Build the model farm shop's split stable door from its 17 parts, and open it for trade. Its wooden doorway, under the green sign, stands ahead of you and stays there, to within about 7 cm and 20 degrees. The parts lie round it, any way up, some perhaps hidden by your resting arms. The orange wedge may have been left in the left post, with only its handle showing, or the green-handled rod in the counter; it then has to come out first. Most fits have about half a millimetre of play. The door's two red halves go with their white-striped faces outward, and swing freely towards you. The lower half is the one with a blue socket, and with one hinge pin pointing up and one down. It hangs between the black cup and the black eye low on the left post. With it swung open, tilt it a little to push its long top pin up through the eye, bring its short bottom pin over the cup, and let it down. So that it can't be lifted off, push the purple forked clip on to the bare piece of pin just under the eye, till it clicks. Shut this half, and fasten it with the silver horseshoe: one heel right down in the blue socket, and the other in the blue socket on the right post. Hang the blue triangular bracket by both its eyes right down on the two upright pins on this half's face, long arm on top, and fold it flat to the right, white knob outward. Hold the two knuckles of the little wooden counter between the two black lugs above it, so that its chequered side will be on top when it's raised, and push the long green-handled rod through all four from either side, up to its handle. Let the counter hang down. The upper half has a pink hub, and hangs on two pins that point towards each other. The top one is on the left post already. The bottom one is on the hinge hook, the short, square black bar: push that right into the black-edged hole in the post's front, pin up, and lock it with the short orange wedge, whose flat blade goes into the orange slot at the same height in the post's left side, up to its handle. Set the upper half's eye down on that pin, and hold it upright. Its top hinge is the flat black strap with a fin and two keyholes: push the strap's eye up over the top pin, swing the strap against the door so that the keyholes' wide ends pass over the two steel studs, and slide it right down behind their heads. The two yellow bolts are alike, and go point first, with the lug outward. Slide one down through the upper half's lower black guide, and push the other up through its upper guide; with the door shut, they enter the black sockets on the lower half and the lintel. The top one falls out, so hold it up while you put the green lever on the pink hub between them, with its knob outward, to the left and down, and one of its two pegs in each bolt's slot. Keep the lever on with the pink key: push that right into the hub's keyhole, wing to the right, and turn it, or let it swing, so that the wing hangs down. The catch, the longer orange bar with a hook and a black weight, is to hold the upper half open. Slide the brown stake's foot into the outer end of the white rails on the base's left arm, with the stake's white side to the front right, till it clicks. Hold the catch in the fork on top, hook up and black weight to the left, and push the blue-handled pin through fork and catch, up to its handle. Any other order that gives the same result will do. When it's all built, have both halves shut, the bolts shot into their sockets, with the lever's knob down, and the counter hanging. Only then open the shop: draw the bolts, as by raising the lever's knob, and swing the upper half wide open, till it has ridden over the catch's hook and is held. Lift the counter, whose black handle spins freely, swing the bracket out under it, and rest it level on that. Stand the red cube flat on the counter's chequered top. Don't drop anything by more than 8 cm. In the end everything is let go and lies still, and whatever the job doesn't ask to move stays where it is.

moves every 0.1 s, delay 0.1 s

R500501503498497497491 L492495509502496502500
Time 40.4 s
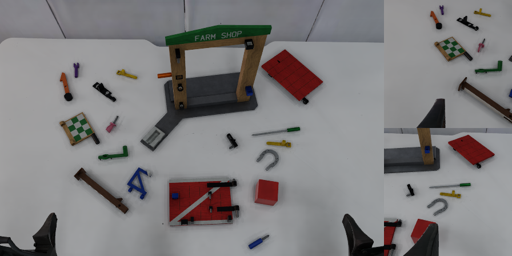C564 R578648282490551586600504509099 L427652283501554584600496502099

R500502507495495494491 L484490518504493503500
R499503510493492491481 L477484528507490505500
R501503512492491488485 L473481534509489507500
R501501512494492488493 L476482532509491507500
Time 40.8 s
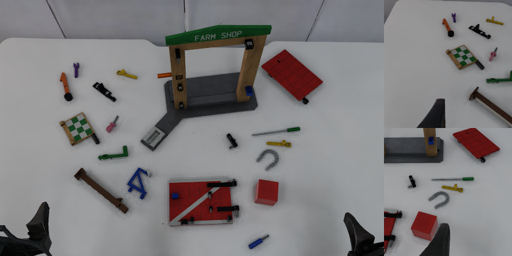C564 R577650284488556582599500515080 L423649288493551586600499508099

R501501513494492488484 L479481534510493508500
R500501513494491487485 L480480536511494508500
R499500514495490488492 L482480537511495509500
R498501515495489487484 L487480539512498509500
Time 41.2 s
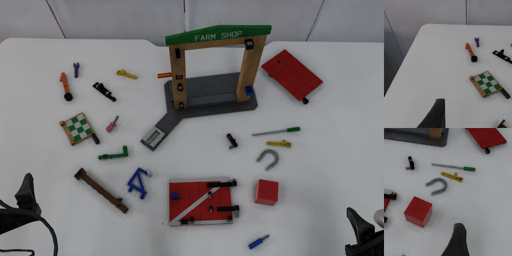C564 R576652287487564576596490525062 L416643298482542589598507517099

R497502516495489486484 L491480542512501510500
R498501513496492488492 L495483536510502509500
R497502513495491487484 L503487537510506509500
R495503515495489486485 L510490539510510509500
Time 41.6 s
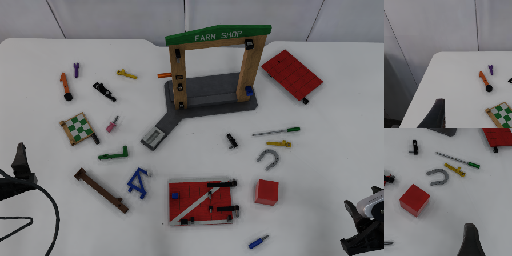C564 R575653291486570570590479538043 L413638310478530593597515519099

R496503513496491488492 L511493532508509507500
R494503514496489488490 L518497530507512505500
R491502515496487488491 L524502531506515504500
R490501514497488490495 L522503526505514503500
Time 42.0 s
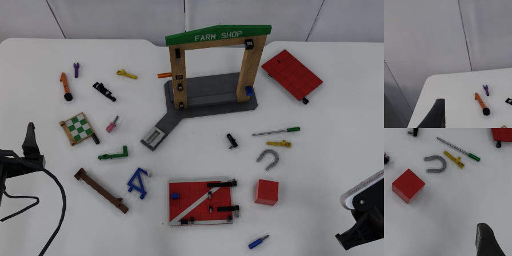C564 R574655294490576564582469549026 L416637321485522597597521510099

R488502514498488489500 L528507522504517502500
R487503515498487488500 L534510520502520499500
R490501514499490490500 L528510515501517498500
R490502514499489488500 L532513511500518496500
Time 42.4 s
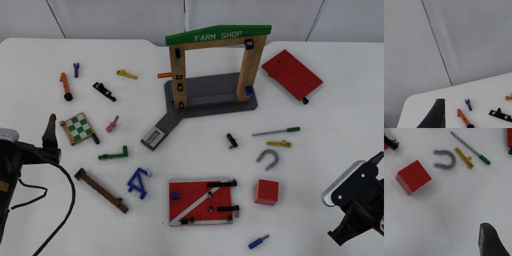C564 R569657298490580559570463562023 L424640328502518598597525493099

R486503516499486486500 L535516509499519495500
R482505517498483484500 L539519507498521493500
R480506517499483483500 L540520503497522492500
R478507516499482483500 L537518499496520491500
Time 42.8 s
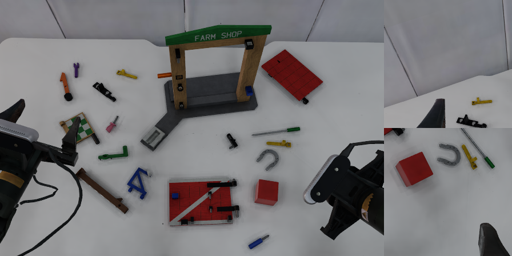C564 R565659301494584555554457572023 L435645331523519595594521473099

R477507516500482484500 L535516496496519490500
R477507515500482484500 L530515494496516490500
R475508514500481484500 L526512492496515490500
R475507512501482485500 L521509492496512492500
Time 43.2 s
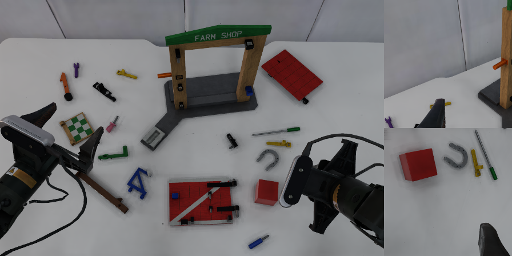C564 R558663305498586551531452582023 L445651330543521588588511454099

R477507510501484487500 L517507493497510493500
R481505509502486489500 L513506494497507494500
R487502507502491493500 L508504496498504495500
R489502506502492494500 L505503497498503496500
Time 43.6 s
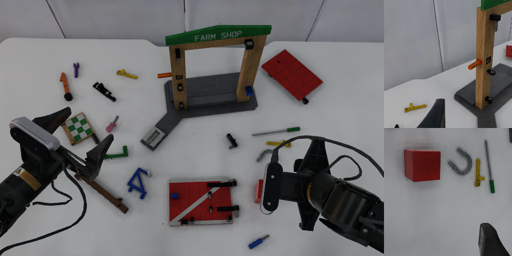C564 R552666307502586550509450586023 L450653329553521582584505445099

R489501506501493495500 L505502497498503496500
R489502506501493495500 L505502497498503496500
R489502506501493495500 L505502498499502497500
R489502505502493495500 L504502498499502497500
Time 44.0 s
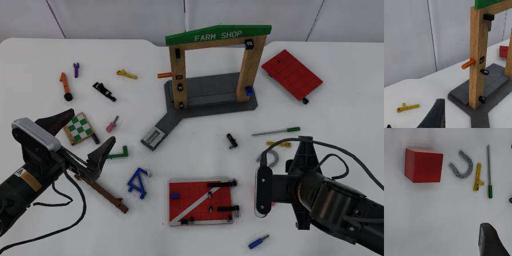C564 R549668307503586550501450586023 L451653328555521581582502443099

R489502505502493495500 L504502498499502497500
R490500505502494496500 L503501498499502497500
R493499505501496497500 L503501498499502498500
R495498504501498498500 L503501498
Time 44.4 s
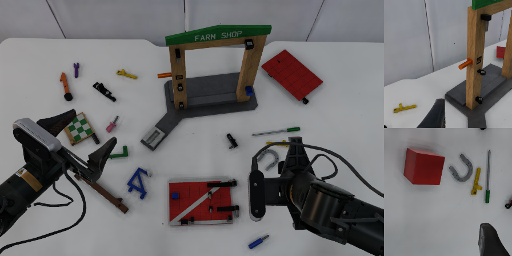C564 R547669307504586551494450586023 L452654328556521580582501442099

R497498504 L502501499
R498499503
R498499503
R499499503
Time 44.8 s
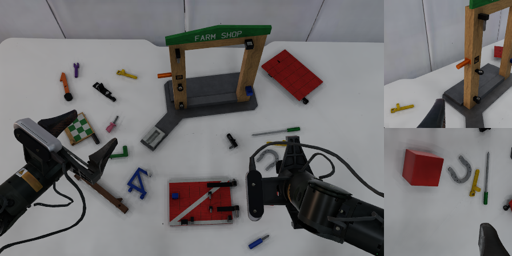C564 R546669308504586551492449586023 L452654327557521579581501441099

R499499502
hold
hold
hold
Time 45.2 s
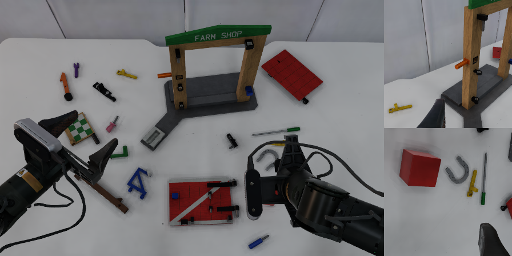C564 R546668308505586552491449585023 L453654327558521579581500441099

hold
R491505500500494495500
R482510500501488491500 L500500500500499499500
R476514500501483487500
R473515499501481486500
R471515498501480486500
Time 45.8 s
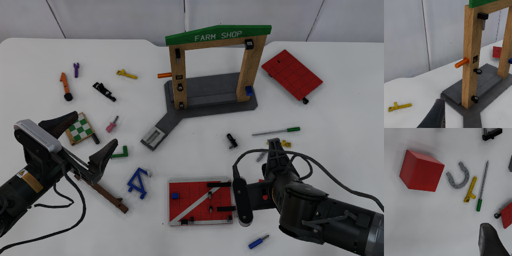C564 R541672308507585553476450583023 L452654327557521579581499442099

R470515497501480486500
R470516496502480487500
R470516495502480487500
R471517493502480487500
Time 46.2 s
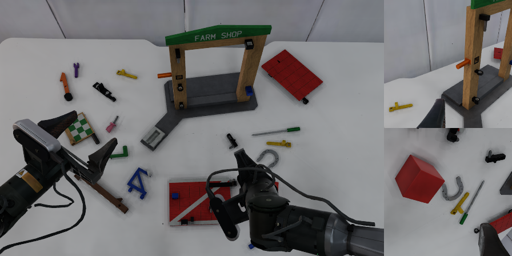C564 R531677307510583555451456575023 L452654327557520580582498442099

R471517491502480487500
R471519490502479487500
R471519489502479487500
R473520487503479487500
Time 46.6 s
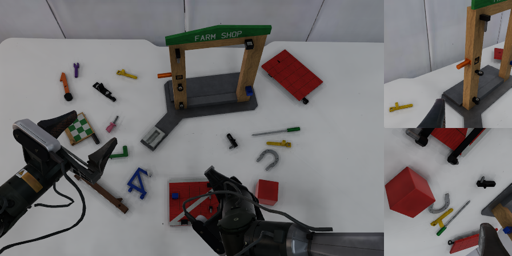C564 R522683304509580559429463560023 L452654327557520580582498442099

R473520486503480487500
R474520484503480487500
R475521484503480487500
R476521483503480487500
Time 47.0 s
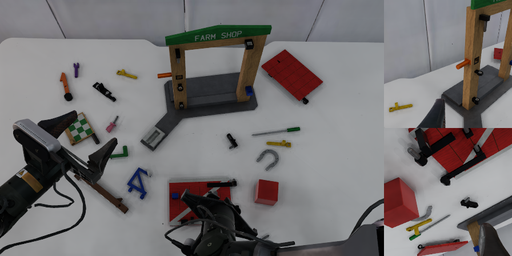C564 R513690299507577563413474542023 L452654327557520580582498442099

R477522482503480488500
R480521482503481489500
R483519483503483490500
R489512489502488493500
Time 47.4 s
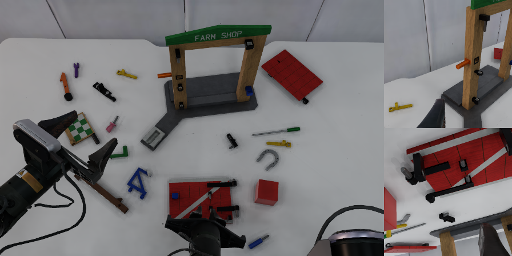C564 R506698293503574567403485521023 L452654327557520580582498442099

R491510490501490494500
R492510491501491494500
R493510491501492494500
R494509492501492495500
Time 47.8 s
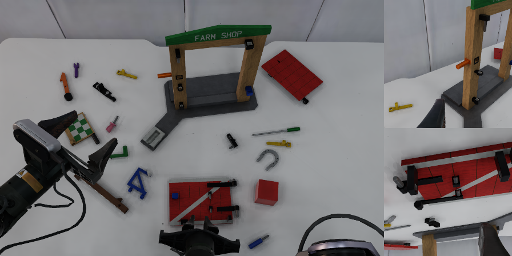C564 R503702290501573569401492510023 L452654327557520580582498442099

R495507493501493496500
R495506494501494496500
R496505495501495497500
R497505495501495497500
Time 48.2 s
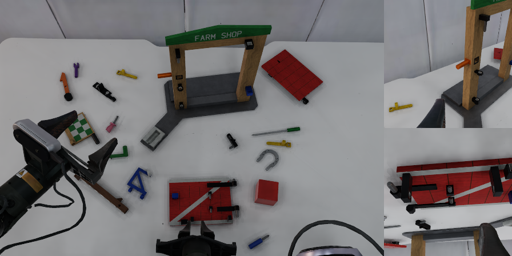C564 R501704288499572570400496503023 L452654327557520580582498442099

R498505495501495497500
R498505495500496497500
R499503497500497498500
R500502499
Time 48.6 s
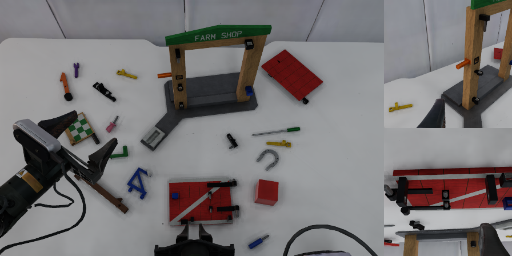C564 R500706286498571570400498499023 L452654327557520580582498442099

hold
hold
hold
hold
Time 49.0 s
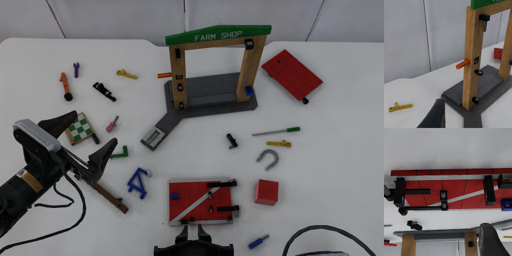C564 R500706286497571570400499498023 L452654327557520580582498442099

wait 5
R501507507
R500514513
R499518517
R500518518
R500513514
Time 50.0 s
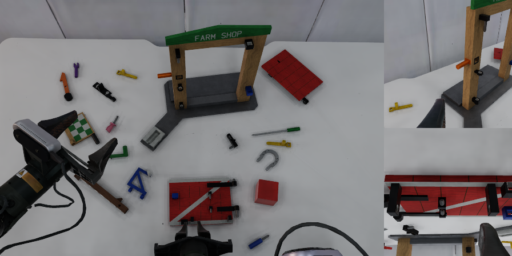C564 R499710289497571570400500496023 L452654327557520580582498442099

R500510512
R500509510
R501508509500502500500
R500507508
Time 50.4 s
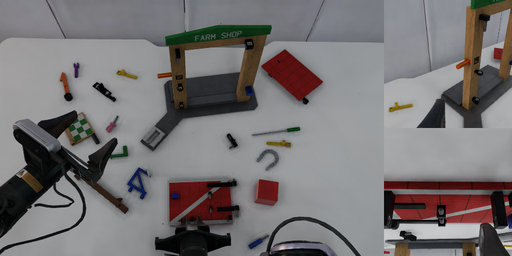C564 R499713293497571570400500495023 L452654327557520580582498442099

R500506508
R498506508
R497506508
R497504506
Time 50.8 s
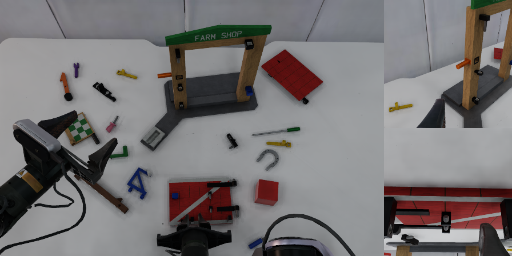C564 R500716295498571570400502496023 L452654327557520580582498442099

R496501504
R496500503
R496499502500501502476
R496499502500501502476
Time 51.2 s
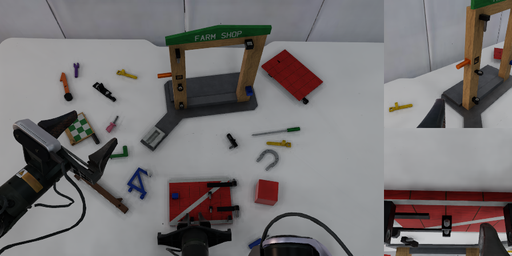C564 R500717295498571570400502496016 L452654327557520580582498442099

R497499502500501502490
R498499502500501501493
R499499502500500500493
R499499501500500500493
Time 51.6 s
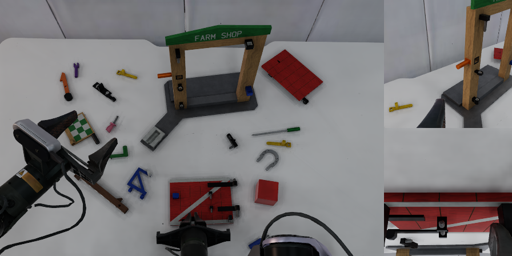C564 R499717296498571570400500497008 L452654327557520580582498442099

hold
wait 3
R500491500
R501481500
R501475504500503502493
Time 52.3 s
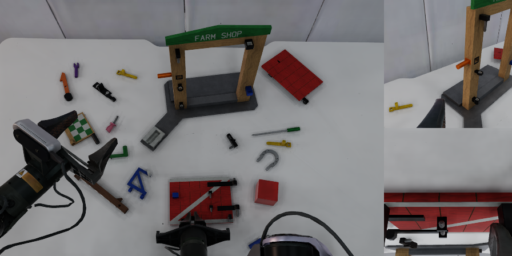C564 R499716296498572570400501496008 L452654327557520580582498442099

R501470508501508505493
R501473515501513509493
R502475520501517511493
R503476523501520513493
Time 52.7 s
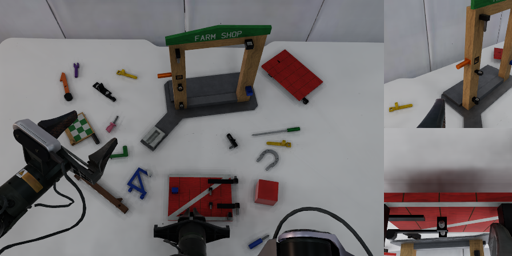C564 R499710298499573569400496503008 L452654327557520580582498442099

R504477524501522515493
R505476524502522516493
R505477524502522516493
R506476524502522515493
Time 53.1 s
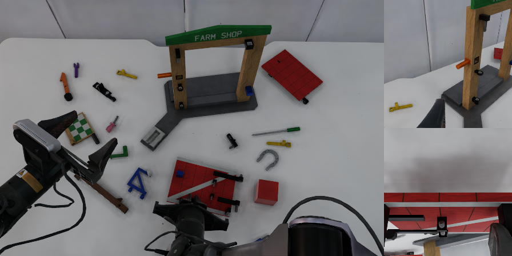C564 R499705305503573568404482524008 L452654327557520580582498442099

R506476524501522515493
R507476524501522516493
R508476524502523516493
R509476523502523516493
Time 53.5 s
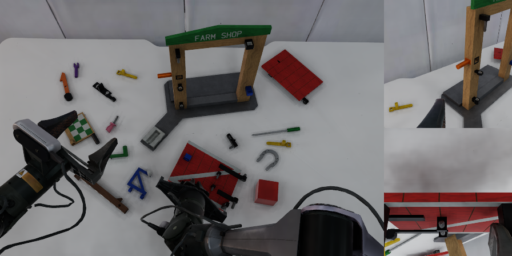C564 R501700313507574567416469544008 L452654327557520580582498442099

R509475523502522516493
R510475523502522516493
R511474523502522516493
R511474523502522516493
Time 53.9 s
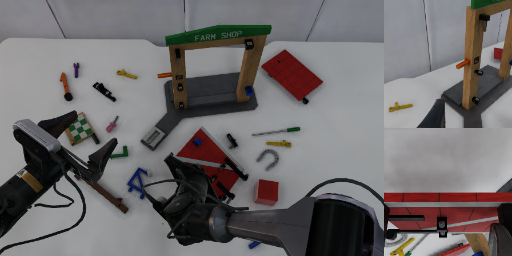C564 R503694320511575566434456561008 L452654327557520580582498442099

R512474522502522516493
R513474522503522516493
R513474521503522516493
R514474521503522516493
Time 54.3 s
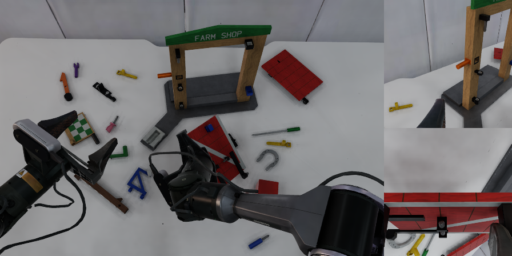C564 R507689327514576564456447573008 L452654327557520580582498442099

R514473521503522517493
R515472520503522517493
R515472520503521517493
R516472519503521516493
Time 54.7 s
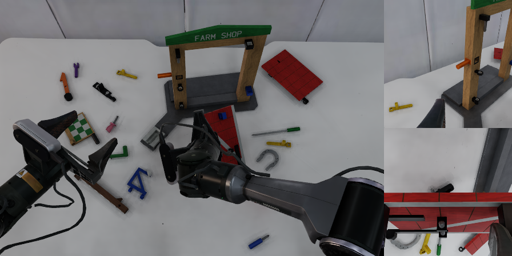C564 R511683334517577562482441579008 L452654327557520580582498442099

R516472519504521517493
R517472519504522517493
R518471518504522517493
R518471518504521517493
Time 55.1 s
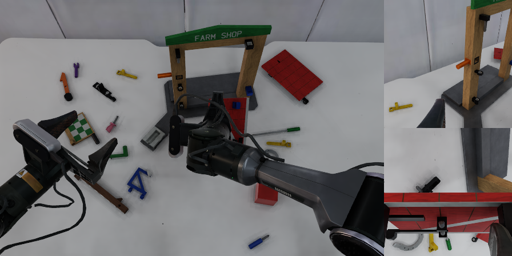C564 R516677341519578560509438578008 L452654327557520580582498442099

R519470517504521517493
R513477511504515513493
R506484505503509508493
R502489501502504505493
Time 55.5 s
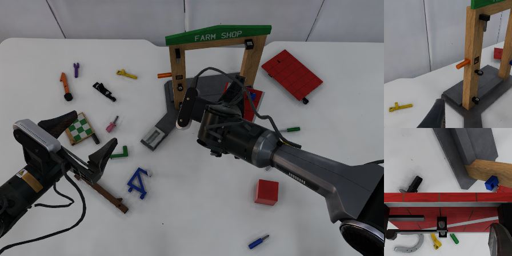C564 R522671346520579558531439573008 L452654327557520580582498442099

R499491500502502504493
R498490500502501504493
R499490501502501503493
R499492501502501503493
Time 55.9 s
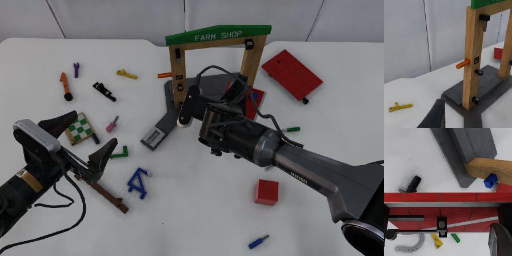C564 R522670346520579558533439572008 L452654327557520580582498442099

R499495500
R499497500
hold
hold
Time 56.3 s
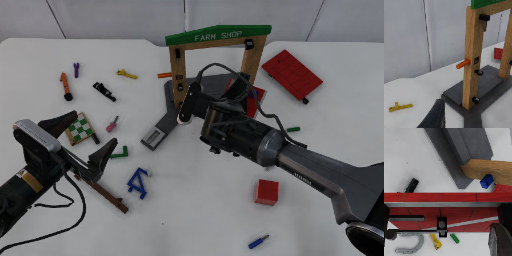C564 R522668346519579559536439571008 L452654327557520580582498442099

hold
R506493505501506504493
R512486510502512509493
R518481514503517513493
R523478516503520514493
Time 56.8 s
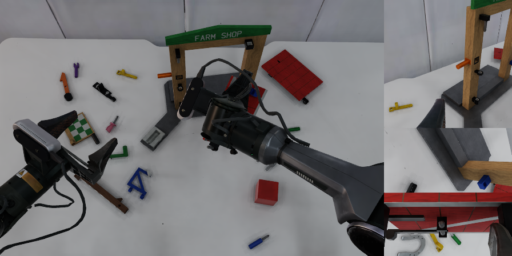C564 R523666348517579559543440567008 L452654327557520580582498442099

R523481515503520514493
R521484513503520514493
R515491511503519514493
R511496511503519515493
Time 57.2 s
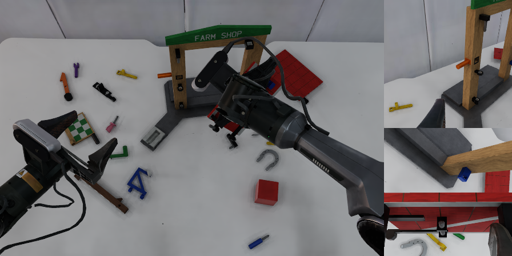C564 R530660353519579558566446553008 L452654327557520580582498442099

R506503510503519515493
R502509510504520514493
R495518509504519514493
R489526508503519514493
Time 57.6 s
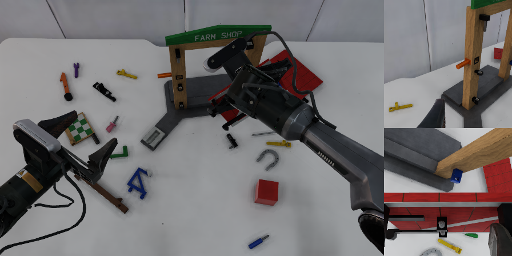C564 R533659355519580557583456533008 L452654327557520580582498442099

R485533507503518513493
R483538506504518513493
R481539504504517512493
R482540502503516511493
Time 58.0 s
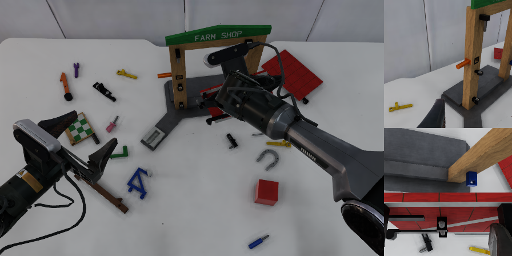C564 R530668357519581556594469511008 L452654327557520580582498442099

R484539499502515510493
R486537498502514509493
R488534498502512508493
R489532497502510507493
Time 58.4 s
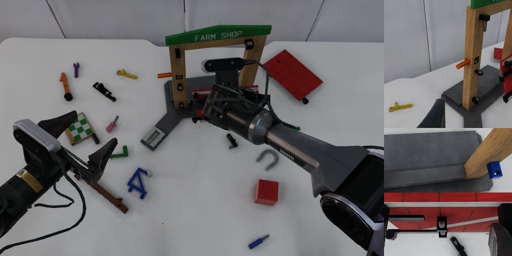C564 R525678357520581555598481493008 L452654327557520580582498442099

R491528497501509506493
R492526497501508505493
R493522499500506504493
R494520500500505503493
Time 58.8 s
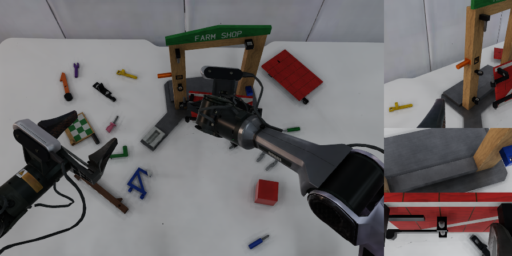C564 R522685356520581555597489480008 L452654327557520580582498442099

R495517502500503502493
R496513504500503502493
R496508508
R497505510
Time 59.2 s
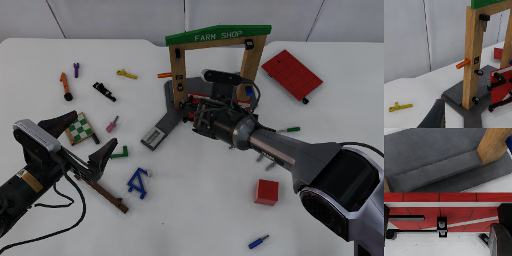C564 R521689356520582554597492475008 L452654327557520580582498442099

R499504510
R500504509
R500504509
R500504509
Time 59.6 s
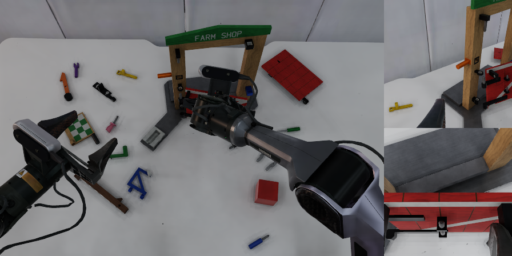C564 R519688359519581555597494475008 L452654327557520580582498442099

R501505507
R502506504
R502505502
R502505501
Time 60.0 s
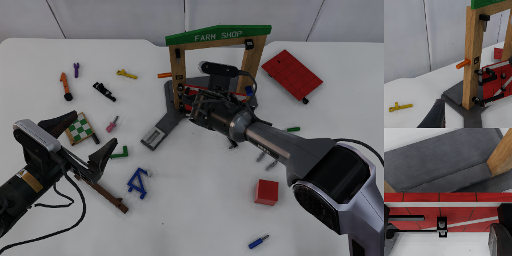C564 R519688362518582555597495476008 L452654327557520580582498442099

R502506500
R502506500
R502505500
R501504500
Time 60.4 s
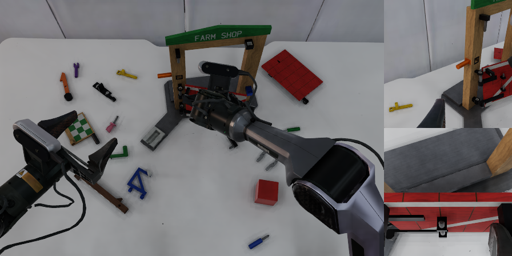C564 R519689362519582554597494476008 L452654327557520580582498442099

hold
hold
hold
hold
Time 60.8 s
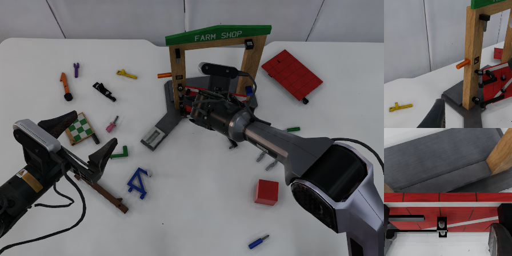C564 R519690362519582554597493476008 L452654327557520580582498442099

R500499500501500499493
R499499500
R499496501502500499493
R498493501
R498493501
R498494500
R498496500
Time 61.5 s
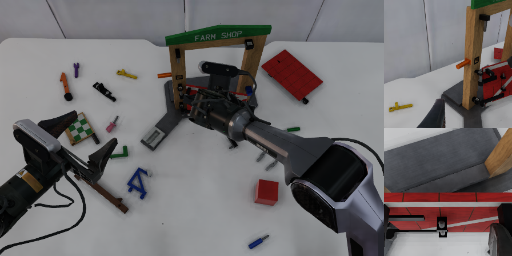C564 R520689362520581554597493475008 L452654327557520580582498442099

R498496500
R498495500
R498496500
R499496500
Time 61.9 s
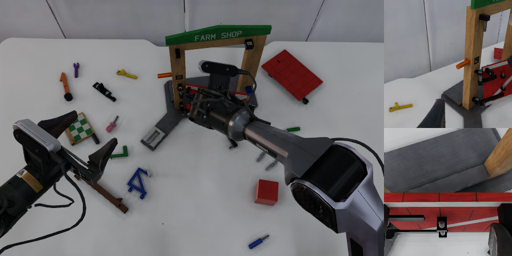C564 R519688362520581555597493475008 L452654327557520580582498442099

R499496500
R499496500
R499495500
R499494501
R500493501502499500493
R500492501504500501493
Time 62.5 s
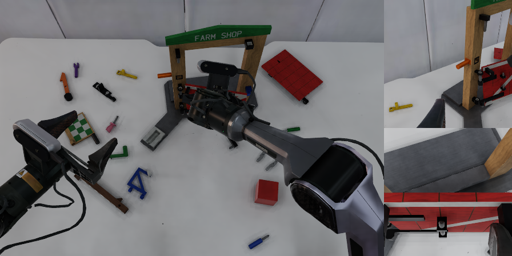C564 R519688362520581555597492475008 L452654327557520580582498442099

R500493500504500501493
R500494500504500501493
R500495500504500502493
R501496500504500502493
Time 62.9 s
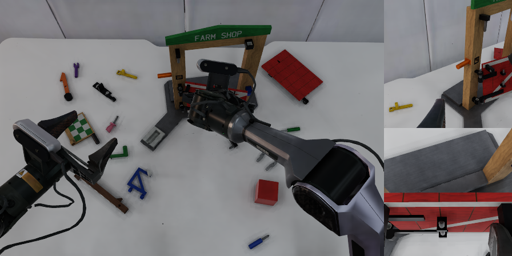C564 R519686362521579558597492476008 L452654327557520580582498442099

R501497500503500502493
hold
hold
hold
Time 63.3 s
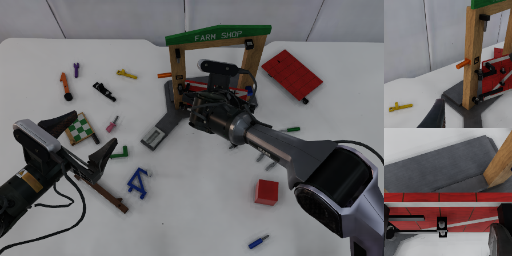C564 R519685363520577560597494476008 L452654327557520580582498442099

hold
hold
hold
hold
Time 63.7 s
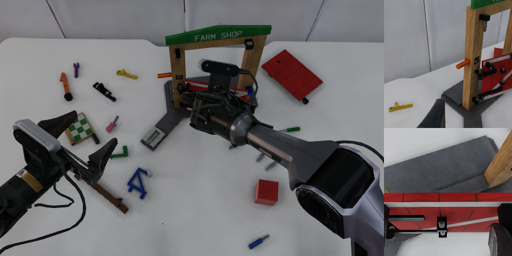C564 R519685362519577560597495475008 L452654327557520580582498442099

R501502499503500500493
R501504499506500501493
R501504498507501501493
R499504499507501501493
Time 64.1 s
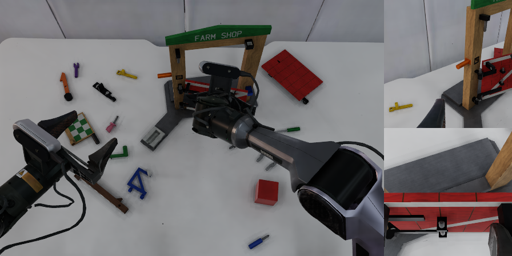C564 R519685362518575563597497476008 L452654327557520580582498442099

R499503499506501501493
R499503499506500501493
R499502499504500501493
hold
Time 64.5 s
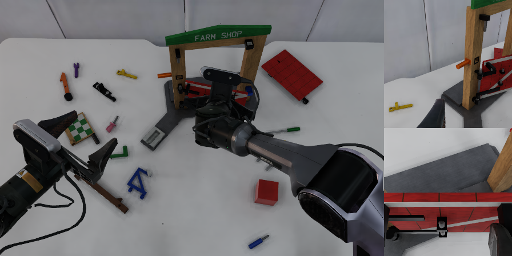C564 R519686362517571568597500475008 L452654327557520580582498442099

hold
hold
hold
R500500500500500500506
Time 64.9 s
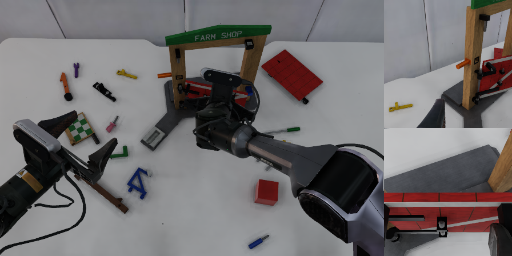C564 R519687362517570569597501475008 L452654327557520580582498442099

hold
R501501501
R501502500
R501502500
R501503500
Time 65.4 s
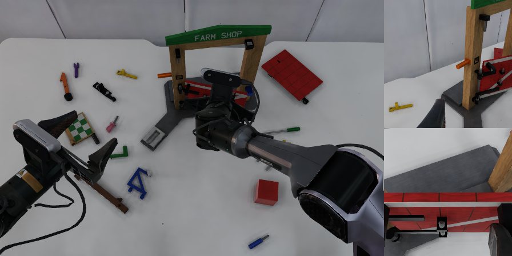C564 R519687362517570569597501475008 L452654327557520580582498442099

R500503500
R500503500
R500503500
R500504501
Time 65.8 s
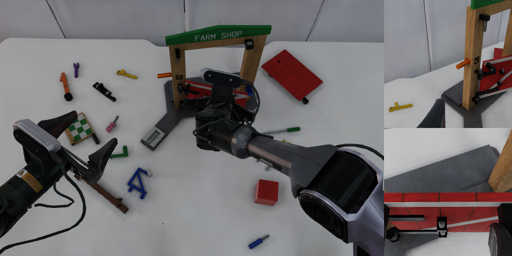C564 R519687362517570569597501475008 L452654327557520580582498442099

R500505500
R500507500
R501509500
R501510501
R501511501
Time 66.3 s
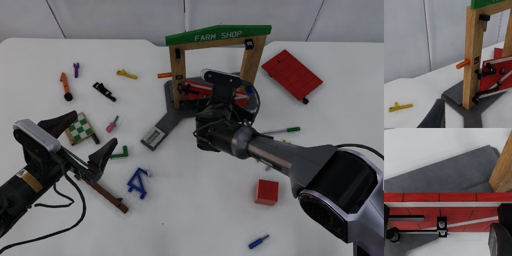C564 R519687362517570570597502475008 L452654327557520580582498442099

R501511501
R501512501
R501513501
R501513500
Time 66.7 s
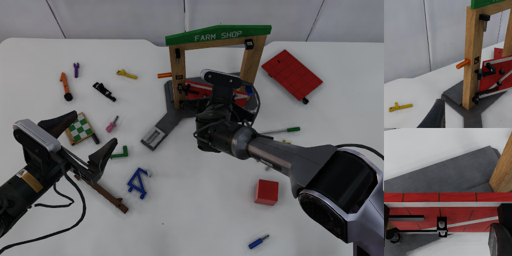C564 R519687362517569570597502475008 L452654327557520580582498442099

R501512500
R501512500
R501512500
R501512500
R501511500
R501511500
R501511500
R501508499
R500504499498501499500
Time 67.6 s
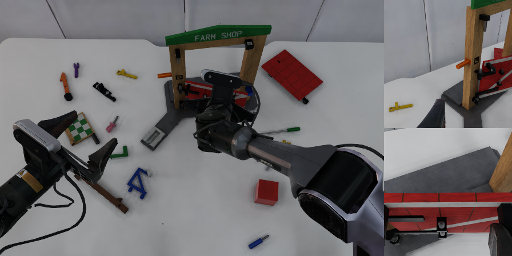C564 R520687362517569571597502476008 L452654327557520580582498442099

R499502498
R499499499498501498500
R500500500500500500500
hold
hold
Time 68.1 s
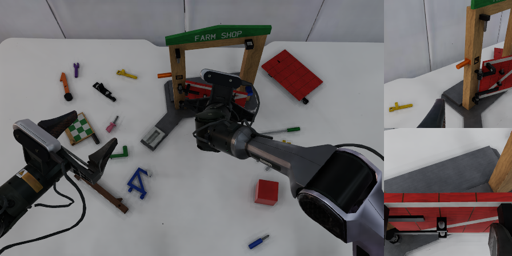C564 R519687362517569570597501475008 L452654327557520580582498442099

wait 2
R500498500
R499497500
R499497499499501499500
R498497498498501498500
R498497498
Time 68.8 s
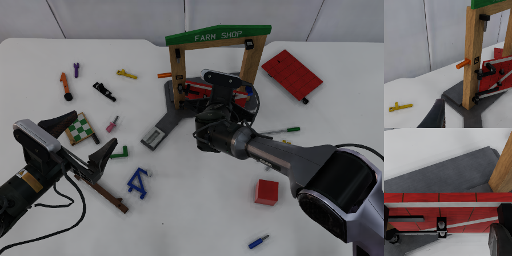C564 R519687362517569570597501475008 L452654327557520580582498442099

R499497499
R499496499
R499496499
R499496500
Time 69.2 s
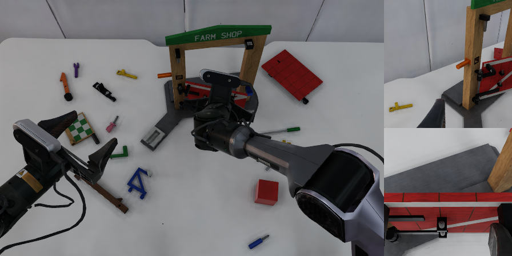C564 R519687362518570569597500474008 L452654327557520580582498442099

R500496500
R500497500
R500497500
R500497500
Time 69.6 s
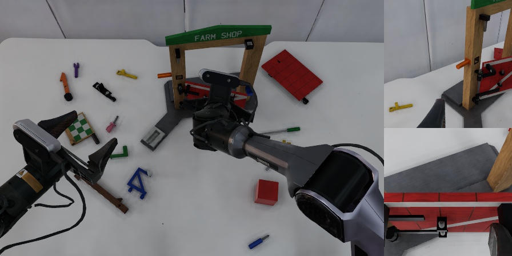C564 R519687362519570569597499474008 L452654327557520580582498442099

R500497500
R500497500
R500498500
R500498500
R500498500
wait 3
R501498501
R501496502501499500500
R501497502
R501497502
R501497502
R501497501
R501497502
R501497502
R501497501
R501498501
hold
R500505499500502503500
R500505499500502503500
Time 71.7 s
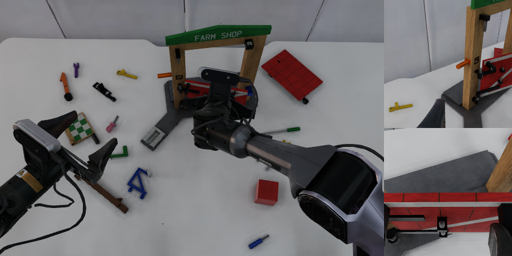C564 R519685362519569570597497477008 L452654327557520580582498442099

R500505499
R500503500
R500502500
R500502500
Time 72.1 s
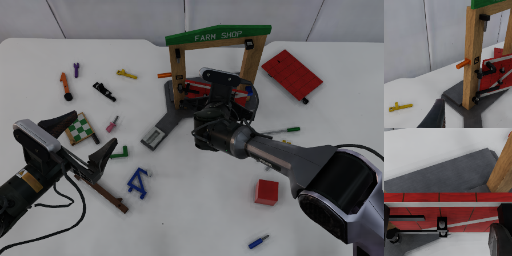C564 R519686362518569570597500475008 L452654327557520580582498442099

R500502500
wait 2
R499501500
R499501499
R499502499
R499503499
R498503499
R498503500
R498503500
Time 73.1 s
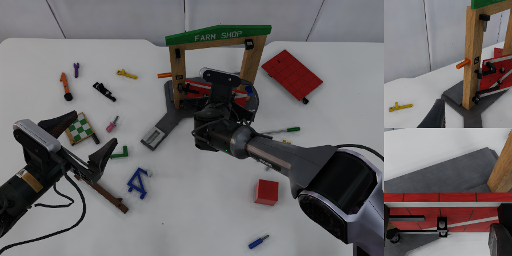C564 R519686362518569570597500475008 L452654327557520580582498442099

R498503501
R499503501
R500503501
R501503500
R501503500
R500503499
R499503498
R498504498
R498504498
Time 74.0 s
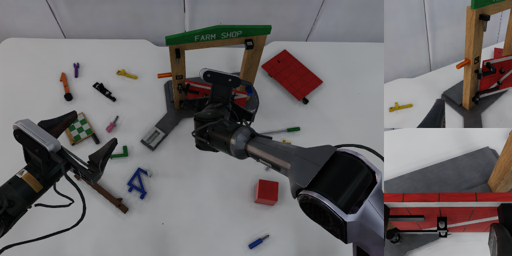C564 R519686362518569570597501475008 L452654327557520580582498442099

R498504499
R497504500
R498504501
R498504502
R499503501
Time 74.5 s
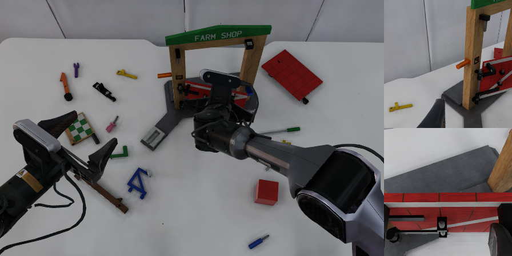C564 R519687362518569570597500475008 L452654327557520580582498442099

R500502500
R500504500
R500506500
R500507500
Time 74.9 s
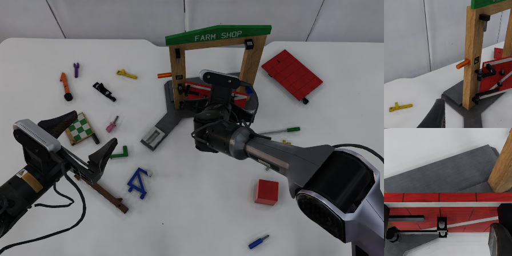C564 R519687362518569570597500475008 L452654327557520580582498442099

R500508500
R500508500
R499509500
R500507500
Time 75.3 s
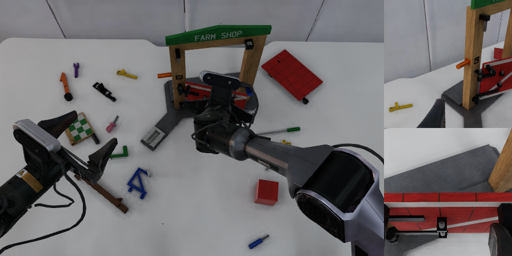C564 R519688362518569570597501475008 L452654327557520580582498442099

R500506500
R500506500
R500506500
R499506500
R499505500
R499505500
R500505500
R500505500
R500500500
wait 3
R501500505500494500500
R503499511500489500500
R504500514500484499500
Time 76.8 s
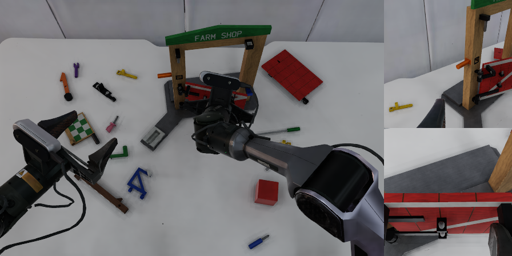C564 R520688363517569571597500477008 L452654327557520580582498442099

R503499516500482499500
R502499514500483500500
R501499512500485500500
R500499508500489500500
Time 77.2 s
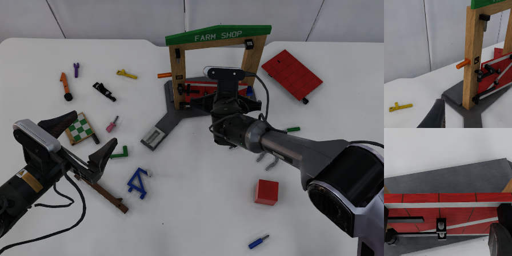C564 R521688368504569573600499495008 L452654327557520580582498442099

R500499506500491500500
R500499506500492501500
R500499505500492501500
R499499505500492501500
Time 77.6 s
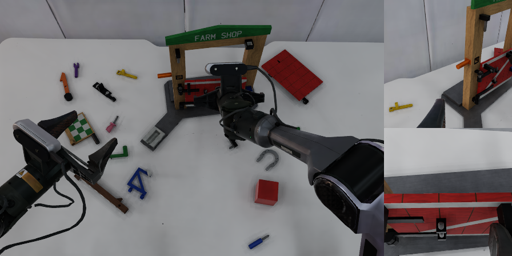C564 R521688371497568573600499505008 L452654327557520580582498442099

R499499505500492501500
R499499503500495501500
hold
hold
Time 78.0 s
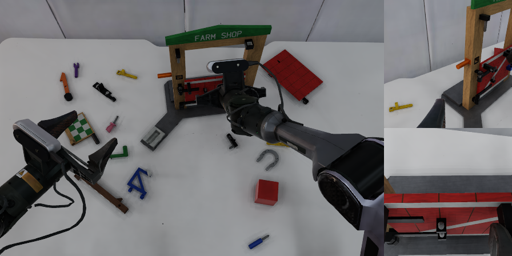C564 R521688373492568573599500512008 L452654327557520580582498442099

R499499499
R499499499
R499499499
R499499499
R499499499
R499500500500499500514
R499501500500500500513
R500501500500500500508
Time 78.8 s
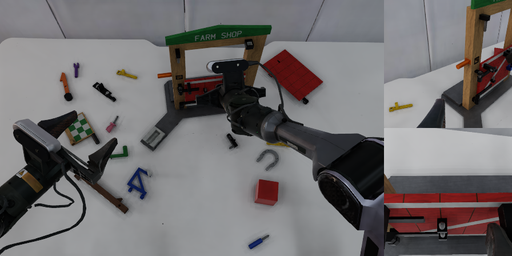C564 R521689373490568572599500513016 L452654327557520580582498442099

R502500500
R503495495
R503491489
R505487485
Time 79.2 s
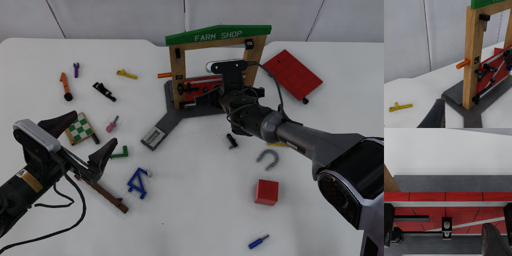C564 R520689373490568572599501514020 L452654327557520580582498442099

R505484484
R504485485
R504487486
R504491489
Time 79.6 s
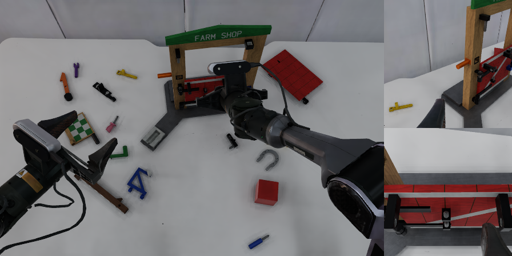C564 R521685369489568572599501514020 L452654327557520580582498442099

R504494493
R504496495
R504497496
R504497496
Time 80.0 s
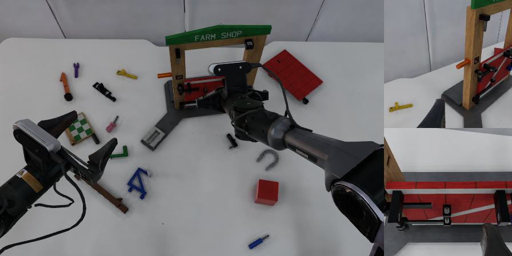C564 R521684368489568572599501514020 L452654327557520580582498442099

R504497496
R503497497
R502498498
hold
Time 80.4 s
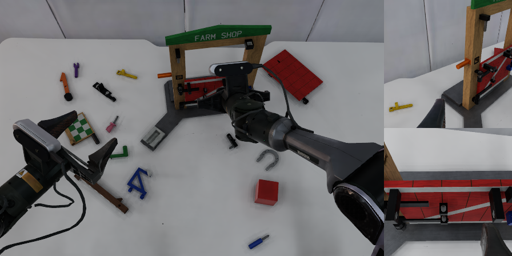C564 R522683367491568572599501512020 L452654327557520580582498442099

hold
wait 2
R511495498499498501500 L494498512501497500491
R523489496499496503500 L488496523501495500491
R531484493500494505500 L482496534501492500482
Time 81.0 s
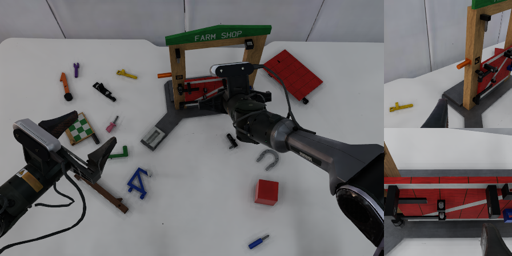C564 R524682366491569572599500513020 L452654328556520580582498443093

R536481492501493506500 L479496539501491501486
R531482491501493506500 L480497537501491501493
R529482487503492506500 L479499538501491501484
R528481483504492507500 L478501539500490501484
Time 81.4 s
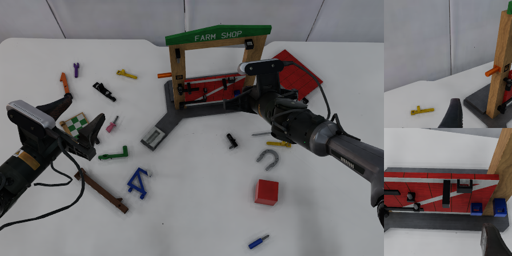C564 R536676363483568571598504519020 L446653340549520585587499451074

R529480480506492507500 L477502540500490501492
R527479478508492506500 L477504540500490501484
R525479476509492506500 L478507540500490501484
R523479474509492506500 L478508540499490501491
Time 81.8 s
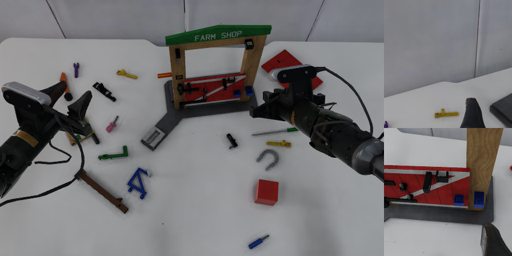C564 R547670356474562574596510526020 L439655352539521590592499460051

R521479471511492506500 L478511539499490501484
R518479468512493506500 L477512539498490501484
R515480467513493505500 L478514538498490501492
R512480468514494504500 L479516537498490501486
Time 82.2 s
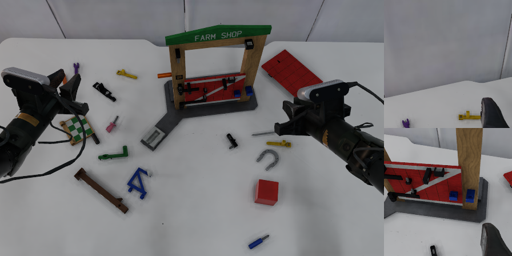C564 R555664345466552578594511534020 L432659364529523593595499470032

R509481469515495504500 L479519536498490501486
R507482471514496504500 L480520534497491501493
R504484474513496503500 L481522533497491501500
R502485476513497503500 L481525532496491501500
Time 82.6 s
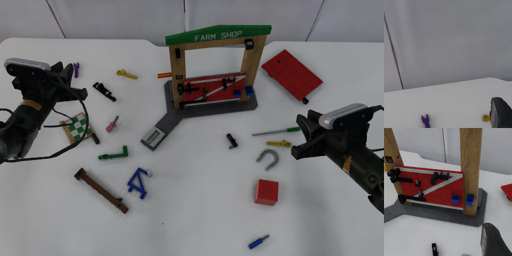C564 R559659335461539583592508539020 L425667375519527594598499481018

R501487478512497502500 L482525531496491501500
R500489481511497501500 L483528529496491501500
R499489483510498501500 L484530528496492501500
R498490485509498501500 L485530526496492501500
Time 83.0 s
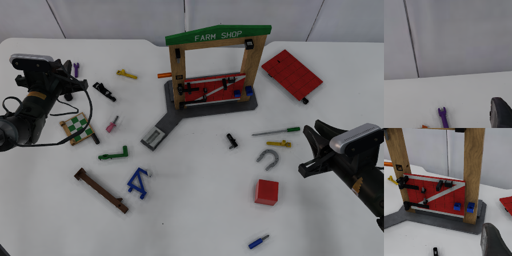C564 R560656327459529587591504541020 L420676384509532594600499490018

R498492487508498501500 L486532524495492500500
R498492489507498502500 L487533523494492500500
R498493491506498502500 L489531520495493500500
R498494494504499501500 L489533518495493500500
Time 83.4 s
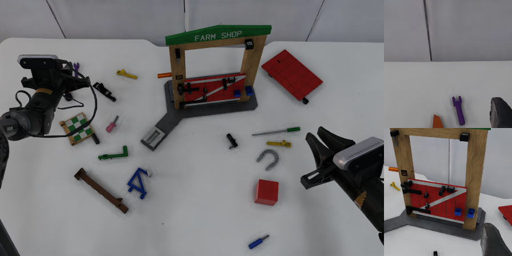C564 R560654323459522588591501542020 L416688391501538592600499499018

R497496497503498501500 L490536517495493500500
R497497499 L492527514496495501500
R498498500 L494526512496496501500
R498498500 L495523511496496500500
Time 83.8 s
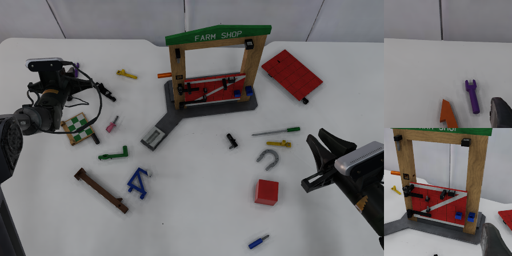C564 R560653322458520589591500542020 L413700395495544589600499506018

R498499500 L496520510497497500500
R498500500 L497518507497497500500
L497515506498498500500
L498512506499498500500
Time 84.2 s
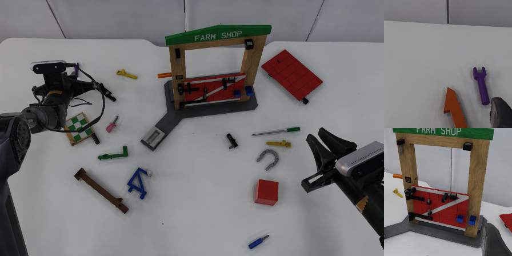C564 R560652322457518589590500543020 L411708397492548587599499510018

L498510506499498500500
L499505505
L500505504
L500504504500500500500
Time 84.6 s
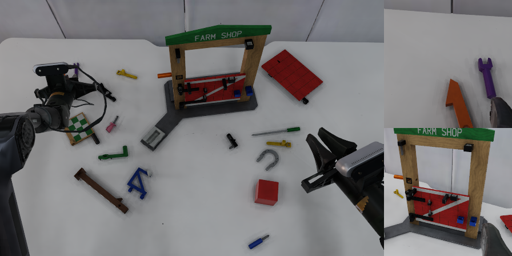C564 R560652322457518589590499544020 L411712398490550586599499512018

L499506505499499500500
L499506505
L499504505
L500501504
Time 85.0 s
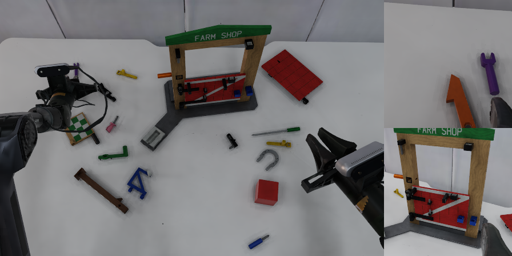C564 R560652322457518589590500544020 L411714398489551585599499513018

L500498503
L500497503
L500497503
L500497503
L500498503
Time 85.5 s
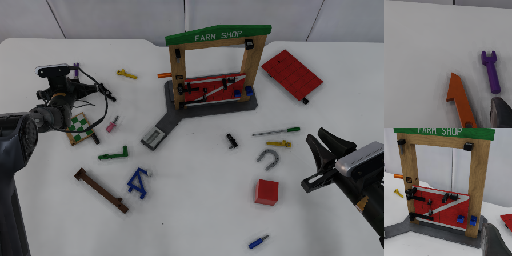C564 R560652322457518588590500544020 L411715399489552585599499513018

L500498502
hold
hold
hold
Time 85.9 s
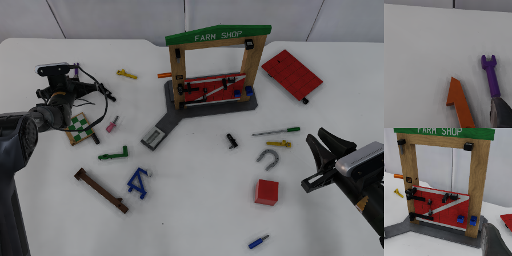C564 R560652322457518588590500544020 L410714399489551585599499513018

L499504507
L498507513
L497510518
L496511518
L497508512
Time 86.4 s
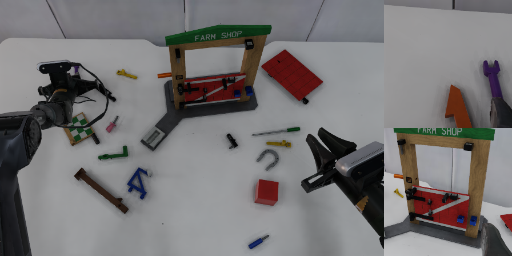C564 R560652322457518588590500544020 L410716404489551585599499513018

L497507510
L496507510
L496505510
L496505509
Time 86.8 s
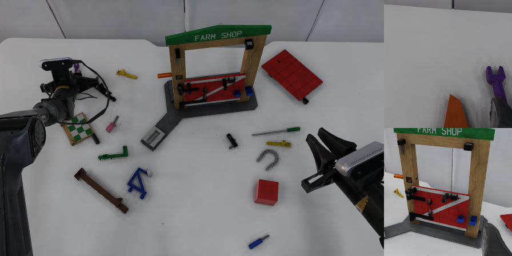C564 R560652322457518588590500544020 L410719408489551585599499513018

L497505507
L497504507
L497503505
L497503505
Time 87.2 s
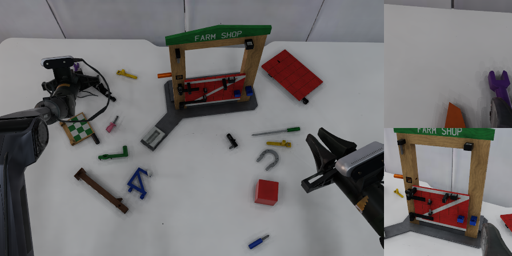C564 R560652322457518588590500544020 L410721410489551585599499513018

L497503506
L497503506
L497502504
L497500501
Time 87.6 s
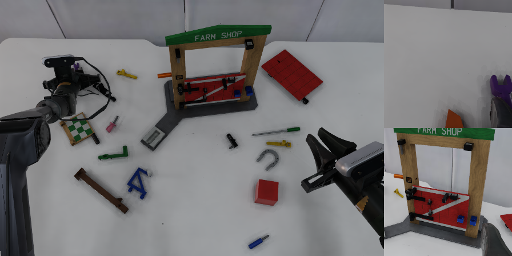C564 R560652322457518588590500544020 L410722412489551585599499513018

L497500500500500501482
L497499500500500501482
L498499500500500501493
L498499500500500501493
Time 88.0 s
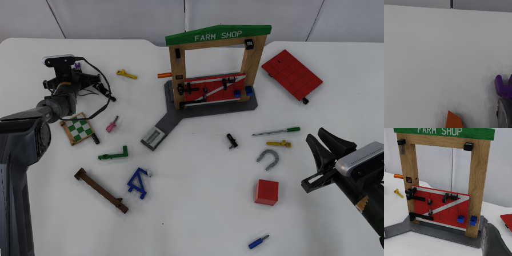C564 R560652322457518588590500544020 L410722412490551585599500512008

L498499500500499500493
hold
hold
hold
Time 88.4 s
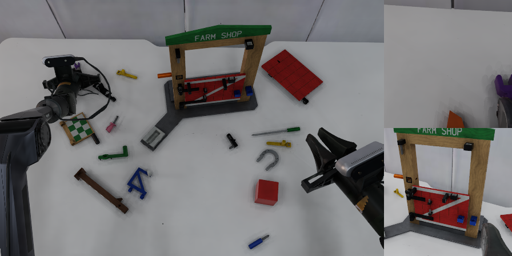C564 R560652322457518588590500544020 L409722412489551585599500513008

hold
hold
L500491500
L500482500
L509476496500501500493
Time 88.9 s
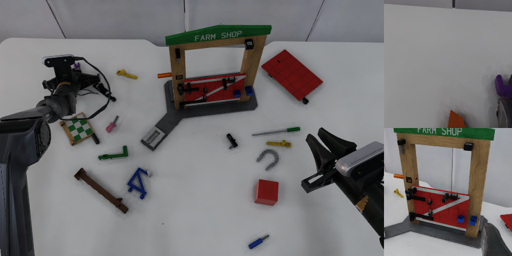C564 R560652322457518588590500544020 L409722412489552585599500513008

L519473493501502499493
L530479486501503499493
L540485482501504498493
L541488482501505499493
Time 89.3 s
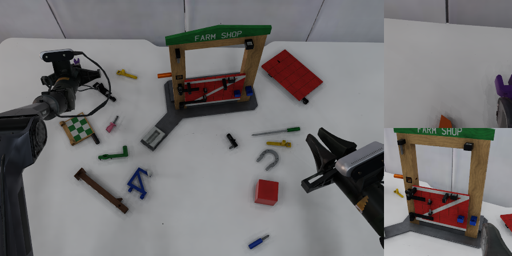C564 R560652322457518588590500544020 L413714409490552585599499512008

L539487480502504499493
L537486478503504499493
L537485476503504499493
L537485474503504499493
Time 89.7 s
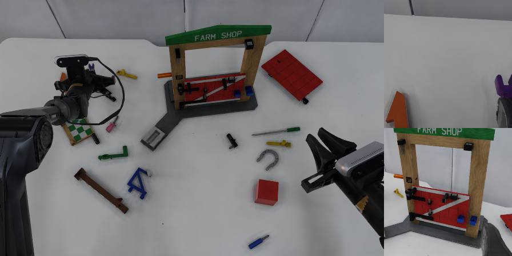C564 R560652322457518588590500544020 L426712402495553585600497508008

L536485472503504499493
L535485471503503499493
L523488481503502499493
L523488481503502500493
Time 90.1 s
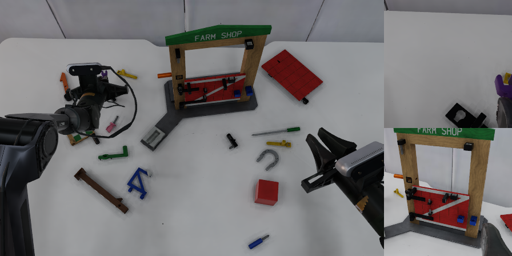C564 R560652322457518588590500544020 L437708393499553585600496503008

L525487478503503500493
L529485473503503500493
L524488480503503500493
L525488481503503501493
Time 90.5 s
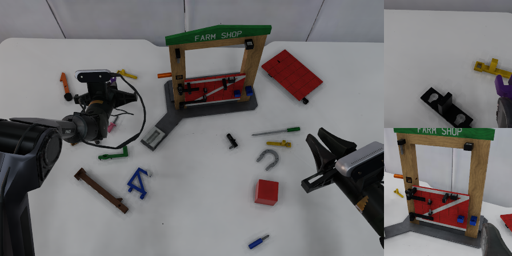C564 R560652322457518588590500544020 L445705386502552585600496501008

L527487479503504501493
L531485474503504501493
L524488481503503501493
L525488482503503501493
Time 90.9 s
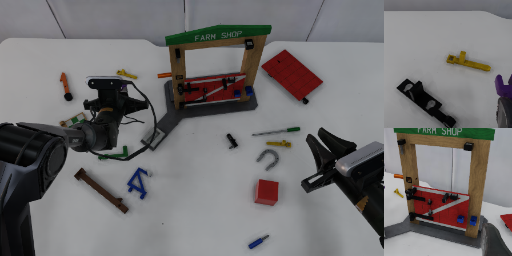C564 R560652322457518588590500544020 L454702380505551586600496496008

L527487480502503501493
L530486477502504501493
L536486477502505502493
L537487478502505502493
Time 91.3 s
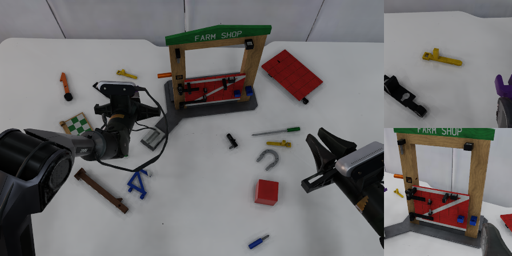C564 R560652322457518588590500544020 L463699374508551586600497492008

L530489483501504501493
L530489483501504501493
L532489481501505501493
L524493485500504501493
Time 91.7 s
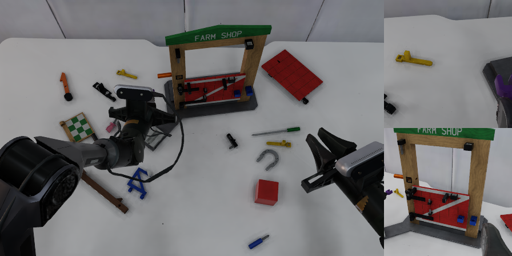C564 R560652322457518588590500544020 L474695368512550586599498487008

L523494484500504501493
L523494483499504501493
L517495487
L518496487499503500493
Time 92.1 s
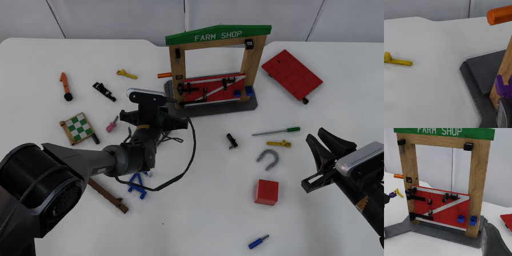C564 R560652322457518588590500544020 L481693364515550585599499483008

L518496488500503500493
L514496490
L514495491500503500493
L513494493
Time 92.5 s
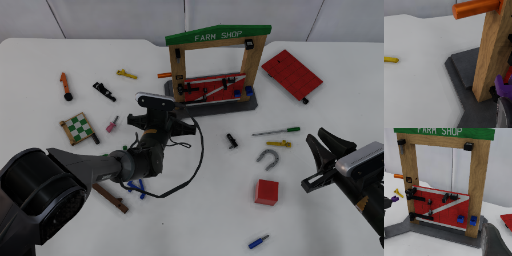C564 R560652322457518588590500544020 L486692360517551584598499481008

L510495494
L509496500
L507497504
L506497506
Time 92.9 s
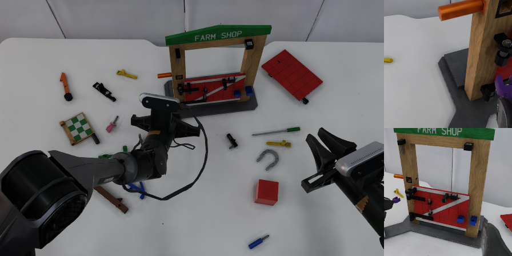C564 R560652322457518588590500544020 L489691360518551584598499480008

L504500507
L503503507
L502504508
L501503505
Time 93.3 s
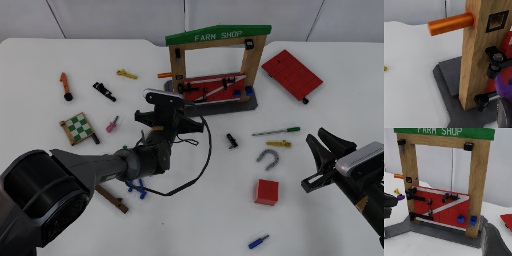C564 R560652322457518588590500544020 L491690362519550584598498479008

L499503503
L499503501
L499503501
L499503501
L499503500
L499503500
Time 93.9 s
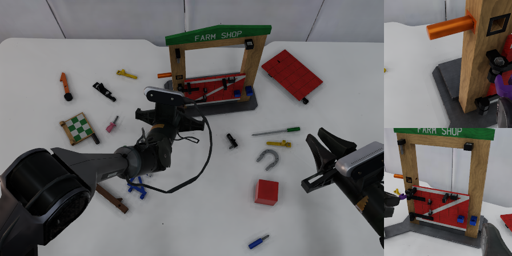C564 R560652322457518588590500544020 L491690363519550584598499479008

hold
hold
hold
hold
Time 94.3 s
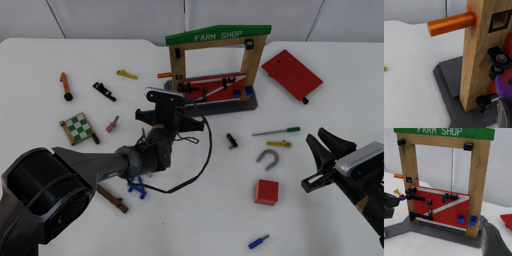C564 R560652322457518588590500544020 L491691363519551584598499479008

hold
L499500501
L499500502
L499500503
L500500503
L502499503
L503499502
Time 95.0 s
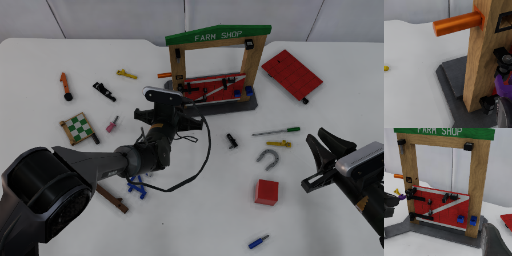C564 R560652322457518588590500544020 L490691363518551584598499480008

L503499501
L502499501
L502500501
L502500502
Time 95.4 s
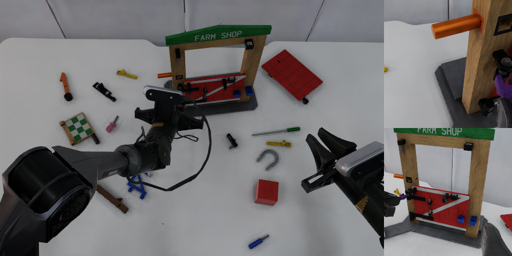C564 R560652322457518588590500544020 L491691364518551584598499479008

hold
hold
L500499502
L500499503
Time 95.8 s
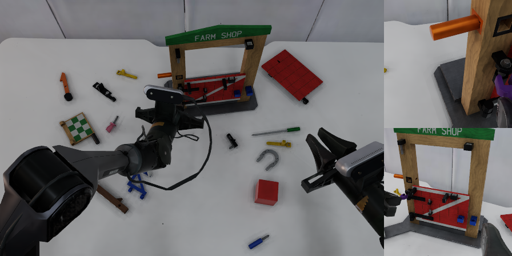C564 R560652322457518588590500544020 L491691364519551584598498479008

L501499505
L502500506
L502500506
L502500505
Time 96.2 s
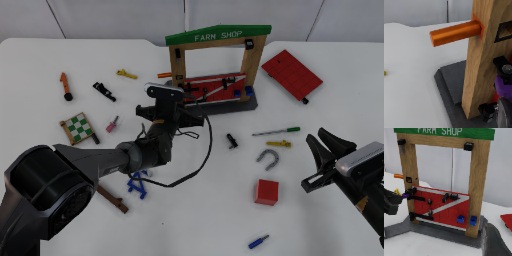C564 R560652322457518588590500544020 L491691366519551584598499479008

L501500505
L501500505
L501500505
L501500504
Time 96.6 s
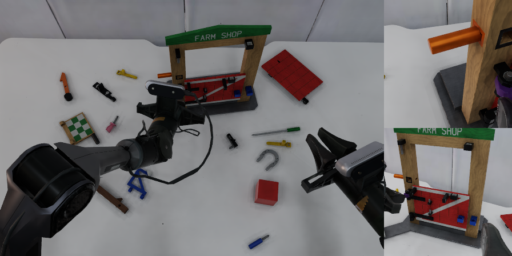C564 R560652322457518588590500544020 L492691367519551584598499479008

L501500502
L501500502
L500500500
hold
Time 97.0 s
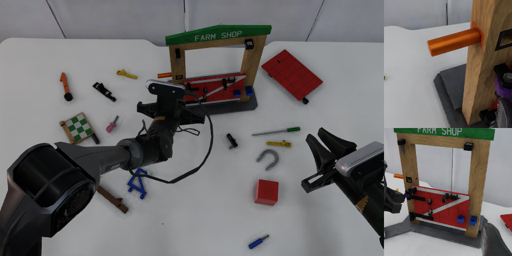C564 R560652322457518588590500544020 L492691368519551584598499478008

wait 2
L500500500500500500514
L500500500500500500513
L500500500500500500510
hold
L499497494
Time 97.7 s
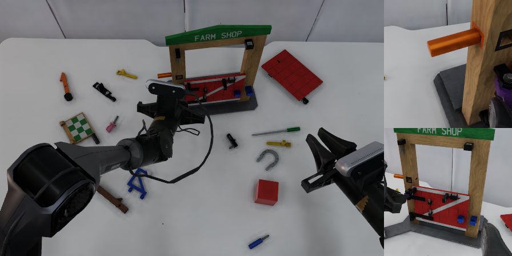C564 R560652322457518588590500544020 L492691368519551584598499478020

L498494489
L498494487
L497492487
L498492487
L498492488
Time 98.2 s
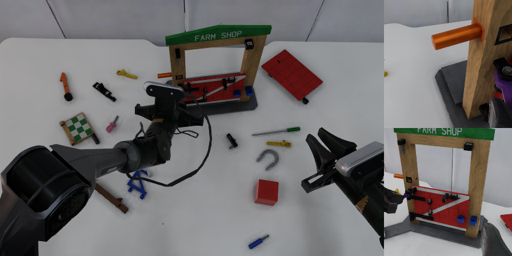C564 R560652322457518588590500544020 L491690365519551584598499479020

L498493490
L498492491
L497492491
L497491491
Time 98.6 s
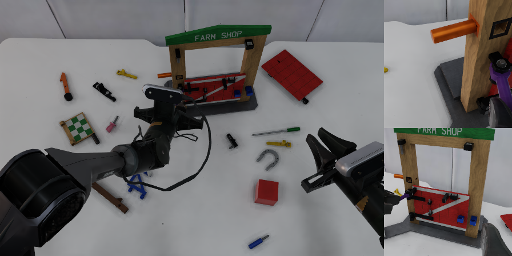C564 R560652322457518588590500544020 L490689362519552583598499478020

L498493493
L498494495
L498495497
L498495497
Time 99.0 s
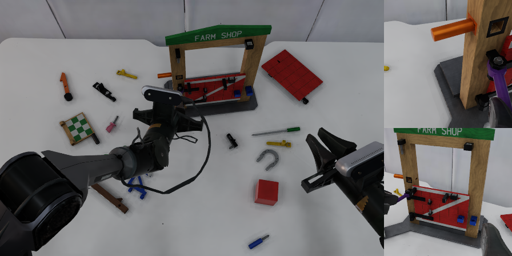C564 R560652322457518588590500544020 L490688361519552583598499478020

L498495498
L498495498
L499496498
L500498499
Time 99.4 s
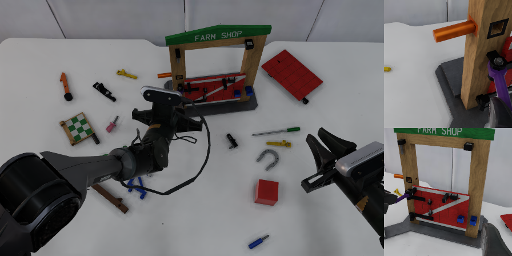C564 R560652322457518588590500544020 L490687361519551584598499479020

hold
hold
hold
R507499509498504500506 L491491505503500500500
R515499517496508501506 L482482510506500499500
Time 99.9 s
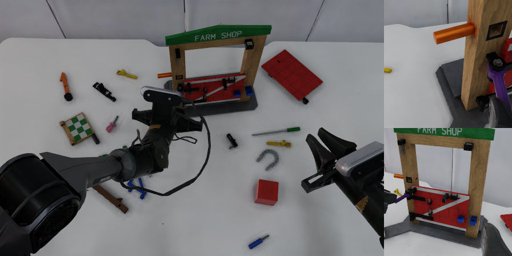C564 R560653322457518589590500543021 L490687360519550584598499479020

R523500525494512502513 L474474513509500498500
R527498529494514503510 L469468515511499498500
R525498527494513502505 L471469514510500498500
R525500526494513502511 L472469511510501498500
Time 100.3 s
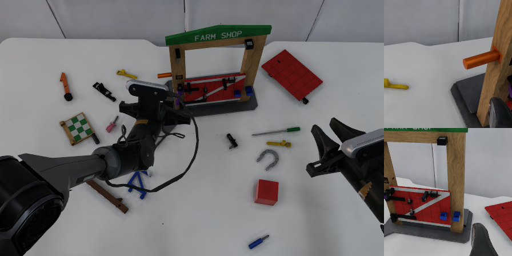C564 R566654329467524591594504532035 L482679364519543588598500479020

R524501525493513503511 L471468508511502498500
R525503525493513503505 L470467506511502498500
R524505524492513504511 L470466502511503498500
R523505523492512504511 L470465499511504497500
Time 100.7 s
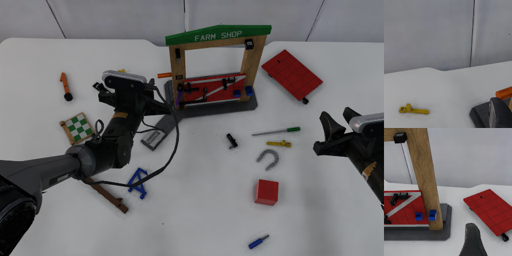C564 R574656336479532592598510518047 L472669366521532592598500478020

R521506522491512504506 L471467497511505498500
R520508522490512504511 L473468491511506498500
R520511521489513505510 L473469486511507498500
R517510517491512505505 L479474486509507498500
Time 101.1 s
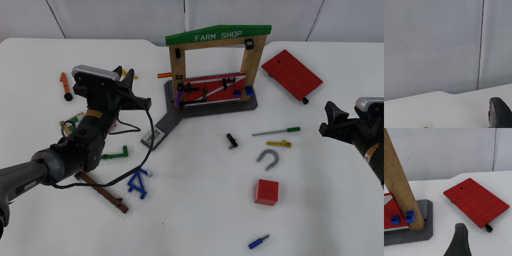C564 R581660343490542590599514504062 L462658364526520595596501474020

R516512516490513506508 L481477480507508499500
R515515517488513506508 L482479474506510499500
R511511514490510504505 L487486478504508500500
R509514512489510505500 L490491473503510500500
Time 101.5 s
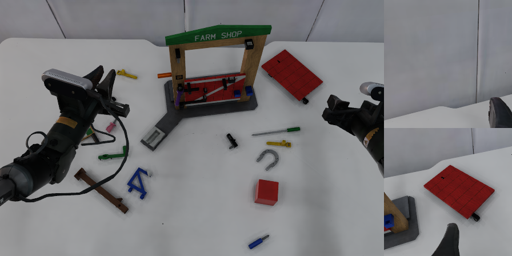C564 R586665348499553585597519489072 L455650358533511594594502466020

R508517512488512506500 L491494468501511500500
R506513509491510506500 L493497474500509500500
R504516508489510506500 L497501471498509501500
R502520508487511507500 L497504467497509501500
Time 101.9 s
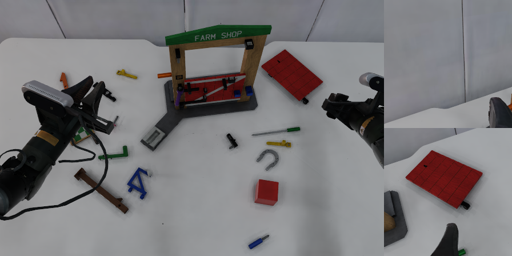C564 R589672351505564577594522475073 L452647349543509590590504457020

R499525507484512508500 L498509463496510501500
R497527505482512508500 L500513462494510501500
R492528502481511508500 L502514466494509501500
R489527500481511508500 L502515469493508501500
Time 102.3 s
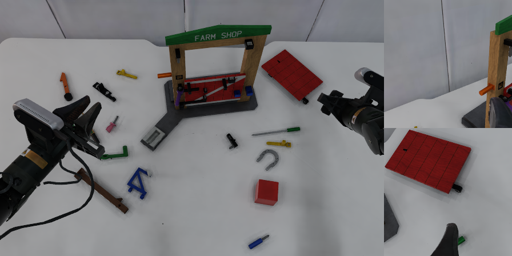C564 R589681353509577563588524459073 L452649337552513585585503448020

R484527497481510508500 L502514475493506501500
R482527495480510508500 L502513479494505501500
R478526493480509508500 L501510487496503501500
R475525491480509509500 L499506494497501500500
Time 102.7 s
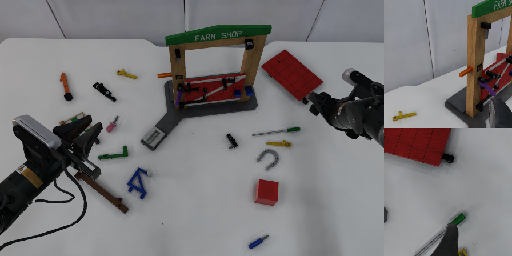C564 R585691352507590544581520445073 L453652328557518580581501442020

R471523489480508510500 L498503499
R469521488479507510500 L498502500
R467519486479506510500 L498502500
R465517484479505510500 L498502501
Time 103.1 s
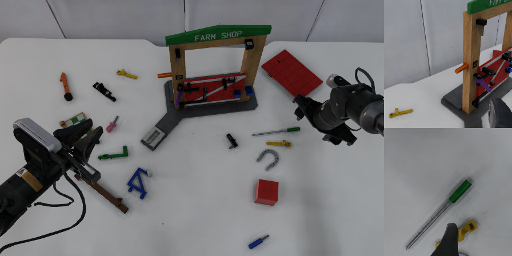C564 R576700348501598522574514434073 L453653327558519579581501441020

R465514484480504509500 L498502501
R467511485482503509500 L499502501
R477505489488502506500
R479503489490502505500
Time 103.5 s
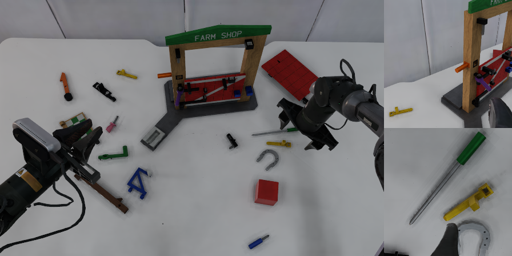C564 R567705344492600502570507429073 L453653327558519579581500441020

R480502491491501505500
R482501492491501505500
R483500493492501504500
R485499493493501504500
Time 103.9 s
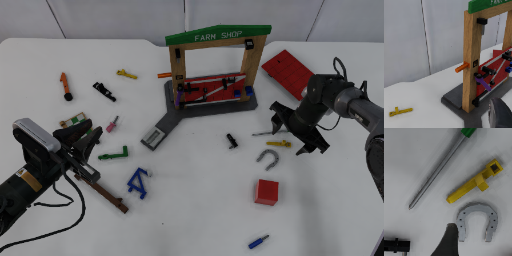C564 R562707342487599493568503427073 L453653327558519579581500441020

R486498494494500503500
R488498494494500503500
R488498495495500503500
R488498495495500503500
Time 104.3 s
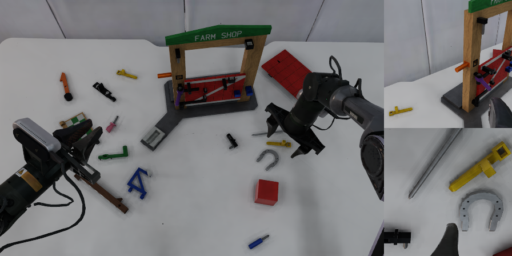C564 R559708340484598487568501427073 L453653327558519579581500441020

R488498495495500503500
R491497496496500502500
R493496497
R495496498
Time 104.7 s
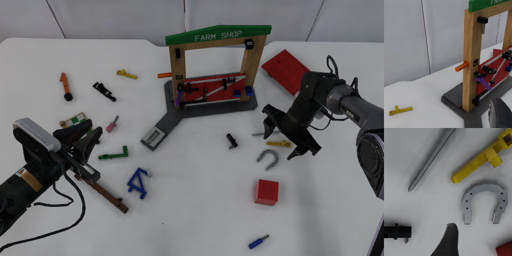C564 R557709339482597483567499426073 L452653327558520579581500441020

R496496499
R496496499
R496496499
R496497499
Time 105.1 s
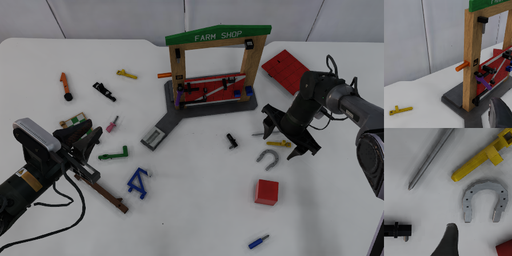C564 R556708339482597482568499426073 L452653327558520579581500441020

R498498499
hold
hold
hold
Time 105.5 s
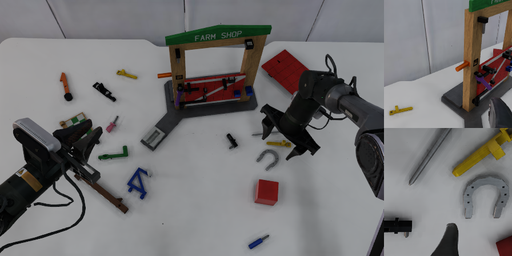C564 R555708339482597482568499427073 L452653327558520579581500441020

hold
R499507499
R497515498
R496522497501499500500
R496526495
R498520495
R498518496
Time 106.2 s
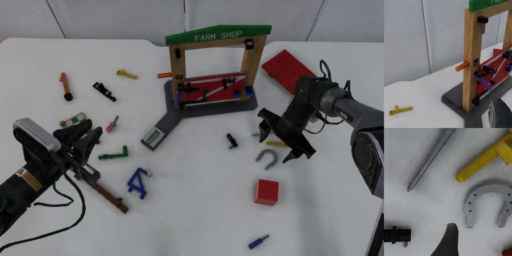C564 R554713338482597482568499426073 L452653327558520579581500441020

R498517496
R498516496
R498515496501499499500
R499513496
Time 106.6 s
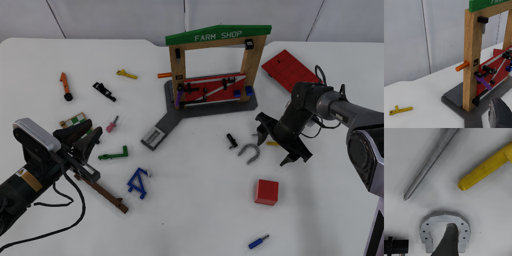C564 R553717338482597482568500426073 L452653327558520579581500441020

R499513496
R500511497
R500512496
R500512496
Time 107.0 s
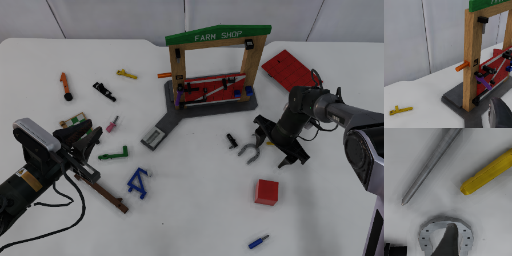C564 R553719337482597483568500427073 L452653327558520579581500441020

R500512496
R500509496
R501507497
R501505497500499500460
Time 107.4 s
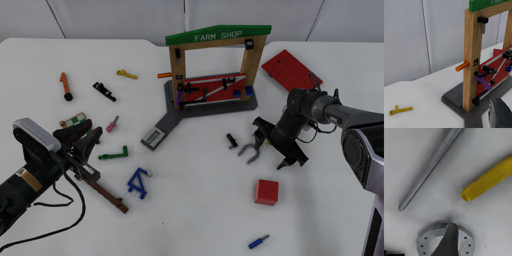C564 R553721337482597483568500427073 L452653327558520579581500441020

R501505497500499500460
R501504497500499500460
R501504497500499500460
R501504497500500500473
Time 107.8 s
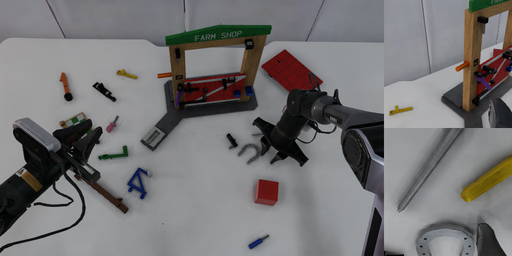C564 R553722337482597483568500427017 L452653327558520579581500441020

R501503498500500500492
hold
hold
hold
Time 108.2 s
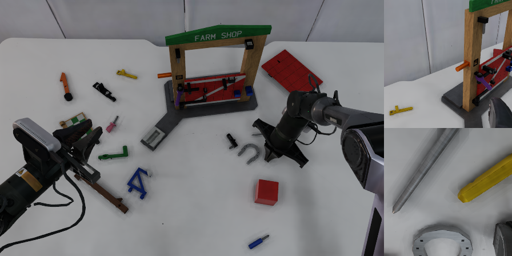C564 R553722336482597483568500427000 L452653327558520579581500441020

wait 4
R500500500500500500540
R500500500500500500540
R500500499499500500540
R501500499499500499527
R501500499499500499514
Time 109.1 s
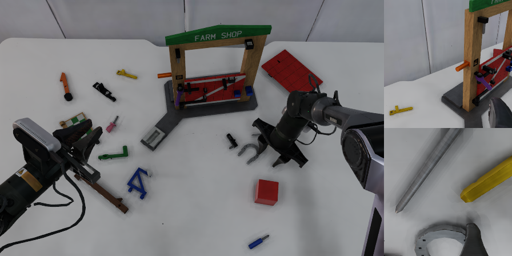C564 R552722337482597484568501427049 L452653327558520579581500441020

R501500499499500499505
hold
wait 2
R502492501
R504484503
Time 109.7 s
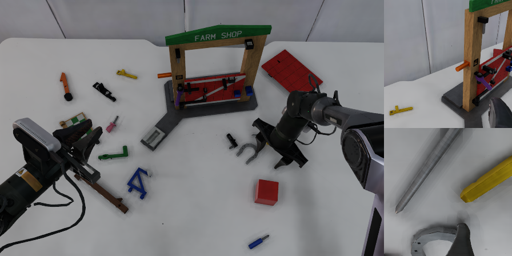C564 R552722336482597483568500427058 L452653327558520579581500441020

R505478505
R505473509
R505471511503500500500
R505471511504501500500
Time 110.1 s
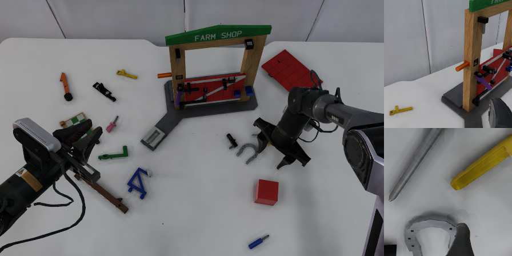C564 R553718335483596480569497428058 L452653327558520579581500441020

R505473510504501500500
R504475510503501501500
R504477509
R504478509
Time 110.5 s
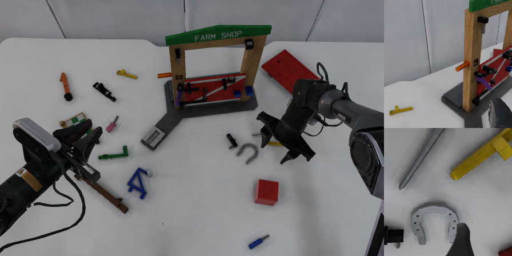C564 R554713337483597480569498427058 L452653327558520579581500441020

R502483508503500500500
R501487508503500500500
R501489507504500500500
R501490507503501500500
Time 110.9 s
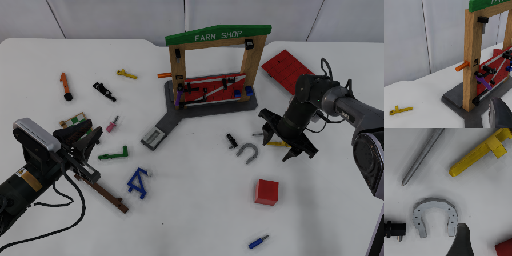C564 R555710337483596480569497427058 L452653327558520579581500441020

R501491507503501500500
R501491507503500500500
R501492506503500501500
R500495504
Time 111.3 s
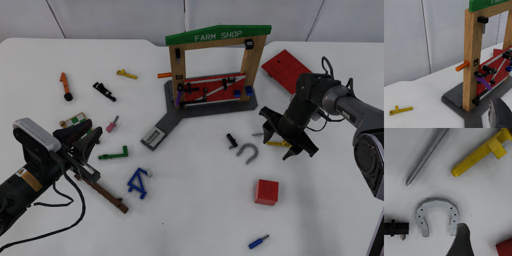C564 R555709338483597482568498427058 L452653327558520579581500441020

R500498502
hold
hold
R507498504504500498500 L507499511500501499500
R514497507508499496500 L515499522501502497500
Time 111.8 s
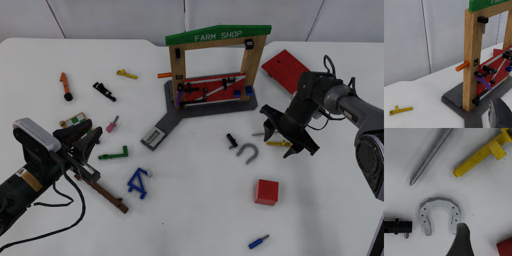C564 R555708339483597483568499427058 L453653328558520579581499441020

R521495511512499494500 L523501530501503497500
R526495511514498493500 L528503532500503496500
R525496511513498493500 L527504529500502497500
R524495510513498493500 L529508525499502498500
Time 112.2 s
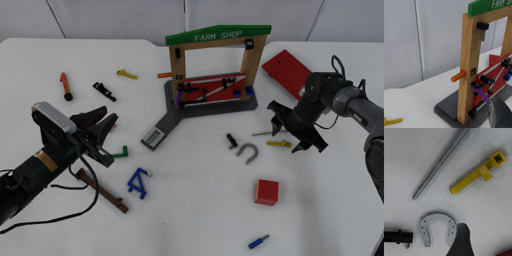C564 R561705342488599494569504428058 L460655337561518577579496439020

R524493510513497493500 L531512523499502499500
R524492510514497493500 L534515522498502499500
R524490511514497493500 L535517519498501500500
R523489510515497493500 L536519516498501501500
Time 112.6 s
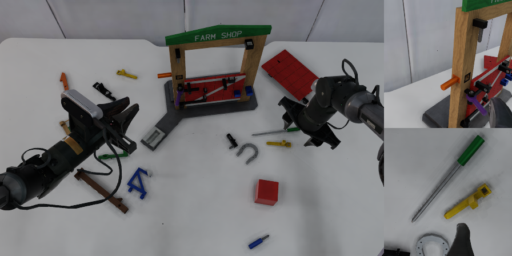C564 R569702345495600509571510431058 L470660344563519575577492437020

R523489510514496493500 L536520514498501501500
R522488509514496494500 L536522511498502501500
R520487509514496494500 L536523508497502502500
R519486508515495494500 L536523505497502502500
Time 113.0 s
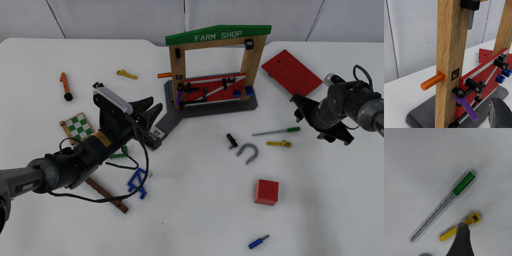C564 R576697349501597524574515435058 L482668349564523573577491436020

R517485508515494493500 L536524502498502503500
R516484507515494493500 L535525500498502503500
R515483507514494494500 L535526498498502504500
R513482506514494495500 L534527495498502504500
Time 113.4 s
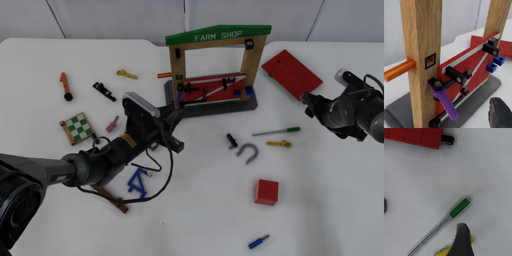C564 R582691351506592539579519442058 L493678350564529571576491435020

R512482505514494495500 L533527493498502504500
R510482504514493494500 L532527492498502504500
R508481503514492494500 L532527490498502505500
R506480502514491495500 L531528488498502505500
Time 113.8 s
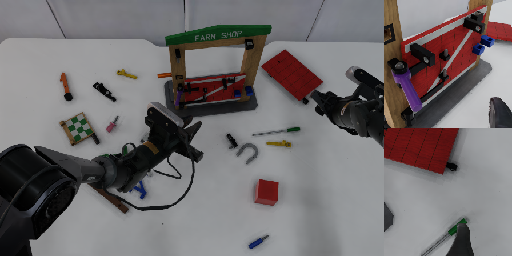C564 R587685352509584553584522450058 L503688347564535568575492434020

R505480501514492495500 L530527487498502505500
R503479500514490494500 L528528485498502505500
R501478499515489494500 L527528483498502505500
R499481499513491495500 L522522485499502504500
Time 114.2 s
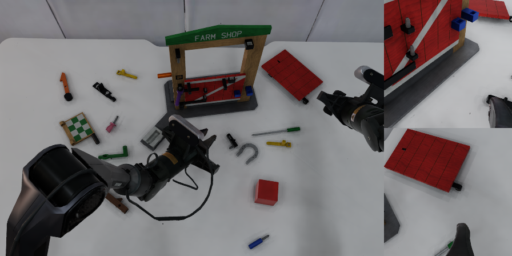C564 R589678352509575565589524461058 L513699343563541566574494433020

R496479496514489494500 L521522484499502505500
R493476494516488493500 L522523483499502505500
R490474490518485492500 L521524482499503505500
R487473488518484492500 L519523482499503505500
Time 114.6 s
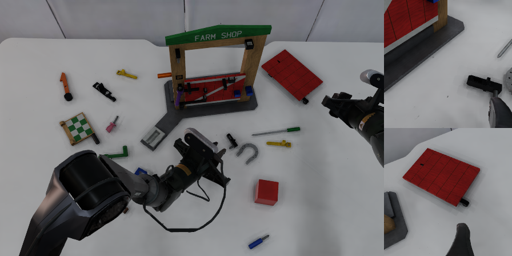C564 R589670351506563577594523474058 L519708337561547564573497432020

R482474485518483493500 L515518485499502504500
R478475483517483494500 L513514487500502503500
R473478479516482495500 L509506492
R470480476516482495500 L506501496
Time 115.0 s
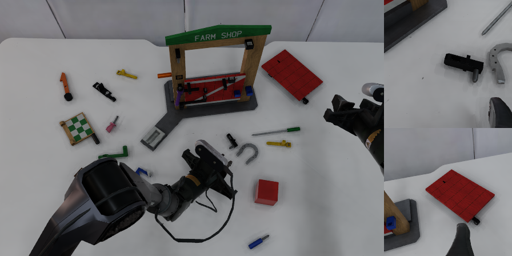C564 R585661346497547588598518494058 L523715332560551562572499431020

R467483473515482495500 L504497499
R466486472514482495500 L504495500
R466489471513482495500 L504495500
R466492471511482496500 L504496499
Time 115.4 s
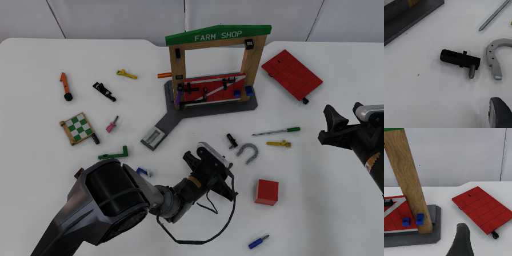C564 R576655338483533593598511514058 L523716332560551562572500430020

R475496480507487498500 L503496499
R477498481506488499500 L503497499
R479499482505490500500 L502497500
R480500483504491500500 L501497500
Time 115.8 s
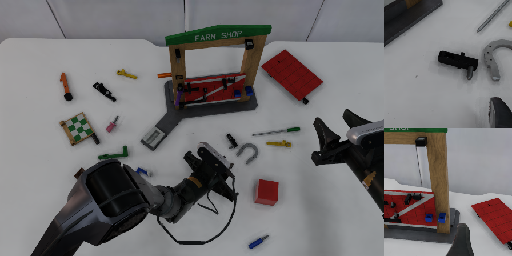C564 R569653331471526592596504529058 L524716332560551561571500430020

R482500484504491500500 L501497501
R484501486503492500500 L501498500
R485501487503493501500 L501498500
R486502489502494501500 L501498501
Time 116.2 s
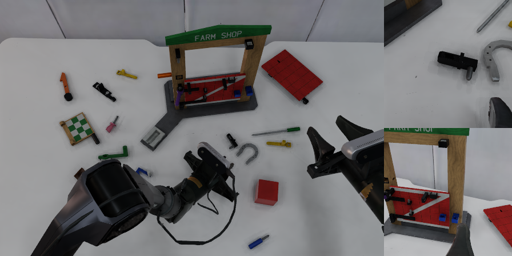C564 R565653327465522591593501536058 L524716332560551561571500430020

R490502492501495501500 L501498501
R490502492501495501500 L501498501
R490502491501495501500
R489502490501495501500
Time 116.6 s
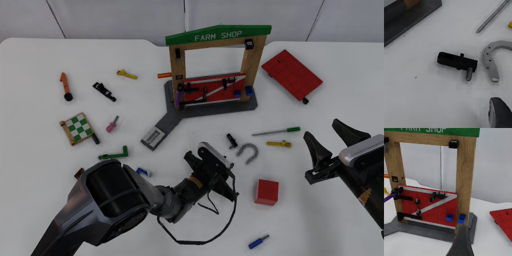C564 R563652325462521590592500539058 L524716332560551561571500430020

R489502491501495501500
R491502493500496502500
R493502495500497502500
R495502496500498502500
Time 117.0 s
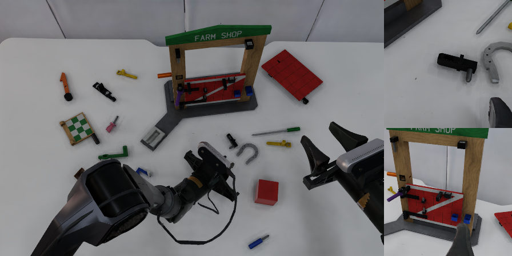C564 R561652323459520589591498542058 L524715332560551561571500430020

R495502497
R495502497
R495502497
R497501498
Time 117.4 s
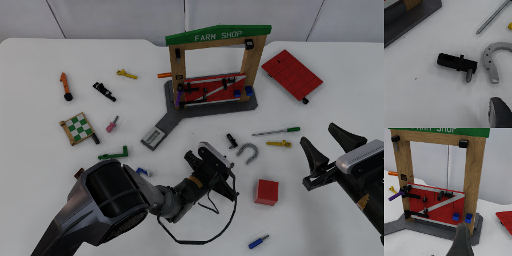C564 R561653322459520589591499542058 L524715332560551561571500430020

R498500499
hold
hold
hold
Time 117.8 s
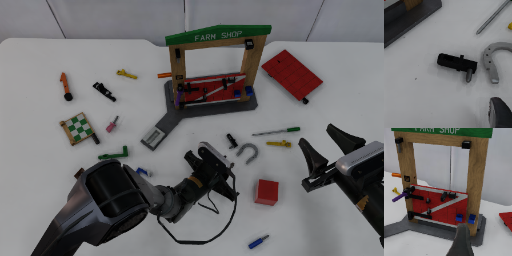C564 R560653322458519589590500543058 L524715332560551561571500430020

hold
L504504505
L508508510
L511512513
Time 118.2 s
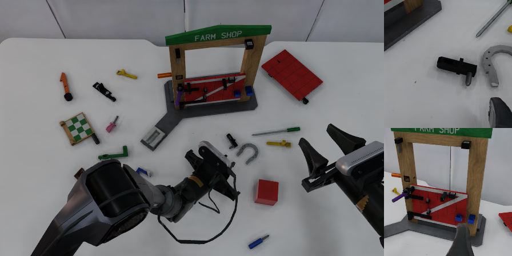C564 R560653322458519589590500543058 L525715333561549562571500430020

L510518512
L508520510497500503500
L506520509497500503500
L503518506497500503500
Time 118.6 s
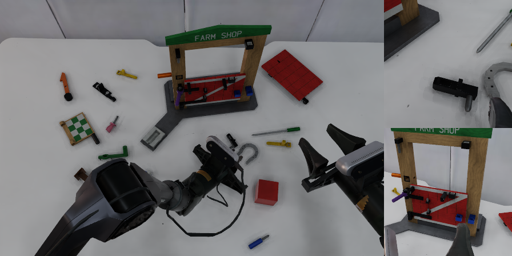C564 R560653322458519589590500543058 L530716337562547563571499430020

L502517504497500503500
L501516503497500503500
L501516503498500503500
L499515502498500503500
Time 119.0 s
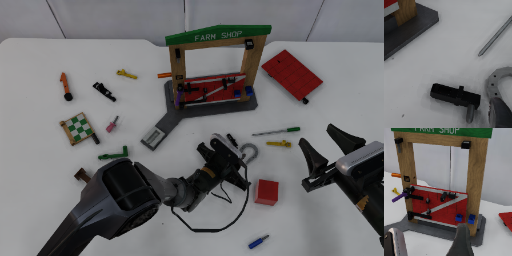C564 R560653322458519589590500543058 L533718339562547563572499430020

L499515502498500503500
L500515503497500503500
L500514503497500503500
L498513501497500503500
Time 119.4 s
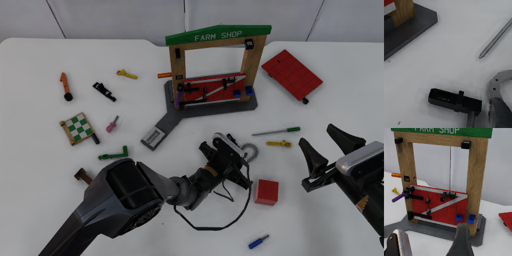C564 R560653322458519589590500543058 L534719341562547563571499430020

L496512499497500503500
L495512498497500503480
L495512498497500503480
L495512498498500503492
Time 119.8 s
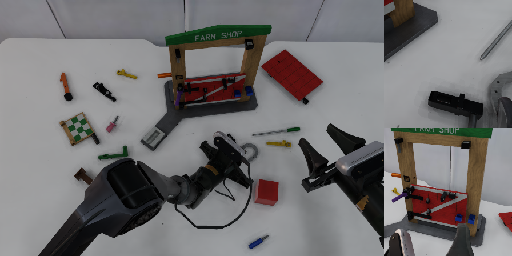C564 R560653322458519589590500543058 L534720341562548563572499430004

L496510498
L498506499
L498505499
L498505499
L498505499
L499504499
L499504499
L498504499
L498504499
L498504499
L499503499
L499503499
L499503499
L499503499
L499503499
L499502499
L499502499499500500517
L499502499499500500517
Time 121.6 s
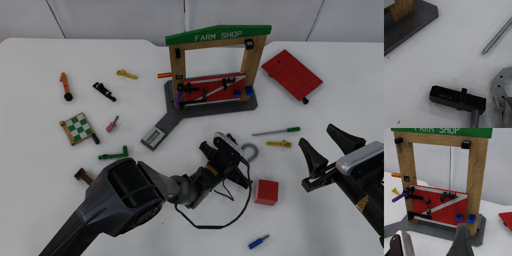C564 R560653322458519589590500543058 L534721341561549562571500430002

L499502499499500500512
L501502497
L501502496
L501502497
L497497492
L493493487
L489490483
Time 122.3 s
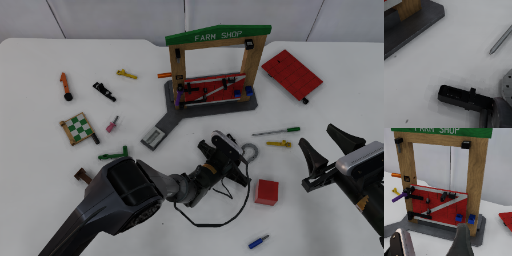C564 R560653322458519589590500543058 L533721342560549563572499431016

L487486483
L493484491
L495481494502499497500
L496479496503499496500
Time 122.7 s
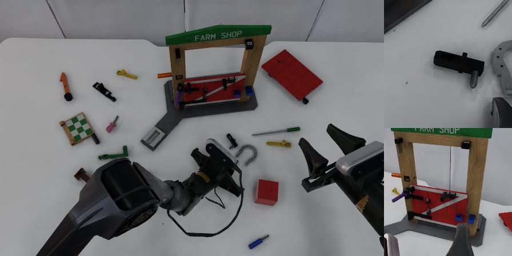C564 R560653322458519589590500543058 L528722336559554560571500430016

L497478497503499496500
L498477499504499495500
L499476501504499495500
L500474501504499494500
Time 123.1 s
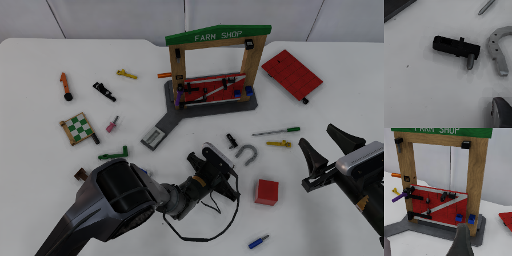C564 R560653322458519589590500543058 L525722332558556559571500430016

L502474503505499494500
L503473504505499493500
L504471504506499493500
L504471504506499493500
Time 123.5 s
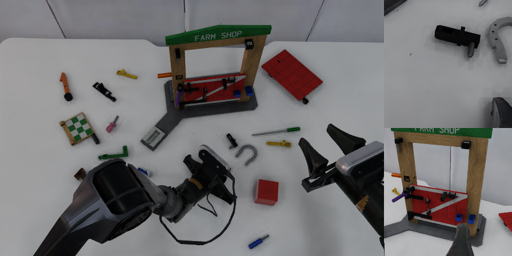C564 R560653322458519589590500543058 L522722330557558558571500430016

L506471506506499493500
L508471508506499492500
L510471510507499492500
L510471510507499492500
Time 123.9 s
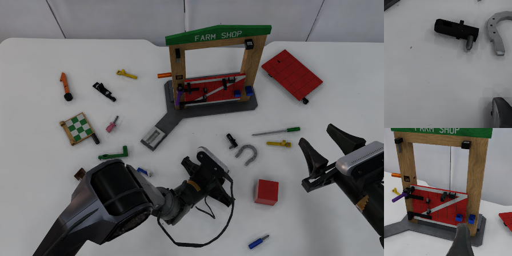C564 R560653322458519589590500543058 L521722329557558558571500430016

L510471510507499492500
L510471510507499492500
L508476509506499494500
L505484506504499496500
L503492503
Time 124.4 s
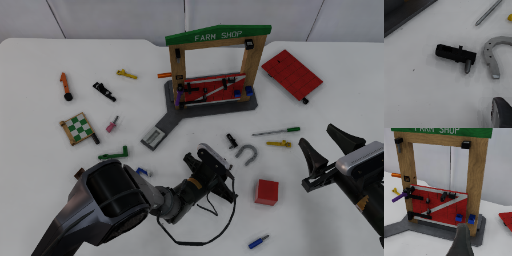C564 R560653322458519589590500543058 L523717331560552560571499430016

L501497502
L500499502
hold
hold
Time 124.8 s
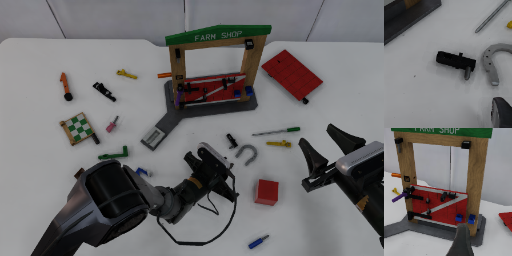C564 R560653322458519589590500543058 L524715331560551561572499430016

L505497501496501501505
L510494501492502502505
L514489500488504504510
L515486498485505506508
L513487497484505510512
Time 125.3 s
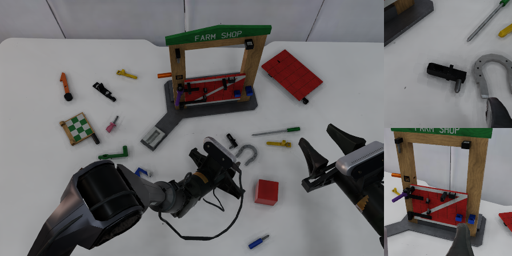C564 R560653322458519589590500543058 L528712331561556556570495429026

L511489498484504513509
L509497499483504515513
L507503499483504517509
L502507500483502519512
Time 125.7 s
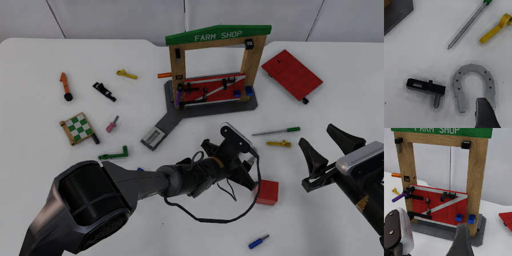C564 R560653322458519589590500543058 L534706332557570543568490427042

L499509501484502520508
L495514500485501520510
L491516500486500521506
L488515500488499520500
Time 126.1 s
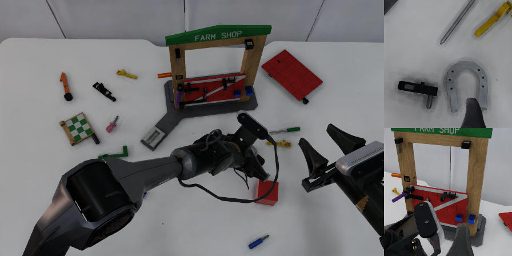C564 R560653322458519589590500543058 L537705332545584531568490427056

L486512500489498519500
L484510500491498517500
L483508500493497516500
L483507500494497514500
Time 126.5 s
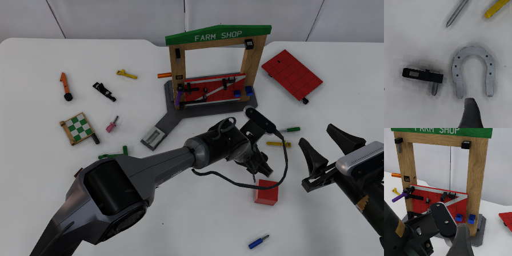C564 R560653322458519589590500543058 L536706333530593522570494429057

L484506501495497512500
L486507500496498509500
L488507500498499507500
L490508500498499505500
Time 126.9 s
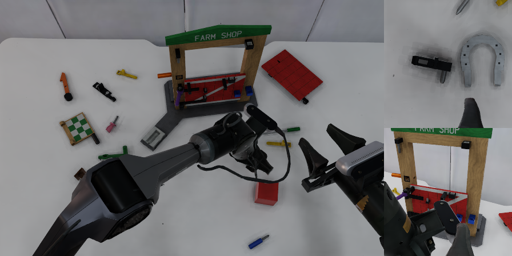C564 R560653322458519589590500543058 L534706333522596519572497430057

L491508501499499504500
L491507501499499504500
L491507501499499504500
L493506500499500504500
L495504500
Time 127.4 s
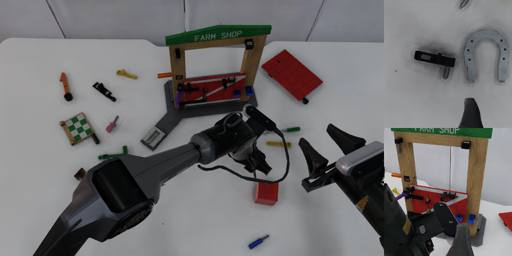C564 R560653322458519589590500543058 L533707333520596518572499431057

L498502500
hold
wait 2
L501507502
L503515504
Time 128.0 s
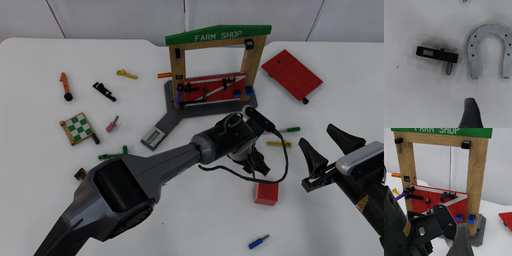C564 R560653322458519589590500543058 L532708333518597518572500430057

L504521506
L505522507
L505514507
L506511507502500497500
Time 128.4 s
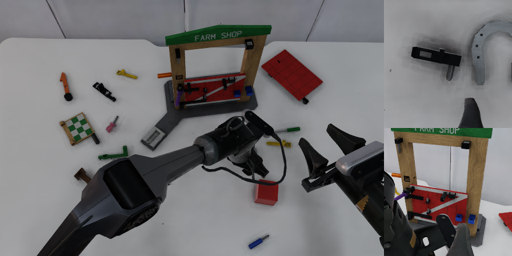C564 R560653322458519589590500543058 L532715333516597516572500431057

L506510507502500497500
L506508506502500497500
L505509506
L506507506
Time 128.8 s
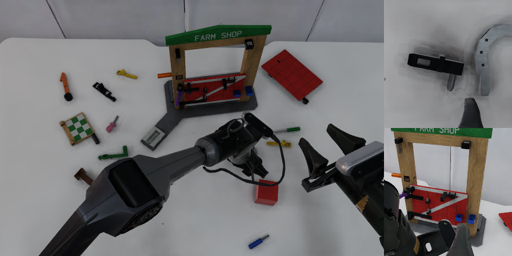C564 R560653322458519589590500543058 L533719334517597517572500431057

L506507506
L505504505
L505505505
L505505505
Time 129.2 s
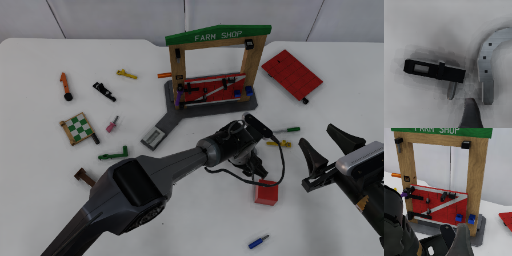C564 R560653322458519589590500543058 L533721335517597517572500431057

L505505505
L504503504
L503500504
L503499504501500498460
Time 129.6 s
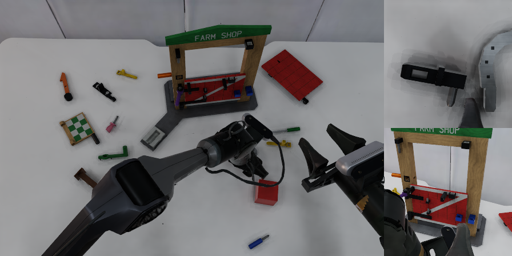C564 R560653322458519589590500543058 L534723335517597517572500431057

L503500503501500498460
L503500503501500498460
L503500502501500498460
L501500501500500499460
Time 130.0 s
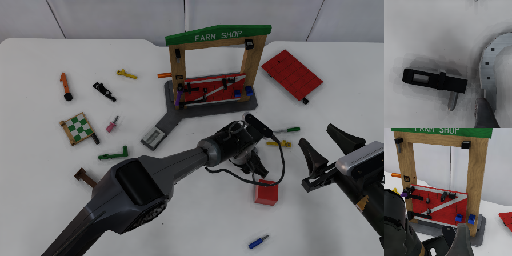C564 R560653322458519589590500543058 L534723336518597518572499431041

L500500500500500500460
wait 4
L500491499
L500481500
L490476500499504500490
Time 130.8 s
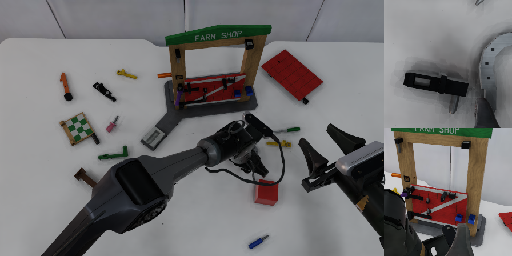C564 R560653322458519589590500543058 L534723336518597518572499431041

L482471501499508500490
L470476500499512500490
L461483499498514501490
L466490499499512501490
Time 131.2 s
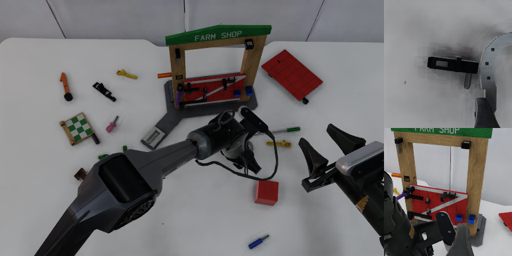C564 R560653322458519589590500543058 L528715337519597515565499424041

L467493497500513500490
L466493494500514498490
L474494494500511498490
L474495492501511498490
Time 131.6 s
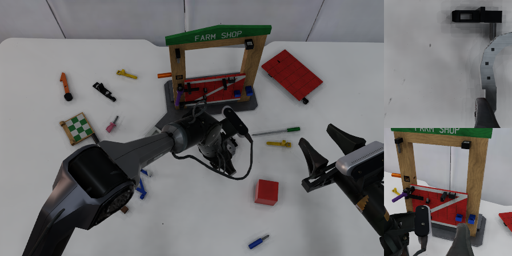C564 R560653322458519589590500543058 L515714335520598510553498415041

L471496492502510498490
L469498489502511498490
L470500489502510499490
L475502489502508499490
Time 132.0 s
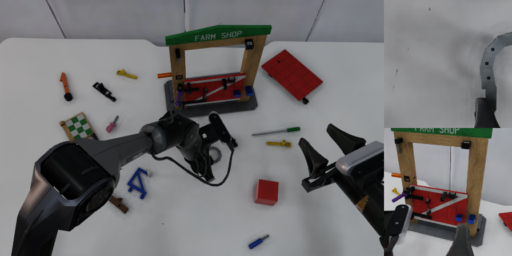C564 R560653322458519589590500543058 L505714332522597508542498409041

L480503490502507499490
L489502494502504498490
L492502496501503499490
L493502496501502499490
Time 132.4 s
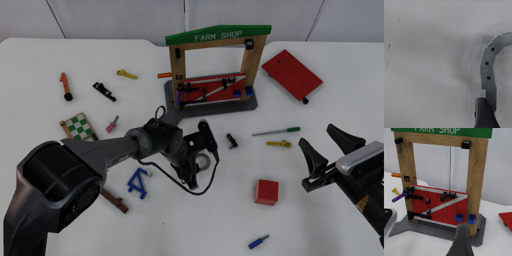C564 R560653322458519589590500543058 L499716329522597508535500406041

L494504496
L496506497
L499507498
L500505499
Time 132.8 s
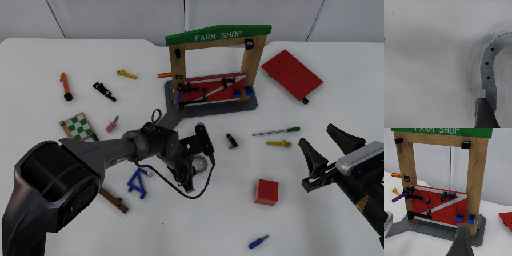C564 R560653322458519589590500543058 L497717328523597508533500406041

L499507499
L499509498
L499511498
L498509497
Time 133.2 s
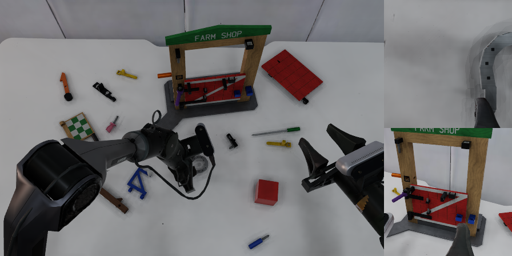C564 R560653322458519589590500543058 L497718328524597509533501406041

L498506497
L498503498
L499502498
L499502498
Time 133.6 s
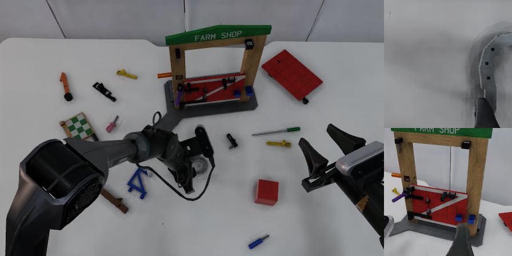C564 R560653322458519589590500543058 L497720328524597509533501406041

L499502498
L499502498
hold
hold
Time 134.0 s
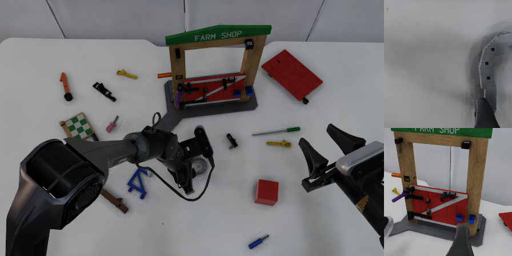C564 R560653322458519589590500543058 L497720328524597508534500406041

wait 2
L500502500
L500505500
L500506500
L500506500
L500505501
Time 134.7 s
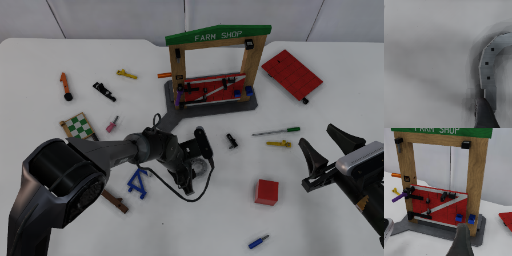C564 R560653322458519589590500543058 L497722328524597508534500406041

L500504501
L500502501
hold
hold
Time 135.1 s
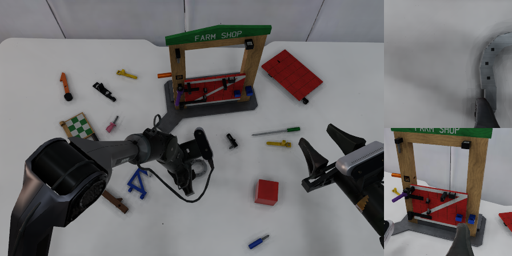C564 R560653322458519589590500543058 L497723328524597508534500406041

hold
L500500500500500500514
L500500500500500500509
L500500500500500500507
hold
L498494499
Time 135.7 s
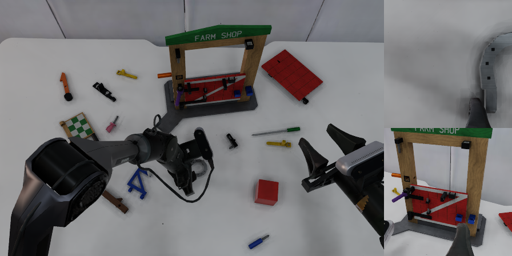C564 R560653322458519589590500543058 L497723328524597508534500406050

L496487498
L495483497
L495479497
L495481496
L494483495
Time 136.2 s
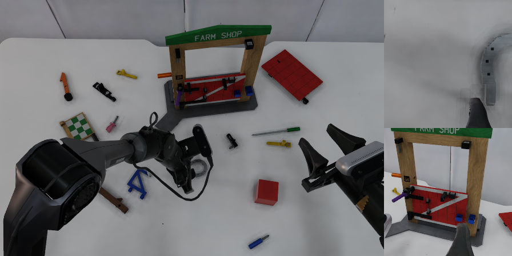C564 R560653322458519589590500543058 L496719328525596510535501406049

L493485495
L494486495
L495490495
L496493495
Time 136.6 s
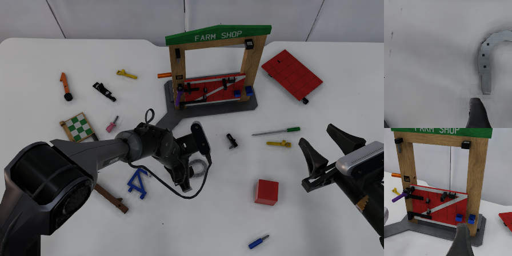C564 R560653322458519589590500543058 L495715328525596510534501406049

L496496496
L497497496
L497497496
L497497497
L498497497
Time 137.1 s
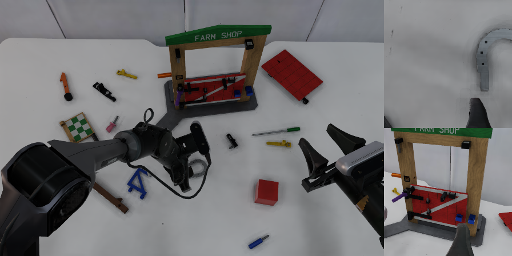C564 R560653322458519589590500543058 L495714327525596510534501406049

L499498498
hold
hold
hold
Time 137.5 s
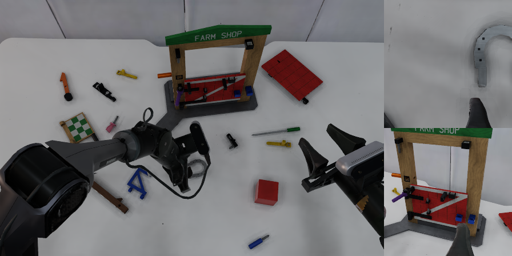C564 R560653322458519589590500543058 L494713327524597509534500406049

hold
R506499509498503502500 L493496509503497500500
R512498517495507505500 L486492518507494500500
R518497526493511507505 L478487527510491499500
R523497531492514509505 L474484533514489498500
R520498526493512508500 L479486530513491498500
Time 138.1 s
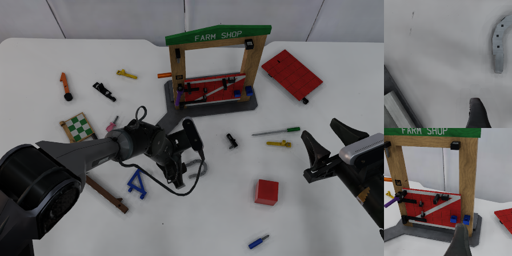C564 R563652326463521590593506537061 L489711331522596515539505408049

R519500525493512508500 L479484529513490497500
R518502526492512509500 L477482530514490496500
R517502525492511508500 L478481529513490496500
R516505525491512509506 L476478529514490495500
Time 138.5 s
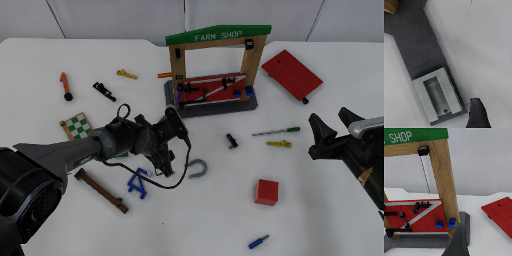C564 R569653334472526592596517524062 L481706339522593529549515414049

R515506525490512509506 L475476529515490495500
R513506522491510509500 L477477526514491495500
R512508522491510509500 L476475525515491494500
R510511522490511510500 L475472524516491493500
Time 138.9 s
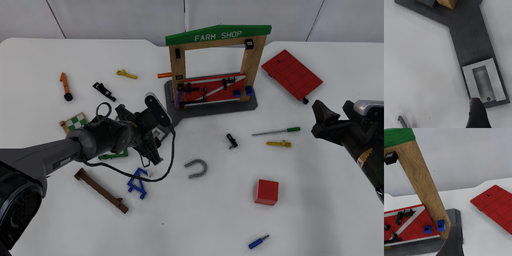C564 R573656341480534592595529510068 L473700346521587544559524423049

R508510519491510508500 L478474521514492493500
R507512518490510509505 L478471520515492492500
R505514518489510509505 L477468518516492491500
R504512516490508508500 L480471516514494492500
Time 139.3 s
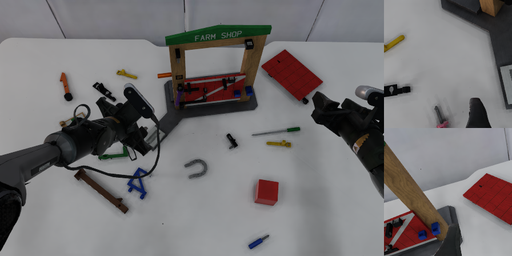C564 R575660347486542590592539496071 L464692351522579557568530433049

R502515515489509509500 L479468513515494490500
R500517515488510510500 L479464511516495489500
R499515513490508508500 L484469508514496490500
R497517512489508509500 L486466504514497488500
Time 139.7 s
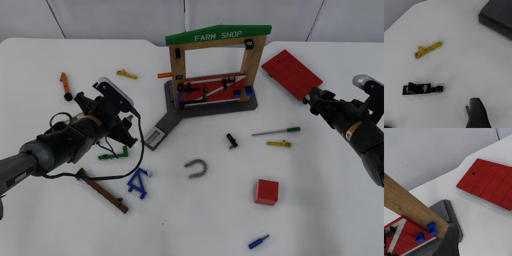C564 R575666351490552585586547482072 L456684354522568570575533443049

R494520512487509510500 L484462501515498486500
R494516510489507508500 L488469500513499488500
R492518508488508509500 L491467494513500487500
R489521507487508509500 L492464488513501485500
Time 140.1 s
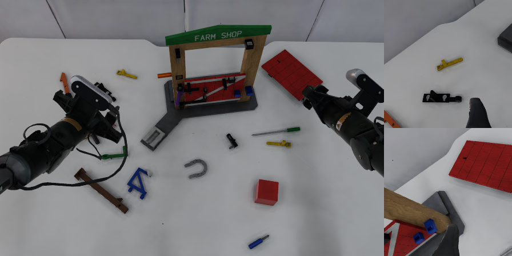C564 R573672354491562578579552468072 L450674354527556579581531451049

R490517506489506507500 L495470490511501487500
R487519504487507509500 L498469485510503485500
R484521504486508510500 L500468478510505484500
R486517503489506507500 L502474482508504486500
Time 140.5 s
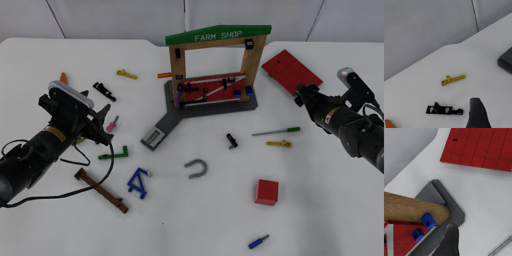C564 R569679355491571570571554455072 L447666349533543584585525454049

R482519500487505508500 L506476478507506486500
R478522499485506509500 L507477473507507485500
R471526497482507510500 L509478468506508484500
R467528494480507511500 L512480467504509484500
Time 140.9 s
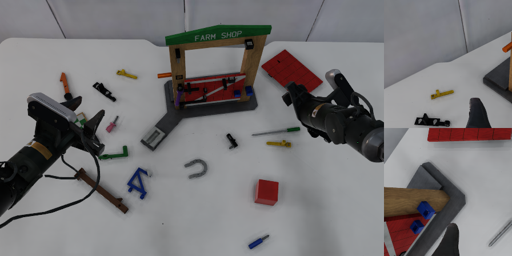C564 R563686355488580559562553442072 L447659341542532585586516451049

R465527492479507511500 L514484470503509486500
R464525490479507511500 L513487473502508488500
R474517492485505508500 L510491482502506492500
R473515490485504507500 L509492486501505493500
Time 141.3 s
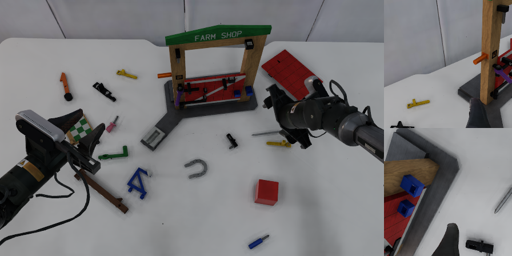C564 R551695353482589542551545427072 L450655332552524582584505445049

R470515488484504508500 L508493487501505493500
R473513490487503507500 L507493489501504494500
R470513487486503507500 L506494493501503496500
R467513486484503508500 L504494497501502497500
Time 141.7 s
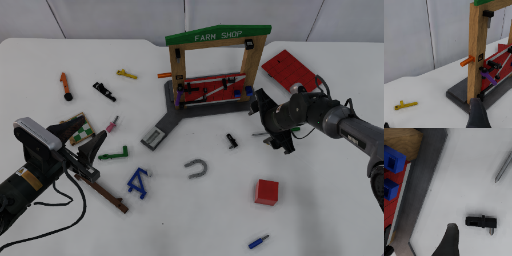C564 R543700349476593529545537419072 L451654328556522580582501443049

R471511487486503507500 L503495499502502498500
R468511484485503507500 L503496500502502498500
R466510482484503507500 L503495500502502498500
R470508485486502507500 L502497500
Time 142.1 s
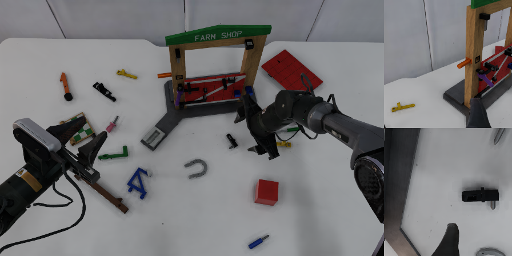C564 R533704345469594516540528413072 L452653327557521580581500442049

R469507482484502507500
R468507481484501507500
R475505485487501505500
R476503485488501505500
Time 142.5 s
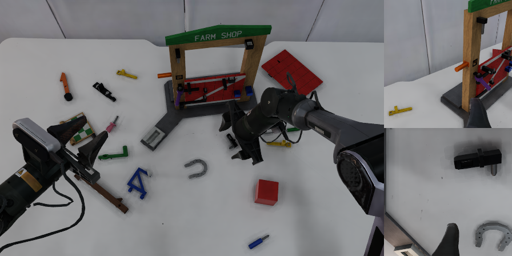C564 R523707340462593502537517408072 L453653327558520579581500441049

R478502486489501505500
R480501488490501505500
R482501488491500504500
R485501490492500503500
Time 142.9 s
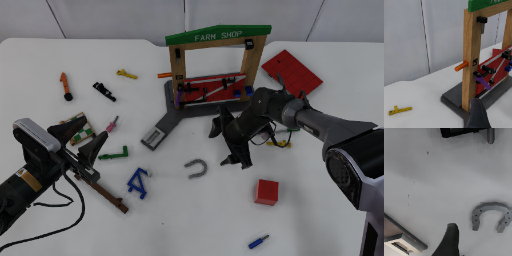C564 R516708336458590493535509407072 L452653327558520579581500441049

R487500491493500503500
R488499492494500502500
R492499494495500502500
R492499494495500501500
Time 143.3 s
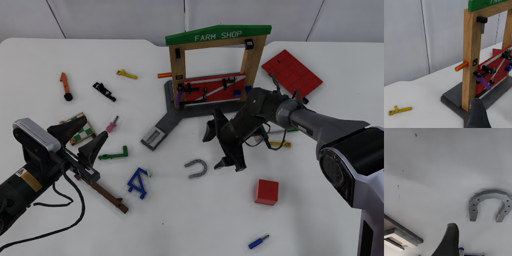C564 R512709334455589488534505406072 L452653327558520579581500441049

R492499494495500502500
R491499493495500502500
R492499493495499502500
R494499495496499501500
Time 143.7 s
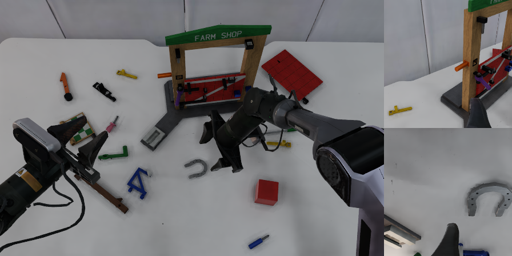C564 R510709333454587485534502406072 L452653327558520579581500441049

R497499497
R498498498
R499498498
R499499498
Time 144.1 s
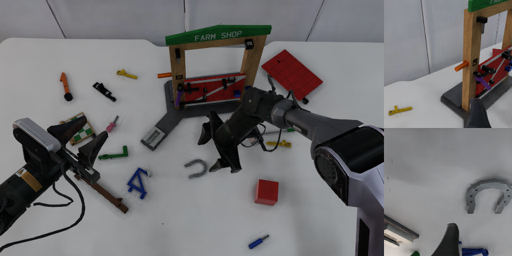C564 R510709332453587484534501406072 L452653327558520579581500441049

R499499498
hold
hold
hold
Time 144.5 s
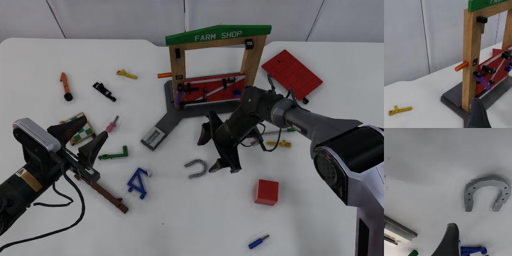C564 R509709332453587482534499406072 L452653327558520579581500441049

hold
R497507499
R493514497
R490519497
R489521498
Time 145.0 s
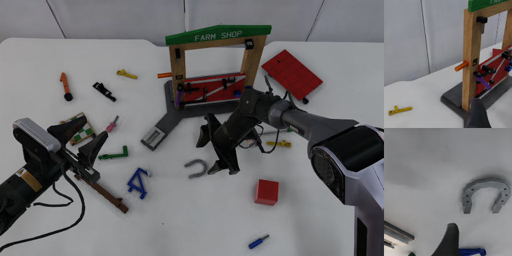C564 R508711331454586481534498406072 L452653327558520579581500441049

R493514500
R494513500
R495512500
R496511500
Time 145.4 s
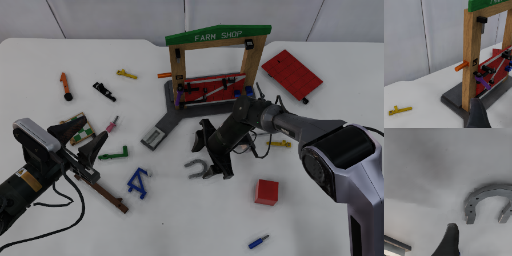C564 R505716330453586481534498406072 L452653327558520579581500441049

R496511500
R497510500
R497510500502500499500
R498508501
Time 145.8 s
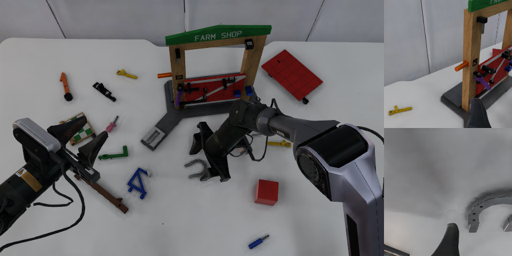C564 R504719329454586481534498406072 L452653327558520579581500441049

R497508501
R497508501
R497508501
R498505502
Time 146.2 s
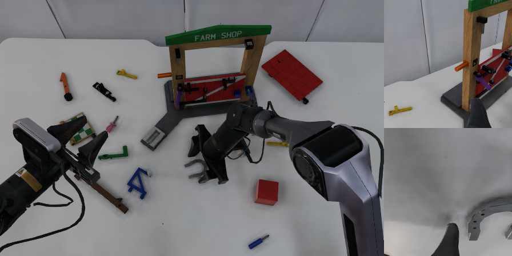C564 R503721329454587481535498406072 L452653327558520579581500441049

R499502503
R500501504502501501460
R500501503502501501460
R501501502502500500460
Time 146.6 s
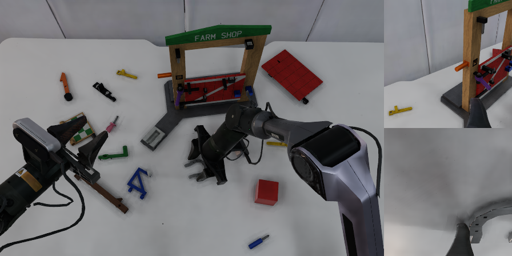C564 R502722329454587482534498406053 L452653327558520579581500441049

R502501500501500500460
R502501500500500499460
R502501499500500499460
R502501499
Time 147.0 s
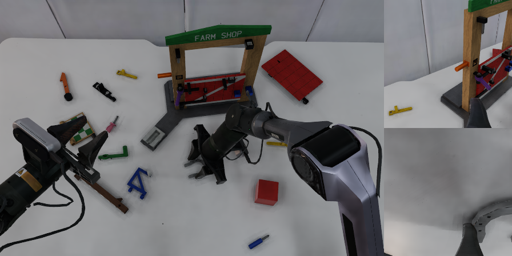C564 R502722329453587483534500406049 L452653327558520579581500441049

R502501500
R502501499
R502501499
hold
R500491500
R500481500
R505475501504498501490
R508471500507497503490
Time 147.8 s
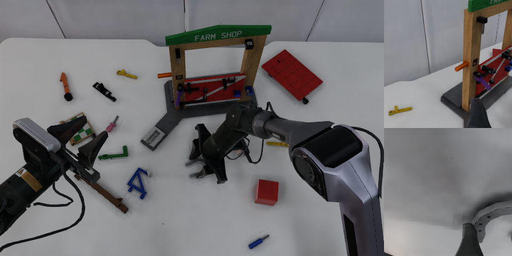C564 R503720330455588484533500406049 L452653327558520579581500441049

R515476499512494504490
R521482501516492504490
R524487506520491503490
R524488510522491502490
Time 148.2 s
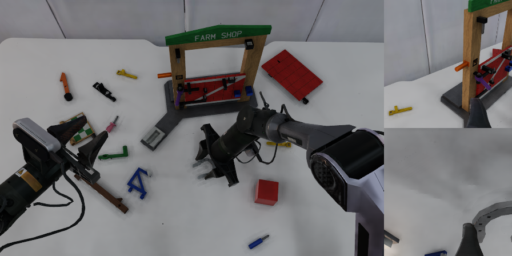C564 R509714327454588489541510410049 L452653327558520579581500441049

R521489515523490500490
R518490517523490499490
R516491520523490498490
R515491522523490497490
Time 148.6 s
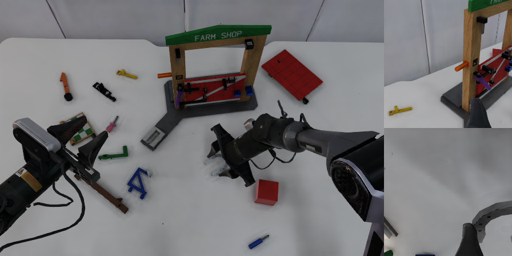C564 R516713329456590505552530420049 L452653327558520579581500441049

R513490525522490496490
R511489527522489495490
R510488528522489495490
R510488528522489494490
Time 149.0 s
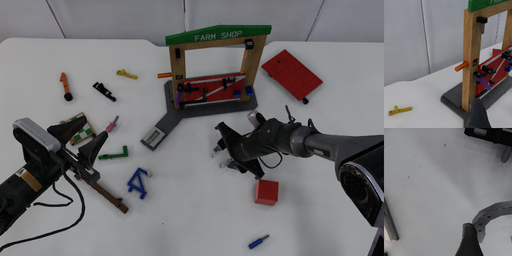C564 R521712335459589519564543436049 L452653327558520579581500441049

R511487528521489493490
R511487529521489492490
R512486529520489491490
R513485528520490490490
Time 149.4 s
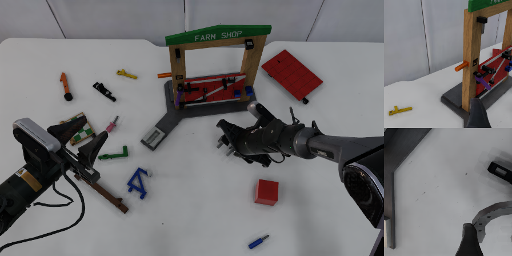C564 R525711342463587533575549456049 L452653327558520579581500441049

R513484527520490489490
R513483526520490488490
R513482526520490487490
R512481525520490486490
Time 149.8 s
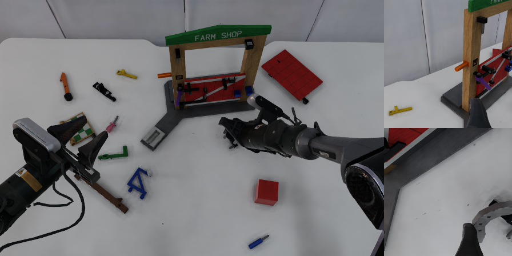C564 R529708349469584545585546474049 L452653327558520579581500441049

R511479525521491486490
R510478525521492486490
R509476524520493486490
R506475522520493486490
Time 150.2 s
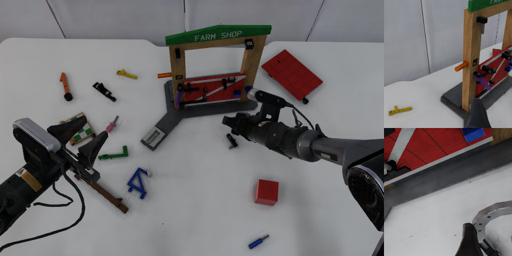C564 R534705356477578559593535490049 L452653327558520579581500441049

R504474520519494486490
R504473518519496488490
R503473517517496489490
R502474515516497490490
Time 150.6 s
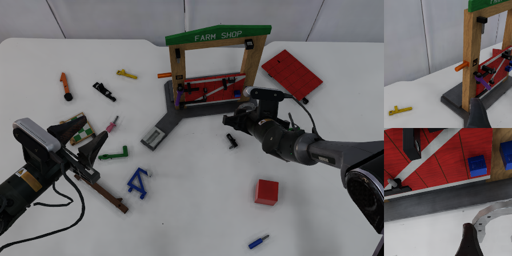C564 R536699361483569571598521503049 L452653327558520579581500441049

R500475514515497491490
R499476513514497491490
R499478512512498493490
R499480511511498493490
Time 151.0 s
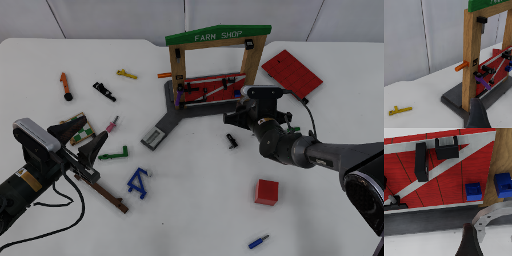C564 R537695364488560579599510508049 L452653327558520579581500441049

R498483510510498495490
R498485510509498496490
R498487510507499497490
R497490511506499497490
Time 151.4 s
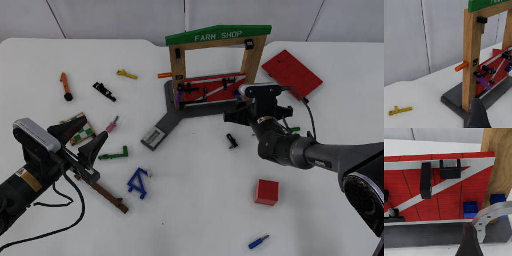C564 R537691366489554583599503510049 L452653327558520579581500441049

R497494513505499497490
R496496517505500498490
R496497519504500500490
R496498519504500500490
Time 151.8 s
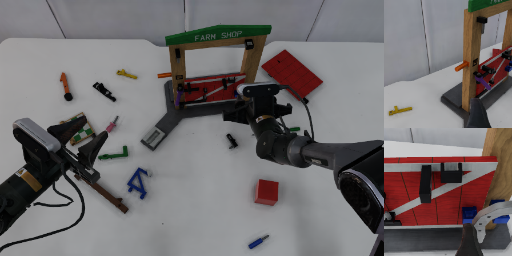C564 R537692368490553585599500511049 L452653327558520579581500441049

R497496515503500500490
R498496515503500501490
R499496515503501501490
R498497515503501501490
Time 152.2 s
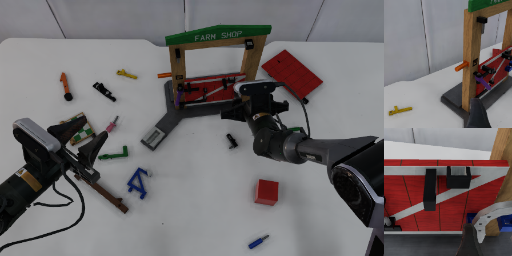C564 R536693371490552585599499513049 L452653327558520579581500441049

R498497514
R498497515503501501490
R498496516503501501490
R498495513503501501490
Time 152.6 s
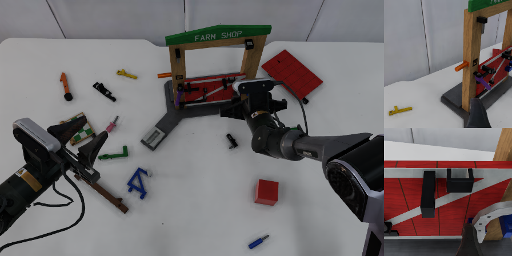C564 R535695373490552585599499512049 L452653327558520579581500441049

R499493510
R499493508
R499492508
R499492508
R499492508
R499493508
R500493507
R500494507
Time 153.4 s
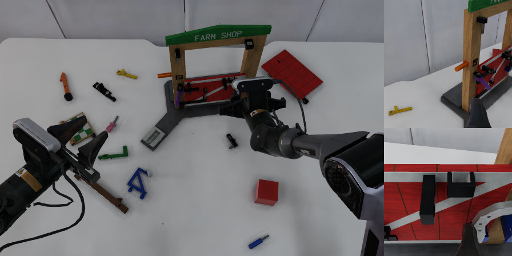C564 R535695374490552585599499512049 L452653327558520579581500441049

R499494506
R500494506
R500495501
R500497496
R500497497
R502495497
R503493497
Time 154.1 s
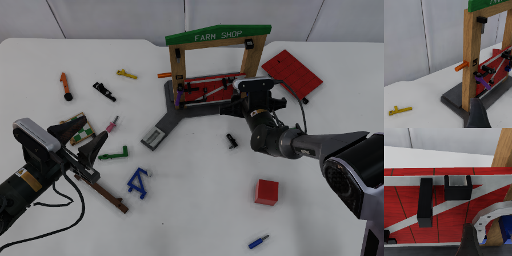C564 R535695374491550586599500511049 L452653327558520579581500441049

R503493498
R503492499
R502495501
R501498502
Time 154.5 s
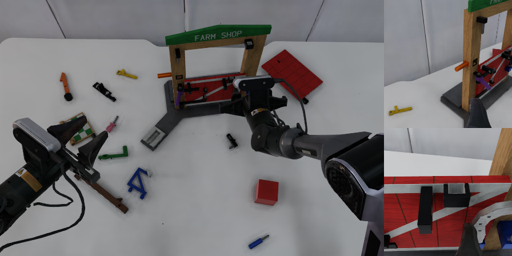C564 R536693375490549587599499511049 L452653327558520579581500441049

R501499503
R500500503
R499502502
R499504502
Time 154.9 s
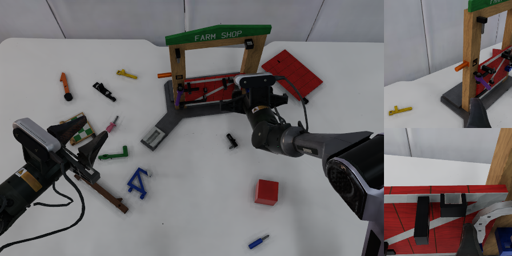C564 R536692376491548587599500511049 L452653327558520579581500441049

R499505500
R500504499
R500504498
R499503498
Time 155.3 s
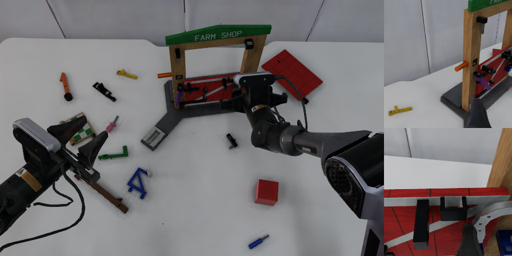C564 R536692377491548587599500511049 L452653327558520579581500441049

R499503498
R499503498
R500502499
hold
hold
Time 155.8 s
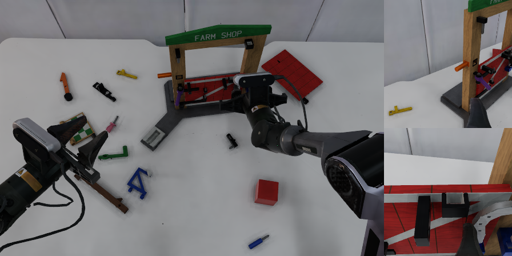C564 R536693377490549586599500511049 L452653327558520579581500441049

R500501499
R501502499
R501504499
R500505499
R500505499
R501503500
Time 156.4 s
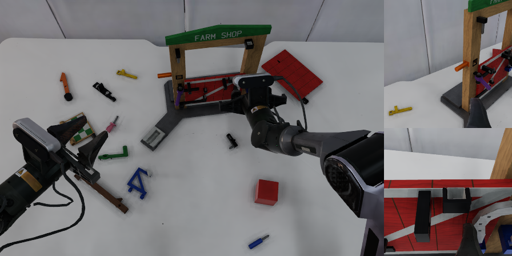C564 R535694376490550586599499512049 L452653327558520579581500441049

R501501500
hold
R501500500
hold
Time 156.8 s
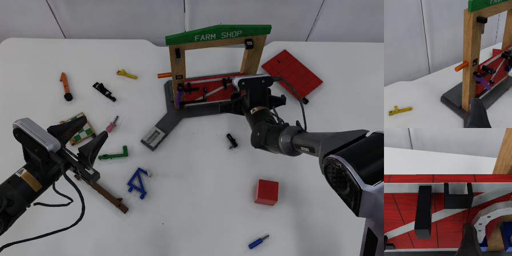C564 R535695376490550586599499512049 L452653327558520579581500441049

hold
R501501500
R501502499
R500504499
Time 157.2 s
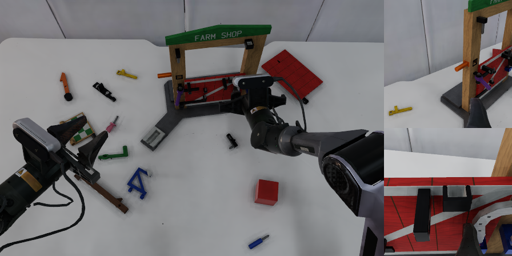C564 R535695377490549586599500512049 L452653327558520579581500441049

R500506499
R500507499
R500507499
R500509499
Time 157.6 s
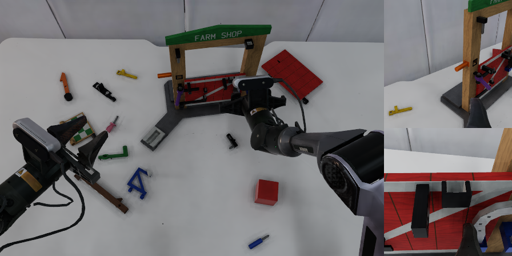C564 R536695376490549587599500511049 L452653327558520579581500441049

R500510500
R500500500500500500490
hold
hold
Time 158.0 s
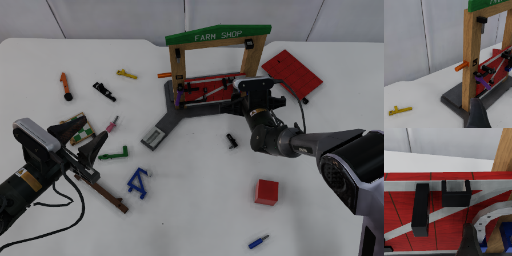C564 R536695376490548587599500511049 L452653327558520579581500441049

hold
R500501499499500500506
R500500499498500500500
R500503499
R500505499
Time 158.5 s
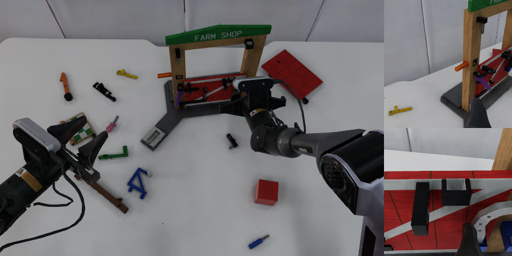C564 R536696376490548587599499511049 L452653327558520579581500441049

R500506499
R500509500
R500510500
R499510499
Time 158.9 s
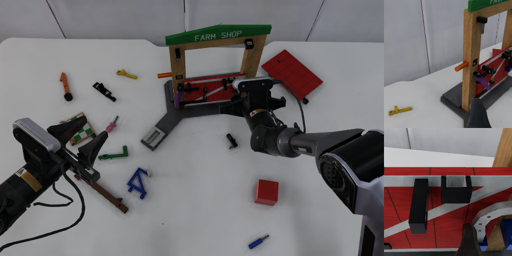C564 R536697376490549587599499511049 L452653327558520579581500441049

R499509499
R499508499
R500507500
R500506500
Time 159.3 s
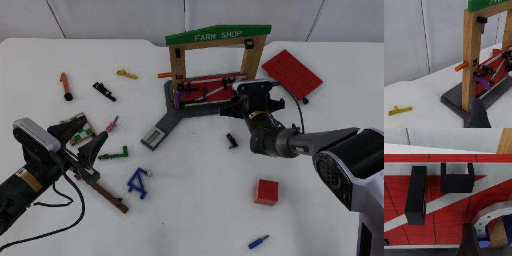C564 R536699376491549587599499511049 L452653327558520579581500441049

R500505499
R499505499
R499505499
R499505499
R500505499
R500505499
R500505499
R499505499
R500503499499500500514
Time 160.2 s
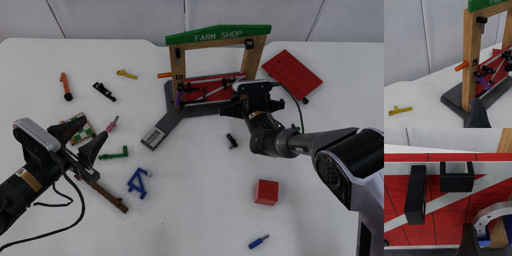C564 R536699376491549587599500511049 L452653327558520579581500441049

R500502500500500500513
R500501500500500500508
hold
R500493494
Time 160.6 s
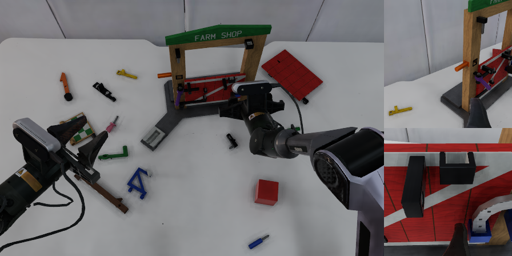C564 R536701376491550586599499511061 L452653327558520579581500441049

R500489488
R500488485
R500485487
R499485490
R500487493
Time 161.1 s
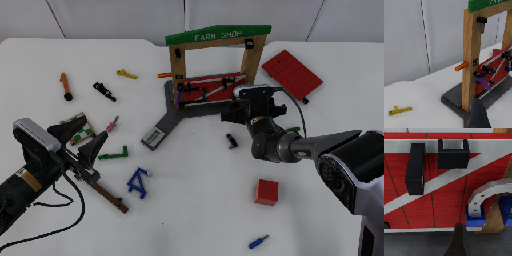C564 R537700372491551586599499511061 L452653327558520579581500441049

R500487494
R500487493
R500487492
R500489495
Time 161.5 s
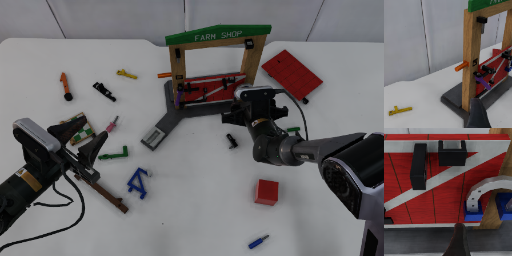C564 R537698370491551586599500511061 L452653327558520579581500441049

R499490497
R499491499
R499491499
R500491500
R500491500
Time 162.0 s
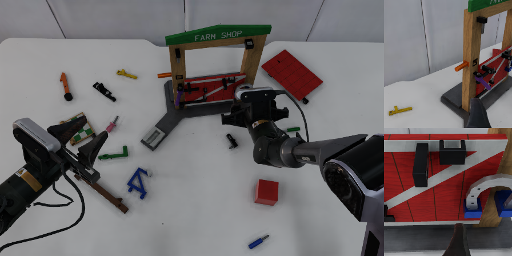C564 R537697369491551586599500511061 L452653327558520579581500441049

R499493500
R499496499
hold
hold
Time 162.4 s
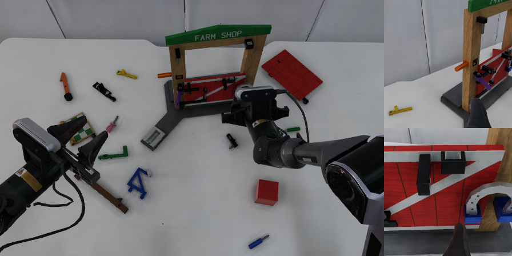C564 R537695369491549587599500511061 L452653327558520579581500441049

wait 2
R494498498498495500500
R488496495497491499500
R481494490495485498500
R477494486493482496500
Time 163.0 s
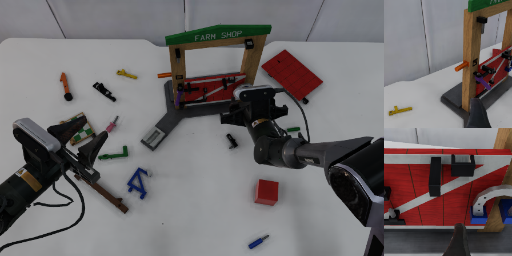C564 R534694368487550586599500516061 L452653327558520579581500441049

R477493481492479494500
R478493478491478493500
R482495476492478491500
R484498476492478489500
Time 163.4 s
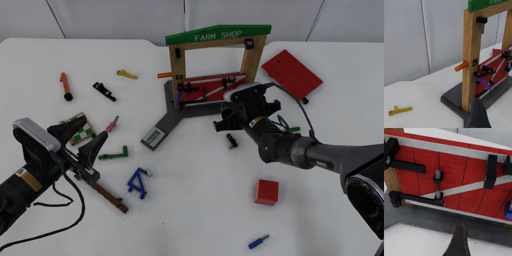C564 R526690362471556577593496538061 L452653327558520579581500441049

R487503476492479487500
R489506477492481486500
R490508480493482485500
R490508483494482485500
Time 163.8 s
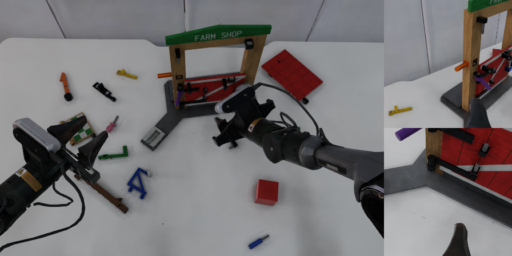C564 R522691354463567564581489558061 L452653327558520579581500441049

R488510485495481484500
R488513485495481484500
R488515487495481483500
R489520487495482482500
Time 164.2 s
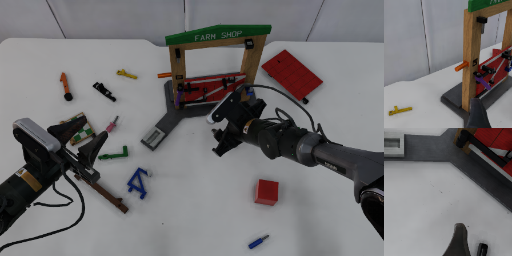C564 R519693349462576553565481573061 L452653327558520579581500441049

R491523487495482482500
R493523488495483482500
R496522489495483482500
R497521490496483481500
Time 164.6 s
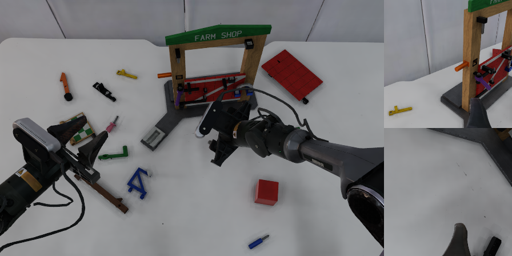C564 R515698345467584543545474585061 L452653327558520579581500441049

R500520491497483480500
R501519492497483480500
R504518493498484480500
R505517494498484480500
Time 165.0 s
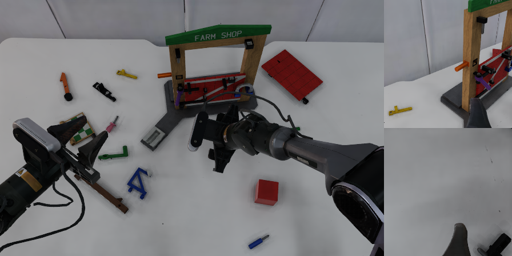C564 R514703342477591535523470593061 L452653327558520579581500441049

R507515495498484480500
R508514497498484479500
R509512498499485478500
R510511499499486478500
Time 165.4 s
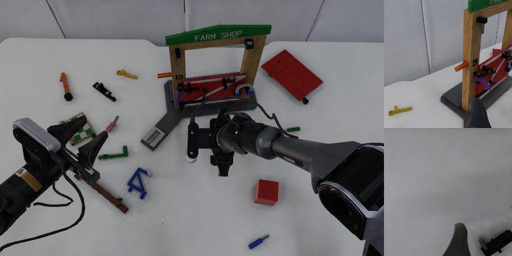C564 R515707340489595531499469595061 L452653327558520579581500441049

R512509501500486478500
R513508503500486477500
R513506504500487477500
R513504505500488477500
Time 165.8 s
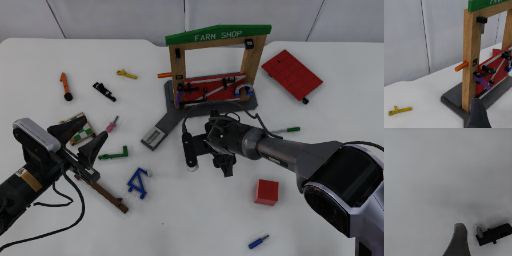C564 R517709340504595531477471593061 L452653327558520579581500441049

R513502505501489478500
R513500506501490479500
R512499506502492481500
R511498507502493482500
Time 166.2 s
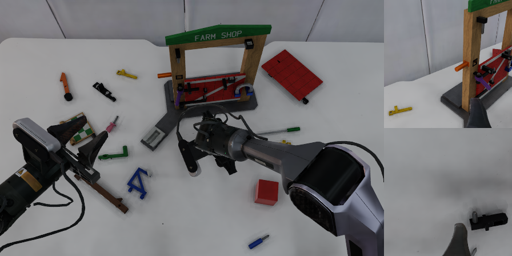C564 R519709342519592533460476588061 L452653327558520579581500441049

R510497506502494484500
R509497506501495486500
R508497505501496488500
R507498505501497489500
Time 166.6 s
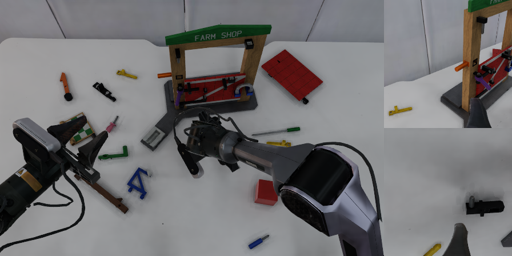C564 R521708343528589537450481584061 L452653327558520579581500441049

R506499504501498492500
R505500503501500494500
R505501502501501495500
R505501502500501496500
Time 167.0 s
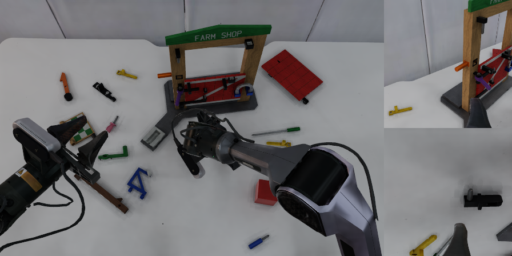C564 R521707344532587538447483583061 L452653327558520579581500441049

R505501501500501496500
R505501502500501497500
R504501501
R503501501
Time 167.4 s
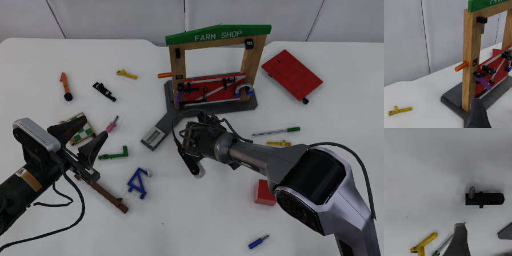C564 R522707344534586538447484583061 L452653327558520579581500441049

R502500501
hold
hold
hold
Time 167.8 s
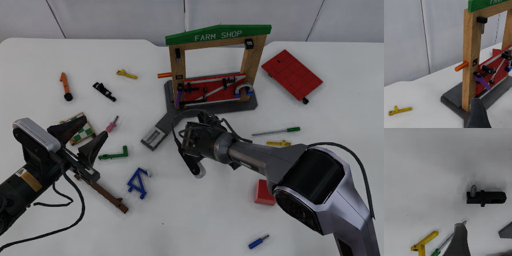C564 R522708344535586538447485583061 L452653327558520579581500441049

R503507503
R506514506
R508519508
R508521510
R508521508
R506519506
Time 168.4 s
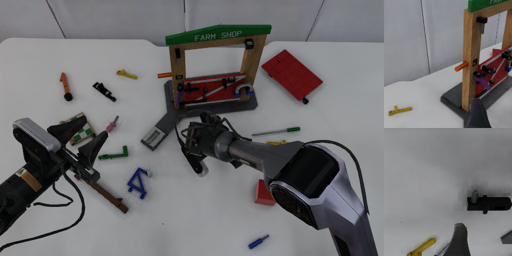C564 R524712347535585539446485583061 L452653327558520579581500441049

R505515503
R504513502
R503511501
R503512501
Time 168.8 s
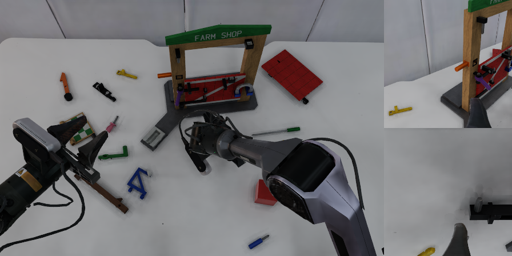C564 R526716349535585539447484583061 L452653327558520579581500441049

R503510500
R503510500
R503510501
R503510501
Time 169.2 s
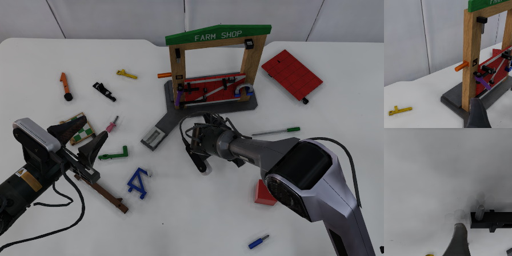C564 R527718350535585539446484583061 L452653327558520579581500441049

R502507500
R501505499
R500503499500499501460
R500503499500499501460
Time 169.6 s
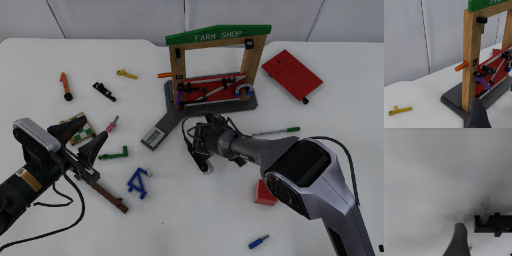C564 R528720350536585538447485583054 L452653327558520579581500441049

R500503498500499501460
R500503497500500501460
R500503497499500501460
R500503497499500501460
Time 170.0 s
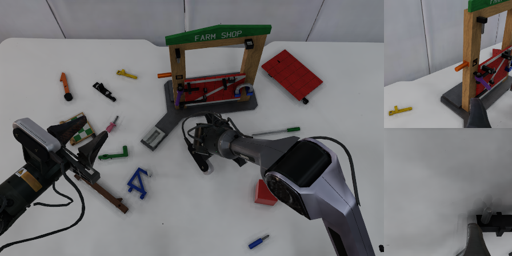C564 R528720351535585539446484583042 L452653327558520579581500441049

R500503497
R501502497
R501502498
R501502498
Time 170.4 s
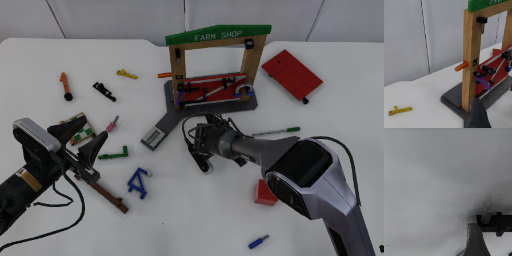C564 R528720351534585540446484582042 L452653327558520579581500441049

R500502498
R500502498
R500502499
R500502499
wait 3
R500491500
R500481500
R496476498503501502490
R493470498507502504490
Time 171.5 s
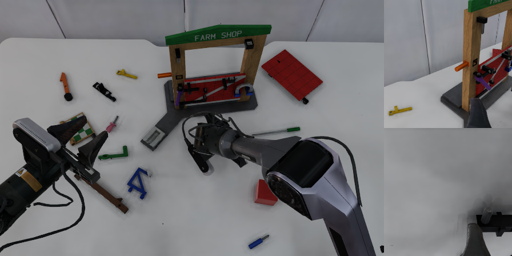C564 R528719349534586538447485583042 L452653327558520579581500441049

R485469498513504508490
R479470497516505512490
R473474494518505516490
R470476492518504519490
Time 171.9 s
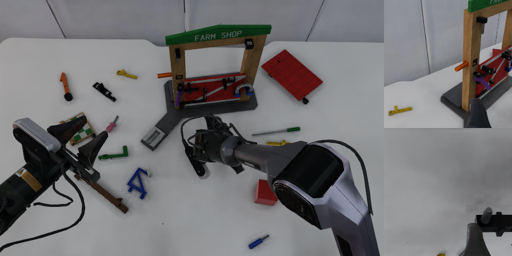C564 R525715345530586542453474585042 L452653327558520579581500441049

R468477490516504522490
R467478489514504523490
R466480490511504525490
R467482492509504525490
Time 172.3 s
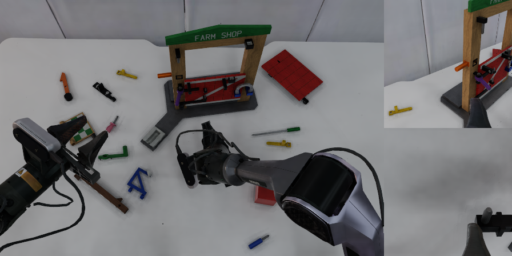C564 R517713339515584552467455583042 L452653327558520579581500441049

R467485497506504526490
R468487500504504526490
R469489505501504525490
R470490508498505524490
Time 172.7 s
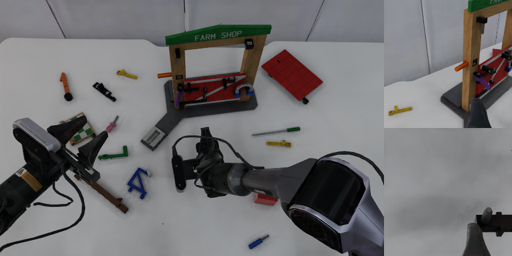C564 R509713335497585553485447583042 L452653327558520579581500441049

R471490515496505523490
R473490522496505523490
R474491526495505523490
R475492525494505524490
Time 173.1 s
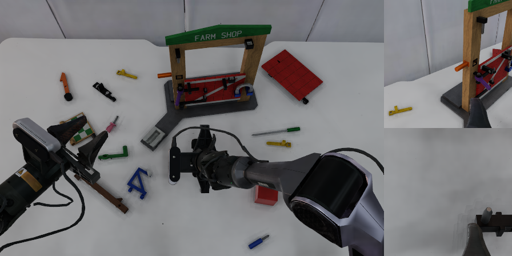C564 R502714337481586548503452588042 L452653327558520579581500441049

R477491524494504523490
R478491523493504523490
R481489522492504522490
R483489520491504522490
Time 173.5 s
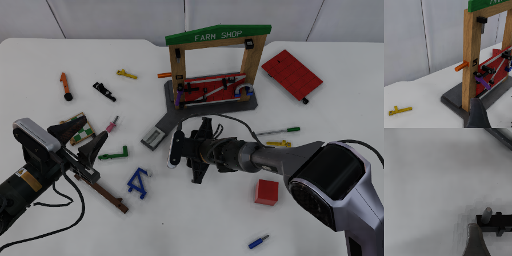C564 R498716342464584540520464591042 L452653327558520579581500441049

R486487518490503521490
R488487516489501519490
R491487514491500517490
R493487513492500516490
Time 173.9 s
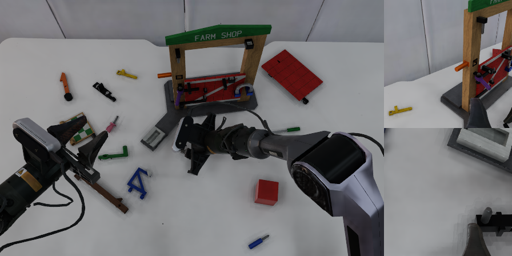C564 R495716346448580531532484594042 L452653327558520579581500441049

R495486512493500515490
R495486511494500514490
R496486510494500512490
R497486509495500510490
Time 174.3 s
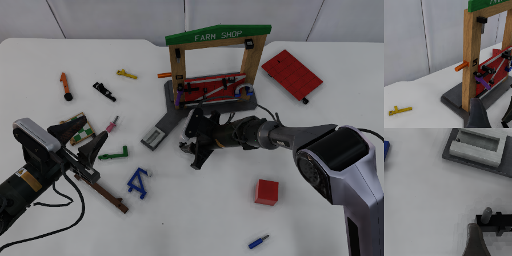C564 R496716347437574523535501594042 L452653327558520579581500441049

R498487509496500508490
R498489508498499507490
R498491508499498505490
R498492508500498504490
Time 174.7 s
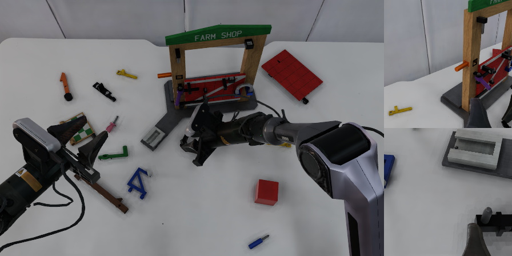C564 R496716347431570518536512592042 L452653327558520579581500441049

R497494509502499503490
R497496508503499502490
R497497509504498502490
R496497509504498502490
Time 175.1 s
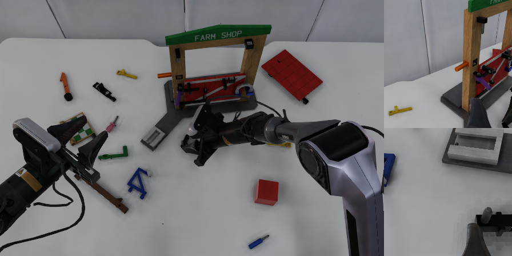C564 R496718347430569516536516592042 L452653327558520579581500441049

R496497509504498501490
R496497510505499501490
R496494510505499501490
R496491511505499501490
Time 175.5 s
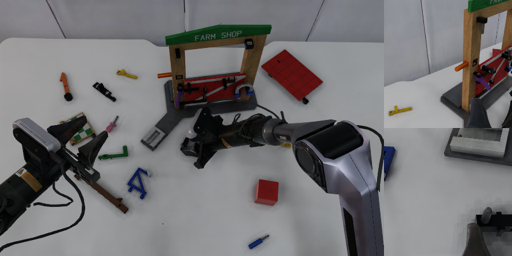C564 R496721346429569515536517592042 L452653327558520579581500441049

R497489510505499501490
R497489510505499501490
R497489510505499501490
R497490510505499501490
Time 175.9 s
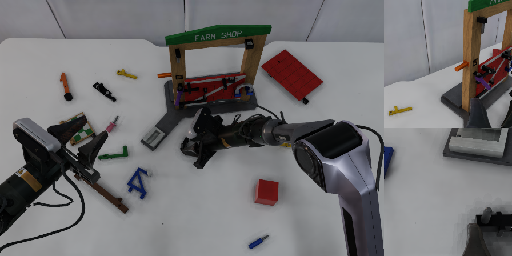C564 R496721347429569515536516592042 L452653327558520579581500441049

R497490509504499501490
R498492506503499501490
R499495504
R500497501
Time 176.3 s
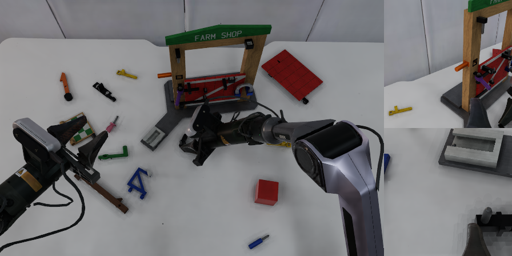C564 R495719349429568517535514593042 L452653327558520579581500441049

R500497501
R499497500
R499498500
hold
hold
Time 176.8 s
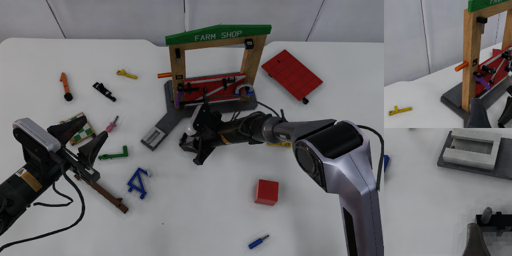C564 R495719349428568517535513593042 L452653327558520579581500441049

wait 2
R505495495501498499490
R510490491503496499490
R520488480506492498490
R527490471508489498490
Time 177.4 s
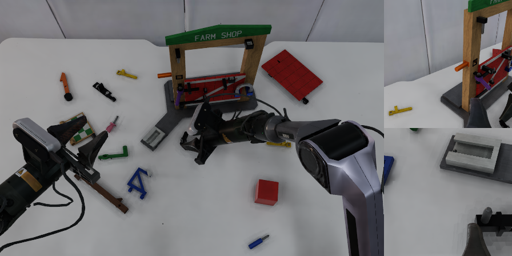C564 R497716348428567517532510594042 L452653327558520579581500441049

R521496476506492498490
R520498478507492499490
R522499479508492499490
R523500478509491500490
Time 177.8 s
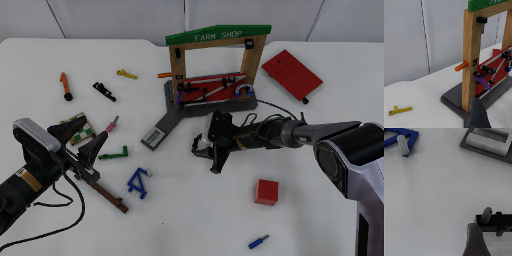C564 R504713341427567515522501598042 L452653327558520579581500441049

R523502480509491500490
R520507488507493500490
R517511493507494500490
R514514498505495500490
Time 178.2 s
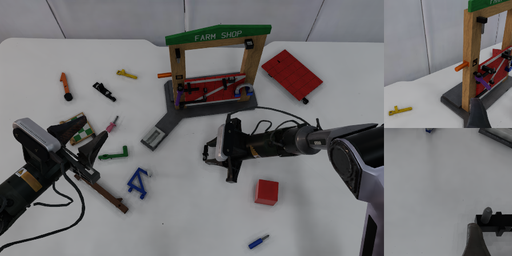C564 R511712337426565515511490599042 L452653327558520579581500441049

R512516499504496500490
R508516497
R505515496
R503515496499499500490
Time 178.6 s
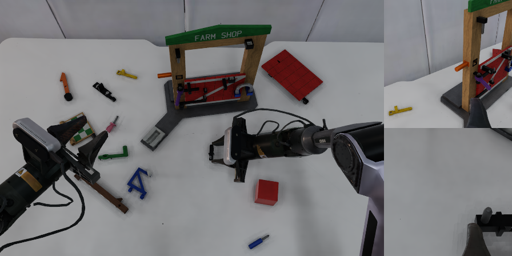C564 R514715338425564516507483598042 L452653327558520579581500441049

R502515496
R502515497
R501515498
R500514498
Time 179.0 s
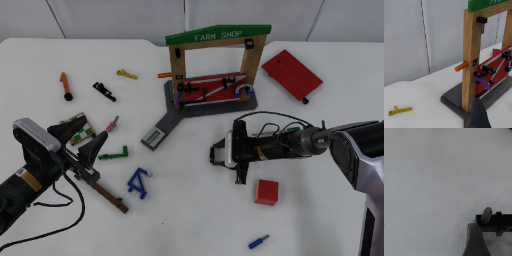C564 R515718337425565515505483598042 L452653327558520579581500441049

R500511498
R500509498
R500507498
R500506498
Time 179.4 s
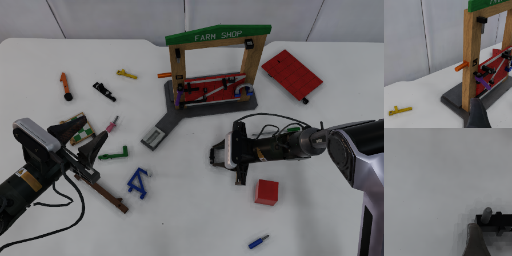C564 R515719337425565515505483598042 L452653327558520579581500441049

R500506498
R500506498
R500505498
R500503499
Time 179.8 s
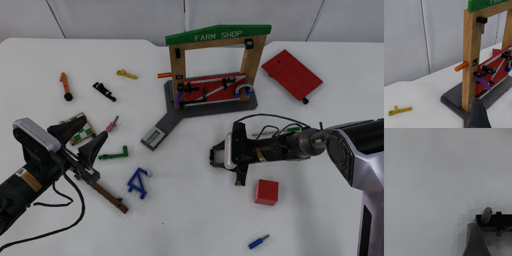C564 R515720337425565515505484599042 L452653327558520579581500441049

hold
hold
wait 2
R500500500500500500514
R501500500500500500513
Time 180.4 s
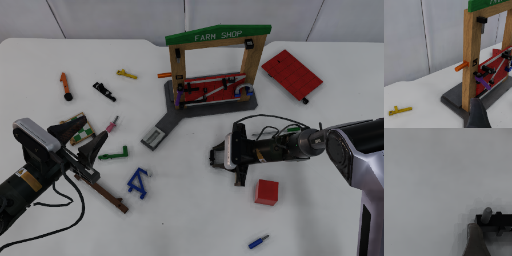C564 R515721337425565515506485599042 L452653327558520579581500441049

R501500500500500500511
hold
R505497499
R510493497
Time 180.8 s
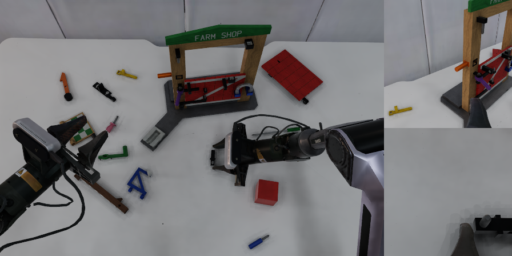C564 R515721337425564515506485599053 L452653327558520579581500441049

R513490496
R513488494
R511488494
R510489494
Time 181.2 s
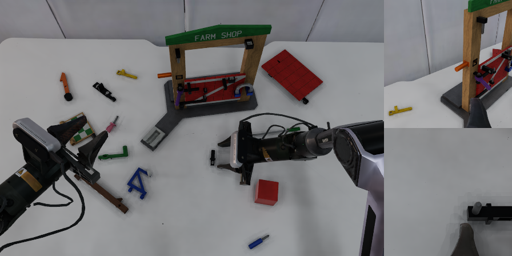C564 R519718337425564516507484598053 L452653327558520579581500441049

R506493494
R504495495
R502497495
R501497495
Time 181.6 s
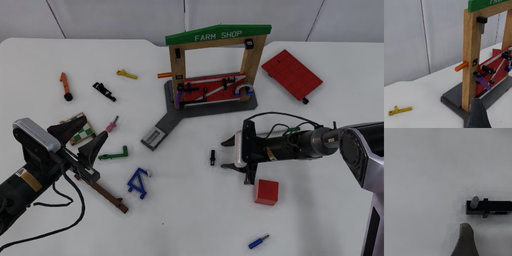C564 R520717337425564515506484598053 L452653327558520579581500441049

R501497496
R501497496
R500498497
R500499498
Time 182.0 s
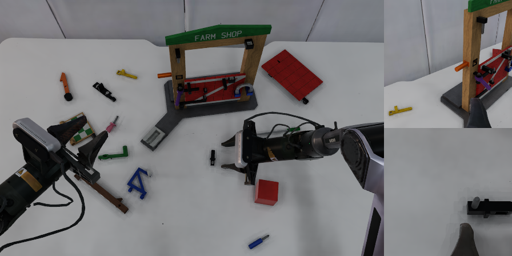C564 R521716336425564515506484599053 L452653327558520579581500441049

hold
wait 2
R492490503502502503500 L502499508501503503500
R485480507504504506500 L504498517503505507500
R480470511506506509495 L506498524505508510493
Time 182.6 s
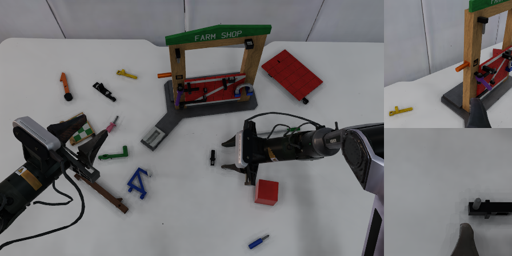C564 R520715336424564516507484598053 L452653329558520579580501440049

R475463513508507510495 L508500526506510512493
R477465512508506510500 L508503524506509512500
R478464512508507510495 L509505524506510512494
R479462512508508511495 L510506525506510512495
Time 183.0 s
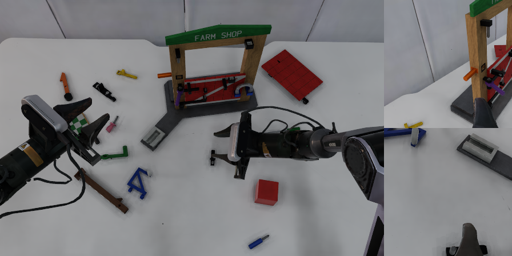C564 R514704340420554526516478596048 L454652338563522575574514434041

R479460512508508511500 L511507526506510512500
R480458512508509512500 L512509526507510512495
R482457512508509512500 L512511527508511513495
R484460510508509511500 L512512525507510512500
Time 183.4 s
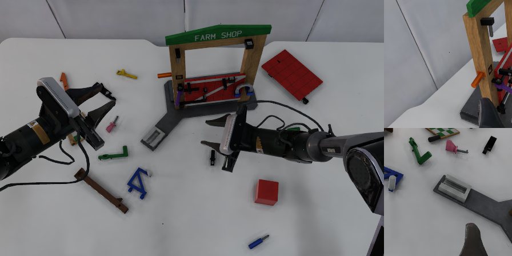C564 R507692343417542537527473592045 L456654347568524569564527428035

R484459511507511512491 L514515528508511513494
R484459512506513514491 L517519530509513514495
R488469510504511511500 L513516523507510511500
R490474510502513511500 L514519522508510511500
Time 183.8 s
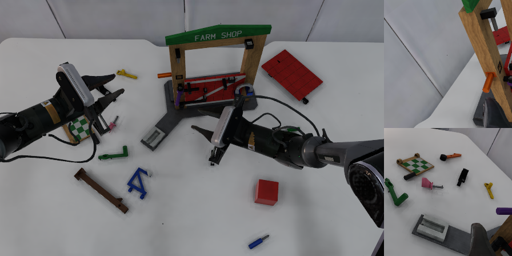C564 R502679346417528549541471586036 L460659357573527563550541424029

R491476511501514511500 L516522524509511512500
R493482509500512509500 L514518520508509510500
R494488510498514509500 L515520519508510510500
R494495510496516510500 L516523520508510511500
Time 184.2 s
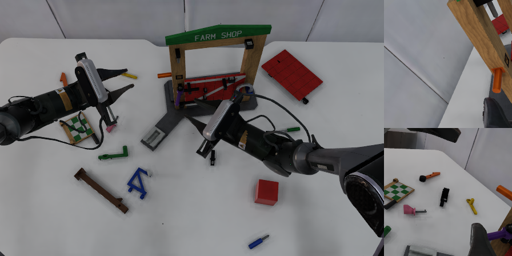C564 R499673349422520560555476580036 L464665364577529557537553423029

R493504509493518509500 L518526520509511511500
R494512508491519509500 L518527518509511511500
R497523506488520506500 L516525515508509510500
R499528504487520505500 L514522513507508509500
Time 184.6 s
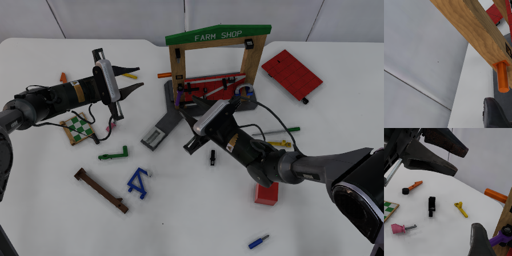C564 R497673351433517572571488569036 L469673371580532551522563425029

R501531500487521504500 L512518510506507507500
R503533497487520503500 L511516509505506506500
R505535493487520501500 L508510505503504504500
R507536491488520501500 L505505502502502503500
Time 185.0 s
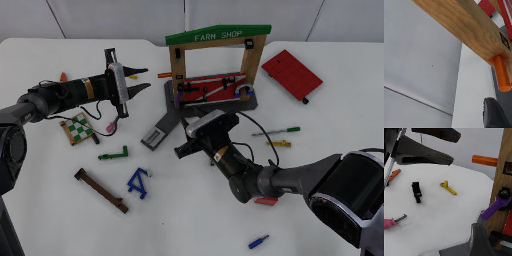C564 R498683349450526582585501552036 L472680375581534547513568428029

R508537486488520499500 L503502500
R511539482487520498500 L502501499
R513537478488520497500 L502501499
R514537476488519497500 L502501499
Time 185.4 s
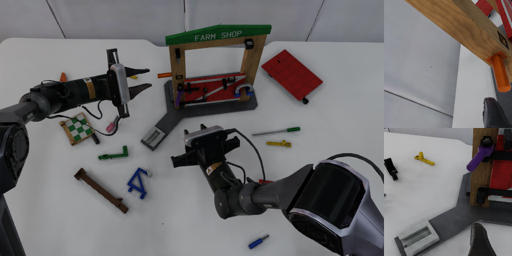C564 R502694344468538587595507531036 L473680375582535546511569429029

R510527482492513498500 L502500500
R510525482493512497500
R511525479493513497500
R508520483494510497500
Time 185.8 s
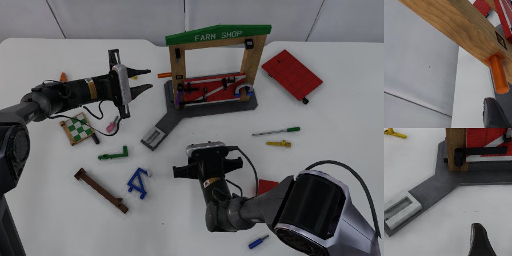C564 R506703337484547586599507515036 L473681375581536546510569429029

R508520483494509497500
R507518484495508497500
R506517484495507497500
R506515485496506497500
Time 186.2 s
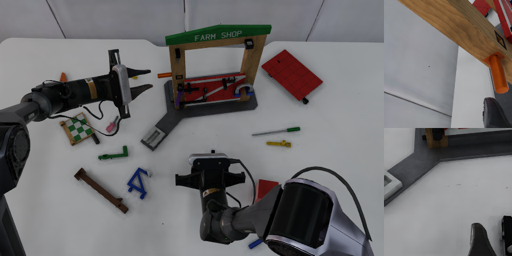C564 R510708331494553584600505504036 L473681375581536546510569429029

R505513487496505497500
R504512489497504497500
R503511490497504497500
R501509493498502498500
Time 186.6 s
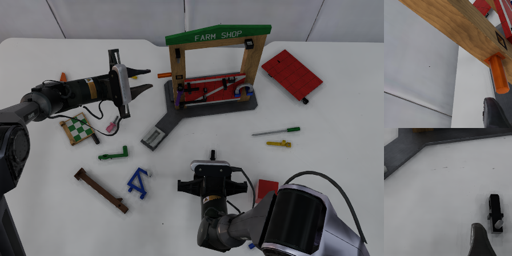C564 R512711327500556583600503497036 L473681375581536546510569429029

R500508494498502498500
R500508494498502498500
R501509492498502498500
R501509492498502498500
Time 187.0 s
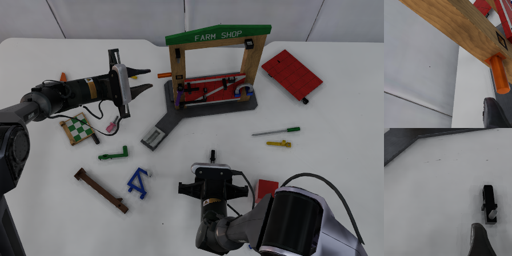C564 R513712325503558582600502494036 L473681375581536546510569429029

R500507494
R499506496
R498505498
R498504498
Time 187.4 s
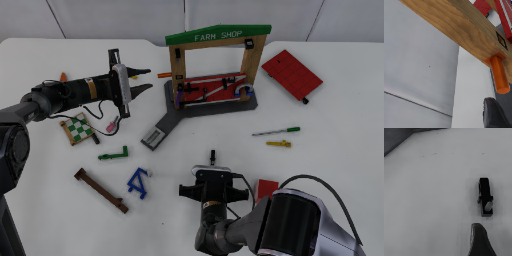C564 R514713324505559581600502493036 L473681375581536546510569429029

R498504498
R498504499
R498503499
R499502500
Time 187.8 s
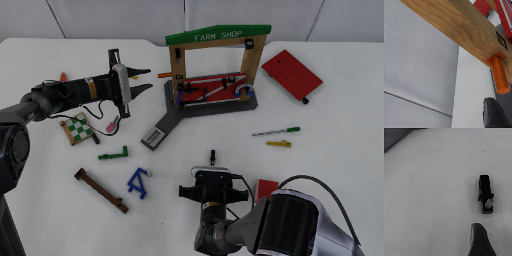C564 R514714324505559581600501493036 L473681375581536546510569429029

hold
hold
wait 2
R500505507 L505502503
R501510513 L510504506
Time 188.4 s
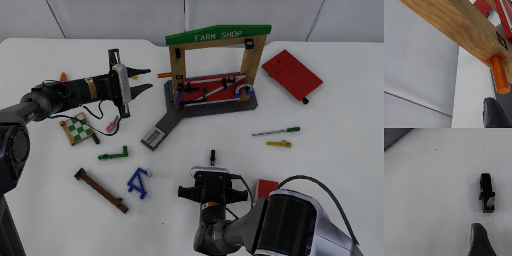C564 R513715324505559581600500493036 L474680375581536546510569429029

R501512517 L514506508
R501511518 L514509508
R500509513 L510510506
R499508511 L507509506498498498500
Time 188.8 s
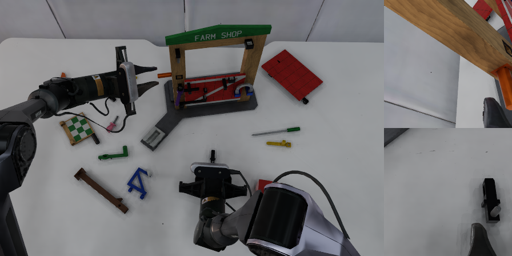C564 R514718328507558581600499493036 L478681377582536545508571430029

R499507509 L505508506498498498500
R498507508 L505507506
R498506506 L504506505
R498506506 L505506504
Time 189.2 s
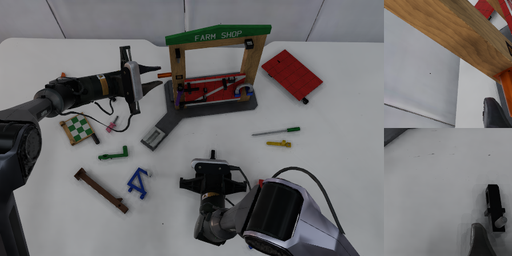C564 R514720331506558581600499493036 L480682378582535546509570430029

R499507507 L505507504
R499507508499501501500 L505507504
R499505505 L504507504
R499503503 L502506503
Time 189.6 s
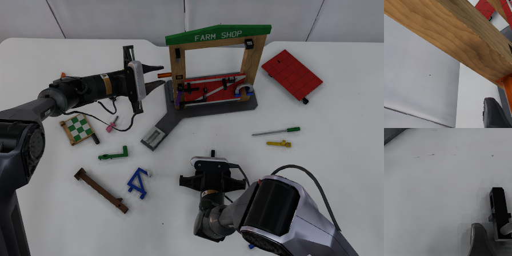C564 R514721333507558581600499493036 L481682379582535546509570430029

R500502501498500501463 L500505502498499499471
R500502500498500501463 L499505502498499499471
R500502500498500501478 L499505502498499499485
R500502500499500501491 L499504502499499499491
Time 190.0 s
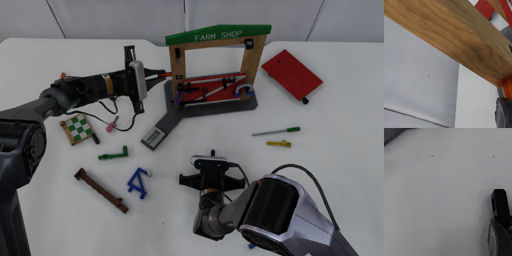C564 R514721333507558581600499492009 L482683379582536545509570429010

R500502500499500501491 L499503502499499499491
R499502500499500501491 L499504502499499499491
R499502500 L499504502
R499501500 L499503502
L499503502
L499503502
L500503502
L500503502
L499503502
L499503502
L499503502
L496501500
L492500499500500500491
L488500498
L486500497
L483501497
L480501496
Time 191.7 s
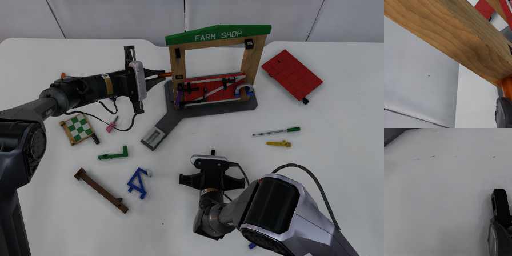C564 R514721334507558581600500492009 L482683379582535545508570429010

L482500497
L482500497
L481501497
L485500496
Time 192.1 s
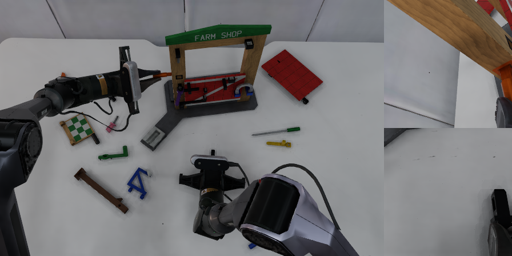C564 R514721334507558581600500492009 L478683378582535545509570429010

L488500497
L488500497
L488500496
L488500496
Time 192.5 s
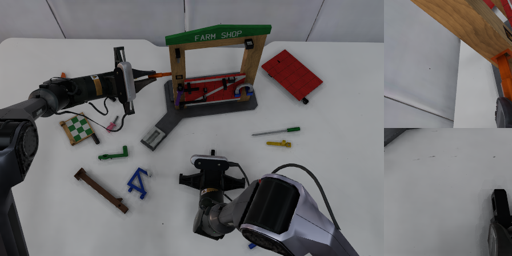C564 R514721334506558581600500492009 L475683378582535545510570429010

L492499496
L494499496
L496499495
L498499495
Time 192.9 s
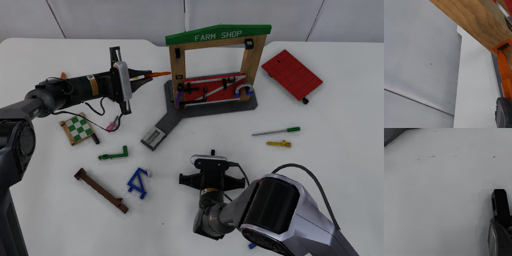C564 R514721334506558581600500492009 L473683379582535546510570429010

L498499495
L498499495
L499499496
L500499497
L501499498
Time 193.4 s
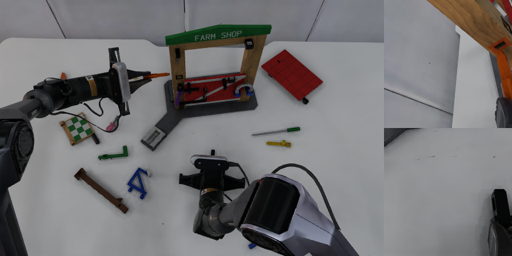C564 R514721334506558581600500492009 L473683378582535546510570429010

L501499498
hold
hold
hold
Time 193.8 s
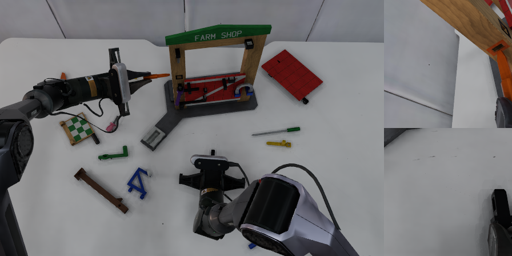C564 R514721334506558581600500492009 L473683377582535545509570429010

hold
R500491499
R500483499
R498476502499499503491
R497468506500498505491
R493466510499497510491
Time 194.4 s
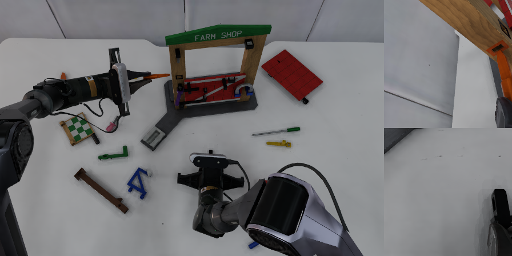C564 R512719333503562578600503494009 L473683377582535545509570429010

R490467513497497514491
R487466514496495516491
R486463514496494518491
R487459512496493519491
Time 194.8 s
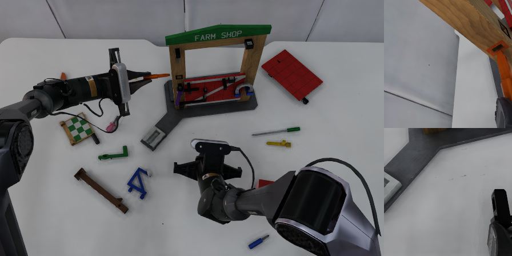C564 R507710336489567574598519498009 L473683377582535545509570429010

R489456511495492519491
R487454507495490518491
R485452505496488517491
R480452500496485514491
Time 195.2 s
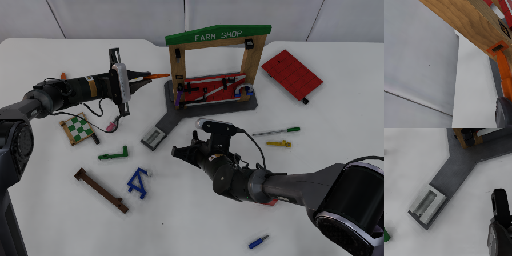C564 R502698338467568565591540505009 L473683377582535545509570429010

R476452497496483513491
R471453495496481508491
R470455494497481505491
R470463495499481498491
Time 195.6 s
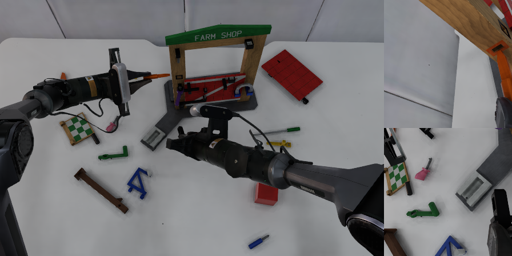C564 R493687336446569549583553518009 L473683377582535545509570429010

R471470496499483494491
R477477504502488488491
R480483508504491484491
R489490516507498483491
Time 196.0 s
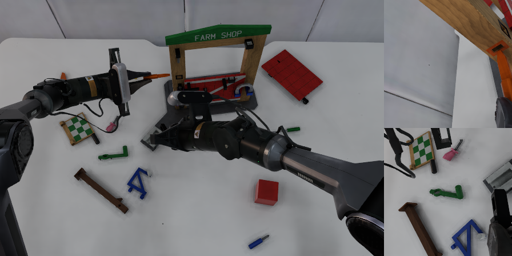C564 R485679335444575536583546531009 L473683377582535545509570429010

R497492523509502482491
R503491529512507484491
R506489532513509486491
R507489532514510490491
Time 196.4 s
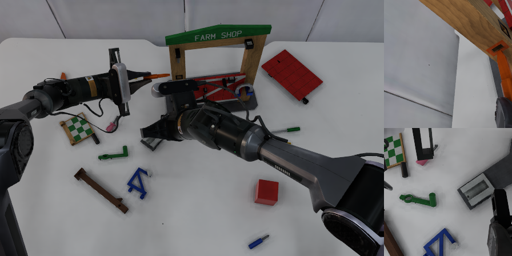C564 R486678341464583543592524532009 L473683377582535545509570429010

R506490532514510492491
R506495529513509495491
R505500527512508496491
R504503524511506498491
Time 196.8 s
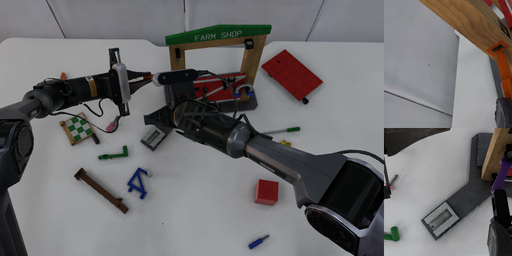C564 R492678351481580557597507522009 L473683377582535545509570429010

R503504522511505499491
R501502520510504500491
R500502519509503500491
R497502516508501501491
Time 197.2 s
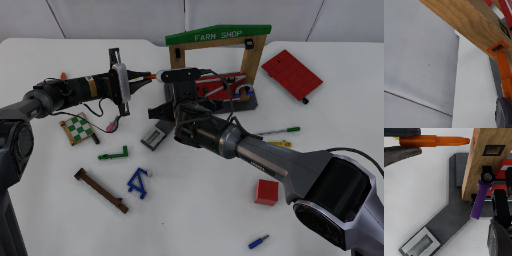C564 R495680358490575566599501514009 L473683377582535545509570429010

R496500514507500502491
R494496513505499503491
R492495512503498503491
R490495510502497503491
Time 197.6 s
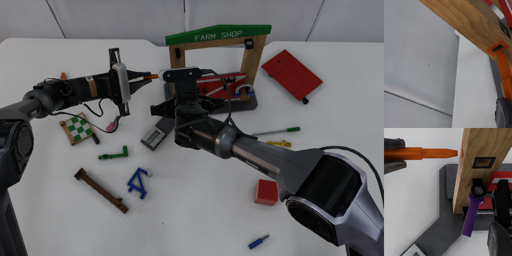C564 R496682362494571570599498511009 L473683377582535545509570429010

R489495510502497503491
R489495510501497503491
R490495510501497503491
R491495506501497503491
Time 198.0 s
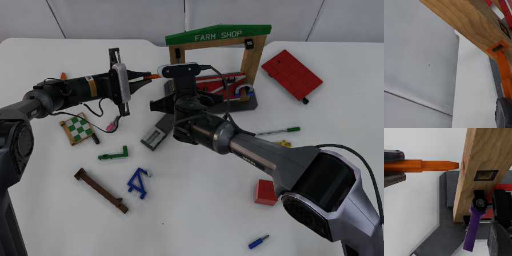C564 R496682365494570571599498511009 L473683377582535545509570429010

R491495503501497503491
R491495502501497503491
R491496501501497503491
R491495501501497503491
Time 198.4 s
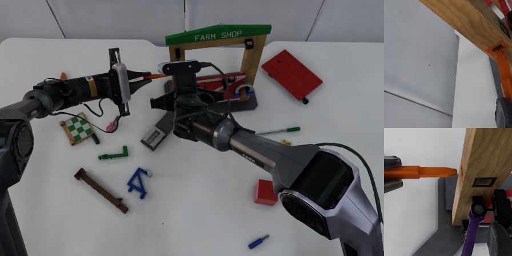C564 R496682366494570571599498511009 L473683377582535545509570429010

R491495501500497503491
R491496501500497503491
R493497500500498502491
R497499500
hold
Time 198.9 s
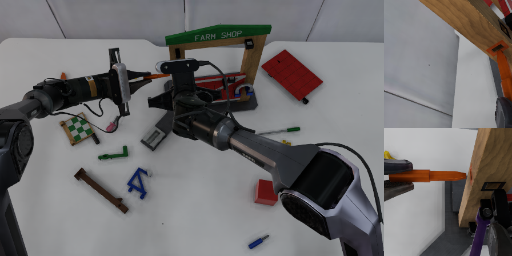C564 R494681366491570571599500513009 L473683377582535545509570429010

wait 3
R499500500500500500508
R497500500
R497500500
hold
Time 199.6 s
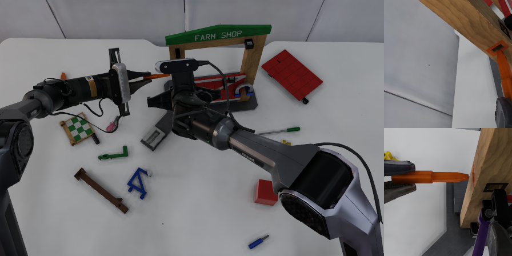C564 R494681367490570571599500513010 L473683377582535545509570429010

R499500500
R500500501
hold
hold
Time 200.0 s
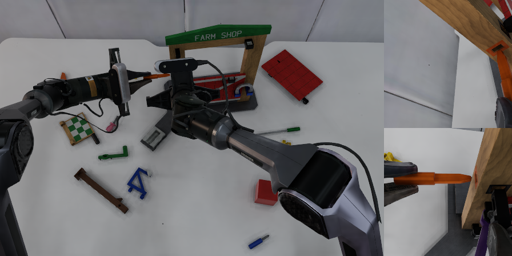C564 R493681367490570571599501513010 L473683377582535545509570429010

R501500501
R501500502
R501500502
R502500502
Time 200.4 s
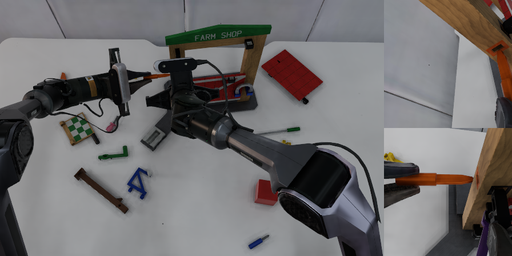C564 R493681367490570571599501514010 L473683377582535545509570429010

R502501502
R503501502
R503500503
R502500503
R501500503
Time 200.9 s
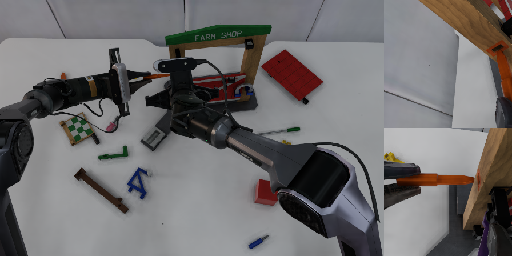C564 R493681367490570571599501514010 L473683377582535545509570429010

R501500503
R501500505
R501499507
R500500509
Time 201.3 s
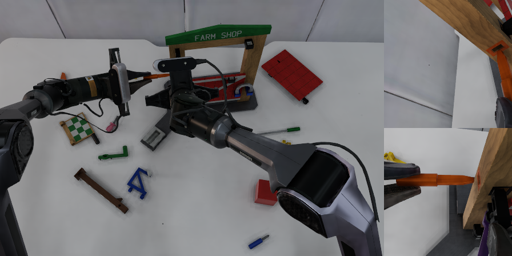C564 R493681367490571570599501513010 L473683377582535545509570429010

R500500511
R500500500500500500500
R500500500
hold
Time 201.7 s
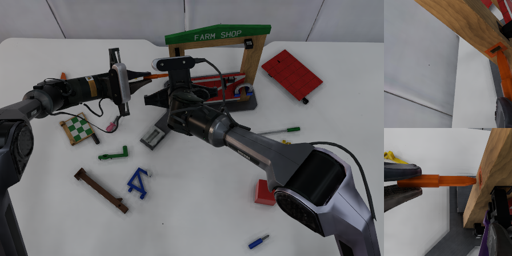C564 R492681368491571570599500513010 L473683377582535545509570429010

hold
R502499499501501500500
R504498497503501501500
R504499497
R503497498
R500495499
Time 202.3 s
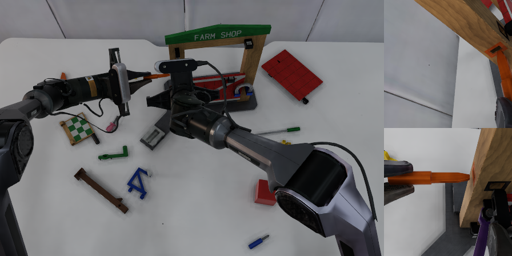C564 R494682367492570571599500511010 L473683377582535545509570429010

R499493499
R499494499
R499494499
R499495500
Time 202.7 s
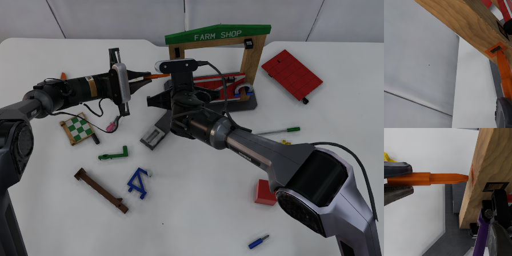C564 R494682368492570571599500511010 L473683377582535545509570429010

R500498501
hold
R501501501
R501501502
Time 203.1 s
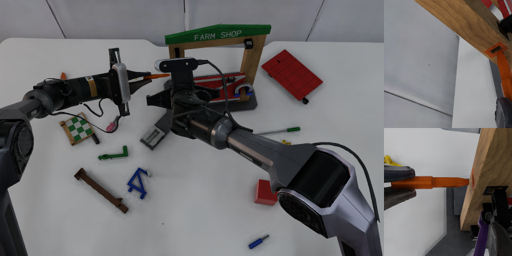C564 R493681368491569572599501512010 L473683377582535545509570429010

R501501502
R501502502
R500502502
R499501502
R499501502
R499500503
R499499503
R501499504
R502499504
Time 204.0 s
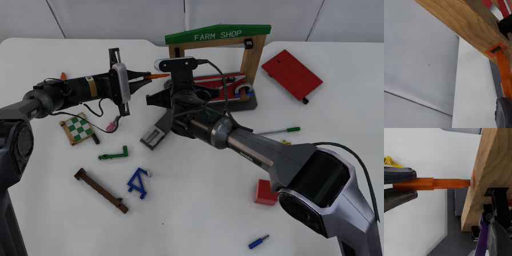C564 R493680368491569572599501512010 L473683377582535545509570429010

R502500504
R502500504
R501501506
R500501508
R500501510
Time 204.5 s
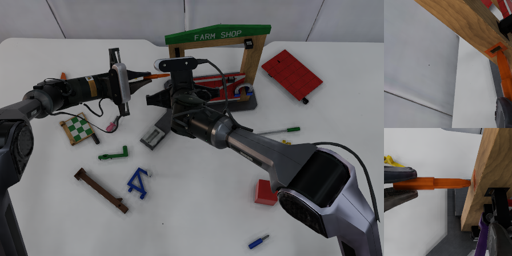C564 R493681368490569571599501513010 L473683377582535545509570429010

R500500511
R499499511
R499499511
R500499510
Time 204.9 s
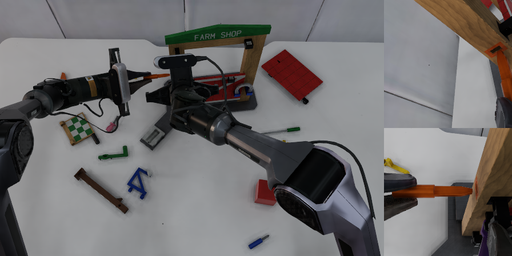C564 R493681370490569571599501513010 L473683377582535545509570429010

R500500509
R500500508
R500500508
R501500507
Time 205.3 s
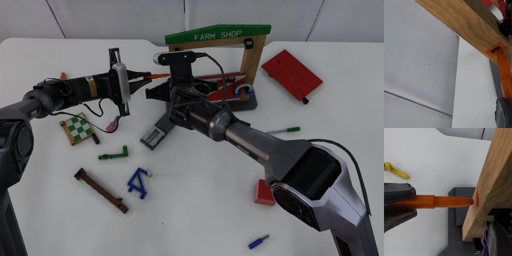C564 R492681373490569572599501513010 L473683377582535545509570429010

R501500506
R501500505
R501500504
R501500504
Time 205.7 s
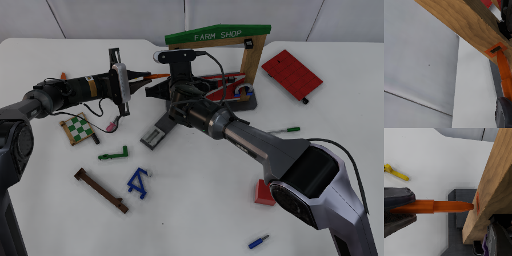C564 R492681373490569571599501513010 L473683377582535545509570429010

R501500503
R500500503
R500500503
R500500503
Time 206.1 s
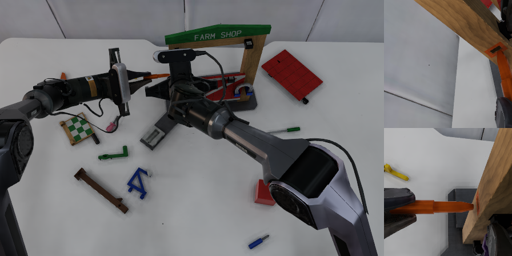C564 R492681373491570571599501512010 L473683377582535545509570429010

R500500503
R500500503
R500500502
R500500502500500500514
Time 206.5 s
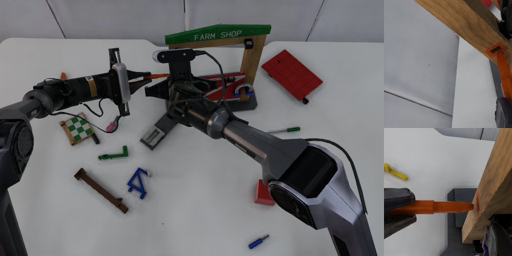C564 R492681373491570571599501512010 L473683377582535545509570429010

R501500501500500500509
hold
R500504497
R500498491
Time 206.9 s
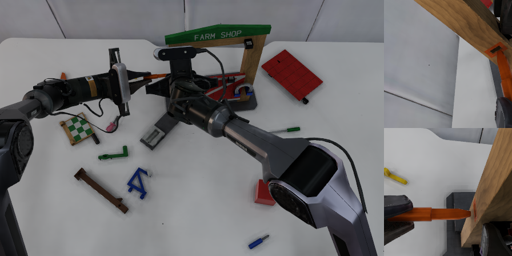C564 R493680375491569572599501512019 L473683377582535545509570429010

R500493485
R502490482
R502487480
R502489481
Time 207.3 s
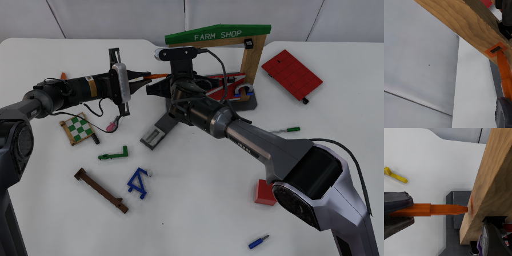C564 R493678373491569572599501512019 L473683377582535545509570429010

R503491482
R503496486
R502499489
R502501492
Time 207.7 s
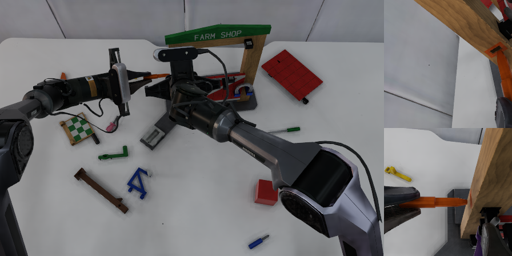C564 R493674370490569572599501512019 L473683377582535545509570429010

R502502492
R502502492
R502502493
R501501494
R501500496
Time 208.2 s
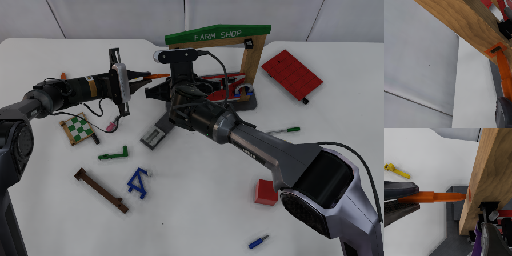C564 R493675368491569571599500512019 L473683377582535545509570429010

R501500498
hold
hold
hold
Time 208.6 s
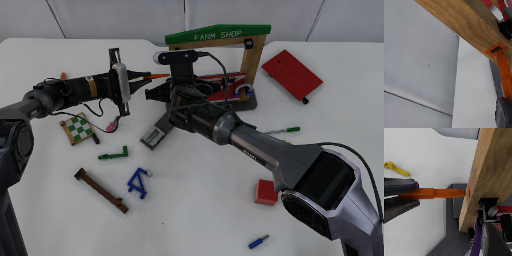C564 R493675368491570571599500512019 L473683377582535545509570429010

R510491501501499501500 L500500501499500501490
R520482502503499501500 L500499502
R528473501505498502500 L500499503498499501490
R532469501506497503500 L499498504
R530471500506497504500 L499498504499499502490
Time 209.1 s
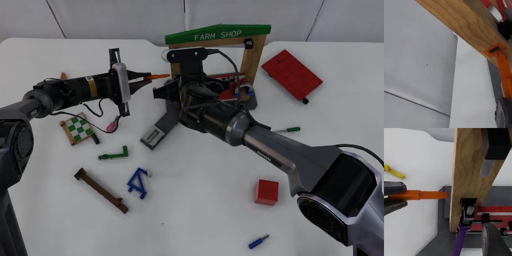C564 R500669366490568573599500513019 L473683377582536544509568428010

R530473496506497504500 L498499504
R531475492506496504500 L498499504
R533475490506496503500 L498499504
R520483494504497503500 L499499503
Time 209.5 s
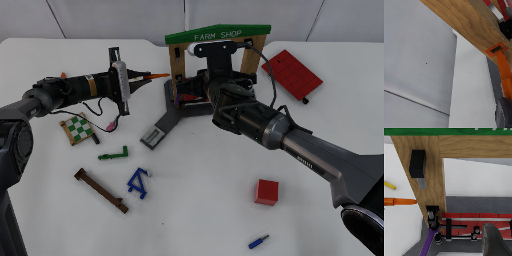C564 R511660364486563577599502516019 L473683378582537544509568427010

R522486493504496503500 L499500502
R527488491504496502500
R534487488504495502500
R537487488505494503500
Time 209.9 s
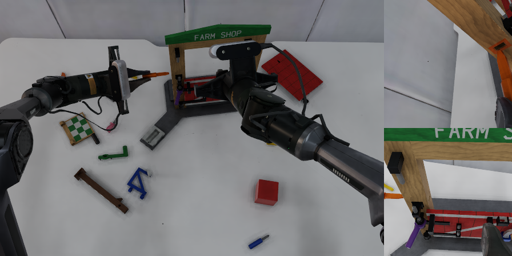C564 R520655361482559579598504519019 L472683378581537545509568427010

R538490486505493503500
R537493485505493502500
R523495490504494501500
R522497488505494501500
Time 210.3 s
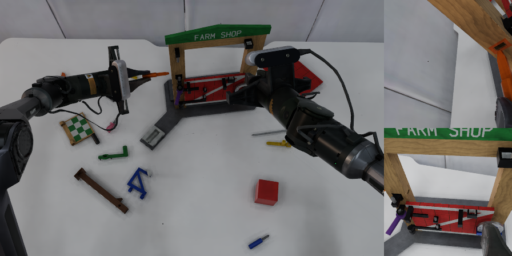C564 R534652356477555580597505524019 L472683378581537545509568427010

R525499485505494503500
R531501480506493503500
R521499486504495502500
R520500484506494502500
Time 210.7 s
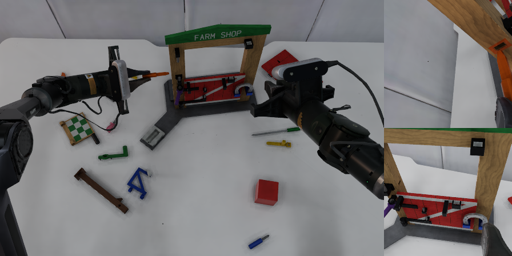C564 R544652350472550582596506529019 L472683378581537545509568427010

R522500480507493503500
R526502476508493504500
R524502472510493504500
R521501468512493503500
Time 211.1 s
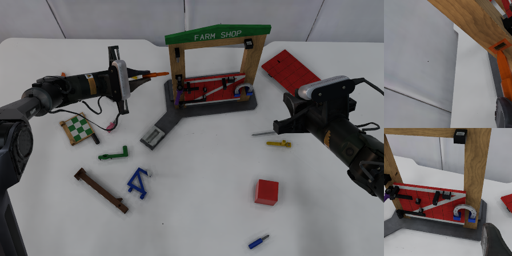C564 R552653343467544583594506534019 L472683378581537545509568427010

R514499474511495503500
R509497476511496503500
R507496478510497504500
R506496480509497503500
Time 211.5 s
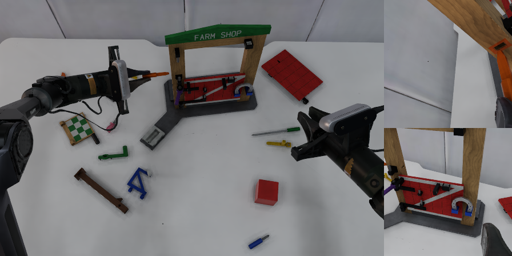C564 R558654333462535586592503540019 L472683378581537545509568427010

R504496482508498503500
R501496485508498502500
R500497487507498502500
R500497490506498502500
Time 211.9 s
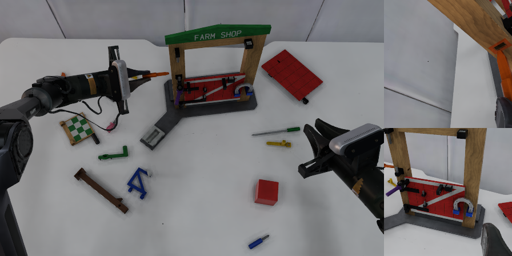C564 R560654327460528587591502542019 L472683378581537545509568427010

R501495494505499502500
R500495494504499502500
R500496494504499501500
R499497492505499502500
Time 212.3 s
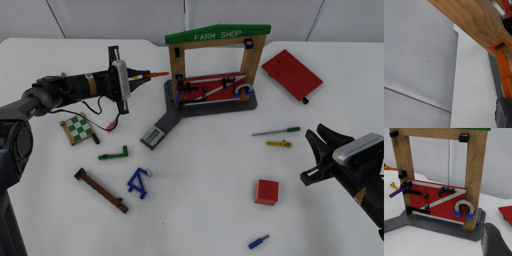C564 R560654324459524588591501542019 L472683378581537545509568427010

R499497492505499502500
R499497495504499501500
R500495499503499502500
R500496501
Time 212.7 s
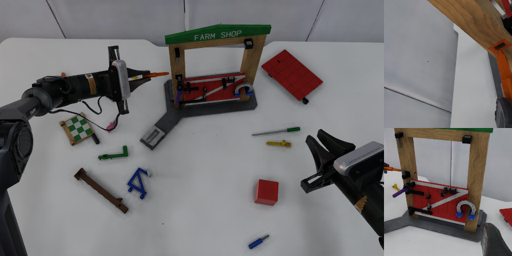C564 R560654322458521588590500543019 L472683378581537545509568427010

R499496501
R499497501
R500498501
R500498501
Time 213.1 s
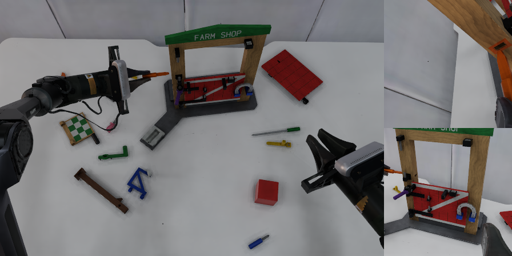C564 R560653322457519588590500543019 L472683378581537545509568427010

hold
hold
hold
hold
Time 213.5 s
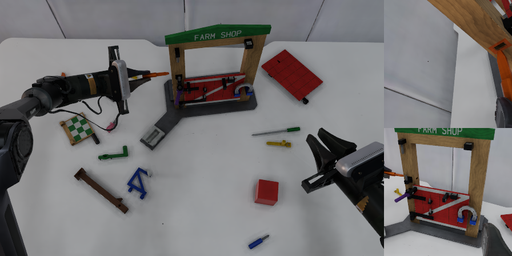C564 R560652322457518588590500544019 L472683378581537545509568427010

L501500499500500500508
L502501499
L503501499
L504501500
L504501499
L504500499
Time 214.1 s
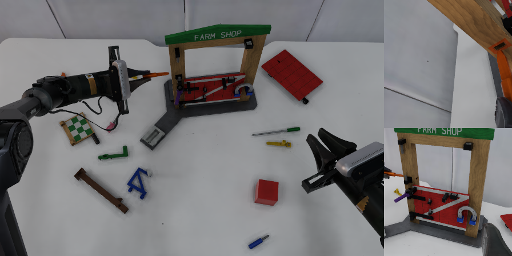C564 R560652322457518588590500544019 L472683378581538545509568427011

L504500500
L504500500
L504500500
L503500500
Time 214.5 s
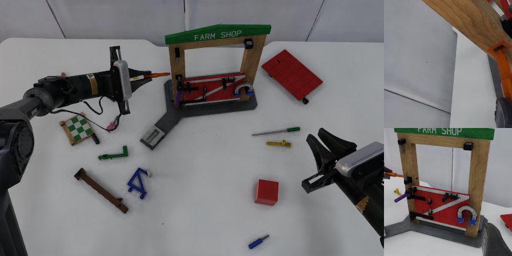C564 R560652322457518588590500544019 L473683378581538545508568427011

L503499501
L503500501
L505500501
L507500501
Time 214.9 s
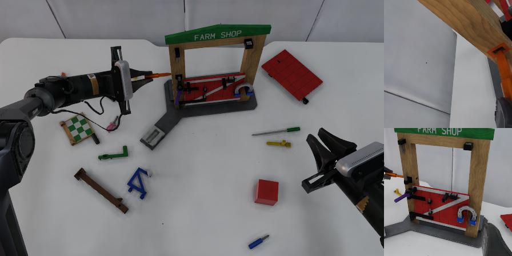C564 R560652322457518588590500544019 L474683378581538545508568427011

L509500501
L510500501
L510500502
L509500502
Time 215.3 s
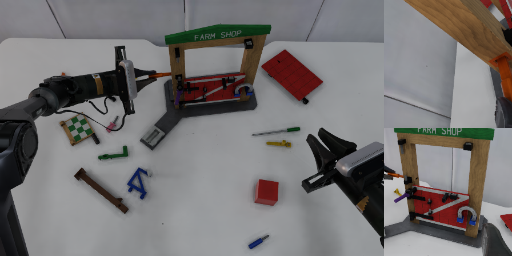C564 R560652322457518588590500544019 L476683378581538545508568427011

L507501502
L507501502
L508500502
L506501501
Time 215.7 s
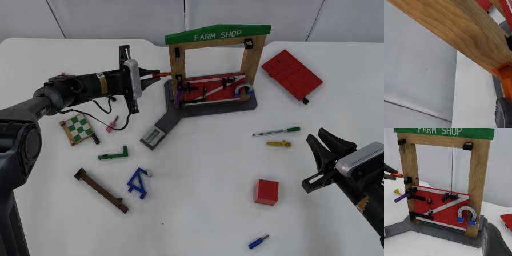C564 R560652322457518588590500544019 L479683379581538545508569428011

L506501501
L507501502
L508501502
L508500502
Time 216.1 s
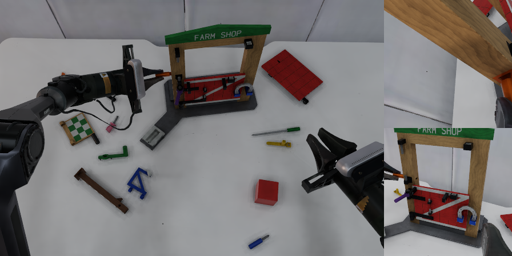C564 R560652322457518588590500544019 L481683379581538545508569428011

L506500502
L506501501
L505500501
L505500501
L505500501
L505501501
L505501501
L505500501
L505500501
L505500501
L500500500
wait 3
L500500500500500500514
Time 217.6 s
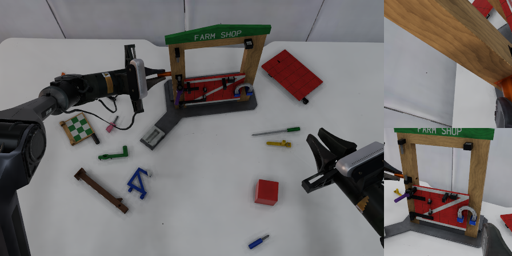C564 R560652322457518588590500544019 L482683379581538545508569428011

L500500500500500500513
L500500500500500500508
hold
L492498498
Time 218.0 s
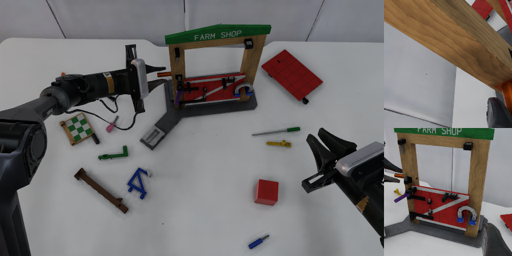C564 R560652322457518588590500544019 L482683379581538545508569428023

L487496495
L487496494
L486495492
L488495491
L490495489
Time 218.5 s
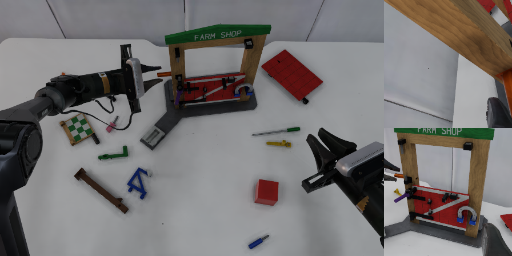C564 R560652322457518588590500544019 L479682379580538546510568427023

L492496490
L493496490
L492496490501503501500
L492495490501503501500
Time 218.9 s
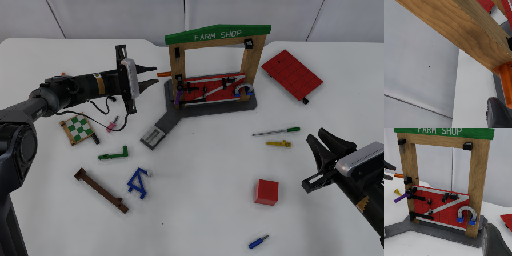C564 R560652322457518588590500544019 L477681377580538546510568427023

L494496491
L496497492
L498499493
L499499493
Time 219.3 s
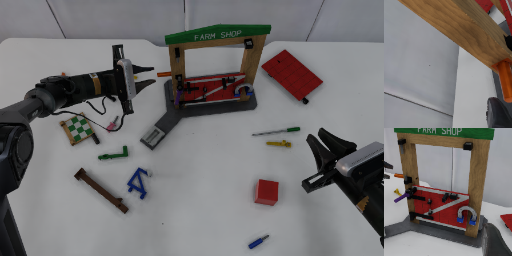C564 R560652322457518588590500544019 L475680377580538546509568428023

L498499493
L498499493
L499499495
L500499497
hold
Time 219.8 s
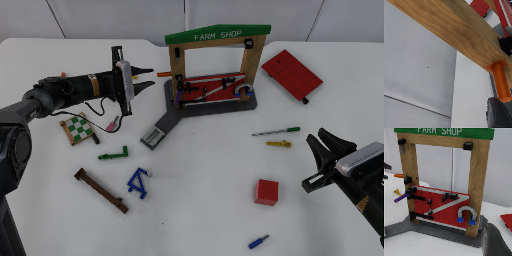C564 R560652322457518588590500544019 L475680375581538545508568428023

hold
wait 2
L498497500499495498500
L497494501497491497500
L493490501494485495500
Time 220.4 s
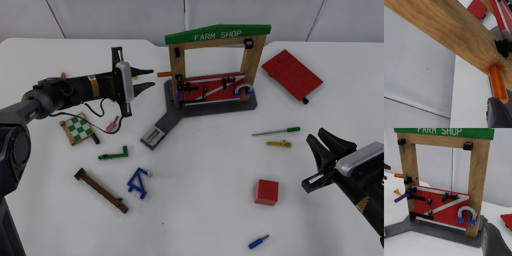C564 R560652322457518588590500544019 L475679374581538545509568427023

L489488503493481494500
L484490502491478493500
L484492500490477493500
L482495497489477493500
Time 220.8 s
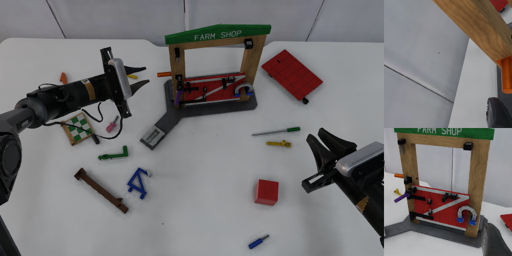C564 R560652322457518588590500544019 L471675373573537557526562426023

L481497494488477493500
L479500491487477492500
L478503488487477492500
L477506485487477493500
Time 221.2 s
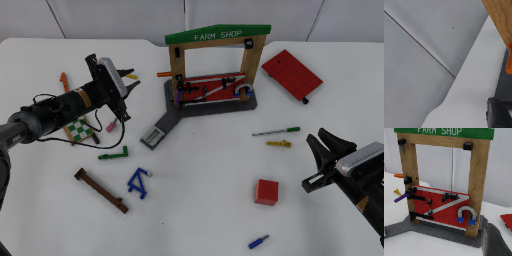C564 R560652322457518588590500544019 L465673370561539569548551429023

L476509483486477493500
L476511484485478493500
L477514485485478493500
L478516487485479493500
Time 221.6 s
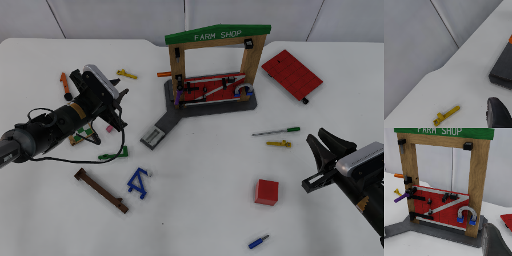C564 R560652322457518588590500544019 L457675364547545576567538436023

L479517488485479493500
L481518491484479492500
L483519493484479492500
L485520497484479492500
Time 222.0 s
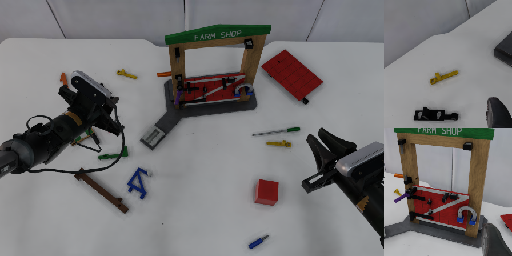C564 R560652322457518588590500544019 L451680361533554577582523448023

L487520499485480492500
L492515500489486494500
L494514502490487495500
L496513503490488495500
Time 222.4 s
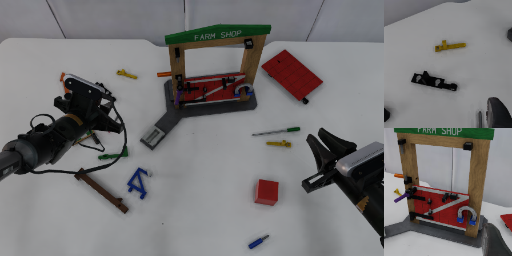C564 R560652322457518588590500544019 L447684360523562575592511463023

L496514503489488495500
L497511502492491496500
L498511501492491496500
L499512500492491496500
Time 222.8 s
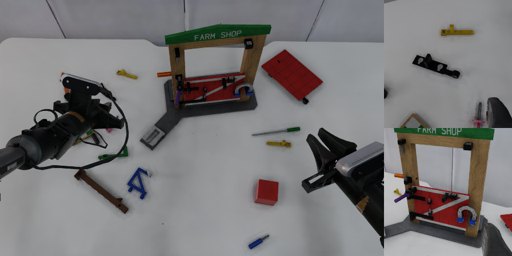C564 R560652322457518588590500544019 L445687360518567572596504472023

L499513500491490496500
L499513500491490496500
L500510500493493497500
L501507500496496498500
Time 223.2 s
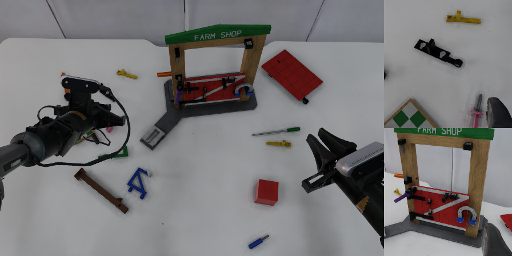C564 R560652322457518588590500544019 L444690360514572568598499481023

L502504501497498499500
L503504501
L503504501
L503504501
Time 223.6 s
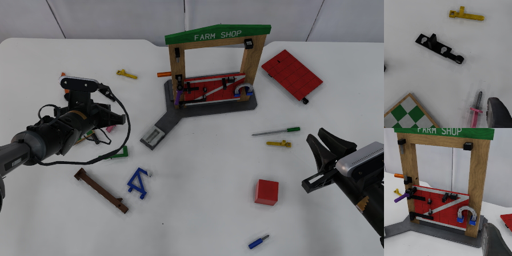C564 R560652322457518588590500544019 L444690360513572568599497484023

L502503500
hold
hold
hold
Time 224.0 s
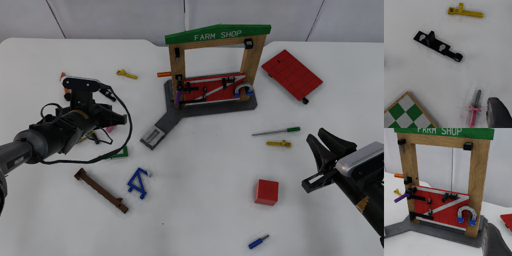C564 R560652322457518588590500544019 L444691360513574566599497484023

hold
L499506499496494497500
L498512497491489494500
L498516494487484492500
L499517491486482491500
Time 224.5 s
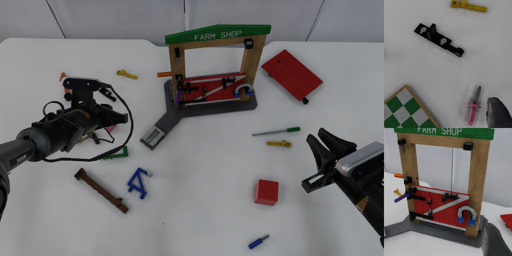C564 R560652322457518588590500544019 L444693359511577563599494491023

L501516489485481491500
L502516488485481491500
L504516487485481491500
L505516486485481491500
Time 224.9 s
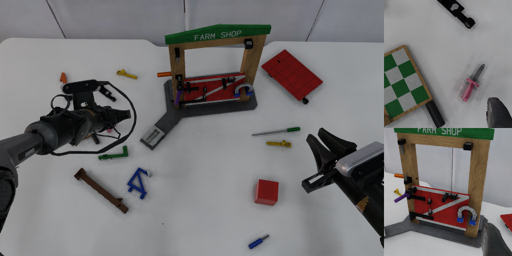C564 R560652322457518588590500544019 L445698356506585552598486512023

L508515484484481491500
L509514482484481491500
L511513481484481490500
L512513480484481490500
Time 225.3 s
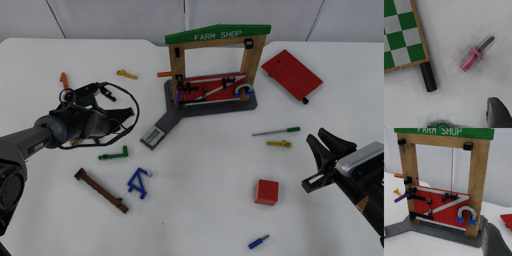C564 R560652322457518588590500544019 L447703352505592538592481535023

L515511478484481491500
L517510477483482492500
L518509476482482492500
L519508476482482492500
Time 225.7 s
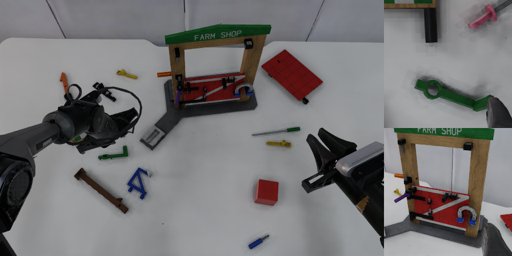C564 R560652322457518588590500544019 L452706346507597523581481556023

L520506474482483493500
L522505474482484493500
L522503475482485493500
L521501476483486494500
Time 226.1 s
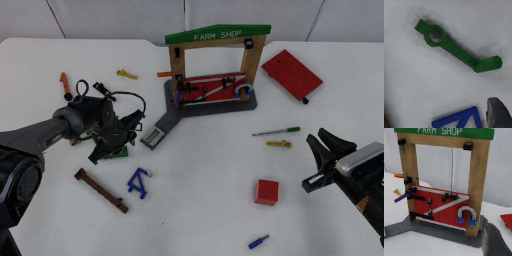C564 R560652322457518588590500544019 L458708339511599507568487572023

L514500482488490496500
L513500484489492497500
L512500486490493497500
L511499487491493497500
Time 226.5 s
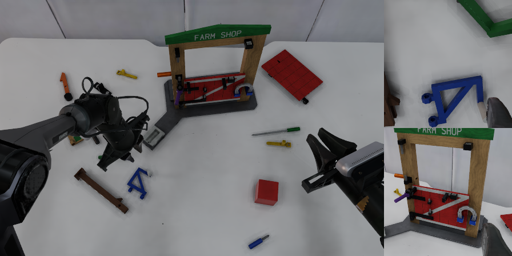C564 R560652322457518588590500544019 L463708334515599495559495581023

L510499487492494497500
L509499489493495497500
L509499489493496498500
L507499491494496498500
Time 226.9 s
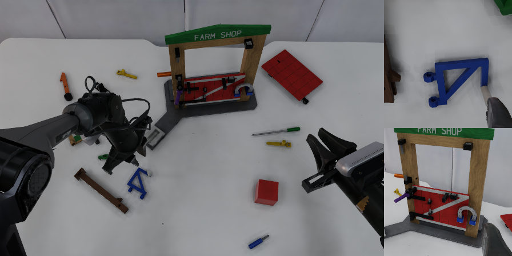C564 R560652322457518588590500544019 L466707331518598489554499584023

L507499491494496498500
L507498491494496498500
L506499492495497498500
L504499493496498499500
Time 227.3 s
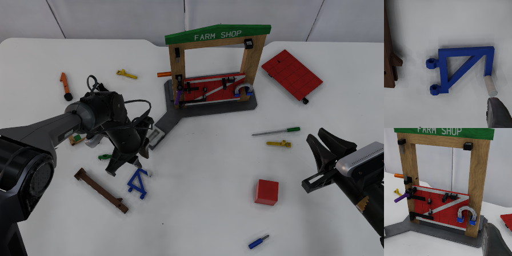C564 R560652322457518588590500544019 L468707330519597485551503586023

L503500495
L502500496
L502500496
L501500496
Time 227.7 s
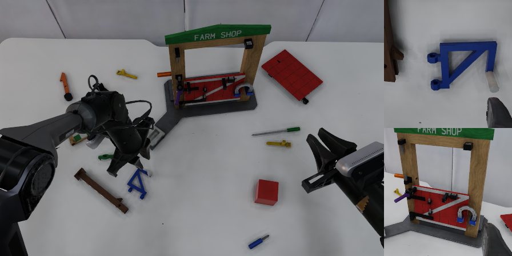C564 R560652322457518588590500544019 L468707329520597484550504586023

L501500497
L501500498
hold
hold
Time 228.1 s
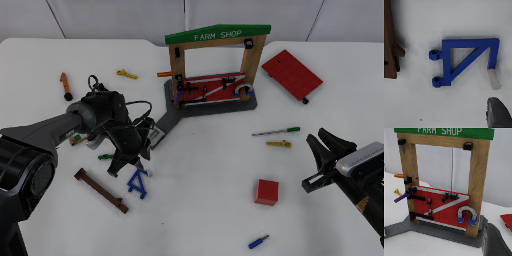C564 R560652322457518588590500544019 L468707328520596483550505587023

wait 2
L501507498
L503515497
L504521496
L504524497
L503517499
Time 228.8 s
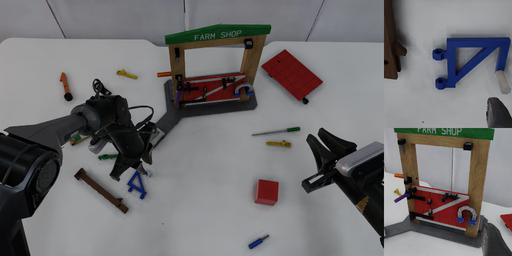C564 R560652322457518588590500544019 L470711326520596481549507587023

L502515500
L502514500
L502513500
L501512500
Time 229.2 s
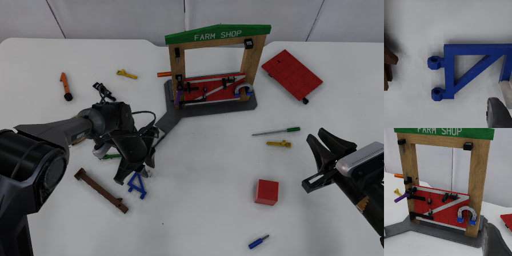C564 R560652322457518588590500544019 L471716326520596481549506587023

L501511500
L501511499
L501509500
L501509500
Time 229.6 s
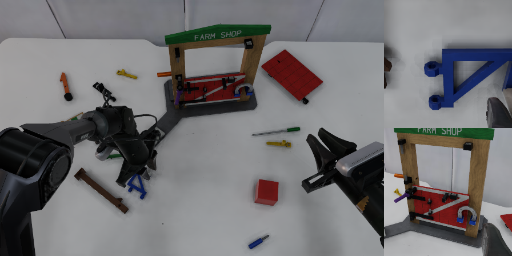C564 R560652322457518588590500544019 L471719325520596482549506587023

L500509500
L500509500
L500506500
L499504501
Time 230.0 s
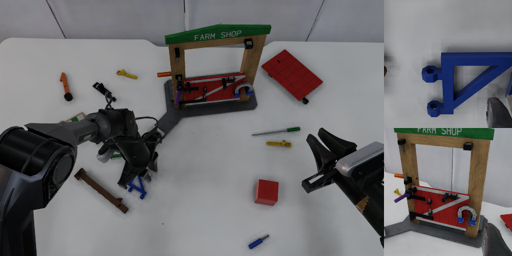C564 R560652322457518588590500544019 L472721325520596482549506587023

L499502501
L499502501
L499502501502501500477
L499502501501501500477
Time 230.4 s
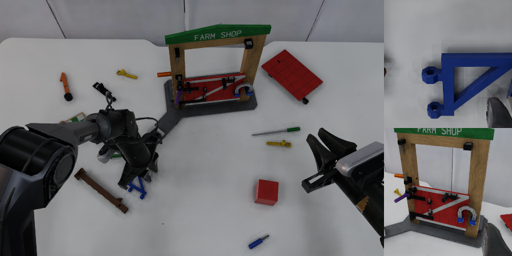C564 R560652322457518588590500544019 L472721325520596482549506587017

L499501500501500500490
L499501500500500500493
L499501500500500500493
L499501500500500500493
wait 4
L500491500
L500481500
L502477504503503499493
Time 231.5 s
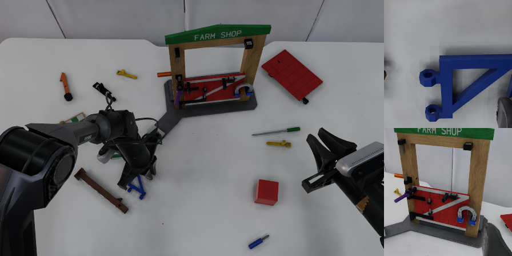C564 R560652322457518588590500544019 L472721325521596482550505587008

L504474507506505498493
L507480510510510498493
L510485513513513497493
L512488517516515497493
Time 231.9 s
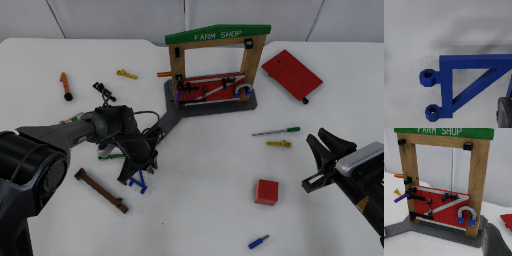C564 R560652322457518588590500544019 L474715327522597488554498584008

L513489521519515497493
L514487523520515497493
L515486523521516497493
L515484523521515497493
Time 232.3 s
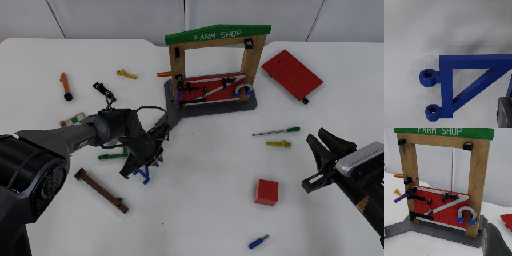C564 R560652322457518588590500544019 L477713333524597502567482572008

L516482523521515497493
L517481523520514498493
L517480523520515499493
L518481522521514500493
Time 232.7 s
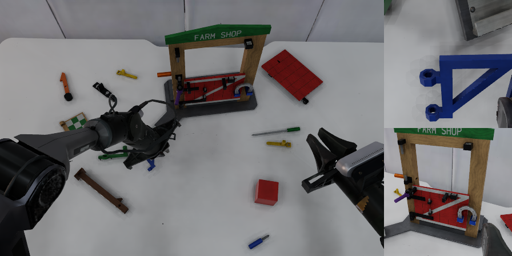C564 R560652322457518588590500544019 L482710339528594517577467554008

L519481522522514500493
L521483522522513501493
L522484522522513501493
L524485522522513501493
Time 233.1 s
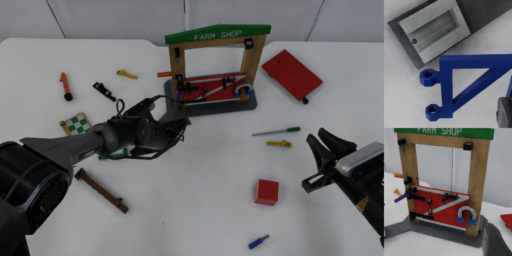C564 R560652322457518588590500544019 L488706345532589533584458534008

L525488521522513503493
L524491518520511503493
L522493516518509502493
L520492515516508502493
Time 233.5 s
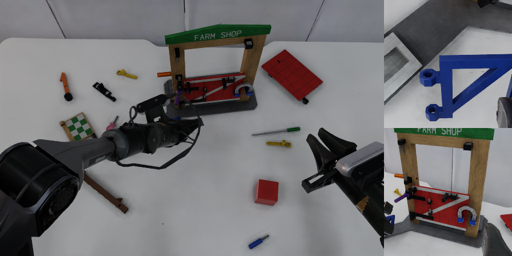C564 R560652322457518588590500544019 L495705350535582546588455513008

L515492512512506501493
L513491510511505501493
L512491510510504500493
L512491510510503500493
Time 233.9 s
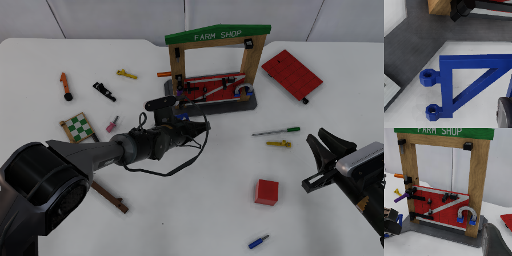C564 R560652322457518588590500544019 L499705352536577553590457501008

L512492509509503500493
L512491508509504501493
L512491508509503500493
L509491508507502500493
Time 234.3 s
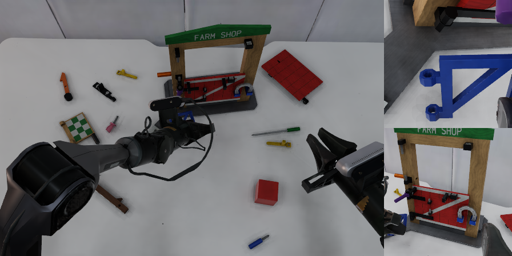C564 R560652322457518588590500544019 L502704353537573557591459494008

L507491507505501499493
L505492506503500499493
L505492506
L505492506
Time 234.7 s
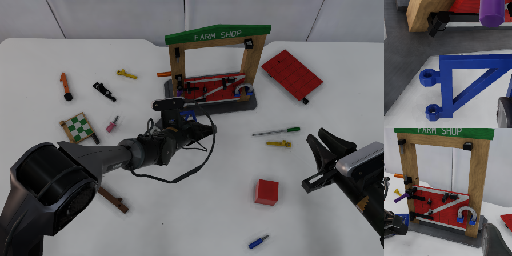C564 R560652322457518588590500544019 L502704353537572559591460491008

L505491506502500498493
L504492505
L503495504
L501497502
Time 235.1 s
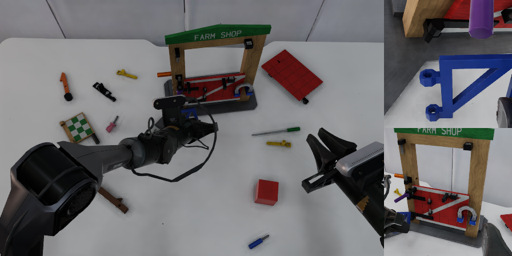C564 R560652322457518588590500544019 L503703354538571560591459491008

L501498501
hold
hold
L508497503508504502493
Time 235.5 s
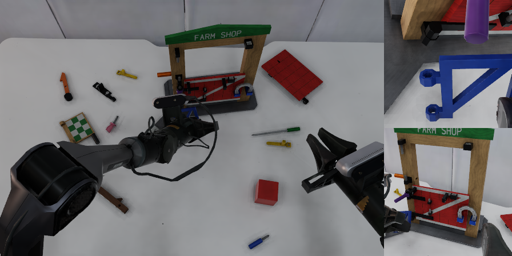C564 R560652322457518588590500544019 L504703355538570560590458491008

L516495505515507504493
L522494505520509505493
L524494504522509506493
L522493502521508506493
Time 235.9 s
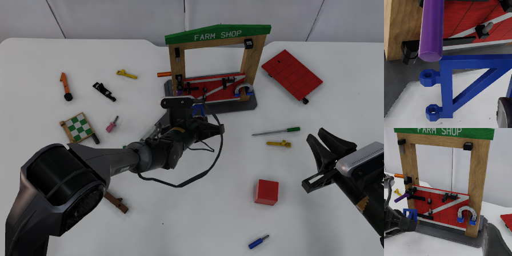C564 R560652322457518588590500544019 L509701356541562567591463479008

L521492502521508507493
L518492501520506507493
L516492500519505506493
L513492498517503505493
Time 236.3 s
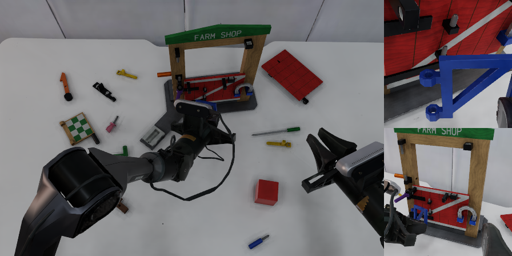C564 R560652322457518588590500544019 L516699357544548576590476463008

L512493498515503505493
L509493498513502505493
L508494499512501505493
L505495500510500504493
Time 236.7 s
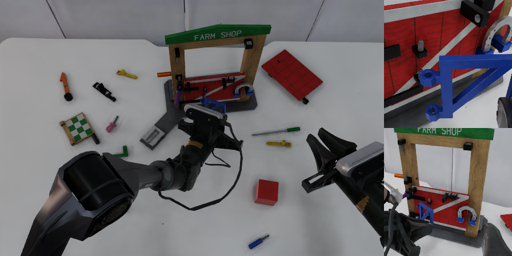C564 R560652322457518588590500544019 L520696356546537581589488455008

L504496501509500503493
L503498501507500502493
L502498502506500502493
L501499504505500502493
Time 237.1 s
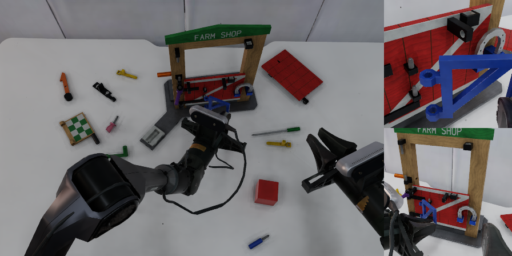C564 R560652322457518588590500544019 L522695356546531583588495453008

L501499506505500502493
L499500509504500502493
L498501512503500502493
L497501514
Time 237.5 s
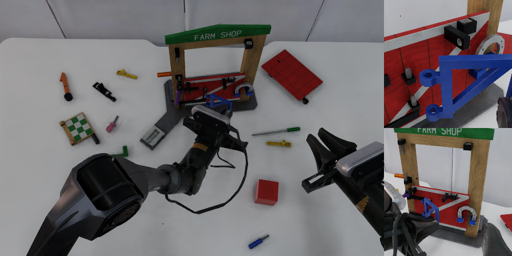C564 R560652322457518588590500544019 L523694357546528584588498452008

L495501516
L495503511
L496505509
L497507508
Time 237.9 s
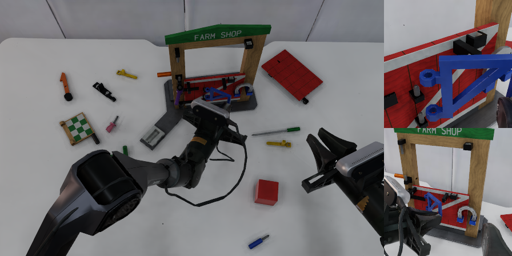C564 R560652322457518588590500544019 L523693362546525585588499453008

L498507508
L496507509
L496506510
L496506510
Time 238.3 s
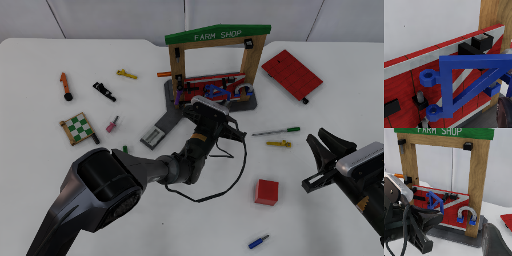C564 R560652322457518588590500544019 L523693364547525585588499452008

L495505509
L494505507
L496505503
L498505501
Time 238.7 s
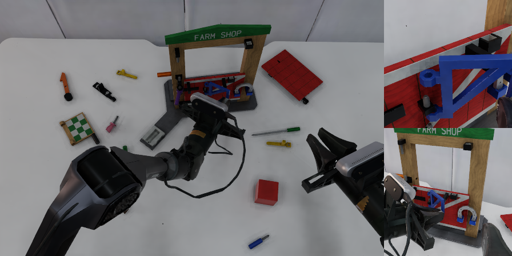C564 R560652322457518588590500544019 L522694366546526585588499452008

L498505501
L498505501
L498504501
L498503501
hold
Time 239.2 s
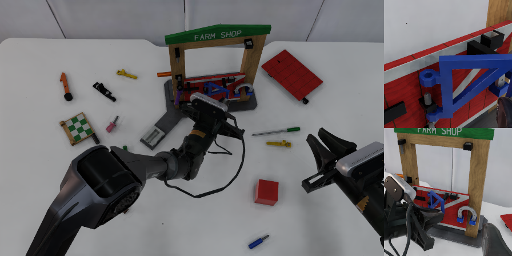C564 R560652322457518588590500544019 L522694366546527585588499452008

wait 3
L501501500500499500493
L501502500
L500503500
L499503500
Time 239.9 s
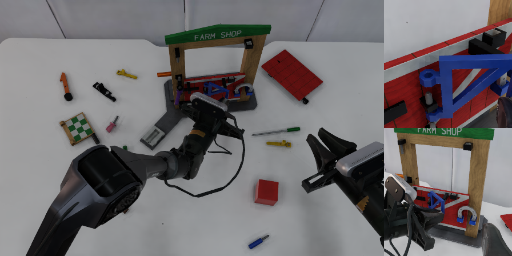C564 R560652322457518588590500544019 L522695366546527585588500452008

L499502500
hold
L499500501
L499500501
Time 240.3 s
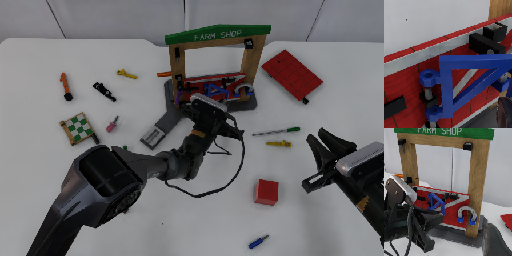C564 R560652322457518588590500544019 L522696366546528584588500452008

L499500501
L499500500
L499500501
hold
L499501501
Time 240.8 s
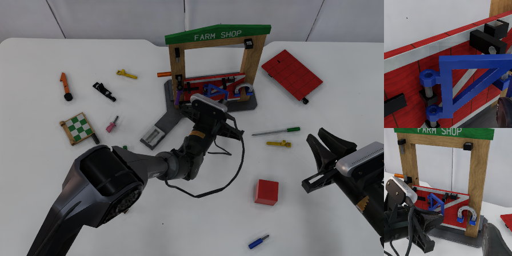C564 R560652322457518588590500544019 L522697366545528584588500453008

L500501500
L500502500
L500503500
L501504500
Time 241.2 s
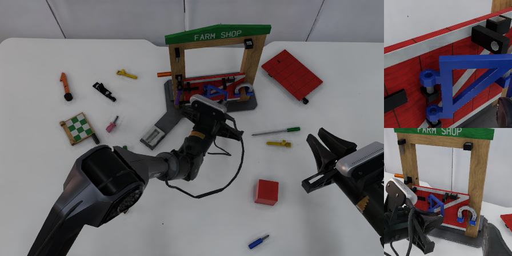C564 R560652322457518588590500544019 L521698366545528585588500453008

L501504500
L501504500
L501505500
L501506500
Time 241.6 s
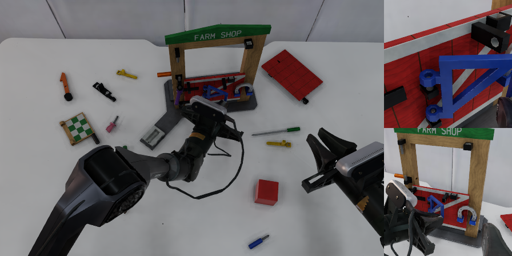C564 R560652322457518588590500544019 L522699366545527585588501453008

L501504500
hold
hold
hold
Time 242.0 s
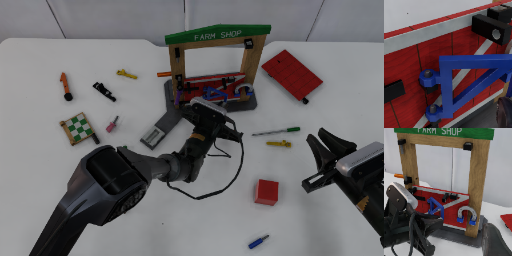C564 R560652322457518588590500544019 L522700366545527585588501453008

hold
L501500502500495500492
L502500505500490500492
L504499506500485500492
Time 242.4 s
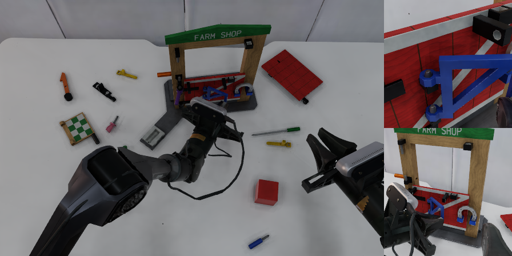C564 R560652322457518588590500544019 L522700367543527586590500456008

L504500507500482500493
L503500508500482501493
L502500508499481501493
L502500508499482501493
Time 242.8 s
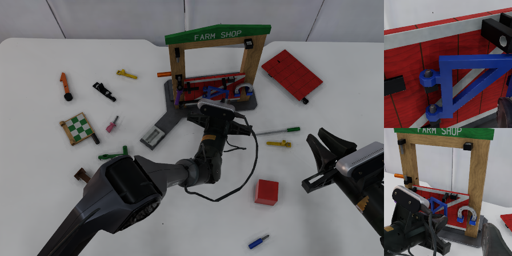C564 R560652322457518588590500544019 L523700369525526593597500474008

L501500508499482501493
L500500505499488501493
L500500505499489501493
L500500505499489501493
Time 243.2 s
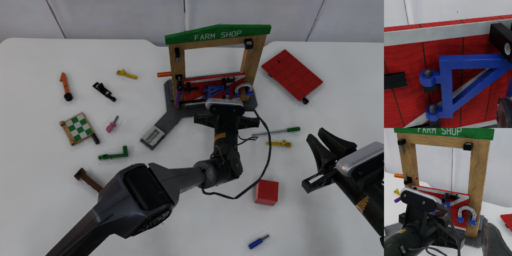C564 R560652322457518588590500544019 L524700372508526596600500492008

L500500506499488501493
L499500505499489501493
L499500504499491501493
L499500504499492501493
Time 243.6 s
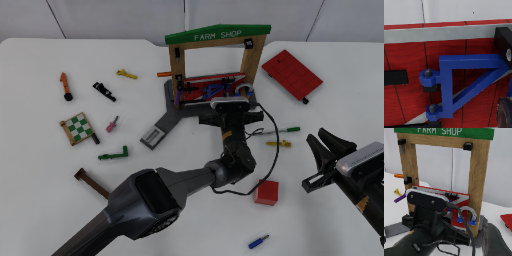C564 R560652322457518588590500544019 L524700374495526596600500505008

L499500502499495502493
hold
hold
hold
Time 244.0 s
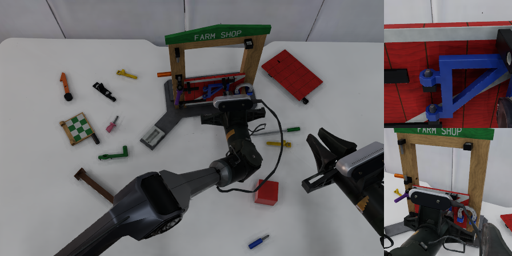C564 R560652322457518588590500544019 L524700375490526596599500511008

hold
L500500500500500501514
L500500500500500500513
L500500500500500500510
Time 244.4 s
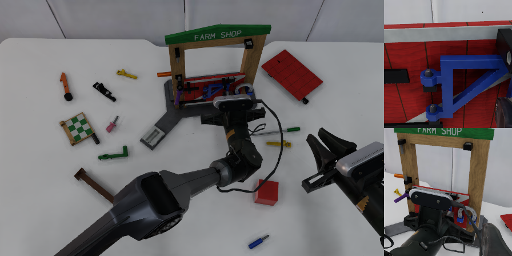C564 R560652322457518588590500544019 L524700375489527596599500511015

hold
L501498494
L502496488
L502496487
L504494486
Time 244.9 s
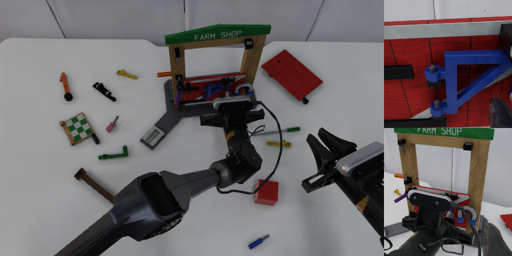C564 R560652322457518588590500544019 L523700374489527596599502511020

L504493488
L502493489
L502495491
L502495491
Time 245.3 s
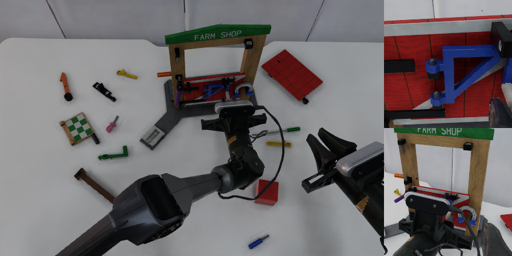C564 R560652322457518588590500544019 L524699370489527596599502511020

L502495490
L502495489
L502496492
L502496495
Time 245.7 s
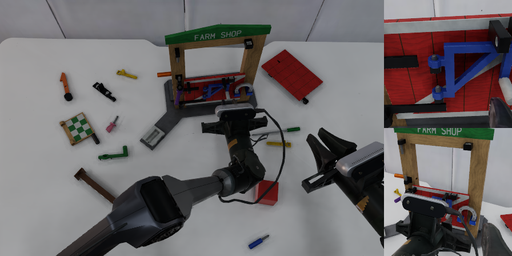C564 R560652322457518588590500544019 L524698368489526596599502511020

L501496497
L500497498
L501497498
L501497498
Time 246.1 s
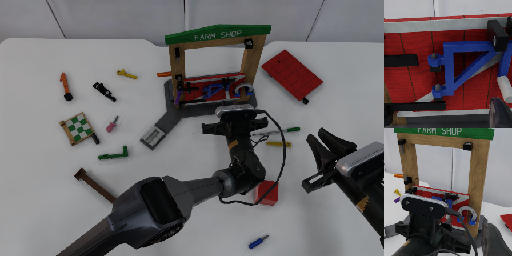C564 R560652322457518588590500544019 L525698367489527596599502511020

L501497498
L501498499
hold
hold
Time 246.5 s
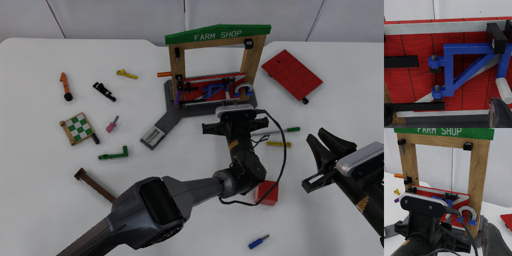C564 R560652322457518588590500544019 L525697367489526596599501511020

hold
R508499509498504501500 L497487499500500500509
R517497518497508502500 L493473499500500500509
R524496525495512503500 L489462498501501499519
R528496527494514504500 L487457497501501499515
R527498526494513504500 L486460497501501499508
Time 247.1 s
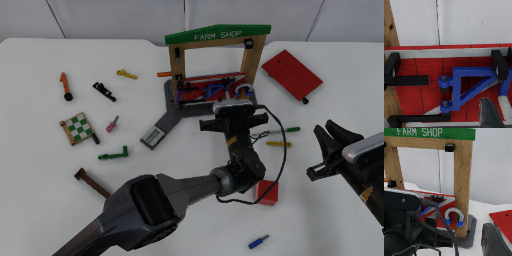C564 R565652327464520591593503536019 L522689366489526596599500511039

R526500525494513505506 L484462496501502500515
R526501524494513505506 L482463495500502500515
R526501524493513505500 L482462494500503500508
R519501517495509504500 L489474497
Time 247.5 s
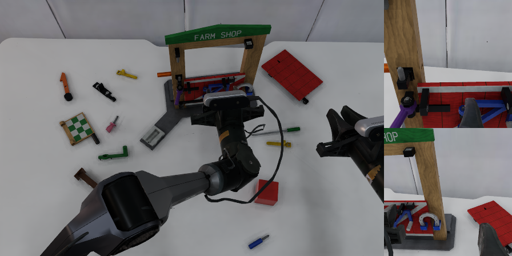C564 R574652335477525594597510521024 L517675363490526596599498511057

R518501516495509504500 L488476497500503500515
R519503517494510505500 L484475495500503500515
R523503520493512505500 L480470492500503500508
R517503514495509504500 L486477496
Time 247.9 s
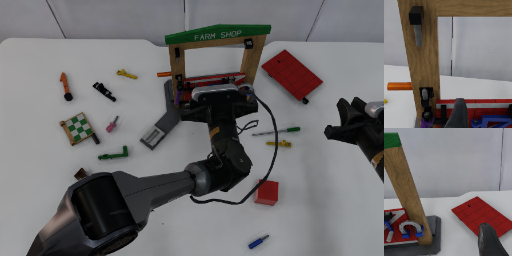C564 R581653341486530594598516510024 L512666360491526596599496510072

R516504513495509504507 L485478495501503500515
R517505514494509505507 L481478492501503501515
R520506517493511506500 L475474489500503501508
R514504512495508505500 L483480494
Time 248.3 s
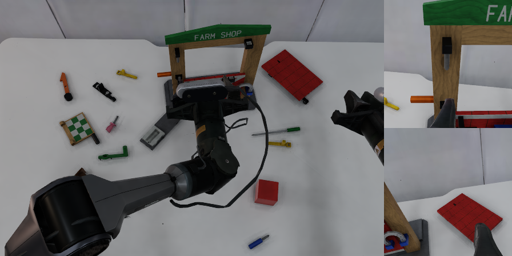C564 R587654346494536593598521498030 L505657357492525597599495509086

R514506511495508505500 L482481493501503500507
R514507512494509505500 L478483490500503501507
R517508515493510506500 L473480486500504501500
R512506510495508504500 L481485491500503500500
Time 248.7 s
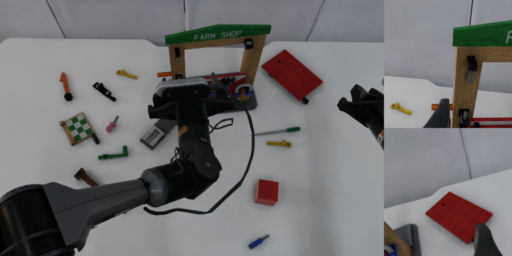C564 R592657350502542591595527486031 L497649353494524597599494508093

R511507509494508505500 L480486490
R512509510494509505500 L477487488500503501500
R514511513492510506500 L471486484501504501500
R510508509494507505500 L480489490501503501500
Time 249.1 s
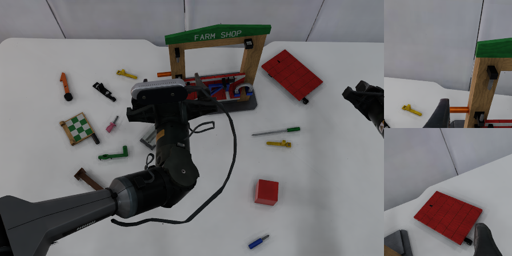C564 R596660353508548587591532474031 L489643348495524597599492507093

R508509507494507505500 L479490489501503500500
R508510508494508505500 L476491486501504499500
R510513510492509506500 L469489482501504499500
R507509507494507504500 L479492489501503500500
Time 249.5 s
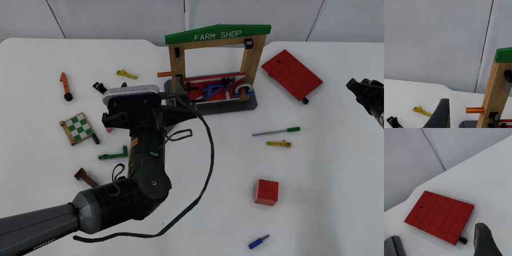C564 R600663356513555583586535464031 L479639343497523597599491505093

R506512506493508506500 L483486490504506497500
R506515507492510507500 L484479488508509495500
R506514507492509507500 L486480489508509494500
R505517507491510508500 L500473495510511493500
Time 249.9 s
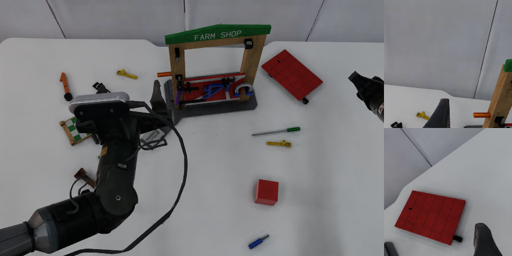C564 R603668359516562577579538452031 L471633338502517598599486500093

R504520507489510508500 L514467501511514492500
R502516505491508507500 L517473503509512494500
R500516504491508507500 L522474505508512495500
R498516503491509508500 L527471507509513495500
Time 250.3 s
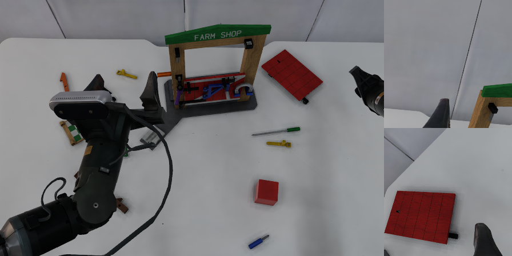C564 R605674361518571568569540440031 L473624337514506599597477488093

R498516503491508507500 L529469509509513494500
R496518502490509508500 L533467509509514495500
R495519502489509508500 L535469509508515497500
R493518502490509508500 L534472508508515498500
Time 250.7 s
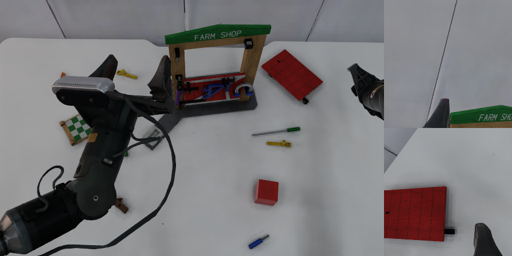C564 R604680362518579558559539429031 L480614339526494596592472473093

R491519500489508509500 L535472508508516499500
R489520500489508510500 L536472508507517501500
R489518499489507509500 L534476508506515502500
R485520498488508510500 L534478509505516505500
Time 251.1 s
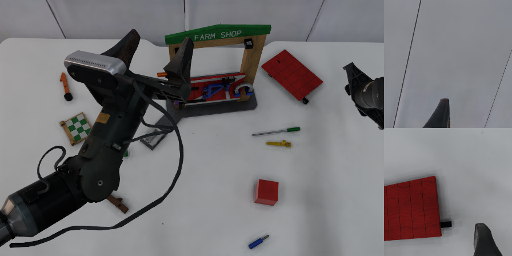C564 R602687363515587547547535419031 L490603341542484589585472455093

R483521498486509511500 L533481511504515507500
R486516498489507509500 L524489510502512506500
R484515496489506509500 L518495512501508508500
R483514496490505509500 L514499515500506509500
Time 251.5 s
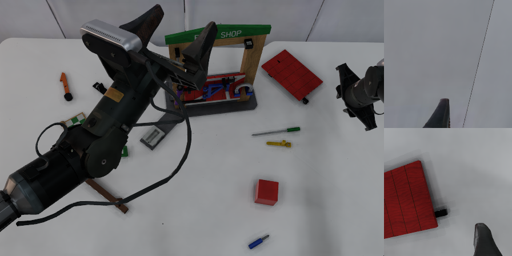C564 R598693363508594534536529411031 L499596343555481581578477442093

R482514496490505509500 L512500517499505510500
R487509497493503506500 L509502513499503507500
R488507497493503505500 L505504513498501507500
R489505497494502504500 L501505514498500507500
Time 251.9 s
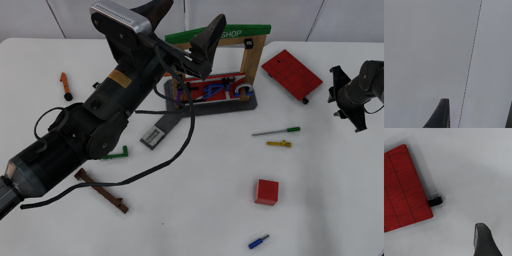C564 R594698362502597526529524407031 L502595346561485578576483437093

R489505497494502504500 L499505516498499507500
R489505496495502504500 L499505515499499506500
R489505496495502504500 L500505514499499506500
R489504496495502504500 L499505514499499506500
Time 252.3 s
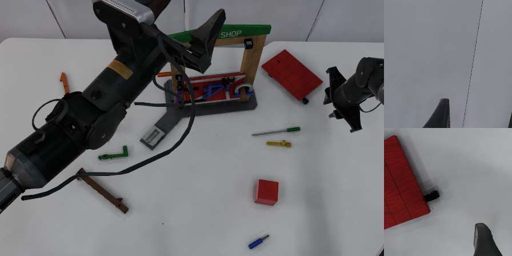C564 R591700362498598521525520405031 L502595349562489578577486437093

R490504497495501504500 L499505514498499506500
R492502497496501502500 L499504512499499505500
R495501497497500501500 L499505509499499504500
R496499498 L499505507499499503500
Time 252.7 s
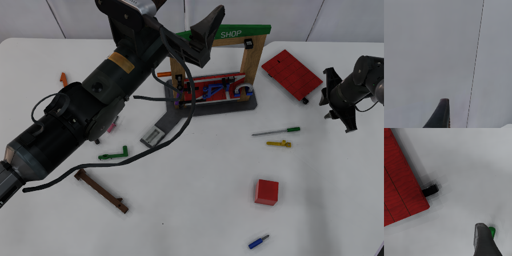C564 R589701362495598518523518404031 L502595351562492578577489437093

R497498498 L499504507
R497498498 L499504507
R497498498 L499504507
R498498498 L499504505
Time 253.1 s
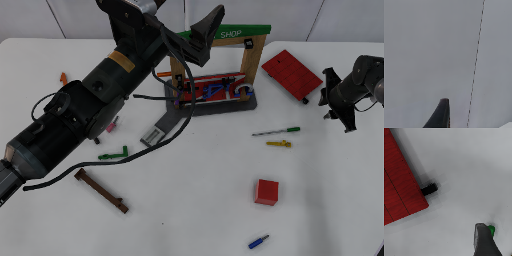C564 R589701362495598517522518404031 L501596352562493578577489438093

L500502503
hold
hold
hold
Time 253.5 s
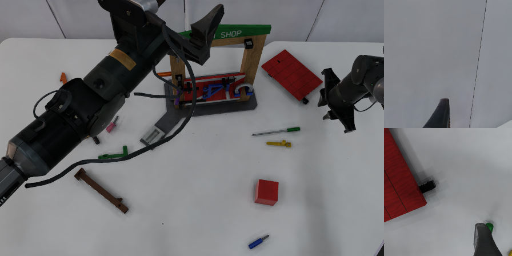C564 R588701361495599516523517404031 L501597353561494579578489438093

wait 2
R492504499496502504500 L492501513499496504500
R484509498493503507500 L483502526499493509500
R484510497493503507500 L483502525499493509500
R484512496492503507500 L479505526497492508500
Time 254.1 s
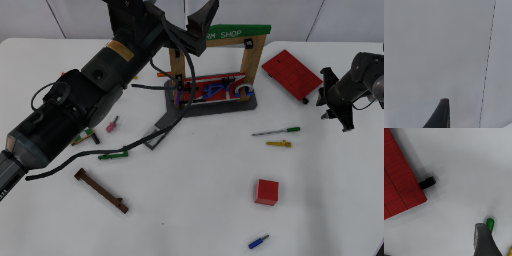C564 R586702361492599513521514403031 L498596358558497581581494442093

R485511496492503507500 L476507527496490507500
R485511496492504508500 L472508530496488507500
R485510496492503507500 L469513530495487507500
R485509496493503506500 L468516529495487506500
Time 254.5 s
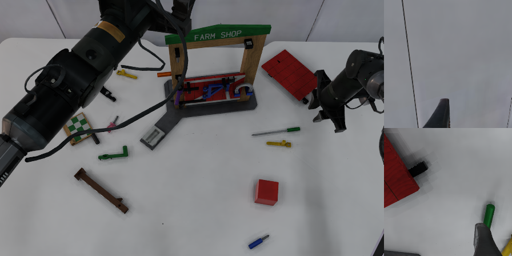C564 R582704360485599506517508402031 L490598367549505587587499451093

R486508496493502506500 L468519528494486505500
R490507497495502505500 L478513519496490502500
R492506497496502504500 L480518516495491501500
R492506498496502503500 L480523515494491500500
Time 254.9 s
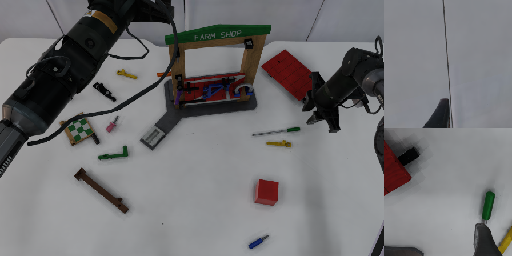C564 R578706360480598500515503401031 L481604376536513592593502463093

R492506498496502504500 L476530517492490500500
R493506498497501503500 L481525513493492500500
R495505498498501502500 L483531510492494500500
R497504498 L485537509490494499500
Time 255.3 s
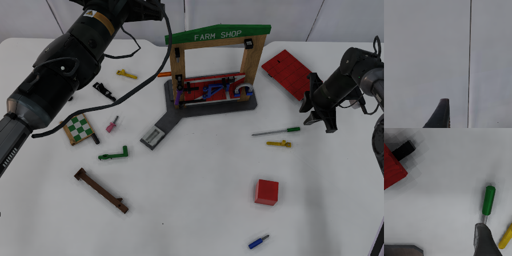C564 R577706359478598498514501401031 L474610381528518594596500472093

R498504499 L483544509489493499500
R498504498 L487535507491495499500
R498504498 L486536505491494498500
R499503499 L485538504490494499500
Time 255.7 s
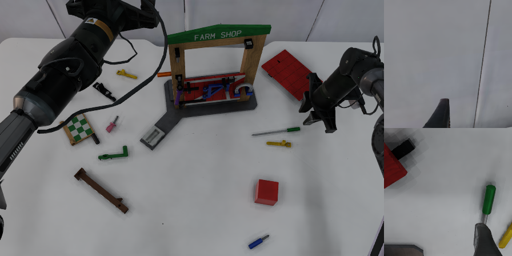C564 R576706359478597498513501401031 L470621383522527594597497478093

R499503499 L482543504488493498500
R500502499 L486535503491495499500
L485536501491494499500
L484538500490493498500
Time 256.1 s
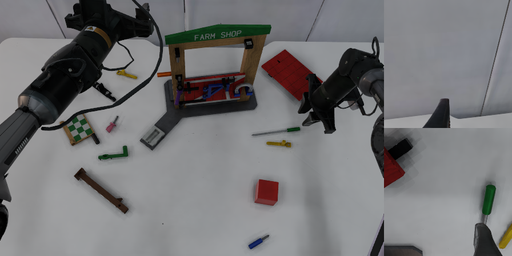C564 R576707359477597497513501401031 L465632385517535592599495484093

L480543500489492498500
L484534500491494499500
L484535498491494498500
L483537497490493498500
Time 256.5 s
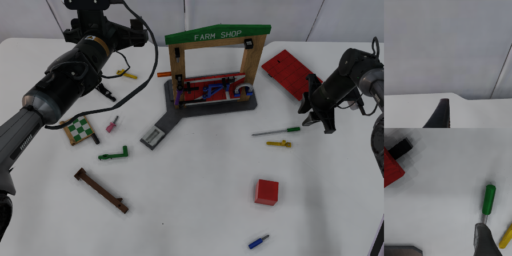C564 R576707359477597498513501401031 L460642385511543589599493491093

L480543496488492497500
L484535496491493498500
L483535494491493498500
L481537493490492498500
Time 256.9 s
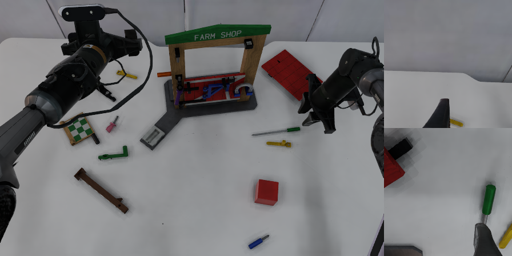C564 R576707359477597498513501401031 L455653385506551586600490499093

L478542492489491498500
L482533493491493499500
L482534490491492498500
L481536489490491498500
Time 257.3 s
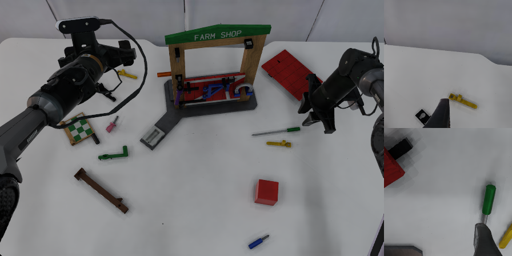C564 R576707359477597497513501401031 L449663384500559581599490507093

L478541487489490498500
L482533489491492499500
L482533487491492498500
L481534485491491498500
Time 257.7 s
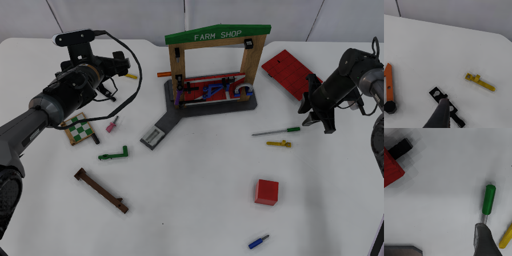C564 R576707359477597497513500401031 L443673381495566575598490516093

L477539483489489498500
L482531485491491499500
L481531484491491499500
L480533481491490498500
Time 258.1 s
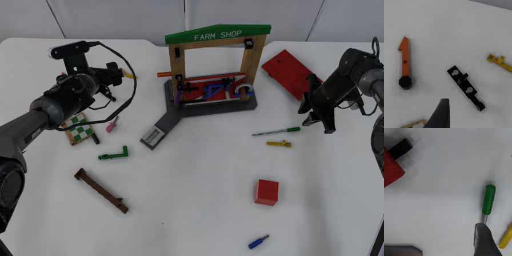C564 R576707359477597497513500401031 L438682377489572568596491525093

L478538478490489498500
L476540475488488499500
L475539474488488499500
L479532477490490500500
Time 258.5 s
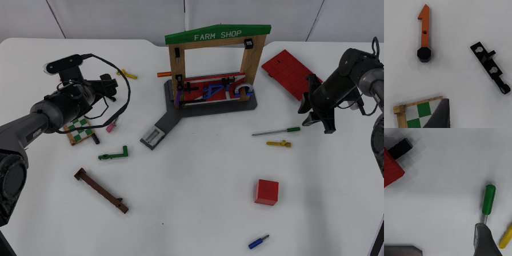C564 R576707359477597497513500401031 L432692372484578560593492535093

L480530476491490499500
L482528476492490499500
L484525478492491499500
L486521480493493500500
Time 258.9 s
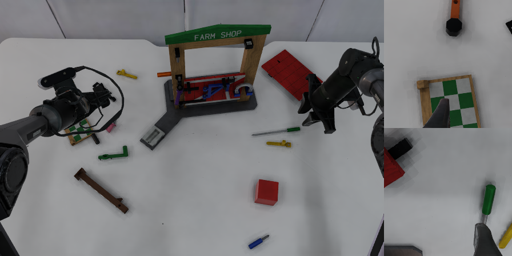C564 R576707359477597497513500401031 L426701366479583551589495545093

L488517482494494500500
L490516483495495500500
L491514484495495500500
L493511487496496500500
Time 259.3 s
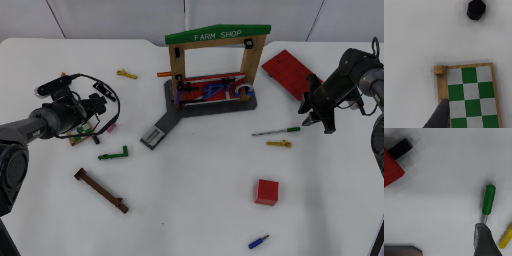C564 R576707359477597497513500401031 L423705363477586546587496549093

L494509488496497501500
L494509488496496500500
L493510487496496500500
L493511486496496500500
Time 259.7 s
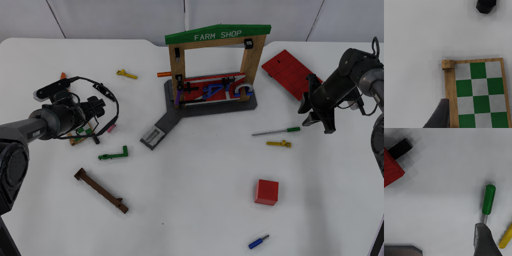C564 R576707359477597497513500401031 L421707361476586544586498551093

L494510487496496500500
L496508489497497500500
L497506491497497500500
L498505491498498500500
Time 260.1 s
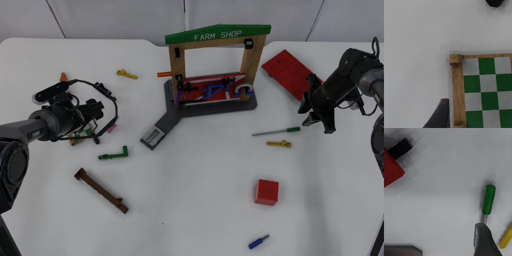C564 R576707359477597497513500401031 L420708360475587542585498553093

L498504492498498500500
L498504492
L498503494
L498502496
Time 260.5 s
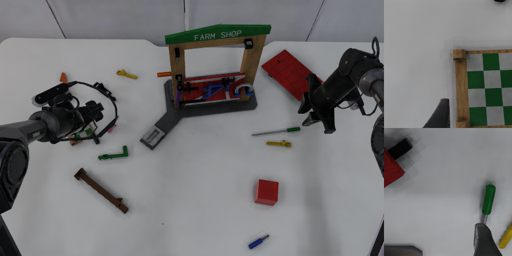C564 R576707359477597497513500401031 L420709358475588541584499554093

L499500498
hold
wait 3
R498508500 L498506504
R496516500 L496513507
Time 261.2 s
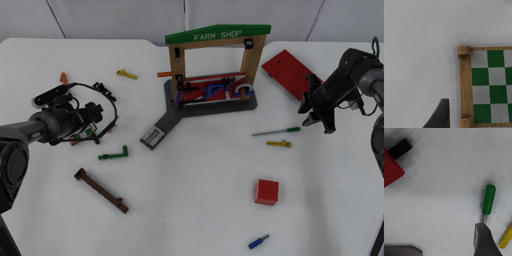C564 R576707359477597497513500401031 L420710358474588540584499555093

R495522500 L495518510
R494526500 L496519514
R495518502 L499512514
R495516502 L500510514
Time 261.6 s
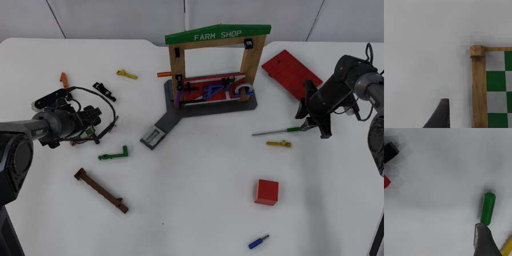C564 R575713358477597496512499401031 L417716358472589537583502556093

R495514503501499501500 L501510514
R495513502 L501508513
R495513501 L501508512
R495511502 L501507511
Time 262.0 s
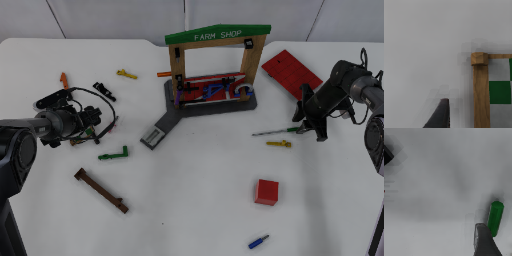C564 R574717358476597496512499401031 L416719360472588538583502556093

R496511502 L502507511
R496509502 L502505510
R496509502 L502505510
R496510502 L502505510
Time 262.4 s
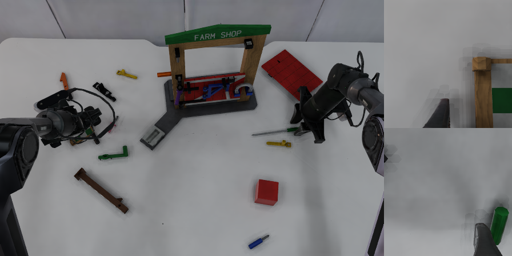C564 R574720358476597496512499401031 L415721361472588538583502556093

R496509501 L502505510
R497507501 L503503509
R498504501 L504501508
R498503502 L504500507
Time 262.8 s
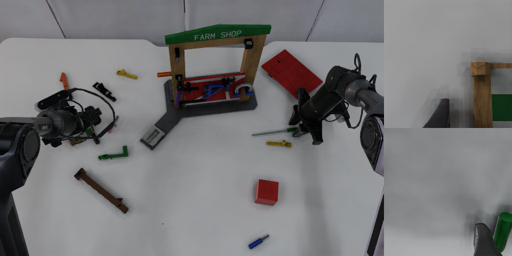C564 R573722358476597496512499401031 L415723362473588538583501556093

R498503502 L504500507
R498502502501499500469 L504500507501501499460
R498502501501499500469 L504500506501501499460
R499501501500500500483 L503500504501501499460
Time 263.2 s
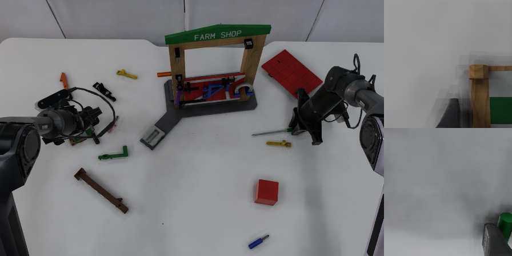C564 R573722358476597496513499401013 L415723363473588539583501556075

R500501501500500500491 L503500502501501499460
R500501500500500500491 L502500502500500500460
R500501500500500500491 L501500501500500500460
hold
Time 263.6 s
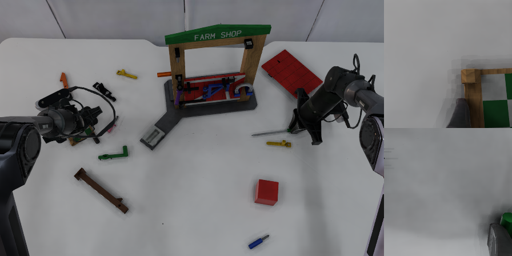C564 R573722358476597496513499401009 L415723364473588539583500556069

hold
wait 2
R500490500 L499493500
R500481501 L499486500500500501490
R502476501503500497491 L504479499500502501490
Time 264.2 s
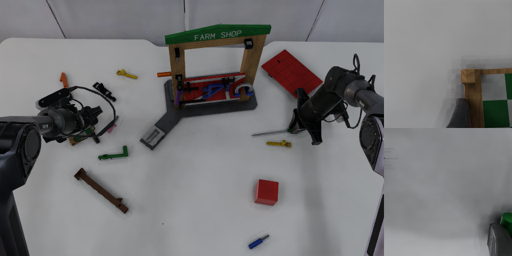C564 R573722358476597496513499401009 L415723364474588539583500555069

R505471502507499494491 L508474499500503501490
R508472502512498490491 L518473496500509501490
R510478502516498488491 L529475492499514501490
R509485503513499490491 L525483491499512501490
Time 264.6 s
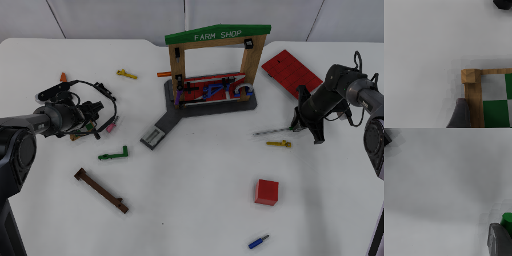C564 R573716357481598501515504401009 L419715364477588541587499550069

R508484503514498491491 L529486490500514501490
R507482503516496491491 L533486488500516500490
R506482502515496492491 L531487490500515500490
R503480503518495492491 L535485490501518500490
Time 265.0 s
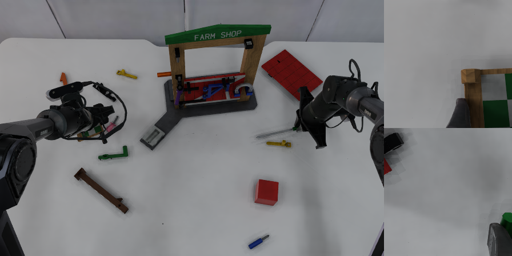C564 R574714356491599514519515403009 L428711361482588544593501536069

R501478502519494493491 L537484488502518500490
R500479502517495494491 L531486488502516500490
R497477501518493495491 L533485487502517500490
R494475499519492496491 L535483485502518500490
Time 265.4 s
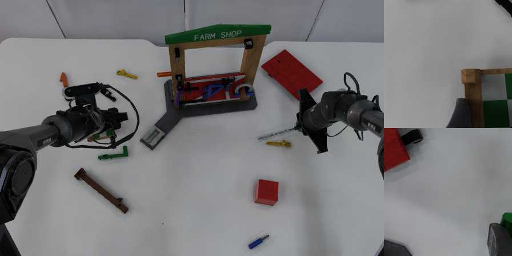C564 R574710355496596529526529408009 L438707358491588547598501518069

R495477499517493497491 L530486486502515499490
R491476498518492499491 L532485485503517499490
R487474495519490499491 L534484483504518500490
R488476496516491499491 L529487485503516500490
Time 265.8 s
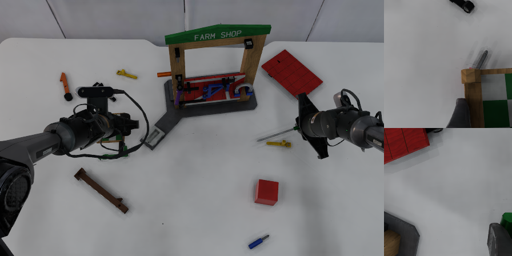C564 R572706352496590544534543416009 L448702354500587550600500500069

R486477495517490500491 L530486483504517500490
R485477494518489501491 L532484481504519500490
R487480496515491501491 L526487483504515500490
R486481495516489502491 L529487484505517500490
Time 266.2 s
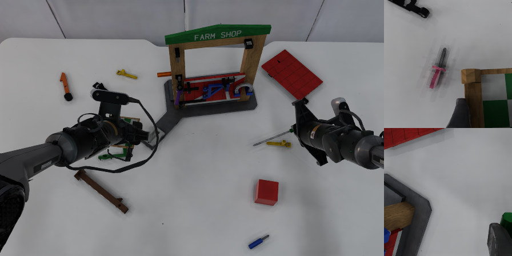C564 R568701349490582556543555428009 L458698349509585552598501481069

R484482494518488504491 L532487483505519499490
R480485491518485506491 L537487483507523500490
R478487491518483507491 L540487484508525501490
R481492495515484510491 L540490489509524500490
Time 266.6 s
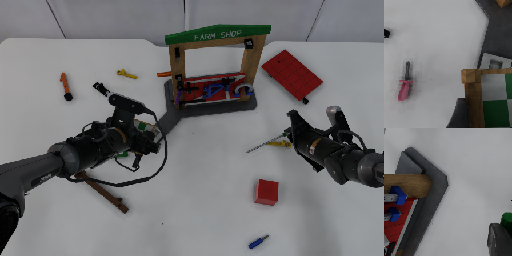C564 R562699345478572566549567444009 L468695344520582553592503460069

R485498497513485512491 L539492492510523500490
R487502496509487513491 L539494497511523501490
R488502494507488513491 L538497499512523502490
R491499496505492509491 L528498501510516501490
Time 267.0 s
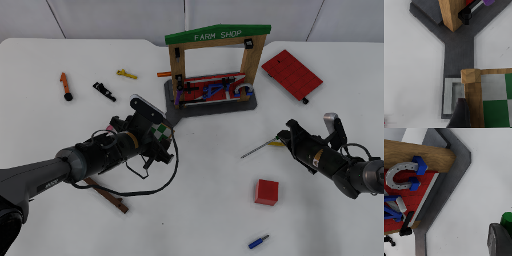C564 R557700343459560569547578460009 L480693342533577554579509439069

R493497496503494508491 L525497504510513500490
R494497496503496507491 L524496507510511500490
R495497495502496506491 L524496507510511500490
R496497496502497505491 L519496505508508500490
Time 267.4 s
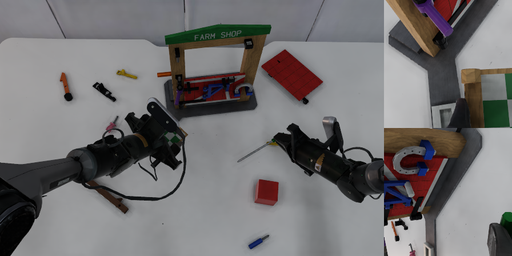C564 R555701342450554568543583465009 L487694343541573555568516428069

R498496497502498504491 L516496505507507500490
R498496498502498503491 L514496504506506500490
R499496498501498503491 L514496505506506500490
R499497498501498503491 L513495504506506499490
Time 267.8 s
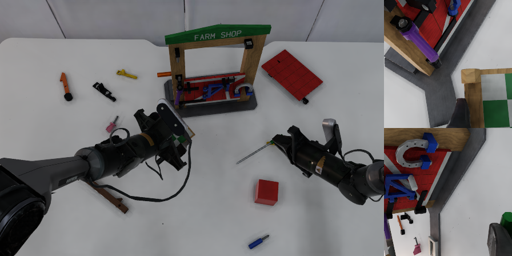C564 R554701341447552567540585466009 L491694344544570556561522424069

R499497498501499503491 L513496504506505499490
R498496499502499503491 L513496504506505499490
R499496499 L512496503506505500490
R500496500 L509495503504503499490
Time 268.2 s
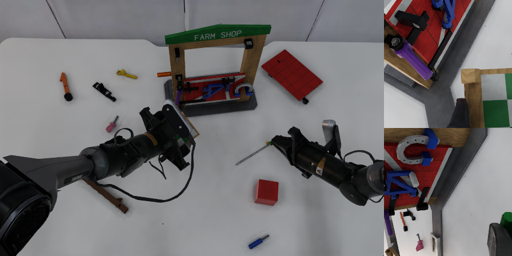C564 R553701340445551567539586466009 L494694345547568557557526422069

R500497500 L507495502503502499490
R500497500 L505496502
R500497500 L505496501
R500497500 L504496501
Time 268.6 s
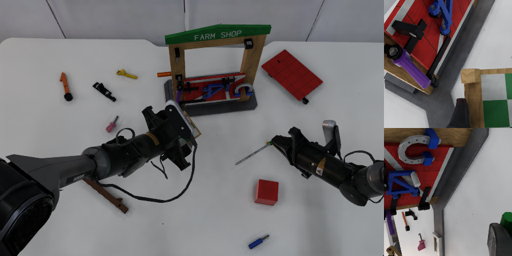C564 R553701340445550567538586467009 L495694345547567557555528421069

R500498499 L504496501
L503497501
L502498501
hold
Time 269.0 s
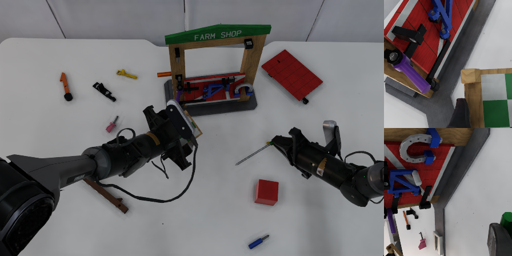C564 R553700340444549567538587467009 L496693345548566558555529421069

hold
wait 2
L509500503506504502490
R500499501 L519499506512509503490
L524499509517512506490
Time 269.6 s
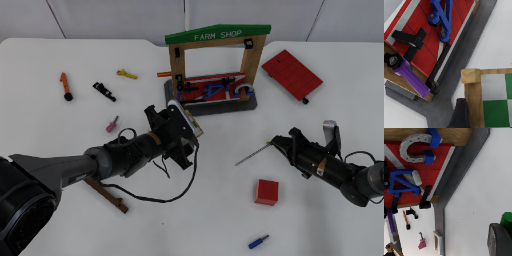C564 R553700340444549567538587467009 L497693346549564559553531421069

L525498510519513507490
L522498511520512508490
L520498511520511508490
L518498511521509509490
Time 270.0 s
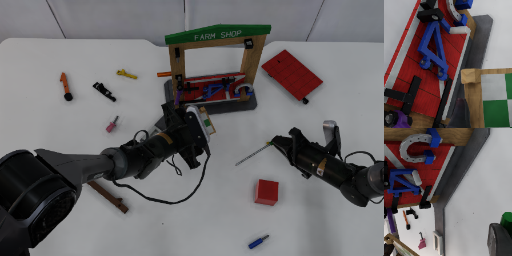C564 R553700340444549567538587467009 L506693349554556563538551423069

L516498511521508510490
L514499511521506511490
L512499510521505511490
L509499509520504511490
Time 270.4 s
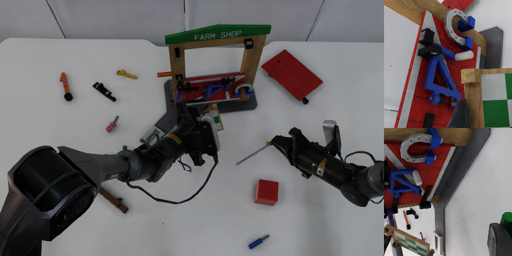C564 R553700340444549567538587468009 L511694352555547569524570433069

L507499509518503511490
L506500508516502511490
L505500507515501510490
L503500506513501509490
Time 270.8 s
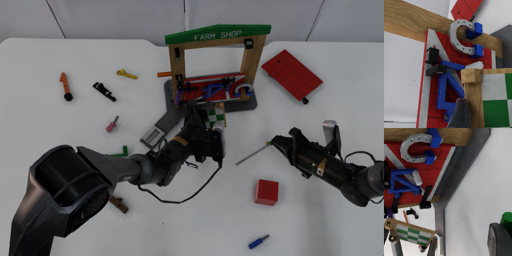C564 R553700340444549567538587468009 L514694355553539575512584448069

L502500505511501508490
L501500505510500507490
L501499505508500507490
L500499505507500506490
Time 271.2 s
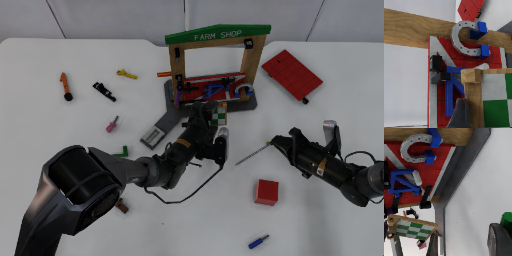C564 R553700340444549567538587468009 L515695356550534579503591459069

L500499506506500505490
L499499508504500503490
L499500510503500502490
L497499512
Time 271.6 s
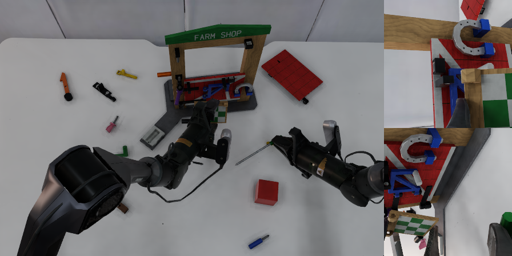C564 R553700340444549567538587468009 L515695358549532581498593464069

L497499512
L496500512
L497501510
L497502509
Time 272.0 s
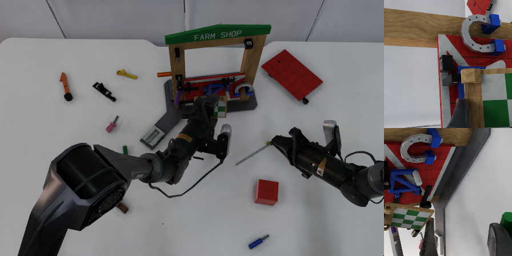C564 R553700340444549567538587468009 L515694362548530582499594466069

L497503509
L498503506
L498503503
L499504501
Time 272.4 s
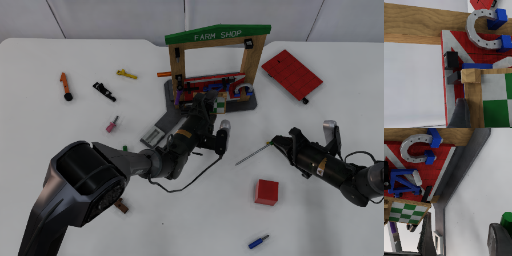C564 R553700340444549567538587468009 L515694364548530582499594467069

L499504501
L499503501
L498503500
L498503500
hold
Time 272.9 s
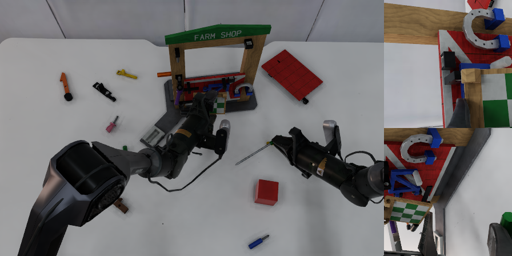C564 R553700340444549567538587468009 L514695364549531582498594466069

hold
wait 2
L499500501500499501490
L498500502
L498500502
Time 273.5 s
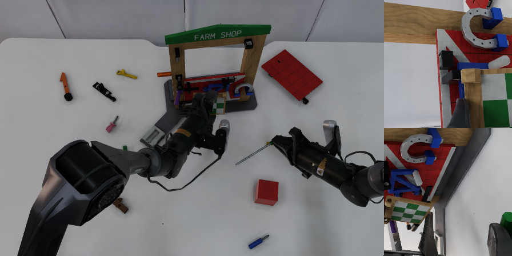C564 R553700340444549567538587468009 L514695364549532581497594465069

L498499502
L499499503
L499498505
L499498506
L499498507
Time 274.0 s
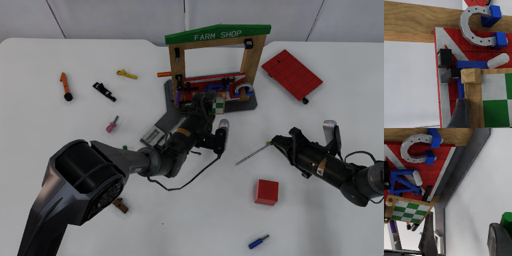C564 R553700340444549567538587468009 L514695365548532581497593465069

L500499506
L500500506
L499501504
L498501503501499501490
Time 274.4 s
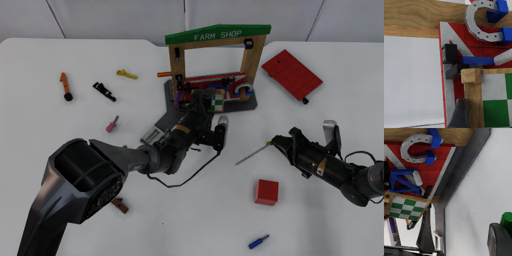C564 R553700340444549567538587468009 L513695367548532582498594465069

L499500504501497501490
L500500504501495500490
L500499506501493500490
L499499507500491499490
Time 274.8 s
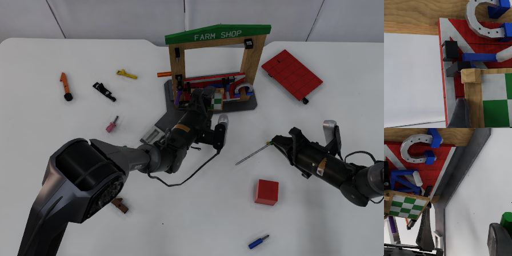C564 R553700340444549567538587468009 L513695368546532583497594465069

L499499507500492499490
L499500506500493500490
L500501504500495500490
L501501502500497500490
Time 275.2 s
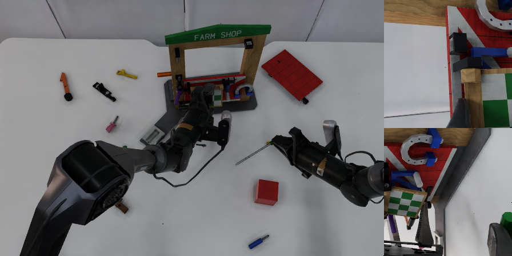C564 R553700340444549567538587468009 L513695370540531586500594466069

hold
hold
hold
hold
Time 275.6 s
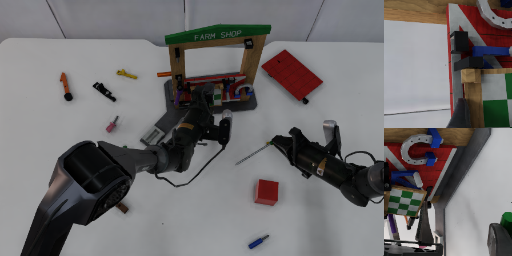C564 R553700340444549567538587468009 L513695370538531587501594466069

hold
hold
hold
hold
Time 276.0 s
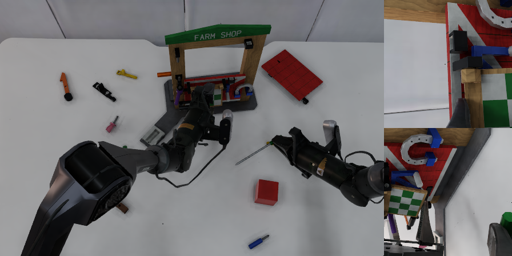C564 R553700340444549567538587468009 L513695370538532587501594466069

hold
hold
L500500500
hold
L500499499500501500490
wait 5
L499500499501501500490
L500500499
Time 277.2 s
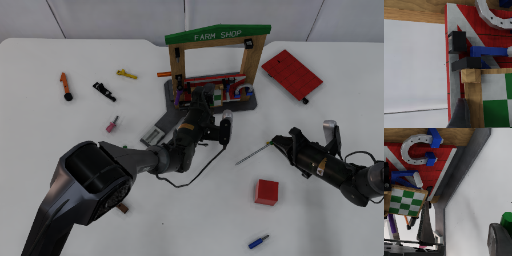C564 R553700340444549567538587468009 L513695370538532587501594465069

L500499500501502500490
L499498500
L500498500
L500498500
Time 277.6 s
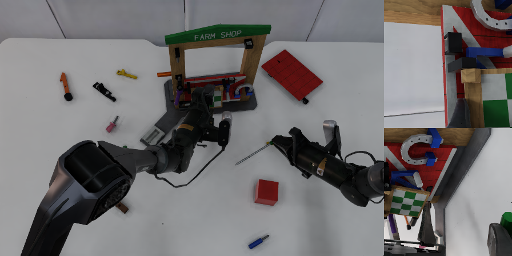C564 R553700340444549567538587468009 L513696369540532586500594465069

L500497501
L500498501
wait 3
R502496512500503501491
R504493525501507503491 L500499500
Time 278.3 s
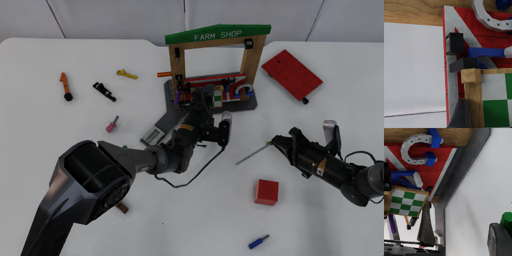C564 R554700341444549567538587467009 L513696369540531586500594466069

R506488537502512505491
R506486541502514507491
R505491531501512506491
R504492529500512507491
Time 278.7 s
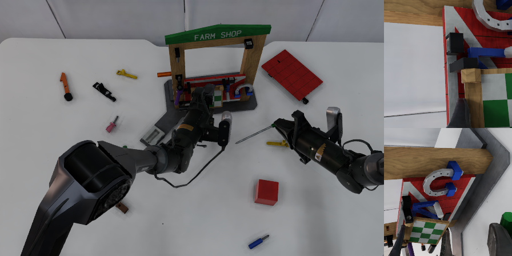C564 R555695352450544574530590467009 L513696370540531586501594466069

R504492530500512508491
R503491531500512509491
R503490530500512509491
R502492525500510509491
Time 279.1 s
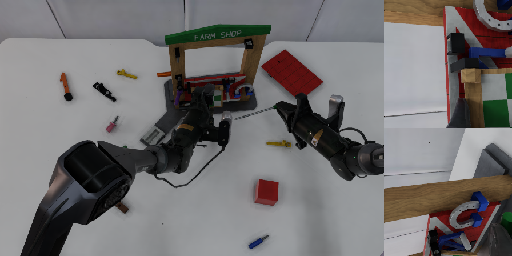C564 R556691362456539581519592466009 L513695370540531586501594466069

R501493522500509508491
R500496519500507507491
R499497517499506505491
R499500514499504504491
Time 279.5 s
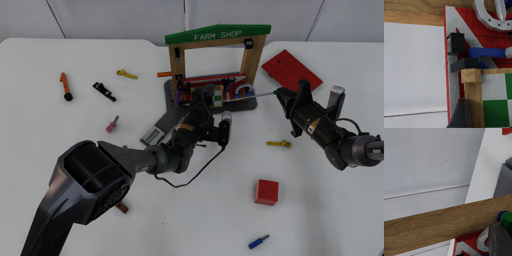C564 R557687369461534586508594467009 L513695370540531586501594466069

R498501513499503503491
R498503508499502502491
R498505507
R497505507
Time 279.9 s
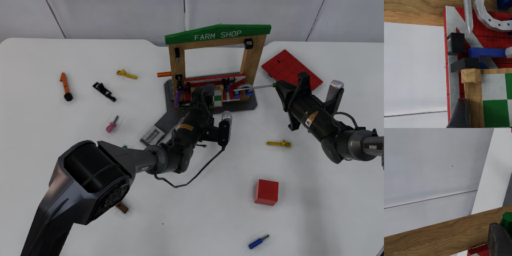C564 R556686373462532587505594467009 L513695370540531586501594466069

R497506508
R495505506
R493505504
R492505502
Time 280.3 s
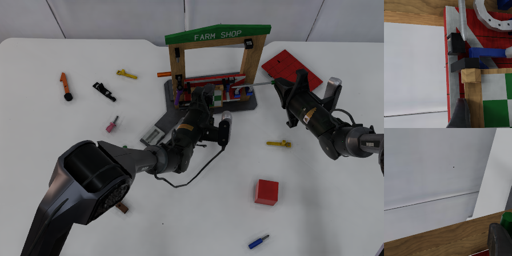C564 R555686375463533587505594467009 L513695370540531586501594466069

R495505502
R497506501
R499506501
R499506501
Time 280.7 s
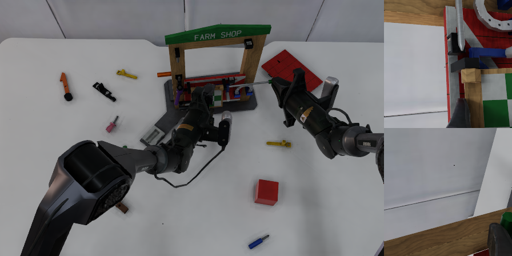C564 R554686375463533587504594466009 L513695370540531586501594466069

R499505500
R499505500
R499504500
R500503500
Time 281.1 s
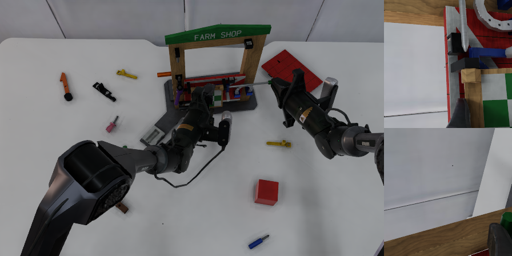C564 R554687375463533587504594466009 L513695370540531586501594466069

hold
hold
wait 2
R499499501500501501508
R498499501
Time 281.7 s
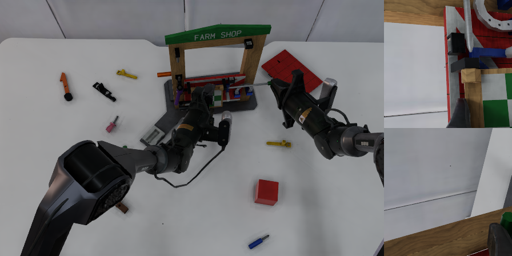C564 R554687375463534587504594465009 L513695370540531586501594466069

R498499501
hold
R499501500
R498501500
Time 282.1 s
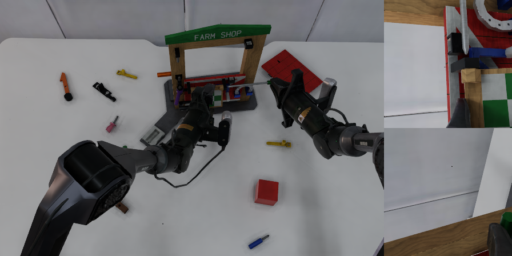C564 R553687375463533587503594466010 L513695370540531586501594466069

R498501500
R498500500
R498500500
hold
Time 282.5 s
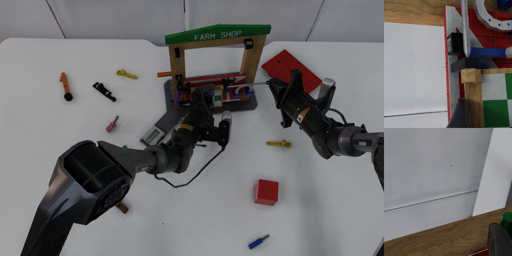C564 R553687375463533587503594465010 L513695370540531586501594466069

R499500499
hold
R499500499
hold
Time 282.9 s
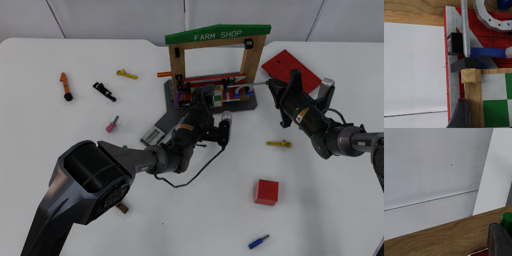C564 R552687375463533587503594466010 L513695370540531586501594466069

R498500499
R497500499
R495500499
R493501498
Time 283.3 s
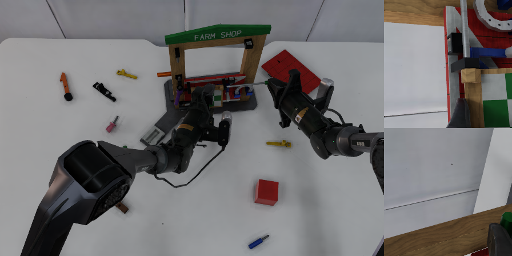C564 R552687375463533587503594466010 L513695370540531586501594466069

R494501498
R493500498
R493501498
R493501498
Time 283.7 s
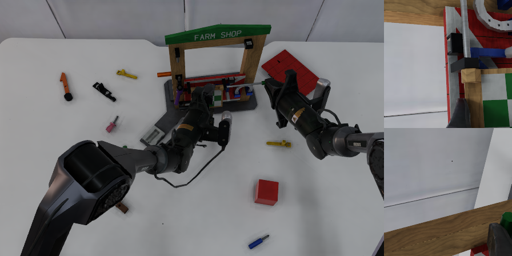C564 R549687375463533587504594466010 L513695370540531586501594466069

R492500498
R491500498
R493500498
R493500499
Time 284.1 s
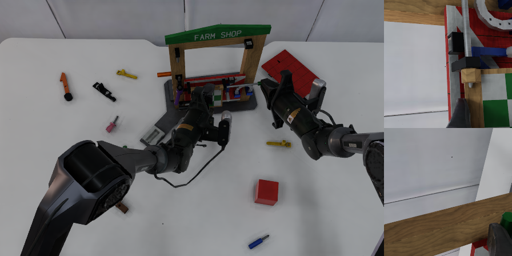C564 R547687375463533587504594466010 L513695370540531586501594466069

R493500499
R493500499
R492500499
R491500499
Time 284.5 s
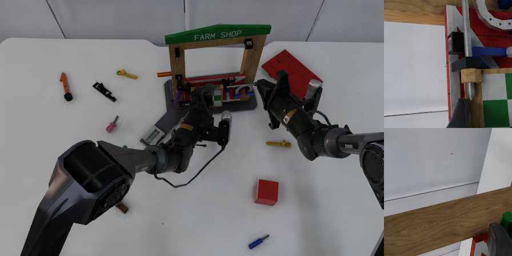C564 R545687374464533587503594465010 L513695370540531586501594466069

R492499499
R492499499
R491500500
R492500500
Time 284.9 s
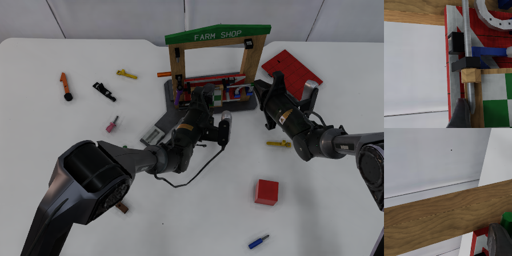C564 R542687374464533587503594465010 L513695370540531586501594466069

R492499500
R492500499
R493500499
R492499499
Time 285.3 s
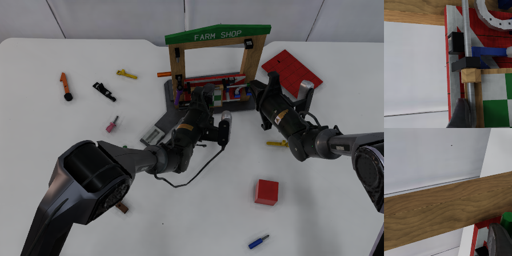C564 R540687374464533587503594465010 L513695370540531586501594466069

R491499500
R492500500
R492499500
R492499500
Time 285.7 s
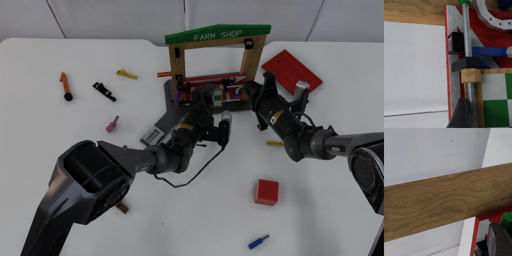C564 R537687374464533587504594465010 L513695370540531586501594466069

R492499500
R492500500
R492500499
R493499500
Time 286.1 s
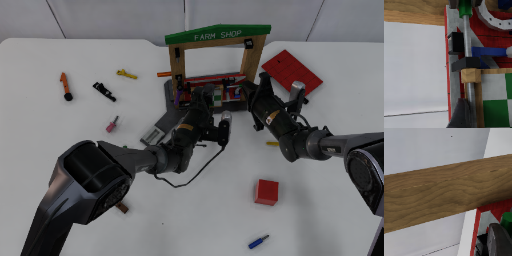C564 R534687373464534587504594465010 L513695370540531586501594466069

R492499500
R491499500
R492499500
R492499499
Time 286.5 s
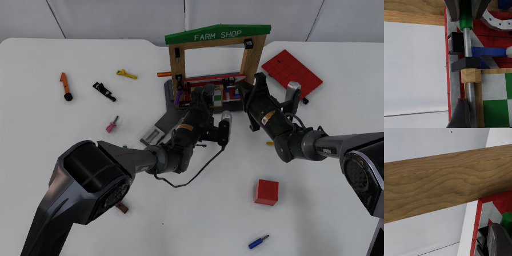C564 R532687373464534587504594465010 L513695370540531586501594466069

R492499499
R493499500
R492499500
R491499500
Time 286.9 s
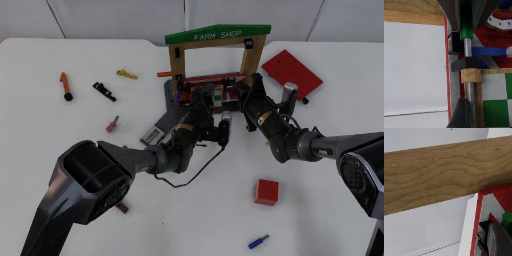C564 R530687373464534587503594465010 L513695370540531586501594466069

R491499500
R492499500
R493499500
R493499500
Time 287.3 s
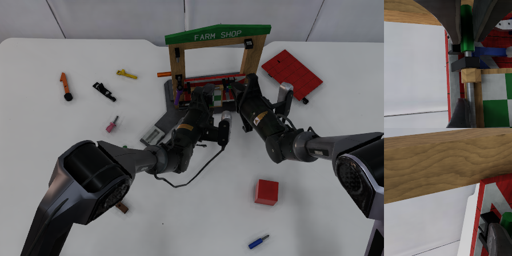C564 R528687372464534587503594465010 L513695370540531586501594466069

R495499500
R497499500
hold
hold
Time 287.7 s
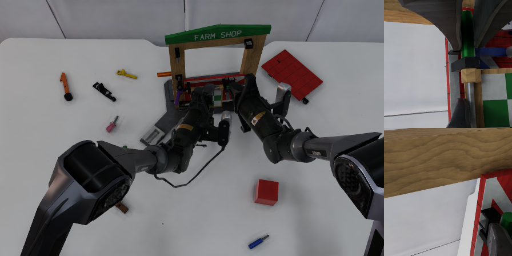C564 R527687372464534587503594465010 L513695370540531586501594466069

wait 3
R499500501501500500514
R500500501500500500513
R501500500500500500508
R503501500
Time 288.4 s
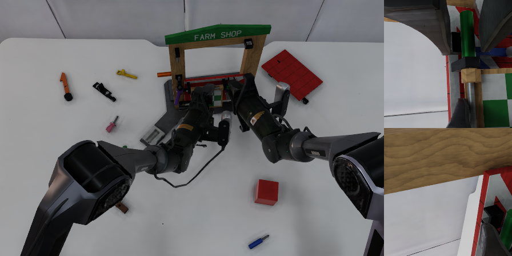C564 R526687373464533587504594466022 L513695370540531586501594466069

R506499493
R509496487
R511495482 L500500500500500500514
R511493481 L500500500500500500513
R510492483 L500500500500500500511
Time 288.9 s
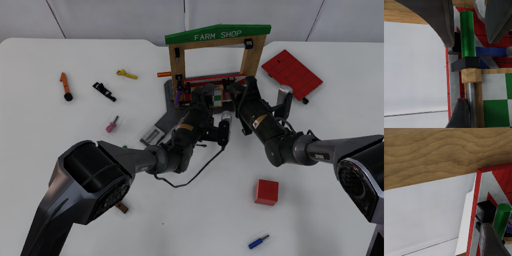C564 R527686369464534587504593465022 L513695370540531586501594466075

R509492485
R507494490 L497498494
R505496494 L495496489
R504497496 L494496489
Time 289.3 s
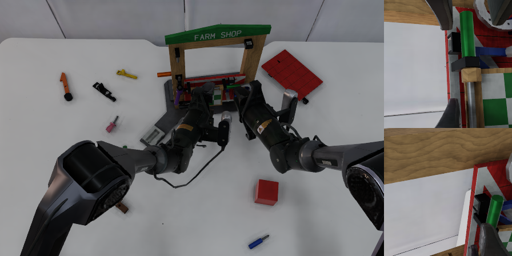C564 R529685366464534587504594465022 L513695369540531586500594466081

R504498496 L494496490
R504498496 L494496492
R504497497 L494497492
R503498498 L495497494
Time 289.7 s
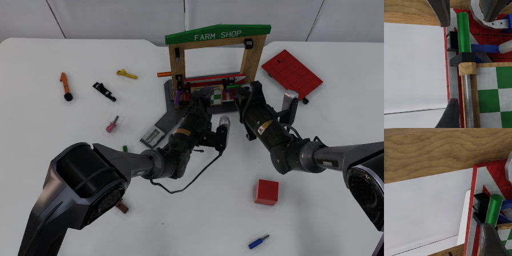C564 R529685365464534587504594465022 L511694365540532586499594466081

R502498499 L495497494
L494497494
L494497493
L496498495
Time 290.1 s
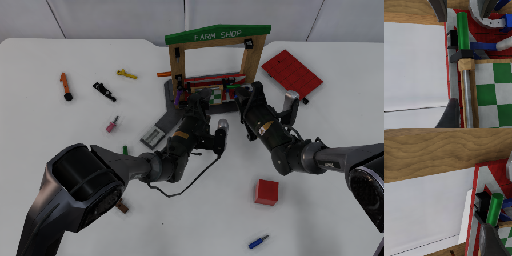C564 R529684365464534587504594465022 L510693363540531586499594466081

L497499498
L498499500
L497499500
L497499500
L497499500
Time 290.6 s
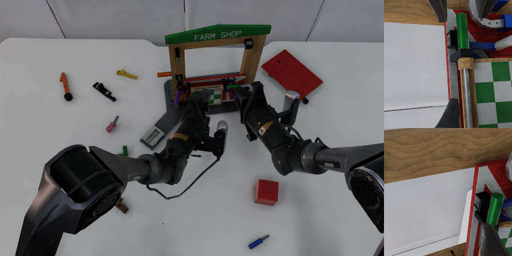C564 R529684365464534587504594465022 L510693362540531586499594466081

hold
hold
hold
hold
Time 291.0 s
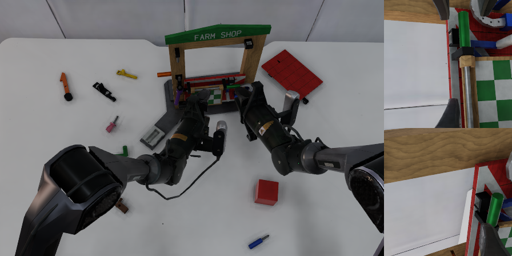C564 R529684365464534587504594465022 L510692362540531586500594466081

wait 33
R503498503499499495500 L494490501500499496500
R507496505499498491500 L487480502499498491500
R511494506498496485500 L480470500499498486500
R513491508498495483500 L476465500499499483500
R510492507498496485500 L481471499500500486500
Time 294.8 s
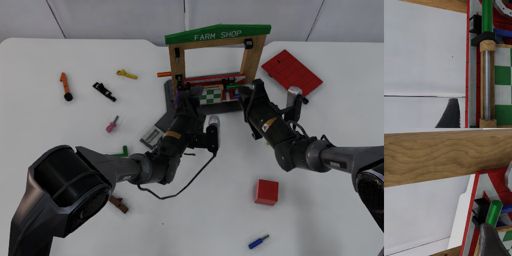C564 R532683365465539585513592463022 L505686362540528587511593465081

R511491505498495484500 L480471499499500485500
R514491504497494483500 L478471498498500484500
R514491504497495485500 L480473498498501485500
R516493505498495484500 L477472498498501484500
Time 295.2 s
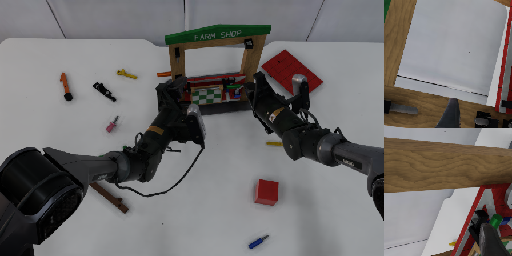C564 R536681367468547582530587461022 L497676362543522588528589463081

R518496505498494482500 L475472497498501483500
R517498505498495484500 L478476497498501486500
R519500506497495484500 L477475496498502485500
R521501507497494483500 L475475494497503484500
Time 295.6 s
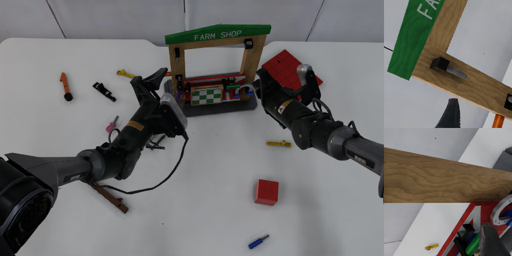C564 R542680367472555579547579461022 L489667361545517588544581462081

R518501506497495485500 L478479494497503486500
R520504507496494484500 L476479491496503485500
R522507507496493483500 L474479488495503484500
R519507507496494486500 L478483490495503486500
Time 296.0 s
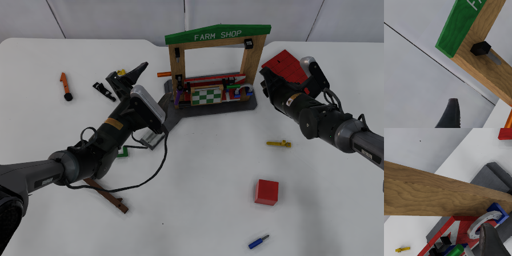C564 R548681369477562575562568462022 L480659359548512587557571458081

R521512508495493485500 L477484486494503485500
R522518509494491483500 L475484482493504484500
R519518507495492486500 L479487484494503487500
R520520507494490485500 L480489481492504487500
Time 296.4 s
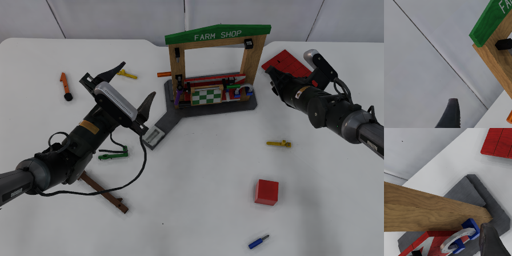C564 R555683371482569571575556464022 L471653355551509586568556453081

R522522508493488485500 L477491476490504486500
R518518507494490488500 L482494480491503489500
R519519505493489488500 L483498476489503488500
R521521505493487487500 L481499472488503487500
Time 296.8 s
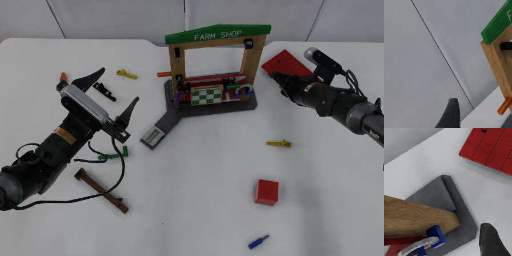C564 R562688373485575565586542471022 L463649348554509584575541448081

R515517504494489490500 L486501478490502490500
R517518504494487491500 L488504477489502491500
R519520504493485490500 L488506475488502491500
R522522504493480489500 L487509472486501490500
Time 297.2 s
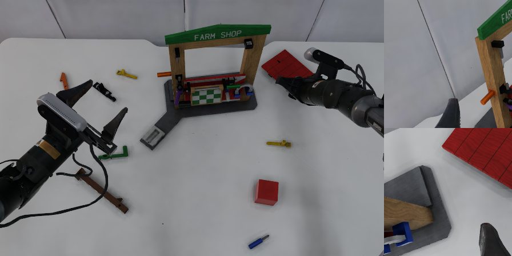C564 R568693374486580558593530481022 L458648341556511582578525443081

R523523503492479489500 L489511472486501490500
R522522502493478491500 L492511476488501492500
R520521502494477492500 L494511479489500493500
R518519502495476494500 L495510483491500495500
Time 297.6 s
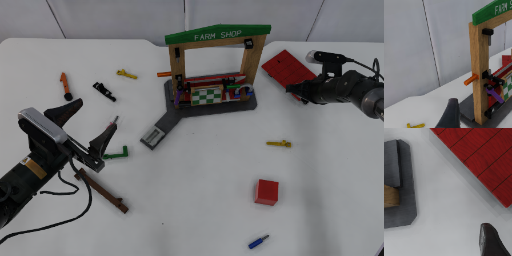C564 R576699375484586549598518502022 L454651332557516581581508442081

R517518502496475496500 L496509486492500496500
R515516501498475497500 L498506492495501498500
R514515501500475498500 L500504496497501499500
R508510500500483500500 L501503498
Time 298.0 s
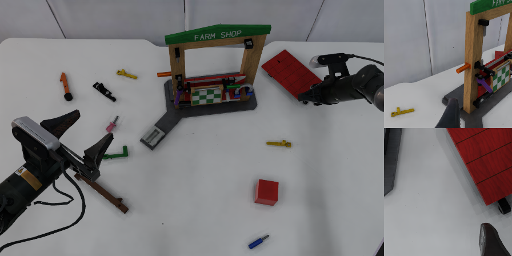C564 R583704376477588541595512527022 L452652328557519580581500442081

R507509501501484501500 L500503499
R506508501501485501500 L500503499
R504507501501487501500 L500502500
R504506500501488501500 L500502500
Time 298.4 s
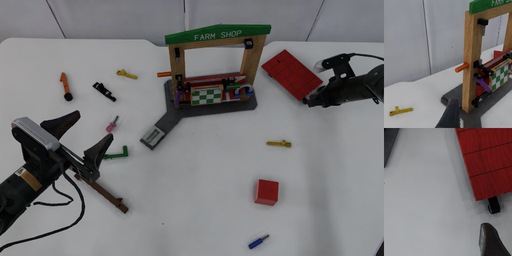C564 R587707376471587539589510544022 L452652328557519580581499442081

R504506501502488502500
R503505501502490502500
R503505501502490502500
R503504501502490502500
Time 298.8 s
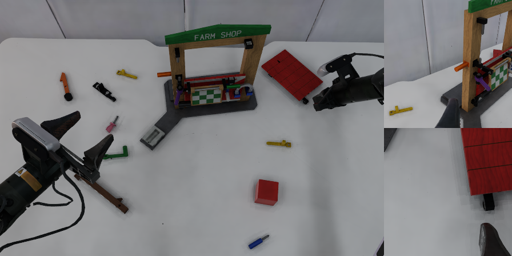C564 R589708377467586538583508554022 L452653327558520579581499441081

R503504501502490502500
R503504501502491502500
R500503500501494502500
R498503500500497502500
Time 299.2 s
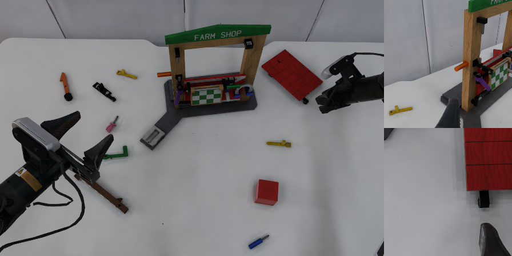C564 R591708377463585537578507563022 L452653328558520579581499441081

R497502500500498503500
R497502500
R497502500
R497502500
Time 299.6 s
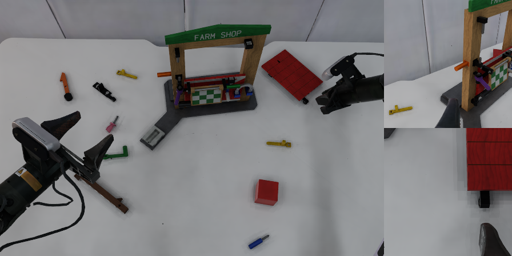C564 R591708377461585537576507564022 L452653328558520579581499441081

R498501500
hold
hold
hold
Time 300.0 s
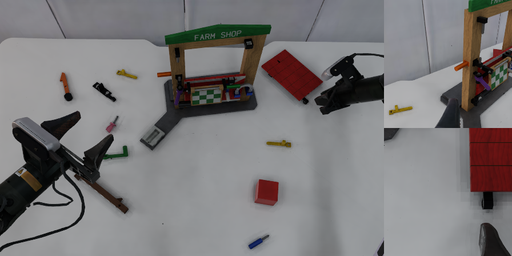C564 R590709377460584536576508564022 L452653328558520579581499441081

hold
R497506503
R494512507
R491518509
R491520510
R492513508
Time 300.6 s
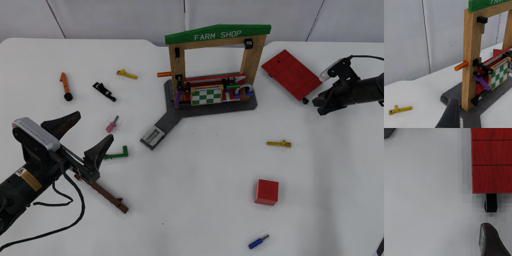C564 R589713378459584535576510564022 L452653328558520579581499441081

R494511508
R495509508
R496508508
R495508507
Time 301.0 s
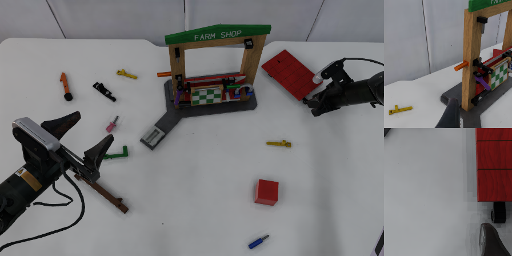C564 R587717379459584535576511564022 L452653328558520579581499441081

R496508506
R496507506
R497505505
R497505506
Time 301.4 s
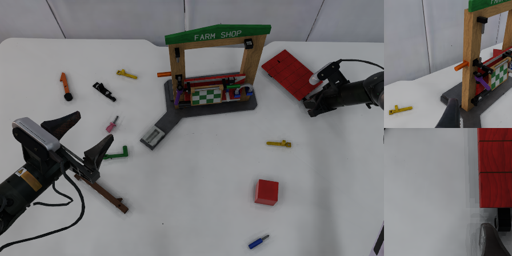C564 R586720380459584535576511564022 L452653328558520579581499441081

R496506506
R496506506
R497504504
R498501503
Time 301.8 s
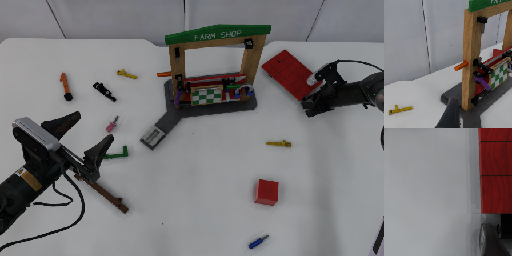C564 R585722381459584535576511564022 L452653328558520579581499441081

R499500503
R499500503
R499499503501501498477
R499499502501501498477
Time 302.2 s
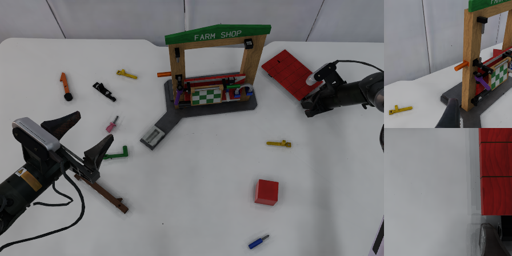C564 R585722382459584535576510564016 L452653328558520579581499441081

R499499501500501499490
R500500500500500500490
R501500499500500500490
hold
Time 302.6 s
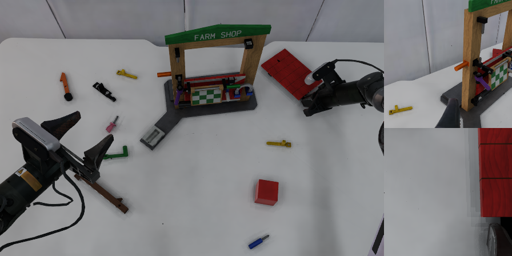C564 R584722382460584536576509564010 L452653328558520579581499441081

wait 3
R500494497
R500489496
R500484496
R501479497
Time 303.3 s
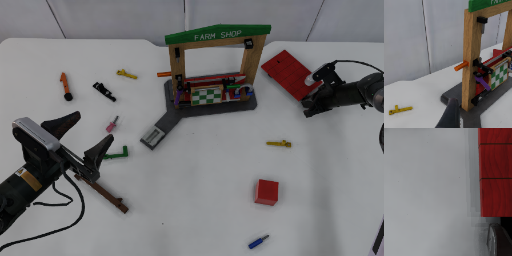C564 R584721381460585535576509564010 L452653328558520579581499441081

R502477498
R501477498
R500480497
R499482497
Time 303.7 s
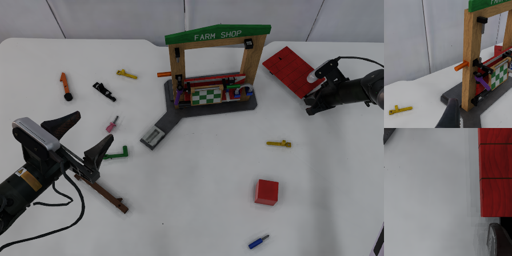C564 R584716380461585536576508564010 L452653328558520579581499441081

R499484497
R500484497
R500488498
R500491499
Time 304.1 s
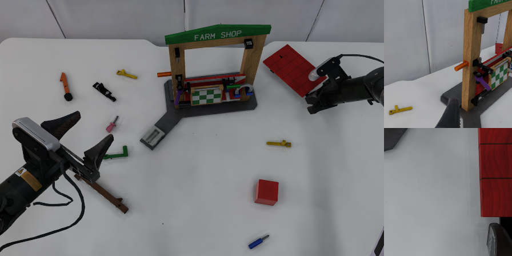C564 R584713379461585536576508564010 L452653328558520579581499441081

R500493500
R500493500
R501493501
R501494501
R501496501
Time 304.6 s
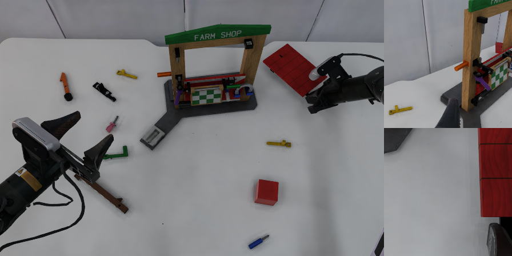C564 R584712379460585536576508564010 L452653328558520579581499441081

R501497502
R500498502
R500498502
R500499502
R500499502
R500499501
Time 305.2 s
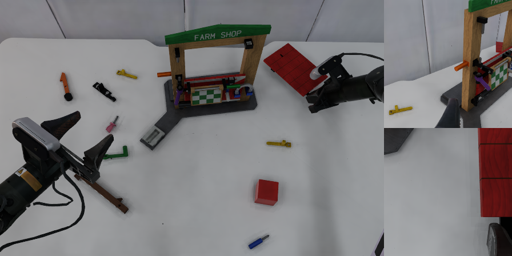C564 R584711379460584536576509564010 L452653328558520579581499441081

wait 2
R497490493497504500490 L502500503498498496495
R494481486495507501490 L505500505497496492495
R490474477492512502490 L506501508495493488488
R486473471491513502490 L505504510492491486490
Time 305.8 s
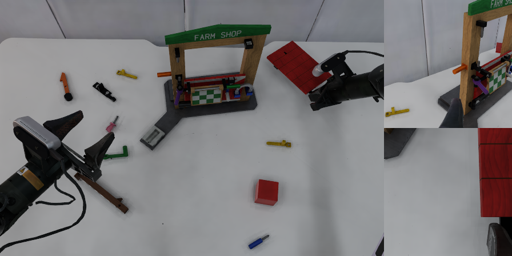C564 R585706378462585537580510560010 L454652328558517580581495442074

R485481474491511502490 L502508508492491489495
R482486472492512502490 L500512507490490490489
R479487469492514502490 L499514507489490489489
R480490470493513501490 L499515506489490490494
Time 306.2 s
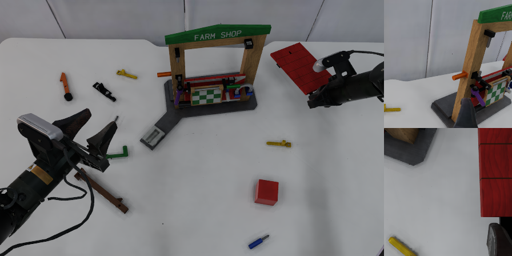C564 R580697369465587534587516547010 L455652332553515583584480450060

R478492472494514500490 L498515506488490491489
R476495471496515500490 L498516506487489491489
R476497472496515500490 L498516506487490491494
R475500471498515501490 L497516505487490491489
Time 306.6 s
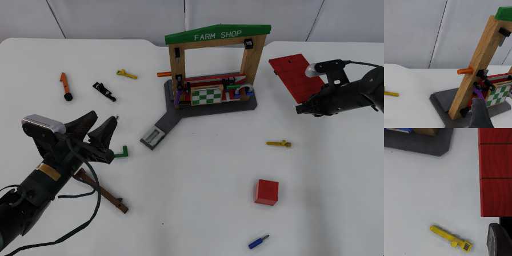C564 R572693359469589533593520532010 L456655334546519587586466461047

R475501470499515501490 L498515505487490491490
R476502471500515501490 L498514505487490492495
R475504471501515502490 L499514505487490492494
R474505470502514502490 L499515504486490492494
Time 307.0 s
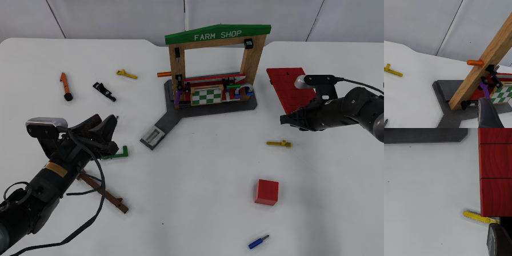C564 R563692349473590535596523515010 L455659335540526588585454475035

R476506472503513503490 L500514503487491492500
R475507473505511504490 L500514502485491492500
R474507473506511505490 L501513502485491492500
R477506476507509505490 L501512501486493493500
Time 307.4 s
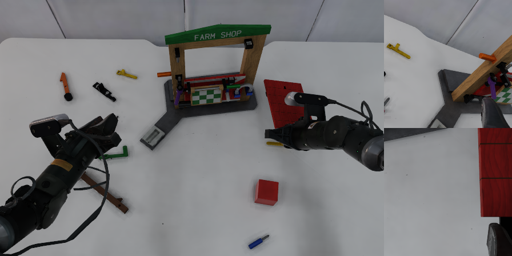C564 R554693338475588540596527502010 L455662337533534588583445490031

R475504477508509507490 L502511500485493492500
R473503477509507509490 L502511500483492491500
R475503481508506508490 L503510499485493492500
R473500481508504511490 L503509498485493492500
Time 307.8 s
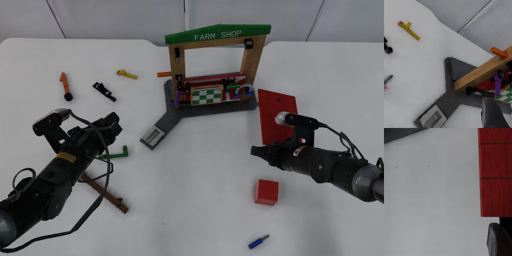C564 R545694329472583548594534496010 L456665338529544585577437506031

R470498481509503513490 L504509497484494492500
R472497483508501513490 L504508497485495493500
R468495483507498515490 L504508497485494492500
R463492483507496516490 L504507496484494491500
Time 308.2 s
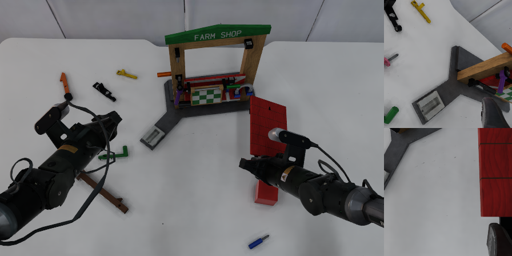C564 R537694323464576555589546494010 L456666338527553580571433521031

R467492485506496514490 L504506496486495492500
R465491485505495514490 L504506496485495491500
R463491485504493515490 L503506496484495491500
R467494486503493513490 L503505495485495492500
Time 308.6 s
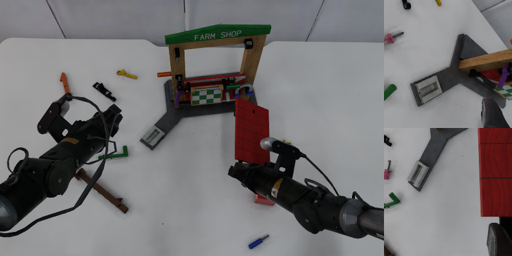C564 R526691319451565558580560499010 L457667338527562574562430535031

R465494484501492513490 L502505495485495491500
R463493483500491514490 L502506494484495491500
R467495484499491513490 L502505495486496492500
R464493485499490513490 L503505494485496491500
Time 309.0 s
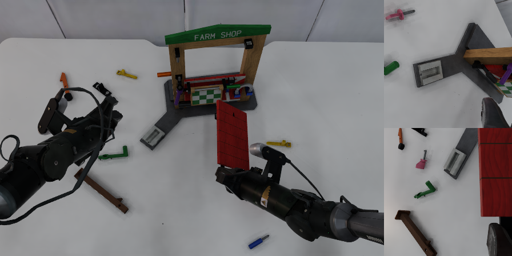C564 R515688315438557555569572504010 L458667338529569566553431549031

R459491484498488514490 L503506494484495489500
R464491487499490512490 L503505494486496490500
R462490489498489512490 L505506493485495489500
R460490490497488512490 L506506492484495488500
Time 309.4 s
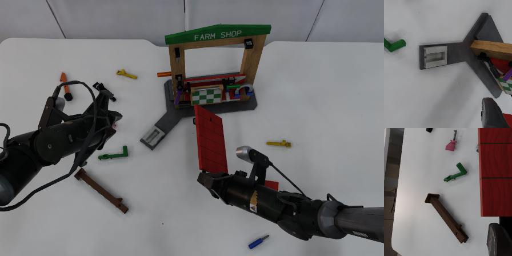C564 R505685311427549547559581507010 L458668338533575558542434562031

R458492492496487512490 L506507492482494486500
R459492493497486511490 L507508492480494484500
R463495496497487509490 L508508492480494484500
R467497499497488508490 L510508492480494483500
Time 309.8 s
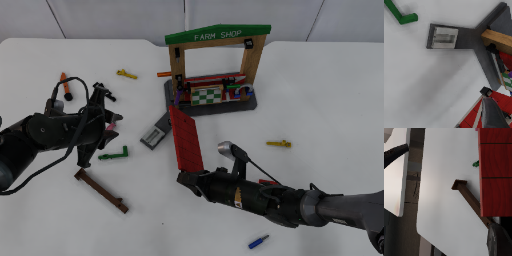C564 R493683310417543536549587509010 L458670337539579547527441576031

R473499501498489506490 L511507493481494482500
R478500502498491505490 L511507494481494482500
R486501500499493503490 L512506495482494482500
R492501498500496502490 L513505495482494481500
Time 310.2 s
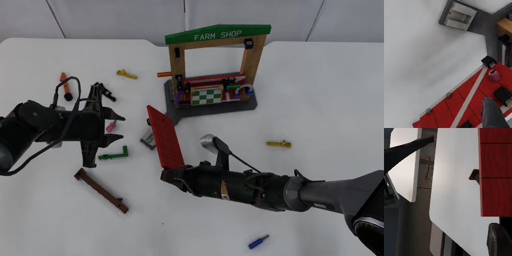C564 R484682312412539527543590510010 L460673337549579536511453588031

R496502497500497502490 L513504496483494480500
R497502497 L513503498483493480500
R497501497 L512502499484493480500
R497501497 L512501501485493480500
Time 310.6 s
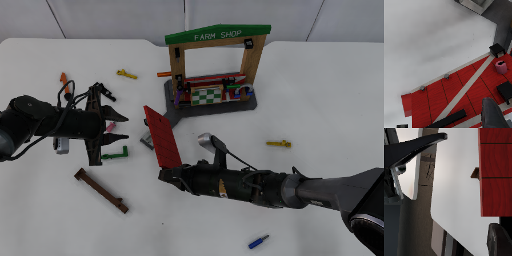C564 R484682312411539526542590510010 L462676338560575528495469595031

R498500498 L512500501486493481500
L511499502488493481500
L509497500492496486500
L508496500493497488500
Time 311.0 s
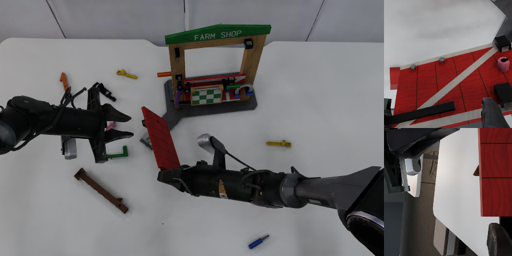C564 R483682311410537524541591511010 L464678340570567525481485597031

L508497500493497488500
L508498501492496487500
L507497502493496487500
L507496501494497488500
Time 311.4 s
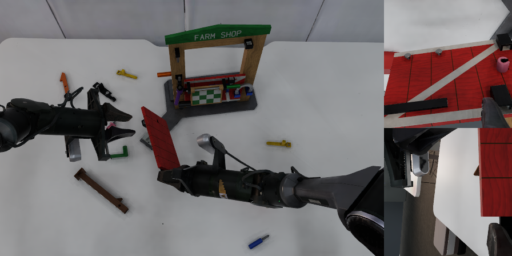C564 R483682311410537524541591511010 L464679341575562524474493596031

L506495500495497490500
L506494499497499492500
L506494498498500494500
L506494496499501495500
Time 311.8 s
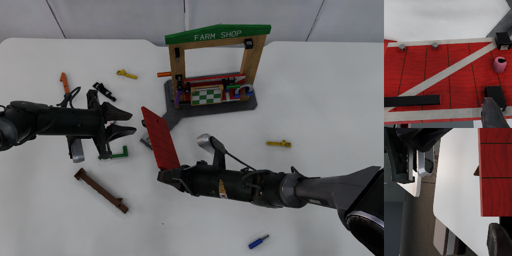C564 R483682311410537524541591511010 L464680342577558525469499595031

L506494496499502496500
L506494496499502496500
L506494495499502496500
L504495496499501497500
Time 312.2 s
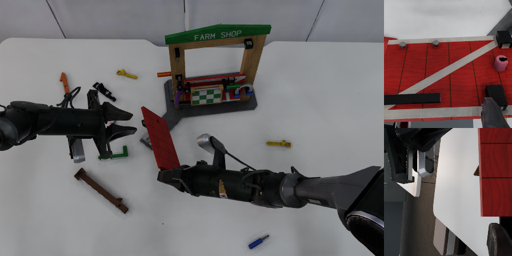C564 R483682311410537524541591511010 L465680342578557525470500595031

L503496498
L501498499
hold
hold
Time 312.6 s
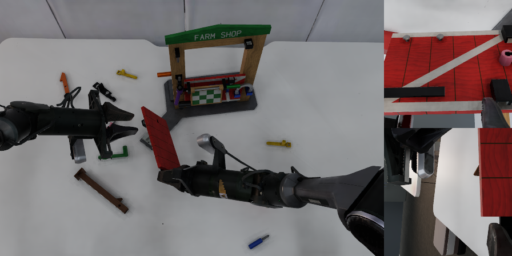C564 R483682311410537524541591511010 L466679342580556524470502595031

hold
L505503501
L511507503
L513510505
L513513505
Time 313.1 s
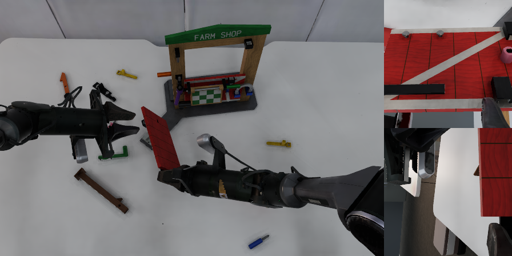C564 R483682311410537524541591511010 L467679342580555524470503595031

L509512505
L507510505
L506509505
L506509505
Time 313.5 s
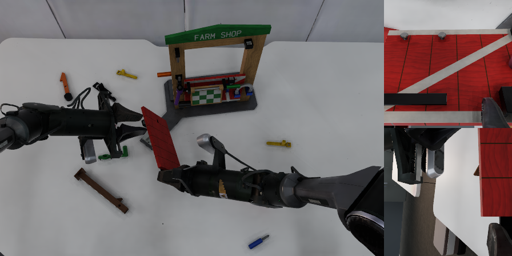C564 R483682311410537524541591511010 L471681342581554524470503595031

L506509505
L506509506
L505508505
L503506505
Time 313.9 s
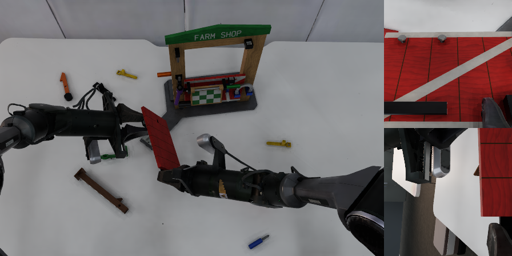C564 R483682311410537524541591511010 L473683343581554524470504595031

L501505504
L500504503
L500504503
L500504503501500503469
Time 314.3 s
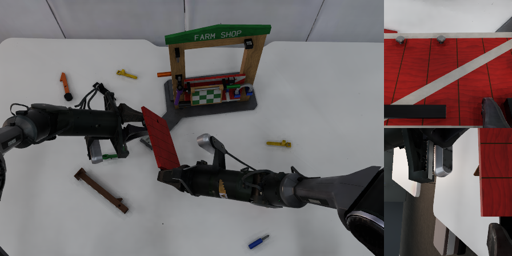C564 R483682311410537524541591511010 L473683343580555524470503595031

L499503503501500502469
L500502501500500501483
L500502500500500501486
L499502500500500501486
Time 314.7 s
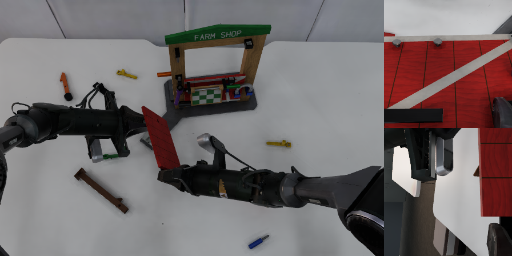C564 R483682311410537524541591511010 L474684344580555524469502595015

L499502500500500501486
L499501500
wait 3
R500500500500500500514
R500500500500500500513
R500500500500500500510
L502497498
R507499498 L502497498
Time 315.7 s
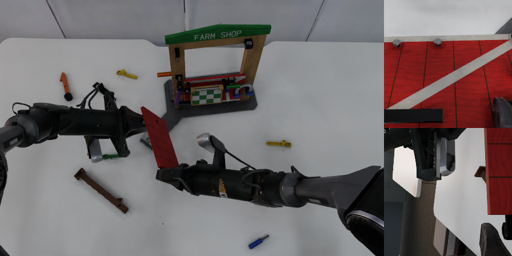C564 R483682312410537524541591512022 L473685345578557525469501595015

R513497496 L502497498
R516495494 L502497499
R516495493 L502498499
R513498494 L502498499
R512500494 L502498499
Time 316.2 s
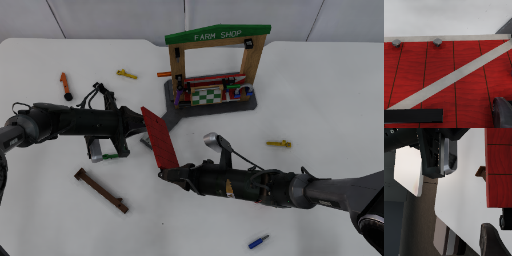C564 R487680311410536524540591513022 L473685344578557525469501595015

R511500495 L501498499
R511500495 L501498499
R511500495
R511500494
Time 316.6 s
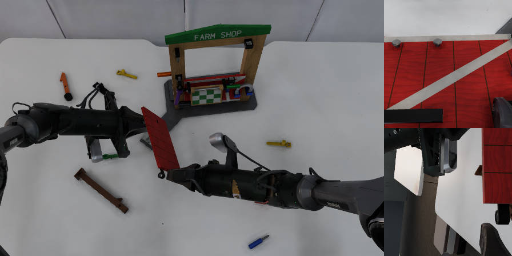C564 R489679310410536524540591513022 L473685344579557524470501595015

R509501494
R507502495
R505503496
R504503497
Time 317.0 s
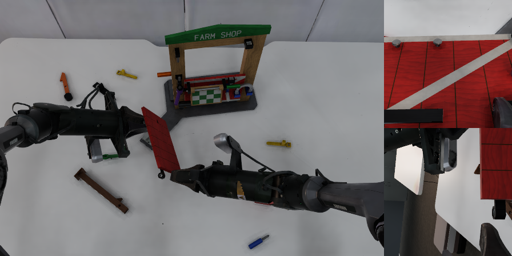C564 R491678310410536524540591514022 L473685344579556524470501595015

R503503497
R503503497
R503502497
R502502498
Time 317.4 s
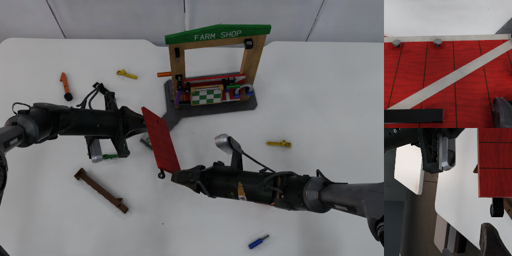C564 R492678309410536524540591512022 L473685344579556524470501595015

hold
hold
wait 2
R502502501504498497500 L501499498503503502490
R503503501508497496500 L501498496505507504490
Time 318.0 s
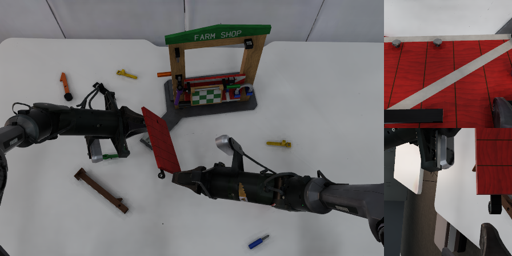C564 R492679309410537524540591512022 L473685344579556524470501595015

R505504501513495493500 L502497493509512507490
R506506502516493492500 L503496490511515510490
R508507503519492490500 L503496489514517512490
R509508502520491489500 L502496489514518512490
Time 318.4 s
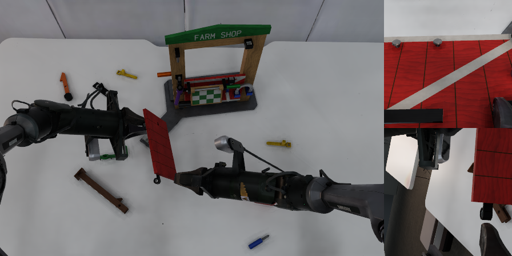C564 R493679309411539524544586526022 L474684342578560520480493598015

R509508502521491489500 L501498491515518513490
R510509503521491489500 L499498492515517514490
R510509503520491489500 L499499492516517514490
R510509503520491489500 L497499494516517514490
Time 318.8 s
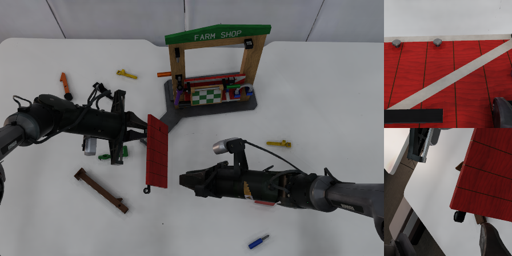C564 R496681310413543524549573548022 L475682337574566514502478598015

R510510503520490489500 L496500495517516514490
R510512503520490489500 L496500496517516514490
R509513503520490489500 L496500496518515514490
R508515503520489489500 L495501496518515514490
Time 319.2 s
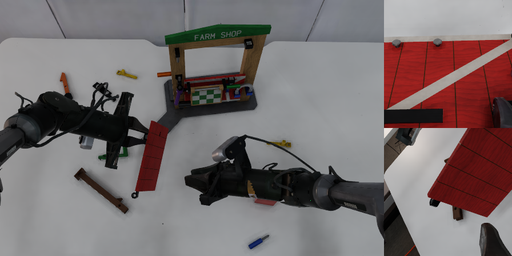C564 R499683311415547524549555567022 L475681334568573511523465591015

R508518503519489489500 L495501496518515515490
R508521503518489489500 L494502496517515515490
R507524503516490490500 L495502496518515514490
R505525502515490490500 L495502496518515514490
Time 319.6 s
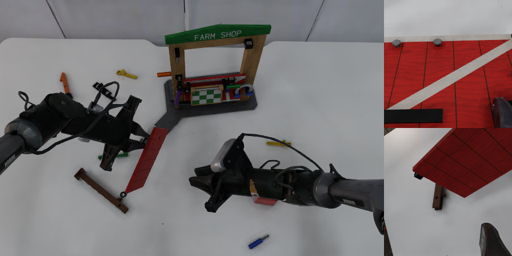C564 R501687312417550525545534583022 L475680331560579512544455578015

R503523501513491492500 L495503496519516514490
R503520502512492493500 L495502497519515513490
R503518503510494495500 L496502497519515513490
R503517502509495495500 L497502497520515513490
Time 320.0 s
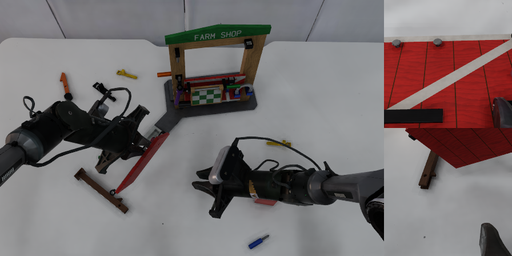C564 R502693312419554524538516591022 L474681327553584515562450561015

R502514502507496496500 L497502498520515512490
R502512501506496497500 L497502498521515512490
R501509501503498498500 L498502498521515512490
R500506501 L499502498522516512490
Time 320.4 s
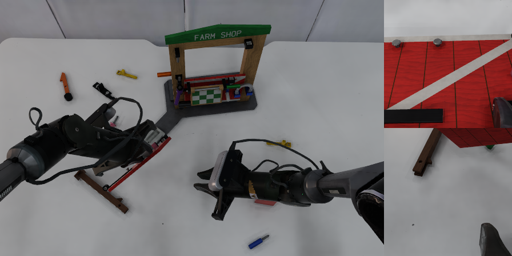C564 R503697313420555524533506594022 L475681324547586521576449540015

R500504501 L500503498522516511490
R500504500 L500503498522516511490
R500504500 L500504498522515511490
R500504500 L501504498522515510490
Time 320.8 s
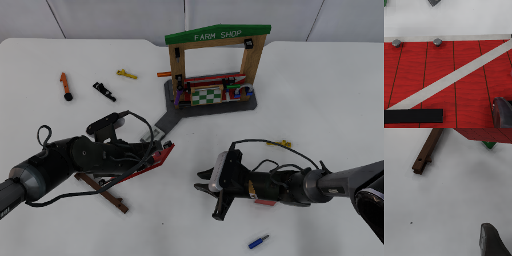C564 R503697313420555524532505595022 L475683319542586528586452516015

R500503500 L501505498523515510490
R500502500 L502505498524516509490
L502506498524516509490
L502506498524516509490
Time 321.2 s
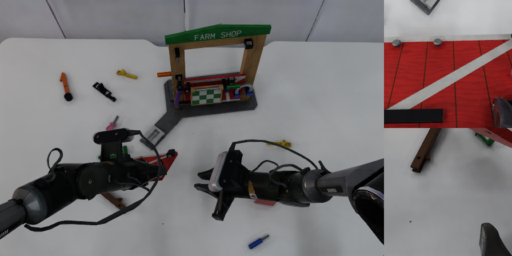C564 R503698313421556524533506594022 L476687315540584536592461492015

L502506499524514509490
L502506500524513508490
L503506502524514508490
L504506502524514508490
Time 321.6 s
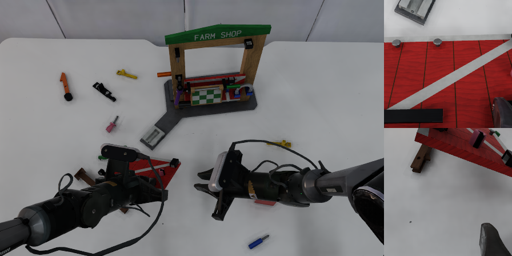C564 R503698313421556524533506594022 L476691311539580546592473470015

L505507503524515509490
L507506503524516509490
L509505505523515508490
L512504506521515507490
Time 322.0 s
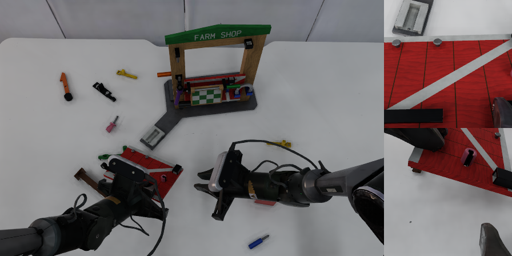C564 R503698313420556524533506594022 L476696309538574555588489453015

L516504508519514506490
L519504509518513505490
L516500508514509502490
L515499507512508501490
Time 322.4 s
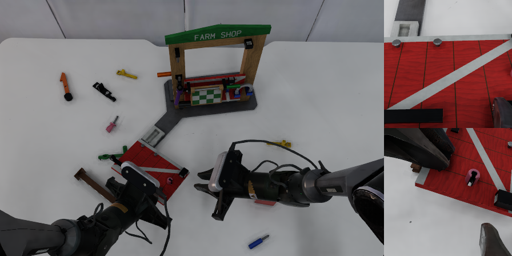C564 R503698313420556524533506594022 L479700310540570560581504442015

L515498507510507500490
L516499507510507500490
L516497507509507499490
L516495507509506499490
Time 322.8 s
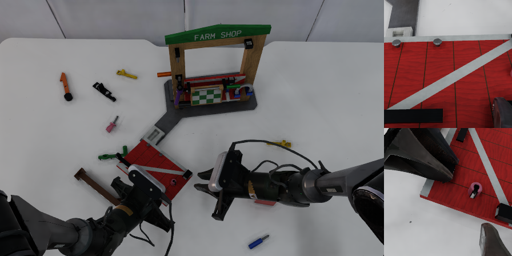C564 R503698313420556524533506594022 L481703310540568561578509438015

L516495507509506498490
L516496507509506498490
L515495507508505498490
L514493506507505498490
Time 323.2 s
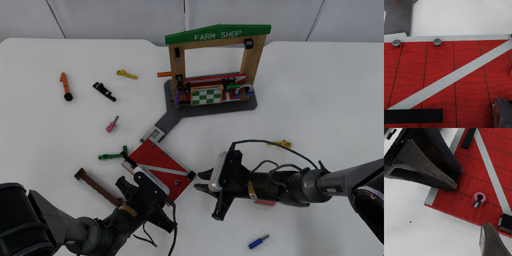C564 R503698313420556524533506594022 L483705311542567561575512436015

L512491506507504497490
L510491505507503497490
L510491505506503497490
L509491505506503497490
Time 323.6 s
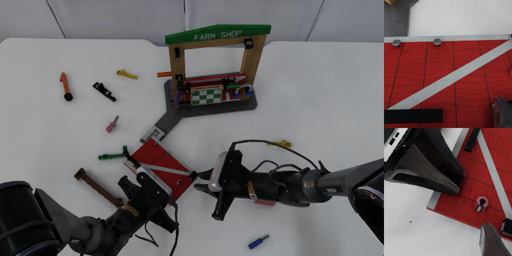C564 R503698313420556524533506594022 L484705311542567561575513435015

L508491505506503497490
L507492505505502498490
L505495503503502499490
L503497502
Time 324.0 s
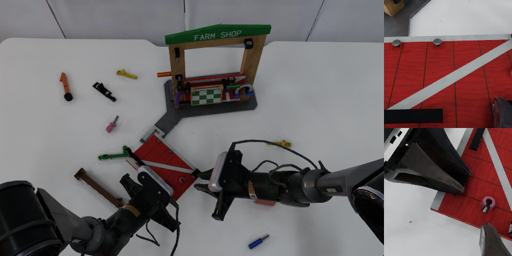C564 R503698313421556524533506594022 L486703312545563563574514434015

hold
hold
hold
hold
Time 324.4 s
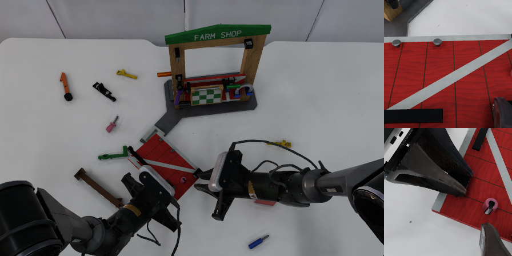C564 R503698313421556524533506594022 L487703312546563563573515433015

R494504502
R487508504
R484509506
R482506508501499502500
R486502507
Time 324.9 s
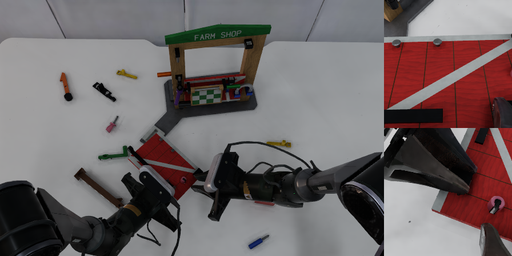C564 R501702313421557524533507594022 L487703312546563563573515433015

R487501506
R488500505
R488500506
R490499505
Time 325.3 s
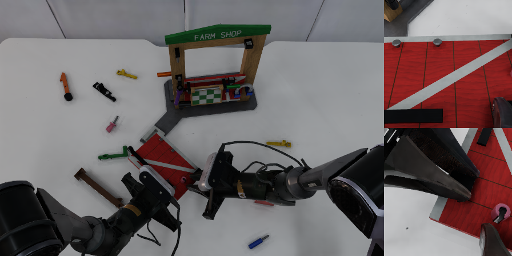C564 R498704314421556523533508594022 L487703312546563563573515433015

R490499505
R489500505
R489500505
R492498504
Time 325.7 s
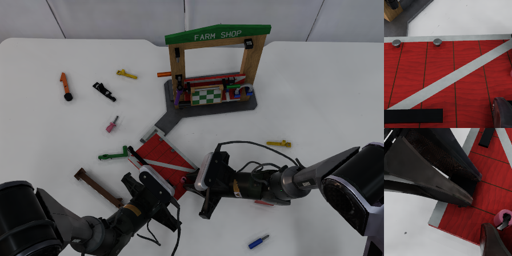C564 R496705315421556523533508594022 L487703312546563563573515433015

R495497504
R496497504
R496497504
R496497504501500501478
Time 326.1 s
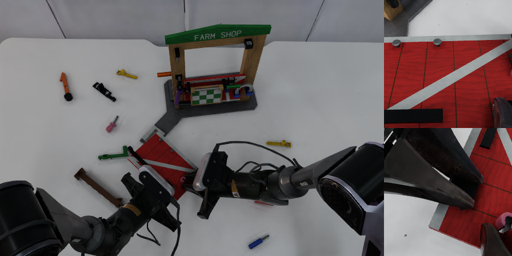C564 R495705315420556523532508594022 L486703312545563563573514433015

R497497504501500501478
R498498502500500501488
R498498501500500501488
R498498501500500501488
R498498501
R498498501
R499498501
R499498501
R499498501
R499498501
R499498501
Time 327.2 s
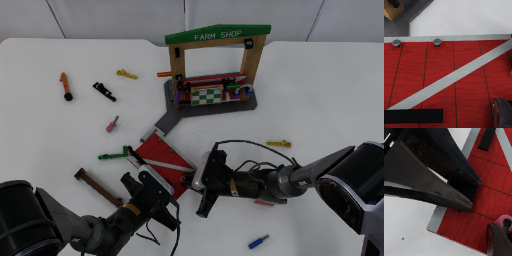C564 R495705316420556523532507594013 L486703312545563563573515433015

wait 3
R499499501500500500514
R499499500500500500508
R500499500500500500505
R503503496
R503504496
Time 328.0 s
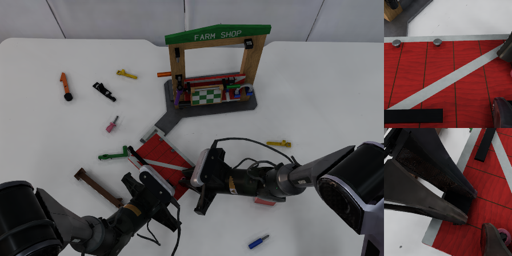C564 R494704317419554524533508594020 L487703312546563563572515433015

R503503496
R503503496
R503503496
R502503498
R500501500
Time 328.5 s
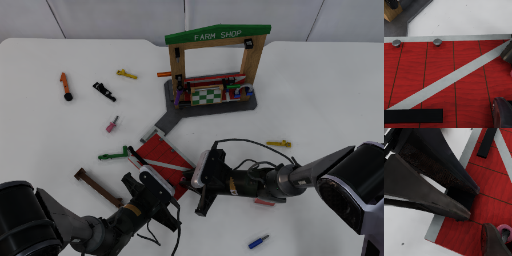C564 R494704316420555523533508594020 L487703312546563563572515433015

R499501501
R497500501
R496499502
R496498503
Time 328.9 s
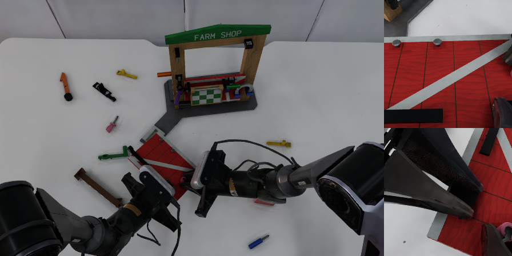C564 R494704316420555523532508594020 L487703312546563563572515433015

R496498504501501501500
R496498504
R497498504
R497498504
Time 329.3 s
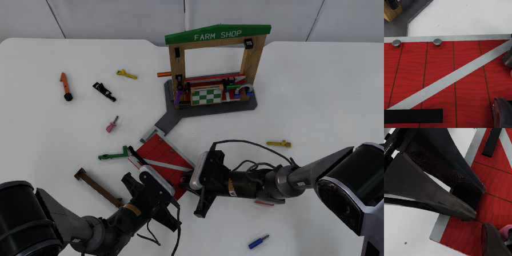C564 R493704315420555523532508594020 L487703312546563563572515433015

R497498504
R498498504
R498499503
R498499503
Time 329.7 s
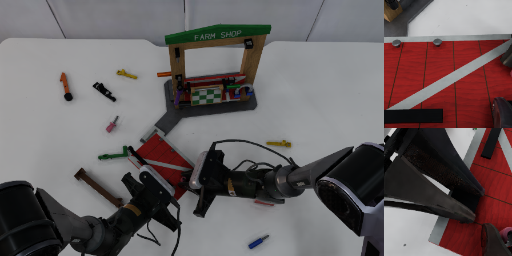C564 R493704316420555523533508594020 L487703312546563563572515433015

R499500502
hold
hold
hold
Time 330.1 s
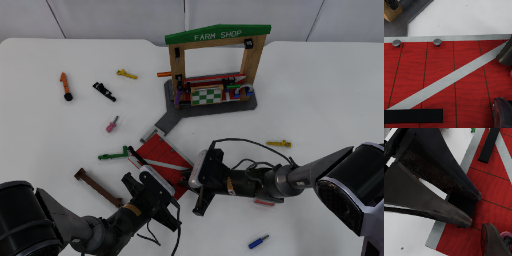C564 R493704317420555524533507594020 L487703312546563563572515433015

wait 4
R500500500500500500479
R500500500500500500479
R500500500500500500487
R500500500500500500487
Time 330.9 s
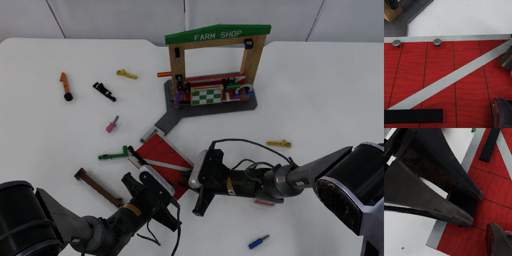C564 R493704316420554524533507594013 L487703312546563563572515433015

R500500500500500500487
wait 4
L500500500500499500514
L500500500500499500513
L499500501500499500511
hold
R500498501 L496498495
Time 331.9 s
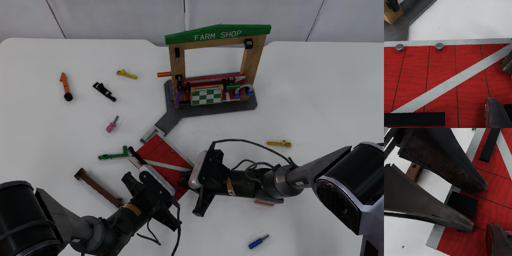C564 R493704316420555523533508594013 L487702312546562563573515433027

L492494491
L490493487
L488495485498500502500
L488498485497500503500
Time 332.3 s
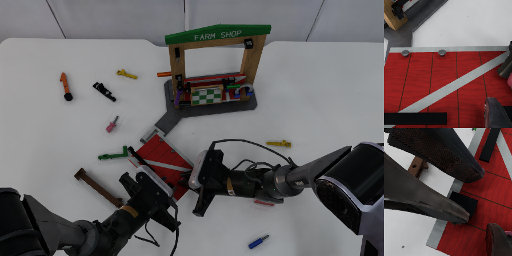C564 R493704316420555523533508594013 L486698311547560565573515434027

L488499485497500503500
L488500486497500503500
L489501487496500503500
L491504490496500503500
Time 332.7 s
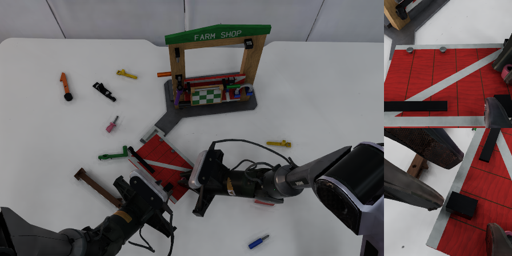C564 R493704316420555523533508594013 L484695308547560565573515434027

L493506492497500503500
L494508494497500503500
L495508494497501503500
L496507495497501502500
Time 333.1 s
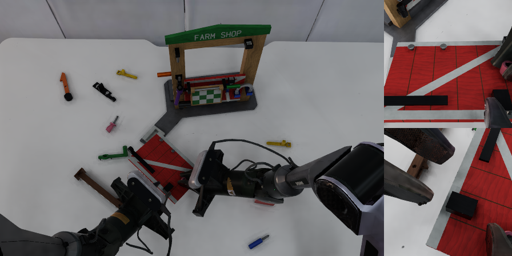C564 R493704316420555523533508594013 L483695307547560565573515434027

L495507495497500502500
L496506496498500502500
L498504497
L499502499
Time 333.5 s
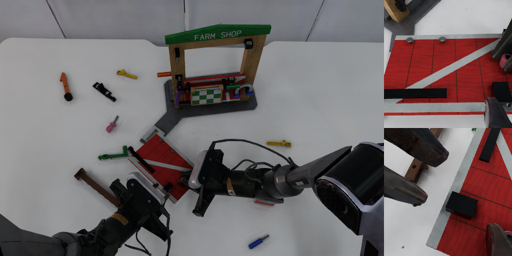C564 R493704316420555524533508594013 L482696306546562564573515433027

L500502499
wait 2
R502497505504499499490
R504494511508498498490
R506490517514497497490
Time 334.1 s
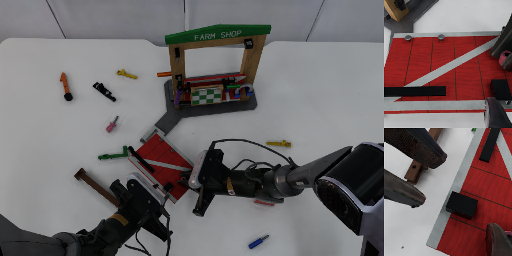C564 R493704317420555524533506594013 L482696306546562563573515433027

R508487521519496497490
R509485523522495496490
R510484524523495495490
R511482526523496495490
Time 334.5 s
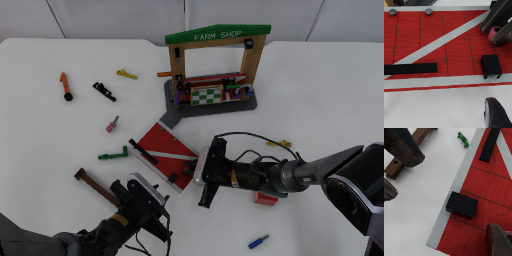C564 R496700323421553530527487595013 L482696306546563563573515433027

R511482526523497494490
R513482526523497494490
R513482525523497493490
R514482525522497493490 L501489511503499498500
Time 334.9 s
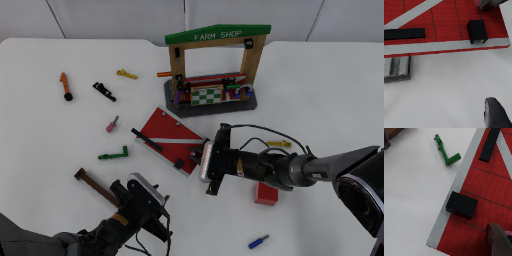C564 R499694331422549539521462590013 L482696306546563563573515433027

R514481524522498492490 L503479522507497497500
R514483522520498492490 L504476535507496498500
R513484520519498492490 L506476542506495499500
R511487517515499494490 L504481540503495500500
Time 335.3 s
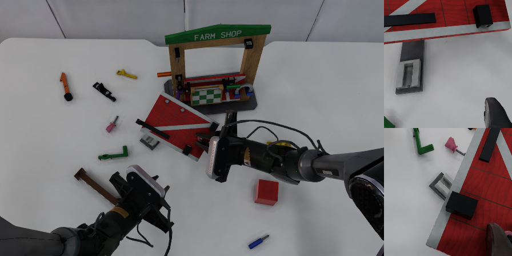C564 R504689338424545547513440579013 L482693312544559568575517436027

R511488515514499494490 L501489540499495502500
R511488514514500494490 L497496542496495504500
R511487515514500494490 L495501545493495505500
R508490511510500496490 L497502531494497504500
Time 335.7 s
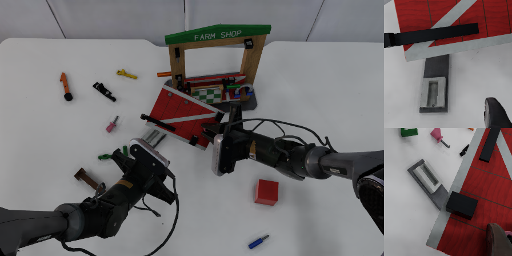C564 R507685342426542553507427568013 L482690326537561570579518442027

R508490511509500496490 L494503530494498504500
R509489512510500495490 L490503533493498505500
R511487514513500494490 L487503541491497505500
R508490511510500496490 L491501530494499504500
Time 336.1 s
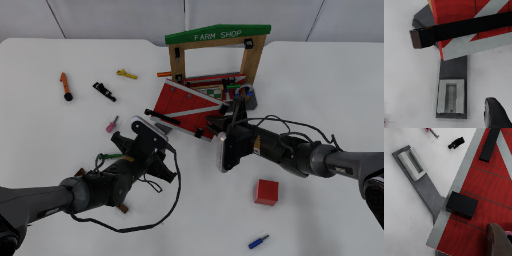C564 R510682345428540557502420559013 L480692336532568566581517444027

R509490511510500495490 L488500528493499503495
R509488511511500495490 L482499531492499502495
R511486513513500494490 L478499537491499502500
R508489510509501496490 L483497528494499502500
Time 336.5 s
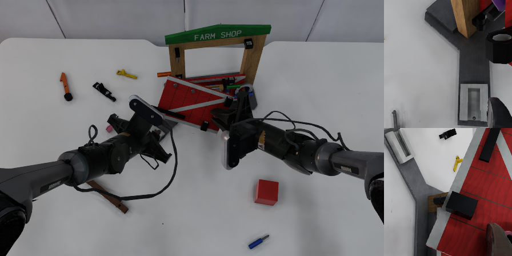C564 R513679348430538560495413549013 L475693346528575560581516443023

R509489510509501495490 L481497525494500502500
R510488511510501495490 L476496526494501502500
R513486513512501493490 L472495531493501502500
R510490511509501495490 L478494524495501501500
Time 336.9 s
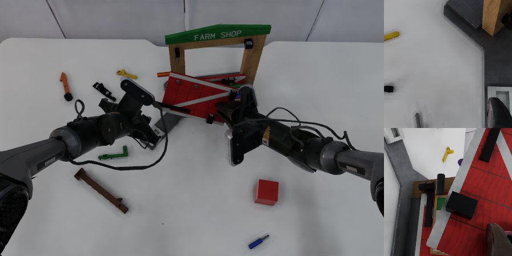C564 R516676351432536564489409539013 L469693355526580555581513443023

R509489510509501495490 L477493521494500499500
R510489510509501494490 L472493521494501499500
R512487511511501493490 L467491524493502500500
R510490509508501495490 L474492518496501500500
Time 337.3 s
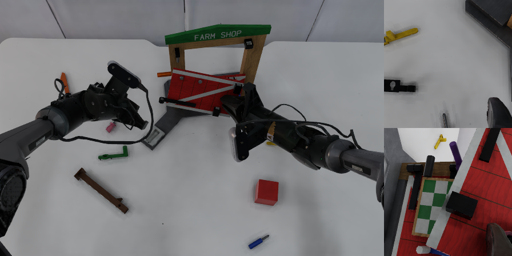C564 R519673354434534567482406529013 L460692363526583549581509442023

R509491509508501496490 L473493517496501499500
R509490509508502495490 L469494518495502500500
R511488509509502494490 L465494521494503499500
R508490507507501497490 L472494515496501499500
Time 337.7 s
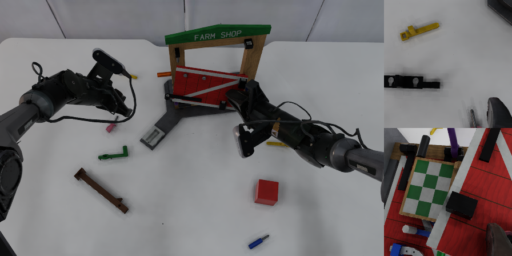C564 R522671356436532570475405520013 L451691369527585544580505441023

R508491507506501497490 L471496514497502499500
R508491507506501496490 L468497515497503499500
R508489507508501496490 L466498517496504499500
R508489508508501495490 L464505521497503498500
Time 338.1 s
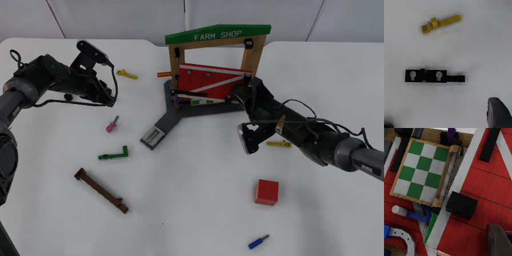C564 R525668358438530573470406514013 L442691374529587540579502439023

R509490507508501495490 L468513523497503498500
R507491506506501497490 L477513518498503498500
R506491506505501497490 L484517516499502498500
R505492505504501498490 L488516515
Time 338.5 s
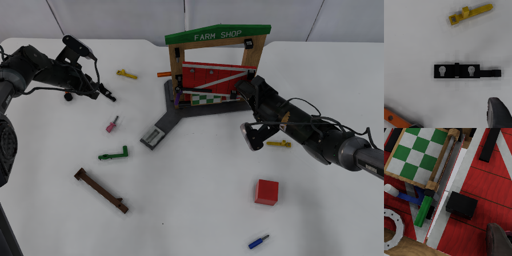C564 R527666359440529575464407507013 L432697381530588537578499437023

R505493505504502499490 L491514514
R503495504 L491512512500501498500
R502497503 L491509511
R501497502 L492506510
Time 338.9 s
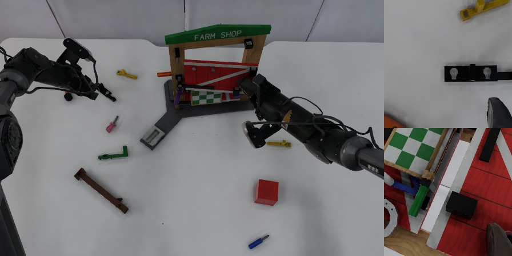C564 R528665360441527576461408503013 L429704385532588536577498437023

R500497501 L493504508
R500498501 L495501505
R500498501 L495499504
R500498501 L495499504
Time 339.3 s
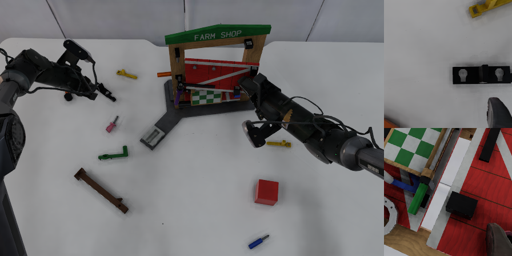C564 R528665360442527577462408504013 L428707387532588536577498436023

L494500505
L494501505501501499500
L494500505
L495497504
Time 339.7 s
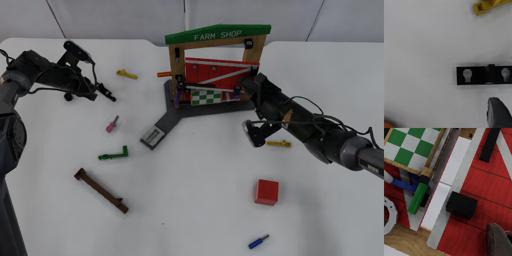C564 R528665361442527577462407504013 L427710388533588536577498436023

L497495502
L497493502
L498493502
L497493501
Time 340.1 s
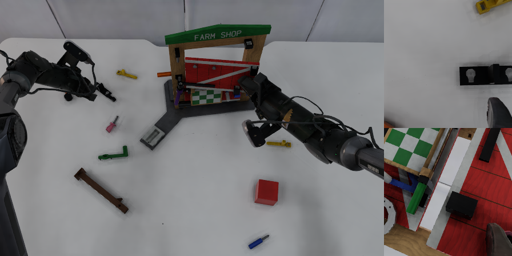C564 R528664361442526577462407504013 L427710389533587536576498436023

L498494501
L498496501
L499496501
L500497501
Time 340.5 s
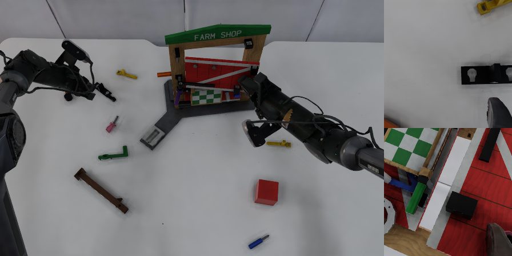C564 R528664361442526577463407504013 L426709389533587536576497436023

hold
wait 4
L503505503
L506513506
L508519509
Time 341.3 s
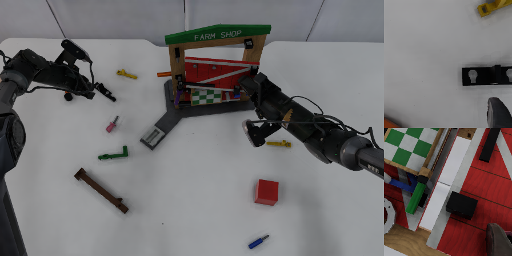C564 R528664361442526577463407504013 L426709389533587536576498436023

L509525508
L509521505
L509518506
L507516507
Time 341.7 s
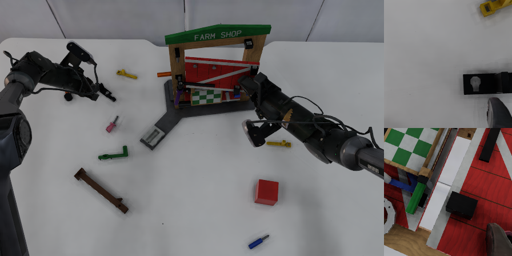C564 R528664361442526577463407504013 L428714391534587535576496435023

L505514507
L505514506
L505514505
L506513506
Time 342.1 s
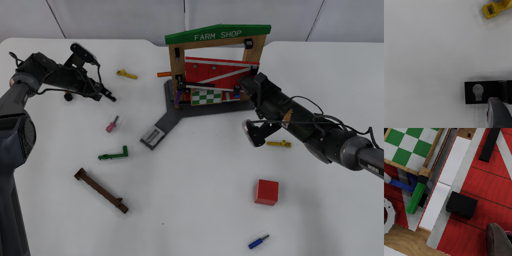C564 R528664361442526577463407504013 L429717392534587535576497435023

L505511504
L505511504
L505512505
L504512505
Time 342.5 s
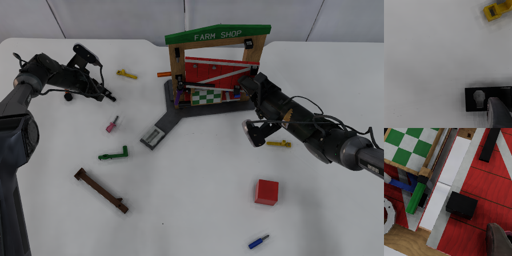C564 R528664361442526577463407504013 L430719393534587535576497435023

L503510503
L503508502
L502507502
L502507501
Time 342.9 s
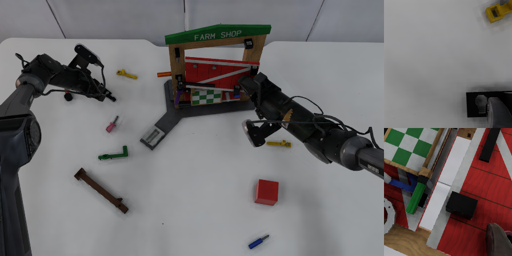C564 R528664361442526577463407504013 L430720394534587535576496435023

L502507501500499500477
L502506501500499500477
L501504500499499500491
L501503499499500500495
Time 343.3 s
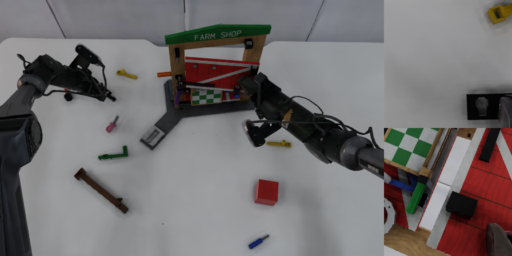C564 R528664361442526577463407504013 L431721394534587536576497435005

L501503499499500500495
L500503498499500501495
L500503498
L500503498
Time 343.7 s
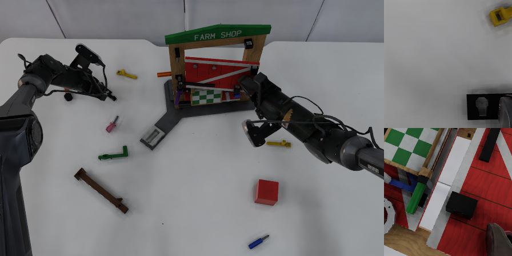C564 R528664361442526577463407504013 L431721395534587537577497436005

L500503498
L500502498
L500502498
L500502498
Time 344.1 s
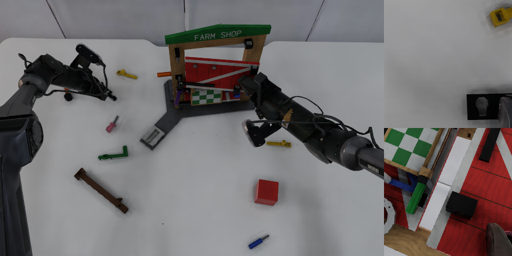C564 R528664361442526577463407504013 L431721395533587536577497436005

L500502498
L500502498
L500502498
L500502498
L500502499
L500502499
hold
L500491500
L500480500
L501475498501503502495
L503470497502506505495
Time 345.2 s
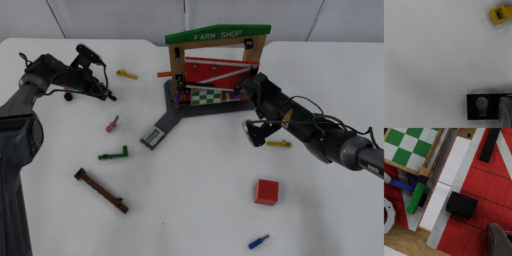C564 R528664361442526577463407504013 L431720394532588535577497436005

L507469497504510509495
L510470497506513512495
L511472496507515514495
L511474495507516515495
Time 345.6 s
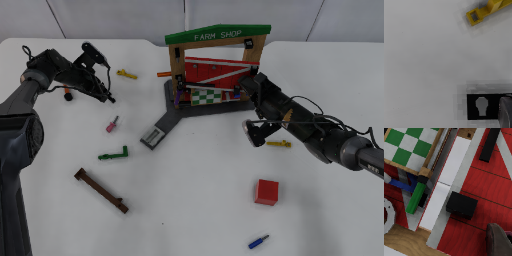C564 R528664361442526577463407504013 L433716391527591532569505428005

L509473497508517516495
L508472499509517516495
L508471500510517516495
L508470500510517515495
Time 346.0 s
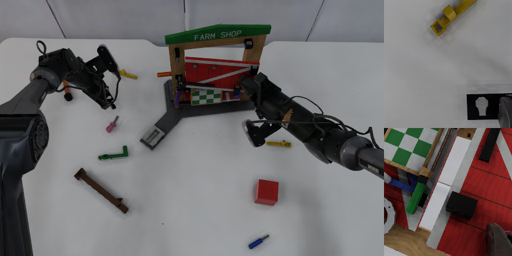C564 R528664361442526577463407504013 L437712386517594530551517416005

L509470500510517515495
L509469501511517514495
L510469501511518514495
L510468501511518514495
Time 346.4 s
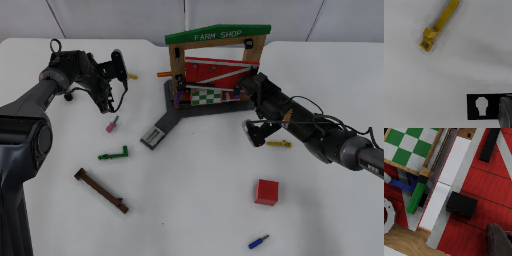C564 R528664361442526577463407504013 L440708384508594532528529408005

L511468500510518513495
L511468500510518513495
L512468500511518513495
L512468500511518512495
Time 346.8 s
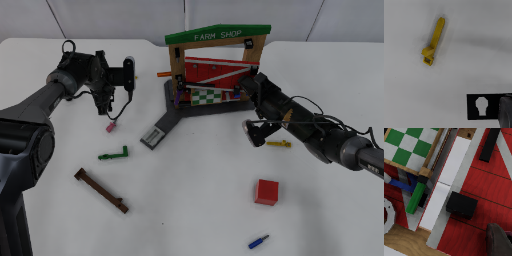C564 R528664361442526577463407504013 L444703381501593537503537407005

L513467500511519512495
L514467499511519512495
R500501503 L514467499511519512495
R499502507 L515467498511519512495
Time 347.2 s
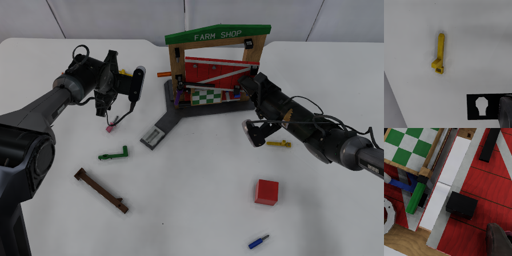C564 R528664361442526577463407504013 L448697378497590544477542412005

R498503510499499499490 L516467498511519511495
R498506511 L516467497511520511495
R499508510 L517468497511520511495
R500511510 L517468496511520511495
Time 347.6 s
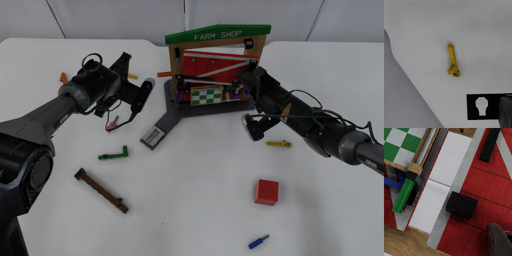C564 R527662364441524577464407502013 L452691375495586551452542423005

R500511510 L518468496511520510495
R500511509 L519468495510520510495
R500510508 L519469494510520510495
R501510507 L519469493510519509495
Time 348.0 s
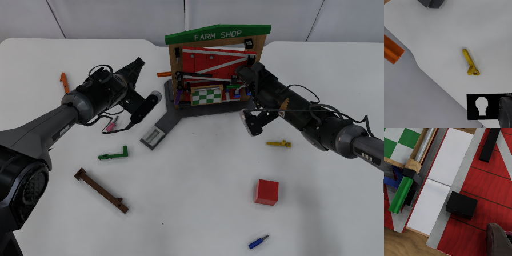C564 R527663367441525577464407502013 L458686372496582558430539440005

R501510506 L518471493510518508495
R501510506 L517473493510517507495
R501510504 L512477497508512504495
R501510502 L511478498507510504495
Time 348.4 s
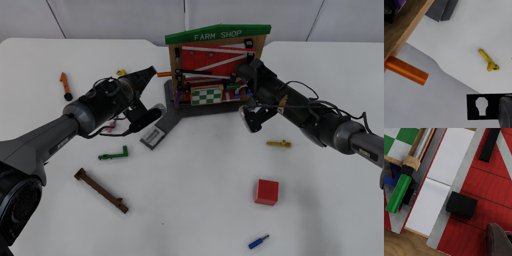C564 R527663369441525577464407502013 L463681368500578563416534458005

R502510501 L510479498507509503495
R502509500 L510480498506508502495
R502509500 L509480499506507502495
R501509500 L508481499506507501495
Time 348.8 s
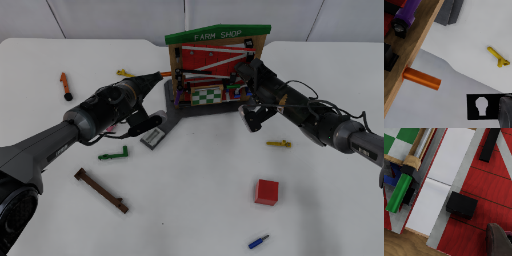C564 R527663369441525577463407502013 L465679366502575566411531467005

R501508500 L508481499506507501495
R501505500 L508482499506507501495
R501503500 L508482499505506501495
L506483500505504500495
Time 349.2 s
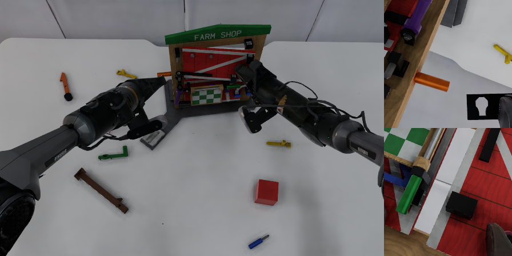C564 R527665369441527576462408504013 L467678365504574567407528474005

L504484501504503499495
L503485503504502498495
L502485503503501498495
L502486503503500497495
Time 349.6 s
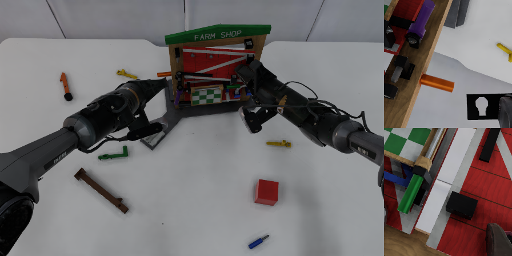C564 R527665369442527576462408504013 L468677364504573568406527477005

L502486503503500497495
L501488503503500497495
L501492503
L500495502
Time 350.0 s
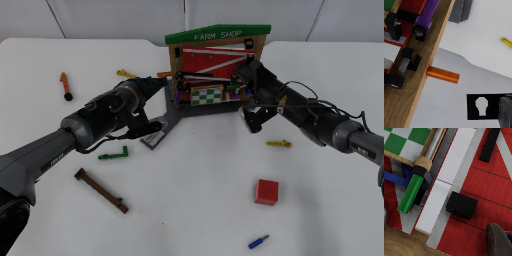C564 R527665369442527576462408504013 L469674365506572570406528479005

L500498502
L500499501
hold
hold
hold
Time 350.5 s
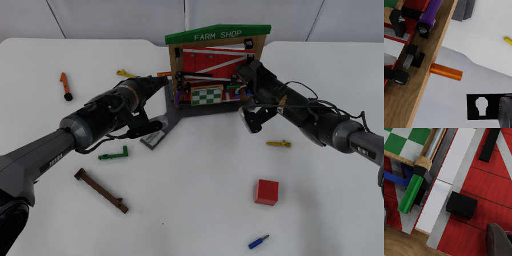C564 R527665369442527576462408504013 L469674365507571570407529480005

R500501499
R500502499
R500502499
R500502499
hold
R500502499
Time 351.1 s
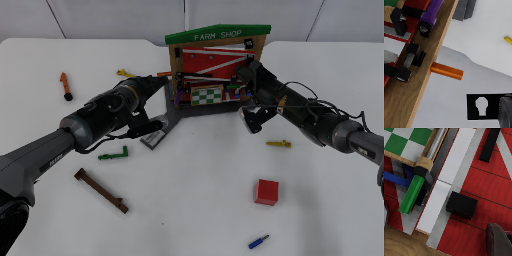C564 R527666369441527576462408504013 L469674365507571570407529479005

R500502500
R500502500
R500502500
hold
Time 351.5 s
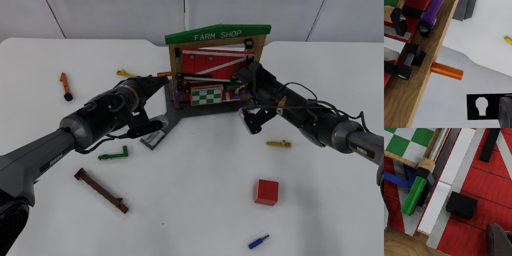C564 R527666369441527576462408504013 L469674365507571570407529479005

R500503500
R500505500
R500507500
R500507501
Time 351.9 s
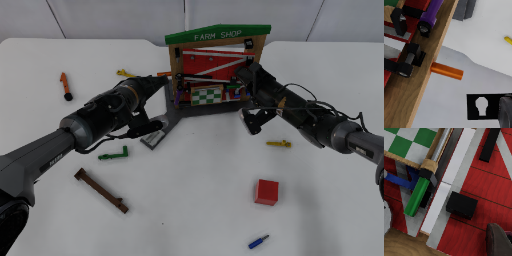C564 R527667369441527576462408504013 L469674365507571570407529479005

R500507501
R500506501
R500505500
R500504500
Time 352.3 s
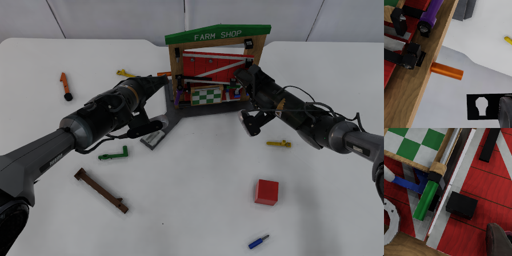C564 R527670369441527576462408504013 L469674365507571570407529479005

R500502500
hold
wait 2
R500500504501497500490
R500500508501494501490
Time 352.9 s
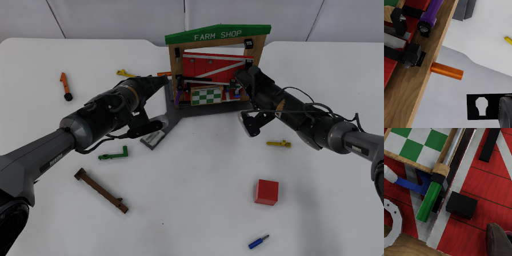C564 R527670369441527576462408504013 L469674365507571570407529479005

R500500511501491501490
R500499512501490500490
R499499512500490499490 L510500500501502504495
R499499511500491499490 L521500500502505508495
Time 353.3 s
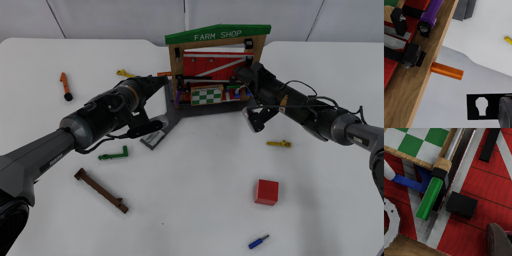C564 R527671372435526571463407500013 L469674365507571570407529480005

R499499510500492499490 L533500499504508512495
R499499509500493499490 L539502496505510514495
R499499506500495499490 L528503496504507512495
R499499505500496499490 L527501496505506512495
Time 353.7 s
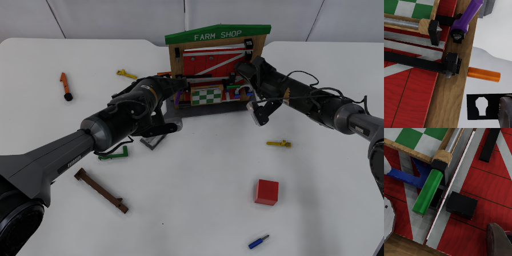C564 R527671375429526565463407497013 L481672365508567574403522491005

R499499506500496499490 L529498497506505512495
R499499505500497500490 L533496496508506512495
R500499503 L535495495509506511495
R500499502 L531495495509505510495
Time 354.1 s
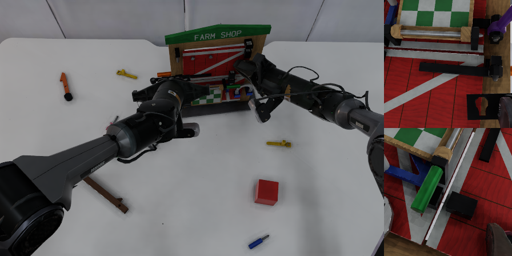C564 R527671376427526563464407496013 L492670364508562578401512501005

R500499502 L526495496508504509495
R499498502 L521495497507503507495
R500498502 L517495498507502506495
R500499502 L512496501506501505495
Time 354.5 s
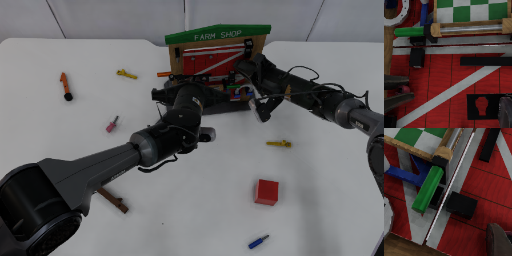C564 R527671377426526562464407496013 L502667363510555583401505509005

L509497503505501505495
L504499507503500505495
L501500510502500504495
L498501511501499504495
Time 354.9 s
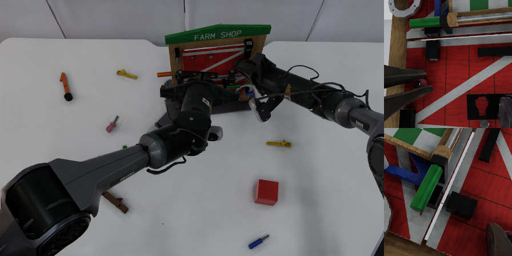C564 R527671377426526562463407495013 L507666364511552585401503512005

L495502511501499503495
L494503510500499503495
L493504510
L496504510
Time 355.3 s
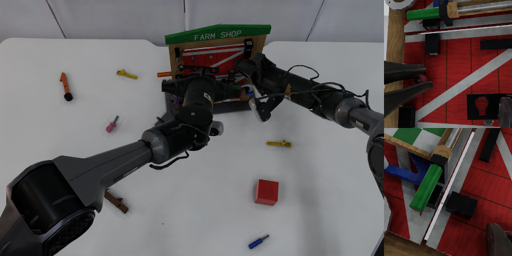C564 R527671377426526562464407495013 L507665367511550586401501512005

L497505509
L496505507
L496505504
L497505501
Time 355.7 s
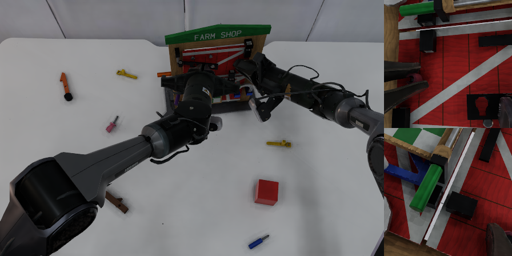C564 R527671377426526562464407495013 L506665370511550586401501512005

L498505501
L498505500
L498505500
L498503500
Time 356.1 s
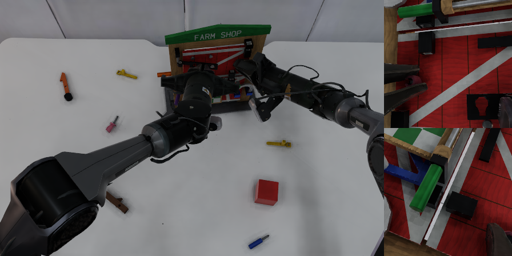C564 R527671377426526562464407495013 L506665370510551586401500512005

L498502500
L498502500
hold
hold
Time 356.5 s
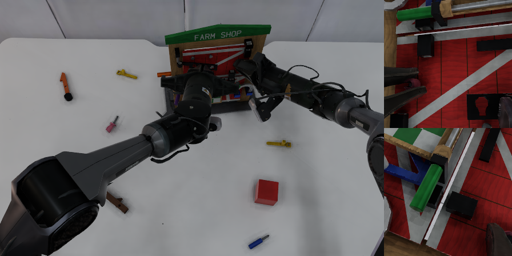C564 R527671377426526562463407495013 L506666370510551585401500512005

L498499499
L497498499
L497498499
L497498499
L498498499
L498498499
L498498499
L498498499
L498498499
L498498499
L499498500
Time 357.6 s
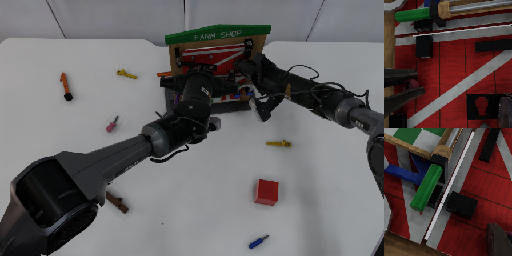C564 R527671377426526562463407495013 L506666370510551585401500512005

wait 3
L499499500
hold
L499498500
L499498500
L500498500
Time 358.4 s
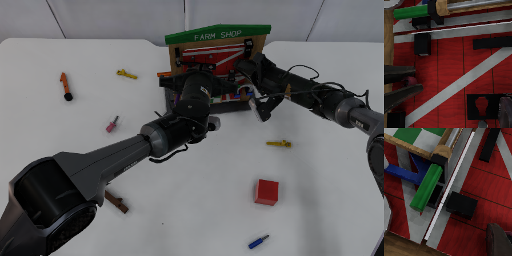C564 R527671377426526562463407495013 L505665370510551585401500512005

L500498500
L500498500
L500497500
L500497501
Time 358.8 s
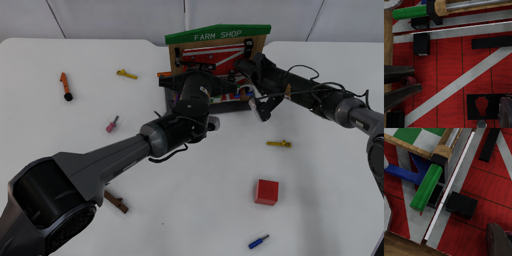C564 R527671377426526562463407495013 L505665370510552585401499512005

L501497501
L501497501
L501497500
L502494501
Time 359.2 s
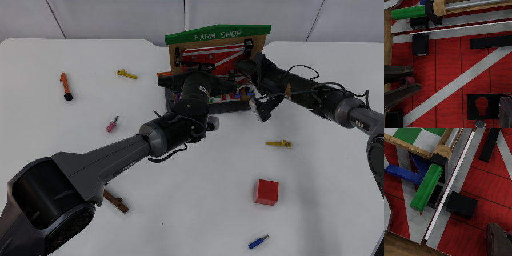C564 R527671377426526562463407495013 L505665370509552585401499512005

L502492501
L502490500
L502489500
L501488500
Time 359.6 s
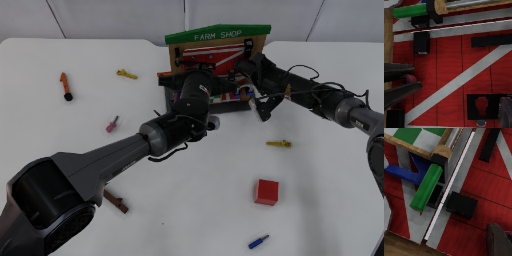C564 R527671377426526562463407495013 L505664370510552585401499512005

L501488501
L501486501
L501485501
L500485501
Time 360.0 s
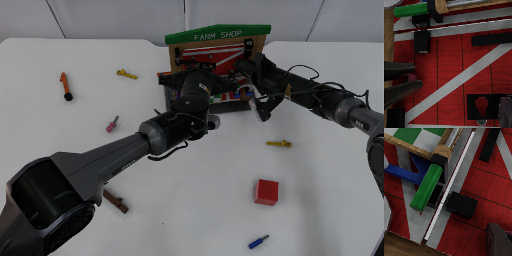C564 R527671377426526562463407495013 L505663370510553584401499512005

L500486501
L500492500
L500495500
L500496500
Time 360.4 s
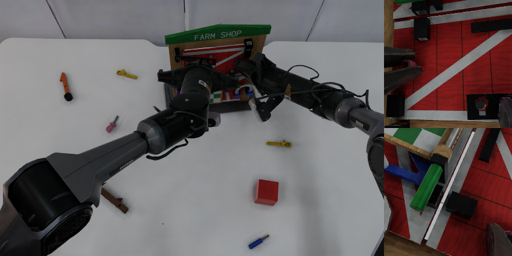C564 R527671377426526562463407495013 L505661370510552585401500512005

L501496500
L501496500
L500496501
L500497500
hold
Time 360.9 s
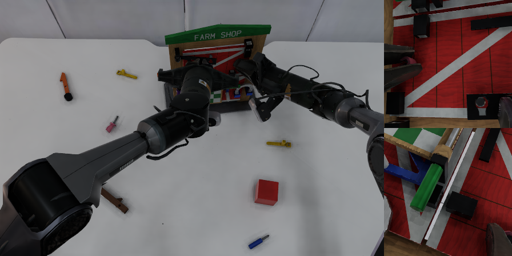C564 R527671377426526562463407495013 L505660370509552585401500511005

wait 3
L500501500
L501502501
L501502501
L501503501
L501503501500499500495
L501503501500498500495
L501503502
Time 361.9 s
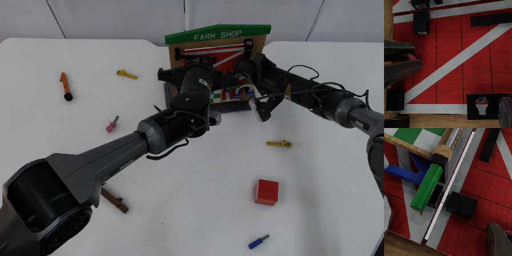C564 R527671377426526562463407495013 L505659370509551585401500511005

L501505502500497501495
L501505501
L501504501
L501504501
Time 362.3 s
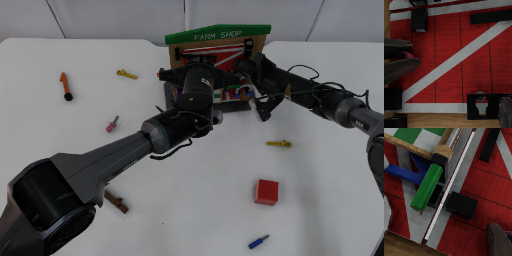C564 R527671377426526562463407495013 L505659370507551586400499508005

L501504500
L501503500
L501503500
hold
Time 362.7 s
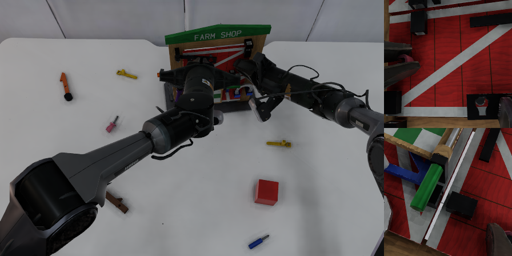C564 R527671377426526562463407495013 L505660370506551586400499508005

hold
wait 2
L500499501
L501499501500499500495
L501499502500498500495
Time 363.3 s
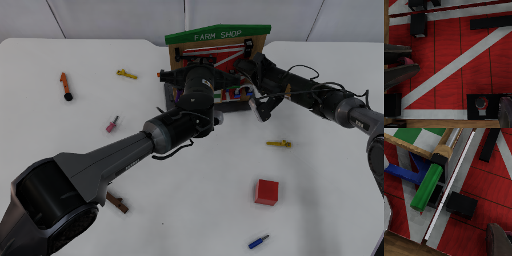C564 R527671377426526562463407495013 L505660371506551586400499507005

L501499502
L501498502500497499495
L501498502500497499495
L501498502500497499495
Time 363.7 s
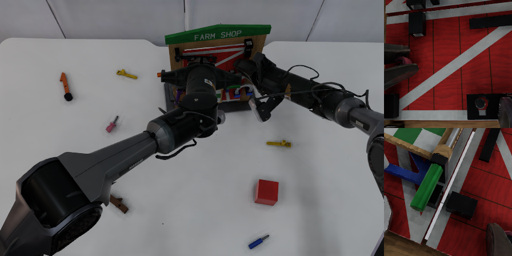C564 R527671377426526562463407495013 L505660371503551586400498504005

L501499502500497499495
L501498502500497499495
L501498502499497499495
L501498502499497499495
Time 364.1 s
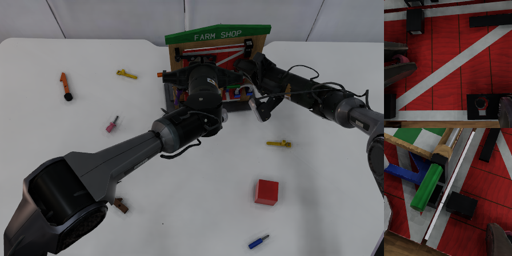C564 R527671377426526562463407495013 L505660371500551586400499500005

L501499502500497499495
L501499502500497500495
L501499502500497500495
L501499502500497500495
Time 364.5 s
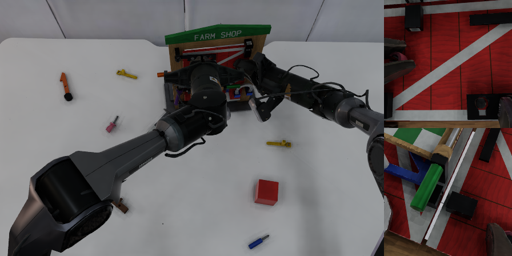C564 R527671377426526562463407495013 L505660372496551586400499496005

L501499502500497500495
L501499502500497499495
L500499502499497499495
L501499502
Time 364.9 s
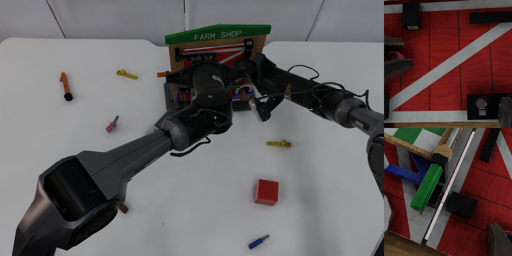C564 R527671377426526562463407495013 L506660373493551586400499492005

L501499502499498500495
L501499502
L501499502500499500495
hold
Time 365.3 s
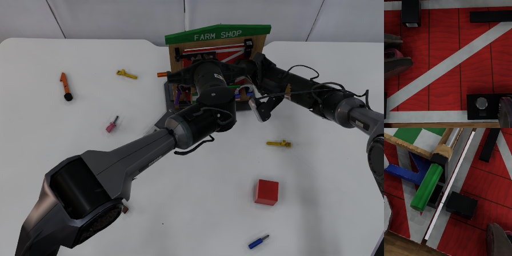C564 R527671377426526562463407495013 L506660373490551585401499489005

hold
hold
hold
hold
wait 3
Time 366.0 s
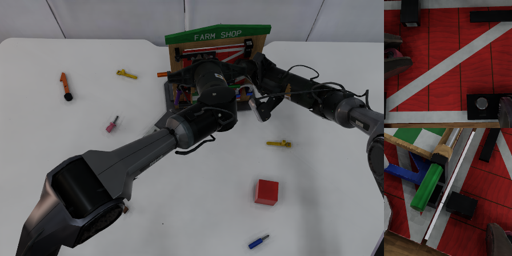C564 R527671377426526562463407495013 L506660373490551585401499488005

L500499500
L500501500
L500503500
L500505500
L501506499
L500507499
L500508499
L500509500
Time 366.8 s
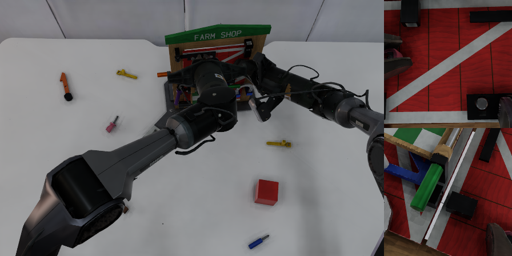C564 R527671377426526562463407495013 L506660373490551585401499488005

L500508500
L500508499
L500508499
L500508499
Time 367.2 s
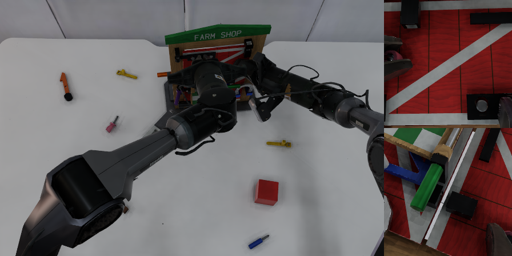C564 R527671377426526562463407495013 L506661373490551586401499488006

L500507499
L500507499
L500506499
L500506499
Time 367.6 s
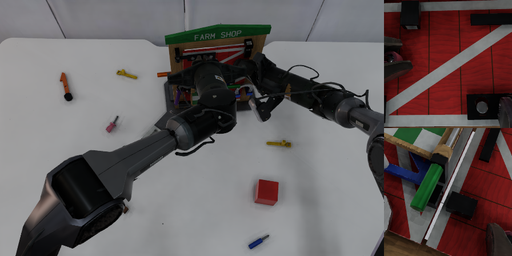C564 R527671377426526562463407495013 L506661373490550586401500488006

L500504499
L500503500
L501502500
L500502500
L500501500500500500514
L500499500500500500513
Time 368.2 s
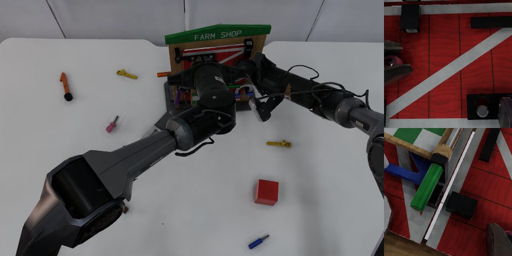C564 R527671377426526562463407495013 L506662373490550586401500489007

L500499500500500500510
L499496500
L499491494
L499487487
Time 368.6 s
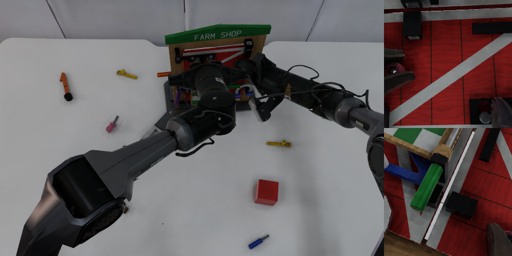C564 R527671377426526562463407495013 L506663373491551586401498490018

R500500500500500500514 L499484484
R500500501501500500509 L501480482501499497500
R500500501501500500506 L500480483502498497500
R500502499 L498482484501497498500
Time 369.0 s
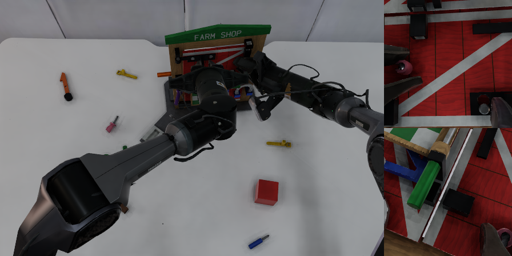C564 R527670377426525563464407495022 L507661369492551586400498492018

R504500494 L496486489501496498500
R508499490 L495488493501496498500
R509499489 L495490496501497498500
R509497488 L495490497501497498500
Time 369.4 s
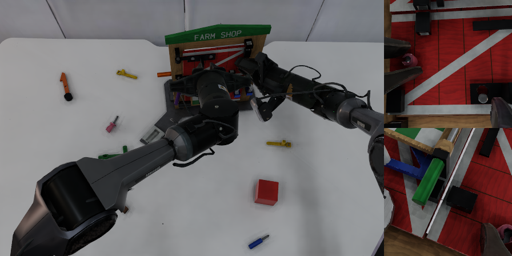C564 R529670377427526563463407496021 L507660367493551586400498492018

R506496488 L495490497501497498500
R505496488 L496489497501497498500
R504497489 L497491498501497498500
R504498488500497499500 L498494498
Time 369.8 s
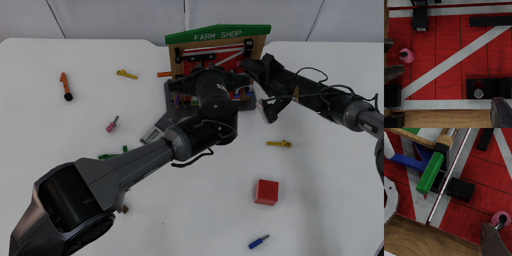C564 R532669375427525564464407496021 L507658366492551586400499491018

R504498488500497499500 L500497499
R504498487 L500497500
R502499489 L501498501
R500499491
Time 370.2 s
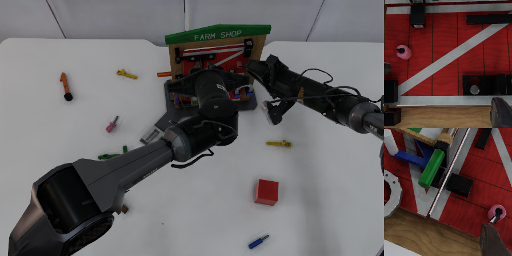C564 R534669374427525564463407495021 L506658366491551586401500489018

R498500493
R498500493
R498500493
R498500493
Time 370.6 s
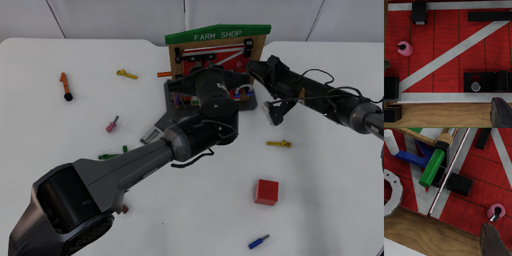C564 R534669373427525564463407495021 L506657366491550586401501489018

R498500494
R499500496
hold
hold
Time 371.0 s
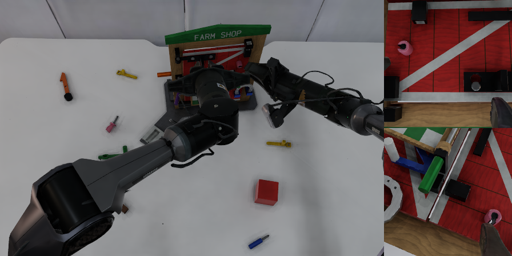C564 R533668372426525562463407495021 L506657366491550586401501489018

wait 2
R503505501498504500500 L495501498497499497500
R507510501495508500500 L490501496495498493500
R513517501492513499500 L485501492491496488500
R518522502489517498500 L481501490489495485500
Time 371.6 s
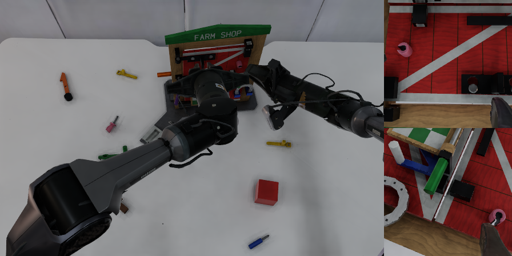C564 R535670371428527564464407499021 L505657364491554584401504487018

R519526500487518497505 L480503489487494482507
R519528498486519496505 L481504488487493481507
R519529495485518495505 L482505488487493480506
R519530493484518495500 L482506489488492480500
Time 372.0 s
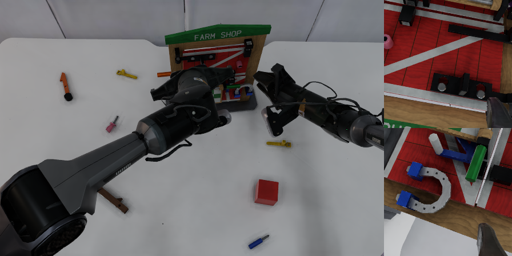C564 R541678370443539572463409519026 L498657361495566575405519476024

R518529491483518494500 L483506490488491480505
R517529490482518493500 L483506491489491480500
R515527489481517492500 L484505492489490480500
R515525489481516492500 L485505494490489480500
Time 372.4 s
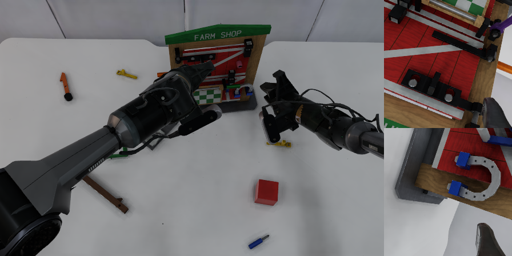C564 R546686367460555573464417542027 L492659357501576565414534463029

R514523489481516492500 L485505496490488480500
R513519490482516492500 L485505498491487480500
R512514493483516492500 L485506501491486480500
R511511494483516491500 L485506503492486480500
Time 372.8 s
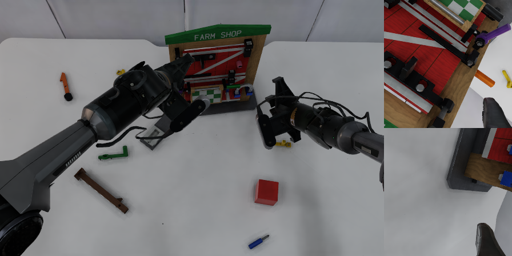C564 R551694363477573565465432564027 L486661356508582557428544447030

R510509495483516491500 L484508506492485480500
R510509494483516492500 L484509508492485481500
R509512492483516492500 L483510512492484481500
R510513490483516492500 L483510514493483482500
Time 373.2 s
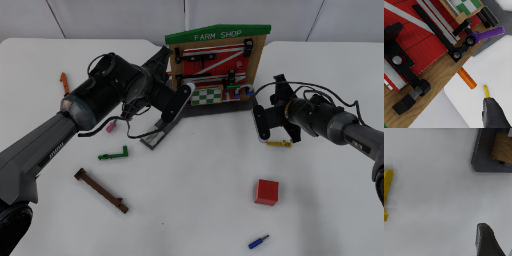C564 R555695362495584555473446580027 L480663357515585550447550431030

R509512489482516492500 L482513517493483483500
R508511488481516492500 L482517519493483483500
R507512485481516492500 L481520521493482483500
R506512483481516493500 L480520523493482483500
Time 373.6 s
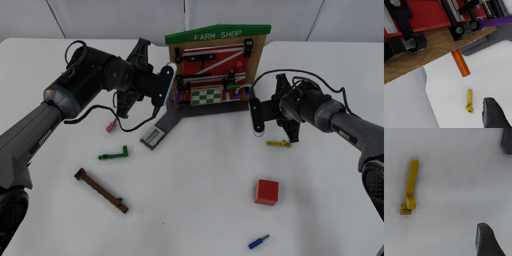C564 R558698359510592539484463592027 L474667362521586546471550419030

R505513481481514494500 L479521525493482483500
R504512480482513494500 L479521527494481484500
R502512480483511495500 L480520529496481484500
R501511480484510496500 L480520530496480484500
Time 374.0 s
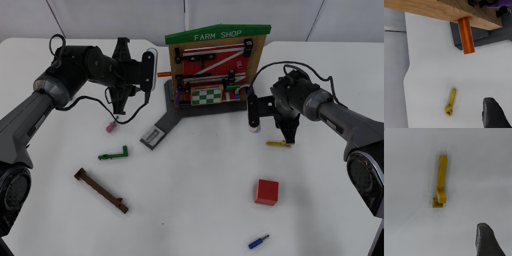C564 R560701355520596520498480598027 L467674368527587542495545411030

R501510482485508497500 L479521531497480483500
R500509483487507498500 L479522531497479483500
R499508486489506498500 L479523531498479484500
R499507487490505498500 L480522530498479484500
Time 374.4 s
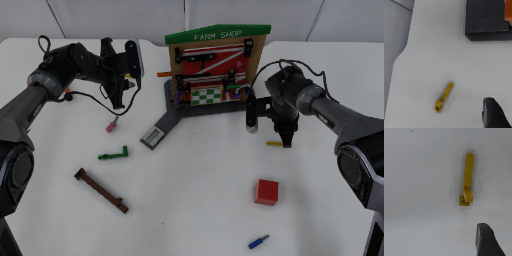C564 R560703351524597506506493600027 L461682376533584543521538410030

R500505491492503499500 L480522530498479484500
R499504493494501499500 L480521529499478484500
R499503496496500499500 L480521528499478485500
R499503496497500499500 L481521527500478485500
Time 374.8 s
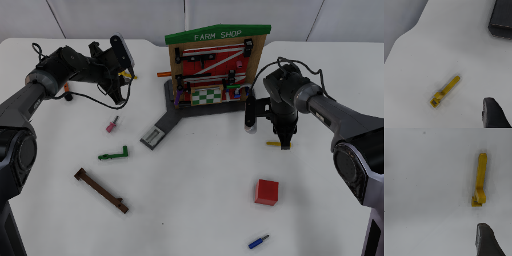C564 R560704349525597500510498599027 L456691384537580547546528416030

R500503497497500499500 L481520526500477486500
R500503497497500499500 L481520525500477487500
R500502497 L481519524500477488500
R499501498 L481518522500477488500
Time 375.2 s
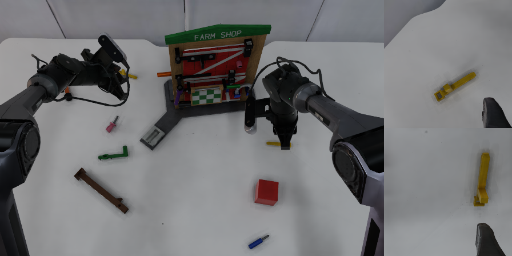C564 R560704348526597498510499599027 L452698391537576553567518428030

L485512516500483491500
L486511513500484492500
L487510511500484493500
L487509510500486495500
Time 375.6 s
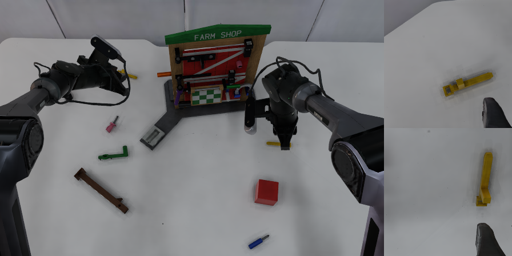C564 R560704348526597497511500599027 L449703395535573559580509441030

L488510508499487496500
L489511505499488496500
L491510505499489496500
L491509504499488496500
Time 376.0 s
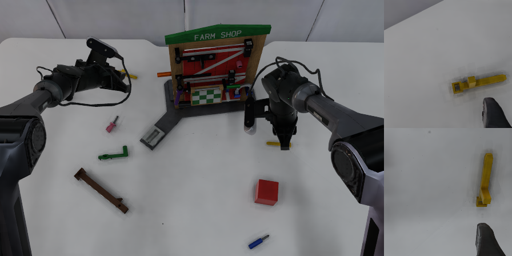C564 R560704348526597497510500599027 L447705397532571562587504451030

L491511503498488497500
L491509502498491498500
L492510500498492498500
L493509500498492498500
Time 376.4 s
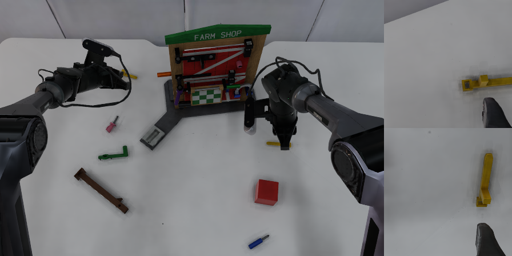C564 R560704348526597497510500599027 L445707398528571565591501459030

L494508500499493499500
L495507499499495500500
L497506498499497500500
L497506497
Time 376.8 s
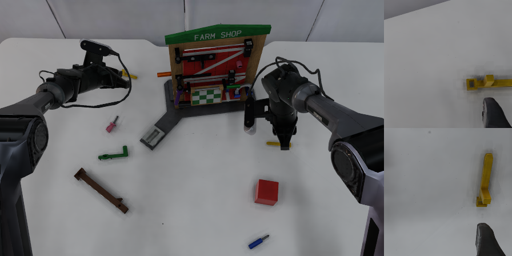C564 R560704348526597497510500599027 L444707399527570566593499464030

L497506497
L497506497
L497505498
L498503499
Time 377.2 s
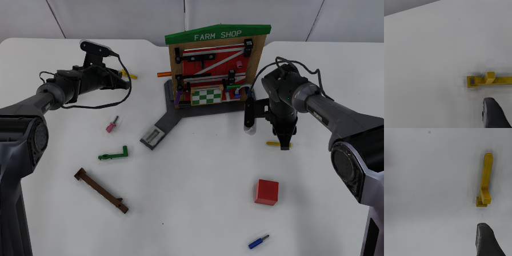C564 R560704348526597497510500599027 L444708399526571566594499465030

hold
hold
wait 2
R502507500 L502505505
R505515500 L504509511
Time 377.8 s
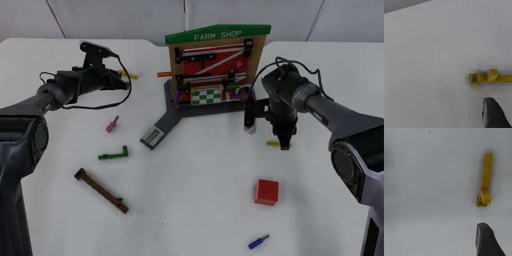C564 R560705348526597497510500599027 L443709399525571566594499465030

R506521500 L505512516
R508525499 L506511519
R507518500 L504505514
R508516500 L504504513
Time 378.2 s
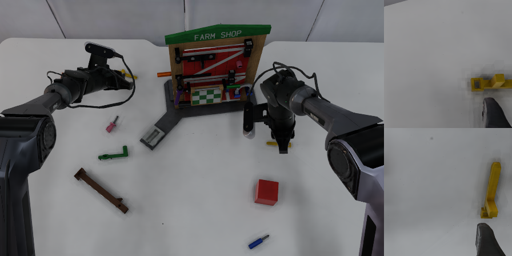C564 R560710348525597497509501600027 L445714402525572565594498466030

R508514500 L503504513502500501500
R508513500 L503503512
R508513500 L502502510
R508512499501500499500 L502501510
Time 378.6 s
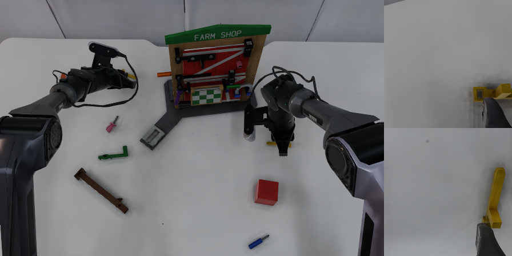C564 R561714348525597497509501600027 L446717405525572565594498466030

R507512499 L502501510
R507509499 L501499509
R507509500 L502500508
R507510500 L502500509
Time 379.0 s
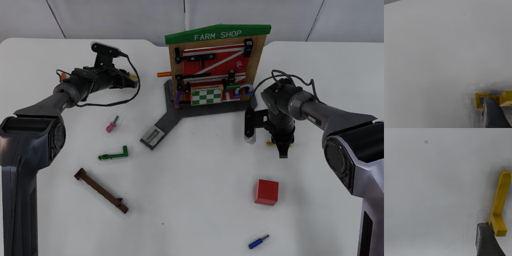C564 R562716348525597498508500600027 L446719407525572565594499466030

R507510499 L502499508
R506507499 L501498506
R505504499 L501496504
R505503500 L501495504
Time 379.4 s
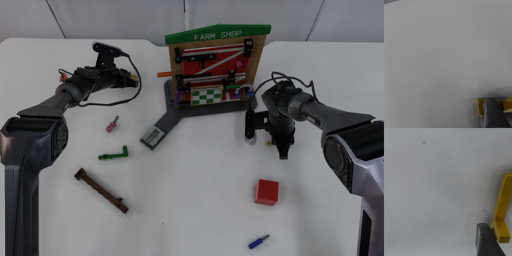C564 R562718348525597498508500600027 L447721408524572565594499466030

R505503500 L501495504
R505503499501500500472 L501495504502501500470
R504502499501500500472 L501496503501501500470
R503501500500500500486 L501498501501501500484
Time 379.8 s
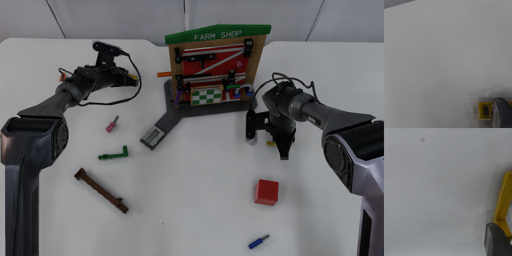C564 R563719348525597498509500600010 L447720409524571566594499466012

R502500500500500500493 L501499501500500500494
R502500500500500500493 L501500500500500500494
R501500500500500500493 L500500500500500500494
hold
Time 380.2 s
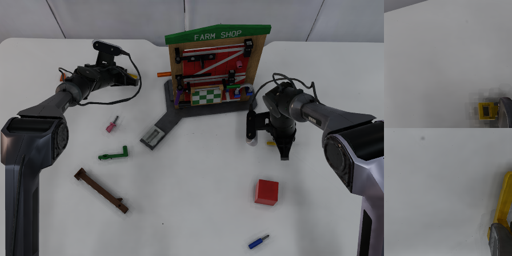C564 R563719347525597498509500600007 L447720409524571566594500466007

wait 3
R500490500 L500491500
R499481500 L500482500
R501469501503501503493 L500472496500501503494
R501460501505502505493 L500463492502503505494
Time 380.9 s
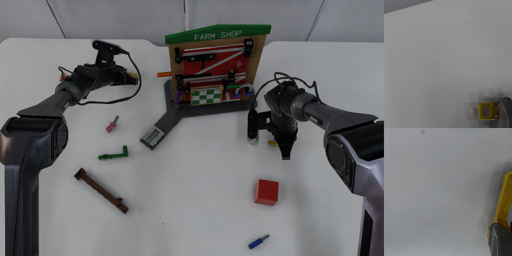C564 R564717347526597498509500600007 L447718409524571566594500466007

R503454502509505510493 L503456480503507510494
R504452500512506513493 L506454470505510514494
R503454501515507515493 L511455461507512518494
R500457505519508515493 L515456458509513520494
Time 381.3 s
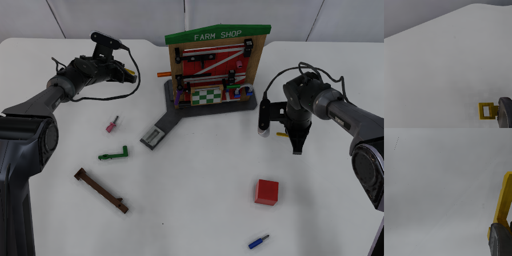C564 R567703347518598506515492599007 L448704402523572566591509459007

R495465508518507514493 L518463460509511518494
R492472509517507512493 L518470464509510516494
R490477509515506511493 L516476468509509515494
R490479509515507511493 L516479468509508514494
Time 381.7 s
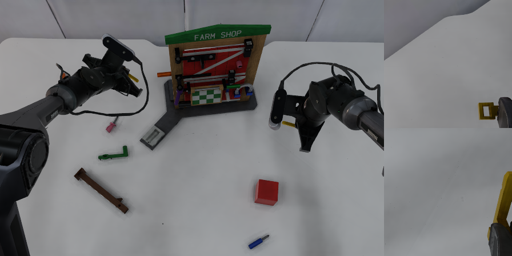C564 R568694348506597522524477594007 L455693389519570569581528449007

R490479510515507511493 L517480467510508514494
R490479510515507511493 L517481469510508513494
R488480512515507511493 L518482469511508513494
R486480512516508512493 L519483469511508513494
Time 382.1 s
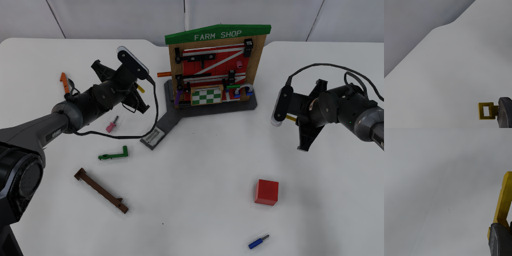C564 R566689350499593536533467589007 L462687378518567573571543444007

R486482512514508511493 L518484472511507511494
R486481512515508512493 L520484473512508511494
R485479513515508513493 L521484472513507511494
R487480511514507512493 L518486477512506510494
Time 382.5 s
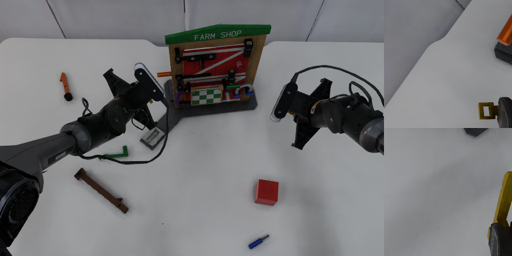C564 R564686352493587548543459580007 L470683368518561577559556442007

R487478511515507513493 L521485478513507511494
R487475511516508514493 L523484479515508510494
R489478510513507512493 L518486484513506508494
R489475509514507513493 L522485485514506507494
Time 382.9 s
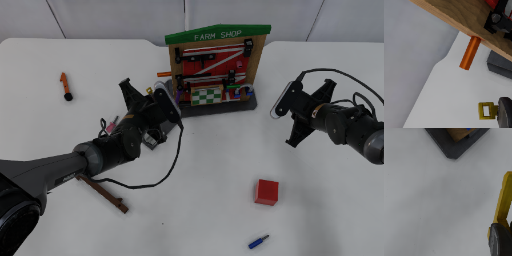C564 R562682354488579560554454570007 L479680360519553583546570445007

R489473508516507514493 L527482486516508509494
R490476507514506512493 L522484489514507507494
R491473506514506513493 L524485491514508507494
R491471505515507514493 L529485492516508507494
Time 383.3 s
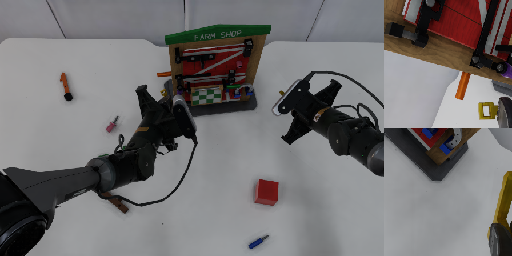C564 R561678355485569571564453560007 L487675356523543587536580451007

R492473505514506513493 L525487494514507506494
R493472504515506513493 L530486496515509506494
R494469503515506514493 L534482499517510506494
R494472502513505512493 L531482501515509505494
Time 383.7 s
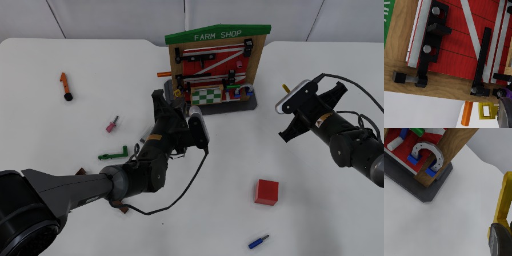C564 R560673355483558580574454549007 L496673353529533590526587459007

R495471501514505513493 L534481503516510505494
R496470500515505513493 L537480505517510505494
R497474500512504511493 L530483505514508503494
R498473500512504511493 L531483505515509504494
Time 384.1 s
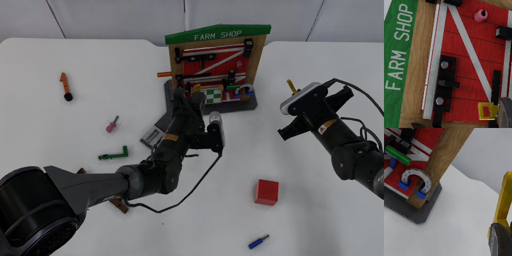C564 R560667354482546587581457540007 L507669355537522590517594470007

R498472499513504511493 L532483507516510504494
R499472498513504511493 L532483511517510505494
R499472497512504511493 L530483513517510505494
R500475498511504510493 L524485515515509505494
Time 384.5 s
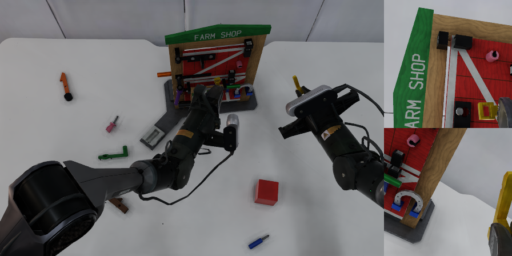C564 R561662353482535592586461532007 L517666357546512588510598482007

R499477498510503509493 L519487516514508506494
R499482500507502506493 L512489518512506505494
R498485501505501504493 L509491517511505505494
R497488501504500503493 L507493516508504504494
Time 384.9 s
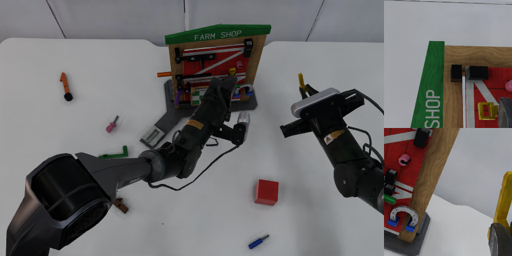C564 R561659352483528594590464527007 L524663362553504585502600494007

R497489501503500503493 L505495515507503504494
R497488502503500503493 L504498514505503503494
R497488502503500502493 L502500514504502503494
R497490502503500502493 L501502514503502502494
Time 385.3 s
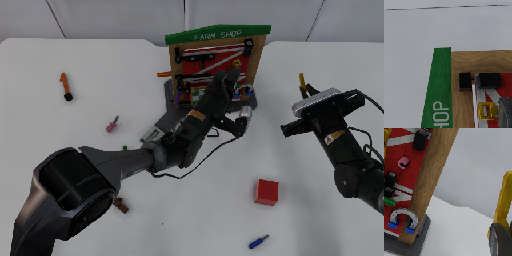C564 R561658352483527595590466526007 L526662366556501583499600500007

R498492502 L501503514
R499494503 L501501510
R500495502 L500502509
R500497501 L500501508
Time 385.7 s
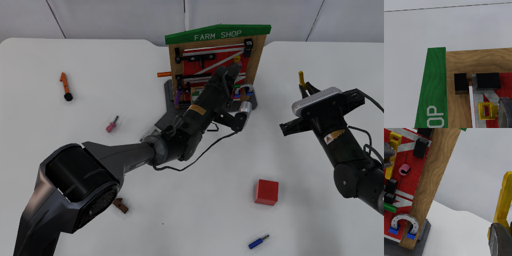C564 R561657352482525595590466526007 L526664370557501582497600502007

L500502509
L499503509
L499504508
L498504508
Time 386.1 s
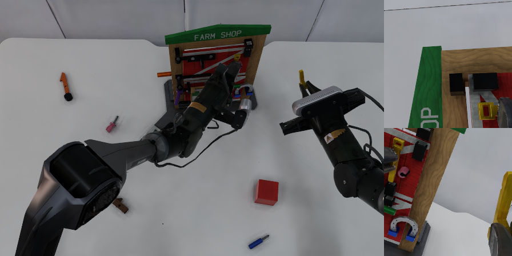C564 R561656352482525595591466526007 L527665372557501582497600502007

L498502506
L499500504
L499498502
L499497502
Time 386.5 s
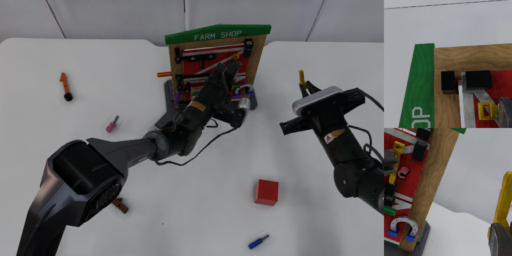C564 R561656352482524595591466526007 L526667374557501582497600501007

L499497501
L499498502
L499498501
L499498501
hold
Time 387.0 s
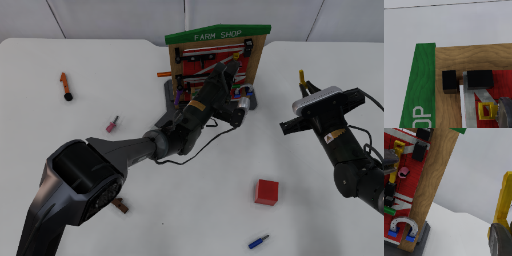C564 R561656352482524595591466526007 L526666374557500582497600502007

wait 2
L500499502499500499494
L499500503498501498494
L499500503
L499502502
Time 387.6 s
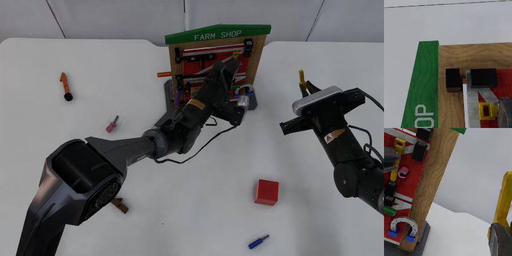C564 R561656352482524595591466526007 L526666375557500582499600501007

L500504501
L501505500
L501506500
L500505500
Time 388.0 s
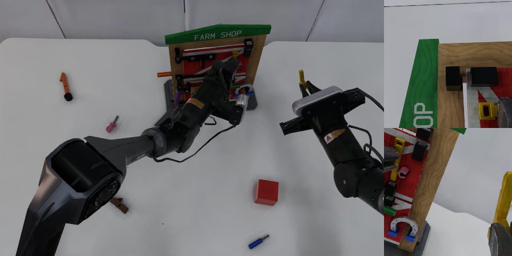C564 R561656352482524595591466526007 L526666375558500582499600501007

L500504500
L500503500
L500503500
L500504500
L500503500
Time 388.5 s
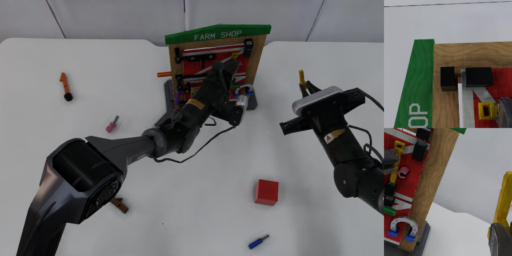C564 R561656352482524595591466526007 L526667375558500582499600500007

L500502500
L500503500
L500504500
L500506500
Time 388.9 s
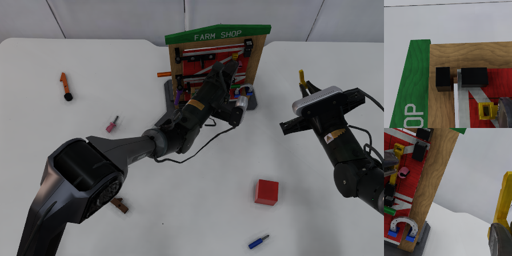C564 R561656352482524595591466526007 L526668375558501582499600499007

L500506500
L501506499
L500505499
L500504499
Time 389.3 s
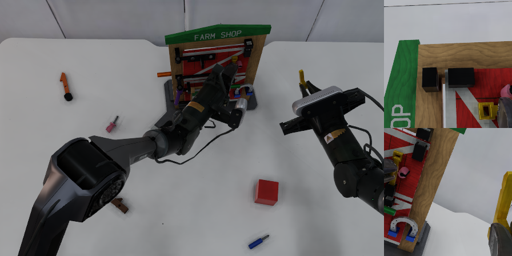C564 R561656352482524595591466526007 L526670375558502582498600499007

L501506499
L501507500
L500500500
hold
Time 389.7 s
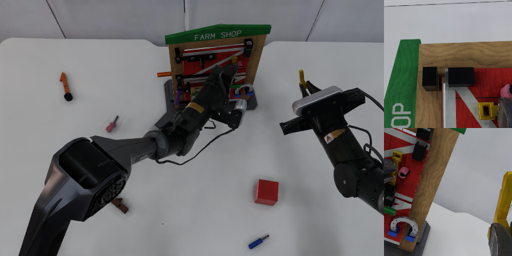C564 R561656352482524595591466526007 L526671375558500582499600500007

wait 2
L500500499499503500506
L500499498499506500500
L500502498499505500500
L500505498499503500500
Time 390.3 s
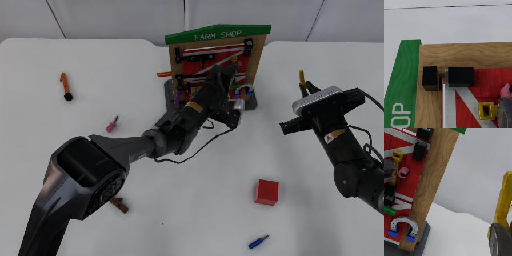C564 R561656352482524595591466526007 L526671375560500580500600500007

L501506498
L501508499
L501509498
L501510498
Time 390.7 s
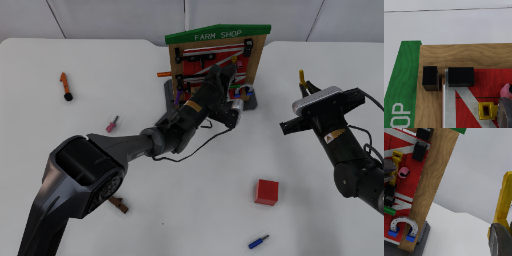C564 R561656352482524595591466526007 L526671375561500579500600500007

L501511499
L501512499
L501512499
L501512499
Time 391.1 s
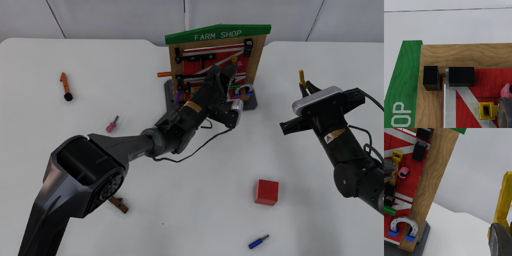C564 R561656352482524595591466526007 L526671375561499579501600501007

L501511499
L501512499
L501512499
L501511499
L501511499
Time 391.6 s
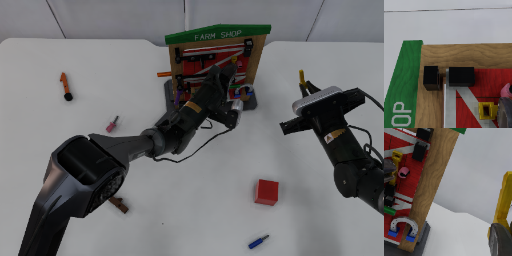C564 R561656352482524595591466526007 L526671375561498579501600501007

L501511499
L501508498
L501503498498502501500
L501495498499503500500
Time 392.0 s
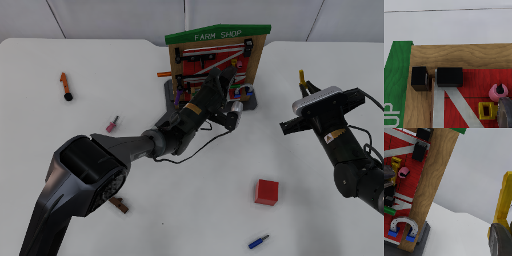C564 R561656352482524595591466526007 L526673375562500579500600500007

L501491498499503499500
L501491498
L501491498
L500493498
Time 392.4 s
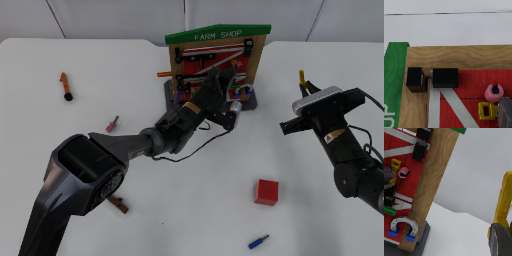C564 R561656352482524595591466526007 L526674375563502577500600498007

L500495499
L500496499
L500497499
L500498499
hold
L500499499
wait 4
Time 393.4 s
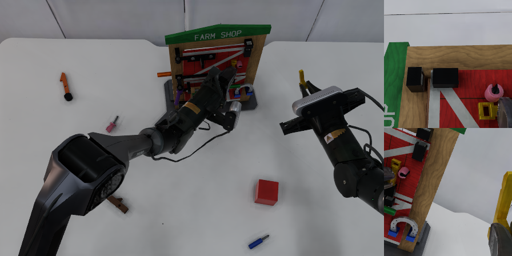C564 R561656352482524595591466526007 L526674375563501577500600498007

hold
L501500498500500500507
L502500496
L502500496
L502500496
L502502496
L502503497
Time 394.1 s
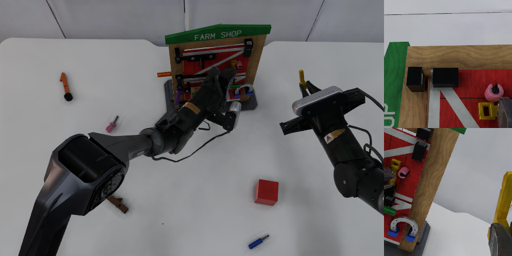C564 R561656352482524595591466526007 L526674375564501577500600499007

L502504497
L502505498
L502506498
L502507497
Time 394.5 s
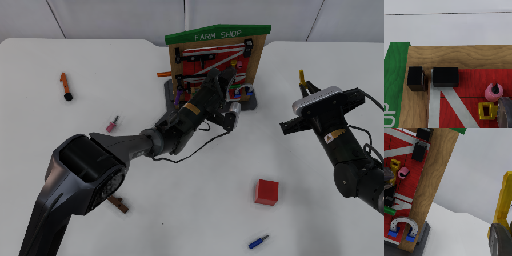C564 R561656352482524595591466526007 L525674375563500577501600499007

L502508498
L502509498
L502510498
L502510498
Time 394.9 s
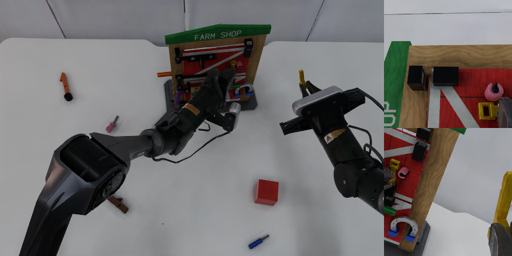C564 R561656352482524595591466526007 L525674375563499577502600500007

L502511498
L502512498
L502512498
L502513498
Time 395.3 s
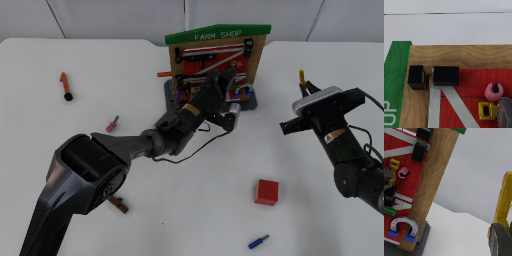C564 R561656352482524595591466526007 L525674375563498577502600501007

L502513498498500502500
L502514498498500503500
L502514498498500503500
L502513498497500503500
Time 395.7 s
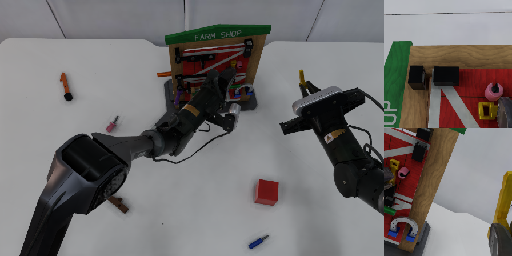C564 R561656352482524595591466526007 L525674375563497577502600502007

L502513498497500503500
L502514498497500503500
L502513498497500502500
L502512499497500502500
L502511498497500502500
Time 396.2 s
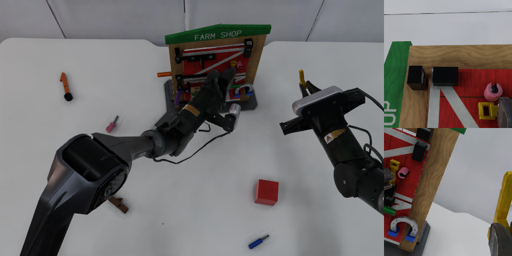C564 R561656352482524595591466526007 L525674375563497578502600502007

L502510498498501502500
L502510498498501502500
L502510498498501502500
L501506498
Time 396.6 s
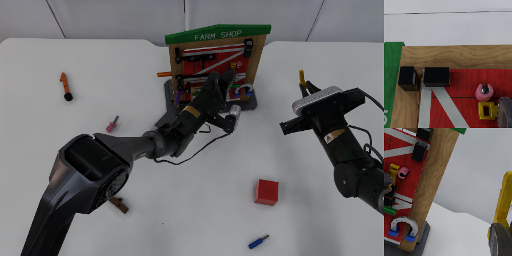C564 R561656352482524595591466526007 L526677375563499578501600500007

L501498499
L501498499
L500498499
L500498499
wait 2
L500500500500500500514
L500502501500500500513
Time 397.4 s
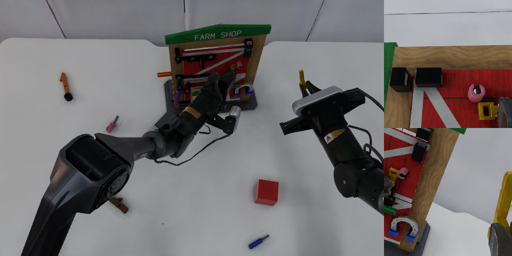C564 R561656352482524595591466526007 L526678375563500578500600499010

L500500501500499500508
L499496502
L494495497
L491494492503499499500
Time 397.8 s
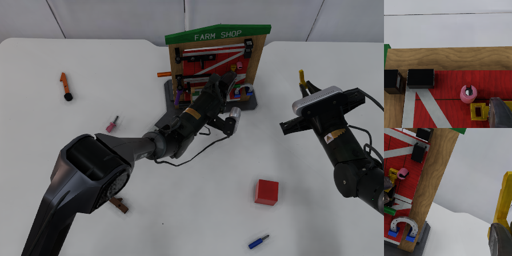C564 R561656352482524595591466526007 L526679374563502577499600498020

L490494492503499499500
L488494493503499498500
L488493495503499499500
L489490496504498498500
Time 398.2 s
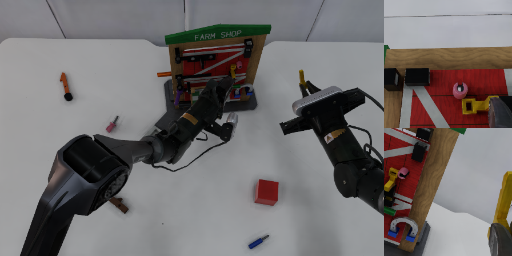C564 R561656352482524595591466526007 L524682370564505577498600495021

L491479500506498496500
L492471501508498494500
L492468501509498494500
L492467501509498494500
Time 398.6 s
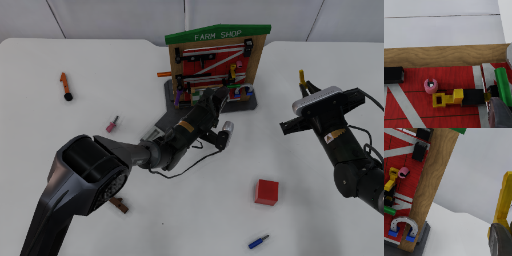C564 R561656352482524595591466526007 L522686367564510576495600492021

L493467503509498494500
L495467505509498494500
L496467506509498494500
L497468507509498494500
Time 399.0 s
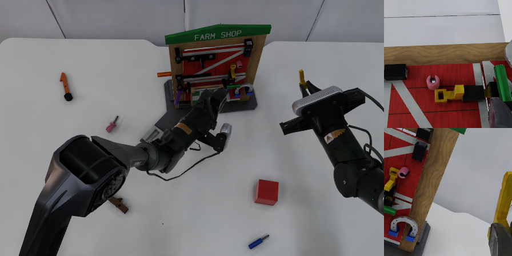C564 R561656352482524595591466526007 L521686366564510577495600492021

L497468507509498494500
L497473506508498495500
L497482506505498496500
L497490505503499497500
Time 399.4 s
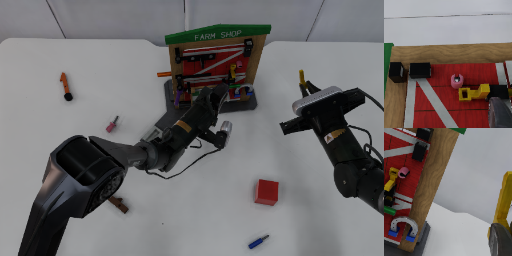C564 R561656352482524595591466526007 L521680366564503577498600498021

L498496504
L499498502
hold
L499502501
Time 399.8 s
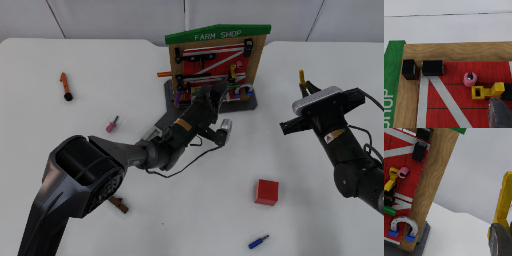C564 R561656352482524595591466526007 L521678367563500577500600500021

hold
hold
hold
hold
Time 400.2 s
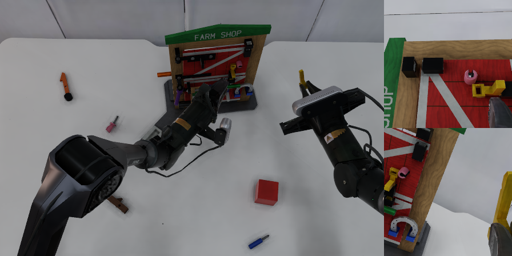C564 R561656352482524595591466526007 L520678368563499578501600500021

hold
L498503499495501499500
L496504498491501498500
L492506496485502497500
L490508492481503497500
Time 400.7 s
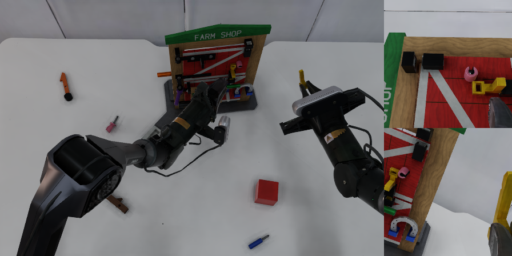C564 R561656352482524595591466526007 L520678368563501577504600496021

L487510489477503496507
L485511488476502496507
L484510487475501496506
L483510486475500496500
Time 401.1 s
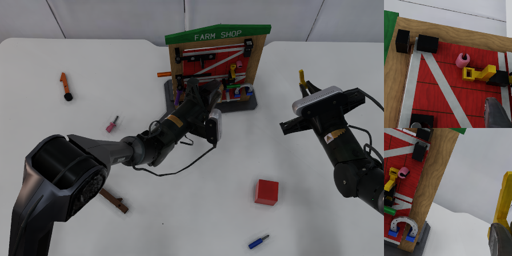C564 R561656352482524595591466526007 L516678365565514575510596474027

L482510485475499496505
L481510485475498496500
L480510484475497496500
L479510484475496496500
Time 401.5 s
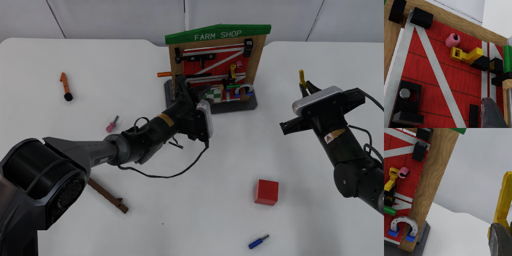C564 R561656352482524595591466526007 L510679362565527570518585451032

L478511484475494497500
L476511485476493497500
L475512485476491497500
L475513486477490497500
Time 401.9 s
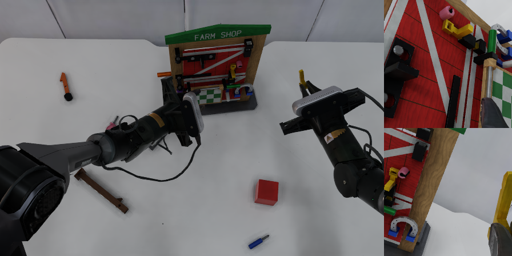C564 R561656352482524595591466526007 L504679358563540566527569433032

L474514487478488498500
L474514487479487498500
L474515487479486498500
L474516488480485498500
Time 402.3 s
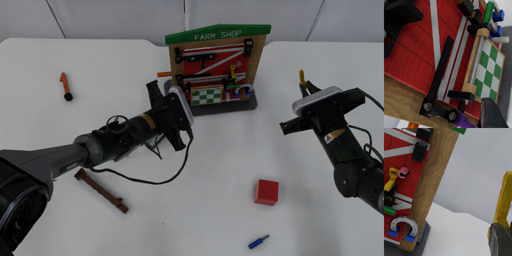C564 R561656352482524595591466526007 L497681355557552564540551424032

L473517489480484499500
L472517489481484499500
L472518489482483499500
L473519489482483499500
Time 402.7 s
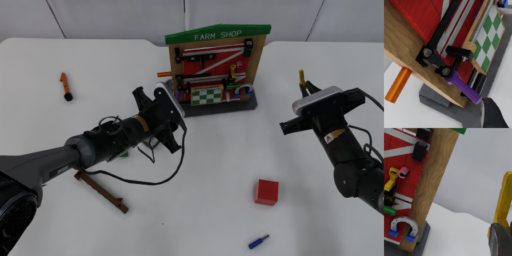C564 R561656352482524595591466526007 L490684353548562562555533424032

L473519489483482500500
L472519489483481500500
L472520488484481501500
L472520488484480500500
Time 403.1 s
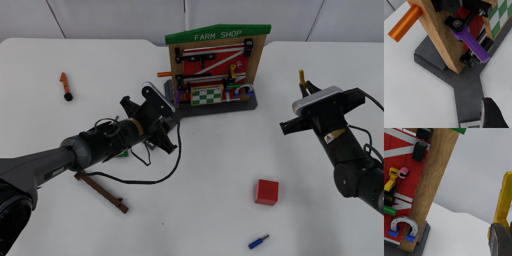C564 R561656352482524595591466526007 L483689351539571559571519432032

L472521488485480501500
L471521487485480501500
L471521486485478501500
L471521485485478501500
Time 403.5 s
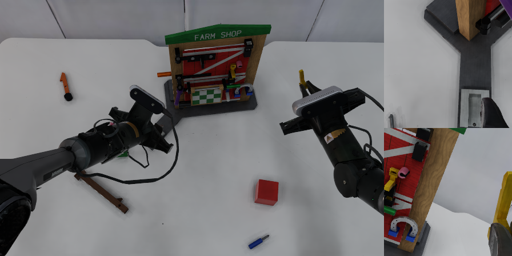C564 R561656352482524595591466526007 L476693348527578556584509446032

L471522484485477501500
L471522483486478502500
L472523482486477502500
L471523481487478503500
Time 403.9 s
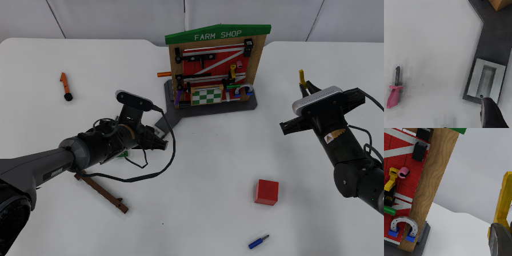C564 R561656352482524595591466526007 L469697346516585551595501468032

L473522480488479504500
L474521481489482505500
L480516484492488505500
L482515485492490505500
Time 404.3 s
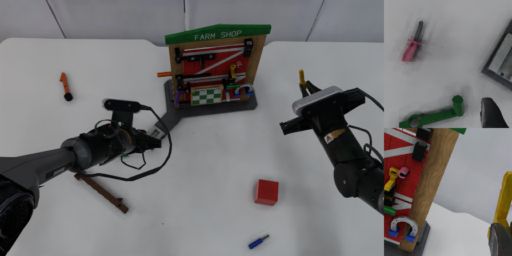C564 R561656352482524595591466526007 L463701342505589545600499490032

L484514485493491505500
L484513486493492505500
L485512486494492504500
L486511487494493504500
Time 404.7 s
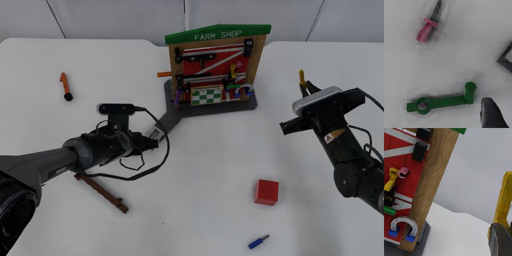C564 R561656352482524595591466526007 L460704341500591542600500500032

L486511486494493504500
L486511486494494504500
L486511486494493504500
L488510487495495504500
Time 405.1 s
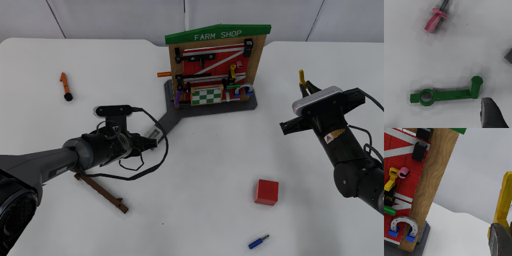C564 R561656352482524595591466526007 L458704340498592540600499506032

L490509488495497504500
L491508489496499504500
L491508490496500504500
L492507490496500504500
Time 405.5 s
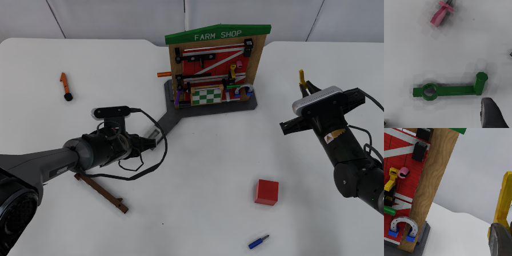C564 R561656352482524595591466526007 L458705339497592539600499510032

L492507490496500504500
L493506492497500504500
L496504495498500503500
L498502497
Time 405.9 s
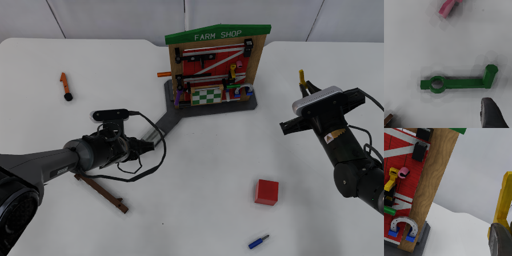C564 R561656352482524595591466526007 L456707337494593536599503511032

hold
hold
hold
hold
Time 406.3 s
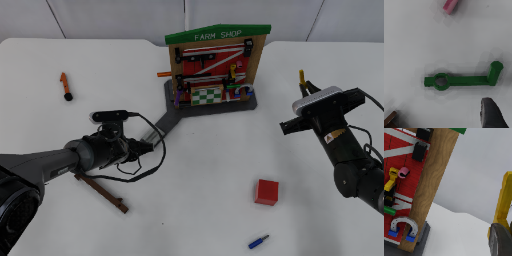C564 R561656352482524595591466526007 L455707336493593535599504511032

L500506504
L499513507
L500518510
L501519512
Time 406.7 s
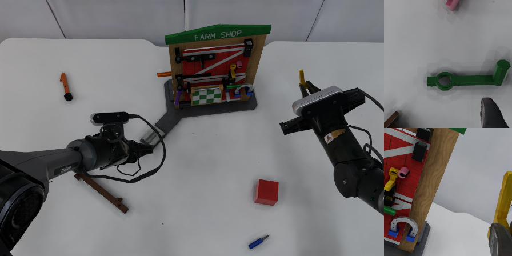C564 R561656352482524595591466526007 L454710336491594534599506510032

L503511513502500497500
L504508513503500497500
L504508513503500497500
L505507512502500497500
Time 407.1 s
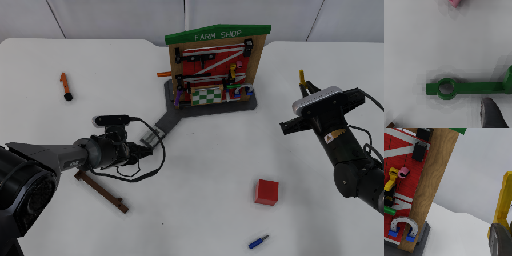C564 R561656352482524595591466526007 L453715337490594533599507510032

L504506512502500497500
L504505511502500497500
L504505511502500497500
L504503510502500497500
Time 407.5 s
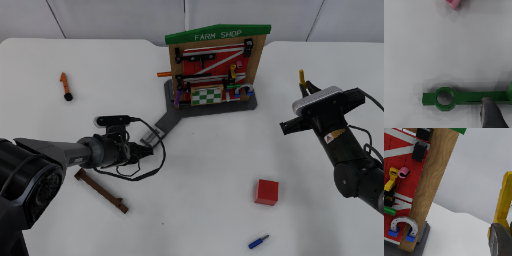C564 R561656352482524595591466526007 L453719339490594533599507510032

L505503510502500497500
L504504510502500497500
L504503510502500498500
L504501509502500498500
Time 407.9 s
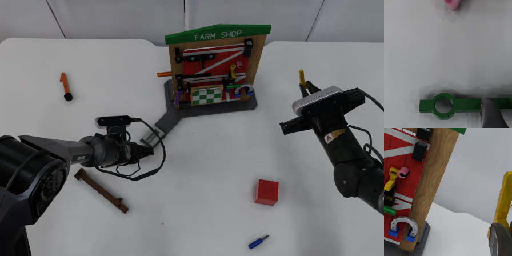C564 R561656352482524595591466526007 L453721340490594534599506510032

L504500507502500498500
L504500505
L504499505
L504500504501500497467
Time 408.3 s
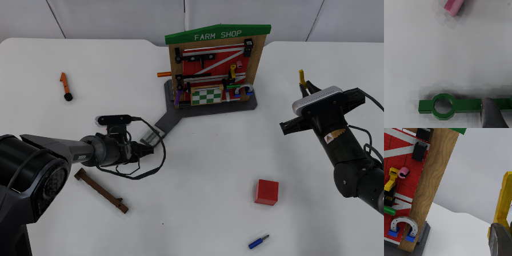C564 R561656352482524595591466526007 L453721341490593535599507510032

L504500504501500498467
L503499503501500498481
L502499502500500499490
L502499502500500499490
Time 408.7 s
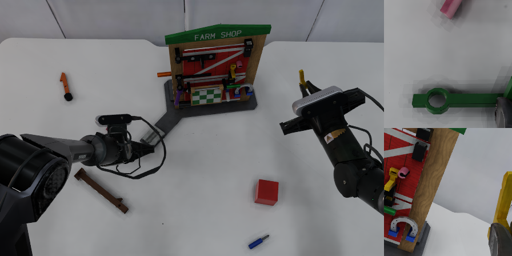C564 R561656352482524595591466526007 L454721341491593535599505510010

L501499502500500499490
hold
hold
hold
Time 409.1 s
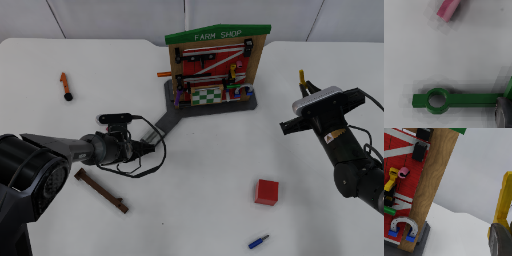C564 R561656352482524595591466526007 L454721342492593535599504510010

hold
L500500499500500500517
L500500499500500500517
L499500499500500500513
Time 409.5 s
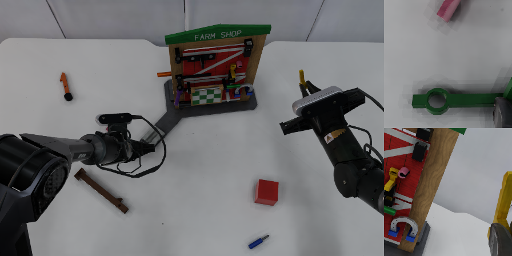C564 R561656352482524595591466526007 L454721342493593535599504510019

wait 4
L499497498
L499493498
L499490500
L499490503499500501500
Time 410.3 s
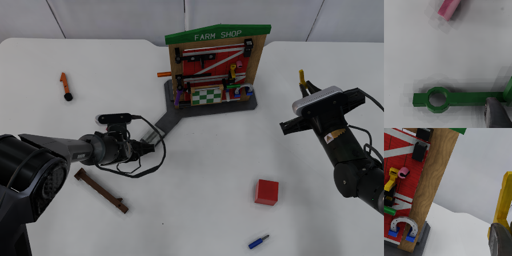C564 R561656352482524595591466526007 L454720342493593535599504510026

L499492505498500500500
L498494508497500501500
L498494510
L498495510497500501500
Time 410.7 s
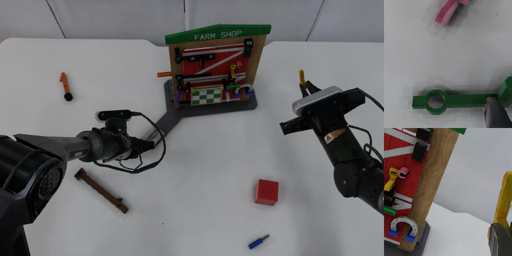C564 R561656352482524595591466526007 L455718343494594533600503509026

L498497508497500500500
L498498506497500500500
L498500503
hold
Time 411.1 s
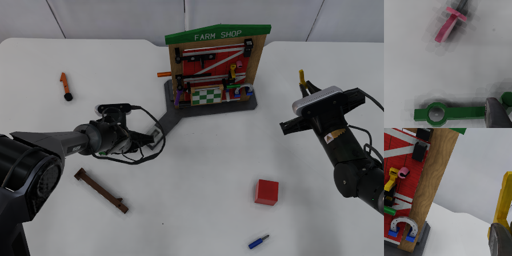C564 R561656352482524595591466526007 L455717346495595532600502508026

hold
hold
hold
hold
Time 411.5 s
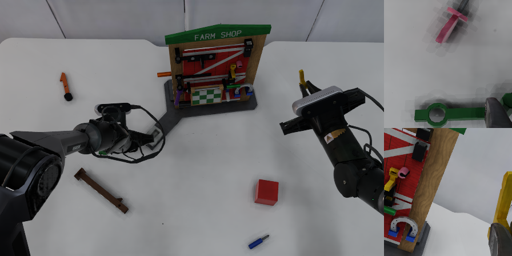C564 R561656352482524595591466526007 L454717346495595531600502509026

hold
hold
hold
hold
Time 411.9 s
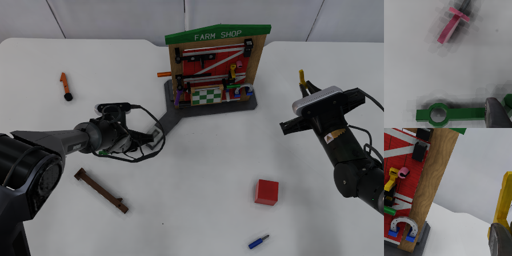C564 R561656352482524595591466526007 L454717346494595530600503509026

L500502501
L500505502
L500506502
L500507502500500501500
L500507503
L500504503
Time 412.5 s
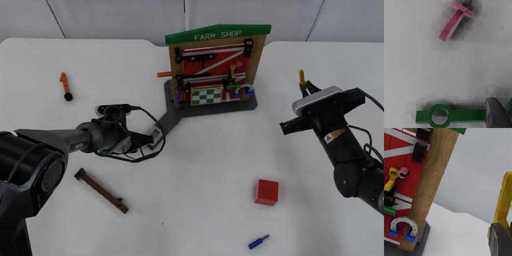C564 R561656352482524595591466526007 L454720346493596529599504510026

L501502502
L501500502
L502499502
L502499502502501500474
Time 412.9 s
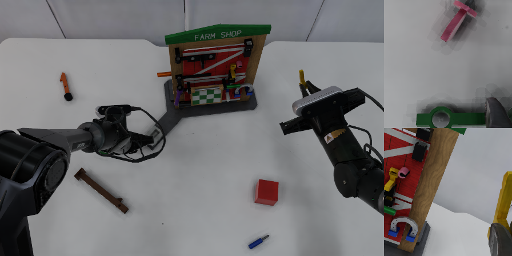C564 R561656352482524595591466526007 L453720346493596529599505510026

L502499502502501500474
L502499502501501500487
L502500501501501499490
L502500501501501499490
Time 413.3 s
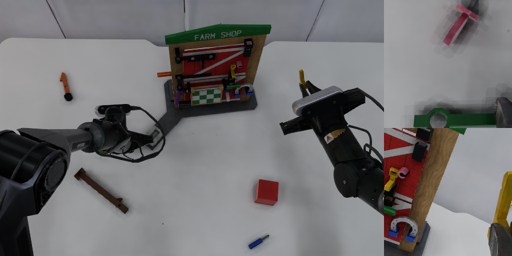C564 R561656352482524595591466526007 L453720347492595530599505510011

L502500500500501499490
hold
hold
hold
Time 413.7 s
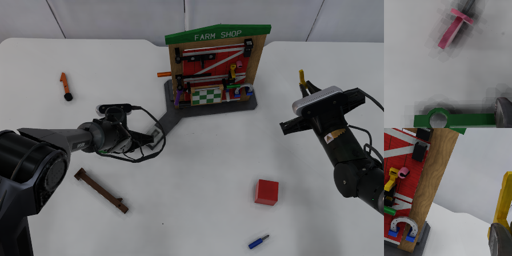C564 R561656352482524595591466526007 L454720347493595530600505509011

hold
L499491500
L499482500
L503474500500503501490
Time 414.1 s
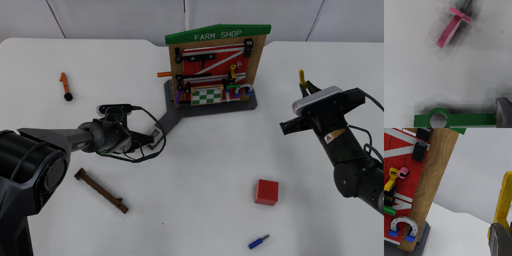C564 R561656352482524595591466526007 L454720347494595530600504508011

L506470501500506502490
L513471501500512502490
L520472501500517501490
L525474500501521501490
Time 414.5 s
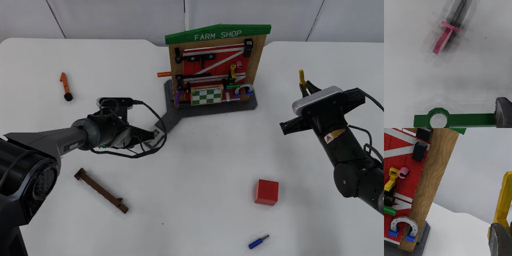C564 R561656352482524595591466526007 L456712347495595530600505501011

L527474499501523501490
L527478497501524501490
L526481494500524501490
L524486492500524501490
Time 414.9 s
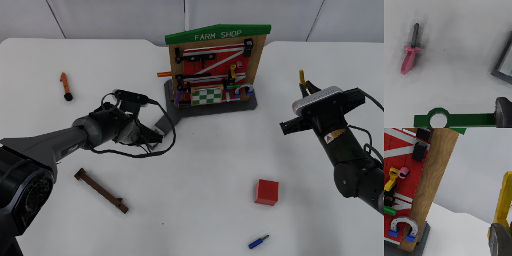C564 R561656352482524595591466526007 L464706346503595531597505476011

L523489491499524501490
L522492489499524501490
L521495488498524501490
L519499486498524501490
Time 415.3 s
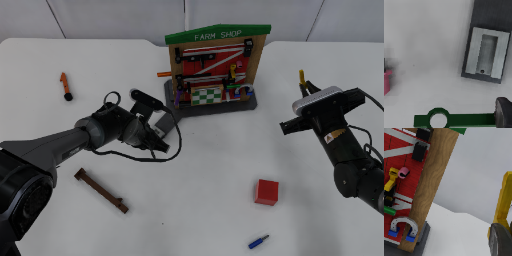C564 R561656352482524595591466526007 L471704343510596527587505451011

L517503485498524501490
L516506484498524500490
L515509482498524501490
L514512481498524501490
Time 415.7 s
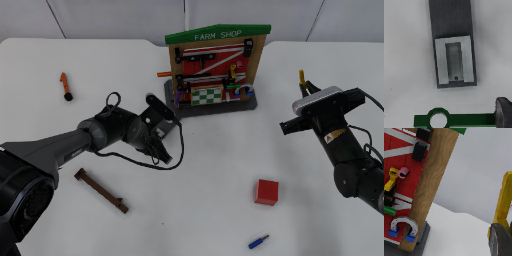C564 R561656352482524595591466526007 L476704339517596523571504430011

L514513481498524501490
L513512482499523500490
L513511483500523499490
L512510484500521499490
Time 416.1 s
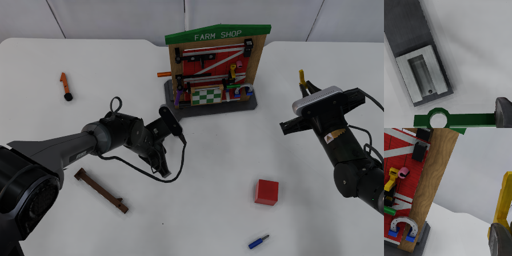C564 R561656352482524595591466526007 L480708334521596516550503414011

L512509486501520499490
L511508487501518499490
L510507488501517499490
L508507489501515499490
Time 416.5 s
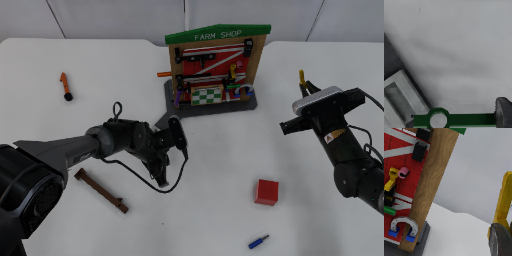C564 R561656352482524595591466526007 L483710330526596511530503405011

L508507490501513499490
L507507491501511499490
L506507492500509499490
L505507493500508499490
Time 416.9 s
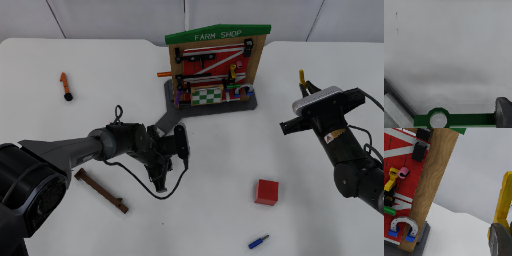C564 R561656352482524595591466526007 L485712327529595509517504401011

L504508494500506499490
L503510495500504500490
L502512495500503500490
L501512496
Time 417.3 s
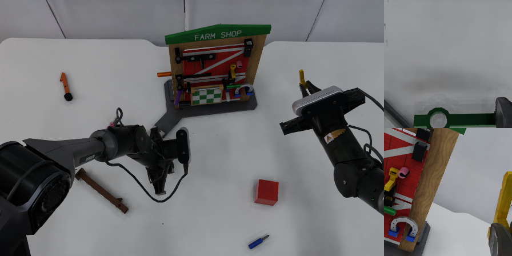C564 R561656352482524595591466526007 L486714326530595508510505401011

L501512496
L501511497
L501510497
L501510497
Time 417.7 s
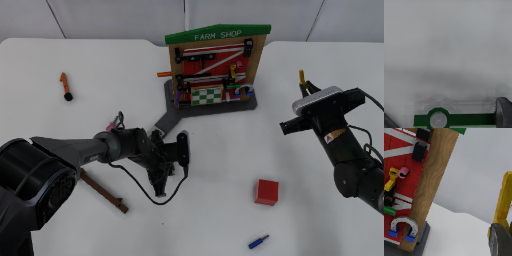C564 R561656352482524595591466526007 L486717326531595508509505401011

L501509497
L501508497
L500505497
L500503497
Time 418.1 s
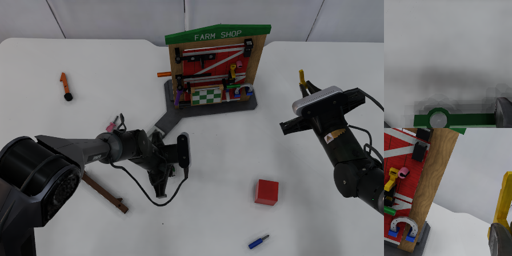C564 R561656352482524595591466526007 L486719326531595508509505401011

L500502497
L500502497
L500502497
L500502497
L501501498
hold
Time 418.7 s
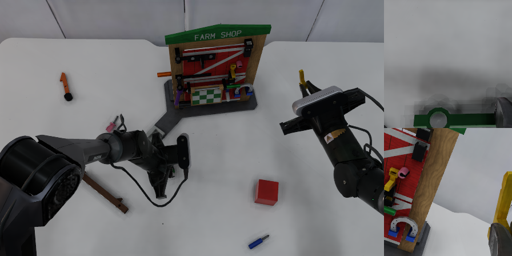C564 R561656352482524595591466526007 L486720326531595507509505401011

hold
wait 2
L500500500500500500516
L500500500501500500516
L500500500501500500512
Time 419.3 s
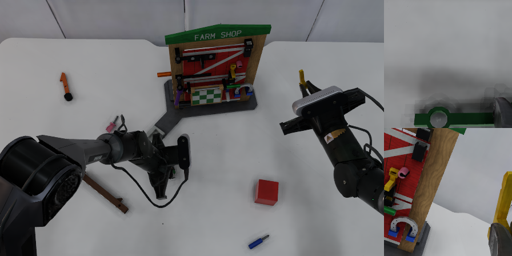C564 R561656352482524595591466526007 L486720325530595507509504400019

hold
L498496500
L496491500
L495487499
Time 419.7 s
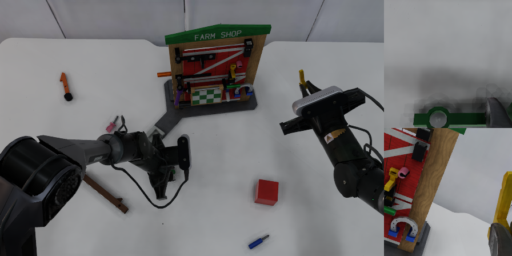C564 R561656352482524595591466526007 L486720325530595507509505401026

L495485500
L494484499
L494485497
L495488496502493499500
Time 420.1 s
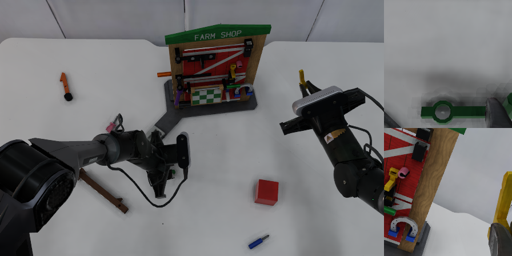C564 R561656352482524595591466526007 L486716326531595509509507401026

L496491496505486498500
L497494496508481497500
L501494499511479496500
L502493501512480496500
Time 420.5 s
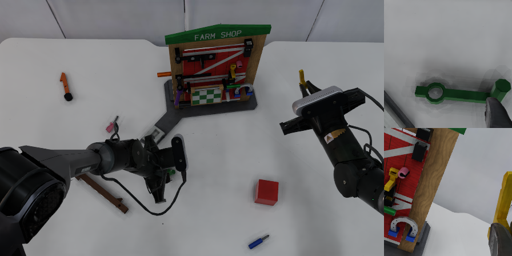C564 R561656352482524595591466526007 L484714323530594517522511403026

L502493501512480497500
L501494502513482497500
L501494501512483498500
L500495501512484499500
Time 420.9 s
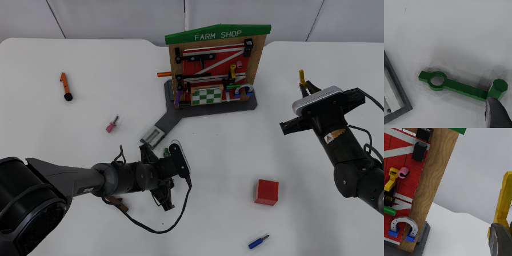C564 R561656352482524595591466526007 L485714322527590534540522411026

L500496501512485499500
L499497501512486500500
L499498501512487500500
L498500500512488501500
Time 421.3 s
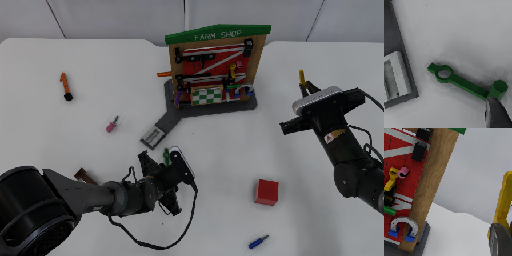C564 R561656352482524595591466526007 L486713321520585549552533422026

L498501500511489501500
L498501500511491501500
L498500500510491501500
L498500501507494501500
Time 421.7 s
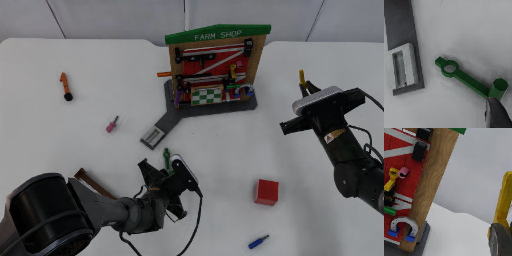C564 R561656352482524595591466526007 L486714321513578561559543432026

L498499502504496500500
L498499502502498500500
L499498502
L499499502
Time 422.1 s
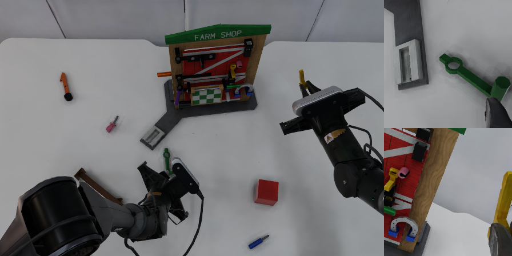C564 R561656352482524595591466526007 L485714320511576564561546435026

L499499502
hold
hold
hold
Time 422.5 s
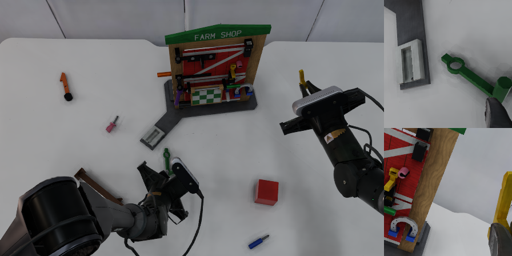C564 R561656352482524595591466526007 L485714321510575565561547436026

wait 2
L501502503
L501505506
L502506508
L504506509501500498500
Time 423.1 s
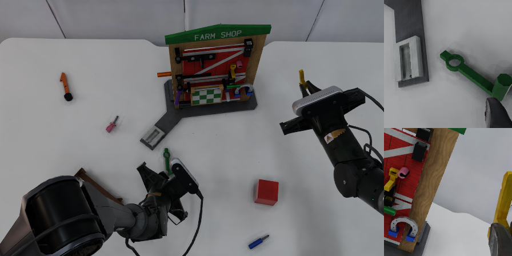C564 R561656352482524595591466526007 L485716321509576564561547436026

L505505510
L505504510
L505503510
L505502509
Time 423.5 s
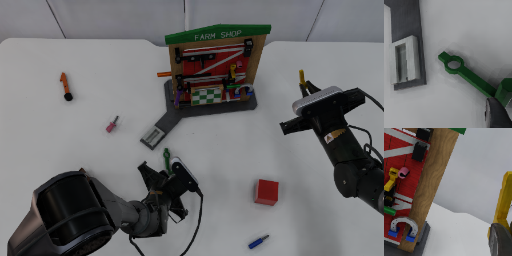C564 R561656352482524595591466526007 L485718323510576564562546436026

L505502508
L505502508500501498500
L504500507
L504499505
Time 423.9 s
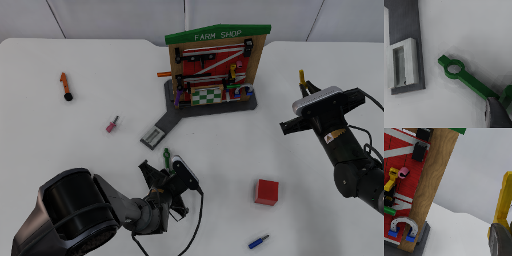C564 R561656352482524595591466526007 L485719324510576565562546436026

L504499503
L504499502
L504499503500501500474
L504499502500501500474
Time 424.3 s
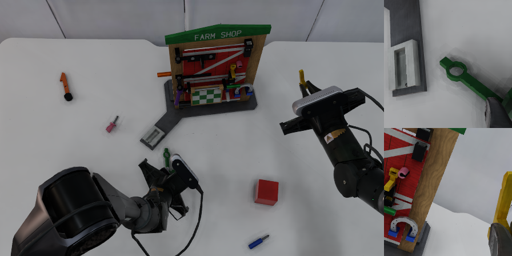C564 R561656352482524595591466526007 L485719325511576565562546436019

L503499502500501500488
L501500500500501500490
L500501500499500500490
L501501499499500500490
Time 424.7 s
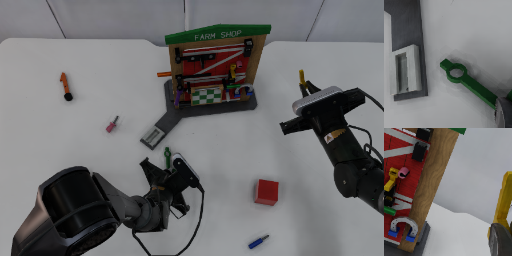C564 R561656352482524595591466526007 L486719325511575565562546436011

L500501499
hold
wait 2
R492503508499501504493 L500491500
R484506515499501508493 L499482500
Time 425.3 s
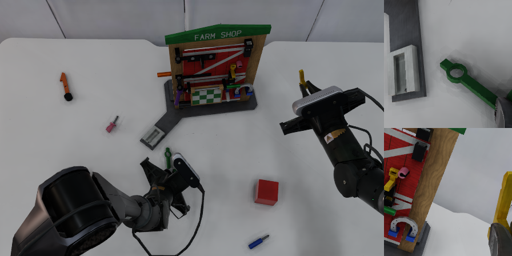C564 R560656352482524595591467526007 L486719325511576564562546436011

R476512522498503512493 L499473502502502500490
R471518525497504514493 L498468505504504500490
R477516520497504512493 L497475505503503500490
R477518518497504511493 L494473508506506502490
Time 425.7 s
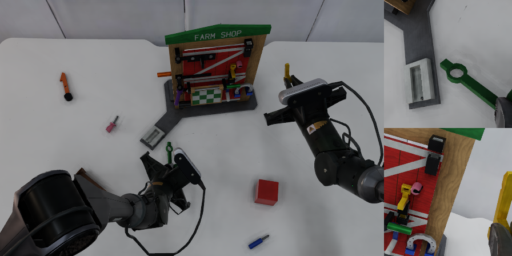C564 R553659359482524595595478524007 L487711327514574566559547435011

R475520517497505511493 L492468512509509503490
R479518514497504509493 L492472511508509503490
R480520512497504508493 L495470516511512504490
R480521511497505508493 L496467519514514504490
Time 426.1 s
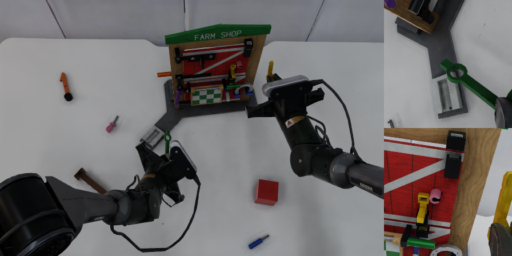C564 R545665364483525595597490520007 L486703330518569570553553434011

R478523510497505508493 L495465522517516505490
R479523509497505507493 L496463522519517506490
R483520508498504505493 L497463521519517505490
R486517508498503504493 L499464519519517505490
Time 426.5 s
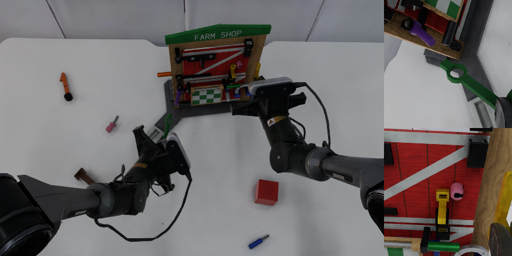C564 R538671367486527595599498515007 L484694337527559576538566435011

R489513507499502503493 L500465516519517505490
R491511507499502502493 L501466513519517505490
R493509509 L503468511518517505490
R494508511 L504469509517518505490
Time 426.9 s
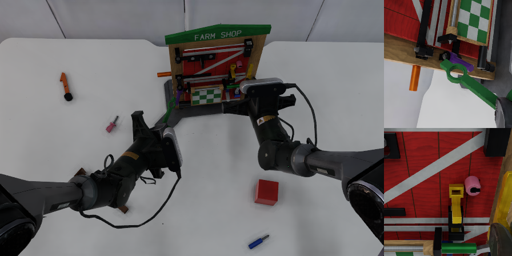C564 R535675369488527595599502512007 L484685343538548579521579442011

R496506513 L506471507517518505490
R496504513 L507472506517518505490
R498503513 L509475507516517505490
R498503511 L510477508514515504490
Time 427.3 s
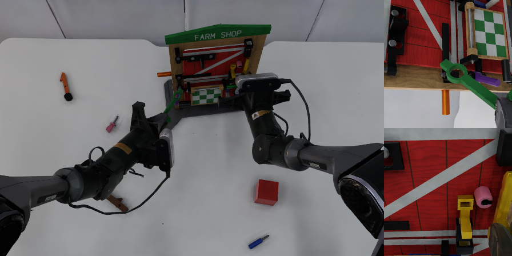C564 R533674373487526596599503512007 L485679345551539577503588453011

R500505508 L509481507511511502490
R501505505 L508484506509509501490
R501506502 L507487506508508501490
R501507501 L506489507507507501490
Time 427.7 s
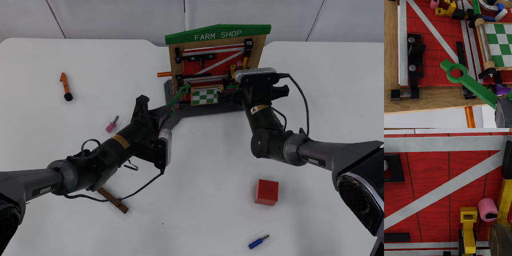C564 R532674375487526596599503512007 L486675348558534574493592463011

R501507501 L506490507507508502490
R501507501 L506490506508508502490
R501506501 L505490505507507501490
R501505501 L505491504507507501490
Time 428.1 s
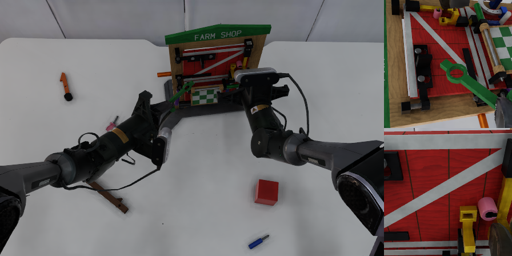C564 R532674375487526596599503512007 L487673350563533571486594469011

R500505500 L504492503505505500490
R500505500 L504493502503503499490
R500504500 L503494501502502498490
R500504500 L503494500502501498490
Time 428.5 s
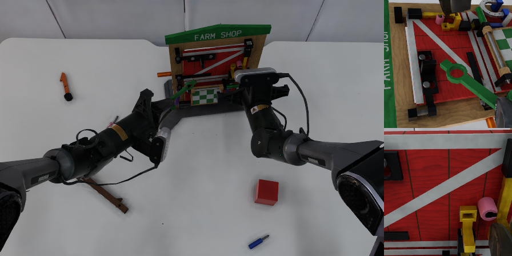C564 R532674375487526596599502512007 L488672351565532569482595473011

R500504500 L502495500
R500504500 L503494500502500497490
R500504500 L502495500
R500504500 L501497500
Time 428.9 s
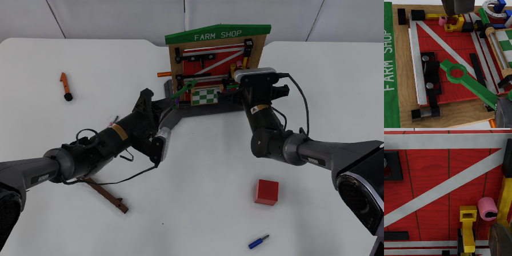C564 R532674375487526596599502512007 L488672351566530569483595475011

R500504500
R500504500
R500504500
R500504500
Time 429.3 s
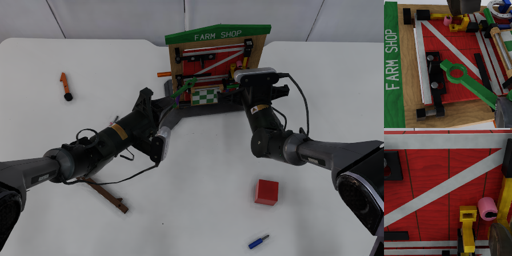C564 R532674375488526596599502512007 L488671351566529569484596476011

R500504500
R500504500
R501503499
R501503498500500500493
R501503498
R501503498
R501503498
R501503498
R501503498
R501502498
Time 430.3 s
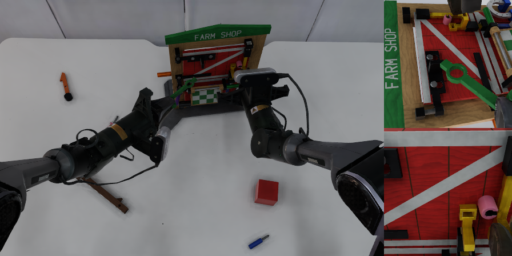C564 R533675375488527595599502512007 L488671351566529570484596475011

R500498499
R499495500
R499494500
R499494500
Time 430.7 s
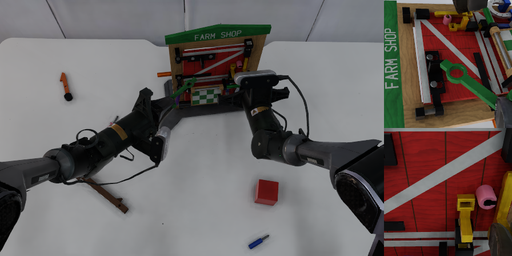C564 R533676375488528595599502512007 L488671351566529570484596475011

R500495500
R500496500
R500496500
R500497500
R500497500
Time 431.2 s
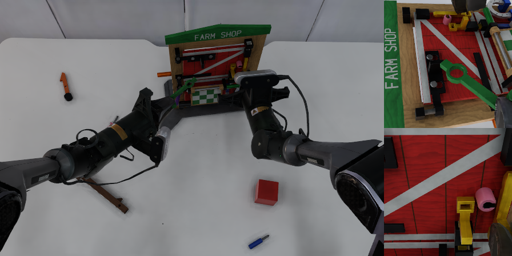C564 R533676375488527595599502512007 L488671351566529570484596475011

hold
hold
hold
hold
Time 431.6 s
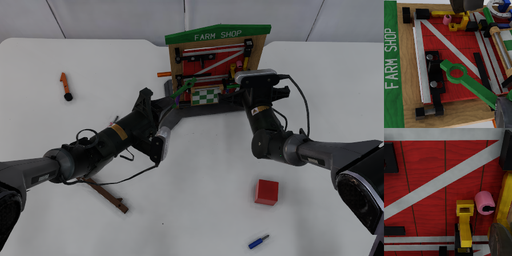C564 R533675375488527596599502512007 L488671351566529570484596475011

hold
R500500501501499500493
R499499501502497499493
R499498501
R499498500
hold
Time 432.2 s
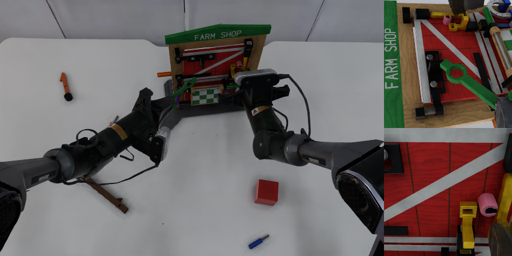C564 R533675375486526596599501515007 L488671351566529570484596475011

R500499500
R500499500
R500499500
R500499500
R500499501
R500499500
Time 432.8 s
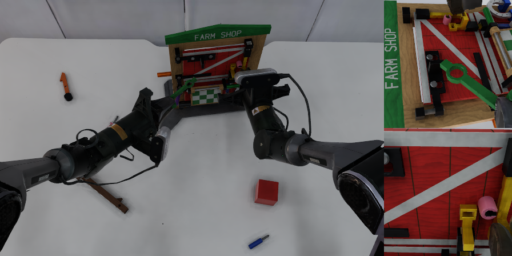C564 R533674375485525596599501515007 L488671351566529570484596475011

R500499500
R500497500
R499496500
R499494500
R500492501
R500493501
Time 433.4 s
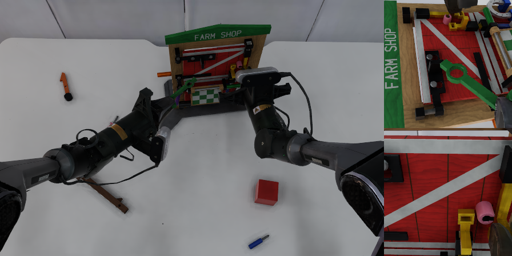C564 R533673375485525596599501515007 L488671351566529570484596475011

R500492501
R500491501
R500491502
R500490502
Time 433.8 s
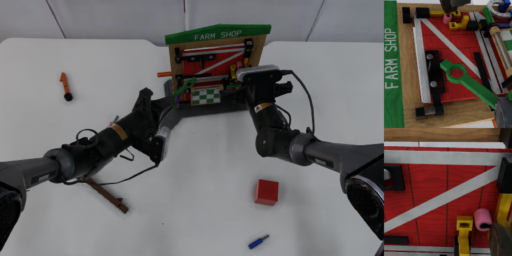C564 R533671375485526596599500515007 L488671351566529570484596475011

R500489502
R500490502
R500490503
R500489503
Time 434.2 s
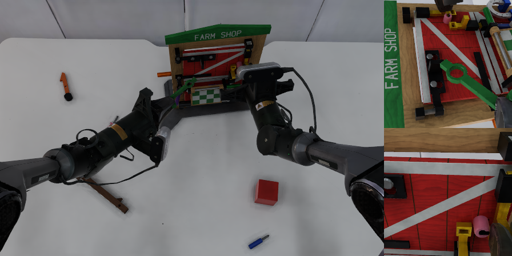C564 R533669374485526595599500515007 L488671351566529570484596475011

R499488503
R499488502
R500489502
R500490502
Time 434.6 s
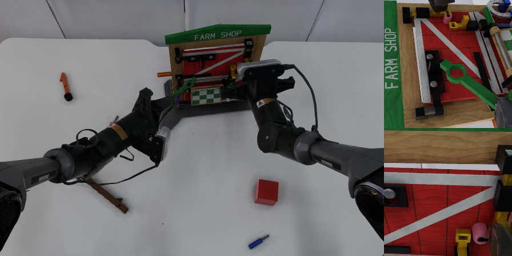C564 R533666375485526595599500515007 L488671351566529570484596475011

R500491503
R500493503
R500493503
R500494503
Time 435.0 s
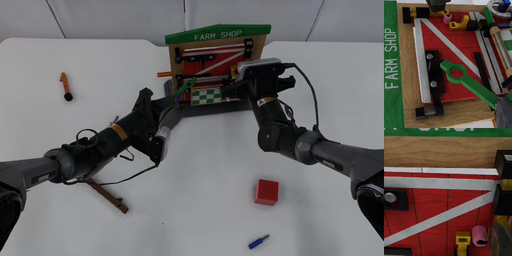C564 R533666374485527595599500515007 L488671351566529570484596475011

R499494503
R500495502
R500497501
hold
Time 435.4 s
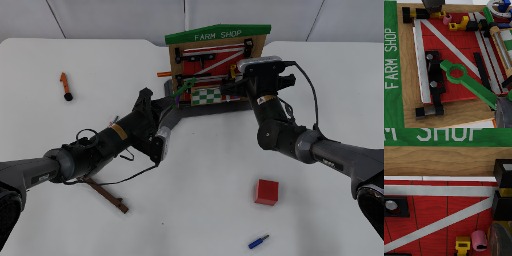C564 R533664375485526596599501515007 L488671351566529570484596475011

hold
hold
hold
L498512500496500502490
L495524501492499503490
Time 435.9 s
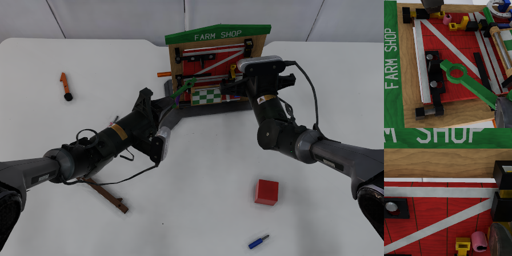C564 R533664375485526596599501515007 L488671351566529570484596475011

L507527509494502504490
L519524517497505505490
L519514516500505504490
L525503517504506503490
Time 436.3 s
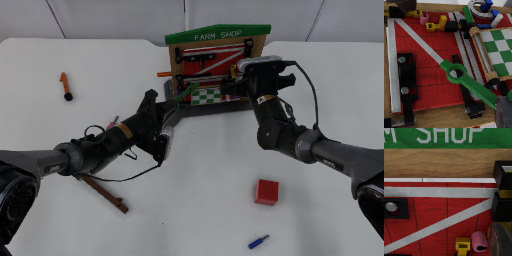C564 R533664375485526596599501515007 L490679354566535567481594470011

L532498517507507503490
L529497514507507503490
L530496514508507503490
L532496514508507503490
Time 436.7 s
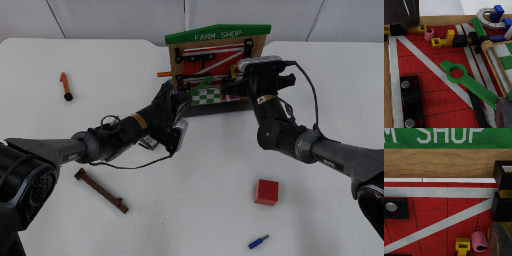C564 R533664375485526596599501515007 L498679359569531565479595477011

L535496514509508503490
L534496512509508503490
L524498507506506503490
L520498505505505503490
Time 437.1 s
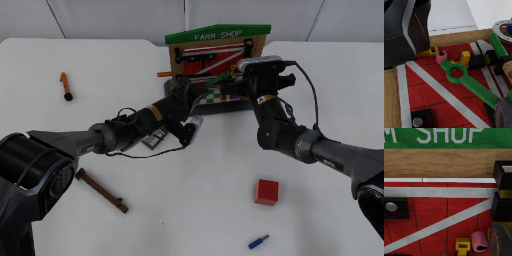C564 R533664375485526596599501515007 L508679364574527562476596487011

L518498505505504503490
L517498505505504502490
L515498504504503502490
L513498504504503502490
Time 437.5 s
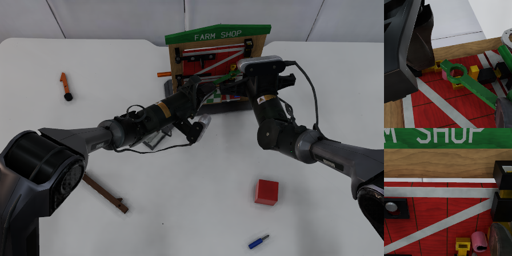C564 R533664375485526596599501515007 L513679366576525560475596492011

L512497504504503502490
L509497503503502502490
L506497505502502502490
L505497506
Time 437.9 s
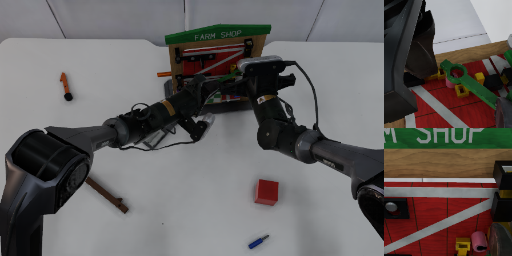C564 R533664375485526596599501515007 L515679367577523560475597495011

L504497508
L502498507
L501498505
L500498503
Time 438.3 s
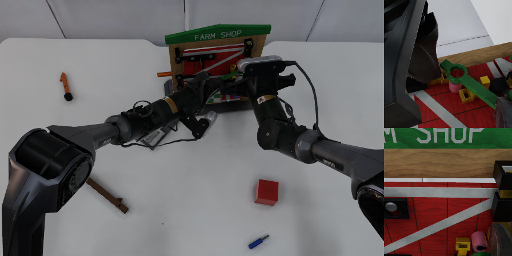C564 R533664375485526596599501515007 L517678368578523559474597496011

L500498502
L500498502
L500498502
L500498501
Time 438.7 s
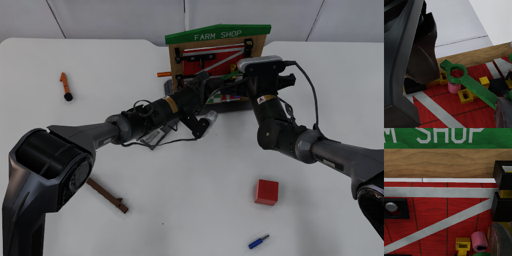C564 R533664375485526596599501515007 L517679369577524558473596496011

hold
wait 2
L500498501501499499490
L499497502
L500498502
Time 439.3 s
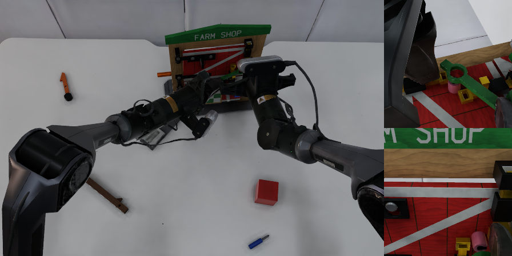C564 R533664375485526596599501515007 L517679369577524559473596496011

L500498502
L500498502
hold
hold
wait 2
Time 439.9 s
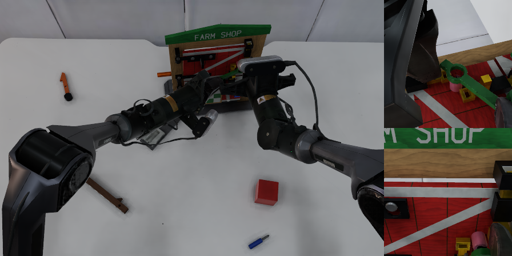C564 R533664375485526596599501515007 L517678369577524559473596496011

hold
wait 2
L500500500
L500500502
L500500502
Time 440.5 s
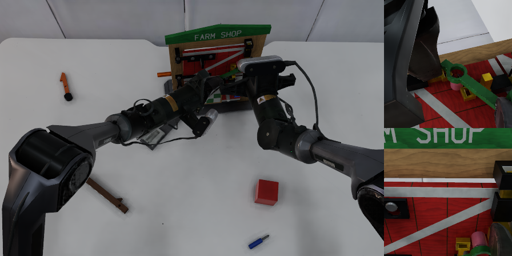C564 R533664375485526596599501515007 L517678370577524559473596497011

L499500503
L499501502
L499501502
hold
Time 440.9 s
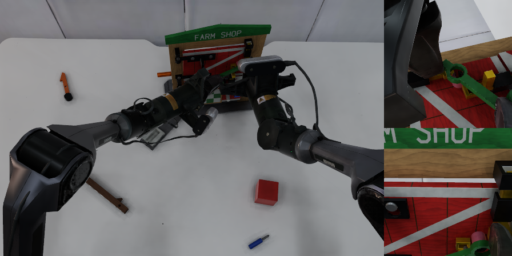C564 R533664375485526596599501515007 L517678371577523560474596497011

hold
L499500501
hold
hold
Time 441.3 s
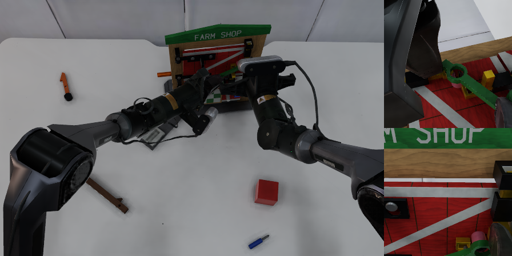C564 R533664375485526596599501515007 L517678371577523560474596497011

L499501502
L499501502
L499500502
L500500502
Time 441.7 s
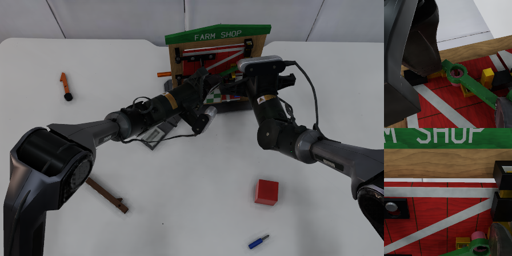C564 R533664375485526596599501515007 L517678371577523559474596497011

L500500503
L500500504
L500500504
L500500502
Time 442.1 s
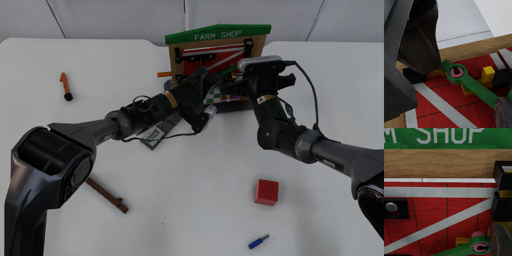C564 R533664375485526596599501515007 L517678372577523559474596497011

hold
hold
hold
R500500500500500500514
R500500500500500500513
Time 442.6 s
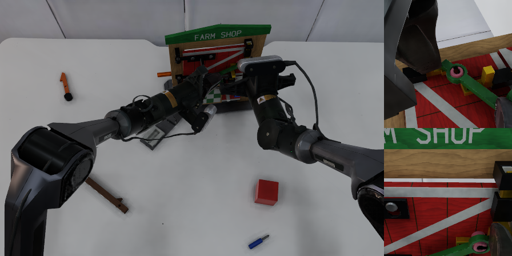C564 R533664375485526596599501515008 L517678372577523559474596497011

R500500500500500500510
hold
R501500493
R503499486
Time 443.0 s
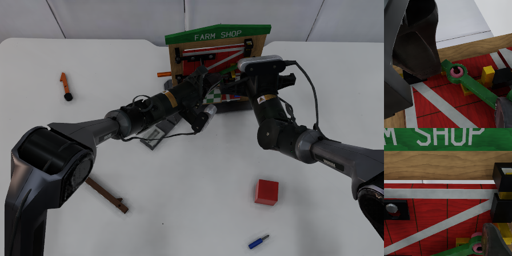C564 R533663375486525596599501515019 L517678372577523559474596497011

R503499481 L500500501500499500514
R502501479 L500500501500499500509
R501503481 L500500501500499500506
R501504483
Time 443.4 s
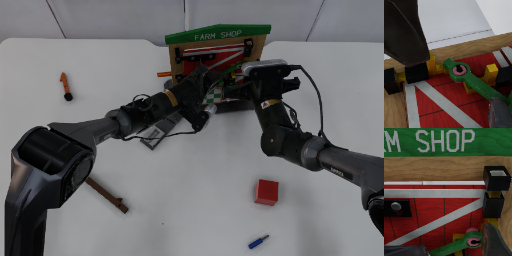C564 R534661371486524596599502514019 L517677373577523560474597497020

R500504488 L494501495
R500505492 L490500491
R499506495 L489499489
R499507496 L490495490
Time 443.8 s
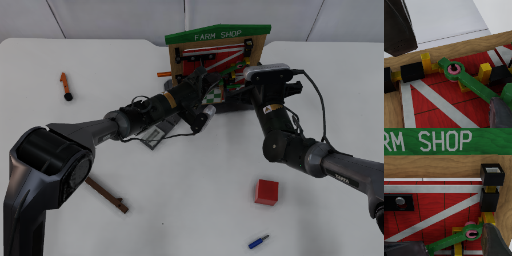C564 R535660368486524596599502514019 L515679372576524560473596496020

R499507496 L491492492
R499507496 L492492492
R499506497 L493493493
R499503498 L493494492
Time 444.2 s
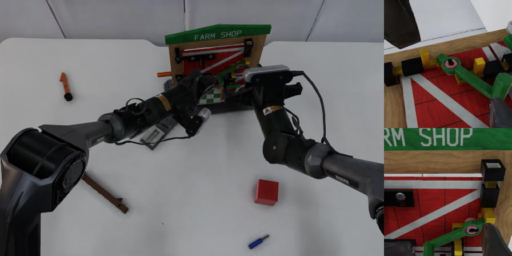C564 R535661367486525596599501514019 L512678370576525560472596495020

R499502499 L493494492
L493494492
L496494494
L498494495
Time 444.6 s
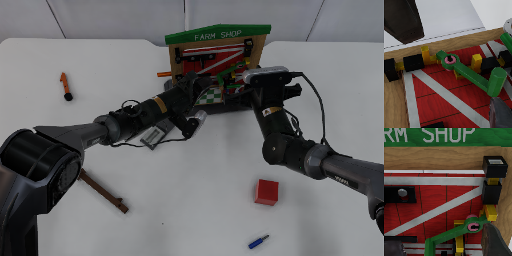C564 R534661367485525596599501515019 L510678368576525560473596495020

L499494496
L499495496
L500495497
L500496497
L500496497
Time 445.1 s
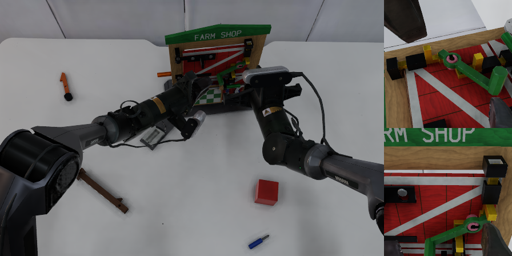C564 R534662367486525596599501515019 L510677368576524560473596496020

L500497498
hold
hold
hold
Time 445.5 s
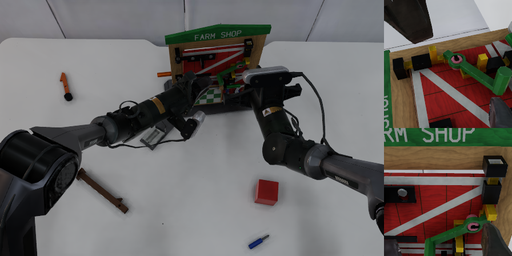C564 R534662367486525596599501515019 L510676367577523560474597496020

hold
L500500500497498500500
L500500500493496501500
L498501500487492500500
L496503500482489500500
L496504497480487500500
L494505495479487500500
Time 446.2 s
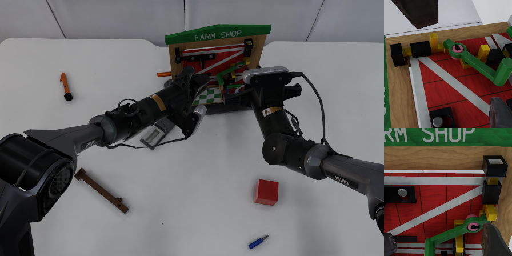C564 R534662367486525596599501515019 L509675368572529563475596484020

L492505494479486500506
L490506493479485499506
L488507491479484499505
L487507489479484499500
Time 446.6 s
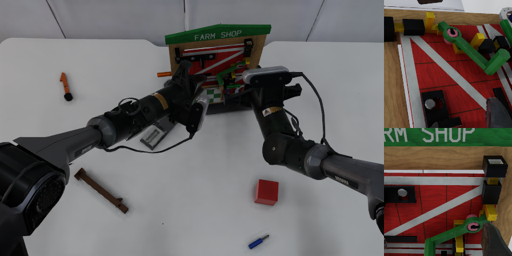C564 R534662367486525596599501515019 L506674366562542566480590462025

L484507488480483500500
L482507488480483500500
L480508487481482501500
L478508488481482501500
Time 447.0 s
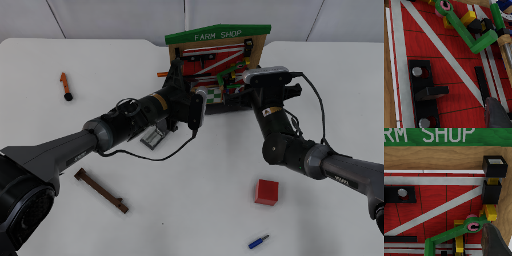C564 R534662367486525596599501515019 L501674363551554567491581442026

L475509489483482502500
L473509490483481502500
L470510492483480501500
L468510494484479501500
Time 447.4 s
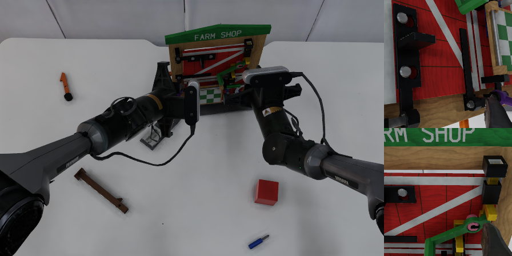C564 R534662367486525596599501515019 L492676360536566565502570428026

L467511498485479501500
L466511501486478502500
L463513504486478502500
L462515505486477501500
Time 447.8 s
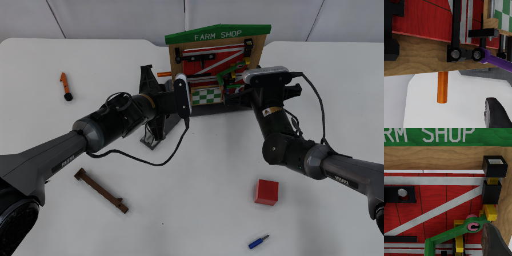C564 R534662367486525596599501515019 L483679359522576561518558421026

L462519506485478500500
L462523506485478500500
L463525506485478499500
L464525506485479499500
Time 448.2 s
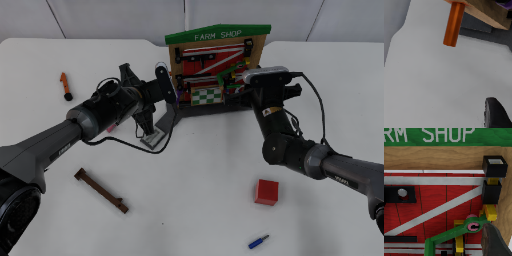C564 R534662367486525596599501515019 L471683361508584554537548420026

L466526505485479498500
L467527504485479497500
L470528503485480495500
L471527502485480495500
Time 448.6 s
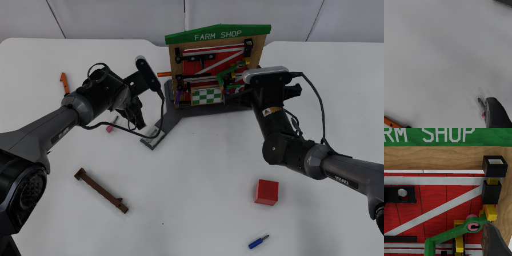C564 R534662367486525596599501515019 L460691364500591542556535425026

L474527501485481494500
L476525500485482493500
L485518498489487495500
L488517498490489495500
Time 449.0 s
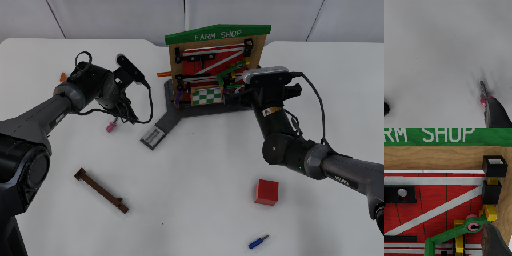C564 R534662367486525596599501515019 L451698365499595530573521435026

L489516498490489495500
L493514498491491496500
L492513497491492496500
L493512496492492496500
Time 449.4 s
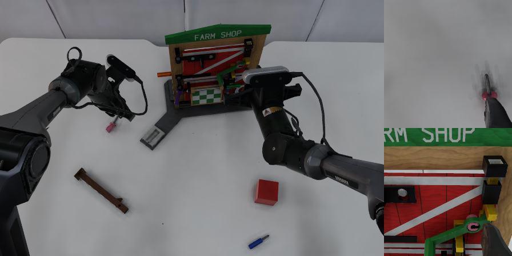C564 R534662367486525596599501515019 L448702366501597523580513441026

L494511496493493496500
L495511496493493496500
L496510497493493496500
L496509497493494496500
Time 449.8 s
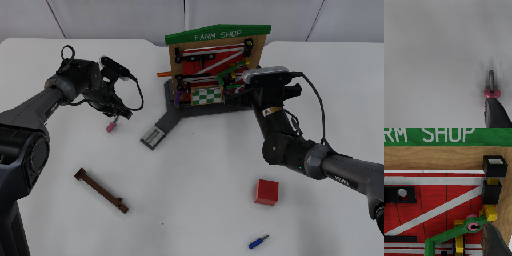C564 R534662367486525596599501515019 L445704366504598518585507447026

L497509497494495496500
L497509496494495496500
L499507496495497498500
L500505496495499499500
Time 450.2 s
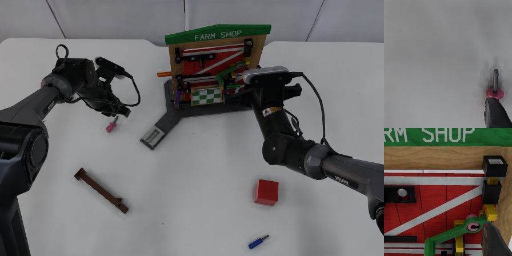C564 R534662367486525596599501515019 L444706366507599516588502453026

L501504496496500499500
L501503496497500499500
L501504496497500500500
L501504496497500500500
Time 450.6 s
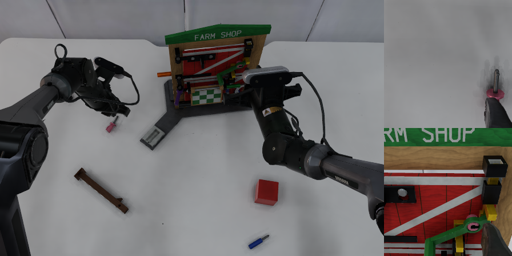C564 R534662367486525596599501515019 L444706366507599515589501454026

L501503496
L501502497
hold
hold
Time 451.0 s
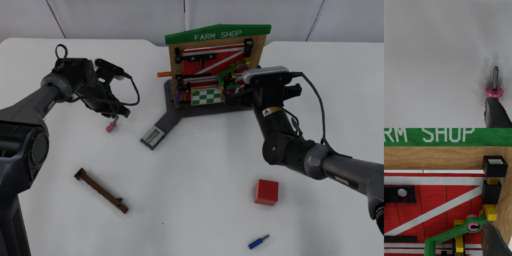C564 R534662367486525596599501515019 L444707365507599513589500453026

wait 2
L501506502
L501511503
L502517503
L502519504
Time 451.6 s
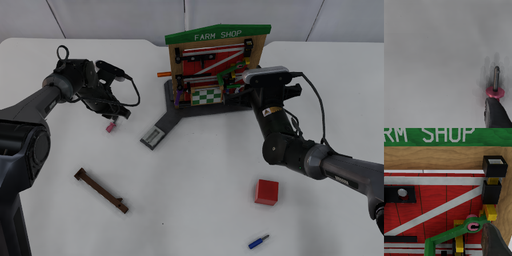C564 R534662367486525596599501515019 L444710365507599511589499454026

L502518506
L502517507
L502510507
L503509506
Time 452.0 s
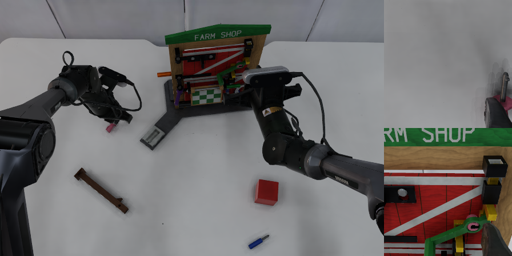C564 R534662367486525596599501515019 L444716365507599510589498454026

L503509507
L503507507
L503507506
L503507506
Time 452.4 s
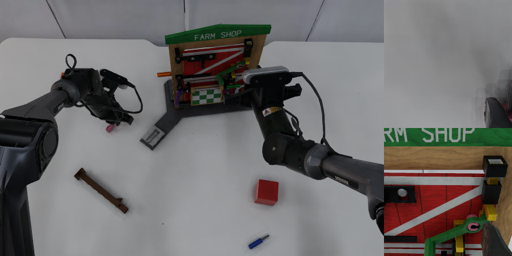C564 R534662367486525596599501515019 L444719365507599510589498454026

L503506506
L504507506
L504507506
L504504505
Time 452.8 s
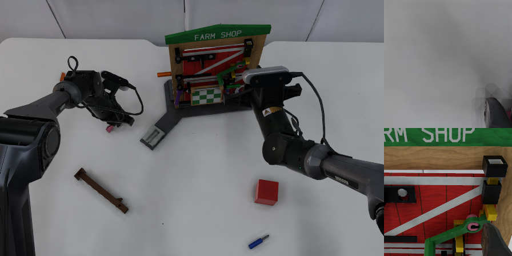C564 R534662367486525596599501515019 L444722366507599510589498455026

L503502505
L503500505
L502499504
L503499504501501500473
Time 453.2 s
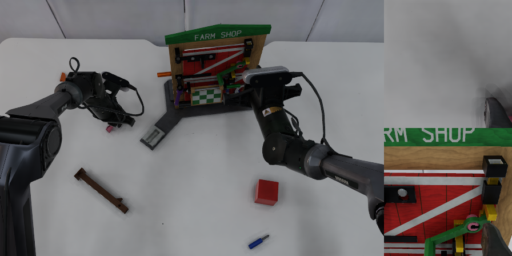C564 R534662367486525596599501515019 L444723366507599510589498455026

L503499504502501500473
L502499503501501500487
hold
hold
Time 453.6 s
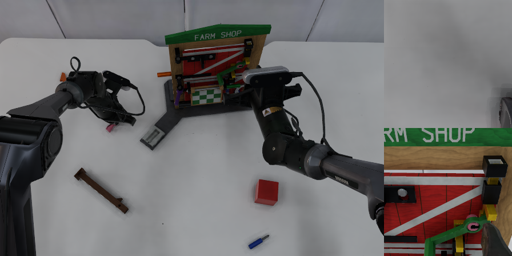C564 R534662367486525596599501515019 L445722367507599511589499454004

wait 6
R494499497500497497500 L500491500
R487498494501494493500 L499481500
R479496489503489489507 L503477495498496498497
R474495485504486486507 L508475490497493497497
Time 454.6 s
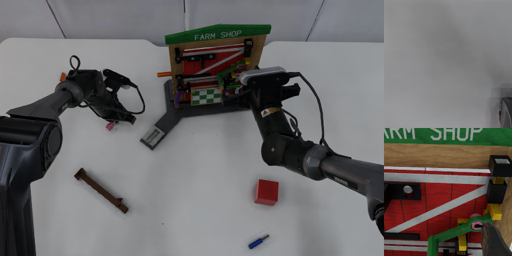C564 R533662366484525595598497517021 L445720367507599512589499454004

R470493481505483485508 L514482484495487494497
R468491479507482484505 L519489478493483492497
R469490478507482484507 L521496472491480491497
R469491477508482483505 L522498470489479491497
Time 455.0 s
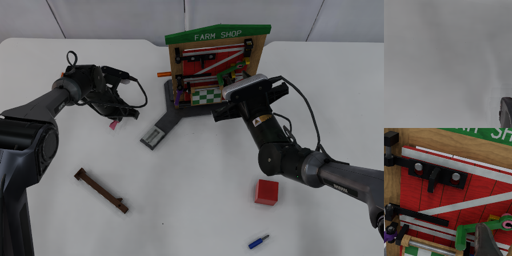C564 R524661361472524593592480533031 L449715364512599510594492466004

R471493477508482483506 L522497470489478492497
R473495476508482483500 L522496470489478492497
R475498476508482483505 L522495469488478492497
R477500476508483482500 L521495469488478492497
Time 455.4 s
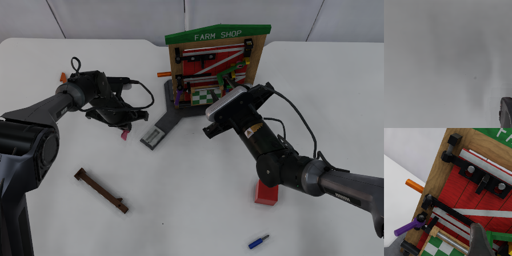C564 R515660354458523588579461547038 L456715356519598503598482489004

R479503477508483482500 L521495469487478493497
R481505477508484482500 L520495470487478493497
R484508478508484482500 L520494469487478494497
R486509478508484482500 L519494469487478494497
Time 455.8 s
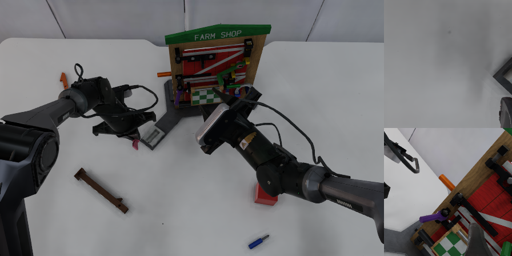C564 R508662347448525582559442556040 L463713349526597497595475515004

R487511478508484482500 L519493469486478495497
R488513478508484482500 L518493469486478495497
R490514478508484482500 L518493469485478495497
R491515478508484482500 L517493469485479495497
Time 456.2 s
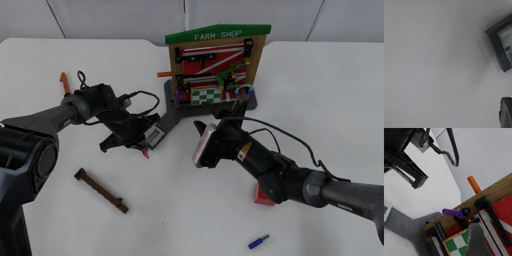C564 R504666341440530574536428558040 L469712341532594492587473541004

R492516477508484482500 L517493469485479496497
R492516477508483482500 L516493469484479496497
R493517476508483482500 L516492469484479497497
R494518476508483483500 L515492469484480497497
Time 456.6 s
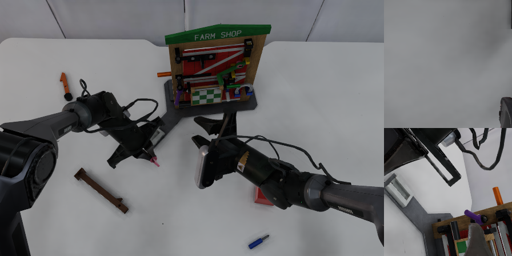C564 R502672334433536566511418556040 L474710333539591488574477564004

R496518475509483483500 L515491469483480497497
R496519475508483483500 L515491469483480497497
R496520474508482483500 L514491469483480498497
R497521473508482484500 L513492469483480498497
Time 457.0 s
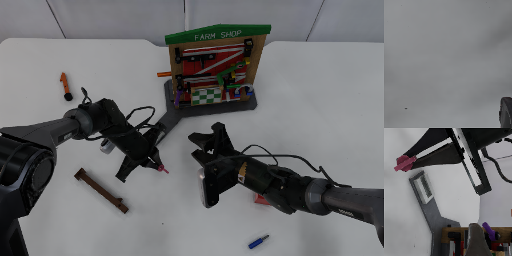C564 R500677326429542556486413547040 L479708325544588483557487581004

R497522473507483485500 L512492471483482498497
R497523473506484486500 L511492473484483499497
R496522475504486488500 L509492476486485499497
R497520478502488489500 L507493478488488499497
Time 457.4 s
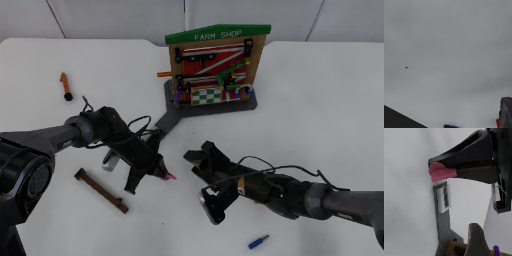C564 R498683318426548546465413535040 L483706319549585480539499592004

R498517483501491491500 L505494481490491499497
R499515486500492493500 L504495484491493499497
R500513488500494494500 L504496485492494500497
R500512489500494495500 L503496486493495500497
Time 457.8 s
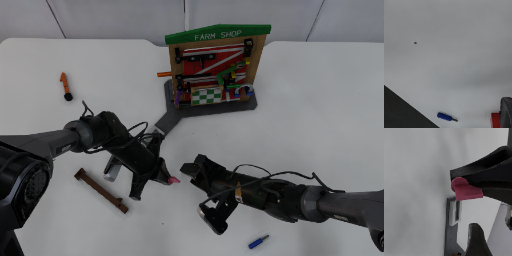C564 R497687313425553540455415529040 L485705315552583479529506595004

R501511490500495495500 L502496486493496500497
R501511491500496495500 L502496487494496499497
R501511491500496495500 L502496487494496499497
R501511491500496495500 L502496486494496499497
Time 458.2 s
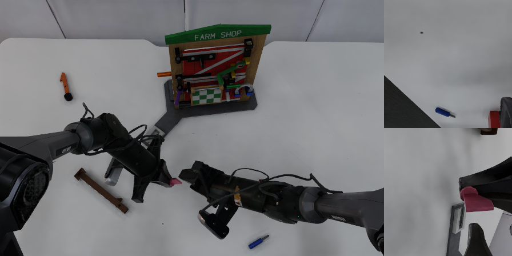C564 R496689310425555537451417525040 L486704314553582478525510596004

R502509494499497496500 L501497489494498500497
R502507495499498497500 L500497490495499500497
R503505497 L500498491496500500497
R503505498 L500498492
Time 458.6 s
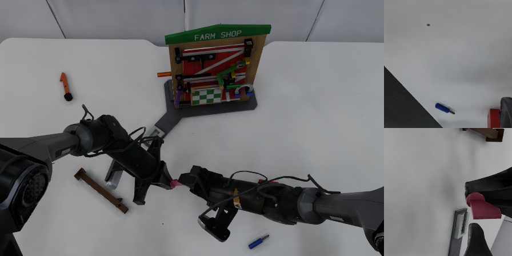C564 R496690309425556535448417523040 L486704312553581477522513597004

R503505498 L500498493
R503505499 L500498493
R502504499 L499498494
R502503500 L499499496
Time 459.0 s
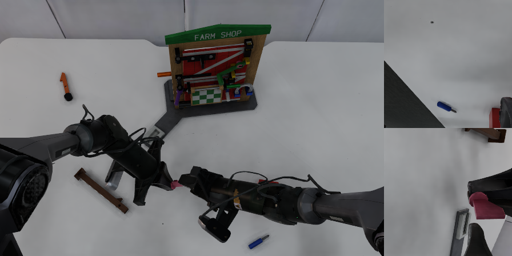C564 R496691308425557534447418523040 L486704312554581476522514597004

L499500497
L499500498
L499500498
hold
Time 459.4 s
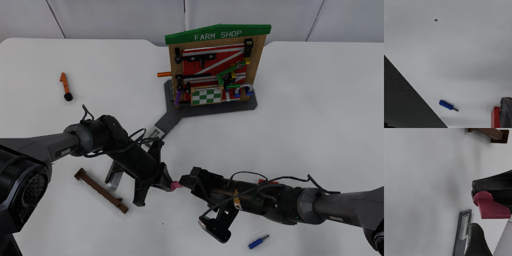C564 R497691308426558534447419524040 L486703311554581475522515596004

hold
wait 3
R496502502
R493504504501501501500
R490505506
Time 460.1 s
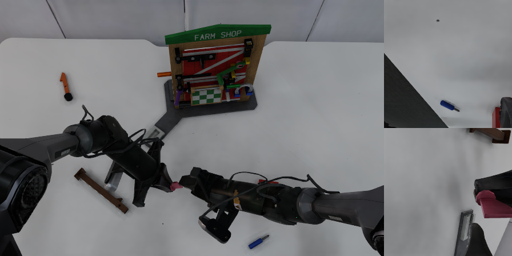C564 R497692308426559533446419524040 L486703311553581475522515596004

R486501508503500502500
R487496507503500503500
R487495507503500503500
R487495507503500503500
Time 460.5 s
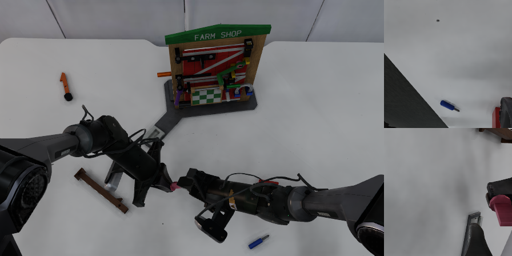C564 R495696309427560533445420524040 L486703311553581475522515596004

R488495506503500503500
R488495506503500504500
R487496507503500504500
R486496508503500503500
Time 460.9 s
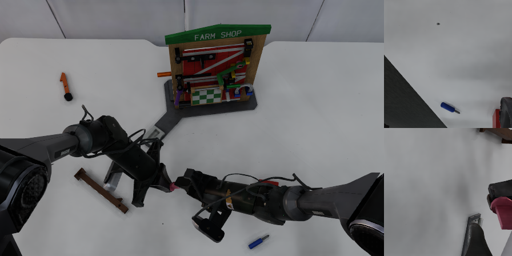C564 R494697309427560534445420524040 L485704311553581475522515596004

R486496508503500503500 L503499500
R488495506503500503500 L504498498
R490494505502500503500 L505497497
R490493504502500503500 L506497496
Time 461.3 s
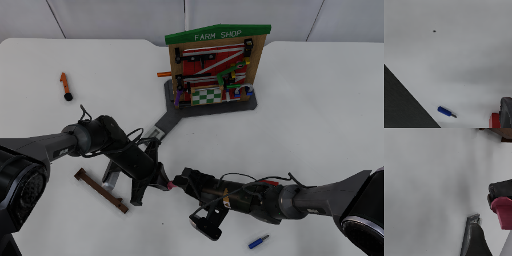C564 R493698310427559534445419523040 L484704312552582477521514597004

R490493504502500503500 L507496496
R490493504502500503460 L507496496
R490493504502500503460 L507497496
R494497503501500501474 L507496496
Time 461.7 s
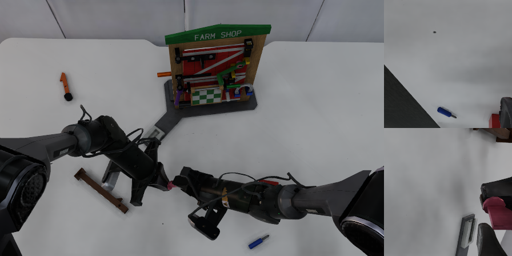C564 R491696311425557535448418522016 L484705312552582477521514597004

R499503501500500499494 L507495496
R500504501 L506494497
R500504501 L506495497
R500504501 L506495497
R500504501 L506495497
R500504501 L506495497
R500505501 L506495497
R500504501 L506495497
R500504501 L506495497
R500504500 L506495497
R500504501 L506495497
R500505501 L506495497
R510498496 L506495497
R520492491 L506495497
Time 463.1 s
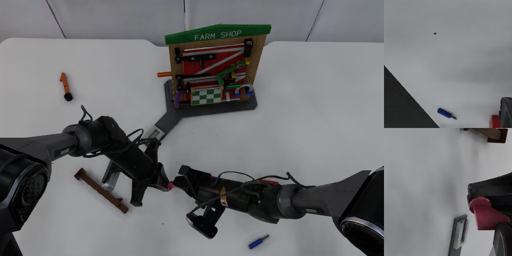C564 R490695311424555535449417521000 L484705311552582476521515597004

R518493492499501498540 L505495497
R511495496499500498540 L500497503
R503495501500500500535 L496502507503498501497
R499492503501500501515 L495504507502498501497
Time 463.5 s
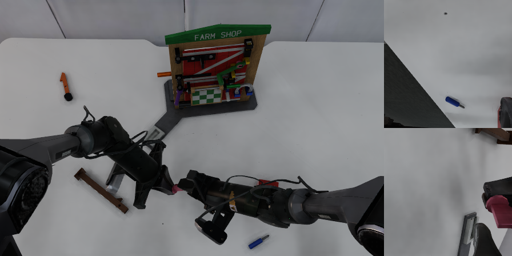C564 R495695308427559534446419523036 L487702309554580473523517596004

R498492503 L495505506502498502497
R498492503 L495505506502498502497
R497492503 L496504505
R498494503 L496504503
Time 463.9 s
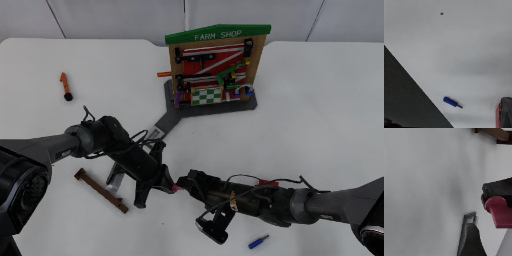C564 R496694308426559534446419523046 L487703310554580474523516596004

R498496502 L497503501
R499498502 L498502500
L498502498
L498502498
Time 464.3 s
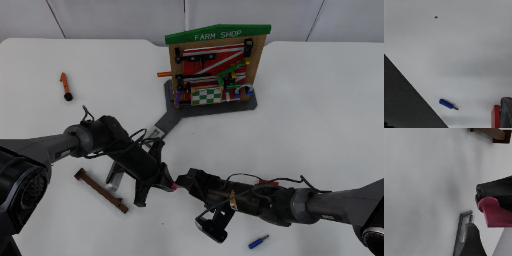C564 R495693309426558535447418522046 L487703311554581476522515596004

L499502498
L499501498
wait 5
R498501500
R496502501
R495503502501500501500
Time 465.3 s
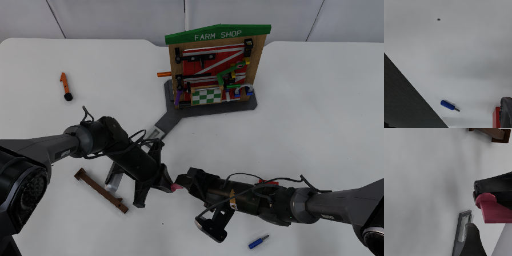C564 R495693309426557535447418522046 L486703310554581475522515596004

R495506502
R495508502
R494506502
R493505501
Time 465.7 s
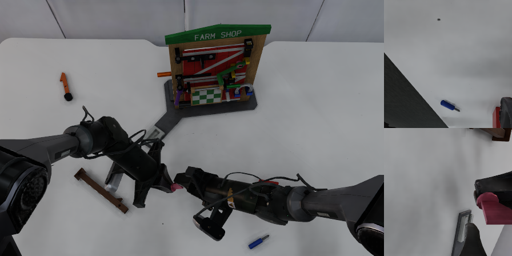C564 R494694310426557535447418522046 L486703310554581475522515596004

R492505501
R493505500
R493505500
R494504500
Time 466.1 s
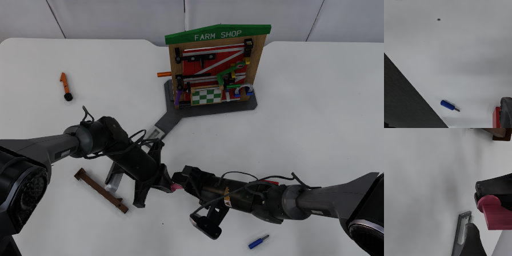C564 R492695311426557536447418522046 L486703310554581475522515596004

R494504500
R495504499
R495504499500499501500
R496503499
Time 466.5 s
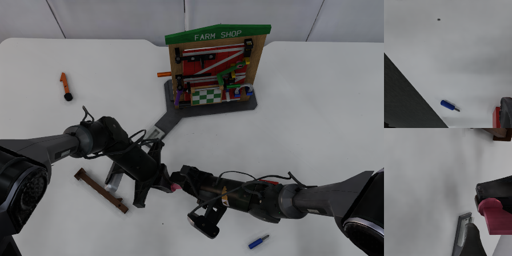C564 R491695311426557535447418522046 L486703310554581475522515596004

R497503499
R498502499
R498503498
R498502499
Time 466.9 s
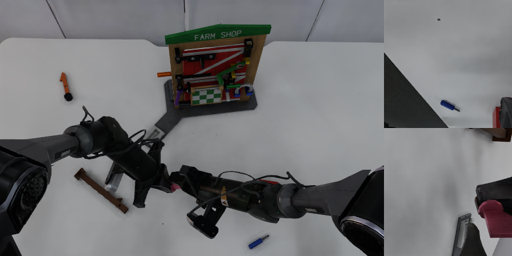C564 R491696311425557535448418522046 L486703310554581475522515596004

R499501499
hold
hold
hold
R500501499500499500486
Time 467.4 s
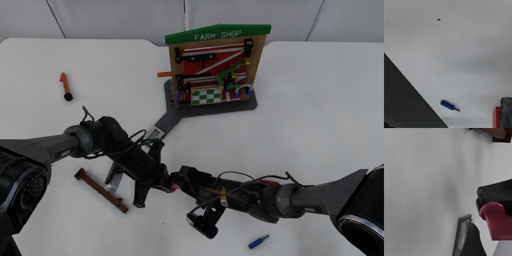C564 R491696311425556535448417522046 L486703310554581475522515596004

R500501499500499500486
R500501499500499499486
R500501500500500499493
hold
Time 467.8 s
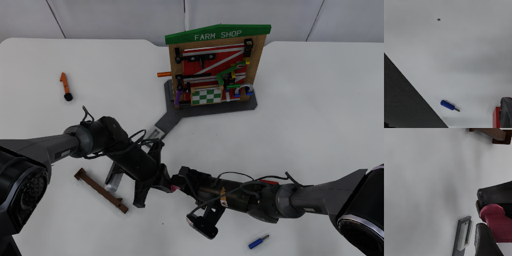C564 R490696311425556535448417521028 L486703310554581475522515596004

hold
hold
hold
R500500500500500500473
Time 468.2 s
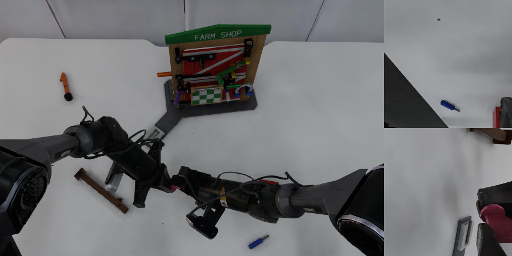C564 R490696311425556535448417521026 L486703310554581475522515596004

R500500500500500500473
R500500500500500500475
R500500500500500500475
R500500500500500500475
R500500500
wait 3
L500500500500500500516
L500500500500500500516
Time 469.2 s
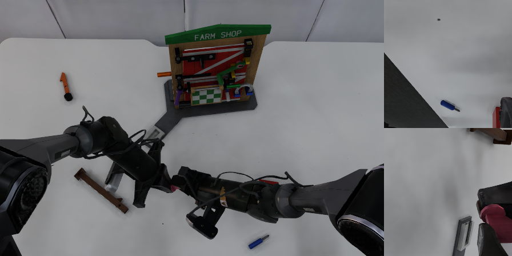C564 R490696311425557535447418521025 L486703310554581475522515596006

L500500500500500500511
hold
L495496502
L490493504
L487490505
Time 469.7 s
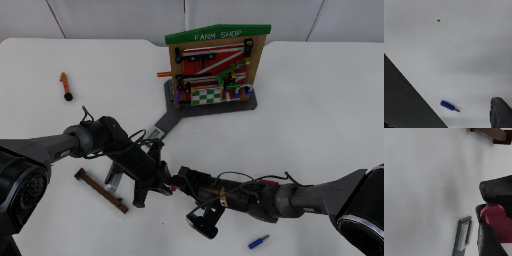C564 R490696311425557535447418521025 L486703311553581476522515596018

L487487504
L489487503
L490487503
L492488504
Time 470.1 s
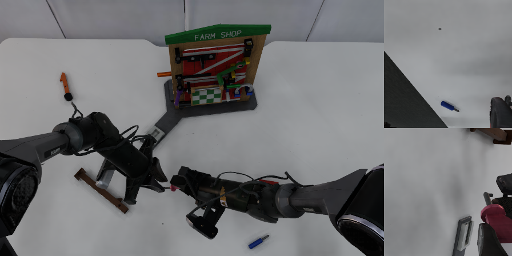C564 R490696311425557535447418521025 L481701312553581476522515596018

L493488504
L496491504
L499493503
L500494502
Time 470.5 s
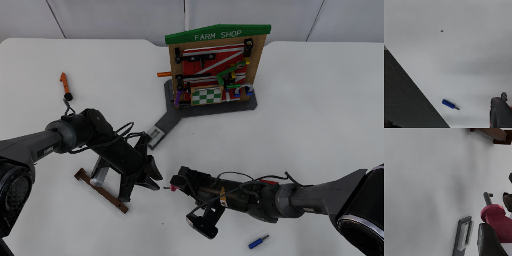C564 R490696311425557535447418521025 L479699312553581475522515596018

L501494502
L501494502
L501495502
L501496502
L500497501
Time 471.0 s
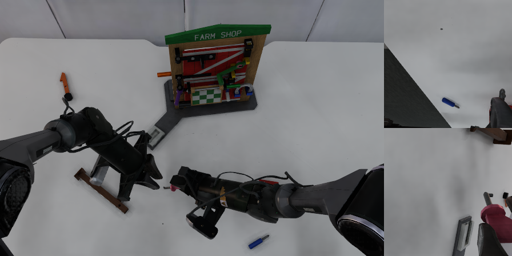C564 R490696311425557535447418521025 L479698313553581475522515596018

hold
hold
hold
hold
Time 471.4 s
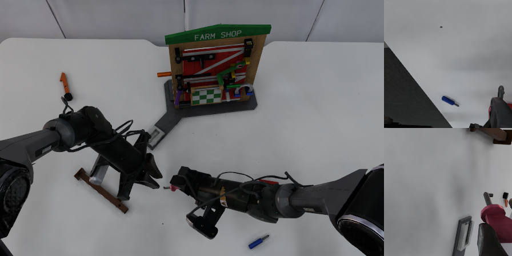C564 R490696311425557535447418521025 L479698313554581475522515596018

R504498500498503502490 L495501501503504501500
R508496500496507505490 L490502501505508502500
R512492502493513508490 L485504501507514503507
R514488504491516511490 L481505500509518503507
R512483511491519513490 L480505499510521504508
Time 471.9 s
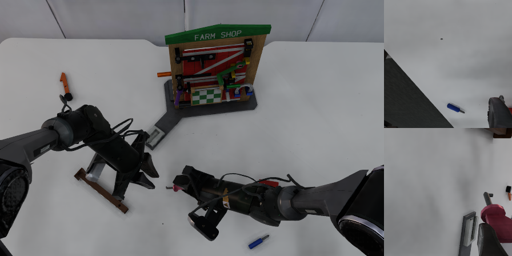C564 R493696311426556538452417529025 L476698313549583475530511595023

R509480517491519515490 L479506497510523504500
R507479522491520516490 L480506496509524504506
R506478524491519517490 L481506495508524504500
R506477525492519517490 L481505495507524504507
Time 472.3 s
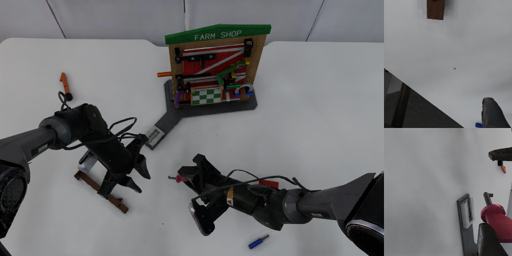C564 R495692315427550547471416545025 L469700312539588472552504586031

R506475527492519518490 L481505494507524505505
R506473529493519518490 L482505494507525504505
R506472530493519519490 L482505493506525504500
R508472529493519519490 L484505492505526504500
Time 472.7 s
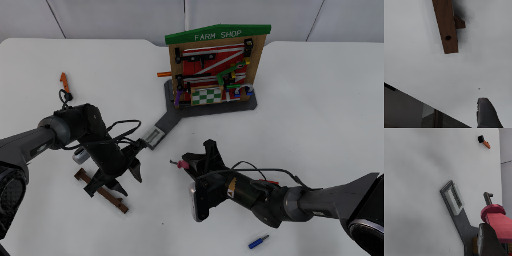C564 R496687323430544556494418557025 L463701311528591470571501570039

R509472529493519520490 L484505491504526505500
R510473528494518520490 L485505490503526505500
R511473528495518520490 L485505489503526504500
R512472527495517520490 L485504489502526504500
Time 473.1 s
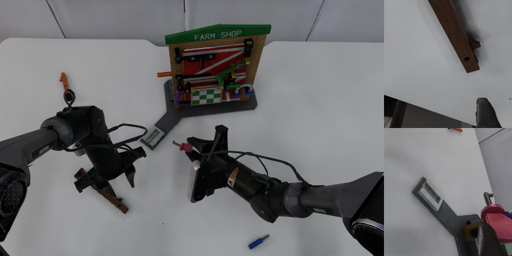C564 R498682330435537566520425563025 L458702310515594469587502549039

R513472527495517521490 L485504489502526504500
R515473526495517521490 L486504489501526505500
R516473525495517521490 L486505489501526505500
R518475525495517521490 L486504490500526505500
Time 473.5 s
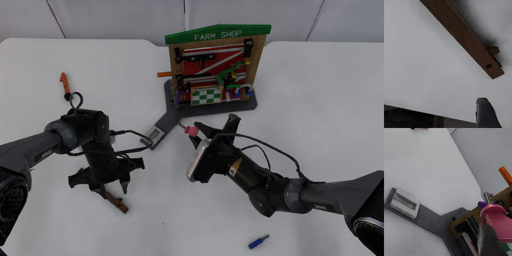C564 R502677338441531575545436562025 L453703308503595470597504525039

R520477524495518521490 L486504491500526504500
R523480523495518520490 L487503491499527504500
R525482523495518520490 L487503491499527505500
R527485522495518520490 L488503492499527505500
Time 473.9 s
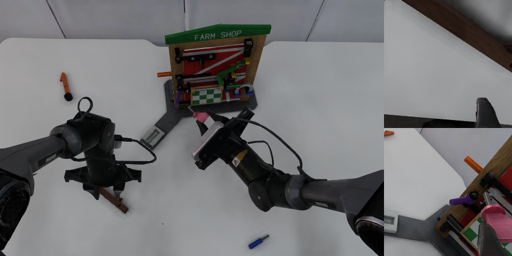C564 R507673344450527583567451556025 L449703306491595471600509498039

R528487521496518519490 L488503492498526505500
R530490519496518518490 L489503493498526505500
R531493518496518517490 L489503494498526505500
R531495516496517516490 L489502494497526505500
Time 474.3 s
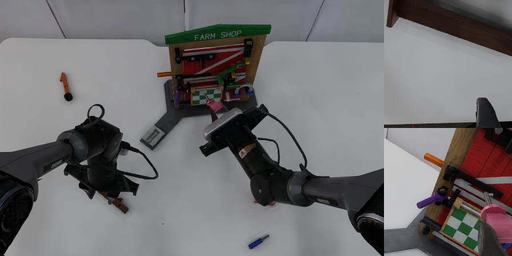C564 R515672350462525589584469544025 L446704305479594475595514471039

R529496514496516516490 L490502495497526505500
R527497512497515514490 L491502496497526505500
R525497511498514513490 L491502496497526506500
R523497510499513511490 L491501497496526506500
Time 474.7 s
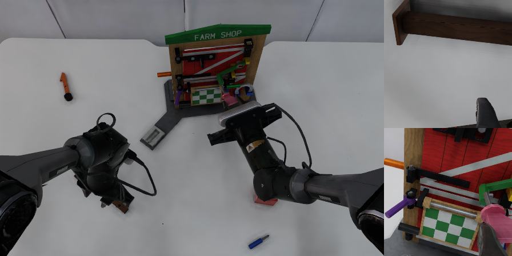C564 R524672353473526593594485531025 L443704304468592480583517447039

R521497509499512510490 L492501498496526506500
R519498508499510508490 L492501498496526506500
R517498508500509507490 L492501497495526506500
R514498509500507506490 L493502498495526507500
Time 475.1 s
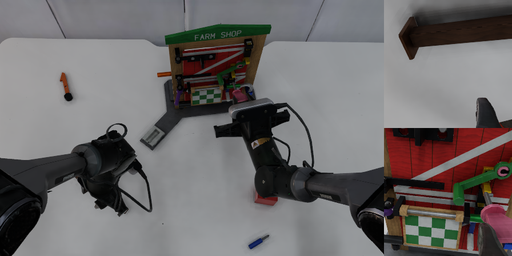C564 R529673355482526595598495520025 L440704305458590487565520426039

R511498510500506505490 L494502499495526507500
R509498511501505504490 L495502500495525507500
R507498512501504503490 L496503500495525507500
R504498513500502502490 L496503500495524507500
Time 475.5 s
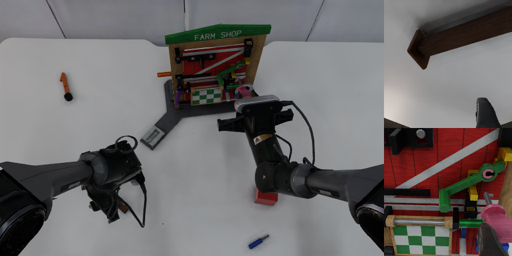C564 R532673358486526596599500515025 L439703306450586496542521412039

R503497513 L497504499495522507500
R501498511 L498504499495519506500
R500500510 L499505499495517505500
R499500510 L499505499495517505500
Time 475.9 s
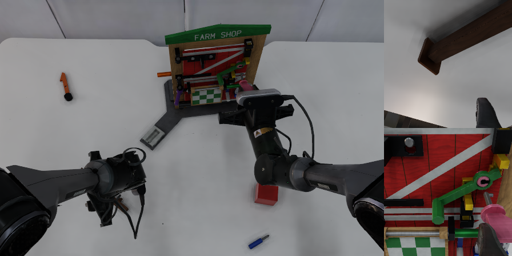C564 R533672361487526596599502513025 L438703306444583505521520404039

R499499511 L499506499495517506500
R500499508 L500506498496513505500
R501499505 L500506498497508503500
R501499502 L500505497497505501500
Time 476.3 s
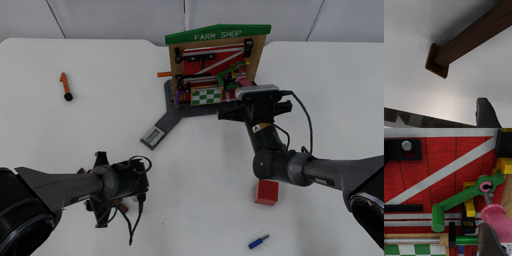C564 R532672364487526596599503513025 L438703307441580511507518402039

R500499502 L499505496497503501500
L499505496498503501500
R500499502 L499505496498503501500
L500505497498502500500
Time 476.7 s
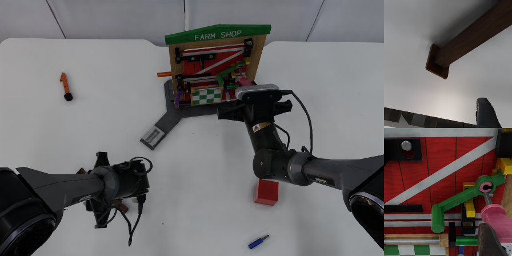C564 R532672364487526596599502513025 L438703307441580511505517402039

L501504498
L501502499
hold
hold
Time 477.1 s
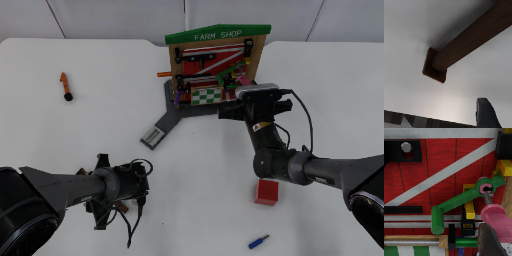C564 R532672364487526596599502513025 L438704306441580511503516401039

hold
R501500501501501499490
R502500502
R502499502
R502498501
R502498501
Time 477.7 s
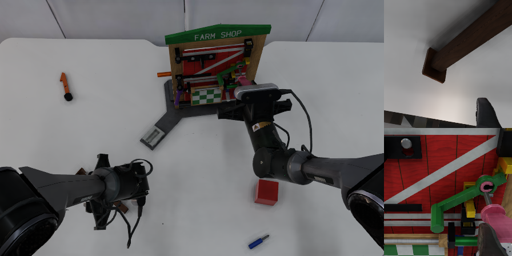C564 R532673365487526596599501513025 L438704306441580511503516401039

R502498501
R502498501
R501498501
R501498500
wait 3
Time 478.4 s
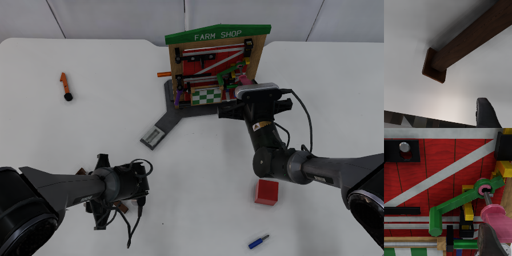C564 R532672365488525596599501513025 L438704306441580511503516401039

hold
R500500501500500500507
R499501502
R499501502
R499500502
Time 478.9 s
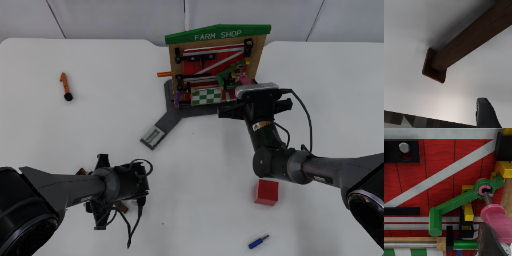C564 R532672365488525596599501513025 L438704306441580511503516401039

hold
R499500502
R499500502
R499500502
hold
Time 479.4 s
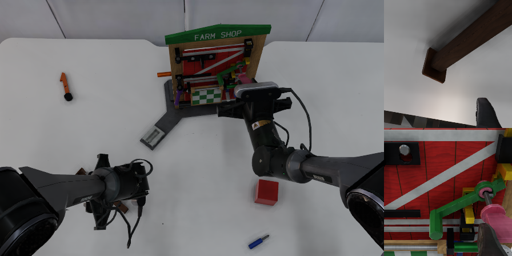C564 R532672366488524596599501512025 L438704306441580511503516401039

R499502501
R499502502
R499501503
R499501503
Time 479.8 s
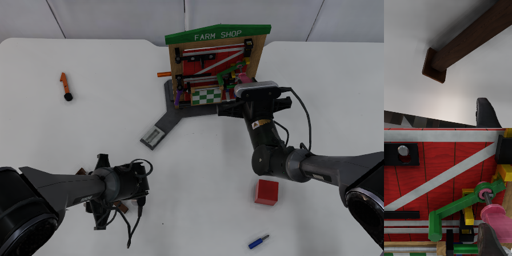C564 R532672366488524596599501512025 L438704306441580511503516401039

R499501503
R499500504
R499500506
R498501507
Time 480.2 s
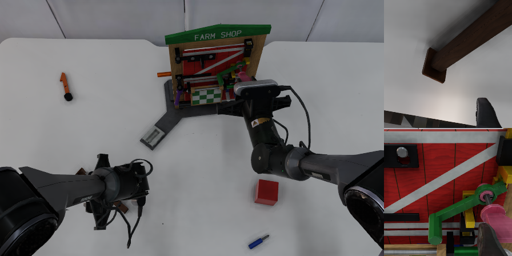C564 R532672367488524596599501512025 L438704306441580511503516401039

R498500508
R498500508
R499500507
R499500506
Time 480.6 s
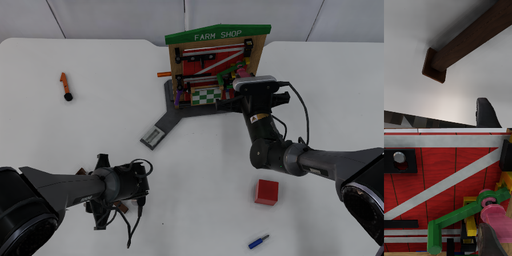C564 R532672370488525596599501512025 L438704306441580511503516401039

R498501506
R498501506
R499500506
R499500504
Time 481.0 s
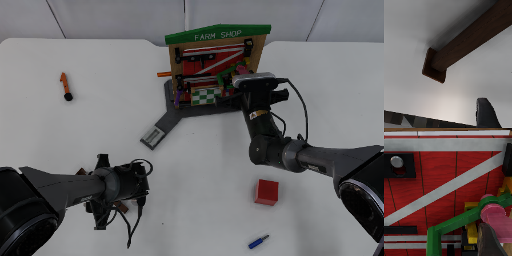C564 R531672372488524596599501512025 L438704306441580511503516401039

R499501504
R499500503
R499500502
R499501502
R499501502
R499500502
R500500500
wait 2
R500500499
R500500498
R501500497
R501500497
R500500497499500506500
R499500497498499512500
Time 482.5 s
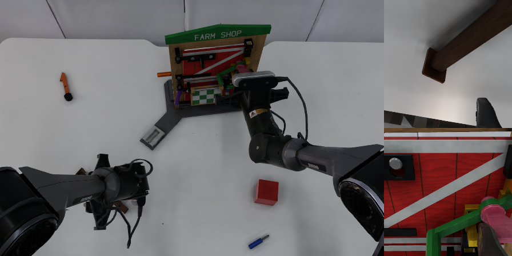C564 R531672372488525596599501512025 L438704306441580511503516401039

R498500497498499517500
R498501497497499520500
R498500497497499521500
R498500497497499521500
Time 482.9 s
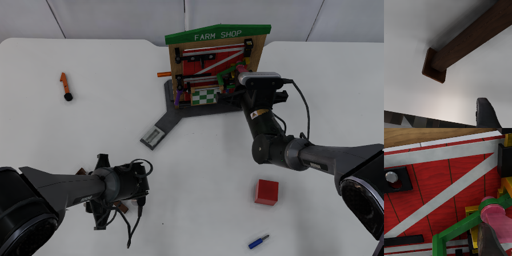C564 R531672372484524596598518512025 L438704306441580511503516401039

R498500497497499521500
R498500497497498521500
R498500497497498521500
R497500497497499521500
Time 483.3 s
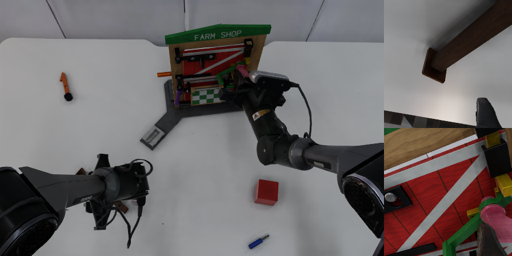C564 R531673372479523595591541511025 L438704306441580511503516401039

R497500497497499521500
R498500497497499520500
R498500497498499520500
R498500497498499521500
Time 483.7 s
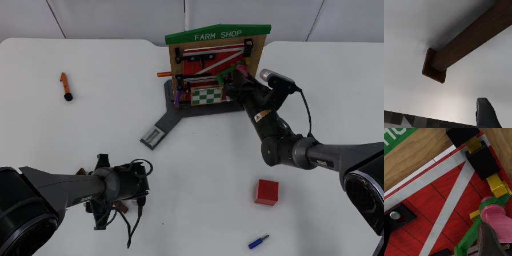C564 R530673372474521594579561509025 L438704306441580511503516401039

R498500497498499521500
R498500497498499521500
R497499497498499521500
R497499497498499521500
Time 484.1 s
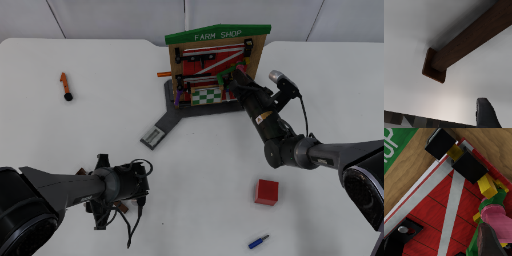C564 R529673372469517594563577507025 L438704306441580511503516401039

R498499497497499520500
R498499497497499520500
R498499497498499519500
R498499497498499518500
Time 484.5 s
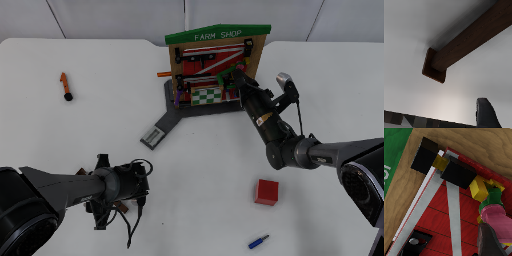C564 R529673372466513593545589504025 L438704306441580511503516401039

R498499497499499516500
R498499497499499514500
R498499497499499512500
R499499497499499510500
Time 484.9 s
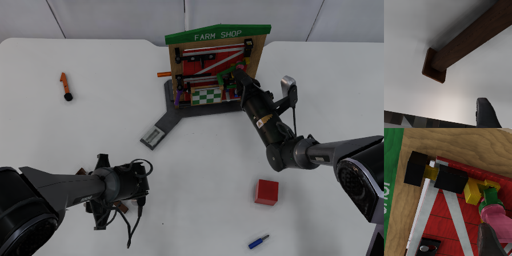C564 R528673372465508593529596502025 L438704306441580511503516401039

R499499497499499507500
R499499497500499504500
R499500497
R499500497
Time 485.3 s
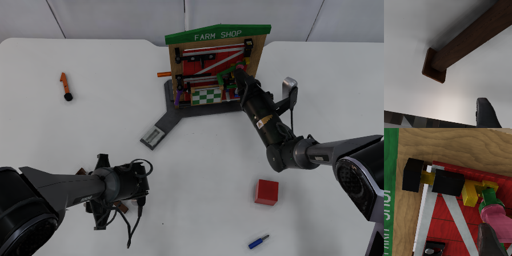C564 R528673372464507593522598501025 L438704306441580511503516401039

R499500497
R500500497
R500500497
R500500498
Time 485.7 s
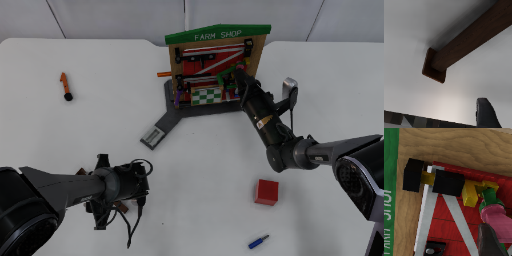C564 R528673372464506593521598502025 L438704306441580511503516401039

hold
hold
hold
R499500499500500500514
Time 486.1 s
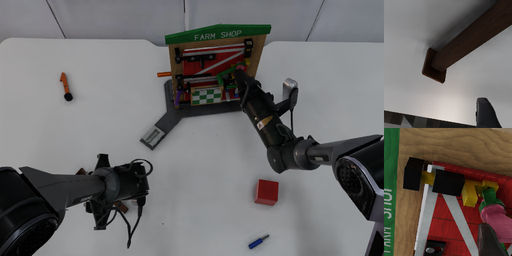C564 R528673371464506593521598502025 L438704306441580511503516401039

R499500499500500500511
R500500500500500500505
hold
R502500493498500499500
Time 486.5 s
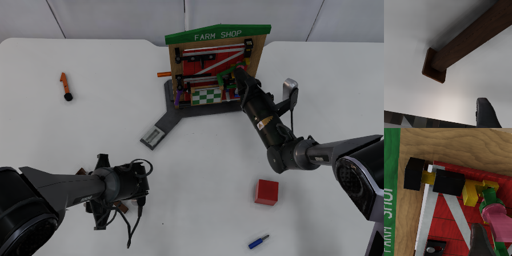C564 R528673371464506593521598502036 L438704306441580511503516401039

R502500486497500499500
R504499483496500499500
R504498485495500499500
R503498489496500499500
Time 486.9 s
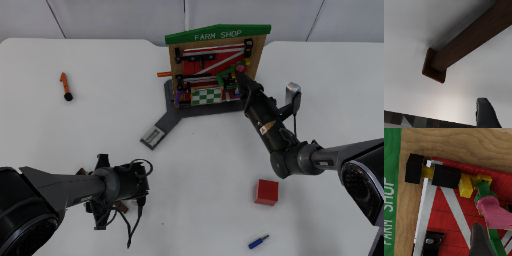C564 R530673367463508593522598500036 L438704306441580511503516401039

R502498491496500500500
R502498491496500500500
R502498491495500500500
R501498494496501500500
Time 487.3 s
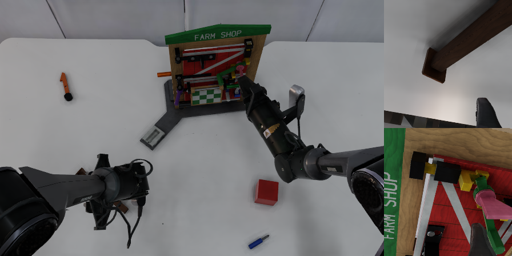C564 R531672364463512592523597497036 L438704306441580511503516401039

R501498494496501500500
R502498493496501500500
R502499493497500500500
R501500496
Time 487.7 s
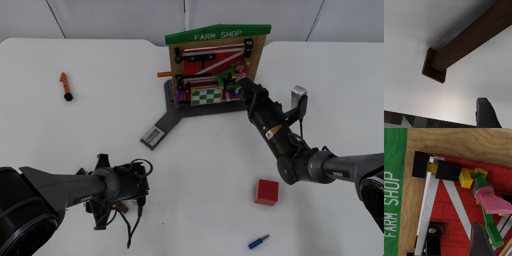C564 R531671362463515592523597493036 L438704306441580511503516401039

R500500498
hold
hold
R495504496498498495500 L500501501500504502500
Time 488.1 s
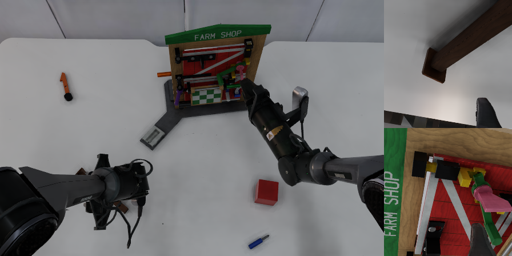C564 R532671362463515592523597493036 L438704306441580511503516401039

R491508493498496490500 L500502502499508503500
R486514488498493483500 L501504504498512506500
R483517485498491480500 L501505506498516508500
R483519483498489478500 L503506508498519509500
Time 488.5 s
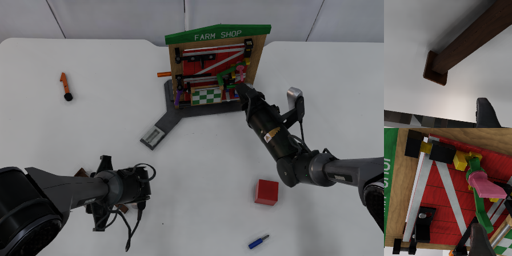C564 R529674359461521589534594492036 L438705306439578514495514401039

R483520481498488477500 L503506508498521509500
R484520480498487476500 L505506509498521509500
R484519478498486476500 L506505508497521509500
R485519477499486477500 L506505508497520508500
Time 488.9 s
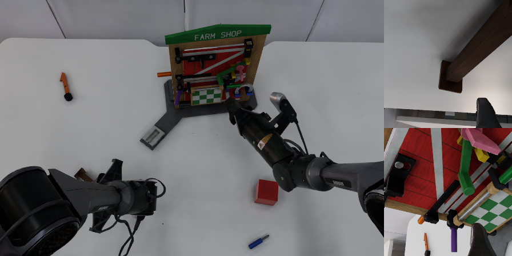C564 R524680354456534583556583495036 L439707308436572526473510404039

R486519477499485477500 L506505507498519507500
R487519476500485478500 L506505506498517507500
R488518476500484478500 L506504506498515506500
R489518475500483478500 L506504505498513505500
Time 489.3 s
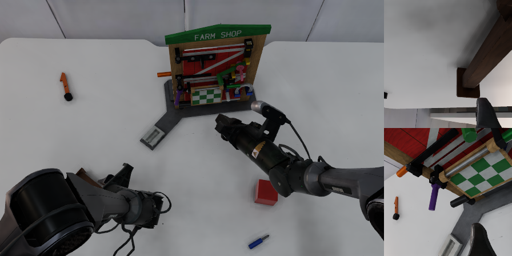C564 R520686346453546575574567505036 L441708310437568536454504411039

R491517475500483479500 L506503504498512505500
R492517474500483479500 L505503503499510504500
R493517474500482479500 L504503503499509504500
R494516473500481480500 L502502503499506503500
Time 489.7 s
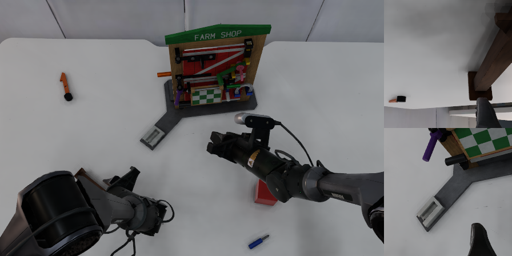C564 R517691338451558566585548520036 L443709311438566542444501417039

R496516474500482481500 L501501502500504502500
R497515473500481481500
R497515472501480481500
R499514472500480482500
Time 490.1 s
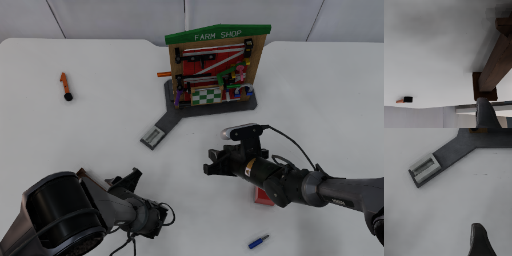C564 R515695330452568556587530538036 L443710311439566544442500419039

R500514472500480482500
R501513472500480482500
R502513472500479482500
R504512473500479483500
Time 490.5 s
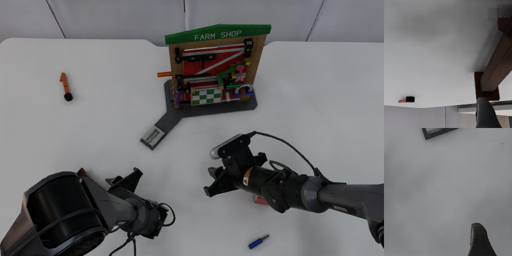C564 R515699321455577545580513558036 L444710311439565545441499420039

R505512472500479484500
R506511472500479485500
R506510472499479485500
R507509473499480485500
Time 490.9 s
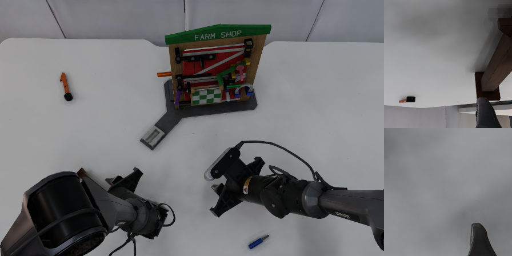C564 R517703313459584535565500576036 L444710312439565545440499420039

R508509473499479485500
R510509473500478484500
R511509473500478484500
R513508474499478485500
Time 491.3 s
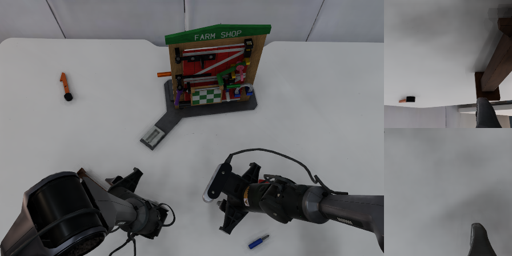C564 R519705305465590525544492589036 L444710312439565545440499420039

R514507474499478486500
R514506474499477487500
R514505474498478487500
R516505475498477487500
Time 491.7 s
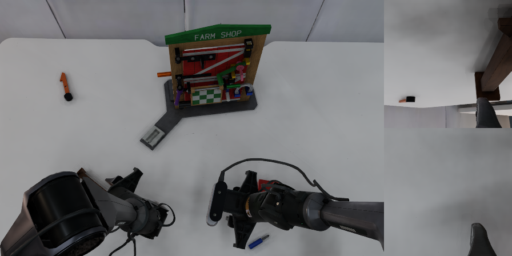C564 R523707297474595517519487597036 L444710312439565545441499420039

R516504475498477487500
R517503476498477488500
R518503476497478488500
R518502478497478489500
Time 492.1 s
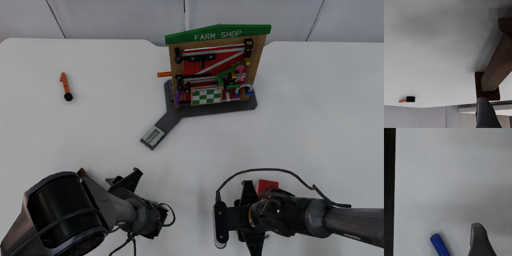C564 R527708290483598511491488599036 L444710312439565545441499420039

R517501480497480489500
R512501486497486492500
R511501487497489493500
R510500488497490494500
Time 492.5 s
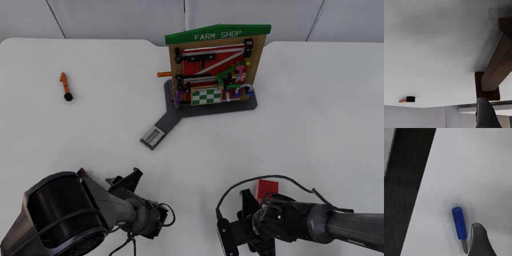C564 R532708285491599506471492595036 L444710312439565545441499420039

R509500489498490495500
R510500490498491495500
R510500490497492495500
R509500491497493495500
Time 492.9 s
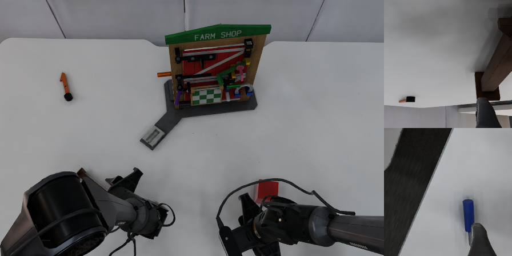C564 R534708283494600504460494592036 L444710312439565545440499420039

R509500491497493495500
R508500491498493496500
R506500493498495497500
R504500494498497498500
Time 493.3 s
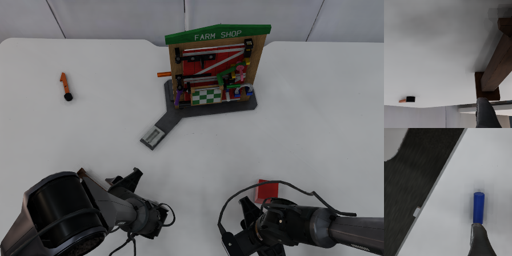C564 R536708281497600502453497588036 L444710312439565545440499420039

R503501496
R503501496
R502500496
R502500496
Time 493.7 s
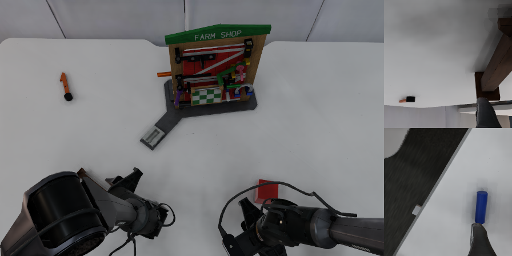C564 R536708281498600502451497587036 L444710312439565545440499420039

R502500497
R501500498
hold
hold
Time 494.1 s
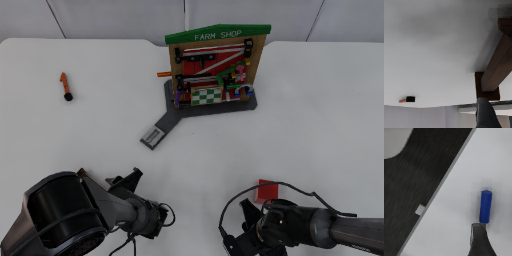C564 R537708280499600501451499587036 L444710312439565545440499420039

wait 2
R500505500 L497503503
R500510499 L494506505
R499514500500501500500 L491509507
R499518501 L490511507
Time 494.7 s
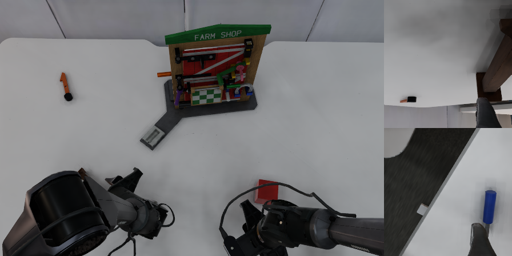C564 R537709279500600500451500587036 L443710312439565545440499420039

R498519501 L490512507
R499519502 L490512508
R499519502 L490511508
R499518502501501499500 L490511507
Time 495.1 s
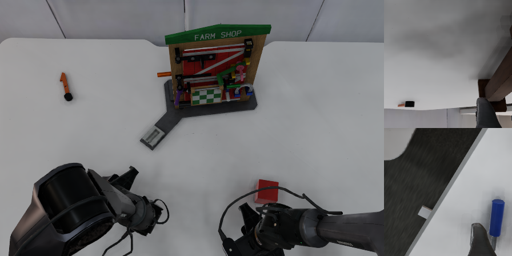C564 R537714279500600500452500588036 L440714314439565545440499420039

R499513502 L493508505
R499512502 L493507504
R499511502 L493506504
R499510501 L494506504
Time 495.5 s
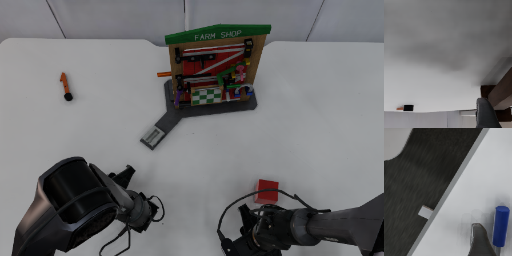C564 R537718279501600500453500588036 L437716316439565546440499420039

R500510501 L494506504
R500511501 L494506504
R500510501 L495505503
R500509501 L495505502
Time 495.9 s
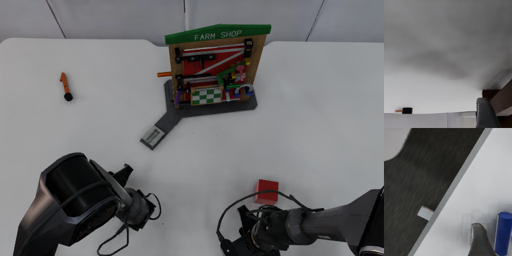C564 R537720279501600500453500588036 L436718317439565546440499420039

R500509501 L495505502
R500507501 L496504501
R500505501 L497503501
R500504501500500500463 L498502500499498500461
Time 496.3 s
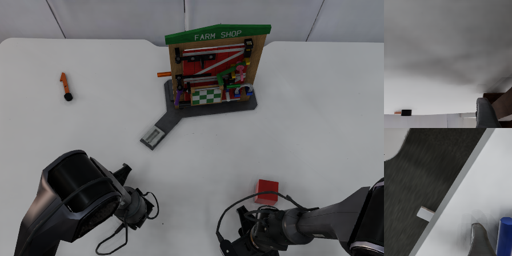C564 R537722279501600501453500588036 L435719318439565546439499420039

R501504500500500500463 L499502500499498500461
R501504501500500500479 L499501500500498499476
R500503500500500500490 L499501500500499499485
R500503500500500500490 L499501500500499499485
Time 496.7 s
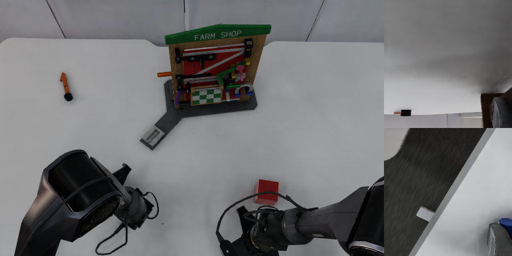C564 R537722279501600501453500588010 L434719318439565546440499420016

R500503500500500500490 L500501500500499499485
R500503500
R500502500
R500503500
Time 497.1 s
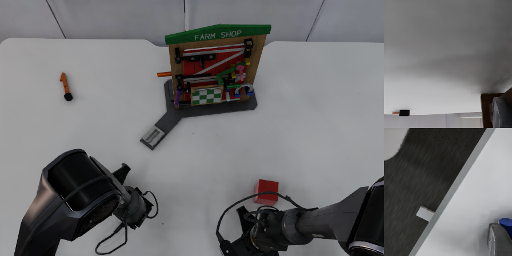C564 R537722279501600501453500588010 L434719318439565545440499420016

R500503500
R500502500
R500503500
R500503500
R500503500
R499492499 L500491500
R499482499500500499490 L500481501
R492477504501501502490 L501476501501497497490
R484476508502501506490 L499473500502495497490
R470482516504501511490 L499478499502491494490
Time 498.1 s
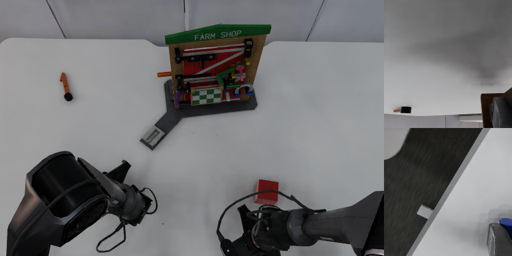C564 R536718280501600501453499588010 L436715318441568544442502419016

R462487522505502515490 L500482499502489491490
R467491520504502513490 L499488499502491493490
R465491524506502514490 L502490500503491492490
R463490527507502515490 L504490502503490490490
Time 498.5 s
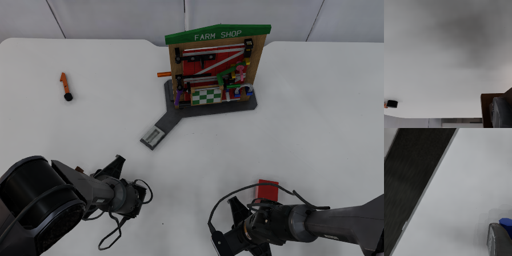C564 R528715284489599505454491589010 L435711317443573538451508413016

R465491526507502515490 L505490503504490490490
R465489529508502515490 L506490504504490489490
R465487532510503515490 L507490504504490488490
R467487531509503514490 L507491505504491489490
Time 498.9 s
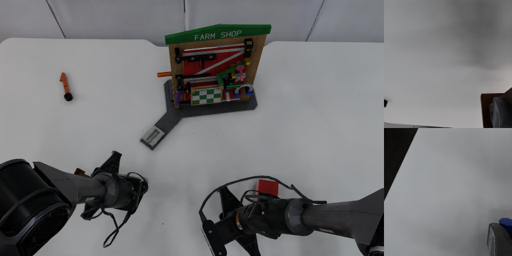C564 R518713291475596512458478588010 L437710317448579534463515408016

R468484534510503515490 L508491506504491489490
R469482536511503515490 L508490506505490488490
R472483534511503513490 L508490506505491489490
R473481536513503513490 L509490507505491487490
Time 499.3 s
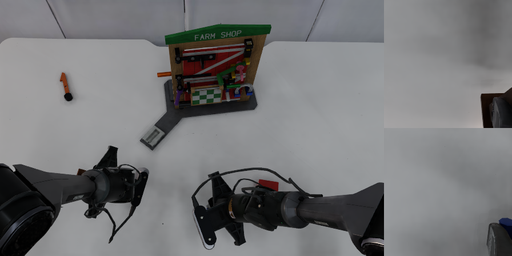C564 R510709301462590522465464587010 L440709318456584532475522406016

R474479538514504513490 L509490508506490486490
R478480535512505511490 L508491508505491488490
R480477537513505511490 L510490509506490487490
R481476539514505512490 L511490511506489484490
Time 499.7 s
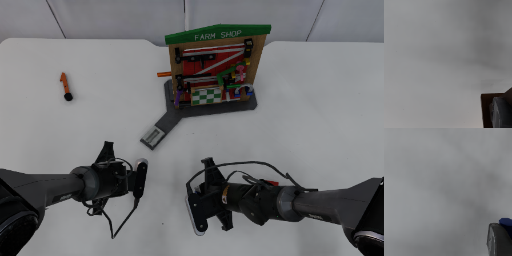C564 R503705310453582533472450582010 L442707319465588531488529405016

R483475540514505512490 L513489513507487482490
R485474539514506512490 L513489514508487481490
R487475535513505510490 L514489514508487480490
R489477531512504509490 L513489515508487480490
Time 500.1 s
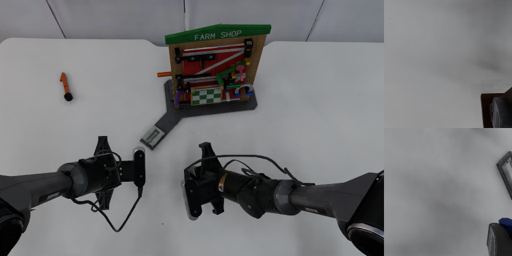C564 R499699320447571546482438576010 L446706322478592533507535407016

R492479527511504508490 L513490515508487480490
R494481524509504507490 L512492514508488480490
R495485518507503505490 L511493513507488480490
R496489513504502504490 L512494513506488480490
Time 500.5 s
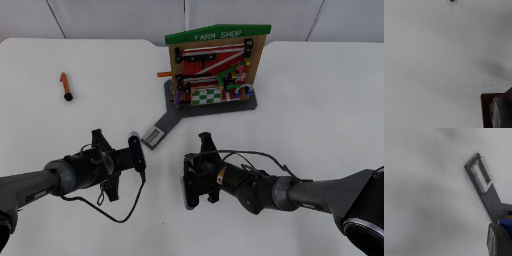C564 R497695327444563554488430570010 L450704327494592539528539412016

R497492509503501503490 L512495514506488480490
R497492508502501502490 L512495514505488479490
R496492507502501502490 L512497514504489479490
R496492506502501502490 L512499514504490480490
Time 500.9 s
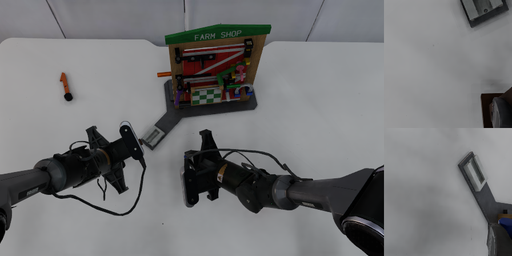C564 R497694328444562555489429569010 L454703332509589545548535420016

R497494505 L512501513502490480490
R498496503 L512501512502491480490
R499498502 L511501511501491480490
L511501509501493482490
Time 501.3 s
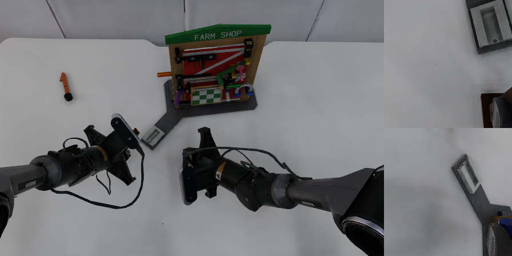C564 R496693329443561556490428568010 L457703336523584549564525428016

L510502508501494484490
L510502508500495485490
L508502508500495486490
L507502507500496487490
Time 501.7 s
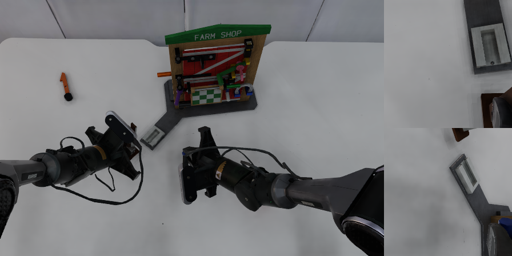C564 R496693329443560556491427568010 L460705339534578552573512433016

L507501507500497490490
L507502506500498491490
L506502506501499493490
L505501507502499494490
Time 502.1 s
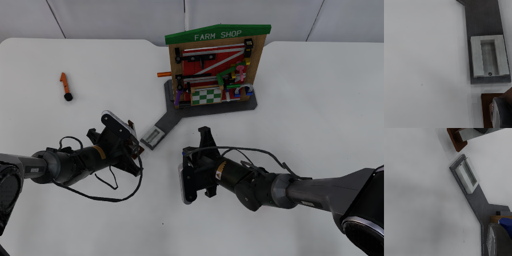C564 R496693329443560556491427568010 L462706340541575553577503436016

L505502507502500496490
L505503507
L504504507
L505502509
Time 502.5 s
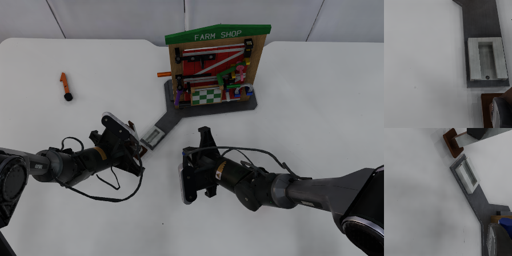C564 R496693329443560556491427568010 L463709341544573553578499437016

L506501510
L506500511
L506499508
L506497506
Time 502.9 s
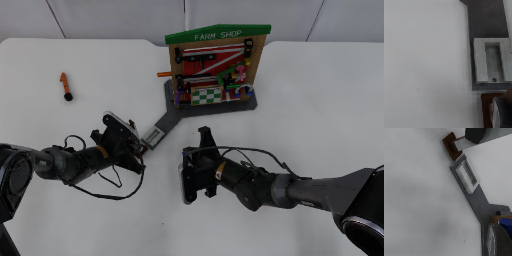C564 R496693329443560556491427568010 L463710343543573553579499438016

L505496504
L505496504
L505496504
L504496504
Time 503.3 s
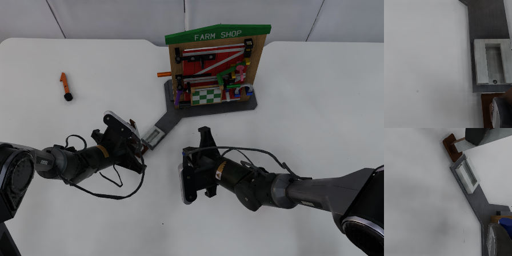C564 R496693329443560556491427568010 L464710343543573553578499438016

L503497503
L503497503
L503497503
L502497503
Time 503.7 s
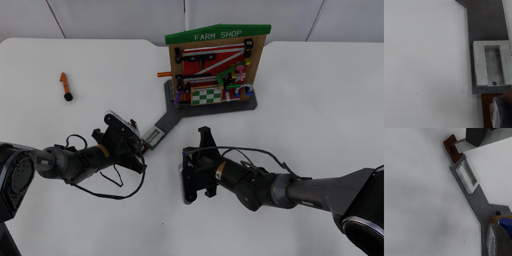C564 R496693329443560556491427568010 L464710343543573553578500437016

L502497503
L502497503
L502497502
L502497502
L502498502
L502498502
L500498501
L498498499
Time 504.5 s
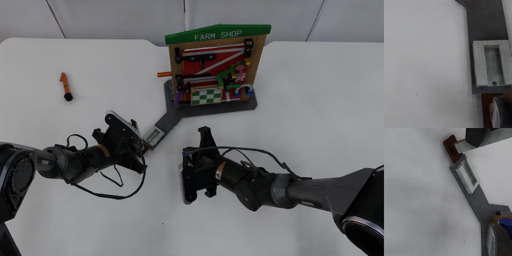C564 R496693329443560556491427568010 L464710343543573553578500437016

L499497499502500499490
L499496499
L500496500
L501496501
L501496501
L502497502
L502497502
L502496503
L502496503
L502496503
L502496503
L502496503
L502496503
L502497502
L502497502
L502497502
L500498500
L498500498
L497500498
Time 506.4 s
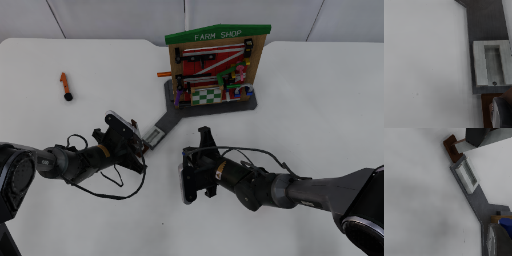C564 R496693329443560556491427568010 L464710343543573553578501437016

L497500497
L496500496
L496499495
L495498495
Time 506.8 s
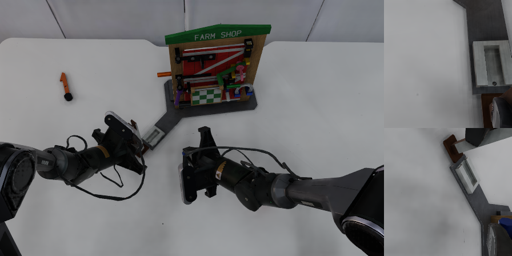C564 R496693329443560556491427568010 L464710343543572554577501437016

L496497496
L495499495
L494502494497499501490
L494502494498499501490
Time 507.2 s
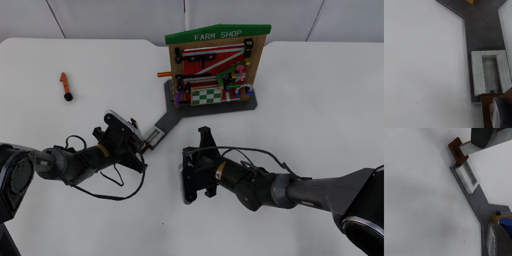C564 R496693329443560556491427568010 L465708344545569556577501437016

L494502494
L494503493497499502490
L493505492496499503490
L493507492496499503490
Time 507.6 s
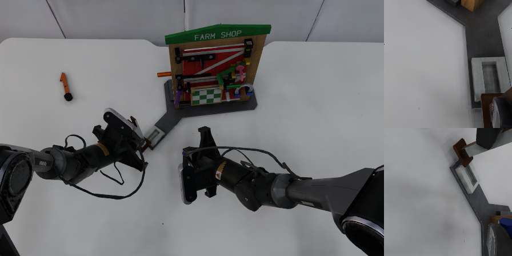C564 R496693329443560556491427568010 L466706345546568557577501437016

L492509491496499503490
L491510490495500504490
L491510489495500504490
L492510490496499503490
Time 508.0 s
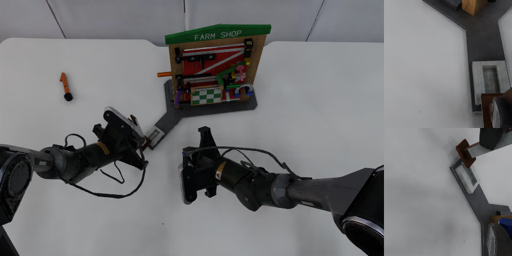C564 R496693329443560556491427568010 L466706345546568557578501437016

L494508492497499502490
L496505494
L497503498
L498501499
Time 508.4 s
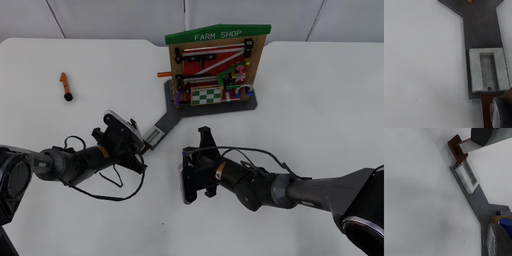C564 R496693329443560556491427568010 L465708343545571555577500437016

hold
hold
hold
hold
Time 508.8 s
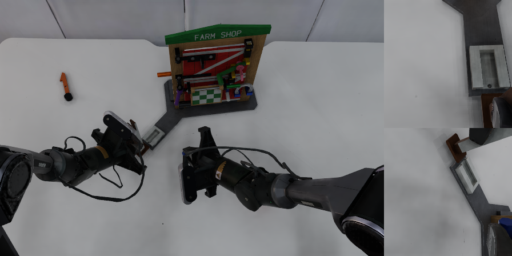C564 R496693329443560556491427568010 L464708342544571555578500437016

L500500502
L501501502
L502501503499500500490
L502501504
L502502505
L503502505
L504503504
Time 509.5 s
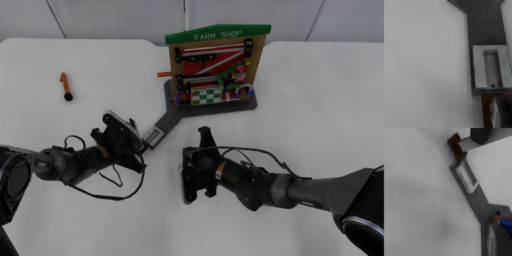C564 R496693329443560556491427568010 L464708343543571555578500438016

L504504503
L504504502
L503503503
L503503503
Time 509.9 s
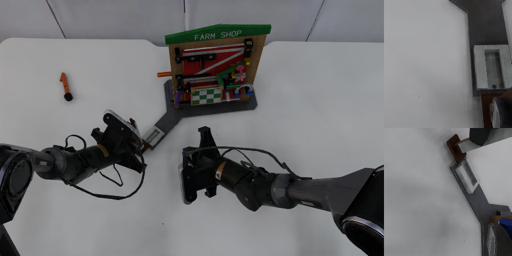C564 R496693329443560556491427568010 L464709343543572555578500438016

L503503503
L504502503
L504501503
L504500503
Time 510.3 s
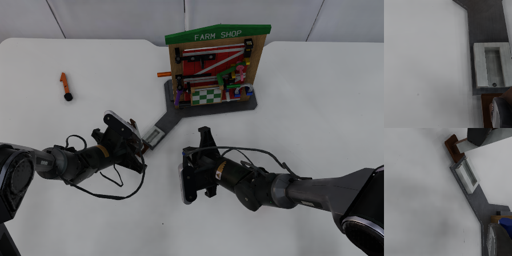C564 R496693329443560556491427568010 L464710343543572554578500438016

L504500504
L503500503
L502500502
hold
hold
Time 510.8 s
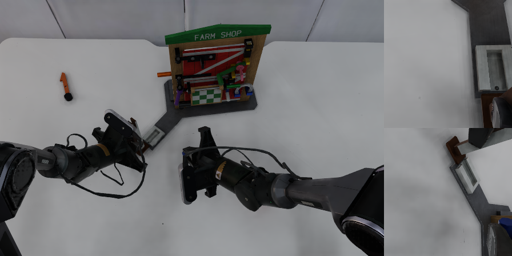C564 R496693329443560556491427568010 L464710344544572555578500438016

hold
L502500499
L503501499
L502500499
L501500499
L501500499
hold
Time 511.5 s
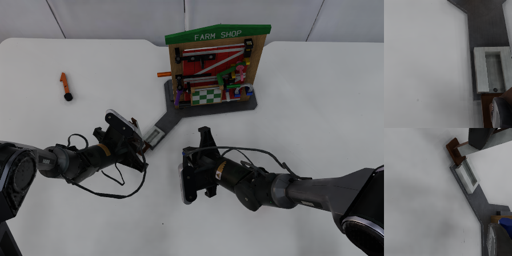C564 R496693329443560556491427568010 L465710344544571555578500437016

L501500500
L502500501
hold
hold
L500501501
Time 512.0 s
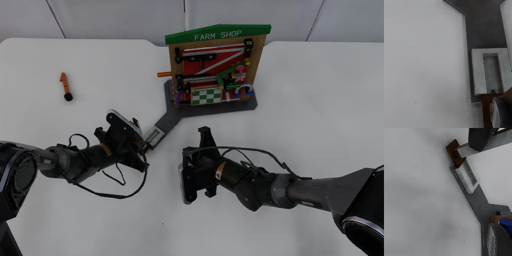C564 R496693329443560556491427568010 L466710344544571555578500437016

L500501502
L501501503
L502501503
L503501504
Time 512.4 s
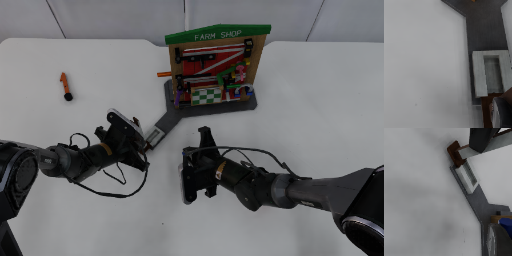C564 R496693329443560556491427568010 L466710345544571555578500437016

L503501504
L503501505
L503501505
L504501505
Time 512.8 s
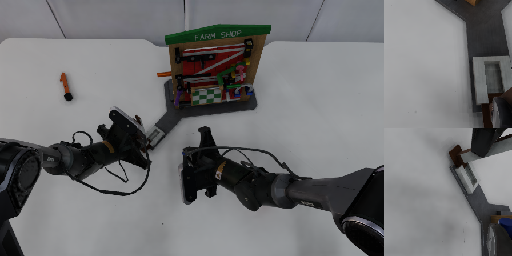C564 R496693329443560556491427568010 L467710347544571555578500437016

L504501506
L505501506
L505501507
L505501507
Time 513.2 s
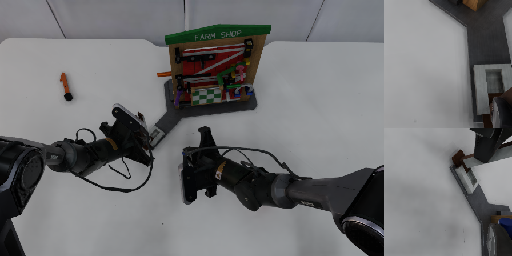C564 R496693329443560556491427568010 L469710348544571555578500437016

L505501507
L505501506
L505501506
L505501506
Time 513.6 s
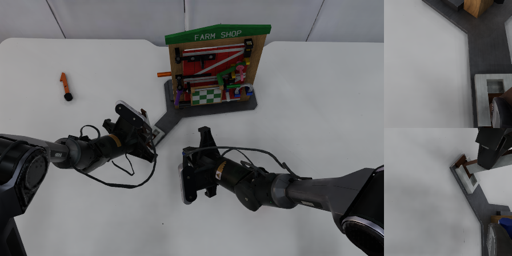C564 R496693329443560556491427568010 L470710351544571555578500438016

L504502506
L504501505
L503501504
L502502504
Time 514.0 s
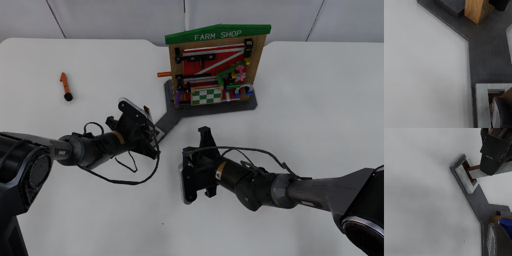C564 R496693329443560556491427568010 L472710353544571555579500438016

L502501503
L501501502
L500500500500500500490
hold
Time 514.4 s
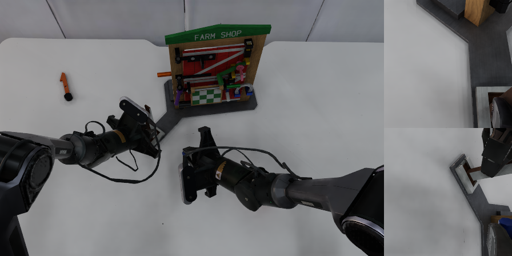C564 R496693329443560556491427568010 L472710353544571555578500438016

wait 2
L500500500500500500514
L500500501500500500513
L500500500500500500511
hold
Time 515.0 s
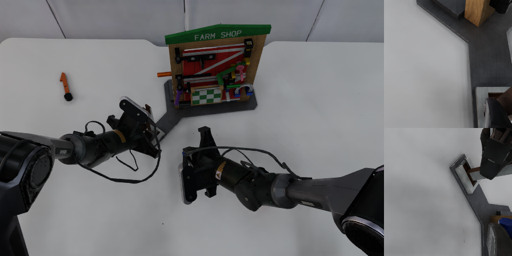C564 R496693329443560556491427568010 L472710353544571555578500438027

L496496495
L492490491
L490487488
L490486487
L489488488
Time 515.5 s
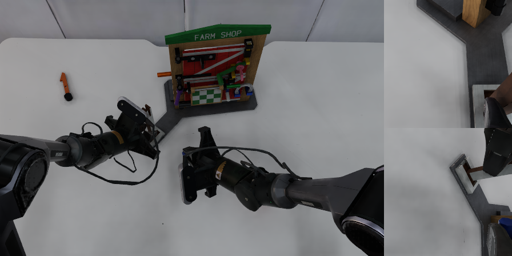C564 R496693329443560556491427568010 L472707351544570555578500438028

L489490489
L491494492
L493498494
L495500495
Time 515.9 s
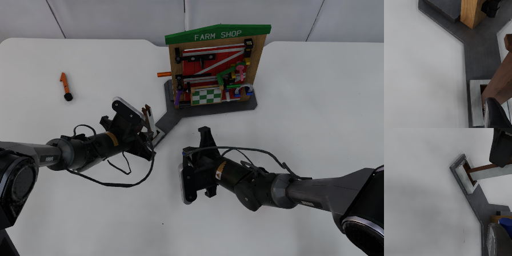C564 R496693329443560556491427568010 L470704349545570556578499437028

L495501496
L495501496
L495501496
L495501497
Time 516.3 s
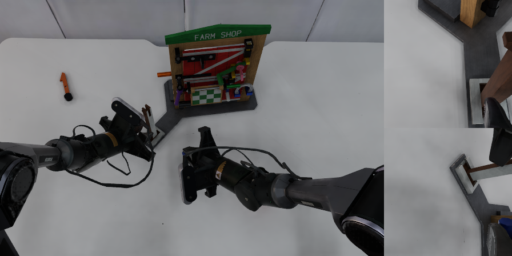C564 R496693329443560556491427568010 L470704349545570555578499437028

L497501498
hold
hold
hold
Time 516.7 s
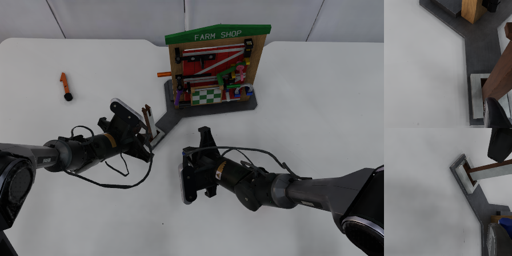C564 R496693329443560556491427568010 L469704348544571555578500438028

hold
R499490505504499500490 L492496497500500501500
R498480510508497499490 L485492494
R498467516513496499490 L472496499502495503500
R499457520516496499490 L464502506503491505500
R500467514511497499490 L473504507503493504500
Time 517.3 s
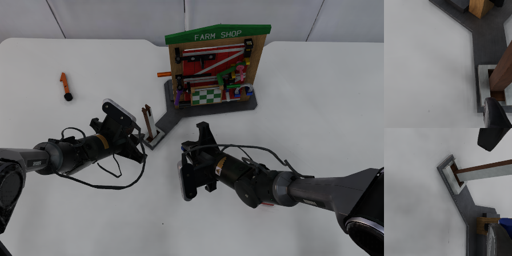C564 R496688332442556559488422561010 L463702347542571557580502439028

R502472511509497499490 L471503510504490505506
R503474510509497498490 L466503512504488506506
R502476508508498498490 L467503512504489507500
R501476508508497498490 L464503516503487507500
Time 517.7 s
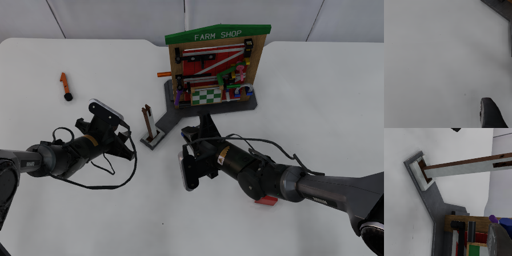C564 R496679337441550564486416552010 L453703350531571564585509448033

R502477507508498499490 L463504519501486508500
R502479506507498499490 L464504520500486508500
R502481505506498498490 L463504523498486508507
R501481505506498499490 L462505525496486507507
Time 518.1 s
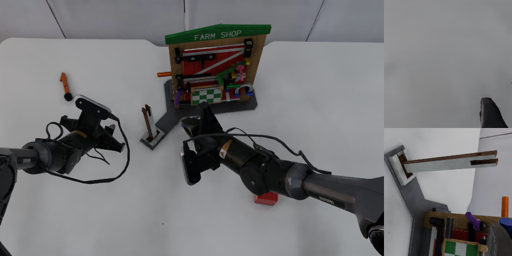C564 R496674339441546566484412546010 L442704355515572568590517461035

R501483503505498499490 L464506524495487506500
R501488502504499499490 L465506526493488503505
R501492500503499499490 L466506528491488500500
R501494499 L471506526491489499500
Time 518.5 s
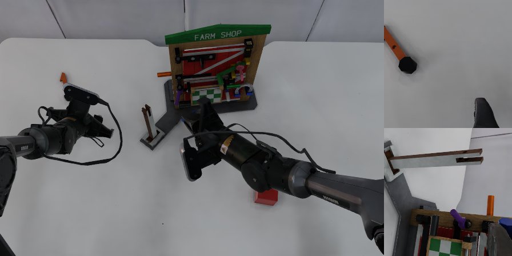C564 R496670341440543568482411541010 L430705363501576565594522472043

R501494499 L471507526490491496500
R501494499 L470508526489493494500
R501495499 L477507520491495494500
R501496499 L478506517492497493500
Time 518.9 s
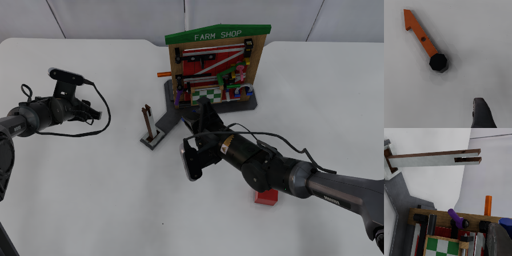C564 R496669341440542568482410540010 L420706372498583556597515481044

L479507515493497493500
L482507513493499494500
L483505511495499494500
L486504509496500494500
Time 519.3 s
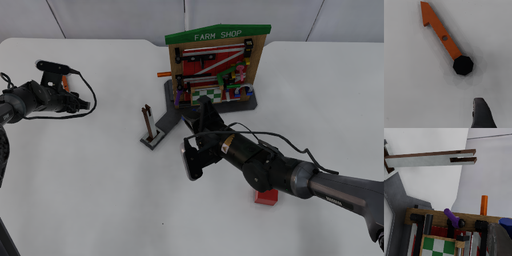C564 R497668341440542568482410540010 L413708376502587549598508483044

L488503508497500495500
L490503507497500495500
L494502505498500497500
L495502505499500497500
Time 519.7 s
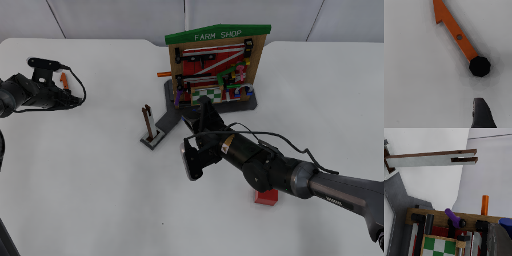C564 R497669341440542568482410540010 L409709378506589546599502483044

L495502505499500497500
L493502506499500497500
L492502506499500496500
L494502505499500497500
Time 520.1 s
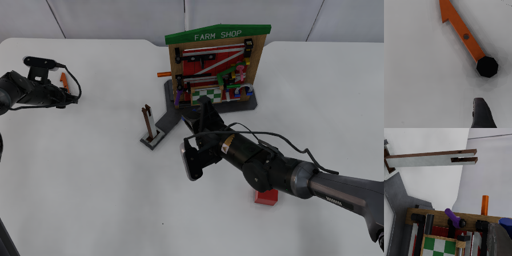C564 R497669341440542568482410540010 L407709378508589544599499483044

L498502504
L500501503
L501501503
L501501503
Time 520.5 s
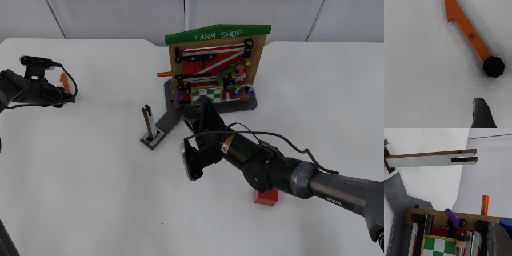C564 R497669341440542568482410540010 L405709379509590544599498483044

L501501503
L501501502
hold
hold
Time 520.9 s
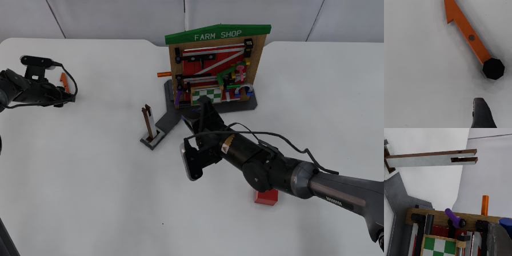C564 R497669341440542568482410540010 L405709379510589544599497483044

hold
hold
L501503503
L501507505
L501510506
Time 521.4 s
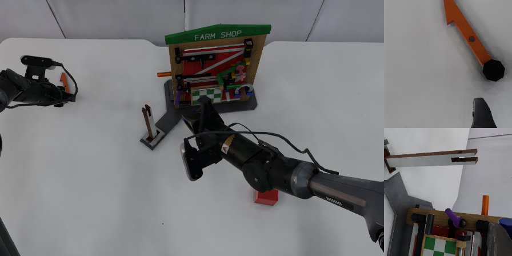C564 R497669341440542568482410540010 L405710380510589544599497483044

L502511506
L503511507501500499500
L502511508
L501510509
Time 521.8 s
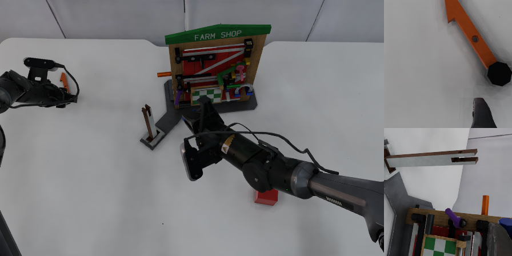C564 R497669341440542568482410540010 L406714381511590543599495483044

L501510510
L500509510503499501500
L501509510503499501500
L501505508
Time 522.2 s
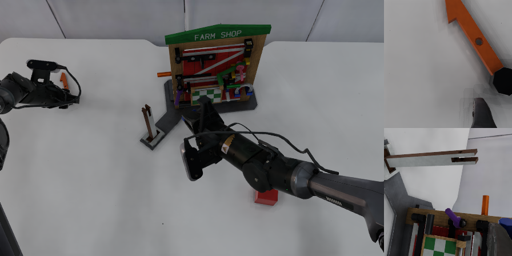C564 R497669341440542568482410540010 L406718383512589543599494484044

L501504508
L501504508
L501503508
L502504507
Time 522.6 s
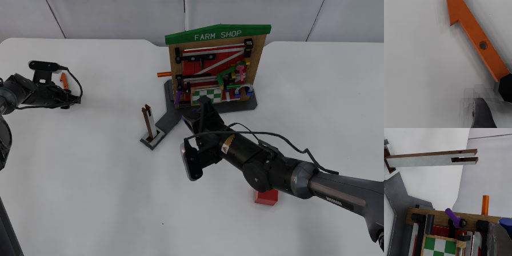C564 R497669341440542568482410540010 L406720384512589544599494484044

L502504507
L502504507
L501504507
L501501506
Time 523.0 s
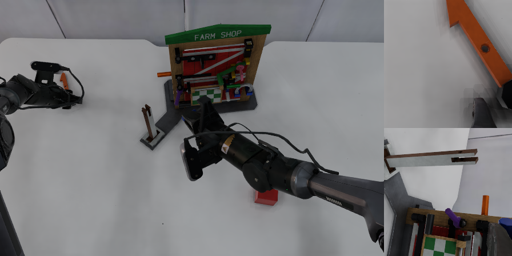C564 R497669341440542568482410540010 L406722385512589543599494484044

L501500505
L501498505502499501460
L501498504502499501460
L501498504502499501470
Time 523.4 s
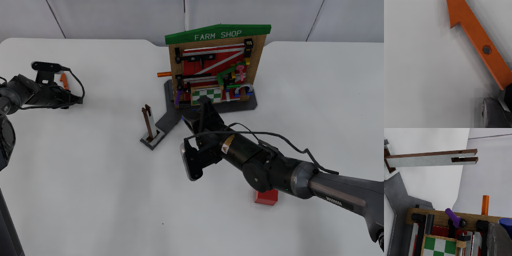C564 R497669341440542568482410540010 L406723385512589544599494484026

L501498504502500501479
L501499503502500500479
L500499502501500500479
hold
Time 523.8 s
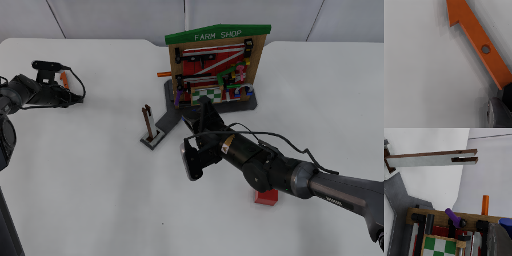C564 R497669341440542568482410540010 L406722386512588545599495484022

hold
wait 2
L500500499500500500514
L500500500500500500514
L500501500500500500511
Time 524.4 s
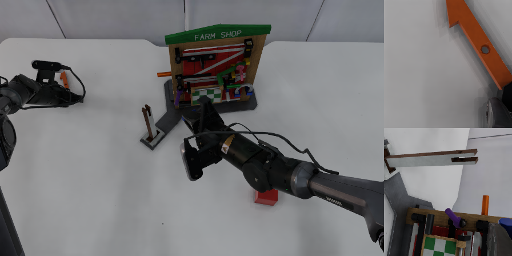C564 R497669341440542568482410540010 L406722386512588545599495484028

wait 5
L501500501
L501499502
L501499503
L501499504
L501498503
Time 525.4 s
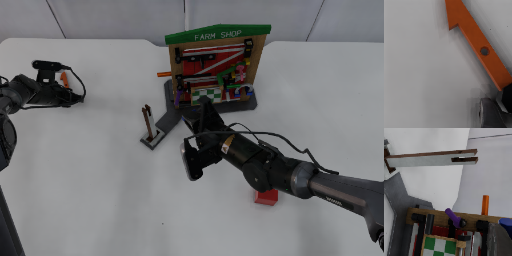C564 R497669341440542568482410540010 L406723387512588546599495485034

L501499502
L501499501
L502499501
hold
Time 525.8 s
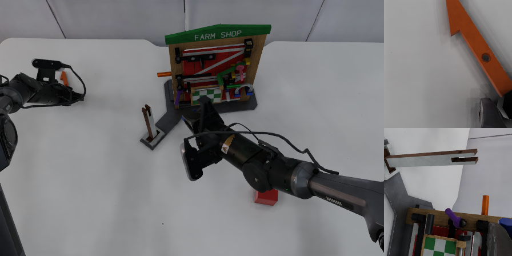C564 R497669341440542568482410540010 L406722388511588546599495485034

hold
hold
hold
L501501500
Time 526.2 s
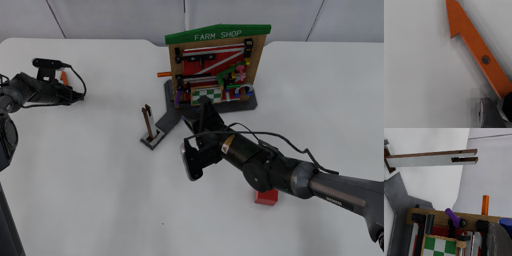C564 R497669341440542568482410540010 L406722388511588546599496485034

L501502500
L501502500500500500493
L501501500500500500493
hold
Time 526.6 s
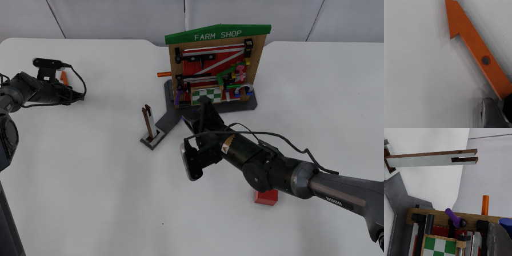C564 R497669341440542568482410540010 L406722388511588546599496485030

hold
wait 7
L500501499500500500494
L500501499500500500494
L500501499
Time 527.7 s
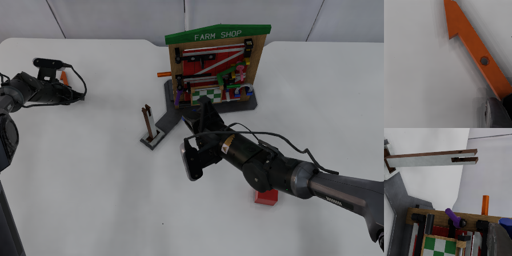C564 R497669341440542568482410540010 L407722388511588546599495484024

hold
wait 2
L500500500500500500495
L500500500500500500495
L500500500500500500495
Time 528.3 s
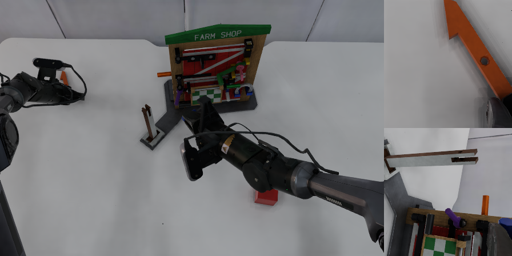C564 R497669341440542568482410540010 L407722389511588546599495485023

L500501499500500500505
L500500500
L500500500499500500490
hold
hold
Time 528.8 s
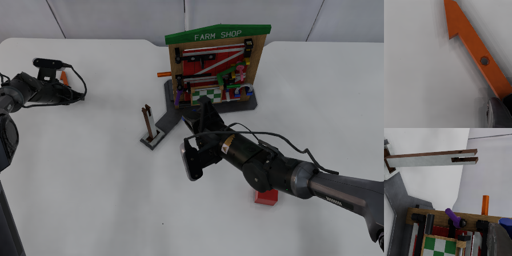C564 R497669341440542568482410540010 L407722389511588546599495485023

hold
hold
hold
hold
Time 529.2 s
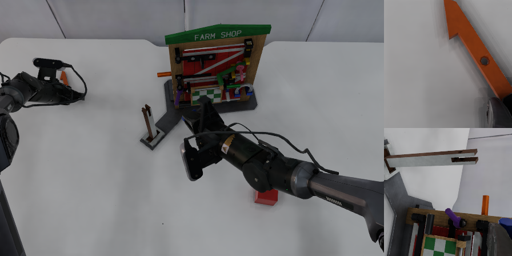C564 R497669341440542568482410540010 L407722389511588546599496485023

hold
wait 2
L501494498
L503488498
L504484497
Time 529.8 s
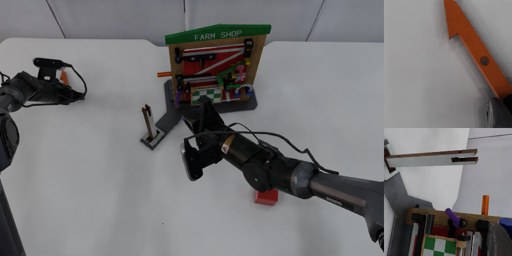C564 R497669341440542568482410540010 L407722388511588545599496485023

L504480497
L504479498
L504479499
L504482499
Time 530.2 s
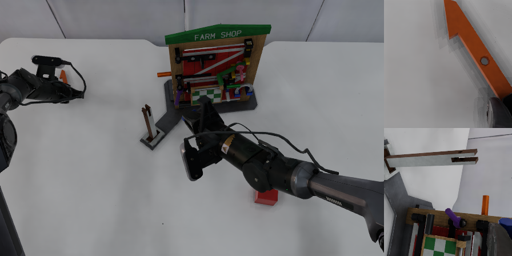C564 R497669341440542568482410540010 L408718387511589544599495485023

L504484499
L503488499
L502491499
L501493500
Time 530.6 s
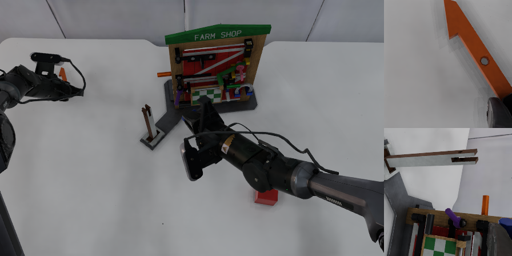C564 R497669341440542568482410540010 L408715387511589544599495485023

L501494500
L501493501
L501493501
L501494501
L501496501
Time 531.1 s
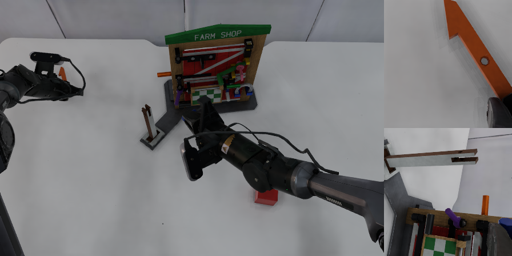C564 R497669341440542568482410540010 L409714387511589545599495485023

hold
hold
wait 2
L504500502502503504490
L508500504504506507490
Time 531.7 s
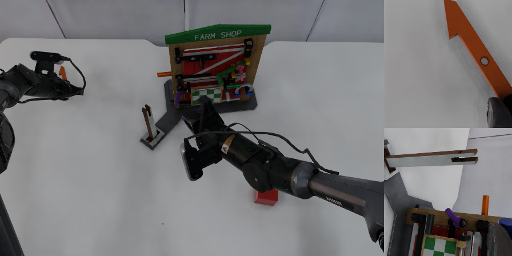C564 R497669341440542568482410540010 L409714387511589545599495484023

L513499506506509512490
L516496508508512515490
L516493508510514517490
L516491509511515518490
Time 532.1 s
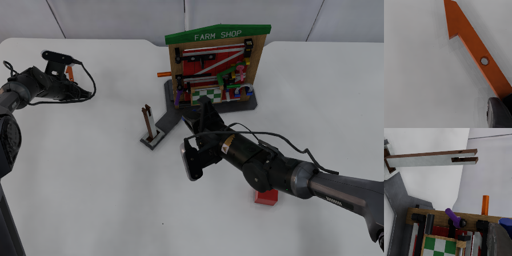C564 R497669341440542568482410540010 L414714387506587548596507475023

L514488508512515518490
L514486508512516518490
L513484506512516517490
L513482506512516516490
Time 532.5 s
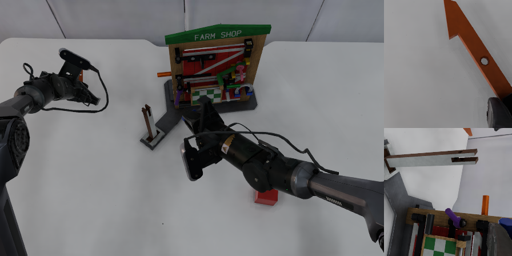C564 R497669341440542568482410540010 L419711389500582557587528460023

L514481505513517516490
L514480504513517515490
L515478503513518515490
L515477503513518514490
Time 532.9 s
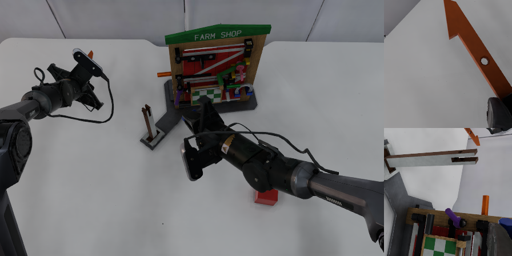C564 R497669341440542568482410540010 L424706389498575567572547449023

L515477502513518513490
L516477501513518513490
L517477499512518512490
L517477498512519513490
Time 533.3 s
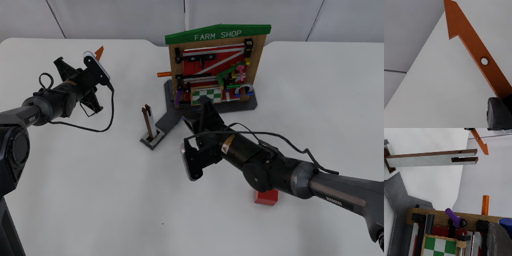C564 R497669341440542568482410540010 L429700389502566575553563443023

L518477497512519513490
L518477497512520513490
L518478495512520512490
L518478494512520512490
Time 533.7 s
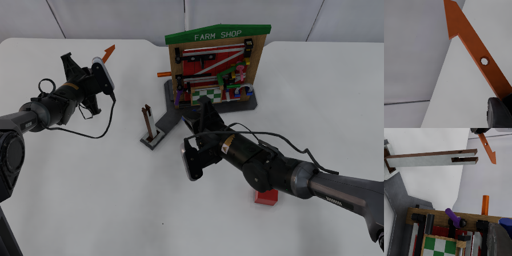C564 R497669341440542568482410540010 L434693387510558580531575442023

L518479493512519512490
L517480492511519512490
L517480491511519512490
L518481491512519512490
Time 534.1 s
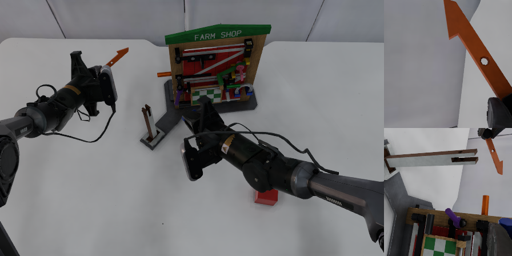C564 R497669341440542568482410540010 L440687384522552583508584446023

L517483490512520512490
L516483489512519511490
L515484488512519511490
L515485488512519511490
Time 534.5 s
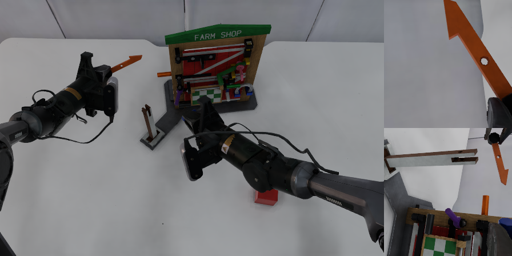C564 R497669341440542568482410540010 L447682380534546582485589457023

L515486488512519511490
L515487487512519511490
L515488486512519511490
L514488485512519511490
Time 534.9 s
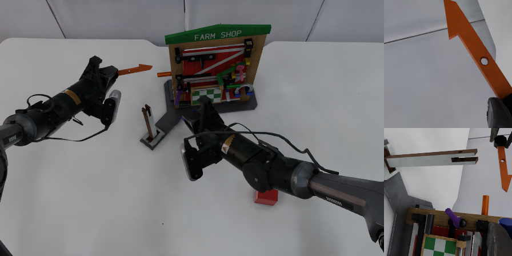C564 R497669341440542568482410540010 L452678376546541579466590473023

L513489485512519511490
L513490485512519511490
L513491486513519511490
L513492486513519510490
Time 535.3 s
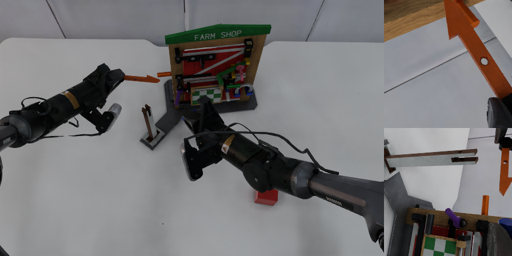C564 R497669341440542568482410540010 L457675371558538572451587493023

L512492485513518510490
L511492485514518510490
L510492486514518510490
L508494487513518509490
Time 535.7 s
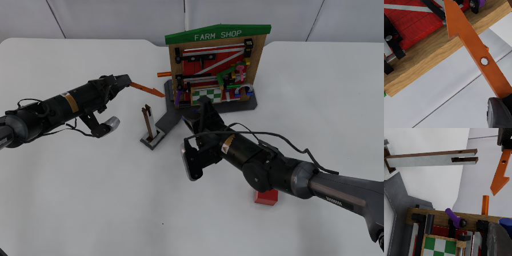C564 R497669341440542568482410540010 L461673366568537564442580516023

L505495491510513506490
L504494494509511505490
L503495495509510504490
L503495496509510504490
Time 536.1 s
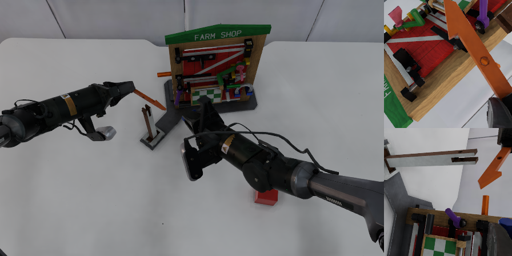C564 R497669341440542568482410540010 L464672362574536556440573533023

L503496495509510504490
L503496495509510504490
L502497496508508504490
L501498498506507503490
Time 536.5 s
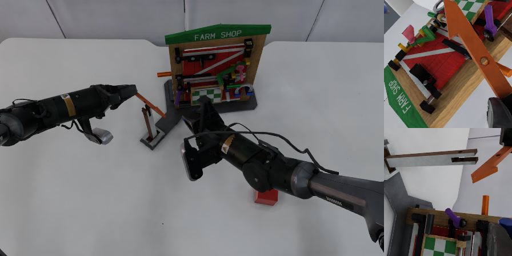C564 R497669341440542568482410540010 L465671360578536551440566546023

L499498500504504501490
L498498502503502500490
L498499503
L498499503
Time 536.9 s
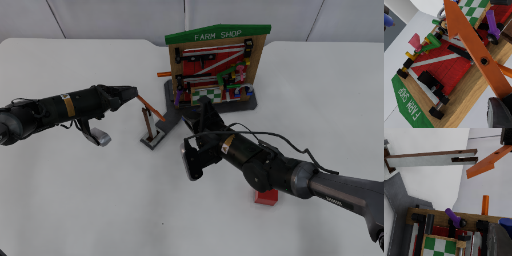C564 R497669341440542568482410540010 L466671359580536549441563551023

L498499503
L498499503
L498500503
hold
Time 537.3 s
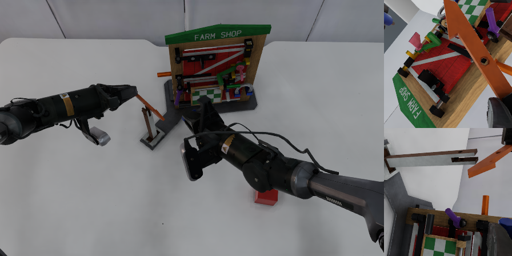C564 R497669341440542568482410540010 L465671359580535549441562552023

hold
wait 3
L500502500
L500505500
L500506500
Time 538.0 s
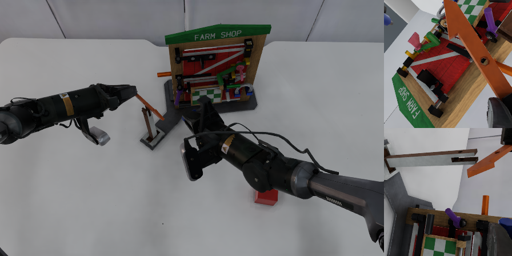C564 R497669341440542568482410540010 L465671360580535549441562552023

L501507500
L501507500499498500490
L501508499
L501510499
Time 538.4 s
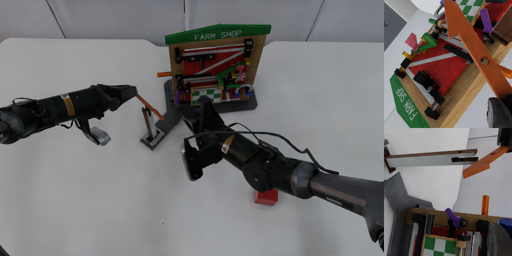C564 R497669341440542568482410540010 L465672360580534549441562552023

L501510498
L501509498
L501508497
L501508497
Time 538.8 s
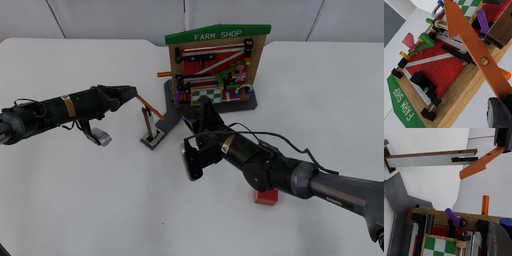C564 R497669341440542568482410540010 L465674361580534550441562552023

L501507497
L501507497
L501507497
L500506496
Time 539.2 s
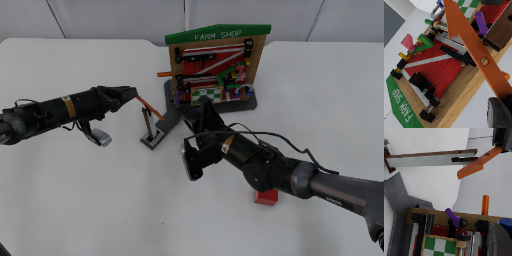C564 R497669341440542568482410540010 L465674361579534550441562552023

L500506496
L500505496
L500505496
L500505496
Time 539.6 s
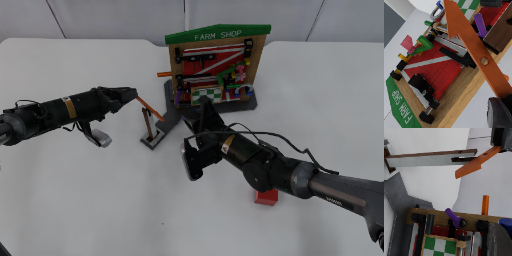C564 R497669341440542568482410540010 L465675360579534550441562552023

L500505496
L500504496
L500504497
L500504497
L500505498
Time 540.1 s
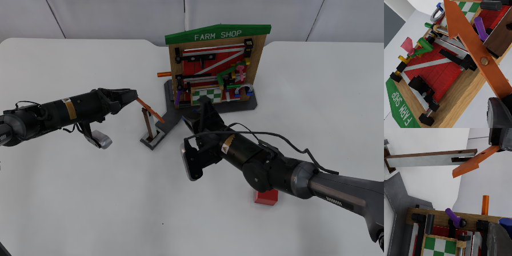C564 R497669341440542568482410540010 L465676360579535550441562551023

L500504498
L500504499
L500504499
L501505500498500501490
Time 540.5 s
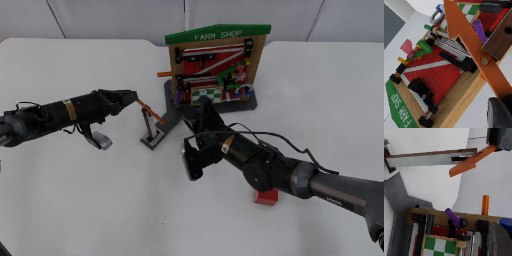C564 R497669341440542568482410540010 L465676359579535550441562551023

L502506500
L502507501497499502490
L501509502496499503490
L501510502495499504490
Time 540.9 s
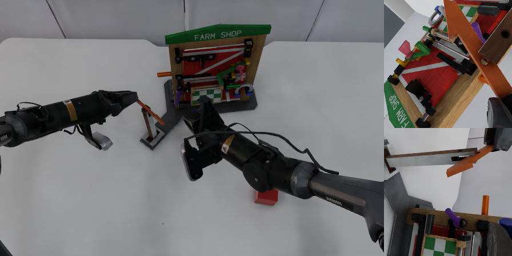C564 R497669341440542568482410540010 L465677360579536550440563550023

L501510502496500504490
L501509502497500503490
L501509501498500503490
L501509501
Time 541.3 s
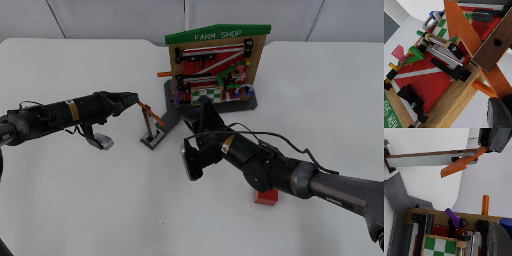C564 R497669341440542568482410540010 L465680360578539549439563547023

L501508501
L501508500
L501507500
L501506501
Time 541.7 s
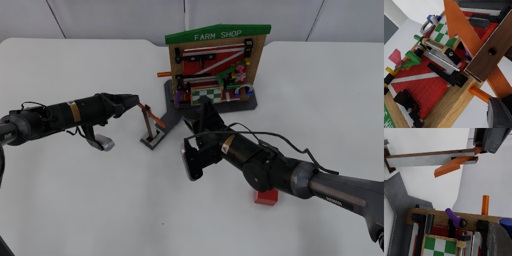C564 R497669341440542568482410540010 L465682360578540548438563547023

L501506501
L501505501
L500504501
L500503501
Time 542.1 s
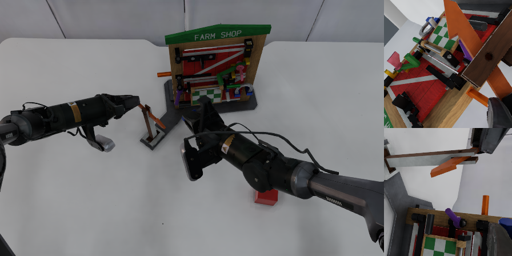C564 R497669341440542568482410540010 L465682360578540548438563547023

L500503500
L500502500
hold
hold
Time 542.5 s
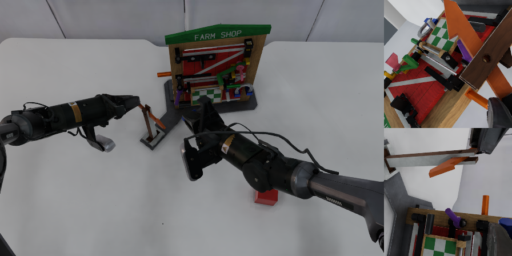C564 R497669341440542568482410540010 L465683360577541548438563547023

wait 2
R488503499501498500490
R476507498502497500490
R464510497503495500490
R456512496505494500490
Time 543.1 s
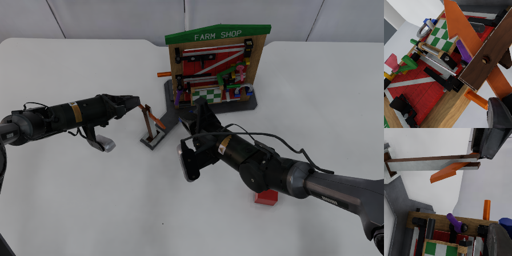C564 R493670340439542567481410539010 L465683360577541548437562547023

R464510497504495500490
R464511497505495500490
R462512495505495500490
R469509496504496500490
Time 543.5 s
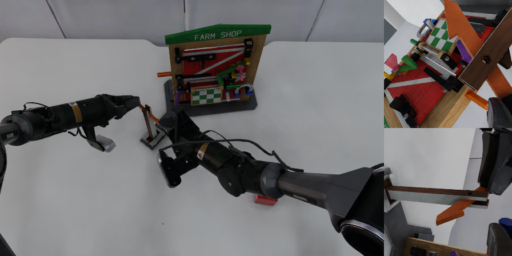C564 R482674339435540565478409535010 L465683360577541548437562547023

R469511495504496500490
R467512496505496500490
R465513496506496500490
R466514495506495500490
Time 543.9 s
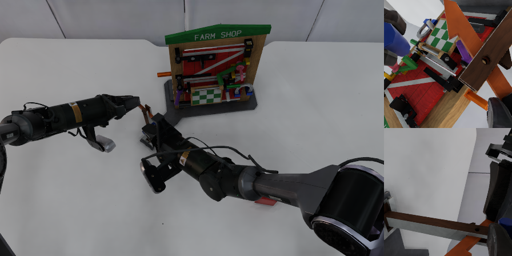C564 R472679337433538563476408530010 L465683360577541548437562547023

R477509497504497500490
R481508501504497501490
R481507503504496501490
R484505503503497501490
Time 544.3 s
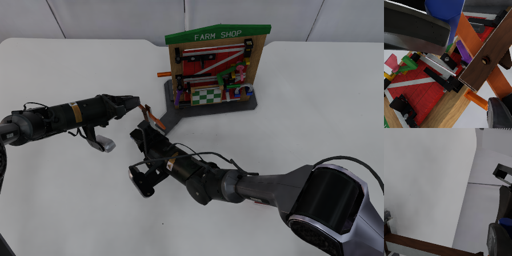C564 R465683336431537562474407526010 L465683360577541548437562547023

R486505504503496501490
R487505505503497501490
R489504505503497501490
R494503506502498500490
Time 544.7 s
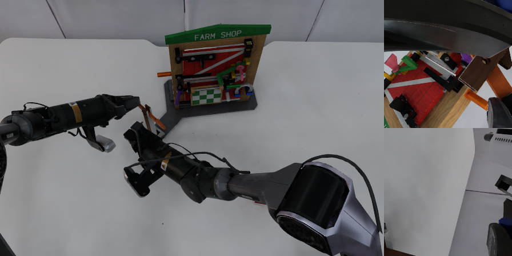C564 R462685337429535560473406523010 L465683360577541548437562547023

R498501508
R499501508
R501502508
R502503507
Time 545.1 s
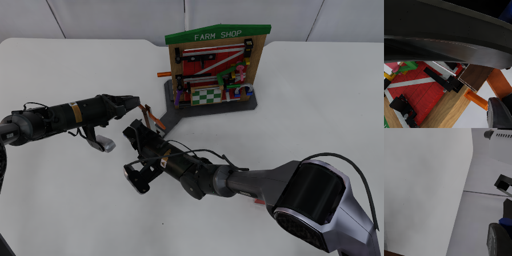C564 R462685339428534560473406522010 L465683360577541548437562547023

R502503507
R500503504
R499503502
R498503501
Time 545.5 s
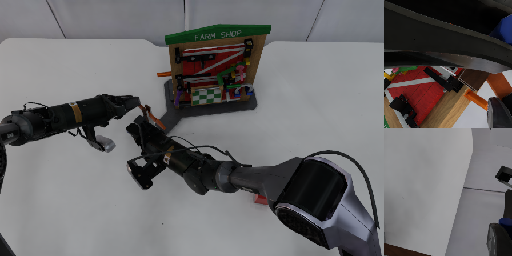C564 R463685341428534561474406522010 L465683360577541548437562547023

R497503501
R497503501
R497503501
R498503501
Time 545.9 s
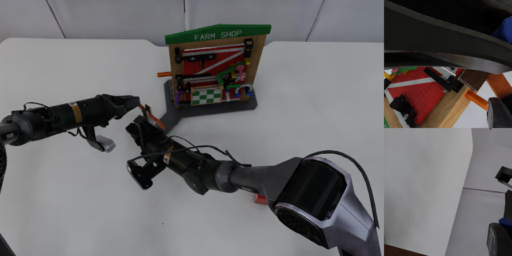C564 R463685341428534560474406521010 L465683360577541548437562547023

R499502500
hold
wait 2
R500501501501500500507
hold
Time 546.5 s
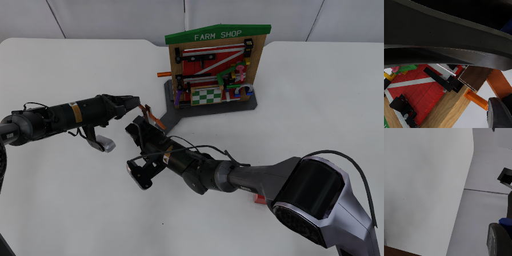C564 R462686341428534560473406521010 L465683360577541548437562547023

R501501502
R502499503
R502498503
R501498502
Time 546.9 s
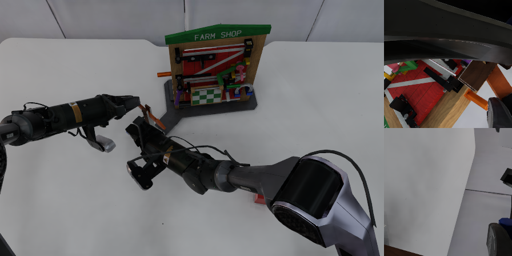C564 R462686341428535560472406521010 L465683360577541548437562547023

R501498501
R501498501
R501498502
R501498502
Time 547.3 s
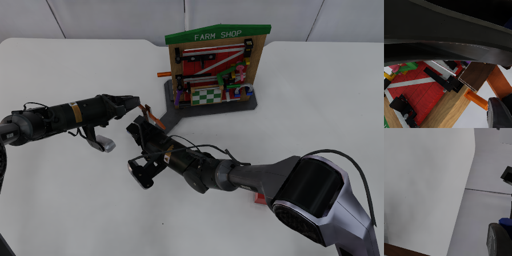C564 R463686342428535560473406521010 L465683360577541548437562547023

R501499501
R501499501
R502499502
R503499503
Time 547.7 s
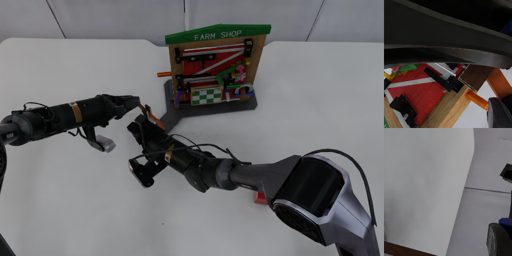C564 R463686342428534560473406521010 L465683360577541548437562547023

R504499504
R504499505
R505499506
R505499506
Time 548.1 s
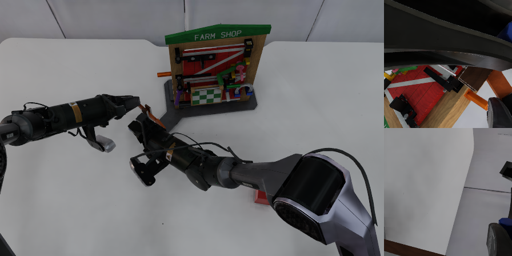C564 R464686344428534560473406521010 L465683360577541548437562547023

R505498506
R504498505
R504498505
R504498505
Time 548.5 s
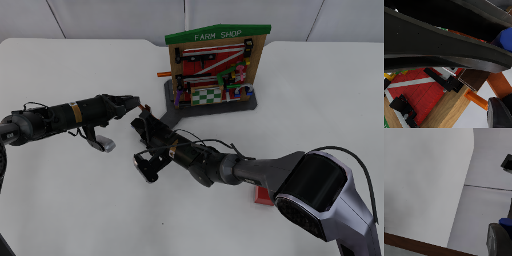C564 R465686345427534560473406520010 L465683360577541548437562547023

R503498504
R503498504
R502498503
R501498502
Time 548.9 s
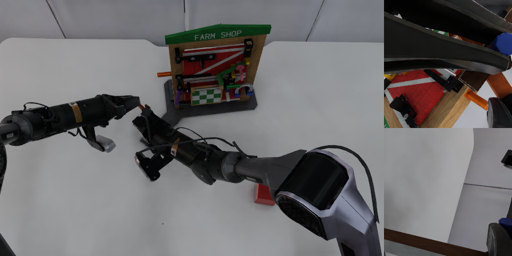C564 R466686346427534560473406520010 L465683360577541548437562547023

R501498501
R501498501
R500498500
R500498500
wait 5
R501499501
R500500501
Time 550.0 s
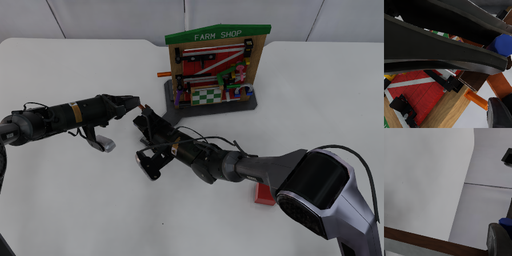C564 R466686347428534560473406521010 L465683360577541548437562547023

R500500501
R500500501
R501500502
R501500502
R501500502
R501499503
R502500503
R501500502
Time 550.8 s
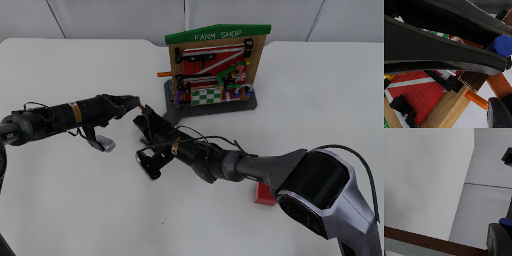C564 R467686347427534560473406521010 L465683360577541548437563547023

R501500502
R502500502
R501500502
R501500502
R501500502
R501499502
R501499502
R501500502
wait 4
R501500501500500500514
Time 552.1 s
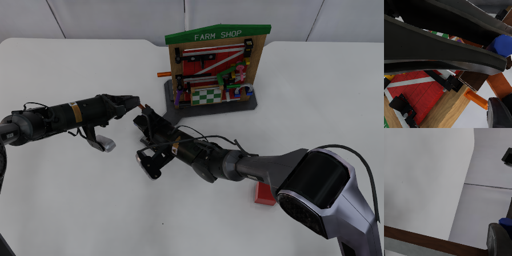C564 R467686347427534559473406520010 L465683360577541549437563546023

R501500501500500500512
R500500500500500500507
R496500495
R496501494
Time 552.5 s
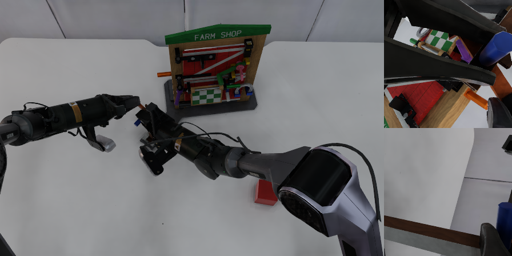C564 R469686350428534561473406521022 L465683360577541549437563546023

R496501494
R496501495
R498501496
R503499493
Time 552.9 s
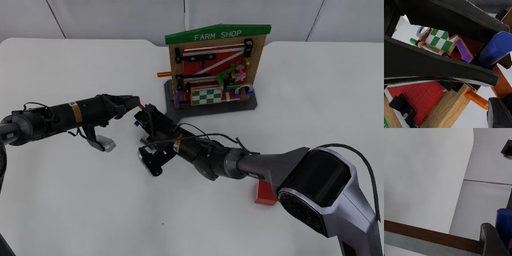C564 R468686349428534560473406521022 L465683360577541549437563546023

R509497489
R514495486 L500500500500501500514
R515493486 L500500500500501500506
R515493488 L500500500500500500508
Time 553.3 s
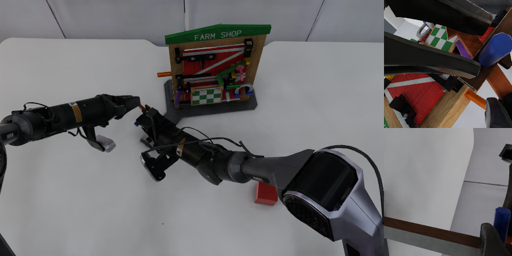C564 R470685345427534560473406520022 L465683360577541548437563546028

R514494489
R513496490 L496498499
R511497492 L491496497
R508498495 L489494494
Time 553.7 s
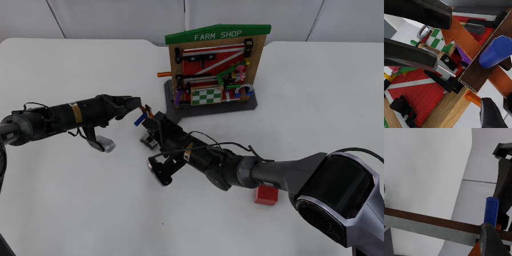C564 R474683342427534560473406520022 L465683360577542548437562547033

R505499497 L487493492
R503500498 L491494493
R503500499 L492494493
R503501499 L493495494
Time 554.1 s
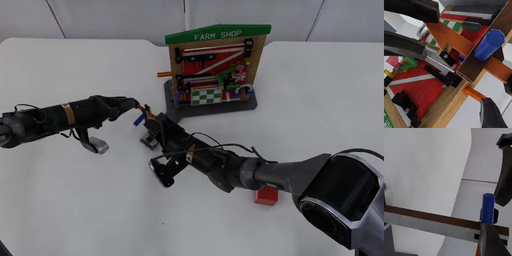C564 R474682341427533560473406520022 L462682358577542548437562547033

R503501499 L494496495
R503501499 L494496495
L493495494
L494496495
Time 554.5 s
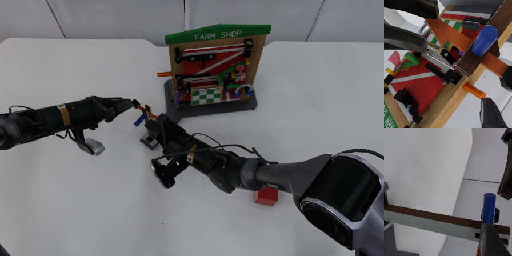C564 R475682341428534560473406520022 L460681357577542548437562547033

L495496495
L495496495
L496497496
L497498497
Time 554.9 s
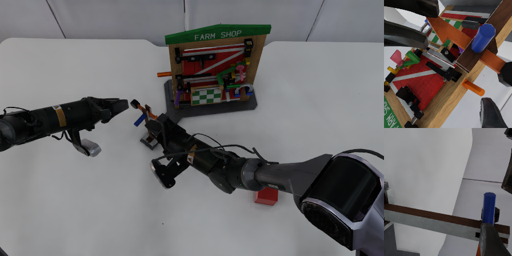C564 R475682341428534560473406520022 L458680356577542548437562547033

L499498498
L499498498
L499498498
L499499498
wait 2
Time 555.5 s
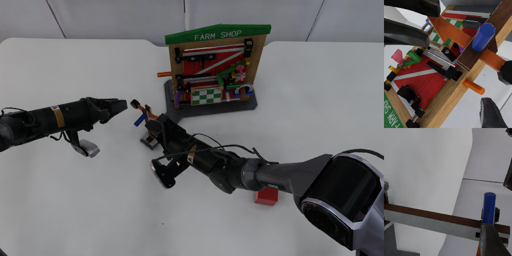C564 R475682341428534560473406520022 L458679355577541548438563547033

hold
hold
R507497495 L499501498498496499500
R513494490 L498502497497492498500
R514492490497502504500 L497503496495487498500
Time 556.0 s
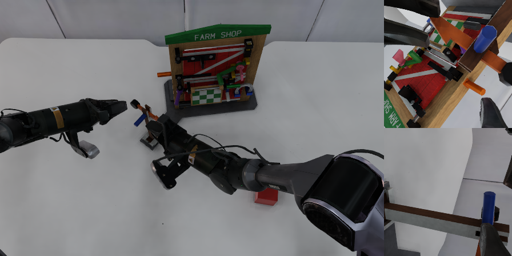C564 R476682340428534560473406521022 L458679354577541548438564546033

R511490493495505507500 L495502499494482498500
R506490499491508512500 L496500500493479498500
R503489502489509514500 L499498500492478498500
R501489502488510516500 L499498498491478498500
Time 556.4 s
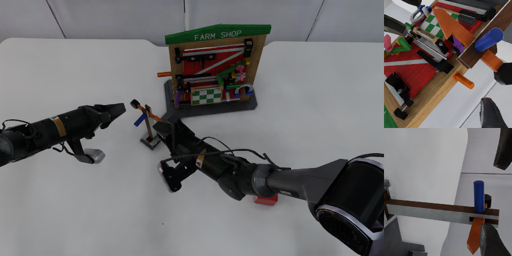C564 R480679338429532563481405527022 L457679352569542559433568530033

R500490502487510517500 L497498496490477497500
R500490502486510518500 L496501492489477497495
R501490502486510519500 L495503489489478496495
R501490502487510519505 L493506485488478496495
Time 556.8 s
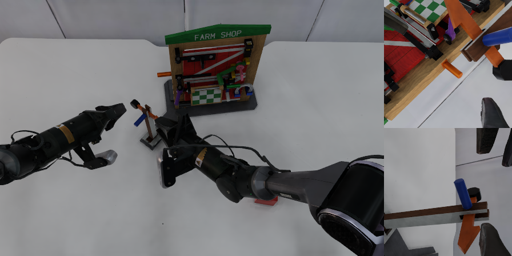C564 R481675340431528567502409540022 L457677349556546569431572508030

R501490502487510519505 L493508482487479495500
R502491502487510518500 L492512479486480495500
R503491502487510518500 L493514477486481495500
R506493504487510519500 L494517476486482495500
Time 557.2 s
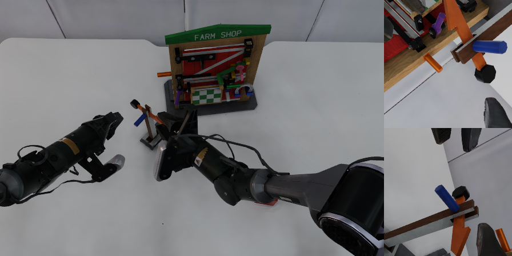C564 R482672341435524572525418551026 L456679343543553573435575484027

R507494506487510519500 L495518475486484496500
R510496508487510519500 L496520476487487497500
R512497509488510518500 L497520477487488498500
R515499512488511518500 L497519478488490498500
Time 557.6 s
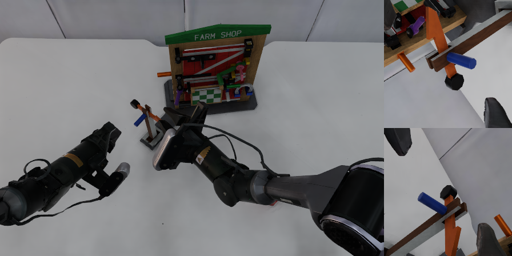C564 R484670343439521576547433557026 L455684335534560572443574464027

R517501514488512517500 L498518480489492499500
R520503516488512517500 L498516482491494499500
R522505517488512517500 L499514484492495499500
R524506517488512518500 L499510489494497500500
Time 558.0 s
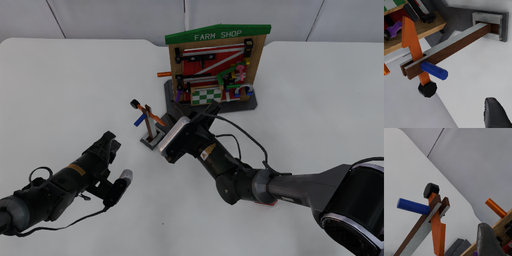C564 R490670347446521581566450557026 L454688329529566569449572453027

R524507517488512518500 L500506493496498501500
R525508516489513518500 L500504496497499501500
R525508516489513518500 L500504497
R525509516490513517500 L500504497
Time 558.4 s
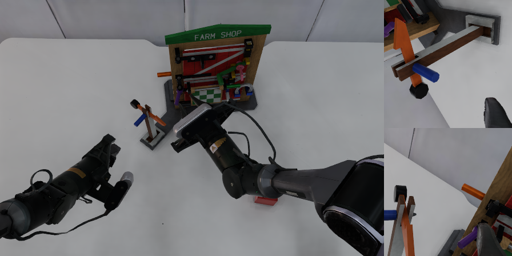C564 R498671352454520586582472550026 L454689328528568568450571450027

R525510515490512517500 L500504497
R525511514491512517500 L500503498
R525512513491512517500 L500502499
R524512512492511516500
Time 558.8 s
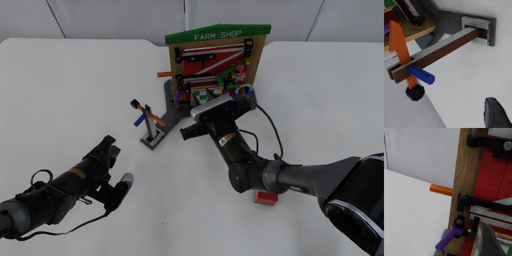C564 R506672357463520590592494539026 L454690327528569567450570449027

R522512511493510515500
R515511507495507510500
R512511505495506508500
R511510505496505507500
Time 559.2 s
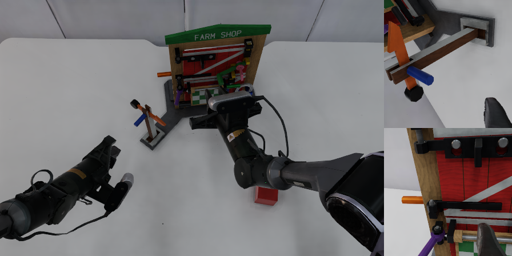C564 R513673361470520593595511528026 L454690327528569567450569448027

R510510505496505506500
R509510504496504506500
R509510504497504505500
R509510503497504505500
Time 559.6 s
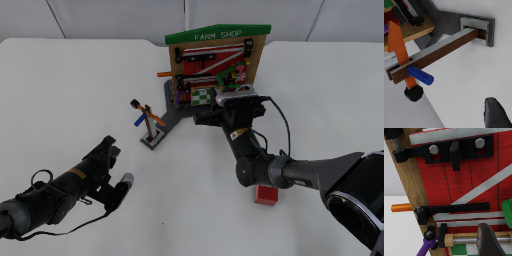C564 R516674362473521594595520523026 L454690327528569567450569448027

R508509503497503504500
R508509503497503504500
R506509502497502503500
R503508501
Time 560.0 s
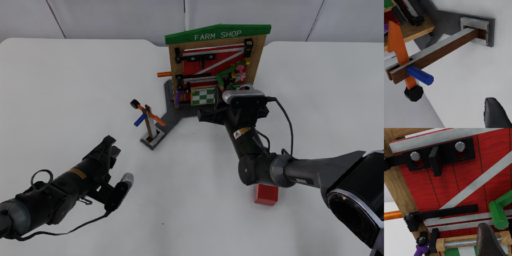C564 R519674363476521595595526519026 L454690327528569567450569448027

R501508500
R500508500
R500508500
R500507500
R500507500
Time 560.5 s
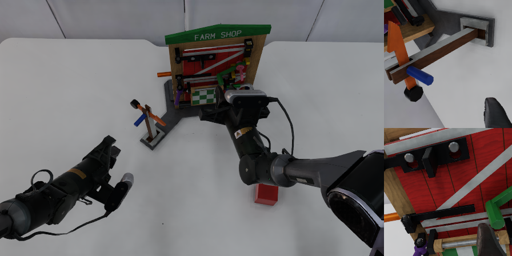C564 R519675363476521595595527518026 L454690327527569566450569448027

R499505500
R499503500
hold
hold
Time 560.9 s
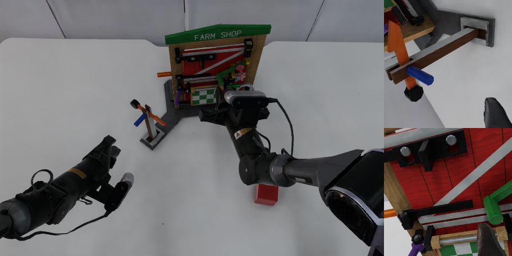C564 R520676363476522595595527517026 L454690327527569567450569448027

hold
R498500502
R498500505
R497500507
R497499509
R496498510
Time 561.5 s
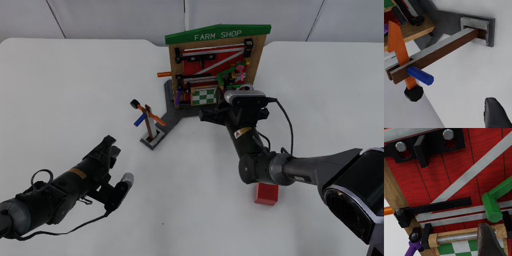C564 R520677364477524594595527517026 L454690327527569567450569448027

R495497510
R495497510
R495497510
R495497510
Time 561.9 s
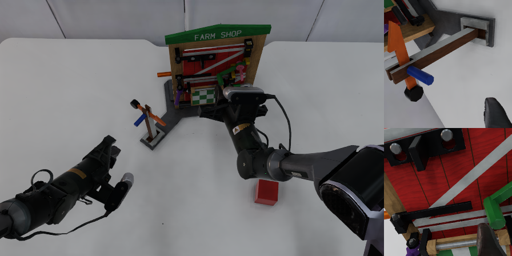C564 R519678366477524594595527516026 L454690327527569567450569448027

R495497509
R495497508502499499500
R495497508
R495497508
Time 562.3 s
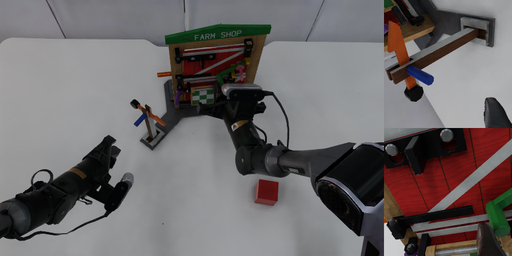C564 R519679369477524594595527516026 L454690327527569567450569448027

R495496507
R496496506
R496496506
R496496505
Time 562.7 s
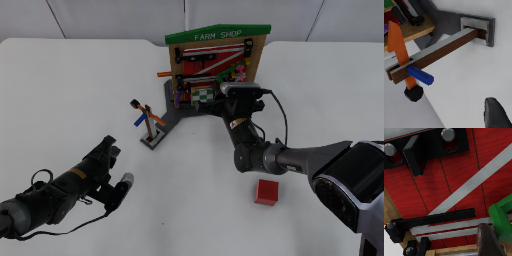C564 R518679370477524594595527516026 L454690327527569567450569448027

R497496503
R497495502
R497495502
R497495502502499499495
R498496502501499499495
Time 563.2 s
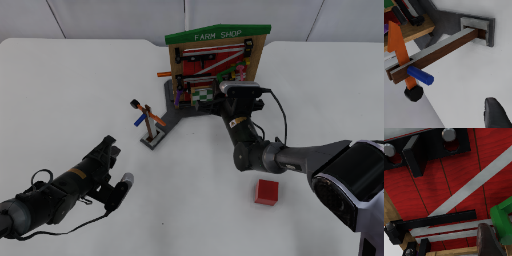C564 R518679371477523594595527517026 L454690327527569567450569448027

R498497501501499500493
R499498501501500500493
R500498501500500500495
hold
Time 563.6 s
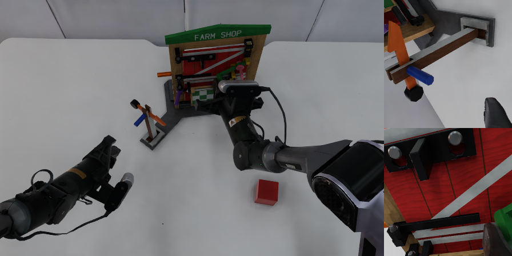C564 R517678371476523594595526518016 L454690327527569567450569448027

hold
hold
hold
R500499500500500501495
R500500500500500501495
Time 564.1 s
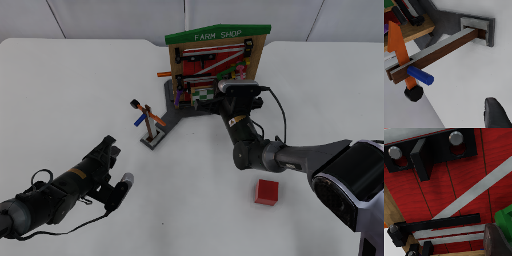C564 R517678371476523594595526518015 L454690327527569567450569448027

R500499500500500501495
R500499500500500501495
R500500500500500500495
R500500500500500500495
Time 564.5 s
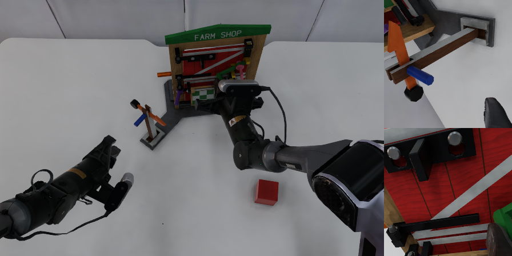C564 R517678371476523594595526518011 L454690327527569567450569448027

R500500500500500500506
hold
hold
hold
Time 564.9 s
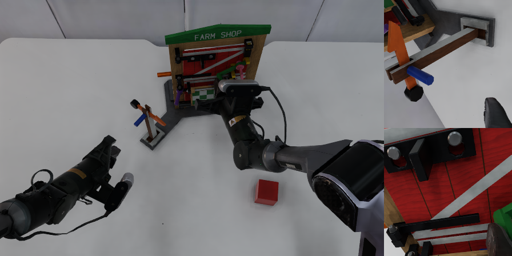C564 R517678371476523594595526518011 L454690327527569567450569448027

R498497499500500505500
R497495498499499510500
R496492498498499514500
R496491498498499516500
R497494498499499511500
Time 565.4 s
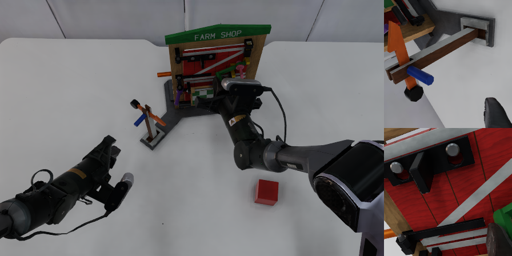C564 R516677371474521594591537517011 L454690327527569567450569448027

R498494498499499511500
R498493498499499512500
R498491498498499515500
R498491498498499517500
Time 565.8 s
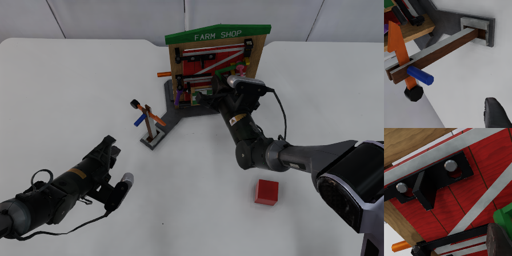C564 R516675371471519594585549516011 L454690327527569567450569448027

R498490498498499517500
R498490498499499517500
R499490498499499517500
R499490498499499517500
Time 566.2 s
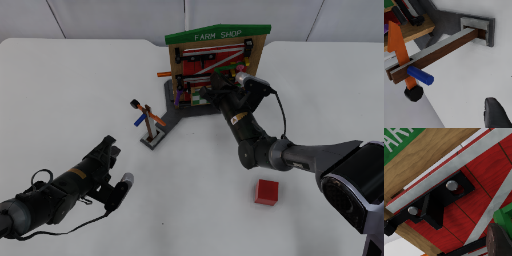C564 R515672371468516593574566515011 L454690327527569567450569448027

R500490498498499517500
R500490498498499517500
R501490498498499517500
R501490498499499517500
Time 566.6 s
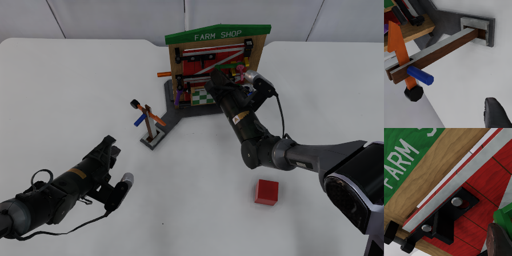C564 R515669371465512593560579513011 L454690327527569567450569448027

R501490498499499517500
R502490498499499516500
R502491498499499515500
R502492498499499514500
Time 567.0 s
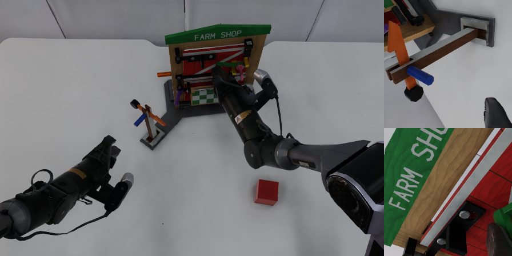C564 R515667371463507593544589511011 L454690327527569567450569448027

R502493498499499513500
R502493498499499512500
R502494498499499510500
R502495498500499508500
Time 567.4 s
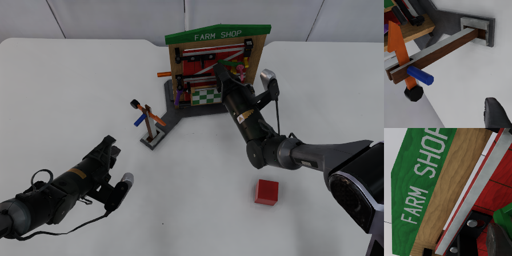C564 R516665371462504593531595509011 L454690327527569567450569448027

R501497498500499505500
R500498498501499503500
R500498498
R500498498
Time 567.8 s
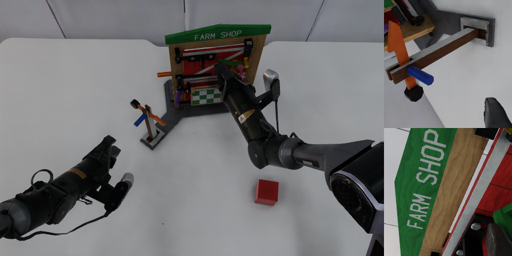C564 R516664371462502592526596508011 L454690327527569567450569448027

R500499498
hold
hold
hold
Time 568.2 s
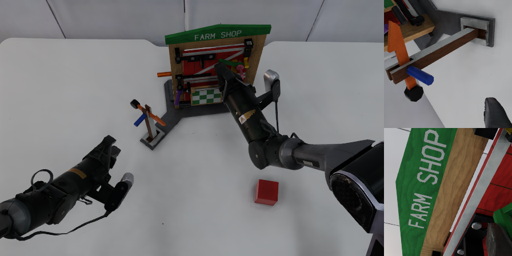C564 R517664371461502592525596509011 L454690327527569567450569448027

hold
hold
R499499498500501499508
R498500496
R499500495499501499500
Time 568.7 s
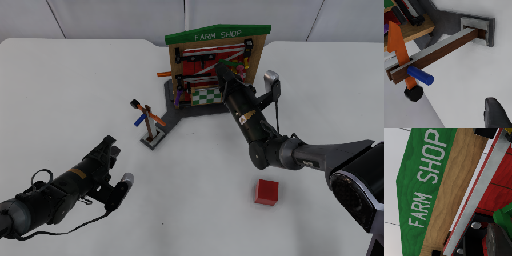C564 R517664371461502592526596509011 L454690327527569567450569448027

R499500495498502500500
R498500490497503500500
R496500486496504499500
R494501482494504499500
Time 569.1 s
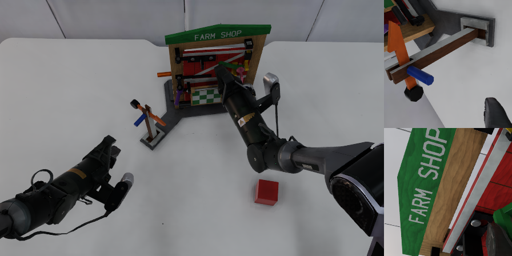C564 R516664369464503593526596508012 L454690327527569567450569448027

R492501481493505499500
R489501480493504500500
R487502478493504500500
R485502478493503500500
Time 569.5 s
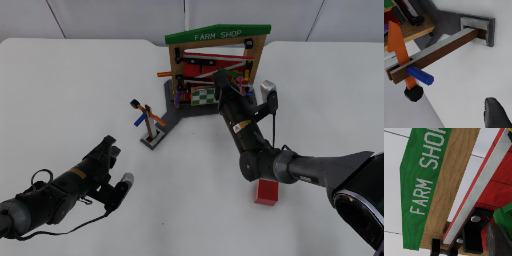C564 R515664364470508595526596501012 L454690327527569567450569448027

R482501478493503500500
R481501480493503500500
R480502481493502501500
R484501487495501501500
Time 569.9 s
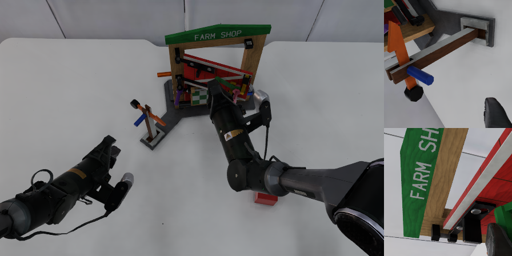C564 R512664358476513596526596494012 L454690327527569567450569448027

R484502489495500501500
R483502490495500501500
R484502490496500501500
R483502491496499501500
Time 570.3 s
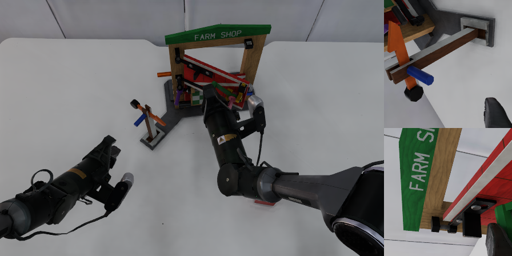C564 R510664355479516597524596490012 L454690327527569567450569448027

R483502492496499501500
R484502492496499501500
R483502492496499501500
R482502493497499501500
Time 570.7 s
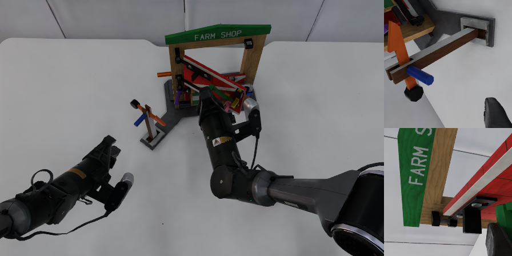C564 R508664354481518597523596487012 L454690327527569567450569448027

R484502494497498501500
R486502495498498500500
R487502496499497500500
R488502497499497500500
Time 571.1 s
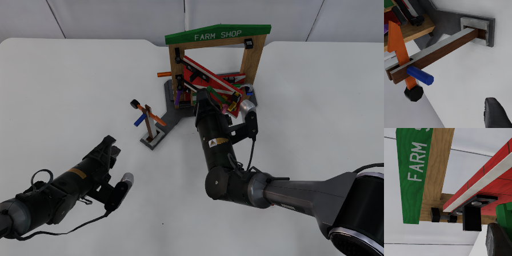C564 R506664353483519597522596485012 L454690327527569567450569448027

R489502497499497500500
R489502497499497500500
R489501497499497500500
R491501498
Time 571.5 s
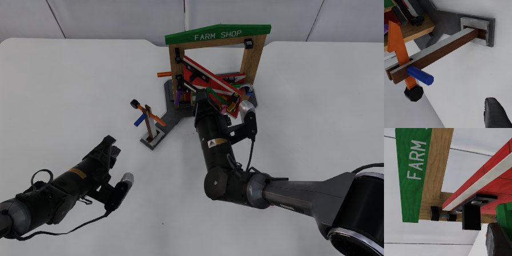C564 R506664353483519597522596485012 L454690327527569567450569448027

R492501498
R495501499
R497501500
hold
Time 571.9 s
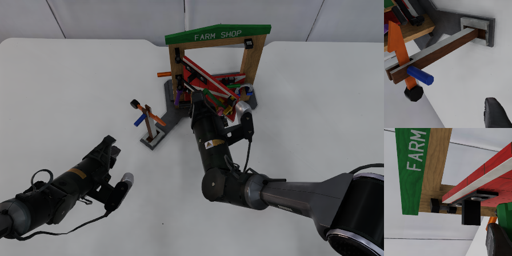C564 R504664352481520596522596484012 L454690327527569567450569448027

hold
hold
R502499501
R502499501
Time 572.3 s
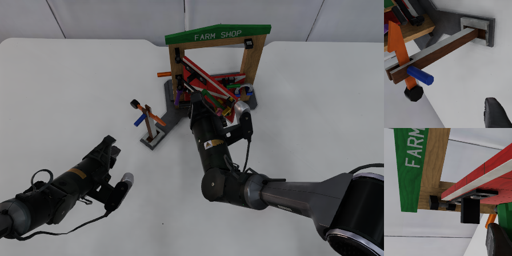C564 R503665352480520596522596484012 L454690327527569567450569448027

R502499501
R502499501
R502499501
R502499501
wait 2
R501500501500501500514
R501499500500500500514
R502500500500501500508
R504504499
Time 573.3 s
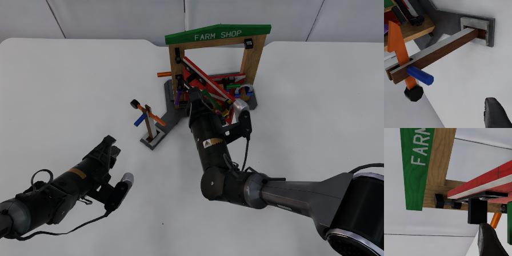C564 R502663352479519596522596486025 L454690327527569567450569448027

R504504499
R504504499
R504503499
R503503499
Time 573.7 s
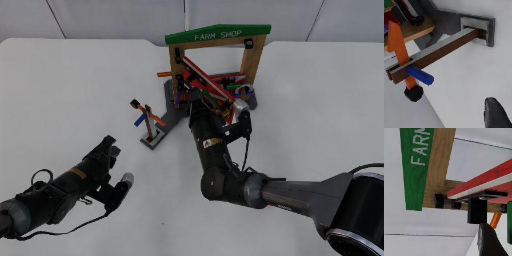C564 R502664352479519596522596485025 L454690327527569567450569448027

R503501494
R503500488500500499500
R504498485
R504494486
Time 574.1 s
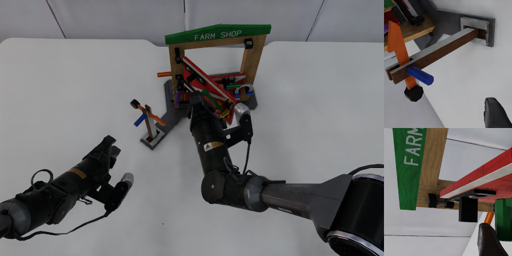C564 R503665350480521596523596484025 L454690327527569567450569448027

R503494490
R503493492
R503494492
R503494492
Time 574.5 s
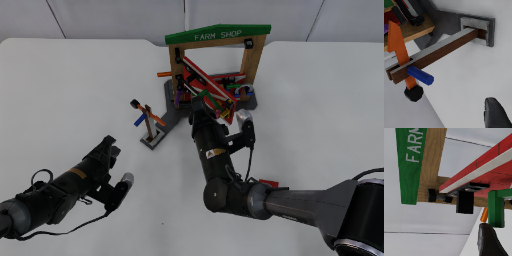C564 R504664347480521596523596484025 L454690327527569567450569448027

R502494492
R502494492
R502495494
R502495497
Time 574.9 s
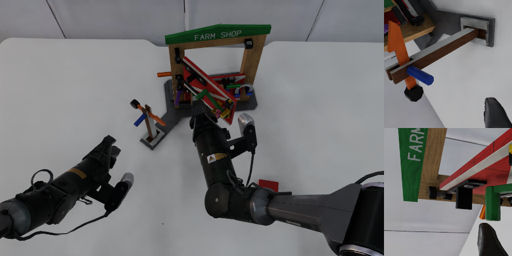C564 R505664344480521596523596484025 L454690327527569567450569448027

R502495499
R501495499
R501496499
R501496499
R501497499
R500498499
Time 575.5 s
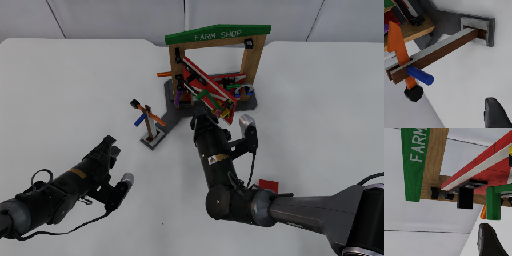C564 R505663344480520596523596484025 L454690327527569567450569448027

hold
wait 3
R502498492499499498500
R504496484498498497500
R505494482496495493500
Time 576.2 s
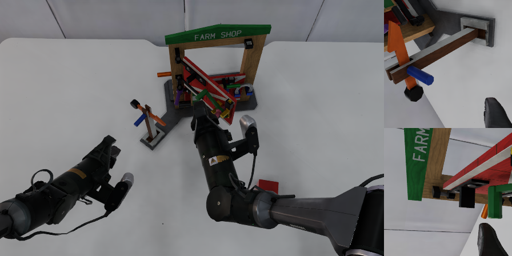C564 R505662342480520596524596485025 L454690327527569567450569448027

R505494484494492490500
R504495485492488487491
R504497485491485485491
R504499485491483484490
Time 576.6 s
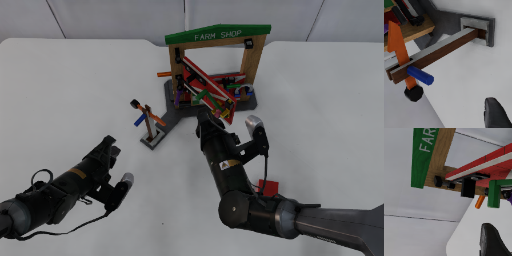C564 R507658336474527593535592483019 L454690327527569567450569448027

R505500486492482484494
R505501486493481485494
R505501486494480486500
R505501487496479487500
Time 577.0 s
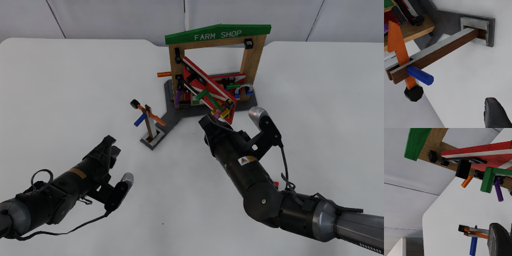C564 R509657332462539584553584485008 L454690327527569567450569448027

R505500487498478489500
R505499488500477490493
R506499489501477490493
R506498491503476489500
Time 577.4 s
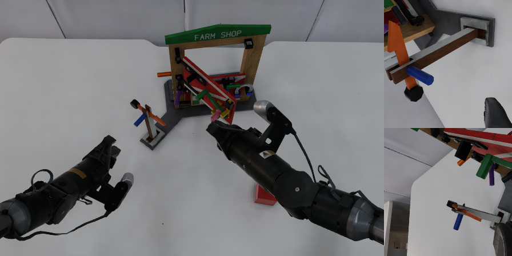C564 R513656329450546573564577497000 L454690327527569567450569448027

R507498493504476489500
R510499497505476490500
R512500500505477490500
R514498504506477491500
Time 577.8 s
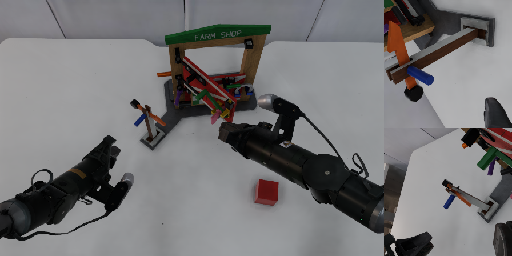C564 R517655328439549562572567517000 L454690327527569567450569448027

R515496507506477492500
R518497511507476492500
R522501514507476492500
R523505519507477493500
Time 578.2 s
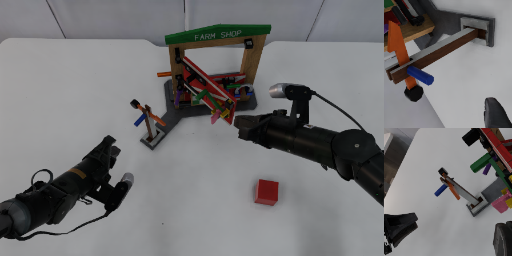C564 R524655332431551552572558537000 L454690327527569567450569448027

R522506522506479495500
R514505516504485497500
R508505516504487498500
R504505517504489498500
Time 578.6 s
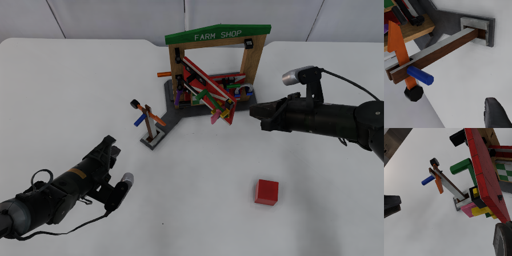C564 R531656339426553542567551554000 L454690327527569567450569448027

R502504516503490498500
R499504515503491499500
R495503512502492499500
R493503510502493500500
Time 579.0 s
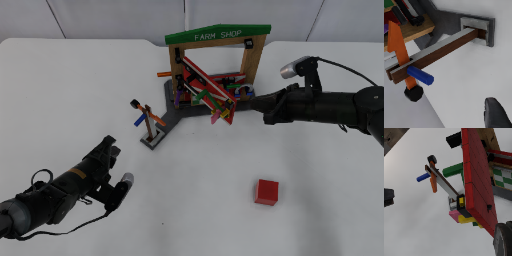C564 R532658344424553538563546563000 L454690327527569567450569448027

R494502508501494500500
R494502507501495500500
R492501506501495500500
R491501505501495500500
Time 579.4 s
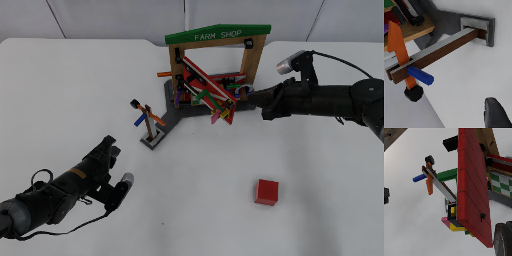C564 R531659347424553537562543566000 L454690327527569567450569448027

R491501505501495500500
R494501503500496501500
R496501502500497501500
R497501500
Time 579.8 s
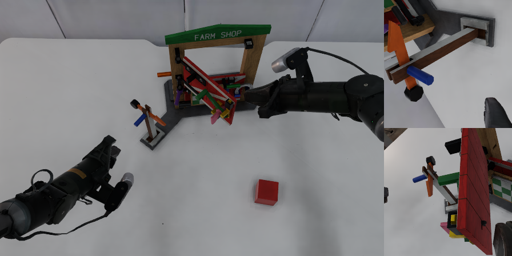C564 R529659348423553535560541569000 L454690327527569567450569448027

R497500500
R497500500
R497500500
R497499500
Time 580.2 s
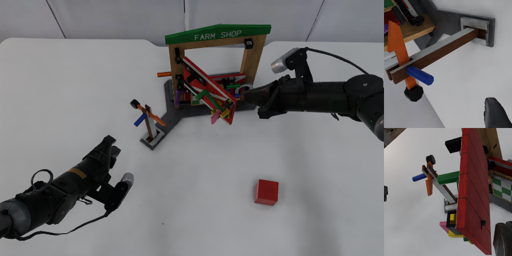C564 R529660348423553535559541569000 L454690327527569567450569448027

R498499500
hold
hold
hold
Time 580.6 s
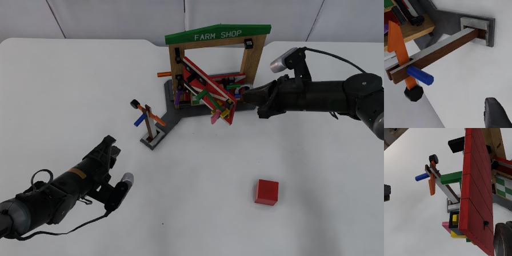C564 R529660348422553533558542570000 L454690327527569567450569448027

hold
R495502500
R490505500
R486507501
R486509502499501500500
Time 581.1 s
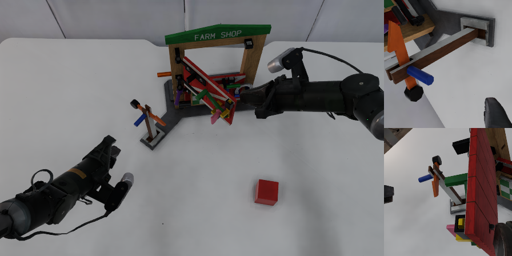C564 R526660348421552533557543570000 L454690327527569567450569448027

R487510502
R489509500
R490506496
R492505492501500499500
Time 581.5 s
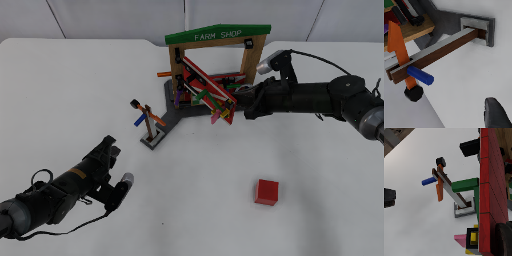C564 R522661348421552532557544570000 L454690327527569567450569448027

R488505485500499499500
R485503480501498499500
R481501478501497499500
R479500479501497499500
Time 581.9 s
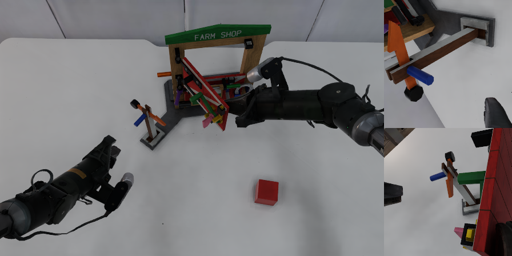C564 R517663344420552530555544571000 L454690327527569567450569448027

R478501481
R477501483501498499500
R476501486
R475500488501498499500
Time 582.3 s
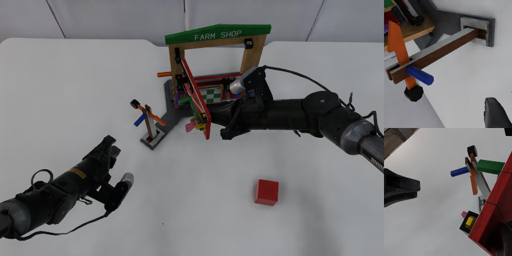C564 R509663338419552527552544573000 L454690327527569567450569448027

R475501490
R474501492500498499500
R472501496500498499500
R472501498500498499500
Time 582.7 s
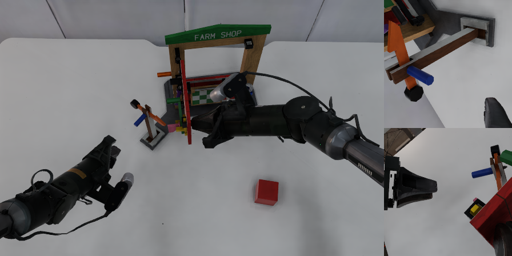C564 R499663334418552524549543575000 L454690327527569567450569448027

R472501500501498499500
R472501502
R472501504501498499500
R472501505501498499500
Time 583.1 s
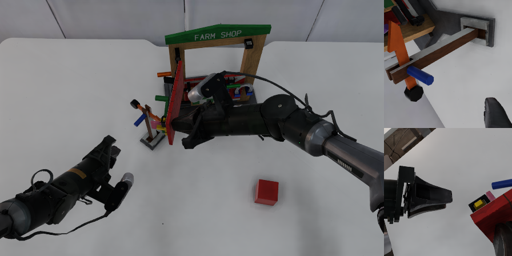C564 R489663333417552521547544577000 L454690327527569567450569448027

R473500506501498498500
R474500507502498498500
R483501506
R489501505
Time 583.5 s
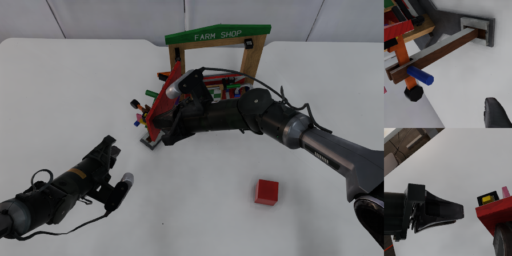C564 R480663335416552518544544578000 L454690327527569567450569448027

R492501506501500499500
R491500507
R491500506502499499500
R491500505
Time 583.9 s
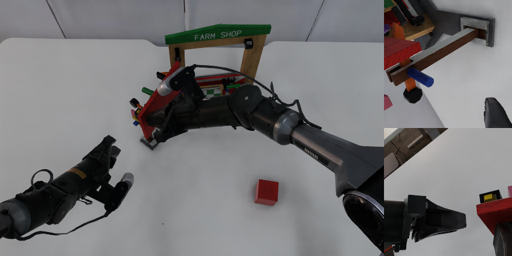C564 R476663336416552517543544578000 L454690327527569567450569448027

R491500505
R494500503
R494500503
R494500503501499499500
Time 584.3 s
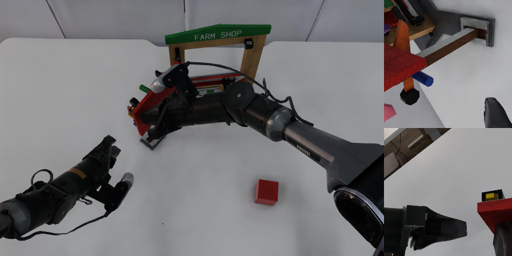C564 R474663338416552517543544579000 L454690327527569567450569448027

R495500503
R496500502
R496500502
R495500502501498499500
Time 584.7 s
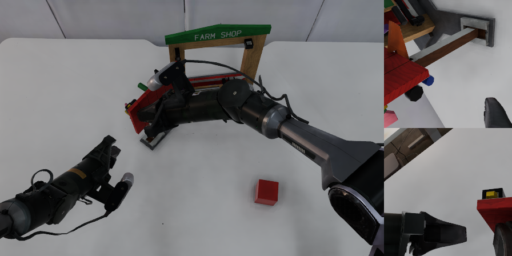C564 R472663339416552517543544579000 L454690327527569567450569448027

R495500501
R497500500
hold
hold
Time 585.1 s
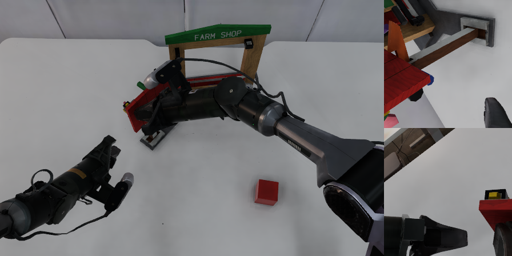C564 R470663340416552516542544580000 L454690327527569567450569448027

hold
R508495499 L511503495500500496500
R517490498 L521506490500499492500
R521487497500503497514 L533508490500497488500
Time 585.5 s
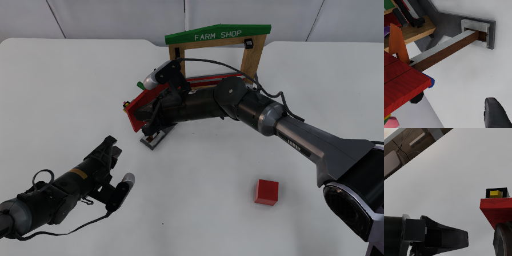C564 R471663339416552515541543580000 L456690326529569566451570448027

R522485496500506495506 L538509492500495486500
R516490498500506496500 L527505496501495490500
R514495502500510495500 L527504502502493491500
R514499505501513494505 L531504506503492491500
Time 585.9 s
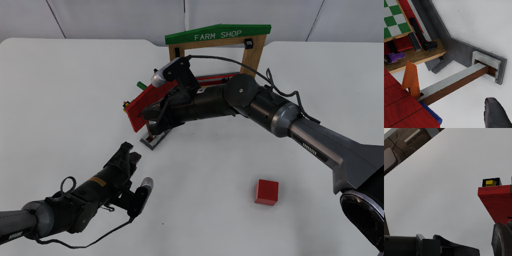C564 R476659338419556517545543578002 L467693324535565567463575446027

R513499505501514494506 L530503508503492492500
R516499509502515495507 L531500516506491492500
R518500512502517496505 L533499521507489493500
R520500513502517497500 L533499522507489493500
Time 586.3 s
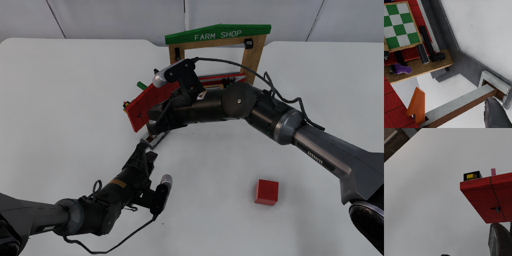C564 R479660339426561527558539571008 L478696326534561571474579445027

R523501515503518499505 L534501523508488494500
R526501517504519500505 L533503524509487494500
R523500516504517501500 L528503520509489496500
R528501518504519503505 L526503520509488496500
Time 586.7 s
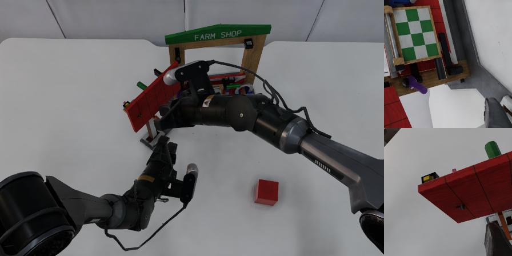C564 R486662343434563541572537559014 L489698333528554580486584448027

R533502521505521504505 L526505522509487497500
R539505522506522507506 L523504526510487497500
R542506523506522509500 L517503528510487497500
R533502518506516508500 L509500522507491498500
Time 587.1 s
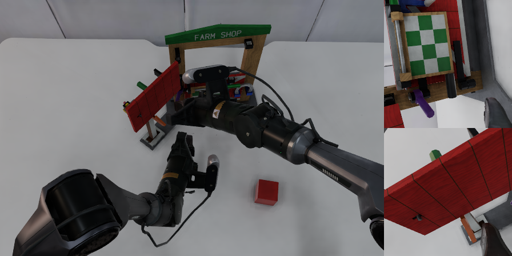C564 R496666348443561555582538543021 L498701341519546587496589454027

R532503516505515509500 L504498521506492499500
R534506515505515511500 L501496522506493500500
R531506513505513510500 L499496521506494500500
R533510511504512514500 L497495520506494500500
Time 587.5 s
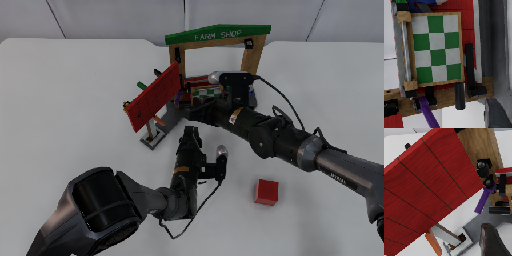C564 R506670352449555566585544529021 L502702347512540591500591459027

R533514509503511515500 L494495521505494500500
R527512506502508514500 L494495517505495500500
R525517503500506516500 L493494516504496500500
R524521501498504519500 L493494515505496500500
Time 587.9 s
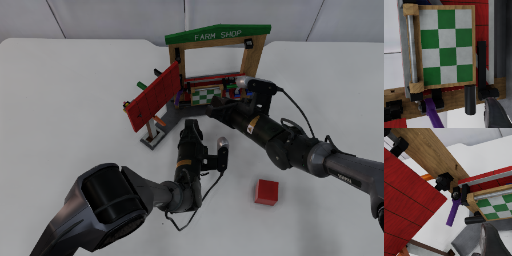C564 R516675355450547573581556519021 L501702352508537593502593463027

R522525499495502522500 L493494516505497500500
R520526499493501523500 L492494516505497501500
R514522501493499522500 L491495515504497501500
R511519504493498521500 L491495515505497501500
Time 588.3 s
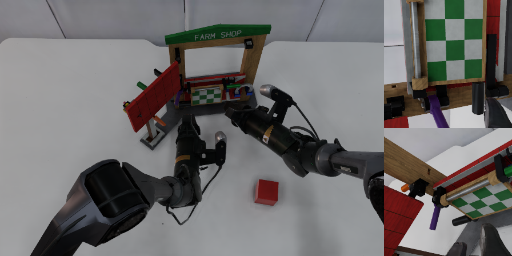C564 R524684356445540573568573511021 L499703357505535594504594465027

R508518508493497519500 L491495514505498501500
R507516510494497517500 L492494514505498501500
R504507509498497512500 L495494510504499500500
R503504508500497510500 L496493510505499500500
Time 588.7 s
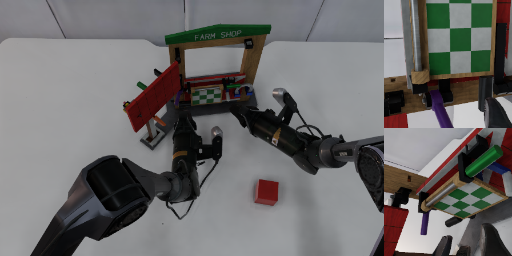C564 R528692359437536569553585504021 L496703360502532595504594467027

R502503508500497509500 L496494509504499500500
R502503508500497508500 L496494509504499500500
R502502507500498507500 L496494508504499500500
R502500506501498505500 L497494506504500500500
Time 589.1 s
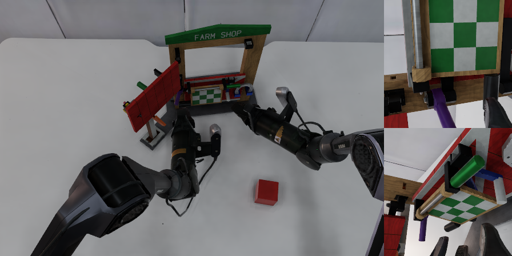C564 R528695362433533567546589503021 L495703362500531595504595469027

R502500506501498505500 L499493505503500500500
R502500505501498505500 L499493504
R502501505501498505500 L499494503
R502500504501499504500 L499494503
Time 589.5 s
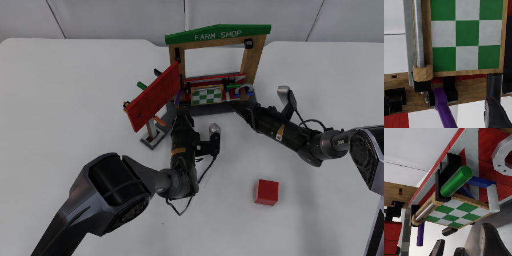C564 R529697364431531566543590502021 L495703363500530595504595470027

R501498502501499503500 L499494503
R501496501501499503500 L500494503
R500495500502499503500 L500495502
R500495500502499502500 L501496501
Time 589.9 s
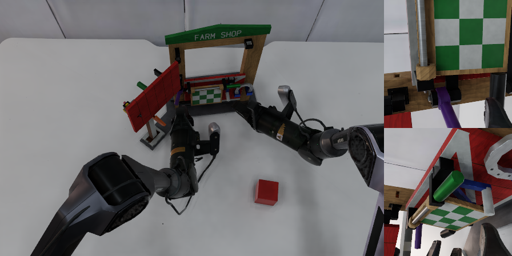C564 R529698365430530565541591502021 L494703363500529596504596471027

R500495500 L501497500
R500494500 L500498500
R500495500
R500497500
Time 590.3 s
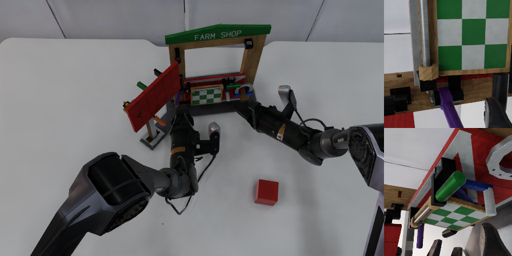C564 R529697365430529565540592502021 L494702363500528596504596472027

R500498500
hold
hold
hold
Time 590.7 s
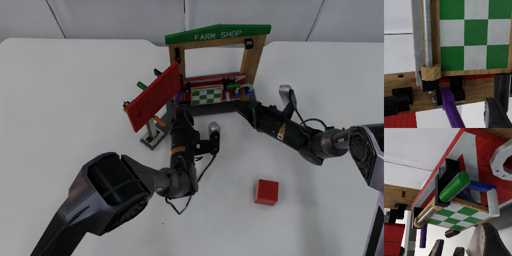C564 R529697365429528565539592503021 L495702363500528596504596472027

hold
L500501502
L501501503501501500500
L501501505
L501501506502501500500
L501503506502501500500
L500505506502501500500
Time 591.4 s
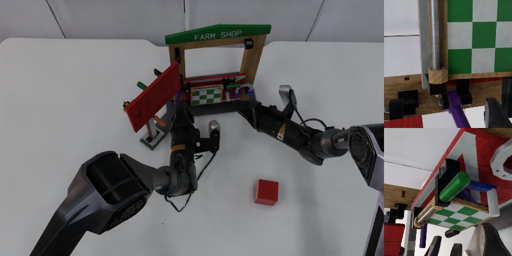C564 R529697365429528565539592503021 L495701365501526596504596474027

L500506505502502500500
L500506505
L500505505502501501500
L500506505
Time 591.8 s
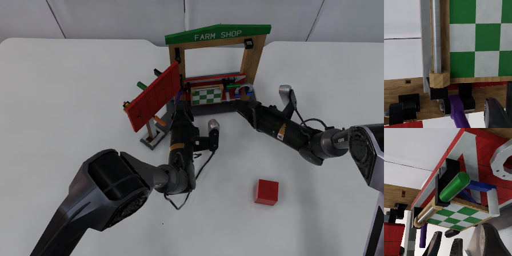C564 R529697365429528565539592503021 L495701367503524597504597476027

L500505505501501501500
L500505505
L500505504501501500500
L500506504
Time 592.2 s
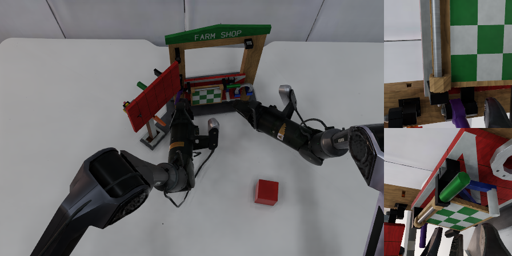C564 R529697365429528565539592503021 L495701368504522597503597478027

L500506503501501500500
L500506503
L500505502
L500505501
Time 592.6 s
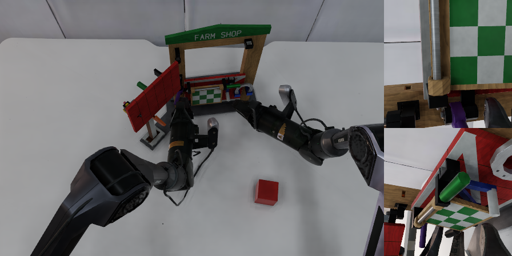C564 R529697365429528565539592503021 L495701369505521598503598479027

L500505500
L500505500
L500504500500500501495
L500503500500500500495
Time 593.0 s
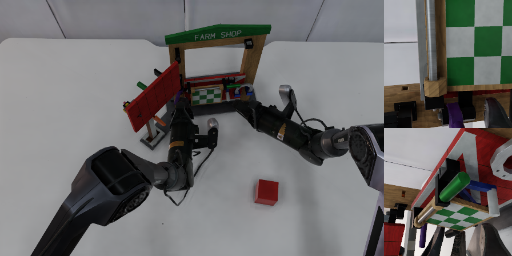C564 R529697365429528565539592503021 L495702369505521598502598479026

L500501500500500500493
L500500500500500500493
hold
hold
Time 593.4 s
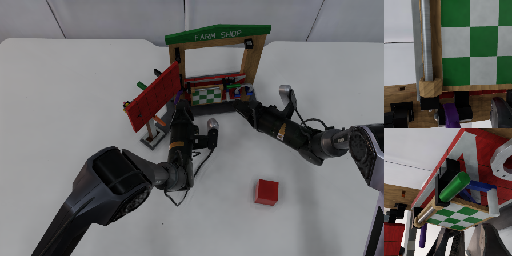C564 R529697365429528565539592503021 L495703369505521598502598479017

hold
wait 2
L500500500500500500495
L500500500500500500495
L500500500500500500495
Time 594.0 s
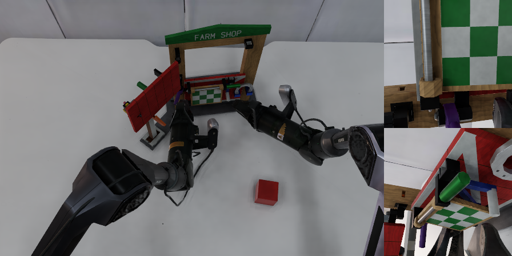C564 R529697365429528565539592503021 L495703369505521598502598479013

L500500500500500500495
L500500500500500500495
L500500500500500500495
L500500500500500500506
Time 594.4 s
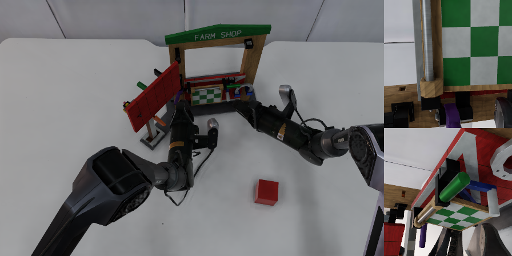C564 R529697365429528565539592503021 L495703369505521598502598479011

hold
hold
hold
L501500495499500500507
L502499491
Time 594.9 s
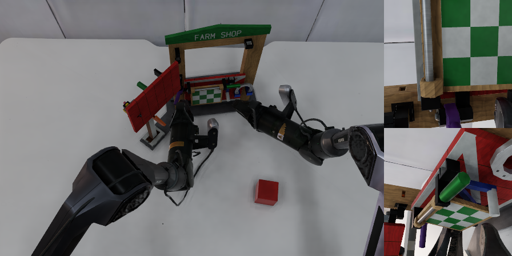C564 R529697365429528565539592503021 L495703369505521598502598479012

L502498487
L501496483
L501495482498500499500
L501493482
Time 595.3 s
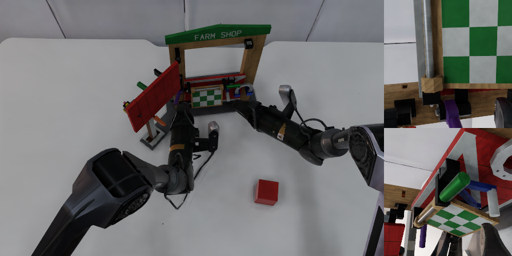C564 R529697365429528565539592503021 L495702367505521598502598479012

L501492483498500499500
L501491484
L501489485498499499500
L501488486
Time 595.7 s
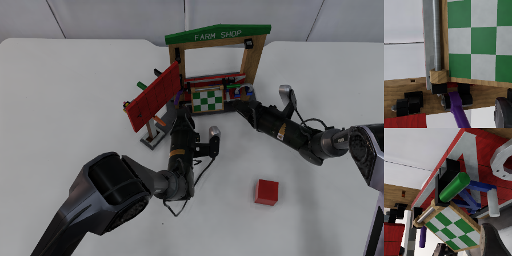C564 R529697365429528565539592503022 L496700362506523597502597477012

L501487487497499500500
L501487488
L500486489
L500485491
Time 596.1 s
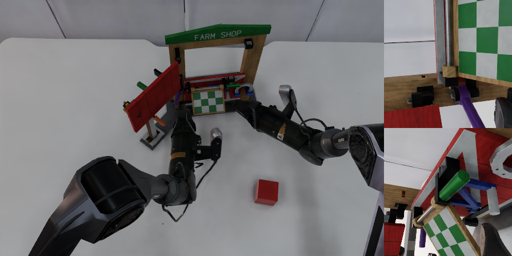C564 R529697365429528565540592503022 L496696359505524597502597475012

R498501501 L500484492498500499500
R496501503 L499484494
R495502504 L499484495
R495502506 L499485497498500500500
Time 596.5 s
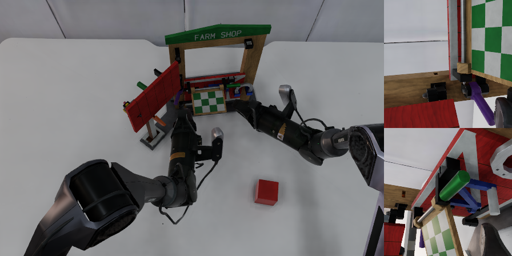C564 R529697365429528565539592504022 L497692357505526596502597474012

R493504506 L499486498
R493506506 L499487499
R493506506 L500488499
R493506507 L500489500499500499500
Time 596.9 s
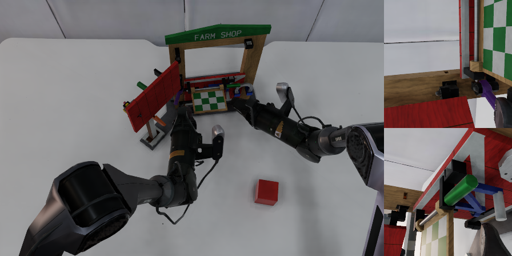C564 R528696366429527565540592505022 L497688356505527596502596473012

R493506507 L500493499
R493506507 L500496499
R494506506 L500498499
R494506506
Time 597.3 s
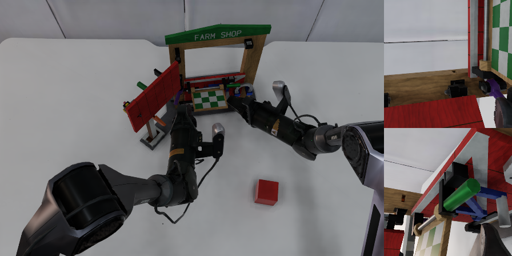C564 R526697368429527565540591505022 L497686356505526596503596474012

R494506506
R494505506499502501500
R495505505
R495505505
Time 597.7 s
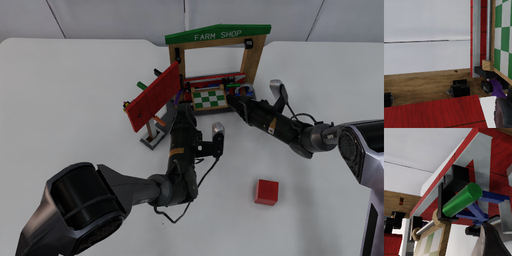C564 R524698369429527565540592505022 L497685356505526596503596473012

R496505505 L501502499
R496504504 L501502499
R497504503
R497504502
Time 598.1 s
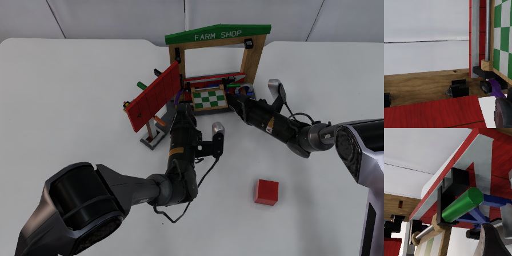C564 R524698370429527566539592505022 L497686356506527596503596473012

R498504502
R498504502
R498504502498501500495
R499504501499501500495
R499502500499500501495
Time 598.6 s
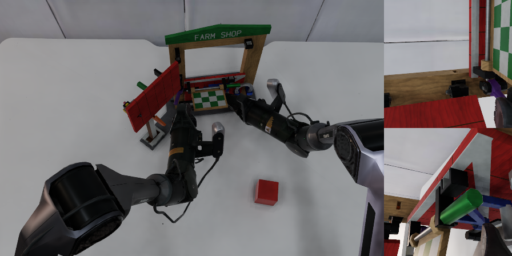C564 R523699371430528566540592504019 L497686356506527596503596473012

hold
hold
hold
hold
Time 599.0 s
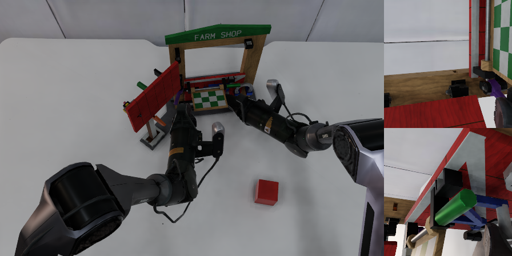C564 R523699371430528566539592503015 L497686356506527596503596473012

hold
R500499500500500500495
R500499500500500500495
R500499500501500500495
R500499500500500500495
R500500500500500500495
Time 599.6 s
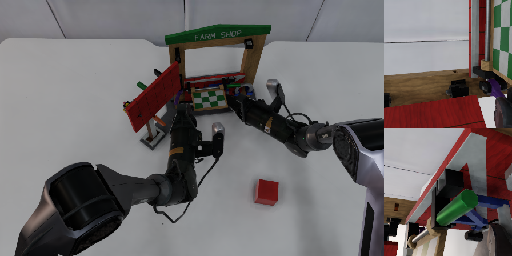C564 R523699371430528566539592503009 L497686356506527596503596473012

R501500500500500500495
R500500500500500500495
R500500500500500500507
hold
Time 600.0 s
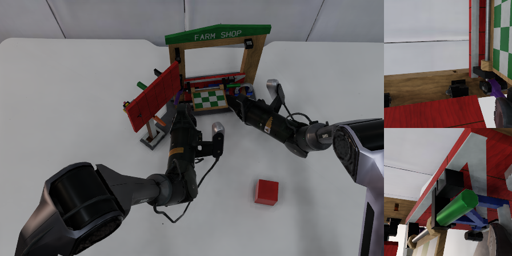C564 R523699371430528566539592503009 L497686356506527596503596473012

hold
hold
R499499496497502503508
R497499491495504505500
R494499487493505507500
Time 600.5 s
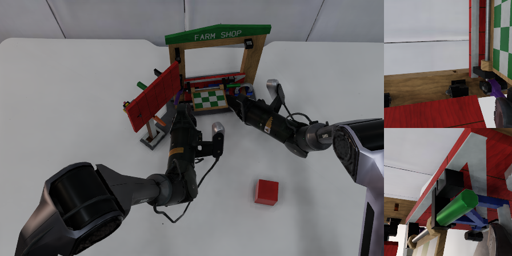C564 R523699371430527566539592503009 L497686356506527596503596473012

R492499484491506509500
R490499483491505509500
R488500482491505508500
R486500482492504507500
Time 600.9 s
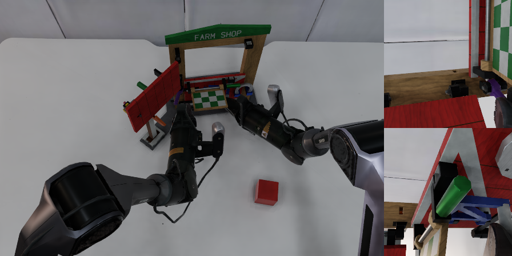C564 R522699368433527569531595493009 L497686356506527596503596473012

R484500481492504507500
R481500481493503507500
R479500481493502507500
R477500482493502507500
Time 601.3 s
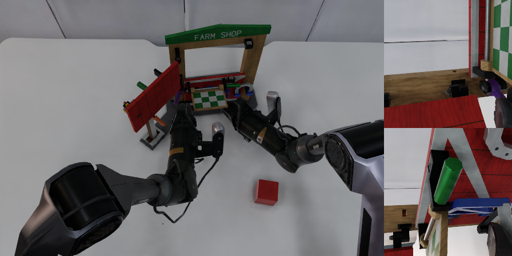C564 R520699365437527573524596485010 L497686356505527596503596472012

R474499482494501506500
R472500483494501506500
R470500484494500506500
R473500486496498505500
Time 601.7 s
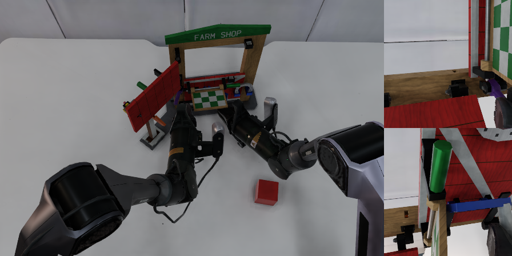C564 R518699363441527576516596478010 L497686356505527596503596472012

R473500487496497504500
R475499489497497504500
R480500492497498503500
R484500496497500503500
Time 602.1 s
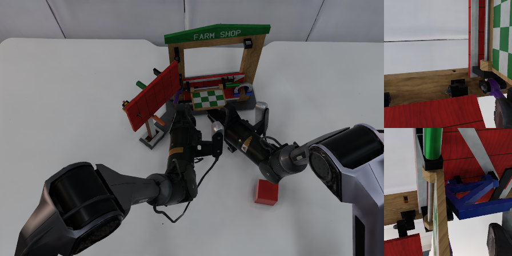C564 R512699360439527575512596475010 L496686356505527596503596472012

R486500498497501504500
R489500498497501503500
R490500499497501503500
R490500499497502503500
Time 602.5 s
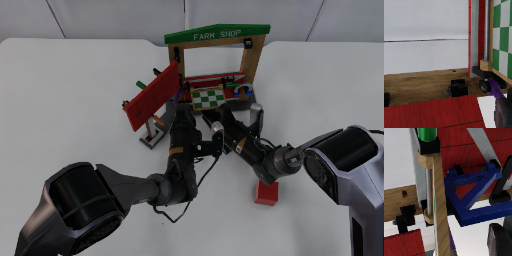C564 R509699359439527575509596472009 L496686356505527596503596472012

R492500499498501502500
R494500500
R495500500
R495500500
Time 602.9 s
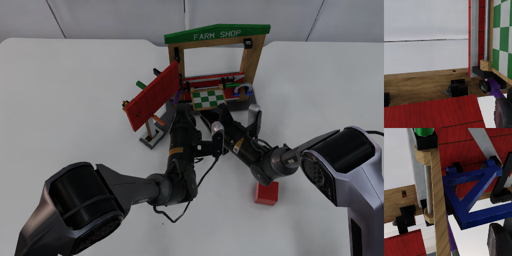C564 R507699359440528575507595471009 L496686356505527596503596472012

R496500500
R496500500
R497500500
R498500500
hold
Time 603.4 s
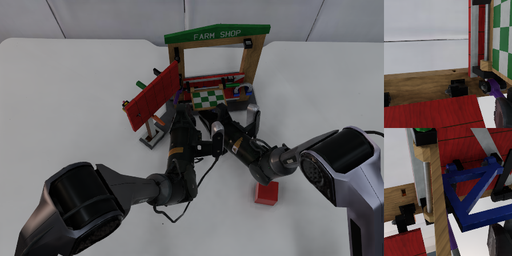C564 R507699359440528575507595470009 L496686356505527596503596472012

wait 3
R499500500501499500500
R498499501501498501500
R497499501502498501500
R497499501502497501500
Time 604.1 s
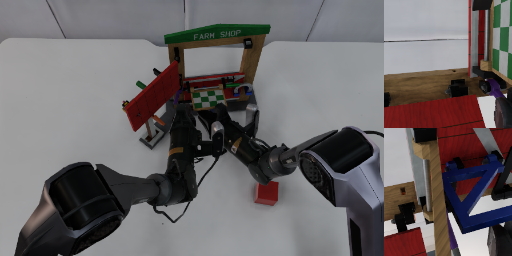C564 R506699359439527574507595470009 L496686356505527596503596472012

R497499501502497501500
R498499501502497501500
R498498501502497501500
R498498501502498501500
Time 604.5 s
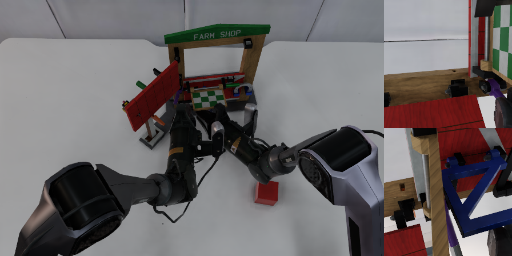C564 R505699359437526573507596471009 L496686356505527596503596472012

R499498501
hold
hold
hold
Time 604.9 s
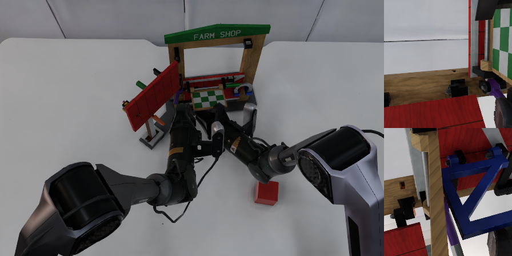C564 R504699359436526572507596472009 L496686356505527596503596472012

hold
hold
hold
hold
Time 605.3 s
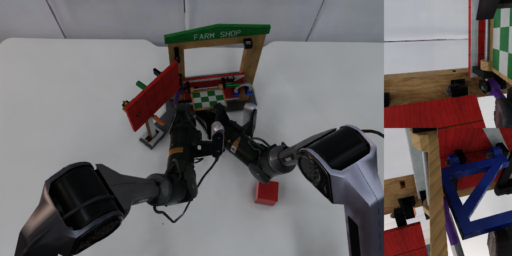C564 R504699359435525572507596472009 L496686356505527596503596472012

R500499500501500500514
R500499500501500500510
hold
R501503499
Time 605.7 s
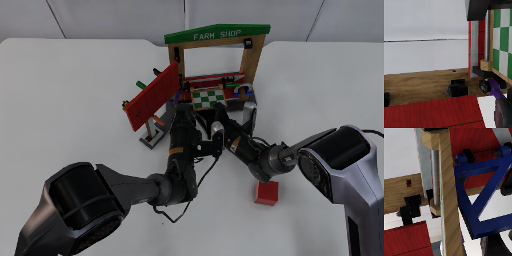C564 R504698360435523572506596474020 L496686356505527596503596472012

R501504499
R501503499
R501503499
R501503499
R503503496
R506502493498500499500
R508501490
R508498490
R508494490
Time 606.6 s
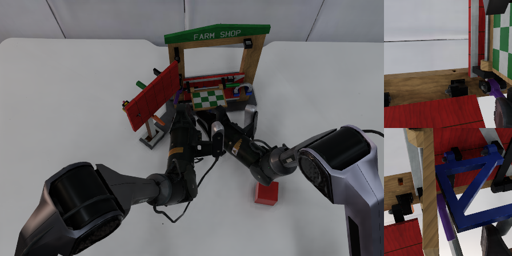C564 R505700358435526572507596472020 L496686356505527596503596472012

R508492491
R512491488500500499500
R517490485498500498500
R522491484496501497500
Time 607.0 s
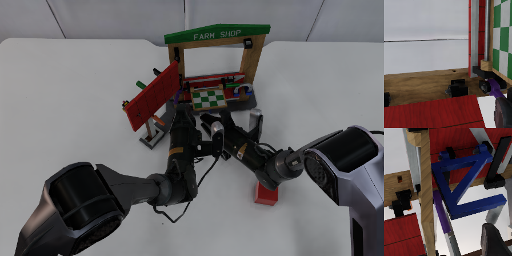C564 R508699354436527572508595471020 L496686356505527596503596472012

R525494484495501496500
R531500484495504493505
R537505483495507491505
R528504487496506493500
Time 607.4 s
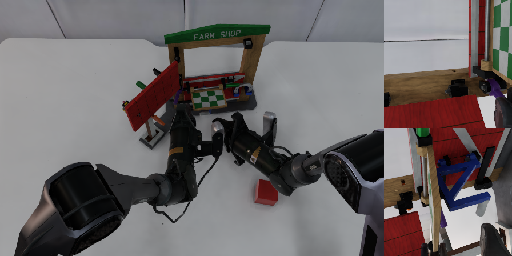C564 R517697349439534572513593467023 L496686356505527596503596472012

R526499488501509491512
R526493488505511488512
R526485484509512484517
R522479481511511482512
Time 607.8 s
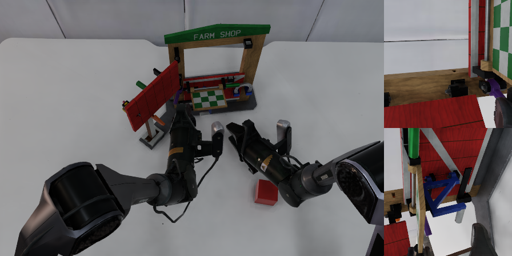C564 R526697345451540577521592466038 L496686356505527596503596472012

R519476478512509480517
R518475476512508479512
R519478473510507478517
R520480471509507478512
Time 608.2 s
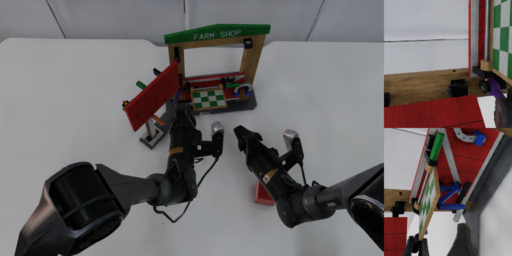C564 R531690338466539586539589475060 L496686356505527596503596472012

R520486468507506477511
R521491466505505476505
R522498466502503475500
R522503466499502475500
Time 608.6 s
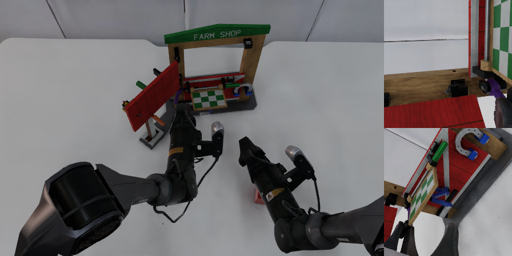C564 R536686327480540590560577479073 L496686356505527596503596472012

R520509467497501475500
R518513468496500476500
R517517470495499476500
R516518471494498476500
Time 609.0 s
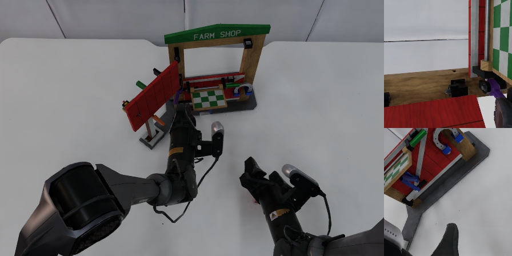C564 R540689317491547588578558477073 L496686356505527596503596472012

R514522474494497475500
R513525475494497475500
R511526479494497477500
R509526482495497479500
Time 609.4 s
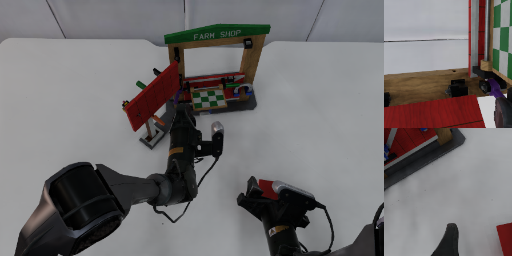C564 R543695308500553585591534478073 L496686356505527596503596472012

R505525485496497482500
R503523487496498485500
R502517491497499489500
R502514493498499492500
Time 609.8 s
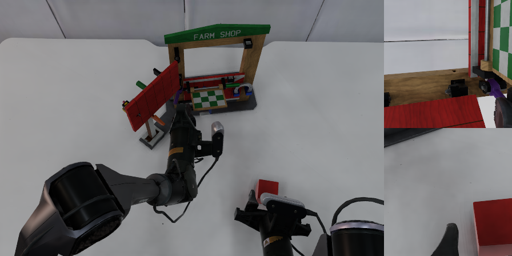C564 R545702304508556583597514481073 L496686356505527596503596472012

R502513495498500493500
R502512495498500494500
R502511496498500495500
R502510496499500496500
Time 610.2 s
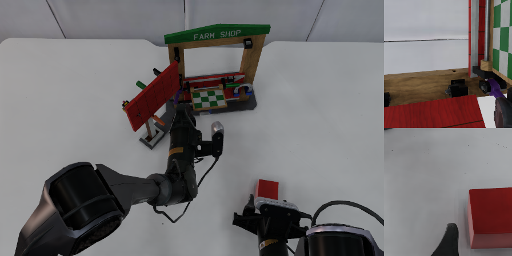C564 R545706303512556582598506482073 L496686356505527596503596472012

R502510496499500496500
R502511496499500496500
R502508496499500497500
R502505497
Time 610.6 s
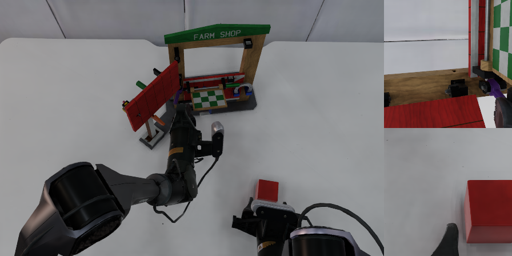C564 R546709302514556581599500483073 L496686356505527596503596472012

R501503498
R501502498
R501502498
R502502498
R502502499
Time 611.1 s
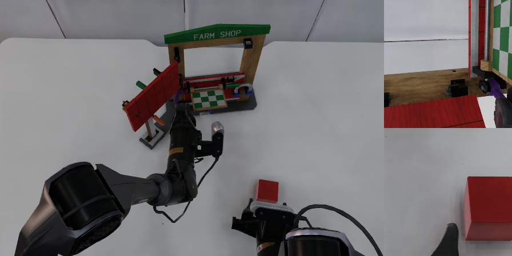C564 R546709302514557581599499483073 L496686356505527596503596472012

R501501499
hold
hold
hold
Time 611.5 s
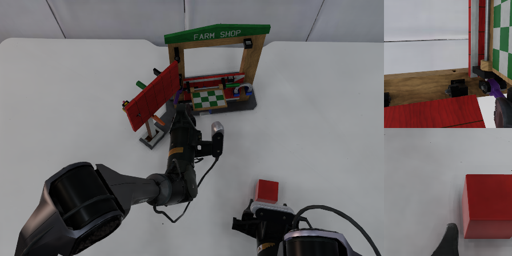C564 R546710302515557581599499483073 L496686356505527596503596472012

hold
R501503505 L500502500
R502506509 L500504500
R502508513 L500506500
R500509516 L500506500
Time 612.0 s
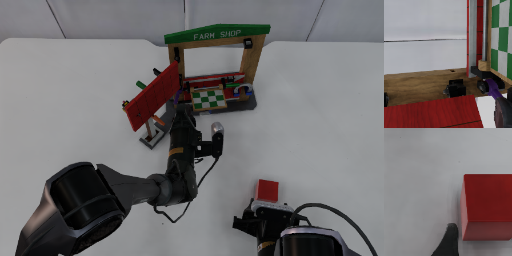C564 R547711303515557581598499482073 L496687356505528596503596472012

R499509517 L500505500
R499508517 L500503500
R499504512
R499503511 L500500501
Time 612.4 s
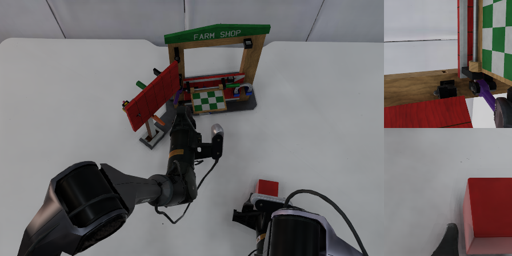C564 R547715307515558580598499482073 L496689356505529596503596471012

R499502511
R499502510
R499502510
R499502510502499501500
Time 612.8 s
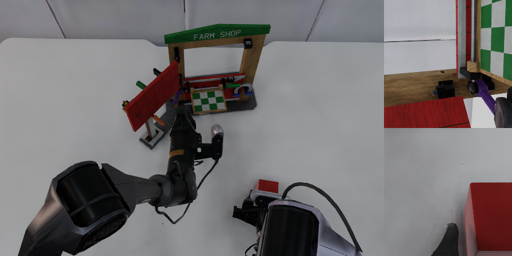C564 R548716309515558580598499482073 L496689356505529596503596471012

R498501509
R499501509
R499501509
R499500508
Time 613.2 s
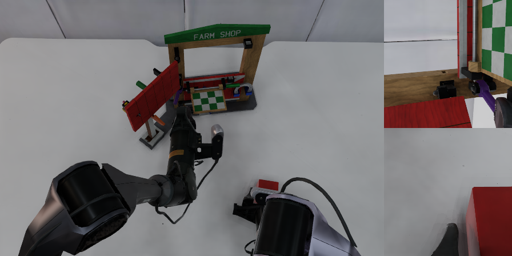C564 R548718311515558580598500482073 L496689356505528596503596472012

R498499506
R498498504
R498497503
R498497503501500500460
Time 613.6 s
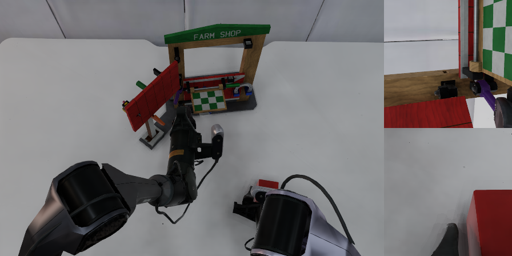C564 R548718312515558580598500482073 L496689356505528596503596472012

R498497503501500500460
R499498503501500500460
R499498502501499500460
R499498502501499500460
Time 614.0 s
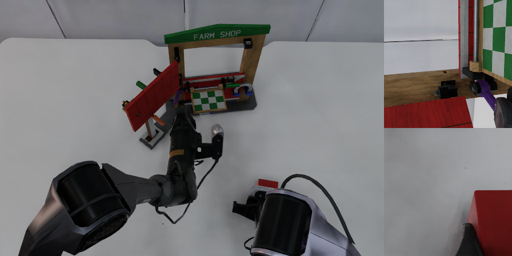C564 R548718313515558580598500481049 L497689356505528596503596472012

R499498501501499500460
hold
hold
hold
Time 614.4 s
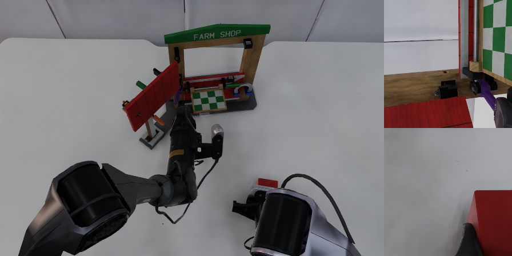C564 R547718313514557581598501482049 L497689356505528596503596472012

hold
L500501500500500500514
L500500500500500500512
L500500500500500500507
hold
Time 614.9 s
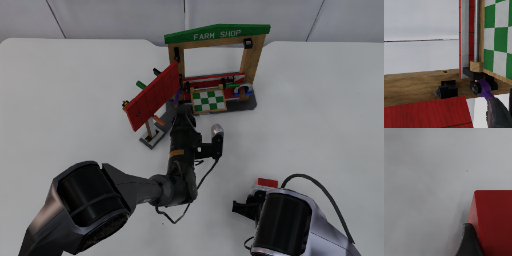C564 R547718313514557581598501482049 L497689356505527596504596472023

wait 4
L499500496
L499498493
L499498491
L498497489
L497497488
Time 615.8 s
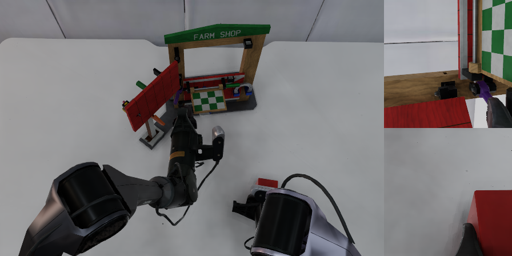C564 R547718313514557581598500482049 L497689355506527596503596473023

L496496488
L496494483498501500500
L496492479497504500500
L496491477496506500500
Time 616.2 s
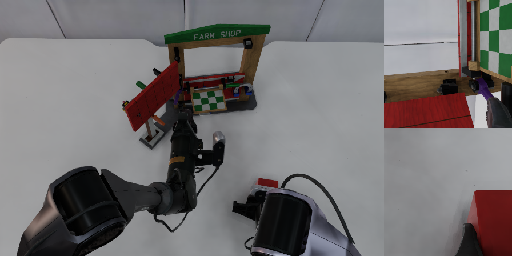C564 R547718313514557581598500482049 L497687351507527596502596473023

L497492478496507500500
L499495479495509500500
L500496479495510501500
L499496480494510501500
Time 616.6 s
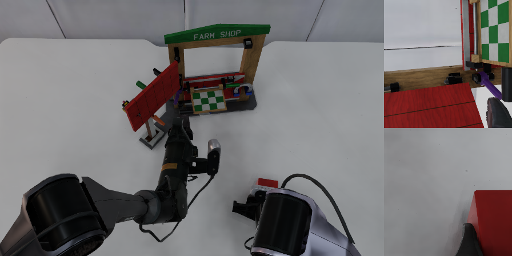C564 R547718313514557581598500482049 L496683345514529595500596470023

L497495480493510501500
R500492500 L486493481491511499500
R500483500 L474491481488512498500
R497482502499500499490 L464493481487511498500
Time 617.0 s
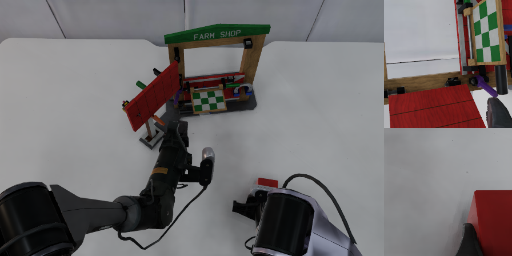C564 R547716313514557581599501483049 L494679339525535590497594465023

R495486503497501498490 L460495481487509499500
R494491504496501498490 L462498480488507500500
R486491508496500499490 L462502479489505501500
R479490513495499499490 L460505478490503502500
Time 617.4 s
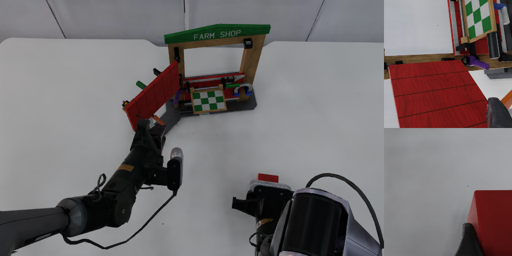C564 R546711314514557581599498484049 L482675334533544583496589455023

R477491514495499499490 L463507479491502502500
R474487517495497500490 L463508479492502504500
R471483520494496500490 L462509479492501505500
R473484518495496501490 L469508482493501504500
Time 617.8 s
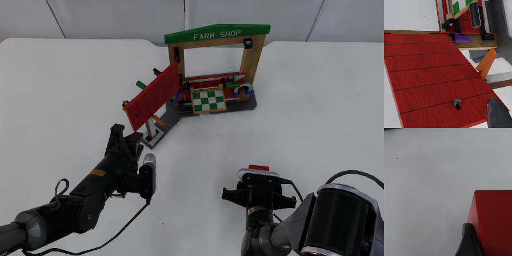C564 R540707319514560579599496486049 L470675329534550580493586449023

R473481518496494501490 L472509483494500504500
R472478519496493502490 L474509484495499505500
R472475520497493502490 L474509484496499505500
R471472523498492503490 L476509484496499506500
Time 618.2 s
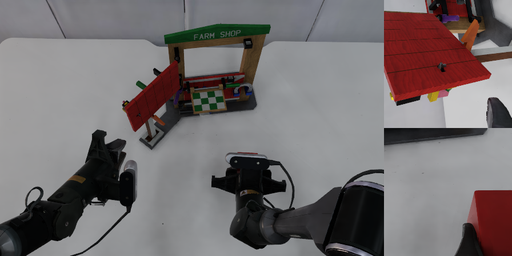C564 R533701325510563577600495492049 L461675325531554578490584446023

R471470524499491503490 L478509485496499505500
R472470524499491503490 L480510486496500505500
R472468524500491503490 L481510486495499504500
R473466524501491504490 L484510486495499504500
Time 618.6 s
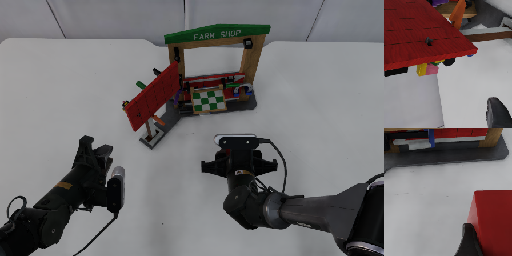C564 R526692333503564577600495500049 L454676322528556578487582445023

R476470521501492504490 L487510488496499504500
R476470523502491504490 L491509491496499503500
R476469526503491504490 L494508493497499501500
R480475520503493504490 L496507494497499500500
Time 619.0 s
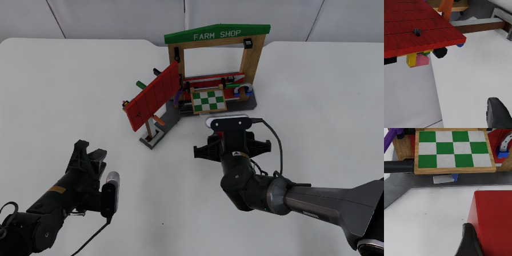C564 R520684340496563578600496508049 L451677320526558577484581444023

R480478522503493504490 L497506494497499500500
R480481525503493504490 L497505495
R478483529503493504490 L497505495
R479487529503493503490 L498505495
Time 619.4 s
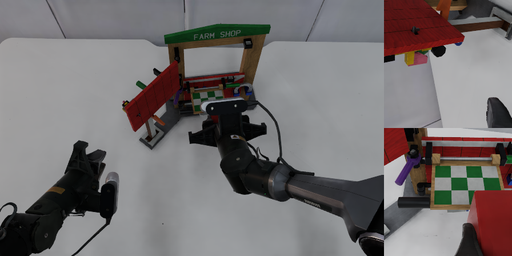C564 R517678347491560579599499512049 L451677319526559577484581444023

R481492526503494502490 L498504496
R483493523503494502490 L499502498
R485495519502495502490
R486495517502495502490
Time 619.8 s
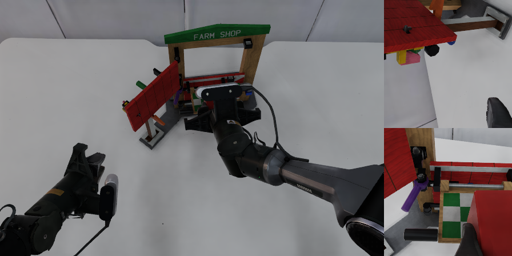C564 R514677355488559580599499515049 L450678318525560576484580442023

R487498515502495502490
R487500515502496502490
R488499511501496502490
R489499510501497503490
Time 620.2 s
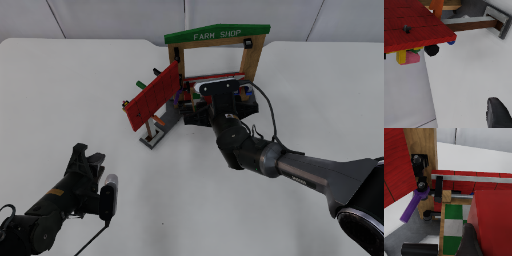C564 R513678359487558581599498517049 L450678318525560576484580442023

R489499509501497503490
R489499509501497503490
R489499509500497502490
R489500510500498502490
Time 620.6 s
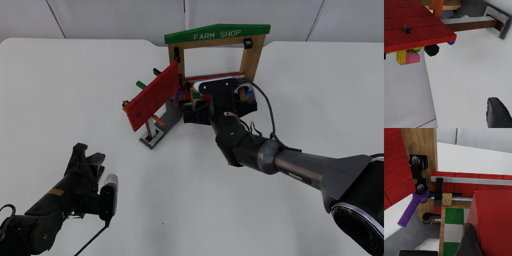C564 R513680360487558581598498517049 L450678318525560576484580442023

R489500510501498502490
R490499507501498503490
R491497505500498503490
R491495505501498503490
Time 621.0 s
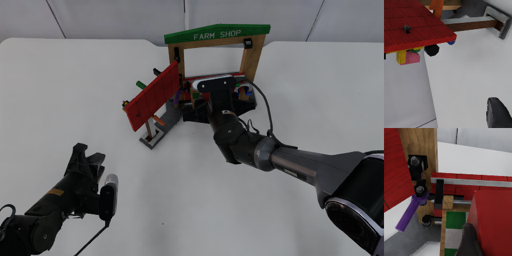C564 R512681362487558581598498517049 L450678318525560576484580442023

R491495504501497502490
R491495503500497503490
R491496503500497502490
R492496503
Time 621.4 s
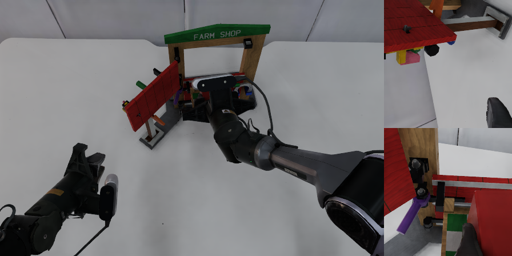C564 R512681363486558580598499518049 L450678318525560576484580442023

R495497502
R498499501
hold
hold
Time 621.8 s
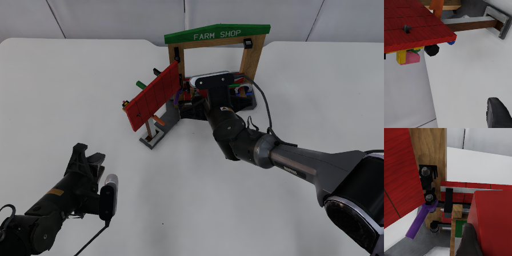C564 R510680363484557580598500520049 L450678318525560576484580442023

hold
hold
R501502500
R501503500
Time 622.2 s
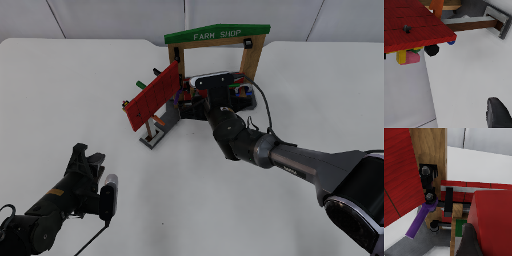C564 R510680363484557580598500520049 L450678318525560576484580442023

R500505499
R500505499501501500490
R500505499
R502505500
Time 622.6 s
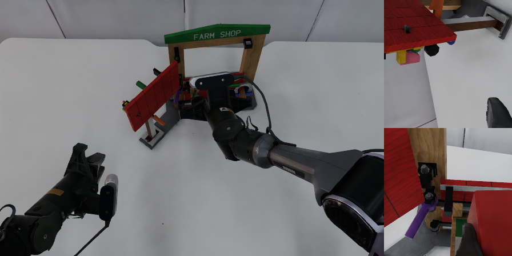C564 R510681364484557580598501519049 L450678318525560576484580442023

R503505500
R504504499
R504504499501501499490
R505504499
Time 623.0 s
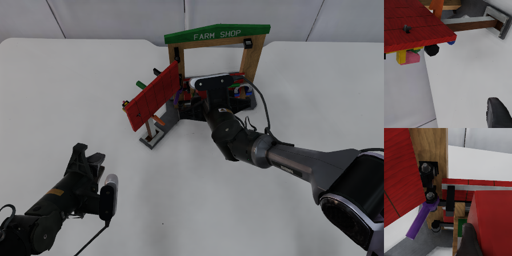C564 R509682364483557581598502519049 L450678318525560576484580442023

R505504499
R505504499
R505503499
R505503499
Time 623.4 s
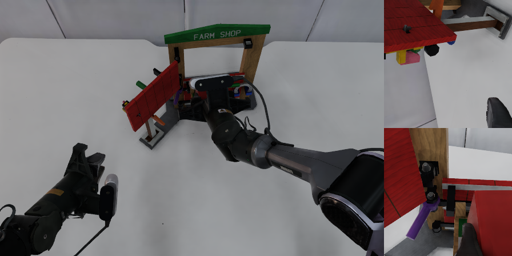C564 R509682364483557581598502519049 L450678318525560576484580442023

R505503499
R504502499
R502501499
hold
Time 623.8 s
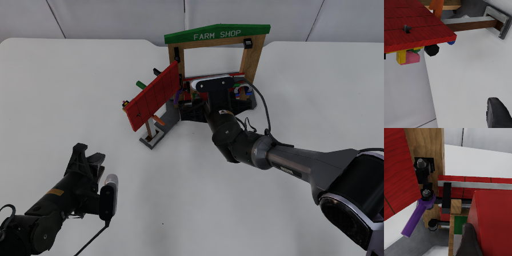C564 R510683364484557581598501519049 L450678318525560576484580442023

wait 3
R500501500
hold
R500502500
R500502500
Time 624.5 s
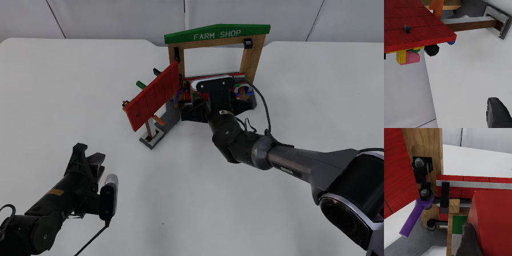C564 R511683364485556581598500518049 L450678318525560576484580442023

R500503500
R500503500
R500503500
R500503500
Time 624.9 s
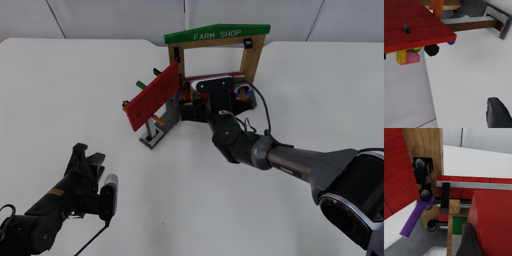C564 R511683364484556581598501518049 L450678318525560576484580442023

R500503500
R500503500
R500502500
R500502500
R500500500
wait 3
R500500500500500500518
R500500500500500500518
R500500500500500501515
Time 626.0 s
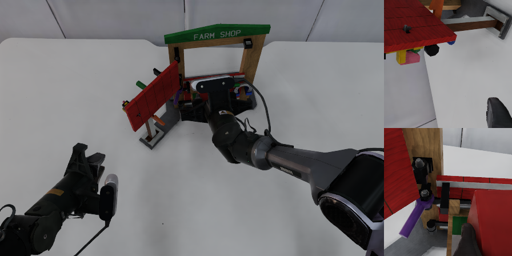C564 R511683364485556581598500518058 L450678318525560576484580442023

hold
R500498500
R499498500
R499498500
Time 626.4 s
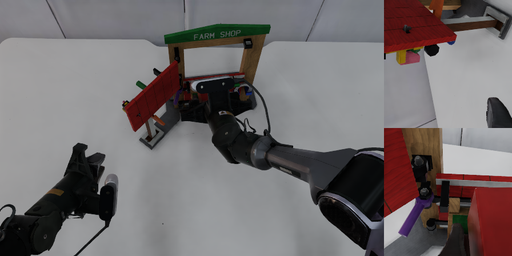C564 R511683364485556581598500518066 L450678318525560576484580442023

R499498500
hold
R500495494
R501492489
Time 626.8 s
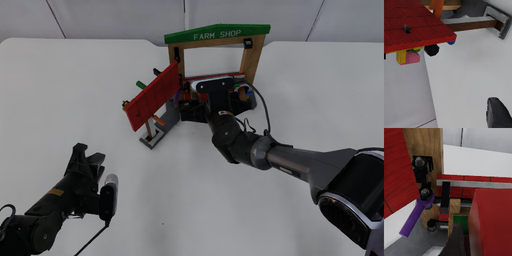C564 R511683364485556581598500518066 L450678318525560576484580442023

R502489486
R501487484
R503485481
R505484479
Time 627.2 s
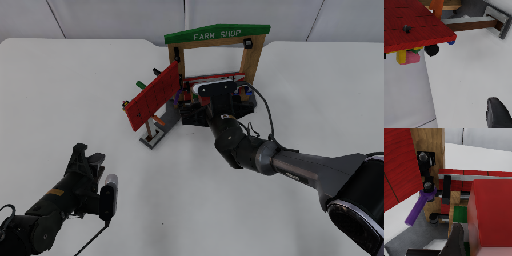C564 R511681360483556581598501519066 L450678318525560576484580442023

R514479481501501502500
R523475484502501504500
R531474486502500507500
R534476486502499509500
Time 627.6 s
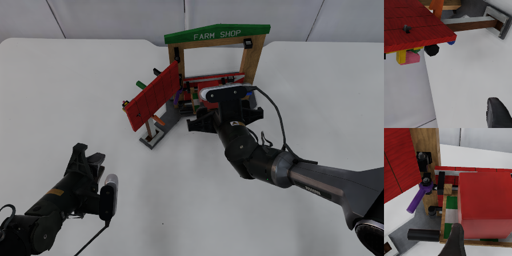C564 R516674353482555581598503519066 L450678318525560576484580442023

R532480488501499508500
R531484484500498507500
R532487480500498507500
R526491482500498506500
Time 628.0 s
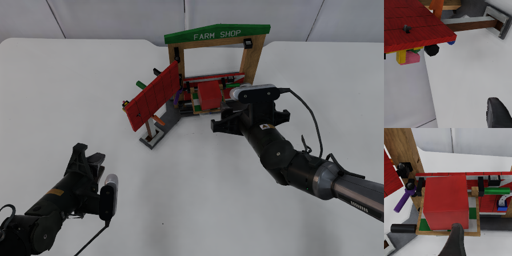C564 R527668348477553582597511520066 L450678318525560576484580442023

R524494481499498505500
R521496481499498504500
R519497482499499503500
R516499484499500503500
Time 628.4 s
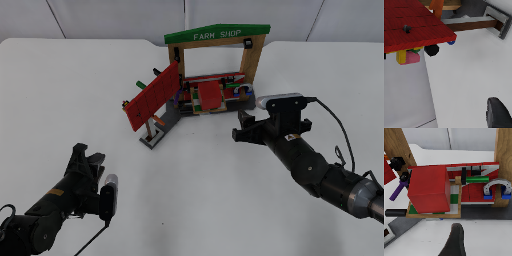C564 R536666342473552581596517521066 L450678318525560576484580442023

R513500486499500503500
R511500488
R509500490
R506499494
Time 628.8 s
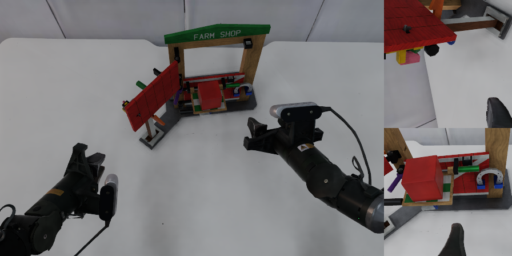C564 R540667337471553580596520521066 L450678318525560576484580442023

R505499495499500501500
R505500495
R505500494
R506501493
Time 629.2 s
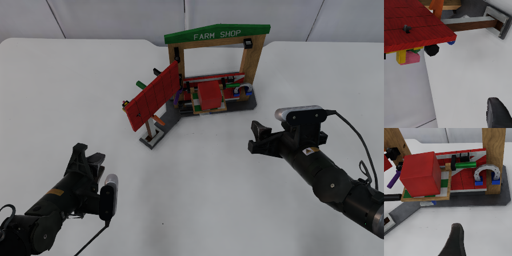C564 R542667336471553580595521521066 L450678318525560576484580442023

R505500494
R503499496
R502499499
hold
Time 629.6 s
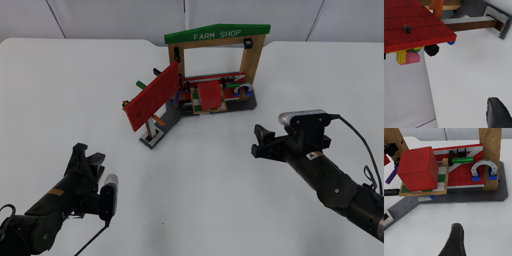C564 R543667334471553579595521521066 L450678318525560576484580442023

hold
hold
hold
hold
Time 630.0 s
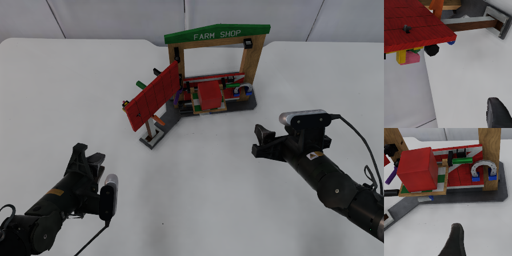C564 R543667334471553580595521521066 L450678318525560576484580442023

hold
hold
hold
hold
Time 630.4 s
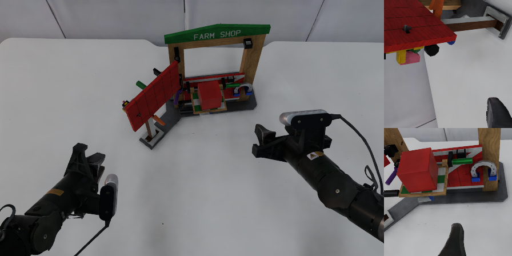C564 R543667334471553580595521521066 L450678318525560576484580442023

hold
hold
hold
hold
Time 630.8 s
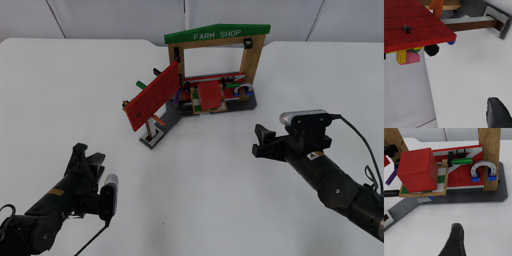C564 R543667334471553580595521521066 L450678318525560576484580442023

hold
hold
hold
hold
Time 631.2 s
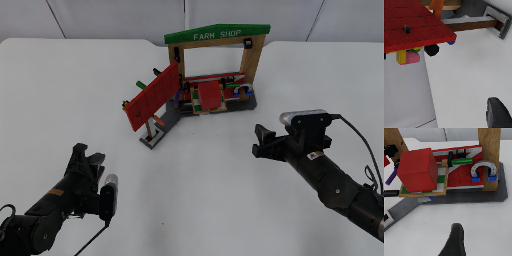C564 R543667334471553580595521521066 L450678318525560576484580442023

done
